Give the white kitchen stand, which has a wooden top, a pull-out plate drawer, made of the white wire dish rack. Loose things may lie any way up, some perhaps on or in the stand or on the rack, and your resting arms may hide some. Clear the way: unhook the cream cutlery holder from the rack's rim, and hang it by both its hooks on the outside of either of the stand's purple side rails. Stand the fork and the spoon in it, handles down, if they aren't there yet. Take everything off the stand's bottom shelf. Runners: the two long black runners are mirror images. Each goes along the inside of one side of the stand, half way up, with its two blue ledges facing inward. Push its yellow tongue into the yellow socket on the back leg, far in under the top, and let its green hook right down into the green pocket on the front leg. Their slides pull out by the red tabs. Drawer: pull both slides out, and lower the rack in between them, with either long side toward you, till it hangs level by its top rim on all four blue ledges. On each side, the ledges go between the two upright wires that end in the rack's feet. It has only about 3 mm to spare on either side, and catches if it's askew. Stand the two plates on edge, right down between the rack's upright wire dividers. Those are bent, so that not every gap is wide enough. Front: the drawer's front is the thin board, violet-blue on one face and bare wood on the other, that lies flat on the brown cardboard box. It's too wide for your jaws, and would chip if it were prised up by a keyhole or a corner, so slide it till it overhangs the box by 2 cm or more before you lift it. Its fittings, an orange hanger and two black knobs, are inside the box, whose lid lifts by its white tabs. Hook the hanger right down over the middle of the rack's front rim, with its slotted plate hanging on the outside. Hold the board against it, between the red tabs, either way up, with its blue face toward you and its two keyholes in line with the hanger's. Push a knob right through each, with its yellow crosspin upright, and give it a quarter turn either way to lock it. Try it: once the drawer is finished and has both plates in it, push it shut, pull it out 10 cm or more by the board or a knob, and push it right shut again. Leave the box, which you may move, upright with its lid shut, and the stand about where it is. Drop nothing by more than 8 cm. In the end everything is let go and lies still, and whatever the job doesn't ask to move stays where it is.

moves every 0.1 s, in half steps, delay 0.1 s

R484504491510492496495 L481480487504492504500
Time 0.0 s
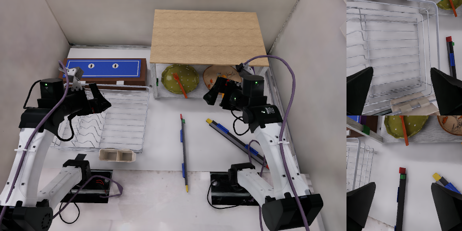C561 R536668367463555575589544511090 L425672360535561571591461489091

R469508481518484491495 L463460472508484510500
R465510480522482489500 L461454470511484512500
R453504472528478489493 L456428466519482511500
R449498474532476491494 L458414468522484509500
R451498478528478493495 L463424474520486507500
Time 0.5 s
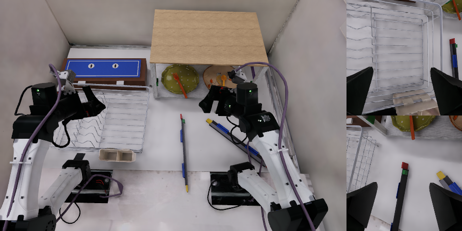C561 R530670362458553574589539523082 L420667355527559576593464495091

R447498472530476493493 L467426477520486507500
R441498471532474493493 L473426481522488505500
R449498476528478493495 L479436487520490503500
R447498474528478495493 L484452495516494503500
R445498476530478495493 L494472500508500504500
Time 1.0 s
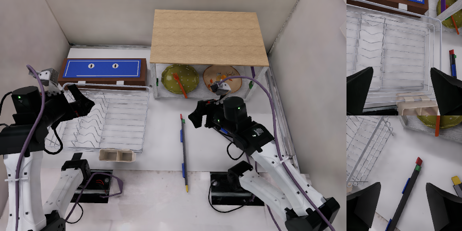C561 R518673353445546570584531545073 L414657351517552584594466502091

R451500480528482497495 L500480502506502502500
R443502473528476495493 L502480504506504502500
R441500477528478495494 L502478504506502502500
R445500480526480497495 L502478504506502502500
R437502471526476497493 L502478504506502502500
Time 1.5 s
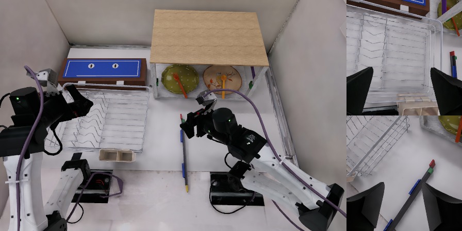C561 R507675345435541564575520563062 L414657351516552584594466503091

R437500471528476499493 L500478504506502502500
R441498473526478499495 L500480504506502502500
R436498467526474499493 L500484504
R436496467528474501493 L502494504
R443496469526476501495 L500498504
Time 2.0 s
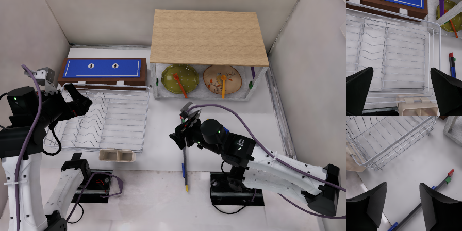C561 R496678336426538555562509578051 L414654351516550585594467502091

R436494463526472503493
R432486461526472505493
R434484463524474505495 L502496500
R430480457524470507493
R428470457526470509494
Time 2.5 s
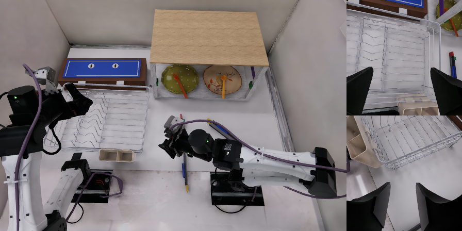C561 R484680327417535543545498589042 L414655351517550585594467500091

R428460457525470513495
R424466449527466511493
R418466448527464511493
R426466451523468511495
R426470449523468511493
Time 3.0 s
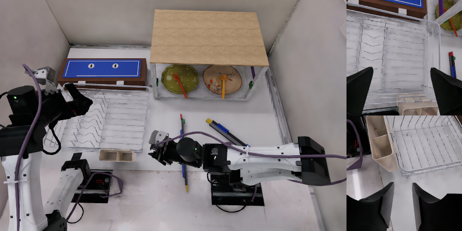C561 R473683318411534531527485595030 L414654351517550585594467500091

R432470451521470511493
R434470453521470511495
R446468462517476511500
R455474470512482509495
R463476474508486510495
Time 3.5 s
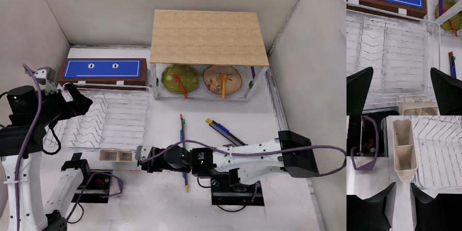C561 R464685311408535520511475596023 L414654351517550585594467500091

R465482476506488508500
R469484477504488506500
R471482479504490506500
R471480479502490508500
R479482483502492508500
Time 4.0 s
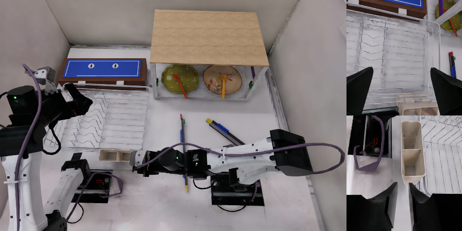C561 R461687308409537516506472596019 L414654351517550585594467500091

R486486491500496506500
R490484492500498508500
R490482492500498508500
R490482492500498508500
R488482493500496508500
R488482491500496508500
R488482491500496508500
R490482492500498508500
R490484494500498506500
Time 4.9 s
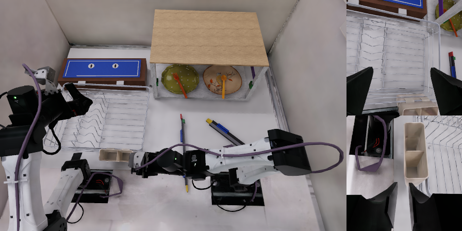C561 R460687307408537515504471596019 L414654351517550585594467500091

R492488496
R496492500
R498496500
hold
hold
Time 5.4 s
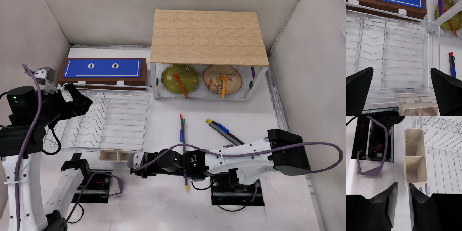C561 R459685307407535515505471596019 L414654351517549585594467500091

hold
R476488505494498504500
R456480510490498508500
R453478512490498508500
R457492518492500508500
R467506520494504506500
R475510517496504504500
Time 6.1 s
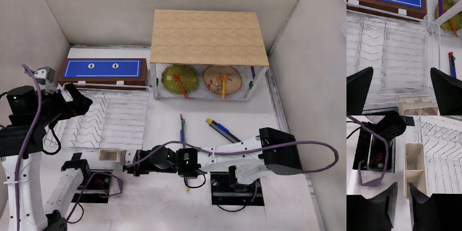C561 R452683307406532512503473596019 L414654351517549585594467500091

R483518515496504500500
R491516512
R493514512496504500500
R495516512
R497520512498504496500
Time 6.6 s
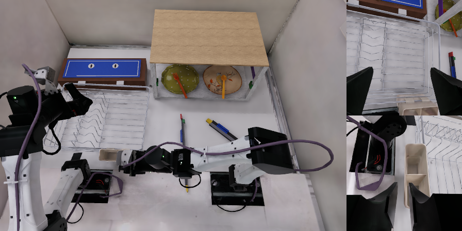C561 R448687308406533512503474596019 L414654351517549585594467500091

R499516512
R503516512496504496500
R508514510496504496500
R508510510496504498493
R506510510496504498493
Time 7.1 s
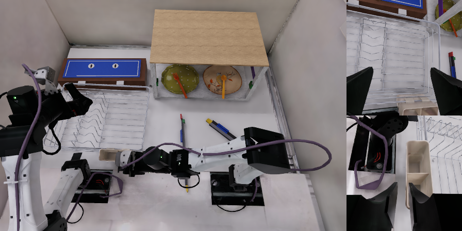C561 R448689308407534512502474596018 L414654351517549585594467500091

R508510510496504498495
R508510510496504498500
R508510510496504498500
R508510510496504498500
R506510508496504498488
R506510506498502498488
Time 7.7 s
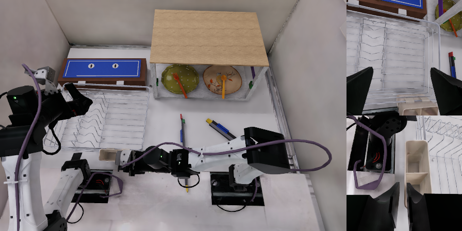C561 R448689309407534512503474597010 L414654351517549585594467500091

R506510502498502498493
R506512500
R506512500
R506510500
R506510500
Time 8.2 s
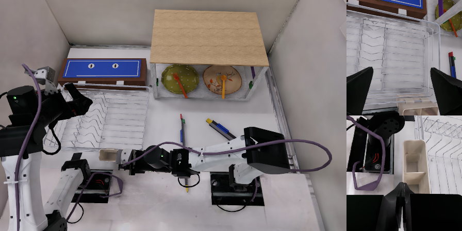C561 R448689309407533513504475597002 L414654351517549585594467500091

R506510500
R506510500
R506510500
R506510500
R506510500
R506510500
R506510500
R504510500
R506510500
R504508500
R504508500
R504508500
R504508500
R504508500
R504508500
R504508500
R504508500
R504508500
R504508500
R504490498500500494499
R506472496500502492499
R506458496500502492499
R504448498502502494499
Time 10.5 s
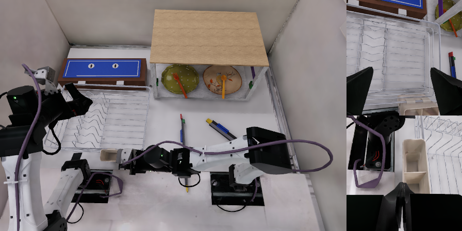C561 R450689309408537513504476597002 L414654351517549585594467500091

R500416510502506500499
R495386520502510508499
R498360546505524518499
R497336566507538530499
R487346565510534538499
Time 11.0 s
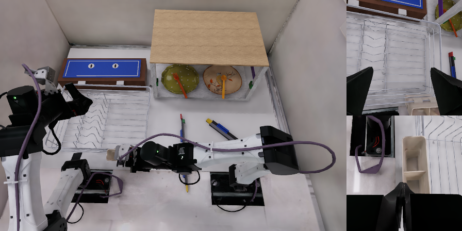C561 R455686310415551515505480598002 L414654351517549585594467500091

R477360559514530539499
R479356575516536543499
R473362567518532543499
R469364559518528543499
R464368552518522543499
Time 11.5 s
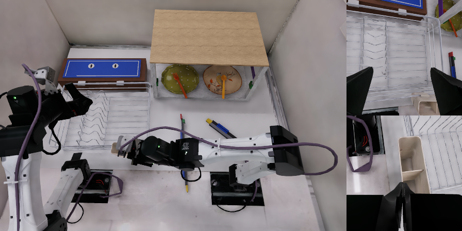C561 R459682315419553525517480597002 L414654351517549585594467500091

R473352569518532547499
R471354565518530547499
R471358559518526547499
R475362563518530543500
R479366571516536541500
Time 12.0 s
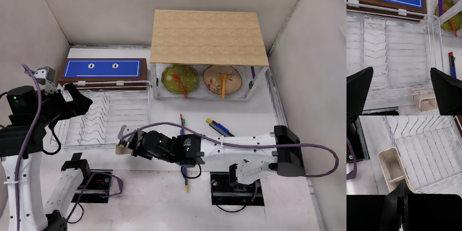C561 R460677322422549538530477592000 L414654351517549585594467500091

R474354597514546547500
R470364583514538545500
R466366592514538547500
R460390592514536543500
R455402606512538542500
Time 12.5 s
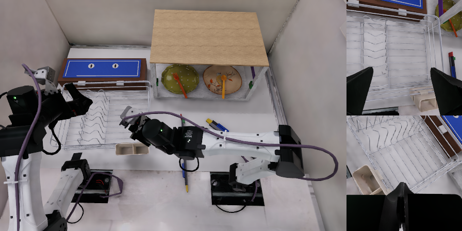C561 R462667335428542556551477583000 L414654351517549585594467500091

R455408610514538541500
R455412610514538541500
R455412608516536541500
R453414612516536539500
R456410586518528537500
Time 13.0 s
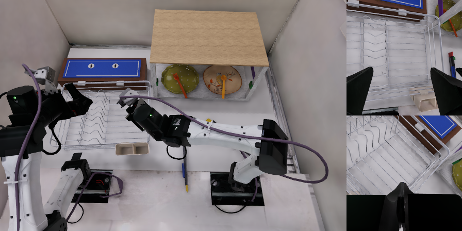C561 R460669353442541570569478569000 L414654351517549585594467500091

R458416586518528535500
R460420588518530533500
R461424604518534533500
R463432618517538531500
R469438620517540529500
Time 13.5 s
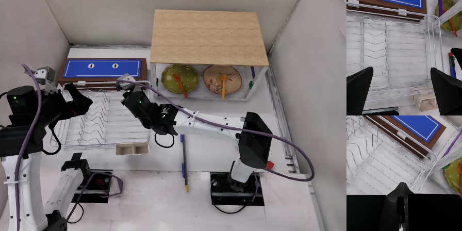C561 R458669368455540580580480556000 L414654351517549585594467500091

R467438616517538527500
R469438612517538527500
R471440611517540525500
R475444609517540523500
R477450611517540523500
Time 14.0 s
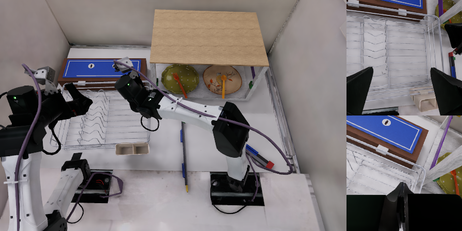C561 R456671387473538588591482536000 L414654351517549585594467500091

R479456609515540523500
R483458605515540523500
R494474596513540527500
R506488584509538528500
R513496573507534528500
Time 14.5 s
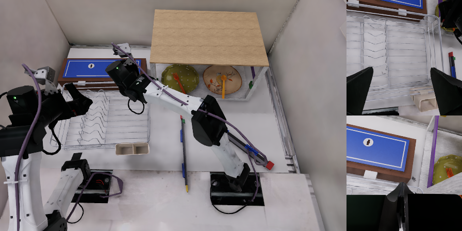C561 R454673404491538592598486515000 L414654351517549585594467500091

R511494562509526524500
R506488548513520521500
R500482538515514519500
R494476534517512517500
R491480532517510515500
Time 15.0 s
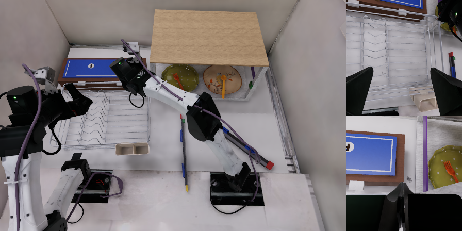C561 R460680411501543590599490503000 L414654351517549585594467500091

R494484534515510513500
R491482532517508511500
R485470529519506513500
R475454525521502515500
R475450523521502515500
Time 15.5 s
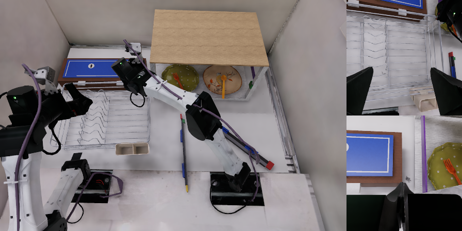C561 R461683412503544590600491501000 L414654351517549585594467500091

R475450523521502515500
R475452523521502515500
R475450525521502515500
R475450525521502515500
R475452525521502515500
R477454523519502515500
R481464519515502513500
R485474515511500512500
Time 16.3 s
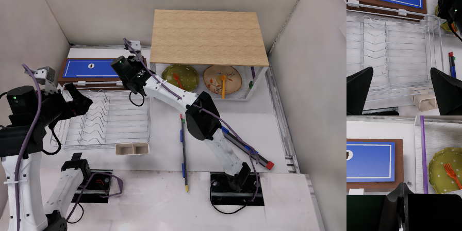C561 R460679414504539592600494499000 L414654351517549585594467500091

R488484509508500510500
R492494504504498506500
R496500500
R500506498
R502510496
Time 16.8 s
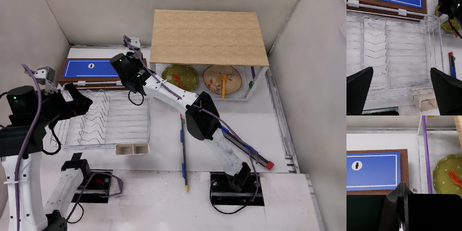C561 R458675416502534594600499498000 L414654351517549585594467500091

R502508496
R502504496
hold
hold
hold
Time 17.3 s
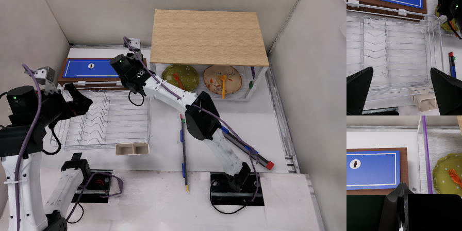C561 R458677416502535594600498498000 L414654351517549585594467500091

hold
hold
hold
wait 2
R502496498
R502496500
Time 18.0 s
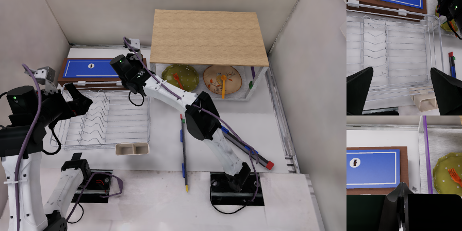C561 R458677415502536593600498499000 L414654351517549585594467500091

R502494500
R500494500
R489480474504484500514
R478466451508468500506
R478462453510470502506
R467428443516464507500
R463410436519460513505
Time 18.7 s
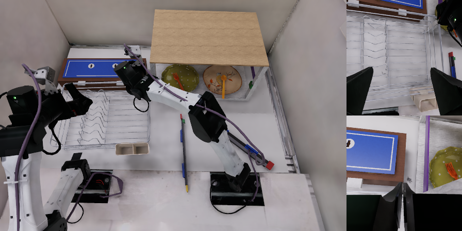C561 R460681409495539592599491509004 L414654351517549585594467500091

R473428435516462507505
R479432427514460505506
R477434425514458505500
R481446427512460503500
R480446421512458503500
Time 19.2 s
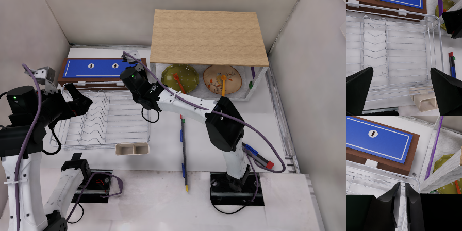C561 R459673395475536590594488531009 L414654351517549585594467500091

R480442419512456503500
R482450421510458502500
R484452417508456500507
R486456413508456500507
R488468418506458498505
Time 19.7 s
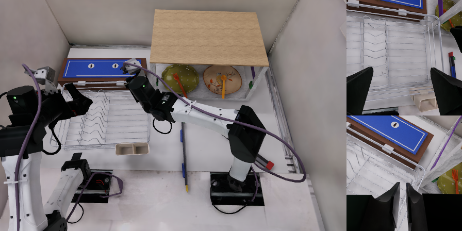C561 R460667380456536582584484552013 L414654351517549585594467500091

R486464415508456500500
R482458413510454504500
R484464421508458504500
R486476415508456506500
R488486412508454506500
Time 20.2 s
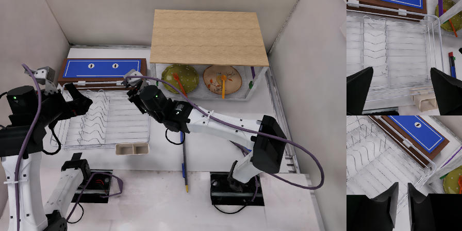C561 R461662364437534570568481570016 L414654351517549585594467500091

R490498422508458504500
R490504422508456506500
R488506422508456508500
R493512424508458508500
R492514418508456508500
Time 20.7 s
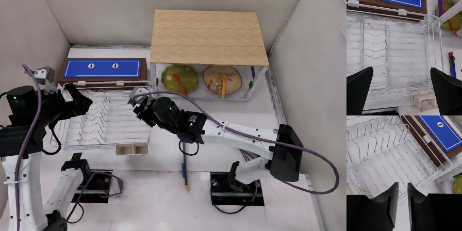C561 R464666350424536554550478584016 L414654351517549585594467500091

R492514418508454510500
R494514420506456510500
R496516418506454508500
R496516416506452508500
R494514420506456508500
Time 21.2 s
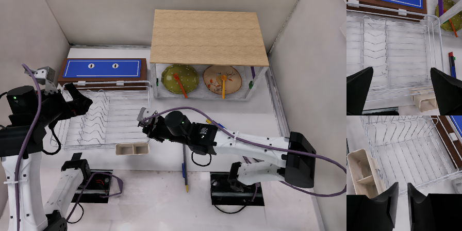C561 R468674336414537535528477593016 L414654351517549585594467500091

R496516422506456508500
R495514428504460508500
R495512434504464508500
R493508442504468508500
R488496458504476510500
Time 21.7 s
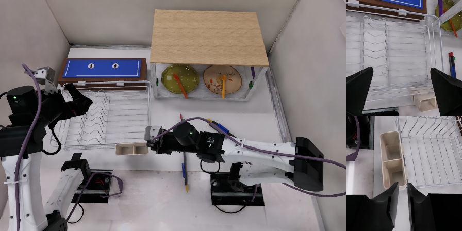C561 R472681323409538516507476597016 L414654351517549585594467500091

R489496468502480510500
R489496472502484508500
R491498472502486508500
R491498474502486506500
R491496476500488508500
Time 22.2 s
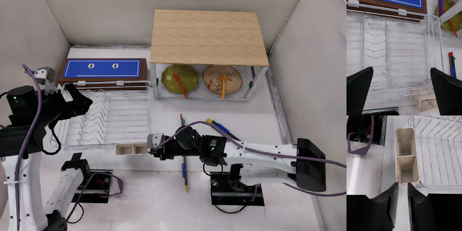C561 R473684318408539509499475597016 L414654351517549585594467500091

R489496478500488506500
R489496478500490506500
R487492485500492506500
R486490493500494506500
R486488497500496506500
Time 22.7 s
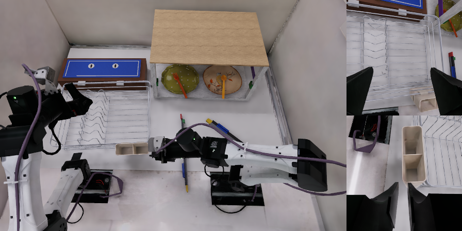C561 R474685316408539506496476597016 L414654351517549585594467500091

R486490497500496506500
R486490497500496506500
R486488497500496506500
R486488497500496506500
R486488497500496506500
R488490497500496506500
R488490499500498506500
R490494498
R494496500
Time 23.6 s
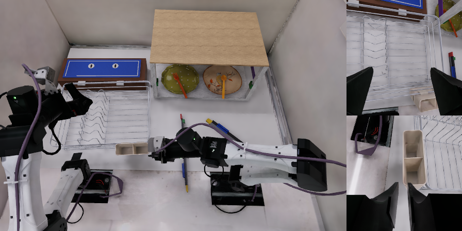C561 R473684316407537505495475597016 L414654351517549585594467500091

hold
hold
hold
hold
R474492501498502504500
R452486504498504506500
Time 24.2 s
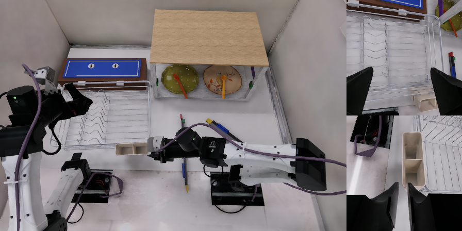C561 R472684316407536505495475597016 L414654351517549585594467500091

R450484504498504506500
R452492510498504508500
R462498512500506508500
R470500511500506506500
R478508511
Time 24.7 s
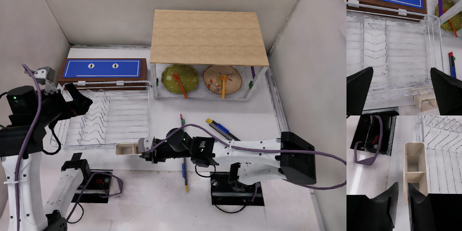C561 R464686315407536503494476597016 L414654351517549585594467500091

R484504511500504502500
R486504511
R488510511500504498500
R490510510
R492506510
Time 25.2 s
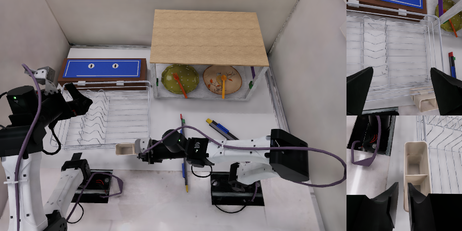C561 R462689316407537503494477597016 L414654351517549585594467500091

R498504508500504500500
R502504508500504498500
R504504508
R504504508
R504504508
R504504508
R504504508
R504504508500504498484
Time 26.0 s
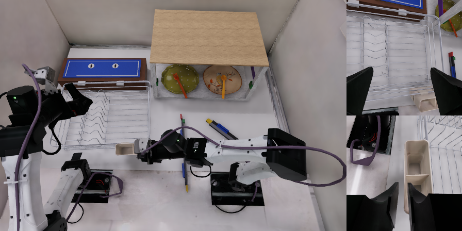C561 R461690316407537503494477597016 L414654351517549585594467500091

R504504508500504498484
R504504506500502498491
R504504502
R504506500
R504504500
R504504500
R504504500
R502504500
R502504500
R502504500
R504504500
R502504500
R502504500
R502504500
R502504500
R502504500
R502504500
R502504500
R502504500
R502504500
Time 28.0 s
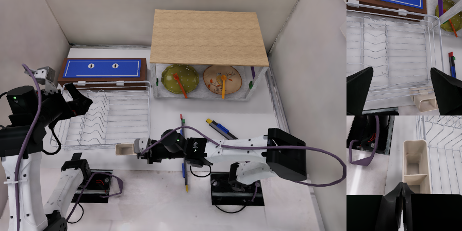C561 R461690316407537504495477597002 L414654351517549585594467500091

R502504500
R502504500
R502504500
R502504500
R502504500
R502504500
R502504500
R502504500
R502504500
R502504500
R492494494500508502499
R481484489498514506499
R477486479498516504499
R477486473496516504499
R478492463494510502499
R482498457492506500499
R485490469486500503499
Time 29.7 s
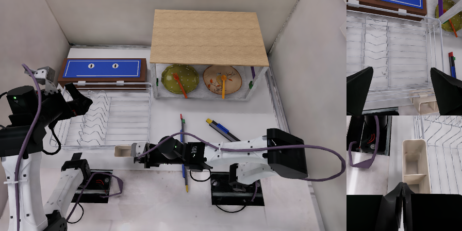C561 R460690314408539510501475597002 L414654351517549585594467500091

R487482479478496505499
R489474488476496505499
R489470486476494505499
R489464488478494507499
R491458488480496507499
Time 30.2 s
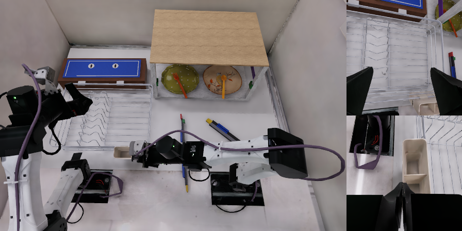C561 R460689313409541508501482598002 L414654351517549585594467500091

R492454490480496509499
R492448492480496509499
R492440490482498511499
R489430486483498513499
R485422487489498517499
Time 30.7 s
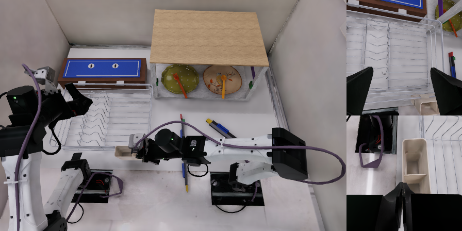C561 R461687314411546505501492600002 L414654351517549585594467500091

R479412485491496520499
R475422485495496522499
R473430485497496524499
R473436487499496524499
R473436489499496526499
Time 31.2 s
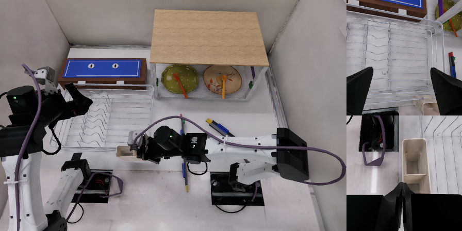C561 R462685313413549504502496600002 L414654351517549585594467500091

R474436491499496524499
R474436491499496524499
R473436489499496524499
R473436487499496526499
R474438491501496524499
R476442493501496524499
R476452493503496520499
R480468497505498516499
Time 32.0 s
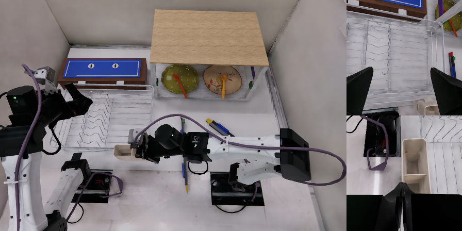C561 R461680313410544502502498600002 L414654351517549585594467500091

R488486501504500508499
R492496504
R498502506
R500506506
R500508506
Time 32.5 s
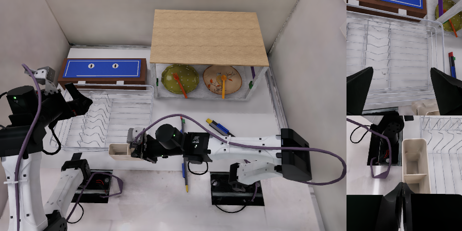C561 R459677312408538501500497600002 L414654351517549585594467500091

R500508506
R500508504
R500508504
R500508502
R500508502
R500506500
R500506500
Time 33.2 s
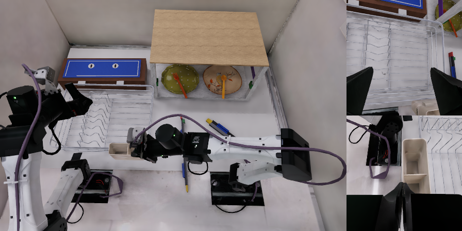C561 R459677312408538502501496600002 L414654351517549585594467500091

R502504500
hold
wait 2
R508474496498500496499
R514448491498502492499
R508422504498506494499
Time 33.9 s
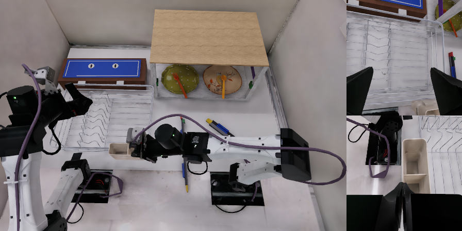C561 R459676312408540502501496600002 L414654351517549585594467500091

R507412514498510496499
R500422546500524504499
R495436574503536512499
R492464596501546512499
R491482611501550512499
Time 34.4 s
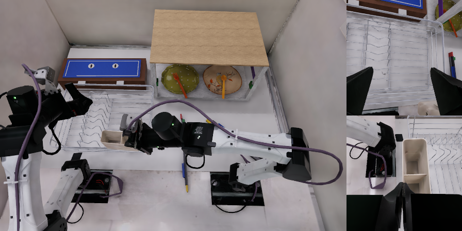C561 R456658317407535511509494599002 L414654351517549585594467500091

R488486599501546512499
R488484599503544514499
R489478601503546518499
R488474595503542518499
R489474601503546518499
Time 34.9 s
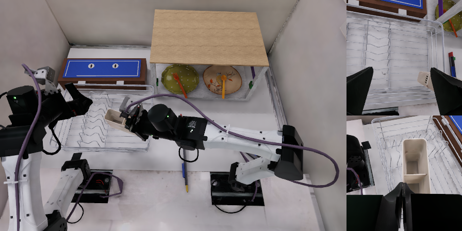C561 R454659334412533534534492594002 L414654351517549585594467500091

R491476603503548518499
R494476590503542518499
R496480598503546518499
R497480600503548518499
R496478588503542518499
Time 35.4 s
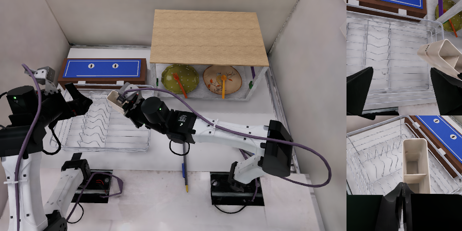C561 R452659349421528555555492583002 L414654351517549585594467500091

R498480594505544518499
R502482598505546516499
R502480588505542516499
R502486594505546514499
R506492596503548514499
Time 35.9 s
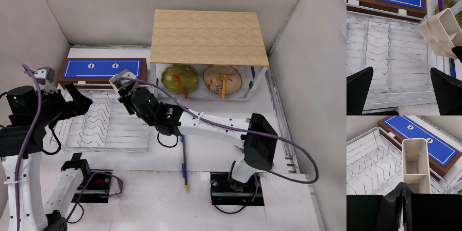C561 R450659364435523572572492569002 L414654351517549585594467500091

R508490584503542512499
R510498590503544512499
R514504593502548508499
R512500580502542508499
R514502587502546510499
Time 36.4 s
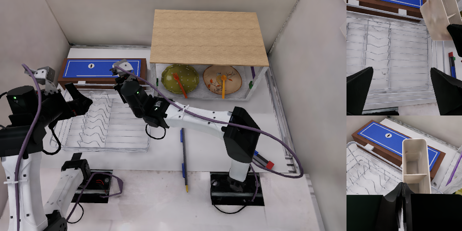C561 R448659379452520585586493550002 L414654351517549585594467500091

R520504591502548510499
R522500577502542510499
R532506583502546508499
R542516584502550506499
R535510568502542506499
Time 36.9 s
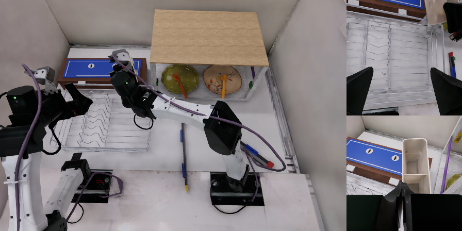C561 R447659393471515595595496530002 L414654351517549585594467500091

R545522572500544504499
R555532574498548502499
R552538580494546502499
R550550582488542501499
R545552556486530497499
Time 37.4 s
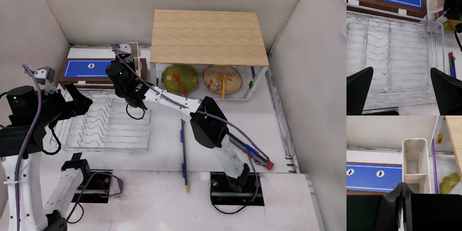C561 R451660407493512599600501507002 L414654351517549585594467500091

R536562534478516495499
R527566517472504495499
R521554511474500497499
R516556509474498497499
R523560513474500497499
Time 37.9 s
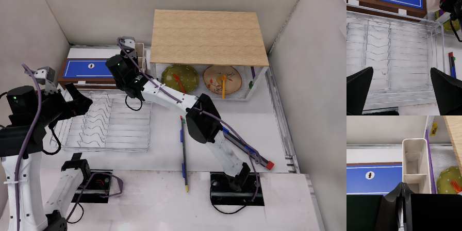C561 R454666413500522598600501500002 L414654351517549585594467500091

R525560513476502495499
R525556511478504495499
R525546511482504495499
R521538513484504497499
R523532517486504499499
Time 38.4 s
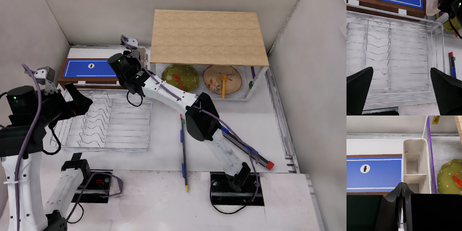C561 R455672415499531595600501501002 L414654351517549585594467500091

R523530519488506499499
R523528513490506496499
R520526505492506494499
R516524499494504494499
R516520499494504496499
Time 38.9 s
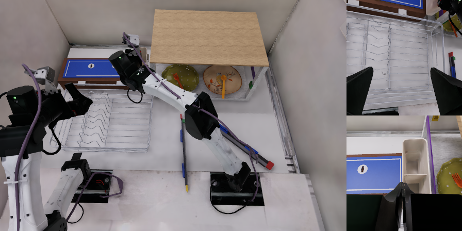C561 R456673417500534594600501500002 L414654351517549585594467500091

R516520501496504496499
R516520501496504496499
R516520501496504496499
R514520499496504496499
R514516499496504496499
R512510501
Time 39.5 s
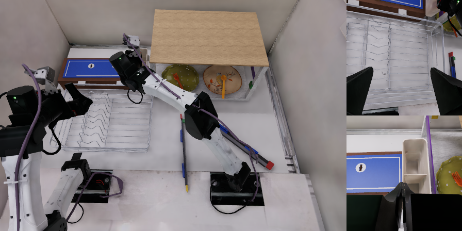C561 R456675417500535594600501500002 L414654351517549585594467500091

R510504502
R508502502
R504500500
hold
hold
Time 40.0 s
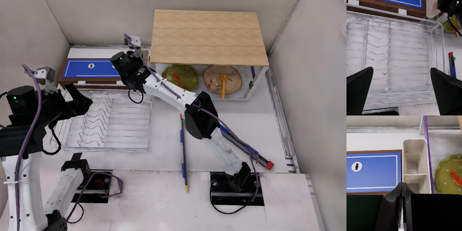C561 R458676417501536593600500499002 L414654351517549585594467500091

hold
R514506501496502500499
R530514501490504502499
R536514502488504503499
R538504504490504504499
R532486503494502504499
R534482502494502502499
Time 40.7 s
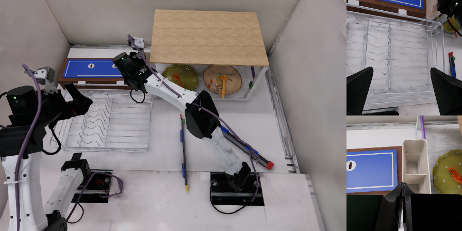C561 R460679418503539592600501496002 L414654351517549585594467500091

R530480503
R526478503498502498499
R524496505496500498499
R522510505494500500499
R520520507494500500499
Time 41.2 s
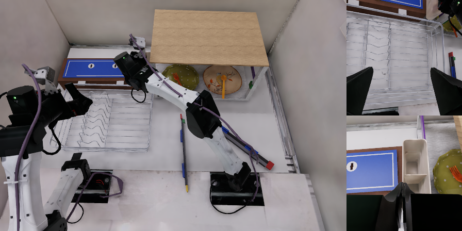C561 R461679418502539592600503496002 L414654351517549585594467500091

R520526507492500500499
R520534507492500498499
R520534505490500498499
R522540505490500496499
R522544503488500495499
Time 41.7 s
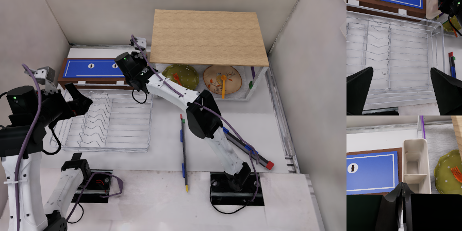C561 R461679419502538593600505496002 L414654351517549585594467500091

R522546503488500495499
R522548501486500493499
R522548501486500493499
R522542501486500493499
R524536499488500491499
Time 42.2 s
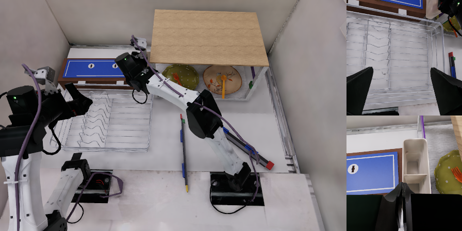C561 R461679419502537593600506495002 L414654351517549585594467500091

R524536499488500491499
R524536499488500491499
R524536499488500491499
R524536499488500491499
R522536499488500491499
R522536499488500491499
R522536499488500491499
R522536499488500491499
R518526495489498484499
R514516489491498476499
R507504488495498476499
R503492488497498476499
R504492490501498476499
R504492490503496478499
R510494492503498480499
R516496495503500482499
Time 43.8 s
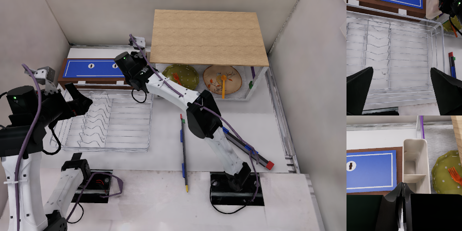C561 R461679418502539592600501497002 L414654351517549585594467500091

R522494499503502484499
R526494501501504484499
R522494497501504486499
R518494495499502486499
R518494497499502486499
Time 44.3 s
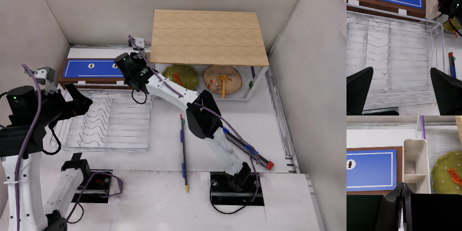C561 R461679418502538592600500498002 L414654351517549585594467500091

R518494497501504486499
R518494497501504486499
R518494497501504486499
R518494497499504486499
R518494497499504486499
R518494497499502486499
R518494497501502488499
R504496492497502488499
R491502484495502488499
R489496488496504490499
R486496493498504492499
R488476495504504496499
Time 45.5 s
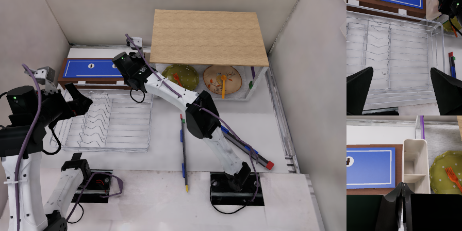C561 R460679417503540591600495499002 L414654351517549585594467500091

R492456494508502500499
R500466496506502502499
R504476500504502502499
R506480504502502504499
R500478506503500512499
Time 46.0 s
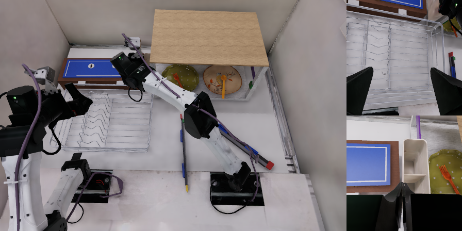C561 R462679416507542590599489498002 L414654351517549585594467500091

R506478506501500512499
R506478506501500512499
R510472508501502514499
R512464509503502514499
R510460510505502514499
R506456510507502514499
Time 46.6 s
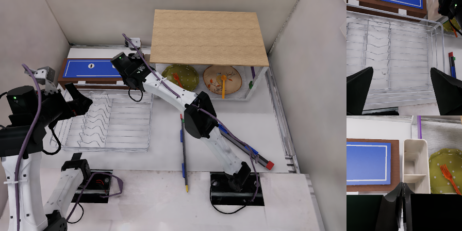C561 R462680416506543590599489499002 L414654351517549585594467500091

R506456510507502514499
R506456510507502514499
R506456510507502514499
R506456510507502514499
R506456510507502514499
R506458508507502514499
R506458508507502512499
R506462508506504510499
R506464508508504506499
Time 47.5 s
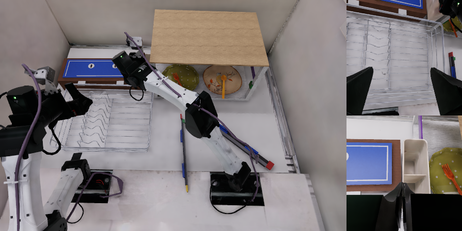C561 R462679416504544590600493499002 L414654351517549585594467500091

R504470506508504504499
R504472506508502502499
R504472506508502502499
R504476506506502502499
R504484504506504500499
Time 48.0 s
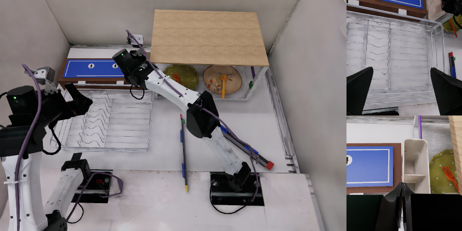C561 R462677417503543590600495499002 L414654351517549585594467500091

R504494502
R504498502
R504498502
R502516504502502496499
R500534506
R500544506498502494499
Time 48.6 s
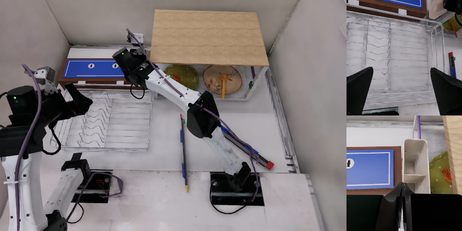C561 R462675417503541591600496498002 L414654351517549585594467500091

R498554502494500494499
R498562500492500492499
R498568500492500492499
R498576502490498492499
R496582498488498491499
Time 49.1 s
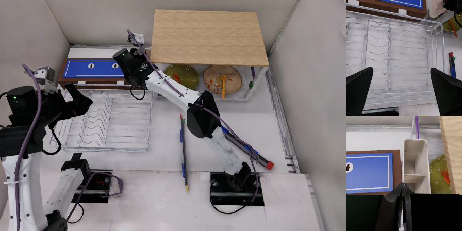C561 R463675419505539592600497496002 L414654351517549585594467500091

R490578492488494493499
R490582490486494491499
R490586490486494491499
R490582490484494493499
R489582488484494493499
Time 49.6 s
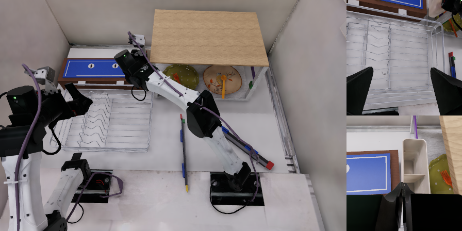C561 R463677419506538592600496495002 L414654351517549585594467500091

R491580488484496491499
R491574488486496493499
R489566488486496493499
R489568488486496493499
R489568488486494493499
R491568488486496493499
R491568488486496493499
R491568488486496493499
R491568488486496493499
R491566488486496493499
R491564488486496493499
R491562488486496493499
R492558490488494493499
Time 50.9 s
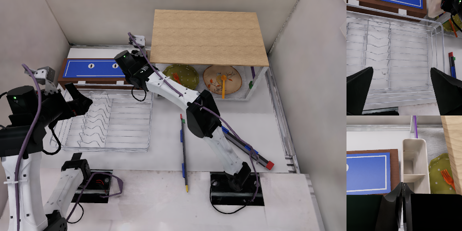C561 R463679419506539592600496495002 L414654351517549585594467500091

R494548490490496492499
R496532492492496494499
R498520494494496494499
R498520494494496494499
R498518494496496494499
R498518494496498494499
R498516496496498496499
R494512494498500496499
R490506492500502498499
R488500493
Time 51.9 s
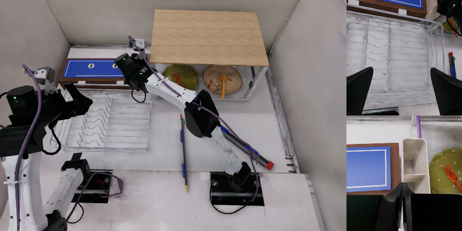C561 R463683419506541591600495496002 L414654351517549585594467500091

R488496493502502502499
R493502486500502500514
R497508480498502496514
R496494456496502496512
R487466439
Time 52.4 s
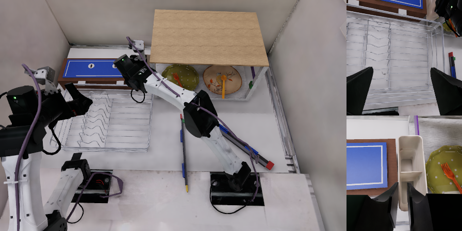C561 R464685418509543590599491495015 L414654351517549585594467500091

R476446423501496512500
R470426411501492520500
R466412415503490526500
R480406417505484532500
R494410416508480534500
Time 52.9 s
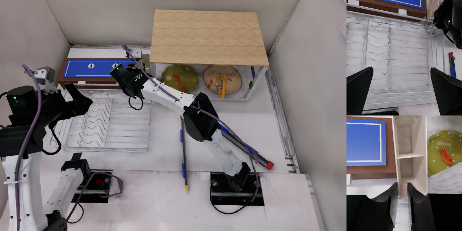C561 R463687407510547587599487496016 L414654351517549585594467500091

R521426429509474532500
R538436446513470525500
R523438477522466535504
R512434497528464541500
R497426512532466545500
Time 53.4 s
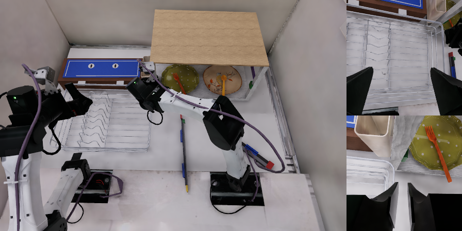C561 R479693392504553585598481507017 L414654351517549585594467500091

R493422514532466545506
R488422511534464544506
R496426506534462543505
R479416513534468541500
R477414515534466541500
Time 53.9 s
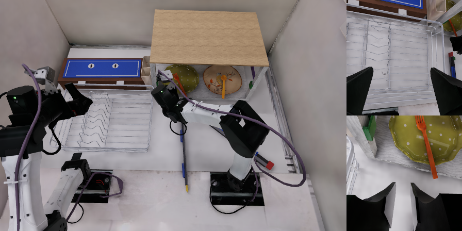C561 R495701389494552585597482518025 L414654351517549585594467500091

R477416515536464540500
R498432506534462539500
R485422513534468539500
R475424521532470541505
R467430526532468541505
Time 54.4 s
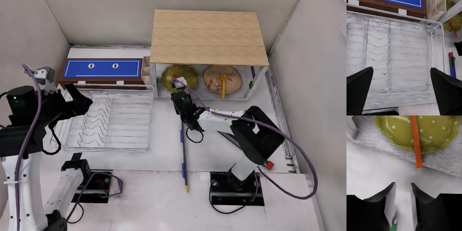C561 R506707387486552584595484526025 L414654351517549585594467500091

R479448523530468541500
R481444523530472537500
R473436531530476537500
R460426536532478537500
R460428538530482535500
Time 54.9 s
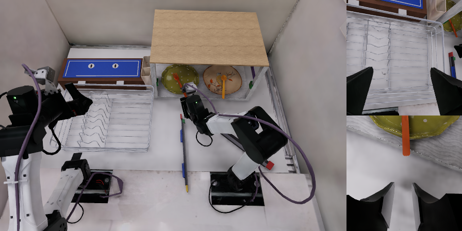C561 R515715386479554582594489532029 L414654351517549585594467500091

R464436536527484531500
R463440534525486529500
R459442532525486527500
R459442530525486525500
R457438532525486525500
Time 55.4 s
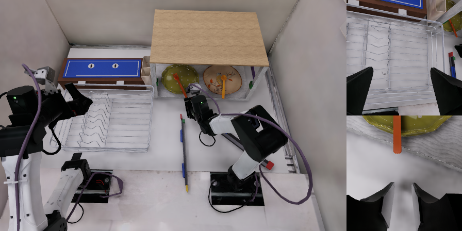C561 R518718387478554581595492532029 L414654351517549585594467500091

R457436534527486525500
R457436534527486525500
R454432534527486525500
R450426536529486525500
R448422536529486525500
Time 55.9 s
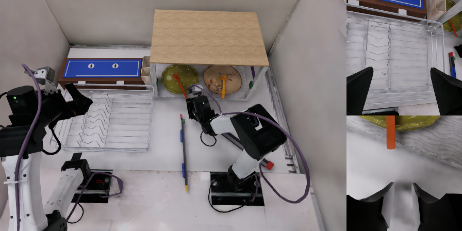C561 R520720387478555580595493531029 L414654351517549585594467500091

R448422536529486525500
R448422536529488525500
R448422536529488525500
R448422536529488525500
R448422536529486525500
R450424536529488523500
R457428534527490521500
R467434532525494517500
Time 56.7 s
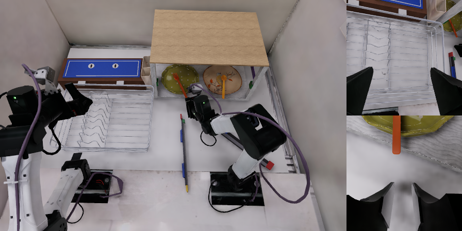C561 R518718388473552581594496534029 L414654351517549585594467500091

R475444527521498515500
R485456519517500511500
R491470512512500507500
R494482504506500504500
R498496500
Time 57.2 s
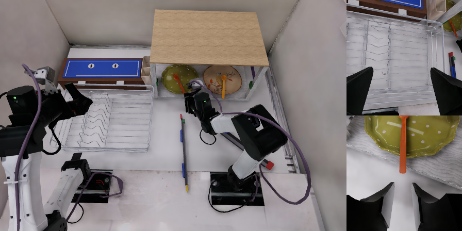C561 R514710392468542585594499535029 L414654351517549585594467500091

R500504496
R502506496
R502506496
R502506496
R502506498
R502506496
R502506498
R502506498
R502506498
R502506498
R502504498
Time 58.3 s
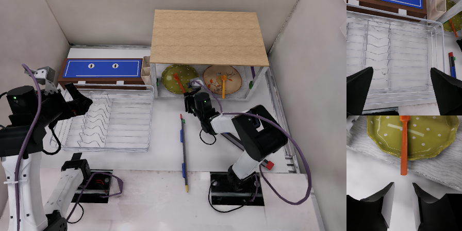C561 R514710392468541585593499536029 L414654351517549585594467500091

hold
hold
hold
hold
R497500520498504500500
R494500538496508500500
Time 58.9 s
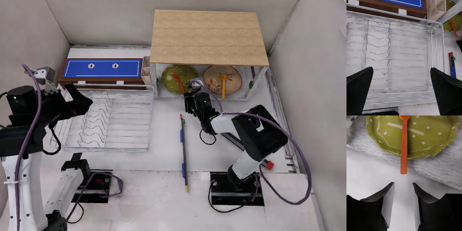C561 R514710392468542585593499536029 L414654351517549585594467500091

R492500548496510500500
R498514542492510498500
R505536526490506496500
R509544518490504494500
R505542516494502494500
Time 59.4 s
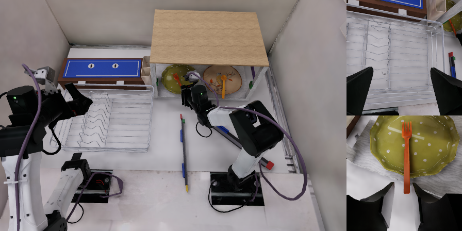C561 R510706399468540586594501534029 L414654351517549585594467500091

R503534520496502496500
R501528522
R501520520
R505518512500502498500
R508520504498502498500
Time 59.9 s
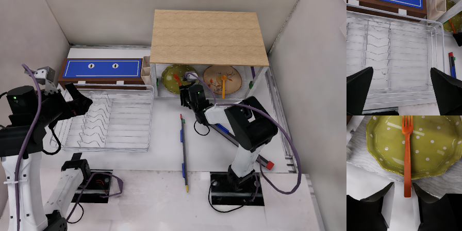C561 R509710400469543585594500534029 L414654351517549585594467500091

R508518504498502498493
R508518504498502498493
R508518504498502498494
R508518504
R508518504
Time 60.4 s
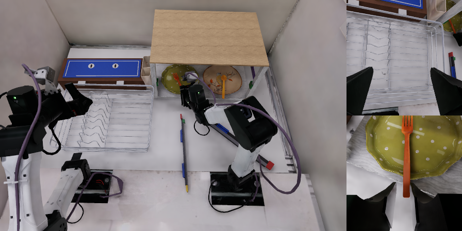C561 R509711400469543585594500534023 L414654351517549585594467500091

R508516504
R506512504500502498478
R504504504502500500478
R502498502502500500486
R502498502502500500491
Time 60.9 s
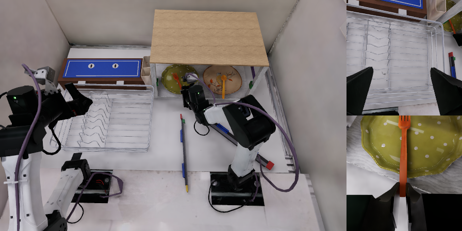C561 R510713401470545584594500534011 L414654351517549585594467500091

R502500500500500500491
R500500498500500500491
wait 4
R511498471496500494491
R524496447489500486491
R533474434493502484491
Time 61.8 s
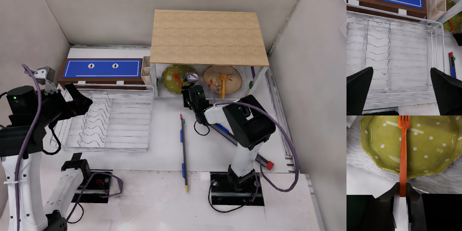C561 R511713400470545584594500533011 L414654351517549585594467500091

R539454432497504482491
R537456426507504476491 L514514509492490494495
R538472416511504467491 L529526517486482491495
R537496424507506468491 L531528521483480489500
R539510428503506468491 L539528522483480487492
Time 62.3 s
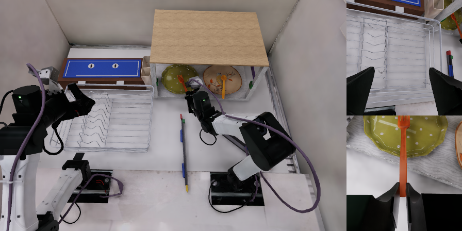C561 R516705388475544586594490533011 L419655351520552583594465499087

R541506436503508470491 L545524524483482487492
R543506430503506468491 L569520521485492485494
R535502442503506474491 L557514517489494486500
R536504444501506474491 L555512518487492487492
R539510440499508474491 L561510515487496485492
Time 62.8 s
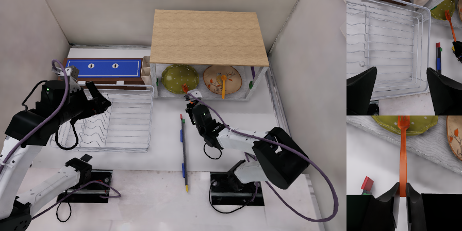C561 R520706376482544588592475531011 L431660352524560576591459503078

R545516428497506470491 L579512512485504485495
R541512438497506474491 L571506511489504484500
R545512440499508474491 L573504511489504484492
R547514440497510474491 L576502509489504482492
R551520430497510470491 L588506506485508483494
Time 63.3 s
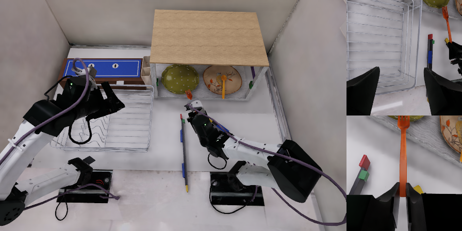C561 R524706366487544589589466530011 L443665353532567567588454505067

R547518440497510474491 L576502507487506485500
R549512442499512476491 L580502506485508483492
R551508442499512476491 L586498506485508481492
R551504436501512474491 L596498504485510479494
R548504448501512476491 L584494504487508481500
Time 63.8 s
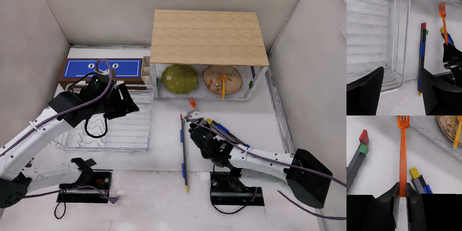C561 R527706356490544589585457531011 L457672353538574555587451507057

R536502454501508480491 L586500502485508483492
R524498459503502484491 L588498502485508481492
R506486458504496490491 L600502501483510481494
R503482468506498494491 L584502500485508483500
R511486481504504492491 L586502500483508483492
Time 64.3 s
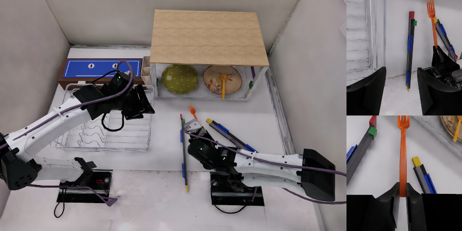C561 R527706346488544589581452535011 L472677353545578543585447509049

R520492495504508492491 L588500500483508481492
R522496499504508490491 L602502501479510481494
R520496499504506492491 L580500500485510485500
R518496499504506492491 L580502496483510485492
R518496499504506492491 L580502494481510485492
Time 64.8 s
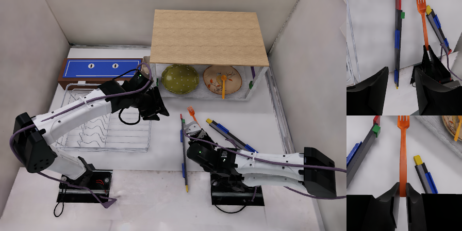C561 R527706345488544589580452535011 L486683354550581530582445512040

R518496499504506492490 L596506494477510483495
R518496499504506492491 L596524504469508487500
R518496499504506492491 L587538510466504492500
R516496499502506492490 L573532513466502494500
R512496499502504494491 L565532521468498495500
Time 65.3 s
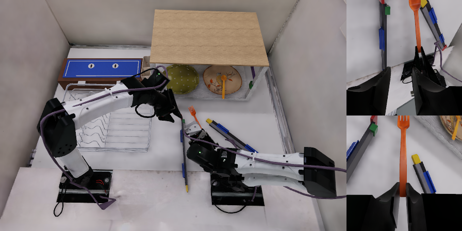C561 R528706345490543589580450534011 L501691355554583515581444518034

R506496502 L559528527470496497500
R500494502 L553530532470496499500
R496494502 L535524522474496503500
R494496500 L521522517480496503500
R496498500 L515514513484496503500
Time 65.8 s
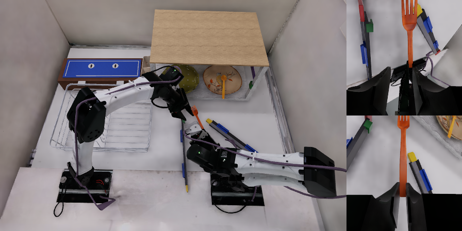C561 R529705345492543590579448532011 L512699362554584504580447528034

L515508515488498503500
L515508517490498502500
L509512514490498504500
L504510506490498504500
L504506506490498502500
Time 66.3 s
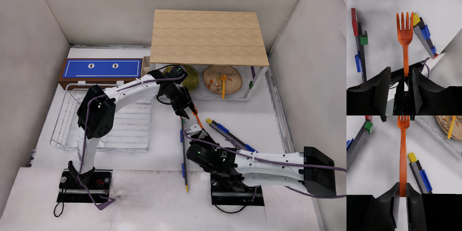C561 R529705345492543590579448532011 L516702365554584502580448530034

L504504506490498502500
L504504508490498502500
L502504502492500502500
L498504494494500502500
L494500490494500502500
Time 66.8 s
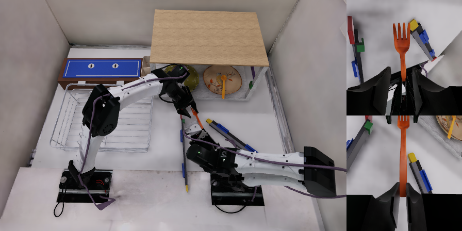C561 R529705345492543590579448532011 L518704368553585501580449531034

L494498492
L494498492
L496498490
L496498490
L494498490
L496498492
L496498494
L498498498
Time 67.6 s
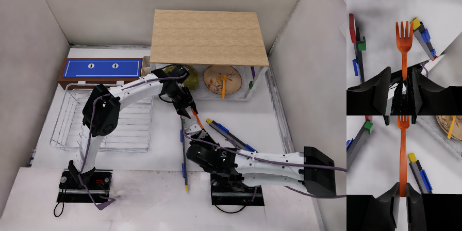C561 R529705345492543590579448532011 L517704367553585499581450532034

hold
L500496502
L500496502
L502496502
L502496502
L502496502
L502496504
L502496504
L502496502
L502496502
L502496502
L502496502
L502496502
L502496502
L500498502
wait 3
L516508505504500500500
L530514509
L541520510506500498500
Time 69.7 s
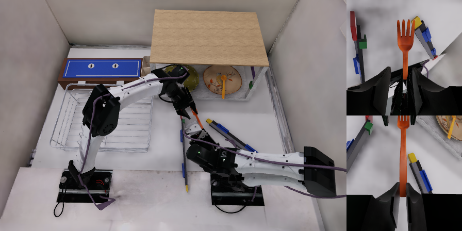C561 R529705345492543590579448532011 L518703367553585499580450533034

L539530512
L526548501
L520550495
L516546493500502506500
L516544493
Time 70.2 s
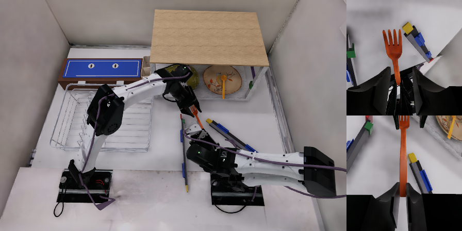C561 R529705345492543590579448532011 L522705369555584501579448532034

L514546491498502506500
L508542492498502506500
L502536492498502506500
L502530492498502504488
L502528492498502504488
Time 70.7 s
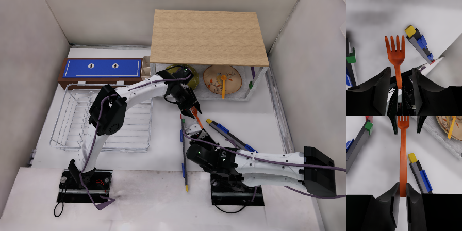C561 R529705345492543590579448532011 L522707369554584500580449533033

L502528492498502504491
L502528492
L502528492
L502528492
L502528492498502504478
L500526492498502504478
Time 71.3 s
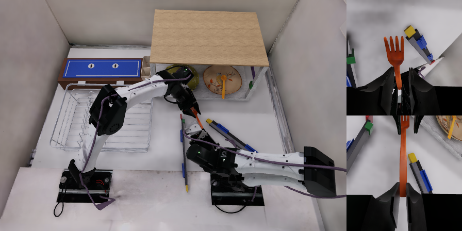C561 R529705345492543590579448532011 L522708369554584500580449533018

L500520492498502504487
L500514492
L500512492
R498496502 L498512494
R498496502 L498510494
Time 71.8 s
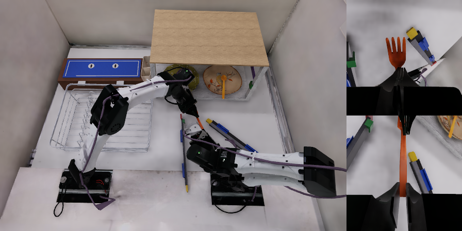C561 R529706345492544590579448533011 L523710368553585499580450533000

R496494502 L498508494
R498494504 L498506496
R498494504 L498506496
R496494504 L498506496
R498492504 L498504496
R498494504 L498504496
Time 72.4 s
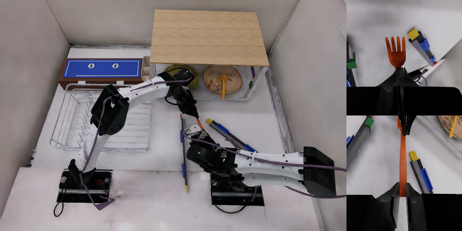C561 R529706345492544589578448533011 L523710368553585499581450532000

R498494504 L498502496
R498494502 L498502496
R498494502
R498494502
R498494502
R500494502
R500494502
R500496502
R500496502
R500496502
R500496502
R500496502
R500496502
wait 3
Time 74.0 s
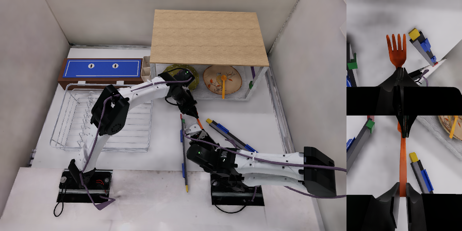C561 R529705345491544589579448533011 L523711368552585499581451532000

hold
L486494499498500502500
L476490495496502504500
L476486495
L480478499
R502504498 L498476508504498494540
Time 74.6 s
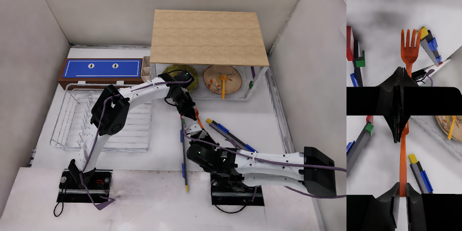C561 R528704346491541591581449531011 L520713365548587495583456533000

R504514492494496492491 L517474517508496490540
R506520492492496490491 L523470521509494488537
R506520492492496490491 L533464529513494483507
R504520492490494492491 L538462534515494481500
R500518492490494494491 L540460538515494479500
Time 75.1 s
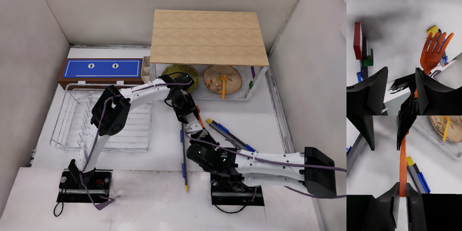C561 R529703346493539592581449528011 L519715363546589493585459532043

R498514492492494496491 L538466540513494481500
R496512492492494498491 L536472540513494481500
R494510494494496500491 L536470542513492481500
R494506496 L532466543513492481500
R494502498 L528462545511492481500
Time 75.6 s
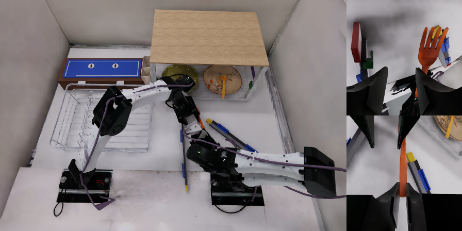C561 R530705345493543590579447531011 L519716362545589492586460532044

R494500500 L528460545513492481482
R494498500 L528460545513492481482
R496498500 L528460545513492481487
R500492504504502504491 L524460541511492481500
R502492504506502502491 L524460541511492481500
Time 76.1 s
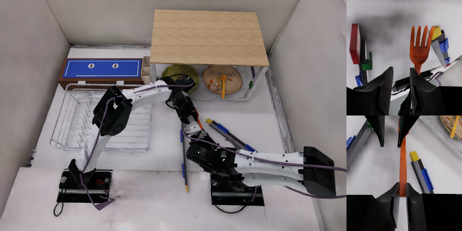C561 R529706345491545589578448534011 L520717362545589493586459532026

R502492504 L526462541511494481500
R500494504 L526462535511494483500
R498496502 L521464531509494486474
R496498500 L519466527509496488474
L513472519506498492484
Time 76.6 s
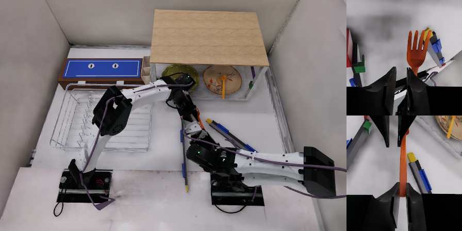C561 R529705345493543590580448531011 L522715365550587496583454532008

R502504498 L500484506
R500508496 L500488504
R498510496496496498491 L498492502
R498510496494496498491 L496494500
R500510496494498498491 L496496500
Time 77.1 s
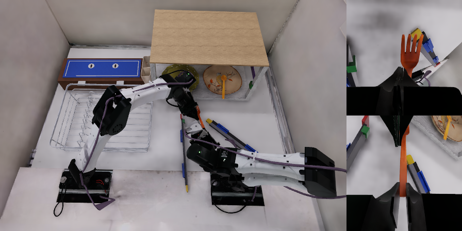C561 R529703346493540591580448529011 L523713367552586498582452532000

R500510494494498498491 L498496500
R500510496 L500496498
R502510496 L500496500
R502508496 L502496500
R502508496 L502494500
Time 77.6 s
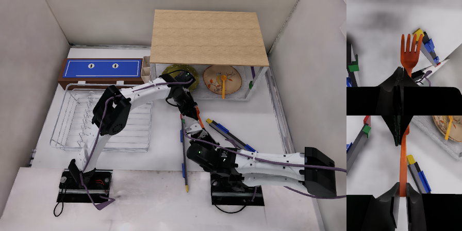C561 R529704346492541591580448530011 L523713367551586497582453532000

R502508498 L502494500
R502504498 L504494500
L504494500
L504494500
L504494500
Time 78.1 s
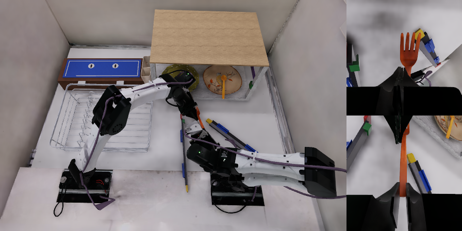C561 R529704345492542590580448531011 L523713367551586497582453532000

L504494500
L504494500
L504494500
L504494500
L502494500
L502496502
L502496502
L502496500
L502496500
L502496502
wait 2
R502492504506502500491 L498508494
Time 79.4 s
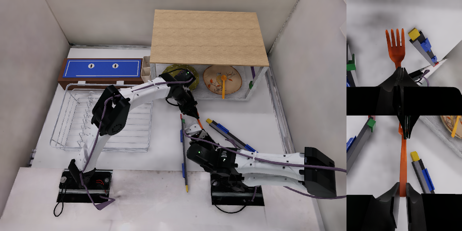C561 R528706344490546588579450535011 L524710368554584500580449530000

R508484510512506499491 L483532483490500510500
R510484510512508499491 L477546479487500515500
R510484510512508497491 L477546479487500515500
R512486509510508498491 L477546479487500515500
R510488508508506498491 L479544481489500513500
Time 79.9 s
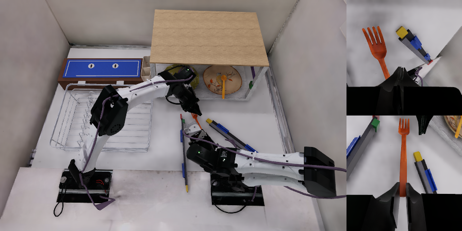C561 R528706344489546588579450536011 L526707369556583502579445529000

R508492506506504498491 L481540485490500510500
R504496504 L488532491494500508500
L496520496
L500512500
L500506502
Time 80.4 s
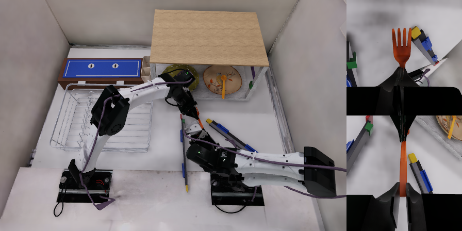C561 R529705345492543590580449532011 L523711367552585498581451532000

L500504504
L502504504
L492500500500500502500
L484498499498500504500
L490494498498502502534
L498492498498504500534
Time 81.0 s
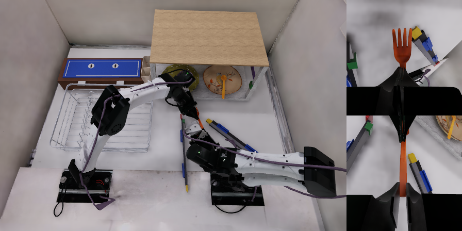C561 R529705345492543590579448532011 L523711367552585498581451532002

L502492496496506498529
L506494498494510496500
L510490500492512494500
L514482501494512492500
L516478505498510492500
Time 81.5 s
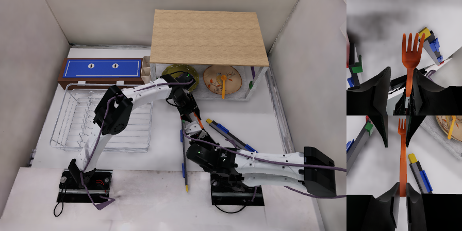C561 R529705345492543590579448532011 L522715365550586492583455533034

L516478507500508492500
L514476507502506494500
L510476508504504494500
L508474506504504494500
L508472506504504494500
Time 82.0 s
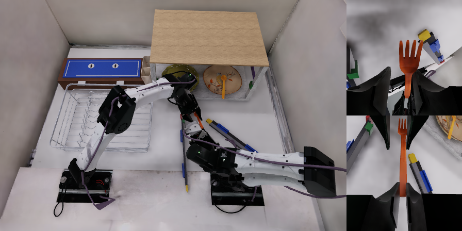C561 R529705345492543590579448532011 L524716365549586488584456532034

L508472506504504494500
L508472506504504494500
L508474506506502494500
L504482504504502496500
L502488502
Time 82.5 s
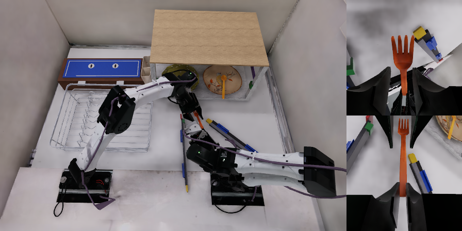C561 R529705345492543590579448532011 L524714365551585489584455531034

L502490502
L502490502
L502490502
L502490502
L502490502
L500492502
L502492502
L500492502
L500492502
L500492502
L500492502
L502492502
L500492502
L500494502
L500496502
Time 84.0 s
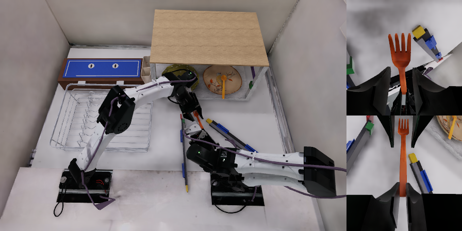C561 R529705345491543590579448532011 L524713366551585489583454530034

hold
hold
hold
hold
L500502500500500500486
L500504500500500500486
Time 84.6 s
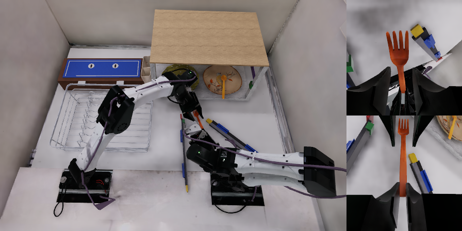C561 R529705345491543590579448532011 L524713366551585489583453530032

L500504500500500500490
hold
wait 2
L500502500500500500492
L500504500500500500492
L500502500500500500494
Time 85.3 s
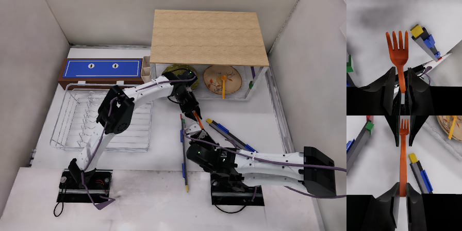C561 R529705345492543590579448532011 L525713366552585489583453530016

hold
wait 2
L500502498500500500495
L500504500500500500495
hold
hold
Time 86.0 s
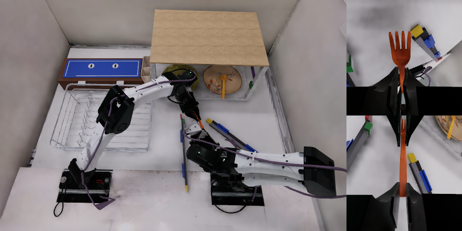C561 R529705345492543590579448532011 L524713366552585489583453530009

hold
hold
hold
hold
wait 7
L500500500500500500491
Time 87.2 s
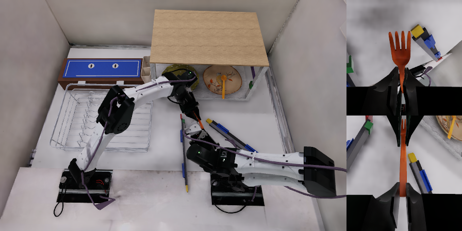C561 R529705345492543590579448532011 L524713366552585489583453530009

L500500500500500500491
L500500500500500500493
L500500500500500500493
L500500500500500500493
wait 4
R500498500500500500521
R500498500500500500521
R500498500500500502519
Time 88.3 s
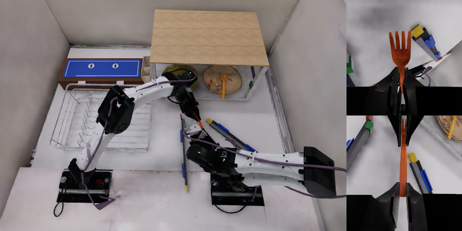C561 R529705345491544590579448533020 L525713366552585490583453530008

R502496502 L496502496
R504494502 L496502496
R504494502 L496502496
R504494502 L496502496
R515486487504508498500 L496502496
R529476473506514496500 L496502496
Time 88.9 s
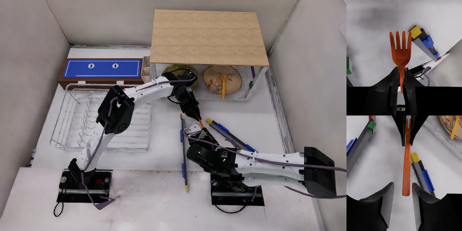C561 R528705345490544589579449534030 L525713366553584490583452530008

R516472463504508496500 L496502496
R502468462504500498500 L496502496
R507482478 L496500496
R516492489504504494500 L498500498
R520496499504506494500 L492476504510502500493
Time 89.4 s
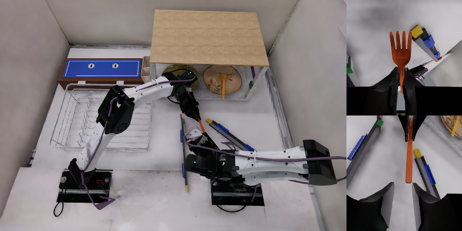C561 R527702338488545589580451535030 L525713366552585489583453530008

R516494501506504494500 L484450511520504499493
R510492504506502494500 L464440510538508494493
R508490504506502494500 L446434506550510490493
R508490504506502494500 L430442501556512489493
R508490504506502494500 L434446507561512485493
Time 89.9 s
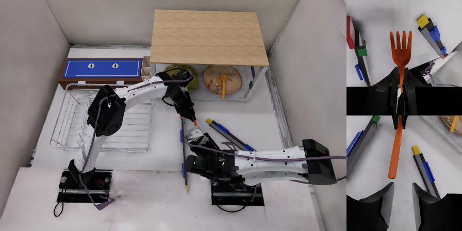C561 R529703338490545589581451534030 L517707363551586496585451522008

R506492502506500496500 L451460518555510485493
R502492502 L449470514553510488493
R498494500 L449470514554510490493
R498496500 L455476512548508492493
R493500526498498510500 L452466508548510490493
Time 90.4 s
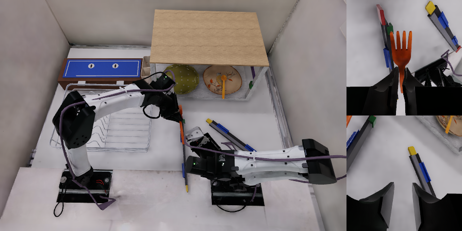C561 R530702338492543590579448532030 L502702359554583514583445502008

R486502553499496520500 L452460510549512488493
R484506555497494522500 L458472510542512492493
R487510563499494526500 L463458524542512490493
R483512567499492526500 L474444541544514488493
R491516570499494526500 L472448543540514490493
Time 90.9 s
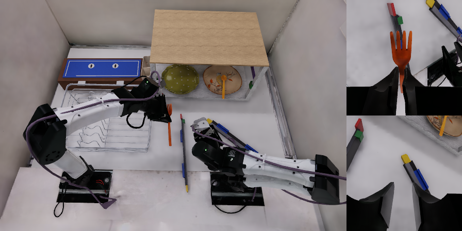C561 R533701347494540591587457525030 L491695357559576527581443484008

R491502572503496530500 L474438551540512490493
R477484569508492534500 L485430557540512488493
R475474571512492536500 L489424563540512488493
R477478557511492532500 L497432558534510488493
R485480563511496532500 L497420564538510488493
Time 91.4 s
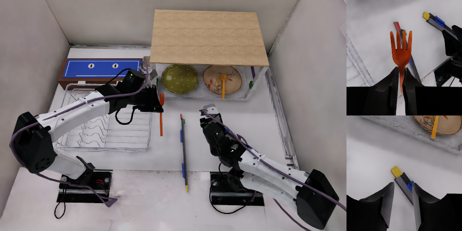C561 R539702360500540592594468514030 L483687365562569537578445470008

R491482566512498534500 L495410570541512486493
R502482578512504536500 L488400579545512486493
R497478570513502531500 L493408570541510486493
R493476576514502533500 L493410570541512486493
R498470584518506537500 L493414570541512486493
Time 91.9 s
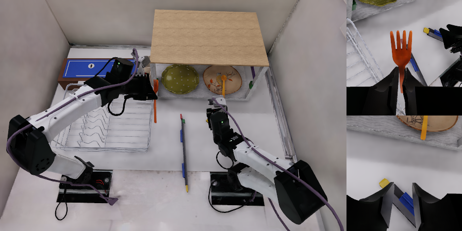C561 R545705370507543590597477504030 L477678375565561545576449460008

R510472596516510539500 L488410579544512488493
R506474578518506533500 L495420568538510488493
R507480574515506529500 L497414568540512488493
R511484576513508527500 L495414568542512488493
R526494585509512526500 L487410577544512488493
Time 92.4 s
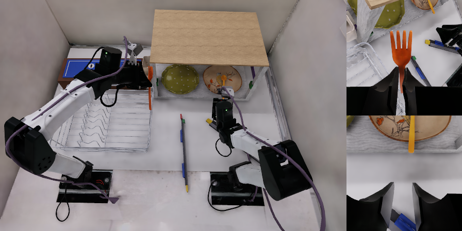C561 R552707381513545588599489491030 L472668384568552551573454450008

R525492573509510524500 L493420570540510488493
R508488550511502518500 L495422576540510488493
R491482530513496513500 L498428582540510488493
R485482523513492511500 L492424596543508486493
R485482523512492509500 L496432584540508488493
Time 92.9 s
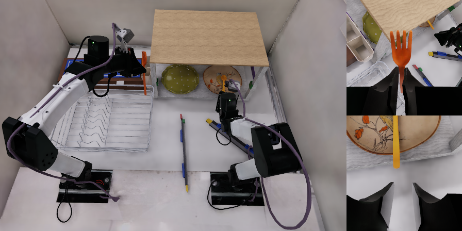C561 R558710388520549585598494480030 L467658394571540557570460441008

R485482523512492509500 L498436588539508486493
R483478523512490509500 L502436592539508486493
R483476523514490509500 L499436606541506484493
R483476523514490509500 L500446588535504486493
R483476521514492507500 L500450588535504486493
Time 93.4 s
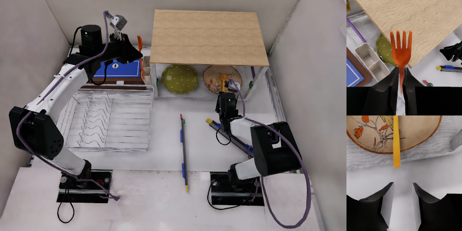C561 R558711388520549585598494480030 L463653409574528562568464435008

R487478519512492507500 L500448590535506484493
R491484514508494506500 L497442604537506482493
R494490510506496504500 L491450615537504484493
R498494506 L489458613535502486493
R498496502 L493458602535502486493
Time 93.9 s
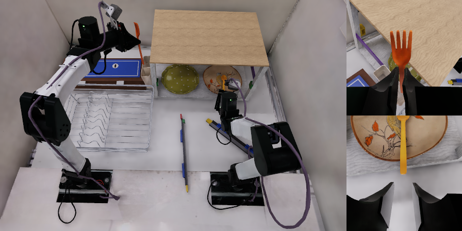C561 R556708391515545588599499484030 L460650425575516564565469431008

L496460578532502489493
R502502498 L503478558526502491493
R502502498 L510492542520504491493
R502504498 L514502535516504493493
R502502498 L512510534514502493493
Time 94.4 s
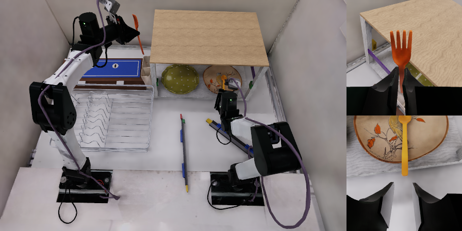C561 R556708391514544589599500484030 L459650435575508565565474428008

L509508528512502493493
L511506520510502496493
R502502498 L513510513506500496493
L512518509
L512526507
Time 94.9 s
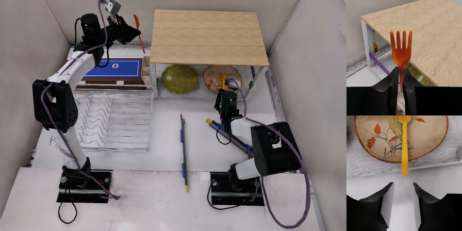C561 R556708391514544589599500484030 L460651437576505565564476427008

L510528508
R502504498 L507518512
R502504498 L505506514504498498493
R502504498 L507500514506498498493
L507500514
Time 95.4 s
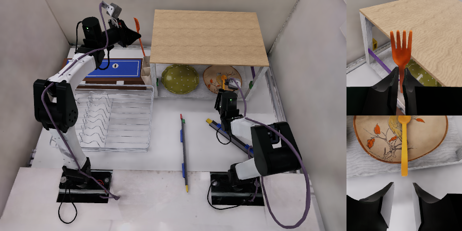C561 R556708391515544588599499484030 L460654437576506565564475428008

L507500514
L507502514
L507502514
L507500514
L507502512
L506502508
L506498504
L504492500
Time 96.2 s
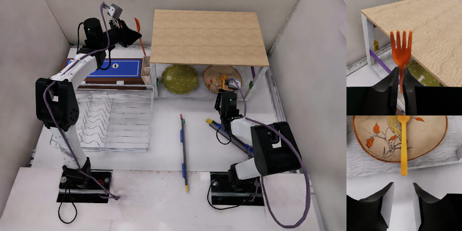C561 R556708391515545588599499484030 L460656439575505565564475428008

L502490500
L500492500
L498494500
L498494500
L500494500
L500494500
L498494500
hold
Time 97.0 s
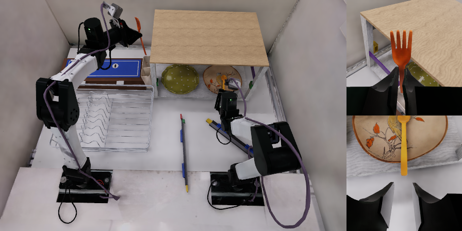C561 R556708391515545588599499484030 L460655439576504565564476427008

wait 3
L506516492500500500493
L513530485504498498493
L515544483502498498493
L517558479498500500493
L511544483
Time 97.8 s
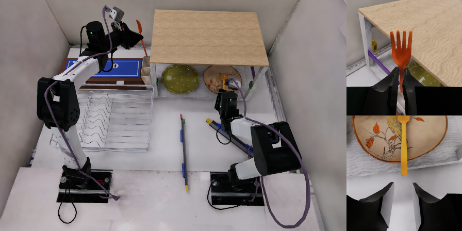C561 R556708391515545588599499484030 L462659438575504566564475427008

L506532490500500500493
L504532492
L506536490
L508542490
L508548490
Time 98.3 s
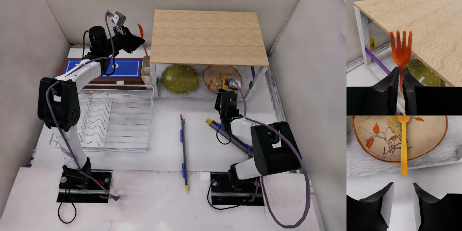C561 R556708391515545588599499484030 L463662437576503565564476427008

L508548490
L508550490
L508554490
L508556490
L510560490
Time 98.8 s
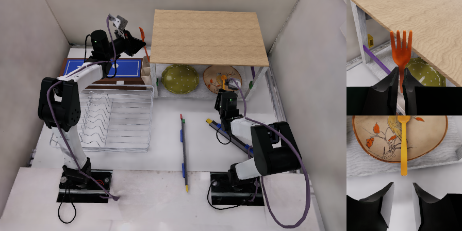C561 R556708391515545588599499484030 L464665436576502565564477427008

L509564488496498500493
L511570485
L513576483498498500493
L509564488
L507560488
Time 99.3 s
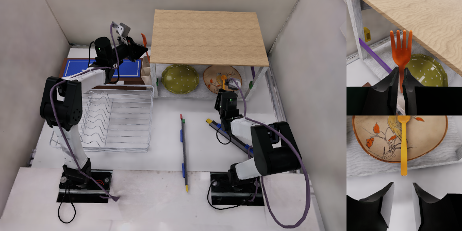C561 R556708391515545588599499484030 L466672434575503566564476427008

L503550488496500500493
L503550486
L505550486
L505554486494502502493
L505554486492502502493
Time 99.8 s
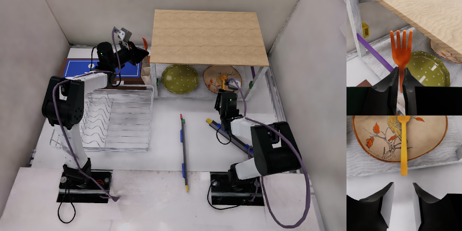C561 R556708391515545588599499484030 L466676434575502566564477427008

L503542488494502502493
L499530488
L499526488
L499528488
L500528490
L500528490
L500526490
L500528490
L500526490
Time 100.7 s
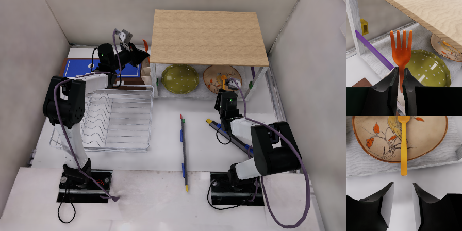C561 R556708391515545588599499484030 L466678433575503566564476427008

L500520492
L500508496
hold
hold
hold
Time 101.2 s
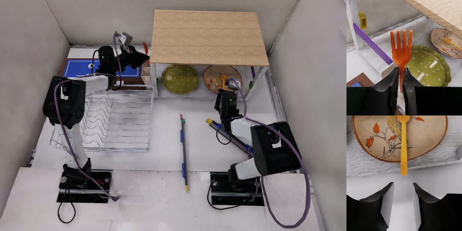C561 R556708391515545588599499484030 L466681432575504566564475428008

hold
hold
R503488528508498500500 L502502500500500500519
R507476556516498499500 L502502500500500500519
R509480564516498499500 L481500479502502500517
R505474564518498501500 L464498462504504500500
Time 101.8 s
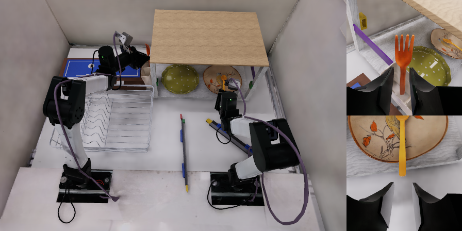C561 R557711392516546588599498483030 L466681432575504566564475428025

R499466556518496503500 L452494450506506500500
R496466544516496503500 L456464462512506499500
R496472538512496503500 L455464470508502500500
R497478532510498502500 L463466476506500500500
R497482530508498502500 L467466475506498500500
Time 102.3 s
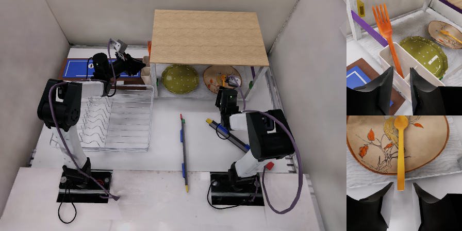C561 R558711397516544589599498483030 L461685425577505564563474426026

R497484528508498502500 L467460479508498500500
R497482528508498502500 L469458485508498500500
R497480526508498502500 L471460489508498500500
R497478528508498502500 L473464489508498500500
R497478522508500502500 L480466493506498500500
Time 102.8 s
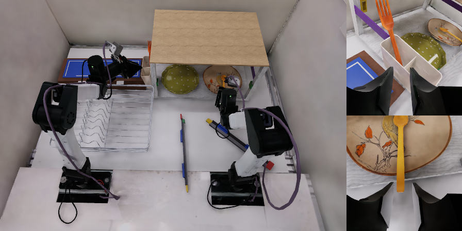C561 R559714398516545588599497483030 L457685422576506564563473427026

R497482516508500504500 L486466497506498500500
R497482514508500504492 L490464500508498500500
R497482516508500502492 L490464500506498500500
R497482514506500502493 L490464500506498500500
R497482514506500502500 L490464500506498500500
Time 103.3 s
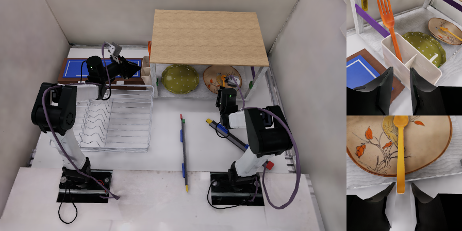C561 R559714399516545588599497483023 L456685421576506565564473428026

R497482514506500502500 L490464500506498500500
R499482514506500502500 L490468500506498500500
R499482514506500502478 L492480502
R499482514506500502478 L494496502
R496486510506500502487 L498506502
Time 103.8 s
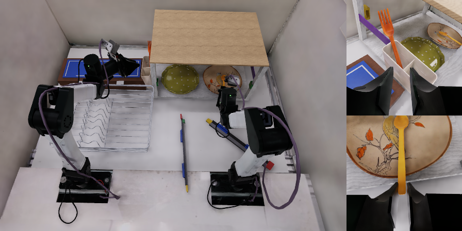C561 R559713399516544588599498483012 L455680421576503565564476427026

R498492506504500502491 L500506502
R498496504502500502491 L500504502
R500496502502500502491
hold
hold
hold
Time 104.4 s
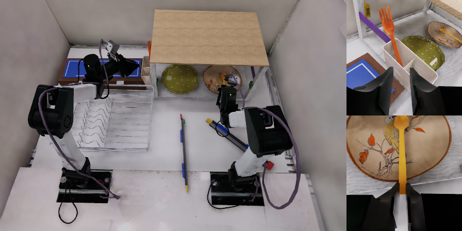C561 R558712400516543589599498483010 L455681421576504565564475428026

hold
hold
hold
hold
hold
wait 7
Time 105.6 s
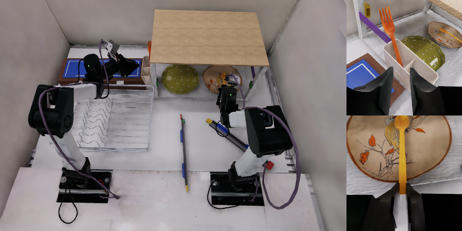C561 R558711400515543589599499483010 L455681421575504565564475428026

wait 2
R501500470492500496491 L499510474484498501500
R501498440484500491491 L496524446468494503500
R501500440482502491491 L496524446468494503500
R499492438485500489491 L492516422462490504500
R493496442487498485491 L488514410458488506500
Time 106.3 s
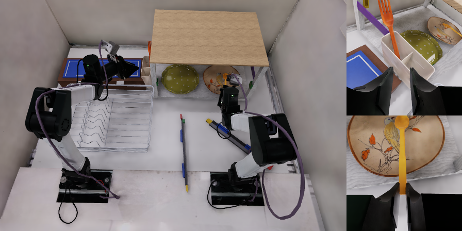C561 R559707397516542589598498483010 L454681417575510566565470430026

R491502438485496483491 L489526400454488506500
R485506433487494479491 L491516392452488506500
R481512431489490474491 L495512392452488506500
R475524425489488470491 L493512386450486506500
R483530435487490473491 L492518402454488506500
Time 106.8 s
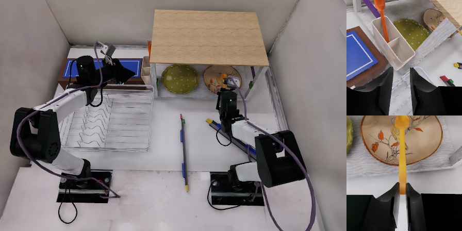C561 R554702389515540590599493487010 L451676403570522568570463440026

R485526439489492470491 L491524400454486506500
R487524437489492470491 L491530398450484506500
R483526429489490468491 L493526388448482506500
R489526436489492470491 L493520400456484504500
R489528430491492468491 L512522407452482504500
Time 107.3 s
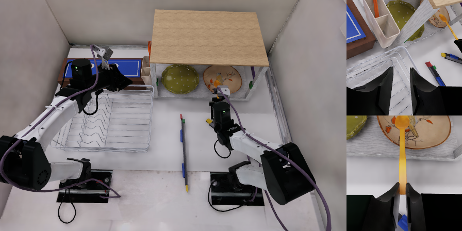C561 R547703379510539592598481497010 L450672388565536567575455451026

R484532421490490464491 L532530414446478504500
R486532423488492466491 L537532428450480504500
R489526428491492468491 L545534444456480502500
R497522436493498468491 L548536462460478502500
R493526432492496466491 L565540469462480502500
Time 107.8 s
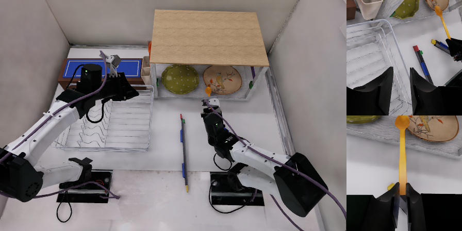C561 R539702368505537593596471507010 L458674375561551560578447467026

R501528444493498470491 L555534477468484501500
R502522446495500472491 L551538480468484501506
R498518446497500472491 L551536478468484501506
R481512441499494470491 L567538473466486502500
R490508452499496474491 L559534471470490501500
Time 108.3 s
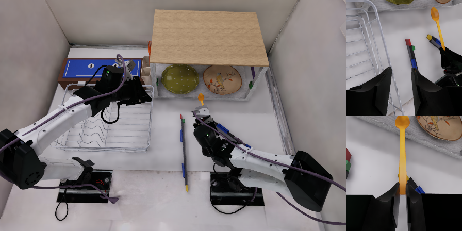C561 R531703359500536593591462515010 L471680371558562553579442480031

R490506460499496476491 L555538471468488503500
R486506461499492478491 L555536471468488503500
R472510453499484476491 L571538467464490504500
R478510461499486478491 L558536465468492503500
R499510478501496480491 L554540463466492504507
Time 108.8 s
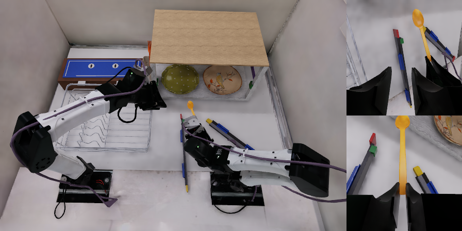C561 R522704350490537592586457527010 L486686366558570541579440491031

R518508491501504482491 L554540461464492504507
R524508497501506484491 L568540457462492504505
R522506497501506484491 L554534461468494505500
R522506497501506484491 L552540458462494508500
R520506497501506484491 L554542459456494510500
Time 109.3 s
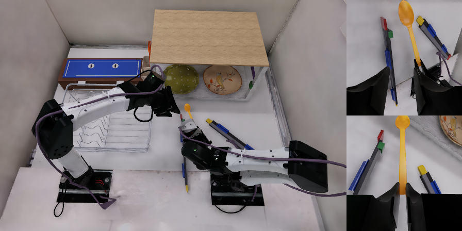C561 R521705349488538592585455529010 L498693362556577530580440503038

R520504497501504484491 L552538464458494510500
R520504497501504484491 L545544478451496512500
R516502497501504488491 L528540489447496516500
R510500498502502490491 L516526495455496514500
R506500500 L504520498464494512500
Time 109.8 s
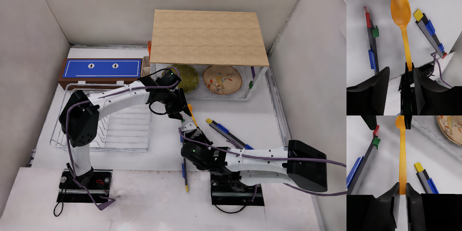C561 R523706349492538592583451527010 L511699363554583513582445516038

L490516492472494511500
L494508496478494509500
L498506502484496507500
L494510500484496507500
L492512498484496509500
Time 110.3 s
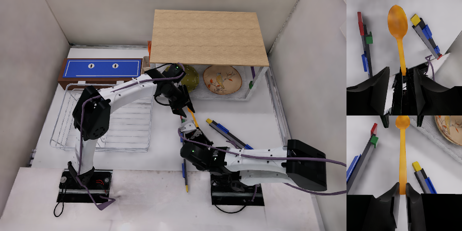C561 R524706348493538592582449527010 L513699366553585507582447523038

L492510496486496509500
L494510496486496509500
L492510490486496507500
L489510486488498509500
L487512483490498508500
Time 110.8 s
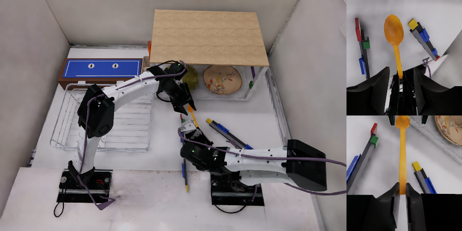C561 R524706348493538592582449527010 L515700369552585505582448524038

L487510481492500508500
L487510481492498508500
L487510483492498508500
L487510483492498508500
L487510483492498508500
L489510482492498506500
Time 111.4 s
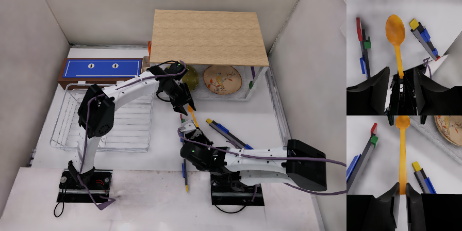C561 R524705348493538592581449527010 L514700369552585505582449525038

L489508486494498506500
L492506492496498504500
L494506494
L496504496
L496504498
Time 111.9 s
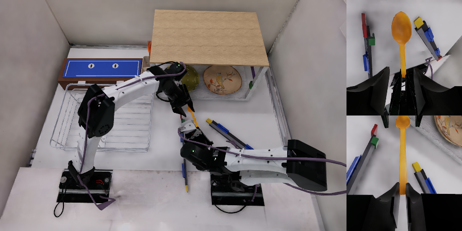C561 R524705349493538592582449527010 L513701367550587503583452527038

L496504498
hold
hold
L502494502
L502494502
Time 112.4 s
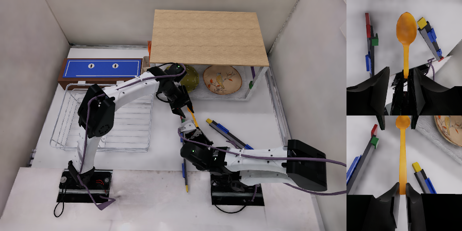C561 R524705348493538592582449527010 L512702367549587502584453528038

L502494502
L502494502
L502494502
L502494502
L502494502
L502494502
L502492502
L504494502
L502494502
L520500509504500496500
L533506517504498496500
L539510518504498496500
L541522516504500498494
L537536512502500500494
L528548509498502502495
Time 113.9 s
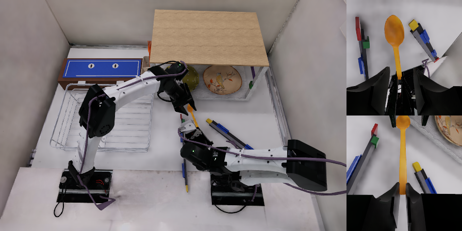C561 R524705348493538592582449527010 L515700369551586505582449527035

L522548507496500504491
L518544505496500504492
L516538505496500504494
L516532505
L512530503
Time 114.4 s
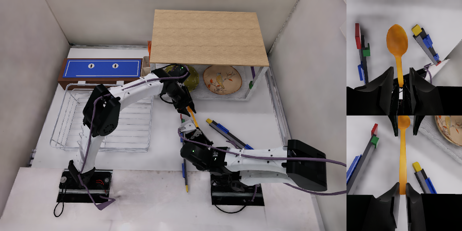C561 R524705348493538592582449527010 L517705369550587504583451528025

L508528502496502502500
L508526502
L506528500
L506528500
L506528500
L506528500496502504500
L506528500496502504500
L506526500
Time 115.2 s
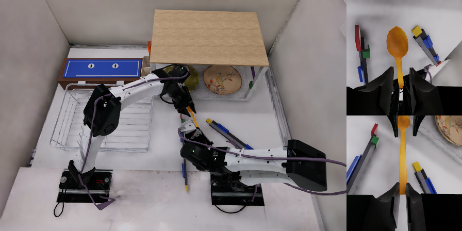C561 R524705348493538592582449527010 L517706369550587504583451528025

L506516500
L506500500
L506488500
L504488500
L502492496
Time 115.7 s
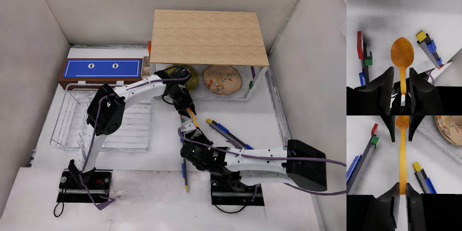C561 R524705348493538592582449527010 L517710370548588503584453529025

L500496496
L498498496
L498498496
L498498498
L498498498
L496498498
L498498498
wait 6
L498496500500500500492
L498494500500500500492
L498494500500500500488
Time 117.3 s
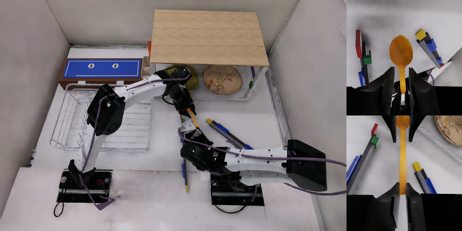C561 R524705348493538592582449527010 L517709369548588502584453528020

L500494502500500498493
L500494502500500498495
L500494502
L500494504
L500494504
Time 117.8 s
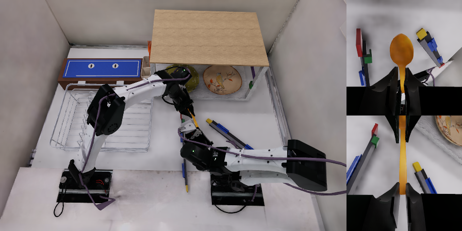C561 R524706348493538592582449527010 L517709369548588501584453528011

L500494504
L500494504
L500494504
L500494502
L500496502
L500496500502500500490
L500496500502500500490
L502496500502500500493
L500498502502500500493
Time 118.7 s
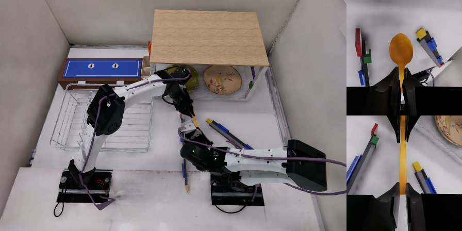C561 R524705348493538592582449527010 L517709369548588502584453528008

L500498502502500500493
L500498502
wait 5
R500500500500500500521
R500500500500500500521
R500500500500500500519
L500504502
L500510500
L500510500
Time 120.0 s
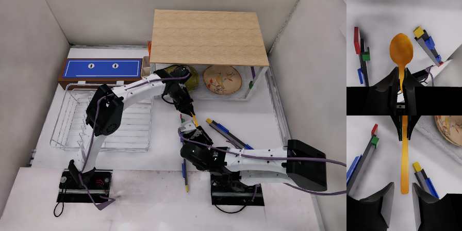C561 R523705348493538592582449527030 L517707369549587503584452527008

L500510500
R509490484502504500500 L500510500
R521480467502510500500 L500510500
R510476457502506500500 L500510500
R496470460504500502500 L500510500
R501480476 L500510500
R512490489504504496500 L500510500
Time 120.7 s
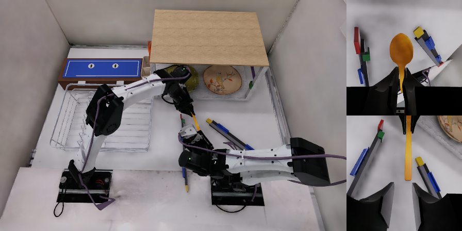C561 R523704342490539592582451529030 L517707369549587503584452527008

R514490499504506496500 L512482495498498496493
R508488504504506498500 L526454493500498490493
R504486504506504498500 L538428490499498484493
R500484504506504500500 L535430486499498484493
R500484504506504498500 L546438466497500480493
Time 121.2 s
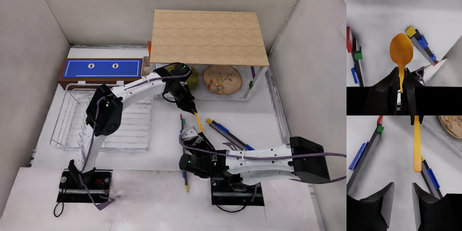C561 R524705341492540591582451529030 L520703371552585505581448526008

R500486504 L558448447497500474493
R498490502 L575440439498502466493
R500496500 L562444449501502470493
L564434457505500468493
L564428465506496466493
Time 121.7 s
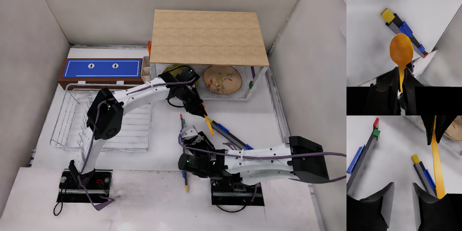C561 R524703342494537593582449526030 L531698363561579505576440525008

L568428461508496464493
L574420453512500461493
L576414451516502459493
L566418459516502461493
L528412489531500467493
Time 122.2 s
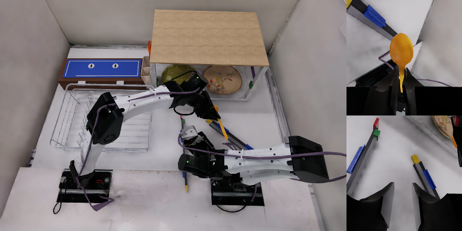C561 R524703341494537593582449526030 L543691356574567508565427521008

L491406514543500472493
L454406534547500478493
L438400543551502482493
L426408551551502486493
L444438543540500490493
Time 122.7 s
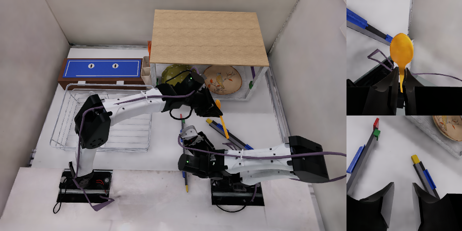C561 R524703341494537593582449526030 L540679356581556518556417504008

R494504490492506506500 L440458535534500498493
R489506480484512511500 L435470529532502503493
R487510473479518513500 L417474530532502507493
R486514467477520513508 L405466534536504508493
R490520464475524513508 L402460537538506508493
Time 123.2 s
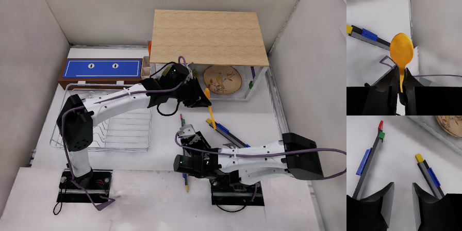C561 R521701340496540591586454524031 L528673364581552528556418489008

R490520462472524511506 L403466530537508512493
R486520463472526511500 L403480528535508516493
R482522463472526511500 L403492526533508521493
R480526461472526511500 L403498524531510523493
R478534463472526511500 L403496524531510523493
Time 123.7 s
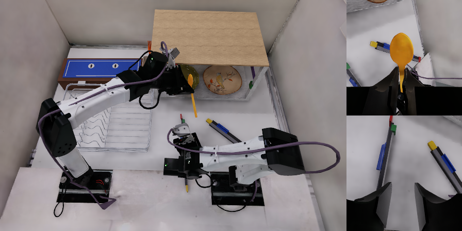C561 R514703335503551586592465517038 L511665373578549539561426472008

R480538463472526511500 L403494524531510521493
R478540463474526511500 L405492524533510521493
R483540469478522507500 L407492524533510519493
R487536473482518501500 L409488526535510518493
R495534478484514497500 L411488526535510518493
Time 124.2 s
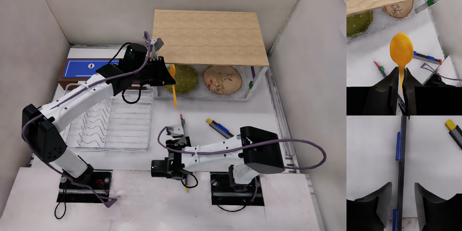C561 R506708331509560579597475508038 L494662381573549548568440458008

R505524484488510495500 L415484530537510516493
R514516489490506494500 L419482532537510516493
R520510493492504494500 L425480533537512514493
R520508493494502494500 L434480543536510508493
R520508493494502494500 L440480551538512504493
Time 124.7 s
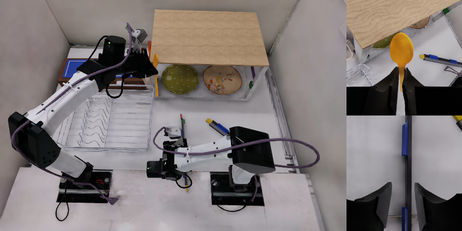C561 R504711329512563577597476505038 L477657391569544557573457446008

R520508493494502494500 L445476559540510500493
R520508493494502494500 L464476546534512498493
R520508493494502492500 L478462549536512492493
R520508495494502494500 L488454555536512488493
R518506495496502494500 L489446567539512484493
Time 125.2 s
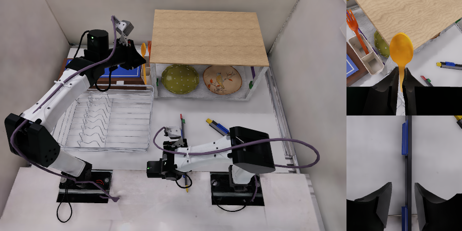C561 R504711329512564576597476505038 L467653401569534564572468439008

R516504497496502494500 L493458556531508487493
R510500500 L491466562529508487493
R504498502 L489468569529508485493
L480472583531506485493
L479476577529504485493
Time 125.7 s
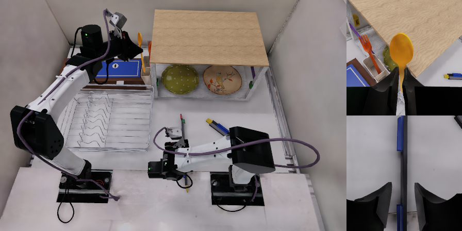C561 R506712328514565575596473505038 L463650413572521567569472434008

L489486557525504487493
L500490536522506489493
L501496526518506491493
L499514522512504493493
L501526512504502496493
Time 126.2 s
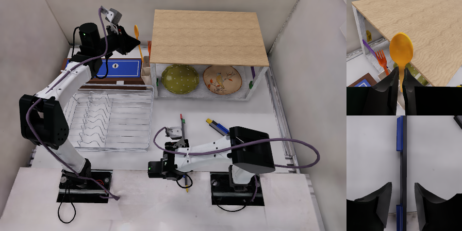C561 R506712328515565575596473505038 L460650423572510568569477431008

L504534502
L508534496
L510532494496502498493
L510530494
L508526494
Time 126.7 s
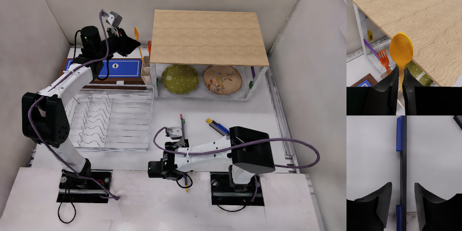C561 R506712328515565575596473505038 L460654424572509569569477431008

L506524496
L504516498
L504510500
L504510500
L504510500
L504510500
L504510500
L504512498
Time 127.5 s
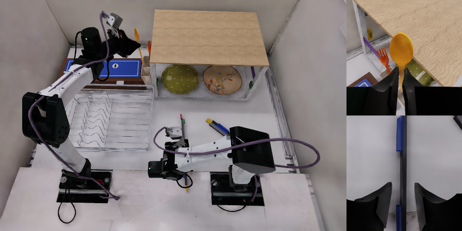C561 R506712328515565575596473505038 L460655424572510569569477431008

L504512498
L504512498
L504506500
hold
hold
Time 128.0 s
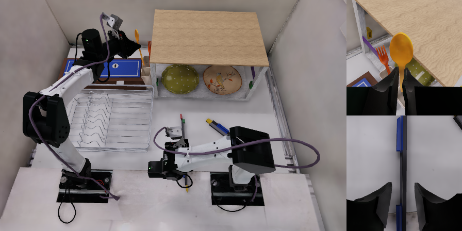C561 R506712328515565575596473505038 L460656424572509569568476431008

hold
hold
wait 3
R501514526502498500500 L506516494
R500528552502496498500 L513530487502498500493
R511538560502498498500 L515544485
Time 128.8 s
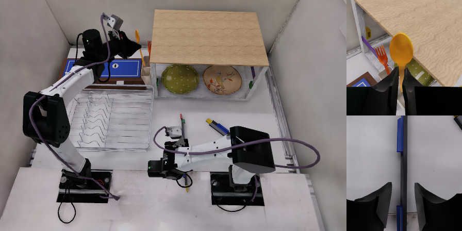C561 R506712330515565574596473505038 L461658423573510568568475431008

R521542555504500496500 L513544487500498500493
R507528530 L506522496
R495514514504496502500 L500512504
R490506504504496502486 L500512504
R496506502504496502486 L502516502
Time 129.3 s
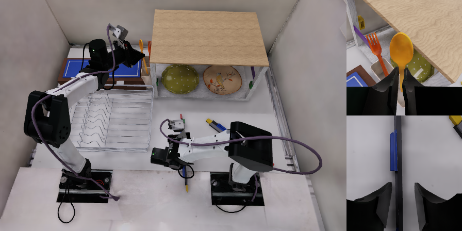C561 R509717337517566573596472503036 L463666420573511567568475431008

R498506502502498500466 L504516500
R500506502502498500476 L504512500
R502506500502498500485 L502512500
R502506500502498500494 L500512500
R502506500502498500494 L502518500
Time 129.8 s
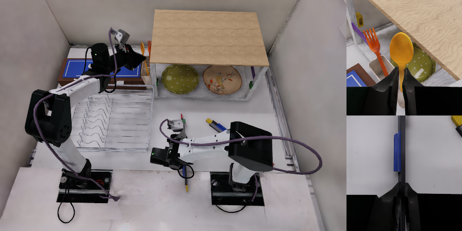C561 R508717338516566574596472504007 L464669420573511568568475431008

R502506500502500500494 L504518500
R502506498 L508530496504498498493
R504506498 L510538494506498498493
R502506496 L506530494506498498493
R504506496 L506524498
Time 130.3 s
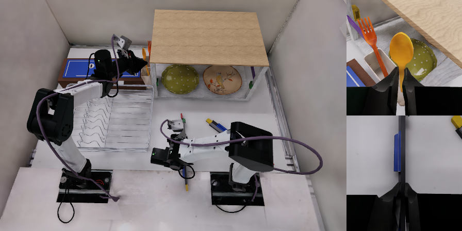C561 R508717338515564575596473504007 L466676418573511567568475431008

R504506496 L502512500504498498493
R504506496 L502510500
R504506496 L502516498
R504506496 L502518498
R504506496 L502516498500498500493
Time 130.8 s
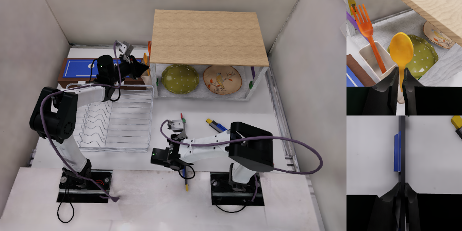C561 R508717338515564575596473504007 L467681417573510567567475431008

R504506496 L500510498
R504506496 L498498502
R504504496 L496490504504500500493
R504504496 L496488504
R504504496 L496488506
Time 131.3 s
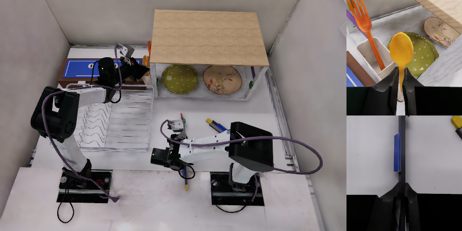C561 R508717338515564575596473504007 L467683416573511567568475431008

R504504498 L496490506
R502504498 L496490506
R502504498 L496488506
R502504496 L496490506
R504504498 L496490506
R502504498 L496490506
R502504498 L498490504
R500504498 L500490504
R500504498 L500490504
R500504498 L500490504
R500504498 L500490504
R500504498 L500490502
R500504498 L500494502
R500504498
R500504498
R500504498
R500504498
R500504498
R502474498494494494494 L500500500500500500519
R504446498491490488494 L500500500500500500519
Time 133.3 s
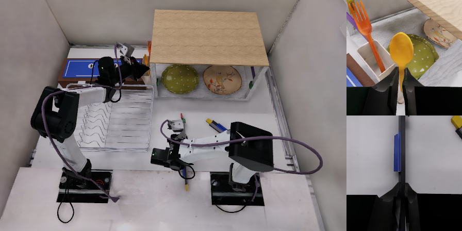C561 R508717338515564575596473503007 L467682417573510567567475430008

R504436498489488488494 L500498500500500500517
R486418509492478494494 L481504477498502502500
R471408521496468502494 L462508454496506504500
R465408532498462504494 L449512436496508504500
R462404536500458506494 L444510414496512506500
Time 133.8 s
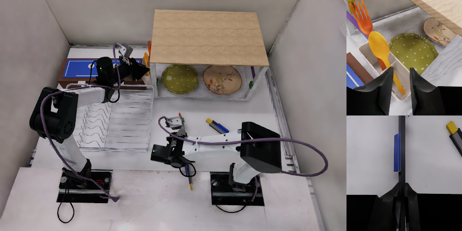C561 R508710338512568573594468514007 L464682415574510567567476430025

R460400538500454506494 L450510404498516506500
R458400536500454508494 L458516404498518508500
R456390540502450510494 L471524395500526510500
R456384542502446510494 L485532391503534514500
R458392538504452510494 L495538398501534514500
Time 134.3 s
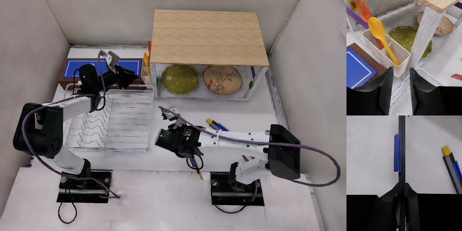C561 R506698342496571570588469536007 L455678402579508561562483423025

R456388538505448512494 L499540394501536516500
R454386536507446514494 L497542390501538516500
R457396534507452514494 L495544400497534514500
R459398530509448516494 L493540394497536514505
R459402526509444518494 L495540388499538514505
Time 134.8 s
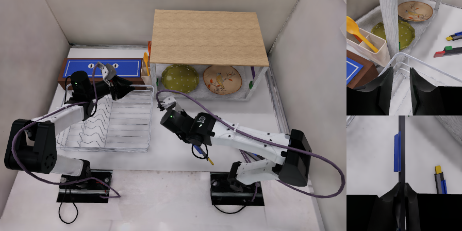C561 R503687347480574564576471558007 L454677388588509546546497411026

R465414522511450518494 L495544398495532512500
R467418518511448518494 L495532394499536512500
R465420514511442518494 L495524392501538514500
R465424514511452520494 L494530410495530512500
R467432514509448518494 L498526404496530510500
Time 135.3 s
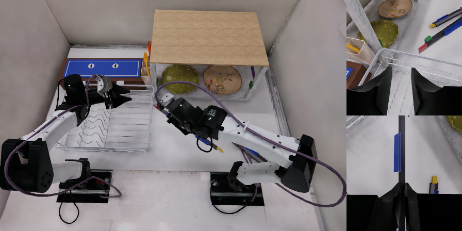C561 R503683348466578553559474576007 L453676374595512530529511405030

R468438509507444514494 L498524404496530510500
R470436509507436514494 L501522398497532512500
R468432505507432516494 L503516400497530512500
R462436502507440518494 L506518418492524508500
R458436498507440520494 L511516425490522508500
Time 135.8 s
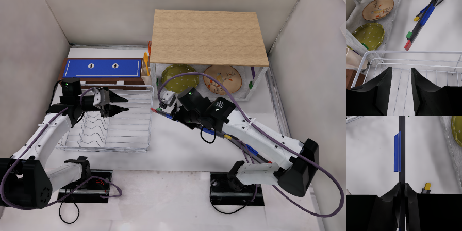C561 R505681350457580541540476588007 L452675362597518518513523404030

R454438496507440522494 L515510435488520507500
R452440496505442522494 L517500441490518504500
R452438498503436524494 L514506449486514503500
R452436496503432524494 L506516458482508501500
R452436502503440524494 L504520466480506499500
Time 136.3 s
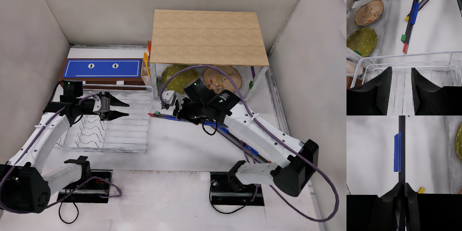C561 R505679350450582528520479596007 L454674356597521511504528404030

R454438504507450524494 L503518470480504499500
R456440506509460524494 L503516472480504499500
R458444506509466526494 L503518472480504499500
R460446504509474526494 L503516472480504499500
R464450504511480524494 L503516472480504499500
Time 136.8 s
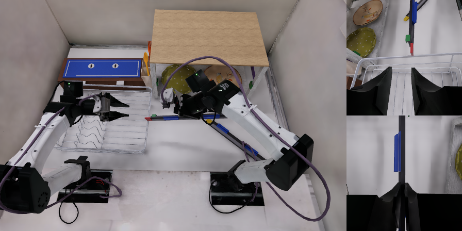C561 R503677351444582515502483599007 L454674356597521510504528404030

R472452507513486519494 L503516474482504499500
R474452509513488517494 L505512478486504499500
R474454511513488517494 L503510482490504498500
R476456511513490517494 L503508488492502498500
R482468509511494514494 L502508492
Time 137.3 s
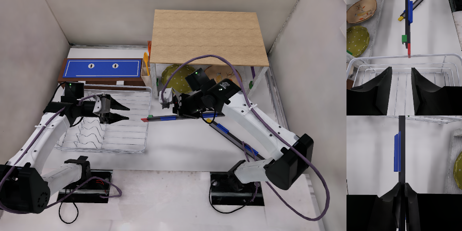C561 R501675350440579513498482598007 L454675353597522507503521402030

R490480506508498510494 L502506496
R496486506506500506494 L500504498
R500488504
R502492502
R502496502
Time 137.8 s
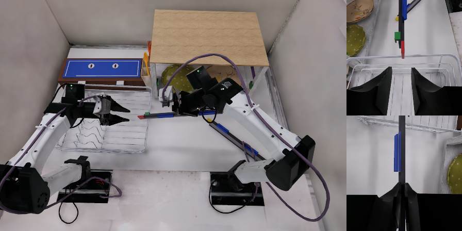C561 R499672351436575514496479598007 L454676352597522506502519402030

hold
L500500504
hold
hold
hold
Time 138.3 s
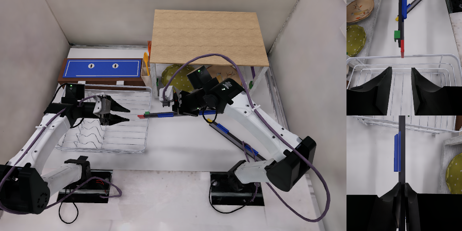C561 R499671351435575514496478598007 L454676352597522507503519402030

hold
hold
hold
L512506509502498498500
L525510517506494496500
L533520519504494494500
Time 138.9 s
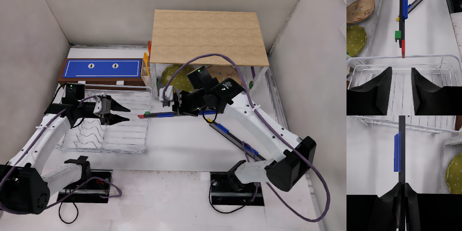C561 R499671351436575514496478598007 L455677352598521506503519402030

L535520526504492494500
L536514532504488496500
L538510532504488498500
L531504531504488500500
L525502529504490500500
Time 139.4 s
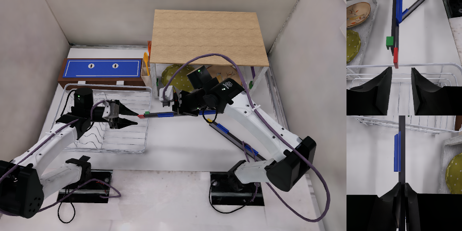C561 R499671351435575515496478598007 L463681351598517505502518402030

L519502523504490502500
L519504515502492502500
L519504511504494502500
L517506511502494504500
L511506516502494504500
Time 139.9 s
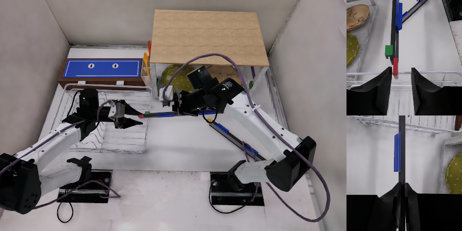C561 R499671351436575515497478597007 L467682351599516504501517402030

L505502518504492504500
L499494522506492502500
L499492520506492502491
L499492520506492502491
L501492520506492502493
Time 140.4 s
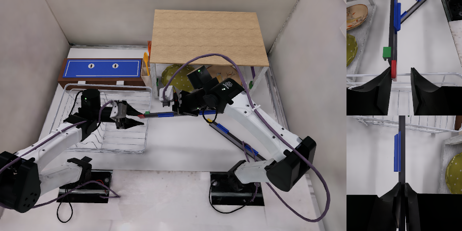C561 R499671351436575514496478598007 L468682351599517504501517401025

L499492518506494502500
L501492518504494502500
L501494518504494502500
L501494516504494502478
L501492516504496500478
L500492510504498500487
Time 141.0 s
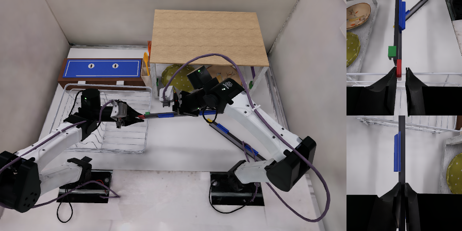C561 R499671351436575514496479598007 L468682353598517506503518402010

R498500504 L500494506502500500495
L500494504502500500495
L500494502502500500495
L500494502
L500496500
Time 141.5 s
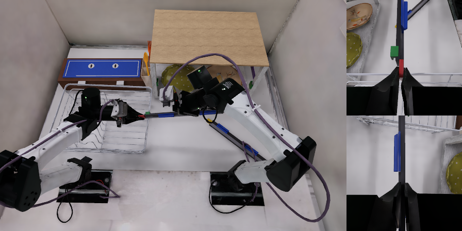C561 R499671351436575515497478598007 L468682353598517506503519402006

L500496500
L500496500
hold
hold
L500496498
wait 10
R500500500500500500534
R500500500500500500534
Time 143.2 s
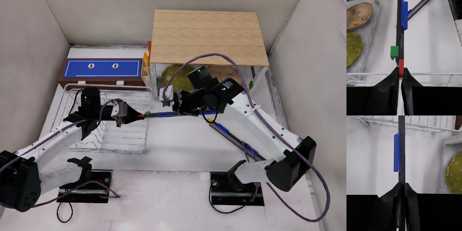C561 R499671351436575515497478597008 L468682354598518507503519402006

R500502498498500500530
R508508490494500496500
R511512485492500494500
R509512486492500494500
R509512486492500494500
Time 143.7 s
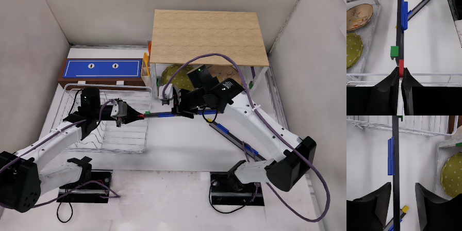C561 R498670353434573517498475597040 L468681353598517507503520402006

R527490475492496494500
R545468468492494494500
R545456468494492496500
R541438480502494504500
R535436486506496506500
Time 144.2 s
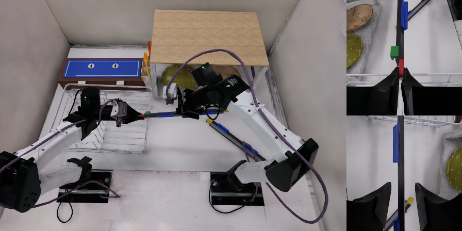C561 R503668351438577514498480598040 L468681353598517506503520402006

R526456489504496506500
R512474489502496504500
R501488488500494504500 L505504514496482500495
R497492488500494504500 L505506528490466500495
R498490490502494504500 L508508540488450503495
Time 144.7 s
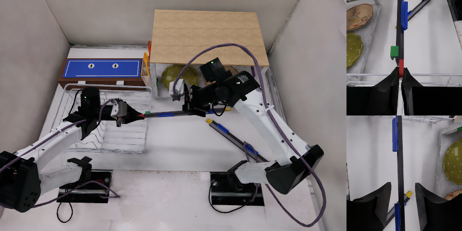C561 R508663350438576516499479598040 L468681354598517508505519402006

R496490492502494504500 L508514544484440503495
R496490492502494504500 L510510552484434503495
R496490492502494504500 L509502560484428501495
R498490492502494504500 L507504562484424503495
R498490494502494504500 L503504562484422503495
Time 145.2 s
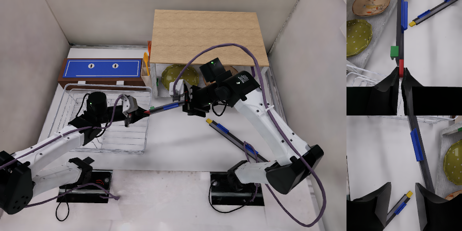C561 R507663350437576515498479598040 L472682358593522531529510405006

R498490496 L501500562486422503495
R498494498 L499496564488420503495
R500496500 L499490566490420502495
R500496502 L499486562490420502495
L497486560492418502495
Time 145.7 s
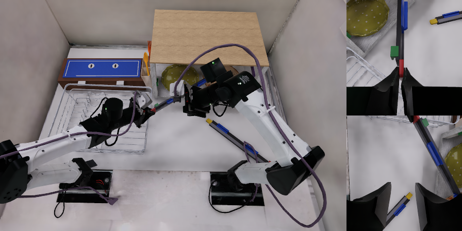C561 R507662349436575514496479598040 L477686362576532557559503419006

L497486556492418500495
L492486554492420500495
L488488551492420502495
L486486549494422502495
L486488543494424504495
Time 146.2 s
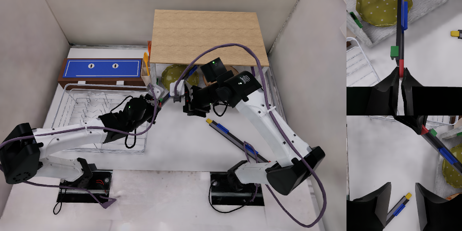C561 R507662349435575514496478597040 L482686368550541576583500445006

L484492537494426506495
L482494535494426508495
L476496535494426510495
L470496535497426512495
L478490547498432508495
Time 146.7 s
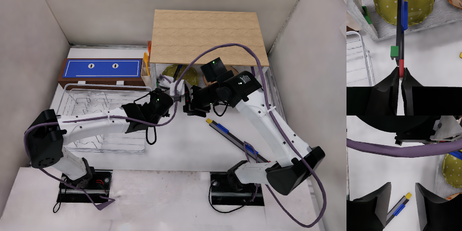C561 R507662349435575514496478597040 L487686373522550584597497476006

L470488537504448510495
L465488524508464510495
L452488510511474512495
L454484510513480511495
L459480514513482511495
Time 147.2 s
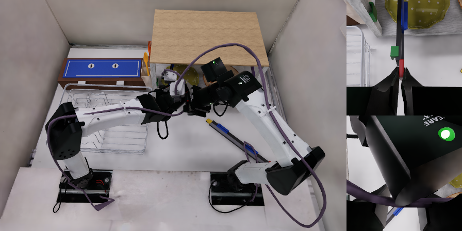C561 R507662349436575515496478597040 L489687376507554584600497493006

L463478514514482509495
L465478514514484509495
L472478511512486507495
L478480511512490505495
L484482509508492504495
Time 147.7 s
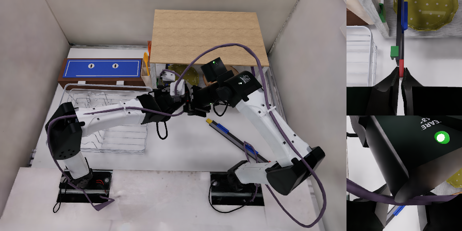C561 R507662349436575515496478597040 L486687377501552585600501498006

L490484506506496502495
L494488504
L500490500
L502492500
L502494500
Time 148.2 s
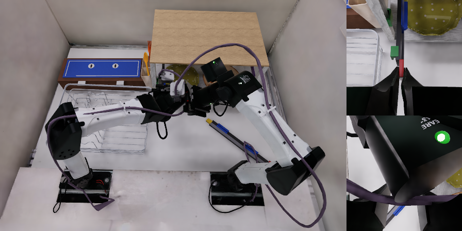C561 R507662349436575515496478597040 L484685378498550587600502501006

L502496500
hold
hold
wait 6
L507496526500506496495
L510490546502512494495
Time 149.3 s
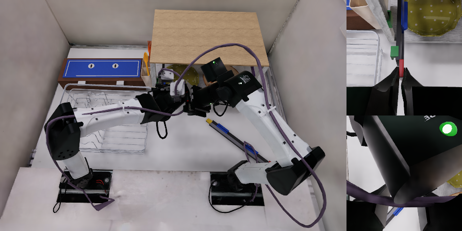C561 R507662349436575515496478597040 L484684378498549587600502501006

L514490547502512494495
L506496552500506494495
L506504542498502496495
L504512540496500498495
L504520534
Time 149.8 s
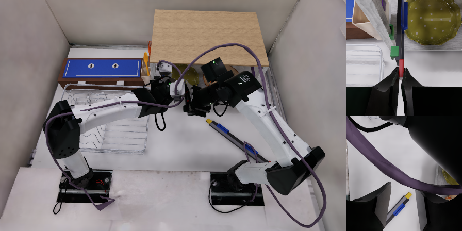C561 R507662349436575515496478597040 L483682385500549587600501499006

L507532530494498500495
L515534525494498500495
L519530525494496498495
L517530523494496496495
L511532522494494498495
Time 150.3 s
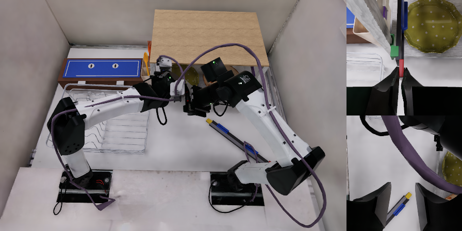C561 R507662349436575515496478597040 L483682390498549587600501501006

L507534518492494498495
L507534512494496498495
L506534504494498500495
L504532500
L504532500
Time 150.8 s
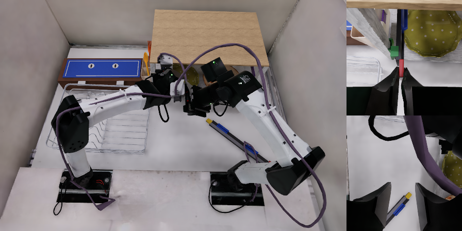C561 R507662349436575514496478598040 L484682392497549587600501503006

L504532500
L504532500
L504532500
L504532500
L504526500
L502518500
L500508498
hold
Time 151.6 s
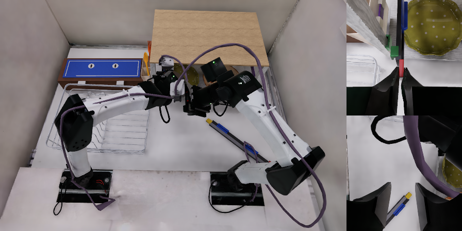C561 R507662349436575514496478598040 L485685392496551586600501504006

hold
hold
hold
hold
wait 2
L500496502
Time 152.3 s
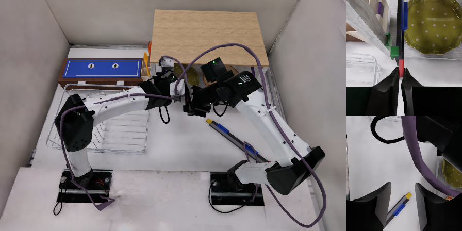C561 R507662349436575514496478598040 L485686392496552585600501504006

L500494502
L500494502
L500494502
L500494502
L500496502
L502494502
L502496500
L502496500
L502496500
R497500520505508514530
R494500540509516528530
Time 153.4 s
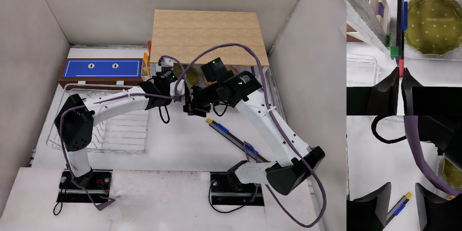C561 R507662349436575514497478598044 L484686392496552586600501504006

R499506560516526539522
R503500572522530549500
R504492578526532553500
R504486582531532555500
R506484584530534553500
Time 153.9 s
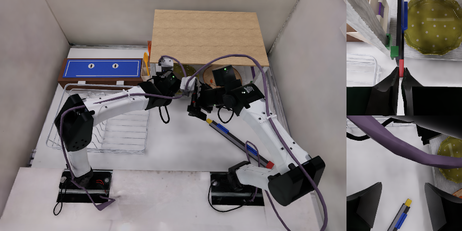C561 R511669359428562530520477595070 L484686392496552586600501504006

R510484586532536551500
R510480584532538549500
R510476582534540548500
R503474574532540549500
R501472570532542551500
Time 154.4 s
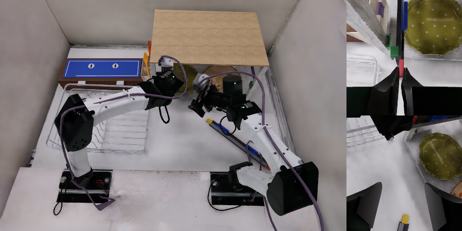C561 R514676370425541551547479586070 L484686392496552586600501504006

R503464566534544550500
R507458564536546552500
R511454564538546552500
R509454558538546552500
R510454554536546552500
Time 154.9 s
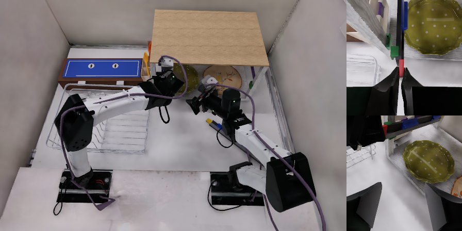C561 R515680379432518571570487570070 L484686392496552586600501504006

R514452551539546554500
R514456541532538545500
R513458531528530533500
R511456520523522523500
R507456514521516517500
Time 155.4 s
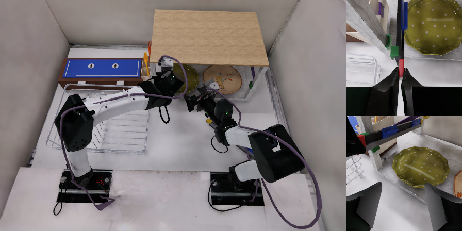C561 R515684386445501584584498555070 L484686392496552586600501504006

R504474510515512511500
R504488508510510510500
R504494506508510508500
R504484506510508506500
R506474504512508505500
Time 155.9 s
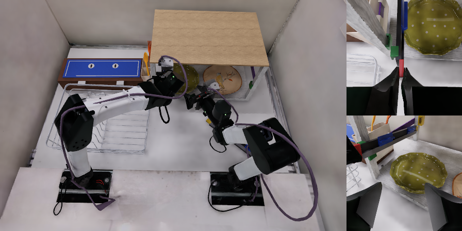C561 R515684388448497586586500552070 L484686392496552586600501504006

R506468504512506505500
R506470502512506505500
R506470502512506503500
R506470502512506503500
R506470502512506503500
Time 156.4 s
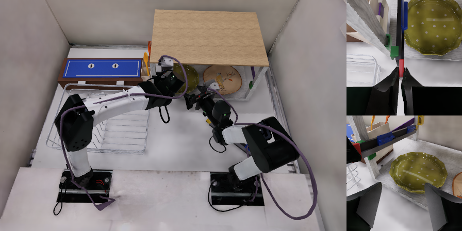C561 R515684388449497586586500551070 L485686392496551586600501504006

R506472502512506503500
R504478500510504504500
R502484498506502502500
R502494498
hold
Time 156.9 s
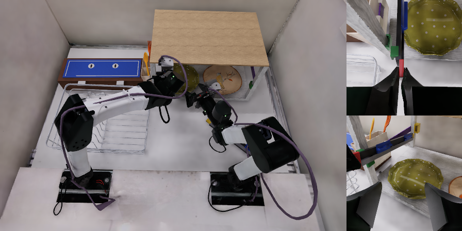C561 R516681389451491587587500549070 L485686392496551586600501504006

hold
R500506498
R500504498
hold
hold
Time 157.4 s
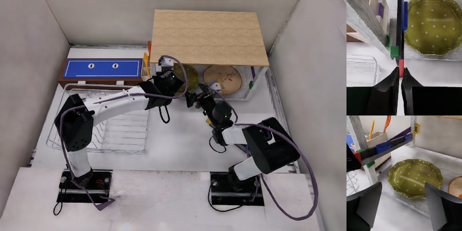C561 R516680388451491587587499549070 L485686392496551586600501504006

R498504500
R498506500
R498506500
R498506500 L496498506502502500495
R498506500 L493498512
R498506500 L493496516504504498495
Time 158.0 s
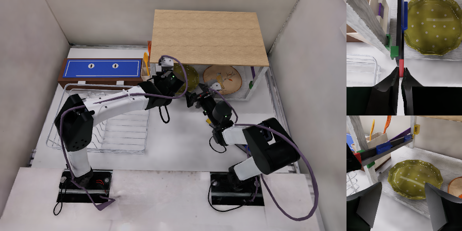C561 R516680388451490587587499549070 L485686392496551586600501503006

R498504500 L491500518
L491504516
L489512515502502500495
L494516506
L496518502
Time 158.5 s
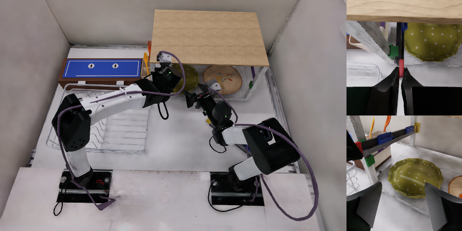C561 R516681388451492587587499549070 L484682396498548588600499503006

L496522498
L496522496
L496522496
L496522496
L496522496
L496522496
L496518498
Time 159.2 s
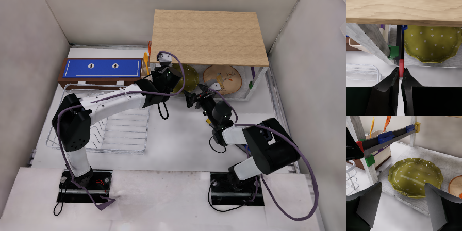C561 R516681388451492587587499549070 L484683396498548588600500502006

L498510500
hold
hold
hold
hold
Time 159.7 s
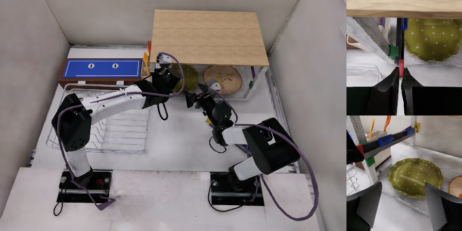C561 R516681388451492587587499549070 L483684396498549587600500502006

hold
L498504500
L496504500498498502495
L496504500
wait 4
L500496500500498500495
L502490502502498498495
L506484506
L508478508504498496495
L510474510506498494495
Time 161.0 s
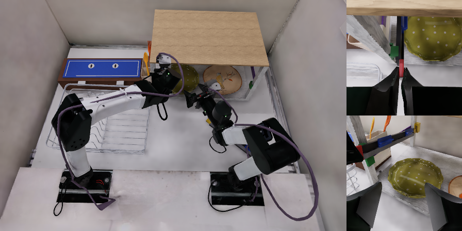C561 R516681388451492587587499549070 L483685396498549587600500502006

L512472509506498494495
L511474514506498494495
L509472520506496492495
L507476520506496494495
L505486522504496496495
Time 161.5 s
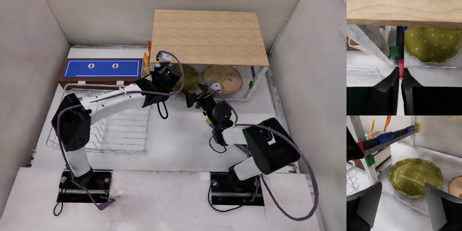C561 R516681388451492587587499549070 L483683397498548588600499502006

L505494522502496496495
L507494522504496496495
L507502522502496498495
L507508522
L509508518
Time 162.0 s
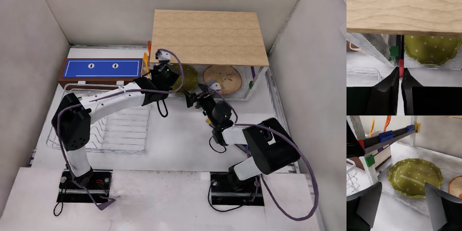C561 R516681388451492587587499549070 L483682398499548588600498503006

L507508514502496500495
L507504512
L507504512
L507504512
L507504512
L507504512
L504502510
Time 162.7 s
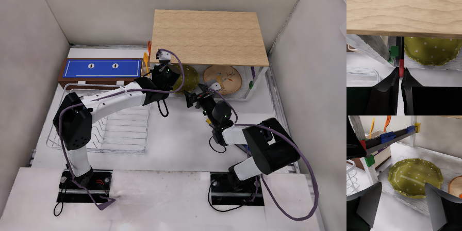C561 R516681388451492587587499549070 L484683399498548587600498503006

L502502508
hold
hold
hold
hold
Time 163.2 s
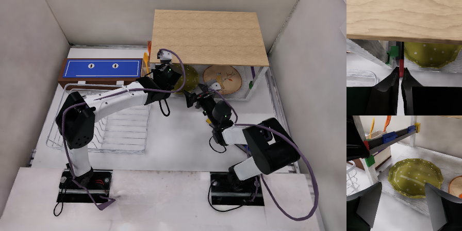C561 R516681388451492587587499549070 L484683400497548588600498504006

L498500504514502495495
L498502508528506493495
L492516502526506495495
L488510497520508497495
L488496491514506497495
L485492489510506500495
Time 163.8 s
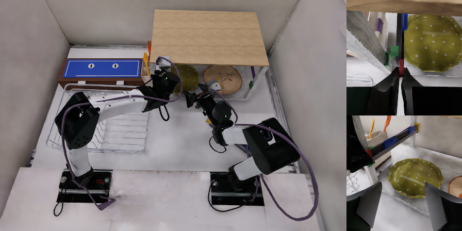C561 R516681388451492587587499549070 L484690401499541591600496503006

L485492487508506500495
L485494487506506502495
L485494487504504502495
L485498485
L485496485
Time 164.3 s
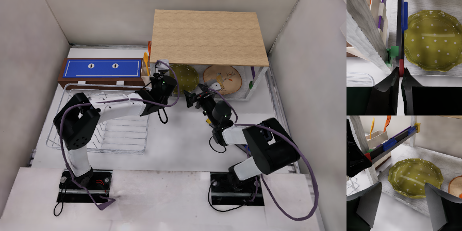C561 R516681388451492587587499549070 L483692400500538592600496502006

L487494487
L489492486500504502495
L491492486
L491492486
L489490486
L489490486
L489490486
L491492488
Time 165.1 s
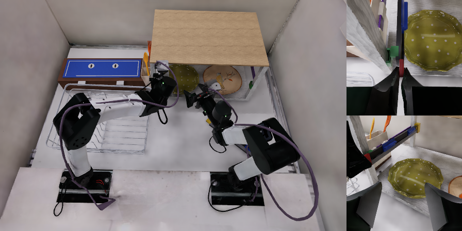C561 R516681388451492587587499549070 L482692400500538593600496501006

L494494492
L498496496
hold
hold
hold
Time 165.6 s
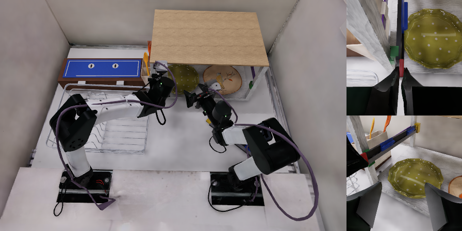C561 R516681388451492587587499549070 L481691399501538592600497500006

L494500502502504500495
L488502505504508498495
L486504503506508498495
L490504506508508496495
L494514504508502500495
L494526500510500504495
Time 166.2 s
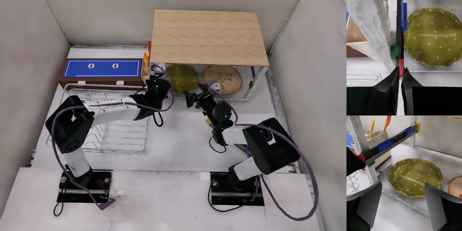C561 R516681388451492587587499549070 L480692398505536593600495497006

L488536503508498508495
L482542503506496510495
L486540511502498510495
L489538517498498508495
L491538520498498510495
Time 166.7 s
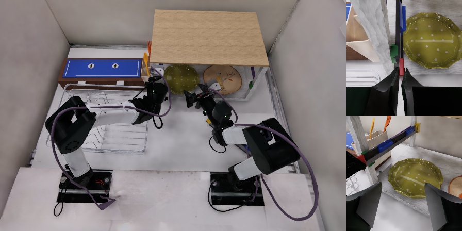C561 R516681388451492587587499549070 L480692398507530595600493495006

L491538524498498508495
L489544519498496510495
L487546513498494510495
L486546511498494510495
L490544504498496508495
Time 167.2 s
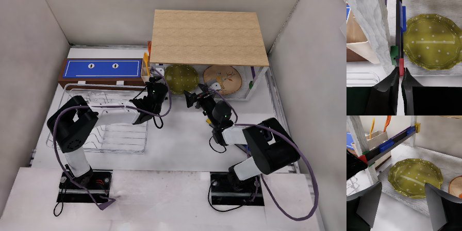C561 R516681388451492587587499549070 L480693399506529596600493495006

L494544500498496508495
L494544500496496508495
L494544500496496508495
L494542502496496508495
L494538504496498508495
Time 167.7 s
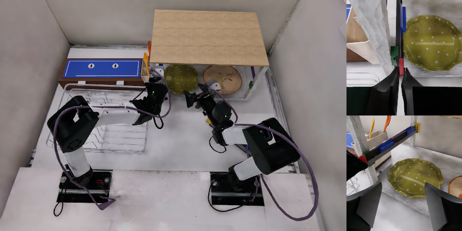C561 R516681388451492587587499549070 L480693399506528596600492495006

L494538504494498508495
L494538504494498508495
L494538504494498508495
L494538504494498508495
L494538504494498508495
L494538504494498508495
L494538502494498508495
L494538500492498510495
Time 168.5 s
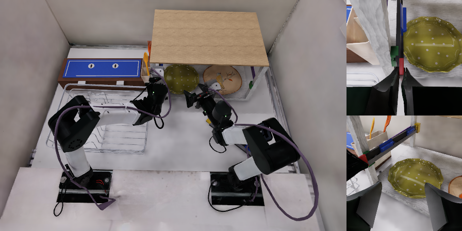C561 R516681388451492587587499549070 L480693399506526596600492496006

L494536498492500510495
L494538498490500510495
L494538498490500510495
L496534504490502510495
L498532508492502510495
L499530514492502510495
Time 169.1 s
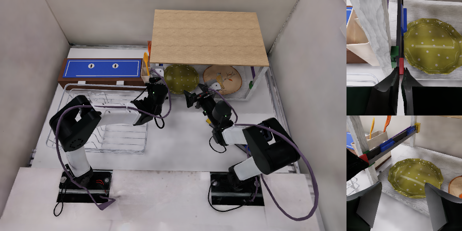C561 R516681388451492587587499549070 L480693400505525597600492497006

L501530514492504508495
L499530512490504508495
L498522510490504506495
L498520508490504506495
L498520508490504506495
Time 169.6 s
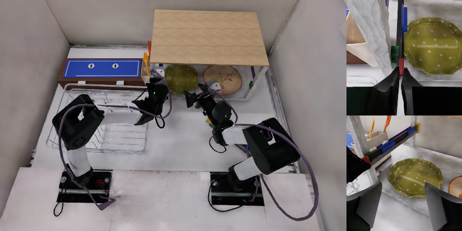C561 R516681388451491587587499549070 L480695401504525597600493498006

L496522506490502506495
L496524502490502506495
L496522502490502506495
L496522502490502506495
L496522502490502506495
L496522502492502506495
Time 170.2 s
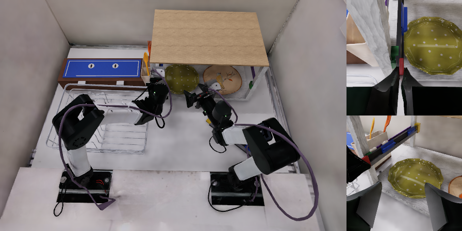C561 R516681388451491587587499549070 L480695401504526597600494498006

L496522502492502504495
L496522502492502504495
L496522502492502504495
L496520502492502504495
L496520502492502504495
L496520502492502504495
R516512501493508512500 L490522494490500506514
R532526503483516525500 L481522485486498509509
R544538504474522535496 L484510457489500513521
R556550503468526540500 L497488430493506512511
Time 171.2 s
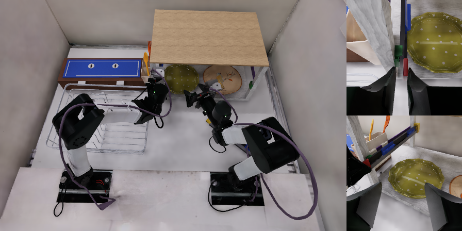C561 R517681388453491588588504547070 L479697401503529596600496498017

R550542502471522533500 L497480428495506512509
R552542504472524535500 L515482429495516520500
R550544502468526540500 L541482442495528526500
R556546503466528546494 L554490455494538534500
R562544503464530550494 L558492465494542536500
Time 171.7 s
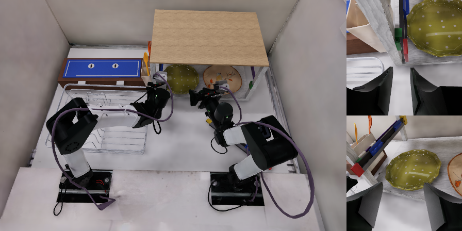C561 R523686390465496594589528535066 L478697393504534594599509493027

R562542507464530550493 L563488477494544536505
R558540509466530550500 L565492481494546536505
R552536510466528550495 L567502481492546538500
R551530512468526549500 L565510477490546541500
R552534510468526547494 L563510477490546541500
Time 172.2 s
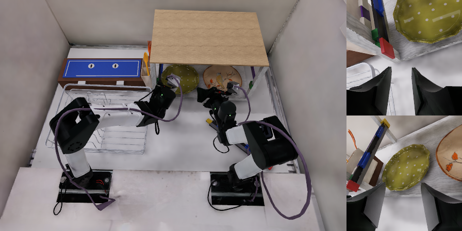C561 R532690393480504598581556515057 L483698392512542590591532473031

R552532508468526547500 L563506477490546539500
R548534504468524547495 L555504483490546539500
R544534502466522548500 L550504490488544539500
R544534502466522548495 L546504492488544537500
R544534502466522548500 L544506494488544537500
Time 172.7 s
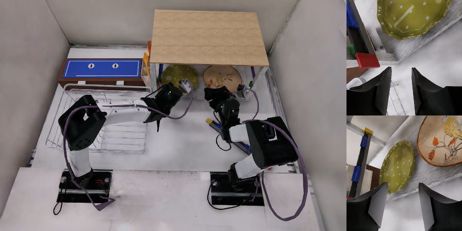C561 R541697394490518598565576492050 L489701392518552583572551453031

R544540500466524548495 L540508494488546537500
R544546498464524548500 L534506498488546537500
R542544496464524548495 L530506501486546537500
R544544496464524548500 L528504501486544537500
R544544496462524548495 L530504501486544537500
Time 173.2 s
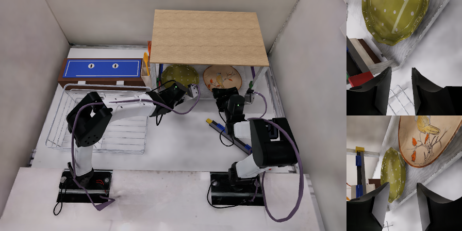C561 R549702396498533595541587471044 L492704394521564574545561435031

R542546494462524548500 L528506499486546537500
R542548494462522548495 L526506497486546537500
R540552492462522548500 L524506497484546537500
R540548492468520540495 L524506497486544537500
R536540492473518531500 L524504497485542533500
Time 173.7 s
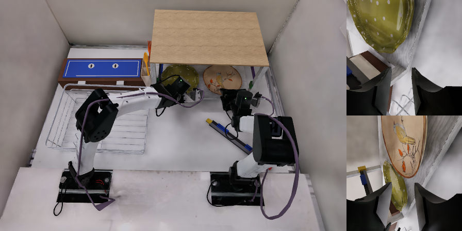C561 R558706398501547588513587453037 L494706398519574564515563423031

R526528491481514521500 L522504491487534527500
R514522489487508513500 L522504491487534527500
R507518486488504509500 L524500495487534529500
R505518486490504506500 L524498493491528520500
R505516488492504504500 L524496493493522512500
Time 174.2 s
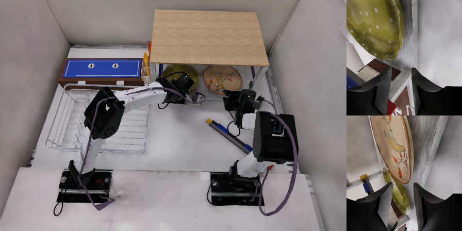C561 R561709398501553585503585447035 L495708400514581557489558419031

R506514490492504504500 L522498491494518508500
R508514490492504504500 L530492495496516504500
R505514488492504504500 L534490496498514500500
R506514490492504502500 L530492491498510498500
R506510492494502502500 L527490487498508496500
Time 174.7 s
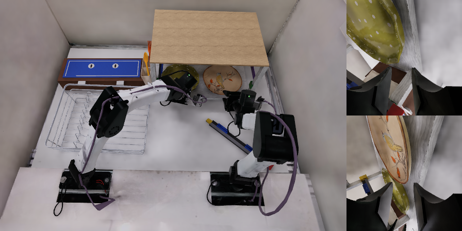C561 R561710397501554584502584446035 L496709402511583554478555419031

R504508494 L527490485498506494500
R502504496 L527488487500506492500
L527488487500506492500
L527490487500506492500
L527490487500506492500
L524488489500504492500
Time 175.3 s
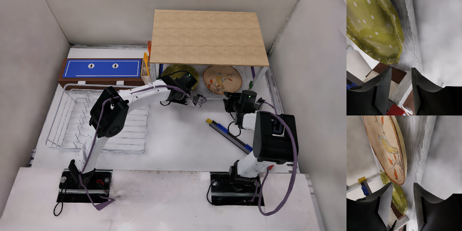C561 R562711396501556583500583444035 L496709401511584554478555419031

L520488491500504494500
L518488493502502494500
L516488495
L510488498
L506488502
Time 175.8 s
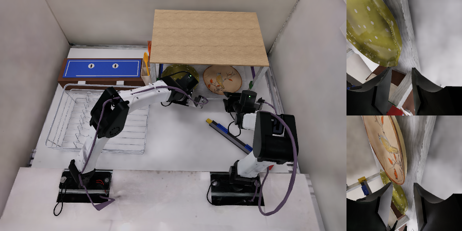C561 R562711396501556583500583444035 L498709400513584552477554419031

L502488506
L502490506
L500492504
L498494502
L498494502
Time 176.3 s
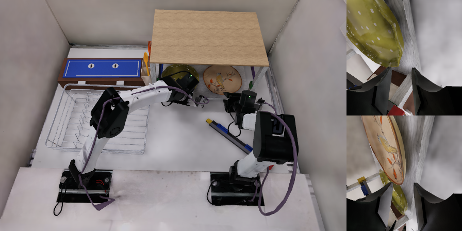C561 R562711396501556583500583444035 L499708400514584553477555420031

L496496502
L496496502
L496496502
L496496502
L496496500
L496496500
L498496500
L496496500
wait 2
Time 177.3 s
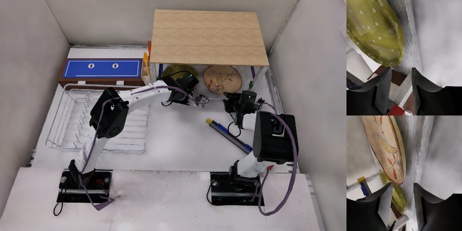C561 R562711396501556583500583444035 L499707400515583553478555420031

hold
L498504498
L498506498
L498506498
R499496528508502500500 L511516518500502500500
R496496550514502499500 L521522531500502498500
R498498552514502499500 L526524533
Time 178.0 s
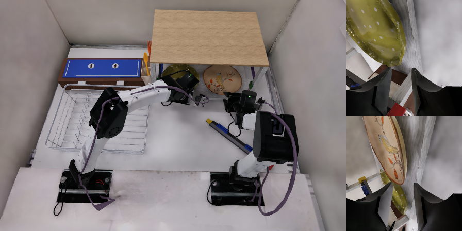C561 R562711397501555583500583445035 L500706401515583554478556420031

R496504552508502500500 L526542537500504498500
R498500548508502498500 L513566531
R500496544506502498500 L507570524496504506500
R502506538504502498490 L507568520494504506494
R501510532502502498490 L511558518494504504494
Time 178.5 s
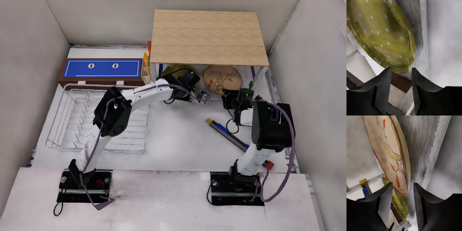C561 R561714403501553585500585447034 L502709405516581556480558421031

R501506530502502498493 L511548516496504504500
R501508524500502498487 L509546514496504504486
R501508520500502498487 L504548510494504504486
R501512518498502498490 L504548506494504506490
R501510518 L504548506494504506500
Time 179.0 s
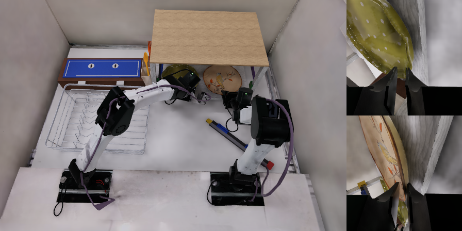C561 R561717405501554584500584446013 L502711406516582556480558421013

R501508512 L502546502494504506500
R502506508498500498500 L502544498494504506500
R502506506498500498488 L502540498494504506488
R500506506498500498488 L502540498494504506488
R500506506498502498494 L502540498494504506494
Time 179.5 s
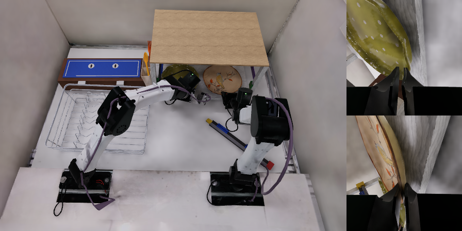C561 R561718405501555584500584445006 L502712406515582555480557421003

R500506506 L502540498494504506500
R500506506 L502540498494504506500
R500506506 L502538498494504506500
R500506506 L502528500496504504500
R500504506 L500522496494502502500
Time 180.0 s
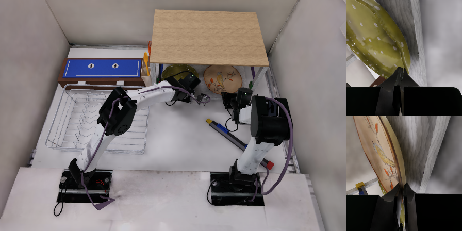C561 R561718405501555584500584445005 L502715407514582556479558421000

R502504506 L498518492494502502500
R502504504 L498518490492502502500
R500504500 L497516488492502502500
R500504498 L495516488492502502500
R500504498 L495514488492502502500
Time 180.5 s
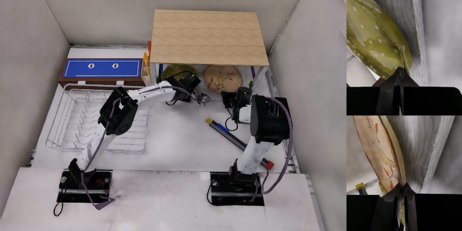C561 R561718406502554584500584445005 L503715408514582556478558421000

R500504498 L495514488494500502500
R500504498 L493514488494500502500
R500504498 L494512490494500504500
R500504498 L494512490494500504500
R500504498 L494512490
R500504498 L496510492
R500504498 L496510492
R500504498 L496510492
L496510492
L496510492
R500504498 L496510492
R500502502498500500514 L495488488498500502500
R500502506496500500510 L495470484500498504500
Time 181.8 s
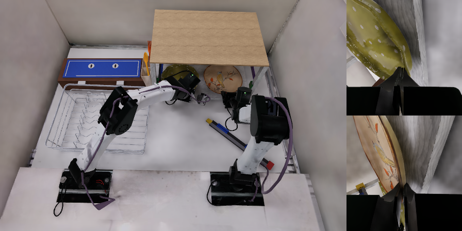C561 R561718406502554584500584446005 L503716408515582555478557421000

R500502506496500500508 L497466482
R500498508 L491464474
R499492514 L488460466498498502500
R499490514 L491462468
R499488514 L488460462500498502540
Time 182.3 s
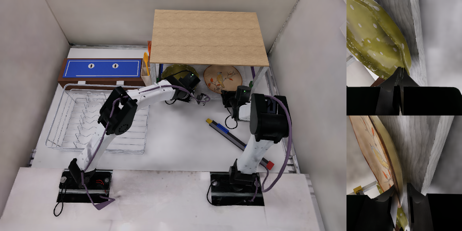C561 R562719408502557582500582443015 L502715407514583554478556420000

R499488512 L490458460502500502540
R499486512 L488460458500500502533
R499486512 L486480453496500504500
R498486510 L486482461
R499486512506498500500 L491482470
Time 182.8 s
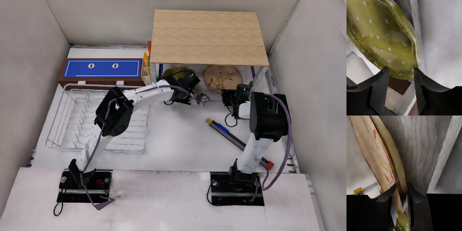C561 R562719409502558582499582442015 L501711404514583554478555420039

R499486516506496500500 L497476486502500500500
R499486512506496500500 L511450514514498491500
R498486506506496500500 L513444527520496489500
R498486502506496500486 L513442529522496489500
R498486502506496500486 L513440529522496489500
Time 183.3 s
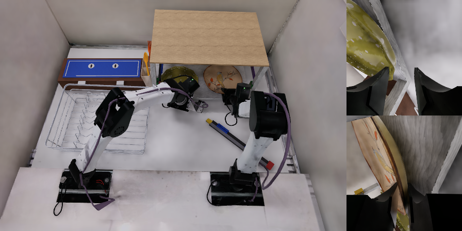C561 R562720411502558582499582442012 L498716397510589545474546415040

R498484504508496500491 L513440531522496489500
R498484504508496500491 L513440529522496489500
R498482504508496500491 L513442529522496489500
R498484504508496500491 L513444527522496489500
R500484504508498500491 L513446523518496489500
R500484502508498500491 L511454516514498491500
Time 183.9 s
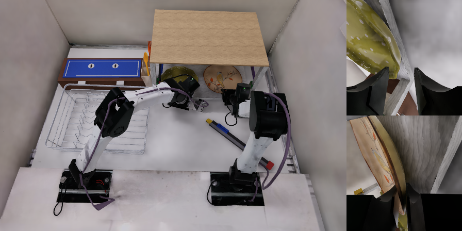C561 R562720411502558581499582442010 L499714399511586549475550417040

R498486502506498500491 L506472508508500494500
R496488502 L504492504
R496490502 L502506500
R498490500 L500514496
R498490500 L498514496
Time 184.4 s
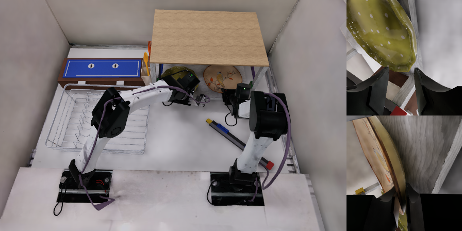C561 R562719411502557582499582443009 L500708401515583554479556420040

R498492500 L498514496
R498492502 L498514496
R498490502 L498514496
R498492502 L498512496
R498492502 L498512496
R500492502 L498512496
R500492502 L498512496
R502492502 L498512496
R502494502 L498512496
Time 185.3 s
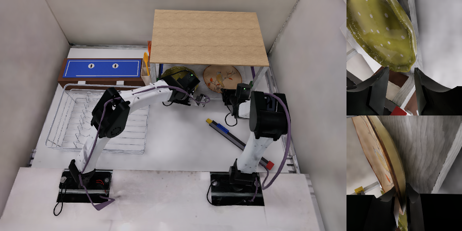C561 R562719410501557582500582443009 L500708401515583554479556420040

R502494504 L498512496
R502494504 L498510496
R502494504 L498510496
R502494504 L498510496
R502494504 L496510496
R502496504 L496510498
R502496504 L498508498
R502496504
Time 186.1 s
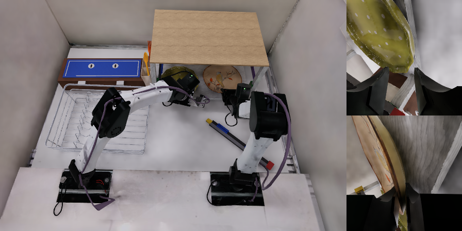C561 R562719410501557582500582443009 L500709401514583553478555420040

R502496504
R502496504 L500496500
R502496504 L500496500
R502496504 L500496500
R502496504 L504504490
R502496504 L507514480504498498500
R502496504 L505526484502500498500
R502496502 L504528496
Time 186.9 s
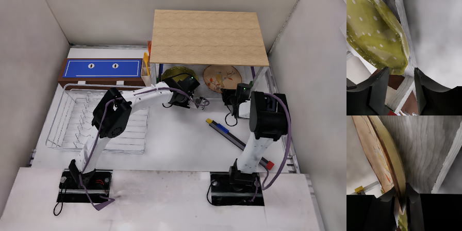C561 R562719410501557582500582443009 L500712399513585551476553419040

R500496502 L515502525508498490493
R500496502 L522488541509498486493
R500496502 L522484539509498488494
R500496502 L520490537507498488492
R500496502 L518488537509496488492
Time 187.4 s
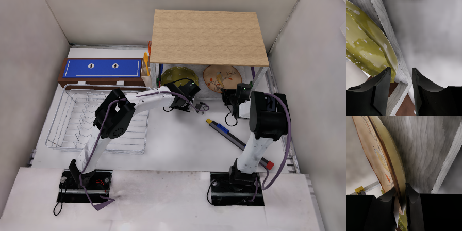C561 R562719410501557582500582443009 L501717397513585551474552419032

R500496502 L514490535508496490495
R502496502 L511496532506496492485
R502496502 L509500526506496494485
R500496502 L507500522504498494489
L502508510500498498500
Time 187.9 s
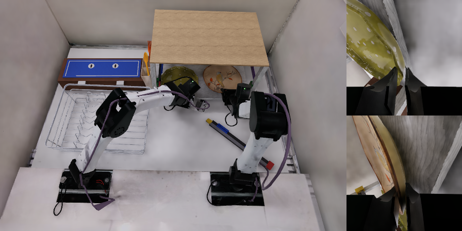C561 R562719410501557582500582443009 L501717400514583553476555420012

L500508504
L500508504500498500489
L500508504500498500489
L498510504498498500492
L496510504498498500492
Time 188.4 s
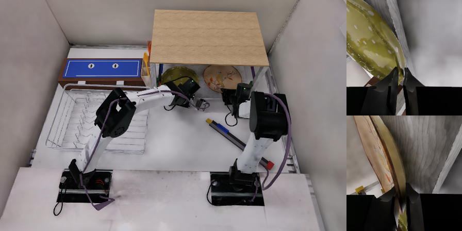C561 R562719410501556583500583444009 L501717401514583554477556420009

L496510502498498502492
L496510502
L498508502
L498510502
L498510500
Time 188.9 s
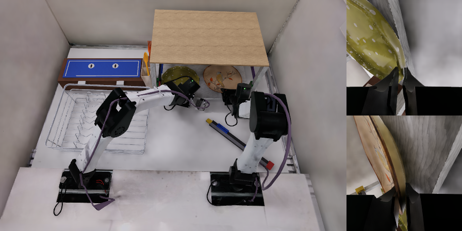C561 R562718410501556583500583444009 L501716402514583554478556420008

L498510498
L498510496
L498510496
L498510496
L498510496
L498508496
L498508496498502502514
L498508496498502502511
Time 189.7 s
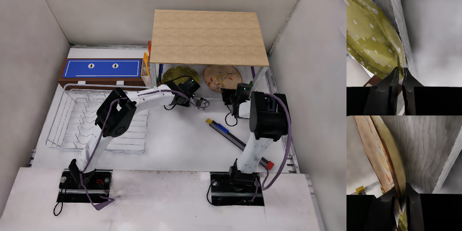C561 R562718411501556583500583444009 L501716402514583555479556420008

L498508496498502502509
L500496498
L500494496
L500494496
L504494496
L510496496
L512496495
L514496497
L518496499
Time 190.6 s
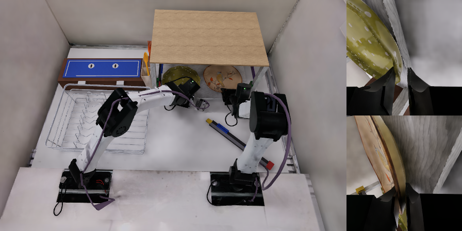C561 R562718411501556583500583444009 L501718402513583554477555420018

L516496501
L514496501
L514496501500500496482
L514496501500500496482
L512500499500500496490
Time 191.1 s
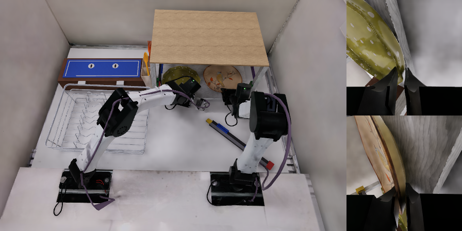C561 R562718411501556583500583444009 L501718403512583554477555420009

L512502497500502498494
L512502497500502498494
L512502497500502498494
L512502497
L510502498
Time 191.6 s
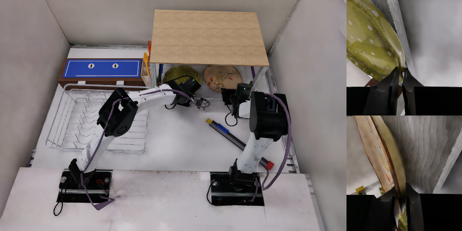C561 R562718411501556583500583444009 L501718403512584554477555420008

L510502498
L510502498
L510502498
L510502498
L510502498
L510502498
L510502498
L510502498
L503492486500500500494
L495484474498498502494
L497472470500498500494
L500460466502498498494
L498458452504498496494
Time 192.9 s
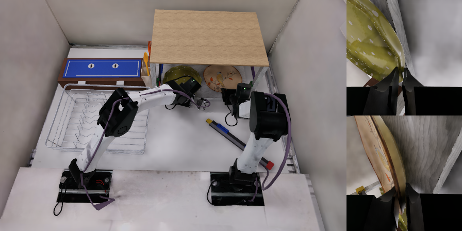C561 R562718411501556583500583444009 L502718402512584554478555419008

L495456442
L489454438504502496494
L487452445504502496494
L487452471504500496494
L490452490506498494494
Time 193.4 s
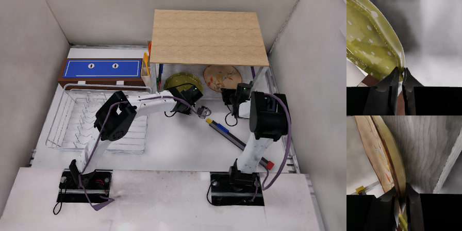C561 R562718411501556583500583444009 L502718392512585551475552419007

R501496480496498500492 L490452504508496494494
R504490458490496500492 L490452506508496494494
R503484438490496500492 L490452506508496494494
R503486426492496500492 L490452506508496494494
R499498428492496500492 L490452506508496494494
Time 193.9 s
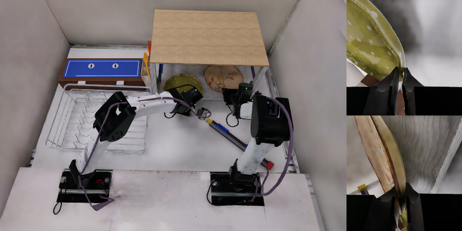C561 R562714407502556583500583444009 L502718390512585551474552418007

R497510436492494500492 L490452506508496494494
R495518444490494500492 L494454508508496494494
R494518452492496500492 L499456512510494494494
R496514458492496500492 L503460518512494493494
R494512464494496500492 L507464522512494491494
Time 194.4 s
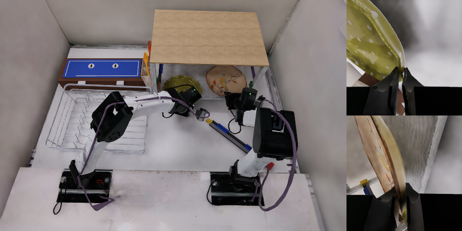C561 R563710399502555584500584445009 L500716388511587548474549417007

R496512466494496500492 L511468524514496491494
R497512476496498502492 L511470524514496493494
R497514484 L511476522512498493494
R495518486494498502492 L509480522510498494494
R495518486494498502492 L511484518508498496494
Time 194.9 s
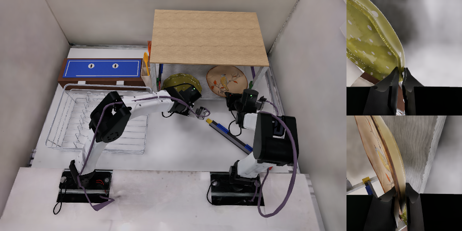C561 R563708397503553584500585447009 L500714389512586550476551418007

R495520486494498502492 L511486512506500496494
R495520486494498502492 L510488508
R495520486494498502492 L508492508
R495520486494498502492 L506494506
R497518488494498500492 L504496504
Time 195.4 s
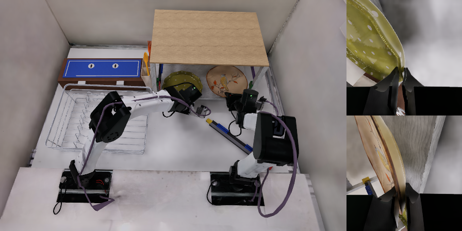C561 R563709397503554584500584446009 L501713390513584552477554419007

R498514490
R498508496
R498506498 L500504498
R498506498 L500504498
R500506498 L500504498
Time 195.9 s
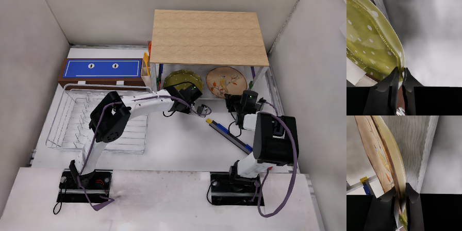C561 R563710396502555584500584445009 L501712391514584553478555419007

R500506498 L498504498
R500506498 L500504498
R500504498
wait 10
L499500468502502498494
L499498440504504496494
L497498432504504496494
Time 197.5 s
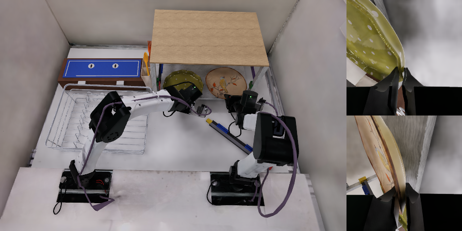C561 R562710396502556583500583444009 L501712390514584553477555420007

L496494414504506496494
L500490412504506494494
L492494422504504496494
L486498419502506498494
L486502417502508500494
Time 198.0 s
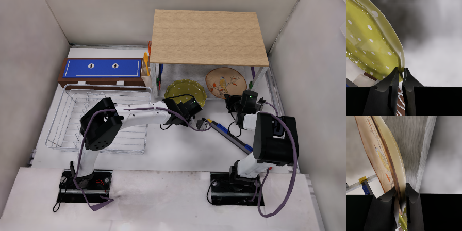C561 R562710396502556583500583444009 L502710374520584551471555422007

L484506421502508500494
L486508413500514500494
L490508410500520500494
L488510416500522500494
L486510413500530500494
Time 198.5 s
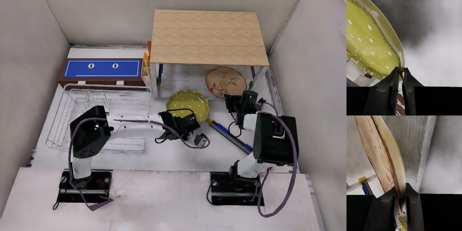C561 R562710396502556583500583444009 L502709358525584549462555425007

L482512411500538500494
L483516429498534500494
L481516425498542502494
L480518421498546500494
L481524435498538502494
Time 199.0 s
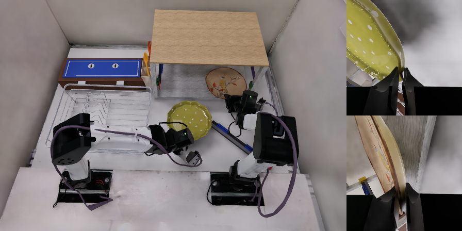C561 R562710396502556583500583444009 L499708345535583544449556435008

R493510472492502500492 L481524435496538502494
R487518445484506501492 L489522442496534500494
R480524419476510501492 L481526439496536502494
R483514427480510501492 L481528443496532504494
R477496429486510499492 L483526437494534502494
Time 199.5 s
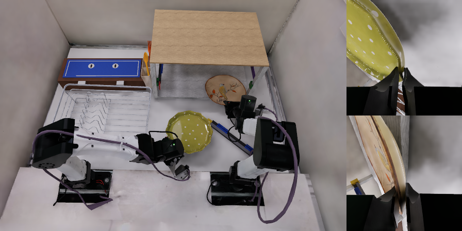C561 R561714388504562578499578438009 L496707335543583537436556448008

R477490427488510499492 L485526435494536502494
R474492415486510497492 L479528431494540502494
R474486409486512497492 L477528427494546502494
R478484407484514495492 L477530429494548502494
R486490417484516495492 L479530439494544500494
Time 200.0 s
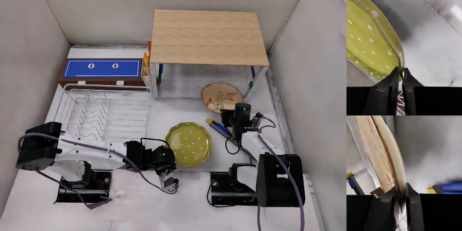C561 R555710374505565576500576435009 L493707325549583527426556462008

R490486416486518493492 L480532449494544500494
R494482418486520493492 L478534457494546500494
R496478422488520491492 L476534463494544500494
R499464424492516490492 L470536463492546504494
R503446432497514488492 L466540459490548506494
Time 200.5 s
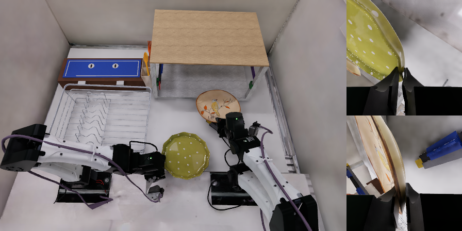C561 R547705360507567574500574433009 L488709318553583516419555481008

R505438438501512486492 L462542462490546508494
R510422452503510488492 L466540461490546506494
R518416463504510490492 L474538461492544502494
R527414475504510490492 L480534463492542498494
R535408482505510486492 L482550467490532500494
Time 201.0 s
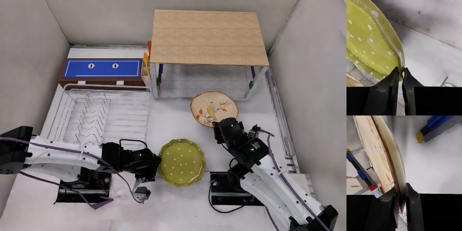C561 R542692350503566575504575434009 L484709316556583506417556500008

R539406486507508484492 L485562471488524501494
R542412490507508482492 L491568474486516501494
R540410490507506484492 L493564474486512503494
R536410488507504484492 L497556474486510503494
R534414488505504486492 L499548474486508503494
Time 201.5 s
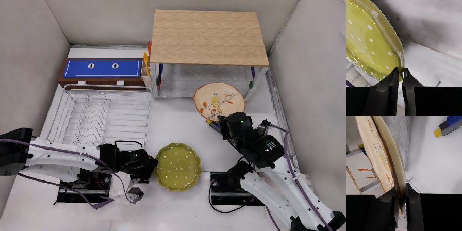C561 R543675348502561579505579439009 L480715315554584503416554507008

R526412493508502490492 L499544474486508501494
R520414499510500492492 L495542474486508503494
R514410501512498493492 L493544474486508503494
R508424502510496494492 L493542474486508503494
R507426518512496495492 L493542474486508503494
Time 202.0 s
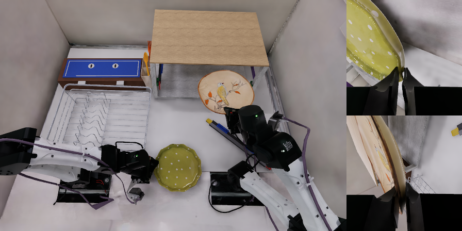C561 R545658348501555584506583445009 L481716315555583503417555507008

R508428536512496495492 L493542474486508505494
R508420550514496497492 L493542474486508505494
R500420550516492499492 L493540474486508505494
R495424564518492503492 L493540474486508503494
R497436576518494505492 L495538474486508503494
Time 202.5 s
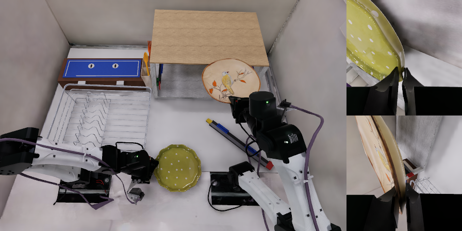C561 R548649354503554584507584446009 L481718315555584503416554507008

R504444590518498505492 L495540474486508503494
R503448574518498503492 L495538474486508503494
R502448578518496503492 L495534474486508503494
R502444580518496503492 L497524476486508501494
R506438586520498505492 L501520478488506499494
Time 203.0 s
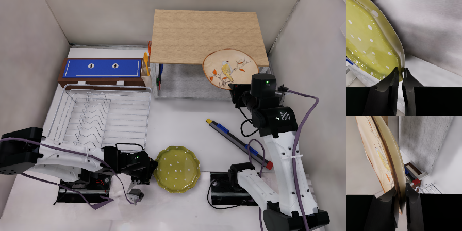C561 R549650367502556583506583444009 L480720315554584501416554507008

R511440600518500505492 L501516480488506501494
R509446602518500505492 L501510486492504500494
R506446596516498503492 L500504490494502500494
R506444598518498503492 L498504494
R507442600518498503492 L496504494
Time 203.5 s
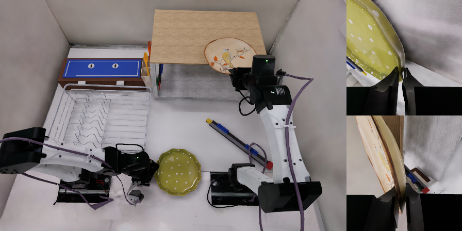C561 R552650384502558582503582442009 L481721313555583497417555507008

R506442596518498505492 L496504496
R508448598516500503492 L496504496
R508454598514500503492 L496504496
R508456586514500501492 L496504496
R505476564512500501492 L496502498
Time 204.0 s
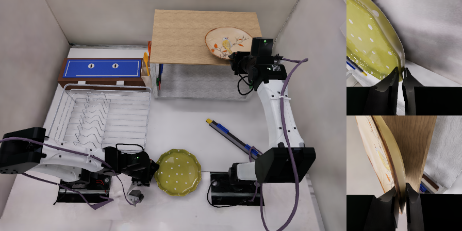C561 R553650401501559581501581441009 L481721312555583497417555507008

R504492542510500502492 L496502498
R501486522512500501492 L496504498
R501482514514500501492 L496502498
R498484510516500501492 L496502500
R500496506514500499492 L496502500
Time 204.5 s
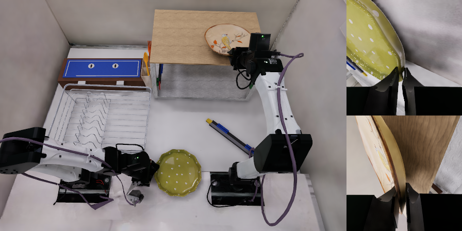C561 R554652406501559581501581441009 L481721312555583496417555507008

R500498504514500499492 L496502500
R500486504514500499492 L496502500
R500486498512500499492 L496502498
R500490494510500500492 L496502500
R500490492508500500492 L496502500
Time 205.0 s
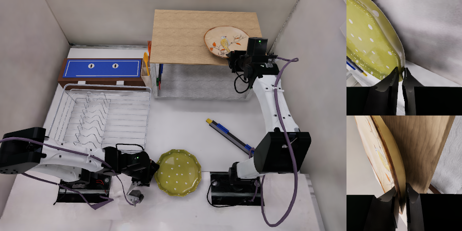C561 R554657408501557582501582443009 L481721312555583496417555507008

R500492492 L496502498
R500496492 L496502498
R500496492 L496502500
R500500490502500500492 L496502500
R499504488 L496502500
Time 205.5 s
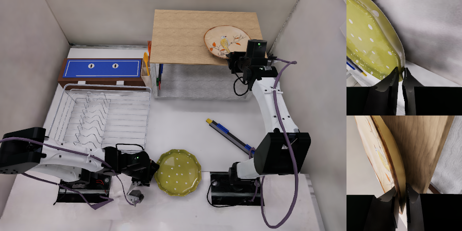C561 R554657408501555584501584445009 L481721312555583496417556506008

R499502488498500500492 L496502500
R499500488 L496502500
R499500488 L496502500
R499498488 L498502500
R499498488
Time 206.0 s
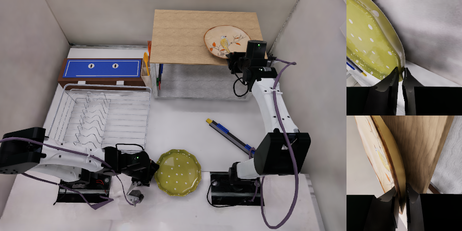C561 R554658408501554584501584446009 L481721312555583496417555506008

R499498488
R500498490
R500500490
R500500492
R500500494
hold
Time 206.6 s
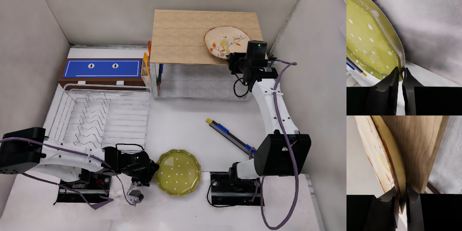C561 R554658407501555584501584445009 L481721312555583496417555506008

hold
hold
hold
R500496500498500500514 L502494500500500500514
R500492500 L508484500500500498505
R500492496498500500510 L500488500500502502511
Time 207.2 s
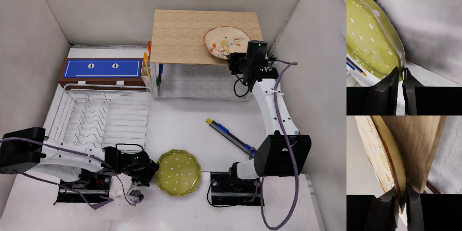C561 R554657407501555583501583445015 L481721312555583496417556506012

R500496494 L492494498498504508500
R499494470496500500500 L464482498495500512505
R500486448494500500500 L440470497493496516500
R499466440500500500500 L440446497487486515500
R499458440504500500500 L452432498480480511500
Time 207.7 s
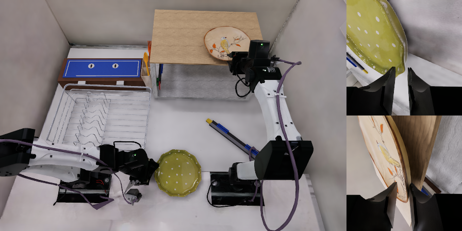C561 R554653402501556583501583444020 L479716312556582495418557505019

R498484466 L486444495471470513500
R499514488494500500500 L510462492463464516500
R500542502486502501500 L532472489463466514521
R502552508484502501500 L544474492464468510521
R502552508484502501500 L552466494468472503516
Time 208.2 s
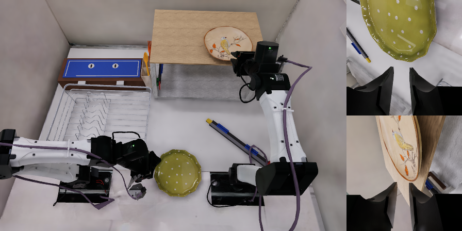C561 R554644395501549587501587451020 L483702313559580491420558484032

R502550510484502501500 L538468494476478499500
R502550508484502501500 L548472500476484497520
R502550508484502501500 L556482503474488497520
R502548508484502501500 L576478509470490495514
R502538504488500501500 L566478505476492495500
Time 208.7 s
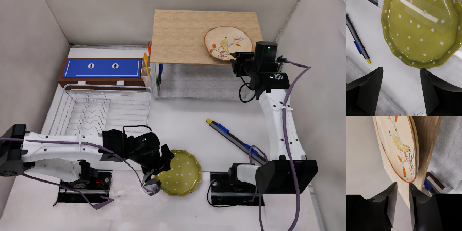C561 R554646396501551586500586449020 L493696314562577486424556467059

R502526500492500500500 L569486513476496491500
R502514498 L569498521474498491500
R500506498 L578510535472500491500
L584518540470500493500
L584518538468502491500
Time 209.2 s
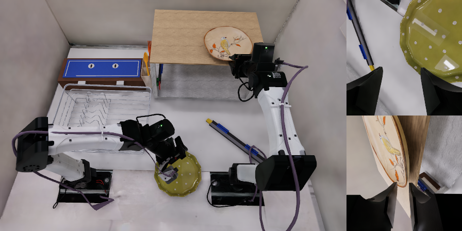C561 R554650396501555583500583445020 L506696320566572478427553456060

L580514536470502491500
L578518537468500491500
L576522535466500494500
L571522531466500496500
L570528533462500498500
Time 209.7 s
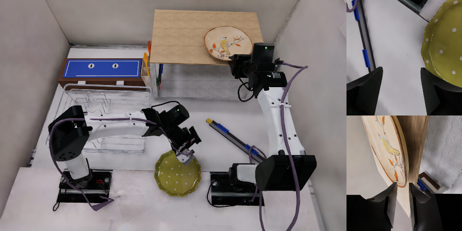C561 R553650396501556583500583444020 L521701330569565468430547446060

L568528533460500500500
L563528529462500500500
L561530529462500502500
L559532525460500502500
L559530523460500502500
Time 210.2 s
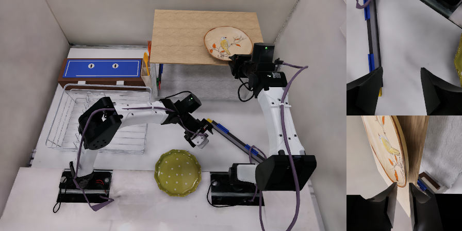C561 R553650396500556583500583444020 L535706340572556458433539437060

L555536526458500504500
L551536526458500506500
L549534522460500506500
L530528509466500508500
L520528501474502509500
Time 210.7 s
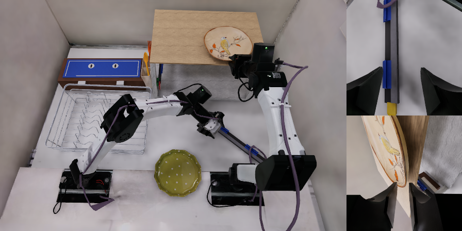C561 R553650396500556583500583444020 L549710350575545451435531430060

L516524497480502507500
L520522501484502505500
L514528501484500507500
L510530502486500509500
L506528502486500509500
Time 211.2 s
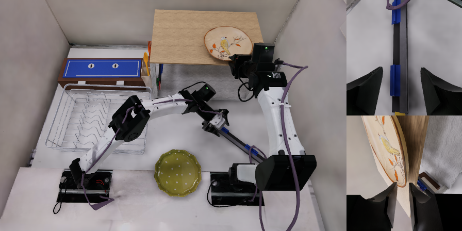C561 R553650396500556583500583444020 L554712352575541449436528429060

L504524500488500509500
L502524498488502507500
L500526496488502509500
L498526490488502509500
L495528486490502510500
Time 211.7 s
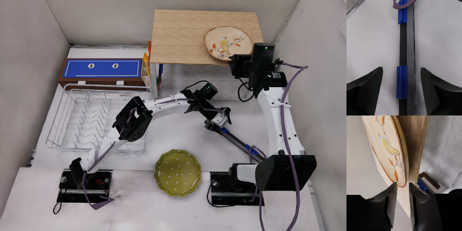C561 R553650396500556583500583444020 L557713355576540449437529428060

L491526484490502510500
L491524484490502508500
L491524484490502508500
L491524484490502508500
L491524484490502508500
L491524486492502508500
L491522486492502508500
L494516490494500506500
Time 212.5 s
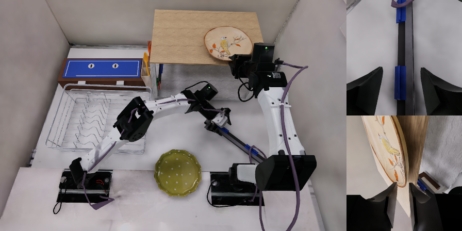C561 R553650396500556583500583444020 L557714354575540448436526428060

L498506494
hold
hold
hold
L509508482490502510500
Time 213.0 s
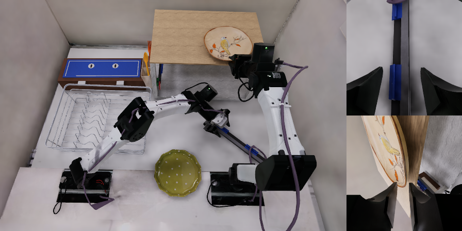C561 R553650396500555583500583445020 L556716354574541447435523427060

L520520463479502523500
L539522466483502521500
L545524468489500517500
L529520471493500512500
L525510483498498506494
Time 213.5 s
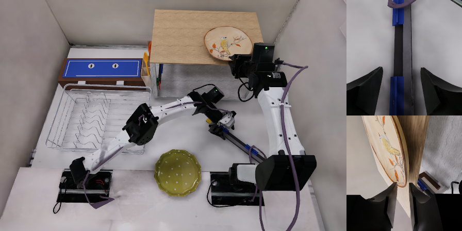C561 R553650396500555583500583445020 L562720351571541443434514427060

L526500493502496500494
L532492501508494494495
L526496499508496496500
L524500497508494494488
L520506495508494496488
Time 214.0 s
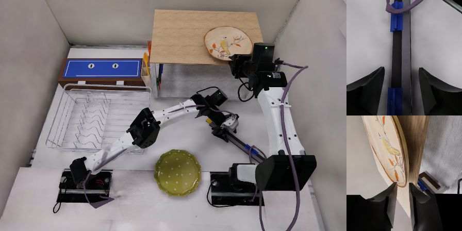C561 R553650396500555583500583445020 L565721348571541443434511426053

L514512495508492496491
L512504497510490498500
L510504502512492497500
L510504504510492500500
L510504504510494502460
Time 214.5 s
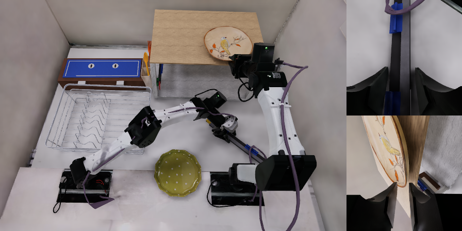C561 R553650396500555583500583445020 L565722347573538443435512425042

L508504504510494502460
L506504502510494504469
L506504502510494504469
L506504502510494504469
L506504502510494504490
L504502502508496502490
L502502502506496502490
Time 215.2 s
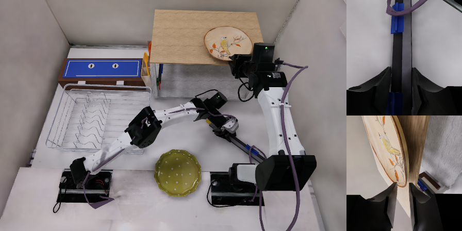C561 R553650396500555583500583445020 L566722347573539444436514425032

L500504504
L498504506
L498502504
L498502504
L498502504
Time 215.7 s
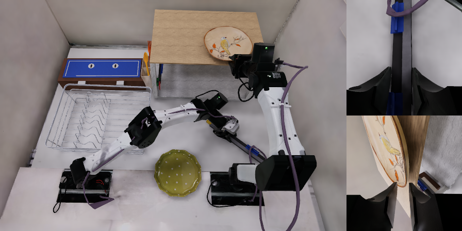C561 R553650396500555583500583445020 L567722347574540445436515425032

L498504504
L498502504
L498502504
L498502504
L498502504
L498502504
L498502504
L498502504
hold
L498502504
L498502504
hold
L486488505500502502490
L472474509498504500490
L458460512500504498490
L447448516500504496490
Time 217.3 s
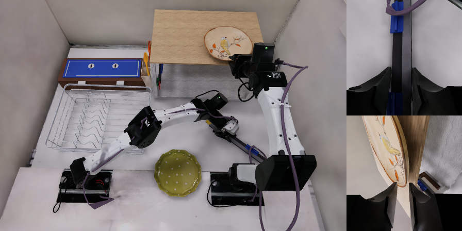C561 R553650396500555583500583445020 L565722347573542446436516425032

L449444518498504494490
L465442518498504490490
L480440509499506486490
L490438500499508484490
L492436498499508484490
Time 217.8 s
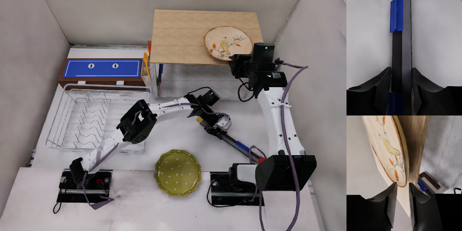C561 R553650396500555583500583445020 L556722351572546448438511422032

L494434498497508484490
L502434498499508482490
L510434498499508482490
L514434497499508480490
L516434497499508480490
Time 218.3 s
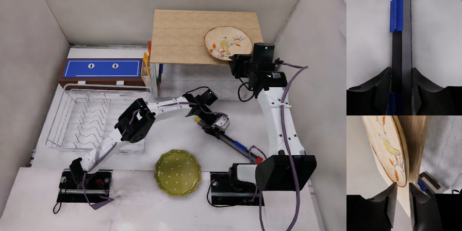C561 R553650396500555583500583445020 L554722351572547449438510422032

L516434497499508480490
L516434497499508480490
L516434497499508480490
L516434497499508480490
L514434497499508480490
L514436497499508480490
L514442495499508482490
L514456495499508484490
L512476495499506488490
L508492496500504492490
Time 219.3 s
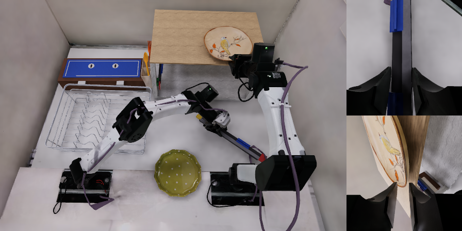C561 R553650396500555583500583445020 L555714351573543447437514423032

L504504498
L502508498
L498512498
L498512498
L496514498
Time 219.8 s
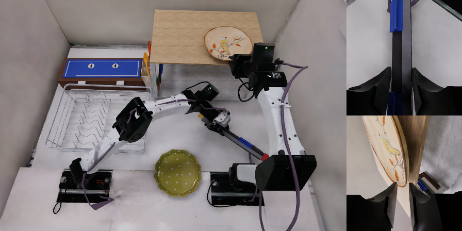C561 R553650396500555583500583445020 L556712351574540446437517424032

L496514498
L496514498
L496514498
L496514498
L496512498
L496510498
L498508500
L498506500
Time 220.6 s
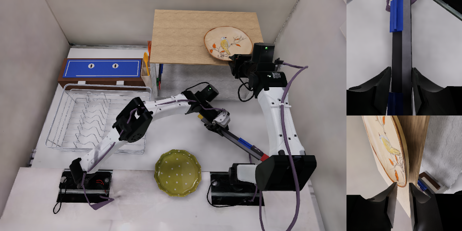C561 R553650396500555583500583445020 L556713351574540446436516424032

hold
hold
L479490517510496498490
L455476532520492495490
L444464543528490491490
R494500492504490498500 L440432555531488485490
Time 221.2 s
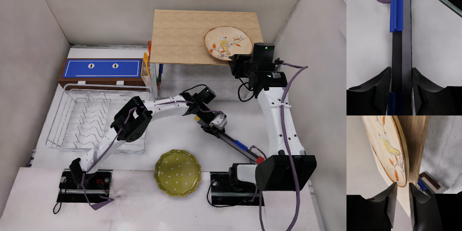C561 R553650396500555583500583445020 L550717350573543447437513424032

R487502483510480496500 L442414555535490480490
R483502475514472493500 L436418545531490483490
R483496481514476493500 L455442532525494487490
R481492479516472493500 L451458526522494493490
R479496477516468493500 L443468525518494497490
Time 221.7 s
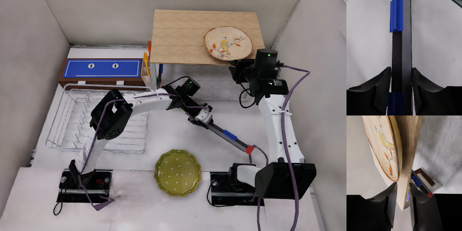C561 R553651393495552585507585448020 L538704356579545457443528423032

R478506467516464493500 L421474520516492501490
R481502473512470495500 L435470521514492501490
R477500469514468493505 L435458523516494499490
R474500465516464493505 L435456521516494497490
R476510455516460493500 L419462516516494499490
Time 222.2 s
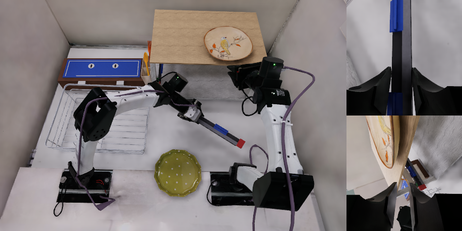C561 R551652387483546587517588456023 L526698359581547464446535423032

R480508467514468495500 L435476513512494501490
R476506463514466495500 L439466517514496497490
R474508461516462493500 L443460517514498493490
R476514451516458493500 L429460513514498493490
R475516443516456493505 L421450522517494487490
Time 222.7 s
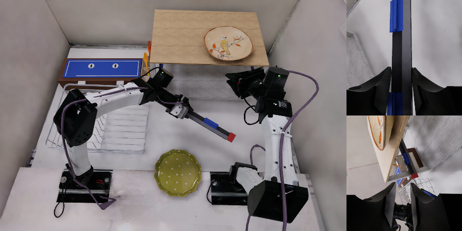C561 R549655380470541586527590467024 L514690362584547471450543425032

R471516439516454495505 L423444522519496479490
R469518435516452495500 L427446519521498475490
R469520435516452495500 L429454519519498471490
R471520435514450495500 L427464521519498467490
R471522433512450497500 L423470520516498465490
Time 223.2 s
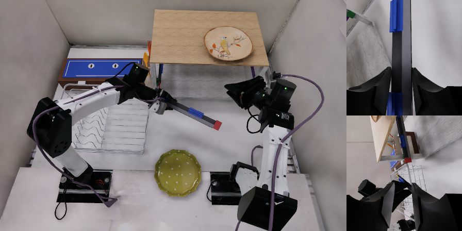C561 R548658370454534582537591483029 L497681367590541483461556427032

R474518449506460500500 L451474512513502473490
R474514449508462500500 L455482512511500477490
R474508449512462499500 L451494512507496482490
R478504449512462499500 L438508511501492484490
R474508447516456497505 L455506512500494490490
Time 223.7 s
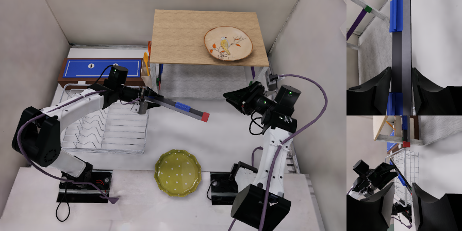C561 R546659363441530575544590499029 L483680370595530491473563428032

R465510446520450497505 L484494509502500492490
R462514454522444495500 L506490502502506494490
R462514462524444495500 L510494498500506496490
R461514470524444495500 L510494498500506496490
R459514472526446495500 L508496498500506496490
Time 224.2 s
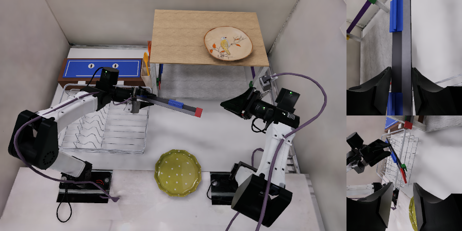C561 R543664357427527562549584521033 L478681372596528495478564426032

R453514470526444495500 L510496498500506496490
R457512472524446495500 L508496500
R465504476516458499500 L508498502
R469502477512464501500 L506500502
R471500475510468504500 L504500504
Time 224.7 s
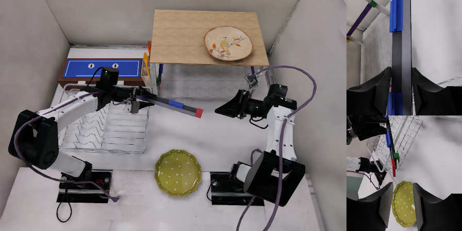C561 R538670355415529543548575546033 L478680371596526493477564427032

R471498479508470504500 L504496504
R475498481504472504500 L502494506
R475496485500476506500 L502494504
R475494489496478508500
R474496491492478510500
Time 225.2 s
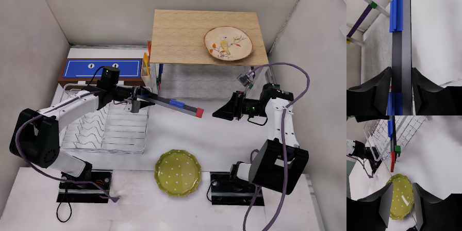C561 R535673354410530532544568559033 L479680372596526493477565427032

R477494489490486510500
R483490489489492513500
R485484487491496512500
R487484487489498513500
R487484487489498513500
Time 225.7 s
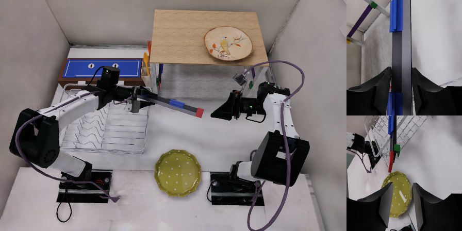C561 R534674354408530527540566563033 L479680372596526493477565427032

R487484487487498513500
R487484489489498513500
R490484492490498510500
R492488496494498508500
R496490500498500506500
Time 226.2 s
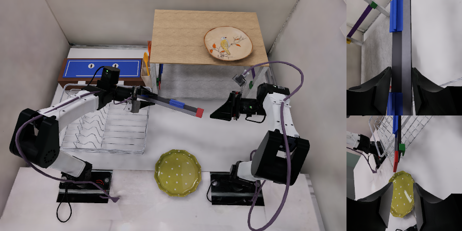C561 R532673353407528524537570560033 L479680372596526493477565427032

R498496500
hold
hold
hold
hold
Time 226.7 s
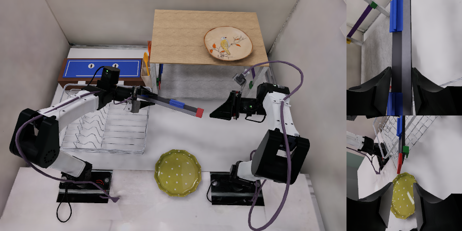C561 R532672352406526524535572560033 L479680372596526493477565427032

R486504505490504504500
R470506509478508509500
R460512508474508509500
R460512508478510507500
R469506515488510503500
R473506519494510500500
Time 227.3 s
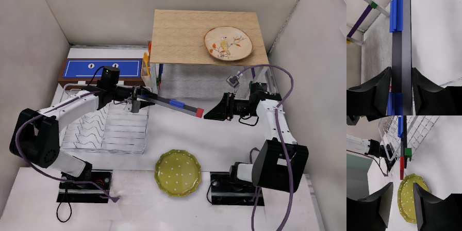C561 R526674351406525522533580550033 L479680372596526493477565427032

R475506523500508498500
R479510525502508496500
R487510525504508494500
R491512520504508494500
R491512516506508494500
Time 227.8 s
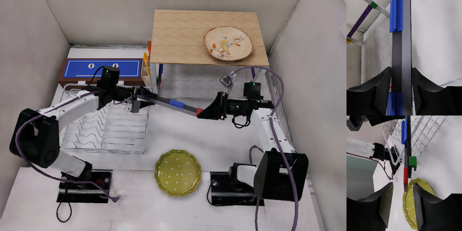C561 R520674352405522521530583547033 L479680372596526493477565427032

R488514511506506494500
R490512510506506494500
R497508514508506494500
R503506518508508494500
R505506516508508492488
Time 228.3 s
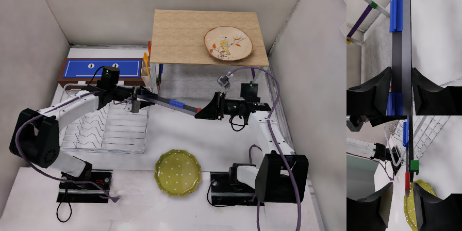C561 R518674352404521520529583547033 L479680372596526493477565427032

R505508514506508492488
R505508514506506492490
R505508514506506492500
R505508514506508492500
R505506512506506494500
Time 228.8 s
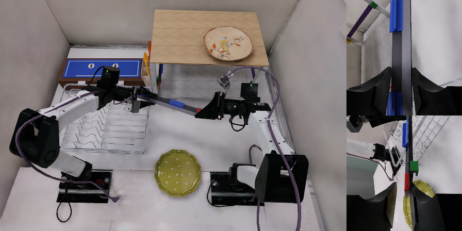C561 R518674352405522521530583547022 L479680372596526493477565427032

R502504510506504496479
R502502506504502498479
R500500502502502498487
R500500502502500500495
R500500502502500500495
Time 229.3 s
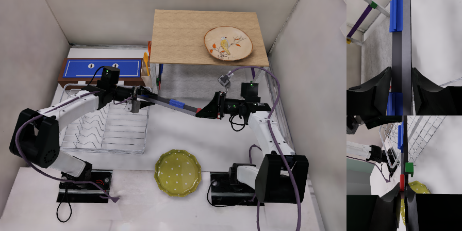C561 R519675354406524523532582548006 L479680372596526493477565427032

R500500502502500500495
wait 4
L498502500500500500527
L498502500500500500527
L498502498500500500525
R500498496
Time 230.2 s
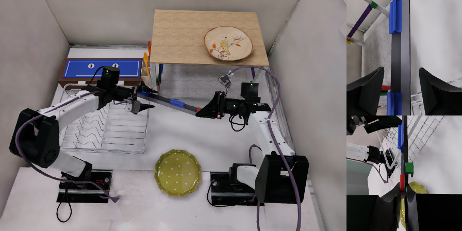C561 R519675354406525525534580549006 L479680372596526493477565427057

R498496492
R498496492
R498496492
R498496492
R498496492
R498496492 L479484487498502500500
R498496494 L459464474498504498500
R500496494 L459460472498506498500
R500498496 L455444482502502496500
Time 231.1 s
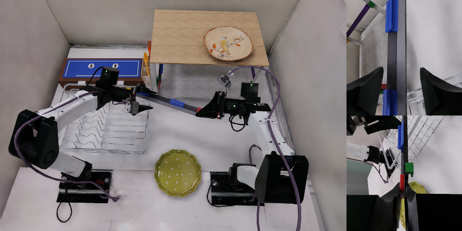C561 R519675354406524524534580549006 L476679371596527492476564427058

L459444490504502496500
L472468491498500498500
L483486489
R516494489501512486495 L495494486
R531488479501524474495 L497494488
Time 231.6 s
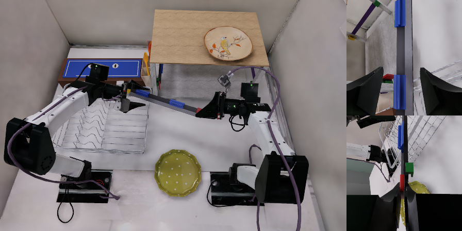C561 R519675353406524523533581548006 L471674370596527494477565428058

R544472460504532462495 L499492488
R554462454510538454495 L499492488
R545472468506530462495 L500492490
R542474464504526464495 L500492490
R542476462500524464495 L500492490
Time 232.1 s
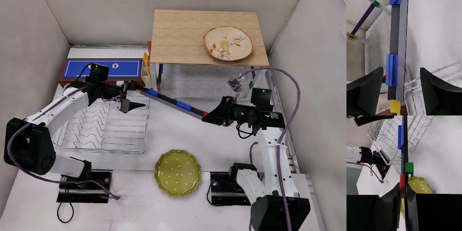C561 R524667344414535538551571548006 L471674370596527494477565428058

R544470464502524464495 L500492492
R553454476516526461495 L498496496
R559446487526528459495
R577466519526536457495 L521496519494490496500
R588490544524542457495 L544492538490478490500
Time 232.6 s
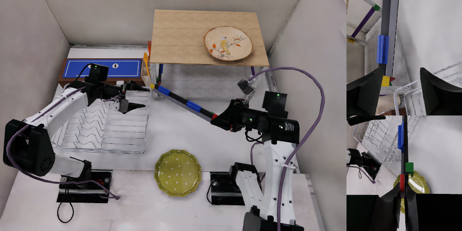C561 R530657338427544552567558546006 L471672369596525492477565427058

R593518564520544459495 L560484545487474487505
R594530578518544463495 L568478547487470485505
R582526576521538467495 L556468549493470484500
R582526582523536467495 L559462555493468480505
R582520586527536467495 L563462559491466478505
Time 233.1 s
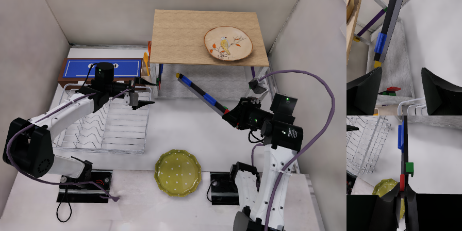C561 R542661345446549568583542535006 L480668372598517499488561422063

R584520592528538465495 L573456561489466474500
R574510579525534471495 L558464553491468478500
R580510580525536471495 L560464553491468476500
R582508584529538469495 L569460557489464472500
R590516592529542467495 L581460556489464468500
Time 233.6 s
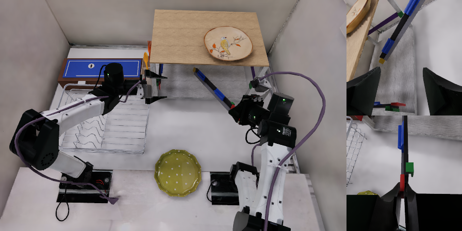C561 R550668354462551577592530526006 L491665377599509509503555417067

R596516596530546465495 L591466558486462465500
R599506600534546462495 L589466562486460461500
R592494592537542466495 L575462559488462462500
R592490592538542464495 L573468559488460460500
R594488592538542462495 L573472559488460458500
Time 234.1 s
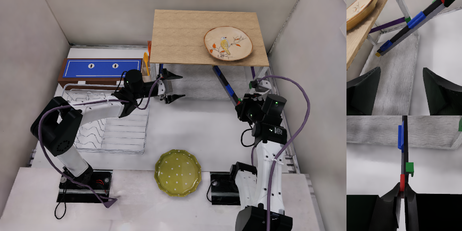C561 R561678365482549585598515512006 L507669382598501521519543411067

R586484584538538464495 L566472553490462460500
R582464592541534468495 L568482551486462461500
R581446598543530470495 L566484551484460459500
R572434597543526474495 L560476549488462458500
R564440593535520478495 L564486549486462461500
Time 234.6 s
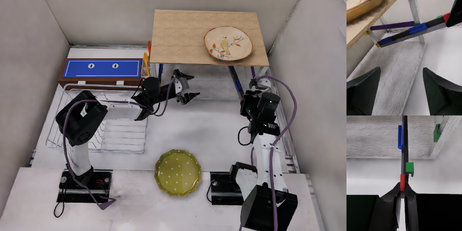C561 R570685376497545589600503501006 L521674387593492535536529411067

R556448586529516485495 L562492547482460461500
R552452580523514487495 L560488547484462463500
R550452578522514489495 L562498543482462463500
R549444574522514489495 L556502540482464467500
R547442570522514489495 L550502540485464469500
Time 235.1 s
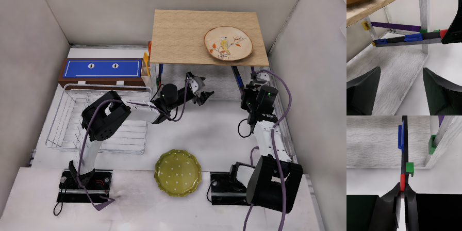C561 R573690385498546589600502500006 L535680392586488549551515415067

R545444562521514487495 L538498532487470473500
R540446548521514487495 L529490527491474474500
R536446538523514487495 L525488521495478476500
R536444534523514487495 L525488519497482478500
R536444532524514489495 L525492513497484480500
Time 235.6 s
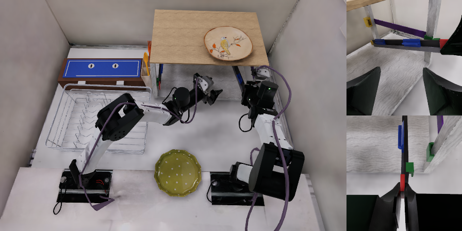C561 R575691389498547588600503500006 L543683395579485559560505420067

R533446531522514489495 L520492509497486482500
R533448531522514489495 L518488509499488482500
R533448531522514489495 L516488507499488484500
R533448531522514489495 L514488507499488484500
R533448531522514489495 L506490508499488486500
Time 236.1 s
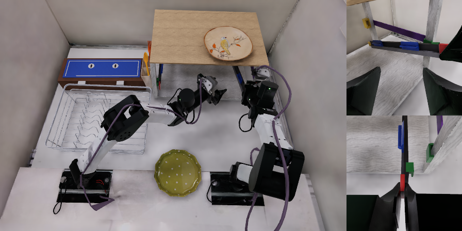C561 R575690389499547588600503500006 L547684396578482560562503421067

R533448531522514489495 L500490508499490488500
R531450529520514489495 L496488508501490488500
R529456525518512489495 L496488508501490488500
R523464519514510493495 L496488508501490488500
R515480511510506496495 L496488508501490488500
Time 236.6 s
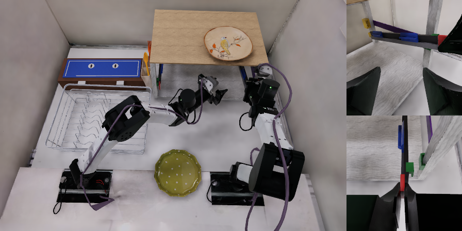C561 R577686392504541591600499496006 L548684396577482561562503422067

R506492506 L496488508501490488500
L496486506501492488500
R498506498 L498484502501494488500
R496506496 L500482498502496490500
R496506496 L502484498502498494500
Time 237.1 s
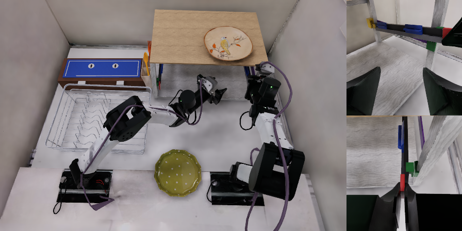C561 R579683393507538592600497494006 L547685397574480564565500424067

R496506496 L502492498
R496506496
R496506496 L500506500
R496506496 L500506500
R496506496 L500506500
R496506498 L500506500
R498506498 L500506500
R498506498 L500506500
R498506496 L500506500
R498504498 L500506500
R498504498 L500506502
R498504498 L500506502
R498504498 L500506502
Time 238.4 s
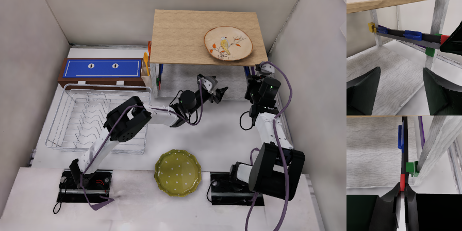C561 R579683393507538592600498494006 L547682397573477564566499425067

R498504498
R498504498
R500504498
R500504498
R500504498
R500504498
hold
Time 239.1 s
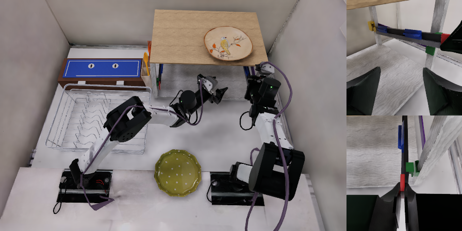C561 R579684393506538592600498494006 L547683397573478564566499425067

hold
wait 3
R504496506
R508494510502498498495
R511492516
R515490519504498498495
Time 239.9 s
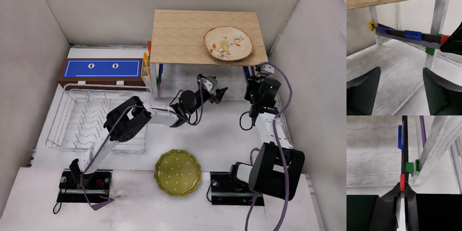C561 R579684393506539592600498494006 L547683397573478564566499425067

R513484519506498496495
R509480516508500496495
R505476514508500496495
R505476514508500496495
R505476514508500496495
R507476514508500496495
R507476514508500496495
R505476514508500496495
R505474514508500496495
R505476514508500496495
R507476512508500496495
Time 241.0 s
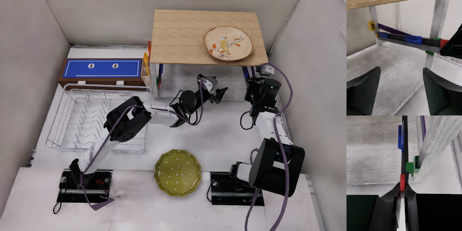C561 R580687393505541591600500494006 L548683397573478564566499425067

R504480510508500496495
R504488506
R502496504
hold
hold
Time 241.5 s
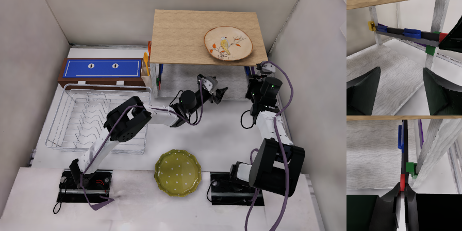C561 R580684395506537593600498495006 L548683397573478564566499425067

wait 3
R500496502
R502490504502500500495
R502484506
R502484506504500500495
R502484506
R500488504
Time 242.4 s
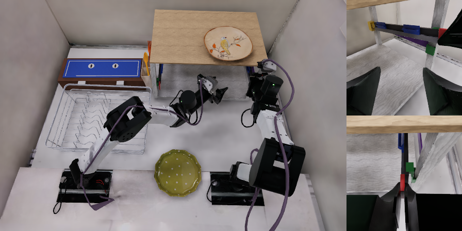C561 R581682396506536593600497495006 L548683397573478564566499425067

R500486508502500500495
R498484510
R499488514
R499492516
R501498516500500500495
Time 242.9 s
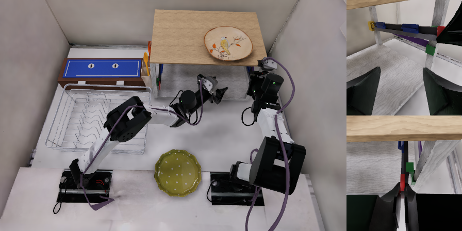C561 R581681397506536593600497495006 L548683397573478564566499425067

R501502514498500500495
R500504506
R500506500
R500506496
R500506496
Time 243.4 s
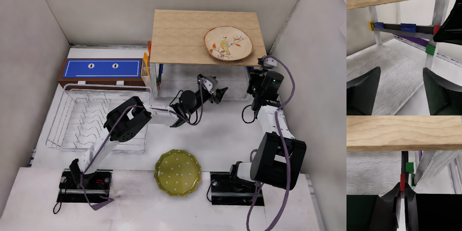C561 R581681399505536593600498495006 L548683397573478564566499425067

R500506496
R500506496
R500506496
R500506496
R500506496
R500506496
R500506496
R500506496
R500506496
R500506496
R500504496
R500504496
R500504496
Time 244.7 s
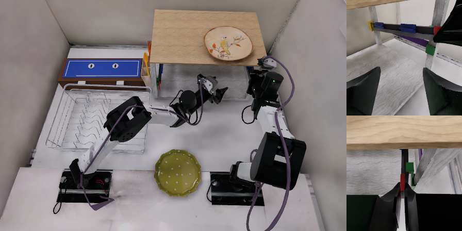C561 R581681399505536593600497495006 L548683397573478564566499425067

R500504496
R500504496
R500504496
R500502498
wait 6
R502510500514498501495
R504516504530494503495
R506528500528496503495
R504524502522496505495
R502516508516496505495
R502514508512496505495
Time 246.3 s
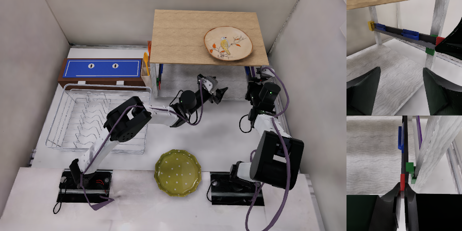C561 R581687397505529596600498495006 L548683397573478564566499425067

R504514506508496504495
R504514504506496504495
R502516504504498504495
R502518502504498504495
R502512506
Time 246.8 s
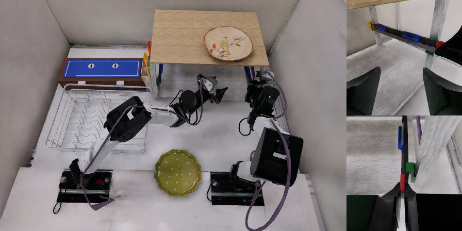C561 R582690396505526596600498496006 L548683397573478564566499425067

R500504508
R500502510
R500502508
R500502508
R500502508
R500502508
R500502508
R502502508
R502502506
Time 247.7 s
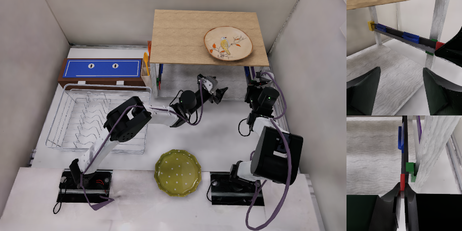C561 R582690396504525597600499496006 L548683397573478564566499425067

R500500504
hold
hold
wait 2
R504504498502494496495
R508512494502490496495
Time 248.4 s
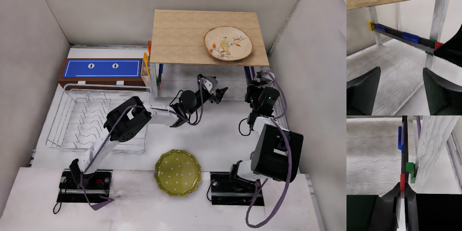C561 R582691397504525597600500496006 L548683397573478564566499425067

R510512496506492496495
R508512496510496498495
R502518494512498497495
R500524490512500495495
R500522494510502496495
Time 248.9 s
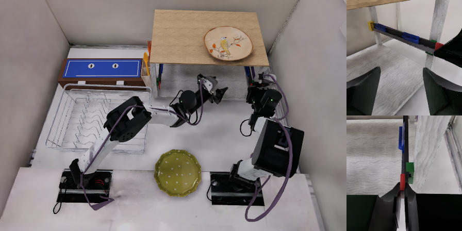C561 R583692397500521598600501499006 L548683397573478564566499425067

R500524500506504496495
R502518508504502496495
R505514512504502496495
R506518502500504496495
R504522496
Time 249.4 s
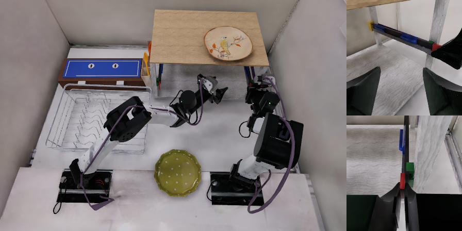C561 R583693399500515599600500500006 L548683397573478564566499425067

R502528492496504496495
R502532490494504498495
R502536490492504498495
R503534486494506498495
R505534484494506498495
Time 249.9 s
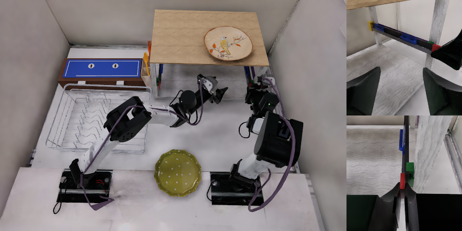C561 R583694399500514599600500500006 L548683397573478564566499425067

R503534482494506498495
R501530482494504498495
R501524486494504496495
R501520488494502496495
R501520488494502496495
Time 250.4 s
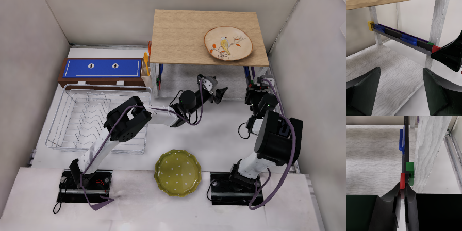C561 R583695399500514599600500500006 L548683397573478564566499425067

R501520488494504496495
R499520488494504496495
R501520488494504496495
R501520488494504496495
R501520488494504496495
R501520488494504496495
R501518488494504498495
R504518490494502498495
R502514492
R500514492
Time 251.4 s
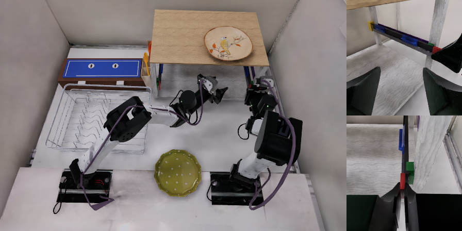C561 R583695398501514599600498499006 L548683397573478564566499425067

R500514494
R500514494494500500495 L472512495490488504500
R500514494494500500495 L444524493480478507500
R500514494494500500495 L440526491478476509500
R500514494 L423508487476470507488
R500514494494502502495 L417482484478468505488
R500514494494502502495 L413480482478468507491
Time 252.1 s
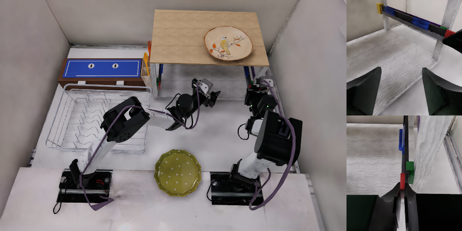C561 R583695398501514599600498499006 L539691396568489573573497432060

R500514494494500502495 L405486482478466509491
R500514496494500502495 L401498484476464511491
R500514496494500502495 L397516483475464515494
R500514496494500502495 L393520483473464517491
R500514496494500502495 L391518483473464517491
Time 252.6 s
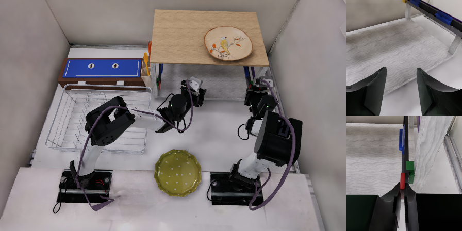C561 R583695398501514599600497499006 L524688394553500585584494447046

R500514496494500502495 L389518481475464515493
R500512496 L385518481475462515492
R500514496 L381524481473462517492
R500514496 L379526481473462519495
R500514496 L375516486473458517500
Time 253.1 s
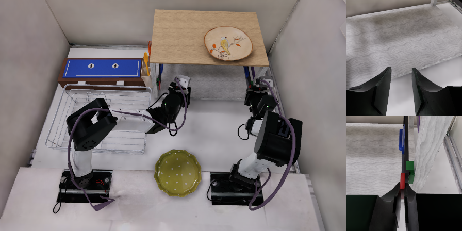C561 R583695398501514599600497499006 L508688391537513592593493463032

R500512496 L377508486473458515500
R500512496 L393510491477462513500
R500512496 L398516495479464513500
R500512496 L406520496481466515500
R500512496 L412520498481470515500
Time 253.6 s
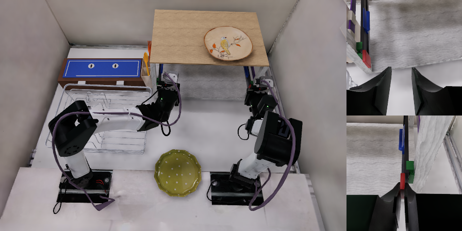C561 R583695398501514599600497499006 L494687389520526595598493481031

R500512498 L420508500485472513500
R500512498 L432496501488476509500
R500512498 L442488505492478504500
R500510498 L450486504494482504500
R500510498 L450488506496482504500
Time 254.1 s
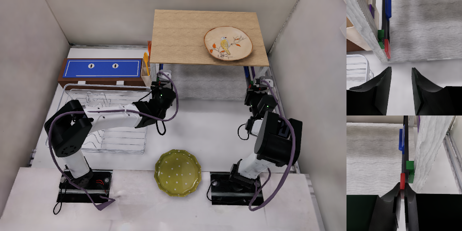C561 R583695398501514599600497499006 L485691390509535593600497492031

R500510498 L456486504498484504500
R500510498 L466488500498488504500
R500510498 L474490495500492504500
R500510498 L476488495500492504500
R500510498 L476486497500492504500
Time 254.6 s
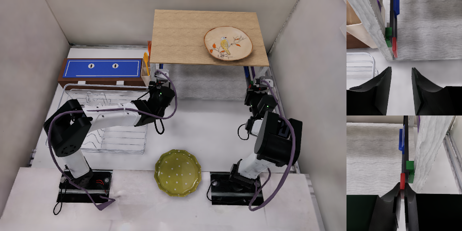C561 R583695398501514599600497499006 L482692390506537593600498495031

R500510498 L476486495500492504500
R500510498 L478486497500492504500
R500510498 L478484497502492504500
R500510498 L478484497502494504500
R500510498 L480484499502494502500
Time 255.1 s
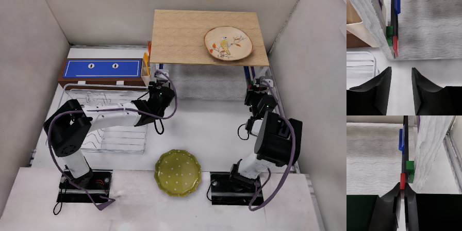C561 R583695398501514599600497499006 L482692390505538592600499495031

R500510498 L484486499
R500510498 L488496499
R500510498 L492504500
R500510498 L496510500
R500510498 L498508500
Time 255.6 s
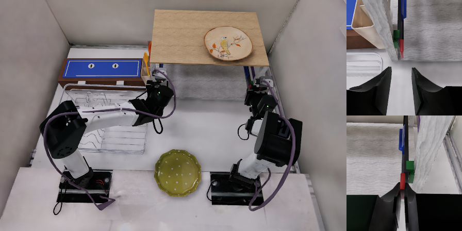C561 R583695398501514599600497499006 L480689389503537593600500497031

R500510498 L500508500
R500510498 L500508500
R500510498 L502508500
R500510498 L502508500
R500510498 L502508500
R500510498 L502508500
R500510498 L502506500
R500510498 L502506500
R500510498 L502506500
R500510498 L502506500
R500510498 L502506500
R500510498 L502506500
R500510498 L502504500
R500510498
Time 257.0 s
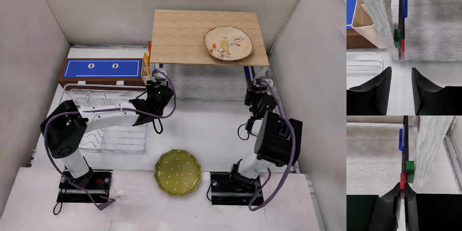C561 R583695398501514599600497499006 L479690390502537593600500498031

R500510498
R500510498
R499518488498500504506 L509498528502504498500
R499528480500500506500 L519496557504506494500
R497530478498500506500 L519496557506506494500
R499534480496500508500 L515498559504504496500
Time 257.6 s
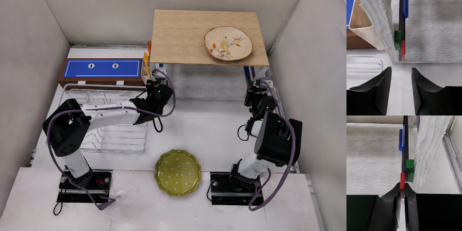C561 R583695397501513599600497499006 L479693393502538593600500498031

R499538484492500508500 L512494551504504498500
R499540486492500508500 L514486541504502498500
R500536490492500508500 L511486528
R500530494492500506500 L510484508
R502528496490502508500 L514478503504504498495
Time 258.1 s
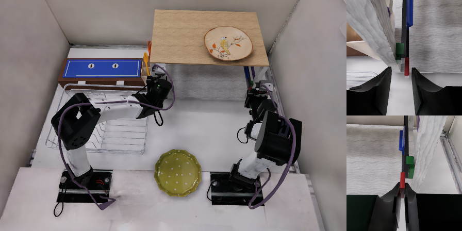C561 R583695395501510600600496500006 L478697400500539592600501500031

R502530494490502508500 L512478503504504498495
R502528496490502508500 L512480503504504498491
R502528496490502508500 L512480501504504498491
R502528496490502508500 L512480501504504498491
R502528496490502508500 L512480501504504500491
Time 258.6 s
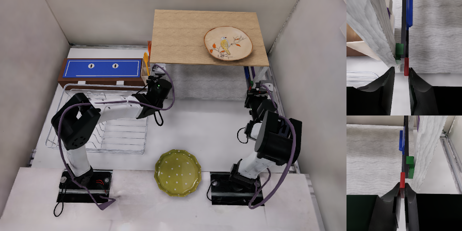C561 R583695395501510600600496500006 L478697400500539592600500500020

R502530496490502508500 L510480504504504500491
R502528496490502508500 L506480504504502500493
R500528496490502508500 L500480506504500500495
R500528496490502508500 L498482504504498500495
R502528496490502508500 L496486504504496500495
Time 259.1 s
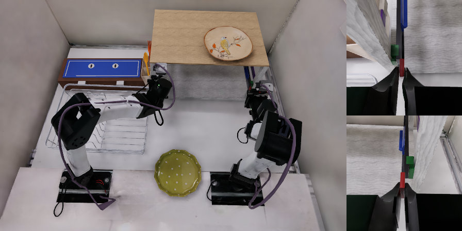C561 R583695395501510600600496500006 L480696400503539592600500497007

R502530496490502508500 L496488502504496500495
R502528496490502508500 L496488502504496500495
R502530494490502508500 L494488504504496500495
R502528496490502508500 L494488504504496500506
R502528496490502508500 L494488504
R502528496490502508500 L496500496
R502528496490502508500 L498510490504496498500
R502528496490502508500 L499518486
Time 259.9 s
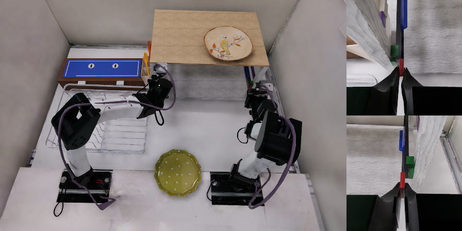C561 R583695395501510600600496500006 L480695400502538593600500498006

R502528496490502508500 L495528484
R502530496490502508500 L495534482
R502528496490502508500 L495540480
R500528496490502508500 L493540480496500500500
R500528496490502508500 L493542480494500500500
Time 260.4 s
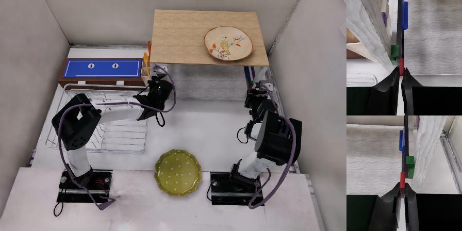C561 R583695395501510600600496500006 L480695400501535594600499499006

R502530496490502508500 L493538482494502502500
R502528496490502508500 L493534484492502502500
R502528496490502508500 L493534484492502502500
R502528496490502508500 L493534484492502502500
R502528496490502508500 L493534484492502502500
R502528496490502508500 L493534484492502502500
R502528496490502508500 L493534484492502502500
R502530496490502508500 L493534484492502502500
R502528496490502508500 L493532486492502502500
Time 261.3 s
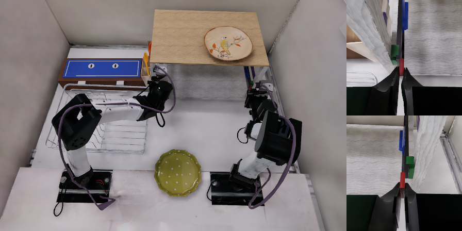C561 R583695395501510600600496500006 L480695400501534594600499499006

R502528496490502508500 L495528486492502502500
R502528496490502508500 L496524490492502504500
R500528496490502508500 L496524490492502504500
R502528496490502508500 L496524492492502504500
R502530496490502508500 L496524492492502504500
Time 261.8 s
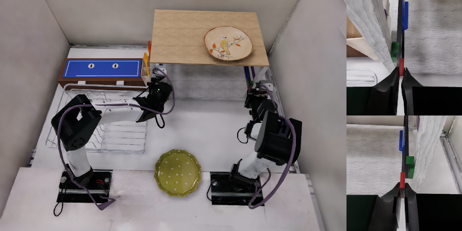C561 R583695395501510600600496500006 L480696399501534594600497499006

R502530496490502508500 L496524494492502506500
R502528496490502508500 L496524494494502506500
R502528496490502508500 L496524494494502506500
R497544468484500509500 L489530468492500508500
R491558442478498509500 L479538443488498511500
R491558442478496509500 L479538445488498511500
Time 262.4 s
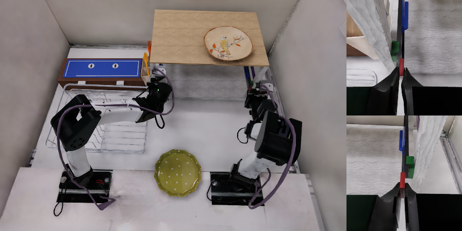C561 R583695395501510600600496500006 L480696397502534594600496499006

R491560438476498509500 L479540443489496513500
R489570438470498511500 L480542447489496515500
R489574430464498512500 L479544439487498515500
R491576424461498514500 L475546431485498517500
R493570426457498514500 L477544431483498517500
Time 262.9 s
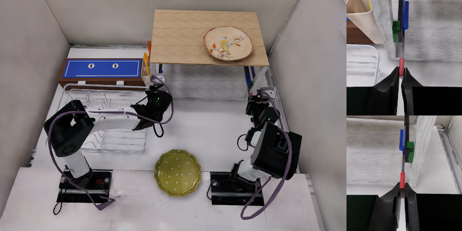C561 R583695386500512599600495501006 L480696388502535594600494500006

R495564430453500514500 L479540431483498517500
R493564426449500512500 L483532435483498515500
R490560422449500512500 L487524437483498513500
R490556420449500512500 L489520436482500511500
R490552418451500512500 L491514436482500509500
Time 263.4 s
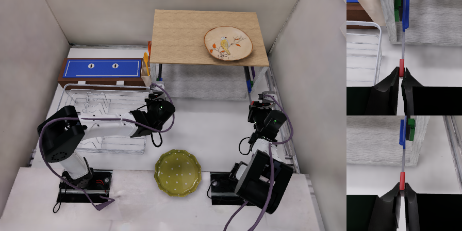C561 R583697375499527596600496502007 L479696377502539592600494501006

R490546416452502510500 L491514434482500509500
R490540414452502510500 L491512432482500509500
R490534414454502508500 L491512430482500509500
R490528416456502506500 L491510430480500507500
R492520420458502504500 L489508428480500507500
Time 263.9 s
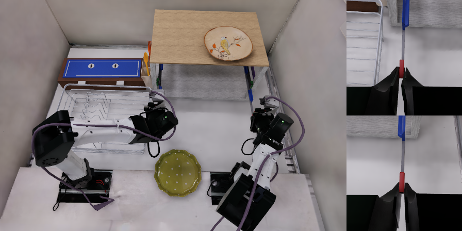C561 R582699362500547588600497501006 L479696365502545589600495500006

R492514422460502504500 L489506428480500507500
R494508420460502502500 L491508424478500507500
R496504422462500502500 L492508422478500505500
R497502444472500501500 L493508442480500505500
R496498450478498501500 L494508446482500505500
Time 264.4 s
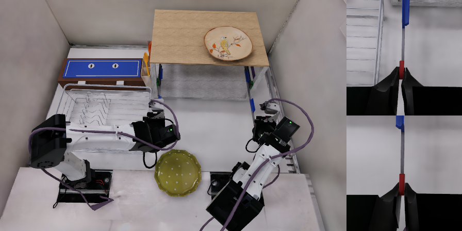C561 R582701348501566575600498500006 L479697352502552586600497500006

R498494458482498499500 L494510450482500505500
R498492460482498499500 L494510448482500507500
R499492474488498499500 L492510458484500509500
R501490484492500500500 L496508464486500509500
R504488492 L499506470488502509500
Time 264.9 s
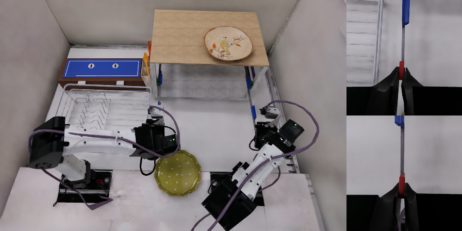C561 R582701340501575566600498500006 L478697345502555583600496500006

R508484496498502500500 L501504472488504509500
R510484498 L501502472490504506500
R510482502500502498500 L503502472490504506500
R512482505 L505500474490504506500
R509484512 L503500482492504506500
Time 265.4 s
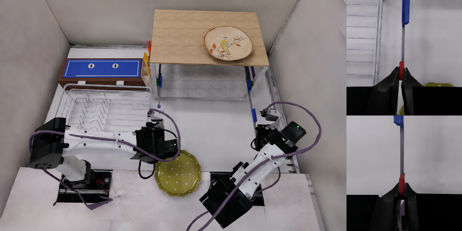C561 R582702336501578562600499499006 L478697341502557582600496500006

R509484516508500500500 L500502490494504506500
R509484518508502500500 L500500494494502506500
R509484518508502500500 L500500494494502506500
R509484518508502498500 L500502494494502506500
R509484518508502498500 L500502494494502506500
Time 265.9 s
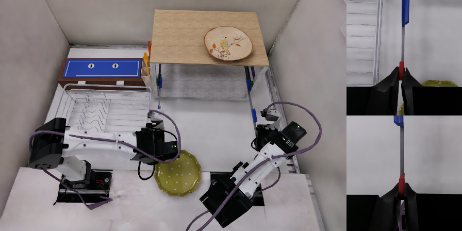C561 R582702336501578562600499500006 L478697340502557582600496500006

R509484518508502498500 L500502494494502506500
R509486516506502498500 L500500494494502506500
R507486514506502500500 L500500496494502506500
R509486514506502498500
R509486514506500498500
R509488514508500496500
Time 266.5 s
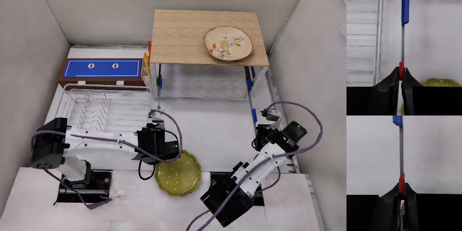C561 R582701336500579562600501498006 L478697340501559581600499500006

R509488514508498494500
R509488512508498494500
R509490512508498494500
R509490512506498494500
R508490510506498494500
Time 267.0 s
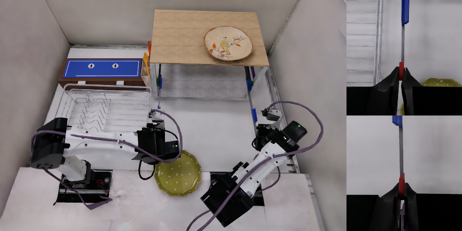C561 R582701336500579562600502497006 L478697340501559581600499500006

R506492510506498496500
R506494508504498496500
R504494506
R504494506
R504494506
R504496506
R504496506
R504496506
R504496506
R504496504
R504496504
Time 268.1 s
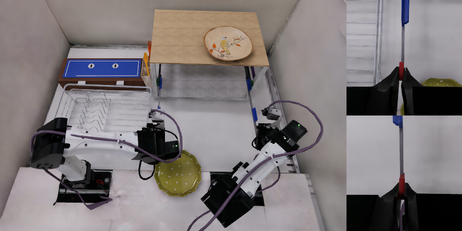C561 R582701337501578562600501498006 L478697340501559581600499500006

R504496504
R500482504498502502519 L496480506498502504518
R496468504494504504519 L489460513496504506518
R490440498494506506515 L487424517502500504515
R475436477487508513500 L495390524512494493500
R448442456483510513500 L465378530520490491500
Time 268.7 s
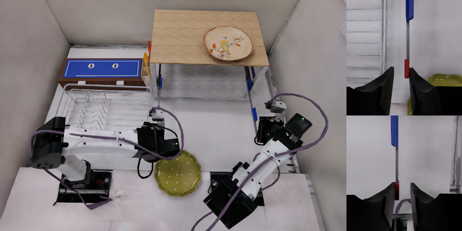C561 R584690342504573568600495500025 L476695339498564577600506498024

R426446447480510511500 L435382533526486489500
R407480444479506513500 L412396536529484487506
R405504438479508513500 L392402541532482493505
R423522437476512511500 L392414543534480492500
R439530443474516511500 L412428540534482488506
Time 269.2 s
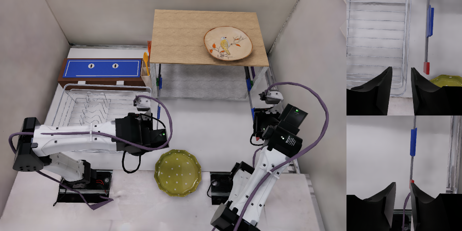C561 R573674341503568573599490506025 L464678340495561579600503504029

R456530448474518509500 L424436538533484486506
R470528451476520505500 L428436537533486486500
R476528453478518501500 L430432539535484480506
R480528455478518497500 L430426541535484478506
R488530458478518495500 L438432539533484478500
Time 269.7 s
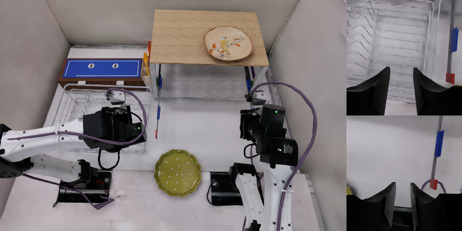C561 R560672339495568573599493512025 L447669343491555583599499511038

R492528460480520493500 L440430539531486477506
R496524462482522491500 L440430537531488475505
R504526466481520489500 L454440534527490479500
R503526470483518487500 L458434536529490477506
R505526474485520485500 L462430540531492477506
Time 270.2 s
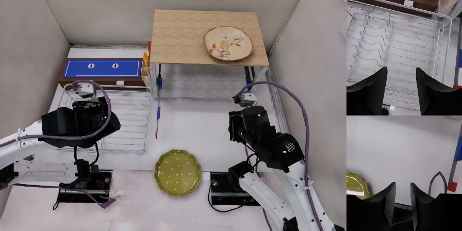C561 R549670337488568573598497519025 L432660345490549586598489518046

R503524474487516483500 L468430542529492479500
R487520479489510484500 L466422540531494475505
R481516485495510486500 L470418539533498474505
R469512489499504486500 L470414541533498472500
R486514493499506484500 L486422537531500475500
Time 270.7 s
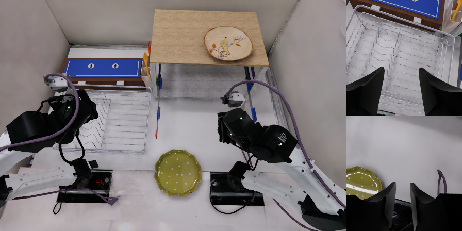C561 R537669335480569570596501527025 L419653348488544589596481522055

R488516495501504482500 L490418535533502474500
R480516493503498482500 L493412532535504476500
R459516488503486482500 L481398533541500472500
R476516493503492482500 L487402529541500474500
R476518497505494484500 L495402530541504476507
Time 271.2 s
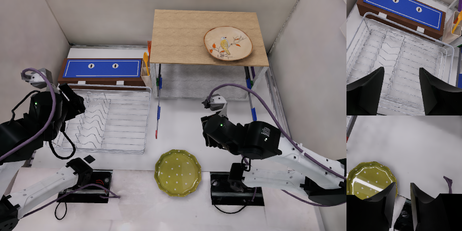C561 R524669331470569566592501540025 L411648349486541590593474526055

R472516495505492484500 L497402532541504480507
R454514490507484486500 L488398535541500482505
R466512494507488486500 L487398533543500484500
R462514496507486486500 L492396534545504486500
R458518496509484484500 L490396537546504490500
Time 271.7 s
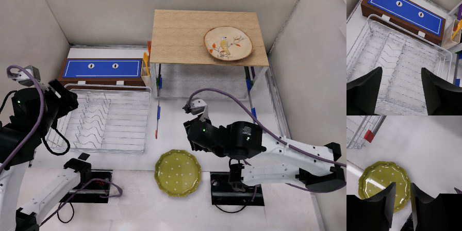C561 R510669328462569561586502552025 L406646350486542590590468529062

R448516492509478484500 L482394539546502492500
R458514494509482484500 L486394539546502494500
R456516494509480484500 L484390539546504498505
R452516492509480486500 L480390541546502500505
R441518489509476486500 L470388543546500502500
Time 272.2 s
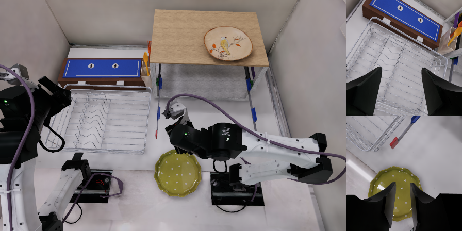C561 R495669326453567557577500563025 L402644351485541590586461532064

R454520492509480486500 L470392541546500506500
R452522494509480484500 L460396538542496508500
R450522496509478486500 L448400534541488512500
R438522497511474485500 L427400531539480514500
R452524498509478486500 L435406531537482516500
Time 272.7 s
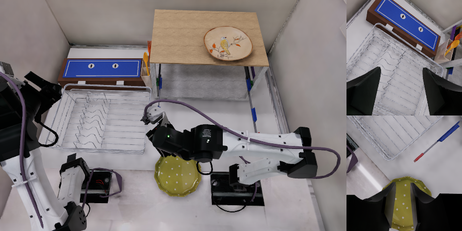C561 R480670323444566551567498575025 L395641352480539590580454538066

R450530502509478484500 L455412528535490518500
R446532506509478484500 L475418527533498521500
R438536511509476484500 L485420525533502523500
R437546513509474482500 L483420525533500523500
R437550513509472482500 L481420525533500523500
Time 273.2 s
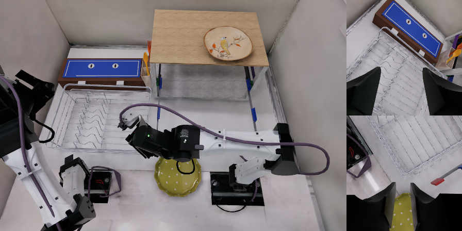C561 R464672321437564543553495585025 L391641353475539589576452543066

R439548513509472484500 L481420523533498523500
R437548515509472484500 L479420523533498523500
R437550513509472482500 L479420523533496525500
R441552513509474482500 L479422523531498523500
R443556513509472480500 L481426521529498523500
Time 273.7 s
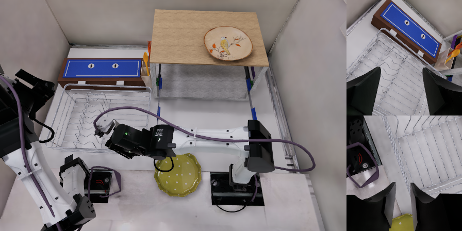C561 R446677321431565532535491593025 L391639353476537590577452541066

R445560513507472478500 L481434517527496519500
R449558514507472478500 L485444515523498517500
R449564514507472476500 L489456513519498513500
R456568512505474474500 L490466510514498509500
R464568510505476474500 L492476506510498508500
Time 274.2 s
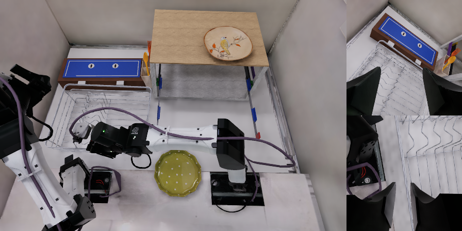C561 R429683321428566521516487598025 L390633355473528592580453537066

R490562510503482474500 L496486504506500504500
R505558512503488474500 L500494502
R513552513501494476500
R509546516501498478500
R513550515501500476500 L500504500
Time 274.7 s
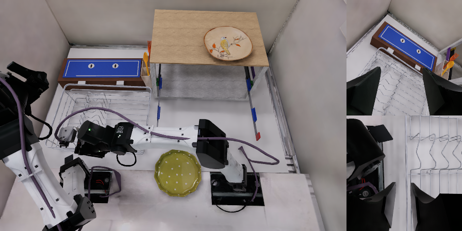C561 R418686321426566513504484599025 L389630356472523593581454536066

R519554515501502476500 L500504500
R523556515501502474500 L500506500
R527554515501504474500 L500504500
R525552515501504476500 L502504500
R527550515501504476500 L502506500
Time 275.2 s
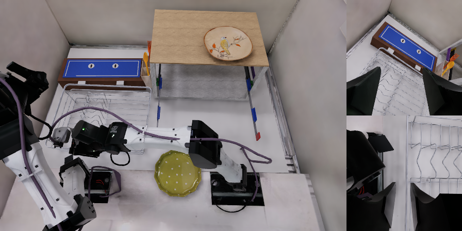C561 R413687321425565512501484599025 L388630356472523593581454536066

R533550513501504476500 L502506500
R537548510499506476500 L502506500
R541548510499506476500 L502506500
R541548510499506476500 L502506500
R541548510499506476500 L502506500
R541548510499506476500 L502506500
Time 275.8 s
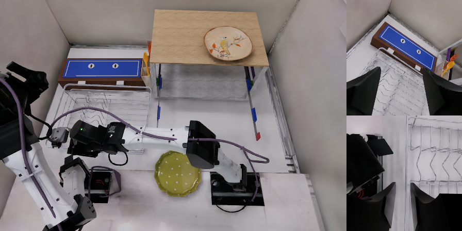C561 R412688321425565512501483599025 L388630356472523593581454536066

R541546510499506478500 L500506500
R534542508499506480500 L500504500
R528534509499504484500
R522528505501504488500
R512518501500502492500
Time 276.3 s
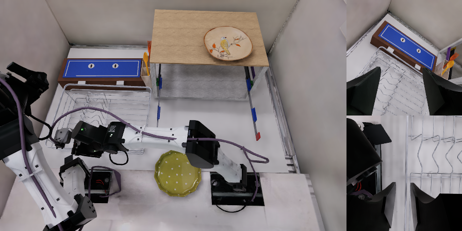C561 R416692322431571512501484599025 L389630356472523593581454536066

R506508500
hold
R494492498
R494490498
R494490500
R494490500
R494490500
R494490498
R494490500
R494490500
R494492500
R496492498
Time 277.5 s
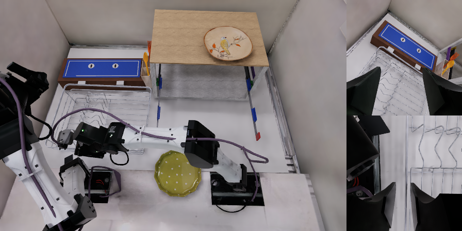C561 R417694322434574513501484599025 L389630356472524593581454536066

R496496498
R498496500
R498496500
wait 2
R495518514504502504506
R491536526508504506506
R491540526508504504505
R499554522504502500500
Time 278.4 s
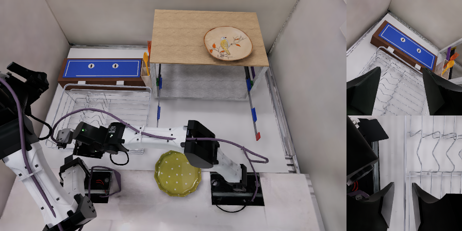C561 R416695323431571514502483599030 L389630356472524593581454536066

R501554516
R502556510500498498500
R506556506
R508552504500496494500
R510548502500496494500
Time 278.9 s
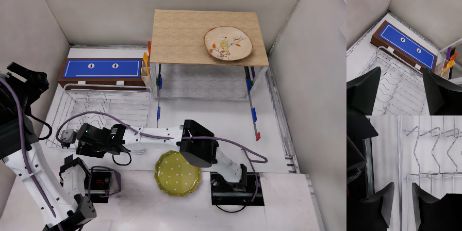C561 R415700326431570516504483598030 L389630356472524593581454536066

R512544499500496494500
R512544499500496492500
R512534497502498494500
R508522496
R508520496502498496486
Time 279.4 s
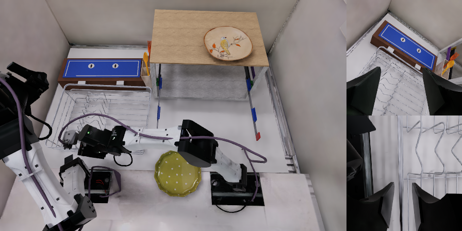C561 R416703326431571515504483598030 L389630356472524593581454536066

R508518498502498496486
R508518498500498496490
R510518498
R510520498
R510518496
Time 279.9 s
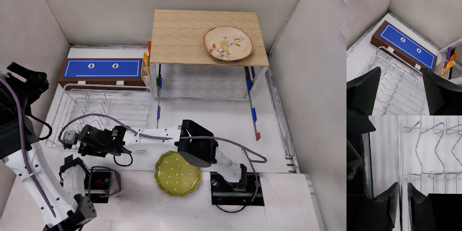C561 R415703326431571515504483598016 L389630356472524593581454536066

R508518498502498494484
R506512498502498496484
R504506500502498498490
R504506502
R504506502
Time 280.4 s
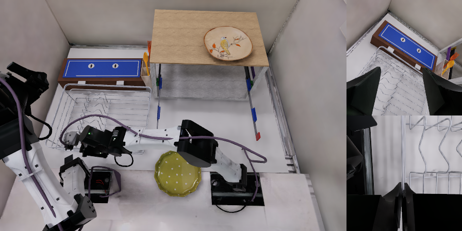C561 R416705325432571514504484599004 L389630356472524593581454536066

R504506502
R504506504
R504506504
R504506502
R504506500
R504506500
R504506502
R504506502
R504506502
R504506502
R504506502
R508478500508500496497
R514450497514498493497
R520432497514500491497
R524412497516500491497
R522388497516500493497
R520364497516502497497
R518344497516502503497
R506356504516502509497
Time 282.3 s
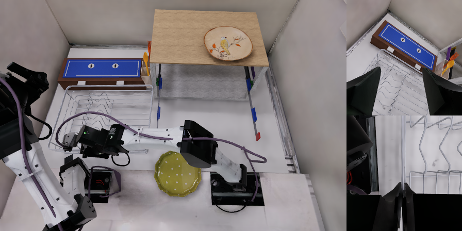C561 R421701323440579513500485599004 L389630356472524593581454536066

R498344506519504517497
R487356513519504523497
R487340515519504527497
R481354517521504529497
R487344515521504529497
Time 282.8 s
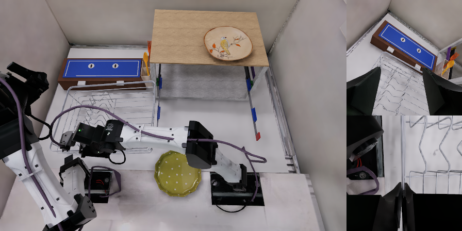C561 R425694320445583511499486599004 L389630356472524593581454536066

R485356517521504529497
R481342517522504533497
R477352519522504533497
R475340521522504537497
R475356521522504535497
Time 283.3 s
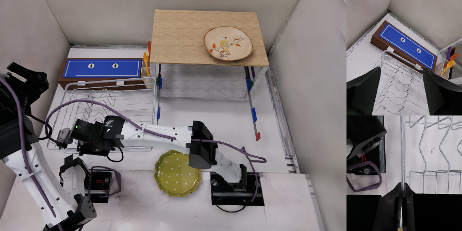C561 R425687320445583511499486599004 L389630356472524593581454536066

R477374523522504533497
R481390525521502529497
R483398523521502527497
R481396523521502529497
R479396523521502529497
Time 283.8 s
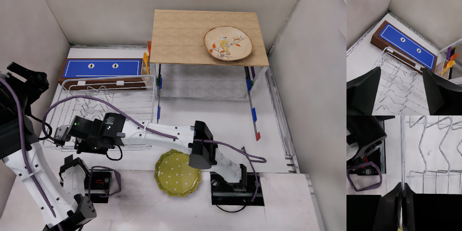C561 R425683320443581511500486599004 L389630356472524593581454536066

R477394525521502531497
R477394525521502531497
R479398523521502529497
R479402523519504529497
R485414521517504525497
R491434514513504519497
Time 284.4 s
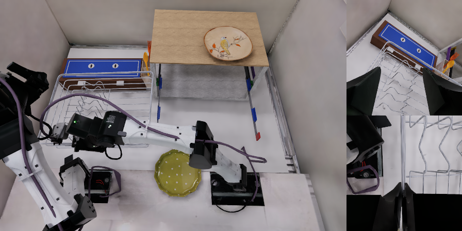C561 R423677321438577515500482598004 L389630356472524593581454536066

R496458508507502512497
R496488502
R498514496
R498530494496498492497
R500532492496498492497
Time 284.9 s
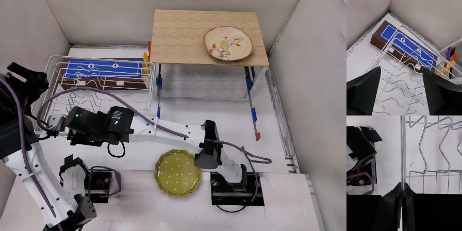C561 R422666324431569521505476597004 L389630356472524593581454536066

R500532492496498492497
R522522495496494494497
R546514496498490498497
R574508495498490498497
R592478494496490502497
R566446499499494514497
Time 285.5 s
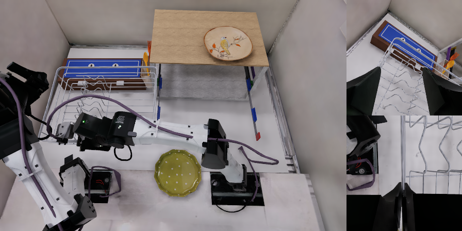C561 R430675321437576517499477597004 L389630356472524593581454536066

R560436507501496518497
R565454511501498516497
R572482509498498508497
R586502504496500498497
R588510500494500494497
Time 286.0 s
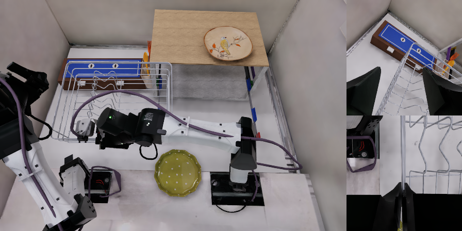C561 R444667321432572516499477597004 L389630356472524593581454536066

R588510498494498494497
R594510496494498494497 L512500499500504510500
R600508497494496496497 L522498501499510522500
R590510498494498494497 L526498501499512526500
R592514498494498494497 L534496498501516530500
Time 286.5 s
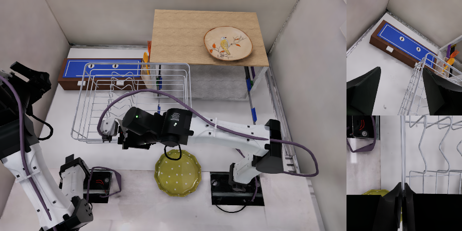C561 R461666320433573516499478597004 L391630356476523594584457532066

R590518496494496492497 L538494500501518532500
R574524495494496492497 L534496500501516526500
R580526492492494490497 L540488504501518528500
R582526492492496490497 L542482504503518528500
R568528491492494490497 L534480504503516524500
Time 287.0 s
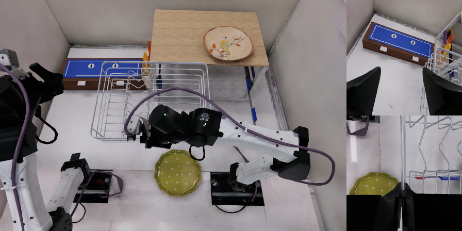C561 R477664320432572516500478598004 L401629357489521597594471517066

R578528488492494490497 L540478504505520526500
R580528488492494490497 L540478504505518526500
R566530489492494490497 L540478504505518522500
R574530489489494488497 L550482506503524524500
R577528486490492490497 L544484506503522526500
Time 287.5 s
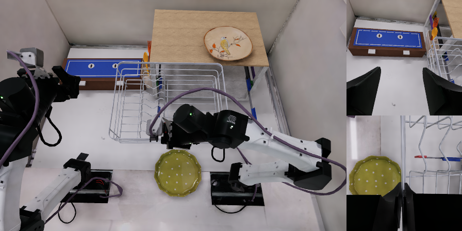C561 R491664320432572516500478598004 L414629358507521598599484496066

R559532487490492490497 L536486504503518522500
R569532485488492491497 L552488502501526524500
R571528483488490491497 L554490502501528524500
R567526485488488493497 L570488499501536528500
R567522485488490495497 L580494496499542530500
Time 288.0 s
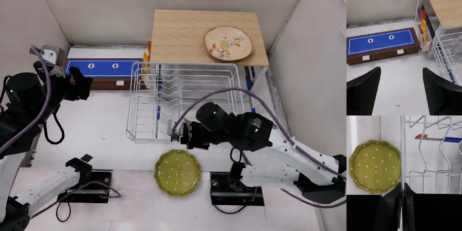C561 R505664319432572516500479598004 L425628359523523595597498477066

R553522482488488495497 L578496498499542532500
R541522480488486497497 L578496496502544534500
R531514479488484499497 L580496494502546534500
R527502481490482502497 L584498492502548534500
R525504481490480502497 L586498490500548536500
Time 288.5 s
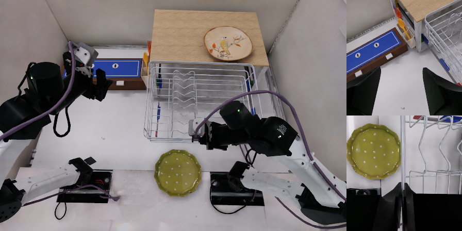C561 R519664319432572518502477597004 L442627361543529585586515451066

R525504481488480505497 L584498490500550536500
R524504493488488505497 L584500488500550536500
R520502503488496507497 L579502486500550536500
R502498502488494509497 L575502481500550534500
R486494497490488510497 L565500481499546530500
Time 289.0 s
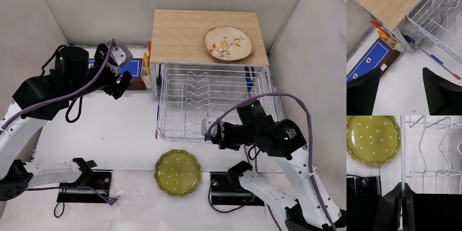C561 R529666321437575521507478597004 L460627362559541570563531429066

R470492491489482513497 L553502482499538526500
R466490492489482515497 L527498479499528518500
R464488494489484517497 L521494481499520512500
R466488494489486517497 L515492485498516508500
R466488494487488517497 L520490489498512506500
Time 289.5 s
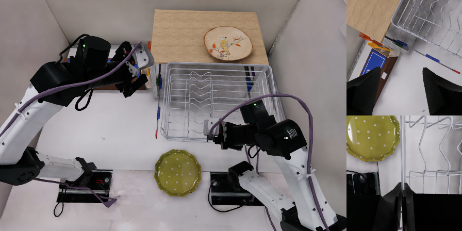C561 R531667321438576521505477597004 L469628363564549559545537419066

R466488494487488517497 L520494491498512506500
R468488491489490517497 L518496489498510506500
R472488493491490514497 L514494489498510506500
R478490491493494512497 L512490489500510504500
R484490493496494510497 L506492490500506502500
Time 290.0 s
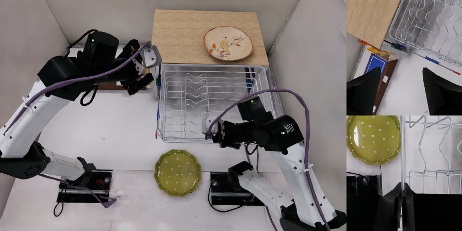C561 R528667321435575515502482598004 L474627364565551556540539417066

R488490495500496510497 L498496490
R492492496500498506497 L495496488
R496496498 L495496488
L495496488
L495496488
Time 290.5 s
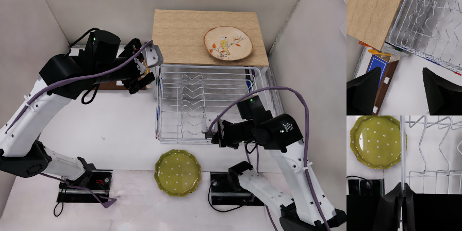C561 R527666320432572512501484599004 L474627364565551555539540417066

L495496488
L496496490
L496494490
L498492494
L498492496
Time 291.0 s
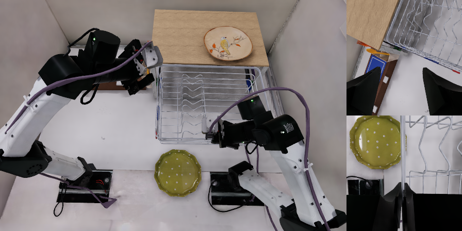C561 R527665320432572513501483599004 L474627363566553554538539416066

L498494496
hold
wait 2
R494514508502504498497
R489526515502506496497
R489530515502506494497
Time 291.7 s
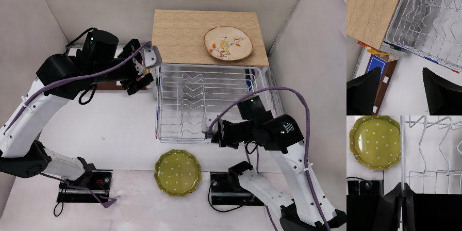C561 R526665320432572514502483598004 L474626363566552554538539416066

R495540514498502494497
R501542514496504494497
R505544514496502494497 L502504502
R504542510496498494497 L502504502
R502534508496498494497
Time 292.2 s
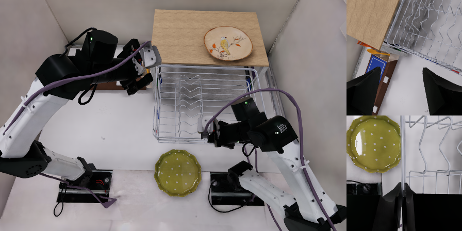C561 R524669321432572514502483599004 L474626363566552554538539416066

R504526510
R503524514498498496497
R505524514
R504520506
R504516500498498496497
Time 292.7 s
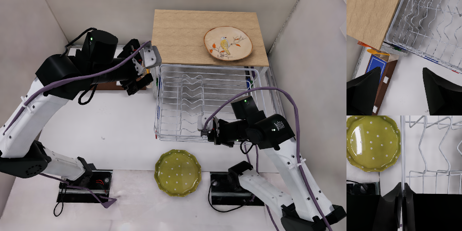C561 R525671324433573515504483599004 L474626363566552554538539416066

R502516494498496496497
R502516494498496496497
R504516496
R504516496
R504516496
R504516496
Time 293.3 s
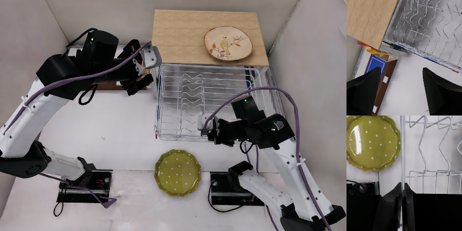C561 R525671324433573515504483598004 L474627363566552554538539416066

R504514496
R502508498
hold
hold
hold
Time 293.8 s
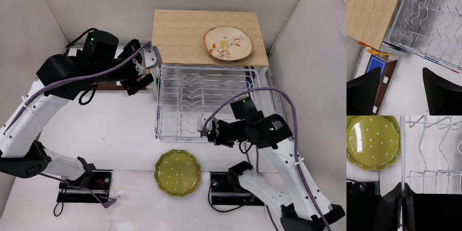C561 R526673324434574514503484599004 L474627363566552554538539416066

R497494514504498502497
R493486528508496504497
R494488536508496504497
R494486540508496504497
R494484540508498506497
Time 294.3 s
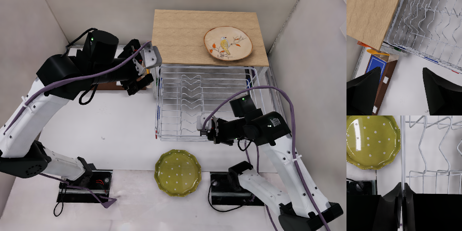C561 R526674326435575514501483599004 L474627363566552554538539416066

R492480536508496508497
R490478539508496508497
R490476539508496508497
R488476541506496508497
R488474541508498510497
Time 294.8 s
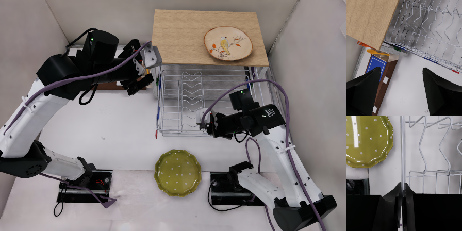C561 R527675332436576514501483598004 L474627363566552554538539416066

R488472543508498510497
R488472541506498510497
R490474541506498510497
R490478539504498510497
R491494532500498510497
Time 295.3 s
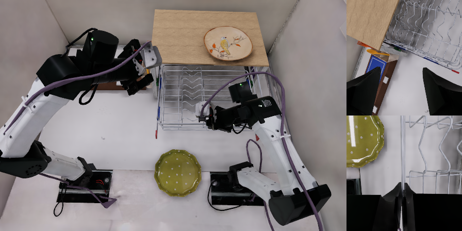C561 R527676339437576515501482598004 L474627363566552554538539416066

R491504526496498508497
R491502518496498508497
R489502515498498508497
R487502513500498510497
R488508509502500510497
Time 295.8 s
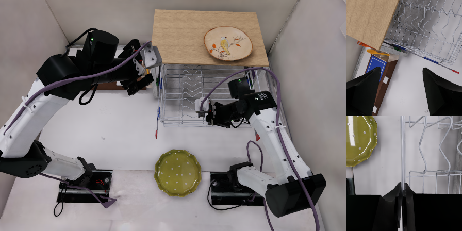C561 R528678343437577514501483599004 L474627363566552554538539416066

R488514505502500510497
R490512498500500508497
R492506494498500508497
R492500492498500508497
R492502492498500508497
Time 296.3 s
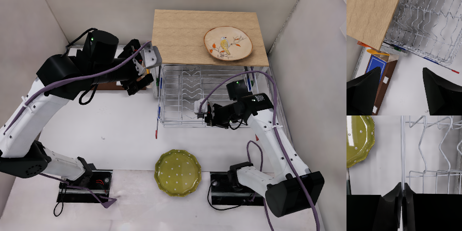C561 R527682345437577514501482598004 L474627363566552554538539416066

R492502490496500508497
R492496490496500508497
R492488492496500508497
R492486492498500508497
R492486492498500508497
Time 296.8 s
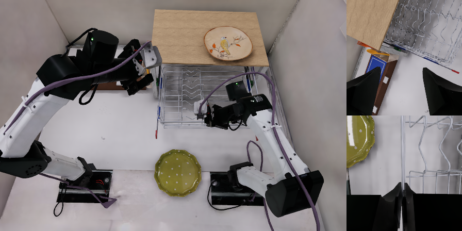C561 R527684344437577514501483599004 L474627363566552554538539416066

R492486492498500508497
R492486492498500508497
R492486492498500508497
R492486492498500508497
R492488492498500508497
R496488494498502506497
R498492496
R500496498
hold
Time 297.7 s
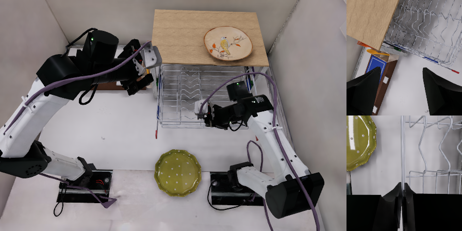C561 R526682344435574514502483599004 L474627363566552554538539416066

hold
hold
hold
hold
hold
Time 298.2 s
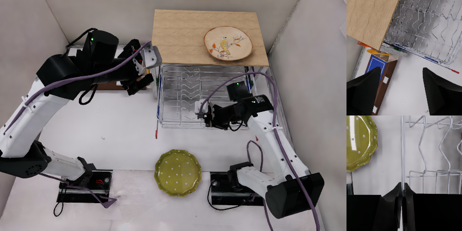C561 R526682343435574514502484599004 L474627363566552554538539416066

hold
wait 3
R502510504504498502497
R502520508508498504497
R504528508508498504497
R502538504508496502497
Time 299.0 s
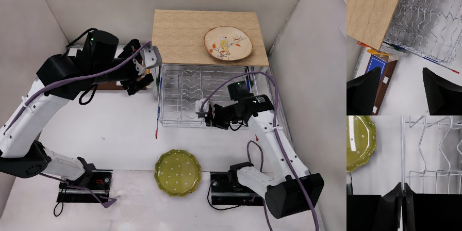C561 R527682344434574515504483599004 L474627363566552554538539416066

R498540502506496502497
R496536502506494502497
R496532504506496502497
R496528504506496500497
R496526502504496500497
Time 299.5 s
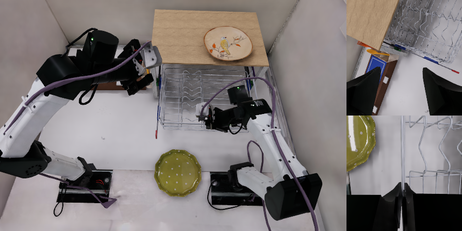C561 R527687344435574515504484599004 L474627363566552554538539416066

R496524500
R498520500
R498516500
R498514500
R498514500
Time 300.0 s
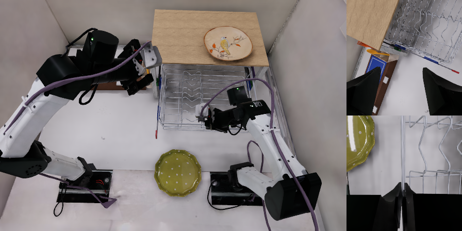C561 R527689344435574515504484599004 L474627363566552554538539416066

R498514500
R498514500
R498512500
R498508500
hold
hold
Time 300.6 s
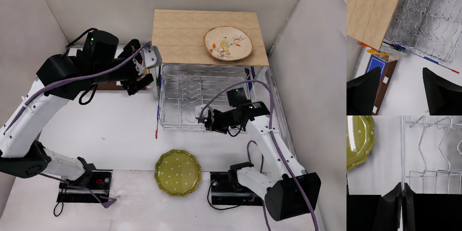C561 R528690344435574515504484599004 L474627363566552554538539416066

hold
hold
hold
hold
hold
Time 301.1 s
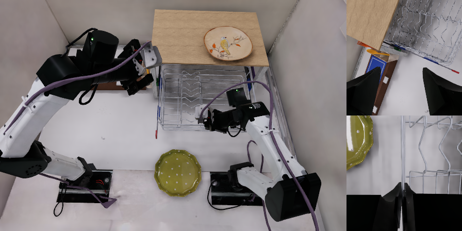C561 R527690344434574515503482598004 L474627363566552554538539416066

hold
R500510498
R498516498
R498522498496500500497
R498516500
R498512504
R498510506496502502497
R498510506
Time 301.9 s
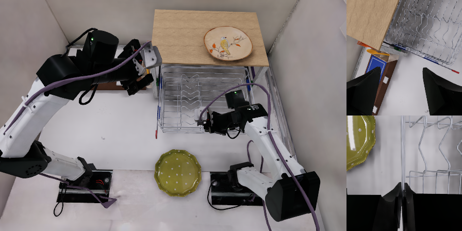C561 R527693343434574514502483599004 L474627363566552554538539416066

R500512504494500502497
R500508504
R500504502494502500497
hold
hold
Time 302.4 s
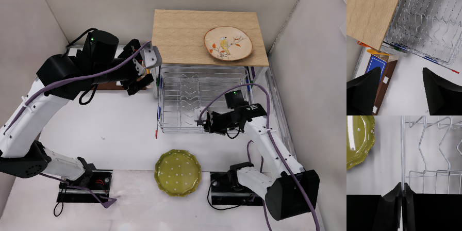C561 R527694343434574513501483599004 L474627363566552554538539416066

hold
hold
hold
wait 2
R500496502
R500494502
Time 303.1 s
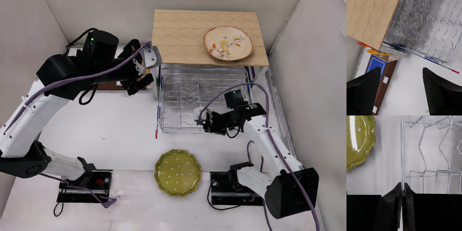C561 R527695343435575512502485599004 L474627363566552554538539416066

R500494502
R500494502
R500504502498500502497
R500512502496498502497
R500516502
R500516502500498500497
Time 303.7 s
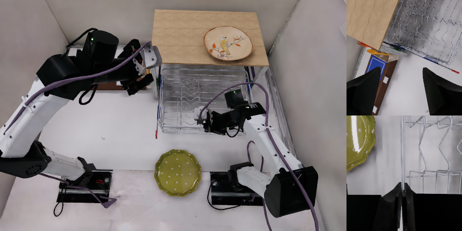C561 R527695344434574511503487599004 L474627363566552554538539416066

R500514502506498500497
R500518500508498500497
R500522498508498500497
R500524492506498498497
R502522490
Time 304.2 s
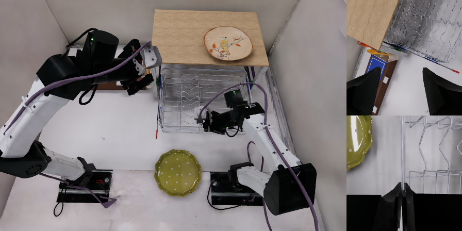C561 R527697345434574512503486599004 L474627363566552554538539416066

R502514492
R502510492
R502510492
R502510492
R502510492
R502510492
R504510492
R504510492
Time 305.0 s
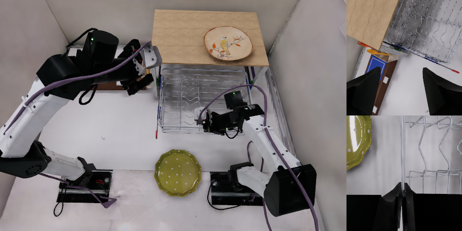C561 R527698345433574513503485599004 L474627363566552554538539416066

R504508496
R502506498
R502504500
R502504502
R504502502
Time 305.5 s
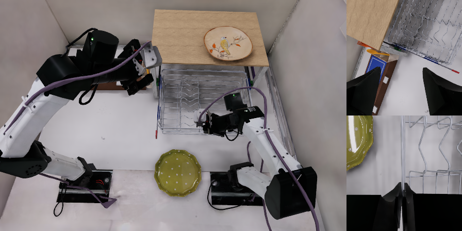C561 R527698344434574513503484599004 L474627363566552554538539416066

hold
R504504500
R506506500
R506508500
R504510500
R504510500
R504508498
R506506498
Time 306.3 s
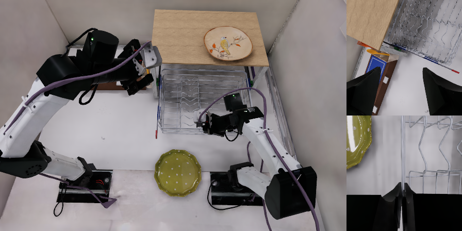C561 R527699344434574514503483599004 L474627363566552554538539416066

R506506498
R506506496
R504506496
R504506496
R504506496
R506506496
R506506496
R504506496
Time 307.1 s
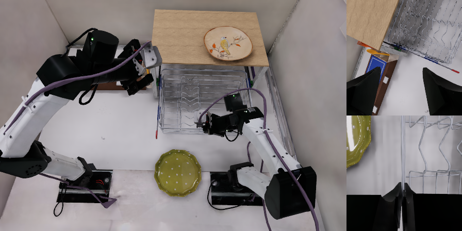C561 R527699344434574514502483598004 L474627363566552554538539416066

R504508494
R502508494
R502508494
R502508494
R502508494
R502506494
R504506494
R502506494
R502506494
R502506494
R502506494
R502506494
R502506496
R502506496
R502506496
R502506496
R502504496
R502506496
R502504496
R502504496
R502496492494502498523
R503490488492502498523
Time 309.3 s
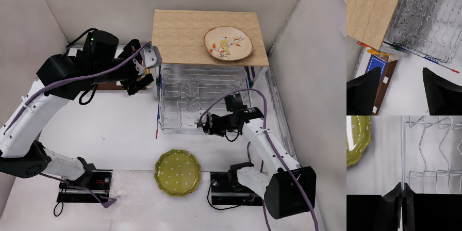C561 R527700344434573514502482598005 L474627363566552554538539416066

R501462476486504501520
R500434462478508503500
R502434458476508505500
R502428456472512509500 L500516490492486490500
R502424460471516513500 L501532480483476483500
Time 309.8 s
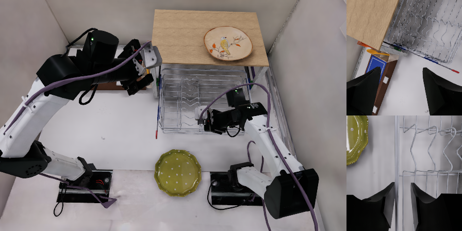C561 R527692346434573516500479598026 L474627363566552554538539416066

R498432462473514513500 L501530480483476483500
R503438478471522521500 L497526474483470477500
R510454490465530526500 L497526470481466471500
R511468487461530526500 L495530468481470473500
R510464490461532528500 L494538464479470473500
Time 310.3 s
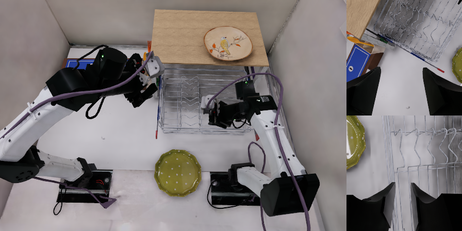C561 R530682350431569521511481598026 L474639357562557554549526417066

R507460488461530530500 L498538466479468471500
R507460488461532532500 L500544464479468473500
R510456496461534532500 L500548462475468473494
R508456496462534536500 L500548464475466473494
R504456494463530534500 L501542470477468475495
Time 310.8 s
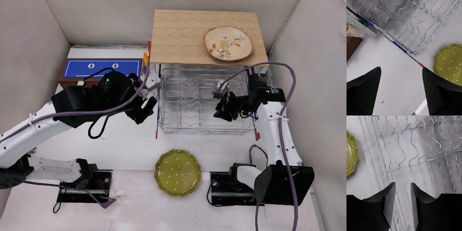C561 R536677356428563529530491595026 L473651348559560554563509423063

R508454500466532536500 L500546466477468475500
R508452504468534536500 L502548464475466473500
R504454502469532533500 L501542468479470475500
R506452504468532536505 L501546468477468475494
R506452508466534538505 L503548468477466473494
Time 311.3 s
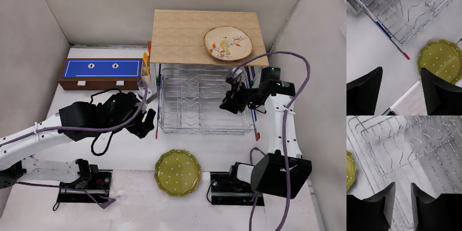C561 R542671363427557538547502588026 L473664339556564553573492432060

R504454506468530536500 L503542472479470477500
R506454508468532538500 L503548468477470477500
R506450508468534540500 L503548468475466475500
R504452506472530537500 L503544472479470477500
R507452512470532537500 L503550468477468477494
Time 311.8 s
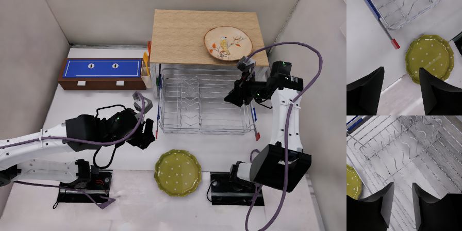C561 R547666369428552547562516577030 L472676330554567551581476446055

R509450514470534539500 L505550468475466475494
R506454510472530537500 L505544472477470477500
R511452514472534537500 L503550470475468477500
R509450516472534539500 L505550470475466475500
R505452514474530537500 L505546472479470479500
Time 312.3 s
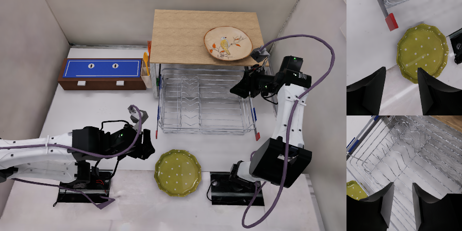C561 R553661374432548556572529563030 L472688322553570547584462462050

R511454516474532535505 L505552470477468481494
R513456517472534535505 L507554472477466479494
R513458515473534533500 L505556474477468481500
R517456519474536535500 L503564470475468483500
R521454523474538537500 L505560468473466479500
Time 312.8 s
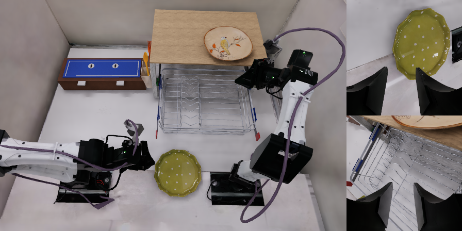C561 R558655380437544564577543547035 L472701313552574543585451480044

R519458519475536533500 L507550472477470481500
R517476521470538535500 L497556472481476489495
R513494521464540538500 L491556474486482495495
R509496528462546542500 L491538482492488496500
R508496534464550544500 L496518494496490498500
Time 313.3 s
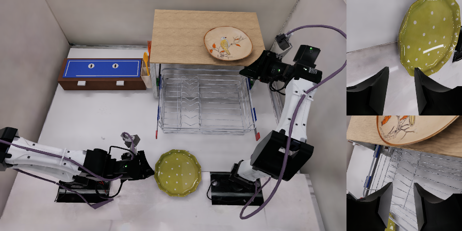C561 R563651386443542571577558527035 L471712305552577538584445496040

R508492536466552542500 L502498506500490496500
R510492536468552542500 L502494510502492496500
R510478538472552541500 L500494510502494498500
R510472538476550539500 L500496510504494498500
R507476530479540533500 L500496510504496498500
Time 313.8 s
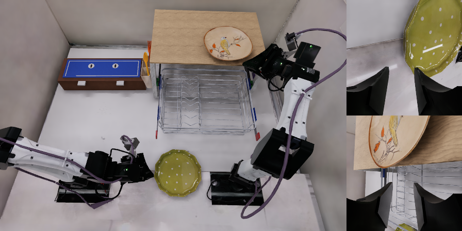C561 R567650393457542580569572499035 L471714304551578537584445499040

R507482530477540533500 L500496510504496498500
R505484528477540533500 L498496508
R503486522479536529500 L498496508
R501486520481534527500 L498498506
R503486518483532527500
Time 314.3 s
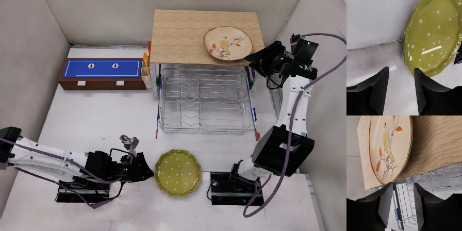C561 R570650398467545583557579479035 L471714305552576539583444499040

R503484520485530525500
R501484518485528525500
R499488516485526523500
R495492512483522523500
R494492504487518519500
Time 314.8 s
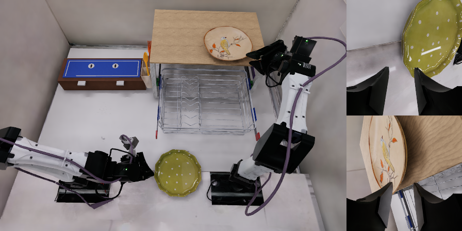C561 R571650401474548584547582467035 L471713305552576539583444499040

R494492500491512514500
R492492494491510512500
R490492494493508512500
R490492492493508512500
R490492492493506512500
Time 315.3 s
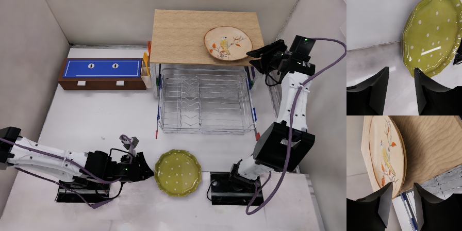C561 R572650403476549584543583464035 L471713305552576539583444499040

R490492492492506510500
R492492492494504506500
R494492494
R498496496
R500498496
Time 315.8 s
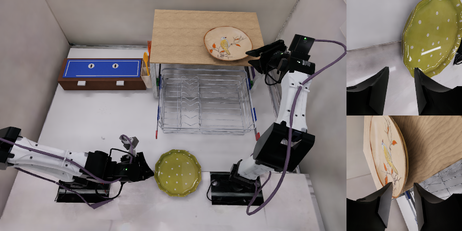C561 R571650402476551583538583460035 L471713305552576539583444499040

R500496498
R500496498
R500494500
R500496500
R500494500
R500496500
R500496500
R500496500
hold
R500496500
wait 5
L512516501498502500500
L526532505498504498500
L526530505498504496500
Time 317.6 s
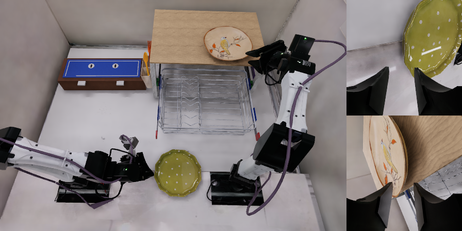C561 R571650402476551582538583459035 L471714305551576539583444499040

L530528507500506496500
L536516508500506492500
L541510512500504490500
L539514514500504492500
L532508509502506492500
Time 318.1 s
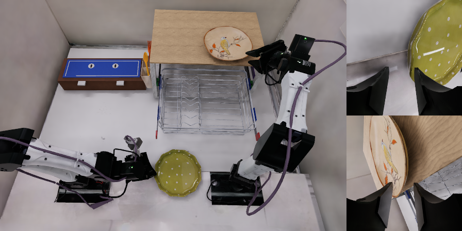C561 R571650402476551583538583460035 L473721308549578539584446501040

L526506507502506494486
L518510507502504498486
L514510507502502498490
L512510507502502498490
L506514506502502502491
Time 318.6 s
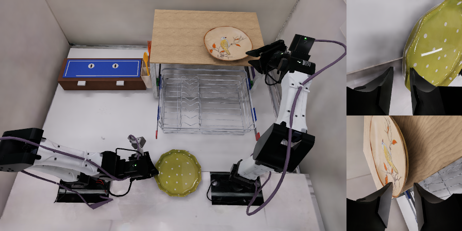C561 R571650402476551583538583460035 L477723309551577539583444500024

L506510506502502502493
L506502504
L504502504502502502483
L504502504502502502484
L498504502502502504491
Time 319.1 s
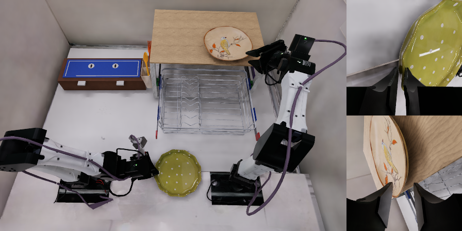C561 R571650402476551583538583460035 L478723309553576539582443501010

L498506502502502506492
L498506502502502506492
L498506502502502506492
L498506502
L498504502
hold
L498502502
L498502502
hold
L496502502
L494506502
L494506502
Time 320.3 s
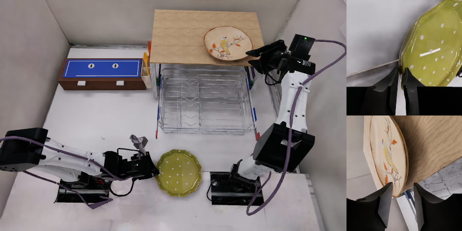C561 R571650402476551583538583460035 L479723309552576539582443500010

L494506502
L494504500
L492504500
L482478507504500510492
L473452513507502518492
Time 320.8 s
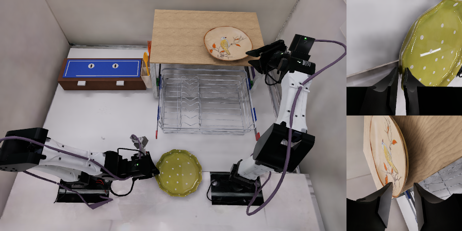C561 R571650402476551583538583460035 L479723310552576539582443500010

L477420521515508521492
L489394527523514517492
L513380531529520513492
L532368537532522509492
L546356542532522503492
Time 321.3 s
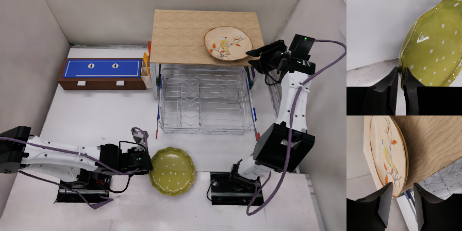C561 R571650402476551583538583460035 L472713313539582542592463486009

L552350546534522496492
L562342545534520490492
L564368535525512477492
L570362535525512475492
L570358537527512475492
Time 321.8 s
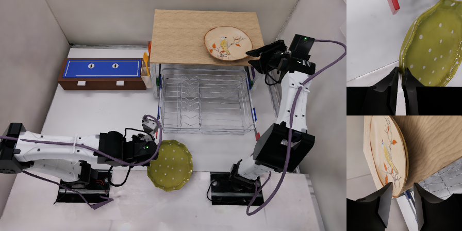C561 R571650402476551583538583460035 L473696319533582547592484464009

L565372531523506473492
L574356537525508469492
L570350539527510471492
L564370533523506471492
L566358535525508471492
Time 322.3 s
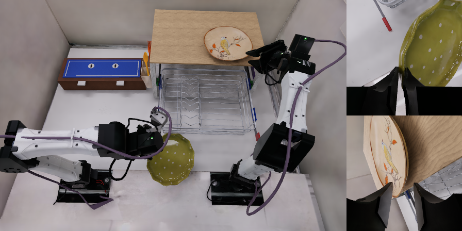C561 R571650402476551583538583460035 L477681323532579552587497450009

L562354537527512473492
L555370532523508471492
L560358535525508469492
L558354535527512471492
L555370530523508471492
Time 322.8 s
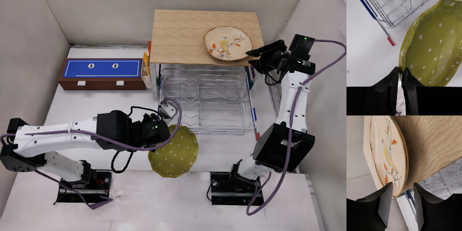C561 R571650402476551583538583460035 L480667327534576555579508439009

L561360531525512469492
L566354539527518469492
L560370533523514467492
L572360541524518463492
L577364555530522463492
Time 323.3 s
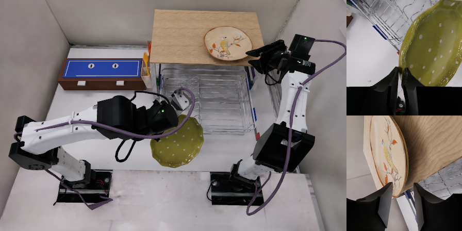C561 R571650402476551583538583460035 L486653333538572558568520430009

L574376547524518461492
L585374562528520459492
L583386568530522459492
L579392554524518455492
L579396564528518455492
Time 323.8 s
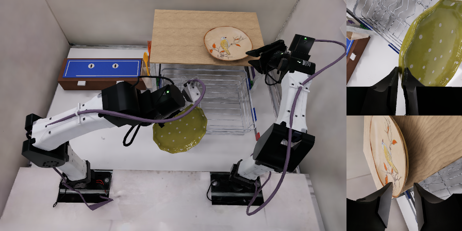C561 R571650402476551583538583460035 L491647343541569560555534424009

L575396555526516453492
L581396570530518455492
L582396586532520456492
L575392567530516453492
L571390557528514451492
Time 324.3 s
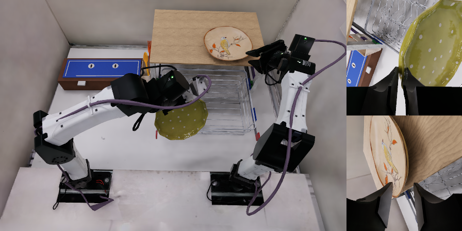C561 R571650402476551583538583460035 L496648355542568560542544421009

L573386559532516451492
L577386575536520454492
L575390565532516453492
L567388563532512453492
L565390571536512458493
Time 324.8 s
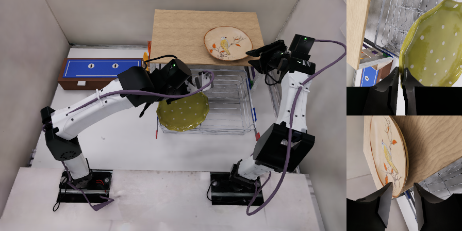C561 R571650402476551583538583460035 L500649365546566559531551419008

L568394585538516462493
L568398587538514462493
L562410585536510462493
L557406571534506456493
L557394555534506450493
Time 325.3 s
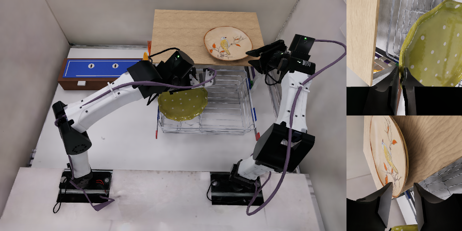C561 R571650402476551583538583460035 L503653378545566560519559421008

L554398536530504449493
L549412520526502451493
L542420508520500453493
L538422500518498453493
L532426497514498457493
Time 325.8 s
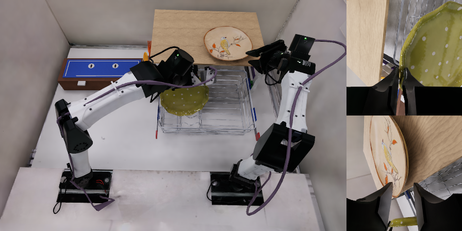C561 R571650402476551583538583460035 L505654383548561563518563425008

L530432495512498457493
L530436493510498459493
L530440491508498462493
L530440493508498464493
L530438495506500464493
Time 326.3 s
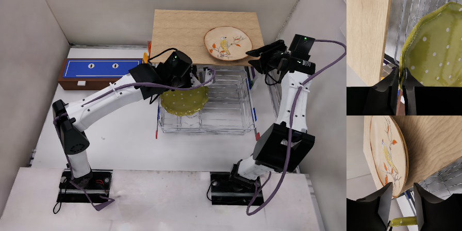C561 R571650402476551583538583460035 L505654383548559565520565426008

L530440495506500464493
L532438495506500464493
L530438495506500464493
L530438495506500464493
L530438495506500464493
L530440497506498464493
L530440497506498466493
L530440499509500468493
L530440501511502471493
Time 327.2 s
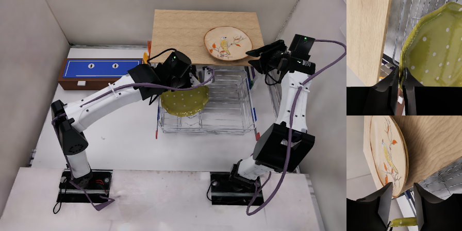C561 R571650402476551583538583460035 L505654382550559564523562425008

L524438507515500475493
L515440513515498479493
L509446518515498483493
L505458518513496487493
L503472516510498494493
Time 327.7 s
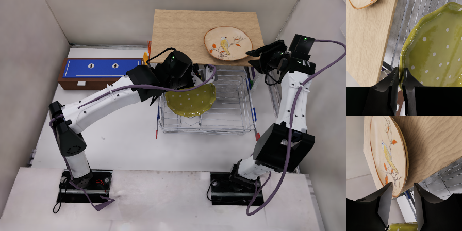C561 R571650402476551583538583460035 L508650380556553564527561425008

L501484514508498498493
L498494510
L498498506
L498500504
hold
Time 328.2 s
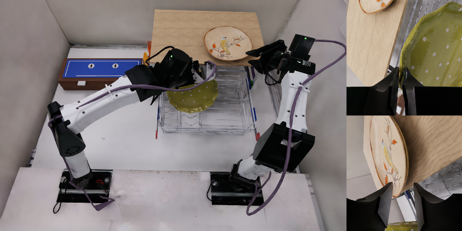C561 R571650402476551583538583460035 L509647382557549566530563428008

hold
hold
hold
L510492502516502499493
L518482501532504499493
L516490497532504501493
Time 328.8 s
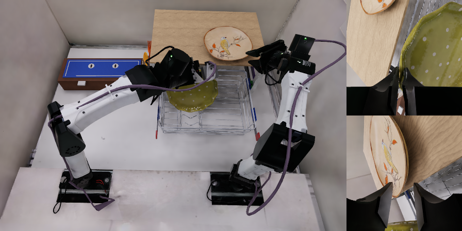C561 R571650402476551583538583460035 L509646382557547567529565430008

L512498491524506501493
L512498489516506501493
L508500490512504499493
L504504490510504502493
L501508488506504502493
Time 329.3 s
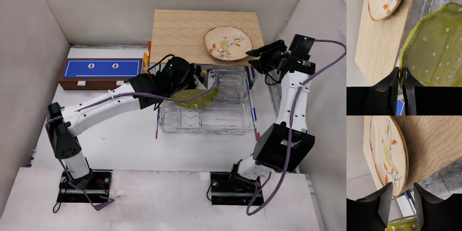C561 R571650402476551583538583460035 L511647382558540571526573437008

L502506490
L502500494
L502498494
L502500494
L502500494
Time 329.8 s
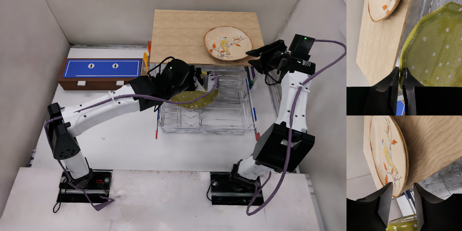C561 R571650402476551583538583460035 L511648382559539571525575438008

L502500494
L502502494
L502502494
L502502494
L502502494
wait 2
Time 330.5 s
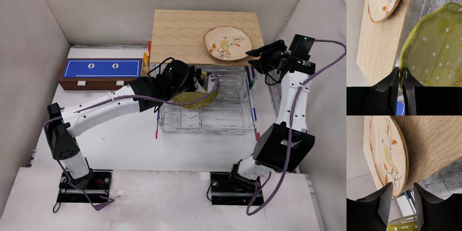C561 R571650402476551583538583460035 L511648381559539571525575438008

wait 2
L502504498500498498493
L504508494
L506512490
L506512490
L504510492
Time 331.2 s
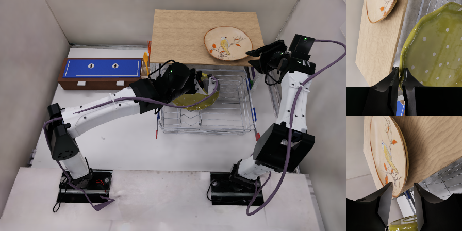C561 R571650402476551583538583460035 L512650380559539571524575439008

L500508494500496496493
L498510496500496494493
L496512494500496494493
L498512496498496494493
L500508492498496496493
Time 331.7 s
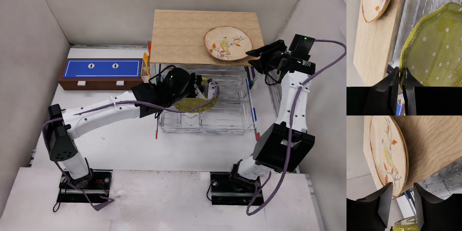C561 R571650402476551583538583460035 L512653378560539571524575439008

L500504490498496496493
L499504488498496496493
L499504486498496496493
L499508488498496496493
L499510488498496494493
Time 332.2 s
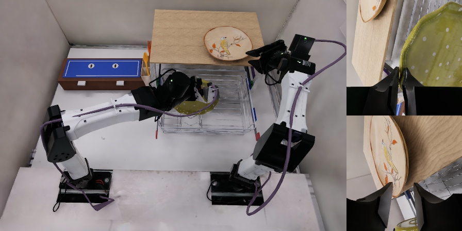C561 R571650402476551583538583460035 L512654376560538570524575439008

L498510492498496496493
L500514492498496496493
L502516492
L502514494
L502518494
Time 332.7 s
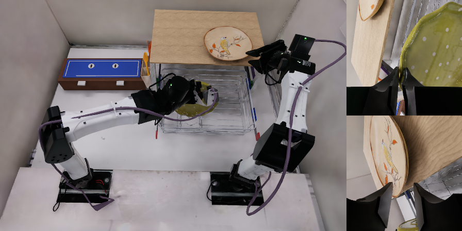C561 R571650402476551583538583460035 L512655375559537571525576440008

L502518494
L502514496
L502516496
L502514496
L502514496
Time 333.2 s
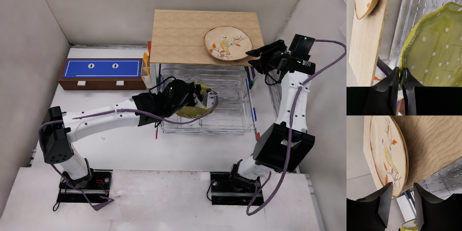C561 R571650402476551583538583460035 L512658374559537571525576440008

L500516496
L500518496
L502516496
L502516496
L502516496
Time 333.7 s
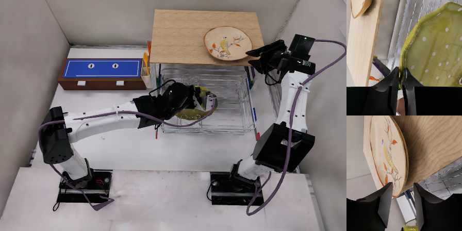C561 R571650402476551583538583460035 L512661373559537571525576440008

L502518496
L502520496496498498493
L502520496
L502520496
L502520496
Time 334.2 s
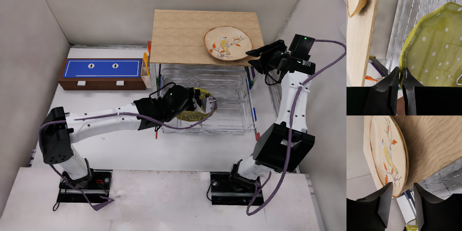C561 R571650402476551583538583460035 L512663373560537571525576439008

L502522498
L504522498496498500493
L504522498
L504520498
L504526496
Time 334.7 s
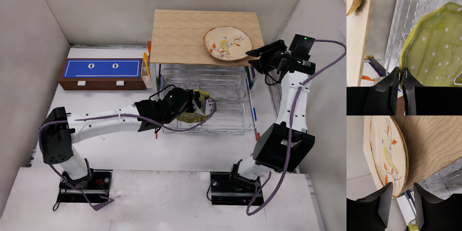C561 R571650402476551583538583460035 L512665372560538571524576439008

L504530496
L504534496
L504530498
L504532498
L504532500
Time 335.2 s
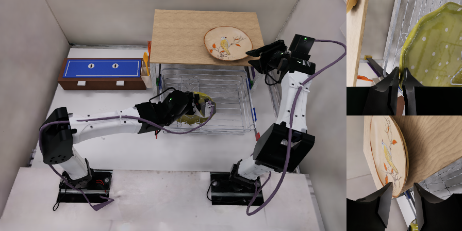C561 R571650402476551583538583460035 L512668371560537571524576439008

L502534500
L502534500
L500534500494498502493
L502524502
L502516504
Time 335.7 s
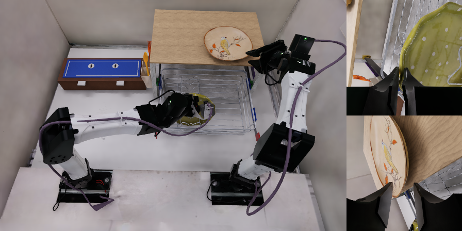C561 R571650402476551583538583460035 L511670371560538571524576439008

L502514504
L502514504
L502514504
L502514504
L502514504
L502514504
L504512504
L504512502
L504512502
L506510502
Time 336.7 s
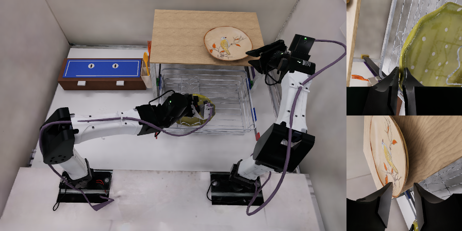C561 R571650402476551583538583460035 L511671371560538571525575439008

L504508500
L504508500
L502510500
L502510500
L502508498
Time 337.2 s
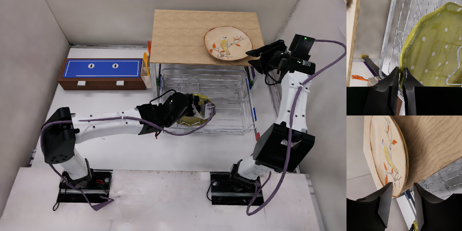C561 R571650402476551583538583460035 L512671371559539571525575438008

L502508498
L500508498
L500508500
L500508500
L500508498
L500508498
L500508500
L500508500
L500506500
L500506498
L500506498
L498506498
R499516514 L490514492498498504515
R497534528502504500500 L481522489496496508515
R496538536 L459516470496494508514
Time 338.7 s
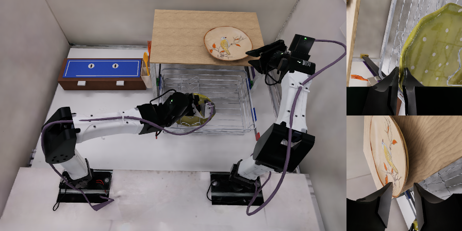C561 R571650402476551583538583460035 L512671372559538571526574438014

R496538540 L436510451494492510500
R502522536 L432508449495494512500
R506514534502504500496 L408502462488484507521
R505512528 L391510481484476505521
R505512526 L384524493480470507516
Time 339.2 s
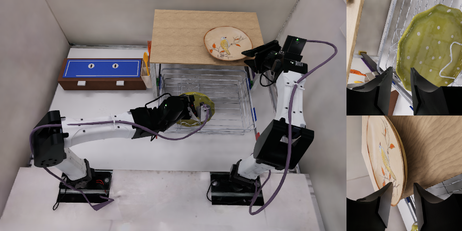C561 R569654406476550583538584461033 L507668366560537571531571437035

R503510528502502500493 L376534504476466505512
R501506530504502498493 L371536518474460501511
R501506528502500498486 L371550528468456499508
R501510524500500500491 L377558530466458498500
R505510518500500500494 L387568531464458498500
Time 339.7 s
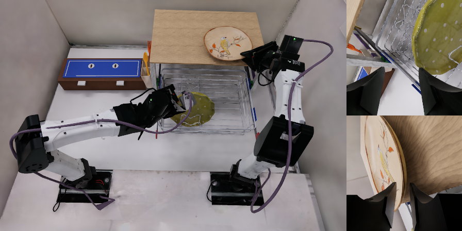C561 R568656408476551583538583460020 L492669370550541576550558436054

R507506512 L393580531462458500500
R506502510 L416570512470470505500
R504500510502502500484 L423554516470470501500
R504500510502502500484 L423544520472470497500
R504502508502502500490 L409550530466464496500
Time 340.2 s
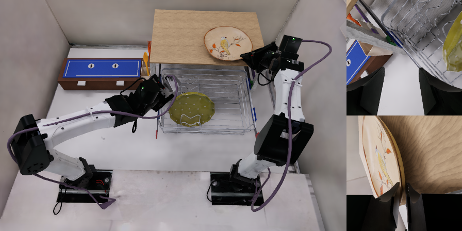C561 R568656409475551583538583460008 L479674378537548579569543441054

R506506506 L400554537466460494500
R506506506 L427546517472472499500
R506504506 L431546513470474497500
R504504506 L429548513468472497500
R504504506 L438540509472476499500
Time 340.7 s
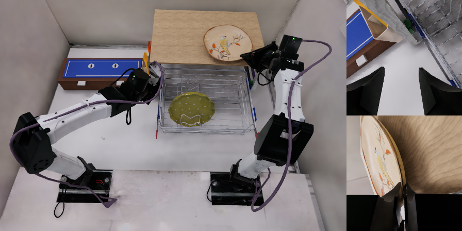C561 R568656409475550583538584460005 L467680386526556579583528453054

R504504506 L425544515470472499500
R504504506 L424546511468470497500
R504504504 L438538505472478499500
R504504504 L426542509470472497500
R504504502 L426544509468470495500
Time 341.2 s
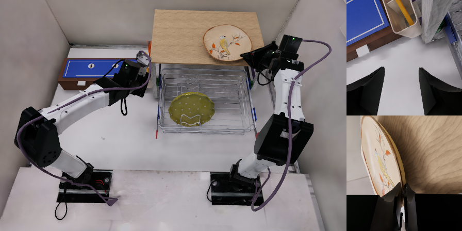C561 R568656410475550583537584461005 L456685394516564575593516466054

R504504500 L438536503472478499500
R502504500 L428540507468472497500
L426546503466472496500
L440536497470478497500
L434540497468476497500
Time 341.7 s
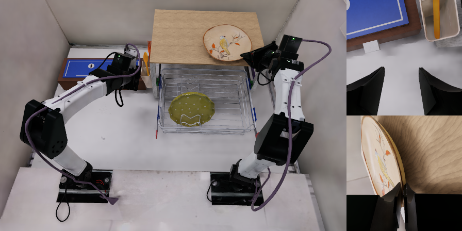C561 R568656410475550583537584461005 L446690401510571570598504482054

L442536491468478499500
L446532494470478497500
L451530486474484501500
L455528480476486503500
L461524478478490505500
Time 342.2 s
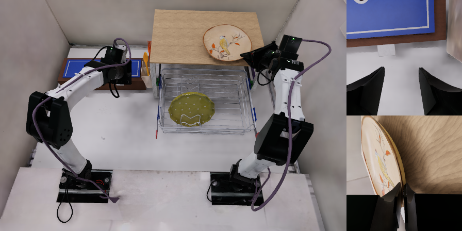C561 R568656410475550583537584461005 L438695406505577564600497496054

L465518484480492505500
L463520484482494507500
L465518480482494507500
L467518477482494509500
L467516479482494509500
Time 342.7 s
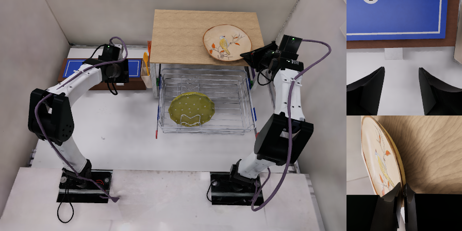C561 R568656410475550583537584461005 L435696408503579562600496501054

L469516477482496509500
L473516471484498509500
L476514467484500511500
L480514465486502511500
L480514465486502511500
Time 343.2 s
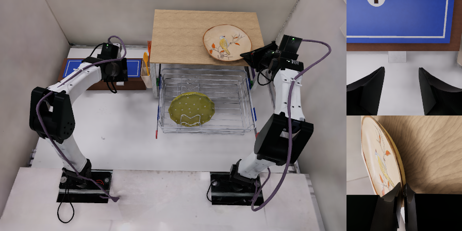C561 R568656410475550583538584461005 L433697410502579561600495503054

L482512465484502509500
L482514467486502509500
L483512469486502509500
L485506477490500506500
L487504483494500506500
L492500490
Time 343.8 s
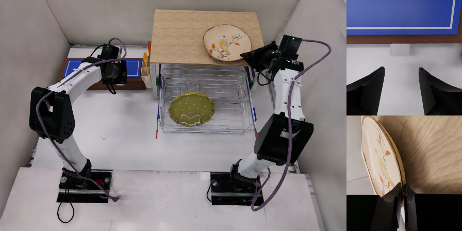C561 R568656410475550583538584461005 L432699406500583556600498502054

L494496498
L498496500
L500496500
hold
hold
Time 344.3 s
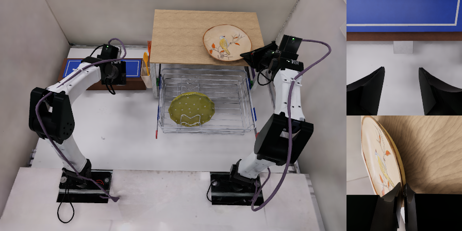C561 R568656410475550583538584461005 L431698405498583556600500503054

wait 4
R496478494496500500496
R491454488494502500496
R489438484496502500496
R485424485502500502496
R483432489508496504496
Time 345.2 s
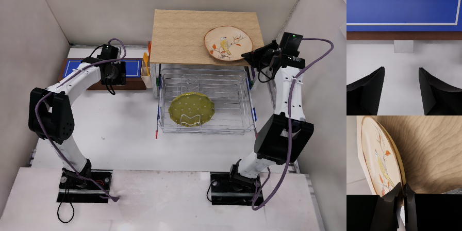C561 R569655409479555581539581456005 L431699405498583556600500503054

R482440495512492505496
R480444499514492507496
R480444499514492509496
R480444499514492509496
R480444499514492509496
R478444499514492509496
R478444499514492509496
R478444499512492509496
R480446499512492507496
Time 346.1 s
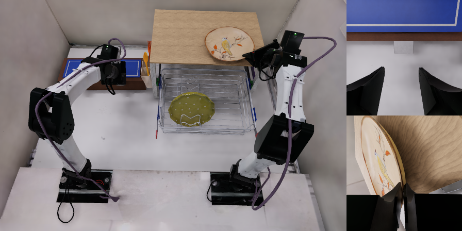C561 R569655408481557580540579454005 L431698405498583556600500503054

R482448501514492507496
R482454505514492507496
R484464505514494507496
R490468506512496505496
R494474506510498504496
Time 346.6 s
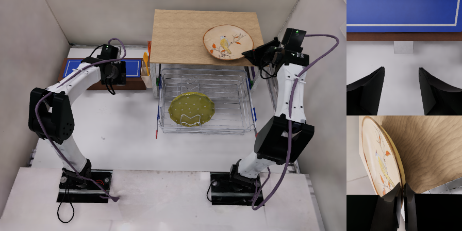C561 R567651407477555580539581456005 L431698405498583556600500503054

R498478504508500502496
R500484504508502500496
R502488502
R502492500
R502498496
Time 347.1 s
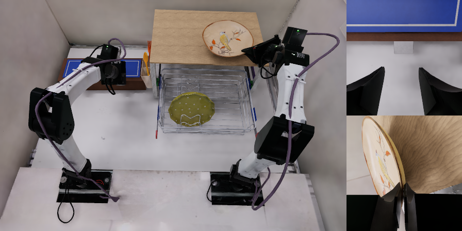C561 R567648409475551582538584460005 L431698405498583556600500503054

R502504496
R502510498
R502512500
R502514500
R502514500
R502514500
R502512500
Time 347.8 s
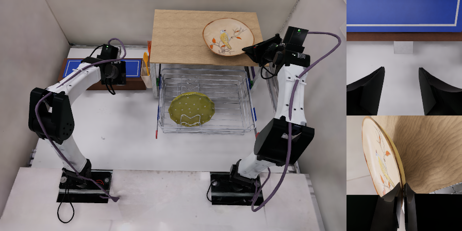C561 R567647408475550583538584461005 L431698405498583556600500503054

R502510500
R502506502
R502504502
hold
hold
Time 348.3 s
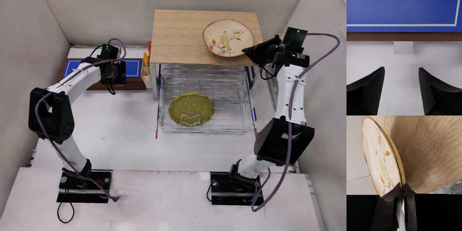C561 R567648408476550583538584460005 L431698405498583556600500503054

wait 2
R481500477500490492496
R464500452499480484496
R453500436501474478496
R442472415507470470496
R440446405514468463496
R442440405516468463496
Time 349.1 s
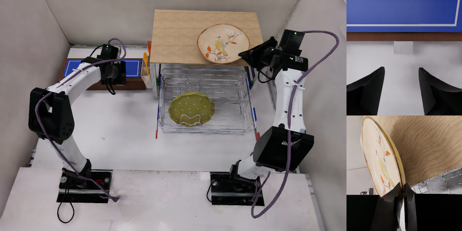C561 R561646401473551582550580467005 L431698405498583556600500503054

R446444408516470463496
R454456420513472467496
R457462428512472465496
R457464430514470463496
R467476445511478469496
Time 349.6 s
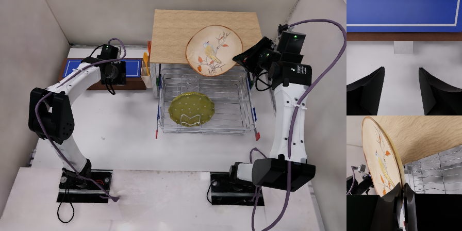C561 R550635386467546582570571488005 L431698405498583556600500503054

R470476449515476467496
R474478453516474465496
R472480455518470459496
R470482451520468455496
R470482451522468453496
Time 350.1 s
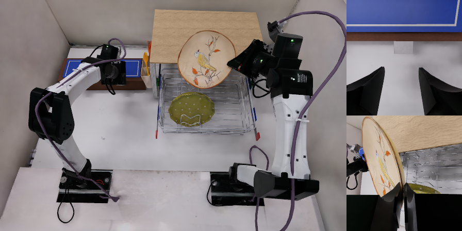C561 R543630377461544581582556509005 L431698405498583556600500503054

R474484451522468453496
R478484453522470453496
R480484459522470453496
R480490463522470453496
R482492467522468453496
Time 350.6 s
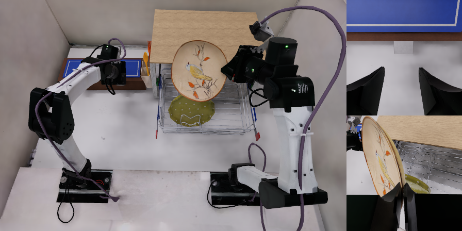C561 R535626367454543578588532534005 L431698405498583556600500503054

R487510475520468451496
R491524478516468451496
R495524482518468451496
R495520484518468451496
R497516484520468453496
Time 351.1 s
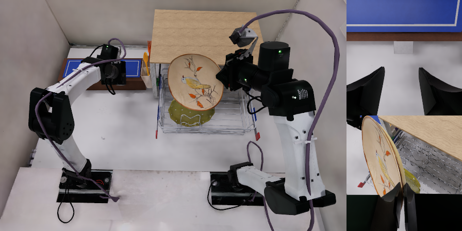C561 R529627361448545573583505556005 L431698405498583556600500503054

R495510484522468453496
R495506482524468453496
R497502482526468453496
R497504484526468451496
R497508486524468451496
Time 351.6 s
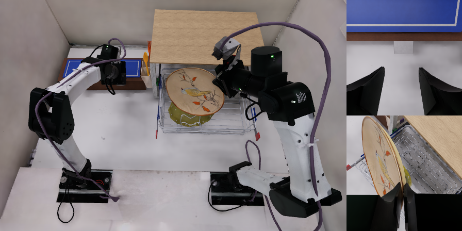C561 R526628356444549567566479572005 L431698405498583556600500503054

R497512488524468451496
R496516490522468449496
R498522492522468449496
R496526492522468449496
R490524500524468455496
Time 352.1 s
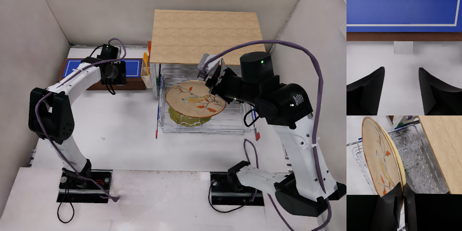C561 R522631352441554560541456580005 L431698405498583556600500503054

R482522507526468461496
R487536523521478473496
R494540534515488483496
R498534540512496491496
R500524538508498496496
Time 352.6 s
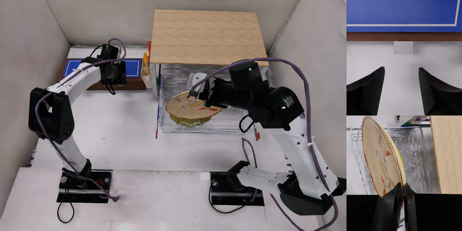C561 R519637350440559555520445581005 L431698405498583556600500503054

R500514534508500498496
R499514528506500496496
R501516522506500496496
R503516520504500494496
R505518520504500494496
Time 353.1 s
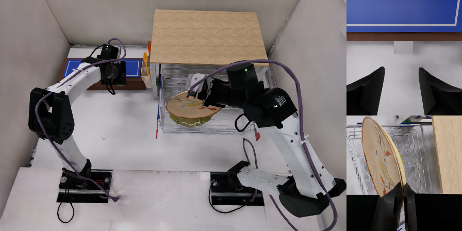C561 R519641353441559555521445581005 L431698405498583556600500503054

R505516520502500494496
R505512518502500494496
R503508516502502494496
R501504514504500494496
R501504514504500494496
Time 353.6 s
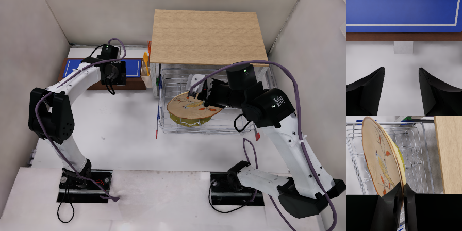C561 R519643354442559555521445581005 L431698405498583556600500503054

R503504516504502494496
R503504516504502494496
R503504516504502494496
R503506514
R503506512
R502506508
R500506504
hold
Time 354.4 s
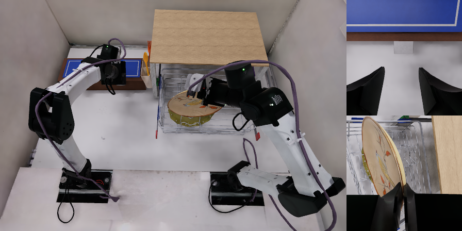C561 R520643356443560557520443580005 L431698405498583556600500503054

hold
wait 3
R500504502
R500510504500500504496
R500514506
R500510504
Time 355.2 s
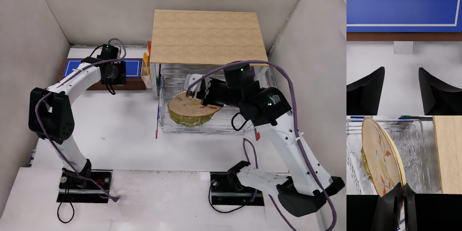C561 R520645357444560557520443580005 L431698405498583556600500503054

R500502500502500506496
R498498500502500506496
R498500498502500506496
R500502498
R500504496
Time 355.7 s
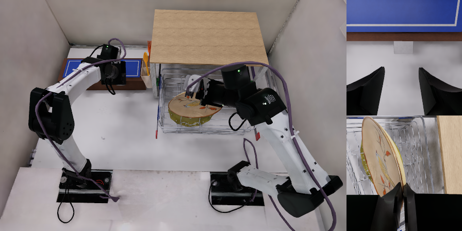C561 R520649358445561557521444580005 L431698405498583556600500503054

R502502496
R500502490
R497500488
R495498488502498504496
R495500488
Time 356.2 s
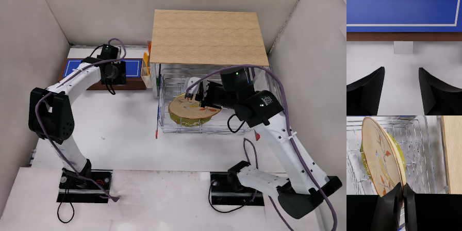C561 R520652359446562557521444580005 L431698405498583556600500503054

R498502490
R498502490
R497502486500498506496
R495500486498498508496
R493502484498498508496
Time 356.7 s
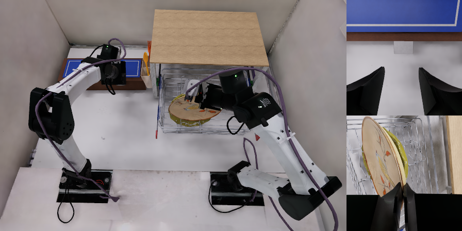C561 R520654358446562557521445581005 L431698405498583556600500503054

R495506482494498508496
R497508482492498506496
R499508482492498506496
R501508482492500504496
R503512480490500504496
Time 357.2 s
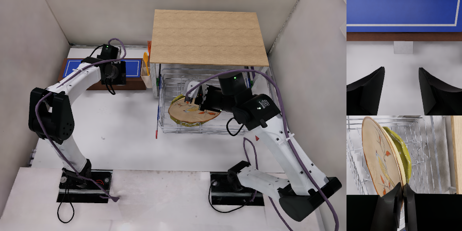C561 R520656358445563555521446582005 L431698405498583556600500503054

R501514482488500503496
R501516482488498503496
R499520482486498503496
R501522482486498503496
R499522484486498503496
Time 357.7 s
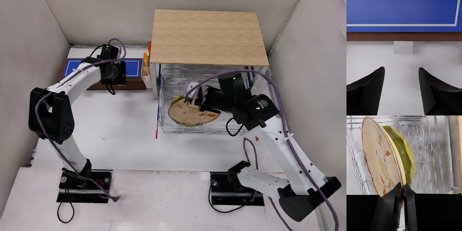C561 R520658357445564554521448583005 L431698405498583556600500503054

R497522488486498503496
R496522492488498505496
R494524496488496505496
R494526496488496505496
R492524496488496503496
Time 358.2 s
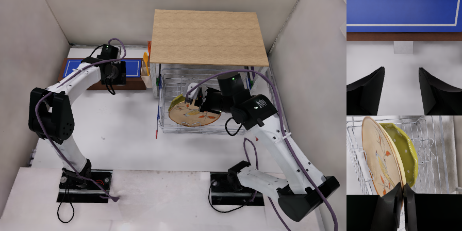C561 R520661358445565552521451584005 L431698405498583556600500503054

R492518494490494502496
R492518494492494504496
R494520494492496504496
R496518492492496504496
R496516492492496504496
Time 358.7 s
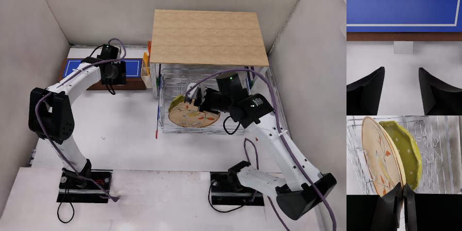C561 R520665359445567550521453586005 L431698405498583556600500503054

R496514494494496504496
R496516492494496506496
R496518490494496506496
R496518490496496506496
R496516490496496504496
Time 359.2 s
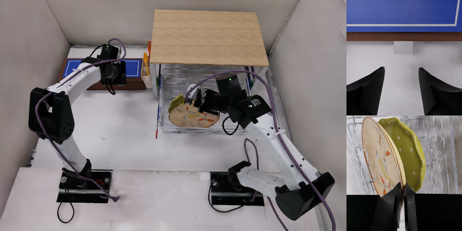C561 R520668359445568549522455586005 L431698405498583556600500503054

R496510490498496504496
R496508490498496504496
R496508490498496506496
R496512490496496504496
R497512488496496504496
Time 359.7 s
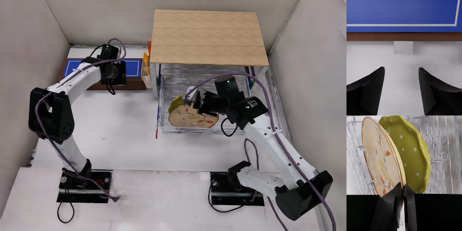C561 R520672360445568549522455587005 L431698405498583556600500503054

R499516486494498502496
R501516486494498500496
R503512486494500500496
R505508484492500498496
R505508484492500498496
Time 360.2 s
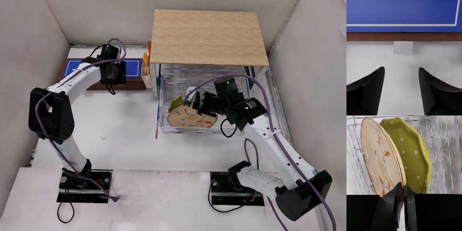C561 R519672360443567549521455587005 L431698405498583556600500503054

R505508484492500498496
R505508484492500498496
R505508484492500498496
R505508484492500498496
R505508484492500498496
R505508484492500498496
R505508484492500498496
R505508484494500498496
R505508486494500498496
R503508488494500498496
R504508490494500498496
R504510492494500498496
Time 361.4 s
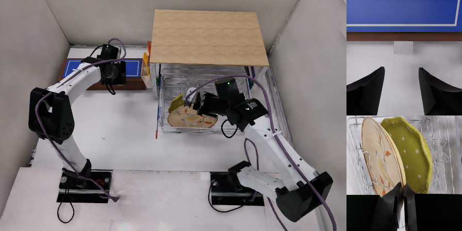C561 R520672359443567548521455587005 L431698405498583556600500503054

R504510494494500498496
R504508494
R502508492
R502508492
R502508494
R502508494
R502508494
R502508494
R502508496
R502508496
R502508496
R502508496
R500502502498500500514 L501506526504502498500
R498496508500500500508 L502512552510504496500
R498502506500500500507 L503526560510502496500
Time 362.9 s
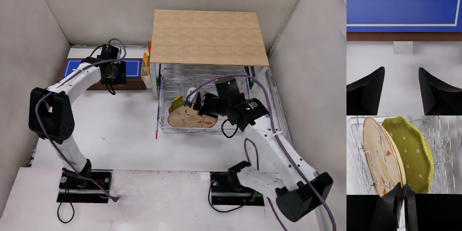C561 R520673358443568546521458588010 L431699406499583556600500503054

R495498514506500502500 L501528562510500498500
R493496516508500502511 L500522552508500500500
R493496516508500502511 L504516542508502500500
R504480500508498502508 L503502532508502500500
R514464489508496502500 L501492524508502500500
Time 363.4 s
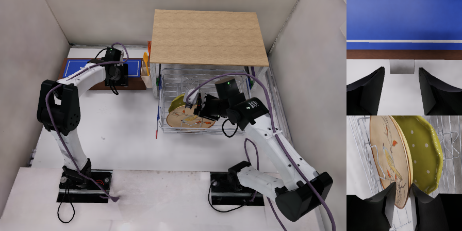C561 R521674356445571543521462590024 L431709411499585553600500503054

R521454479508494502500 L501486518508500500500
R519450483510492504500 L501486516508500500500
R512450495516492503500 L501486516506500500490
R506454508518494503500 L499486514506500500490
R505454520522496503500 L499486514506500500493
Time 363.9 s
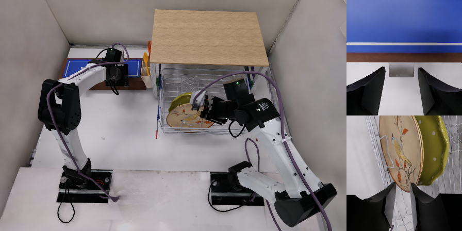C561 R526670349445574539520467592024 L431710411499584553600500503048

R503452526524498505500 L501486514506500500500
R503452530526498505500 L499486514506500500500
R501452530528498505500 L501486514506500500500
R499454530528498505500 L501486514506502500500
R496464534526498505500 L499488512506500500460
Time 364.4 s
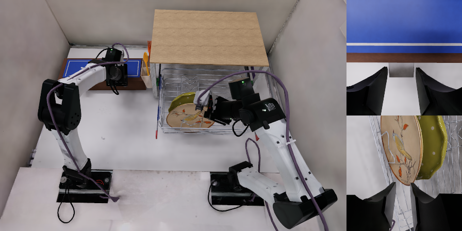C561 R529668348445574540522467592024 L431709412499584554600499503044

R492472536524498503500 L498494508504500500460
R490474539524498503500 L498496504502500500467
R490474539524496503500 L500496504502500500466
R490474539524498503500 L500496504502500500466
R490474539524498503500 L500496504
R490474539524496503500 L500496504
R492474538524498503500 L500496504
R492474538524498503500 L500498504
R490476537522498503500 L500496504
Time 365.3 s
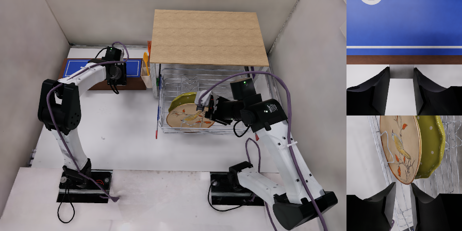C561 R529667348445573541521465591024 L431709412499583555600500503035

R491478530518500503500 L500498504
R495482526514500501500 L500498504
R499488518510502502500 L500498502
R499494512506502500500
R500498506
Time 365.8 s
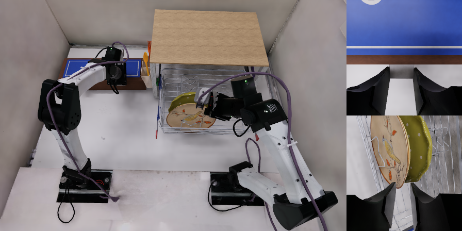C561 R528664352443568546521458588024 L431709412499583555600500503035

L500498504
hold
R500504496 L500496504
R500504496
R500504496
R500504496
R500504496
R500502496
R500504496
R500502496
R500504496
R500504496
R500502496 L497498488
R500502496 L495500474504500500490
L492500458
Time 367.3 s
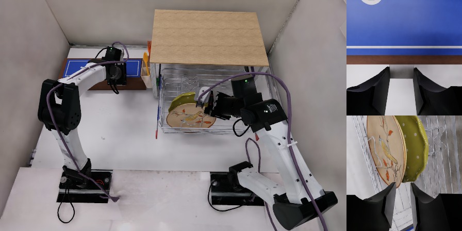C561 R528664352444568547522457588024 L431709412499583555600500503035

L489500440504498500490
L486502411
L487504388494494502490
L489504400492492502490
L489510394488490503490
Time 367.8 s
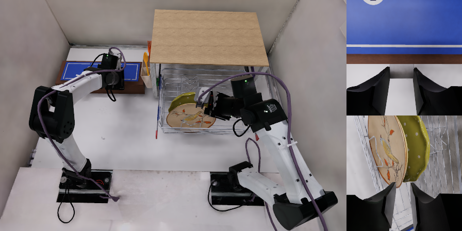C561 R528664352444569547522458588024 L430708405500580560600499501035

L491516388486490503490
L489520392486490503490
L486522378484490503490
L484526375482490505490
L483528387482488505490
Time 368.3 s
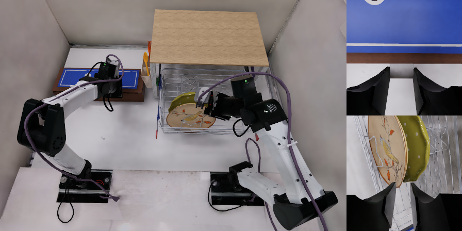C561 R528664352444569547522458588024 L429706394501580560600499500035

L482530379480488505490
L480532375480488505490
L480536361480486505490
L477536353478486507490
L476538379478486507490
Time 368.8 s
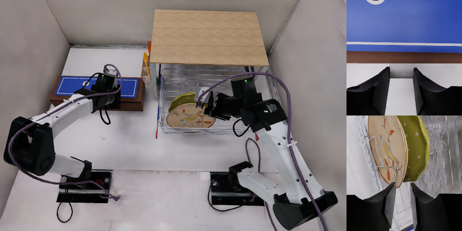C561 R528664352444569547522458588024 L429705380501579561600499500035

L475540389478486507490
L473542397478484507490
L473544395478484507490
L473544401478486507490
L476542409478488507490
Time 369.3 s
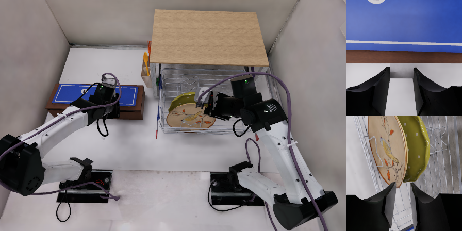C561 R528664352444569547522458588024 L430705369501579561600499500035

L478540417480488507490
L480540421482490505490
L481538425482490505490
L483538427482492505490
L483538435482490505490
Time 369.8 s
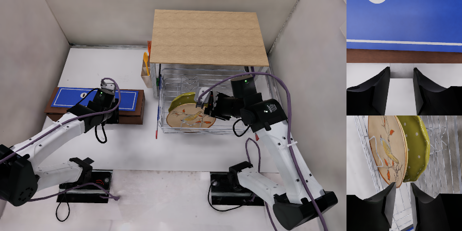C561 R528664352444569547522458588024 L430704363502579561600499499035

L484536447484490503490
L484534455484490503490
L484534459484490503490
L484534459484490503490
L484534459484490503490
L484534459484490503490
L484534459484490503490
L484534459484490503490
L484534459486490503490
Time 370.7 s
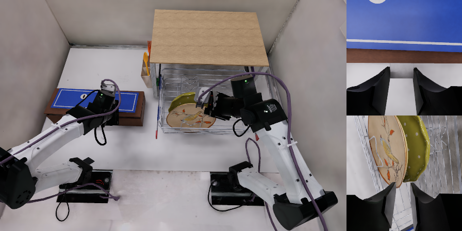C561 R528664352444569547522458588024 L430704362502579561600499499035

L484532461484490503490
L484530467484492503490
L485528471484494503490
L487526475486496505490
L489522476486498505490
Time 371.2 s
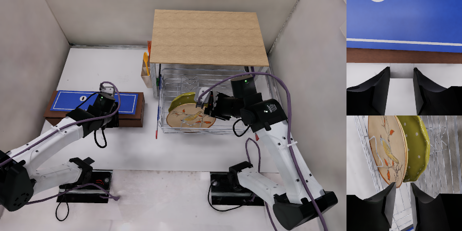C561 R528664352444569547522458588024 L430705360501579561600497502035

L489516480488500507490
L489514484490502506490
L489512486492504506490
L491508488494504506490
L492508490494504506490
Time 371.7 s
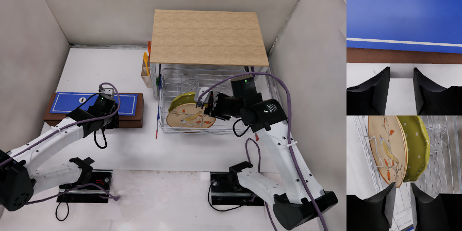C561 R528664352444569547522458588024 L430706358501581559600496504035

L492508490494504506490
L492506492496504506490
L494504496498504506490
L494502498498504504490
L496500500
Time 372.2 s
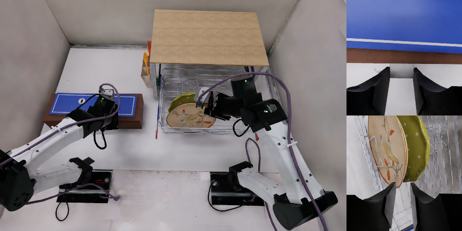C561 R528664352444569547522458588024 L430707357500582557600497504035

hold
L498498504
L498496506
L500496506
L500496508
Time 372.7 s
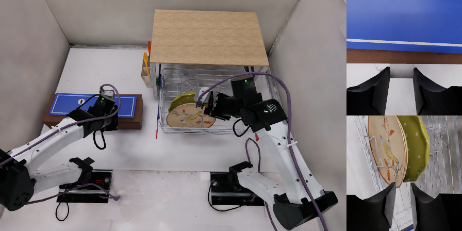C561 R528664352444569547522458588024 L429708356500583556600499502035

L500494508
L500494508
L502490502502500500518
L504486496500500498518
L499468488494504502517
L510442500496510498500
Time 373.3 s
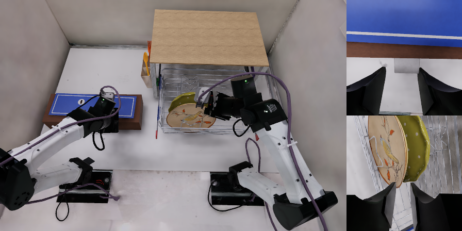C561 R528664352444569547522458588024 L427710353497586551600503502051

L506414538494518494514
L503398576493524488514
L501412608493520482514
L501438614491520480505
L503458608491518480500
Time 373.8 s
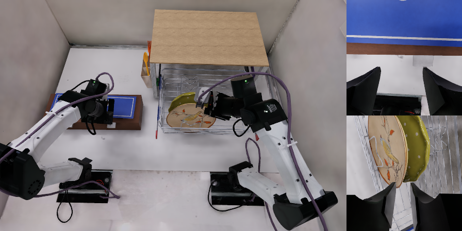C561 R528664352444569547522458588024 L419700357493593536600508498068

L499462610493512480500
L495460618497508480500
L495466614497504482500
L489470613497502484500
L489472611497502486500
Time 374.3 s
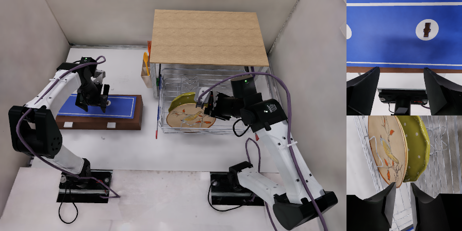C561 R528664352444569547522458588024 L411699371496599516600505496069

L489472607499500488500
L500474586506502490500
L509476576512500489500
L515476573518500489500
L514474581522498489500
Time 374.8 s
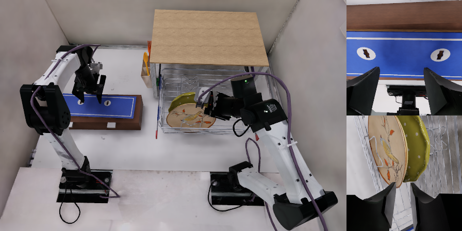C561 R528664352444569547522458588024 L406699381496600503600504496069

L512480586524498489500
L514482579524498489500
L517480573524498489500
L519478573526498489500
L519478573526496489500
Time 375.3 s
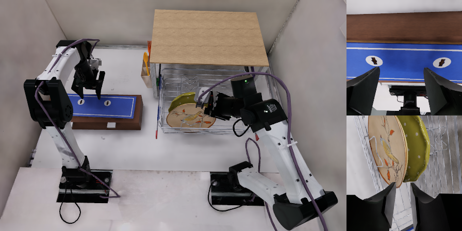C561 R528664352444569547522458588024 L404699386496600502600504496069

L517478573526496489500
L519480569526496489500
L521482563526498491500
L525482557526498491500
L525480555528498491500
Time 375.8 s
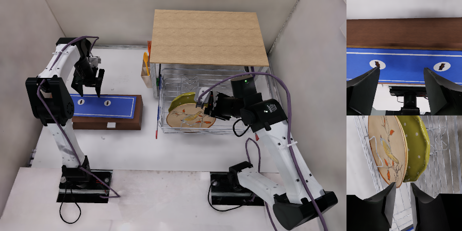C561 R528664352444569547522458588024 L403699389496600501600504497069

L527480557528498491500
L527480557528498491500
L525480555528498491500
L522480553526498491500
L518482549524496493500
L514486537518498495500
L509492524512498497500
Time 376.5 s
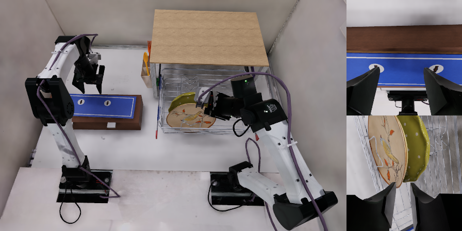C561 R528664352444569547522458588024 L405697393499600508600501498069

L507496512506500500500
L502498504
L500498500
hold
L498498496
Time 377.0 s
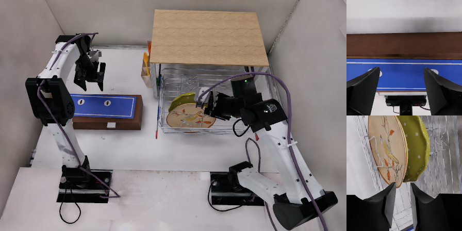C561 R528664352444569547522458588024 L406697396500599512600500499069

L498498496
L498498496
L498498496
L498498498
L498498498
L498498496
L498498496
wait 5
L500504498
L502510500
L502518502500502500500
L502524504
L504530506
L504532506500504500500
L504534508
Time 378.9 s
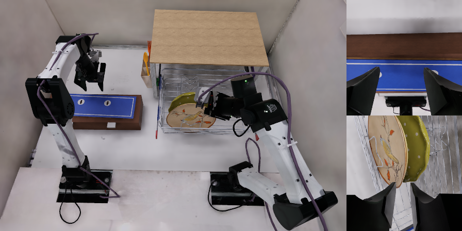C561 R528664352444569547522458588024 L406698396500599513600500499069

L504536508
L502538510500506500500
L502540510
L502542508500506498500
L502544506
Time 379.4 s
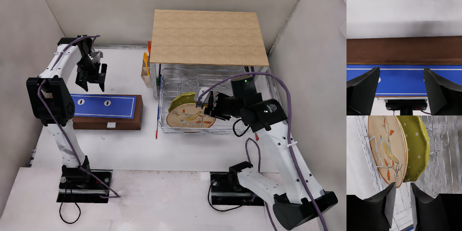C561 R528664352444569547522458588024 L407700397501599514600500498069

L500546502496504500500
L498544502
L498540502
L496542496
L496540494494500500500
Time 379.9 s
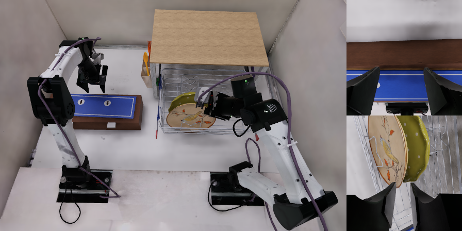C561 R528664352444569547522458588024 L407703397501599514600500497069

L496532496
L496522500
L498520502
L498520502
L496520502
L498520502
L498520502
L498520502
L498520502
L498518502
L498514500
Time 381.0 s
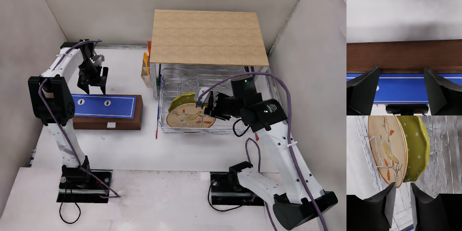C561 R528664352444569547522458588024 L407705397501599513600500497069

L498508500
L500500500
hold
L500498500
L500496500
L498494500
L498492500
L498492500
L500494490502498500500
L499494480504496500500
L498494466504494500500
L500494454502492502500
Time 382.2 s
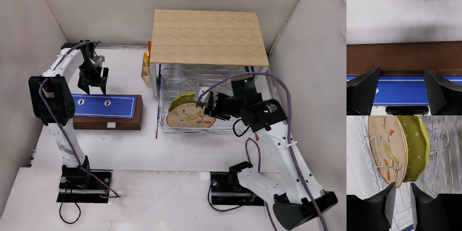C561 R528664352444569547522458588024 L407706397501599514600500497069

L499496444496492500500
L501496438494492500500
L499496432492492500500
L499496432490494500500
L499496436488494501500
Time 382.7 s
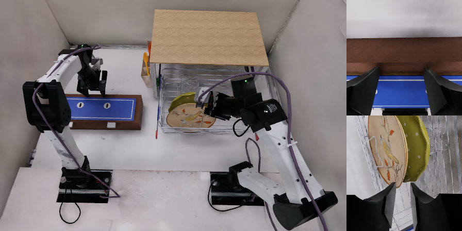C561 R528664352444569547522458588024 L407706392500598519600500500069

L498496448490496500500
L500496450490496500500
L498494450488496501500
L500494448488496501500
L500494446488496501500
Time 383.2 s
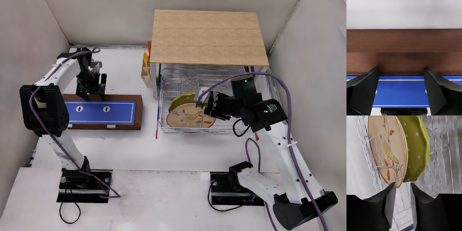C561 R528664352444569547522458588024 L407706388500598518600500501069

L500494448488498501500
L500492454488498501500
L498490462490498500500
L498490462490498500500
L498492462490498500500
L500492462490498500500
L500492462490500500500
L498490464490500500500
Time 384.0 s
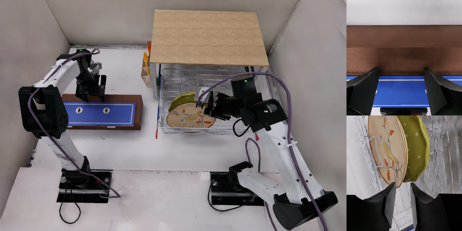C561 R528664352444568547522458588024 L407706386500598518600500501069

L498492466490498500500
L499492478492498500500
L499492486
L500492490
L500492494
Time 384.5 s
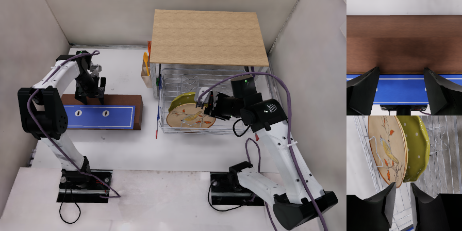C561 R528664352444568547522458588024 L407706382500599513600500501069

L500494496
L500494502
L500496504
L500496506
L500498506
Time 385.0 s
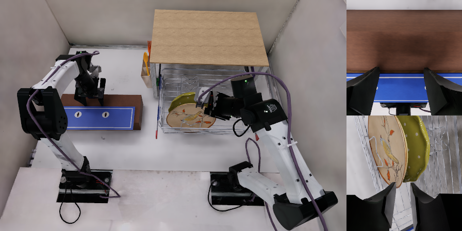C561 R528664352444568547522458588024 L407705380500599511600500502069

L500498506
L500498506
L500498506
L500498504
L500498504
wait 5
R490498492495504512500 L498470498500502498500
R479496483489510523500 L498440492498502496500
R477496481487512527500 L498428490
R475492475483520533500 L481424481506496494500
R477494473480524537500 L462434466512488493500
R481500477481522533500 L460452466510488494500
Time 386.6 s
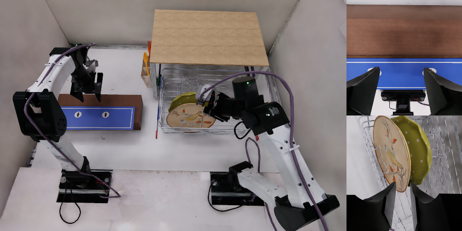C561 R525661350439564548531464588024 L405695380500599514600499503070

R483498483483524531500 L455452470516488493500
R483498489485526531500 L457460470516488491500
R484496493485526531500 L453464472516488491500
R478496497485532533500 L445460472520484493500
R472494503488534537500 L445458476520484495500
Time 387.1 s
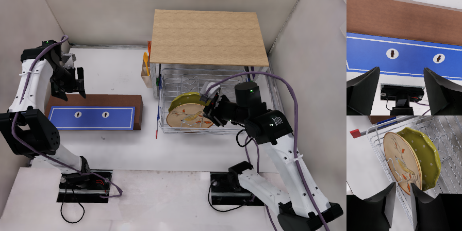C561 R522659346434555550547479586024 L394682374499596528598496518070

R474498507489532531500 L459472484516488495500
R459506516490536535500 L480494495508496496500
R441510523490540539500 L498510506
R423520520488540545500 L505518512500506496500
R419516522488542549500 L505518512500506498500
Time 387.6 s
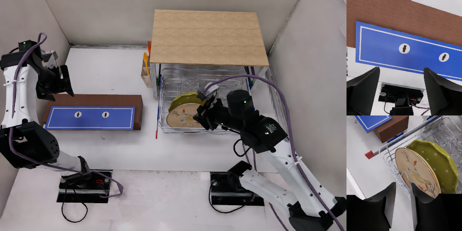C561 R512660343430547554559496581024 L387675371496593536596494527070

R439502529492542542500 L504518510500506498500
R439496531494542544500 L502518510500506498500
R433498529494540546500 L502518510500506498500
R437506523494536542500 L503516512500506498500
R433510519492536544500 L501512512
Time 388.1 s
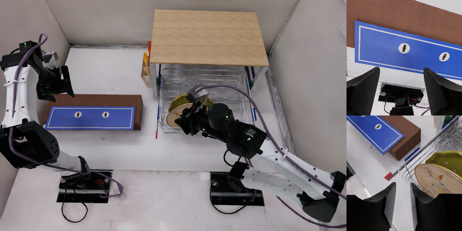C561 R498663342428535559567516572024 L388676370496594535596494526070

R431508521490538546500 L501508512
R439504521492534542500 L500506508
R435498519492534546500 L500506504
R433492521492536550500
R443494519494534546500
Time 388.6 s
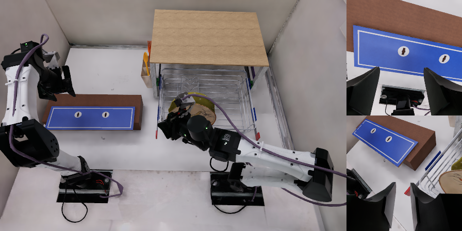C561 R483668341429527565570535562024 L388677372498593536597493524070

R439492515492534546500
R437484517490534550500
R447478518492532546500
R443488517490530546500
R439486515490532548500
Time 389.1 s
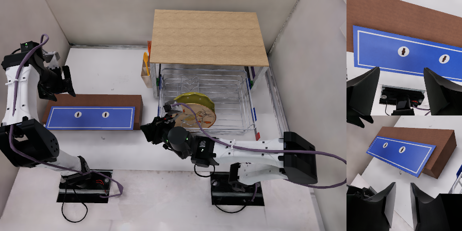C561 R469672340432518571568553551024 L388677372498593536597493524070

R439484513490532548500
R432492509488532547500
R437492513486534549500
R439492515486534549500
R436504511486534547500
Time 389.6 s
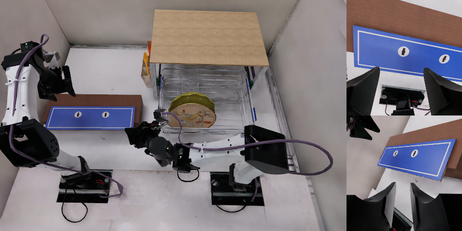C561 R455676339438511578561569539024 L388677372498593536597493524070

R438512509486534545500
R438512509486534543500
R438514509486532543500
R438516509486534543500
R452514510488530539500
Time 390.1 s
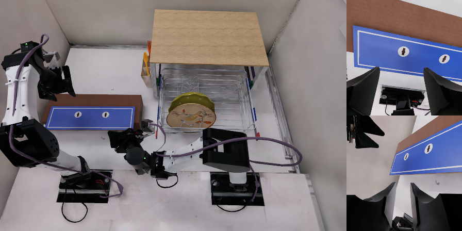C561 R439682338447506584549584525024 L388677372498593536597493524070

R453522512486530541500
R453530516484528545500
R457540532482528553500
R470556539482526555500
R486568541482524553500
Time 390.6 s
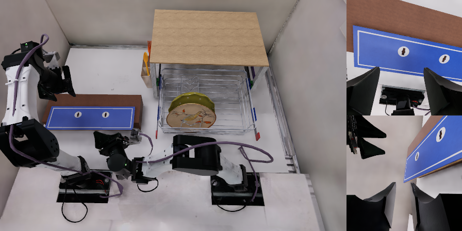C561 R425688338456501590527595512024 L388677372498593536597493524070

R496560542484522549500
R500544536488520543500
R506532534491518530500
R507526530493516520500
R509528526495512512500
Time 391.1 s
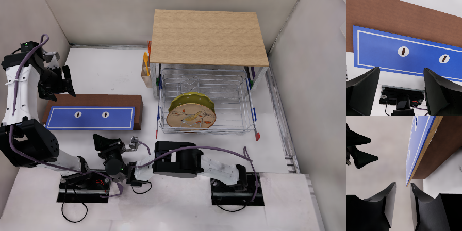C561 R421700341461499592505600503024 L388677372498593536597493524070

R511530524496512506500
R511532524498510502500
R511534524498510500500
R511532524498510500500
R511524522498510498500
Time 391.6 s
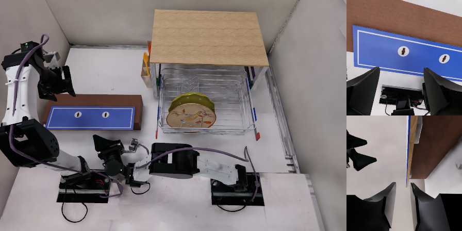C561 R419703341461499592500600501024 L388677372498593536597493524070

R513522517500510496500
R515520513500508492500
R515520513500508492500
R515520513500508492500
R517520515500508492500
R517520515500508492500
R517520517500508492500
R517520515500508492500
R515520513500508492500
R515520513500508492500
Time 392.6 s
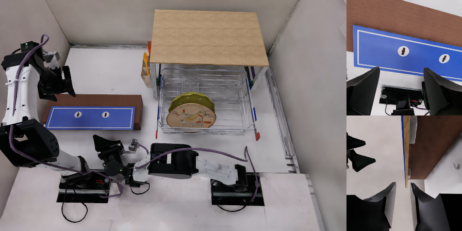C561 R419704341462499592499600501024 L388677372498593536597493524070

R511520512500506492500
R508518508500502494500
R504514502
R502508498
R498500496
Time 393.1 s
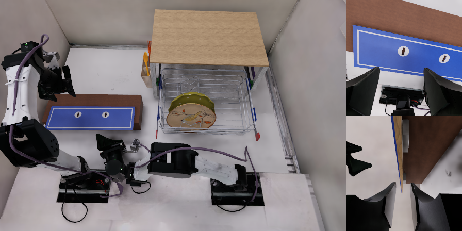C561 R421706343465500594502600501024 L388677372498593536597493524070

R496498496
R498498498
R498496498
R498498496
R498498498
R498498498
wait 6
R489496515502500500500
R479496527
R474494535504500500500
R472492539
R480490535
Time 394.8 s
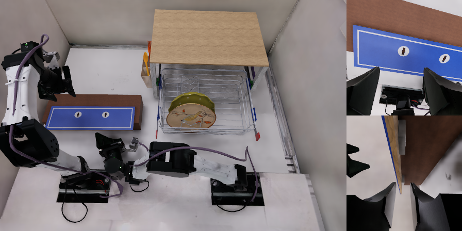C561 R419707346465500594502600501024 L388677372498593536597493524070

R485490527502500500500
R487490523
R487492521502502500500
R489492523
R491494518
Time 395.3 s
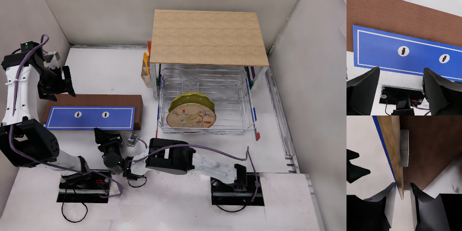C561 R418706351466498594500600502024 L388677372498593536597493524070

R494494510
R496492504
R494492500
R494494500
R494494500
R494492500
R494492502
R494492502502500498476
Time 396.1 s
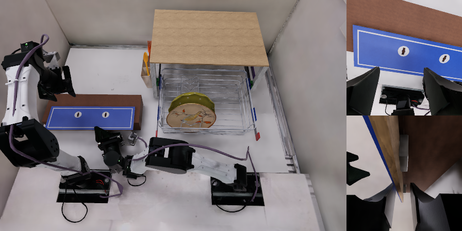C561 R418707352466498594501600502024 L388677372498593536597493524070

R496492500500500500476
R498494500500500500485
R500504500500500498494
R500504500500500498494
R500504500500500498494
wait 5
R509502484500502492494
R517500467499502486494
R529478471499506482494
R539454474501508478494
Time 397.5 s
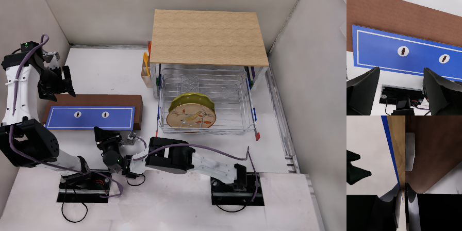C561 R418705352466498594501600503007 L388677372498593536597493524070

R554440465503514468494
R564430461506518462494
R566434461506520462494
R570436455508522460494
R574438451508522458494
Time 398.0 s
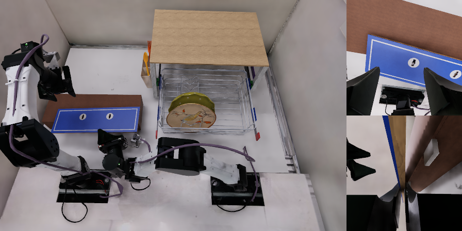C561 R425697345471502596516599503007 L388677372498593536597493524070

R574442455508522460494
R570430459508520462494
R565418467506520466494
R561410471507520470494
R570404491506520462494
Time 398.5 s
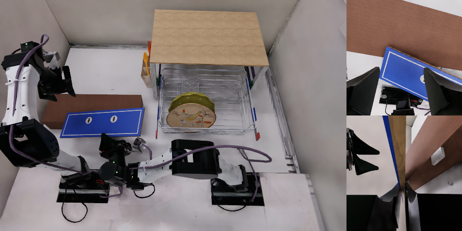C561 R433687336477504597536593505007 L388677372498593536597493524070

R576400509508518456494
R575400519506514450494
R575400525508512446494
R571396527508512446494
R576396533508512446494
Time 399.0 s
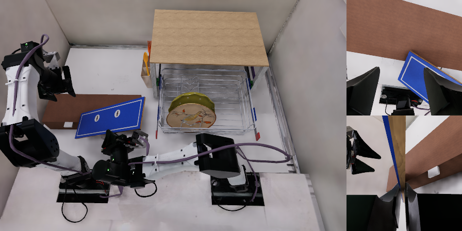C561 R441674335481508598562579505007 L388677372498593536597493524070

R565412529508512458494
R569410529508512458494 L492514492510510504500
R571406529508512458494 L485528485522522507500
R563414525508512466494 L485528485524522507500
R563418527508512464494 L481524477530526509492
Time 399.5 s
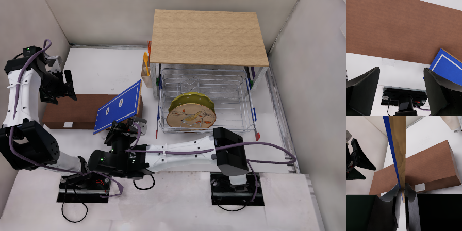C561 R448662339486512598582557505007 L388682369499593536598494520070

R561420525510512465494 L479522477537528510492
R555422524511512467494 L481536469533528511494
R557416525512512465494 L482540461531528511495
R563412527512514461494 L484538465531530511495
R559410527514514465494 L484538467528528509500
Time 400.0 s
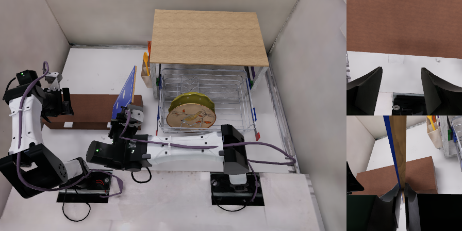C561 R453654342490514599593536504007 L385690359500588547600496509060

R559402527514512465494 L484540459522520507500
R559408527514512461494 L484538457520512505500
R555418524514512465494 L488532464516508503500
R557400527514514465494 L493516484512508503500
R557402529516514459494 L498500504510510502500
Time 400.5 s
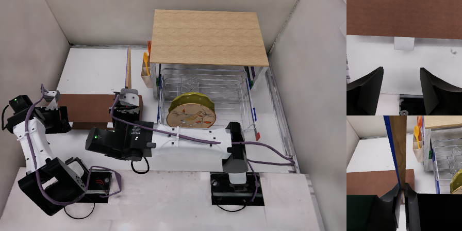C561 R460642346494514599599513504007 L382699347499585553600498505058

R557400531516514453494 L501496514508508502500
R560398533518514449494 L501496512508506500500
R559390531518514451494 L501496512508504500500
R559386531518516453494 L498496510508504500500
R549408524517516467494 L501496512508504500500
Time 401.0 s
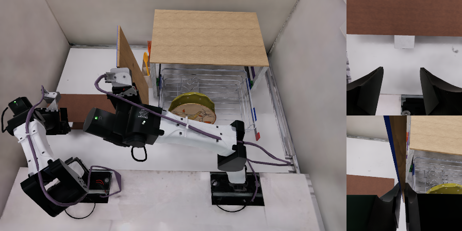C561 R466628350498513599599486504007 L382699347499584554600499503058

R553410522517516467494 L500496510508504500500
R559412521516516465494 L498498508
R555422518515516471494
R551422522515514469494
R547420522515512469494 L502504498
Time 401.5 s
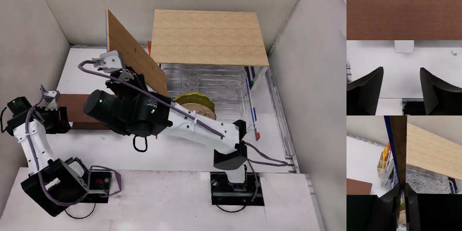C561 R471618354501511599592460504007 L381698349501582557600499501058

R553416528515512469494 L502504496
R563414531515514471494 L500502496
R574430541511516475494
R576448547509518480494
R572480553505518480494
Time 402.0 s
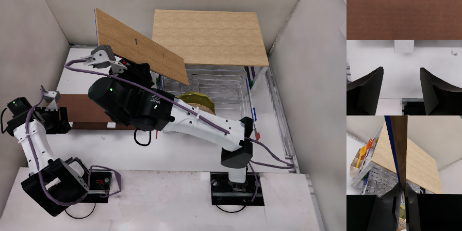C561 R475614361505507600574433501007 L381698349501582557600499501058

R561508555503516476494
R544504542503512486494
R538508542503510488494
R540504542506510490494
R540498536506510494494
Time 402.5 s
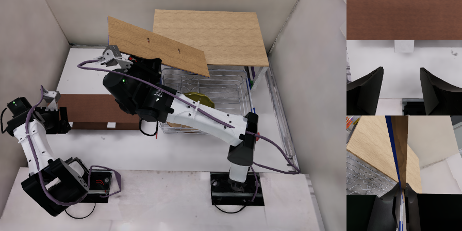C561 R482623372514508599553415499007 L381698349501582557600499501058

R544502542506510492494
R540502542508510490494
R534504537508510492494
R540508540507512488494
R542504544507512488494
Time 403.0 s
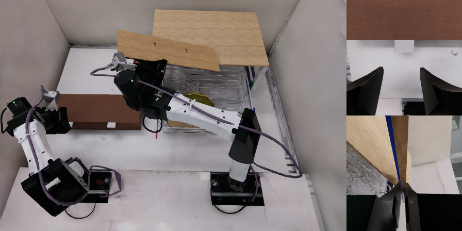C561 R487634381520508598531405502007 L381698349501582557600499501058

R538504540510512492494
R538510544507512486494
R536516548507512482494
R526514541507510488494
R528528545507510484494
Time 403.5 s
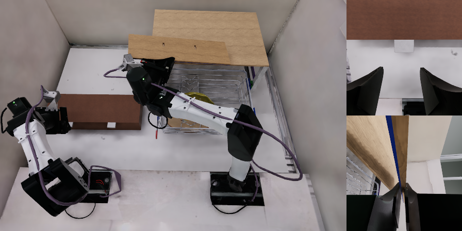C561 R494641390527506596512401503007 L381698349501582557600498501058

R530532545507512482494
R528524537507510488494
R523528527510510498494
R517526515512506507494
R512526505515504515494
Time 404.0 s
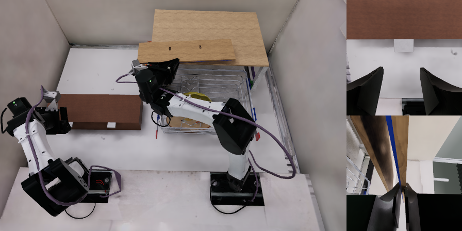C561 R498653398533504594493401507007 L382699348501582557600498501058

R510514502515504517494
R506510500515504517494
R508510498513504515494
R508514496511504514494
R508516496509504512494
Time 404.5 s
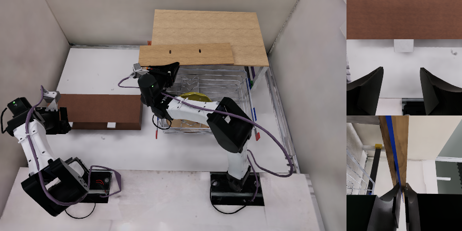C561 R498658399533502594495400504007 L382699348501582557600498501058

R508516496506504508494
R508518496504504506494
R508522496502504504494
R508514496
R506508496
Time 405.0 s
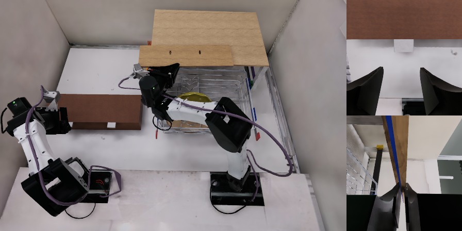C561 R499659399533502594498400503007 L382699348501582557600498501058

R506508496
R506508496
R506508496
R508508496
R508508496
R506508496
R506508496
R506506496
R506506498
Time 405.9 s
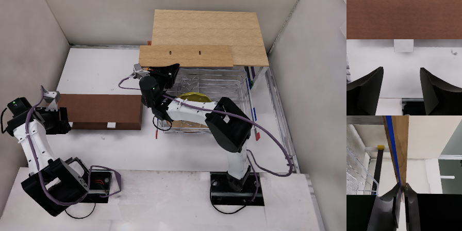C561 R499659399533502594499400502007 L382699348501582557600498501058

R506504498
R504504498
R504504498
R504504498
R504504498
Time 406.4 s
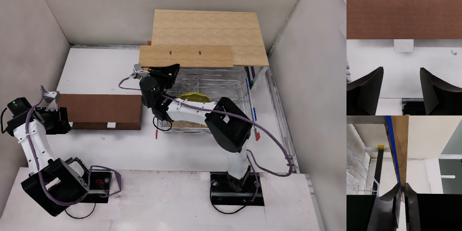C561 R499659399533501594499400502007 L382699348501582557600498501058

R504502498
R504502498
R504502498
hold
hold
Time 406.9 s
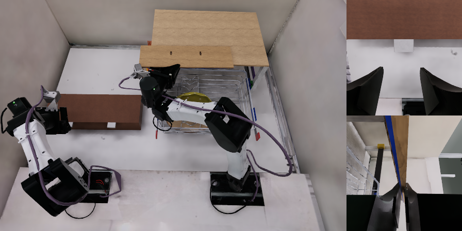C561 R499660398534501594499400502007 L382699348501582557600498501058

R501502488500502500505 L497518520500496504500
R503502476 L496534538502492506500
R503502476 L496546546504492506500
R503502480 L500556546502494502500
R501500484 L500550536502496500500
R500500490 L501542532502498500500
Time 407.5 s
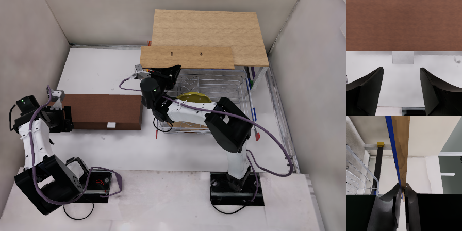C561 R500660397536501593499400501007 L382704353500583556600500501058

R498500492498498500523 L501524522
R498500492498498500523 L501508516506500502500
R495500470500500500518 L501502512506498502495
R482490459504496508500 L500502508504498502495
R476484449507494512500 L502504506504498500490
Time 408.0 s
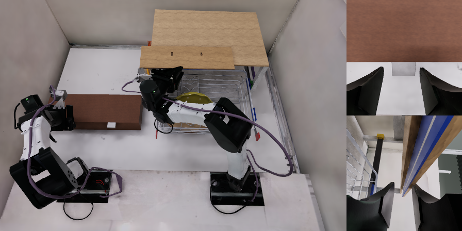C561 R502663395541502591492400506029 L382707356500583556600500501055

R476480453509494514500 L502504506502498500493
R476468465511490518500 L502504506502498500490
R479460475511490522500 L502504506502498500490
R477456481513488523500 L502504504502500500490
R473452483513486525500 L504506502502500500490
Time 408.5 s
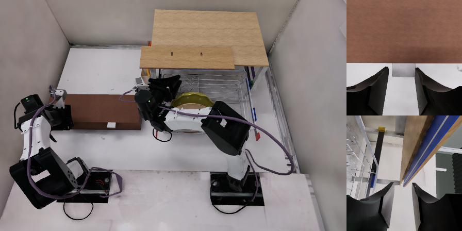C561 R500666387542502591487401508029 L382707356500583556600499501039

R473452483513484525500 L500504502502500502490
R473450485513484525500 L498502500502500502490
R477450489513484525500 L498502500500500502495
R480448495513486527500 L498502500500500502495
R484448503513486527500 L498502500500500502495
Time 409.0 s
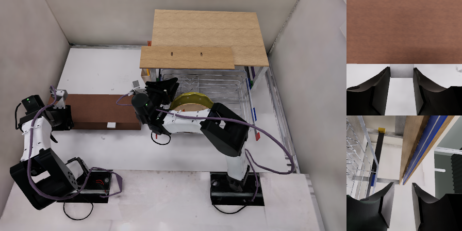C561 R497666384541502591486401508029 L382708356500582557600499501035

R484448503513486527500 L498502500500500500505
R484448503513486527500
R484448503513486527500
R484448503513486527500
R484448503513486527500
R484450505513488527500
R484460505511488524500
R486478505507492516500
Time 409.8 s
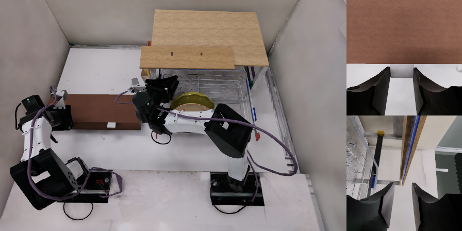C561 R497661384539501592493400504029 L382708356500582557600499501035

R490498504502494506500
R494508502
R498510502
R500510500
R500510500
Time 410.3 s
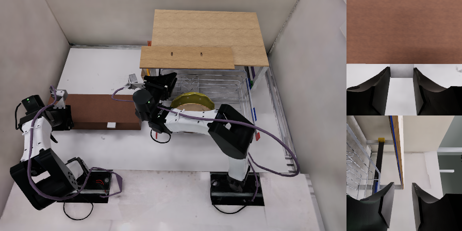C561 R496658384535501594500400501029 L382708356500582557600499501035

R500510500
R500510500
R500510500
R500508500
R500508500
R500508500
R500508500
R500508500
R500508500
R500508500
R500506500
R500504500
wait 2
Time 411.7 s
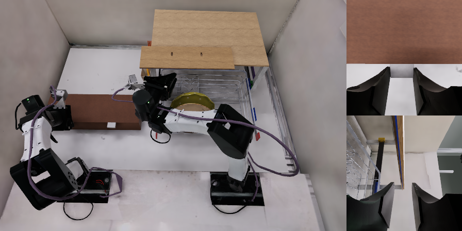C561 R495659384535501594499400501029 L382708356500582557600499501035

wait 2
R496500492494496504500 L502480498494498498500
R493500486490492506500 L506456494488496497500
R495494480488490511506 L506432500490496496500
R501476476489490521506 L504412506492496496500
R511462471489492527509 L503402516498496496500
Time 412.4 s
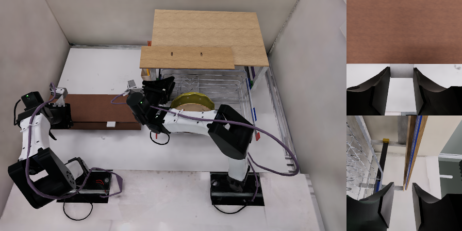C561 R493664383532506594495400508032 L382704356500584554600500501035

R519456469489492531505 L501400524500494496500
R522458461483492533511 L502402534502494498500
R522462455479490533508 L502404542504494498500
R518458447476488539512 L500406552508494498500
R517456439472486543507 L499406558510496498500
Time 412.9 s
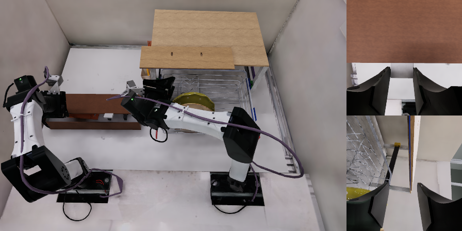C561 R493660378524520595507402519047 L382690361499586551600500502035

R523468437468486544506 L499410566510496498500
R527480439466484544500 L499412574510496500500
R534490446466486544500 L500420580512496499500
R534492452466488546500 L500426582512494499500
R530494453468486545500 L500432584512494499500
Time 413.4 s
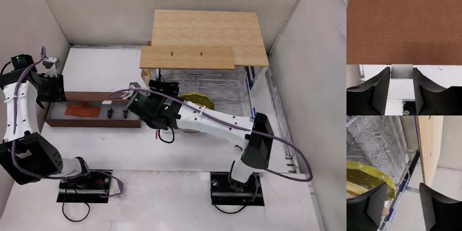C561 R496658368508542590524411540053 L382680372499586551600500501035

R526498451468486545500 L500434586512494499500
R522498449468484547500 L498440590512496499500
R518494449468484549500 L498446592512496497500
R516492451468484549500 L498454592512496499500
R514492451466484550500 L498462592512496499500
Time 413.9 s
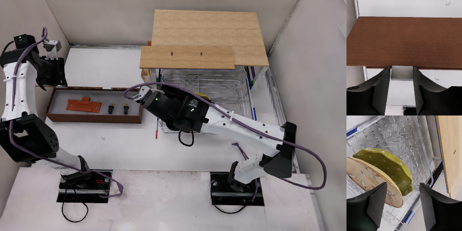C561 R499658358486559580538429559053 L382673387499586552600501501035

R512490451466482550500 L500470588512496499500
R508490450466482550500 L502478582508498498505
R506488450468480549500 L501484568506500498505
R500500500500500500500 L500500500500500500500
R500500500500500500500 L500500500500500500505
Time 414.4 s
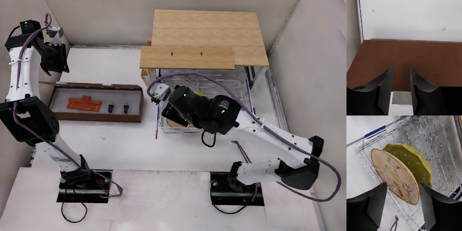C561 R503658350464567565546452575053 L382672402499584555600500502026

R494500510504504496500 L501496488
R500488506 L498478500504500500505
R506474504506502510500 L500478500504500500505
R506474504506502510500 L500478498
R506474504506502510500 L500478498504500500505
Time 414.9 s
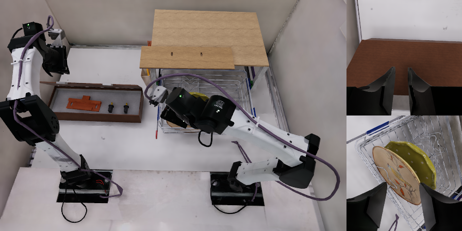C561 R502661350468570564543451576053 L382675402499584554600500502019

R504474504506502510500 L500478498504500500505
R504478504504502508500 L500478498
R500484506504502506500 L500480498502500500505
R498488506 L500484496
R496492506 L502492492500500500505
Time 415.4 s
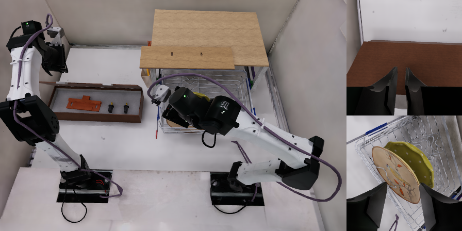C561 R503659349466568565544451575053 L382672403498583555600501502011

R496492506 L502500490498500498505
R496492506 L504502492
R496492506 L504502492498500498505
R496492504 L504502496498502500505
R496496502 L502500496
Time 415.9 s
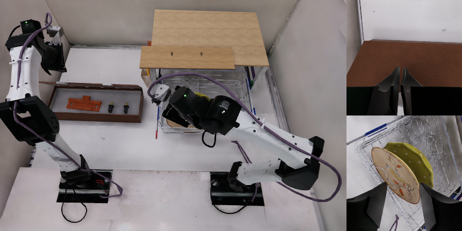C561 R503658350465567565545451575053 L382672402499584555600500502004

L502502498500500500505
hold
L500502500500500500505
L500504500
L500506502
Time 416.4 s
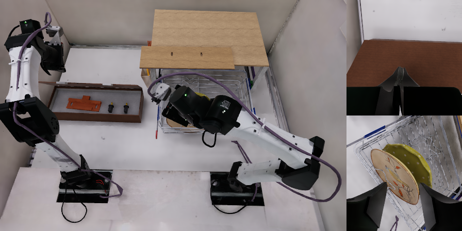C561 R503658350465566566546451574053 L382671402498583555600501502000

L500506502
R470504505498490506490 L501492488498502498490
R438504511497480512490 L503478474498504496500
R416504512495472518492 L504466464496506496500
R402512512491466520500 L500446460510508498500
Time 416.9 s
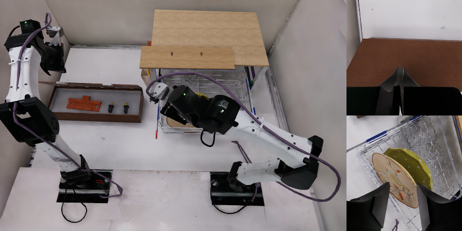C561 R499658351462566565545452575044 L383671400500584554600499501000

R396516513489464523500 L492428460522510501500
R392520511487462525500 L486418463534510502500
R414516506491468520500 L491442472528510503500
R412512508491470522500 L493464476528510501500
R410508512489470525500 L491482480530508501500
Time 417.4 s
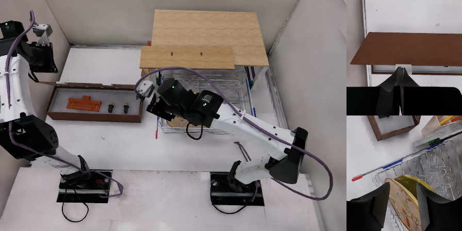C561 R484662355446565554537460584044 L382659391501577564600499499000

R399514519487468527500 L487488473532506501500
R415512514489472523500 L487478483532504503500
R412512512489470523500 L495474486538504504500
R412510510489470525500 L501486488540504504500
R405516516487468527500 L503506478538502502500
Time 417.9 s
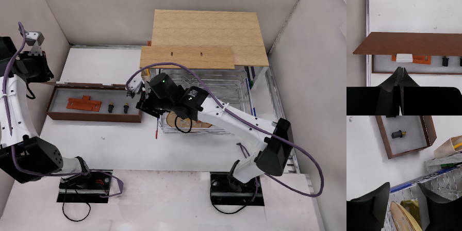C561 R471667359435562543530469590044 L381658382502566575600498500000

R419518514487472523500 L499498488534500502500
R418522510485472523500 L510498498540502504500
R416518508485470525500 L520508501542504502500
R406520512483470527500 L528528495544504500500
R405528514481468527500 L524528499548502502500
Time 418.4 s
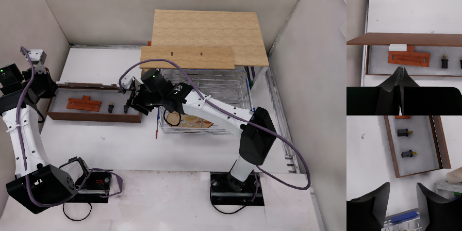C561 R457675363425559529521479596044 L385664374502552585600498499000

R407534514479468525500 L516522509552500506500
R412532510477470523500 L513522517550500506500
R434512501483476521500 L505502524540500504500
R450506496487480517500 L501502524528500503500
R464504494489484513500 L499504522520500503500
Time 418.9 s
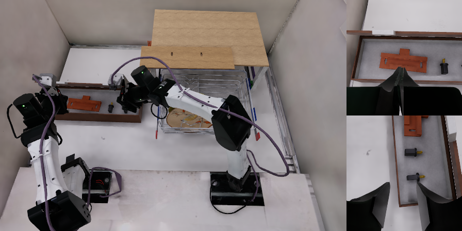C561 R444685369418555514511491599044 L390674371501532595600499500000

R466504498490486510500 L503520516514502501500
R470512499488488509500 L507526512510502500500
R478518497488490507500 L504520510508502502500
R482514495488490505500 L504512510508502502500
R484508495490490506500 L502508510508500502500
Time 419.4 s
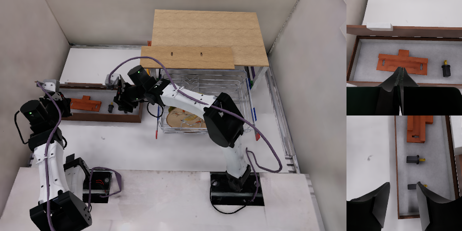C561 R439688370416553509507494600044 L390680371501528596600498500000

R484502495492490506500 L502508510506500502500
R486504493492490506500 L502510510
R488502493492492504500 L498504510
R491504488492492502500 L494498510
R495504484494492502500 L492492510
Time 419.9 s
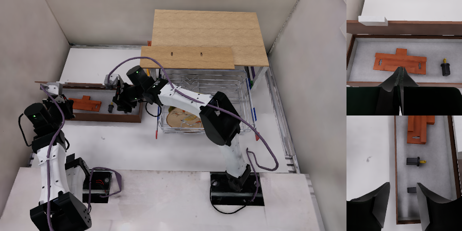C561 R437690371416553508506495600044 L392683371502527596600498499000

R497502482494492502500 L492492510
R497502482492492502500 L492492510
R497502482492492502500 L492492510
R499502482492492502500 L492492510
R497502482492492502500 L492494510
R497502482492492502500 L494498508
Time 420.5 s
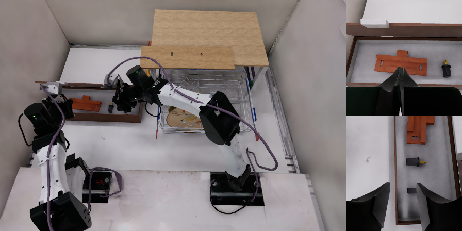C561 R437690371416553508506495600044 L391682372501526597600499499000

R499502484494494500500 L496500504
R499504488494496500500
R502504492
R502506494
R502506498
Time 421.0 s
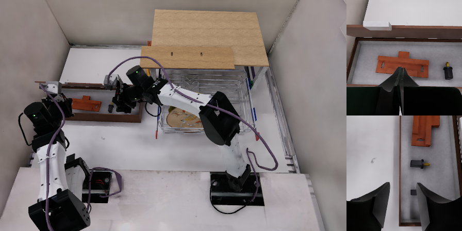C561 R436689369415552504503497600044 L391682373500525597600499500000

R504506500
R504506500
R504506500
R502506500
R502506500
R502506500
R502504500
hold
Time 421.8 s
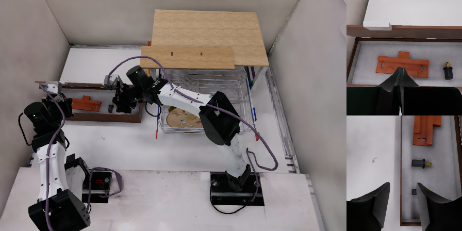C561 R437689369415552503503498600044 L391682373500525597600499500000

R502504500
hold
hold
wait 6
R498528500502500498489
R498558498504500496489
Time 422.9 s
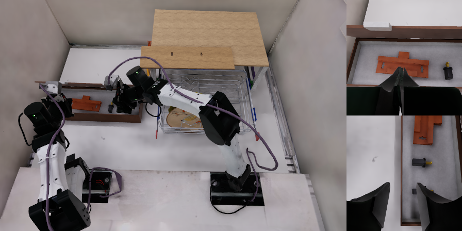C561 R437690369415553503503499600043 L391682373500525597600499500000

R498560498504500496492
R496564504504500496492
R492554504504498500493
R490542506506498504493
R490540506506498506500
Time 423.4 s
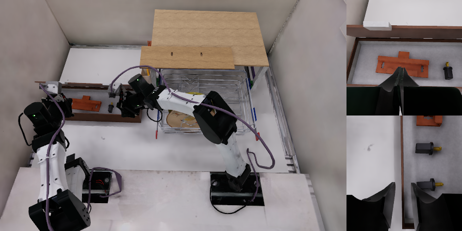C561 R439704368419558502504502600026 L391682373500525597600499500000

R490532506506498506500
R490522506506498506500
R486502509506498508500
R484486511506498508500
R484482509506498508475
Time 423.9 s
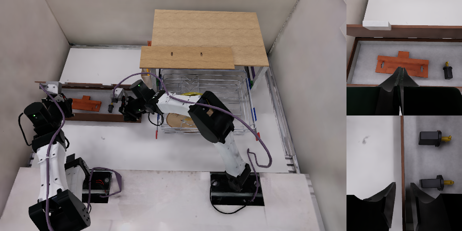C561 R440711367419559502504503600025 L391682373501525597600499500000

R486482509506498508475
R486482509506498508485
R486482509504498508500
R486482507504498508500
R486482507504498508500
R484482491504500508497
R483482477504502508497
R482484467504502508497
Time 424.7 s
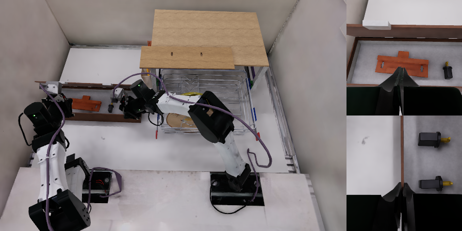C561 R440711368419558503504501600004 L391682373501525597600499500000

R486484457502502506497
R490484448 L497484524
R491484440 L494468548500496500500
R493486436498496500498 L497470560494496500500
R495486434498492500498 L495472562490496500500
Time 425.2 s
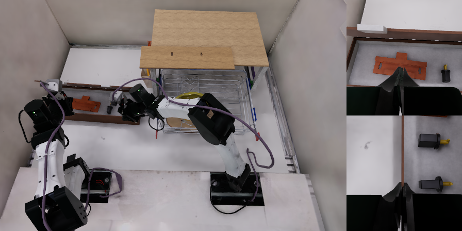C561 R438711365417556507507499600004 L392681376502528596600498498000

R495486444500490498498 L490476552490494504500
R496486452500488498498 L488478547490494506500
R496486456498486498498 L492486542482494507500
R498484458500486498498 L494494542476494505500
R498484458500486498498 L494494542472494505500
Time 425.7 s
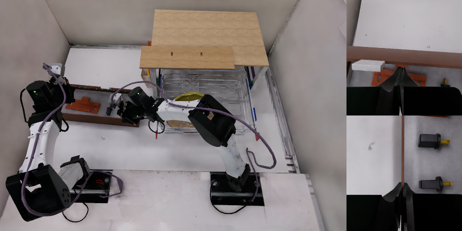C561 R438711363417556508509499600004 L392679386503537593600498498000

R498484458500486498498 L494498542470496505500
R498484458498486498498 L494500542470496505500
R498486460498486498498 L494502538472496505500
R498486462500488500498 L495504528478496505500
R499486470500488500498 L495502522484498507500
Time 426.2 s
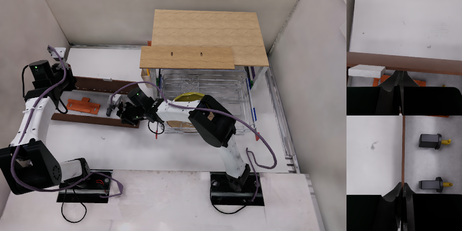C561 R438711361418557507508500600004 L392678395503552585600497498000

R497486484500492502497 L495498518490498506500
R496486496500494504497 L495492522494500506500
R494486504500496506497 L495490524496500506500
R494486504500498506497 L495488524
R494486504500498506497 L495488524
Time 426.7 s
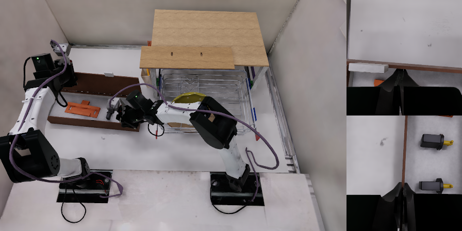C561 R438711357419559504504500600004 L392678398503558581600497499000

R492486506500498506497 L495488518
R492486506500498506497 L495490514502498504500
R492486506500500506497 L494490510
R492488506500500506497 L494490510
R492488506500500506497 L494490510
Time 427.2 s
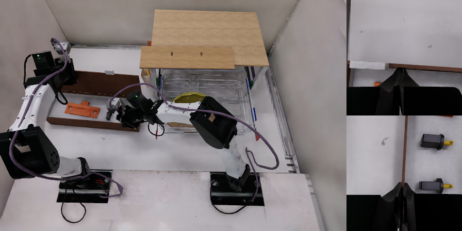C561 R438711357419559502503500600004 L392678399503559581600497499000

R492488506500500506497 L494490510
R492488506 L496492508
R492490506 L498494506
R492490506 L498496504
R492490506 L498496504
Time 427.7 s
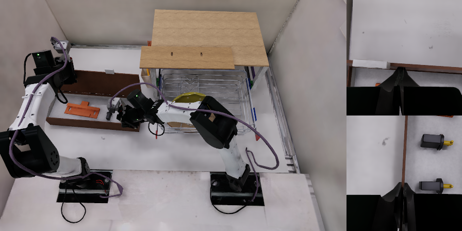C561 R439710357419559501502501600004 L392678400502559581600498499000

R492490506 L498496504
R492490506 L500496504
R492492506 L500498504
R494492506
R494494508
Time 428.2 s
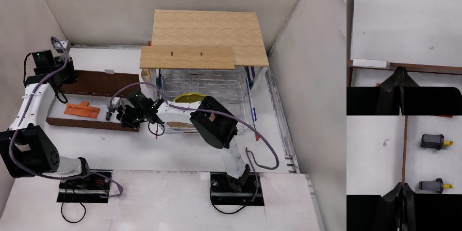C561 R438710356419558501502502600004 L391677400501559581600499500000

R494494508
R494494506
R494494508
R496496508
R496496506
R496496506
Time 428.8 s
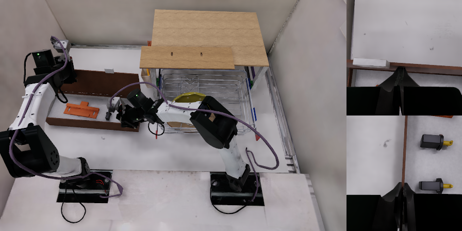C561 R438710356418558501502502600004 L391677400501558582600499500000

R496498506
R498498506
R498498506
R498498506
R498500506
R498500506
R500508504 L501494516502500500500
R502516504 L502486534506498500500
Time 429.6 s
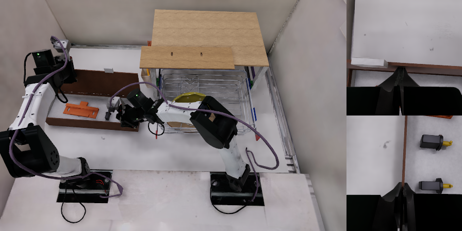C561 R438709357418557501502502600004 L391677401501558582600499499000

R502510504 L499488532504500500500
R500506504 L497492520500502500500
R500506504 L495498478494496498500
R502508504 L499504442488490497500
R502508504 L499510434486488495500
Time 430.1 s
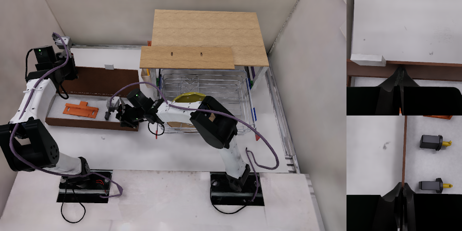C561 R437709357417556501502501600004 L392677404502558582600499498000

R502508502502502498521 L497510426486472495514
R504510502502502498521 L495520428486456493506
R508482502500500496518 L499546434481446489506
R534482492489502482500 L501558440479442489500
R545490488483504475500 L494558448480448491500
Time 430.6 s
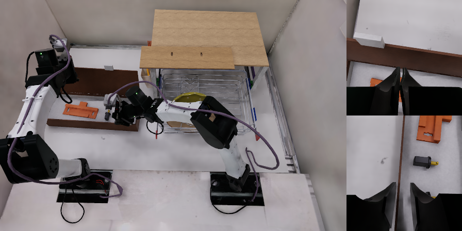C561 R432701359412547502499494600024 L394674397492559581599497512004

R563482483479502475500 L492558452480446491505
R579488480475500477500 L494558452482442491505
R583518480473500473500 L494554454482450493500
R592520490469500475512 L494548458484452493500
R598524498467500477512 L490542460484452495500
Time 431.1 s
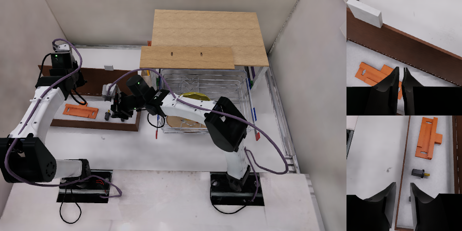C561 R434683357409541498494491599025 L397678393477563574593492535007

R602522497465498480509 L492536462486452495500
R600508499467500483511 L496536462486454495507
R592502496469498485511 L492532462488454497507
R586500494469498487508 L490528462490454496505
R572520491469500483500 L488522466490460498500
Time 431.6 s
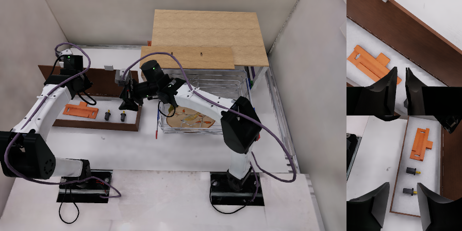C561 R445669362406533493490492599046 L400684390466568565584490554013

R572522503469504483508 L490524462488458499500
R575520515469508483508 L492526460488454499500
R573522517469510483506 L494528460488456499500
R560540509469512479500 L496534454486452499507
R542562494467510475500 L494536450484446499507
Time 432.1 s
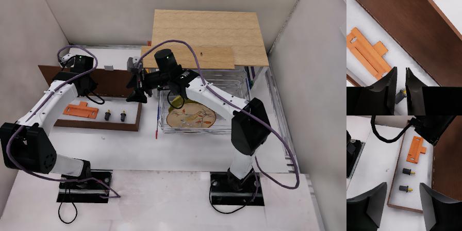C561 R453659366404526492490491599053 L403688387458572556572489569014

R531578487467508471500 L500538448482440497508
R527584485465508472500 L502540446482438497500
R527584485465508472500 L503542440480436495506
R527584487467508471500 L499538438480438495500
R527584487467508471500 L491526442482450499500
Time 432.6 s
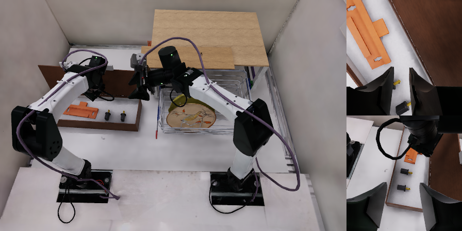C561 R454658367404525493490491599053 L409695384452579537549489586025

R527584487467508471500 L489522444482454503500
R525580487467508471500 L490520446482460503500
R524576489469508473500 L494518450482462503500
R520568491473508477500 L490516452482468505500
R516558493479506481500 L488514456482474505506
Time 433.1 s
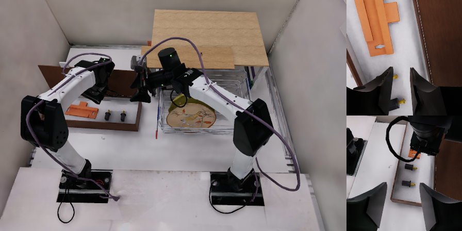C561 R456662365405530492491498600053 L412699381449583523528491596026

R510542496485504487500 L486514459482478507506
R506526498492502492500 L486518463482480507500
R502512500 L486514463482486509500
L482508463482490509500
R498496502 L478502461484494511500
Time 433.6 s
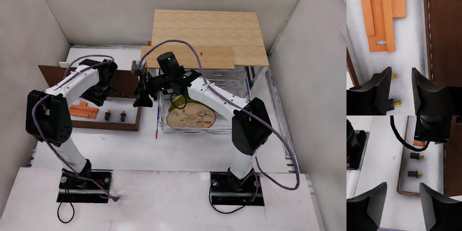C561 R458668364407536491494507600053 L413702380448584516518493598032

R498494502 L476498463486494511500
R498494502 L476498463486494511500
R498494502 L476498463486496511500
R498494502 L476498463484496511500
R498494502 L476498463484496511500
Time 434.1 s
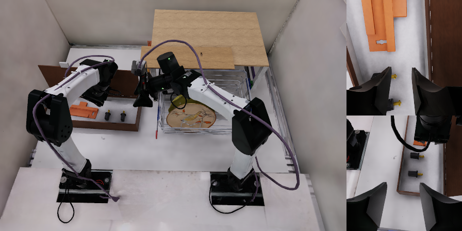C561 R458668364407536491494507600053 L413702380448584515517493598032

R498494502 L476498463484496511500
R498496502 L478498465486496511500
R498496502 L481498471488496509500
R498496502 L483498477490498508500
R498496500 L485500485494498506500
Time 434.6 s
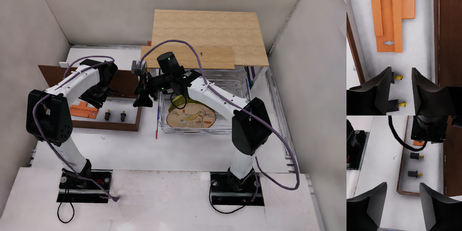C561 R457668364407536491494507600053 L412702377446583511516497599032

L492500492
L496502496
hold
hold
hold
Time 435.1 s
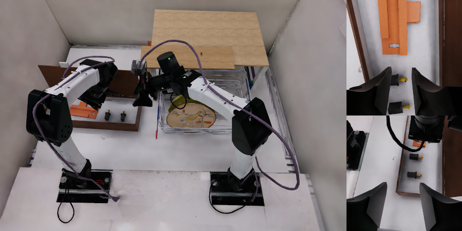C561 R457668365407536492493506600053 L411702376444582509516500599032

hold
L486524507498500498500
L477542513498502496500
L473548519498502494500
L473548523
L481542525502504496500
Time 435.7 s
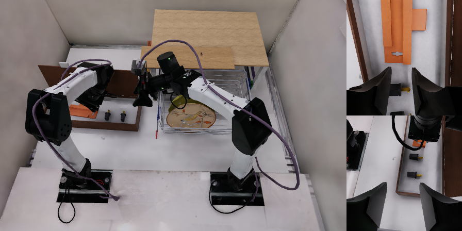C561 R457668365407536492493506600053 L406706375443582506514502599032

L485538521502504498500
L493528518
L493524514
L491520512
L488520507500502498500
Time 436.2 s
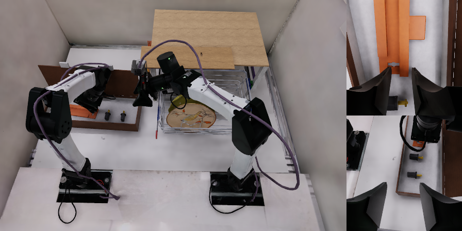C561 R457668365407536492493506600053 L404711377444582506514502599032

L488518507
L490516506
L496510510
L503502514502502496500
L505498516504502496493
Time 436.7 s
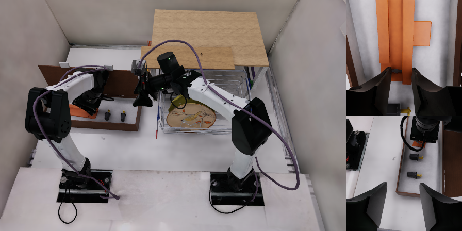C561 R457668365407536491493506600053 L402713376443582505513503599032

L505498516504502496493
L505498516504502496495
L505498516
L505498516
L505498516
L505498514504502498475
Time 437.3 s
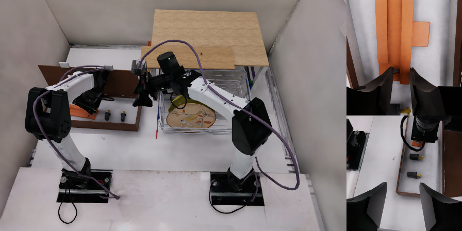C561 R457668365407536491493506600053 L402713376444582505514503599025

L505498512502502498475
L504498510502500498485
L504500506502500498486
L502500502502500498486
L502500500500500498486
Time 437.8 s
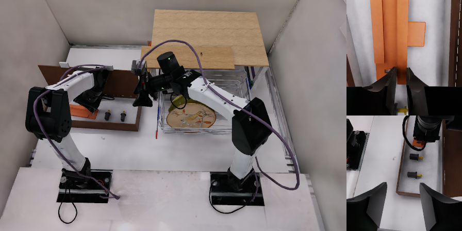C561 R457668365407536491493506600053 L402713377444583506514502599015

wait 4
L507466488496502498490
L511434475492506496490
L515418467494510494490
L510414456494512494490
L520430459504522490490
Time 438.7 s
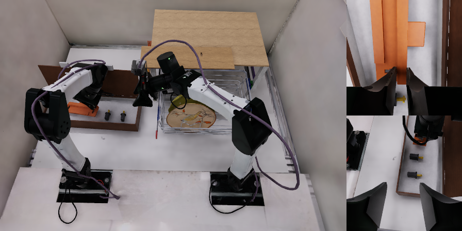C561 R457668365407536491493506600053 L404707377448585507516501599015

L533446472511530485490
L545460474519538479490
L553472468519544477490
L556478463521546475490
L561478467523548473490
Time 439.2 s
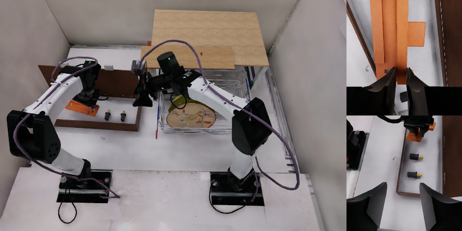C561 R457668365407536491493506600053 L409697372461589524531488594015

L561480469523548473490
L559480471523548473490
L555480475523546475490
L553482478523544475490
L553482478523544475490
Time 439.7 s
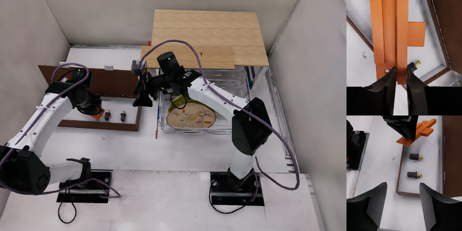C561 R457668365407536491493506600053 L418691365486589543550469581015

L555482477525544473490
L557480477525544473490
L555478479527544471490
L555476481527544471490
L555478481527546471490
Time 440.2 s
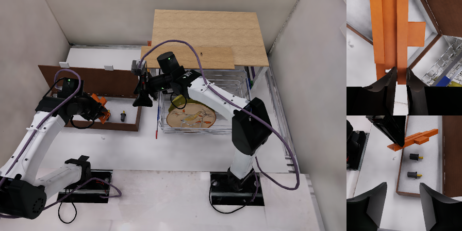C561 R457668365407536491493506600053 L426687360512583555561450562015

L557476479529546471490
L557476479529546471490
L557474479531546471490
L555472481529544471490
L545478488525536477490
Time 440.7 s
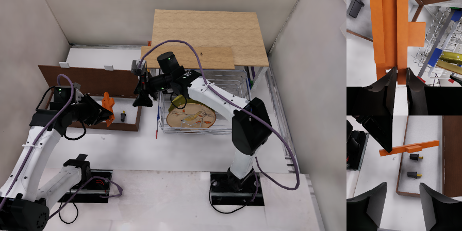C561 R457668365407536491493506600053 L434683354538571559563433540015

L540480490523532479490
L536482492521528481490
L532486493519526483490
L530484493519524483490
L524486497517520487490
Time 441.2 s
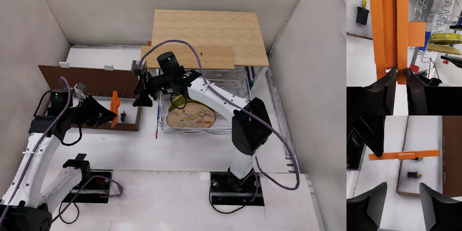C561 R457668365407536491493506600053 L439680351554561558560424524015

L522490495515518487490
L522492493515516487490
L518494495512514489490
L514494497510510492490
L512492503508508494490
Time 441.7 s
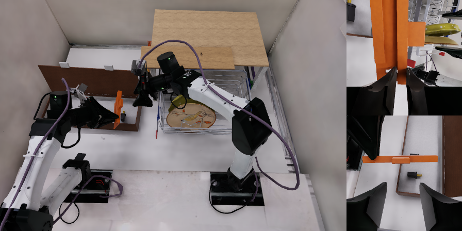C561 R457668365407536491493506600053 L441679350561555556557420517015

L510494506508506496490
L508494506508506496490
L508494506508504496490
L508494506508504496490
L508496506508504496490
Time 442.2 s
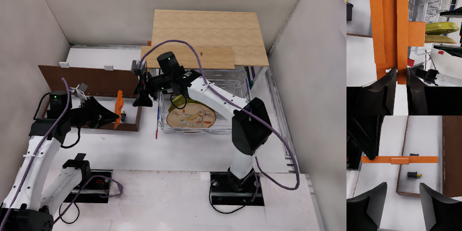C561 R457668365407536491493506600053 L442678350562554556556419515015

L506500504504504498490
L504502500
hold
hold
hold
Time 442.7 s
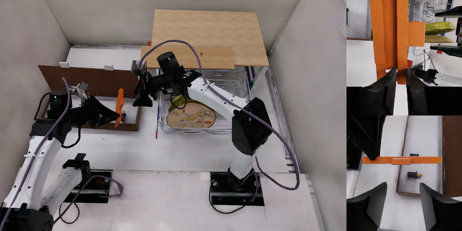C561 R457668365407536491493506600053 L442677351564552557555418512015

hold
R474492501502502502500
R454488502504504504500
R448484506504506504500
R440488507504506504500
R442494511504508504500
R451498514504508504500
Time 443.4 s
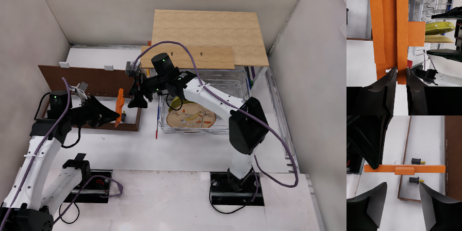C561 R452668363407535491492506600053 L442677351564551557555418512015

R458502512502506502500
R464502512502504502500
R466500512
R468500509
R468500507
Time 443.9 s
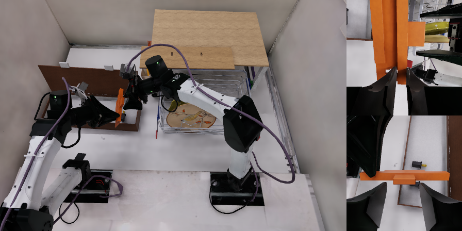C561 R448671362407536491493507599053 L442677351564551557555418512015

R476498507502502502500
R484498509
R488498511502504502491
R488496511502504502491
R488496511502504502493
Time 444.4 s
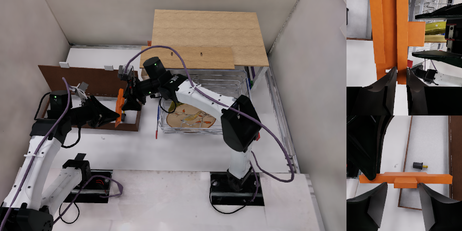C561 R446671362407536490492507599049 L442678351564552557555418512015

R488496511
R488496511
R488496511
R488496511502502502460
R490496508502502500460
R492494506502502500467
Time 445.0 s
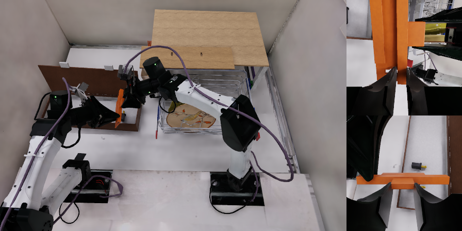C561 R446672363407536491493507600034 L442678350564552557556418513015

R494492502502502502467
R496492502502502502468
R496492502
R496492502
R496492500
R496492500
R496492500
R496492500
R496492500
R496492500
R496492500502500502514
R496492500502500502511
R496492500502500502510
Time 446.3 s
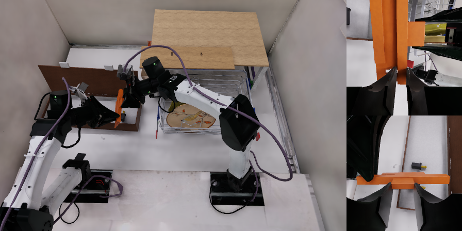C561 R445672363407536492494507600039 L442678351563552557556418513015

hold
R512514499
R512516497496498496500
R508514498
R502512496
R504514494496498496500
R508514494496498496500
R508514496496498496460
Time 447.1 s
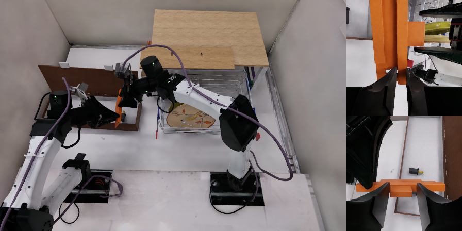C561 R443669363406534493494504600044 L442678350564552557556418513015

R508516496496498496460
R508514498498498496467
R508516498498498496467
R508516498498498496467
R506516498
R506516498
R506514498
R506514498
R506514498
R506514498
R506514498
R506514498
R506514498
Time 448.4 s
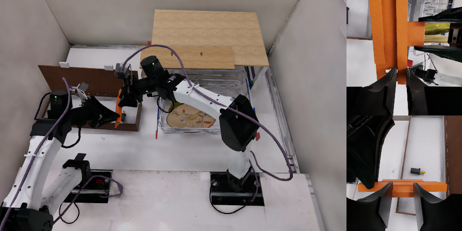C561 R443669363406534492493506600034 L442678350564552556555418513015

R504512498
R504510500 L498498502
R504508500 L498496504
R504508502 L498496504
R504508502 L498496504
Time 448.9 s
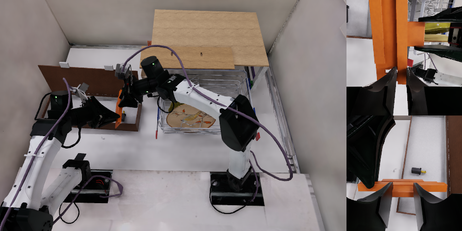C561 R444670362406534491492506600034 L443678350564553556555418514015

R502508502 L498496504
R502508502 L498496504
R502506502500502496514 L500496502
R502506502498502496510 L500496502
R502506502498502496510 L500496502
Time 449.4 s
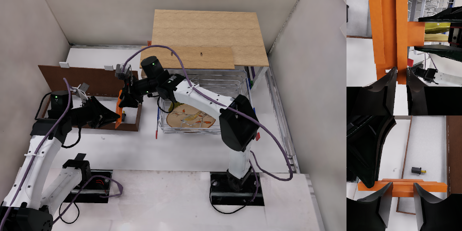C561 R444671362407536490492506599039 L443678350564553555556418513015

R494492504 L498496504
R486472503504504510500 L498496504
R484462503507502512500 L498496504
R486468505507502512500 L500496502
R490476504507502512500 L500496502
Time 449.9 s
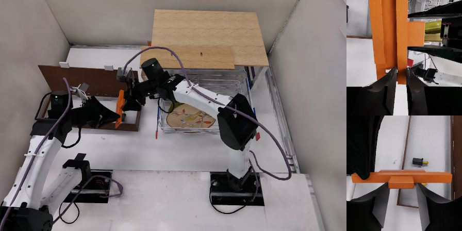C561 R446675363409540490493509599044 L443678350564552556556418513015

R492478502504502510500
R496482498504500506500
R496480498502500506500
R496478498504500506500
R496478498504500506500
R496478498504500506500
R496480498502500506500
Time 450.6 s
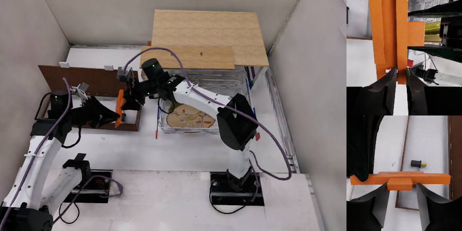C561 R445675363408538491494508600044 L443678350564552556556418513015

R498482496
R498484496
R500486496
R500488496
R502490496
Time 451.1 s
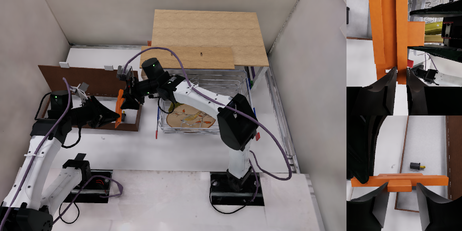C561 R445674364407536492494507600044 L442678350564552556556418513015

R500496496
hold
R500504496
R500506498
R500504498
R500504498
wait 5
R500502498
R500502496
R500502496500500498460
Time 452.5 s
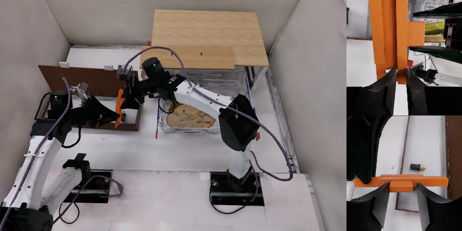C561 R445672363407536492494506600044 L442678350564552557556418513015

R500502496500500498460
R502500498500500500468
R502500500500500500467
R500500500500500500467
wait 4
L500500500500500498519
L500500500500500498518
L500500498500500500517
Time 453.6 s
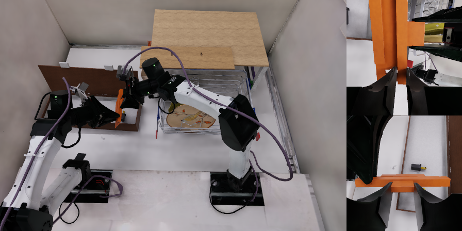C561 R445673363407536491493507600034 L443678350564552557556418513023

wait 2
L498504500
L498504500
L485494477496504502500
L470484451494508504500
L461480434494512504500
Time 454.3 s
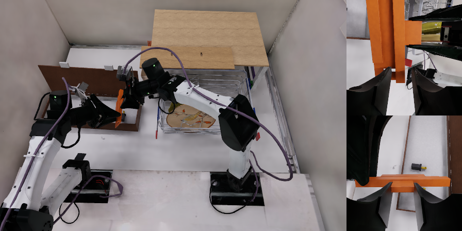C561 R445673363407536491493507600034 L442676350564551557555418512032

L448488452499512520500
L441504473503512532500
L459514484501512528500
R519504487496514492490 L468538505498514534500
R541510474489528484490 L479558519492516542500
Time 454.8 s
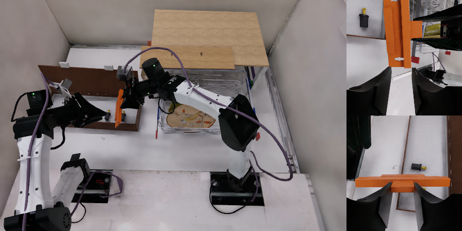C561 R445673363407536492494507600034 L430671348557555561565425508032

R564508459485542479490 L475568531490514550500
R576496453485548479490 L470570537492512554500
R561488469489542484490 L467556532498506544500
R561492475489542484490 L467550532500506544500
R565506475487544483490 L467548532502508544500
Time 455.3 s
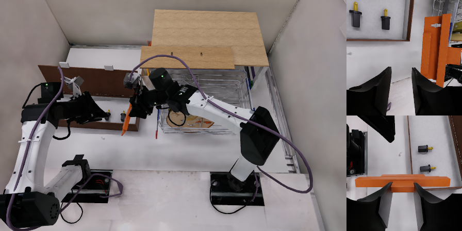C561 R455671353411544506513512598034 L428681352547571553581442505032

R565520473485542479490 L473548529500510540500
R572516465485544479490 L471552529498510542500
R574502465489546480490 L469552529498510544500
R571506469489546482490 L471548527500510542500
R571492469489548484490 L469554525498510544500
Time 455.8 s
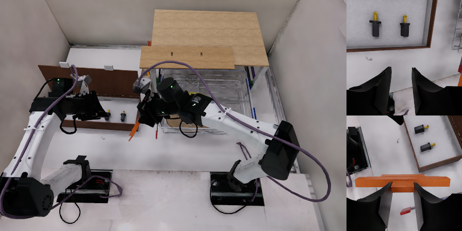C561 R466669345418553522534515593034 L425688357534580549592460501032

R567480475489552486490 L467560524496510546500
R561480481491550488490 L469558517496510542500
R563482479489554486490 L467562522496510546500
R563480481489560484490 L465564526496512550500
R561488481487564481490 L473570517492514546500
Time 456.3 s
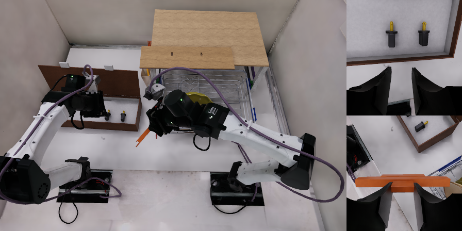C561 R477665336428559536555517582034 L422696363519587546598481495032

R561498483487568479490 L478570507488512541500
R565502487487568479490 L480548499489506529500
R567502487487568479490 L482530493493502518500
R580516496489566474490 L481520489495500512500
R592534506489564472490 L485516487494502510500
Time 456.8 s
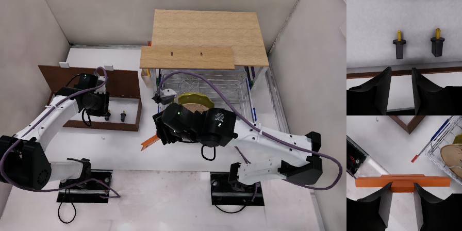C561 R486661328446569549577518561034 L421702366508590543599495491032

R581544514493552472490 L485516487494502510500
R587546518493548474490 L485516487494502510500
R591544522493544476490 L487516487494502508500
R583540520495538480490 L487516487494500508500
R593540524495536478490 L489516486494500508500
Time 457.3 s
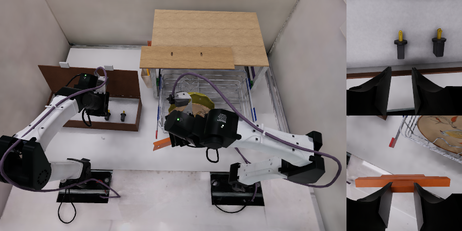C561 R499666328466578553591514539034 L420702366507590543599496490032

R597542526495534478490 L491516486494500506500
R599544526495532478490 L493516486494500504500
R603548527493532476490 L497512488
R597544524493530476490 L500506492
R587542522493528478490 L502502496
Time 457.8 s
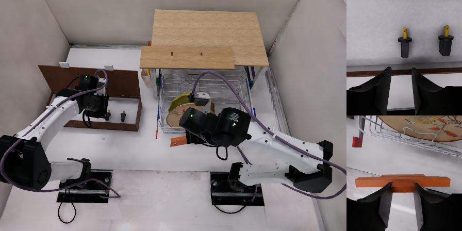C561 R515671331481582555597509521034 L419704365504591541600499490032

R569536515495520480490
R559532513495518482490
R551526514495516482490
R549524516495516482490
R545524512495514482490
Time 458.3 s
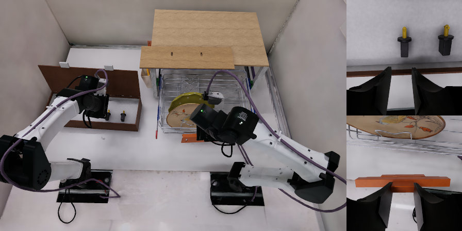C561 R525675334491583555600506508034 L419704365505591541600499490032

R541522510495512484490
R538520508497512484490
R536520508497512486490
R532520507497508484490
R524514507497506486490
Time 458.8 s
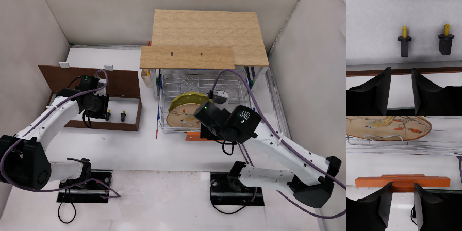C561 R529676336495584555600505501034 L419704364504591541600500490032

R516508509499506488490
R514508509499504488490
R514508509499504488490
R514508509499504488490
R514508509499504488490
R514508509499504488490
R512508507500504490490
R510506506500504490490
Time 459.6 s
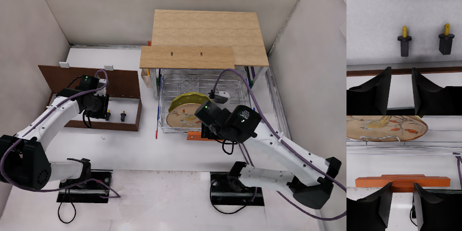C561 R530677336497584554600503500034 L419704364504591540600500490032

R510502504502502492490
R508500502502502494490
R506498502
hold
hold
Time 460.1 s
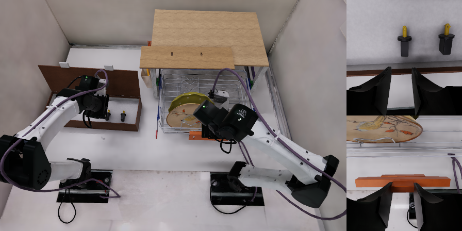C561 R531678337502584554600499499034 L419704364504591540600500490032

hold
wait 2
R493510518498494502490
R488520537496490502490
R484516551498492504490
R478514555498490506490
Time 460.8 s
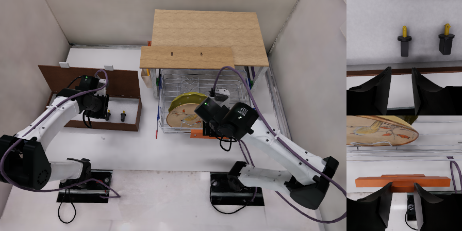C561 R533678340504584554600497498034 L419704364504591540600500490032

R476510545500490508490
R480510539500492508490
R481512529500494508490
R483516525498494508490
R485516523498496508490
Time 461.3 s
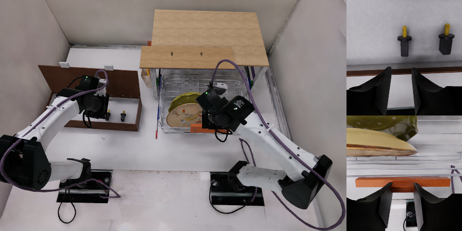C561 R533680346504585553600496499034 L419704364504591540600500490032

R483512523502498508490
R481508523504498508490
R481504523506498508490
R485504519504498508490
R485504519506498508490
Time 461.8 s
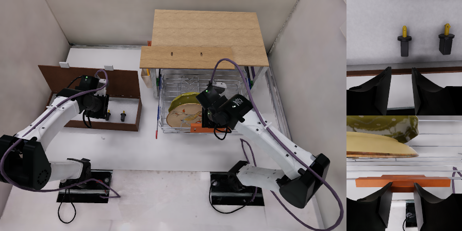C561 R533682348504586551600496499034 L419704364504591540600500490032

R485506521506498508490
R485506523506498506490
R485504523506498508490
R483504525506500508490
R483504525506500508490
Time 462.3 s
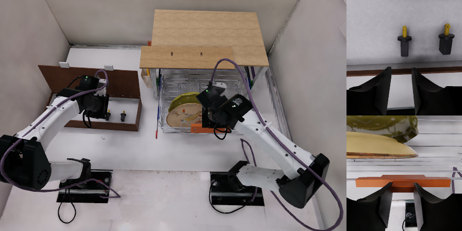C561 R533682348504586551600496500034 L419704364504591540600500490032

R483504527508500508490
R483504527508500508490
R483502527508500508490
R483504527508498508490
R483506529508498508490
R483508529508498508490
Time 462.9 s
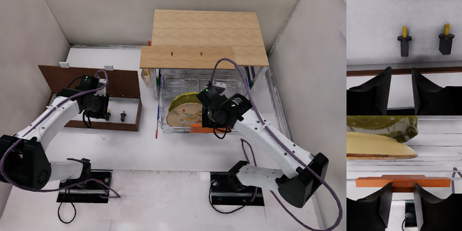C561 R533683348504587550600495500034 L419704364504591540600500490032

R481508529508498508490
R481508529508498508490
R479506531508500510490
R479504533508500510490
R479504533508500510490
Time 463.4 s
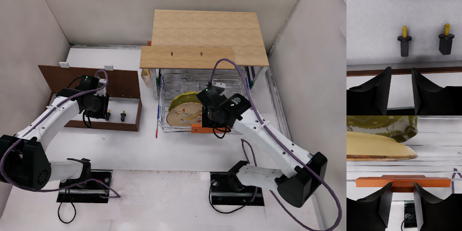C561 R534684349505587549600495500034 L419704364504591540600500490032

R479504533510500510490
R479504533510500510490
R479504533511500512490
R479506533511498512490
R480506535510498510490
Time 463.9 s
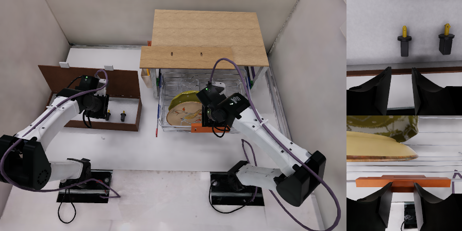C561 R534685350505587549600495500034 L419704364504591540600500490032

R480508537510498510490
R478506537510498510490
R478506539511498512490
R478508541511498512490
R478512541509498512490
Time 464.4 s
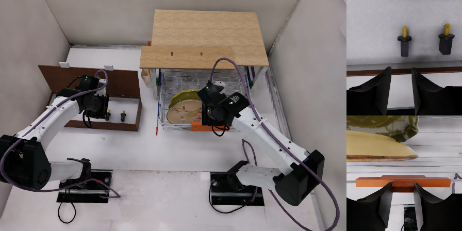C561 R534686352504587550600495500034 L419704364504591540600500490032

R478514543508498510490
R478518543508498510490
R478518537506498510490
R480518535506498508490
R481518533506498506490
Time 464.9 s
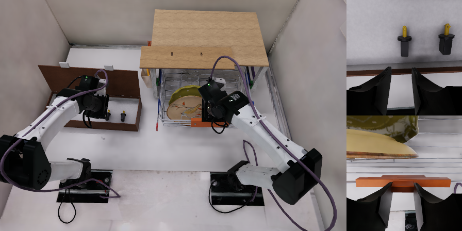C561 R534686356504585552600496499034 L419704364504591540600500490032

R483520533508498504490
R485520533508500504490
R483520527510498506490
R481520521510496506490
R483518517508498506490
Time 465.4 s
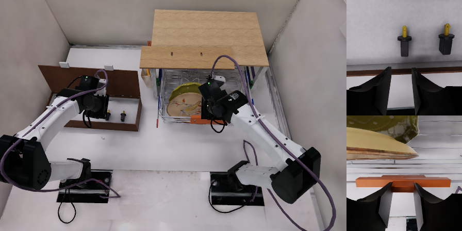C561 R534686359504583556600497498034 L419704364504591540600500490032

R484516511504498506490
R486516509500498506490
R486516507500498506490
R486516507500498506490
R484516507500496506490
R484516507500496506490
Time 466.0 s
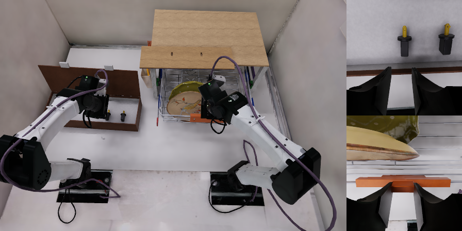C561 R533686360504581558600497498034 L419704364504591540600500490032

R486516505
R488516503
R488516503
R488516503
R481506521500494506490
R474496541504492508490
R470492551506492510490
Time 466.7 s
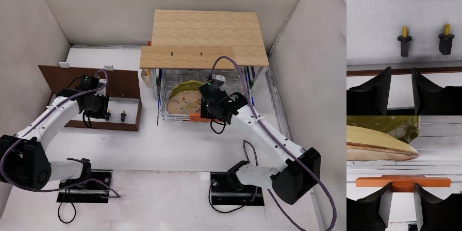C561 R533686361503581559600498497034 L419704364504591540600500490032

R469490557506492510490
R470490549506492510490
R472490543506490510490
R474492537506490510490
R474492537506492510490
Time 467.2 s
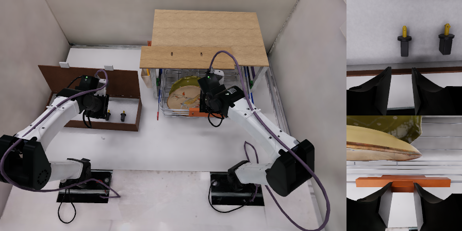C561 R533686367503581559600498497034 L419704364504591540600500490032

R474492539506492510490
R474492539506492508490
R474492541506492510490
R474492541506492510490
R476492541506492510490
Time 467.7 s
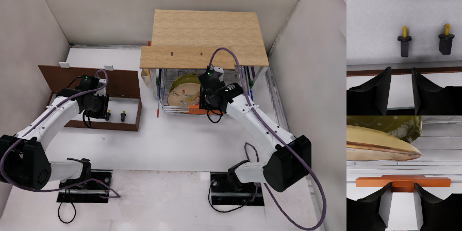C561 R533686371503581559600498497034 L419704364504591541600500490032

R474492543506490510490
R476492547506490508490
R476494549506490508490
R476492543506490508490
R478496537506492508490
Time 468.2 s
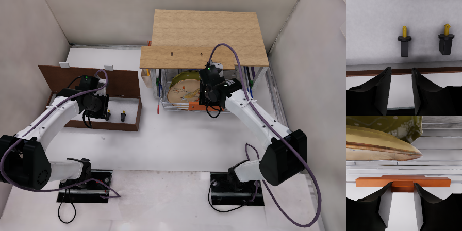C561 R533686376503581559600498497034 L419704364504591541600500490032

R479500533504492508490
R481502533502494506490
R479502531502494506490
R481504523502494506490
R482508511500494504490
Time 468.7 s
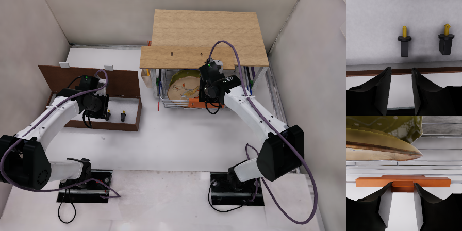C561 R533686379503581559600498497034 L419704364504591541600500490032

R484508507500494504490
R484508507500494504490
R486508507500496504490
R484508507500494504490
R486508507500494504490
R484508507500494504490
R484508507500494504490
R484508507500494504490
R484508507500494504521 L507516516512500499500
R484508507500494504521 L513534531526500497500
R488490491498496504520 L512546534524500497500
R491472474498498502500 L503550522516500499500
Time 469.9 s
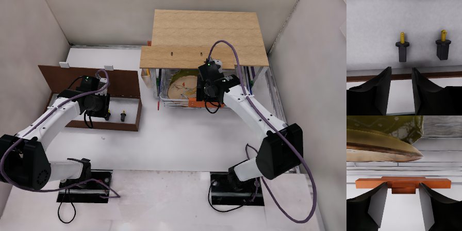C561 R532687380503581559600498498052 L420706367506589545599499489032

R496458462498500502500 L497534522512498499500
R498450456 L495530518508498502500
R500442462 L494538506
R501440470506504506500 L494538498496500502500
R499444476506504506500 L492538494
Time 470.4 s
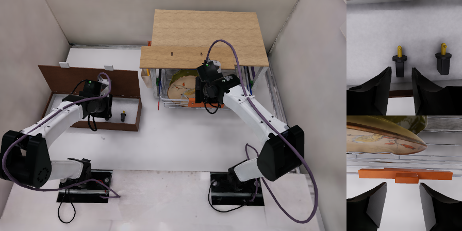C561 R531684376502582557600497500054 L421710371507586550599498489032

R501450478506504506500 L492534492
R501452482506504506500 L494532492494500502500
R501454484508504506500 L496532490494500502500
R501462486506502504500 L496526490
R501472488 L496516492498500502500
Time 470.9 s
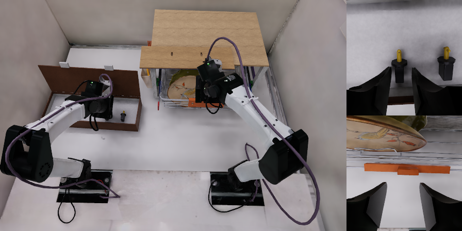C561 R530680374501582558600498500054 L421713371507587549599499489032

R502474490 L496510492500498502494
R504474490 L496510492500498502494
R502474490 L494512492500498502495
R504474490 L494510494
R504474490 L494510494
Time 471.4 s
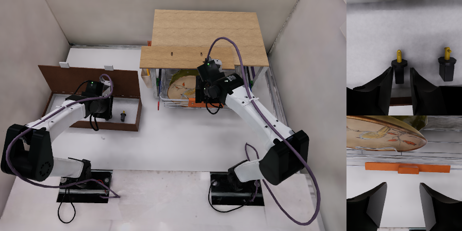C561 R530680374501582558600498501054 L421713371506587549599499489026

R504474492 L494512492
R502476492 L494510492498500502474
R502482496 L496506494500500500474
R500490498 L498500500500500500484
L498500500500500500488
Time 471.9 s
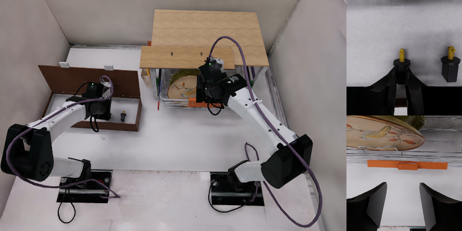C561 R531677373500580560600500500054 L421715370506587548599499490013

L500498498500500500488
L500498498500500500488
hold
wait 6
L500472492496500500490
L499444484492498502490
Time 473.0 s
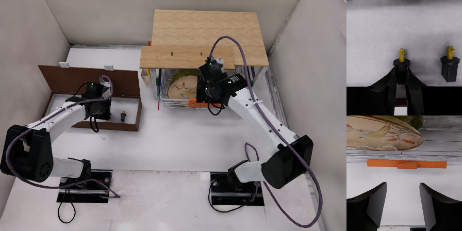C561 R531677372501580560600500499054 L421714370506587549599499490013

L497422488494494502490
L498406502500488500490
L522424495500478498490
L545446480496470498490
L571462469496466496490
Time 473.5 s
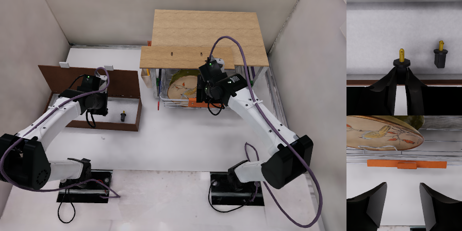C561 R531677372501580560600500499054 L421702369503587549600499495013

L579468468498462494490
L573470473502460494490
L571472477504460496490
L573476477504460498490
L571478477504462500490
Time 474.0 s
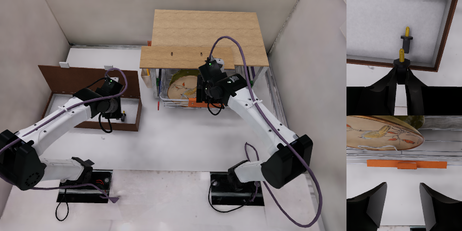C561 R531677372501580559600500499054 L438698362499587549600496509013

L571484475506464502490
L569490473508464504490
L571494473508464506490
L569506473506468506490
L565518473504470504490
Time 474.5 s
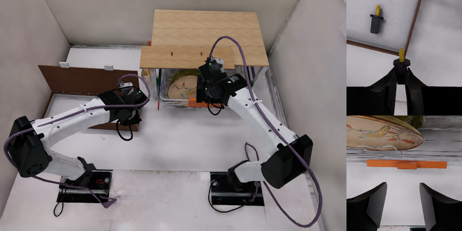C561 R531677372501580559600500499054 L455697355493586550597495522013

L561528471504474502490
L547522478504478502490
L541534484502482502490
L536546488500484502490
L535564486498488502490
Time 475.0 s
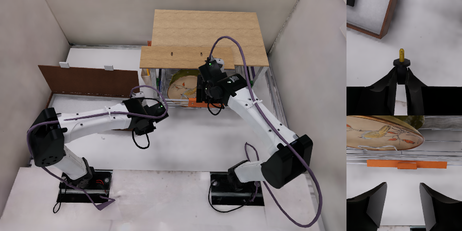C561 R531677372501580559600500499054 L466704348487587548595496532013

L534558488500492500490
L528564491500494500490
L516566493
L510568494498498504490
L506560494498498506490
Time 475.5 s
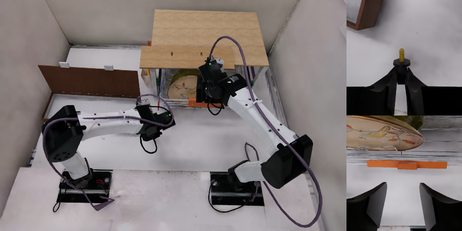C561 R531677372501580560600500499054 L471714346486587547593496536013

L502550496498500506490
L498542496498500506490
L492538496498500508490
L490536496498500508490
L490532496498500508490
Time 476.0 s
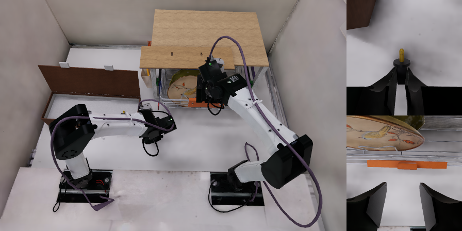C561 R531677373501580560600500499054 L471721346485587546593496537013

L488528497498500508490
L486526495498500510490
L488520497498500510490
L490512498498500508490
L492510498498500508490
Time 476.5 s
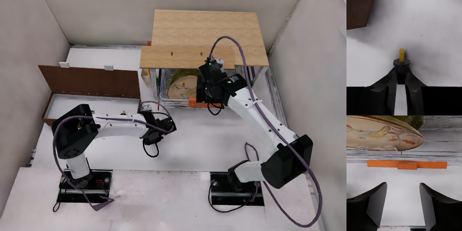C561 R531677373501580560600500499054 L471724346485588546593497537013

L492508498498500508490
L492508498498500508490
L492508498498500508490
L492508498498500508490
L492508498498500508490
L492508498498500508490
L494506498500500506490
L496506498
L494506498
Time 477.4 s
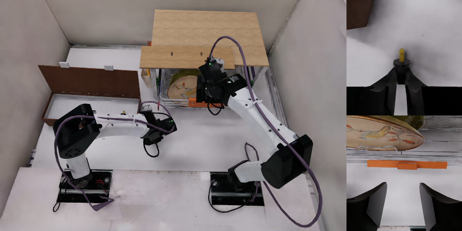C561 R531677373501580560600500499054 L471724346484587546593498537013

L494506498
L496506500
L496506500
L498496496498498502530
L500486492498498502530
L497460480496498502527
L501432468494500502500
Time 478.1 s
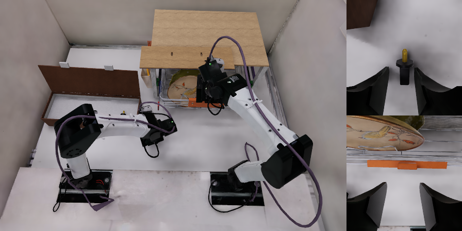C561 R531677373501580560600500499054 L470724345481587545593501537040

L505410470494510500500
L503396474494516498500
L476402495490530498500
L448414510486542503500
L450442510486538505500
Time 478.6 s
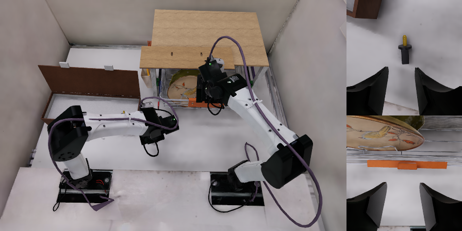C561 R531677373501580560600500499054 L470712343483588545595503530041

L441452525490540502500
L439464527492544504500
L434462537494548500500
L455464532498538496500
L464472540506536490493
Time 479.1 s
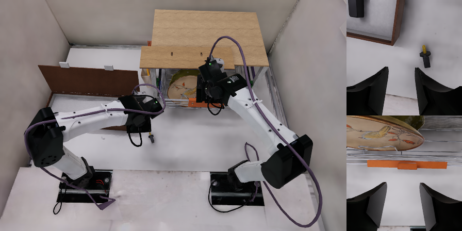C561 R531677373501580560600500499054 L458703350488590543599507512041

L462484544509536488493
L452490554513536485494
L460484556515530483500
L474486543515524485500
L483496531511518487500
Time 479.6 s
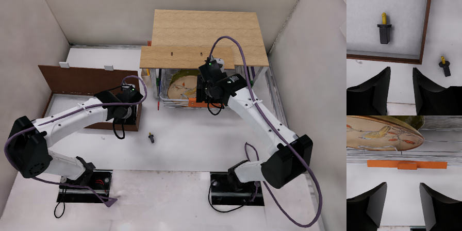C561 R531677373501580560600500499054 L446702358496589546600505500035

L481506521506512490500
L481506517506508490500
L487500517506506490500
L495496514507506488500
L497494514507506488500
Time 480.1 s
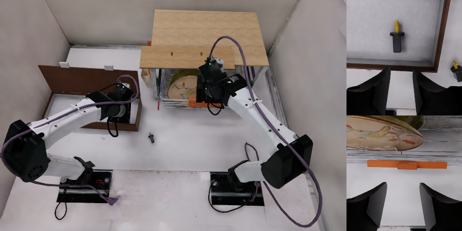C561 R531677373501580560600500499054 L440704361497589546600505497035

L497496512507506488500
L496496510508506490500
L498494510510504490500
L505490512510504490500
L509486512510504490500
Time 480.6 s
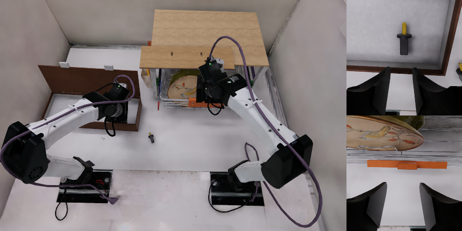C561 R531677373501580560600500499054 L437706361497589545600504498035

L513484511510504490500
L513486511510504490500
L513486511510504490500
L513486511510504490500
L513486511510504490500
L510488510508504492500
L506492506504504494500
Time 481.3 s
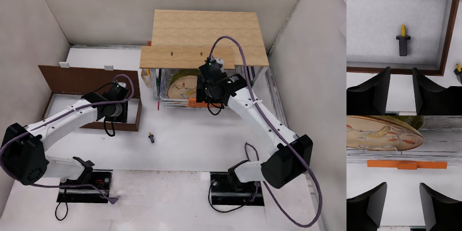C561 R531677373501580560600500499054 L438704362499588548600502497035

L502500502
L500504500
hold
hold
hold
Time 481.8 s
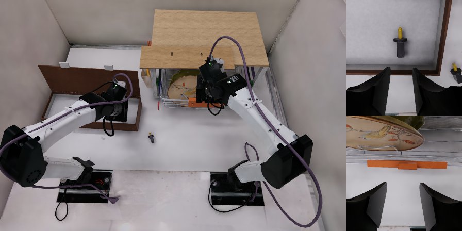C561 R531677373501580560600500499054 L439704363502587549600500496035

hold
L500520510500500500500
L501536520
L501542522502502500500
L501542524
L503532526
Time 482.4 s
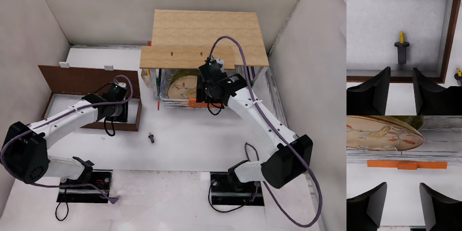C561 R531677373501580560600500499054 L438709364502588548600500496035

L503526528
L505518522
L503518514502500500500
L502516510500498500500
L500520508
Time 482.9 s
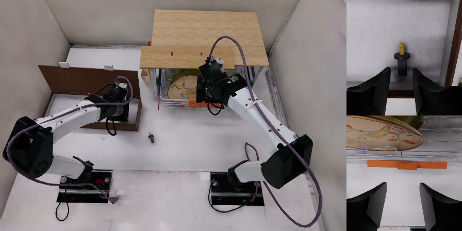C561 R531677373501580560600500499054 L438712367503587550600500495035

L498524508496498502500
L500514508498496502500
L502504508
L502496506502498500491
L504494508502498500491
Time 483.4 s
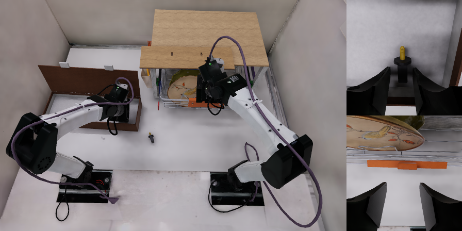C561 R531677373501580560600500499054 L438715368501588548600500496033

L504494506502498500494
L504494508
L502494508
L502494508
L504494508502498500474
L502494506502498500474
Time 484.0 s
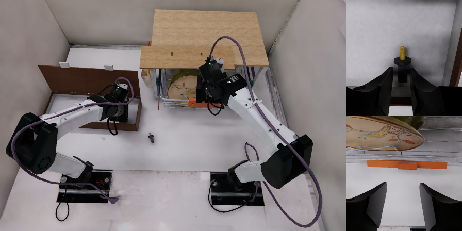C561 R531677373501580560600500499054 L438715368501588548600500496021

L502494508502498500484
L502496506502498500489
L502496506502498500489
L502496504502498500489
L500496504
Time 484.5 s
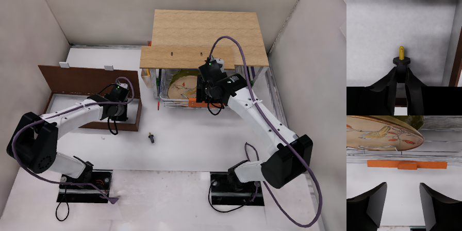C561 R531677373501580560600500499054 L438715369501587549600501497013

hold
hold
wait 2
R506518506514494503494 L496472492498498502490
R513536511528488505494 L493442484494496504490
R514538509528488505495 L491440482494496504490
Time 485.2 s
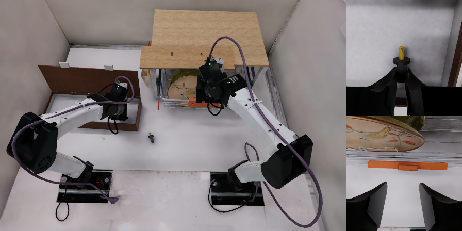C561 R531679373500579561600500501051 L438713369500587549600501498013

R520538503530488507491 L493440478494494504490
R522532507534490508491 L493454472492492504490
R530554495534490506493 L497458470490488504490
R524540495526492505500 L497468474492490502490
R520534495522494503493 L517476469496484500490
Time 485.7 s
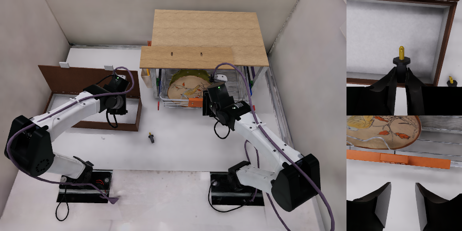C561 R536691368495571570600500507040 L439702370498587549600501503013

R520536493516496503493 L536484462496480498490
R529558477510498500495 L558480457498474496490
R529554473 L549482468500474496490
R519528487 L549492468498472498490
R508508500506502504500 L548500462498472498490
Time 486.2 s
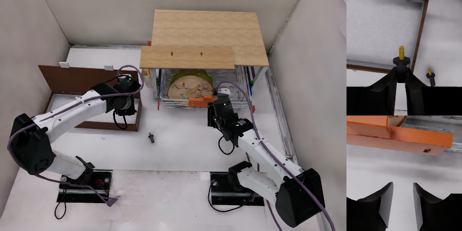C561 R541701364494567574600498509033 L449697366497587550599496512013

R504502504506502504500 L562500459498474498490
R504506500 L568510457498476500490
R506506498 L566518457500478502490
R506506498 L562528457500478504490
R504506500 L556538455498480506490
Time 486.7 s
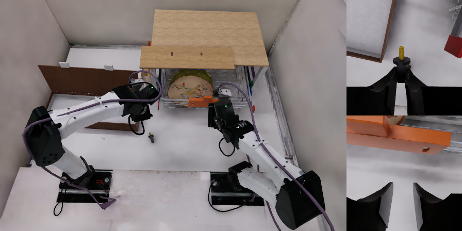C561 R541701364494566575600498509033 L465698359495587549597493523013

R504506500 L552542458500480508490
R504504500 L550546460500482510490
L550548460500484508490
L550546460500486508490
L550542462500486506490
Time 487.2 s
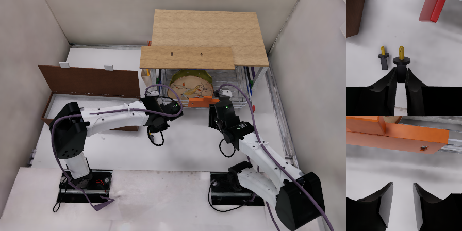C561 R542701364494565576600499509033 L480707351491587548595494530013

L535532470500488506490
L519542473498494510490
L501550476499496514490
L497556478499500516490
L497552480499502514490
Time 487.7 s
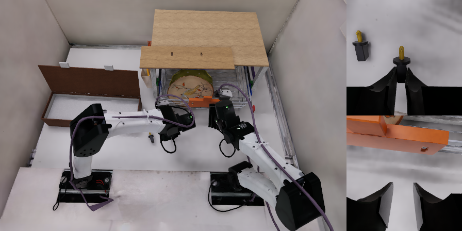C561 R542701364494565576600499509033 L489715346488587547594495534013

L495544488500502510490
L492534494500502506490
L488532497500502506490
L480534495500502508490
L474536491499502512490
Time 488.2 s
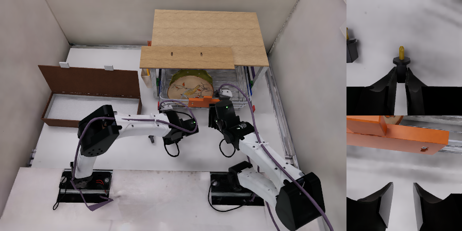C561 R542701364494565576600499509033 L492721346488587547594495534013

L465538488497502514490
L463534488497502516490
L463526488497502514490
L467516489497502514490
L467514489497502514490
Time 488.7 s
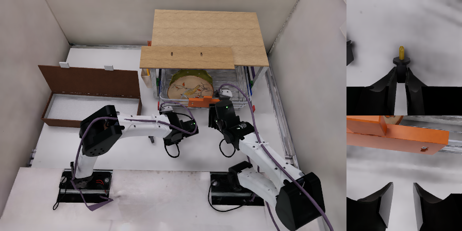C561 R542701364494565576600499509033 L493723346488587547594495534013

L467514489497502514490
L467514489497502514490
L467514489497502514490
L467514489497502514490
L469514489499502514490
L474514491499500512490
L478510493498500510490
L488504495
L490504496
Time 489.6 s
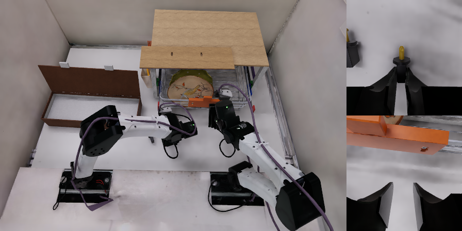C561 R542701364494565576600499509033 L490724345485587547594498534013

L492504496
L496504496
L498504496
L498504496
L498504496
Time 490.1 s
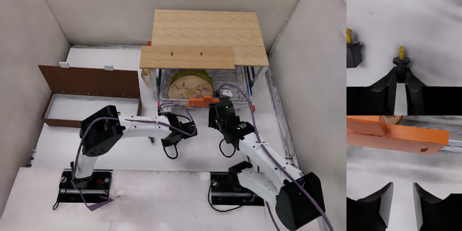C561 R542701364494565576600499509033 L489724345484587547594499534013

L498504496
L498504496
L498504496
L498504496
L498504496
L498502496
L498502496
L498502498
L498502498
L498502498
L498492494500500500530
L500480492500500500530
L497454484500500502527
L513428483504500496500
L512412489504504496500
L510398504506508494500
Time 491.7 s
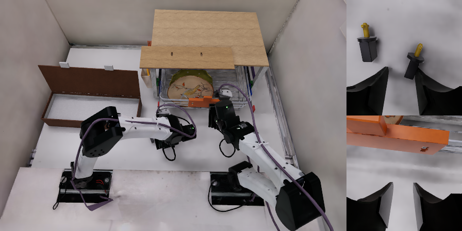C561 R542701364494565576600499509033 L484723341476586545594509533042

L500396536509512486500
L487394561513516479500
L485398575515520475500
L468408582513518477493
L468420580513520479493
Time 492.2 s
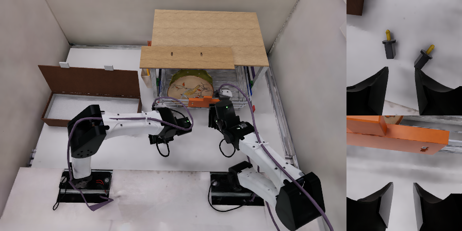C561 R542701364494565576600499509033 L478712344477586545596511527041

L469426575513520479494
L469426575515520479495
L471422577517520479495
L470420579519522481500
L487432565519518481500
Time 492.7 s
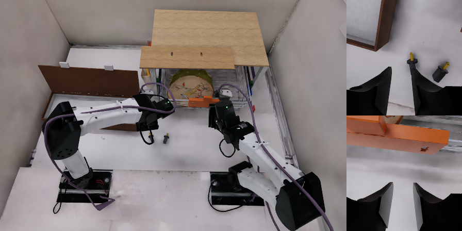C561 R542701364494565576600499509033 L465705354482587546597510520031

L485432567519518481500
L481430569519518481500
L468424580521518481500
L479428571521514481500
L487418573525516481492
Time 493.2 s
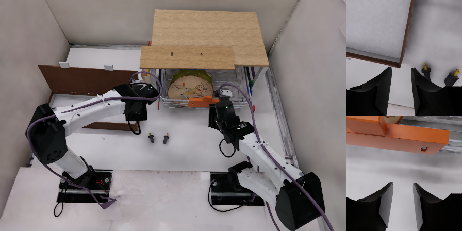C561 R542701364494565576600499509033 L455699361485587546599509514031

L493412576529516481492
L488400587531516477494
L492396586535512476500
R486502495506502500500 L488390591537514476495
R469504489514506501500 L486386595537516476495
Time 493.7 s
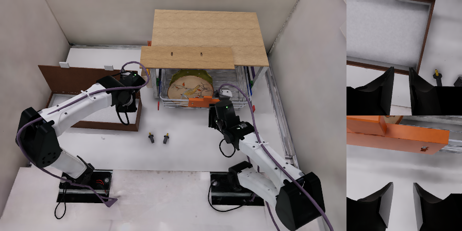C561 R542702364494565576600499509033 L446694368489588547599508509022

R457506486520508501500 L472384599537516478500
R460496494522510505500 L476390593537514480500
R452478500530508509500 L474394589535516482500
R440470499535506510500 L470400587533518484500
R419470490537498512500 L456400592531518487500
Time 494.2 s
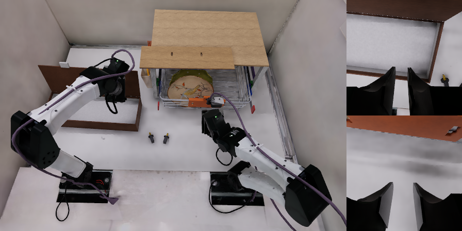C561 R534705359494562579599497510033 L437688376494587548600505504019

R438472495531500511500 L464408582532514489500
R442466501529504513500 L468408580532516491492
R438462501527504515500 L468410580530518493492
R422458494529498517500 L458406586530518493494
R428458495525498517500 L458410580530514493500
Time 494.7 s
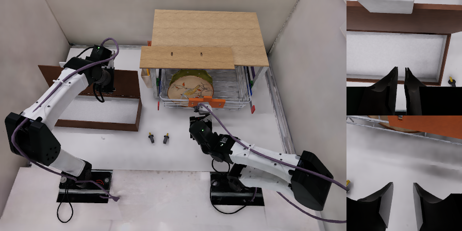C561 R520703355486551585598498518033 L428682385499587550600502499011

R428458493525498519500 L458410578532514493500
R423460489525498517500 L458406580534514494500
R407462482527494517500 L448400588536514494500
R419462486523496517500 L454404582536512496500
R419460488523496519500 L458410584538512496500
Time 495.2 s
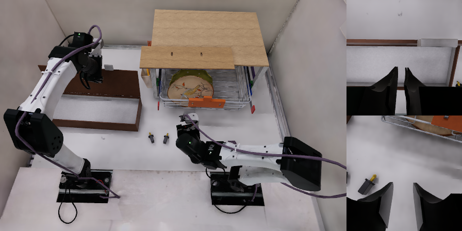C561 R506704349477543587596497527033 L417676394502585552600500496011

R417458484525496521500 L460416586538510498500
R403462476525494521500 L452414596540508498500
R417466478523494519500 L456416592540506498500
R421476482519498521500 L468434582538504500500
R423484481517502525500 L479450573536504500500
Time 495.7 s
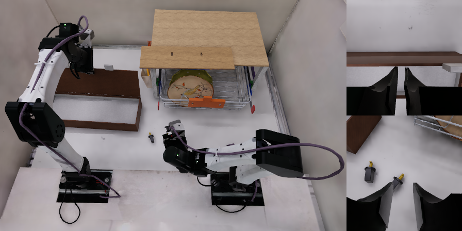C561 R492705344468534588594497535033 L409675402504584554600498495011

R413498476515502525500 L483462573534504500500
R425496477513502523500 L483462573534502500500
R439508481511504520500 L481466571534500500500
R451520484509504516500 L483464569534500502500
R453542482506504510500 L485464567534500502500
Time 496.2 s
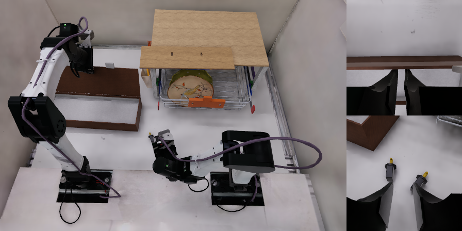C561 R482711339465528589593498537033 L408678406505584553600498494011

R463538482504502506500 L485460565534500502500
R473518489504502508500 L485466567534500502500
R482496495504504510500 L483472573534500502500
R484484499505504512500 L483468573536500502500
R488484499504504510500 L483460571538500502500
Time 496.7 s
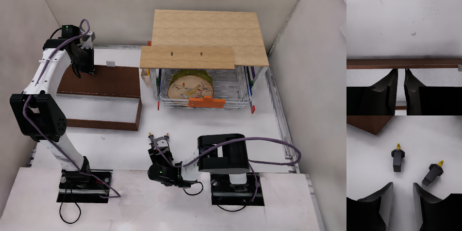C561 R478720337465529589592495538033 L407682408505585553600498495011

R488484499504504508500 L483454559538500502500
R490484498504504508500 L484448547538500502500
R490484498504504508500 L484446535538500502500
R490484498504504508500 L483438525538500502500
R490486498504504508500 L485424523542502502500
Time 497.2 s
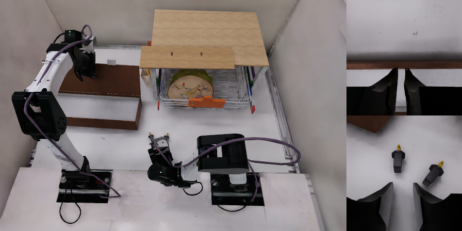C561 R478720337465528590593496537033 L407688406505586551600497495011

R492490498 L485414523544502502500
R498496498 L485416519546502502500
L485420517544504502500
L488428491538504502500
L487430475534504500500
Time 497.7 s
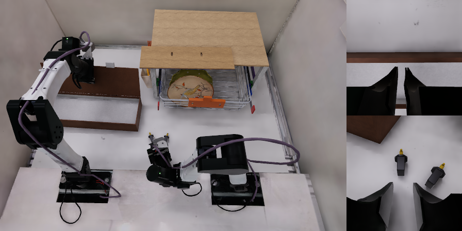C561 R477718337466525591593498535033 L406688399505586552600498495011

L489432484532502501500
L487430481534502500500
L489432472536504502500
L488448453536504502500
L486448449542504502500
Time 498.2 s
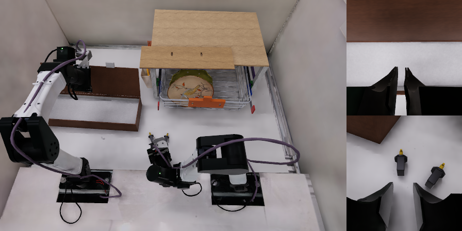C561 R477718337466525591594498535033 L405688386505585552600497495011

L487444479542504502500
L488460493542502502500
L488476499542504504500
L488486499538504504500
L486492501540502504500
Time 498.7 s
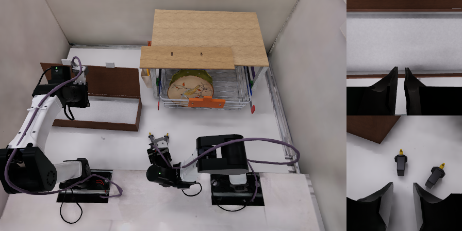C561 R477718337466525591594498535033 L404693371506584554600497495011

L487492517544502504500
L487494523542502504500
L487498529538502504500
L488490543540502504500
L488490547540502504500
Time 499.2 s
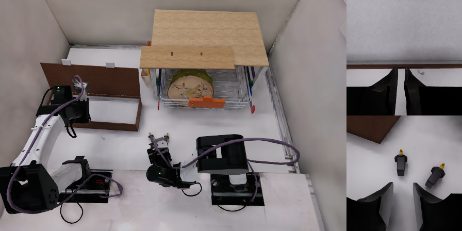C561 R477718337466525591594498535033 L404704362505583555600497495011

L488484549538502504500
L490482548534502504500
L490486546528502505500
L490492544524500505500
L492498538522500505500
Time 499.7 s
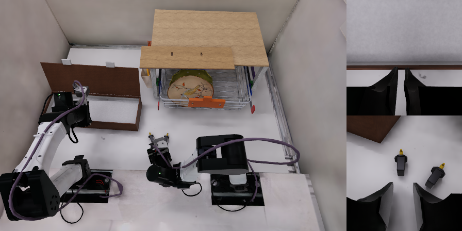C561 R477718337466525591594498535033 L404706361505580560600497495011

L491504532518500505500
L491510526514500503500
L489512523512500503500
R500500500 L500500500500500500500
L500500500500500500500
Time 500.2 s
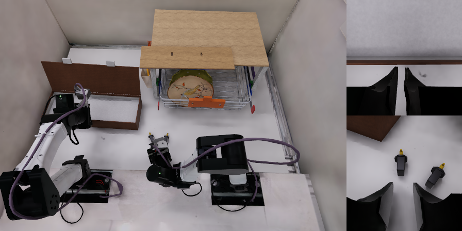C561 R477718337466525591594498535033 L404711358506583555600496495011

L501472516510500502500
L495462530518500501500
L494458542524500503500
L494456546526500503500
L494454548526500503500
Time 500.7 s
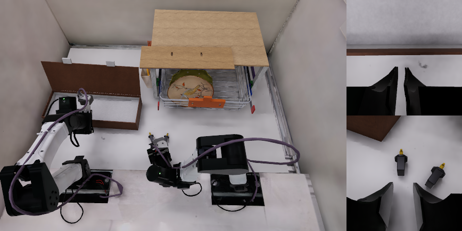C561 R477718337466525591593498535033 L405715353507588547600494496011

L494454548526500503500
L494456548526500503500
L494458546524500503500
L496466540520500503500
L497480528514500501500
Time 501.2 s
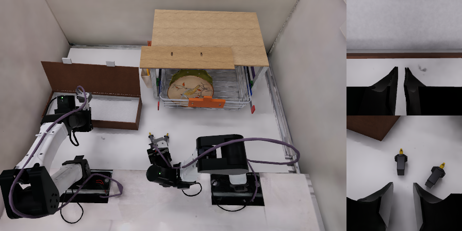C561 R477718337466525591593498536033 L404711357506585553600495495011

L499494514506500502500
hold
hold
L500504496
L500504496
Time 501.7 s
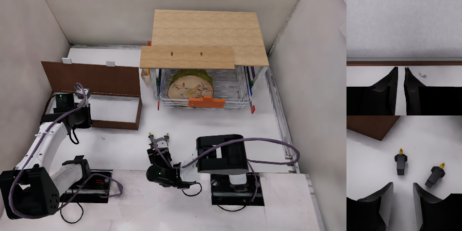C561 R477718337466526591593498536033 L404709360506582557600496495011

L500504496
L499480474492498500500
L498458454486498501500
L497426484488496501500
L499408520492496500500
L500414552488496501500
L503428562484498501500
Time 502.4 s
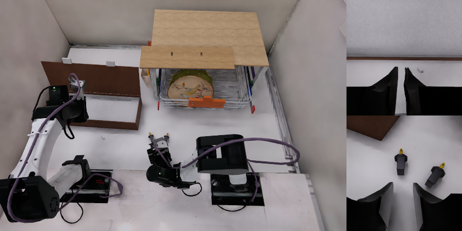C561 R477718337466526591593498536033 L404695363504580560600498496011

L503436562480498501500
L503432560482498501500
L503422560486496501500
L505422560486496501500
L505428558484498501500
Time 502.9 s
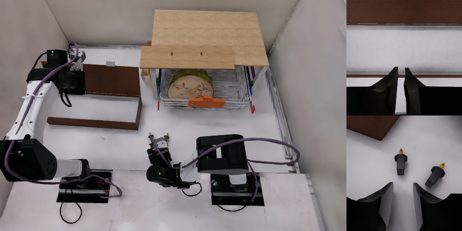C561 R477718337466526591593498536033 L404678382504582557600499495011

L503430558482498501500
L503448556486498501500
L502466550488498501500
L504482546490498500500
L503494524488498499500
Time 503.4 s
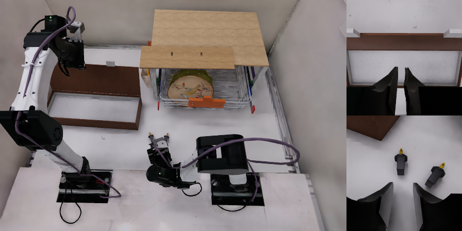C561 R477718337466526591593498536033 L405663400503582558600500495011

L502504536492498498500
L500516544494498498500
L501516558498500500500
L500544554496500498500
L500562540494500498500
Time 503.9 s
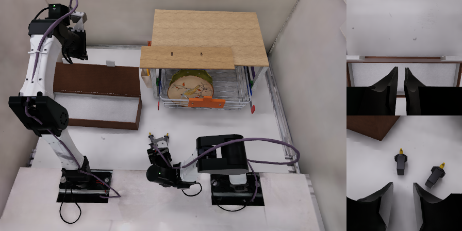C561 R477718337466526591593498536033 L406662411503582558600500495011

L499552524
L499552520
L499556520
L499550516
L499552514494500500500
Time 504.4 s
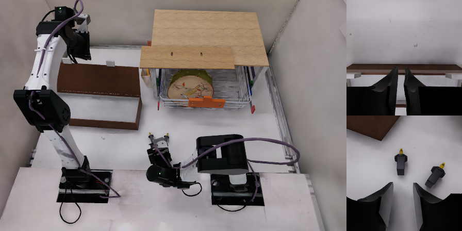C561 R477718337466526591593498536033 L406669416503582558600500495011

L499550514494500500500
L499548512494500500500
L500544508494500500500
L500542504492500500500
L500542500492500500500
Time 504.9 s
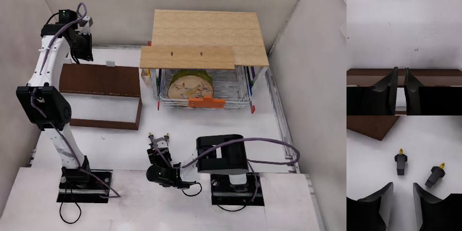C561 R477718337466526591593498536033 L406673419503582558600500495011

L500544500492500498500
L500542498492500498500
L498532496492500498500
L496522494494500500500
L496520494494500500500
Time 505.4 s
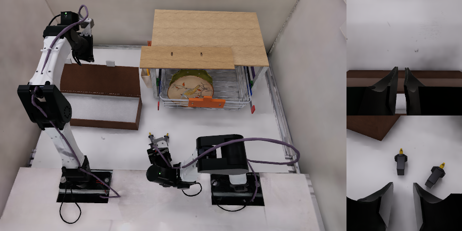C561 R477718337466526591593498536033 L406676420503582557600500495011

L496518494494500500500
L496518494494500500500
L496518494
L496518494494500500500
L496518494494500500500
L496518494
L496516492
L498514492
L498510494
L498506496
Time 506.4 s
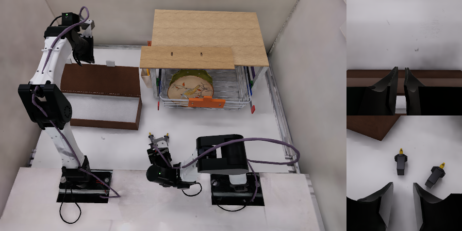C561 R477718337466526591593498536033 L406678420503583556600499495011

hold
hold
hold
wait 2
L499498488502500498500
L499498476506498498500
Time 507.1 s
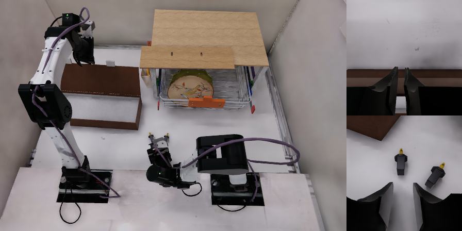C561 R477718337466526591593498536033 L406678419503584555600500494011

L496492464506500498500
L494474452506500500500
L492458452508500500500
L492458452510502500500
L494462448508502498500
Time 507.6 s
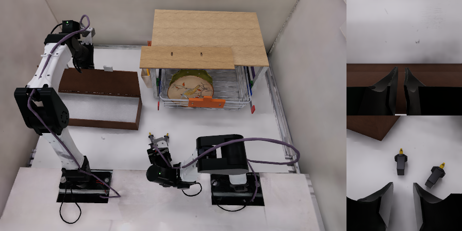C561 R477718337466526591593498536033 L405681413503585553600500494011

L496464446510502498500
L495468444510500498500
L497474440510500498500
L497478440510500498500
L497482442510502498500
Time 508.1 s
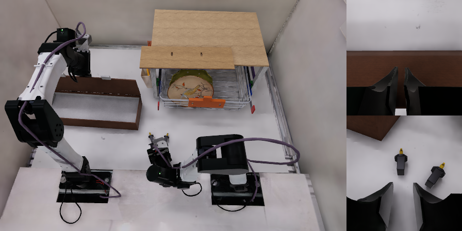C561 R477718337466526591593498536033 L404680401503585553600500494011

L497488444512502497500
L495494444512502497500
L496500448512500497500
L496500458512500499500
L497498470510500500500
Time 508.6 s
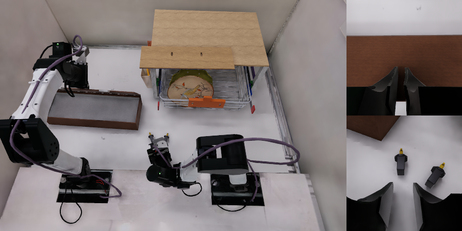C561 R477718337466526591593498536033 L404683388504584554600499494011

L499496480510500500500
L499496484508498498500
L499496484506498498500
L499494486
L499494488
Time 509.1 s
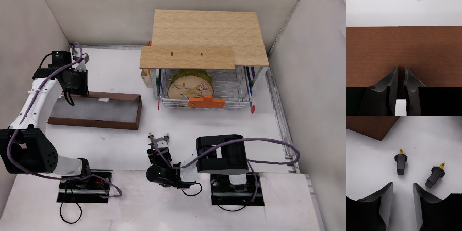C561 R477718337466526591593498536033 L404686383504584554600500494011

L499494486
L499494488
L500488494
L500484500506498498500
L500482504
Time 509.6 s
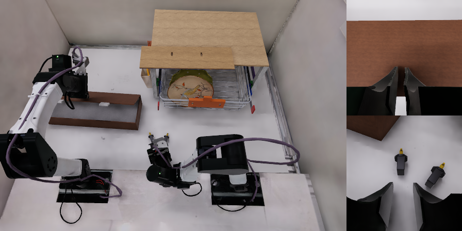C561 R477718337466526591593498536033 L404687380504584554600500494011

L500484504
L500482504
L500484504
L500482504
L500484504
L500484504
L500484504
L500488504
L502490504
L502492504
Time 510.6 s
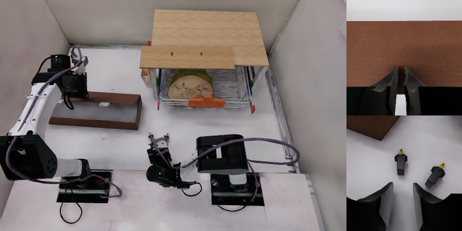C561 R477718337466526591593498536033 L404686380504583555600499494011

L500494504
L500496502
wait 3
L498516492502502500500
L495532482506502500500
L495550472506502502500
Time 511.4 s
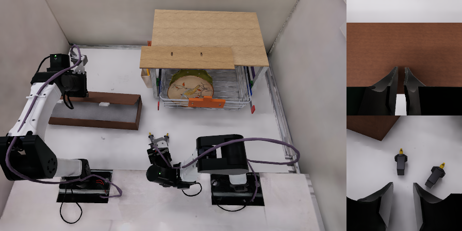C561 R477718337466526591593498536033 L404685381504582557600499495011

L496568464
L499572472
L497574476
L497574480
L497568484496502502500
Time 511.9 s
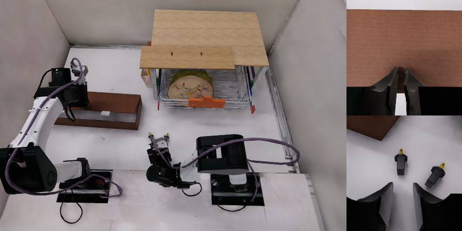C561 R477718337466526591593498536033 L403694375504581559600498496011

L498552490
L498546494
L500546494496504502500
L500550490494502502500
L499548488492502502500
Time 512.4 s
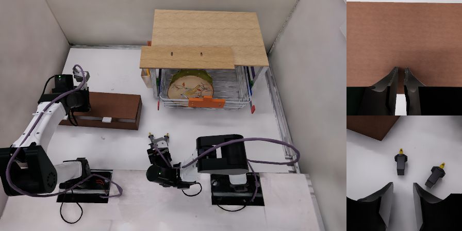C561 R477718337466526591593498536033 L403700374504581559600498496011

L499548486492502502500
L501550484490502502500
L501546484490502502500
L501538486492502502500
L499530488492502502500
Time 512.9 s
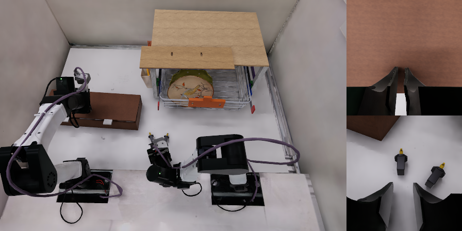C561 R477718337466526591593498536033 L403702373504581559600498496011

L499528488492502502500
L499528488492502502500
L499528488492502502500
L499528488492502502500
L499528488492502502500
L500528490492502502500
L500524490494502502500
L500514494
L498506498
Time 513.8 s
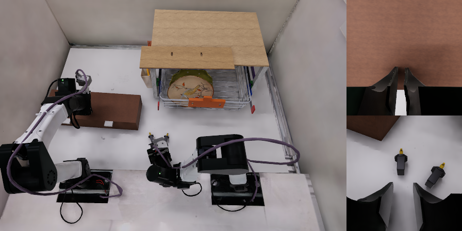C561 R477718337466526591593498536033 L403705372504583556600498496011

L498506496
L498506496
L498506494
R485498513500498502500 L498476494498498502500
R469498525500496504500 L498446496500496504500
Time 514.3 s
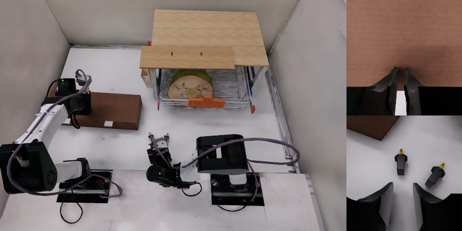C561 R477718337466526591593498536033 L403705373504582557600498495011

R459496532500494506500 L498430496500496504500
R462506542498496504500 L520418501513504511500
R470520543 L546414508527514517500
R484532545498500494500 L568418507535524522500
R492536546498502494500 L573422511537526524500
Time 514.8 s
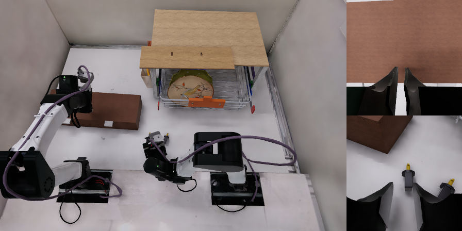C561 R471716343465524590593501536033 L407697372502580560599505489011

R499532530498502494500 L569430513539522522500
R505528514 L567438515539522522500
R502520502 L549448516533514519500
R502518500498498496489 L549442520535514516505
R502520500498498496489 L555436522537516516505
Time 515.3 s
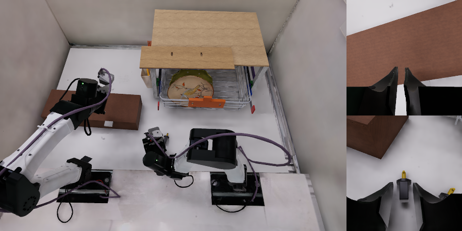C561 R471718348467525591594500534032 L423688373507568573594521472011

R502520500498498496492 L551442520533514515500
R502520500500498496477 L555432522535514510500
R502520500500498496478 L553424524536512508500
R504518502500498496486 L559414525538514508500
R506518500498500496489 L573408523540518508507
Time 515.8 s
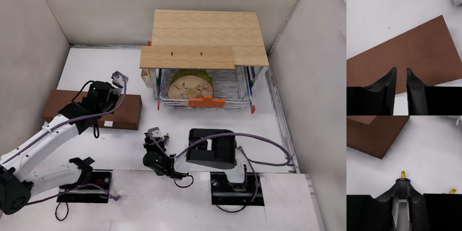C561 R471718348466524591594500535012 L434681374511557581586535463015

R508518500498500494489 L575404525542520508507
R508518498498498494489 L567404523540516504506
R508518498498498494490 L571398523542518504500
R508518496498498492490 L575394521542520504500
R508518496498498492490 L567402519538516502500
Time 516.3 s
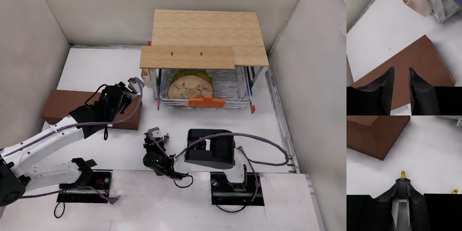C561 R471718348466523591594501535013 L447675375520545587575550456022

R508518496496498492490 L573402517538520500506
R508518498496498492490 L577402515540522500506
R508518498496498492490 L573404513536520498505
R508518496496498492490 L578422508536526504500
R510518496498498492490 L578440508536530508500
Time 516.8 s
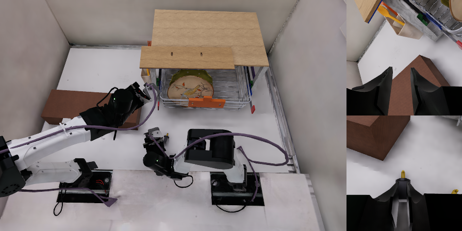C561 R470718348466523591594501535013 L460669376532535588562563453028

R508516496498498492490 L575442515541534510500
R510516496498498492490 L571446523545536512500
R510516498498498492490 L565452523545536514500
R510516498498500492490 L565450521547538514500
R510516498498500492490 L567446519547540512500
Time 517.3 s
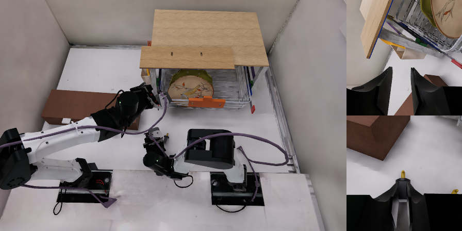C561 R470718348466523591594501535013 L472666378545523586544578456028

R508516496498498492490 L565442517546540510500
R510516498498498492490 L565430521548540508500
R510516498498500492490 L565422521550540508500
R510516498498500492490 L567422519552540508500
R508516496498498492490 L567422517552540508500
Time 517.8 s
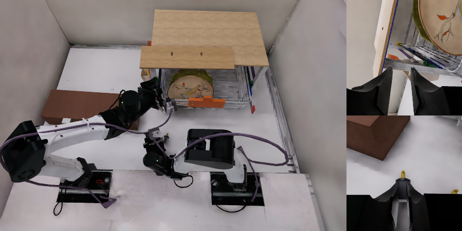C561 R470718348466523591594501535013 L482663382562512578524591467028

R510516498498500492490 L567424515550542508500
R510516498498500492490 L565426515550542510500
R510516498498500492490 L561424513548540508500
R510516498498500492490 L559422511544536506500
R510516498498500492490 L550426508540532502500
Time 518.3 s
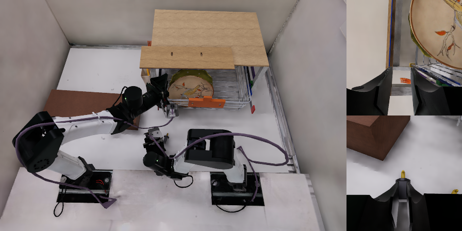C561 R470718348466523591594501535013 L492663385576508564505598483028

R510516498498500492490 L541432510532524499500
R510516498498500492490 L531438513526518497500
R510516498498500492490 L525444515520514495500
R510516498498500492490 L521444513518510493500
R510516498498500492490 L516448509512508491500
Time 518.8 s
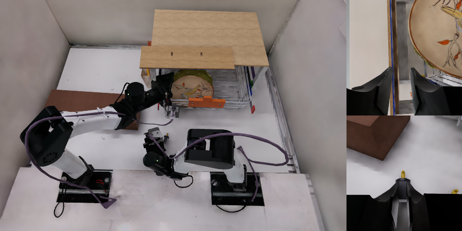C561 R470718348466523591594501535013 L497663387583507556496600494028

R510516498498500492490 L512452503510506490500
R510516498498500492490 L510448504508504490500
R510516498498500492490 L508448504508502490500
R510516498498500492490 L508448506507502488500
R510516498498500492490 L508448506507502488500
R510516498498500492490 L508448506507502488500
R510516498498500492490 L508448506508502490500
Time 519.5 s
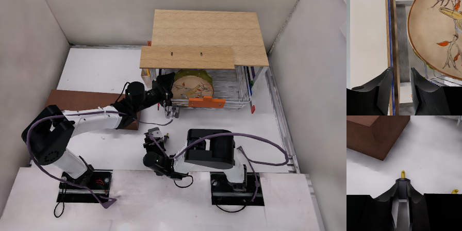C561 R470718348466523591594501535013 L498663387584507554495600495028

R510516498498500492490 L508450504508502490500
R510516498498500492490 L506462502506502492500
R510516498498500492490 L502480500502502494500
R510516498498500492490 L500492498
R510516498498500492490 L498496500
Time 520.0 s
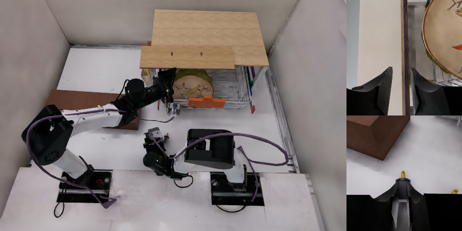C561 R470718348466523591594501534013 L499657387584502553499600498028

R510516498498500492490 L498496500
R510516498498500492490 L498496502
R510516498498500492490 L498496502
R510516498498500492490 L498496502
R510516500498500492490
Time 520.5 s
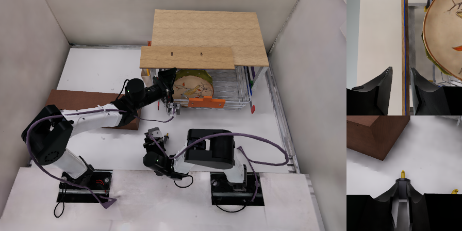C561 R470718348466523591594501534013 L499657387585501553500600498028

R510516498498500492490
R510516498498500492490
R510516498498498492490 L507496516
R510516498498500492490 L511494530502502500500
R510516498498500492490 L513498531
R508516496498498492490 L516518533496502504500
R510516498498500492490 L517534527494502508500
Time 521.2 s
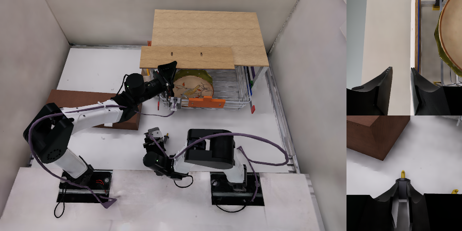C561 R470718348466523591594501534013 L499652391584497554503600500028

R510516498498500492490 L519532525494502506500
R510516498498500492490 L515536519494502508500
R510516498498500492490 L513540517492502508500
R510516498498500492490 L511542518492500508500
R510516498498500492490 L511544522492498508500
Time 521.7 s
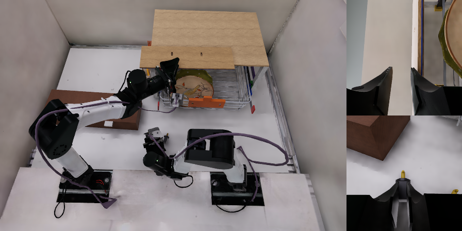C561 R470718348466523591594501534013 L501651394585496553504600501028

R510516498498500492490 L511546524492498508500
R510516498498500492490 L509548518492498510500
R510516498498500492490 L507550512490498510500
R510516498498500492490 L504550506490498510472
R510516498498500492490 L504550506490498510472
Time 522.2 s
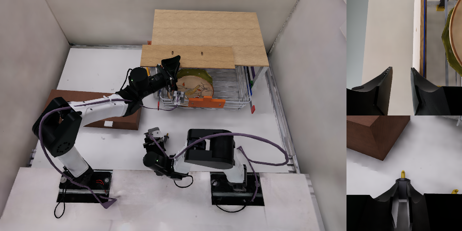C561 R470718348466523591594501534013 L502651396585495553504600502023

R510516498498500492490 L504550506490498510482
R510516498498500492490 L504550506490498510500
R510516498498500492490 L504550506490498510500
R510516498498500492490 L502546504492498508500
R510516498498500492490 L502534502494498506500
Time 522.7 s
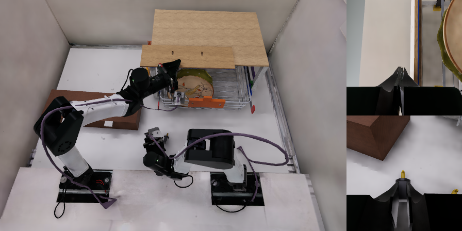C561 R470718348466523591594501534013 L503653397585498553503600500000

R510516500498500492490 L500522500496500504500
R510516498498500492490 L500524500496500506500
R510516498498500492490 L498522500496498504500
R510516498498498492490 L500522498496500504500
R510516498498500492490 L500522500496500504500
R510516498498500492490 L498522500496498504500
R508516496498498492490 L498522500496498504500
R510516498498500492490 L498518500
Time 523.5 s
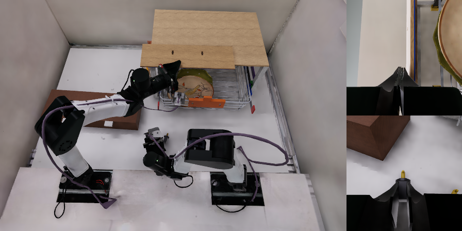C561 R470718348466523591594501534013 L503655397585499553502600500000

R510516498498500492490 L496512502
R510516498498500492490
R510516498498500492490
R510516498498500492490
R510516498498500492490
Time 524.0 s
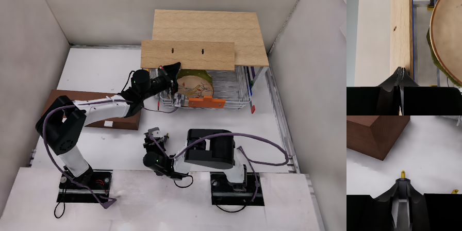C561 R470718348466523591594501534013 L503657397585500553500600499000

R510516498498500492490
R510516498498500492490 L498496500
R510516498498500492490 L498494500
R510516498498500492490 L500492500
R510516498498500492490 L500490500
R510516498498500492490 L500488500
R510516498498500492490 L500486500
R510516498498500492490 L500484502
R510516498498500492490 L500482502
R510516498498500492490 L500480502
R510516500498500492490 L500476502
R510516500498500492490 L500474502
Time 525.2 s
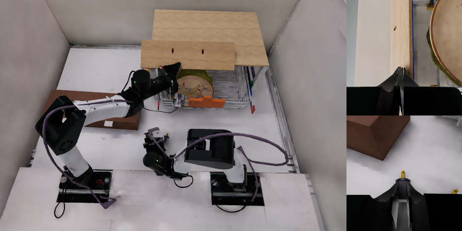C561 R471718348466523591594501534013 L503657397585501553500600499000

R510516498498500492490 L500470504
R510516498498498492490 L500468504
R510516498498498492490 L500464502
R510516498498500492490 L500458502
R508516496498498492490 L500452502
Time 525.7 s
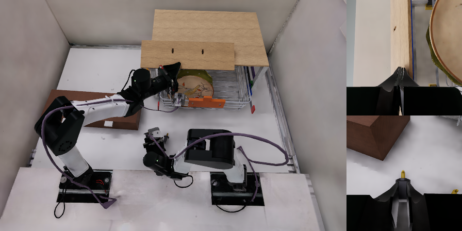C561 R471718348466523591594501534013 L503657397585503553499600497000

R508516496498498492490 L500444502
R510516498498498492490 L500436502504502496500
R510516498498500492490 L500438502506502494500
R510516498498498492490 L500438502508502492500
R510516496498498492490 L500438502510502490500
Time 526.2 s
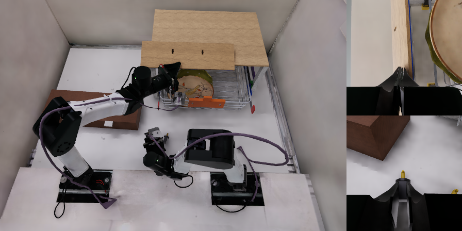C561 R471718348466523591594501534013 L503656397584507553496600494000

R510516498498498492490 L500442502510502492500
R510516496498498492490 L500440502510502490500
R510516498498498492490 L500440502510502490500
R508516498498498492490 L500442502510502490500
R508516498498498492490 L498454500508502492500
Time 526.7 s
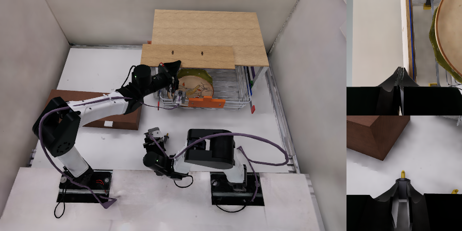C561 R471718348466523591594501534013 L503654398584506553496600495000

R510516496498498492490 L500464496508502492500
R508516496498498492490 L502464494508502492500
R508516496498498492490 L502466494508502492500
R510516498498498492490 L504470496508502494500
R510516498498500492490 L504478496506502496500
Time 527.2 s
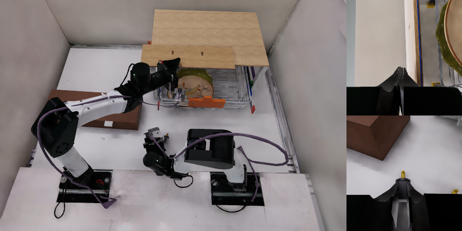C561 R471718348466523591594501534013 L503652398584504554498600495000

R510516498498498492490 L504486496504502496500
R508516496498498492490 L504494496
R510516498498498492490 L502498496
R508516496498498492490
R510516498498498492490 L502504498
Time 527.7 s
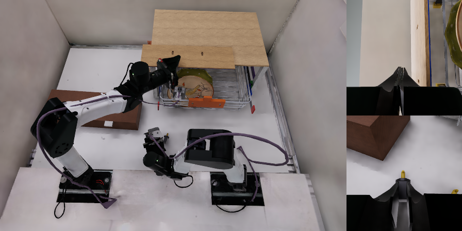C561 R471718348466523591594501534013 L503649398584501554500600498000

R508516496498498492490 L502506498
R510516498498498492490 L500508500
R508516496498498492490 L500506500
R510516498498498492490 L500506500
R508516496498498492490 L500506500
R510516498498498492490 L500506500
R508516496498498492490 L500506500
R510516498498498492490 L498506492
R508516496498498492490 L495506484
R508516498498498492490 L491506472500502502500
R510516496498498492490 L488512464
R510516498498498492490 L490518458498502504514
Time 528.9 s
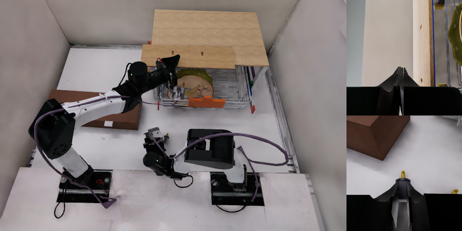C561 R471718348466523591594501534013 L501647396584499553501600499000

R508516496498498492490 L494520460498504504510
R508516498498498492490 L497528468498502504525
R508516496498498492490 L495536478498500504515
R510516498498498492490 L499548488496500504527
R508516496498498492490 L502554492498500504517
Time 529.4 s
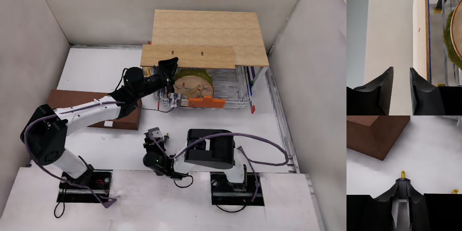C561 R471718348466523591594501534013 L500647391586499552501600499028

R510516498498498492490 L502554496498498502512
R508516496498498492490 L502558498
R510516498498498492490 L504558500
R508516496498498492490 L506560502496500506500
R510516498498498492490 L508554504494500506500
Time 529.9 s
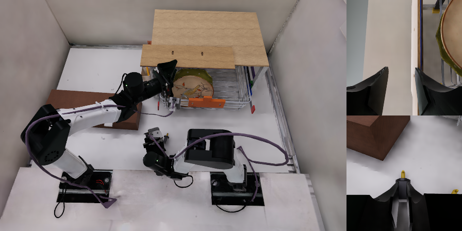C561 R471718348466523591594501534013 L499651389586498551503600500042

R508516496498498492490 L508550506494500506500
R510516498498498492490 L509546512494498506500
R508516496498498492490 L511546516494498506500
R510516498498498492490 L511544522494498506500
R510516496498498492490 L511538526496498506500
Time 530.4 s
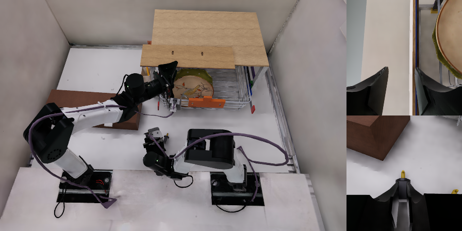C561 R471718348466523591594501534013 L500653390586498551502600500042

R510516498498498492490 L513528527
R508516496498498492490 L515516529
R510516498498498492490 L513508531
R508516496498498492490 L512510534
R510516498498498492490 L509514528
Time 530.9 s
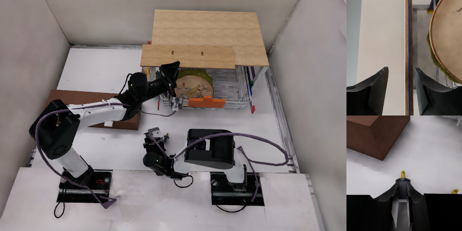C561 R471718348466523591594501534013 L502656393586500551501600499042

R508516496498498492490 L509518526
R510516498498498492490 L509518526
R508516496498498492490 L509514524
R510516498498498492490 L507514526
R508516496498498492490 L507516524
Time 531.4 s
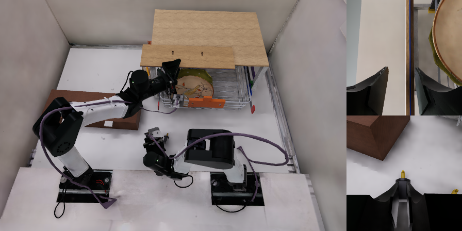C561 R471718348466523591594501534013 L503655395586500551501600499042

R510516498498498492490 L507518522
R508516496498498492490 L507520518
R510516498498498492490 L507520516
R508516496498498492490 L505520514
R510516498498498492490 L505520514
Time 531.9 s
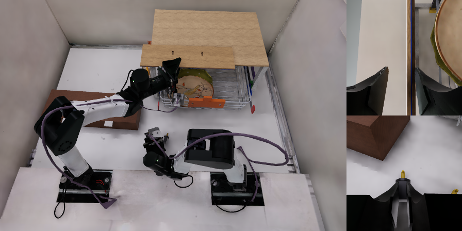C561 R470718348466523591594501534013 L503655396586499551502600499042

R510516496498498492490 L505520514
R510516498498498492490 L505518512
R510516496498498492490 L502510508
R510516498498498492490 L500502504
R510516496498498492490
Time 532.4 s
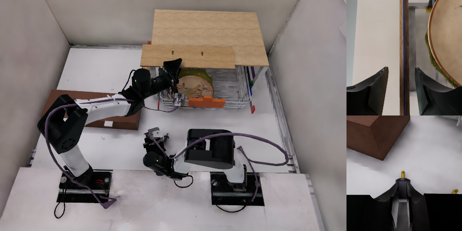C561 R470718348466523591594501534013 L504658398586501551500600498042

R510516498498498492490
R508516496498498492490
R510516498498498492490
R508516496498498492490
R510516498498498492490 L500502500498500500460
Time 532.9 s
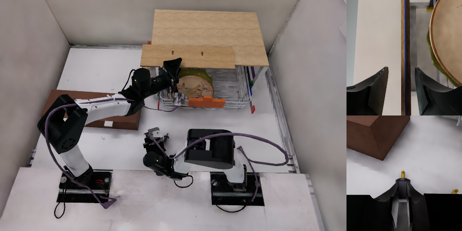C561 R470718348466523591594501534013 L504657398586501552500600498042

R508516496498498492490 L500502500498500500460
R510516498498498492490 L500502500498500500472
R510516496498498492490 L500498500500500500494
R510516498498498492490 L500500500500500500494
R508516496498498492490 L500498500500500500494
R510516498498498492490
R508516496498498492490
R510516498498498492490
R508516496498498492490
R510516498498498492490
R508516496498498492490
R510516498498498492490
R508516496498498492490
R526504491495500484490
R541490482495502476490
R553468482495506480490
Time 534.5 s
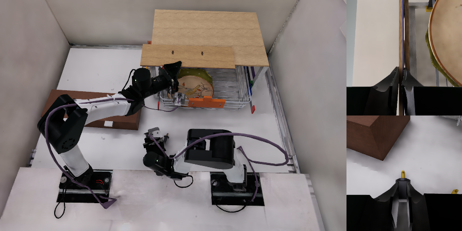C561 R471718348466524591594501535013 L504658398586501552500600498007

R561446483497510484490
R573440485502514496490
R580436488506520506490
R568444493509520512490
R572448503511524512490
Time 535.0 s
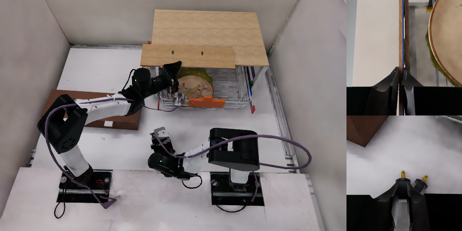C561 R483716344472533590594490533013 L504658398586501552500600498007

R577446511513526511490
R575446513513526511490
R581440514513528513490
R585440516513528513490
R577448515513524511490
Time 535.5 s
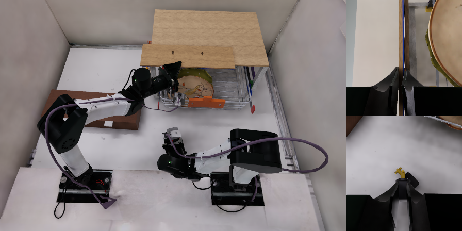C561 R496713343479533592596489526013 L504658398586501552500600498007

R583450516512524507490
R587452520512524505490
R577456519510520504490
R585454520510520504490
R587454520508518500490
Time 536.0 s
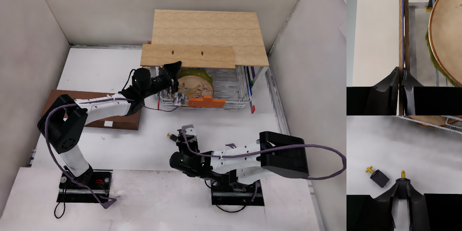C561 R510709344486533593598489518013 L504658398586501552500600498007

R571462517508516500490
R571460517508516500490
R565464517508514498490
R567466517506514498490
R567448525510518510490
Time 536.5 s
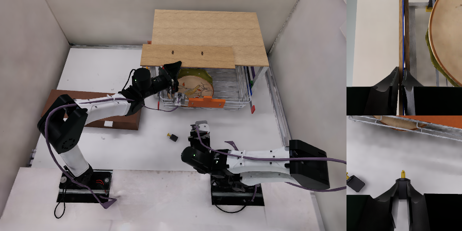C561 R523704347494532594599489510013 L504658398586501552500600498007

R563434527515520519490
R545440524515516519490
R523452515513510513490
R504470508508504506490
R498480504506502502490
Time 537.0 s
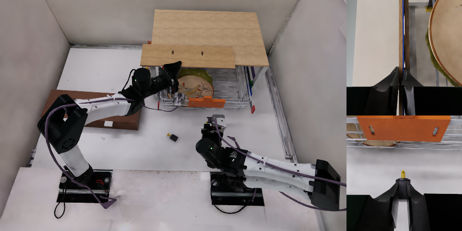C561 R532697351500528596600498500013 L504658398586501552500600498007

R498476506508504506490
R498474506508504508490
R498472506508504508490
R498472506508504508490
R498472506508504508490
R498474506508504508490
R498476506508504506490
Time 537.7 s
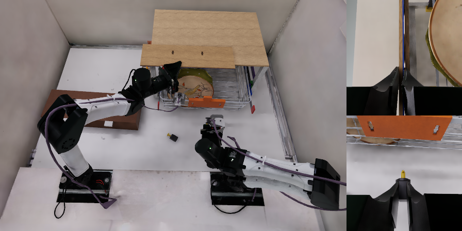C561 R532697350501529596600496501013 L504658398586501552500600498007

R496480506508504508490
R496486504506502506490
R496492502
hold
hold
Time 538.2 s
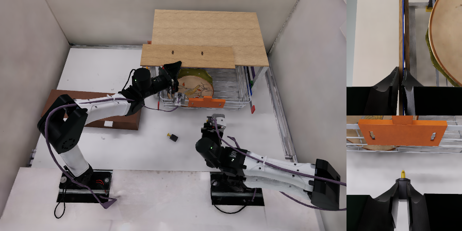C561 R532694351502525597600499498013 L504658398586501552500600498007

hold
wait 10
L500478498498498500494
L500456498494496500494
L507454474490494502494
L512458445488492503494
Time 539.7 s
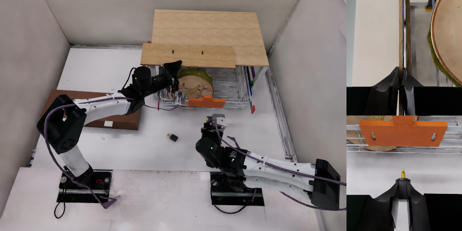C561 R532694351502524597600499499013 L504656399586504552498600496007

L519452425490490498494
L528446415492492494494
L525446429494494492494
L521450433488494491494
L521452431482494491494
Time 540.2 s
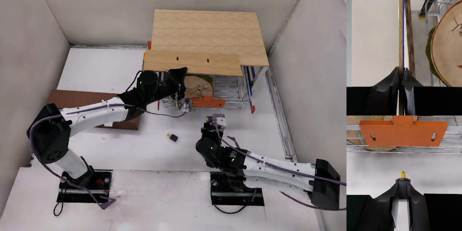C561 R532694351502524597600499499013 L509652385585511552495599487007

L521456435482496491494
L523470439472498493494
L522484451462498496494
L522488455452498496494
L524482451446500494494
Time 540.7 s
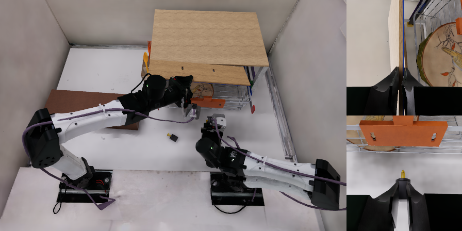C561 R532694351502525597600499499013 L514651374584522549492595470007

L524474451446498492494
L526478453446498492494
L522488465444496493494
L521502473442496495494
L521510479442498497494
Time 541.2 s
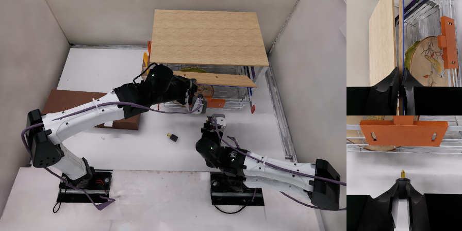C561 R532694351501525597600499499013 L516645368584535542495582442007

L521510479442498497494
L523506479442500497494
L521504481442498495494
L521502483442498495494
L521504481442498495494
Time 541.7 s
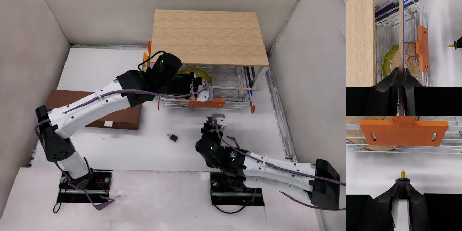C561 R532694351501525597600499499013 L518647365583548530496558418007

L523504479442500495494
L525502479442500495494
L525506479442502495494
L527510479442502495494
L529518481444502493494
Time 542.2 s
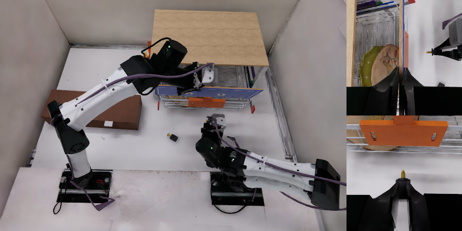C561 R532694351501525597600499499013 L520647363582554515498529404007

L531522483446502492494
L532532493456504492494
L532532503465504490494
L528532509475504489494
L526518505485504489494
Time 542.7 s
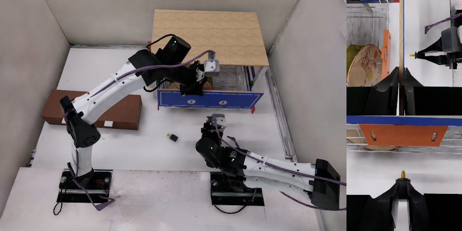C561 R532694351501525597600499499013 L522653363582557502500502400007

L524520505492506490494
L524524505496506492494
L522530509498506494494
L519532511498504494494
L519530513500504494494
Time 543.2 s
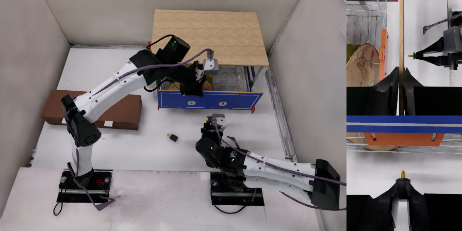C561 R532694351501525597600499499013 L523656363583556499501498400007

L519530513502506494494
L519520511502506492494
L522514507502506492494
L522510503502506492494
L522508501502506492494
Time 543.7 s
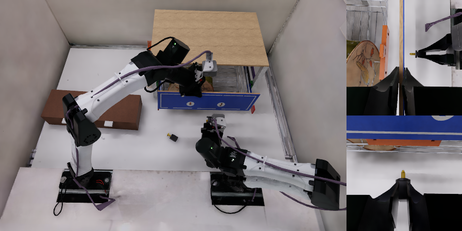C561 R532694351501525597600499499013 L522659365582557500501497400007

L522508501502506492494
L522508501502506492494
L522508501502506492494
L522510501502506492494
L520508501502506494494
L516504501502504494494
L512500501
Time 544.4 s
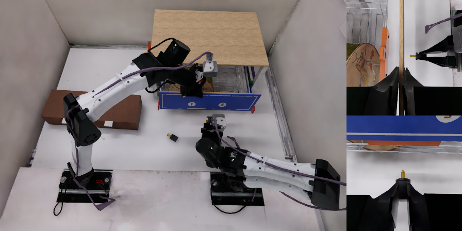C561 R532694351501525597600499499013 L524660365583556499500498400007

L506498500
hold
hold
hold
hold
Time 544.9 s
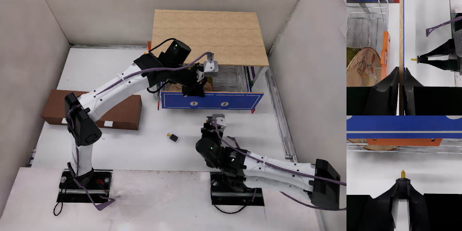C561 R532694351501525597600499499013 L525660366584554499499498400007

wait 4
L501524514500502500494
L505548528502504498494
L505562532502506498494
L506564536502504496494
L510556536504504496494
L511548532504502494494
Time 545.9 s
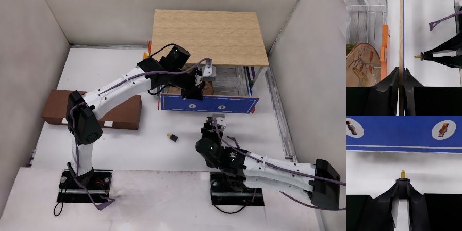C561 R532694351501525597600499499013 L524670368583555497497498400007

L513528523504504494494
L511526520502502494494
L511524520
L509528520
L507524516
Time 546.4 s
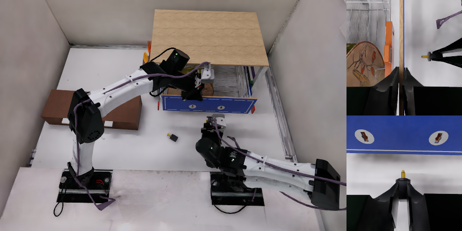C561 R532694351501525597600499499013 L526675371584554497497499400007

L507524514498500500494
L507522512
L505522512
L505520512
L504510510
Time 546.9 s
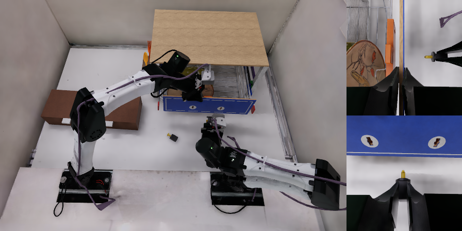C561 R532694351501525597600499499013 L526679373584554496497498400007

L504502506
L504500506
L504498506
L504498506
L504498506
L504498506
L504498506
L504498506
L504492506
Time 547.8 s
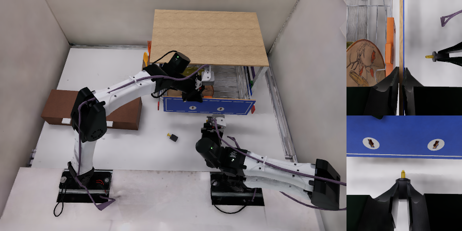C561 R532694351501525597600499499013 L526681373584554496497498400007

L502486506
L502484504
L500488500
L500496498
L500498498
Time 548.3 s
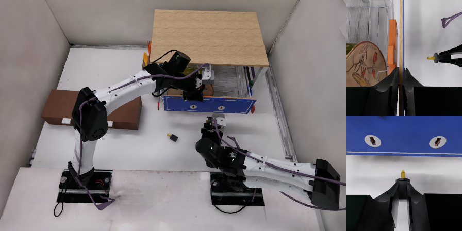C561 R532694351501525597600499499013 L527680374584554496497498400007

L500498498
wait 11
L496502504504500502494
L494504510506498502494
L493508514508498502494
L491512518510498504494
L491512518510498504494
L491512518508498504494
L491512518508496504494
L493508514506496502494
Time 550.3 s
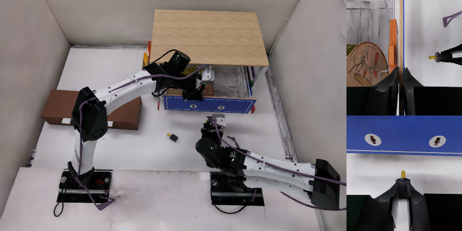C561 R532694351501525597600499499013 L527680374584554496495500400007

L494504508
L496504508
L496504508
L494504508
L494504508
L494504508
L496504508
L496504504
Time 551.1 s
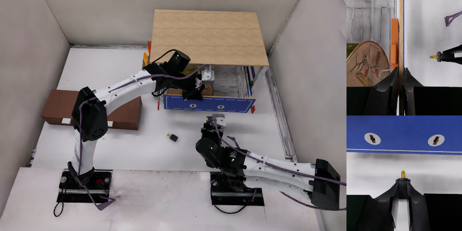C561 R532694351501525597600499499013 L527680375584554498496501400007

L496502502
hold
L498496500
L500490500
L502490500
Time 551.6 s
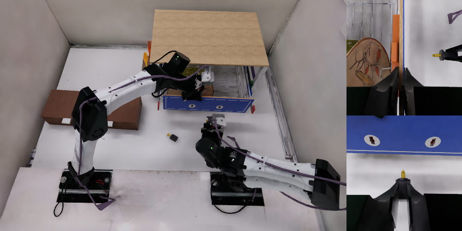C561 R532694351501525597600499499013 L526682375583555499497502400007

L500492500
L500494500
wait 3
R479486513502502506490
R455472528506502510490
R438460539511502516490
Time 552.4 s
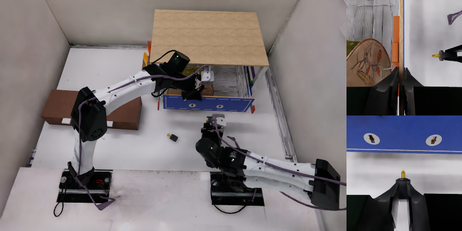C561 R532695351501525597600498499013 L526681375584555499497503400007

R424458547511502516490
R420456550511502520490
R438458539509502520490
R442464539509500518490
R452470536507500514490
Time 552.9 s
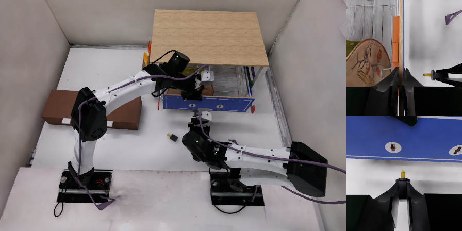C561 R521694357502524597600497499013 L526681375584555499497503400007

R456476538504500510490
R466480538504500508490
R476480537504498510490
R483480531504498510490
R489480527504500508490
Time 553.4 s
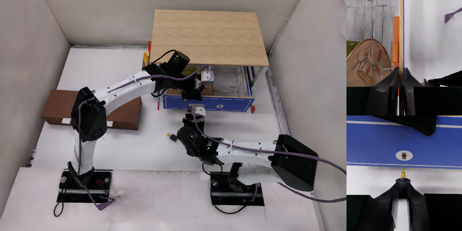C561 R517694362502524597600496499013 L526680375584555499497503400007

R493482524504502508490
R497486524502502506490
R499488520502504508490
R497490512502502506490
R492488508502500508490
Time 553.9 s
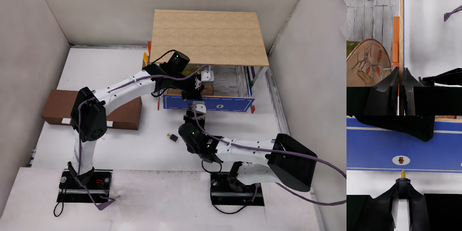C561 R518694364504524597600495497013 L526680375584555499497503400007

R492488508502500508490
R492488508502500508490
R492488508502500508490
R492488508502500508490
R492488508502500508490
R494488508504502506490
R494488508504502506490
R494488506502502506490
R496492504
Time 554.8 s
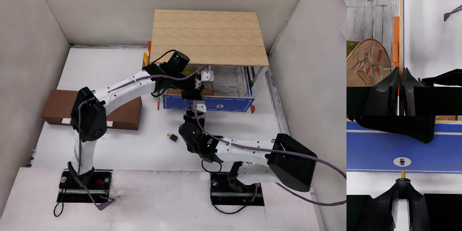C561 R517694365503524597600497498013 L526680375584554499497503400007

R498494502
hold
R502504498
R502504498
R502504498
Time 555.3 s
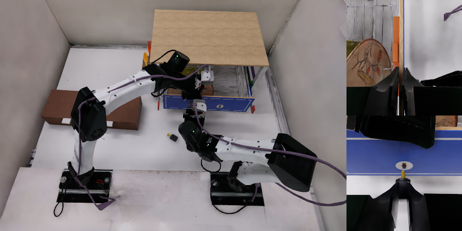C561 R516692365503523597600500497013 L526680375584554499497503400007

R502504498
R502504498
R502504498
hold
hold
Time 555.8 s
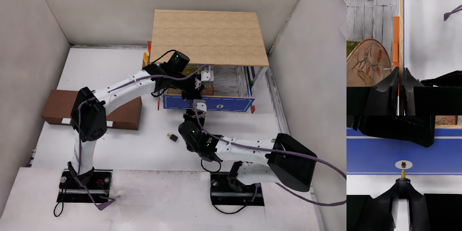C561 R517693365503523597600499497013 L526680375584554499497503400007

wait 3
R500490508502500500490
R499484514504500502490
R497482512
R496484510
R496492504502498500490
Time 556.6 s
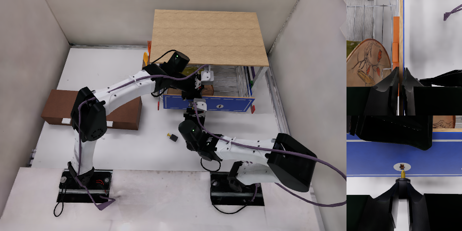C561 R517692366504523597600499496013 L526680375584554499497503400007

R498498500
hold
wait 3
R494492506
R492486510504498502490
R492490510
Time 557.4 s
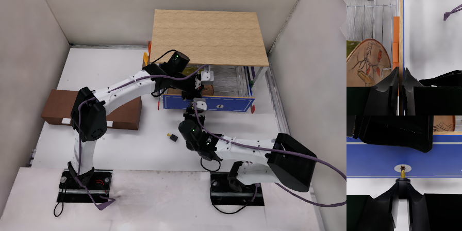C561 R517692366504522597600499496013 L526680375584554499497503400007

R492494510502498502490
R492496508
R494498508
R496496508
R496496508
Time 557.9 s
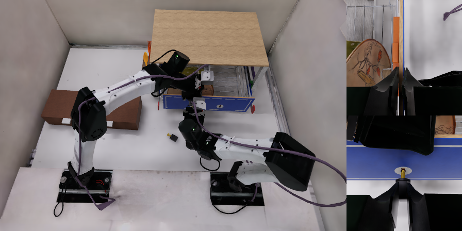C561 R517691368505521598600498496013 L526680375584554499497503400007

R496498504
R496500502498498500490
R496502500
R498502498
R498502498
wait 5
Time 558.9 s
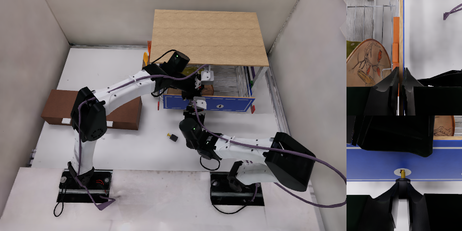C561 R517691368505522598600498496013 L526680375584554499497503400007

hold
hold
hold
hold
hold
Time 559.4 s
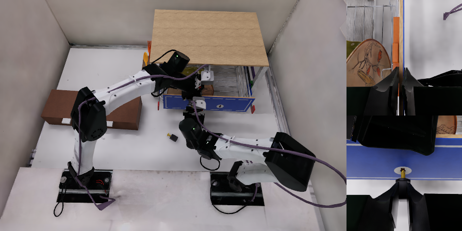C561 R517692368504523597600497497013 L526680375584554499497503400007

R500496500
R496492502
R494486504502500504490
R492482506
R496486508
R496488508
R498494508502498502490
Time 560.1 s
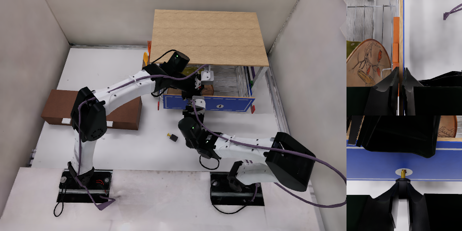C561 R517691368504523597600497496013 L526680375584554499497503400007

R498500506
R500506504
R502510502500498500490
R504514502
R504514502
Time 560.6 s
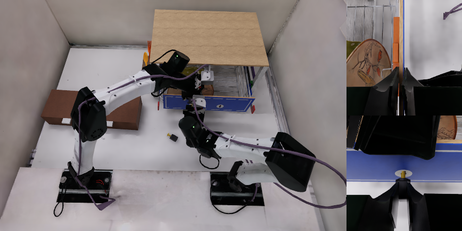C561 R517691369504523597600497497013 L526680375584554499497503400007

R504514504
R500510504
R498506506502498500490
R496500506
R494498508504498502490
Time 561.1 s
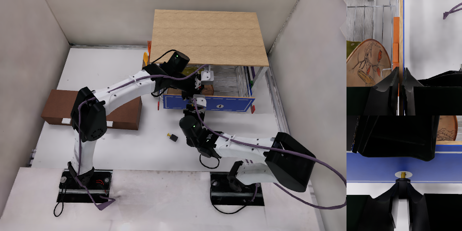C561 R517691369504523597600498497013 L526680375584554499497503400007

R496496508502498500490
R496492508
R496494508
R494492510
R496498508
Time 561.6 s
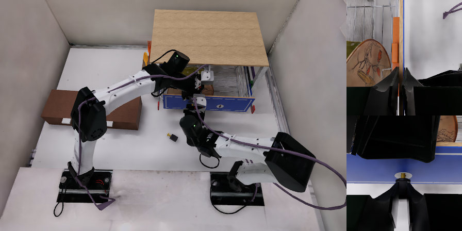C561 R517691370503523597600498497013 L526680375584554499497503400007

R498504508
R498506508
R498508508
R496504510
R495500512
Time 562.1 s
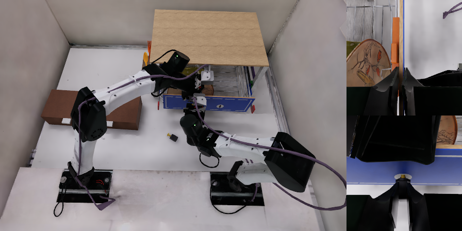C561 R517691370503523597600498497013 L526680375584554499497503400007

R493498512504500502490
R493496512
R495498512
R497498514
R499498512
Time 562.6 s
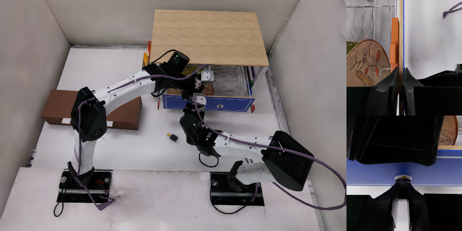C561 R517691371504523597600498497013 L526680375584554499497503400007

R498498510
R500502506502500500490
R500504504
R502502504
R502502504
R502504504
R500502504
R502504504
R500502504
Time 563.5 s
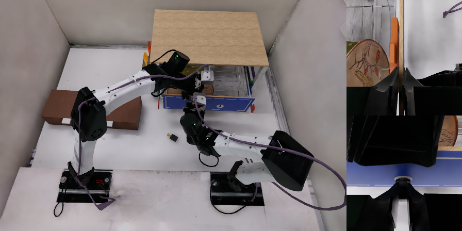C561 R517691371503523597600498497013 L526680375584554499497503400007

R500502502
hold
hold
hold
hold
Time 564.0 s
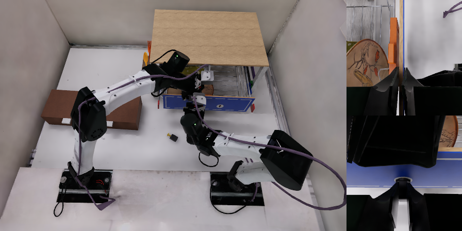C561 R517691372503522597600498497013 L526680376584554499497503400007

hold
R502508500 L502510500498502500494
R504516500 L502518500
R504514502 L504514504
R502512504 L504510506
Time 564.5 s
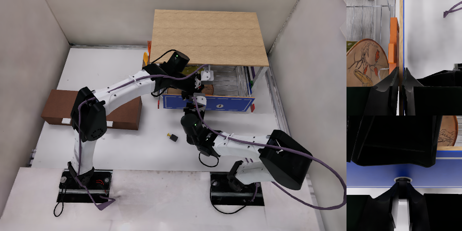C561 R517691372503521598600499497013 L526680376584554499497503400007

R498504506 L504506506
R496498506498498496490 L502504504
R494496504 L500504502
R492494506 L498504502
R492494506 L498504502
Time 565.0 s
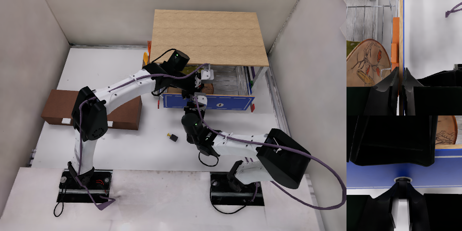C561 R517691373504520598600501496013 L526680377584554500498503400007

R492494508 L500504504
R494496508 L500504504
R494498508 L502504506
R494498508 L502504506
R496500508 L502504506
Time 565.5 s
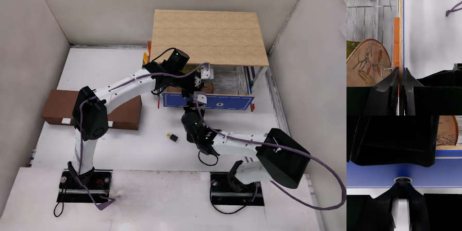C561 R517691374504520598600500496013 L526680378584554499497503400007

R498502506 L502506504
R498502504 L502506502
R498504502 L502506500
R500506500496500496490 L502508498
R502508498494500496490 L504508498
R502508498494500496490 L502508498
R502508498496500496490 L504506496
R502506498496500496490 L502506496
R502508498496500496490 L502506498
R502508498496500496490 L502506498
R502508498496500496490 L502506496
R502506498496500496490 L502506496
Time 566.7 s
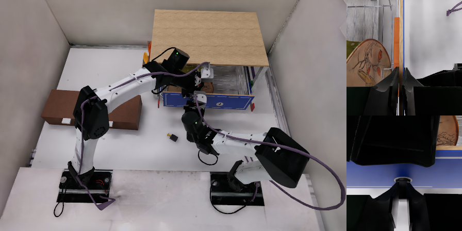C561 R517691375504521598600500496013 L526680378584554499497503400007

R502504498 L502504498
R500504498 L502504498
hold
hold
hold
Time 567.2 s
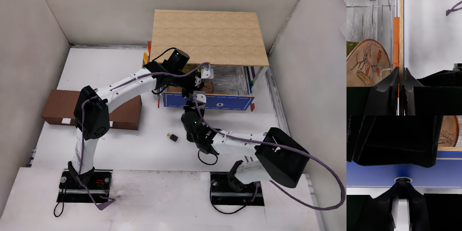C561 R517692375504522598600498496013 L526681378584554498496503400007

hold
hold
R500504498499500514490 L500498500
R502506500499500528490 L500498502
R500504500500498538490 L500498500
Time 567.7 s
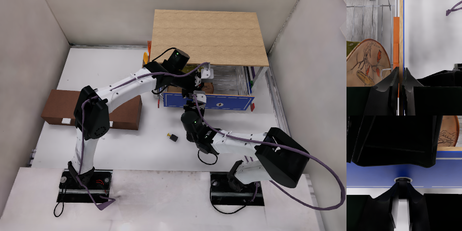C561 R517692375504522597600501496013 L526681378584554498496502400007

R500502498502496544490 L502498498
R498502496504496550490
R498500496504496554490
R498500496505496556490
R498498496505494558490
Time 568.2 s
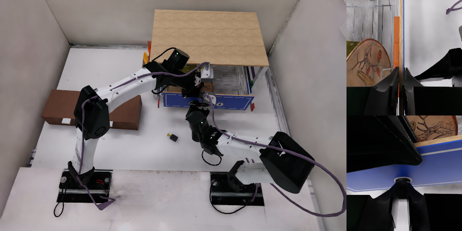C561 R518692375499522598597526495013 L526681378584554498497502400007

R498498496505494556490
R498498494505494556490
R498502494504496554490
R498508494502496554490
R498506494502496554490
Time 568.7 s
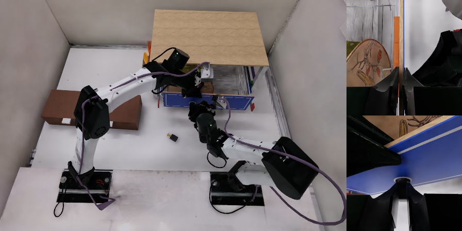C561 R520693375492520598584554496013 L526681378584554498497502400007

R498504494502496554490
R498502492502496554490
R498500492504496554490
R500500492504496554490
R502500492504496552490
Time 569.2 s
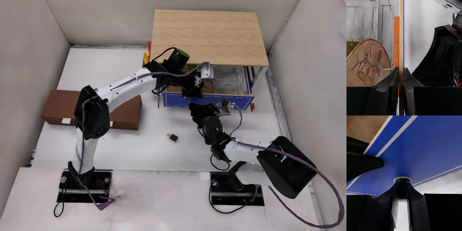C561 R521693375487516598563578496013 L526681378584554498496502400007

R502500492502496546490
R502500492502496542490
R502500490502498538490
R504500490502498536490
R504502490501498532490
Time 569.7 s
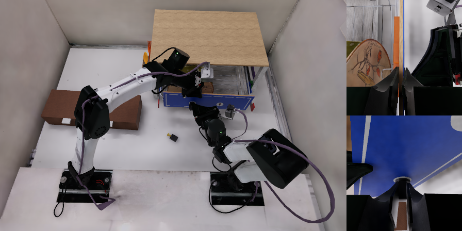C561 R522694375484512598540592496013 L526681378584554498496502400007

R506502492501498528490
R506502490501498526490
R506500490501500524490
R506500492501500524490
R506500492501500524490
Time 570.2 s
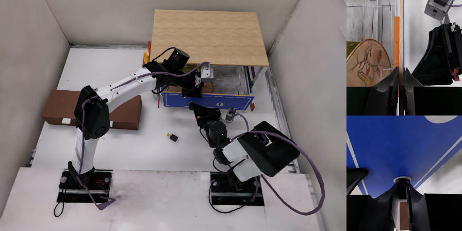C561 R522695375482510598523597495013 L526681378584554498496502400007

R504500492501500522490
R504498494501500522490
R504504494499500516490
R502510494496500510490
R504510494498500506490
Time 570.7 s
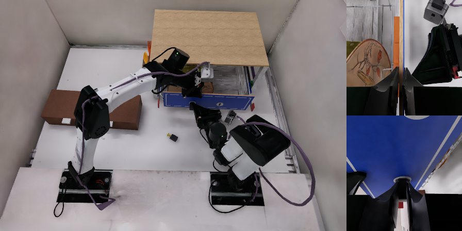C561 R522696375482508598510599494013 L526681379584554498497502400007

R502506496
R500504498
R502504498
R502504498
R502504498
R502504498
R502504498
R502504498
R502504498
R502504498
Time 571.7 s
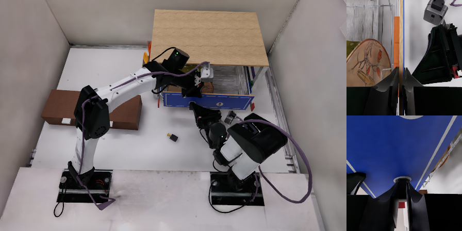C561 R522696375482508598508599494012 L526681379584554498497502400007

R502504498
R502504498
R502504498
R500504498
R500504498
R500504498
R500504498
R500504498
R500504496
R500504498
R500504498
R502504498
R502504498
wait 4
R500502498500500498521
R500502500500502498521
R500502500500502498519
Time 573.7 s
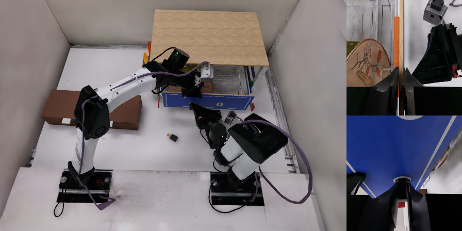C561 R522697374481509598509599492022 L526681378584554498497502400007

R498484506506502502500
R496478508508502504500
R496480508508502504500
R496480508508502504500
R516482507506518506500
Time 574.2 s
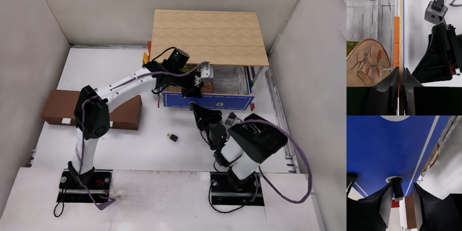C561 R523699374482512598510599490033 L526681379584554498497502400007

R536486506504534506500
R548486502504544508500
R554486500504550508500
R556492489502548504500
R553498482500548500500
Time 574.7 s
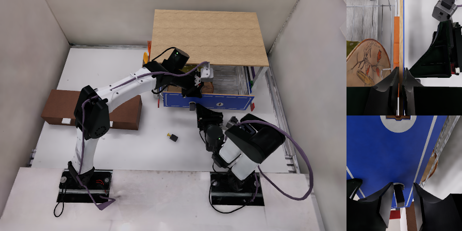C561 R527698374500510600509599490033 L526681379584554498497502400007

R543500474500542490500
R533504466495538480500
R508500456495524474500
R488492447495514470500
R467494439492500466500
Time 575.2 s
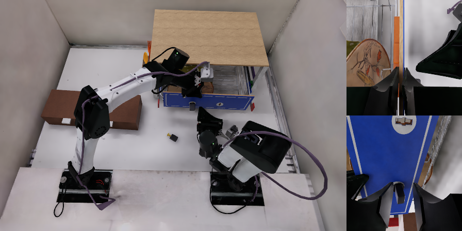C561 R529696367517508598513599490033 L526681379584554498497502400007

R457506440490490460500
R470516453490490460500
R468534459486484455500
R462542462484478453500
R456552466480474449505
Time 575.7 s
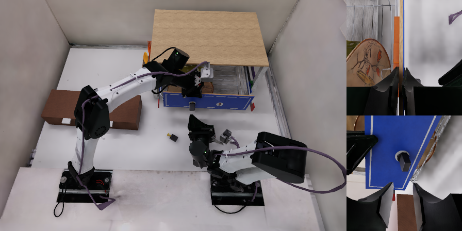C561 R519694357509508599530595489033 L526681379584554498497502400007

R459562470478476447505
R467570477473480441509
R471572479471484439506
R475562483469486441509
R479554483469488445505
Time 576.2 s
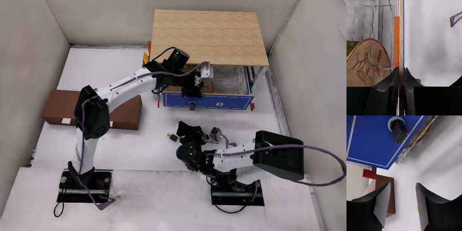C561 R509701353500518598556582485043 L526681379584554498497502400007

R489544484468492447508
R495538484468494449505
R503532484468496449507
R511532483466498450500
R515532481466500448506
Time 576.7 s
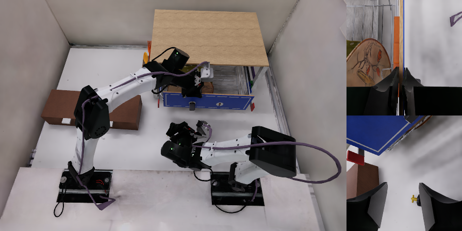C561 R502703353502532595574563478053 L526681379584554498497502400007

R515532481464502450500
R517532481466504452505
R521532479466506454500
R527532479466510454505
R527530479466512456500
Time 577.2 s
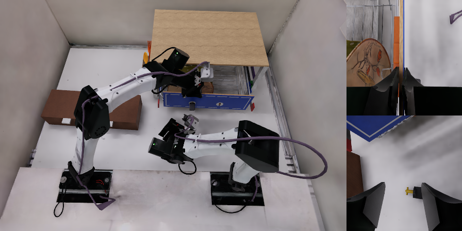C561 R497705352511546588587539469060 L526681379584554498497502400007

R529526481468514455505
R533522480470514457500
R535518480472516457500
R537516478472516459500
R533512482478516467500
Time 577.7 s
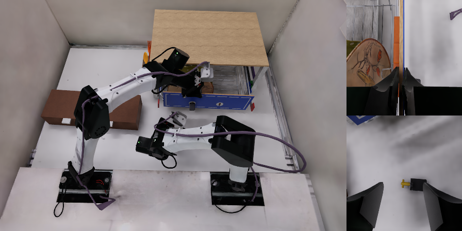C561 R494709350524555580591517462065 L526681379584554498497502400007

R531510487483514473500
R530506491487512477500
R526504493489510480500
R528502495493508482500
R532500495495506484500
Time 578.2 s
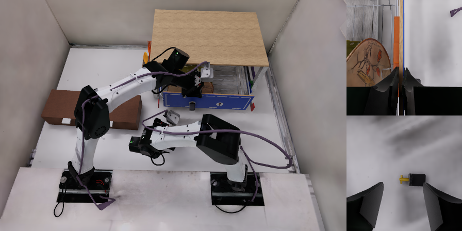C561 R492711349532558575590505458065 L526681379584554498497502400007

R534498494495506486500
R532496495495504488500
R532496495497506488500
R530496495497506488500
R530496497498504490500
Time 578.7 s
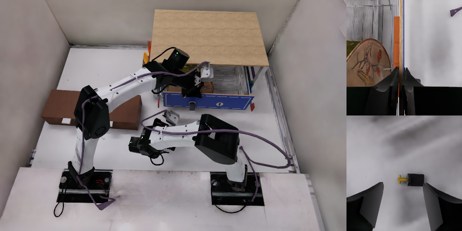C561 R493712349534557575590503457065 L526681379584554498497502400007

R522498497498504492500
R516498499498502494500
R512500499
R506500498
hold
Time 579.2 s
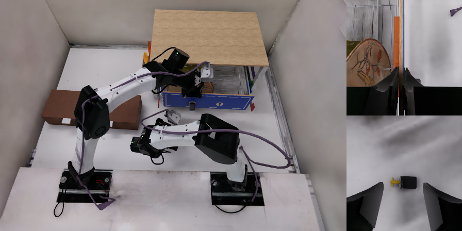C561 R496711349537557574590499456065 L526681379584554498497502400007

hold
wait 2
R504520510506502500500
R507534518510502500500
R507538522512504501500
R501540522512502501500
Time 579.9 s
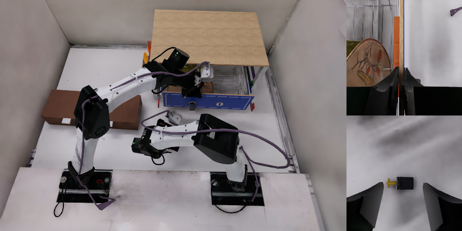C561 R498714348539556573589497455065 L526681379584554498497502400007

R495532522514500501500
R493528520514498501500
R493524516512496501500
R493522514510496502500
R491516512510496502500
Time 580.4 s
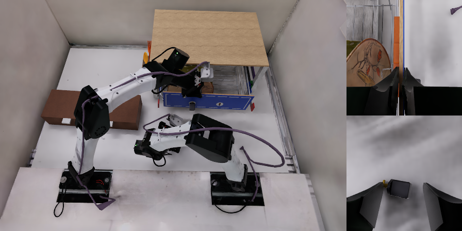C561 R499720349540555573588497453065 L526681379584554498497502400007

R491514512508496500500
R492512508506496498500
R490510508504496498500
R488506507504498500500
R488506507
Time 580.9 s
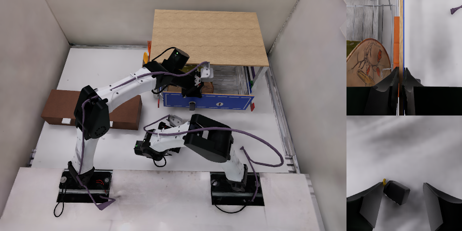C561 R499721350540554574589498454065 L526681379584554498497502400007

R488506507
R488506507504498500460
R488506507504498500460
R488506505504498500460
R488504507502498502462
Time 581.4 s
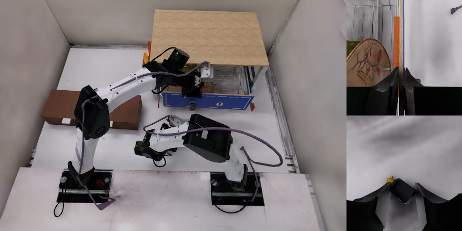C561 R499721350540553575589497454039 L526681379584554498497502400007

R488504507502498502462
R490504504502498504462
R490504502
R490504502
R494504502
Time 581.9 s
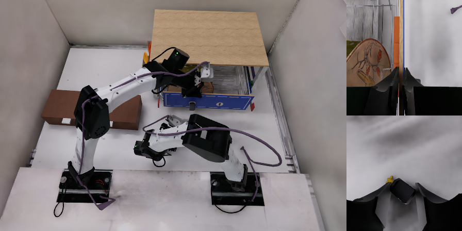C561 R498721351540552576589498454039 L526681379584554498497502400007

R496504500
hold
R500504498
R502502498
R502502498
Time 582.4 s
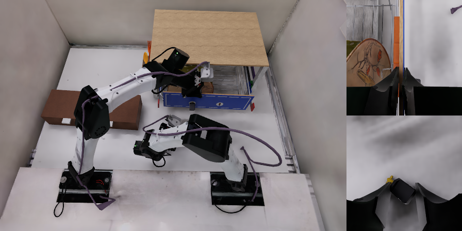C561 R498721351539552576589498455039 L526681379584554498497502400007

R502502496
R504494496500498498490
R504484498500494496490
R496478500500486496490
R488474503502478498490
R482470503502466502490
R476466505502456504490
R476466507500450506490
R474466507498448506490
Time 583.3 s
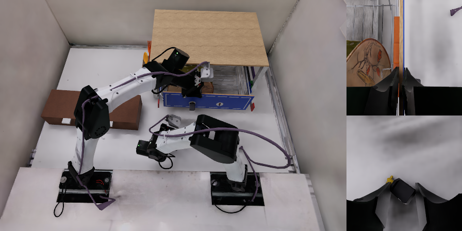C561 R498721352528553580595497469039 L526681379584554498497502400007

R472466507500446506490
R470464507502446506490
R472466509506446506490
R472466509508446506490
R474470509508450508490
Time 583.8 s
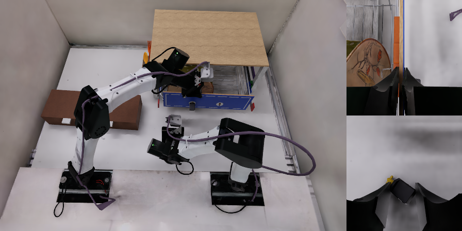C561 R497721350502555583600497500039 L526681379584554498497502400007

R476472509508452510490
R480480509506462510490
R482484509506472508490
R486486509506480506490
R490492504504488504490
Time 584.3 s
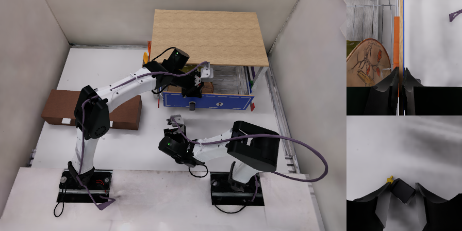C561 R497721351482554582597497522039 L526681379584554498497502400007

R494498502502492504490
R498502500
R500504498498498500490
R500504498
R498502498
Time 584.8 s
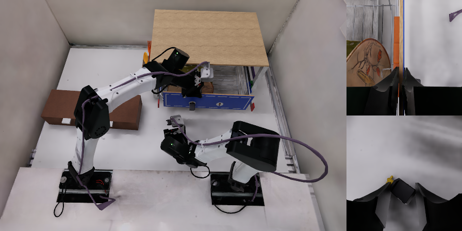C561 R496721351479552583597498526039 L526681379584554498497502400007

R494498498498498500490
R494498500498498500540
R494498500498498500540
R496498500498498500540
R496494500500500500515
R496492502500500500510
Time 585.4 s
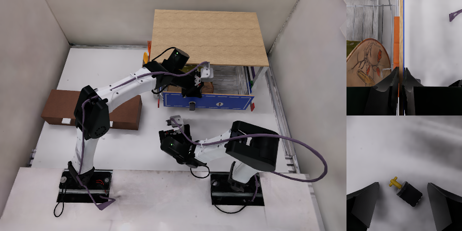C561 R496722351478553582596498526080 L526681379584554498497502400007

R496494502500500500506
R496494502
R498494502
R498494502
R498494502
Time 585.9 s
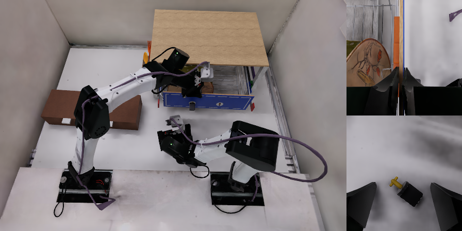C561 R496722351478553582596498527088 L526681379584554498497502400007

R498494502
R498494502
R498494502
R498494502
R498494502
R498494500
R498496500
hold
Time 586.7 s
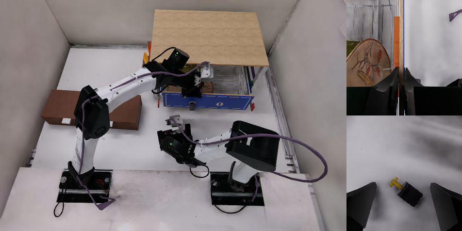C561 R496721351479553582596498527088 L526681379584554498497502400007

hold
hold
R504496500500510500500
R510494500502518498500
R516494499502532498500
R528496499506544498500
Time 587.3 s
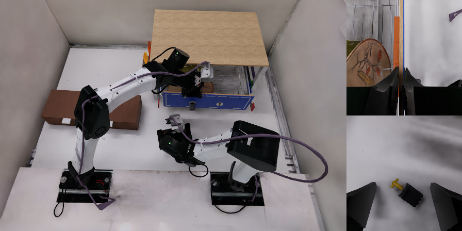C561 R496720351481553582597499523088 L526681379584554498497502400007

R532504495506550496500
R540514492504552492500
R544520492503554488500
R546516492505552488500
R544514490505550488500
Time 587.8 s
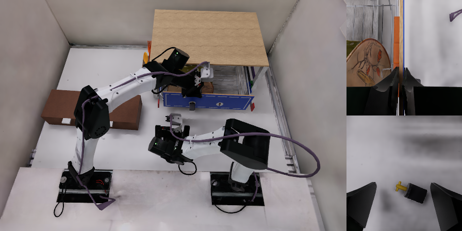C561 R495718351501553585600503497088 L526681379584554498497502400007

R546512490503548488500
R544512492503546488500
R542514494503544486500
R538514496503536486500
R534516496503530486500
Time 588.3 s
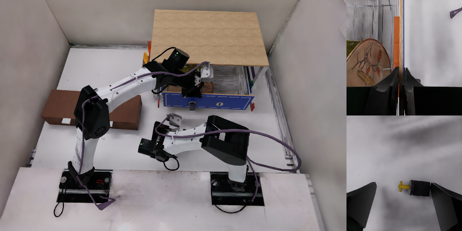C561 R495719351522555581596505471088 L526681379584554498497502400007

R534512496503520486500
R532512497503512484492
R532516495503506482492
R530514495503502482494
R530514497503500482500
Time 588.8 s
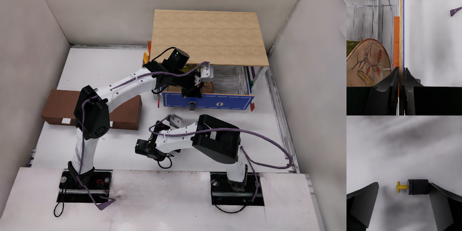C561 R496720351530555578592505461081 L526681379584554498497502400007

R528510499503500482494
R526510499503500482494
R526510497503498482495
R526510497503498482500
R526510499503500484500
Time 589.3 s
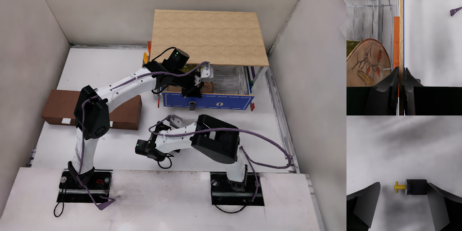C561 R496720351530554578592505461075 L526681379584554498497502400007

R526508499503500484500
R520506497503500488500
R514502497502498492500
R508500498
R504500498
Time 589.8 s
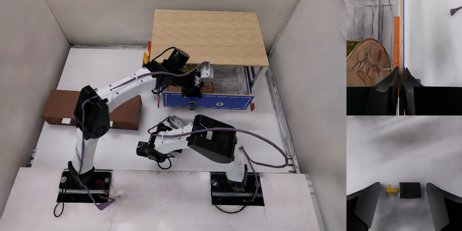C561 R499722351534551579592499461075 L526681379584554498497502400007

hold
R496498498
R496498500
hold
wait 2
R498498500500500502489
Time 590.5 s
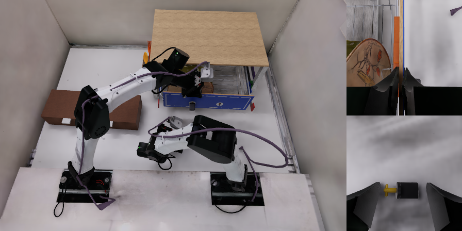C561 R499722351534551579592498462075 L526681379584554498497502400007

R498498500500500502489
R498498500500502504492
hold
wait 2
R498498500500500502493
R498498500500500502493
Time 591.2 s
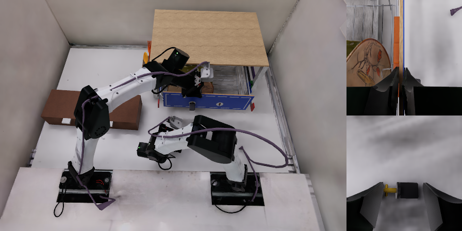C561 R499722351534551579592498462063 L526681379584554498497502400007

R498498500500500502495
hold
hold
hold
hold
hold
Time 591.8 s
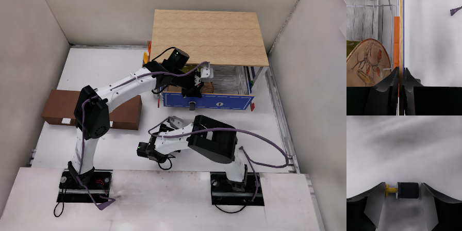C561 R499721351534551579592498462058 L526681379584554498497502400007

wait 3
R500502500500500500493
R500502500500500500493
R500502500500500500494
hold
hold
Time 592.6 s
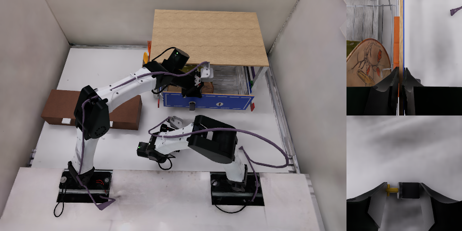C561 R499721351534551579592499462051 L526681379584554498497502400007

hold
hold
hold
hold
hold
hold
R500500500500500500495
R500500500500500500495
R500500500500500500495
R500500500500500500506
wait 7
R495480488494502500500
R493460476488504501500
R470462455474508507500
R445466440465510514500
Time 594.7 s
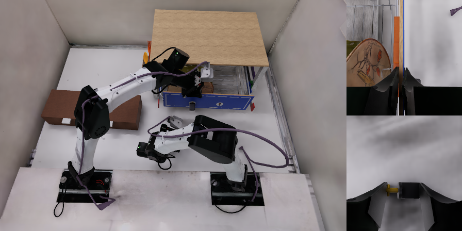C561 R499720350534553578592498461051 L526681379584554498497502400007

R451480444467510514500
R451492444463510514500
R451502444460510512500
R448502450462508512500
R440506453457508516500
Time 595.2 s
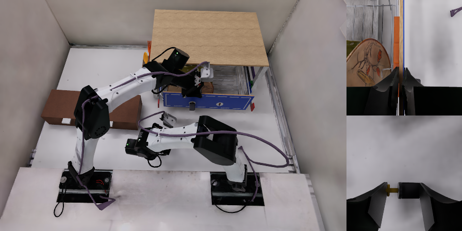C561 R486715343528569566590504458051 L526681379584554498497502400007

R446514452451506514500
R444516455447506518500
R438516457447506524500
R442516459445508525500
R440516459443508527500
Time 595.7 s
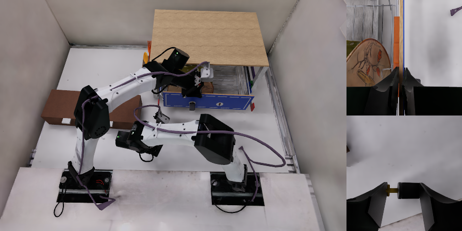C561 R475714336517587547588508453051 L526681379584554498497502400007

R448516454443506527500
R458518450443506527500
R466518457443504527500
R470518467445504529500
R479518477447504528500
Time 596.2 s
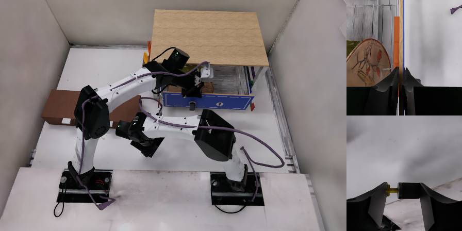C561 R468716330505598519584506446051 L526681379584554498497502400007

R481514483449504530500
R483514483451504530500
R481514481451504530500
R481510485453504532500
R479506487453504532500
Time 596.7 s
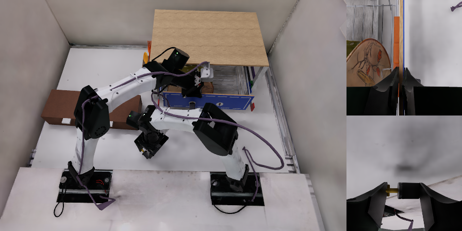C561 R469721329493599493580501440051 L526681379584554498497502400007

R482512491459504530500
R484518493465504524500
R486520491475502517500
R489524488480502511500
R492526490484500507500
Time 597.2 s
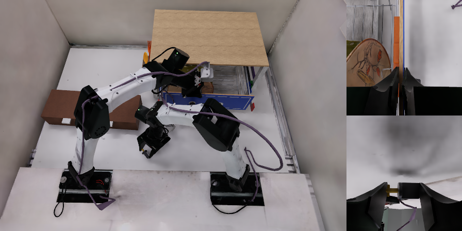C561 R468723329481596478578501437051 L526681379584554498497502400007

R496526492486500505500
R496522494488500505500
R496522494490500502500
R494520494490500502500
R494518494490500502500
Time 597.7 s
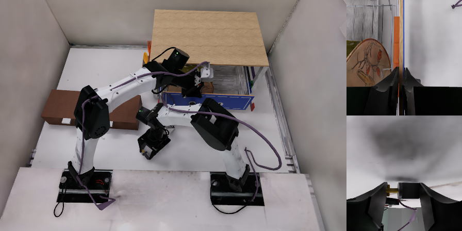C561 R468725329480595476577501437051 L526681379584554498497502400007

R494518492490500500500
R494512494490500502500
R492506494490500502500
R492506496490500502500
R492506494490500502500
R492506494490500502500
R492506494490500502500
R492506494490500502500
R492506494490500502500
R492506496492500502500
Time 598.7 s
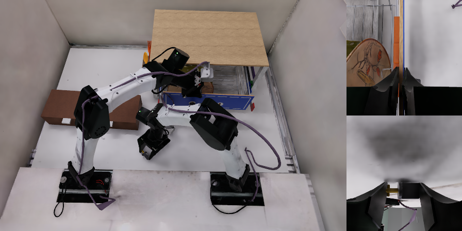C561 R468726329479595475577500437051 L526681379584554498497502400007

R494506498
R498504502
R502504502
R502504502
R502504504
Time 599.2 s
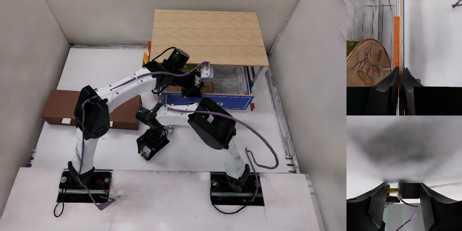C561 R467726328478593471577499437051 L526681379584554498497502400007

R502504502
R502504502
R502504502
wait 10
R502502502502500500514
hold
hold
R502498498498500500491
R504498496498502498490
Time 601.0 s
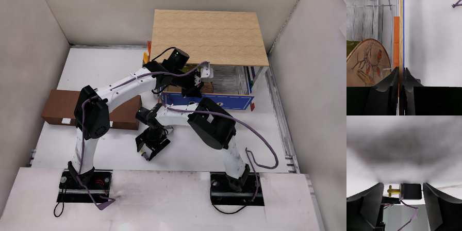C561 R467727329477594473578501437063 L526681379584554498497502400007

R504498494498502498492
R504498496
R504498496
R504498498
R504498496498502498533
R504498498498502498533
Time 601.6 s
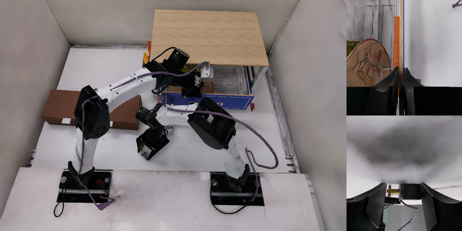C561 R467727329477594473578501437059 L526681379584554498497502400007

R504498498498502498525
R504498498
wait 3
R500482500
R498466502
R500454500
R500444500
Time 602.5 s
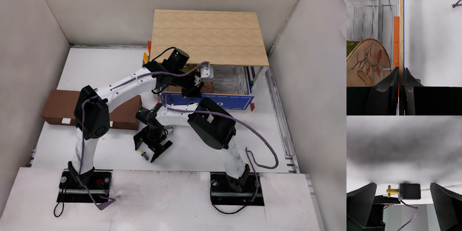C561 R467727329478594473577500437087 L526681379584554498497502400007

R498438500504496502500
R494430500508492504500
R494430500520486507500
R494432498533480511500
R490436492543472512500
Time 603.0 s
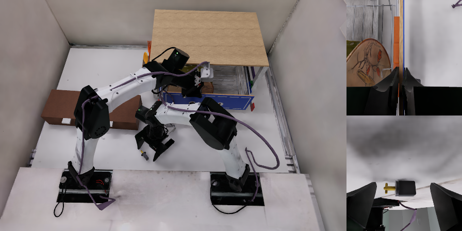C561 R470724330484596477577497437087 L526681379584554498497502400007

R487442487547468512500
R485452487549466512495
R486460491551468512495
R484460493551468514493
R482458495553468514500
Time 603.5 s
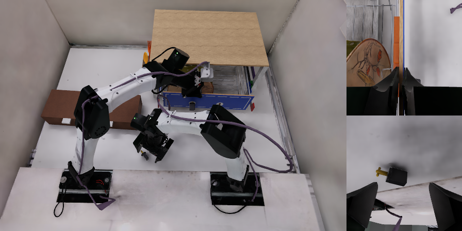C561 R471720326487599498587510452083 L526681379584554498497502400007

R478454497553466516494
R476454497553466516500
R476456497553466516493
R476456497553468514495
R474454497555468514495
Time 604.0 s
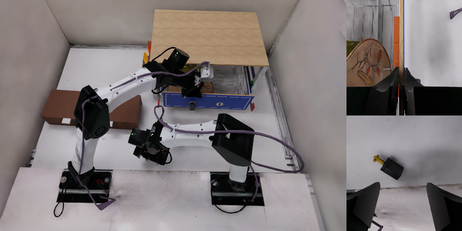C561 R472718322485596522594521473074 L526681379584554498497502400007

R472452499555468516500
R472450505555466516500
R472450509555466516500
R471448515555468516495
R469446517555468518495
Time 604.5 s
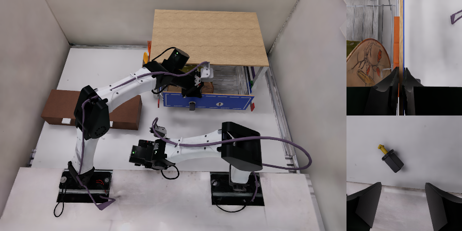C561 R472717320479587545597524499071 L526681379584554498497502400007

R467446518553468518492
R465442518553468518500
R463440516555468518493
R463438514555468518500
R462436512555468520493
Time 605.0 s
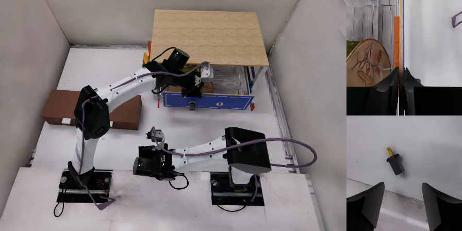C561 R472716321469572562595521524061 L526681379584554498497502400007

R462434512553470520495
R460432512553470522493
R460432510553470522500
R460434506553470520493
R460436504553470520495
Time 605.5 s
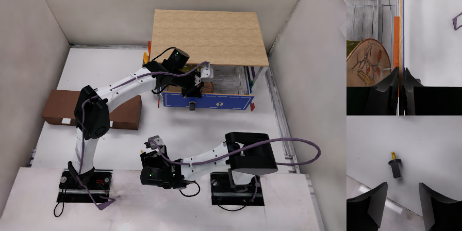C561 R473715322456554572588511546051 L526681379584554498497502400007

R458436500549470522500
R460442500545470524500
R466454500535478520500
R468464497525484517500
R470464495517488515500
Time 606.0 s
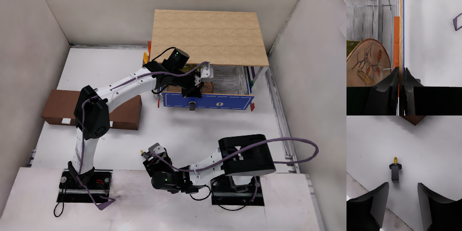C561 R473714323443535574579498561047 L526681379584554498497502400007

R472468493513490513500
R478476495511492512500
R480480493508494510500
R478476493505494512500
R472466493503496514500
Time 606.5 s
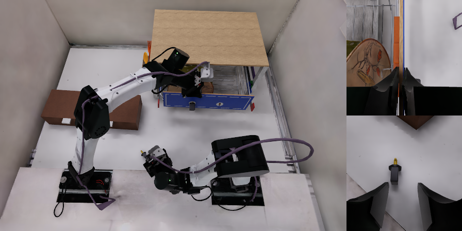C561 R473715323441531574577494564047 L526681379584554498497502400007

R472464493501496516500
R472466493501496514500
R472466493501496514500
R472466493501496514500
R472466493501496514500
R472466493501496514500
R474468493501496514500
R476470495501496512500
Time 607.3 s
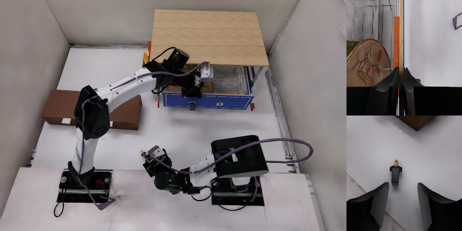C561 R472714323440530574577495564047 L526681379584554498497502400007

R482478495500498510500
R490486494500498506500
R494492496
R498496498
hold
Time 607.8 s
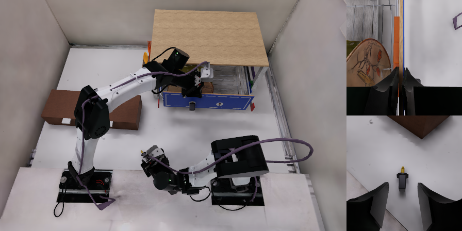C561 R469711322438526574576498565047 L526681379584554498497502400007

hold
hold
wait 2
R484506507498500504500
R465508514498500510500
R461522520498500508500
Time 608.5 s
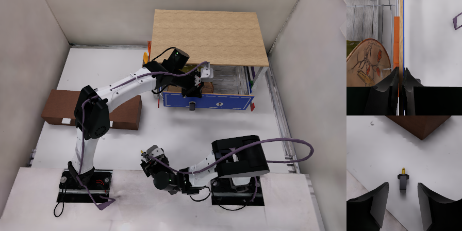C561 R468710322437525574576500565047 L526681379584554498497502400007

R469542523
R487542519
R495538516500502498500
R497532512500502498500
R499536514
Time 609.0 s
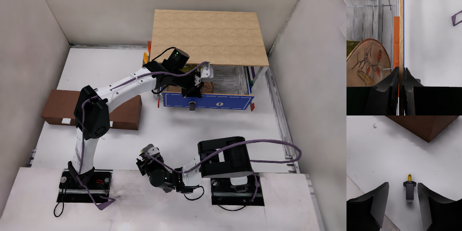C561 R463713324437524574576502565047 L526681379584554498497502400007

R503536516500504494500
R507536514500504494489
R506532510500502492489
R508534508500502492492
R512534507500502490500
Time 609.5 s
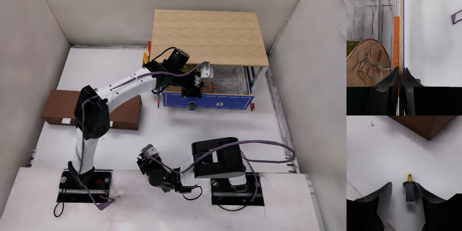C561 R463716325437524574577502564037 L526681379584554498497502400007

R516532505500502490500
R514528505500502492500
R514528507500502492500
R514528507500502492500
R514528507500502492500
R514528507500502492500
R514528505500502492500
R514524505500502492500
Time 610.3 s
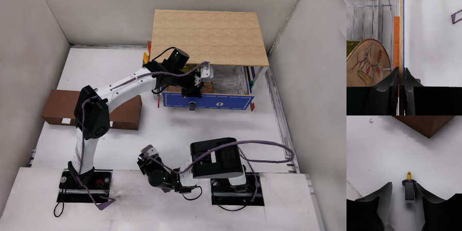C561 R463718325438525574577500564037 L526681379584554498497502400007

R512516505
R508508504
R508506502
R504504500
hold
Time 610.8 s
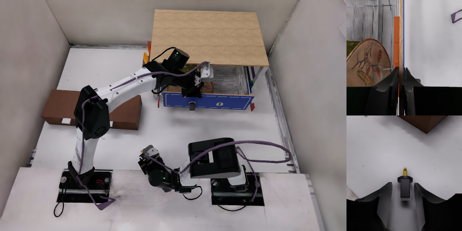C561 R465720326439527575577498564037 L526681379584554498497502400007

hold
hold
hold
R500500500500500500464
R500500500500500500464
R500500500500500500476
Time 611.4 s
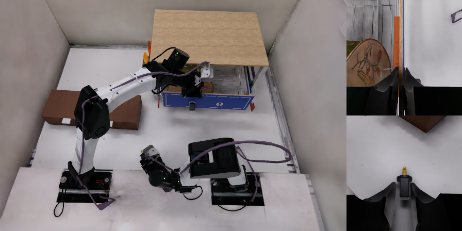C561 R465721326439527575577498563019 L526681379584554498497502400007

R500500500500500500488
R500500500500500500488
R500500500500500500488
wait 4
R520490507500504492490
R539478514499508484490
R551454520501512484490
R557430523502514490490
R565428531502520496490
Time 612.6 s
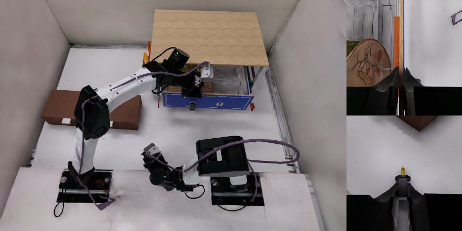C561 R468718327442530576578495562013 L526681379584554498497502400007

R582444536504524496490
R584466538504524494490
R592474538504524492490
R592470538504524492490
R582466534504522496490
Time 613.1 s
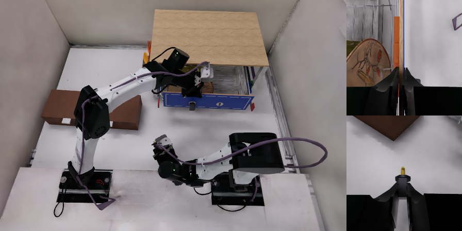C561 R481708333450530581584495554013 L526681379584554498497502400007

R586464534504524496490
R590472536504524494490
R585482530504520490490
R590484532504520490490
R593488530503518488490
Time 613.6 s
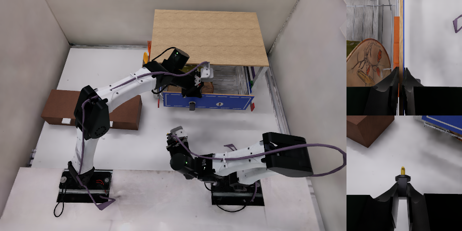C561 R494702339460529587590496543013 L526681379584554498497502400007

R583492526503516488490
R587492528503516488490
R587494526501516486490
R577498523501514486490
R579496522499514488490
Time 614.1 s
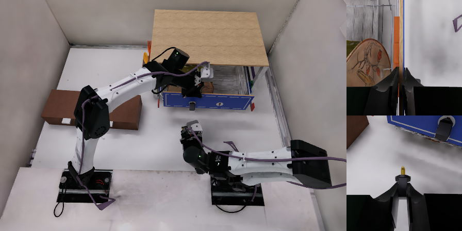C561 R509699345470528591595496532013 L526681379584554498497502400007

R579498522497512488490
R573504521497510486490
R575500523498512490490
R573502523498512490490
R559504515498508492490
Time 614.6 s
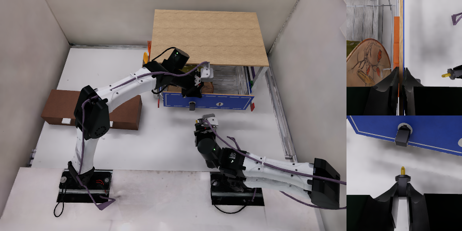C561 R523695351481527595598497520013 L526681379584554498497502400007

R563504519500510494490
R561500521502512496490
R569498531504516500490
R574498535504518500490
R543498522504508500490
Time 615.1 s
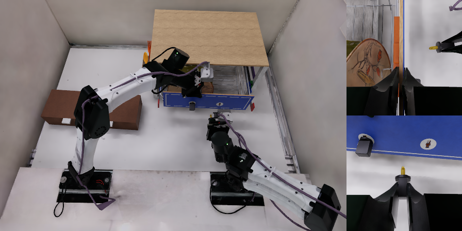C561 R539695356496525597600499504013 L526681379584554498497502400007

R523488525506502500490
R509480530508498502490
R505478530510498504490
R504472534510500504490
R490460535514496505490
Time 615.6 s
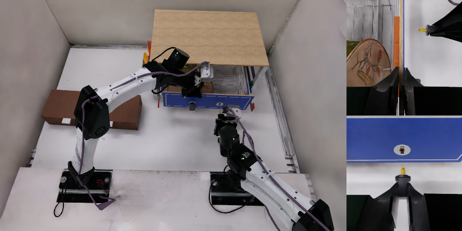C561 R547695361505525597600499495013 L526681379584554498497502400007

R489466531510496504490
R495470526510498504490
R497470522510498504490
R495468520510498504490
R495474514508498502490
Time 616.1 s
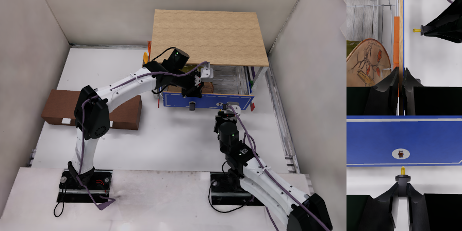C561 R548696364506526596600499494013 L526681379584554498497502400007

R494480510506498502490
R492476508508498502490
R492474508508498502490
R492474508510498502490
R494474508510498502490
R496474508510498502490
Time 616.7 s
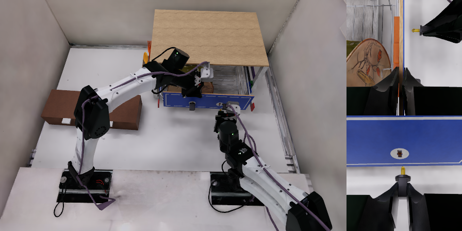C561 R548697365506527596600499494013 L526681379584554498497502400007

R496474508508498502490
R496478508508498502490
R494482506
R494484504
R496488502
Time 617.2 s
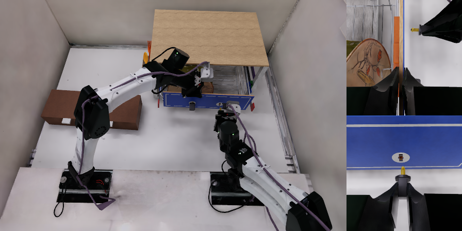C561 R547695365506524597600499495013 L526681379584554498497502400007

R498492502
R498494502
R498496502
hold
hold
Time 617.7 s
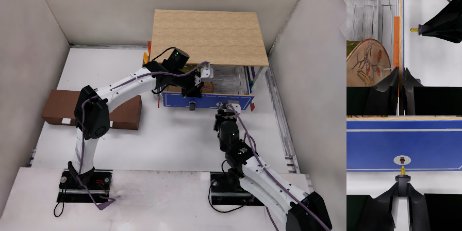C561 R547694366505523597600499495013 L526681379584554498497502400007

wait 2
R496488508502498500490
R493474518506496502490
R495478520504496502490
R497488518
R500504510498498500490
R502512504496500498490
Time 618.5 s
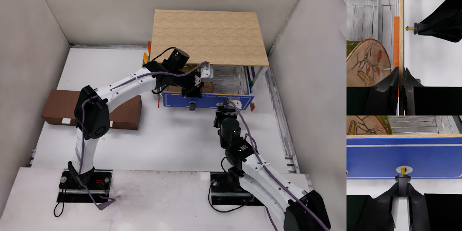C561 R546691368503521598600501497013 L526681379584554498497502400007

R504514500
R504516496496502498490
R504514496
R504516496
R506516496
R506514496
R506514496
R506516496
R506516496
R506514496
R506512496
R504510496
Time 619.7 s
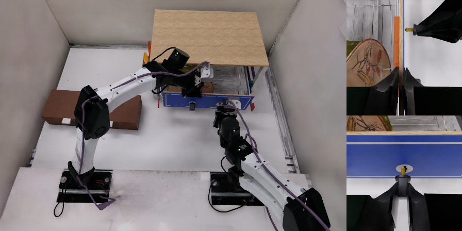C561 R546693368503523597600500497013 L526681379584554498497502400007

R504506498
R502504498
hold
hold
hold
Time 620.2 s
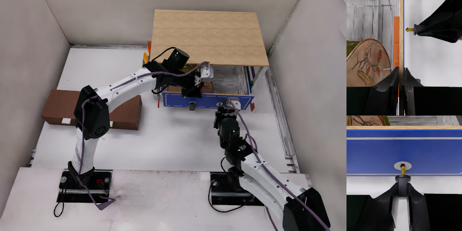C561 R547694368504524597600499496013 L526681379584554498497502400007

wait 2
R496492506502498502490
R495486514
R495486514
R495486514
R493480512506496504490
R491476512506496504490
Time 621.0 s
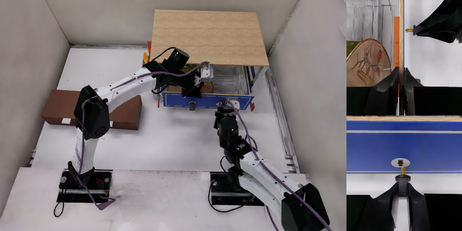C561 R548696368506527596600497495013 L526681379584554498497502400007

R490480508506496504490
R492486504504496502490
R492484506504496504490
R492484506504496504490
R492484506504496504490
R492484504504496504490
R492484504506496504490
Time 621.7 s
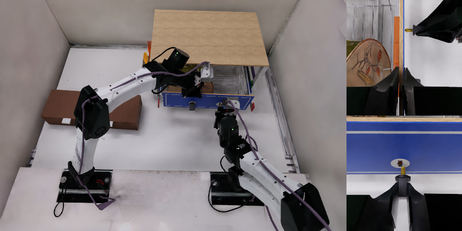C561 R548697369506527596600498495013 L526681379584554498497502400007

R492484504506496502490
R494486504
R496488504
R498490504
R498492502
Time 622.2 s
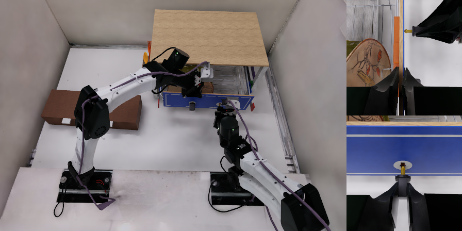C561 R547695369504526597600499497013 L526681379584554498497502400007

R500494502
R500496502
hold
hold
hold
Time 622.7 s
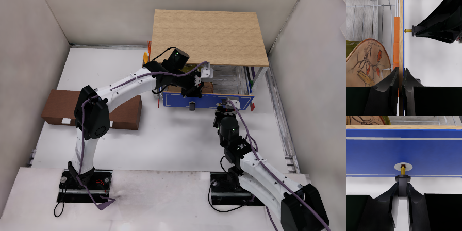C561 R547695369503525597600499497013 L526681379584554498497502400007

hold
R500498500
R500496500
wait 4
R504502500
R504500500
hold
hold
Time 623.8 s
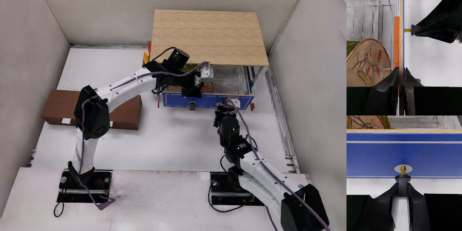C561 R547694370504524597600499497013 L526681379584554498497502400007

R502502502
R502500502
R500502502
R500502504
R500502504
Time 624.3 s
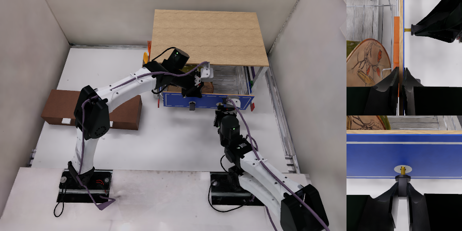C561 R547694370503524597600499497013 L526681379584554498497502400007

R502502506
R500502506
R500502506
R500500506
R500498506
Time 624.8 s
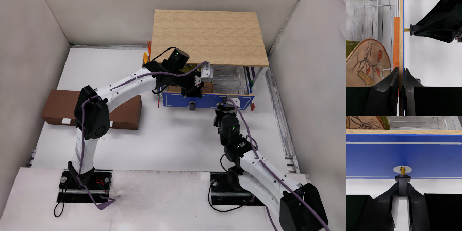C561 R547694370504525597600499497013 L526681379584554498497502400007

R500498506
R500498504
R500498504
hold
hold
hold
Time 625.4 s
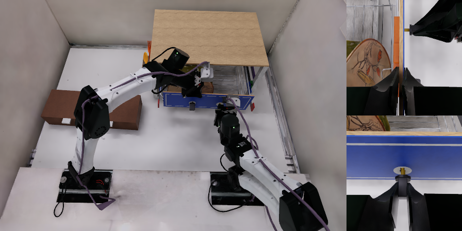C561 R547694371503525597600499497013 L526681379584554498497502400007

hold
hold
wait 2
R500500502
R498498502
R498498502
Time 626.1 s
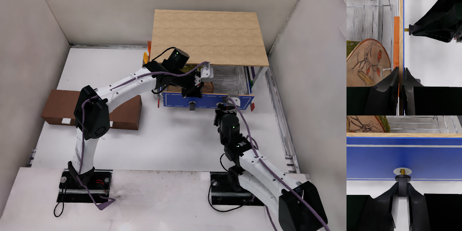C561 R547694371503525597600499497013 L526681379584554498497502400007

R500498502
R500498504
R500500504
R500500504
R498500504
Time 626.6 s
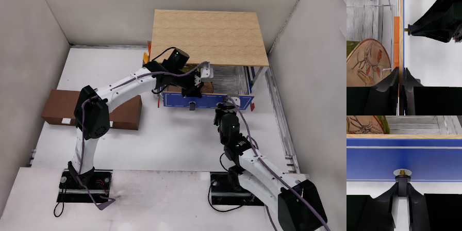C561 R547694372504525597600499497013 L526681379584554498497502400007

hold
R498498504
R500498504
R500498506
R498498506
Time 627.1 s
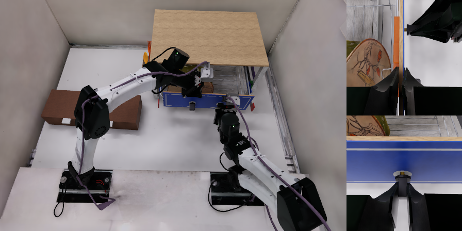C561 R547694372504524597600499497013 L526681379584554498497502400007

R498498506
R498498506
R498498506
R498498506
R498498504
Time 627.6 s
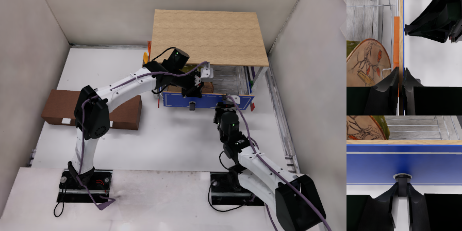C561 R547694373504524597600499496013 L526681379584554499497502400007

hold
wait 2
R498498502500500494490
R498500502499500488490
R498500502499500478490
R500498502501502470490
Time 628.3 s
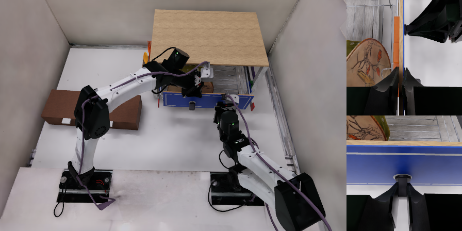C561 R547694374504525597600496497013 L526681379584554499497503400007

R502498500500504460490
R502498498500504454490
R502496498500504464490 L500500496500502500514
R504496498499502478490 L500500496
R504496498500502490490 L500500496
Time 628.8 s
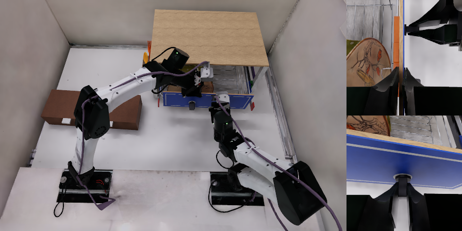C561 R547694374509524597597475497013 L526681379584554499497502400013

R504496498 L500502498500500500491
R502498498 L498502500500498502490
R502498498 L498502502502498502493
R502498498 L498504500
R502498498 L498504500
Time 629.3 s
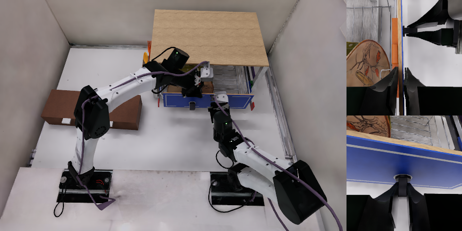C561 R547694374510524597596473497013 L526680379584554498496502400010

L498504500
L498504500500498502507
L498504500500498502507
L498504500500498502506
L498504500
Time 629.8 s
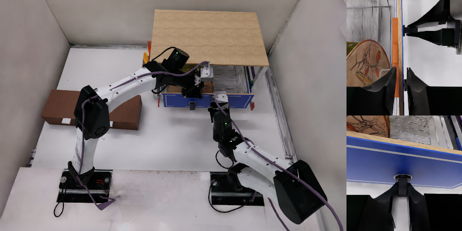C561 R547694374511524597596472496013 L526680379584554498497502400016

L498504500
L498504500
L498502498
L498504498
L496498498
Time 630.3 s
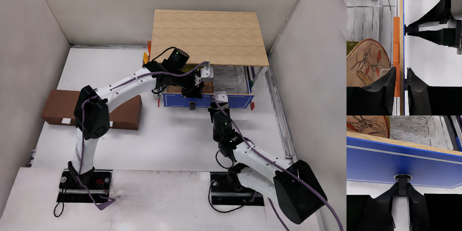C561 R547694374511524596596472496013 L526681379584554499497503400017

L496492500
L496484500
L494478500
L492470498
L490460500
L488448501
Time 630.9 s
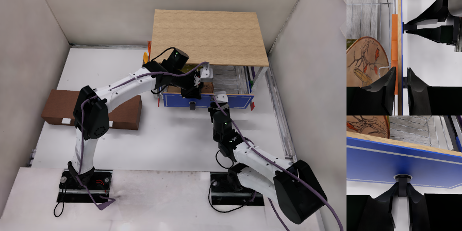C561 R547694374511524596596472496013 L525681378583555498497501400017

L488440503
L472430491
L455422480
L449426474
L449422468502500496500
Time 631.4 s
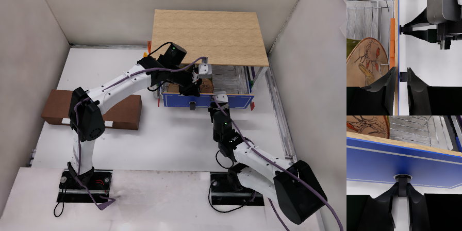C561 R547694374511524596596472496013 L522671375584554499497503400017

L449434468502500496500
L459468478
L459480478498496500500
L457484478496492500500
L449488474496488498500
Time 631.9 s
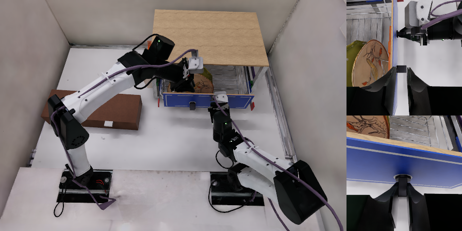C561 R547694374511524596596472496013 L515656369587550502497508400017

L451474478498484494500
L453474480498480490500
L459480486497478488500
L463494490495476488500
L468502493495474486500
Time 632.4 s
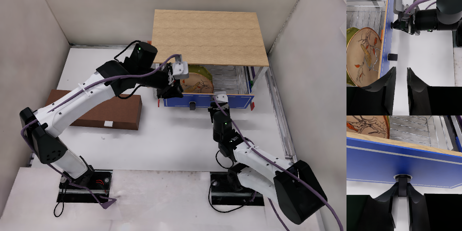C561 R547694374511524596596472496013 L503652361588547508505507400017

L470506495495472484500
L472506497495472482500
L486498507497478486500
L492496508497480484500
L498500508497482484500
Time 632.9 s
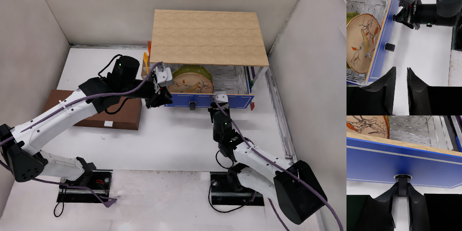C561 R547694374511524596596472496013 L495652356589541520519505402017

L494514502495482486500
L498508504496486490500
L502498508497488488500
L504498510499488488500
L500510508497488488500
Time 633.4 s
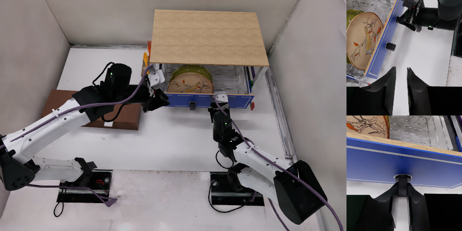C561 R547694374511524596596472496013 L492653354590535526527502404017

L498510506497488488500
L498504506497488486500
L502500510498490490500
L509498512498494492500
L513500513498496496500
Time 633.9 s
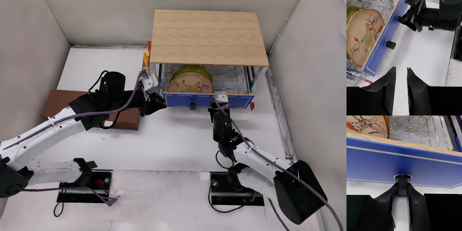C561 R547694374511524596596472496013 L489655353590530531532500405017

L515504513
L513508513
L513508513
L513508511
L508510510
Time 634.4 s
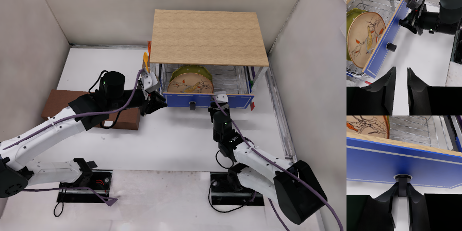C561 R547694374511524596596472496013 L490654354590529531533499406017

L504504506
L502496502
L500496500
L500496500
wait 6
R502488504503502482490
R504478510506506466490
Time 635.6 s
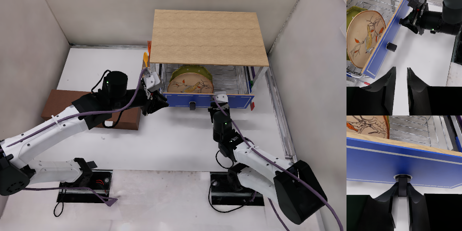C561 R547694374511524596596472496013 L490655354590530532534498406017

R504480508504506454490
R502482508504506448490
R502482506502504452490
R502482504502504456490
R504488502500504458490
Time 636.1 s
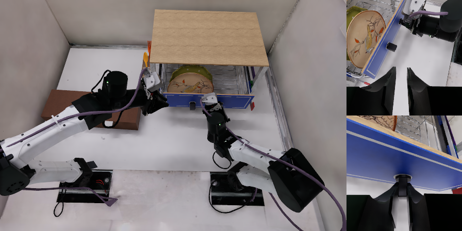C561 R546694374517521596585448496013 L490655354590530532534498406017

R506492500500504458490
R506496498498504458490
R506498496498504460490
R506498496498504462490
R504498496498504464490
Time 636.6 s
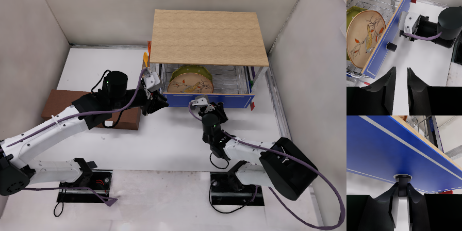C561 R546694374522518596571429497013 L490655354590530532534498406017

R506502496496502464490
R506502494496502464490
R506502494496502464490
R506502492496502464490
R506502494496502464490
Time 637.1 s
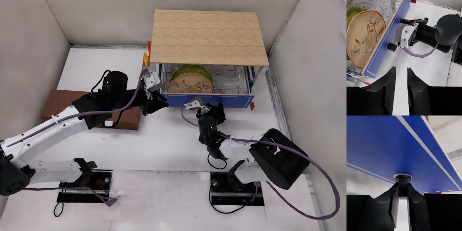C561 R546695374525515596556417498013 L490655354590530532534498406017

R506502494494502464490
R506502494494502464490
R506500494494502464490
R506502494494502464490
R504502494494502464490
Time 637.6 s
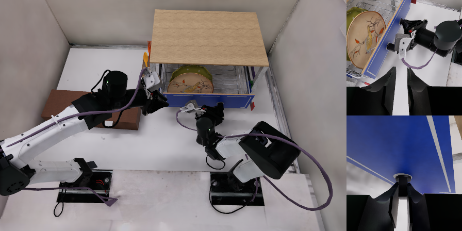C561 R546695374527512595539408500013 L490655355590529532534498406017

R504502494494502466490
R504500494494502466490
R504500496494500466490
R502498496494500466490
R502498498494500466490
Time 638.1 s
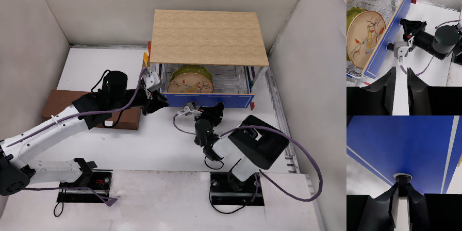C561 R546695374529509595522402502013 L490655355590529532534498406017

R500498498494500466490
R500504498493500470490
R500510498493498472490
R498508500493498482490
R496504502496498490490
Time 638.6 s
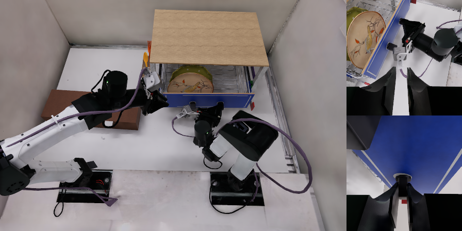C561 R546695374531507595506400505013 L490655355590529532534498406017

R496502502498498494490
hold
R498502502
R496502502
R496504502
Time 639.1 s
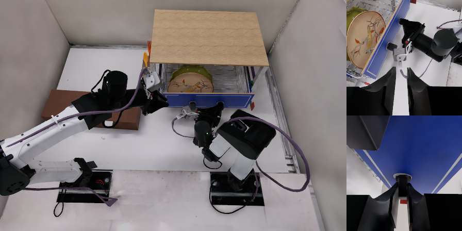C561 R546695374531506595504400506013 L490655355590529532534498406017

R496504502
R496504502
R498502502
hold
hold
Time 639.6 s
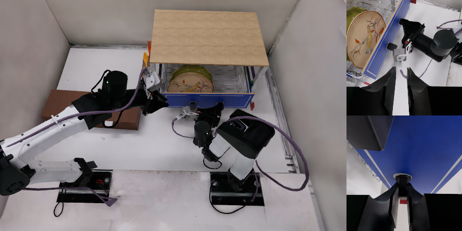C561 R546696374531506595503400506013 L490655354590530532534498406017

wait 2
R493500514
R487500527500496498490
R488502535498496496490
R486504539496494496490
R484504543496492498490
R484504545496490498490
R484504551496490498490
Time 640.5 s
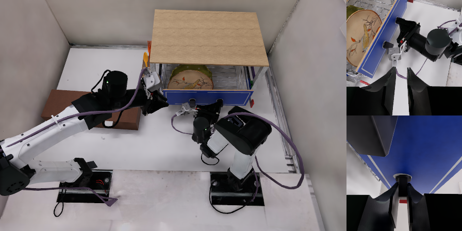C561 R545696379533506594502400506013 L490655354590530532534498406017

R484506553496490498490
R484506555496490498490
R484506555496490498490
R486506551496490498490
R486508547496490498490
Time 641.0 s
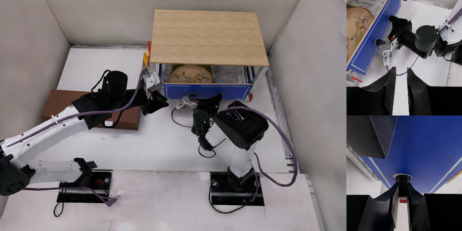C561 R546696387533506594502400506013 L490655354590530532534498406017

R486508539496490498490
R487506533496490500490
R487506531496490500490
R489504531498492500490
R491506526498492500490
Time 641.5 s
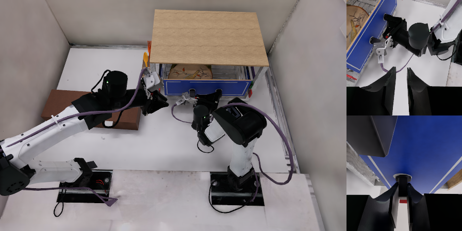C561 R546696392533506594502400506013 L490655354590530532534498406017

R493506522498494500490
R495504512498494502490
R494504506
R494504506
R494504506
R494504506
R494502506
R494504506
R494504506
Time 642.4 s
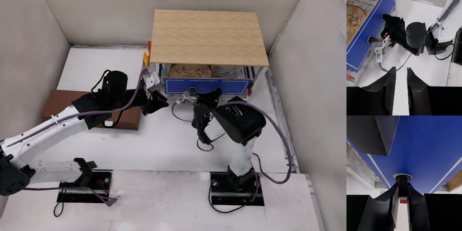C561 R546696393532506595502400506013 L490655354590530532534498406017

R494502504
R494502502
R494502502
R494502502
R496502502
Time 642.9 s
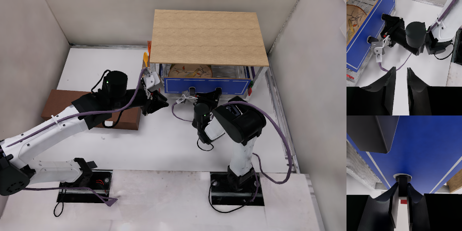C561 R546696394531507595503400506013 L490655354590530532534498406017

hold
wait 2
R496502510498498498490
R495502522496496496490
R495502522
R495504522
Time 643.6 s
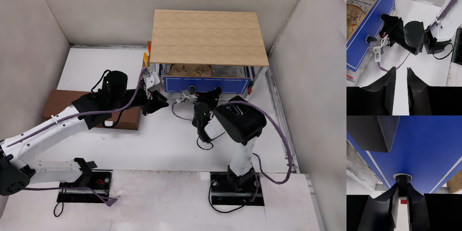C561 R546696395531508595503400507013 L490655354590530532534498406017

R495504518
R497504518
R497504522
R497504522
R497504520502500500490
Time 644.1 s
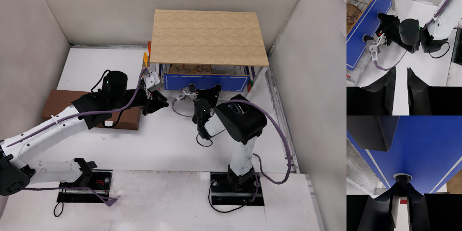C561 R546696398530509595502400508013 L490655354590530532534498406017

R497502518
R497502520
R497502516
R495502514
R494502508
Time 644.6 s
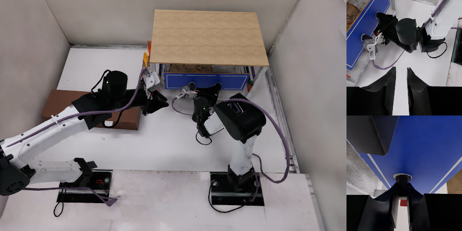C561 R546696400531508595503400508013 L490655354590530532534498406017

R494502506502498500490
R496502506
R496502506
R496502506
R496502506
R496502506
R496502506
R494502506
R496502506
R498500494504500502490
R499498482
R501498474506500502490
R507498468506502504490
R508496458506504504490
R512496449504506502490
R513498439504508502490
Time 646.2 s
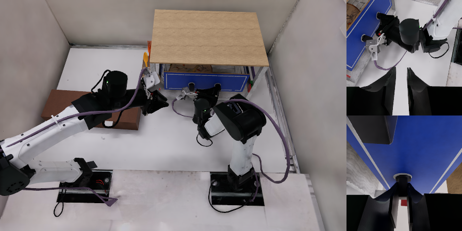C561 R545696398529507596504400507013 L490655354590530532534498406017

R515498433504510502490
R517498429504512502490
R519498429502512502490
R519498427502512502490
R519498427502514502490
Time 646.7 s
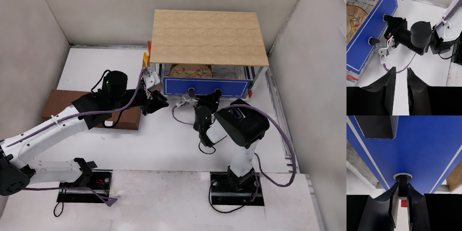C561 R545696390527508596504400507013 L490655354590530532534498406017

R521498429502514500490
R523500429502514498490
R523500429502514498490
R525500427502514498490
R525504429500514496490
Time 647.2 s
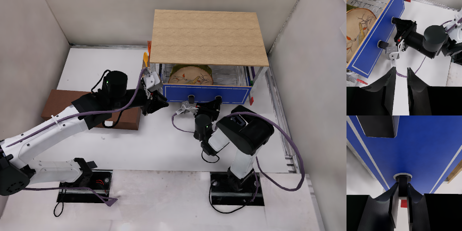C561 R544696381527508596504400507013 L490655354590530532534498406017

R527506431498514496490
R526506445498516496490
R526506451498516496490
R526506455500514494490
R526506455500514494490
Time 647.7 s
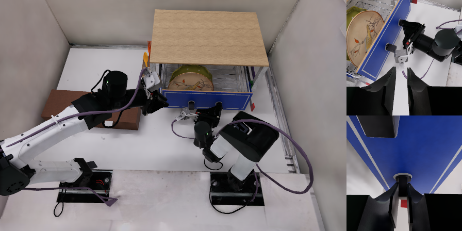C561 R544696374527508596504400508013 L490655354590530532534498406017

R522504457500512494490
R518502459500510496490
R518500465500510496490
R517500471500510496490
R517500475500510496490
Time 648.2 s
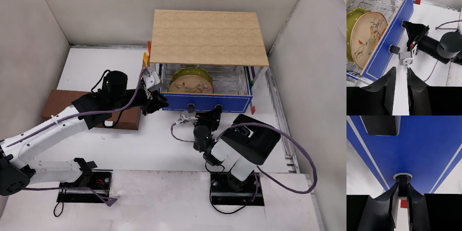C561 R543696370526508596503400507013 L490655354590530532534498406017

R517500479502510496490
R515498483502510498490
R517498483502510498490
R517498483502510498490
R517498483502510498490
R517498483502510498490
R517498483502510498490
R517498485502510498490
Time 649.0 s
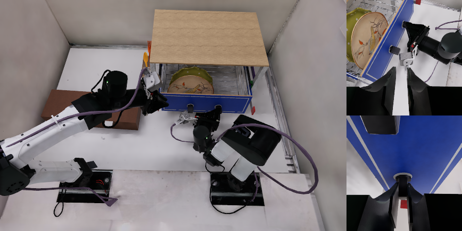C561 R543696370526508596503400508013 L490655354590530532534498406017

R517498485502510498490
R518498489502510498490
R516498491502508498490
R516498495502508498490
R516498495502508498490
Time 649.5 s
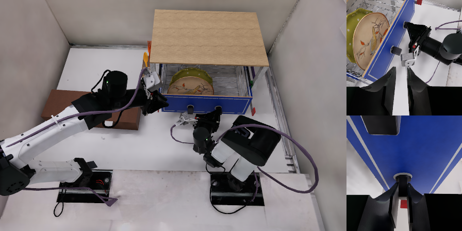C561 R543696368526508596503400507013 L490655354590530532534498406017

R514498497502508498490
R510498498502508498490
R508498500
R504498500
hold
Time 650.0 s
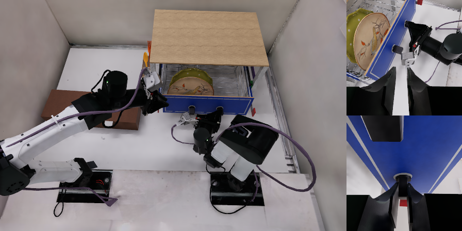C561 R545696368529507595502400506013 L490655354590530532534498406017

hold
hold
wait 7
R491496512500498502490
R485494525502496504490
R481494533502494502490
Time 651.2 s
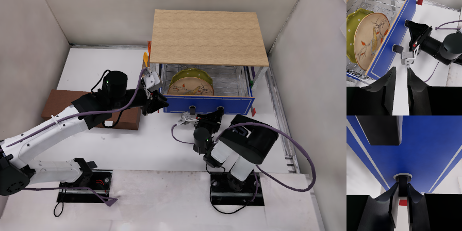C561 R545695368531506595502400506013 L490655354590530532534498406017

R480500537500490500490
R478502543498486498490
R474500551498484500490
R475502557496484498490
R473508561494484496490
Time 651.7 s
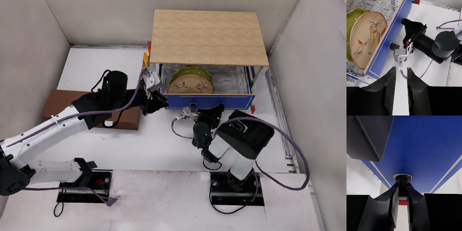C561 R546695373534506594502400505013 L490655354590530532534498406017

R473508563494482496490
R475508563494482496490
R475508563494482496490
R475508563494482496490
R475508563494482496490
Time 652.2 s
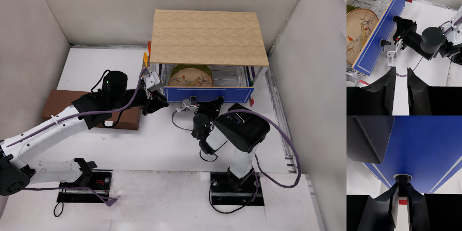C561 R547695382535506593502400505013 L490655354590530532534498406017

R477508561494482496490
R477508559494482496490
R477508557494484498490
R476508553494484498490
R476508551496484498490
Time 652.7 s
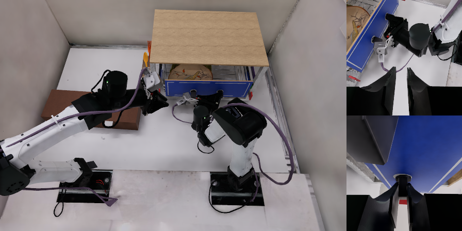C561 R547696391536506593502400506013 L490655354590530532534498406017

R478508547496484498490
R478506545496484500490
R480506539496484500490
R480508537496484500490
R480506535496484500490
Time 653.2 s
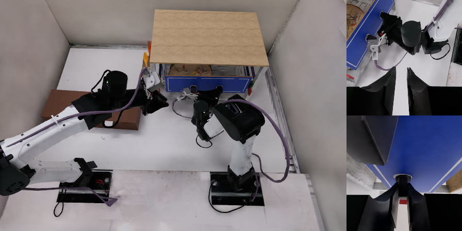C561 R547696396536506593502400506013 L490655354590530532534498406017

R480506535496486500490
R481506531496486500490
R481506527496486500490
R481506523496486500490
R481506521496486500490
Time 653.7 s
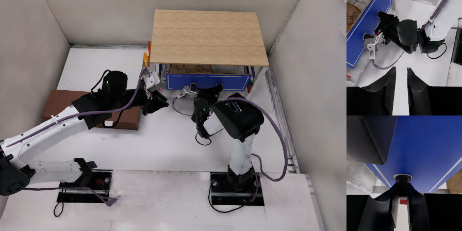C561 R547696399535506593502400505013 L490655354590530532534498406017

R481504517498486502490
R481504513498488502490
R481504513498488502490
R481504513498488502490
R481504513498486502490
R481504513498486502490
R481504513498486502490
R481504513498486502490
R483504513498488502490
R483504513498488502490
R482504511498488500490
R482504509498490500490
R482502507498490500490
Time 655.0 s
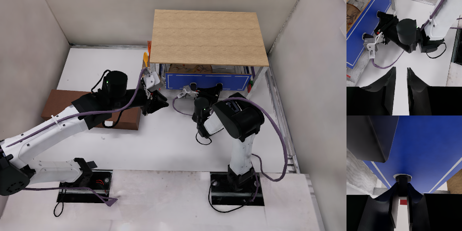C561 R547696400534506594503400506013 L490655354590530532534498406017

R484502507498492500490
R486502505498494500490
R486502505498494500490
R486502503498494500490
R484502501498494500490
R484502501498494500490
R484502501498494500490
R484502501498494500490
R484502501498494500490
R484502501498494500490
R484502501498494500490
R484502501498494500490
R484502501498494500490
R484502501498494500490
R484502501498494500490
R484502499498494500490
R484500497498494500490
R484500495498494500490
R484500493498494500490
R484500493498494500490
R484500493498494500490
R484500493498494500490
R484500493498494500490
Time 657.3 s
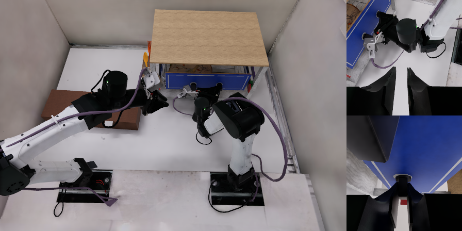C561 R547696400533507594503400506013 L490655354590530532534498406017

R488500493
R496500494
R506500494
R510500494
R510500494
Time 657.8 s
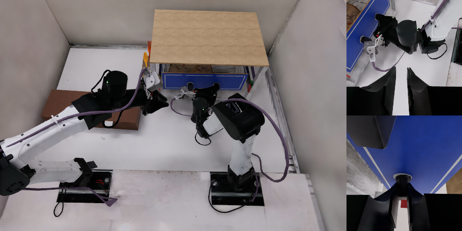C561 R544696400529508595503400507013 L490655354590530532534498406017

R512502493
R512500493
R512500495
R510500496
R510502496
R510502496
R508500496
R508500498
R508500498
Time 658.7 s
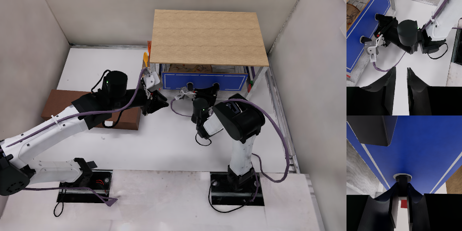C561 R544696400528508596503400507013 L490655354590530532534498406017

R508500498
R508500498
R508500498
R508500498
R506500498
R504500500
hold
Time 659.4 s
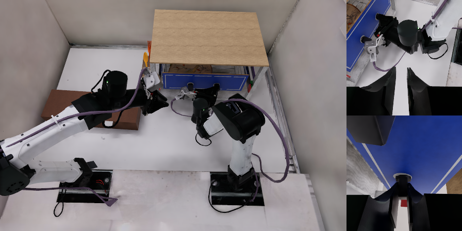C561 R544696399529508595503400507013 L490655354590530532534498406017

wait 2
R504502500
R508502498
R506502500
R500500502
R500500502500500500514
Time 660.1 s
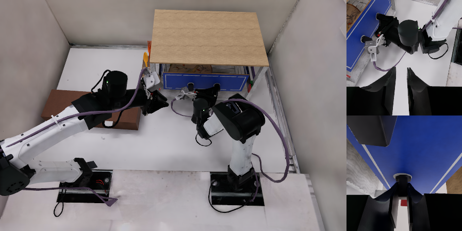C561 R545696399530507595503400507013 L490655354590530532534498406017

hold
hold
R498502504500496500490
R494502506500496500488
R494502506500494500491
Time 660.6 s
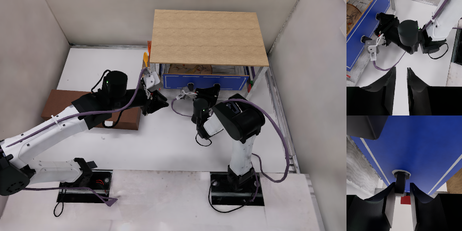C561 R545696399532507595503400507019 L490655354590530532534498406017

R494500506
R494500506
R494500504
R494500504500498500514
R496500502500498500514
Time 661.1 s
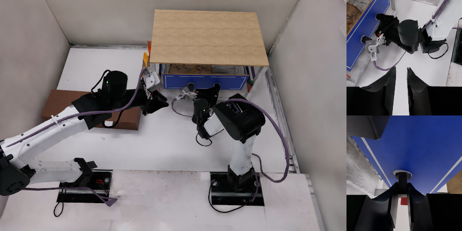C561 R545696399531508595503400507016 L490655354590530532534498406017

R496500502500500500510
hold
hold
hold
R498496502502500500510
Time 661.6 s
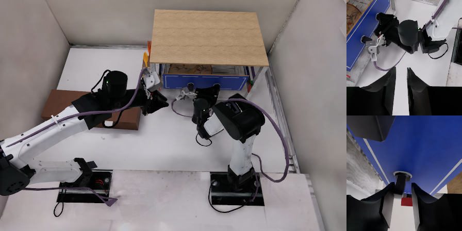C561 R545697399530508595502400508028 L490655354590530532534498406017

R498496502502500500510
R500496502502500500508
R498496502
R500494502
R498496500
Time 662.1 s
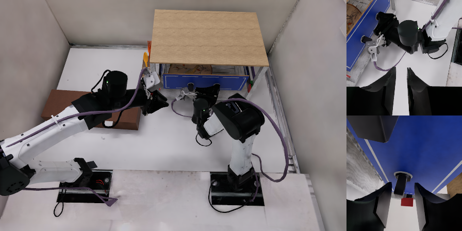C561 R545697399530508595502400508038 L490655354590530532534498406017

R502496490502500502500
R503496480502502502500
R507496472
R508498466502504502500
R508496462
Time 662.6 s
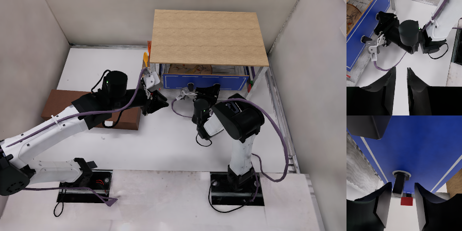C561 R545697398530507595502400507038 L490655354590530532534498406017

R508490460504502506500
R508486458504504506500
R508482454506504508500
R506480450506504508500
R507484444506504508500
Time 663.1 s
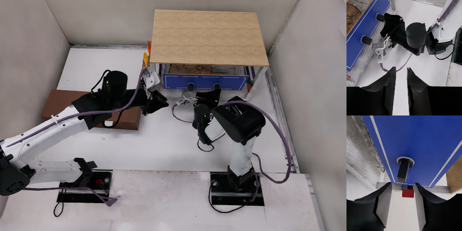C561 R546697393530508595502400507038 L490655354590530532534498406017

R509488440504506506500
R509490442504506506500
R510492448502506506500
R510492456502504506500
R510494461502504504500
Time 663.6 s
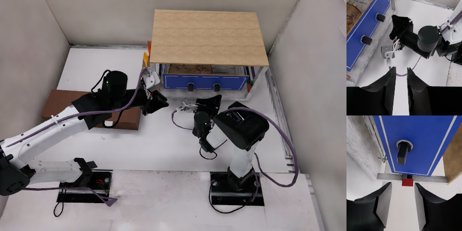C561 R545696384530507595502400507038 L490655354590530532534498406017

R508498464
R508500466
R507498472
R505494478502502504500
R503492482502500504500
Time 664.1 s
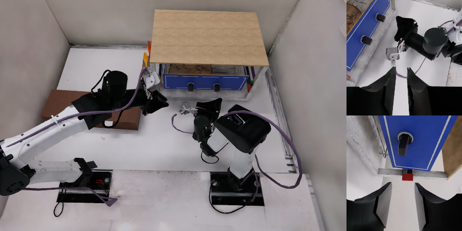C561 R545697380531507595501400507038 L490655354590530532534498406017

R503494486
R504494490
R504496492
R504498492
R504498492
R504496492
R504498492
R504496492
R504498492
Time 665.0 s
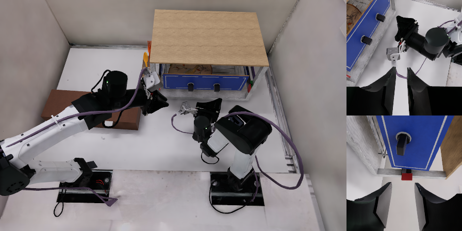C561 R545696380530507595502400506038 L490655354590530532534498406017

R504500492
R504504494
R504506496
R502506498
R500504498
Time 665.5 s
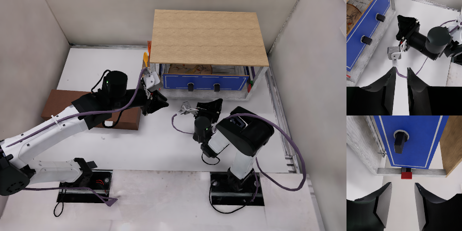C561 R545695379530506595504400506038 L490655354590530532534498406017

hold
hold
hold
hold
hold
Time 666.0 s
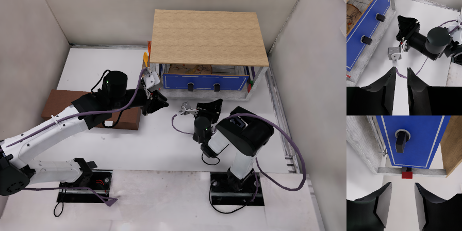C561 R545696379530507595503400506038 L490655354590530532534498406017

hold
hold
hold
hold
hold
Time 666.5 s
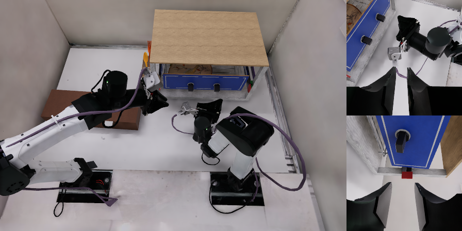C561 R545696379530507595503400506038 L490655354590530532534498406017

hold
hold
hold
hold
hold
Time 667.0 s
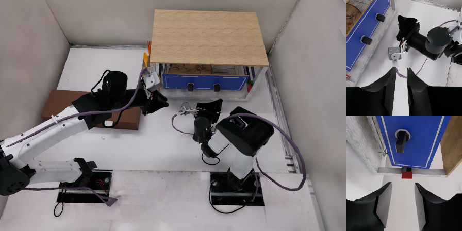C561 R545696379530507595503400506038 L490655354590530532534498406017

done
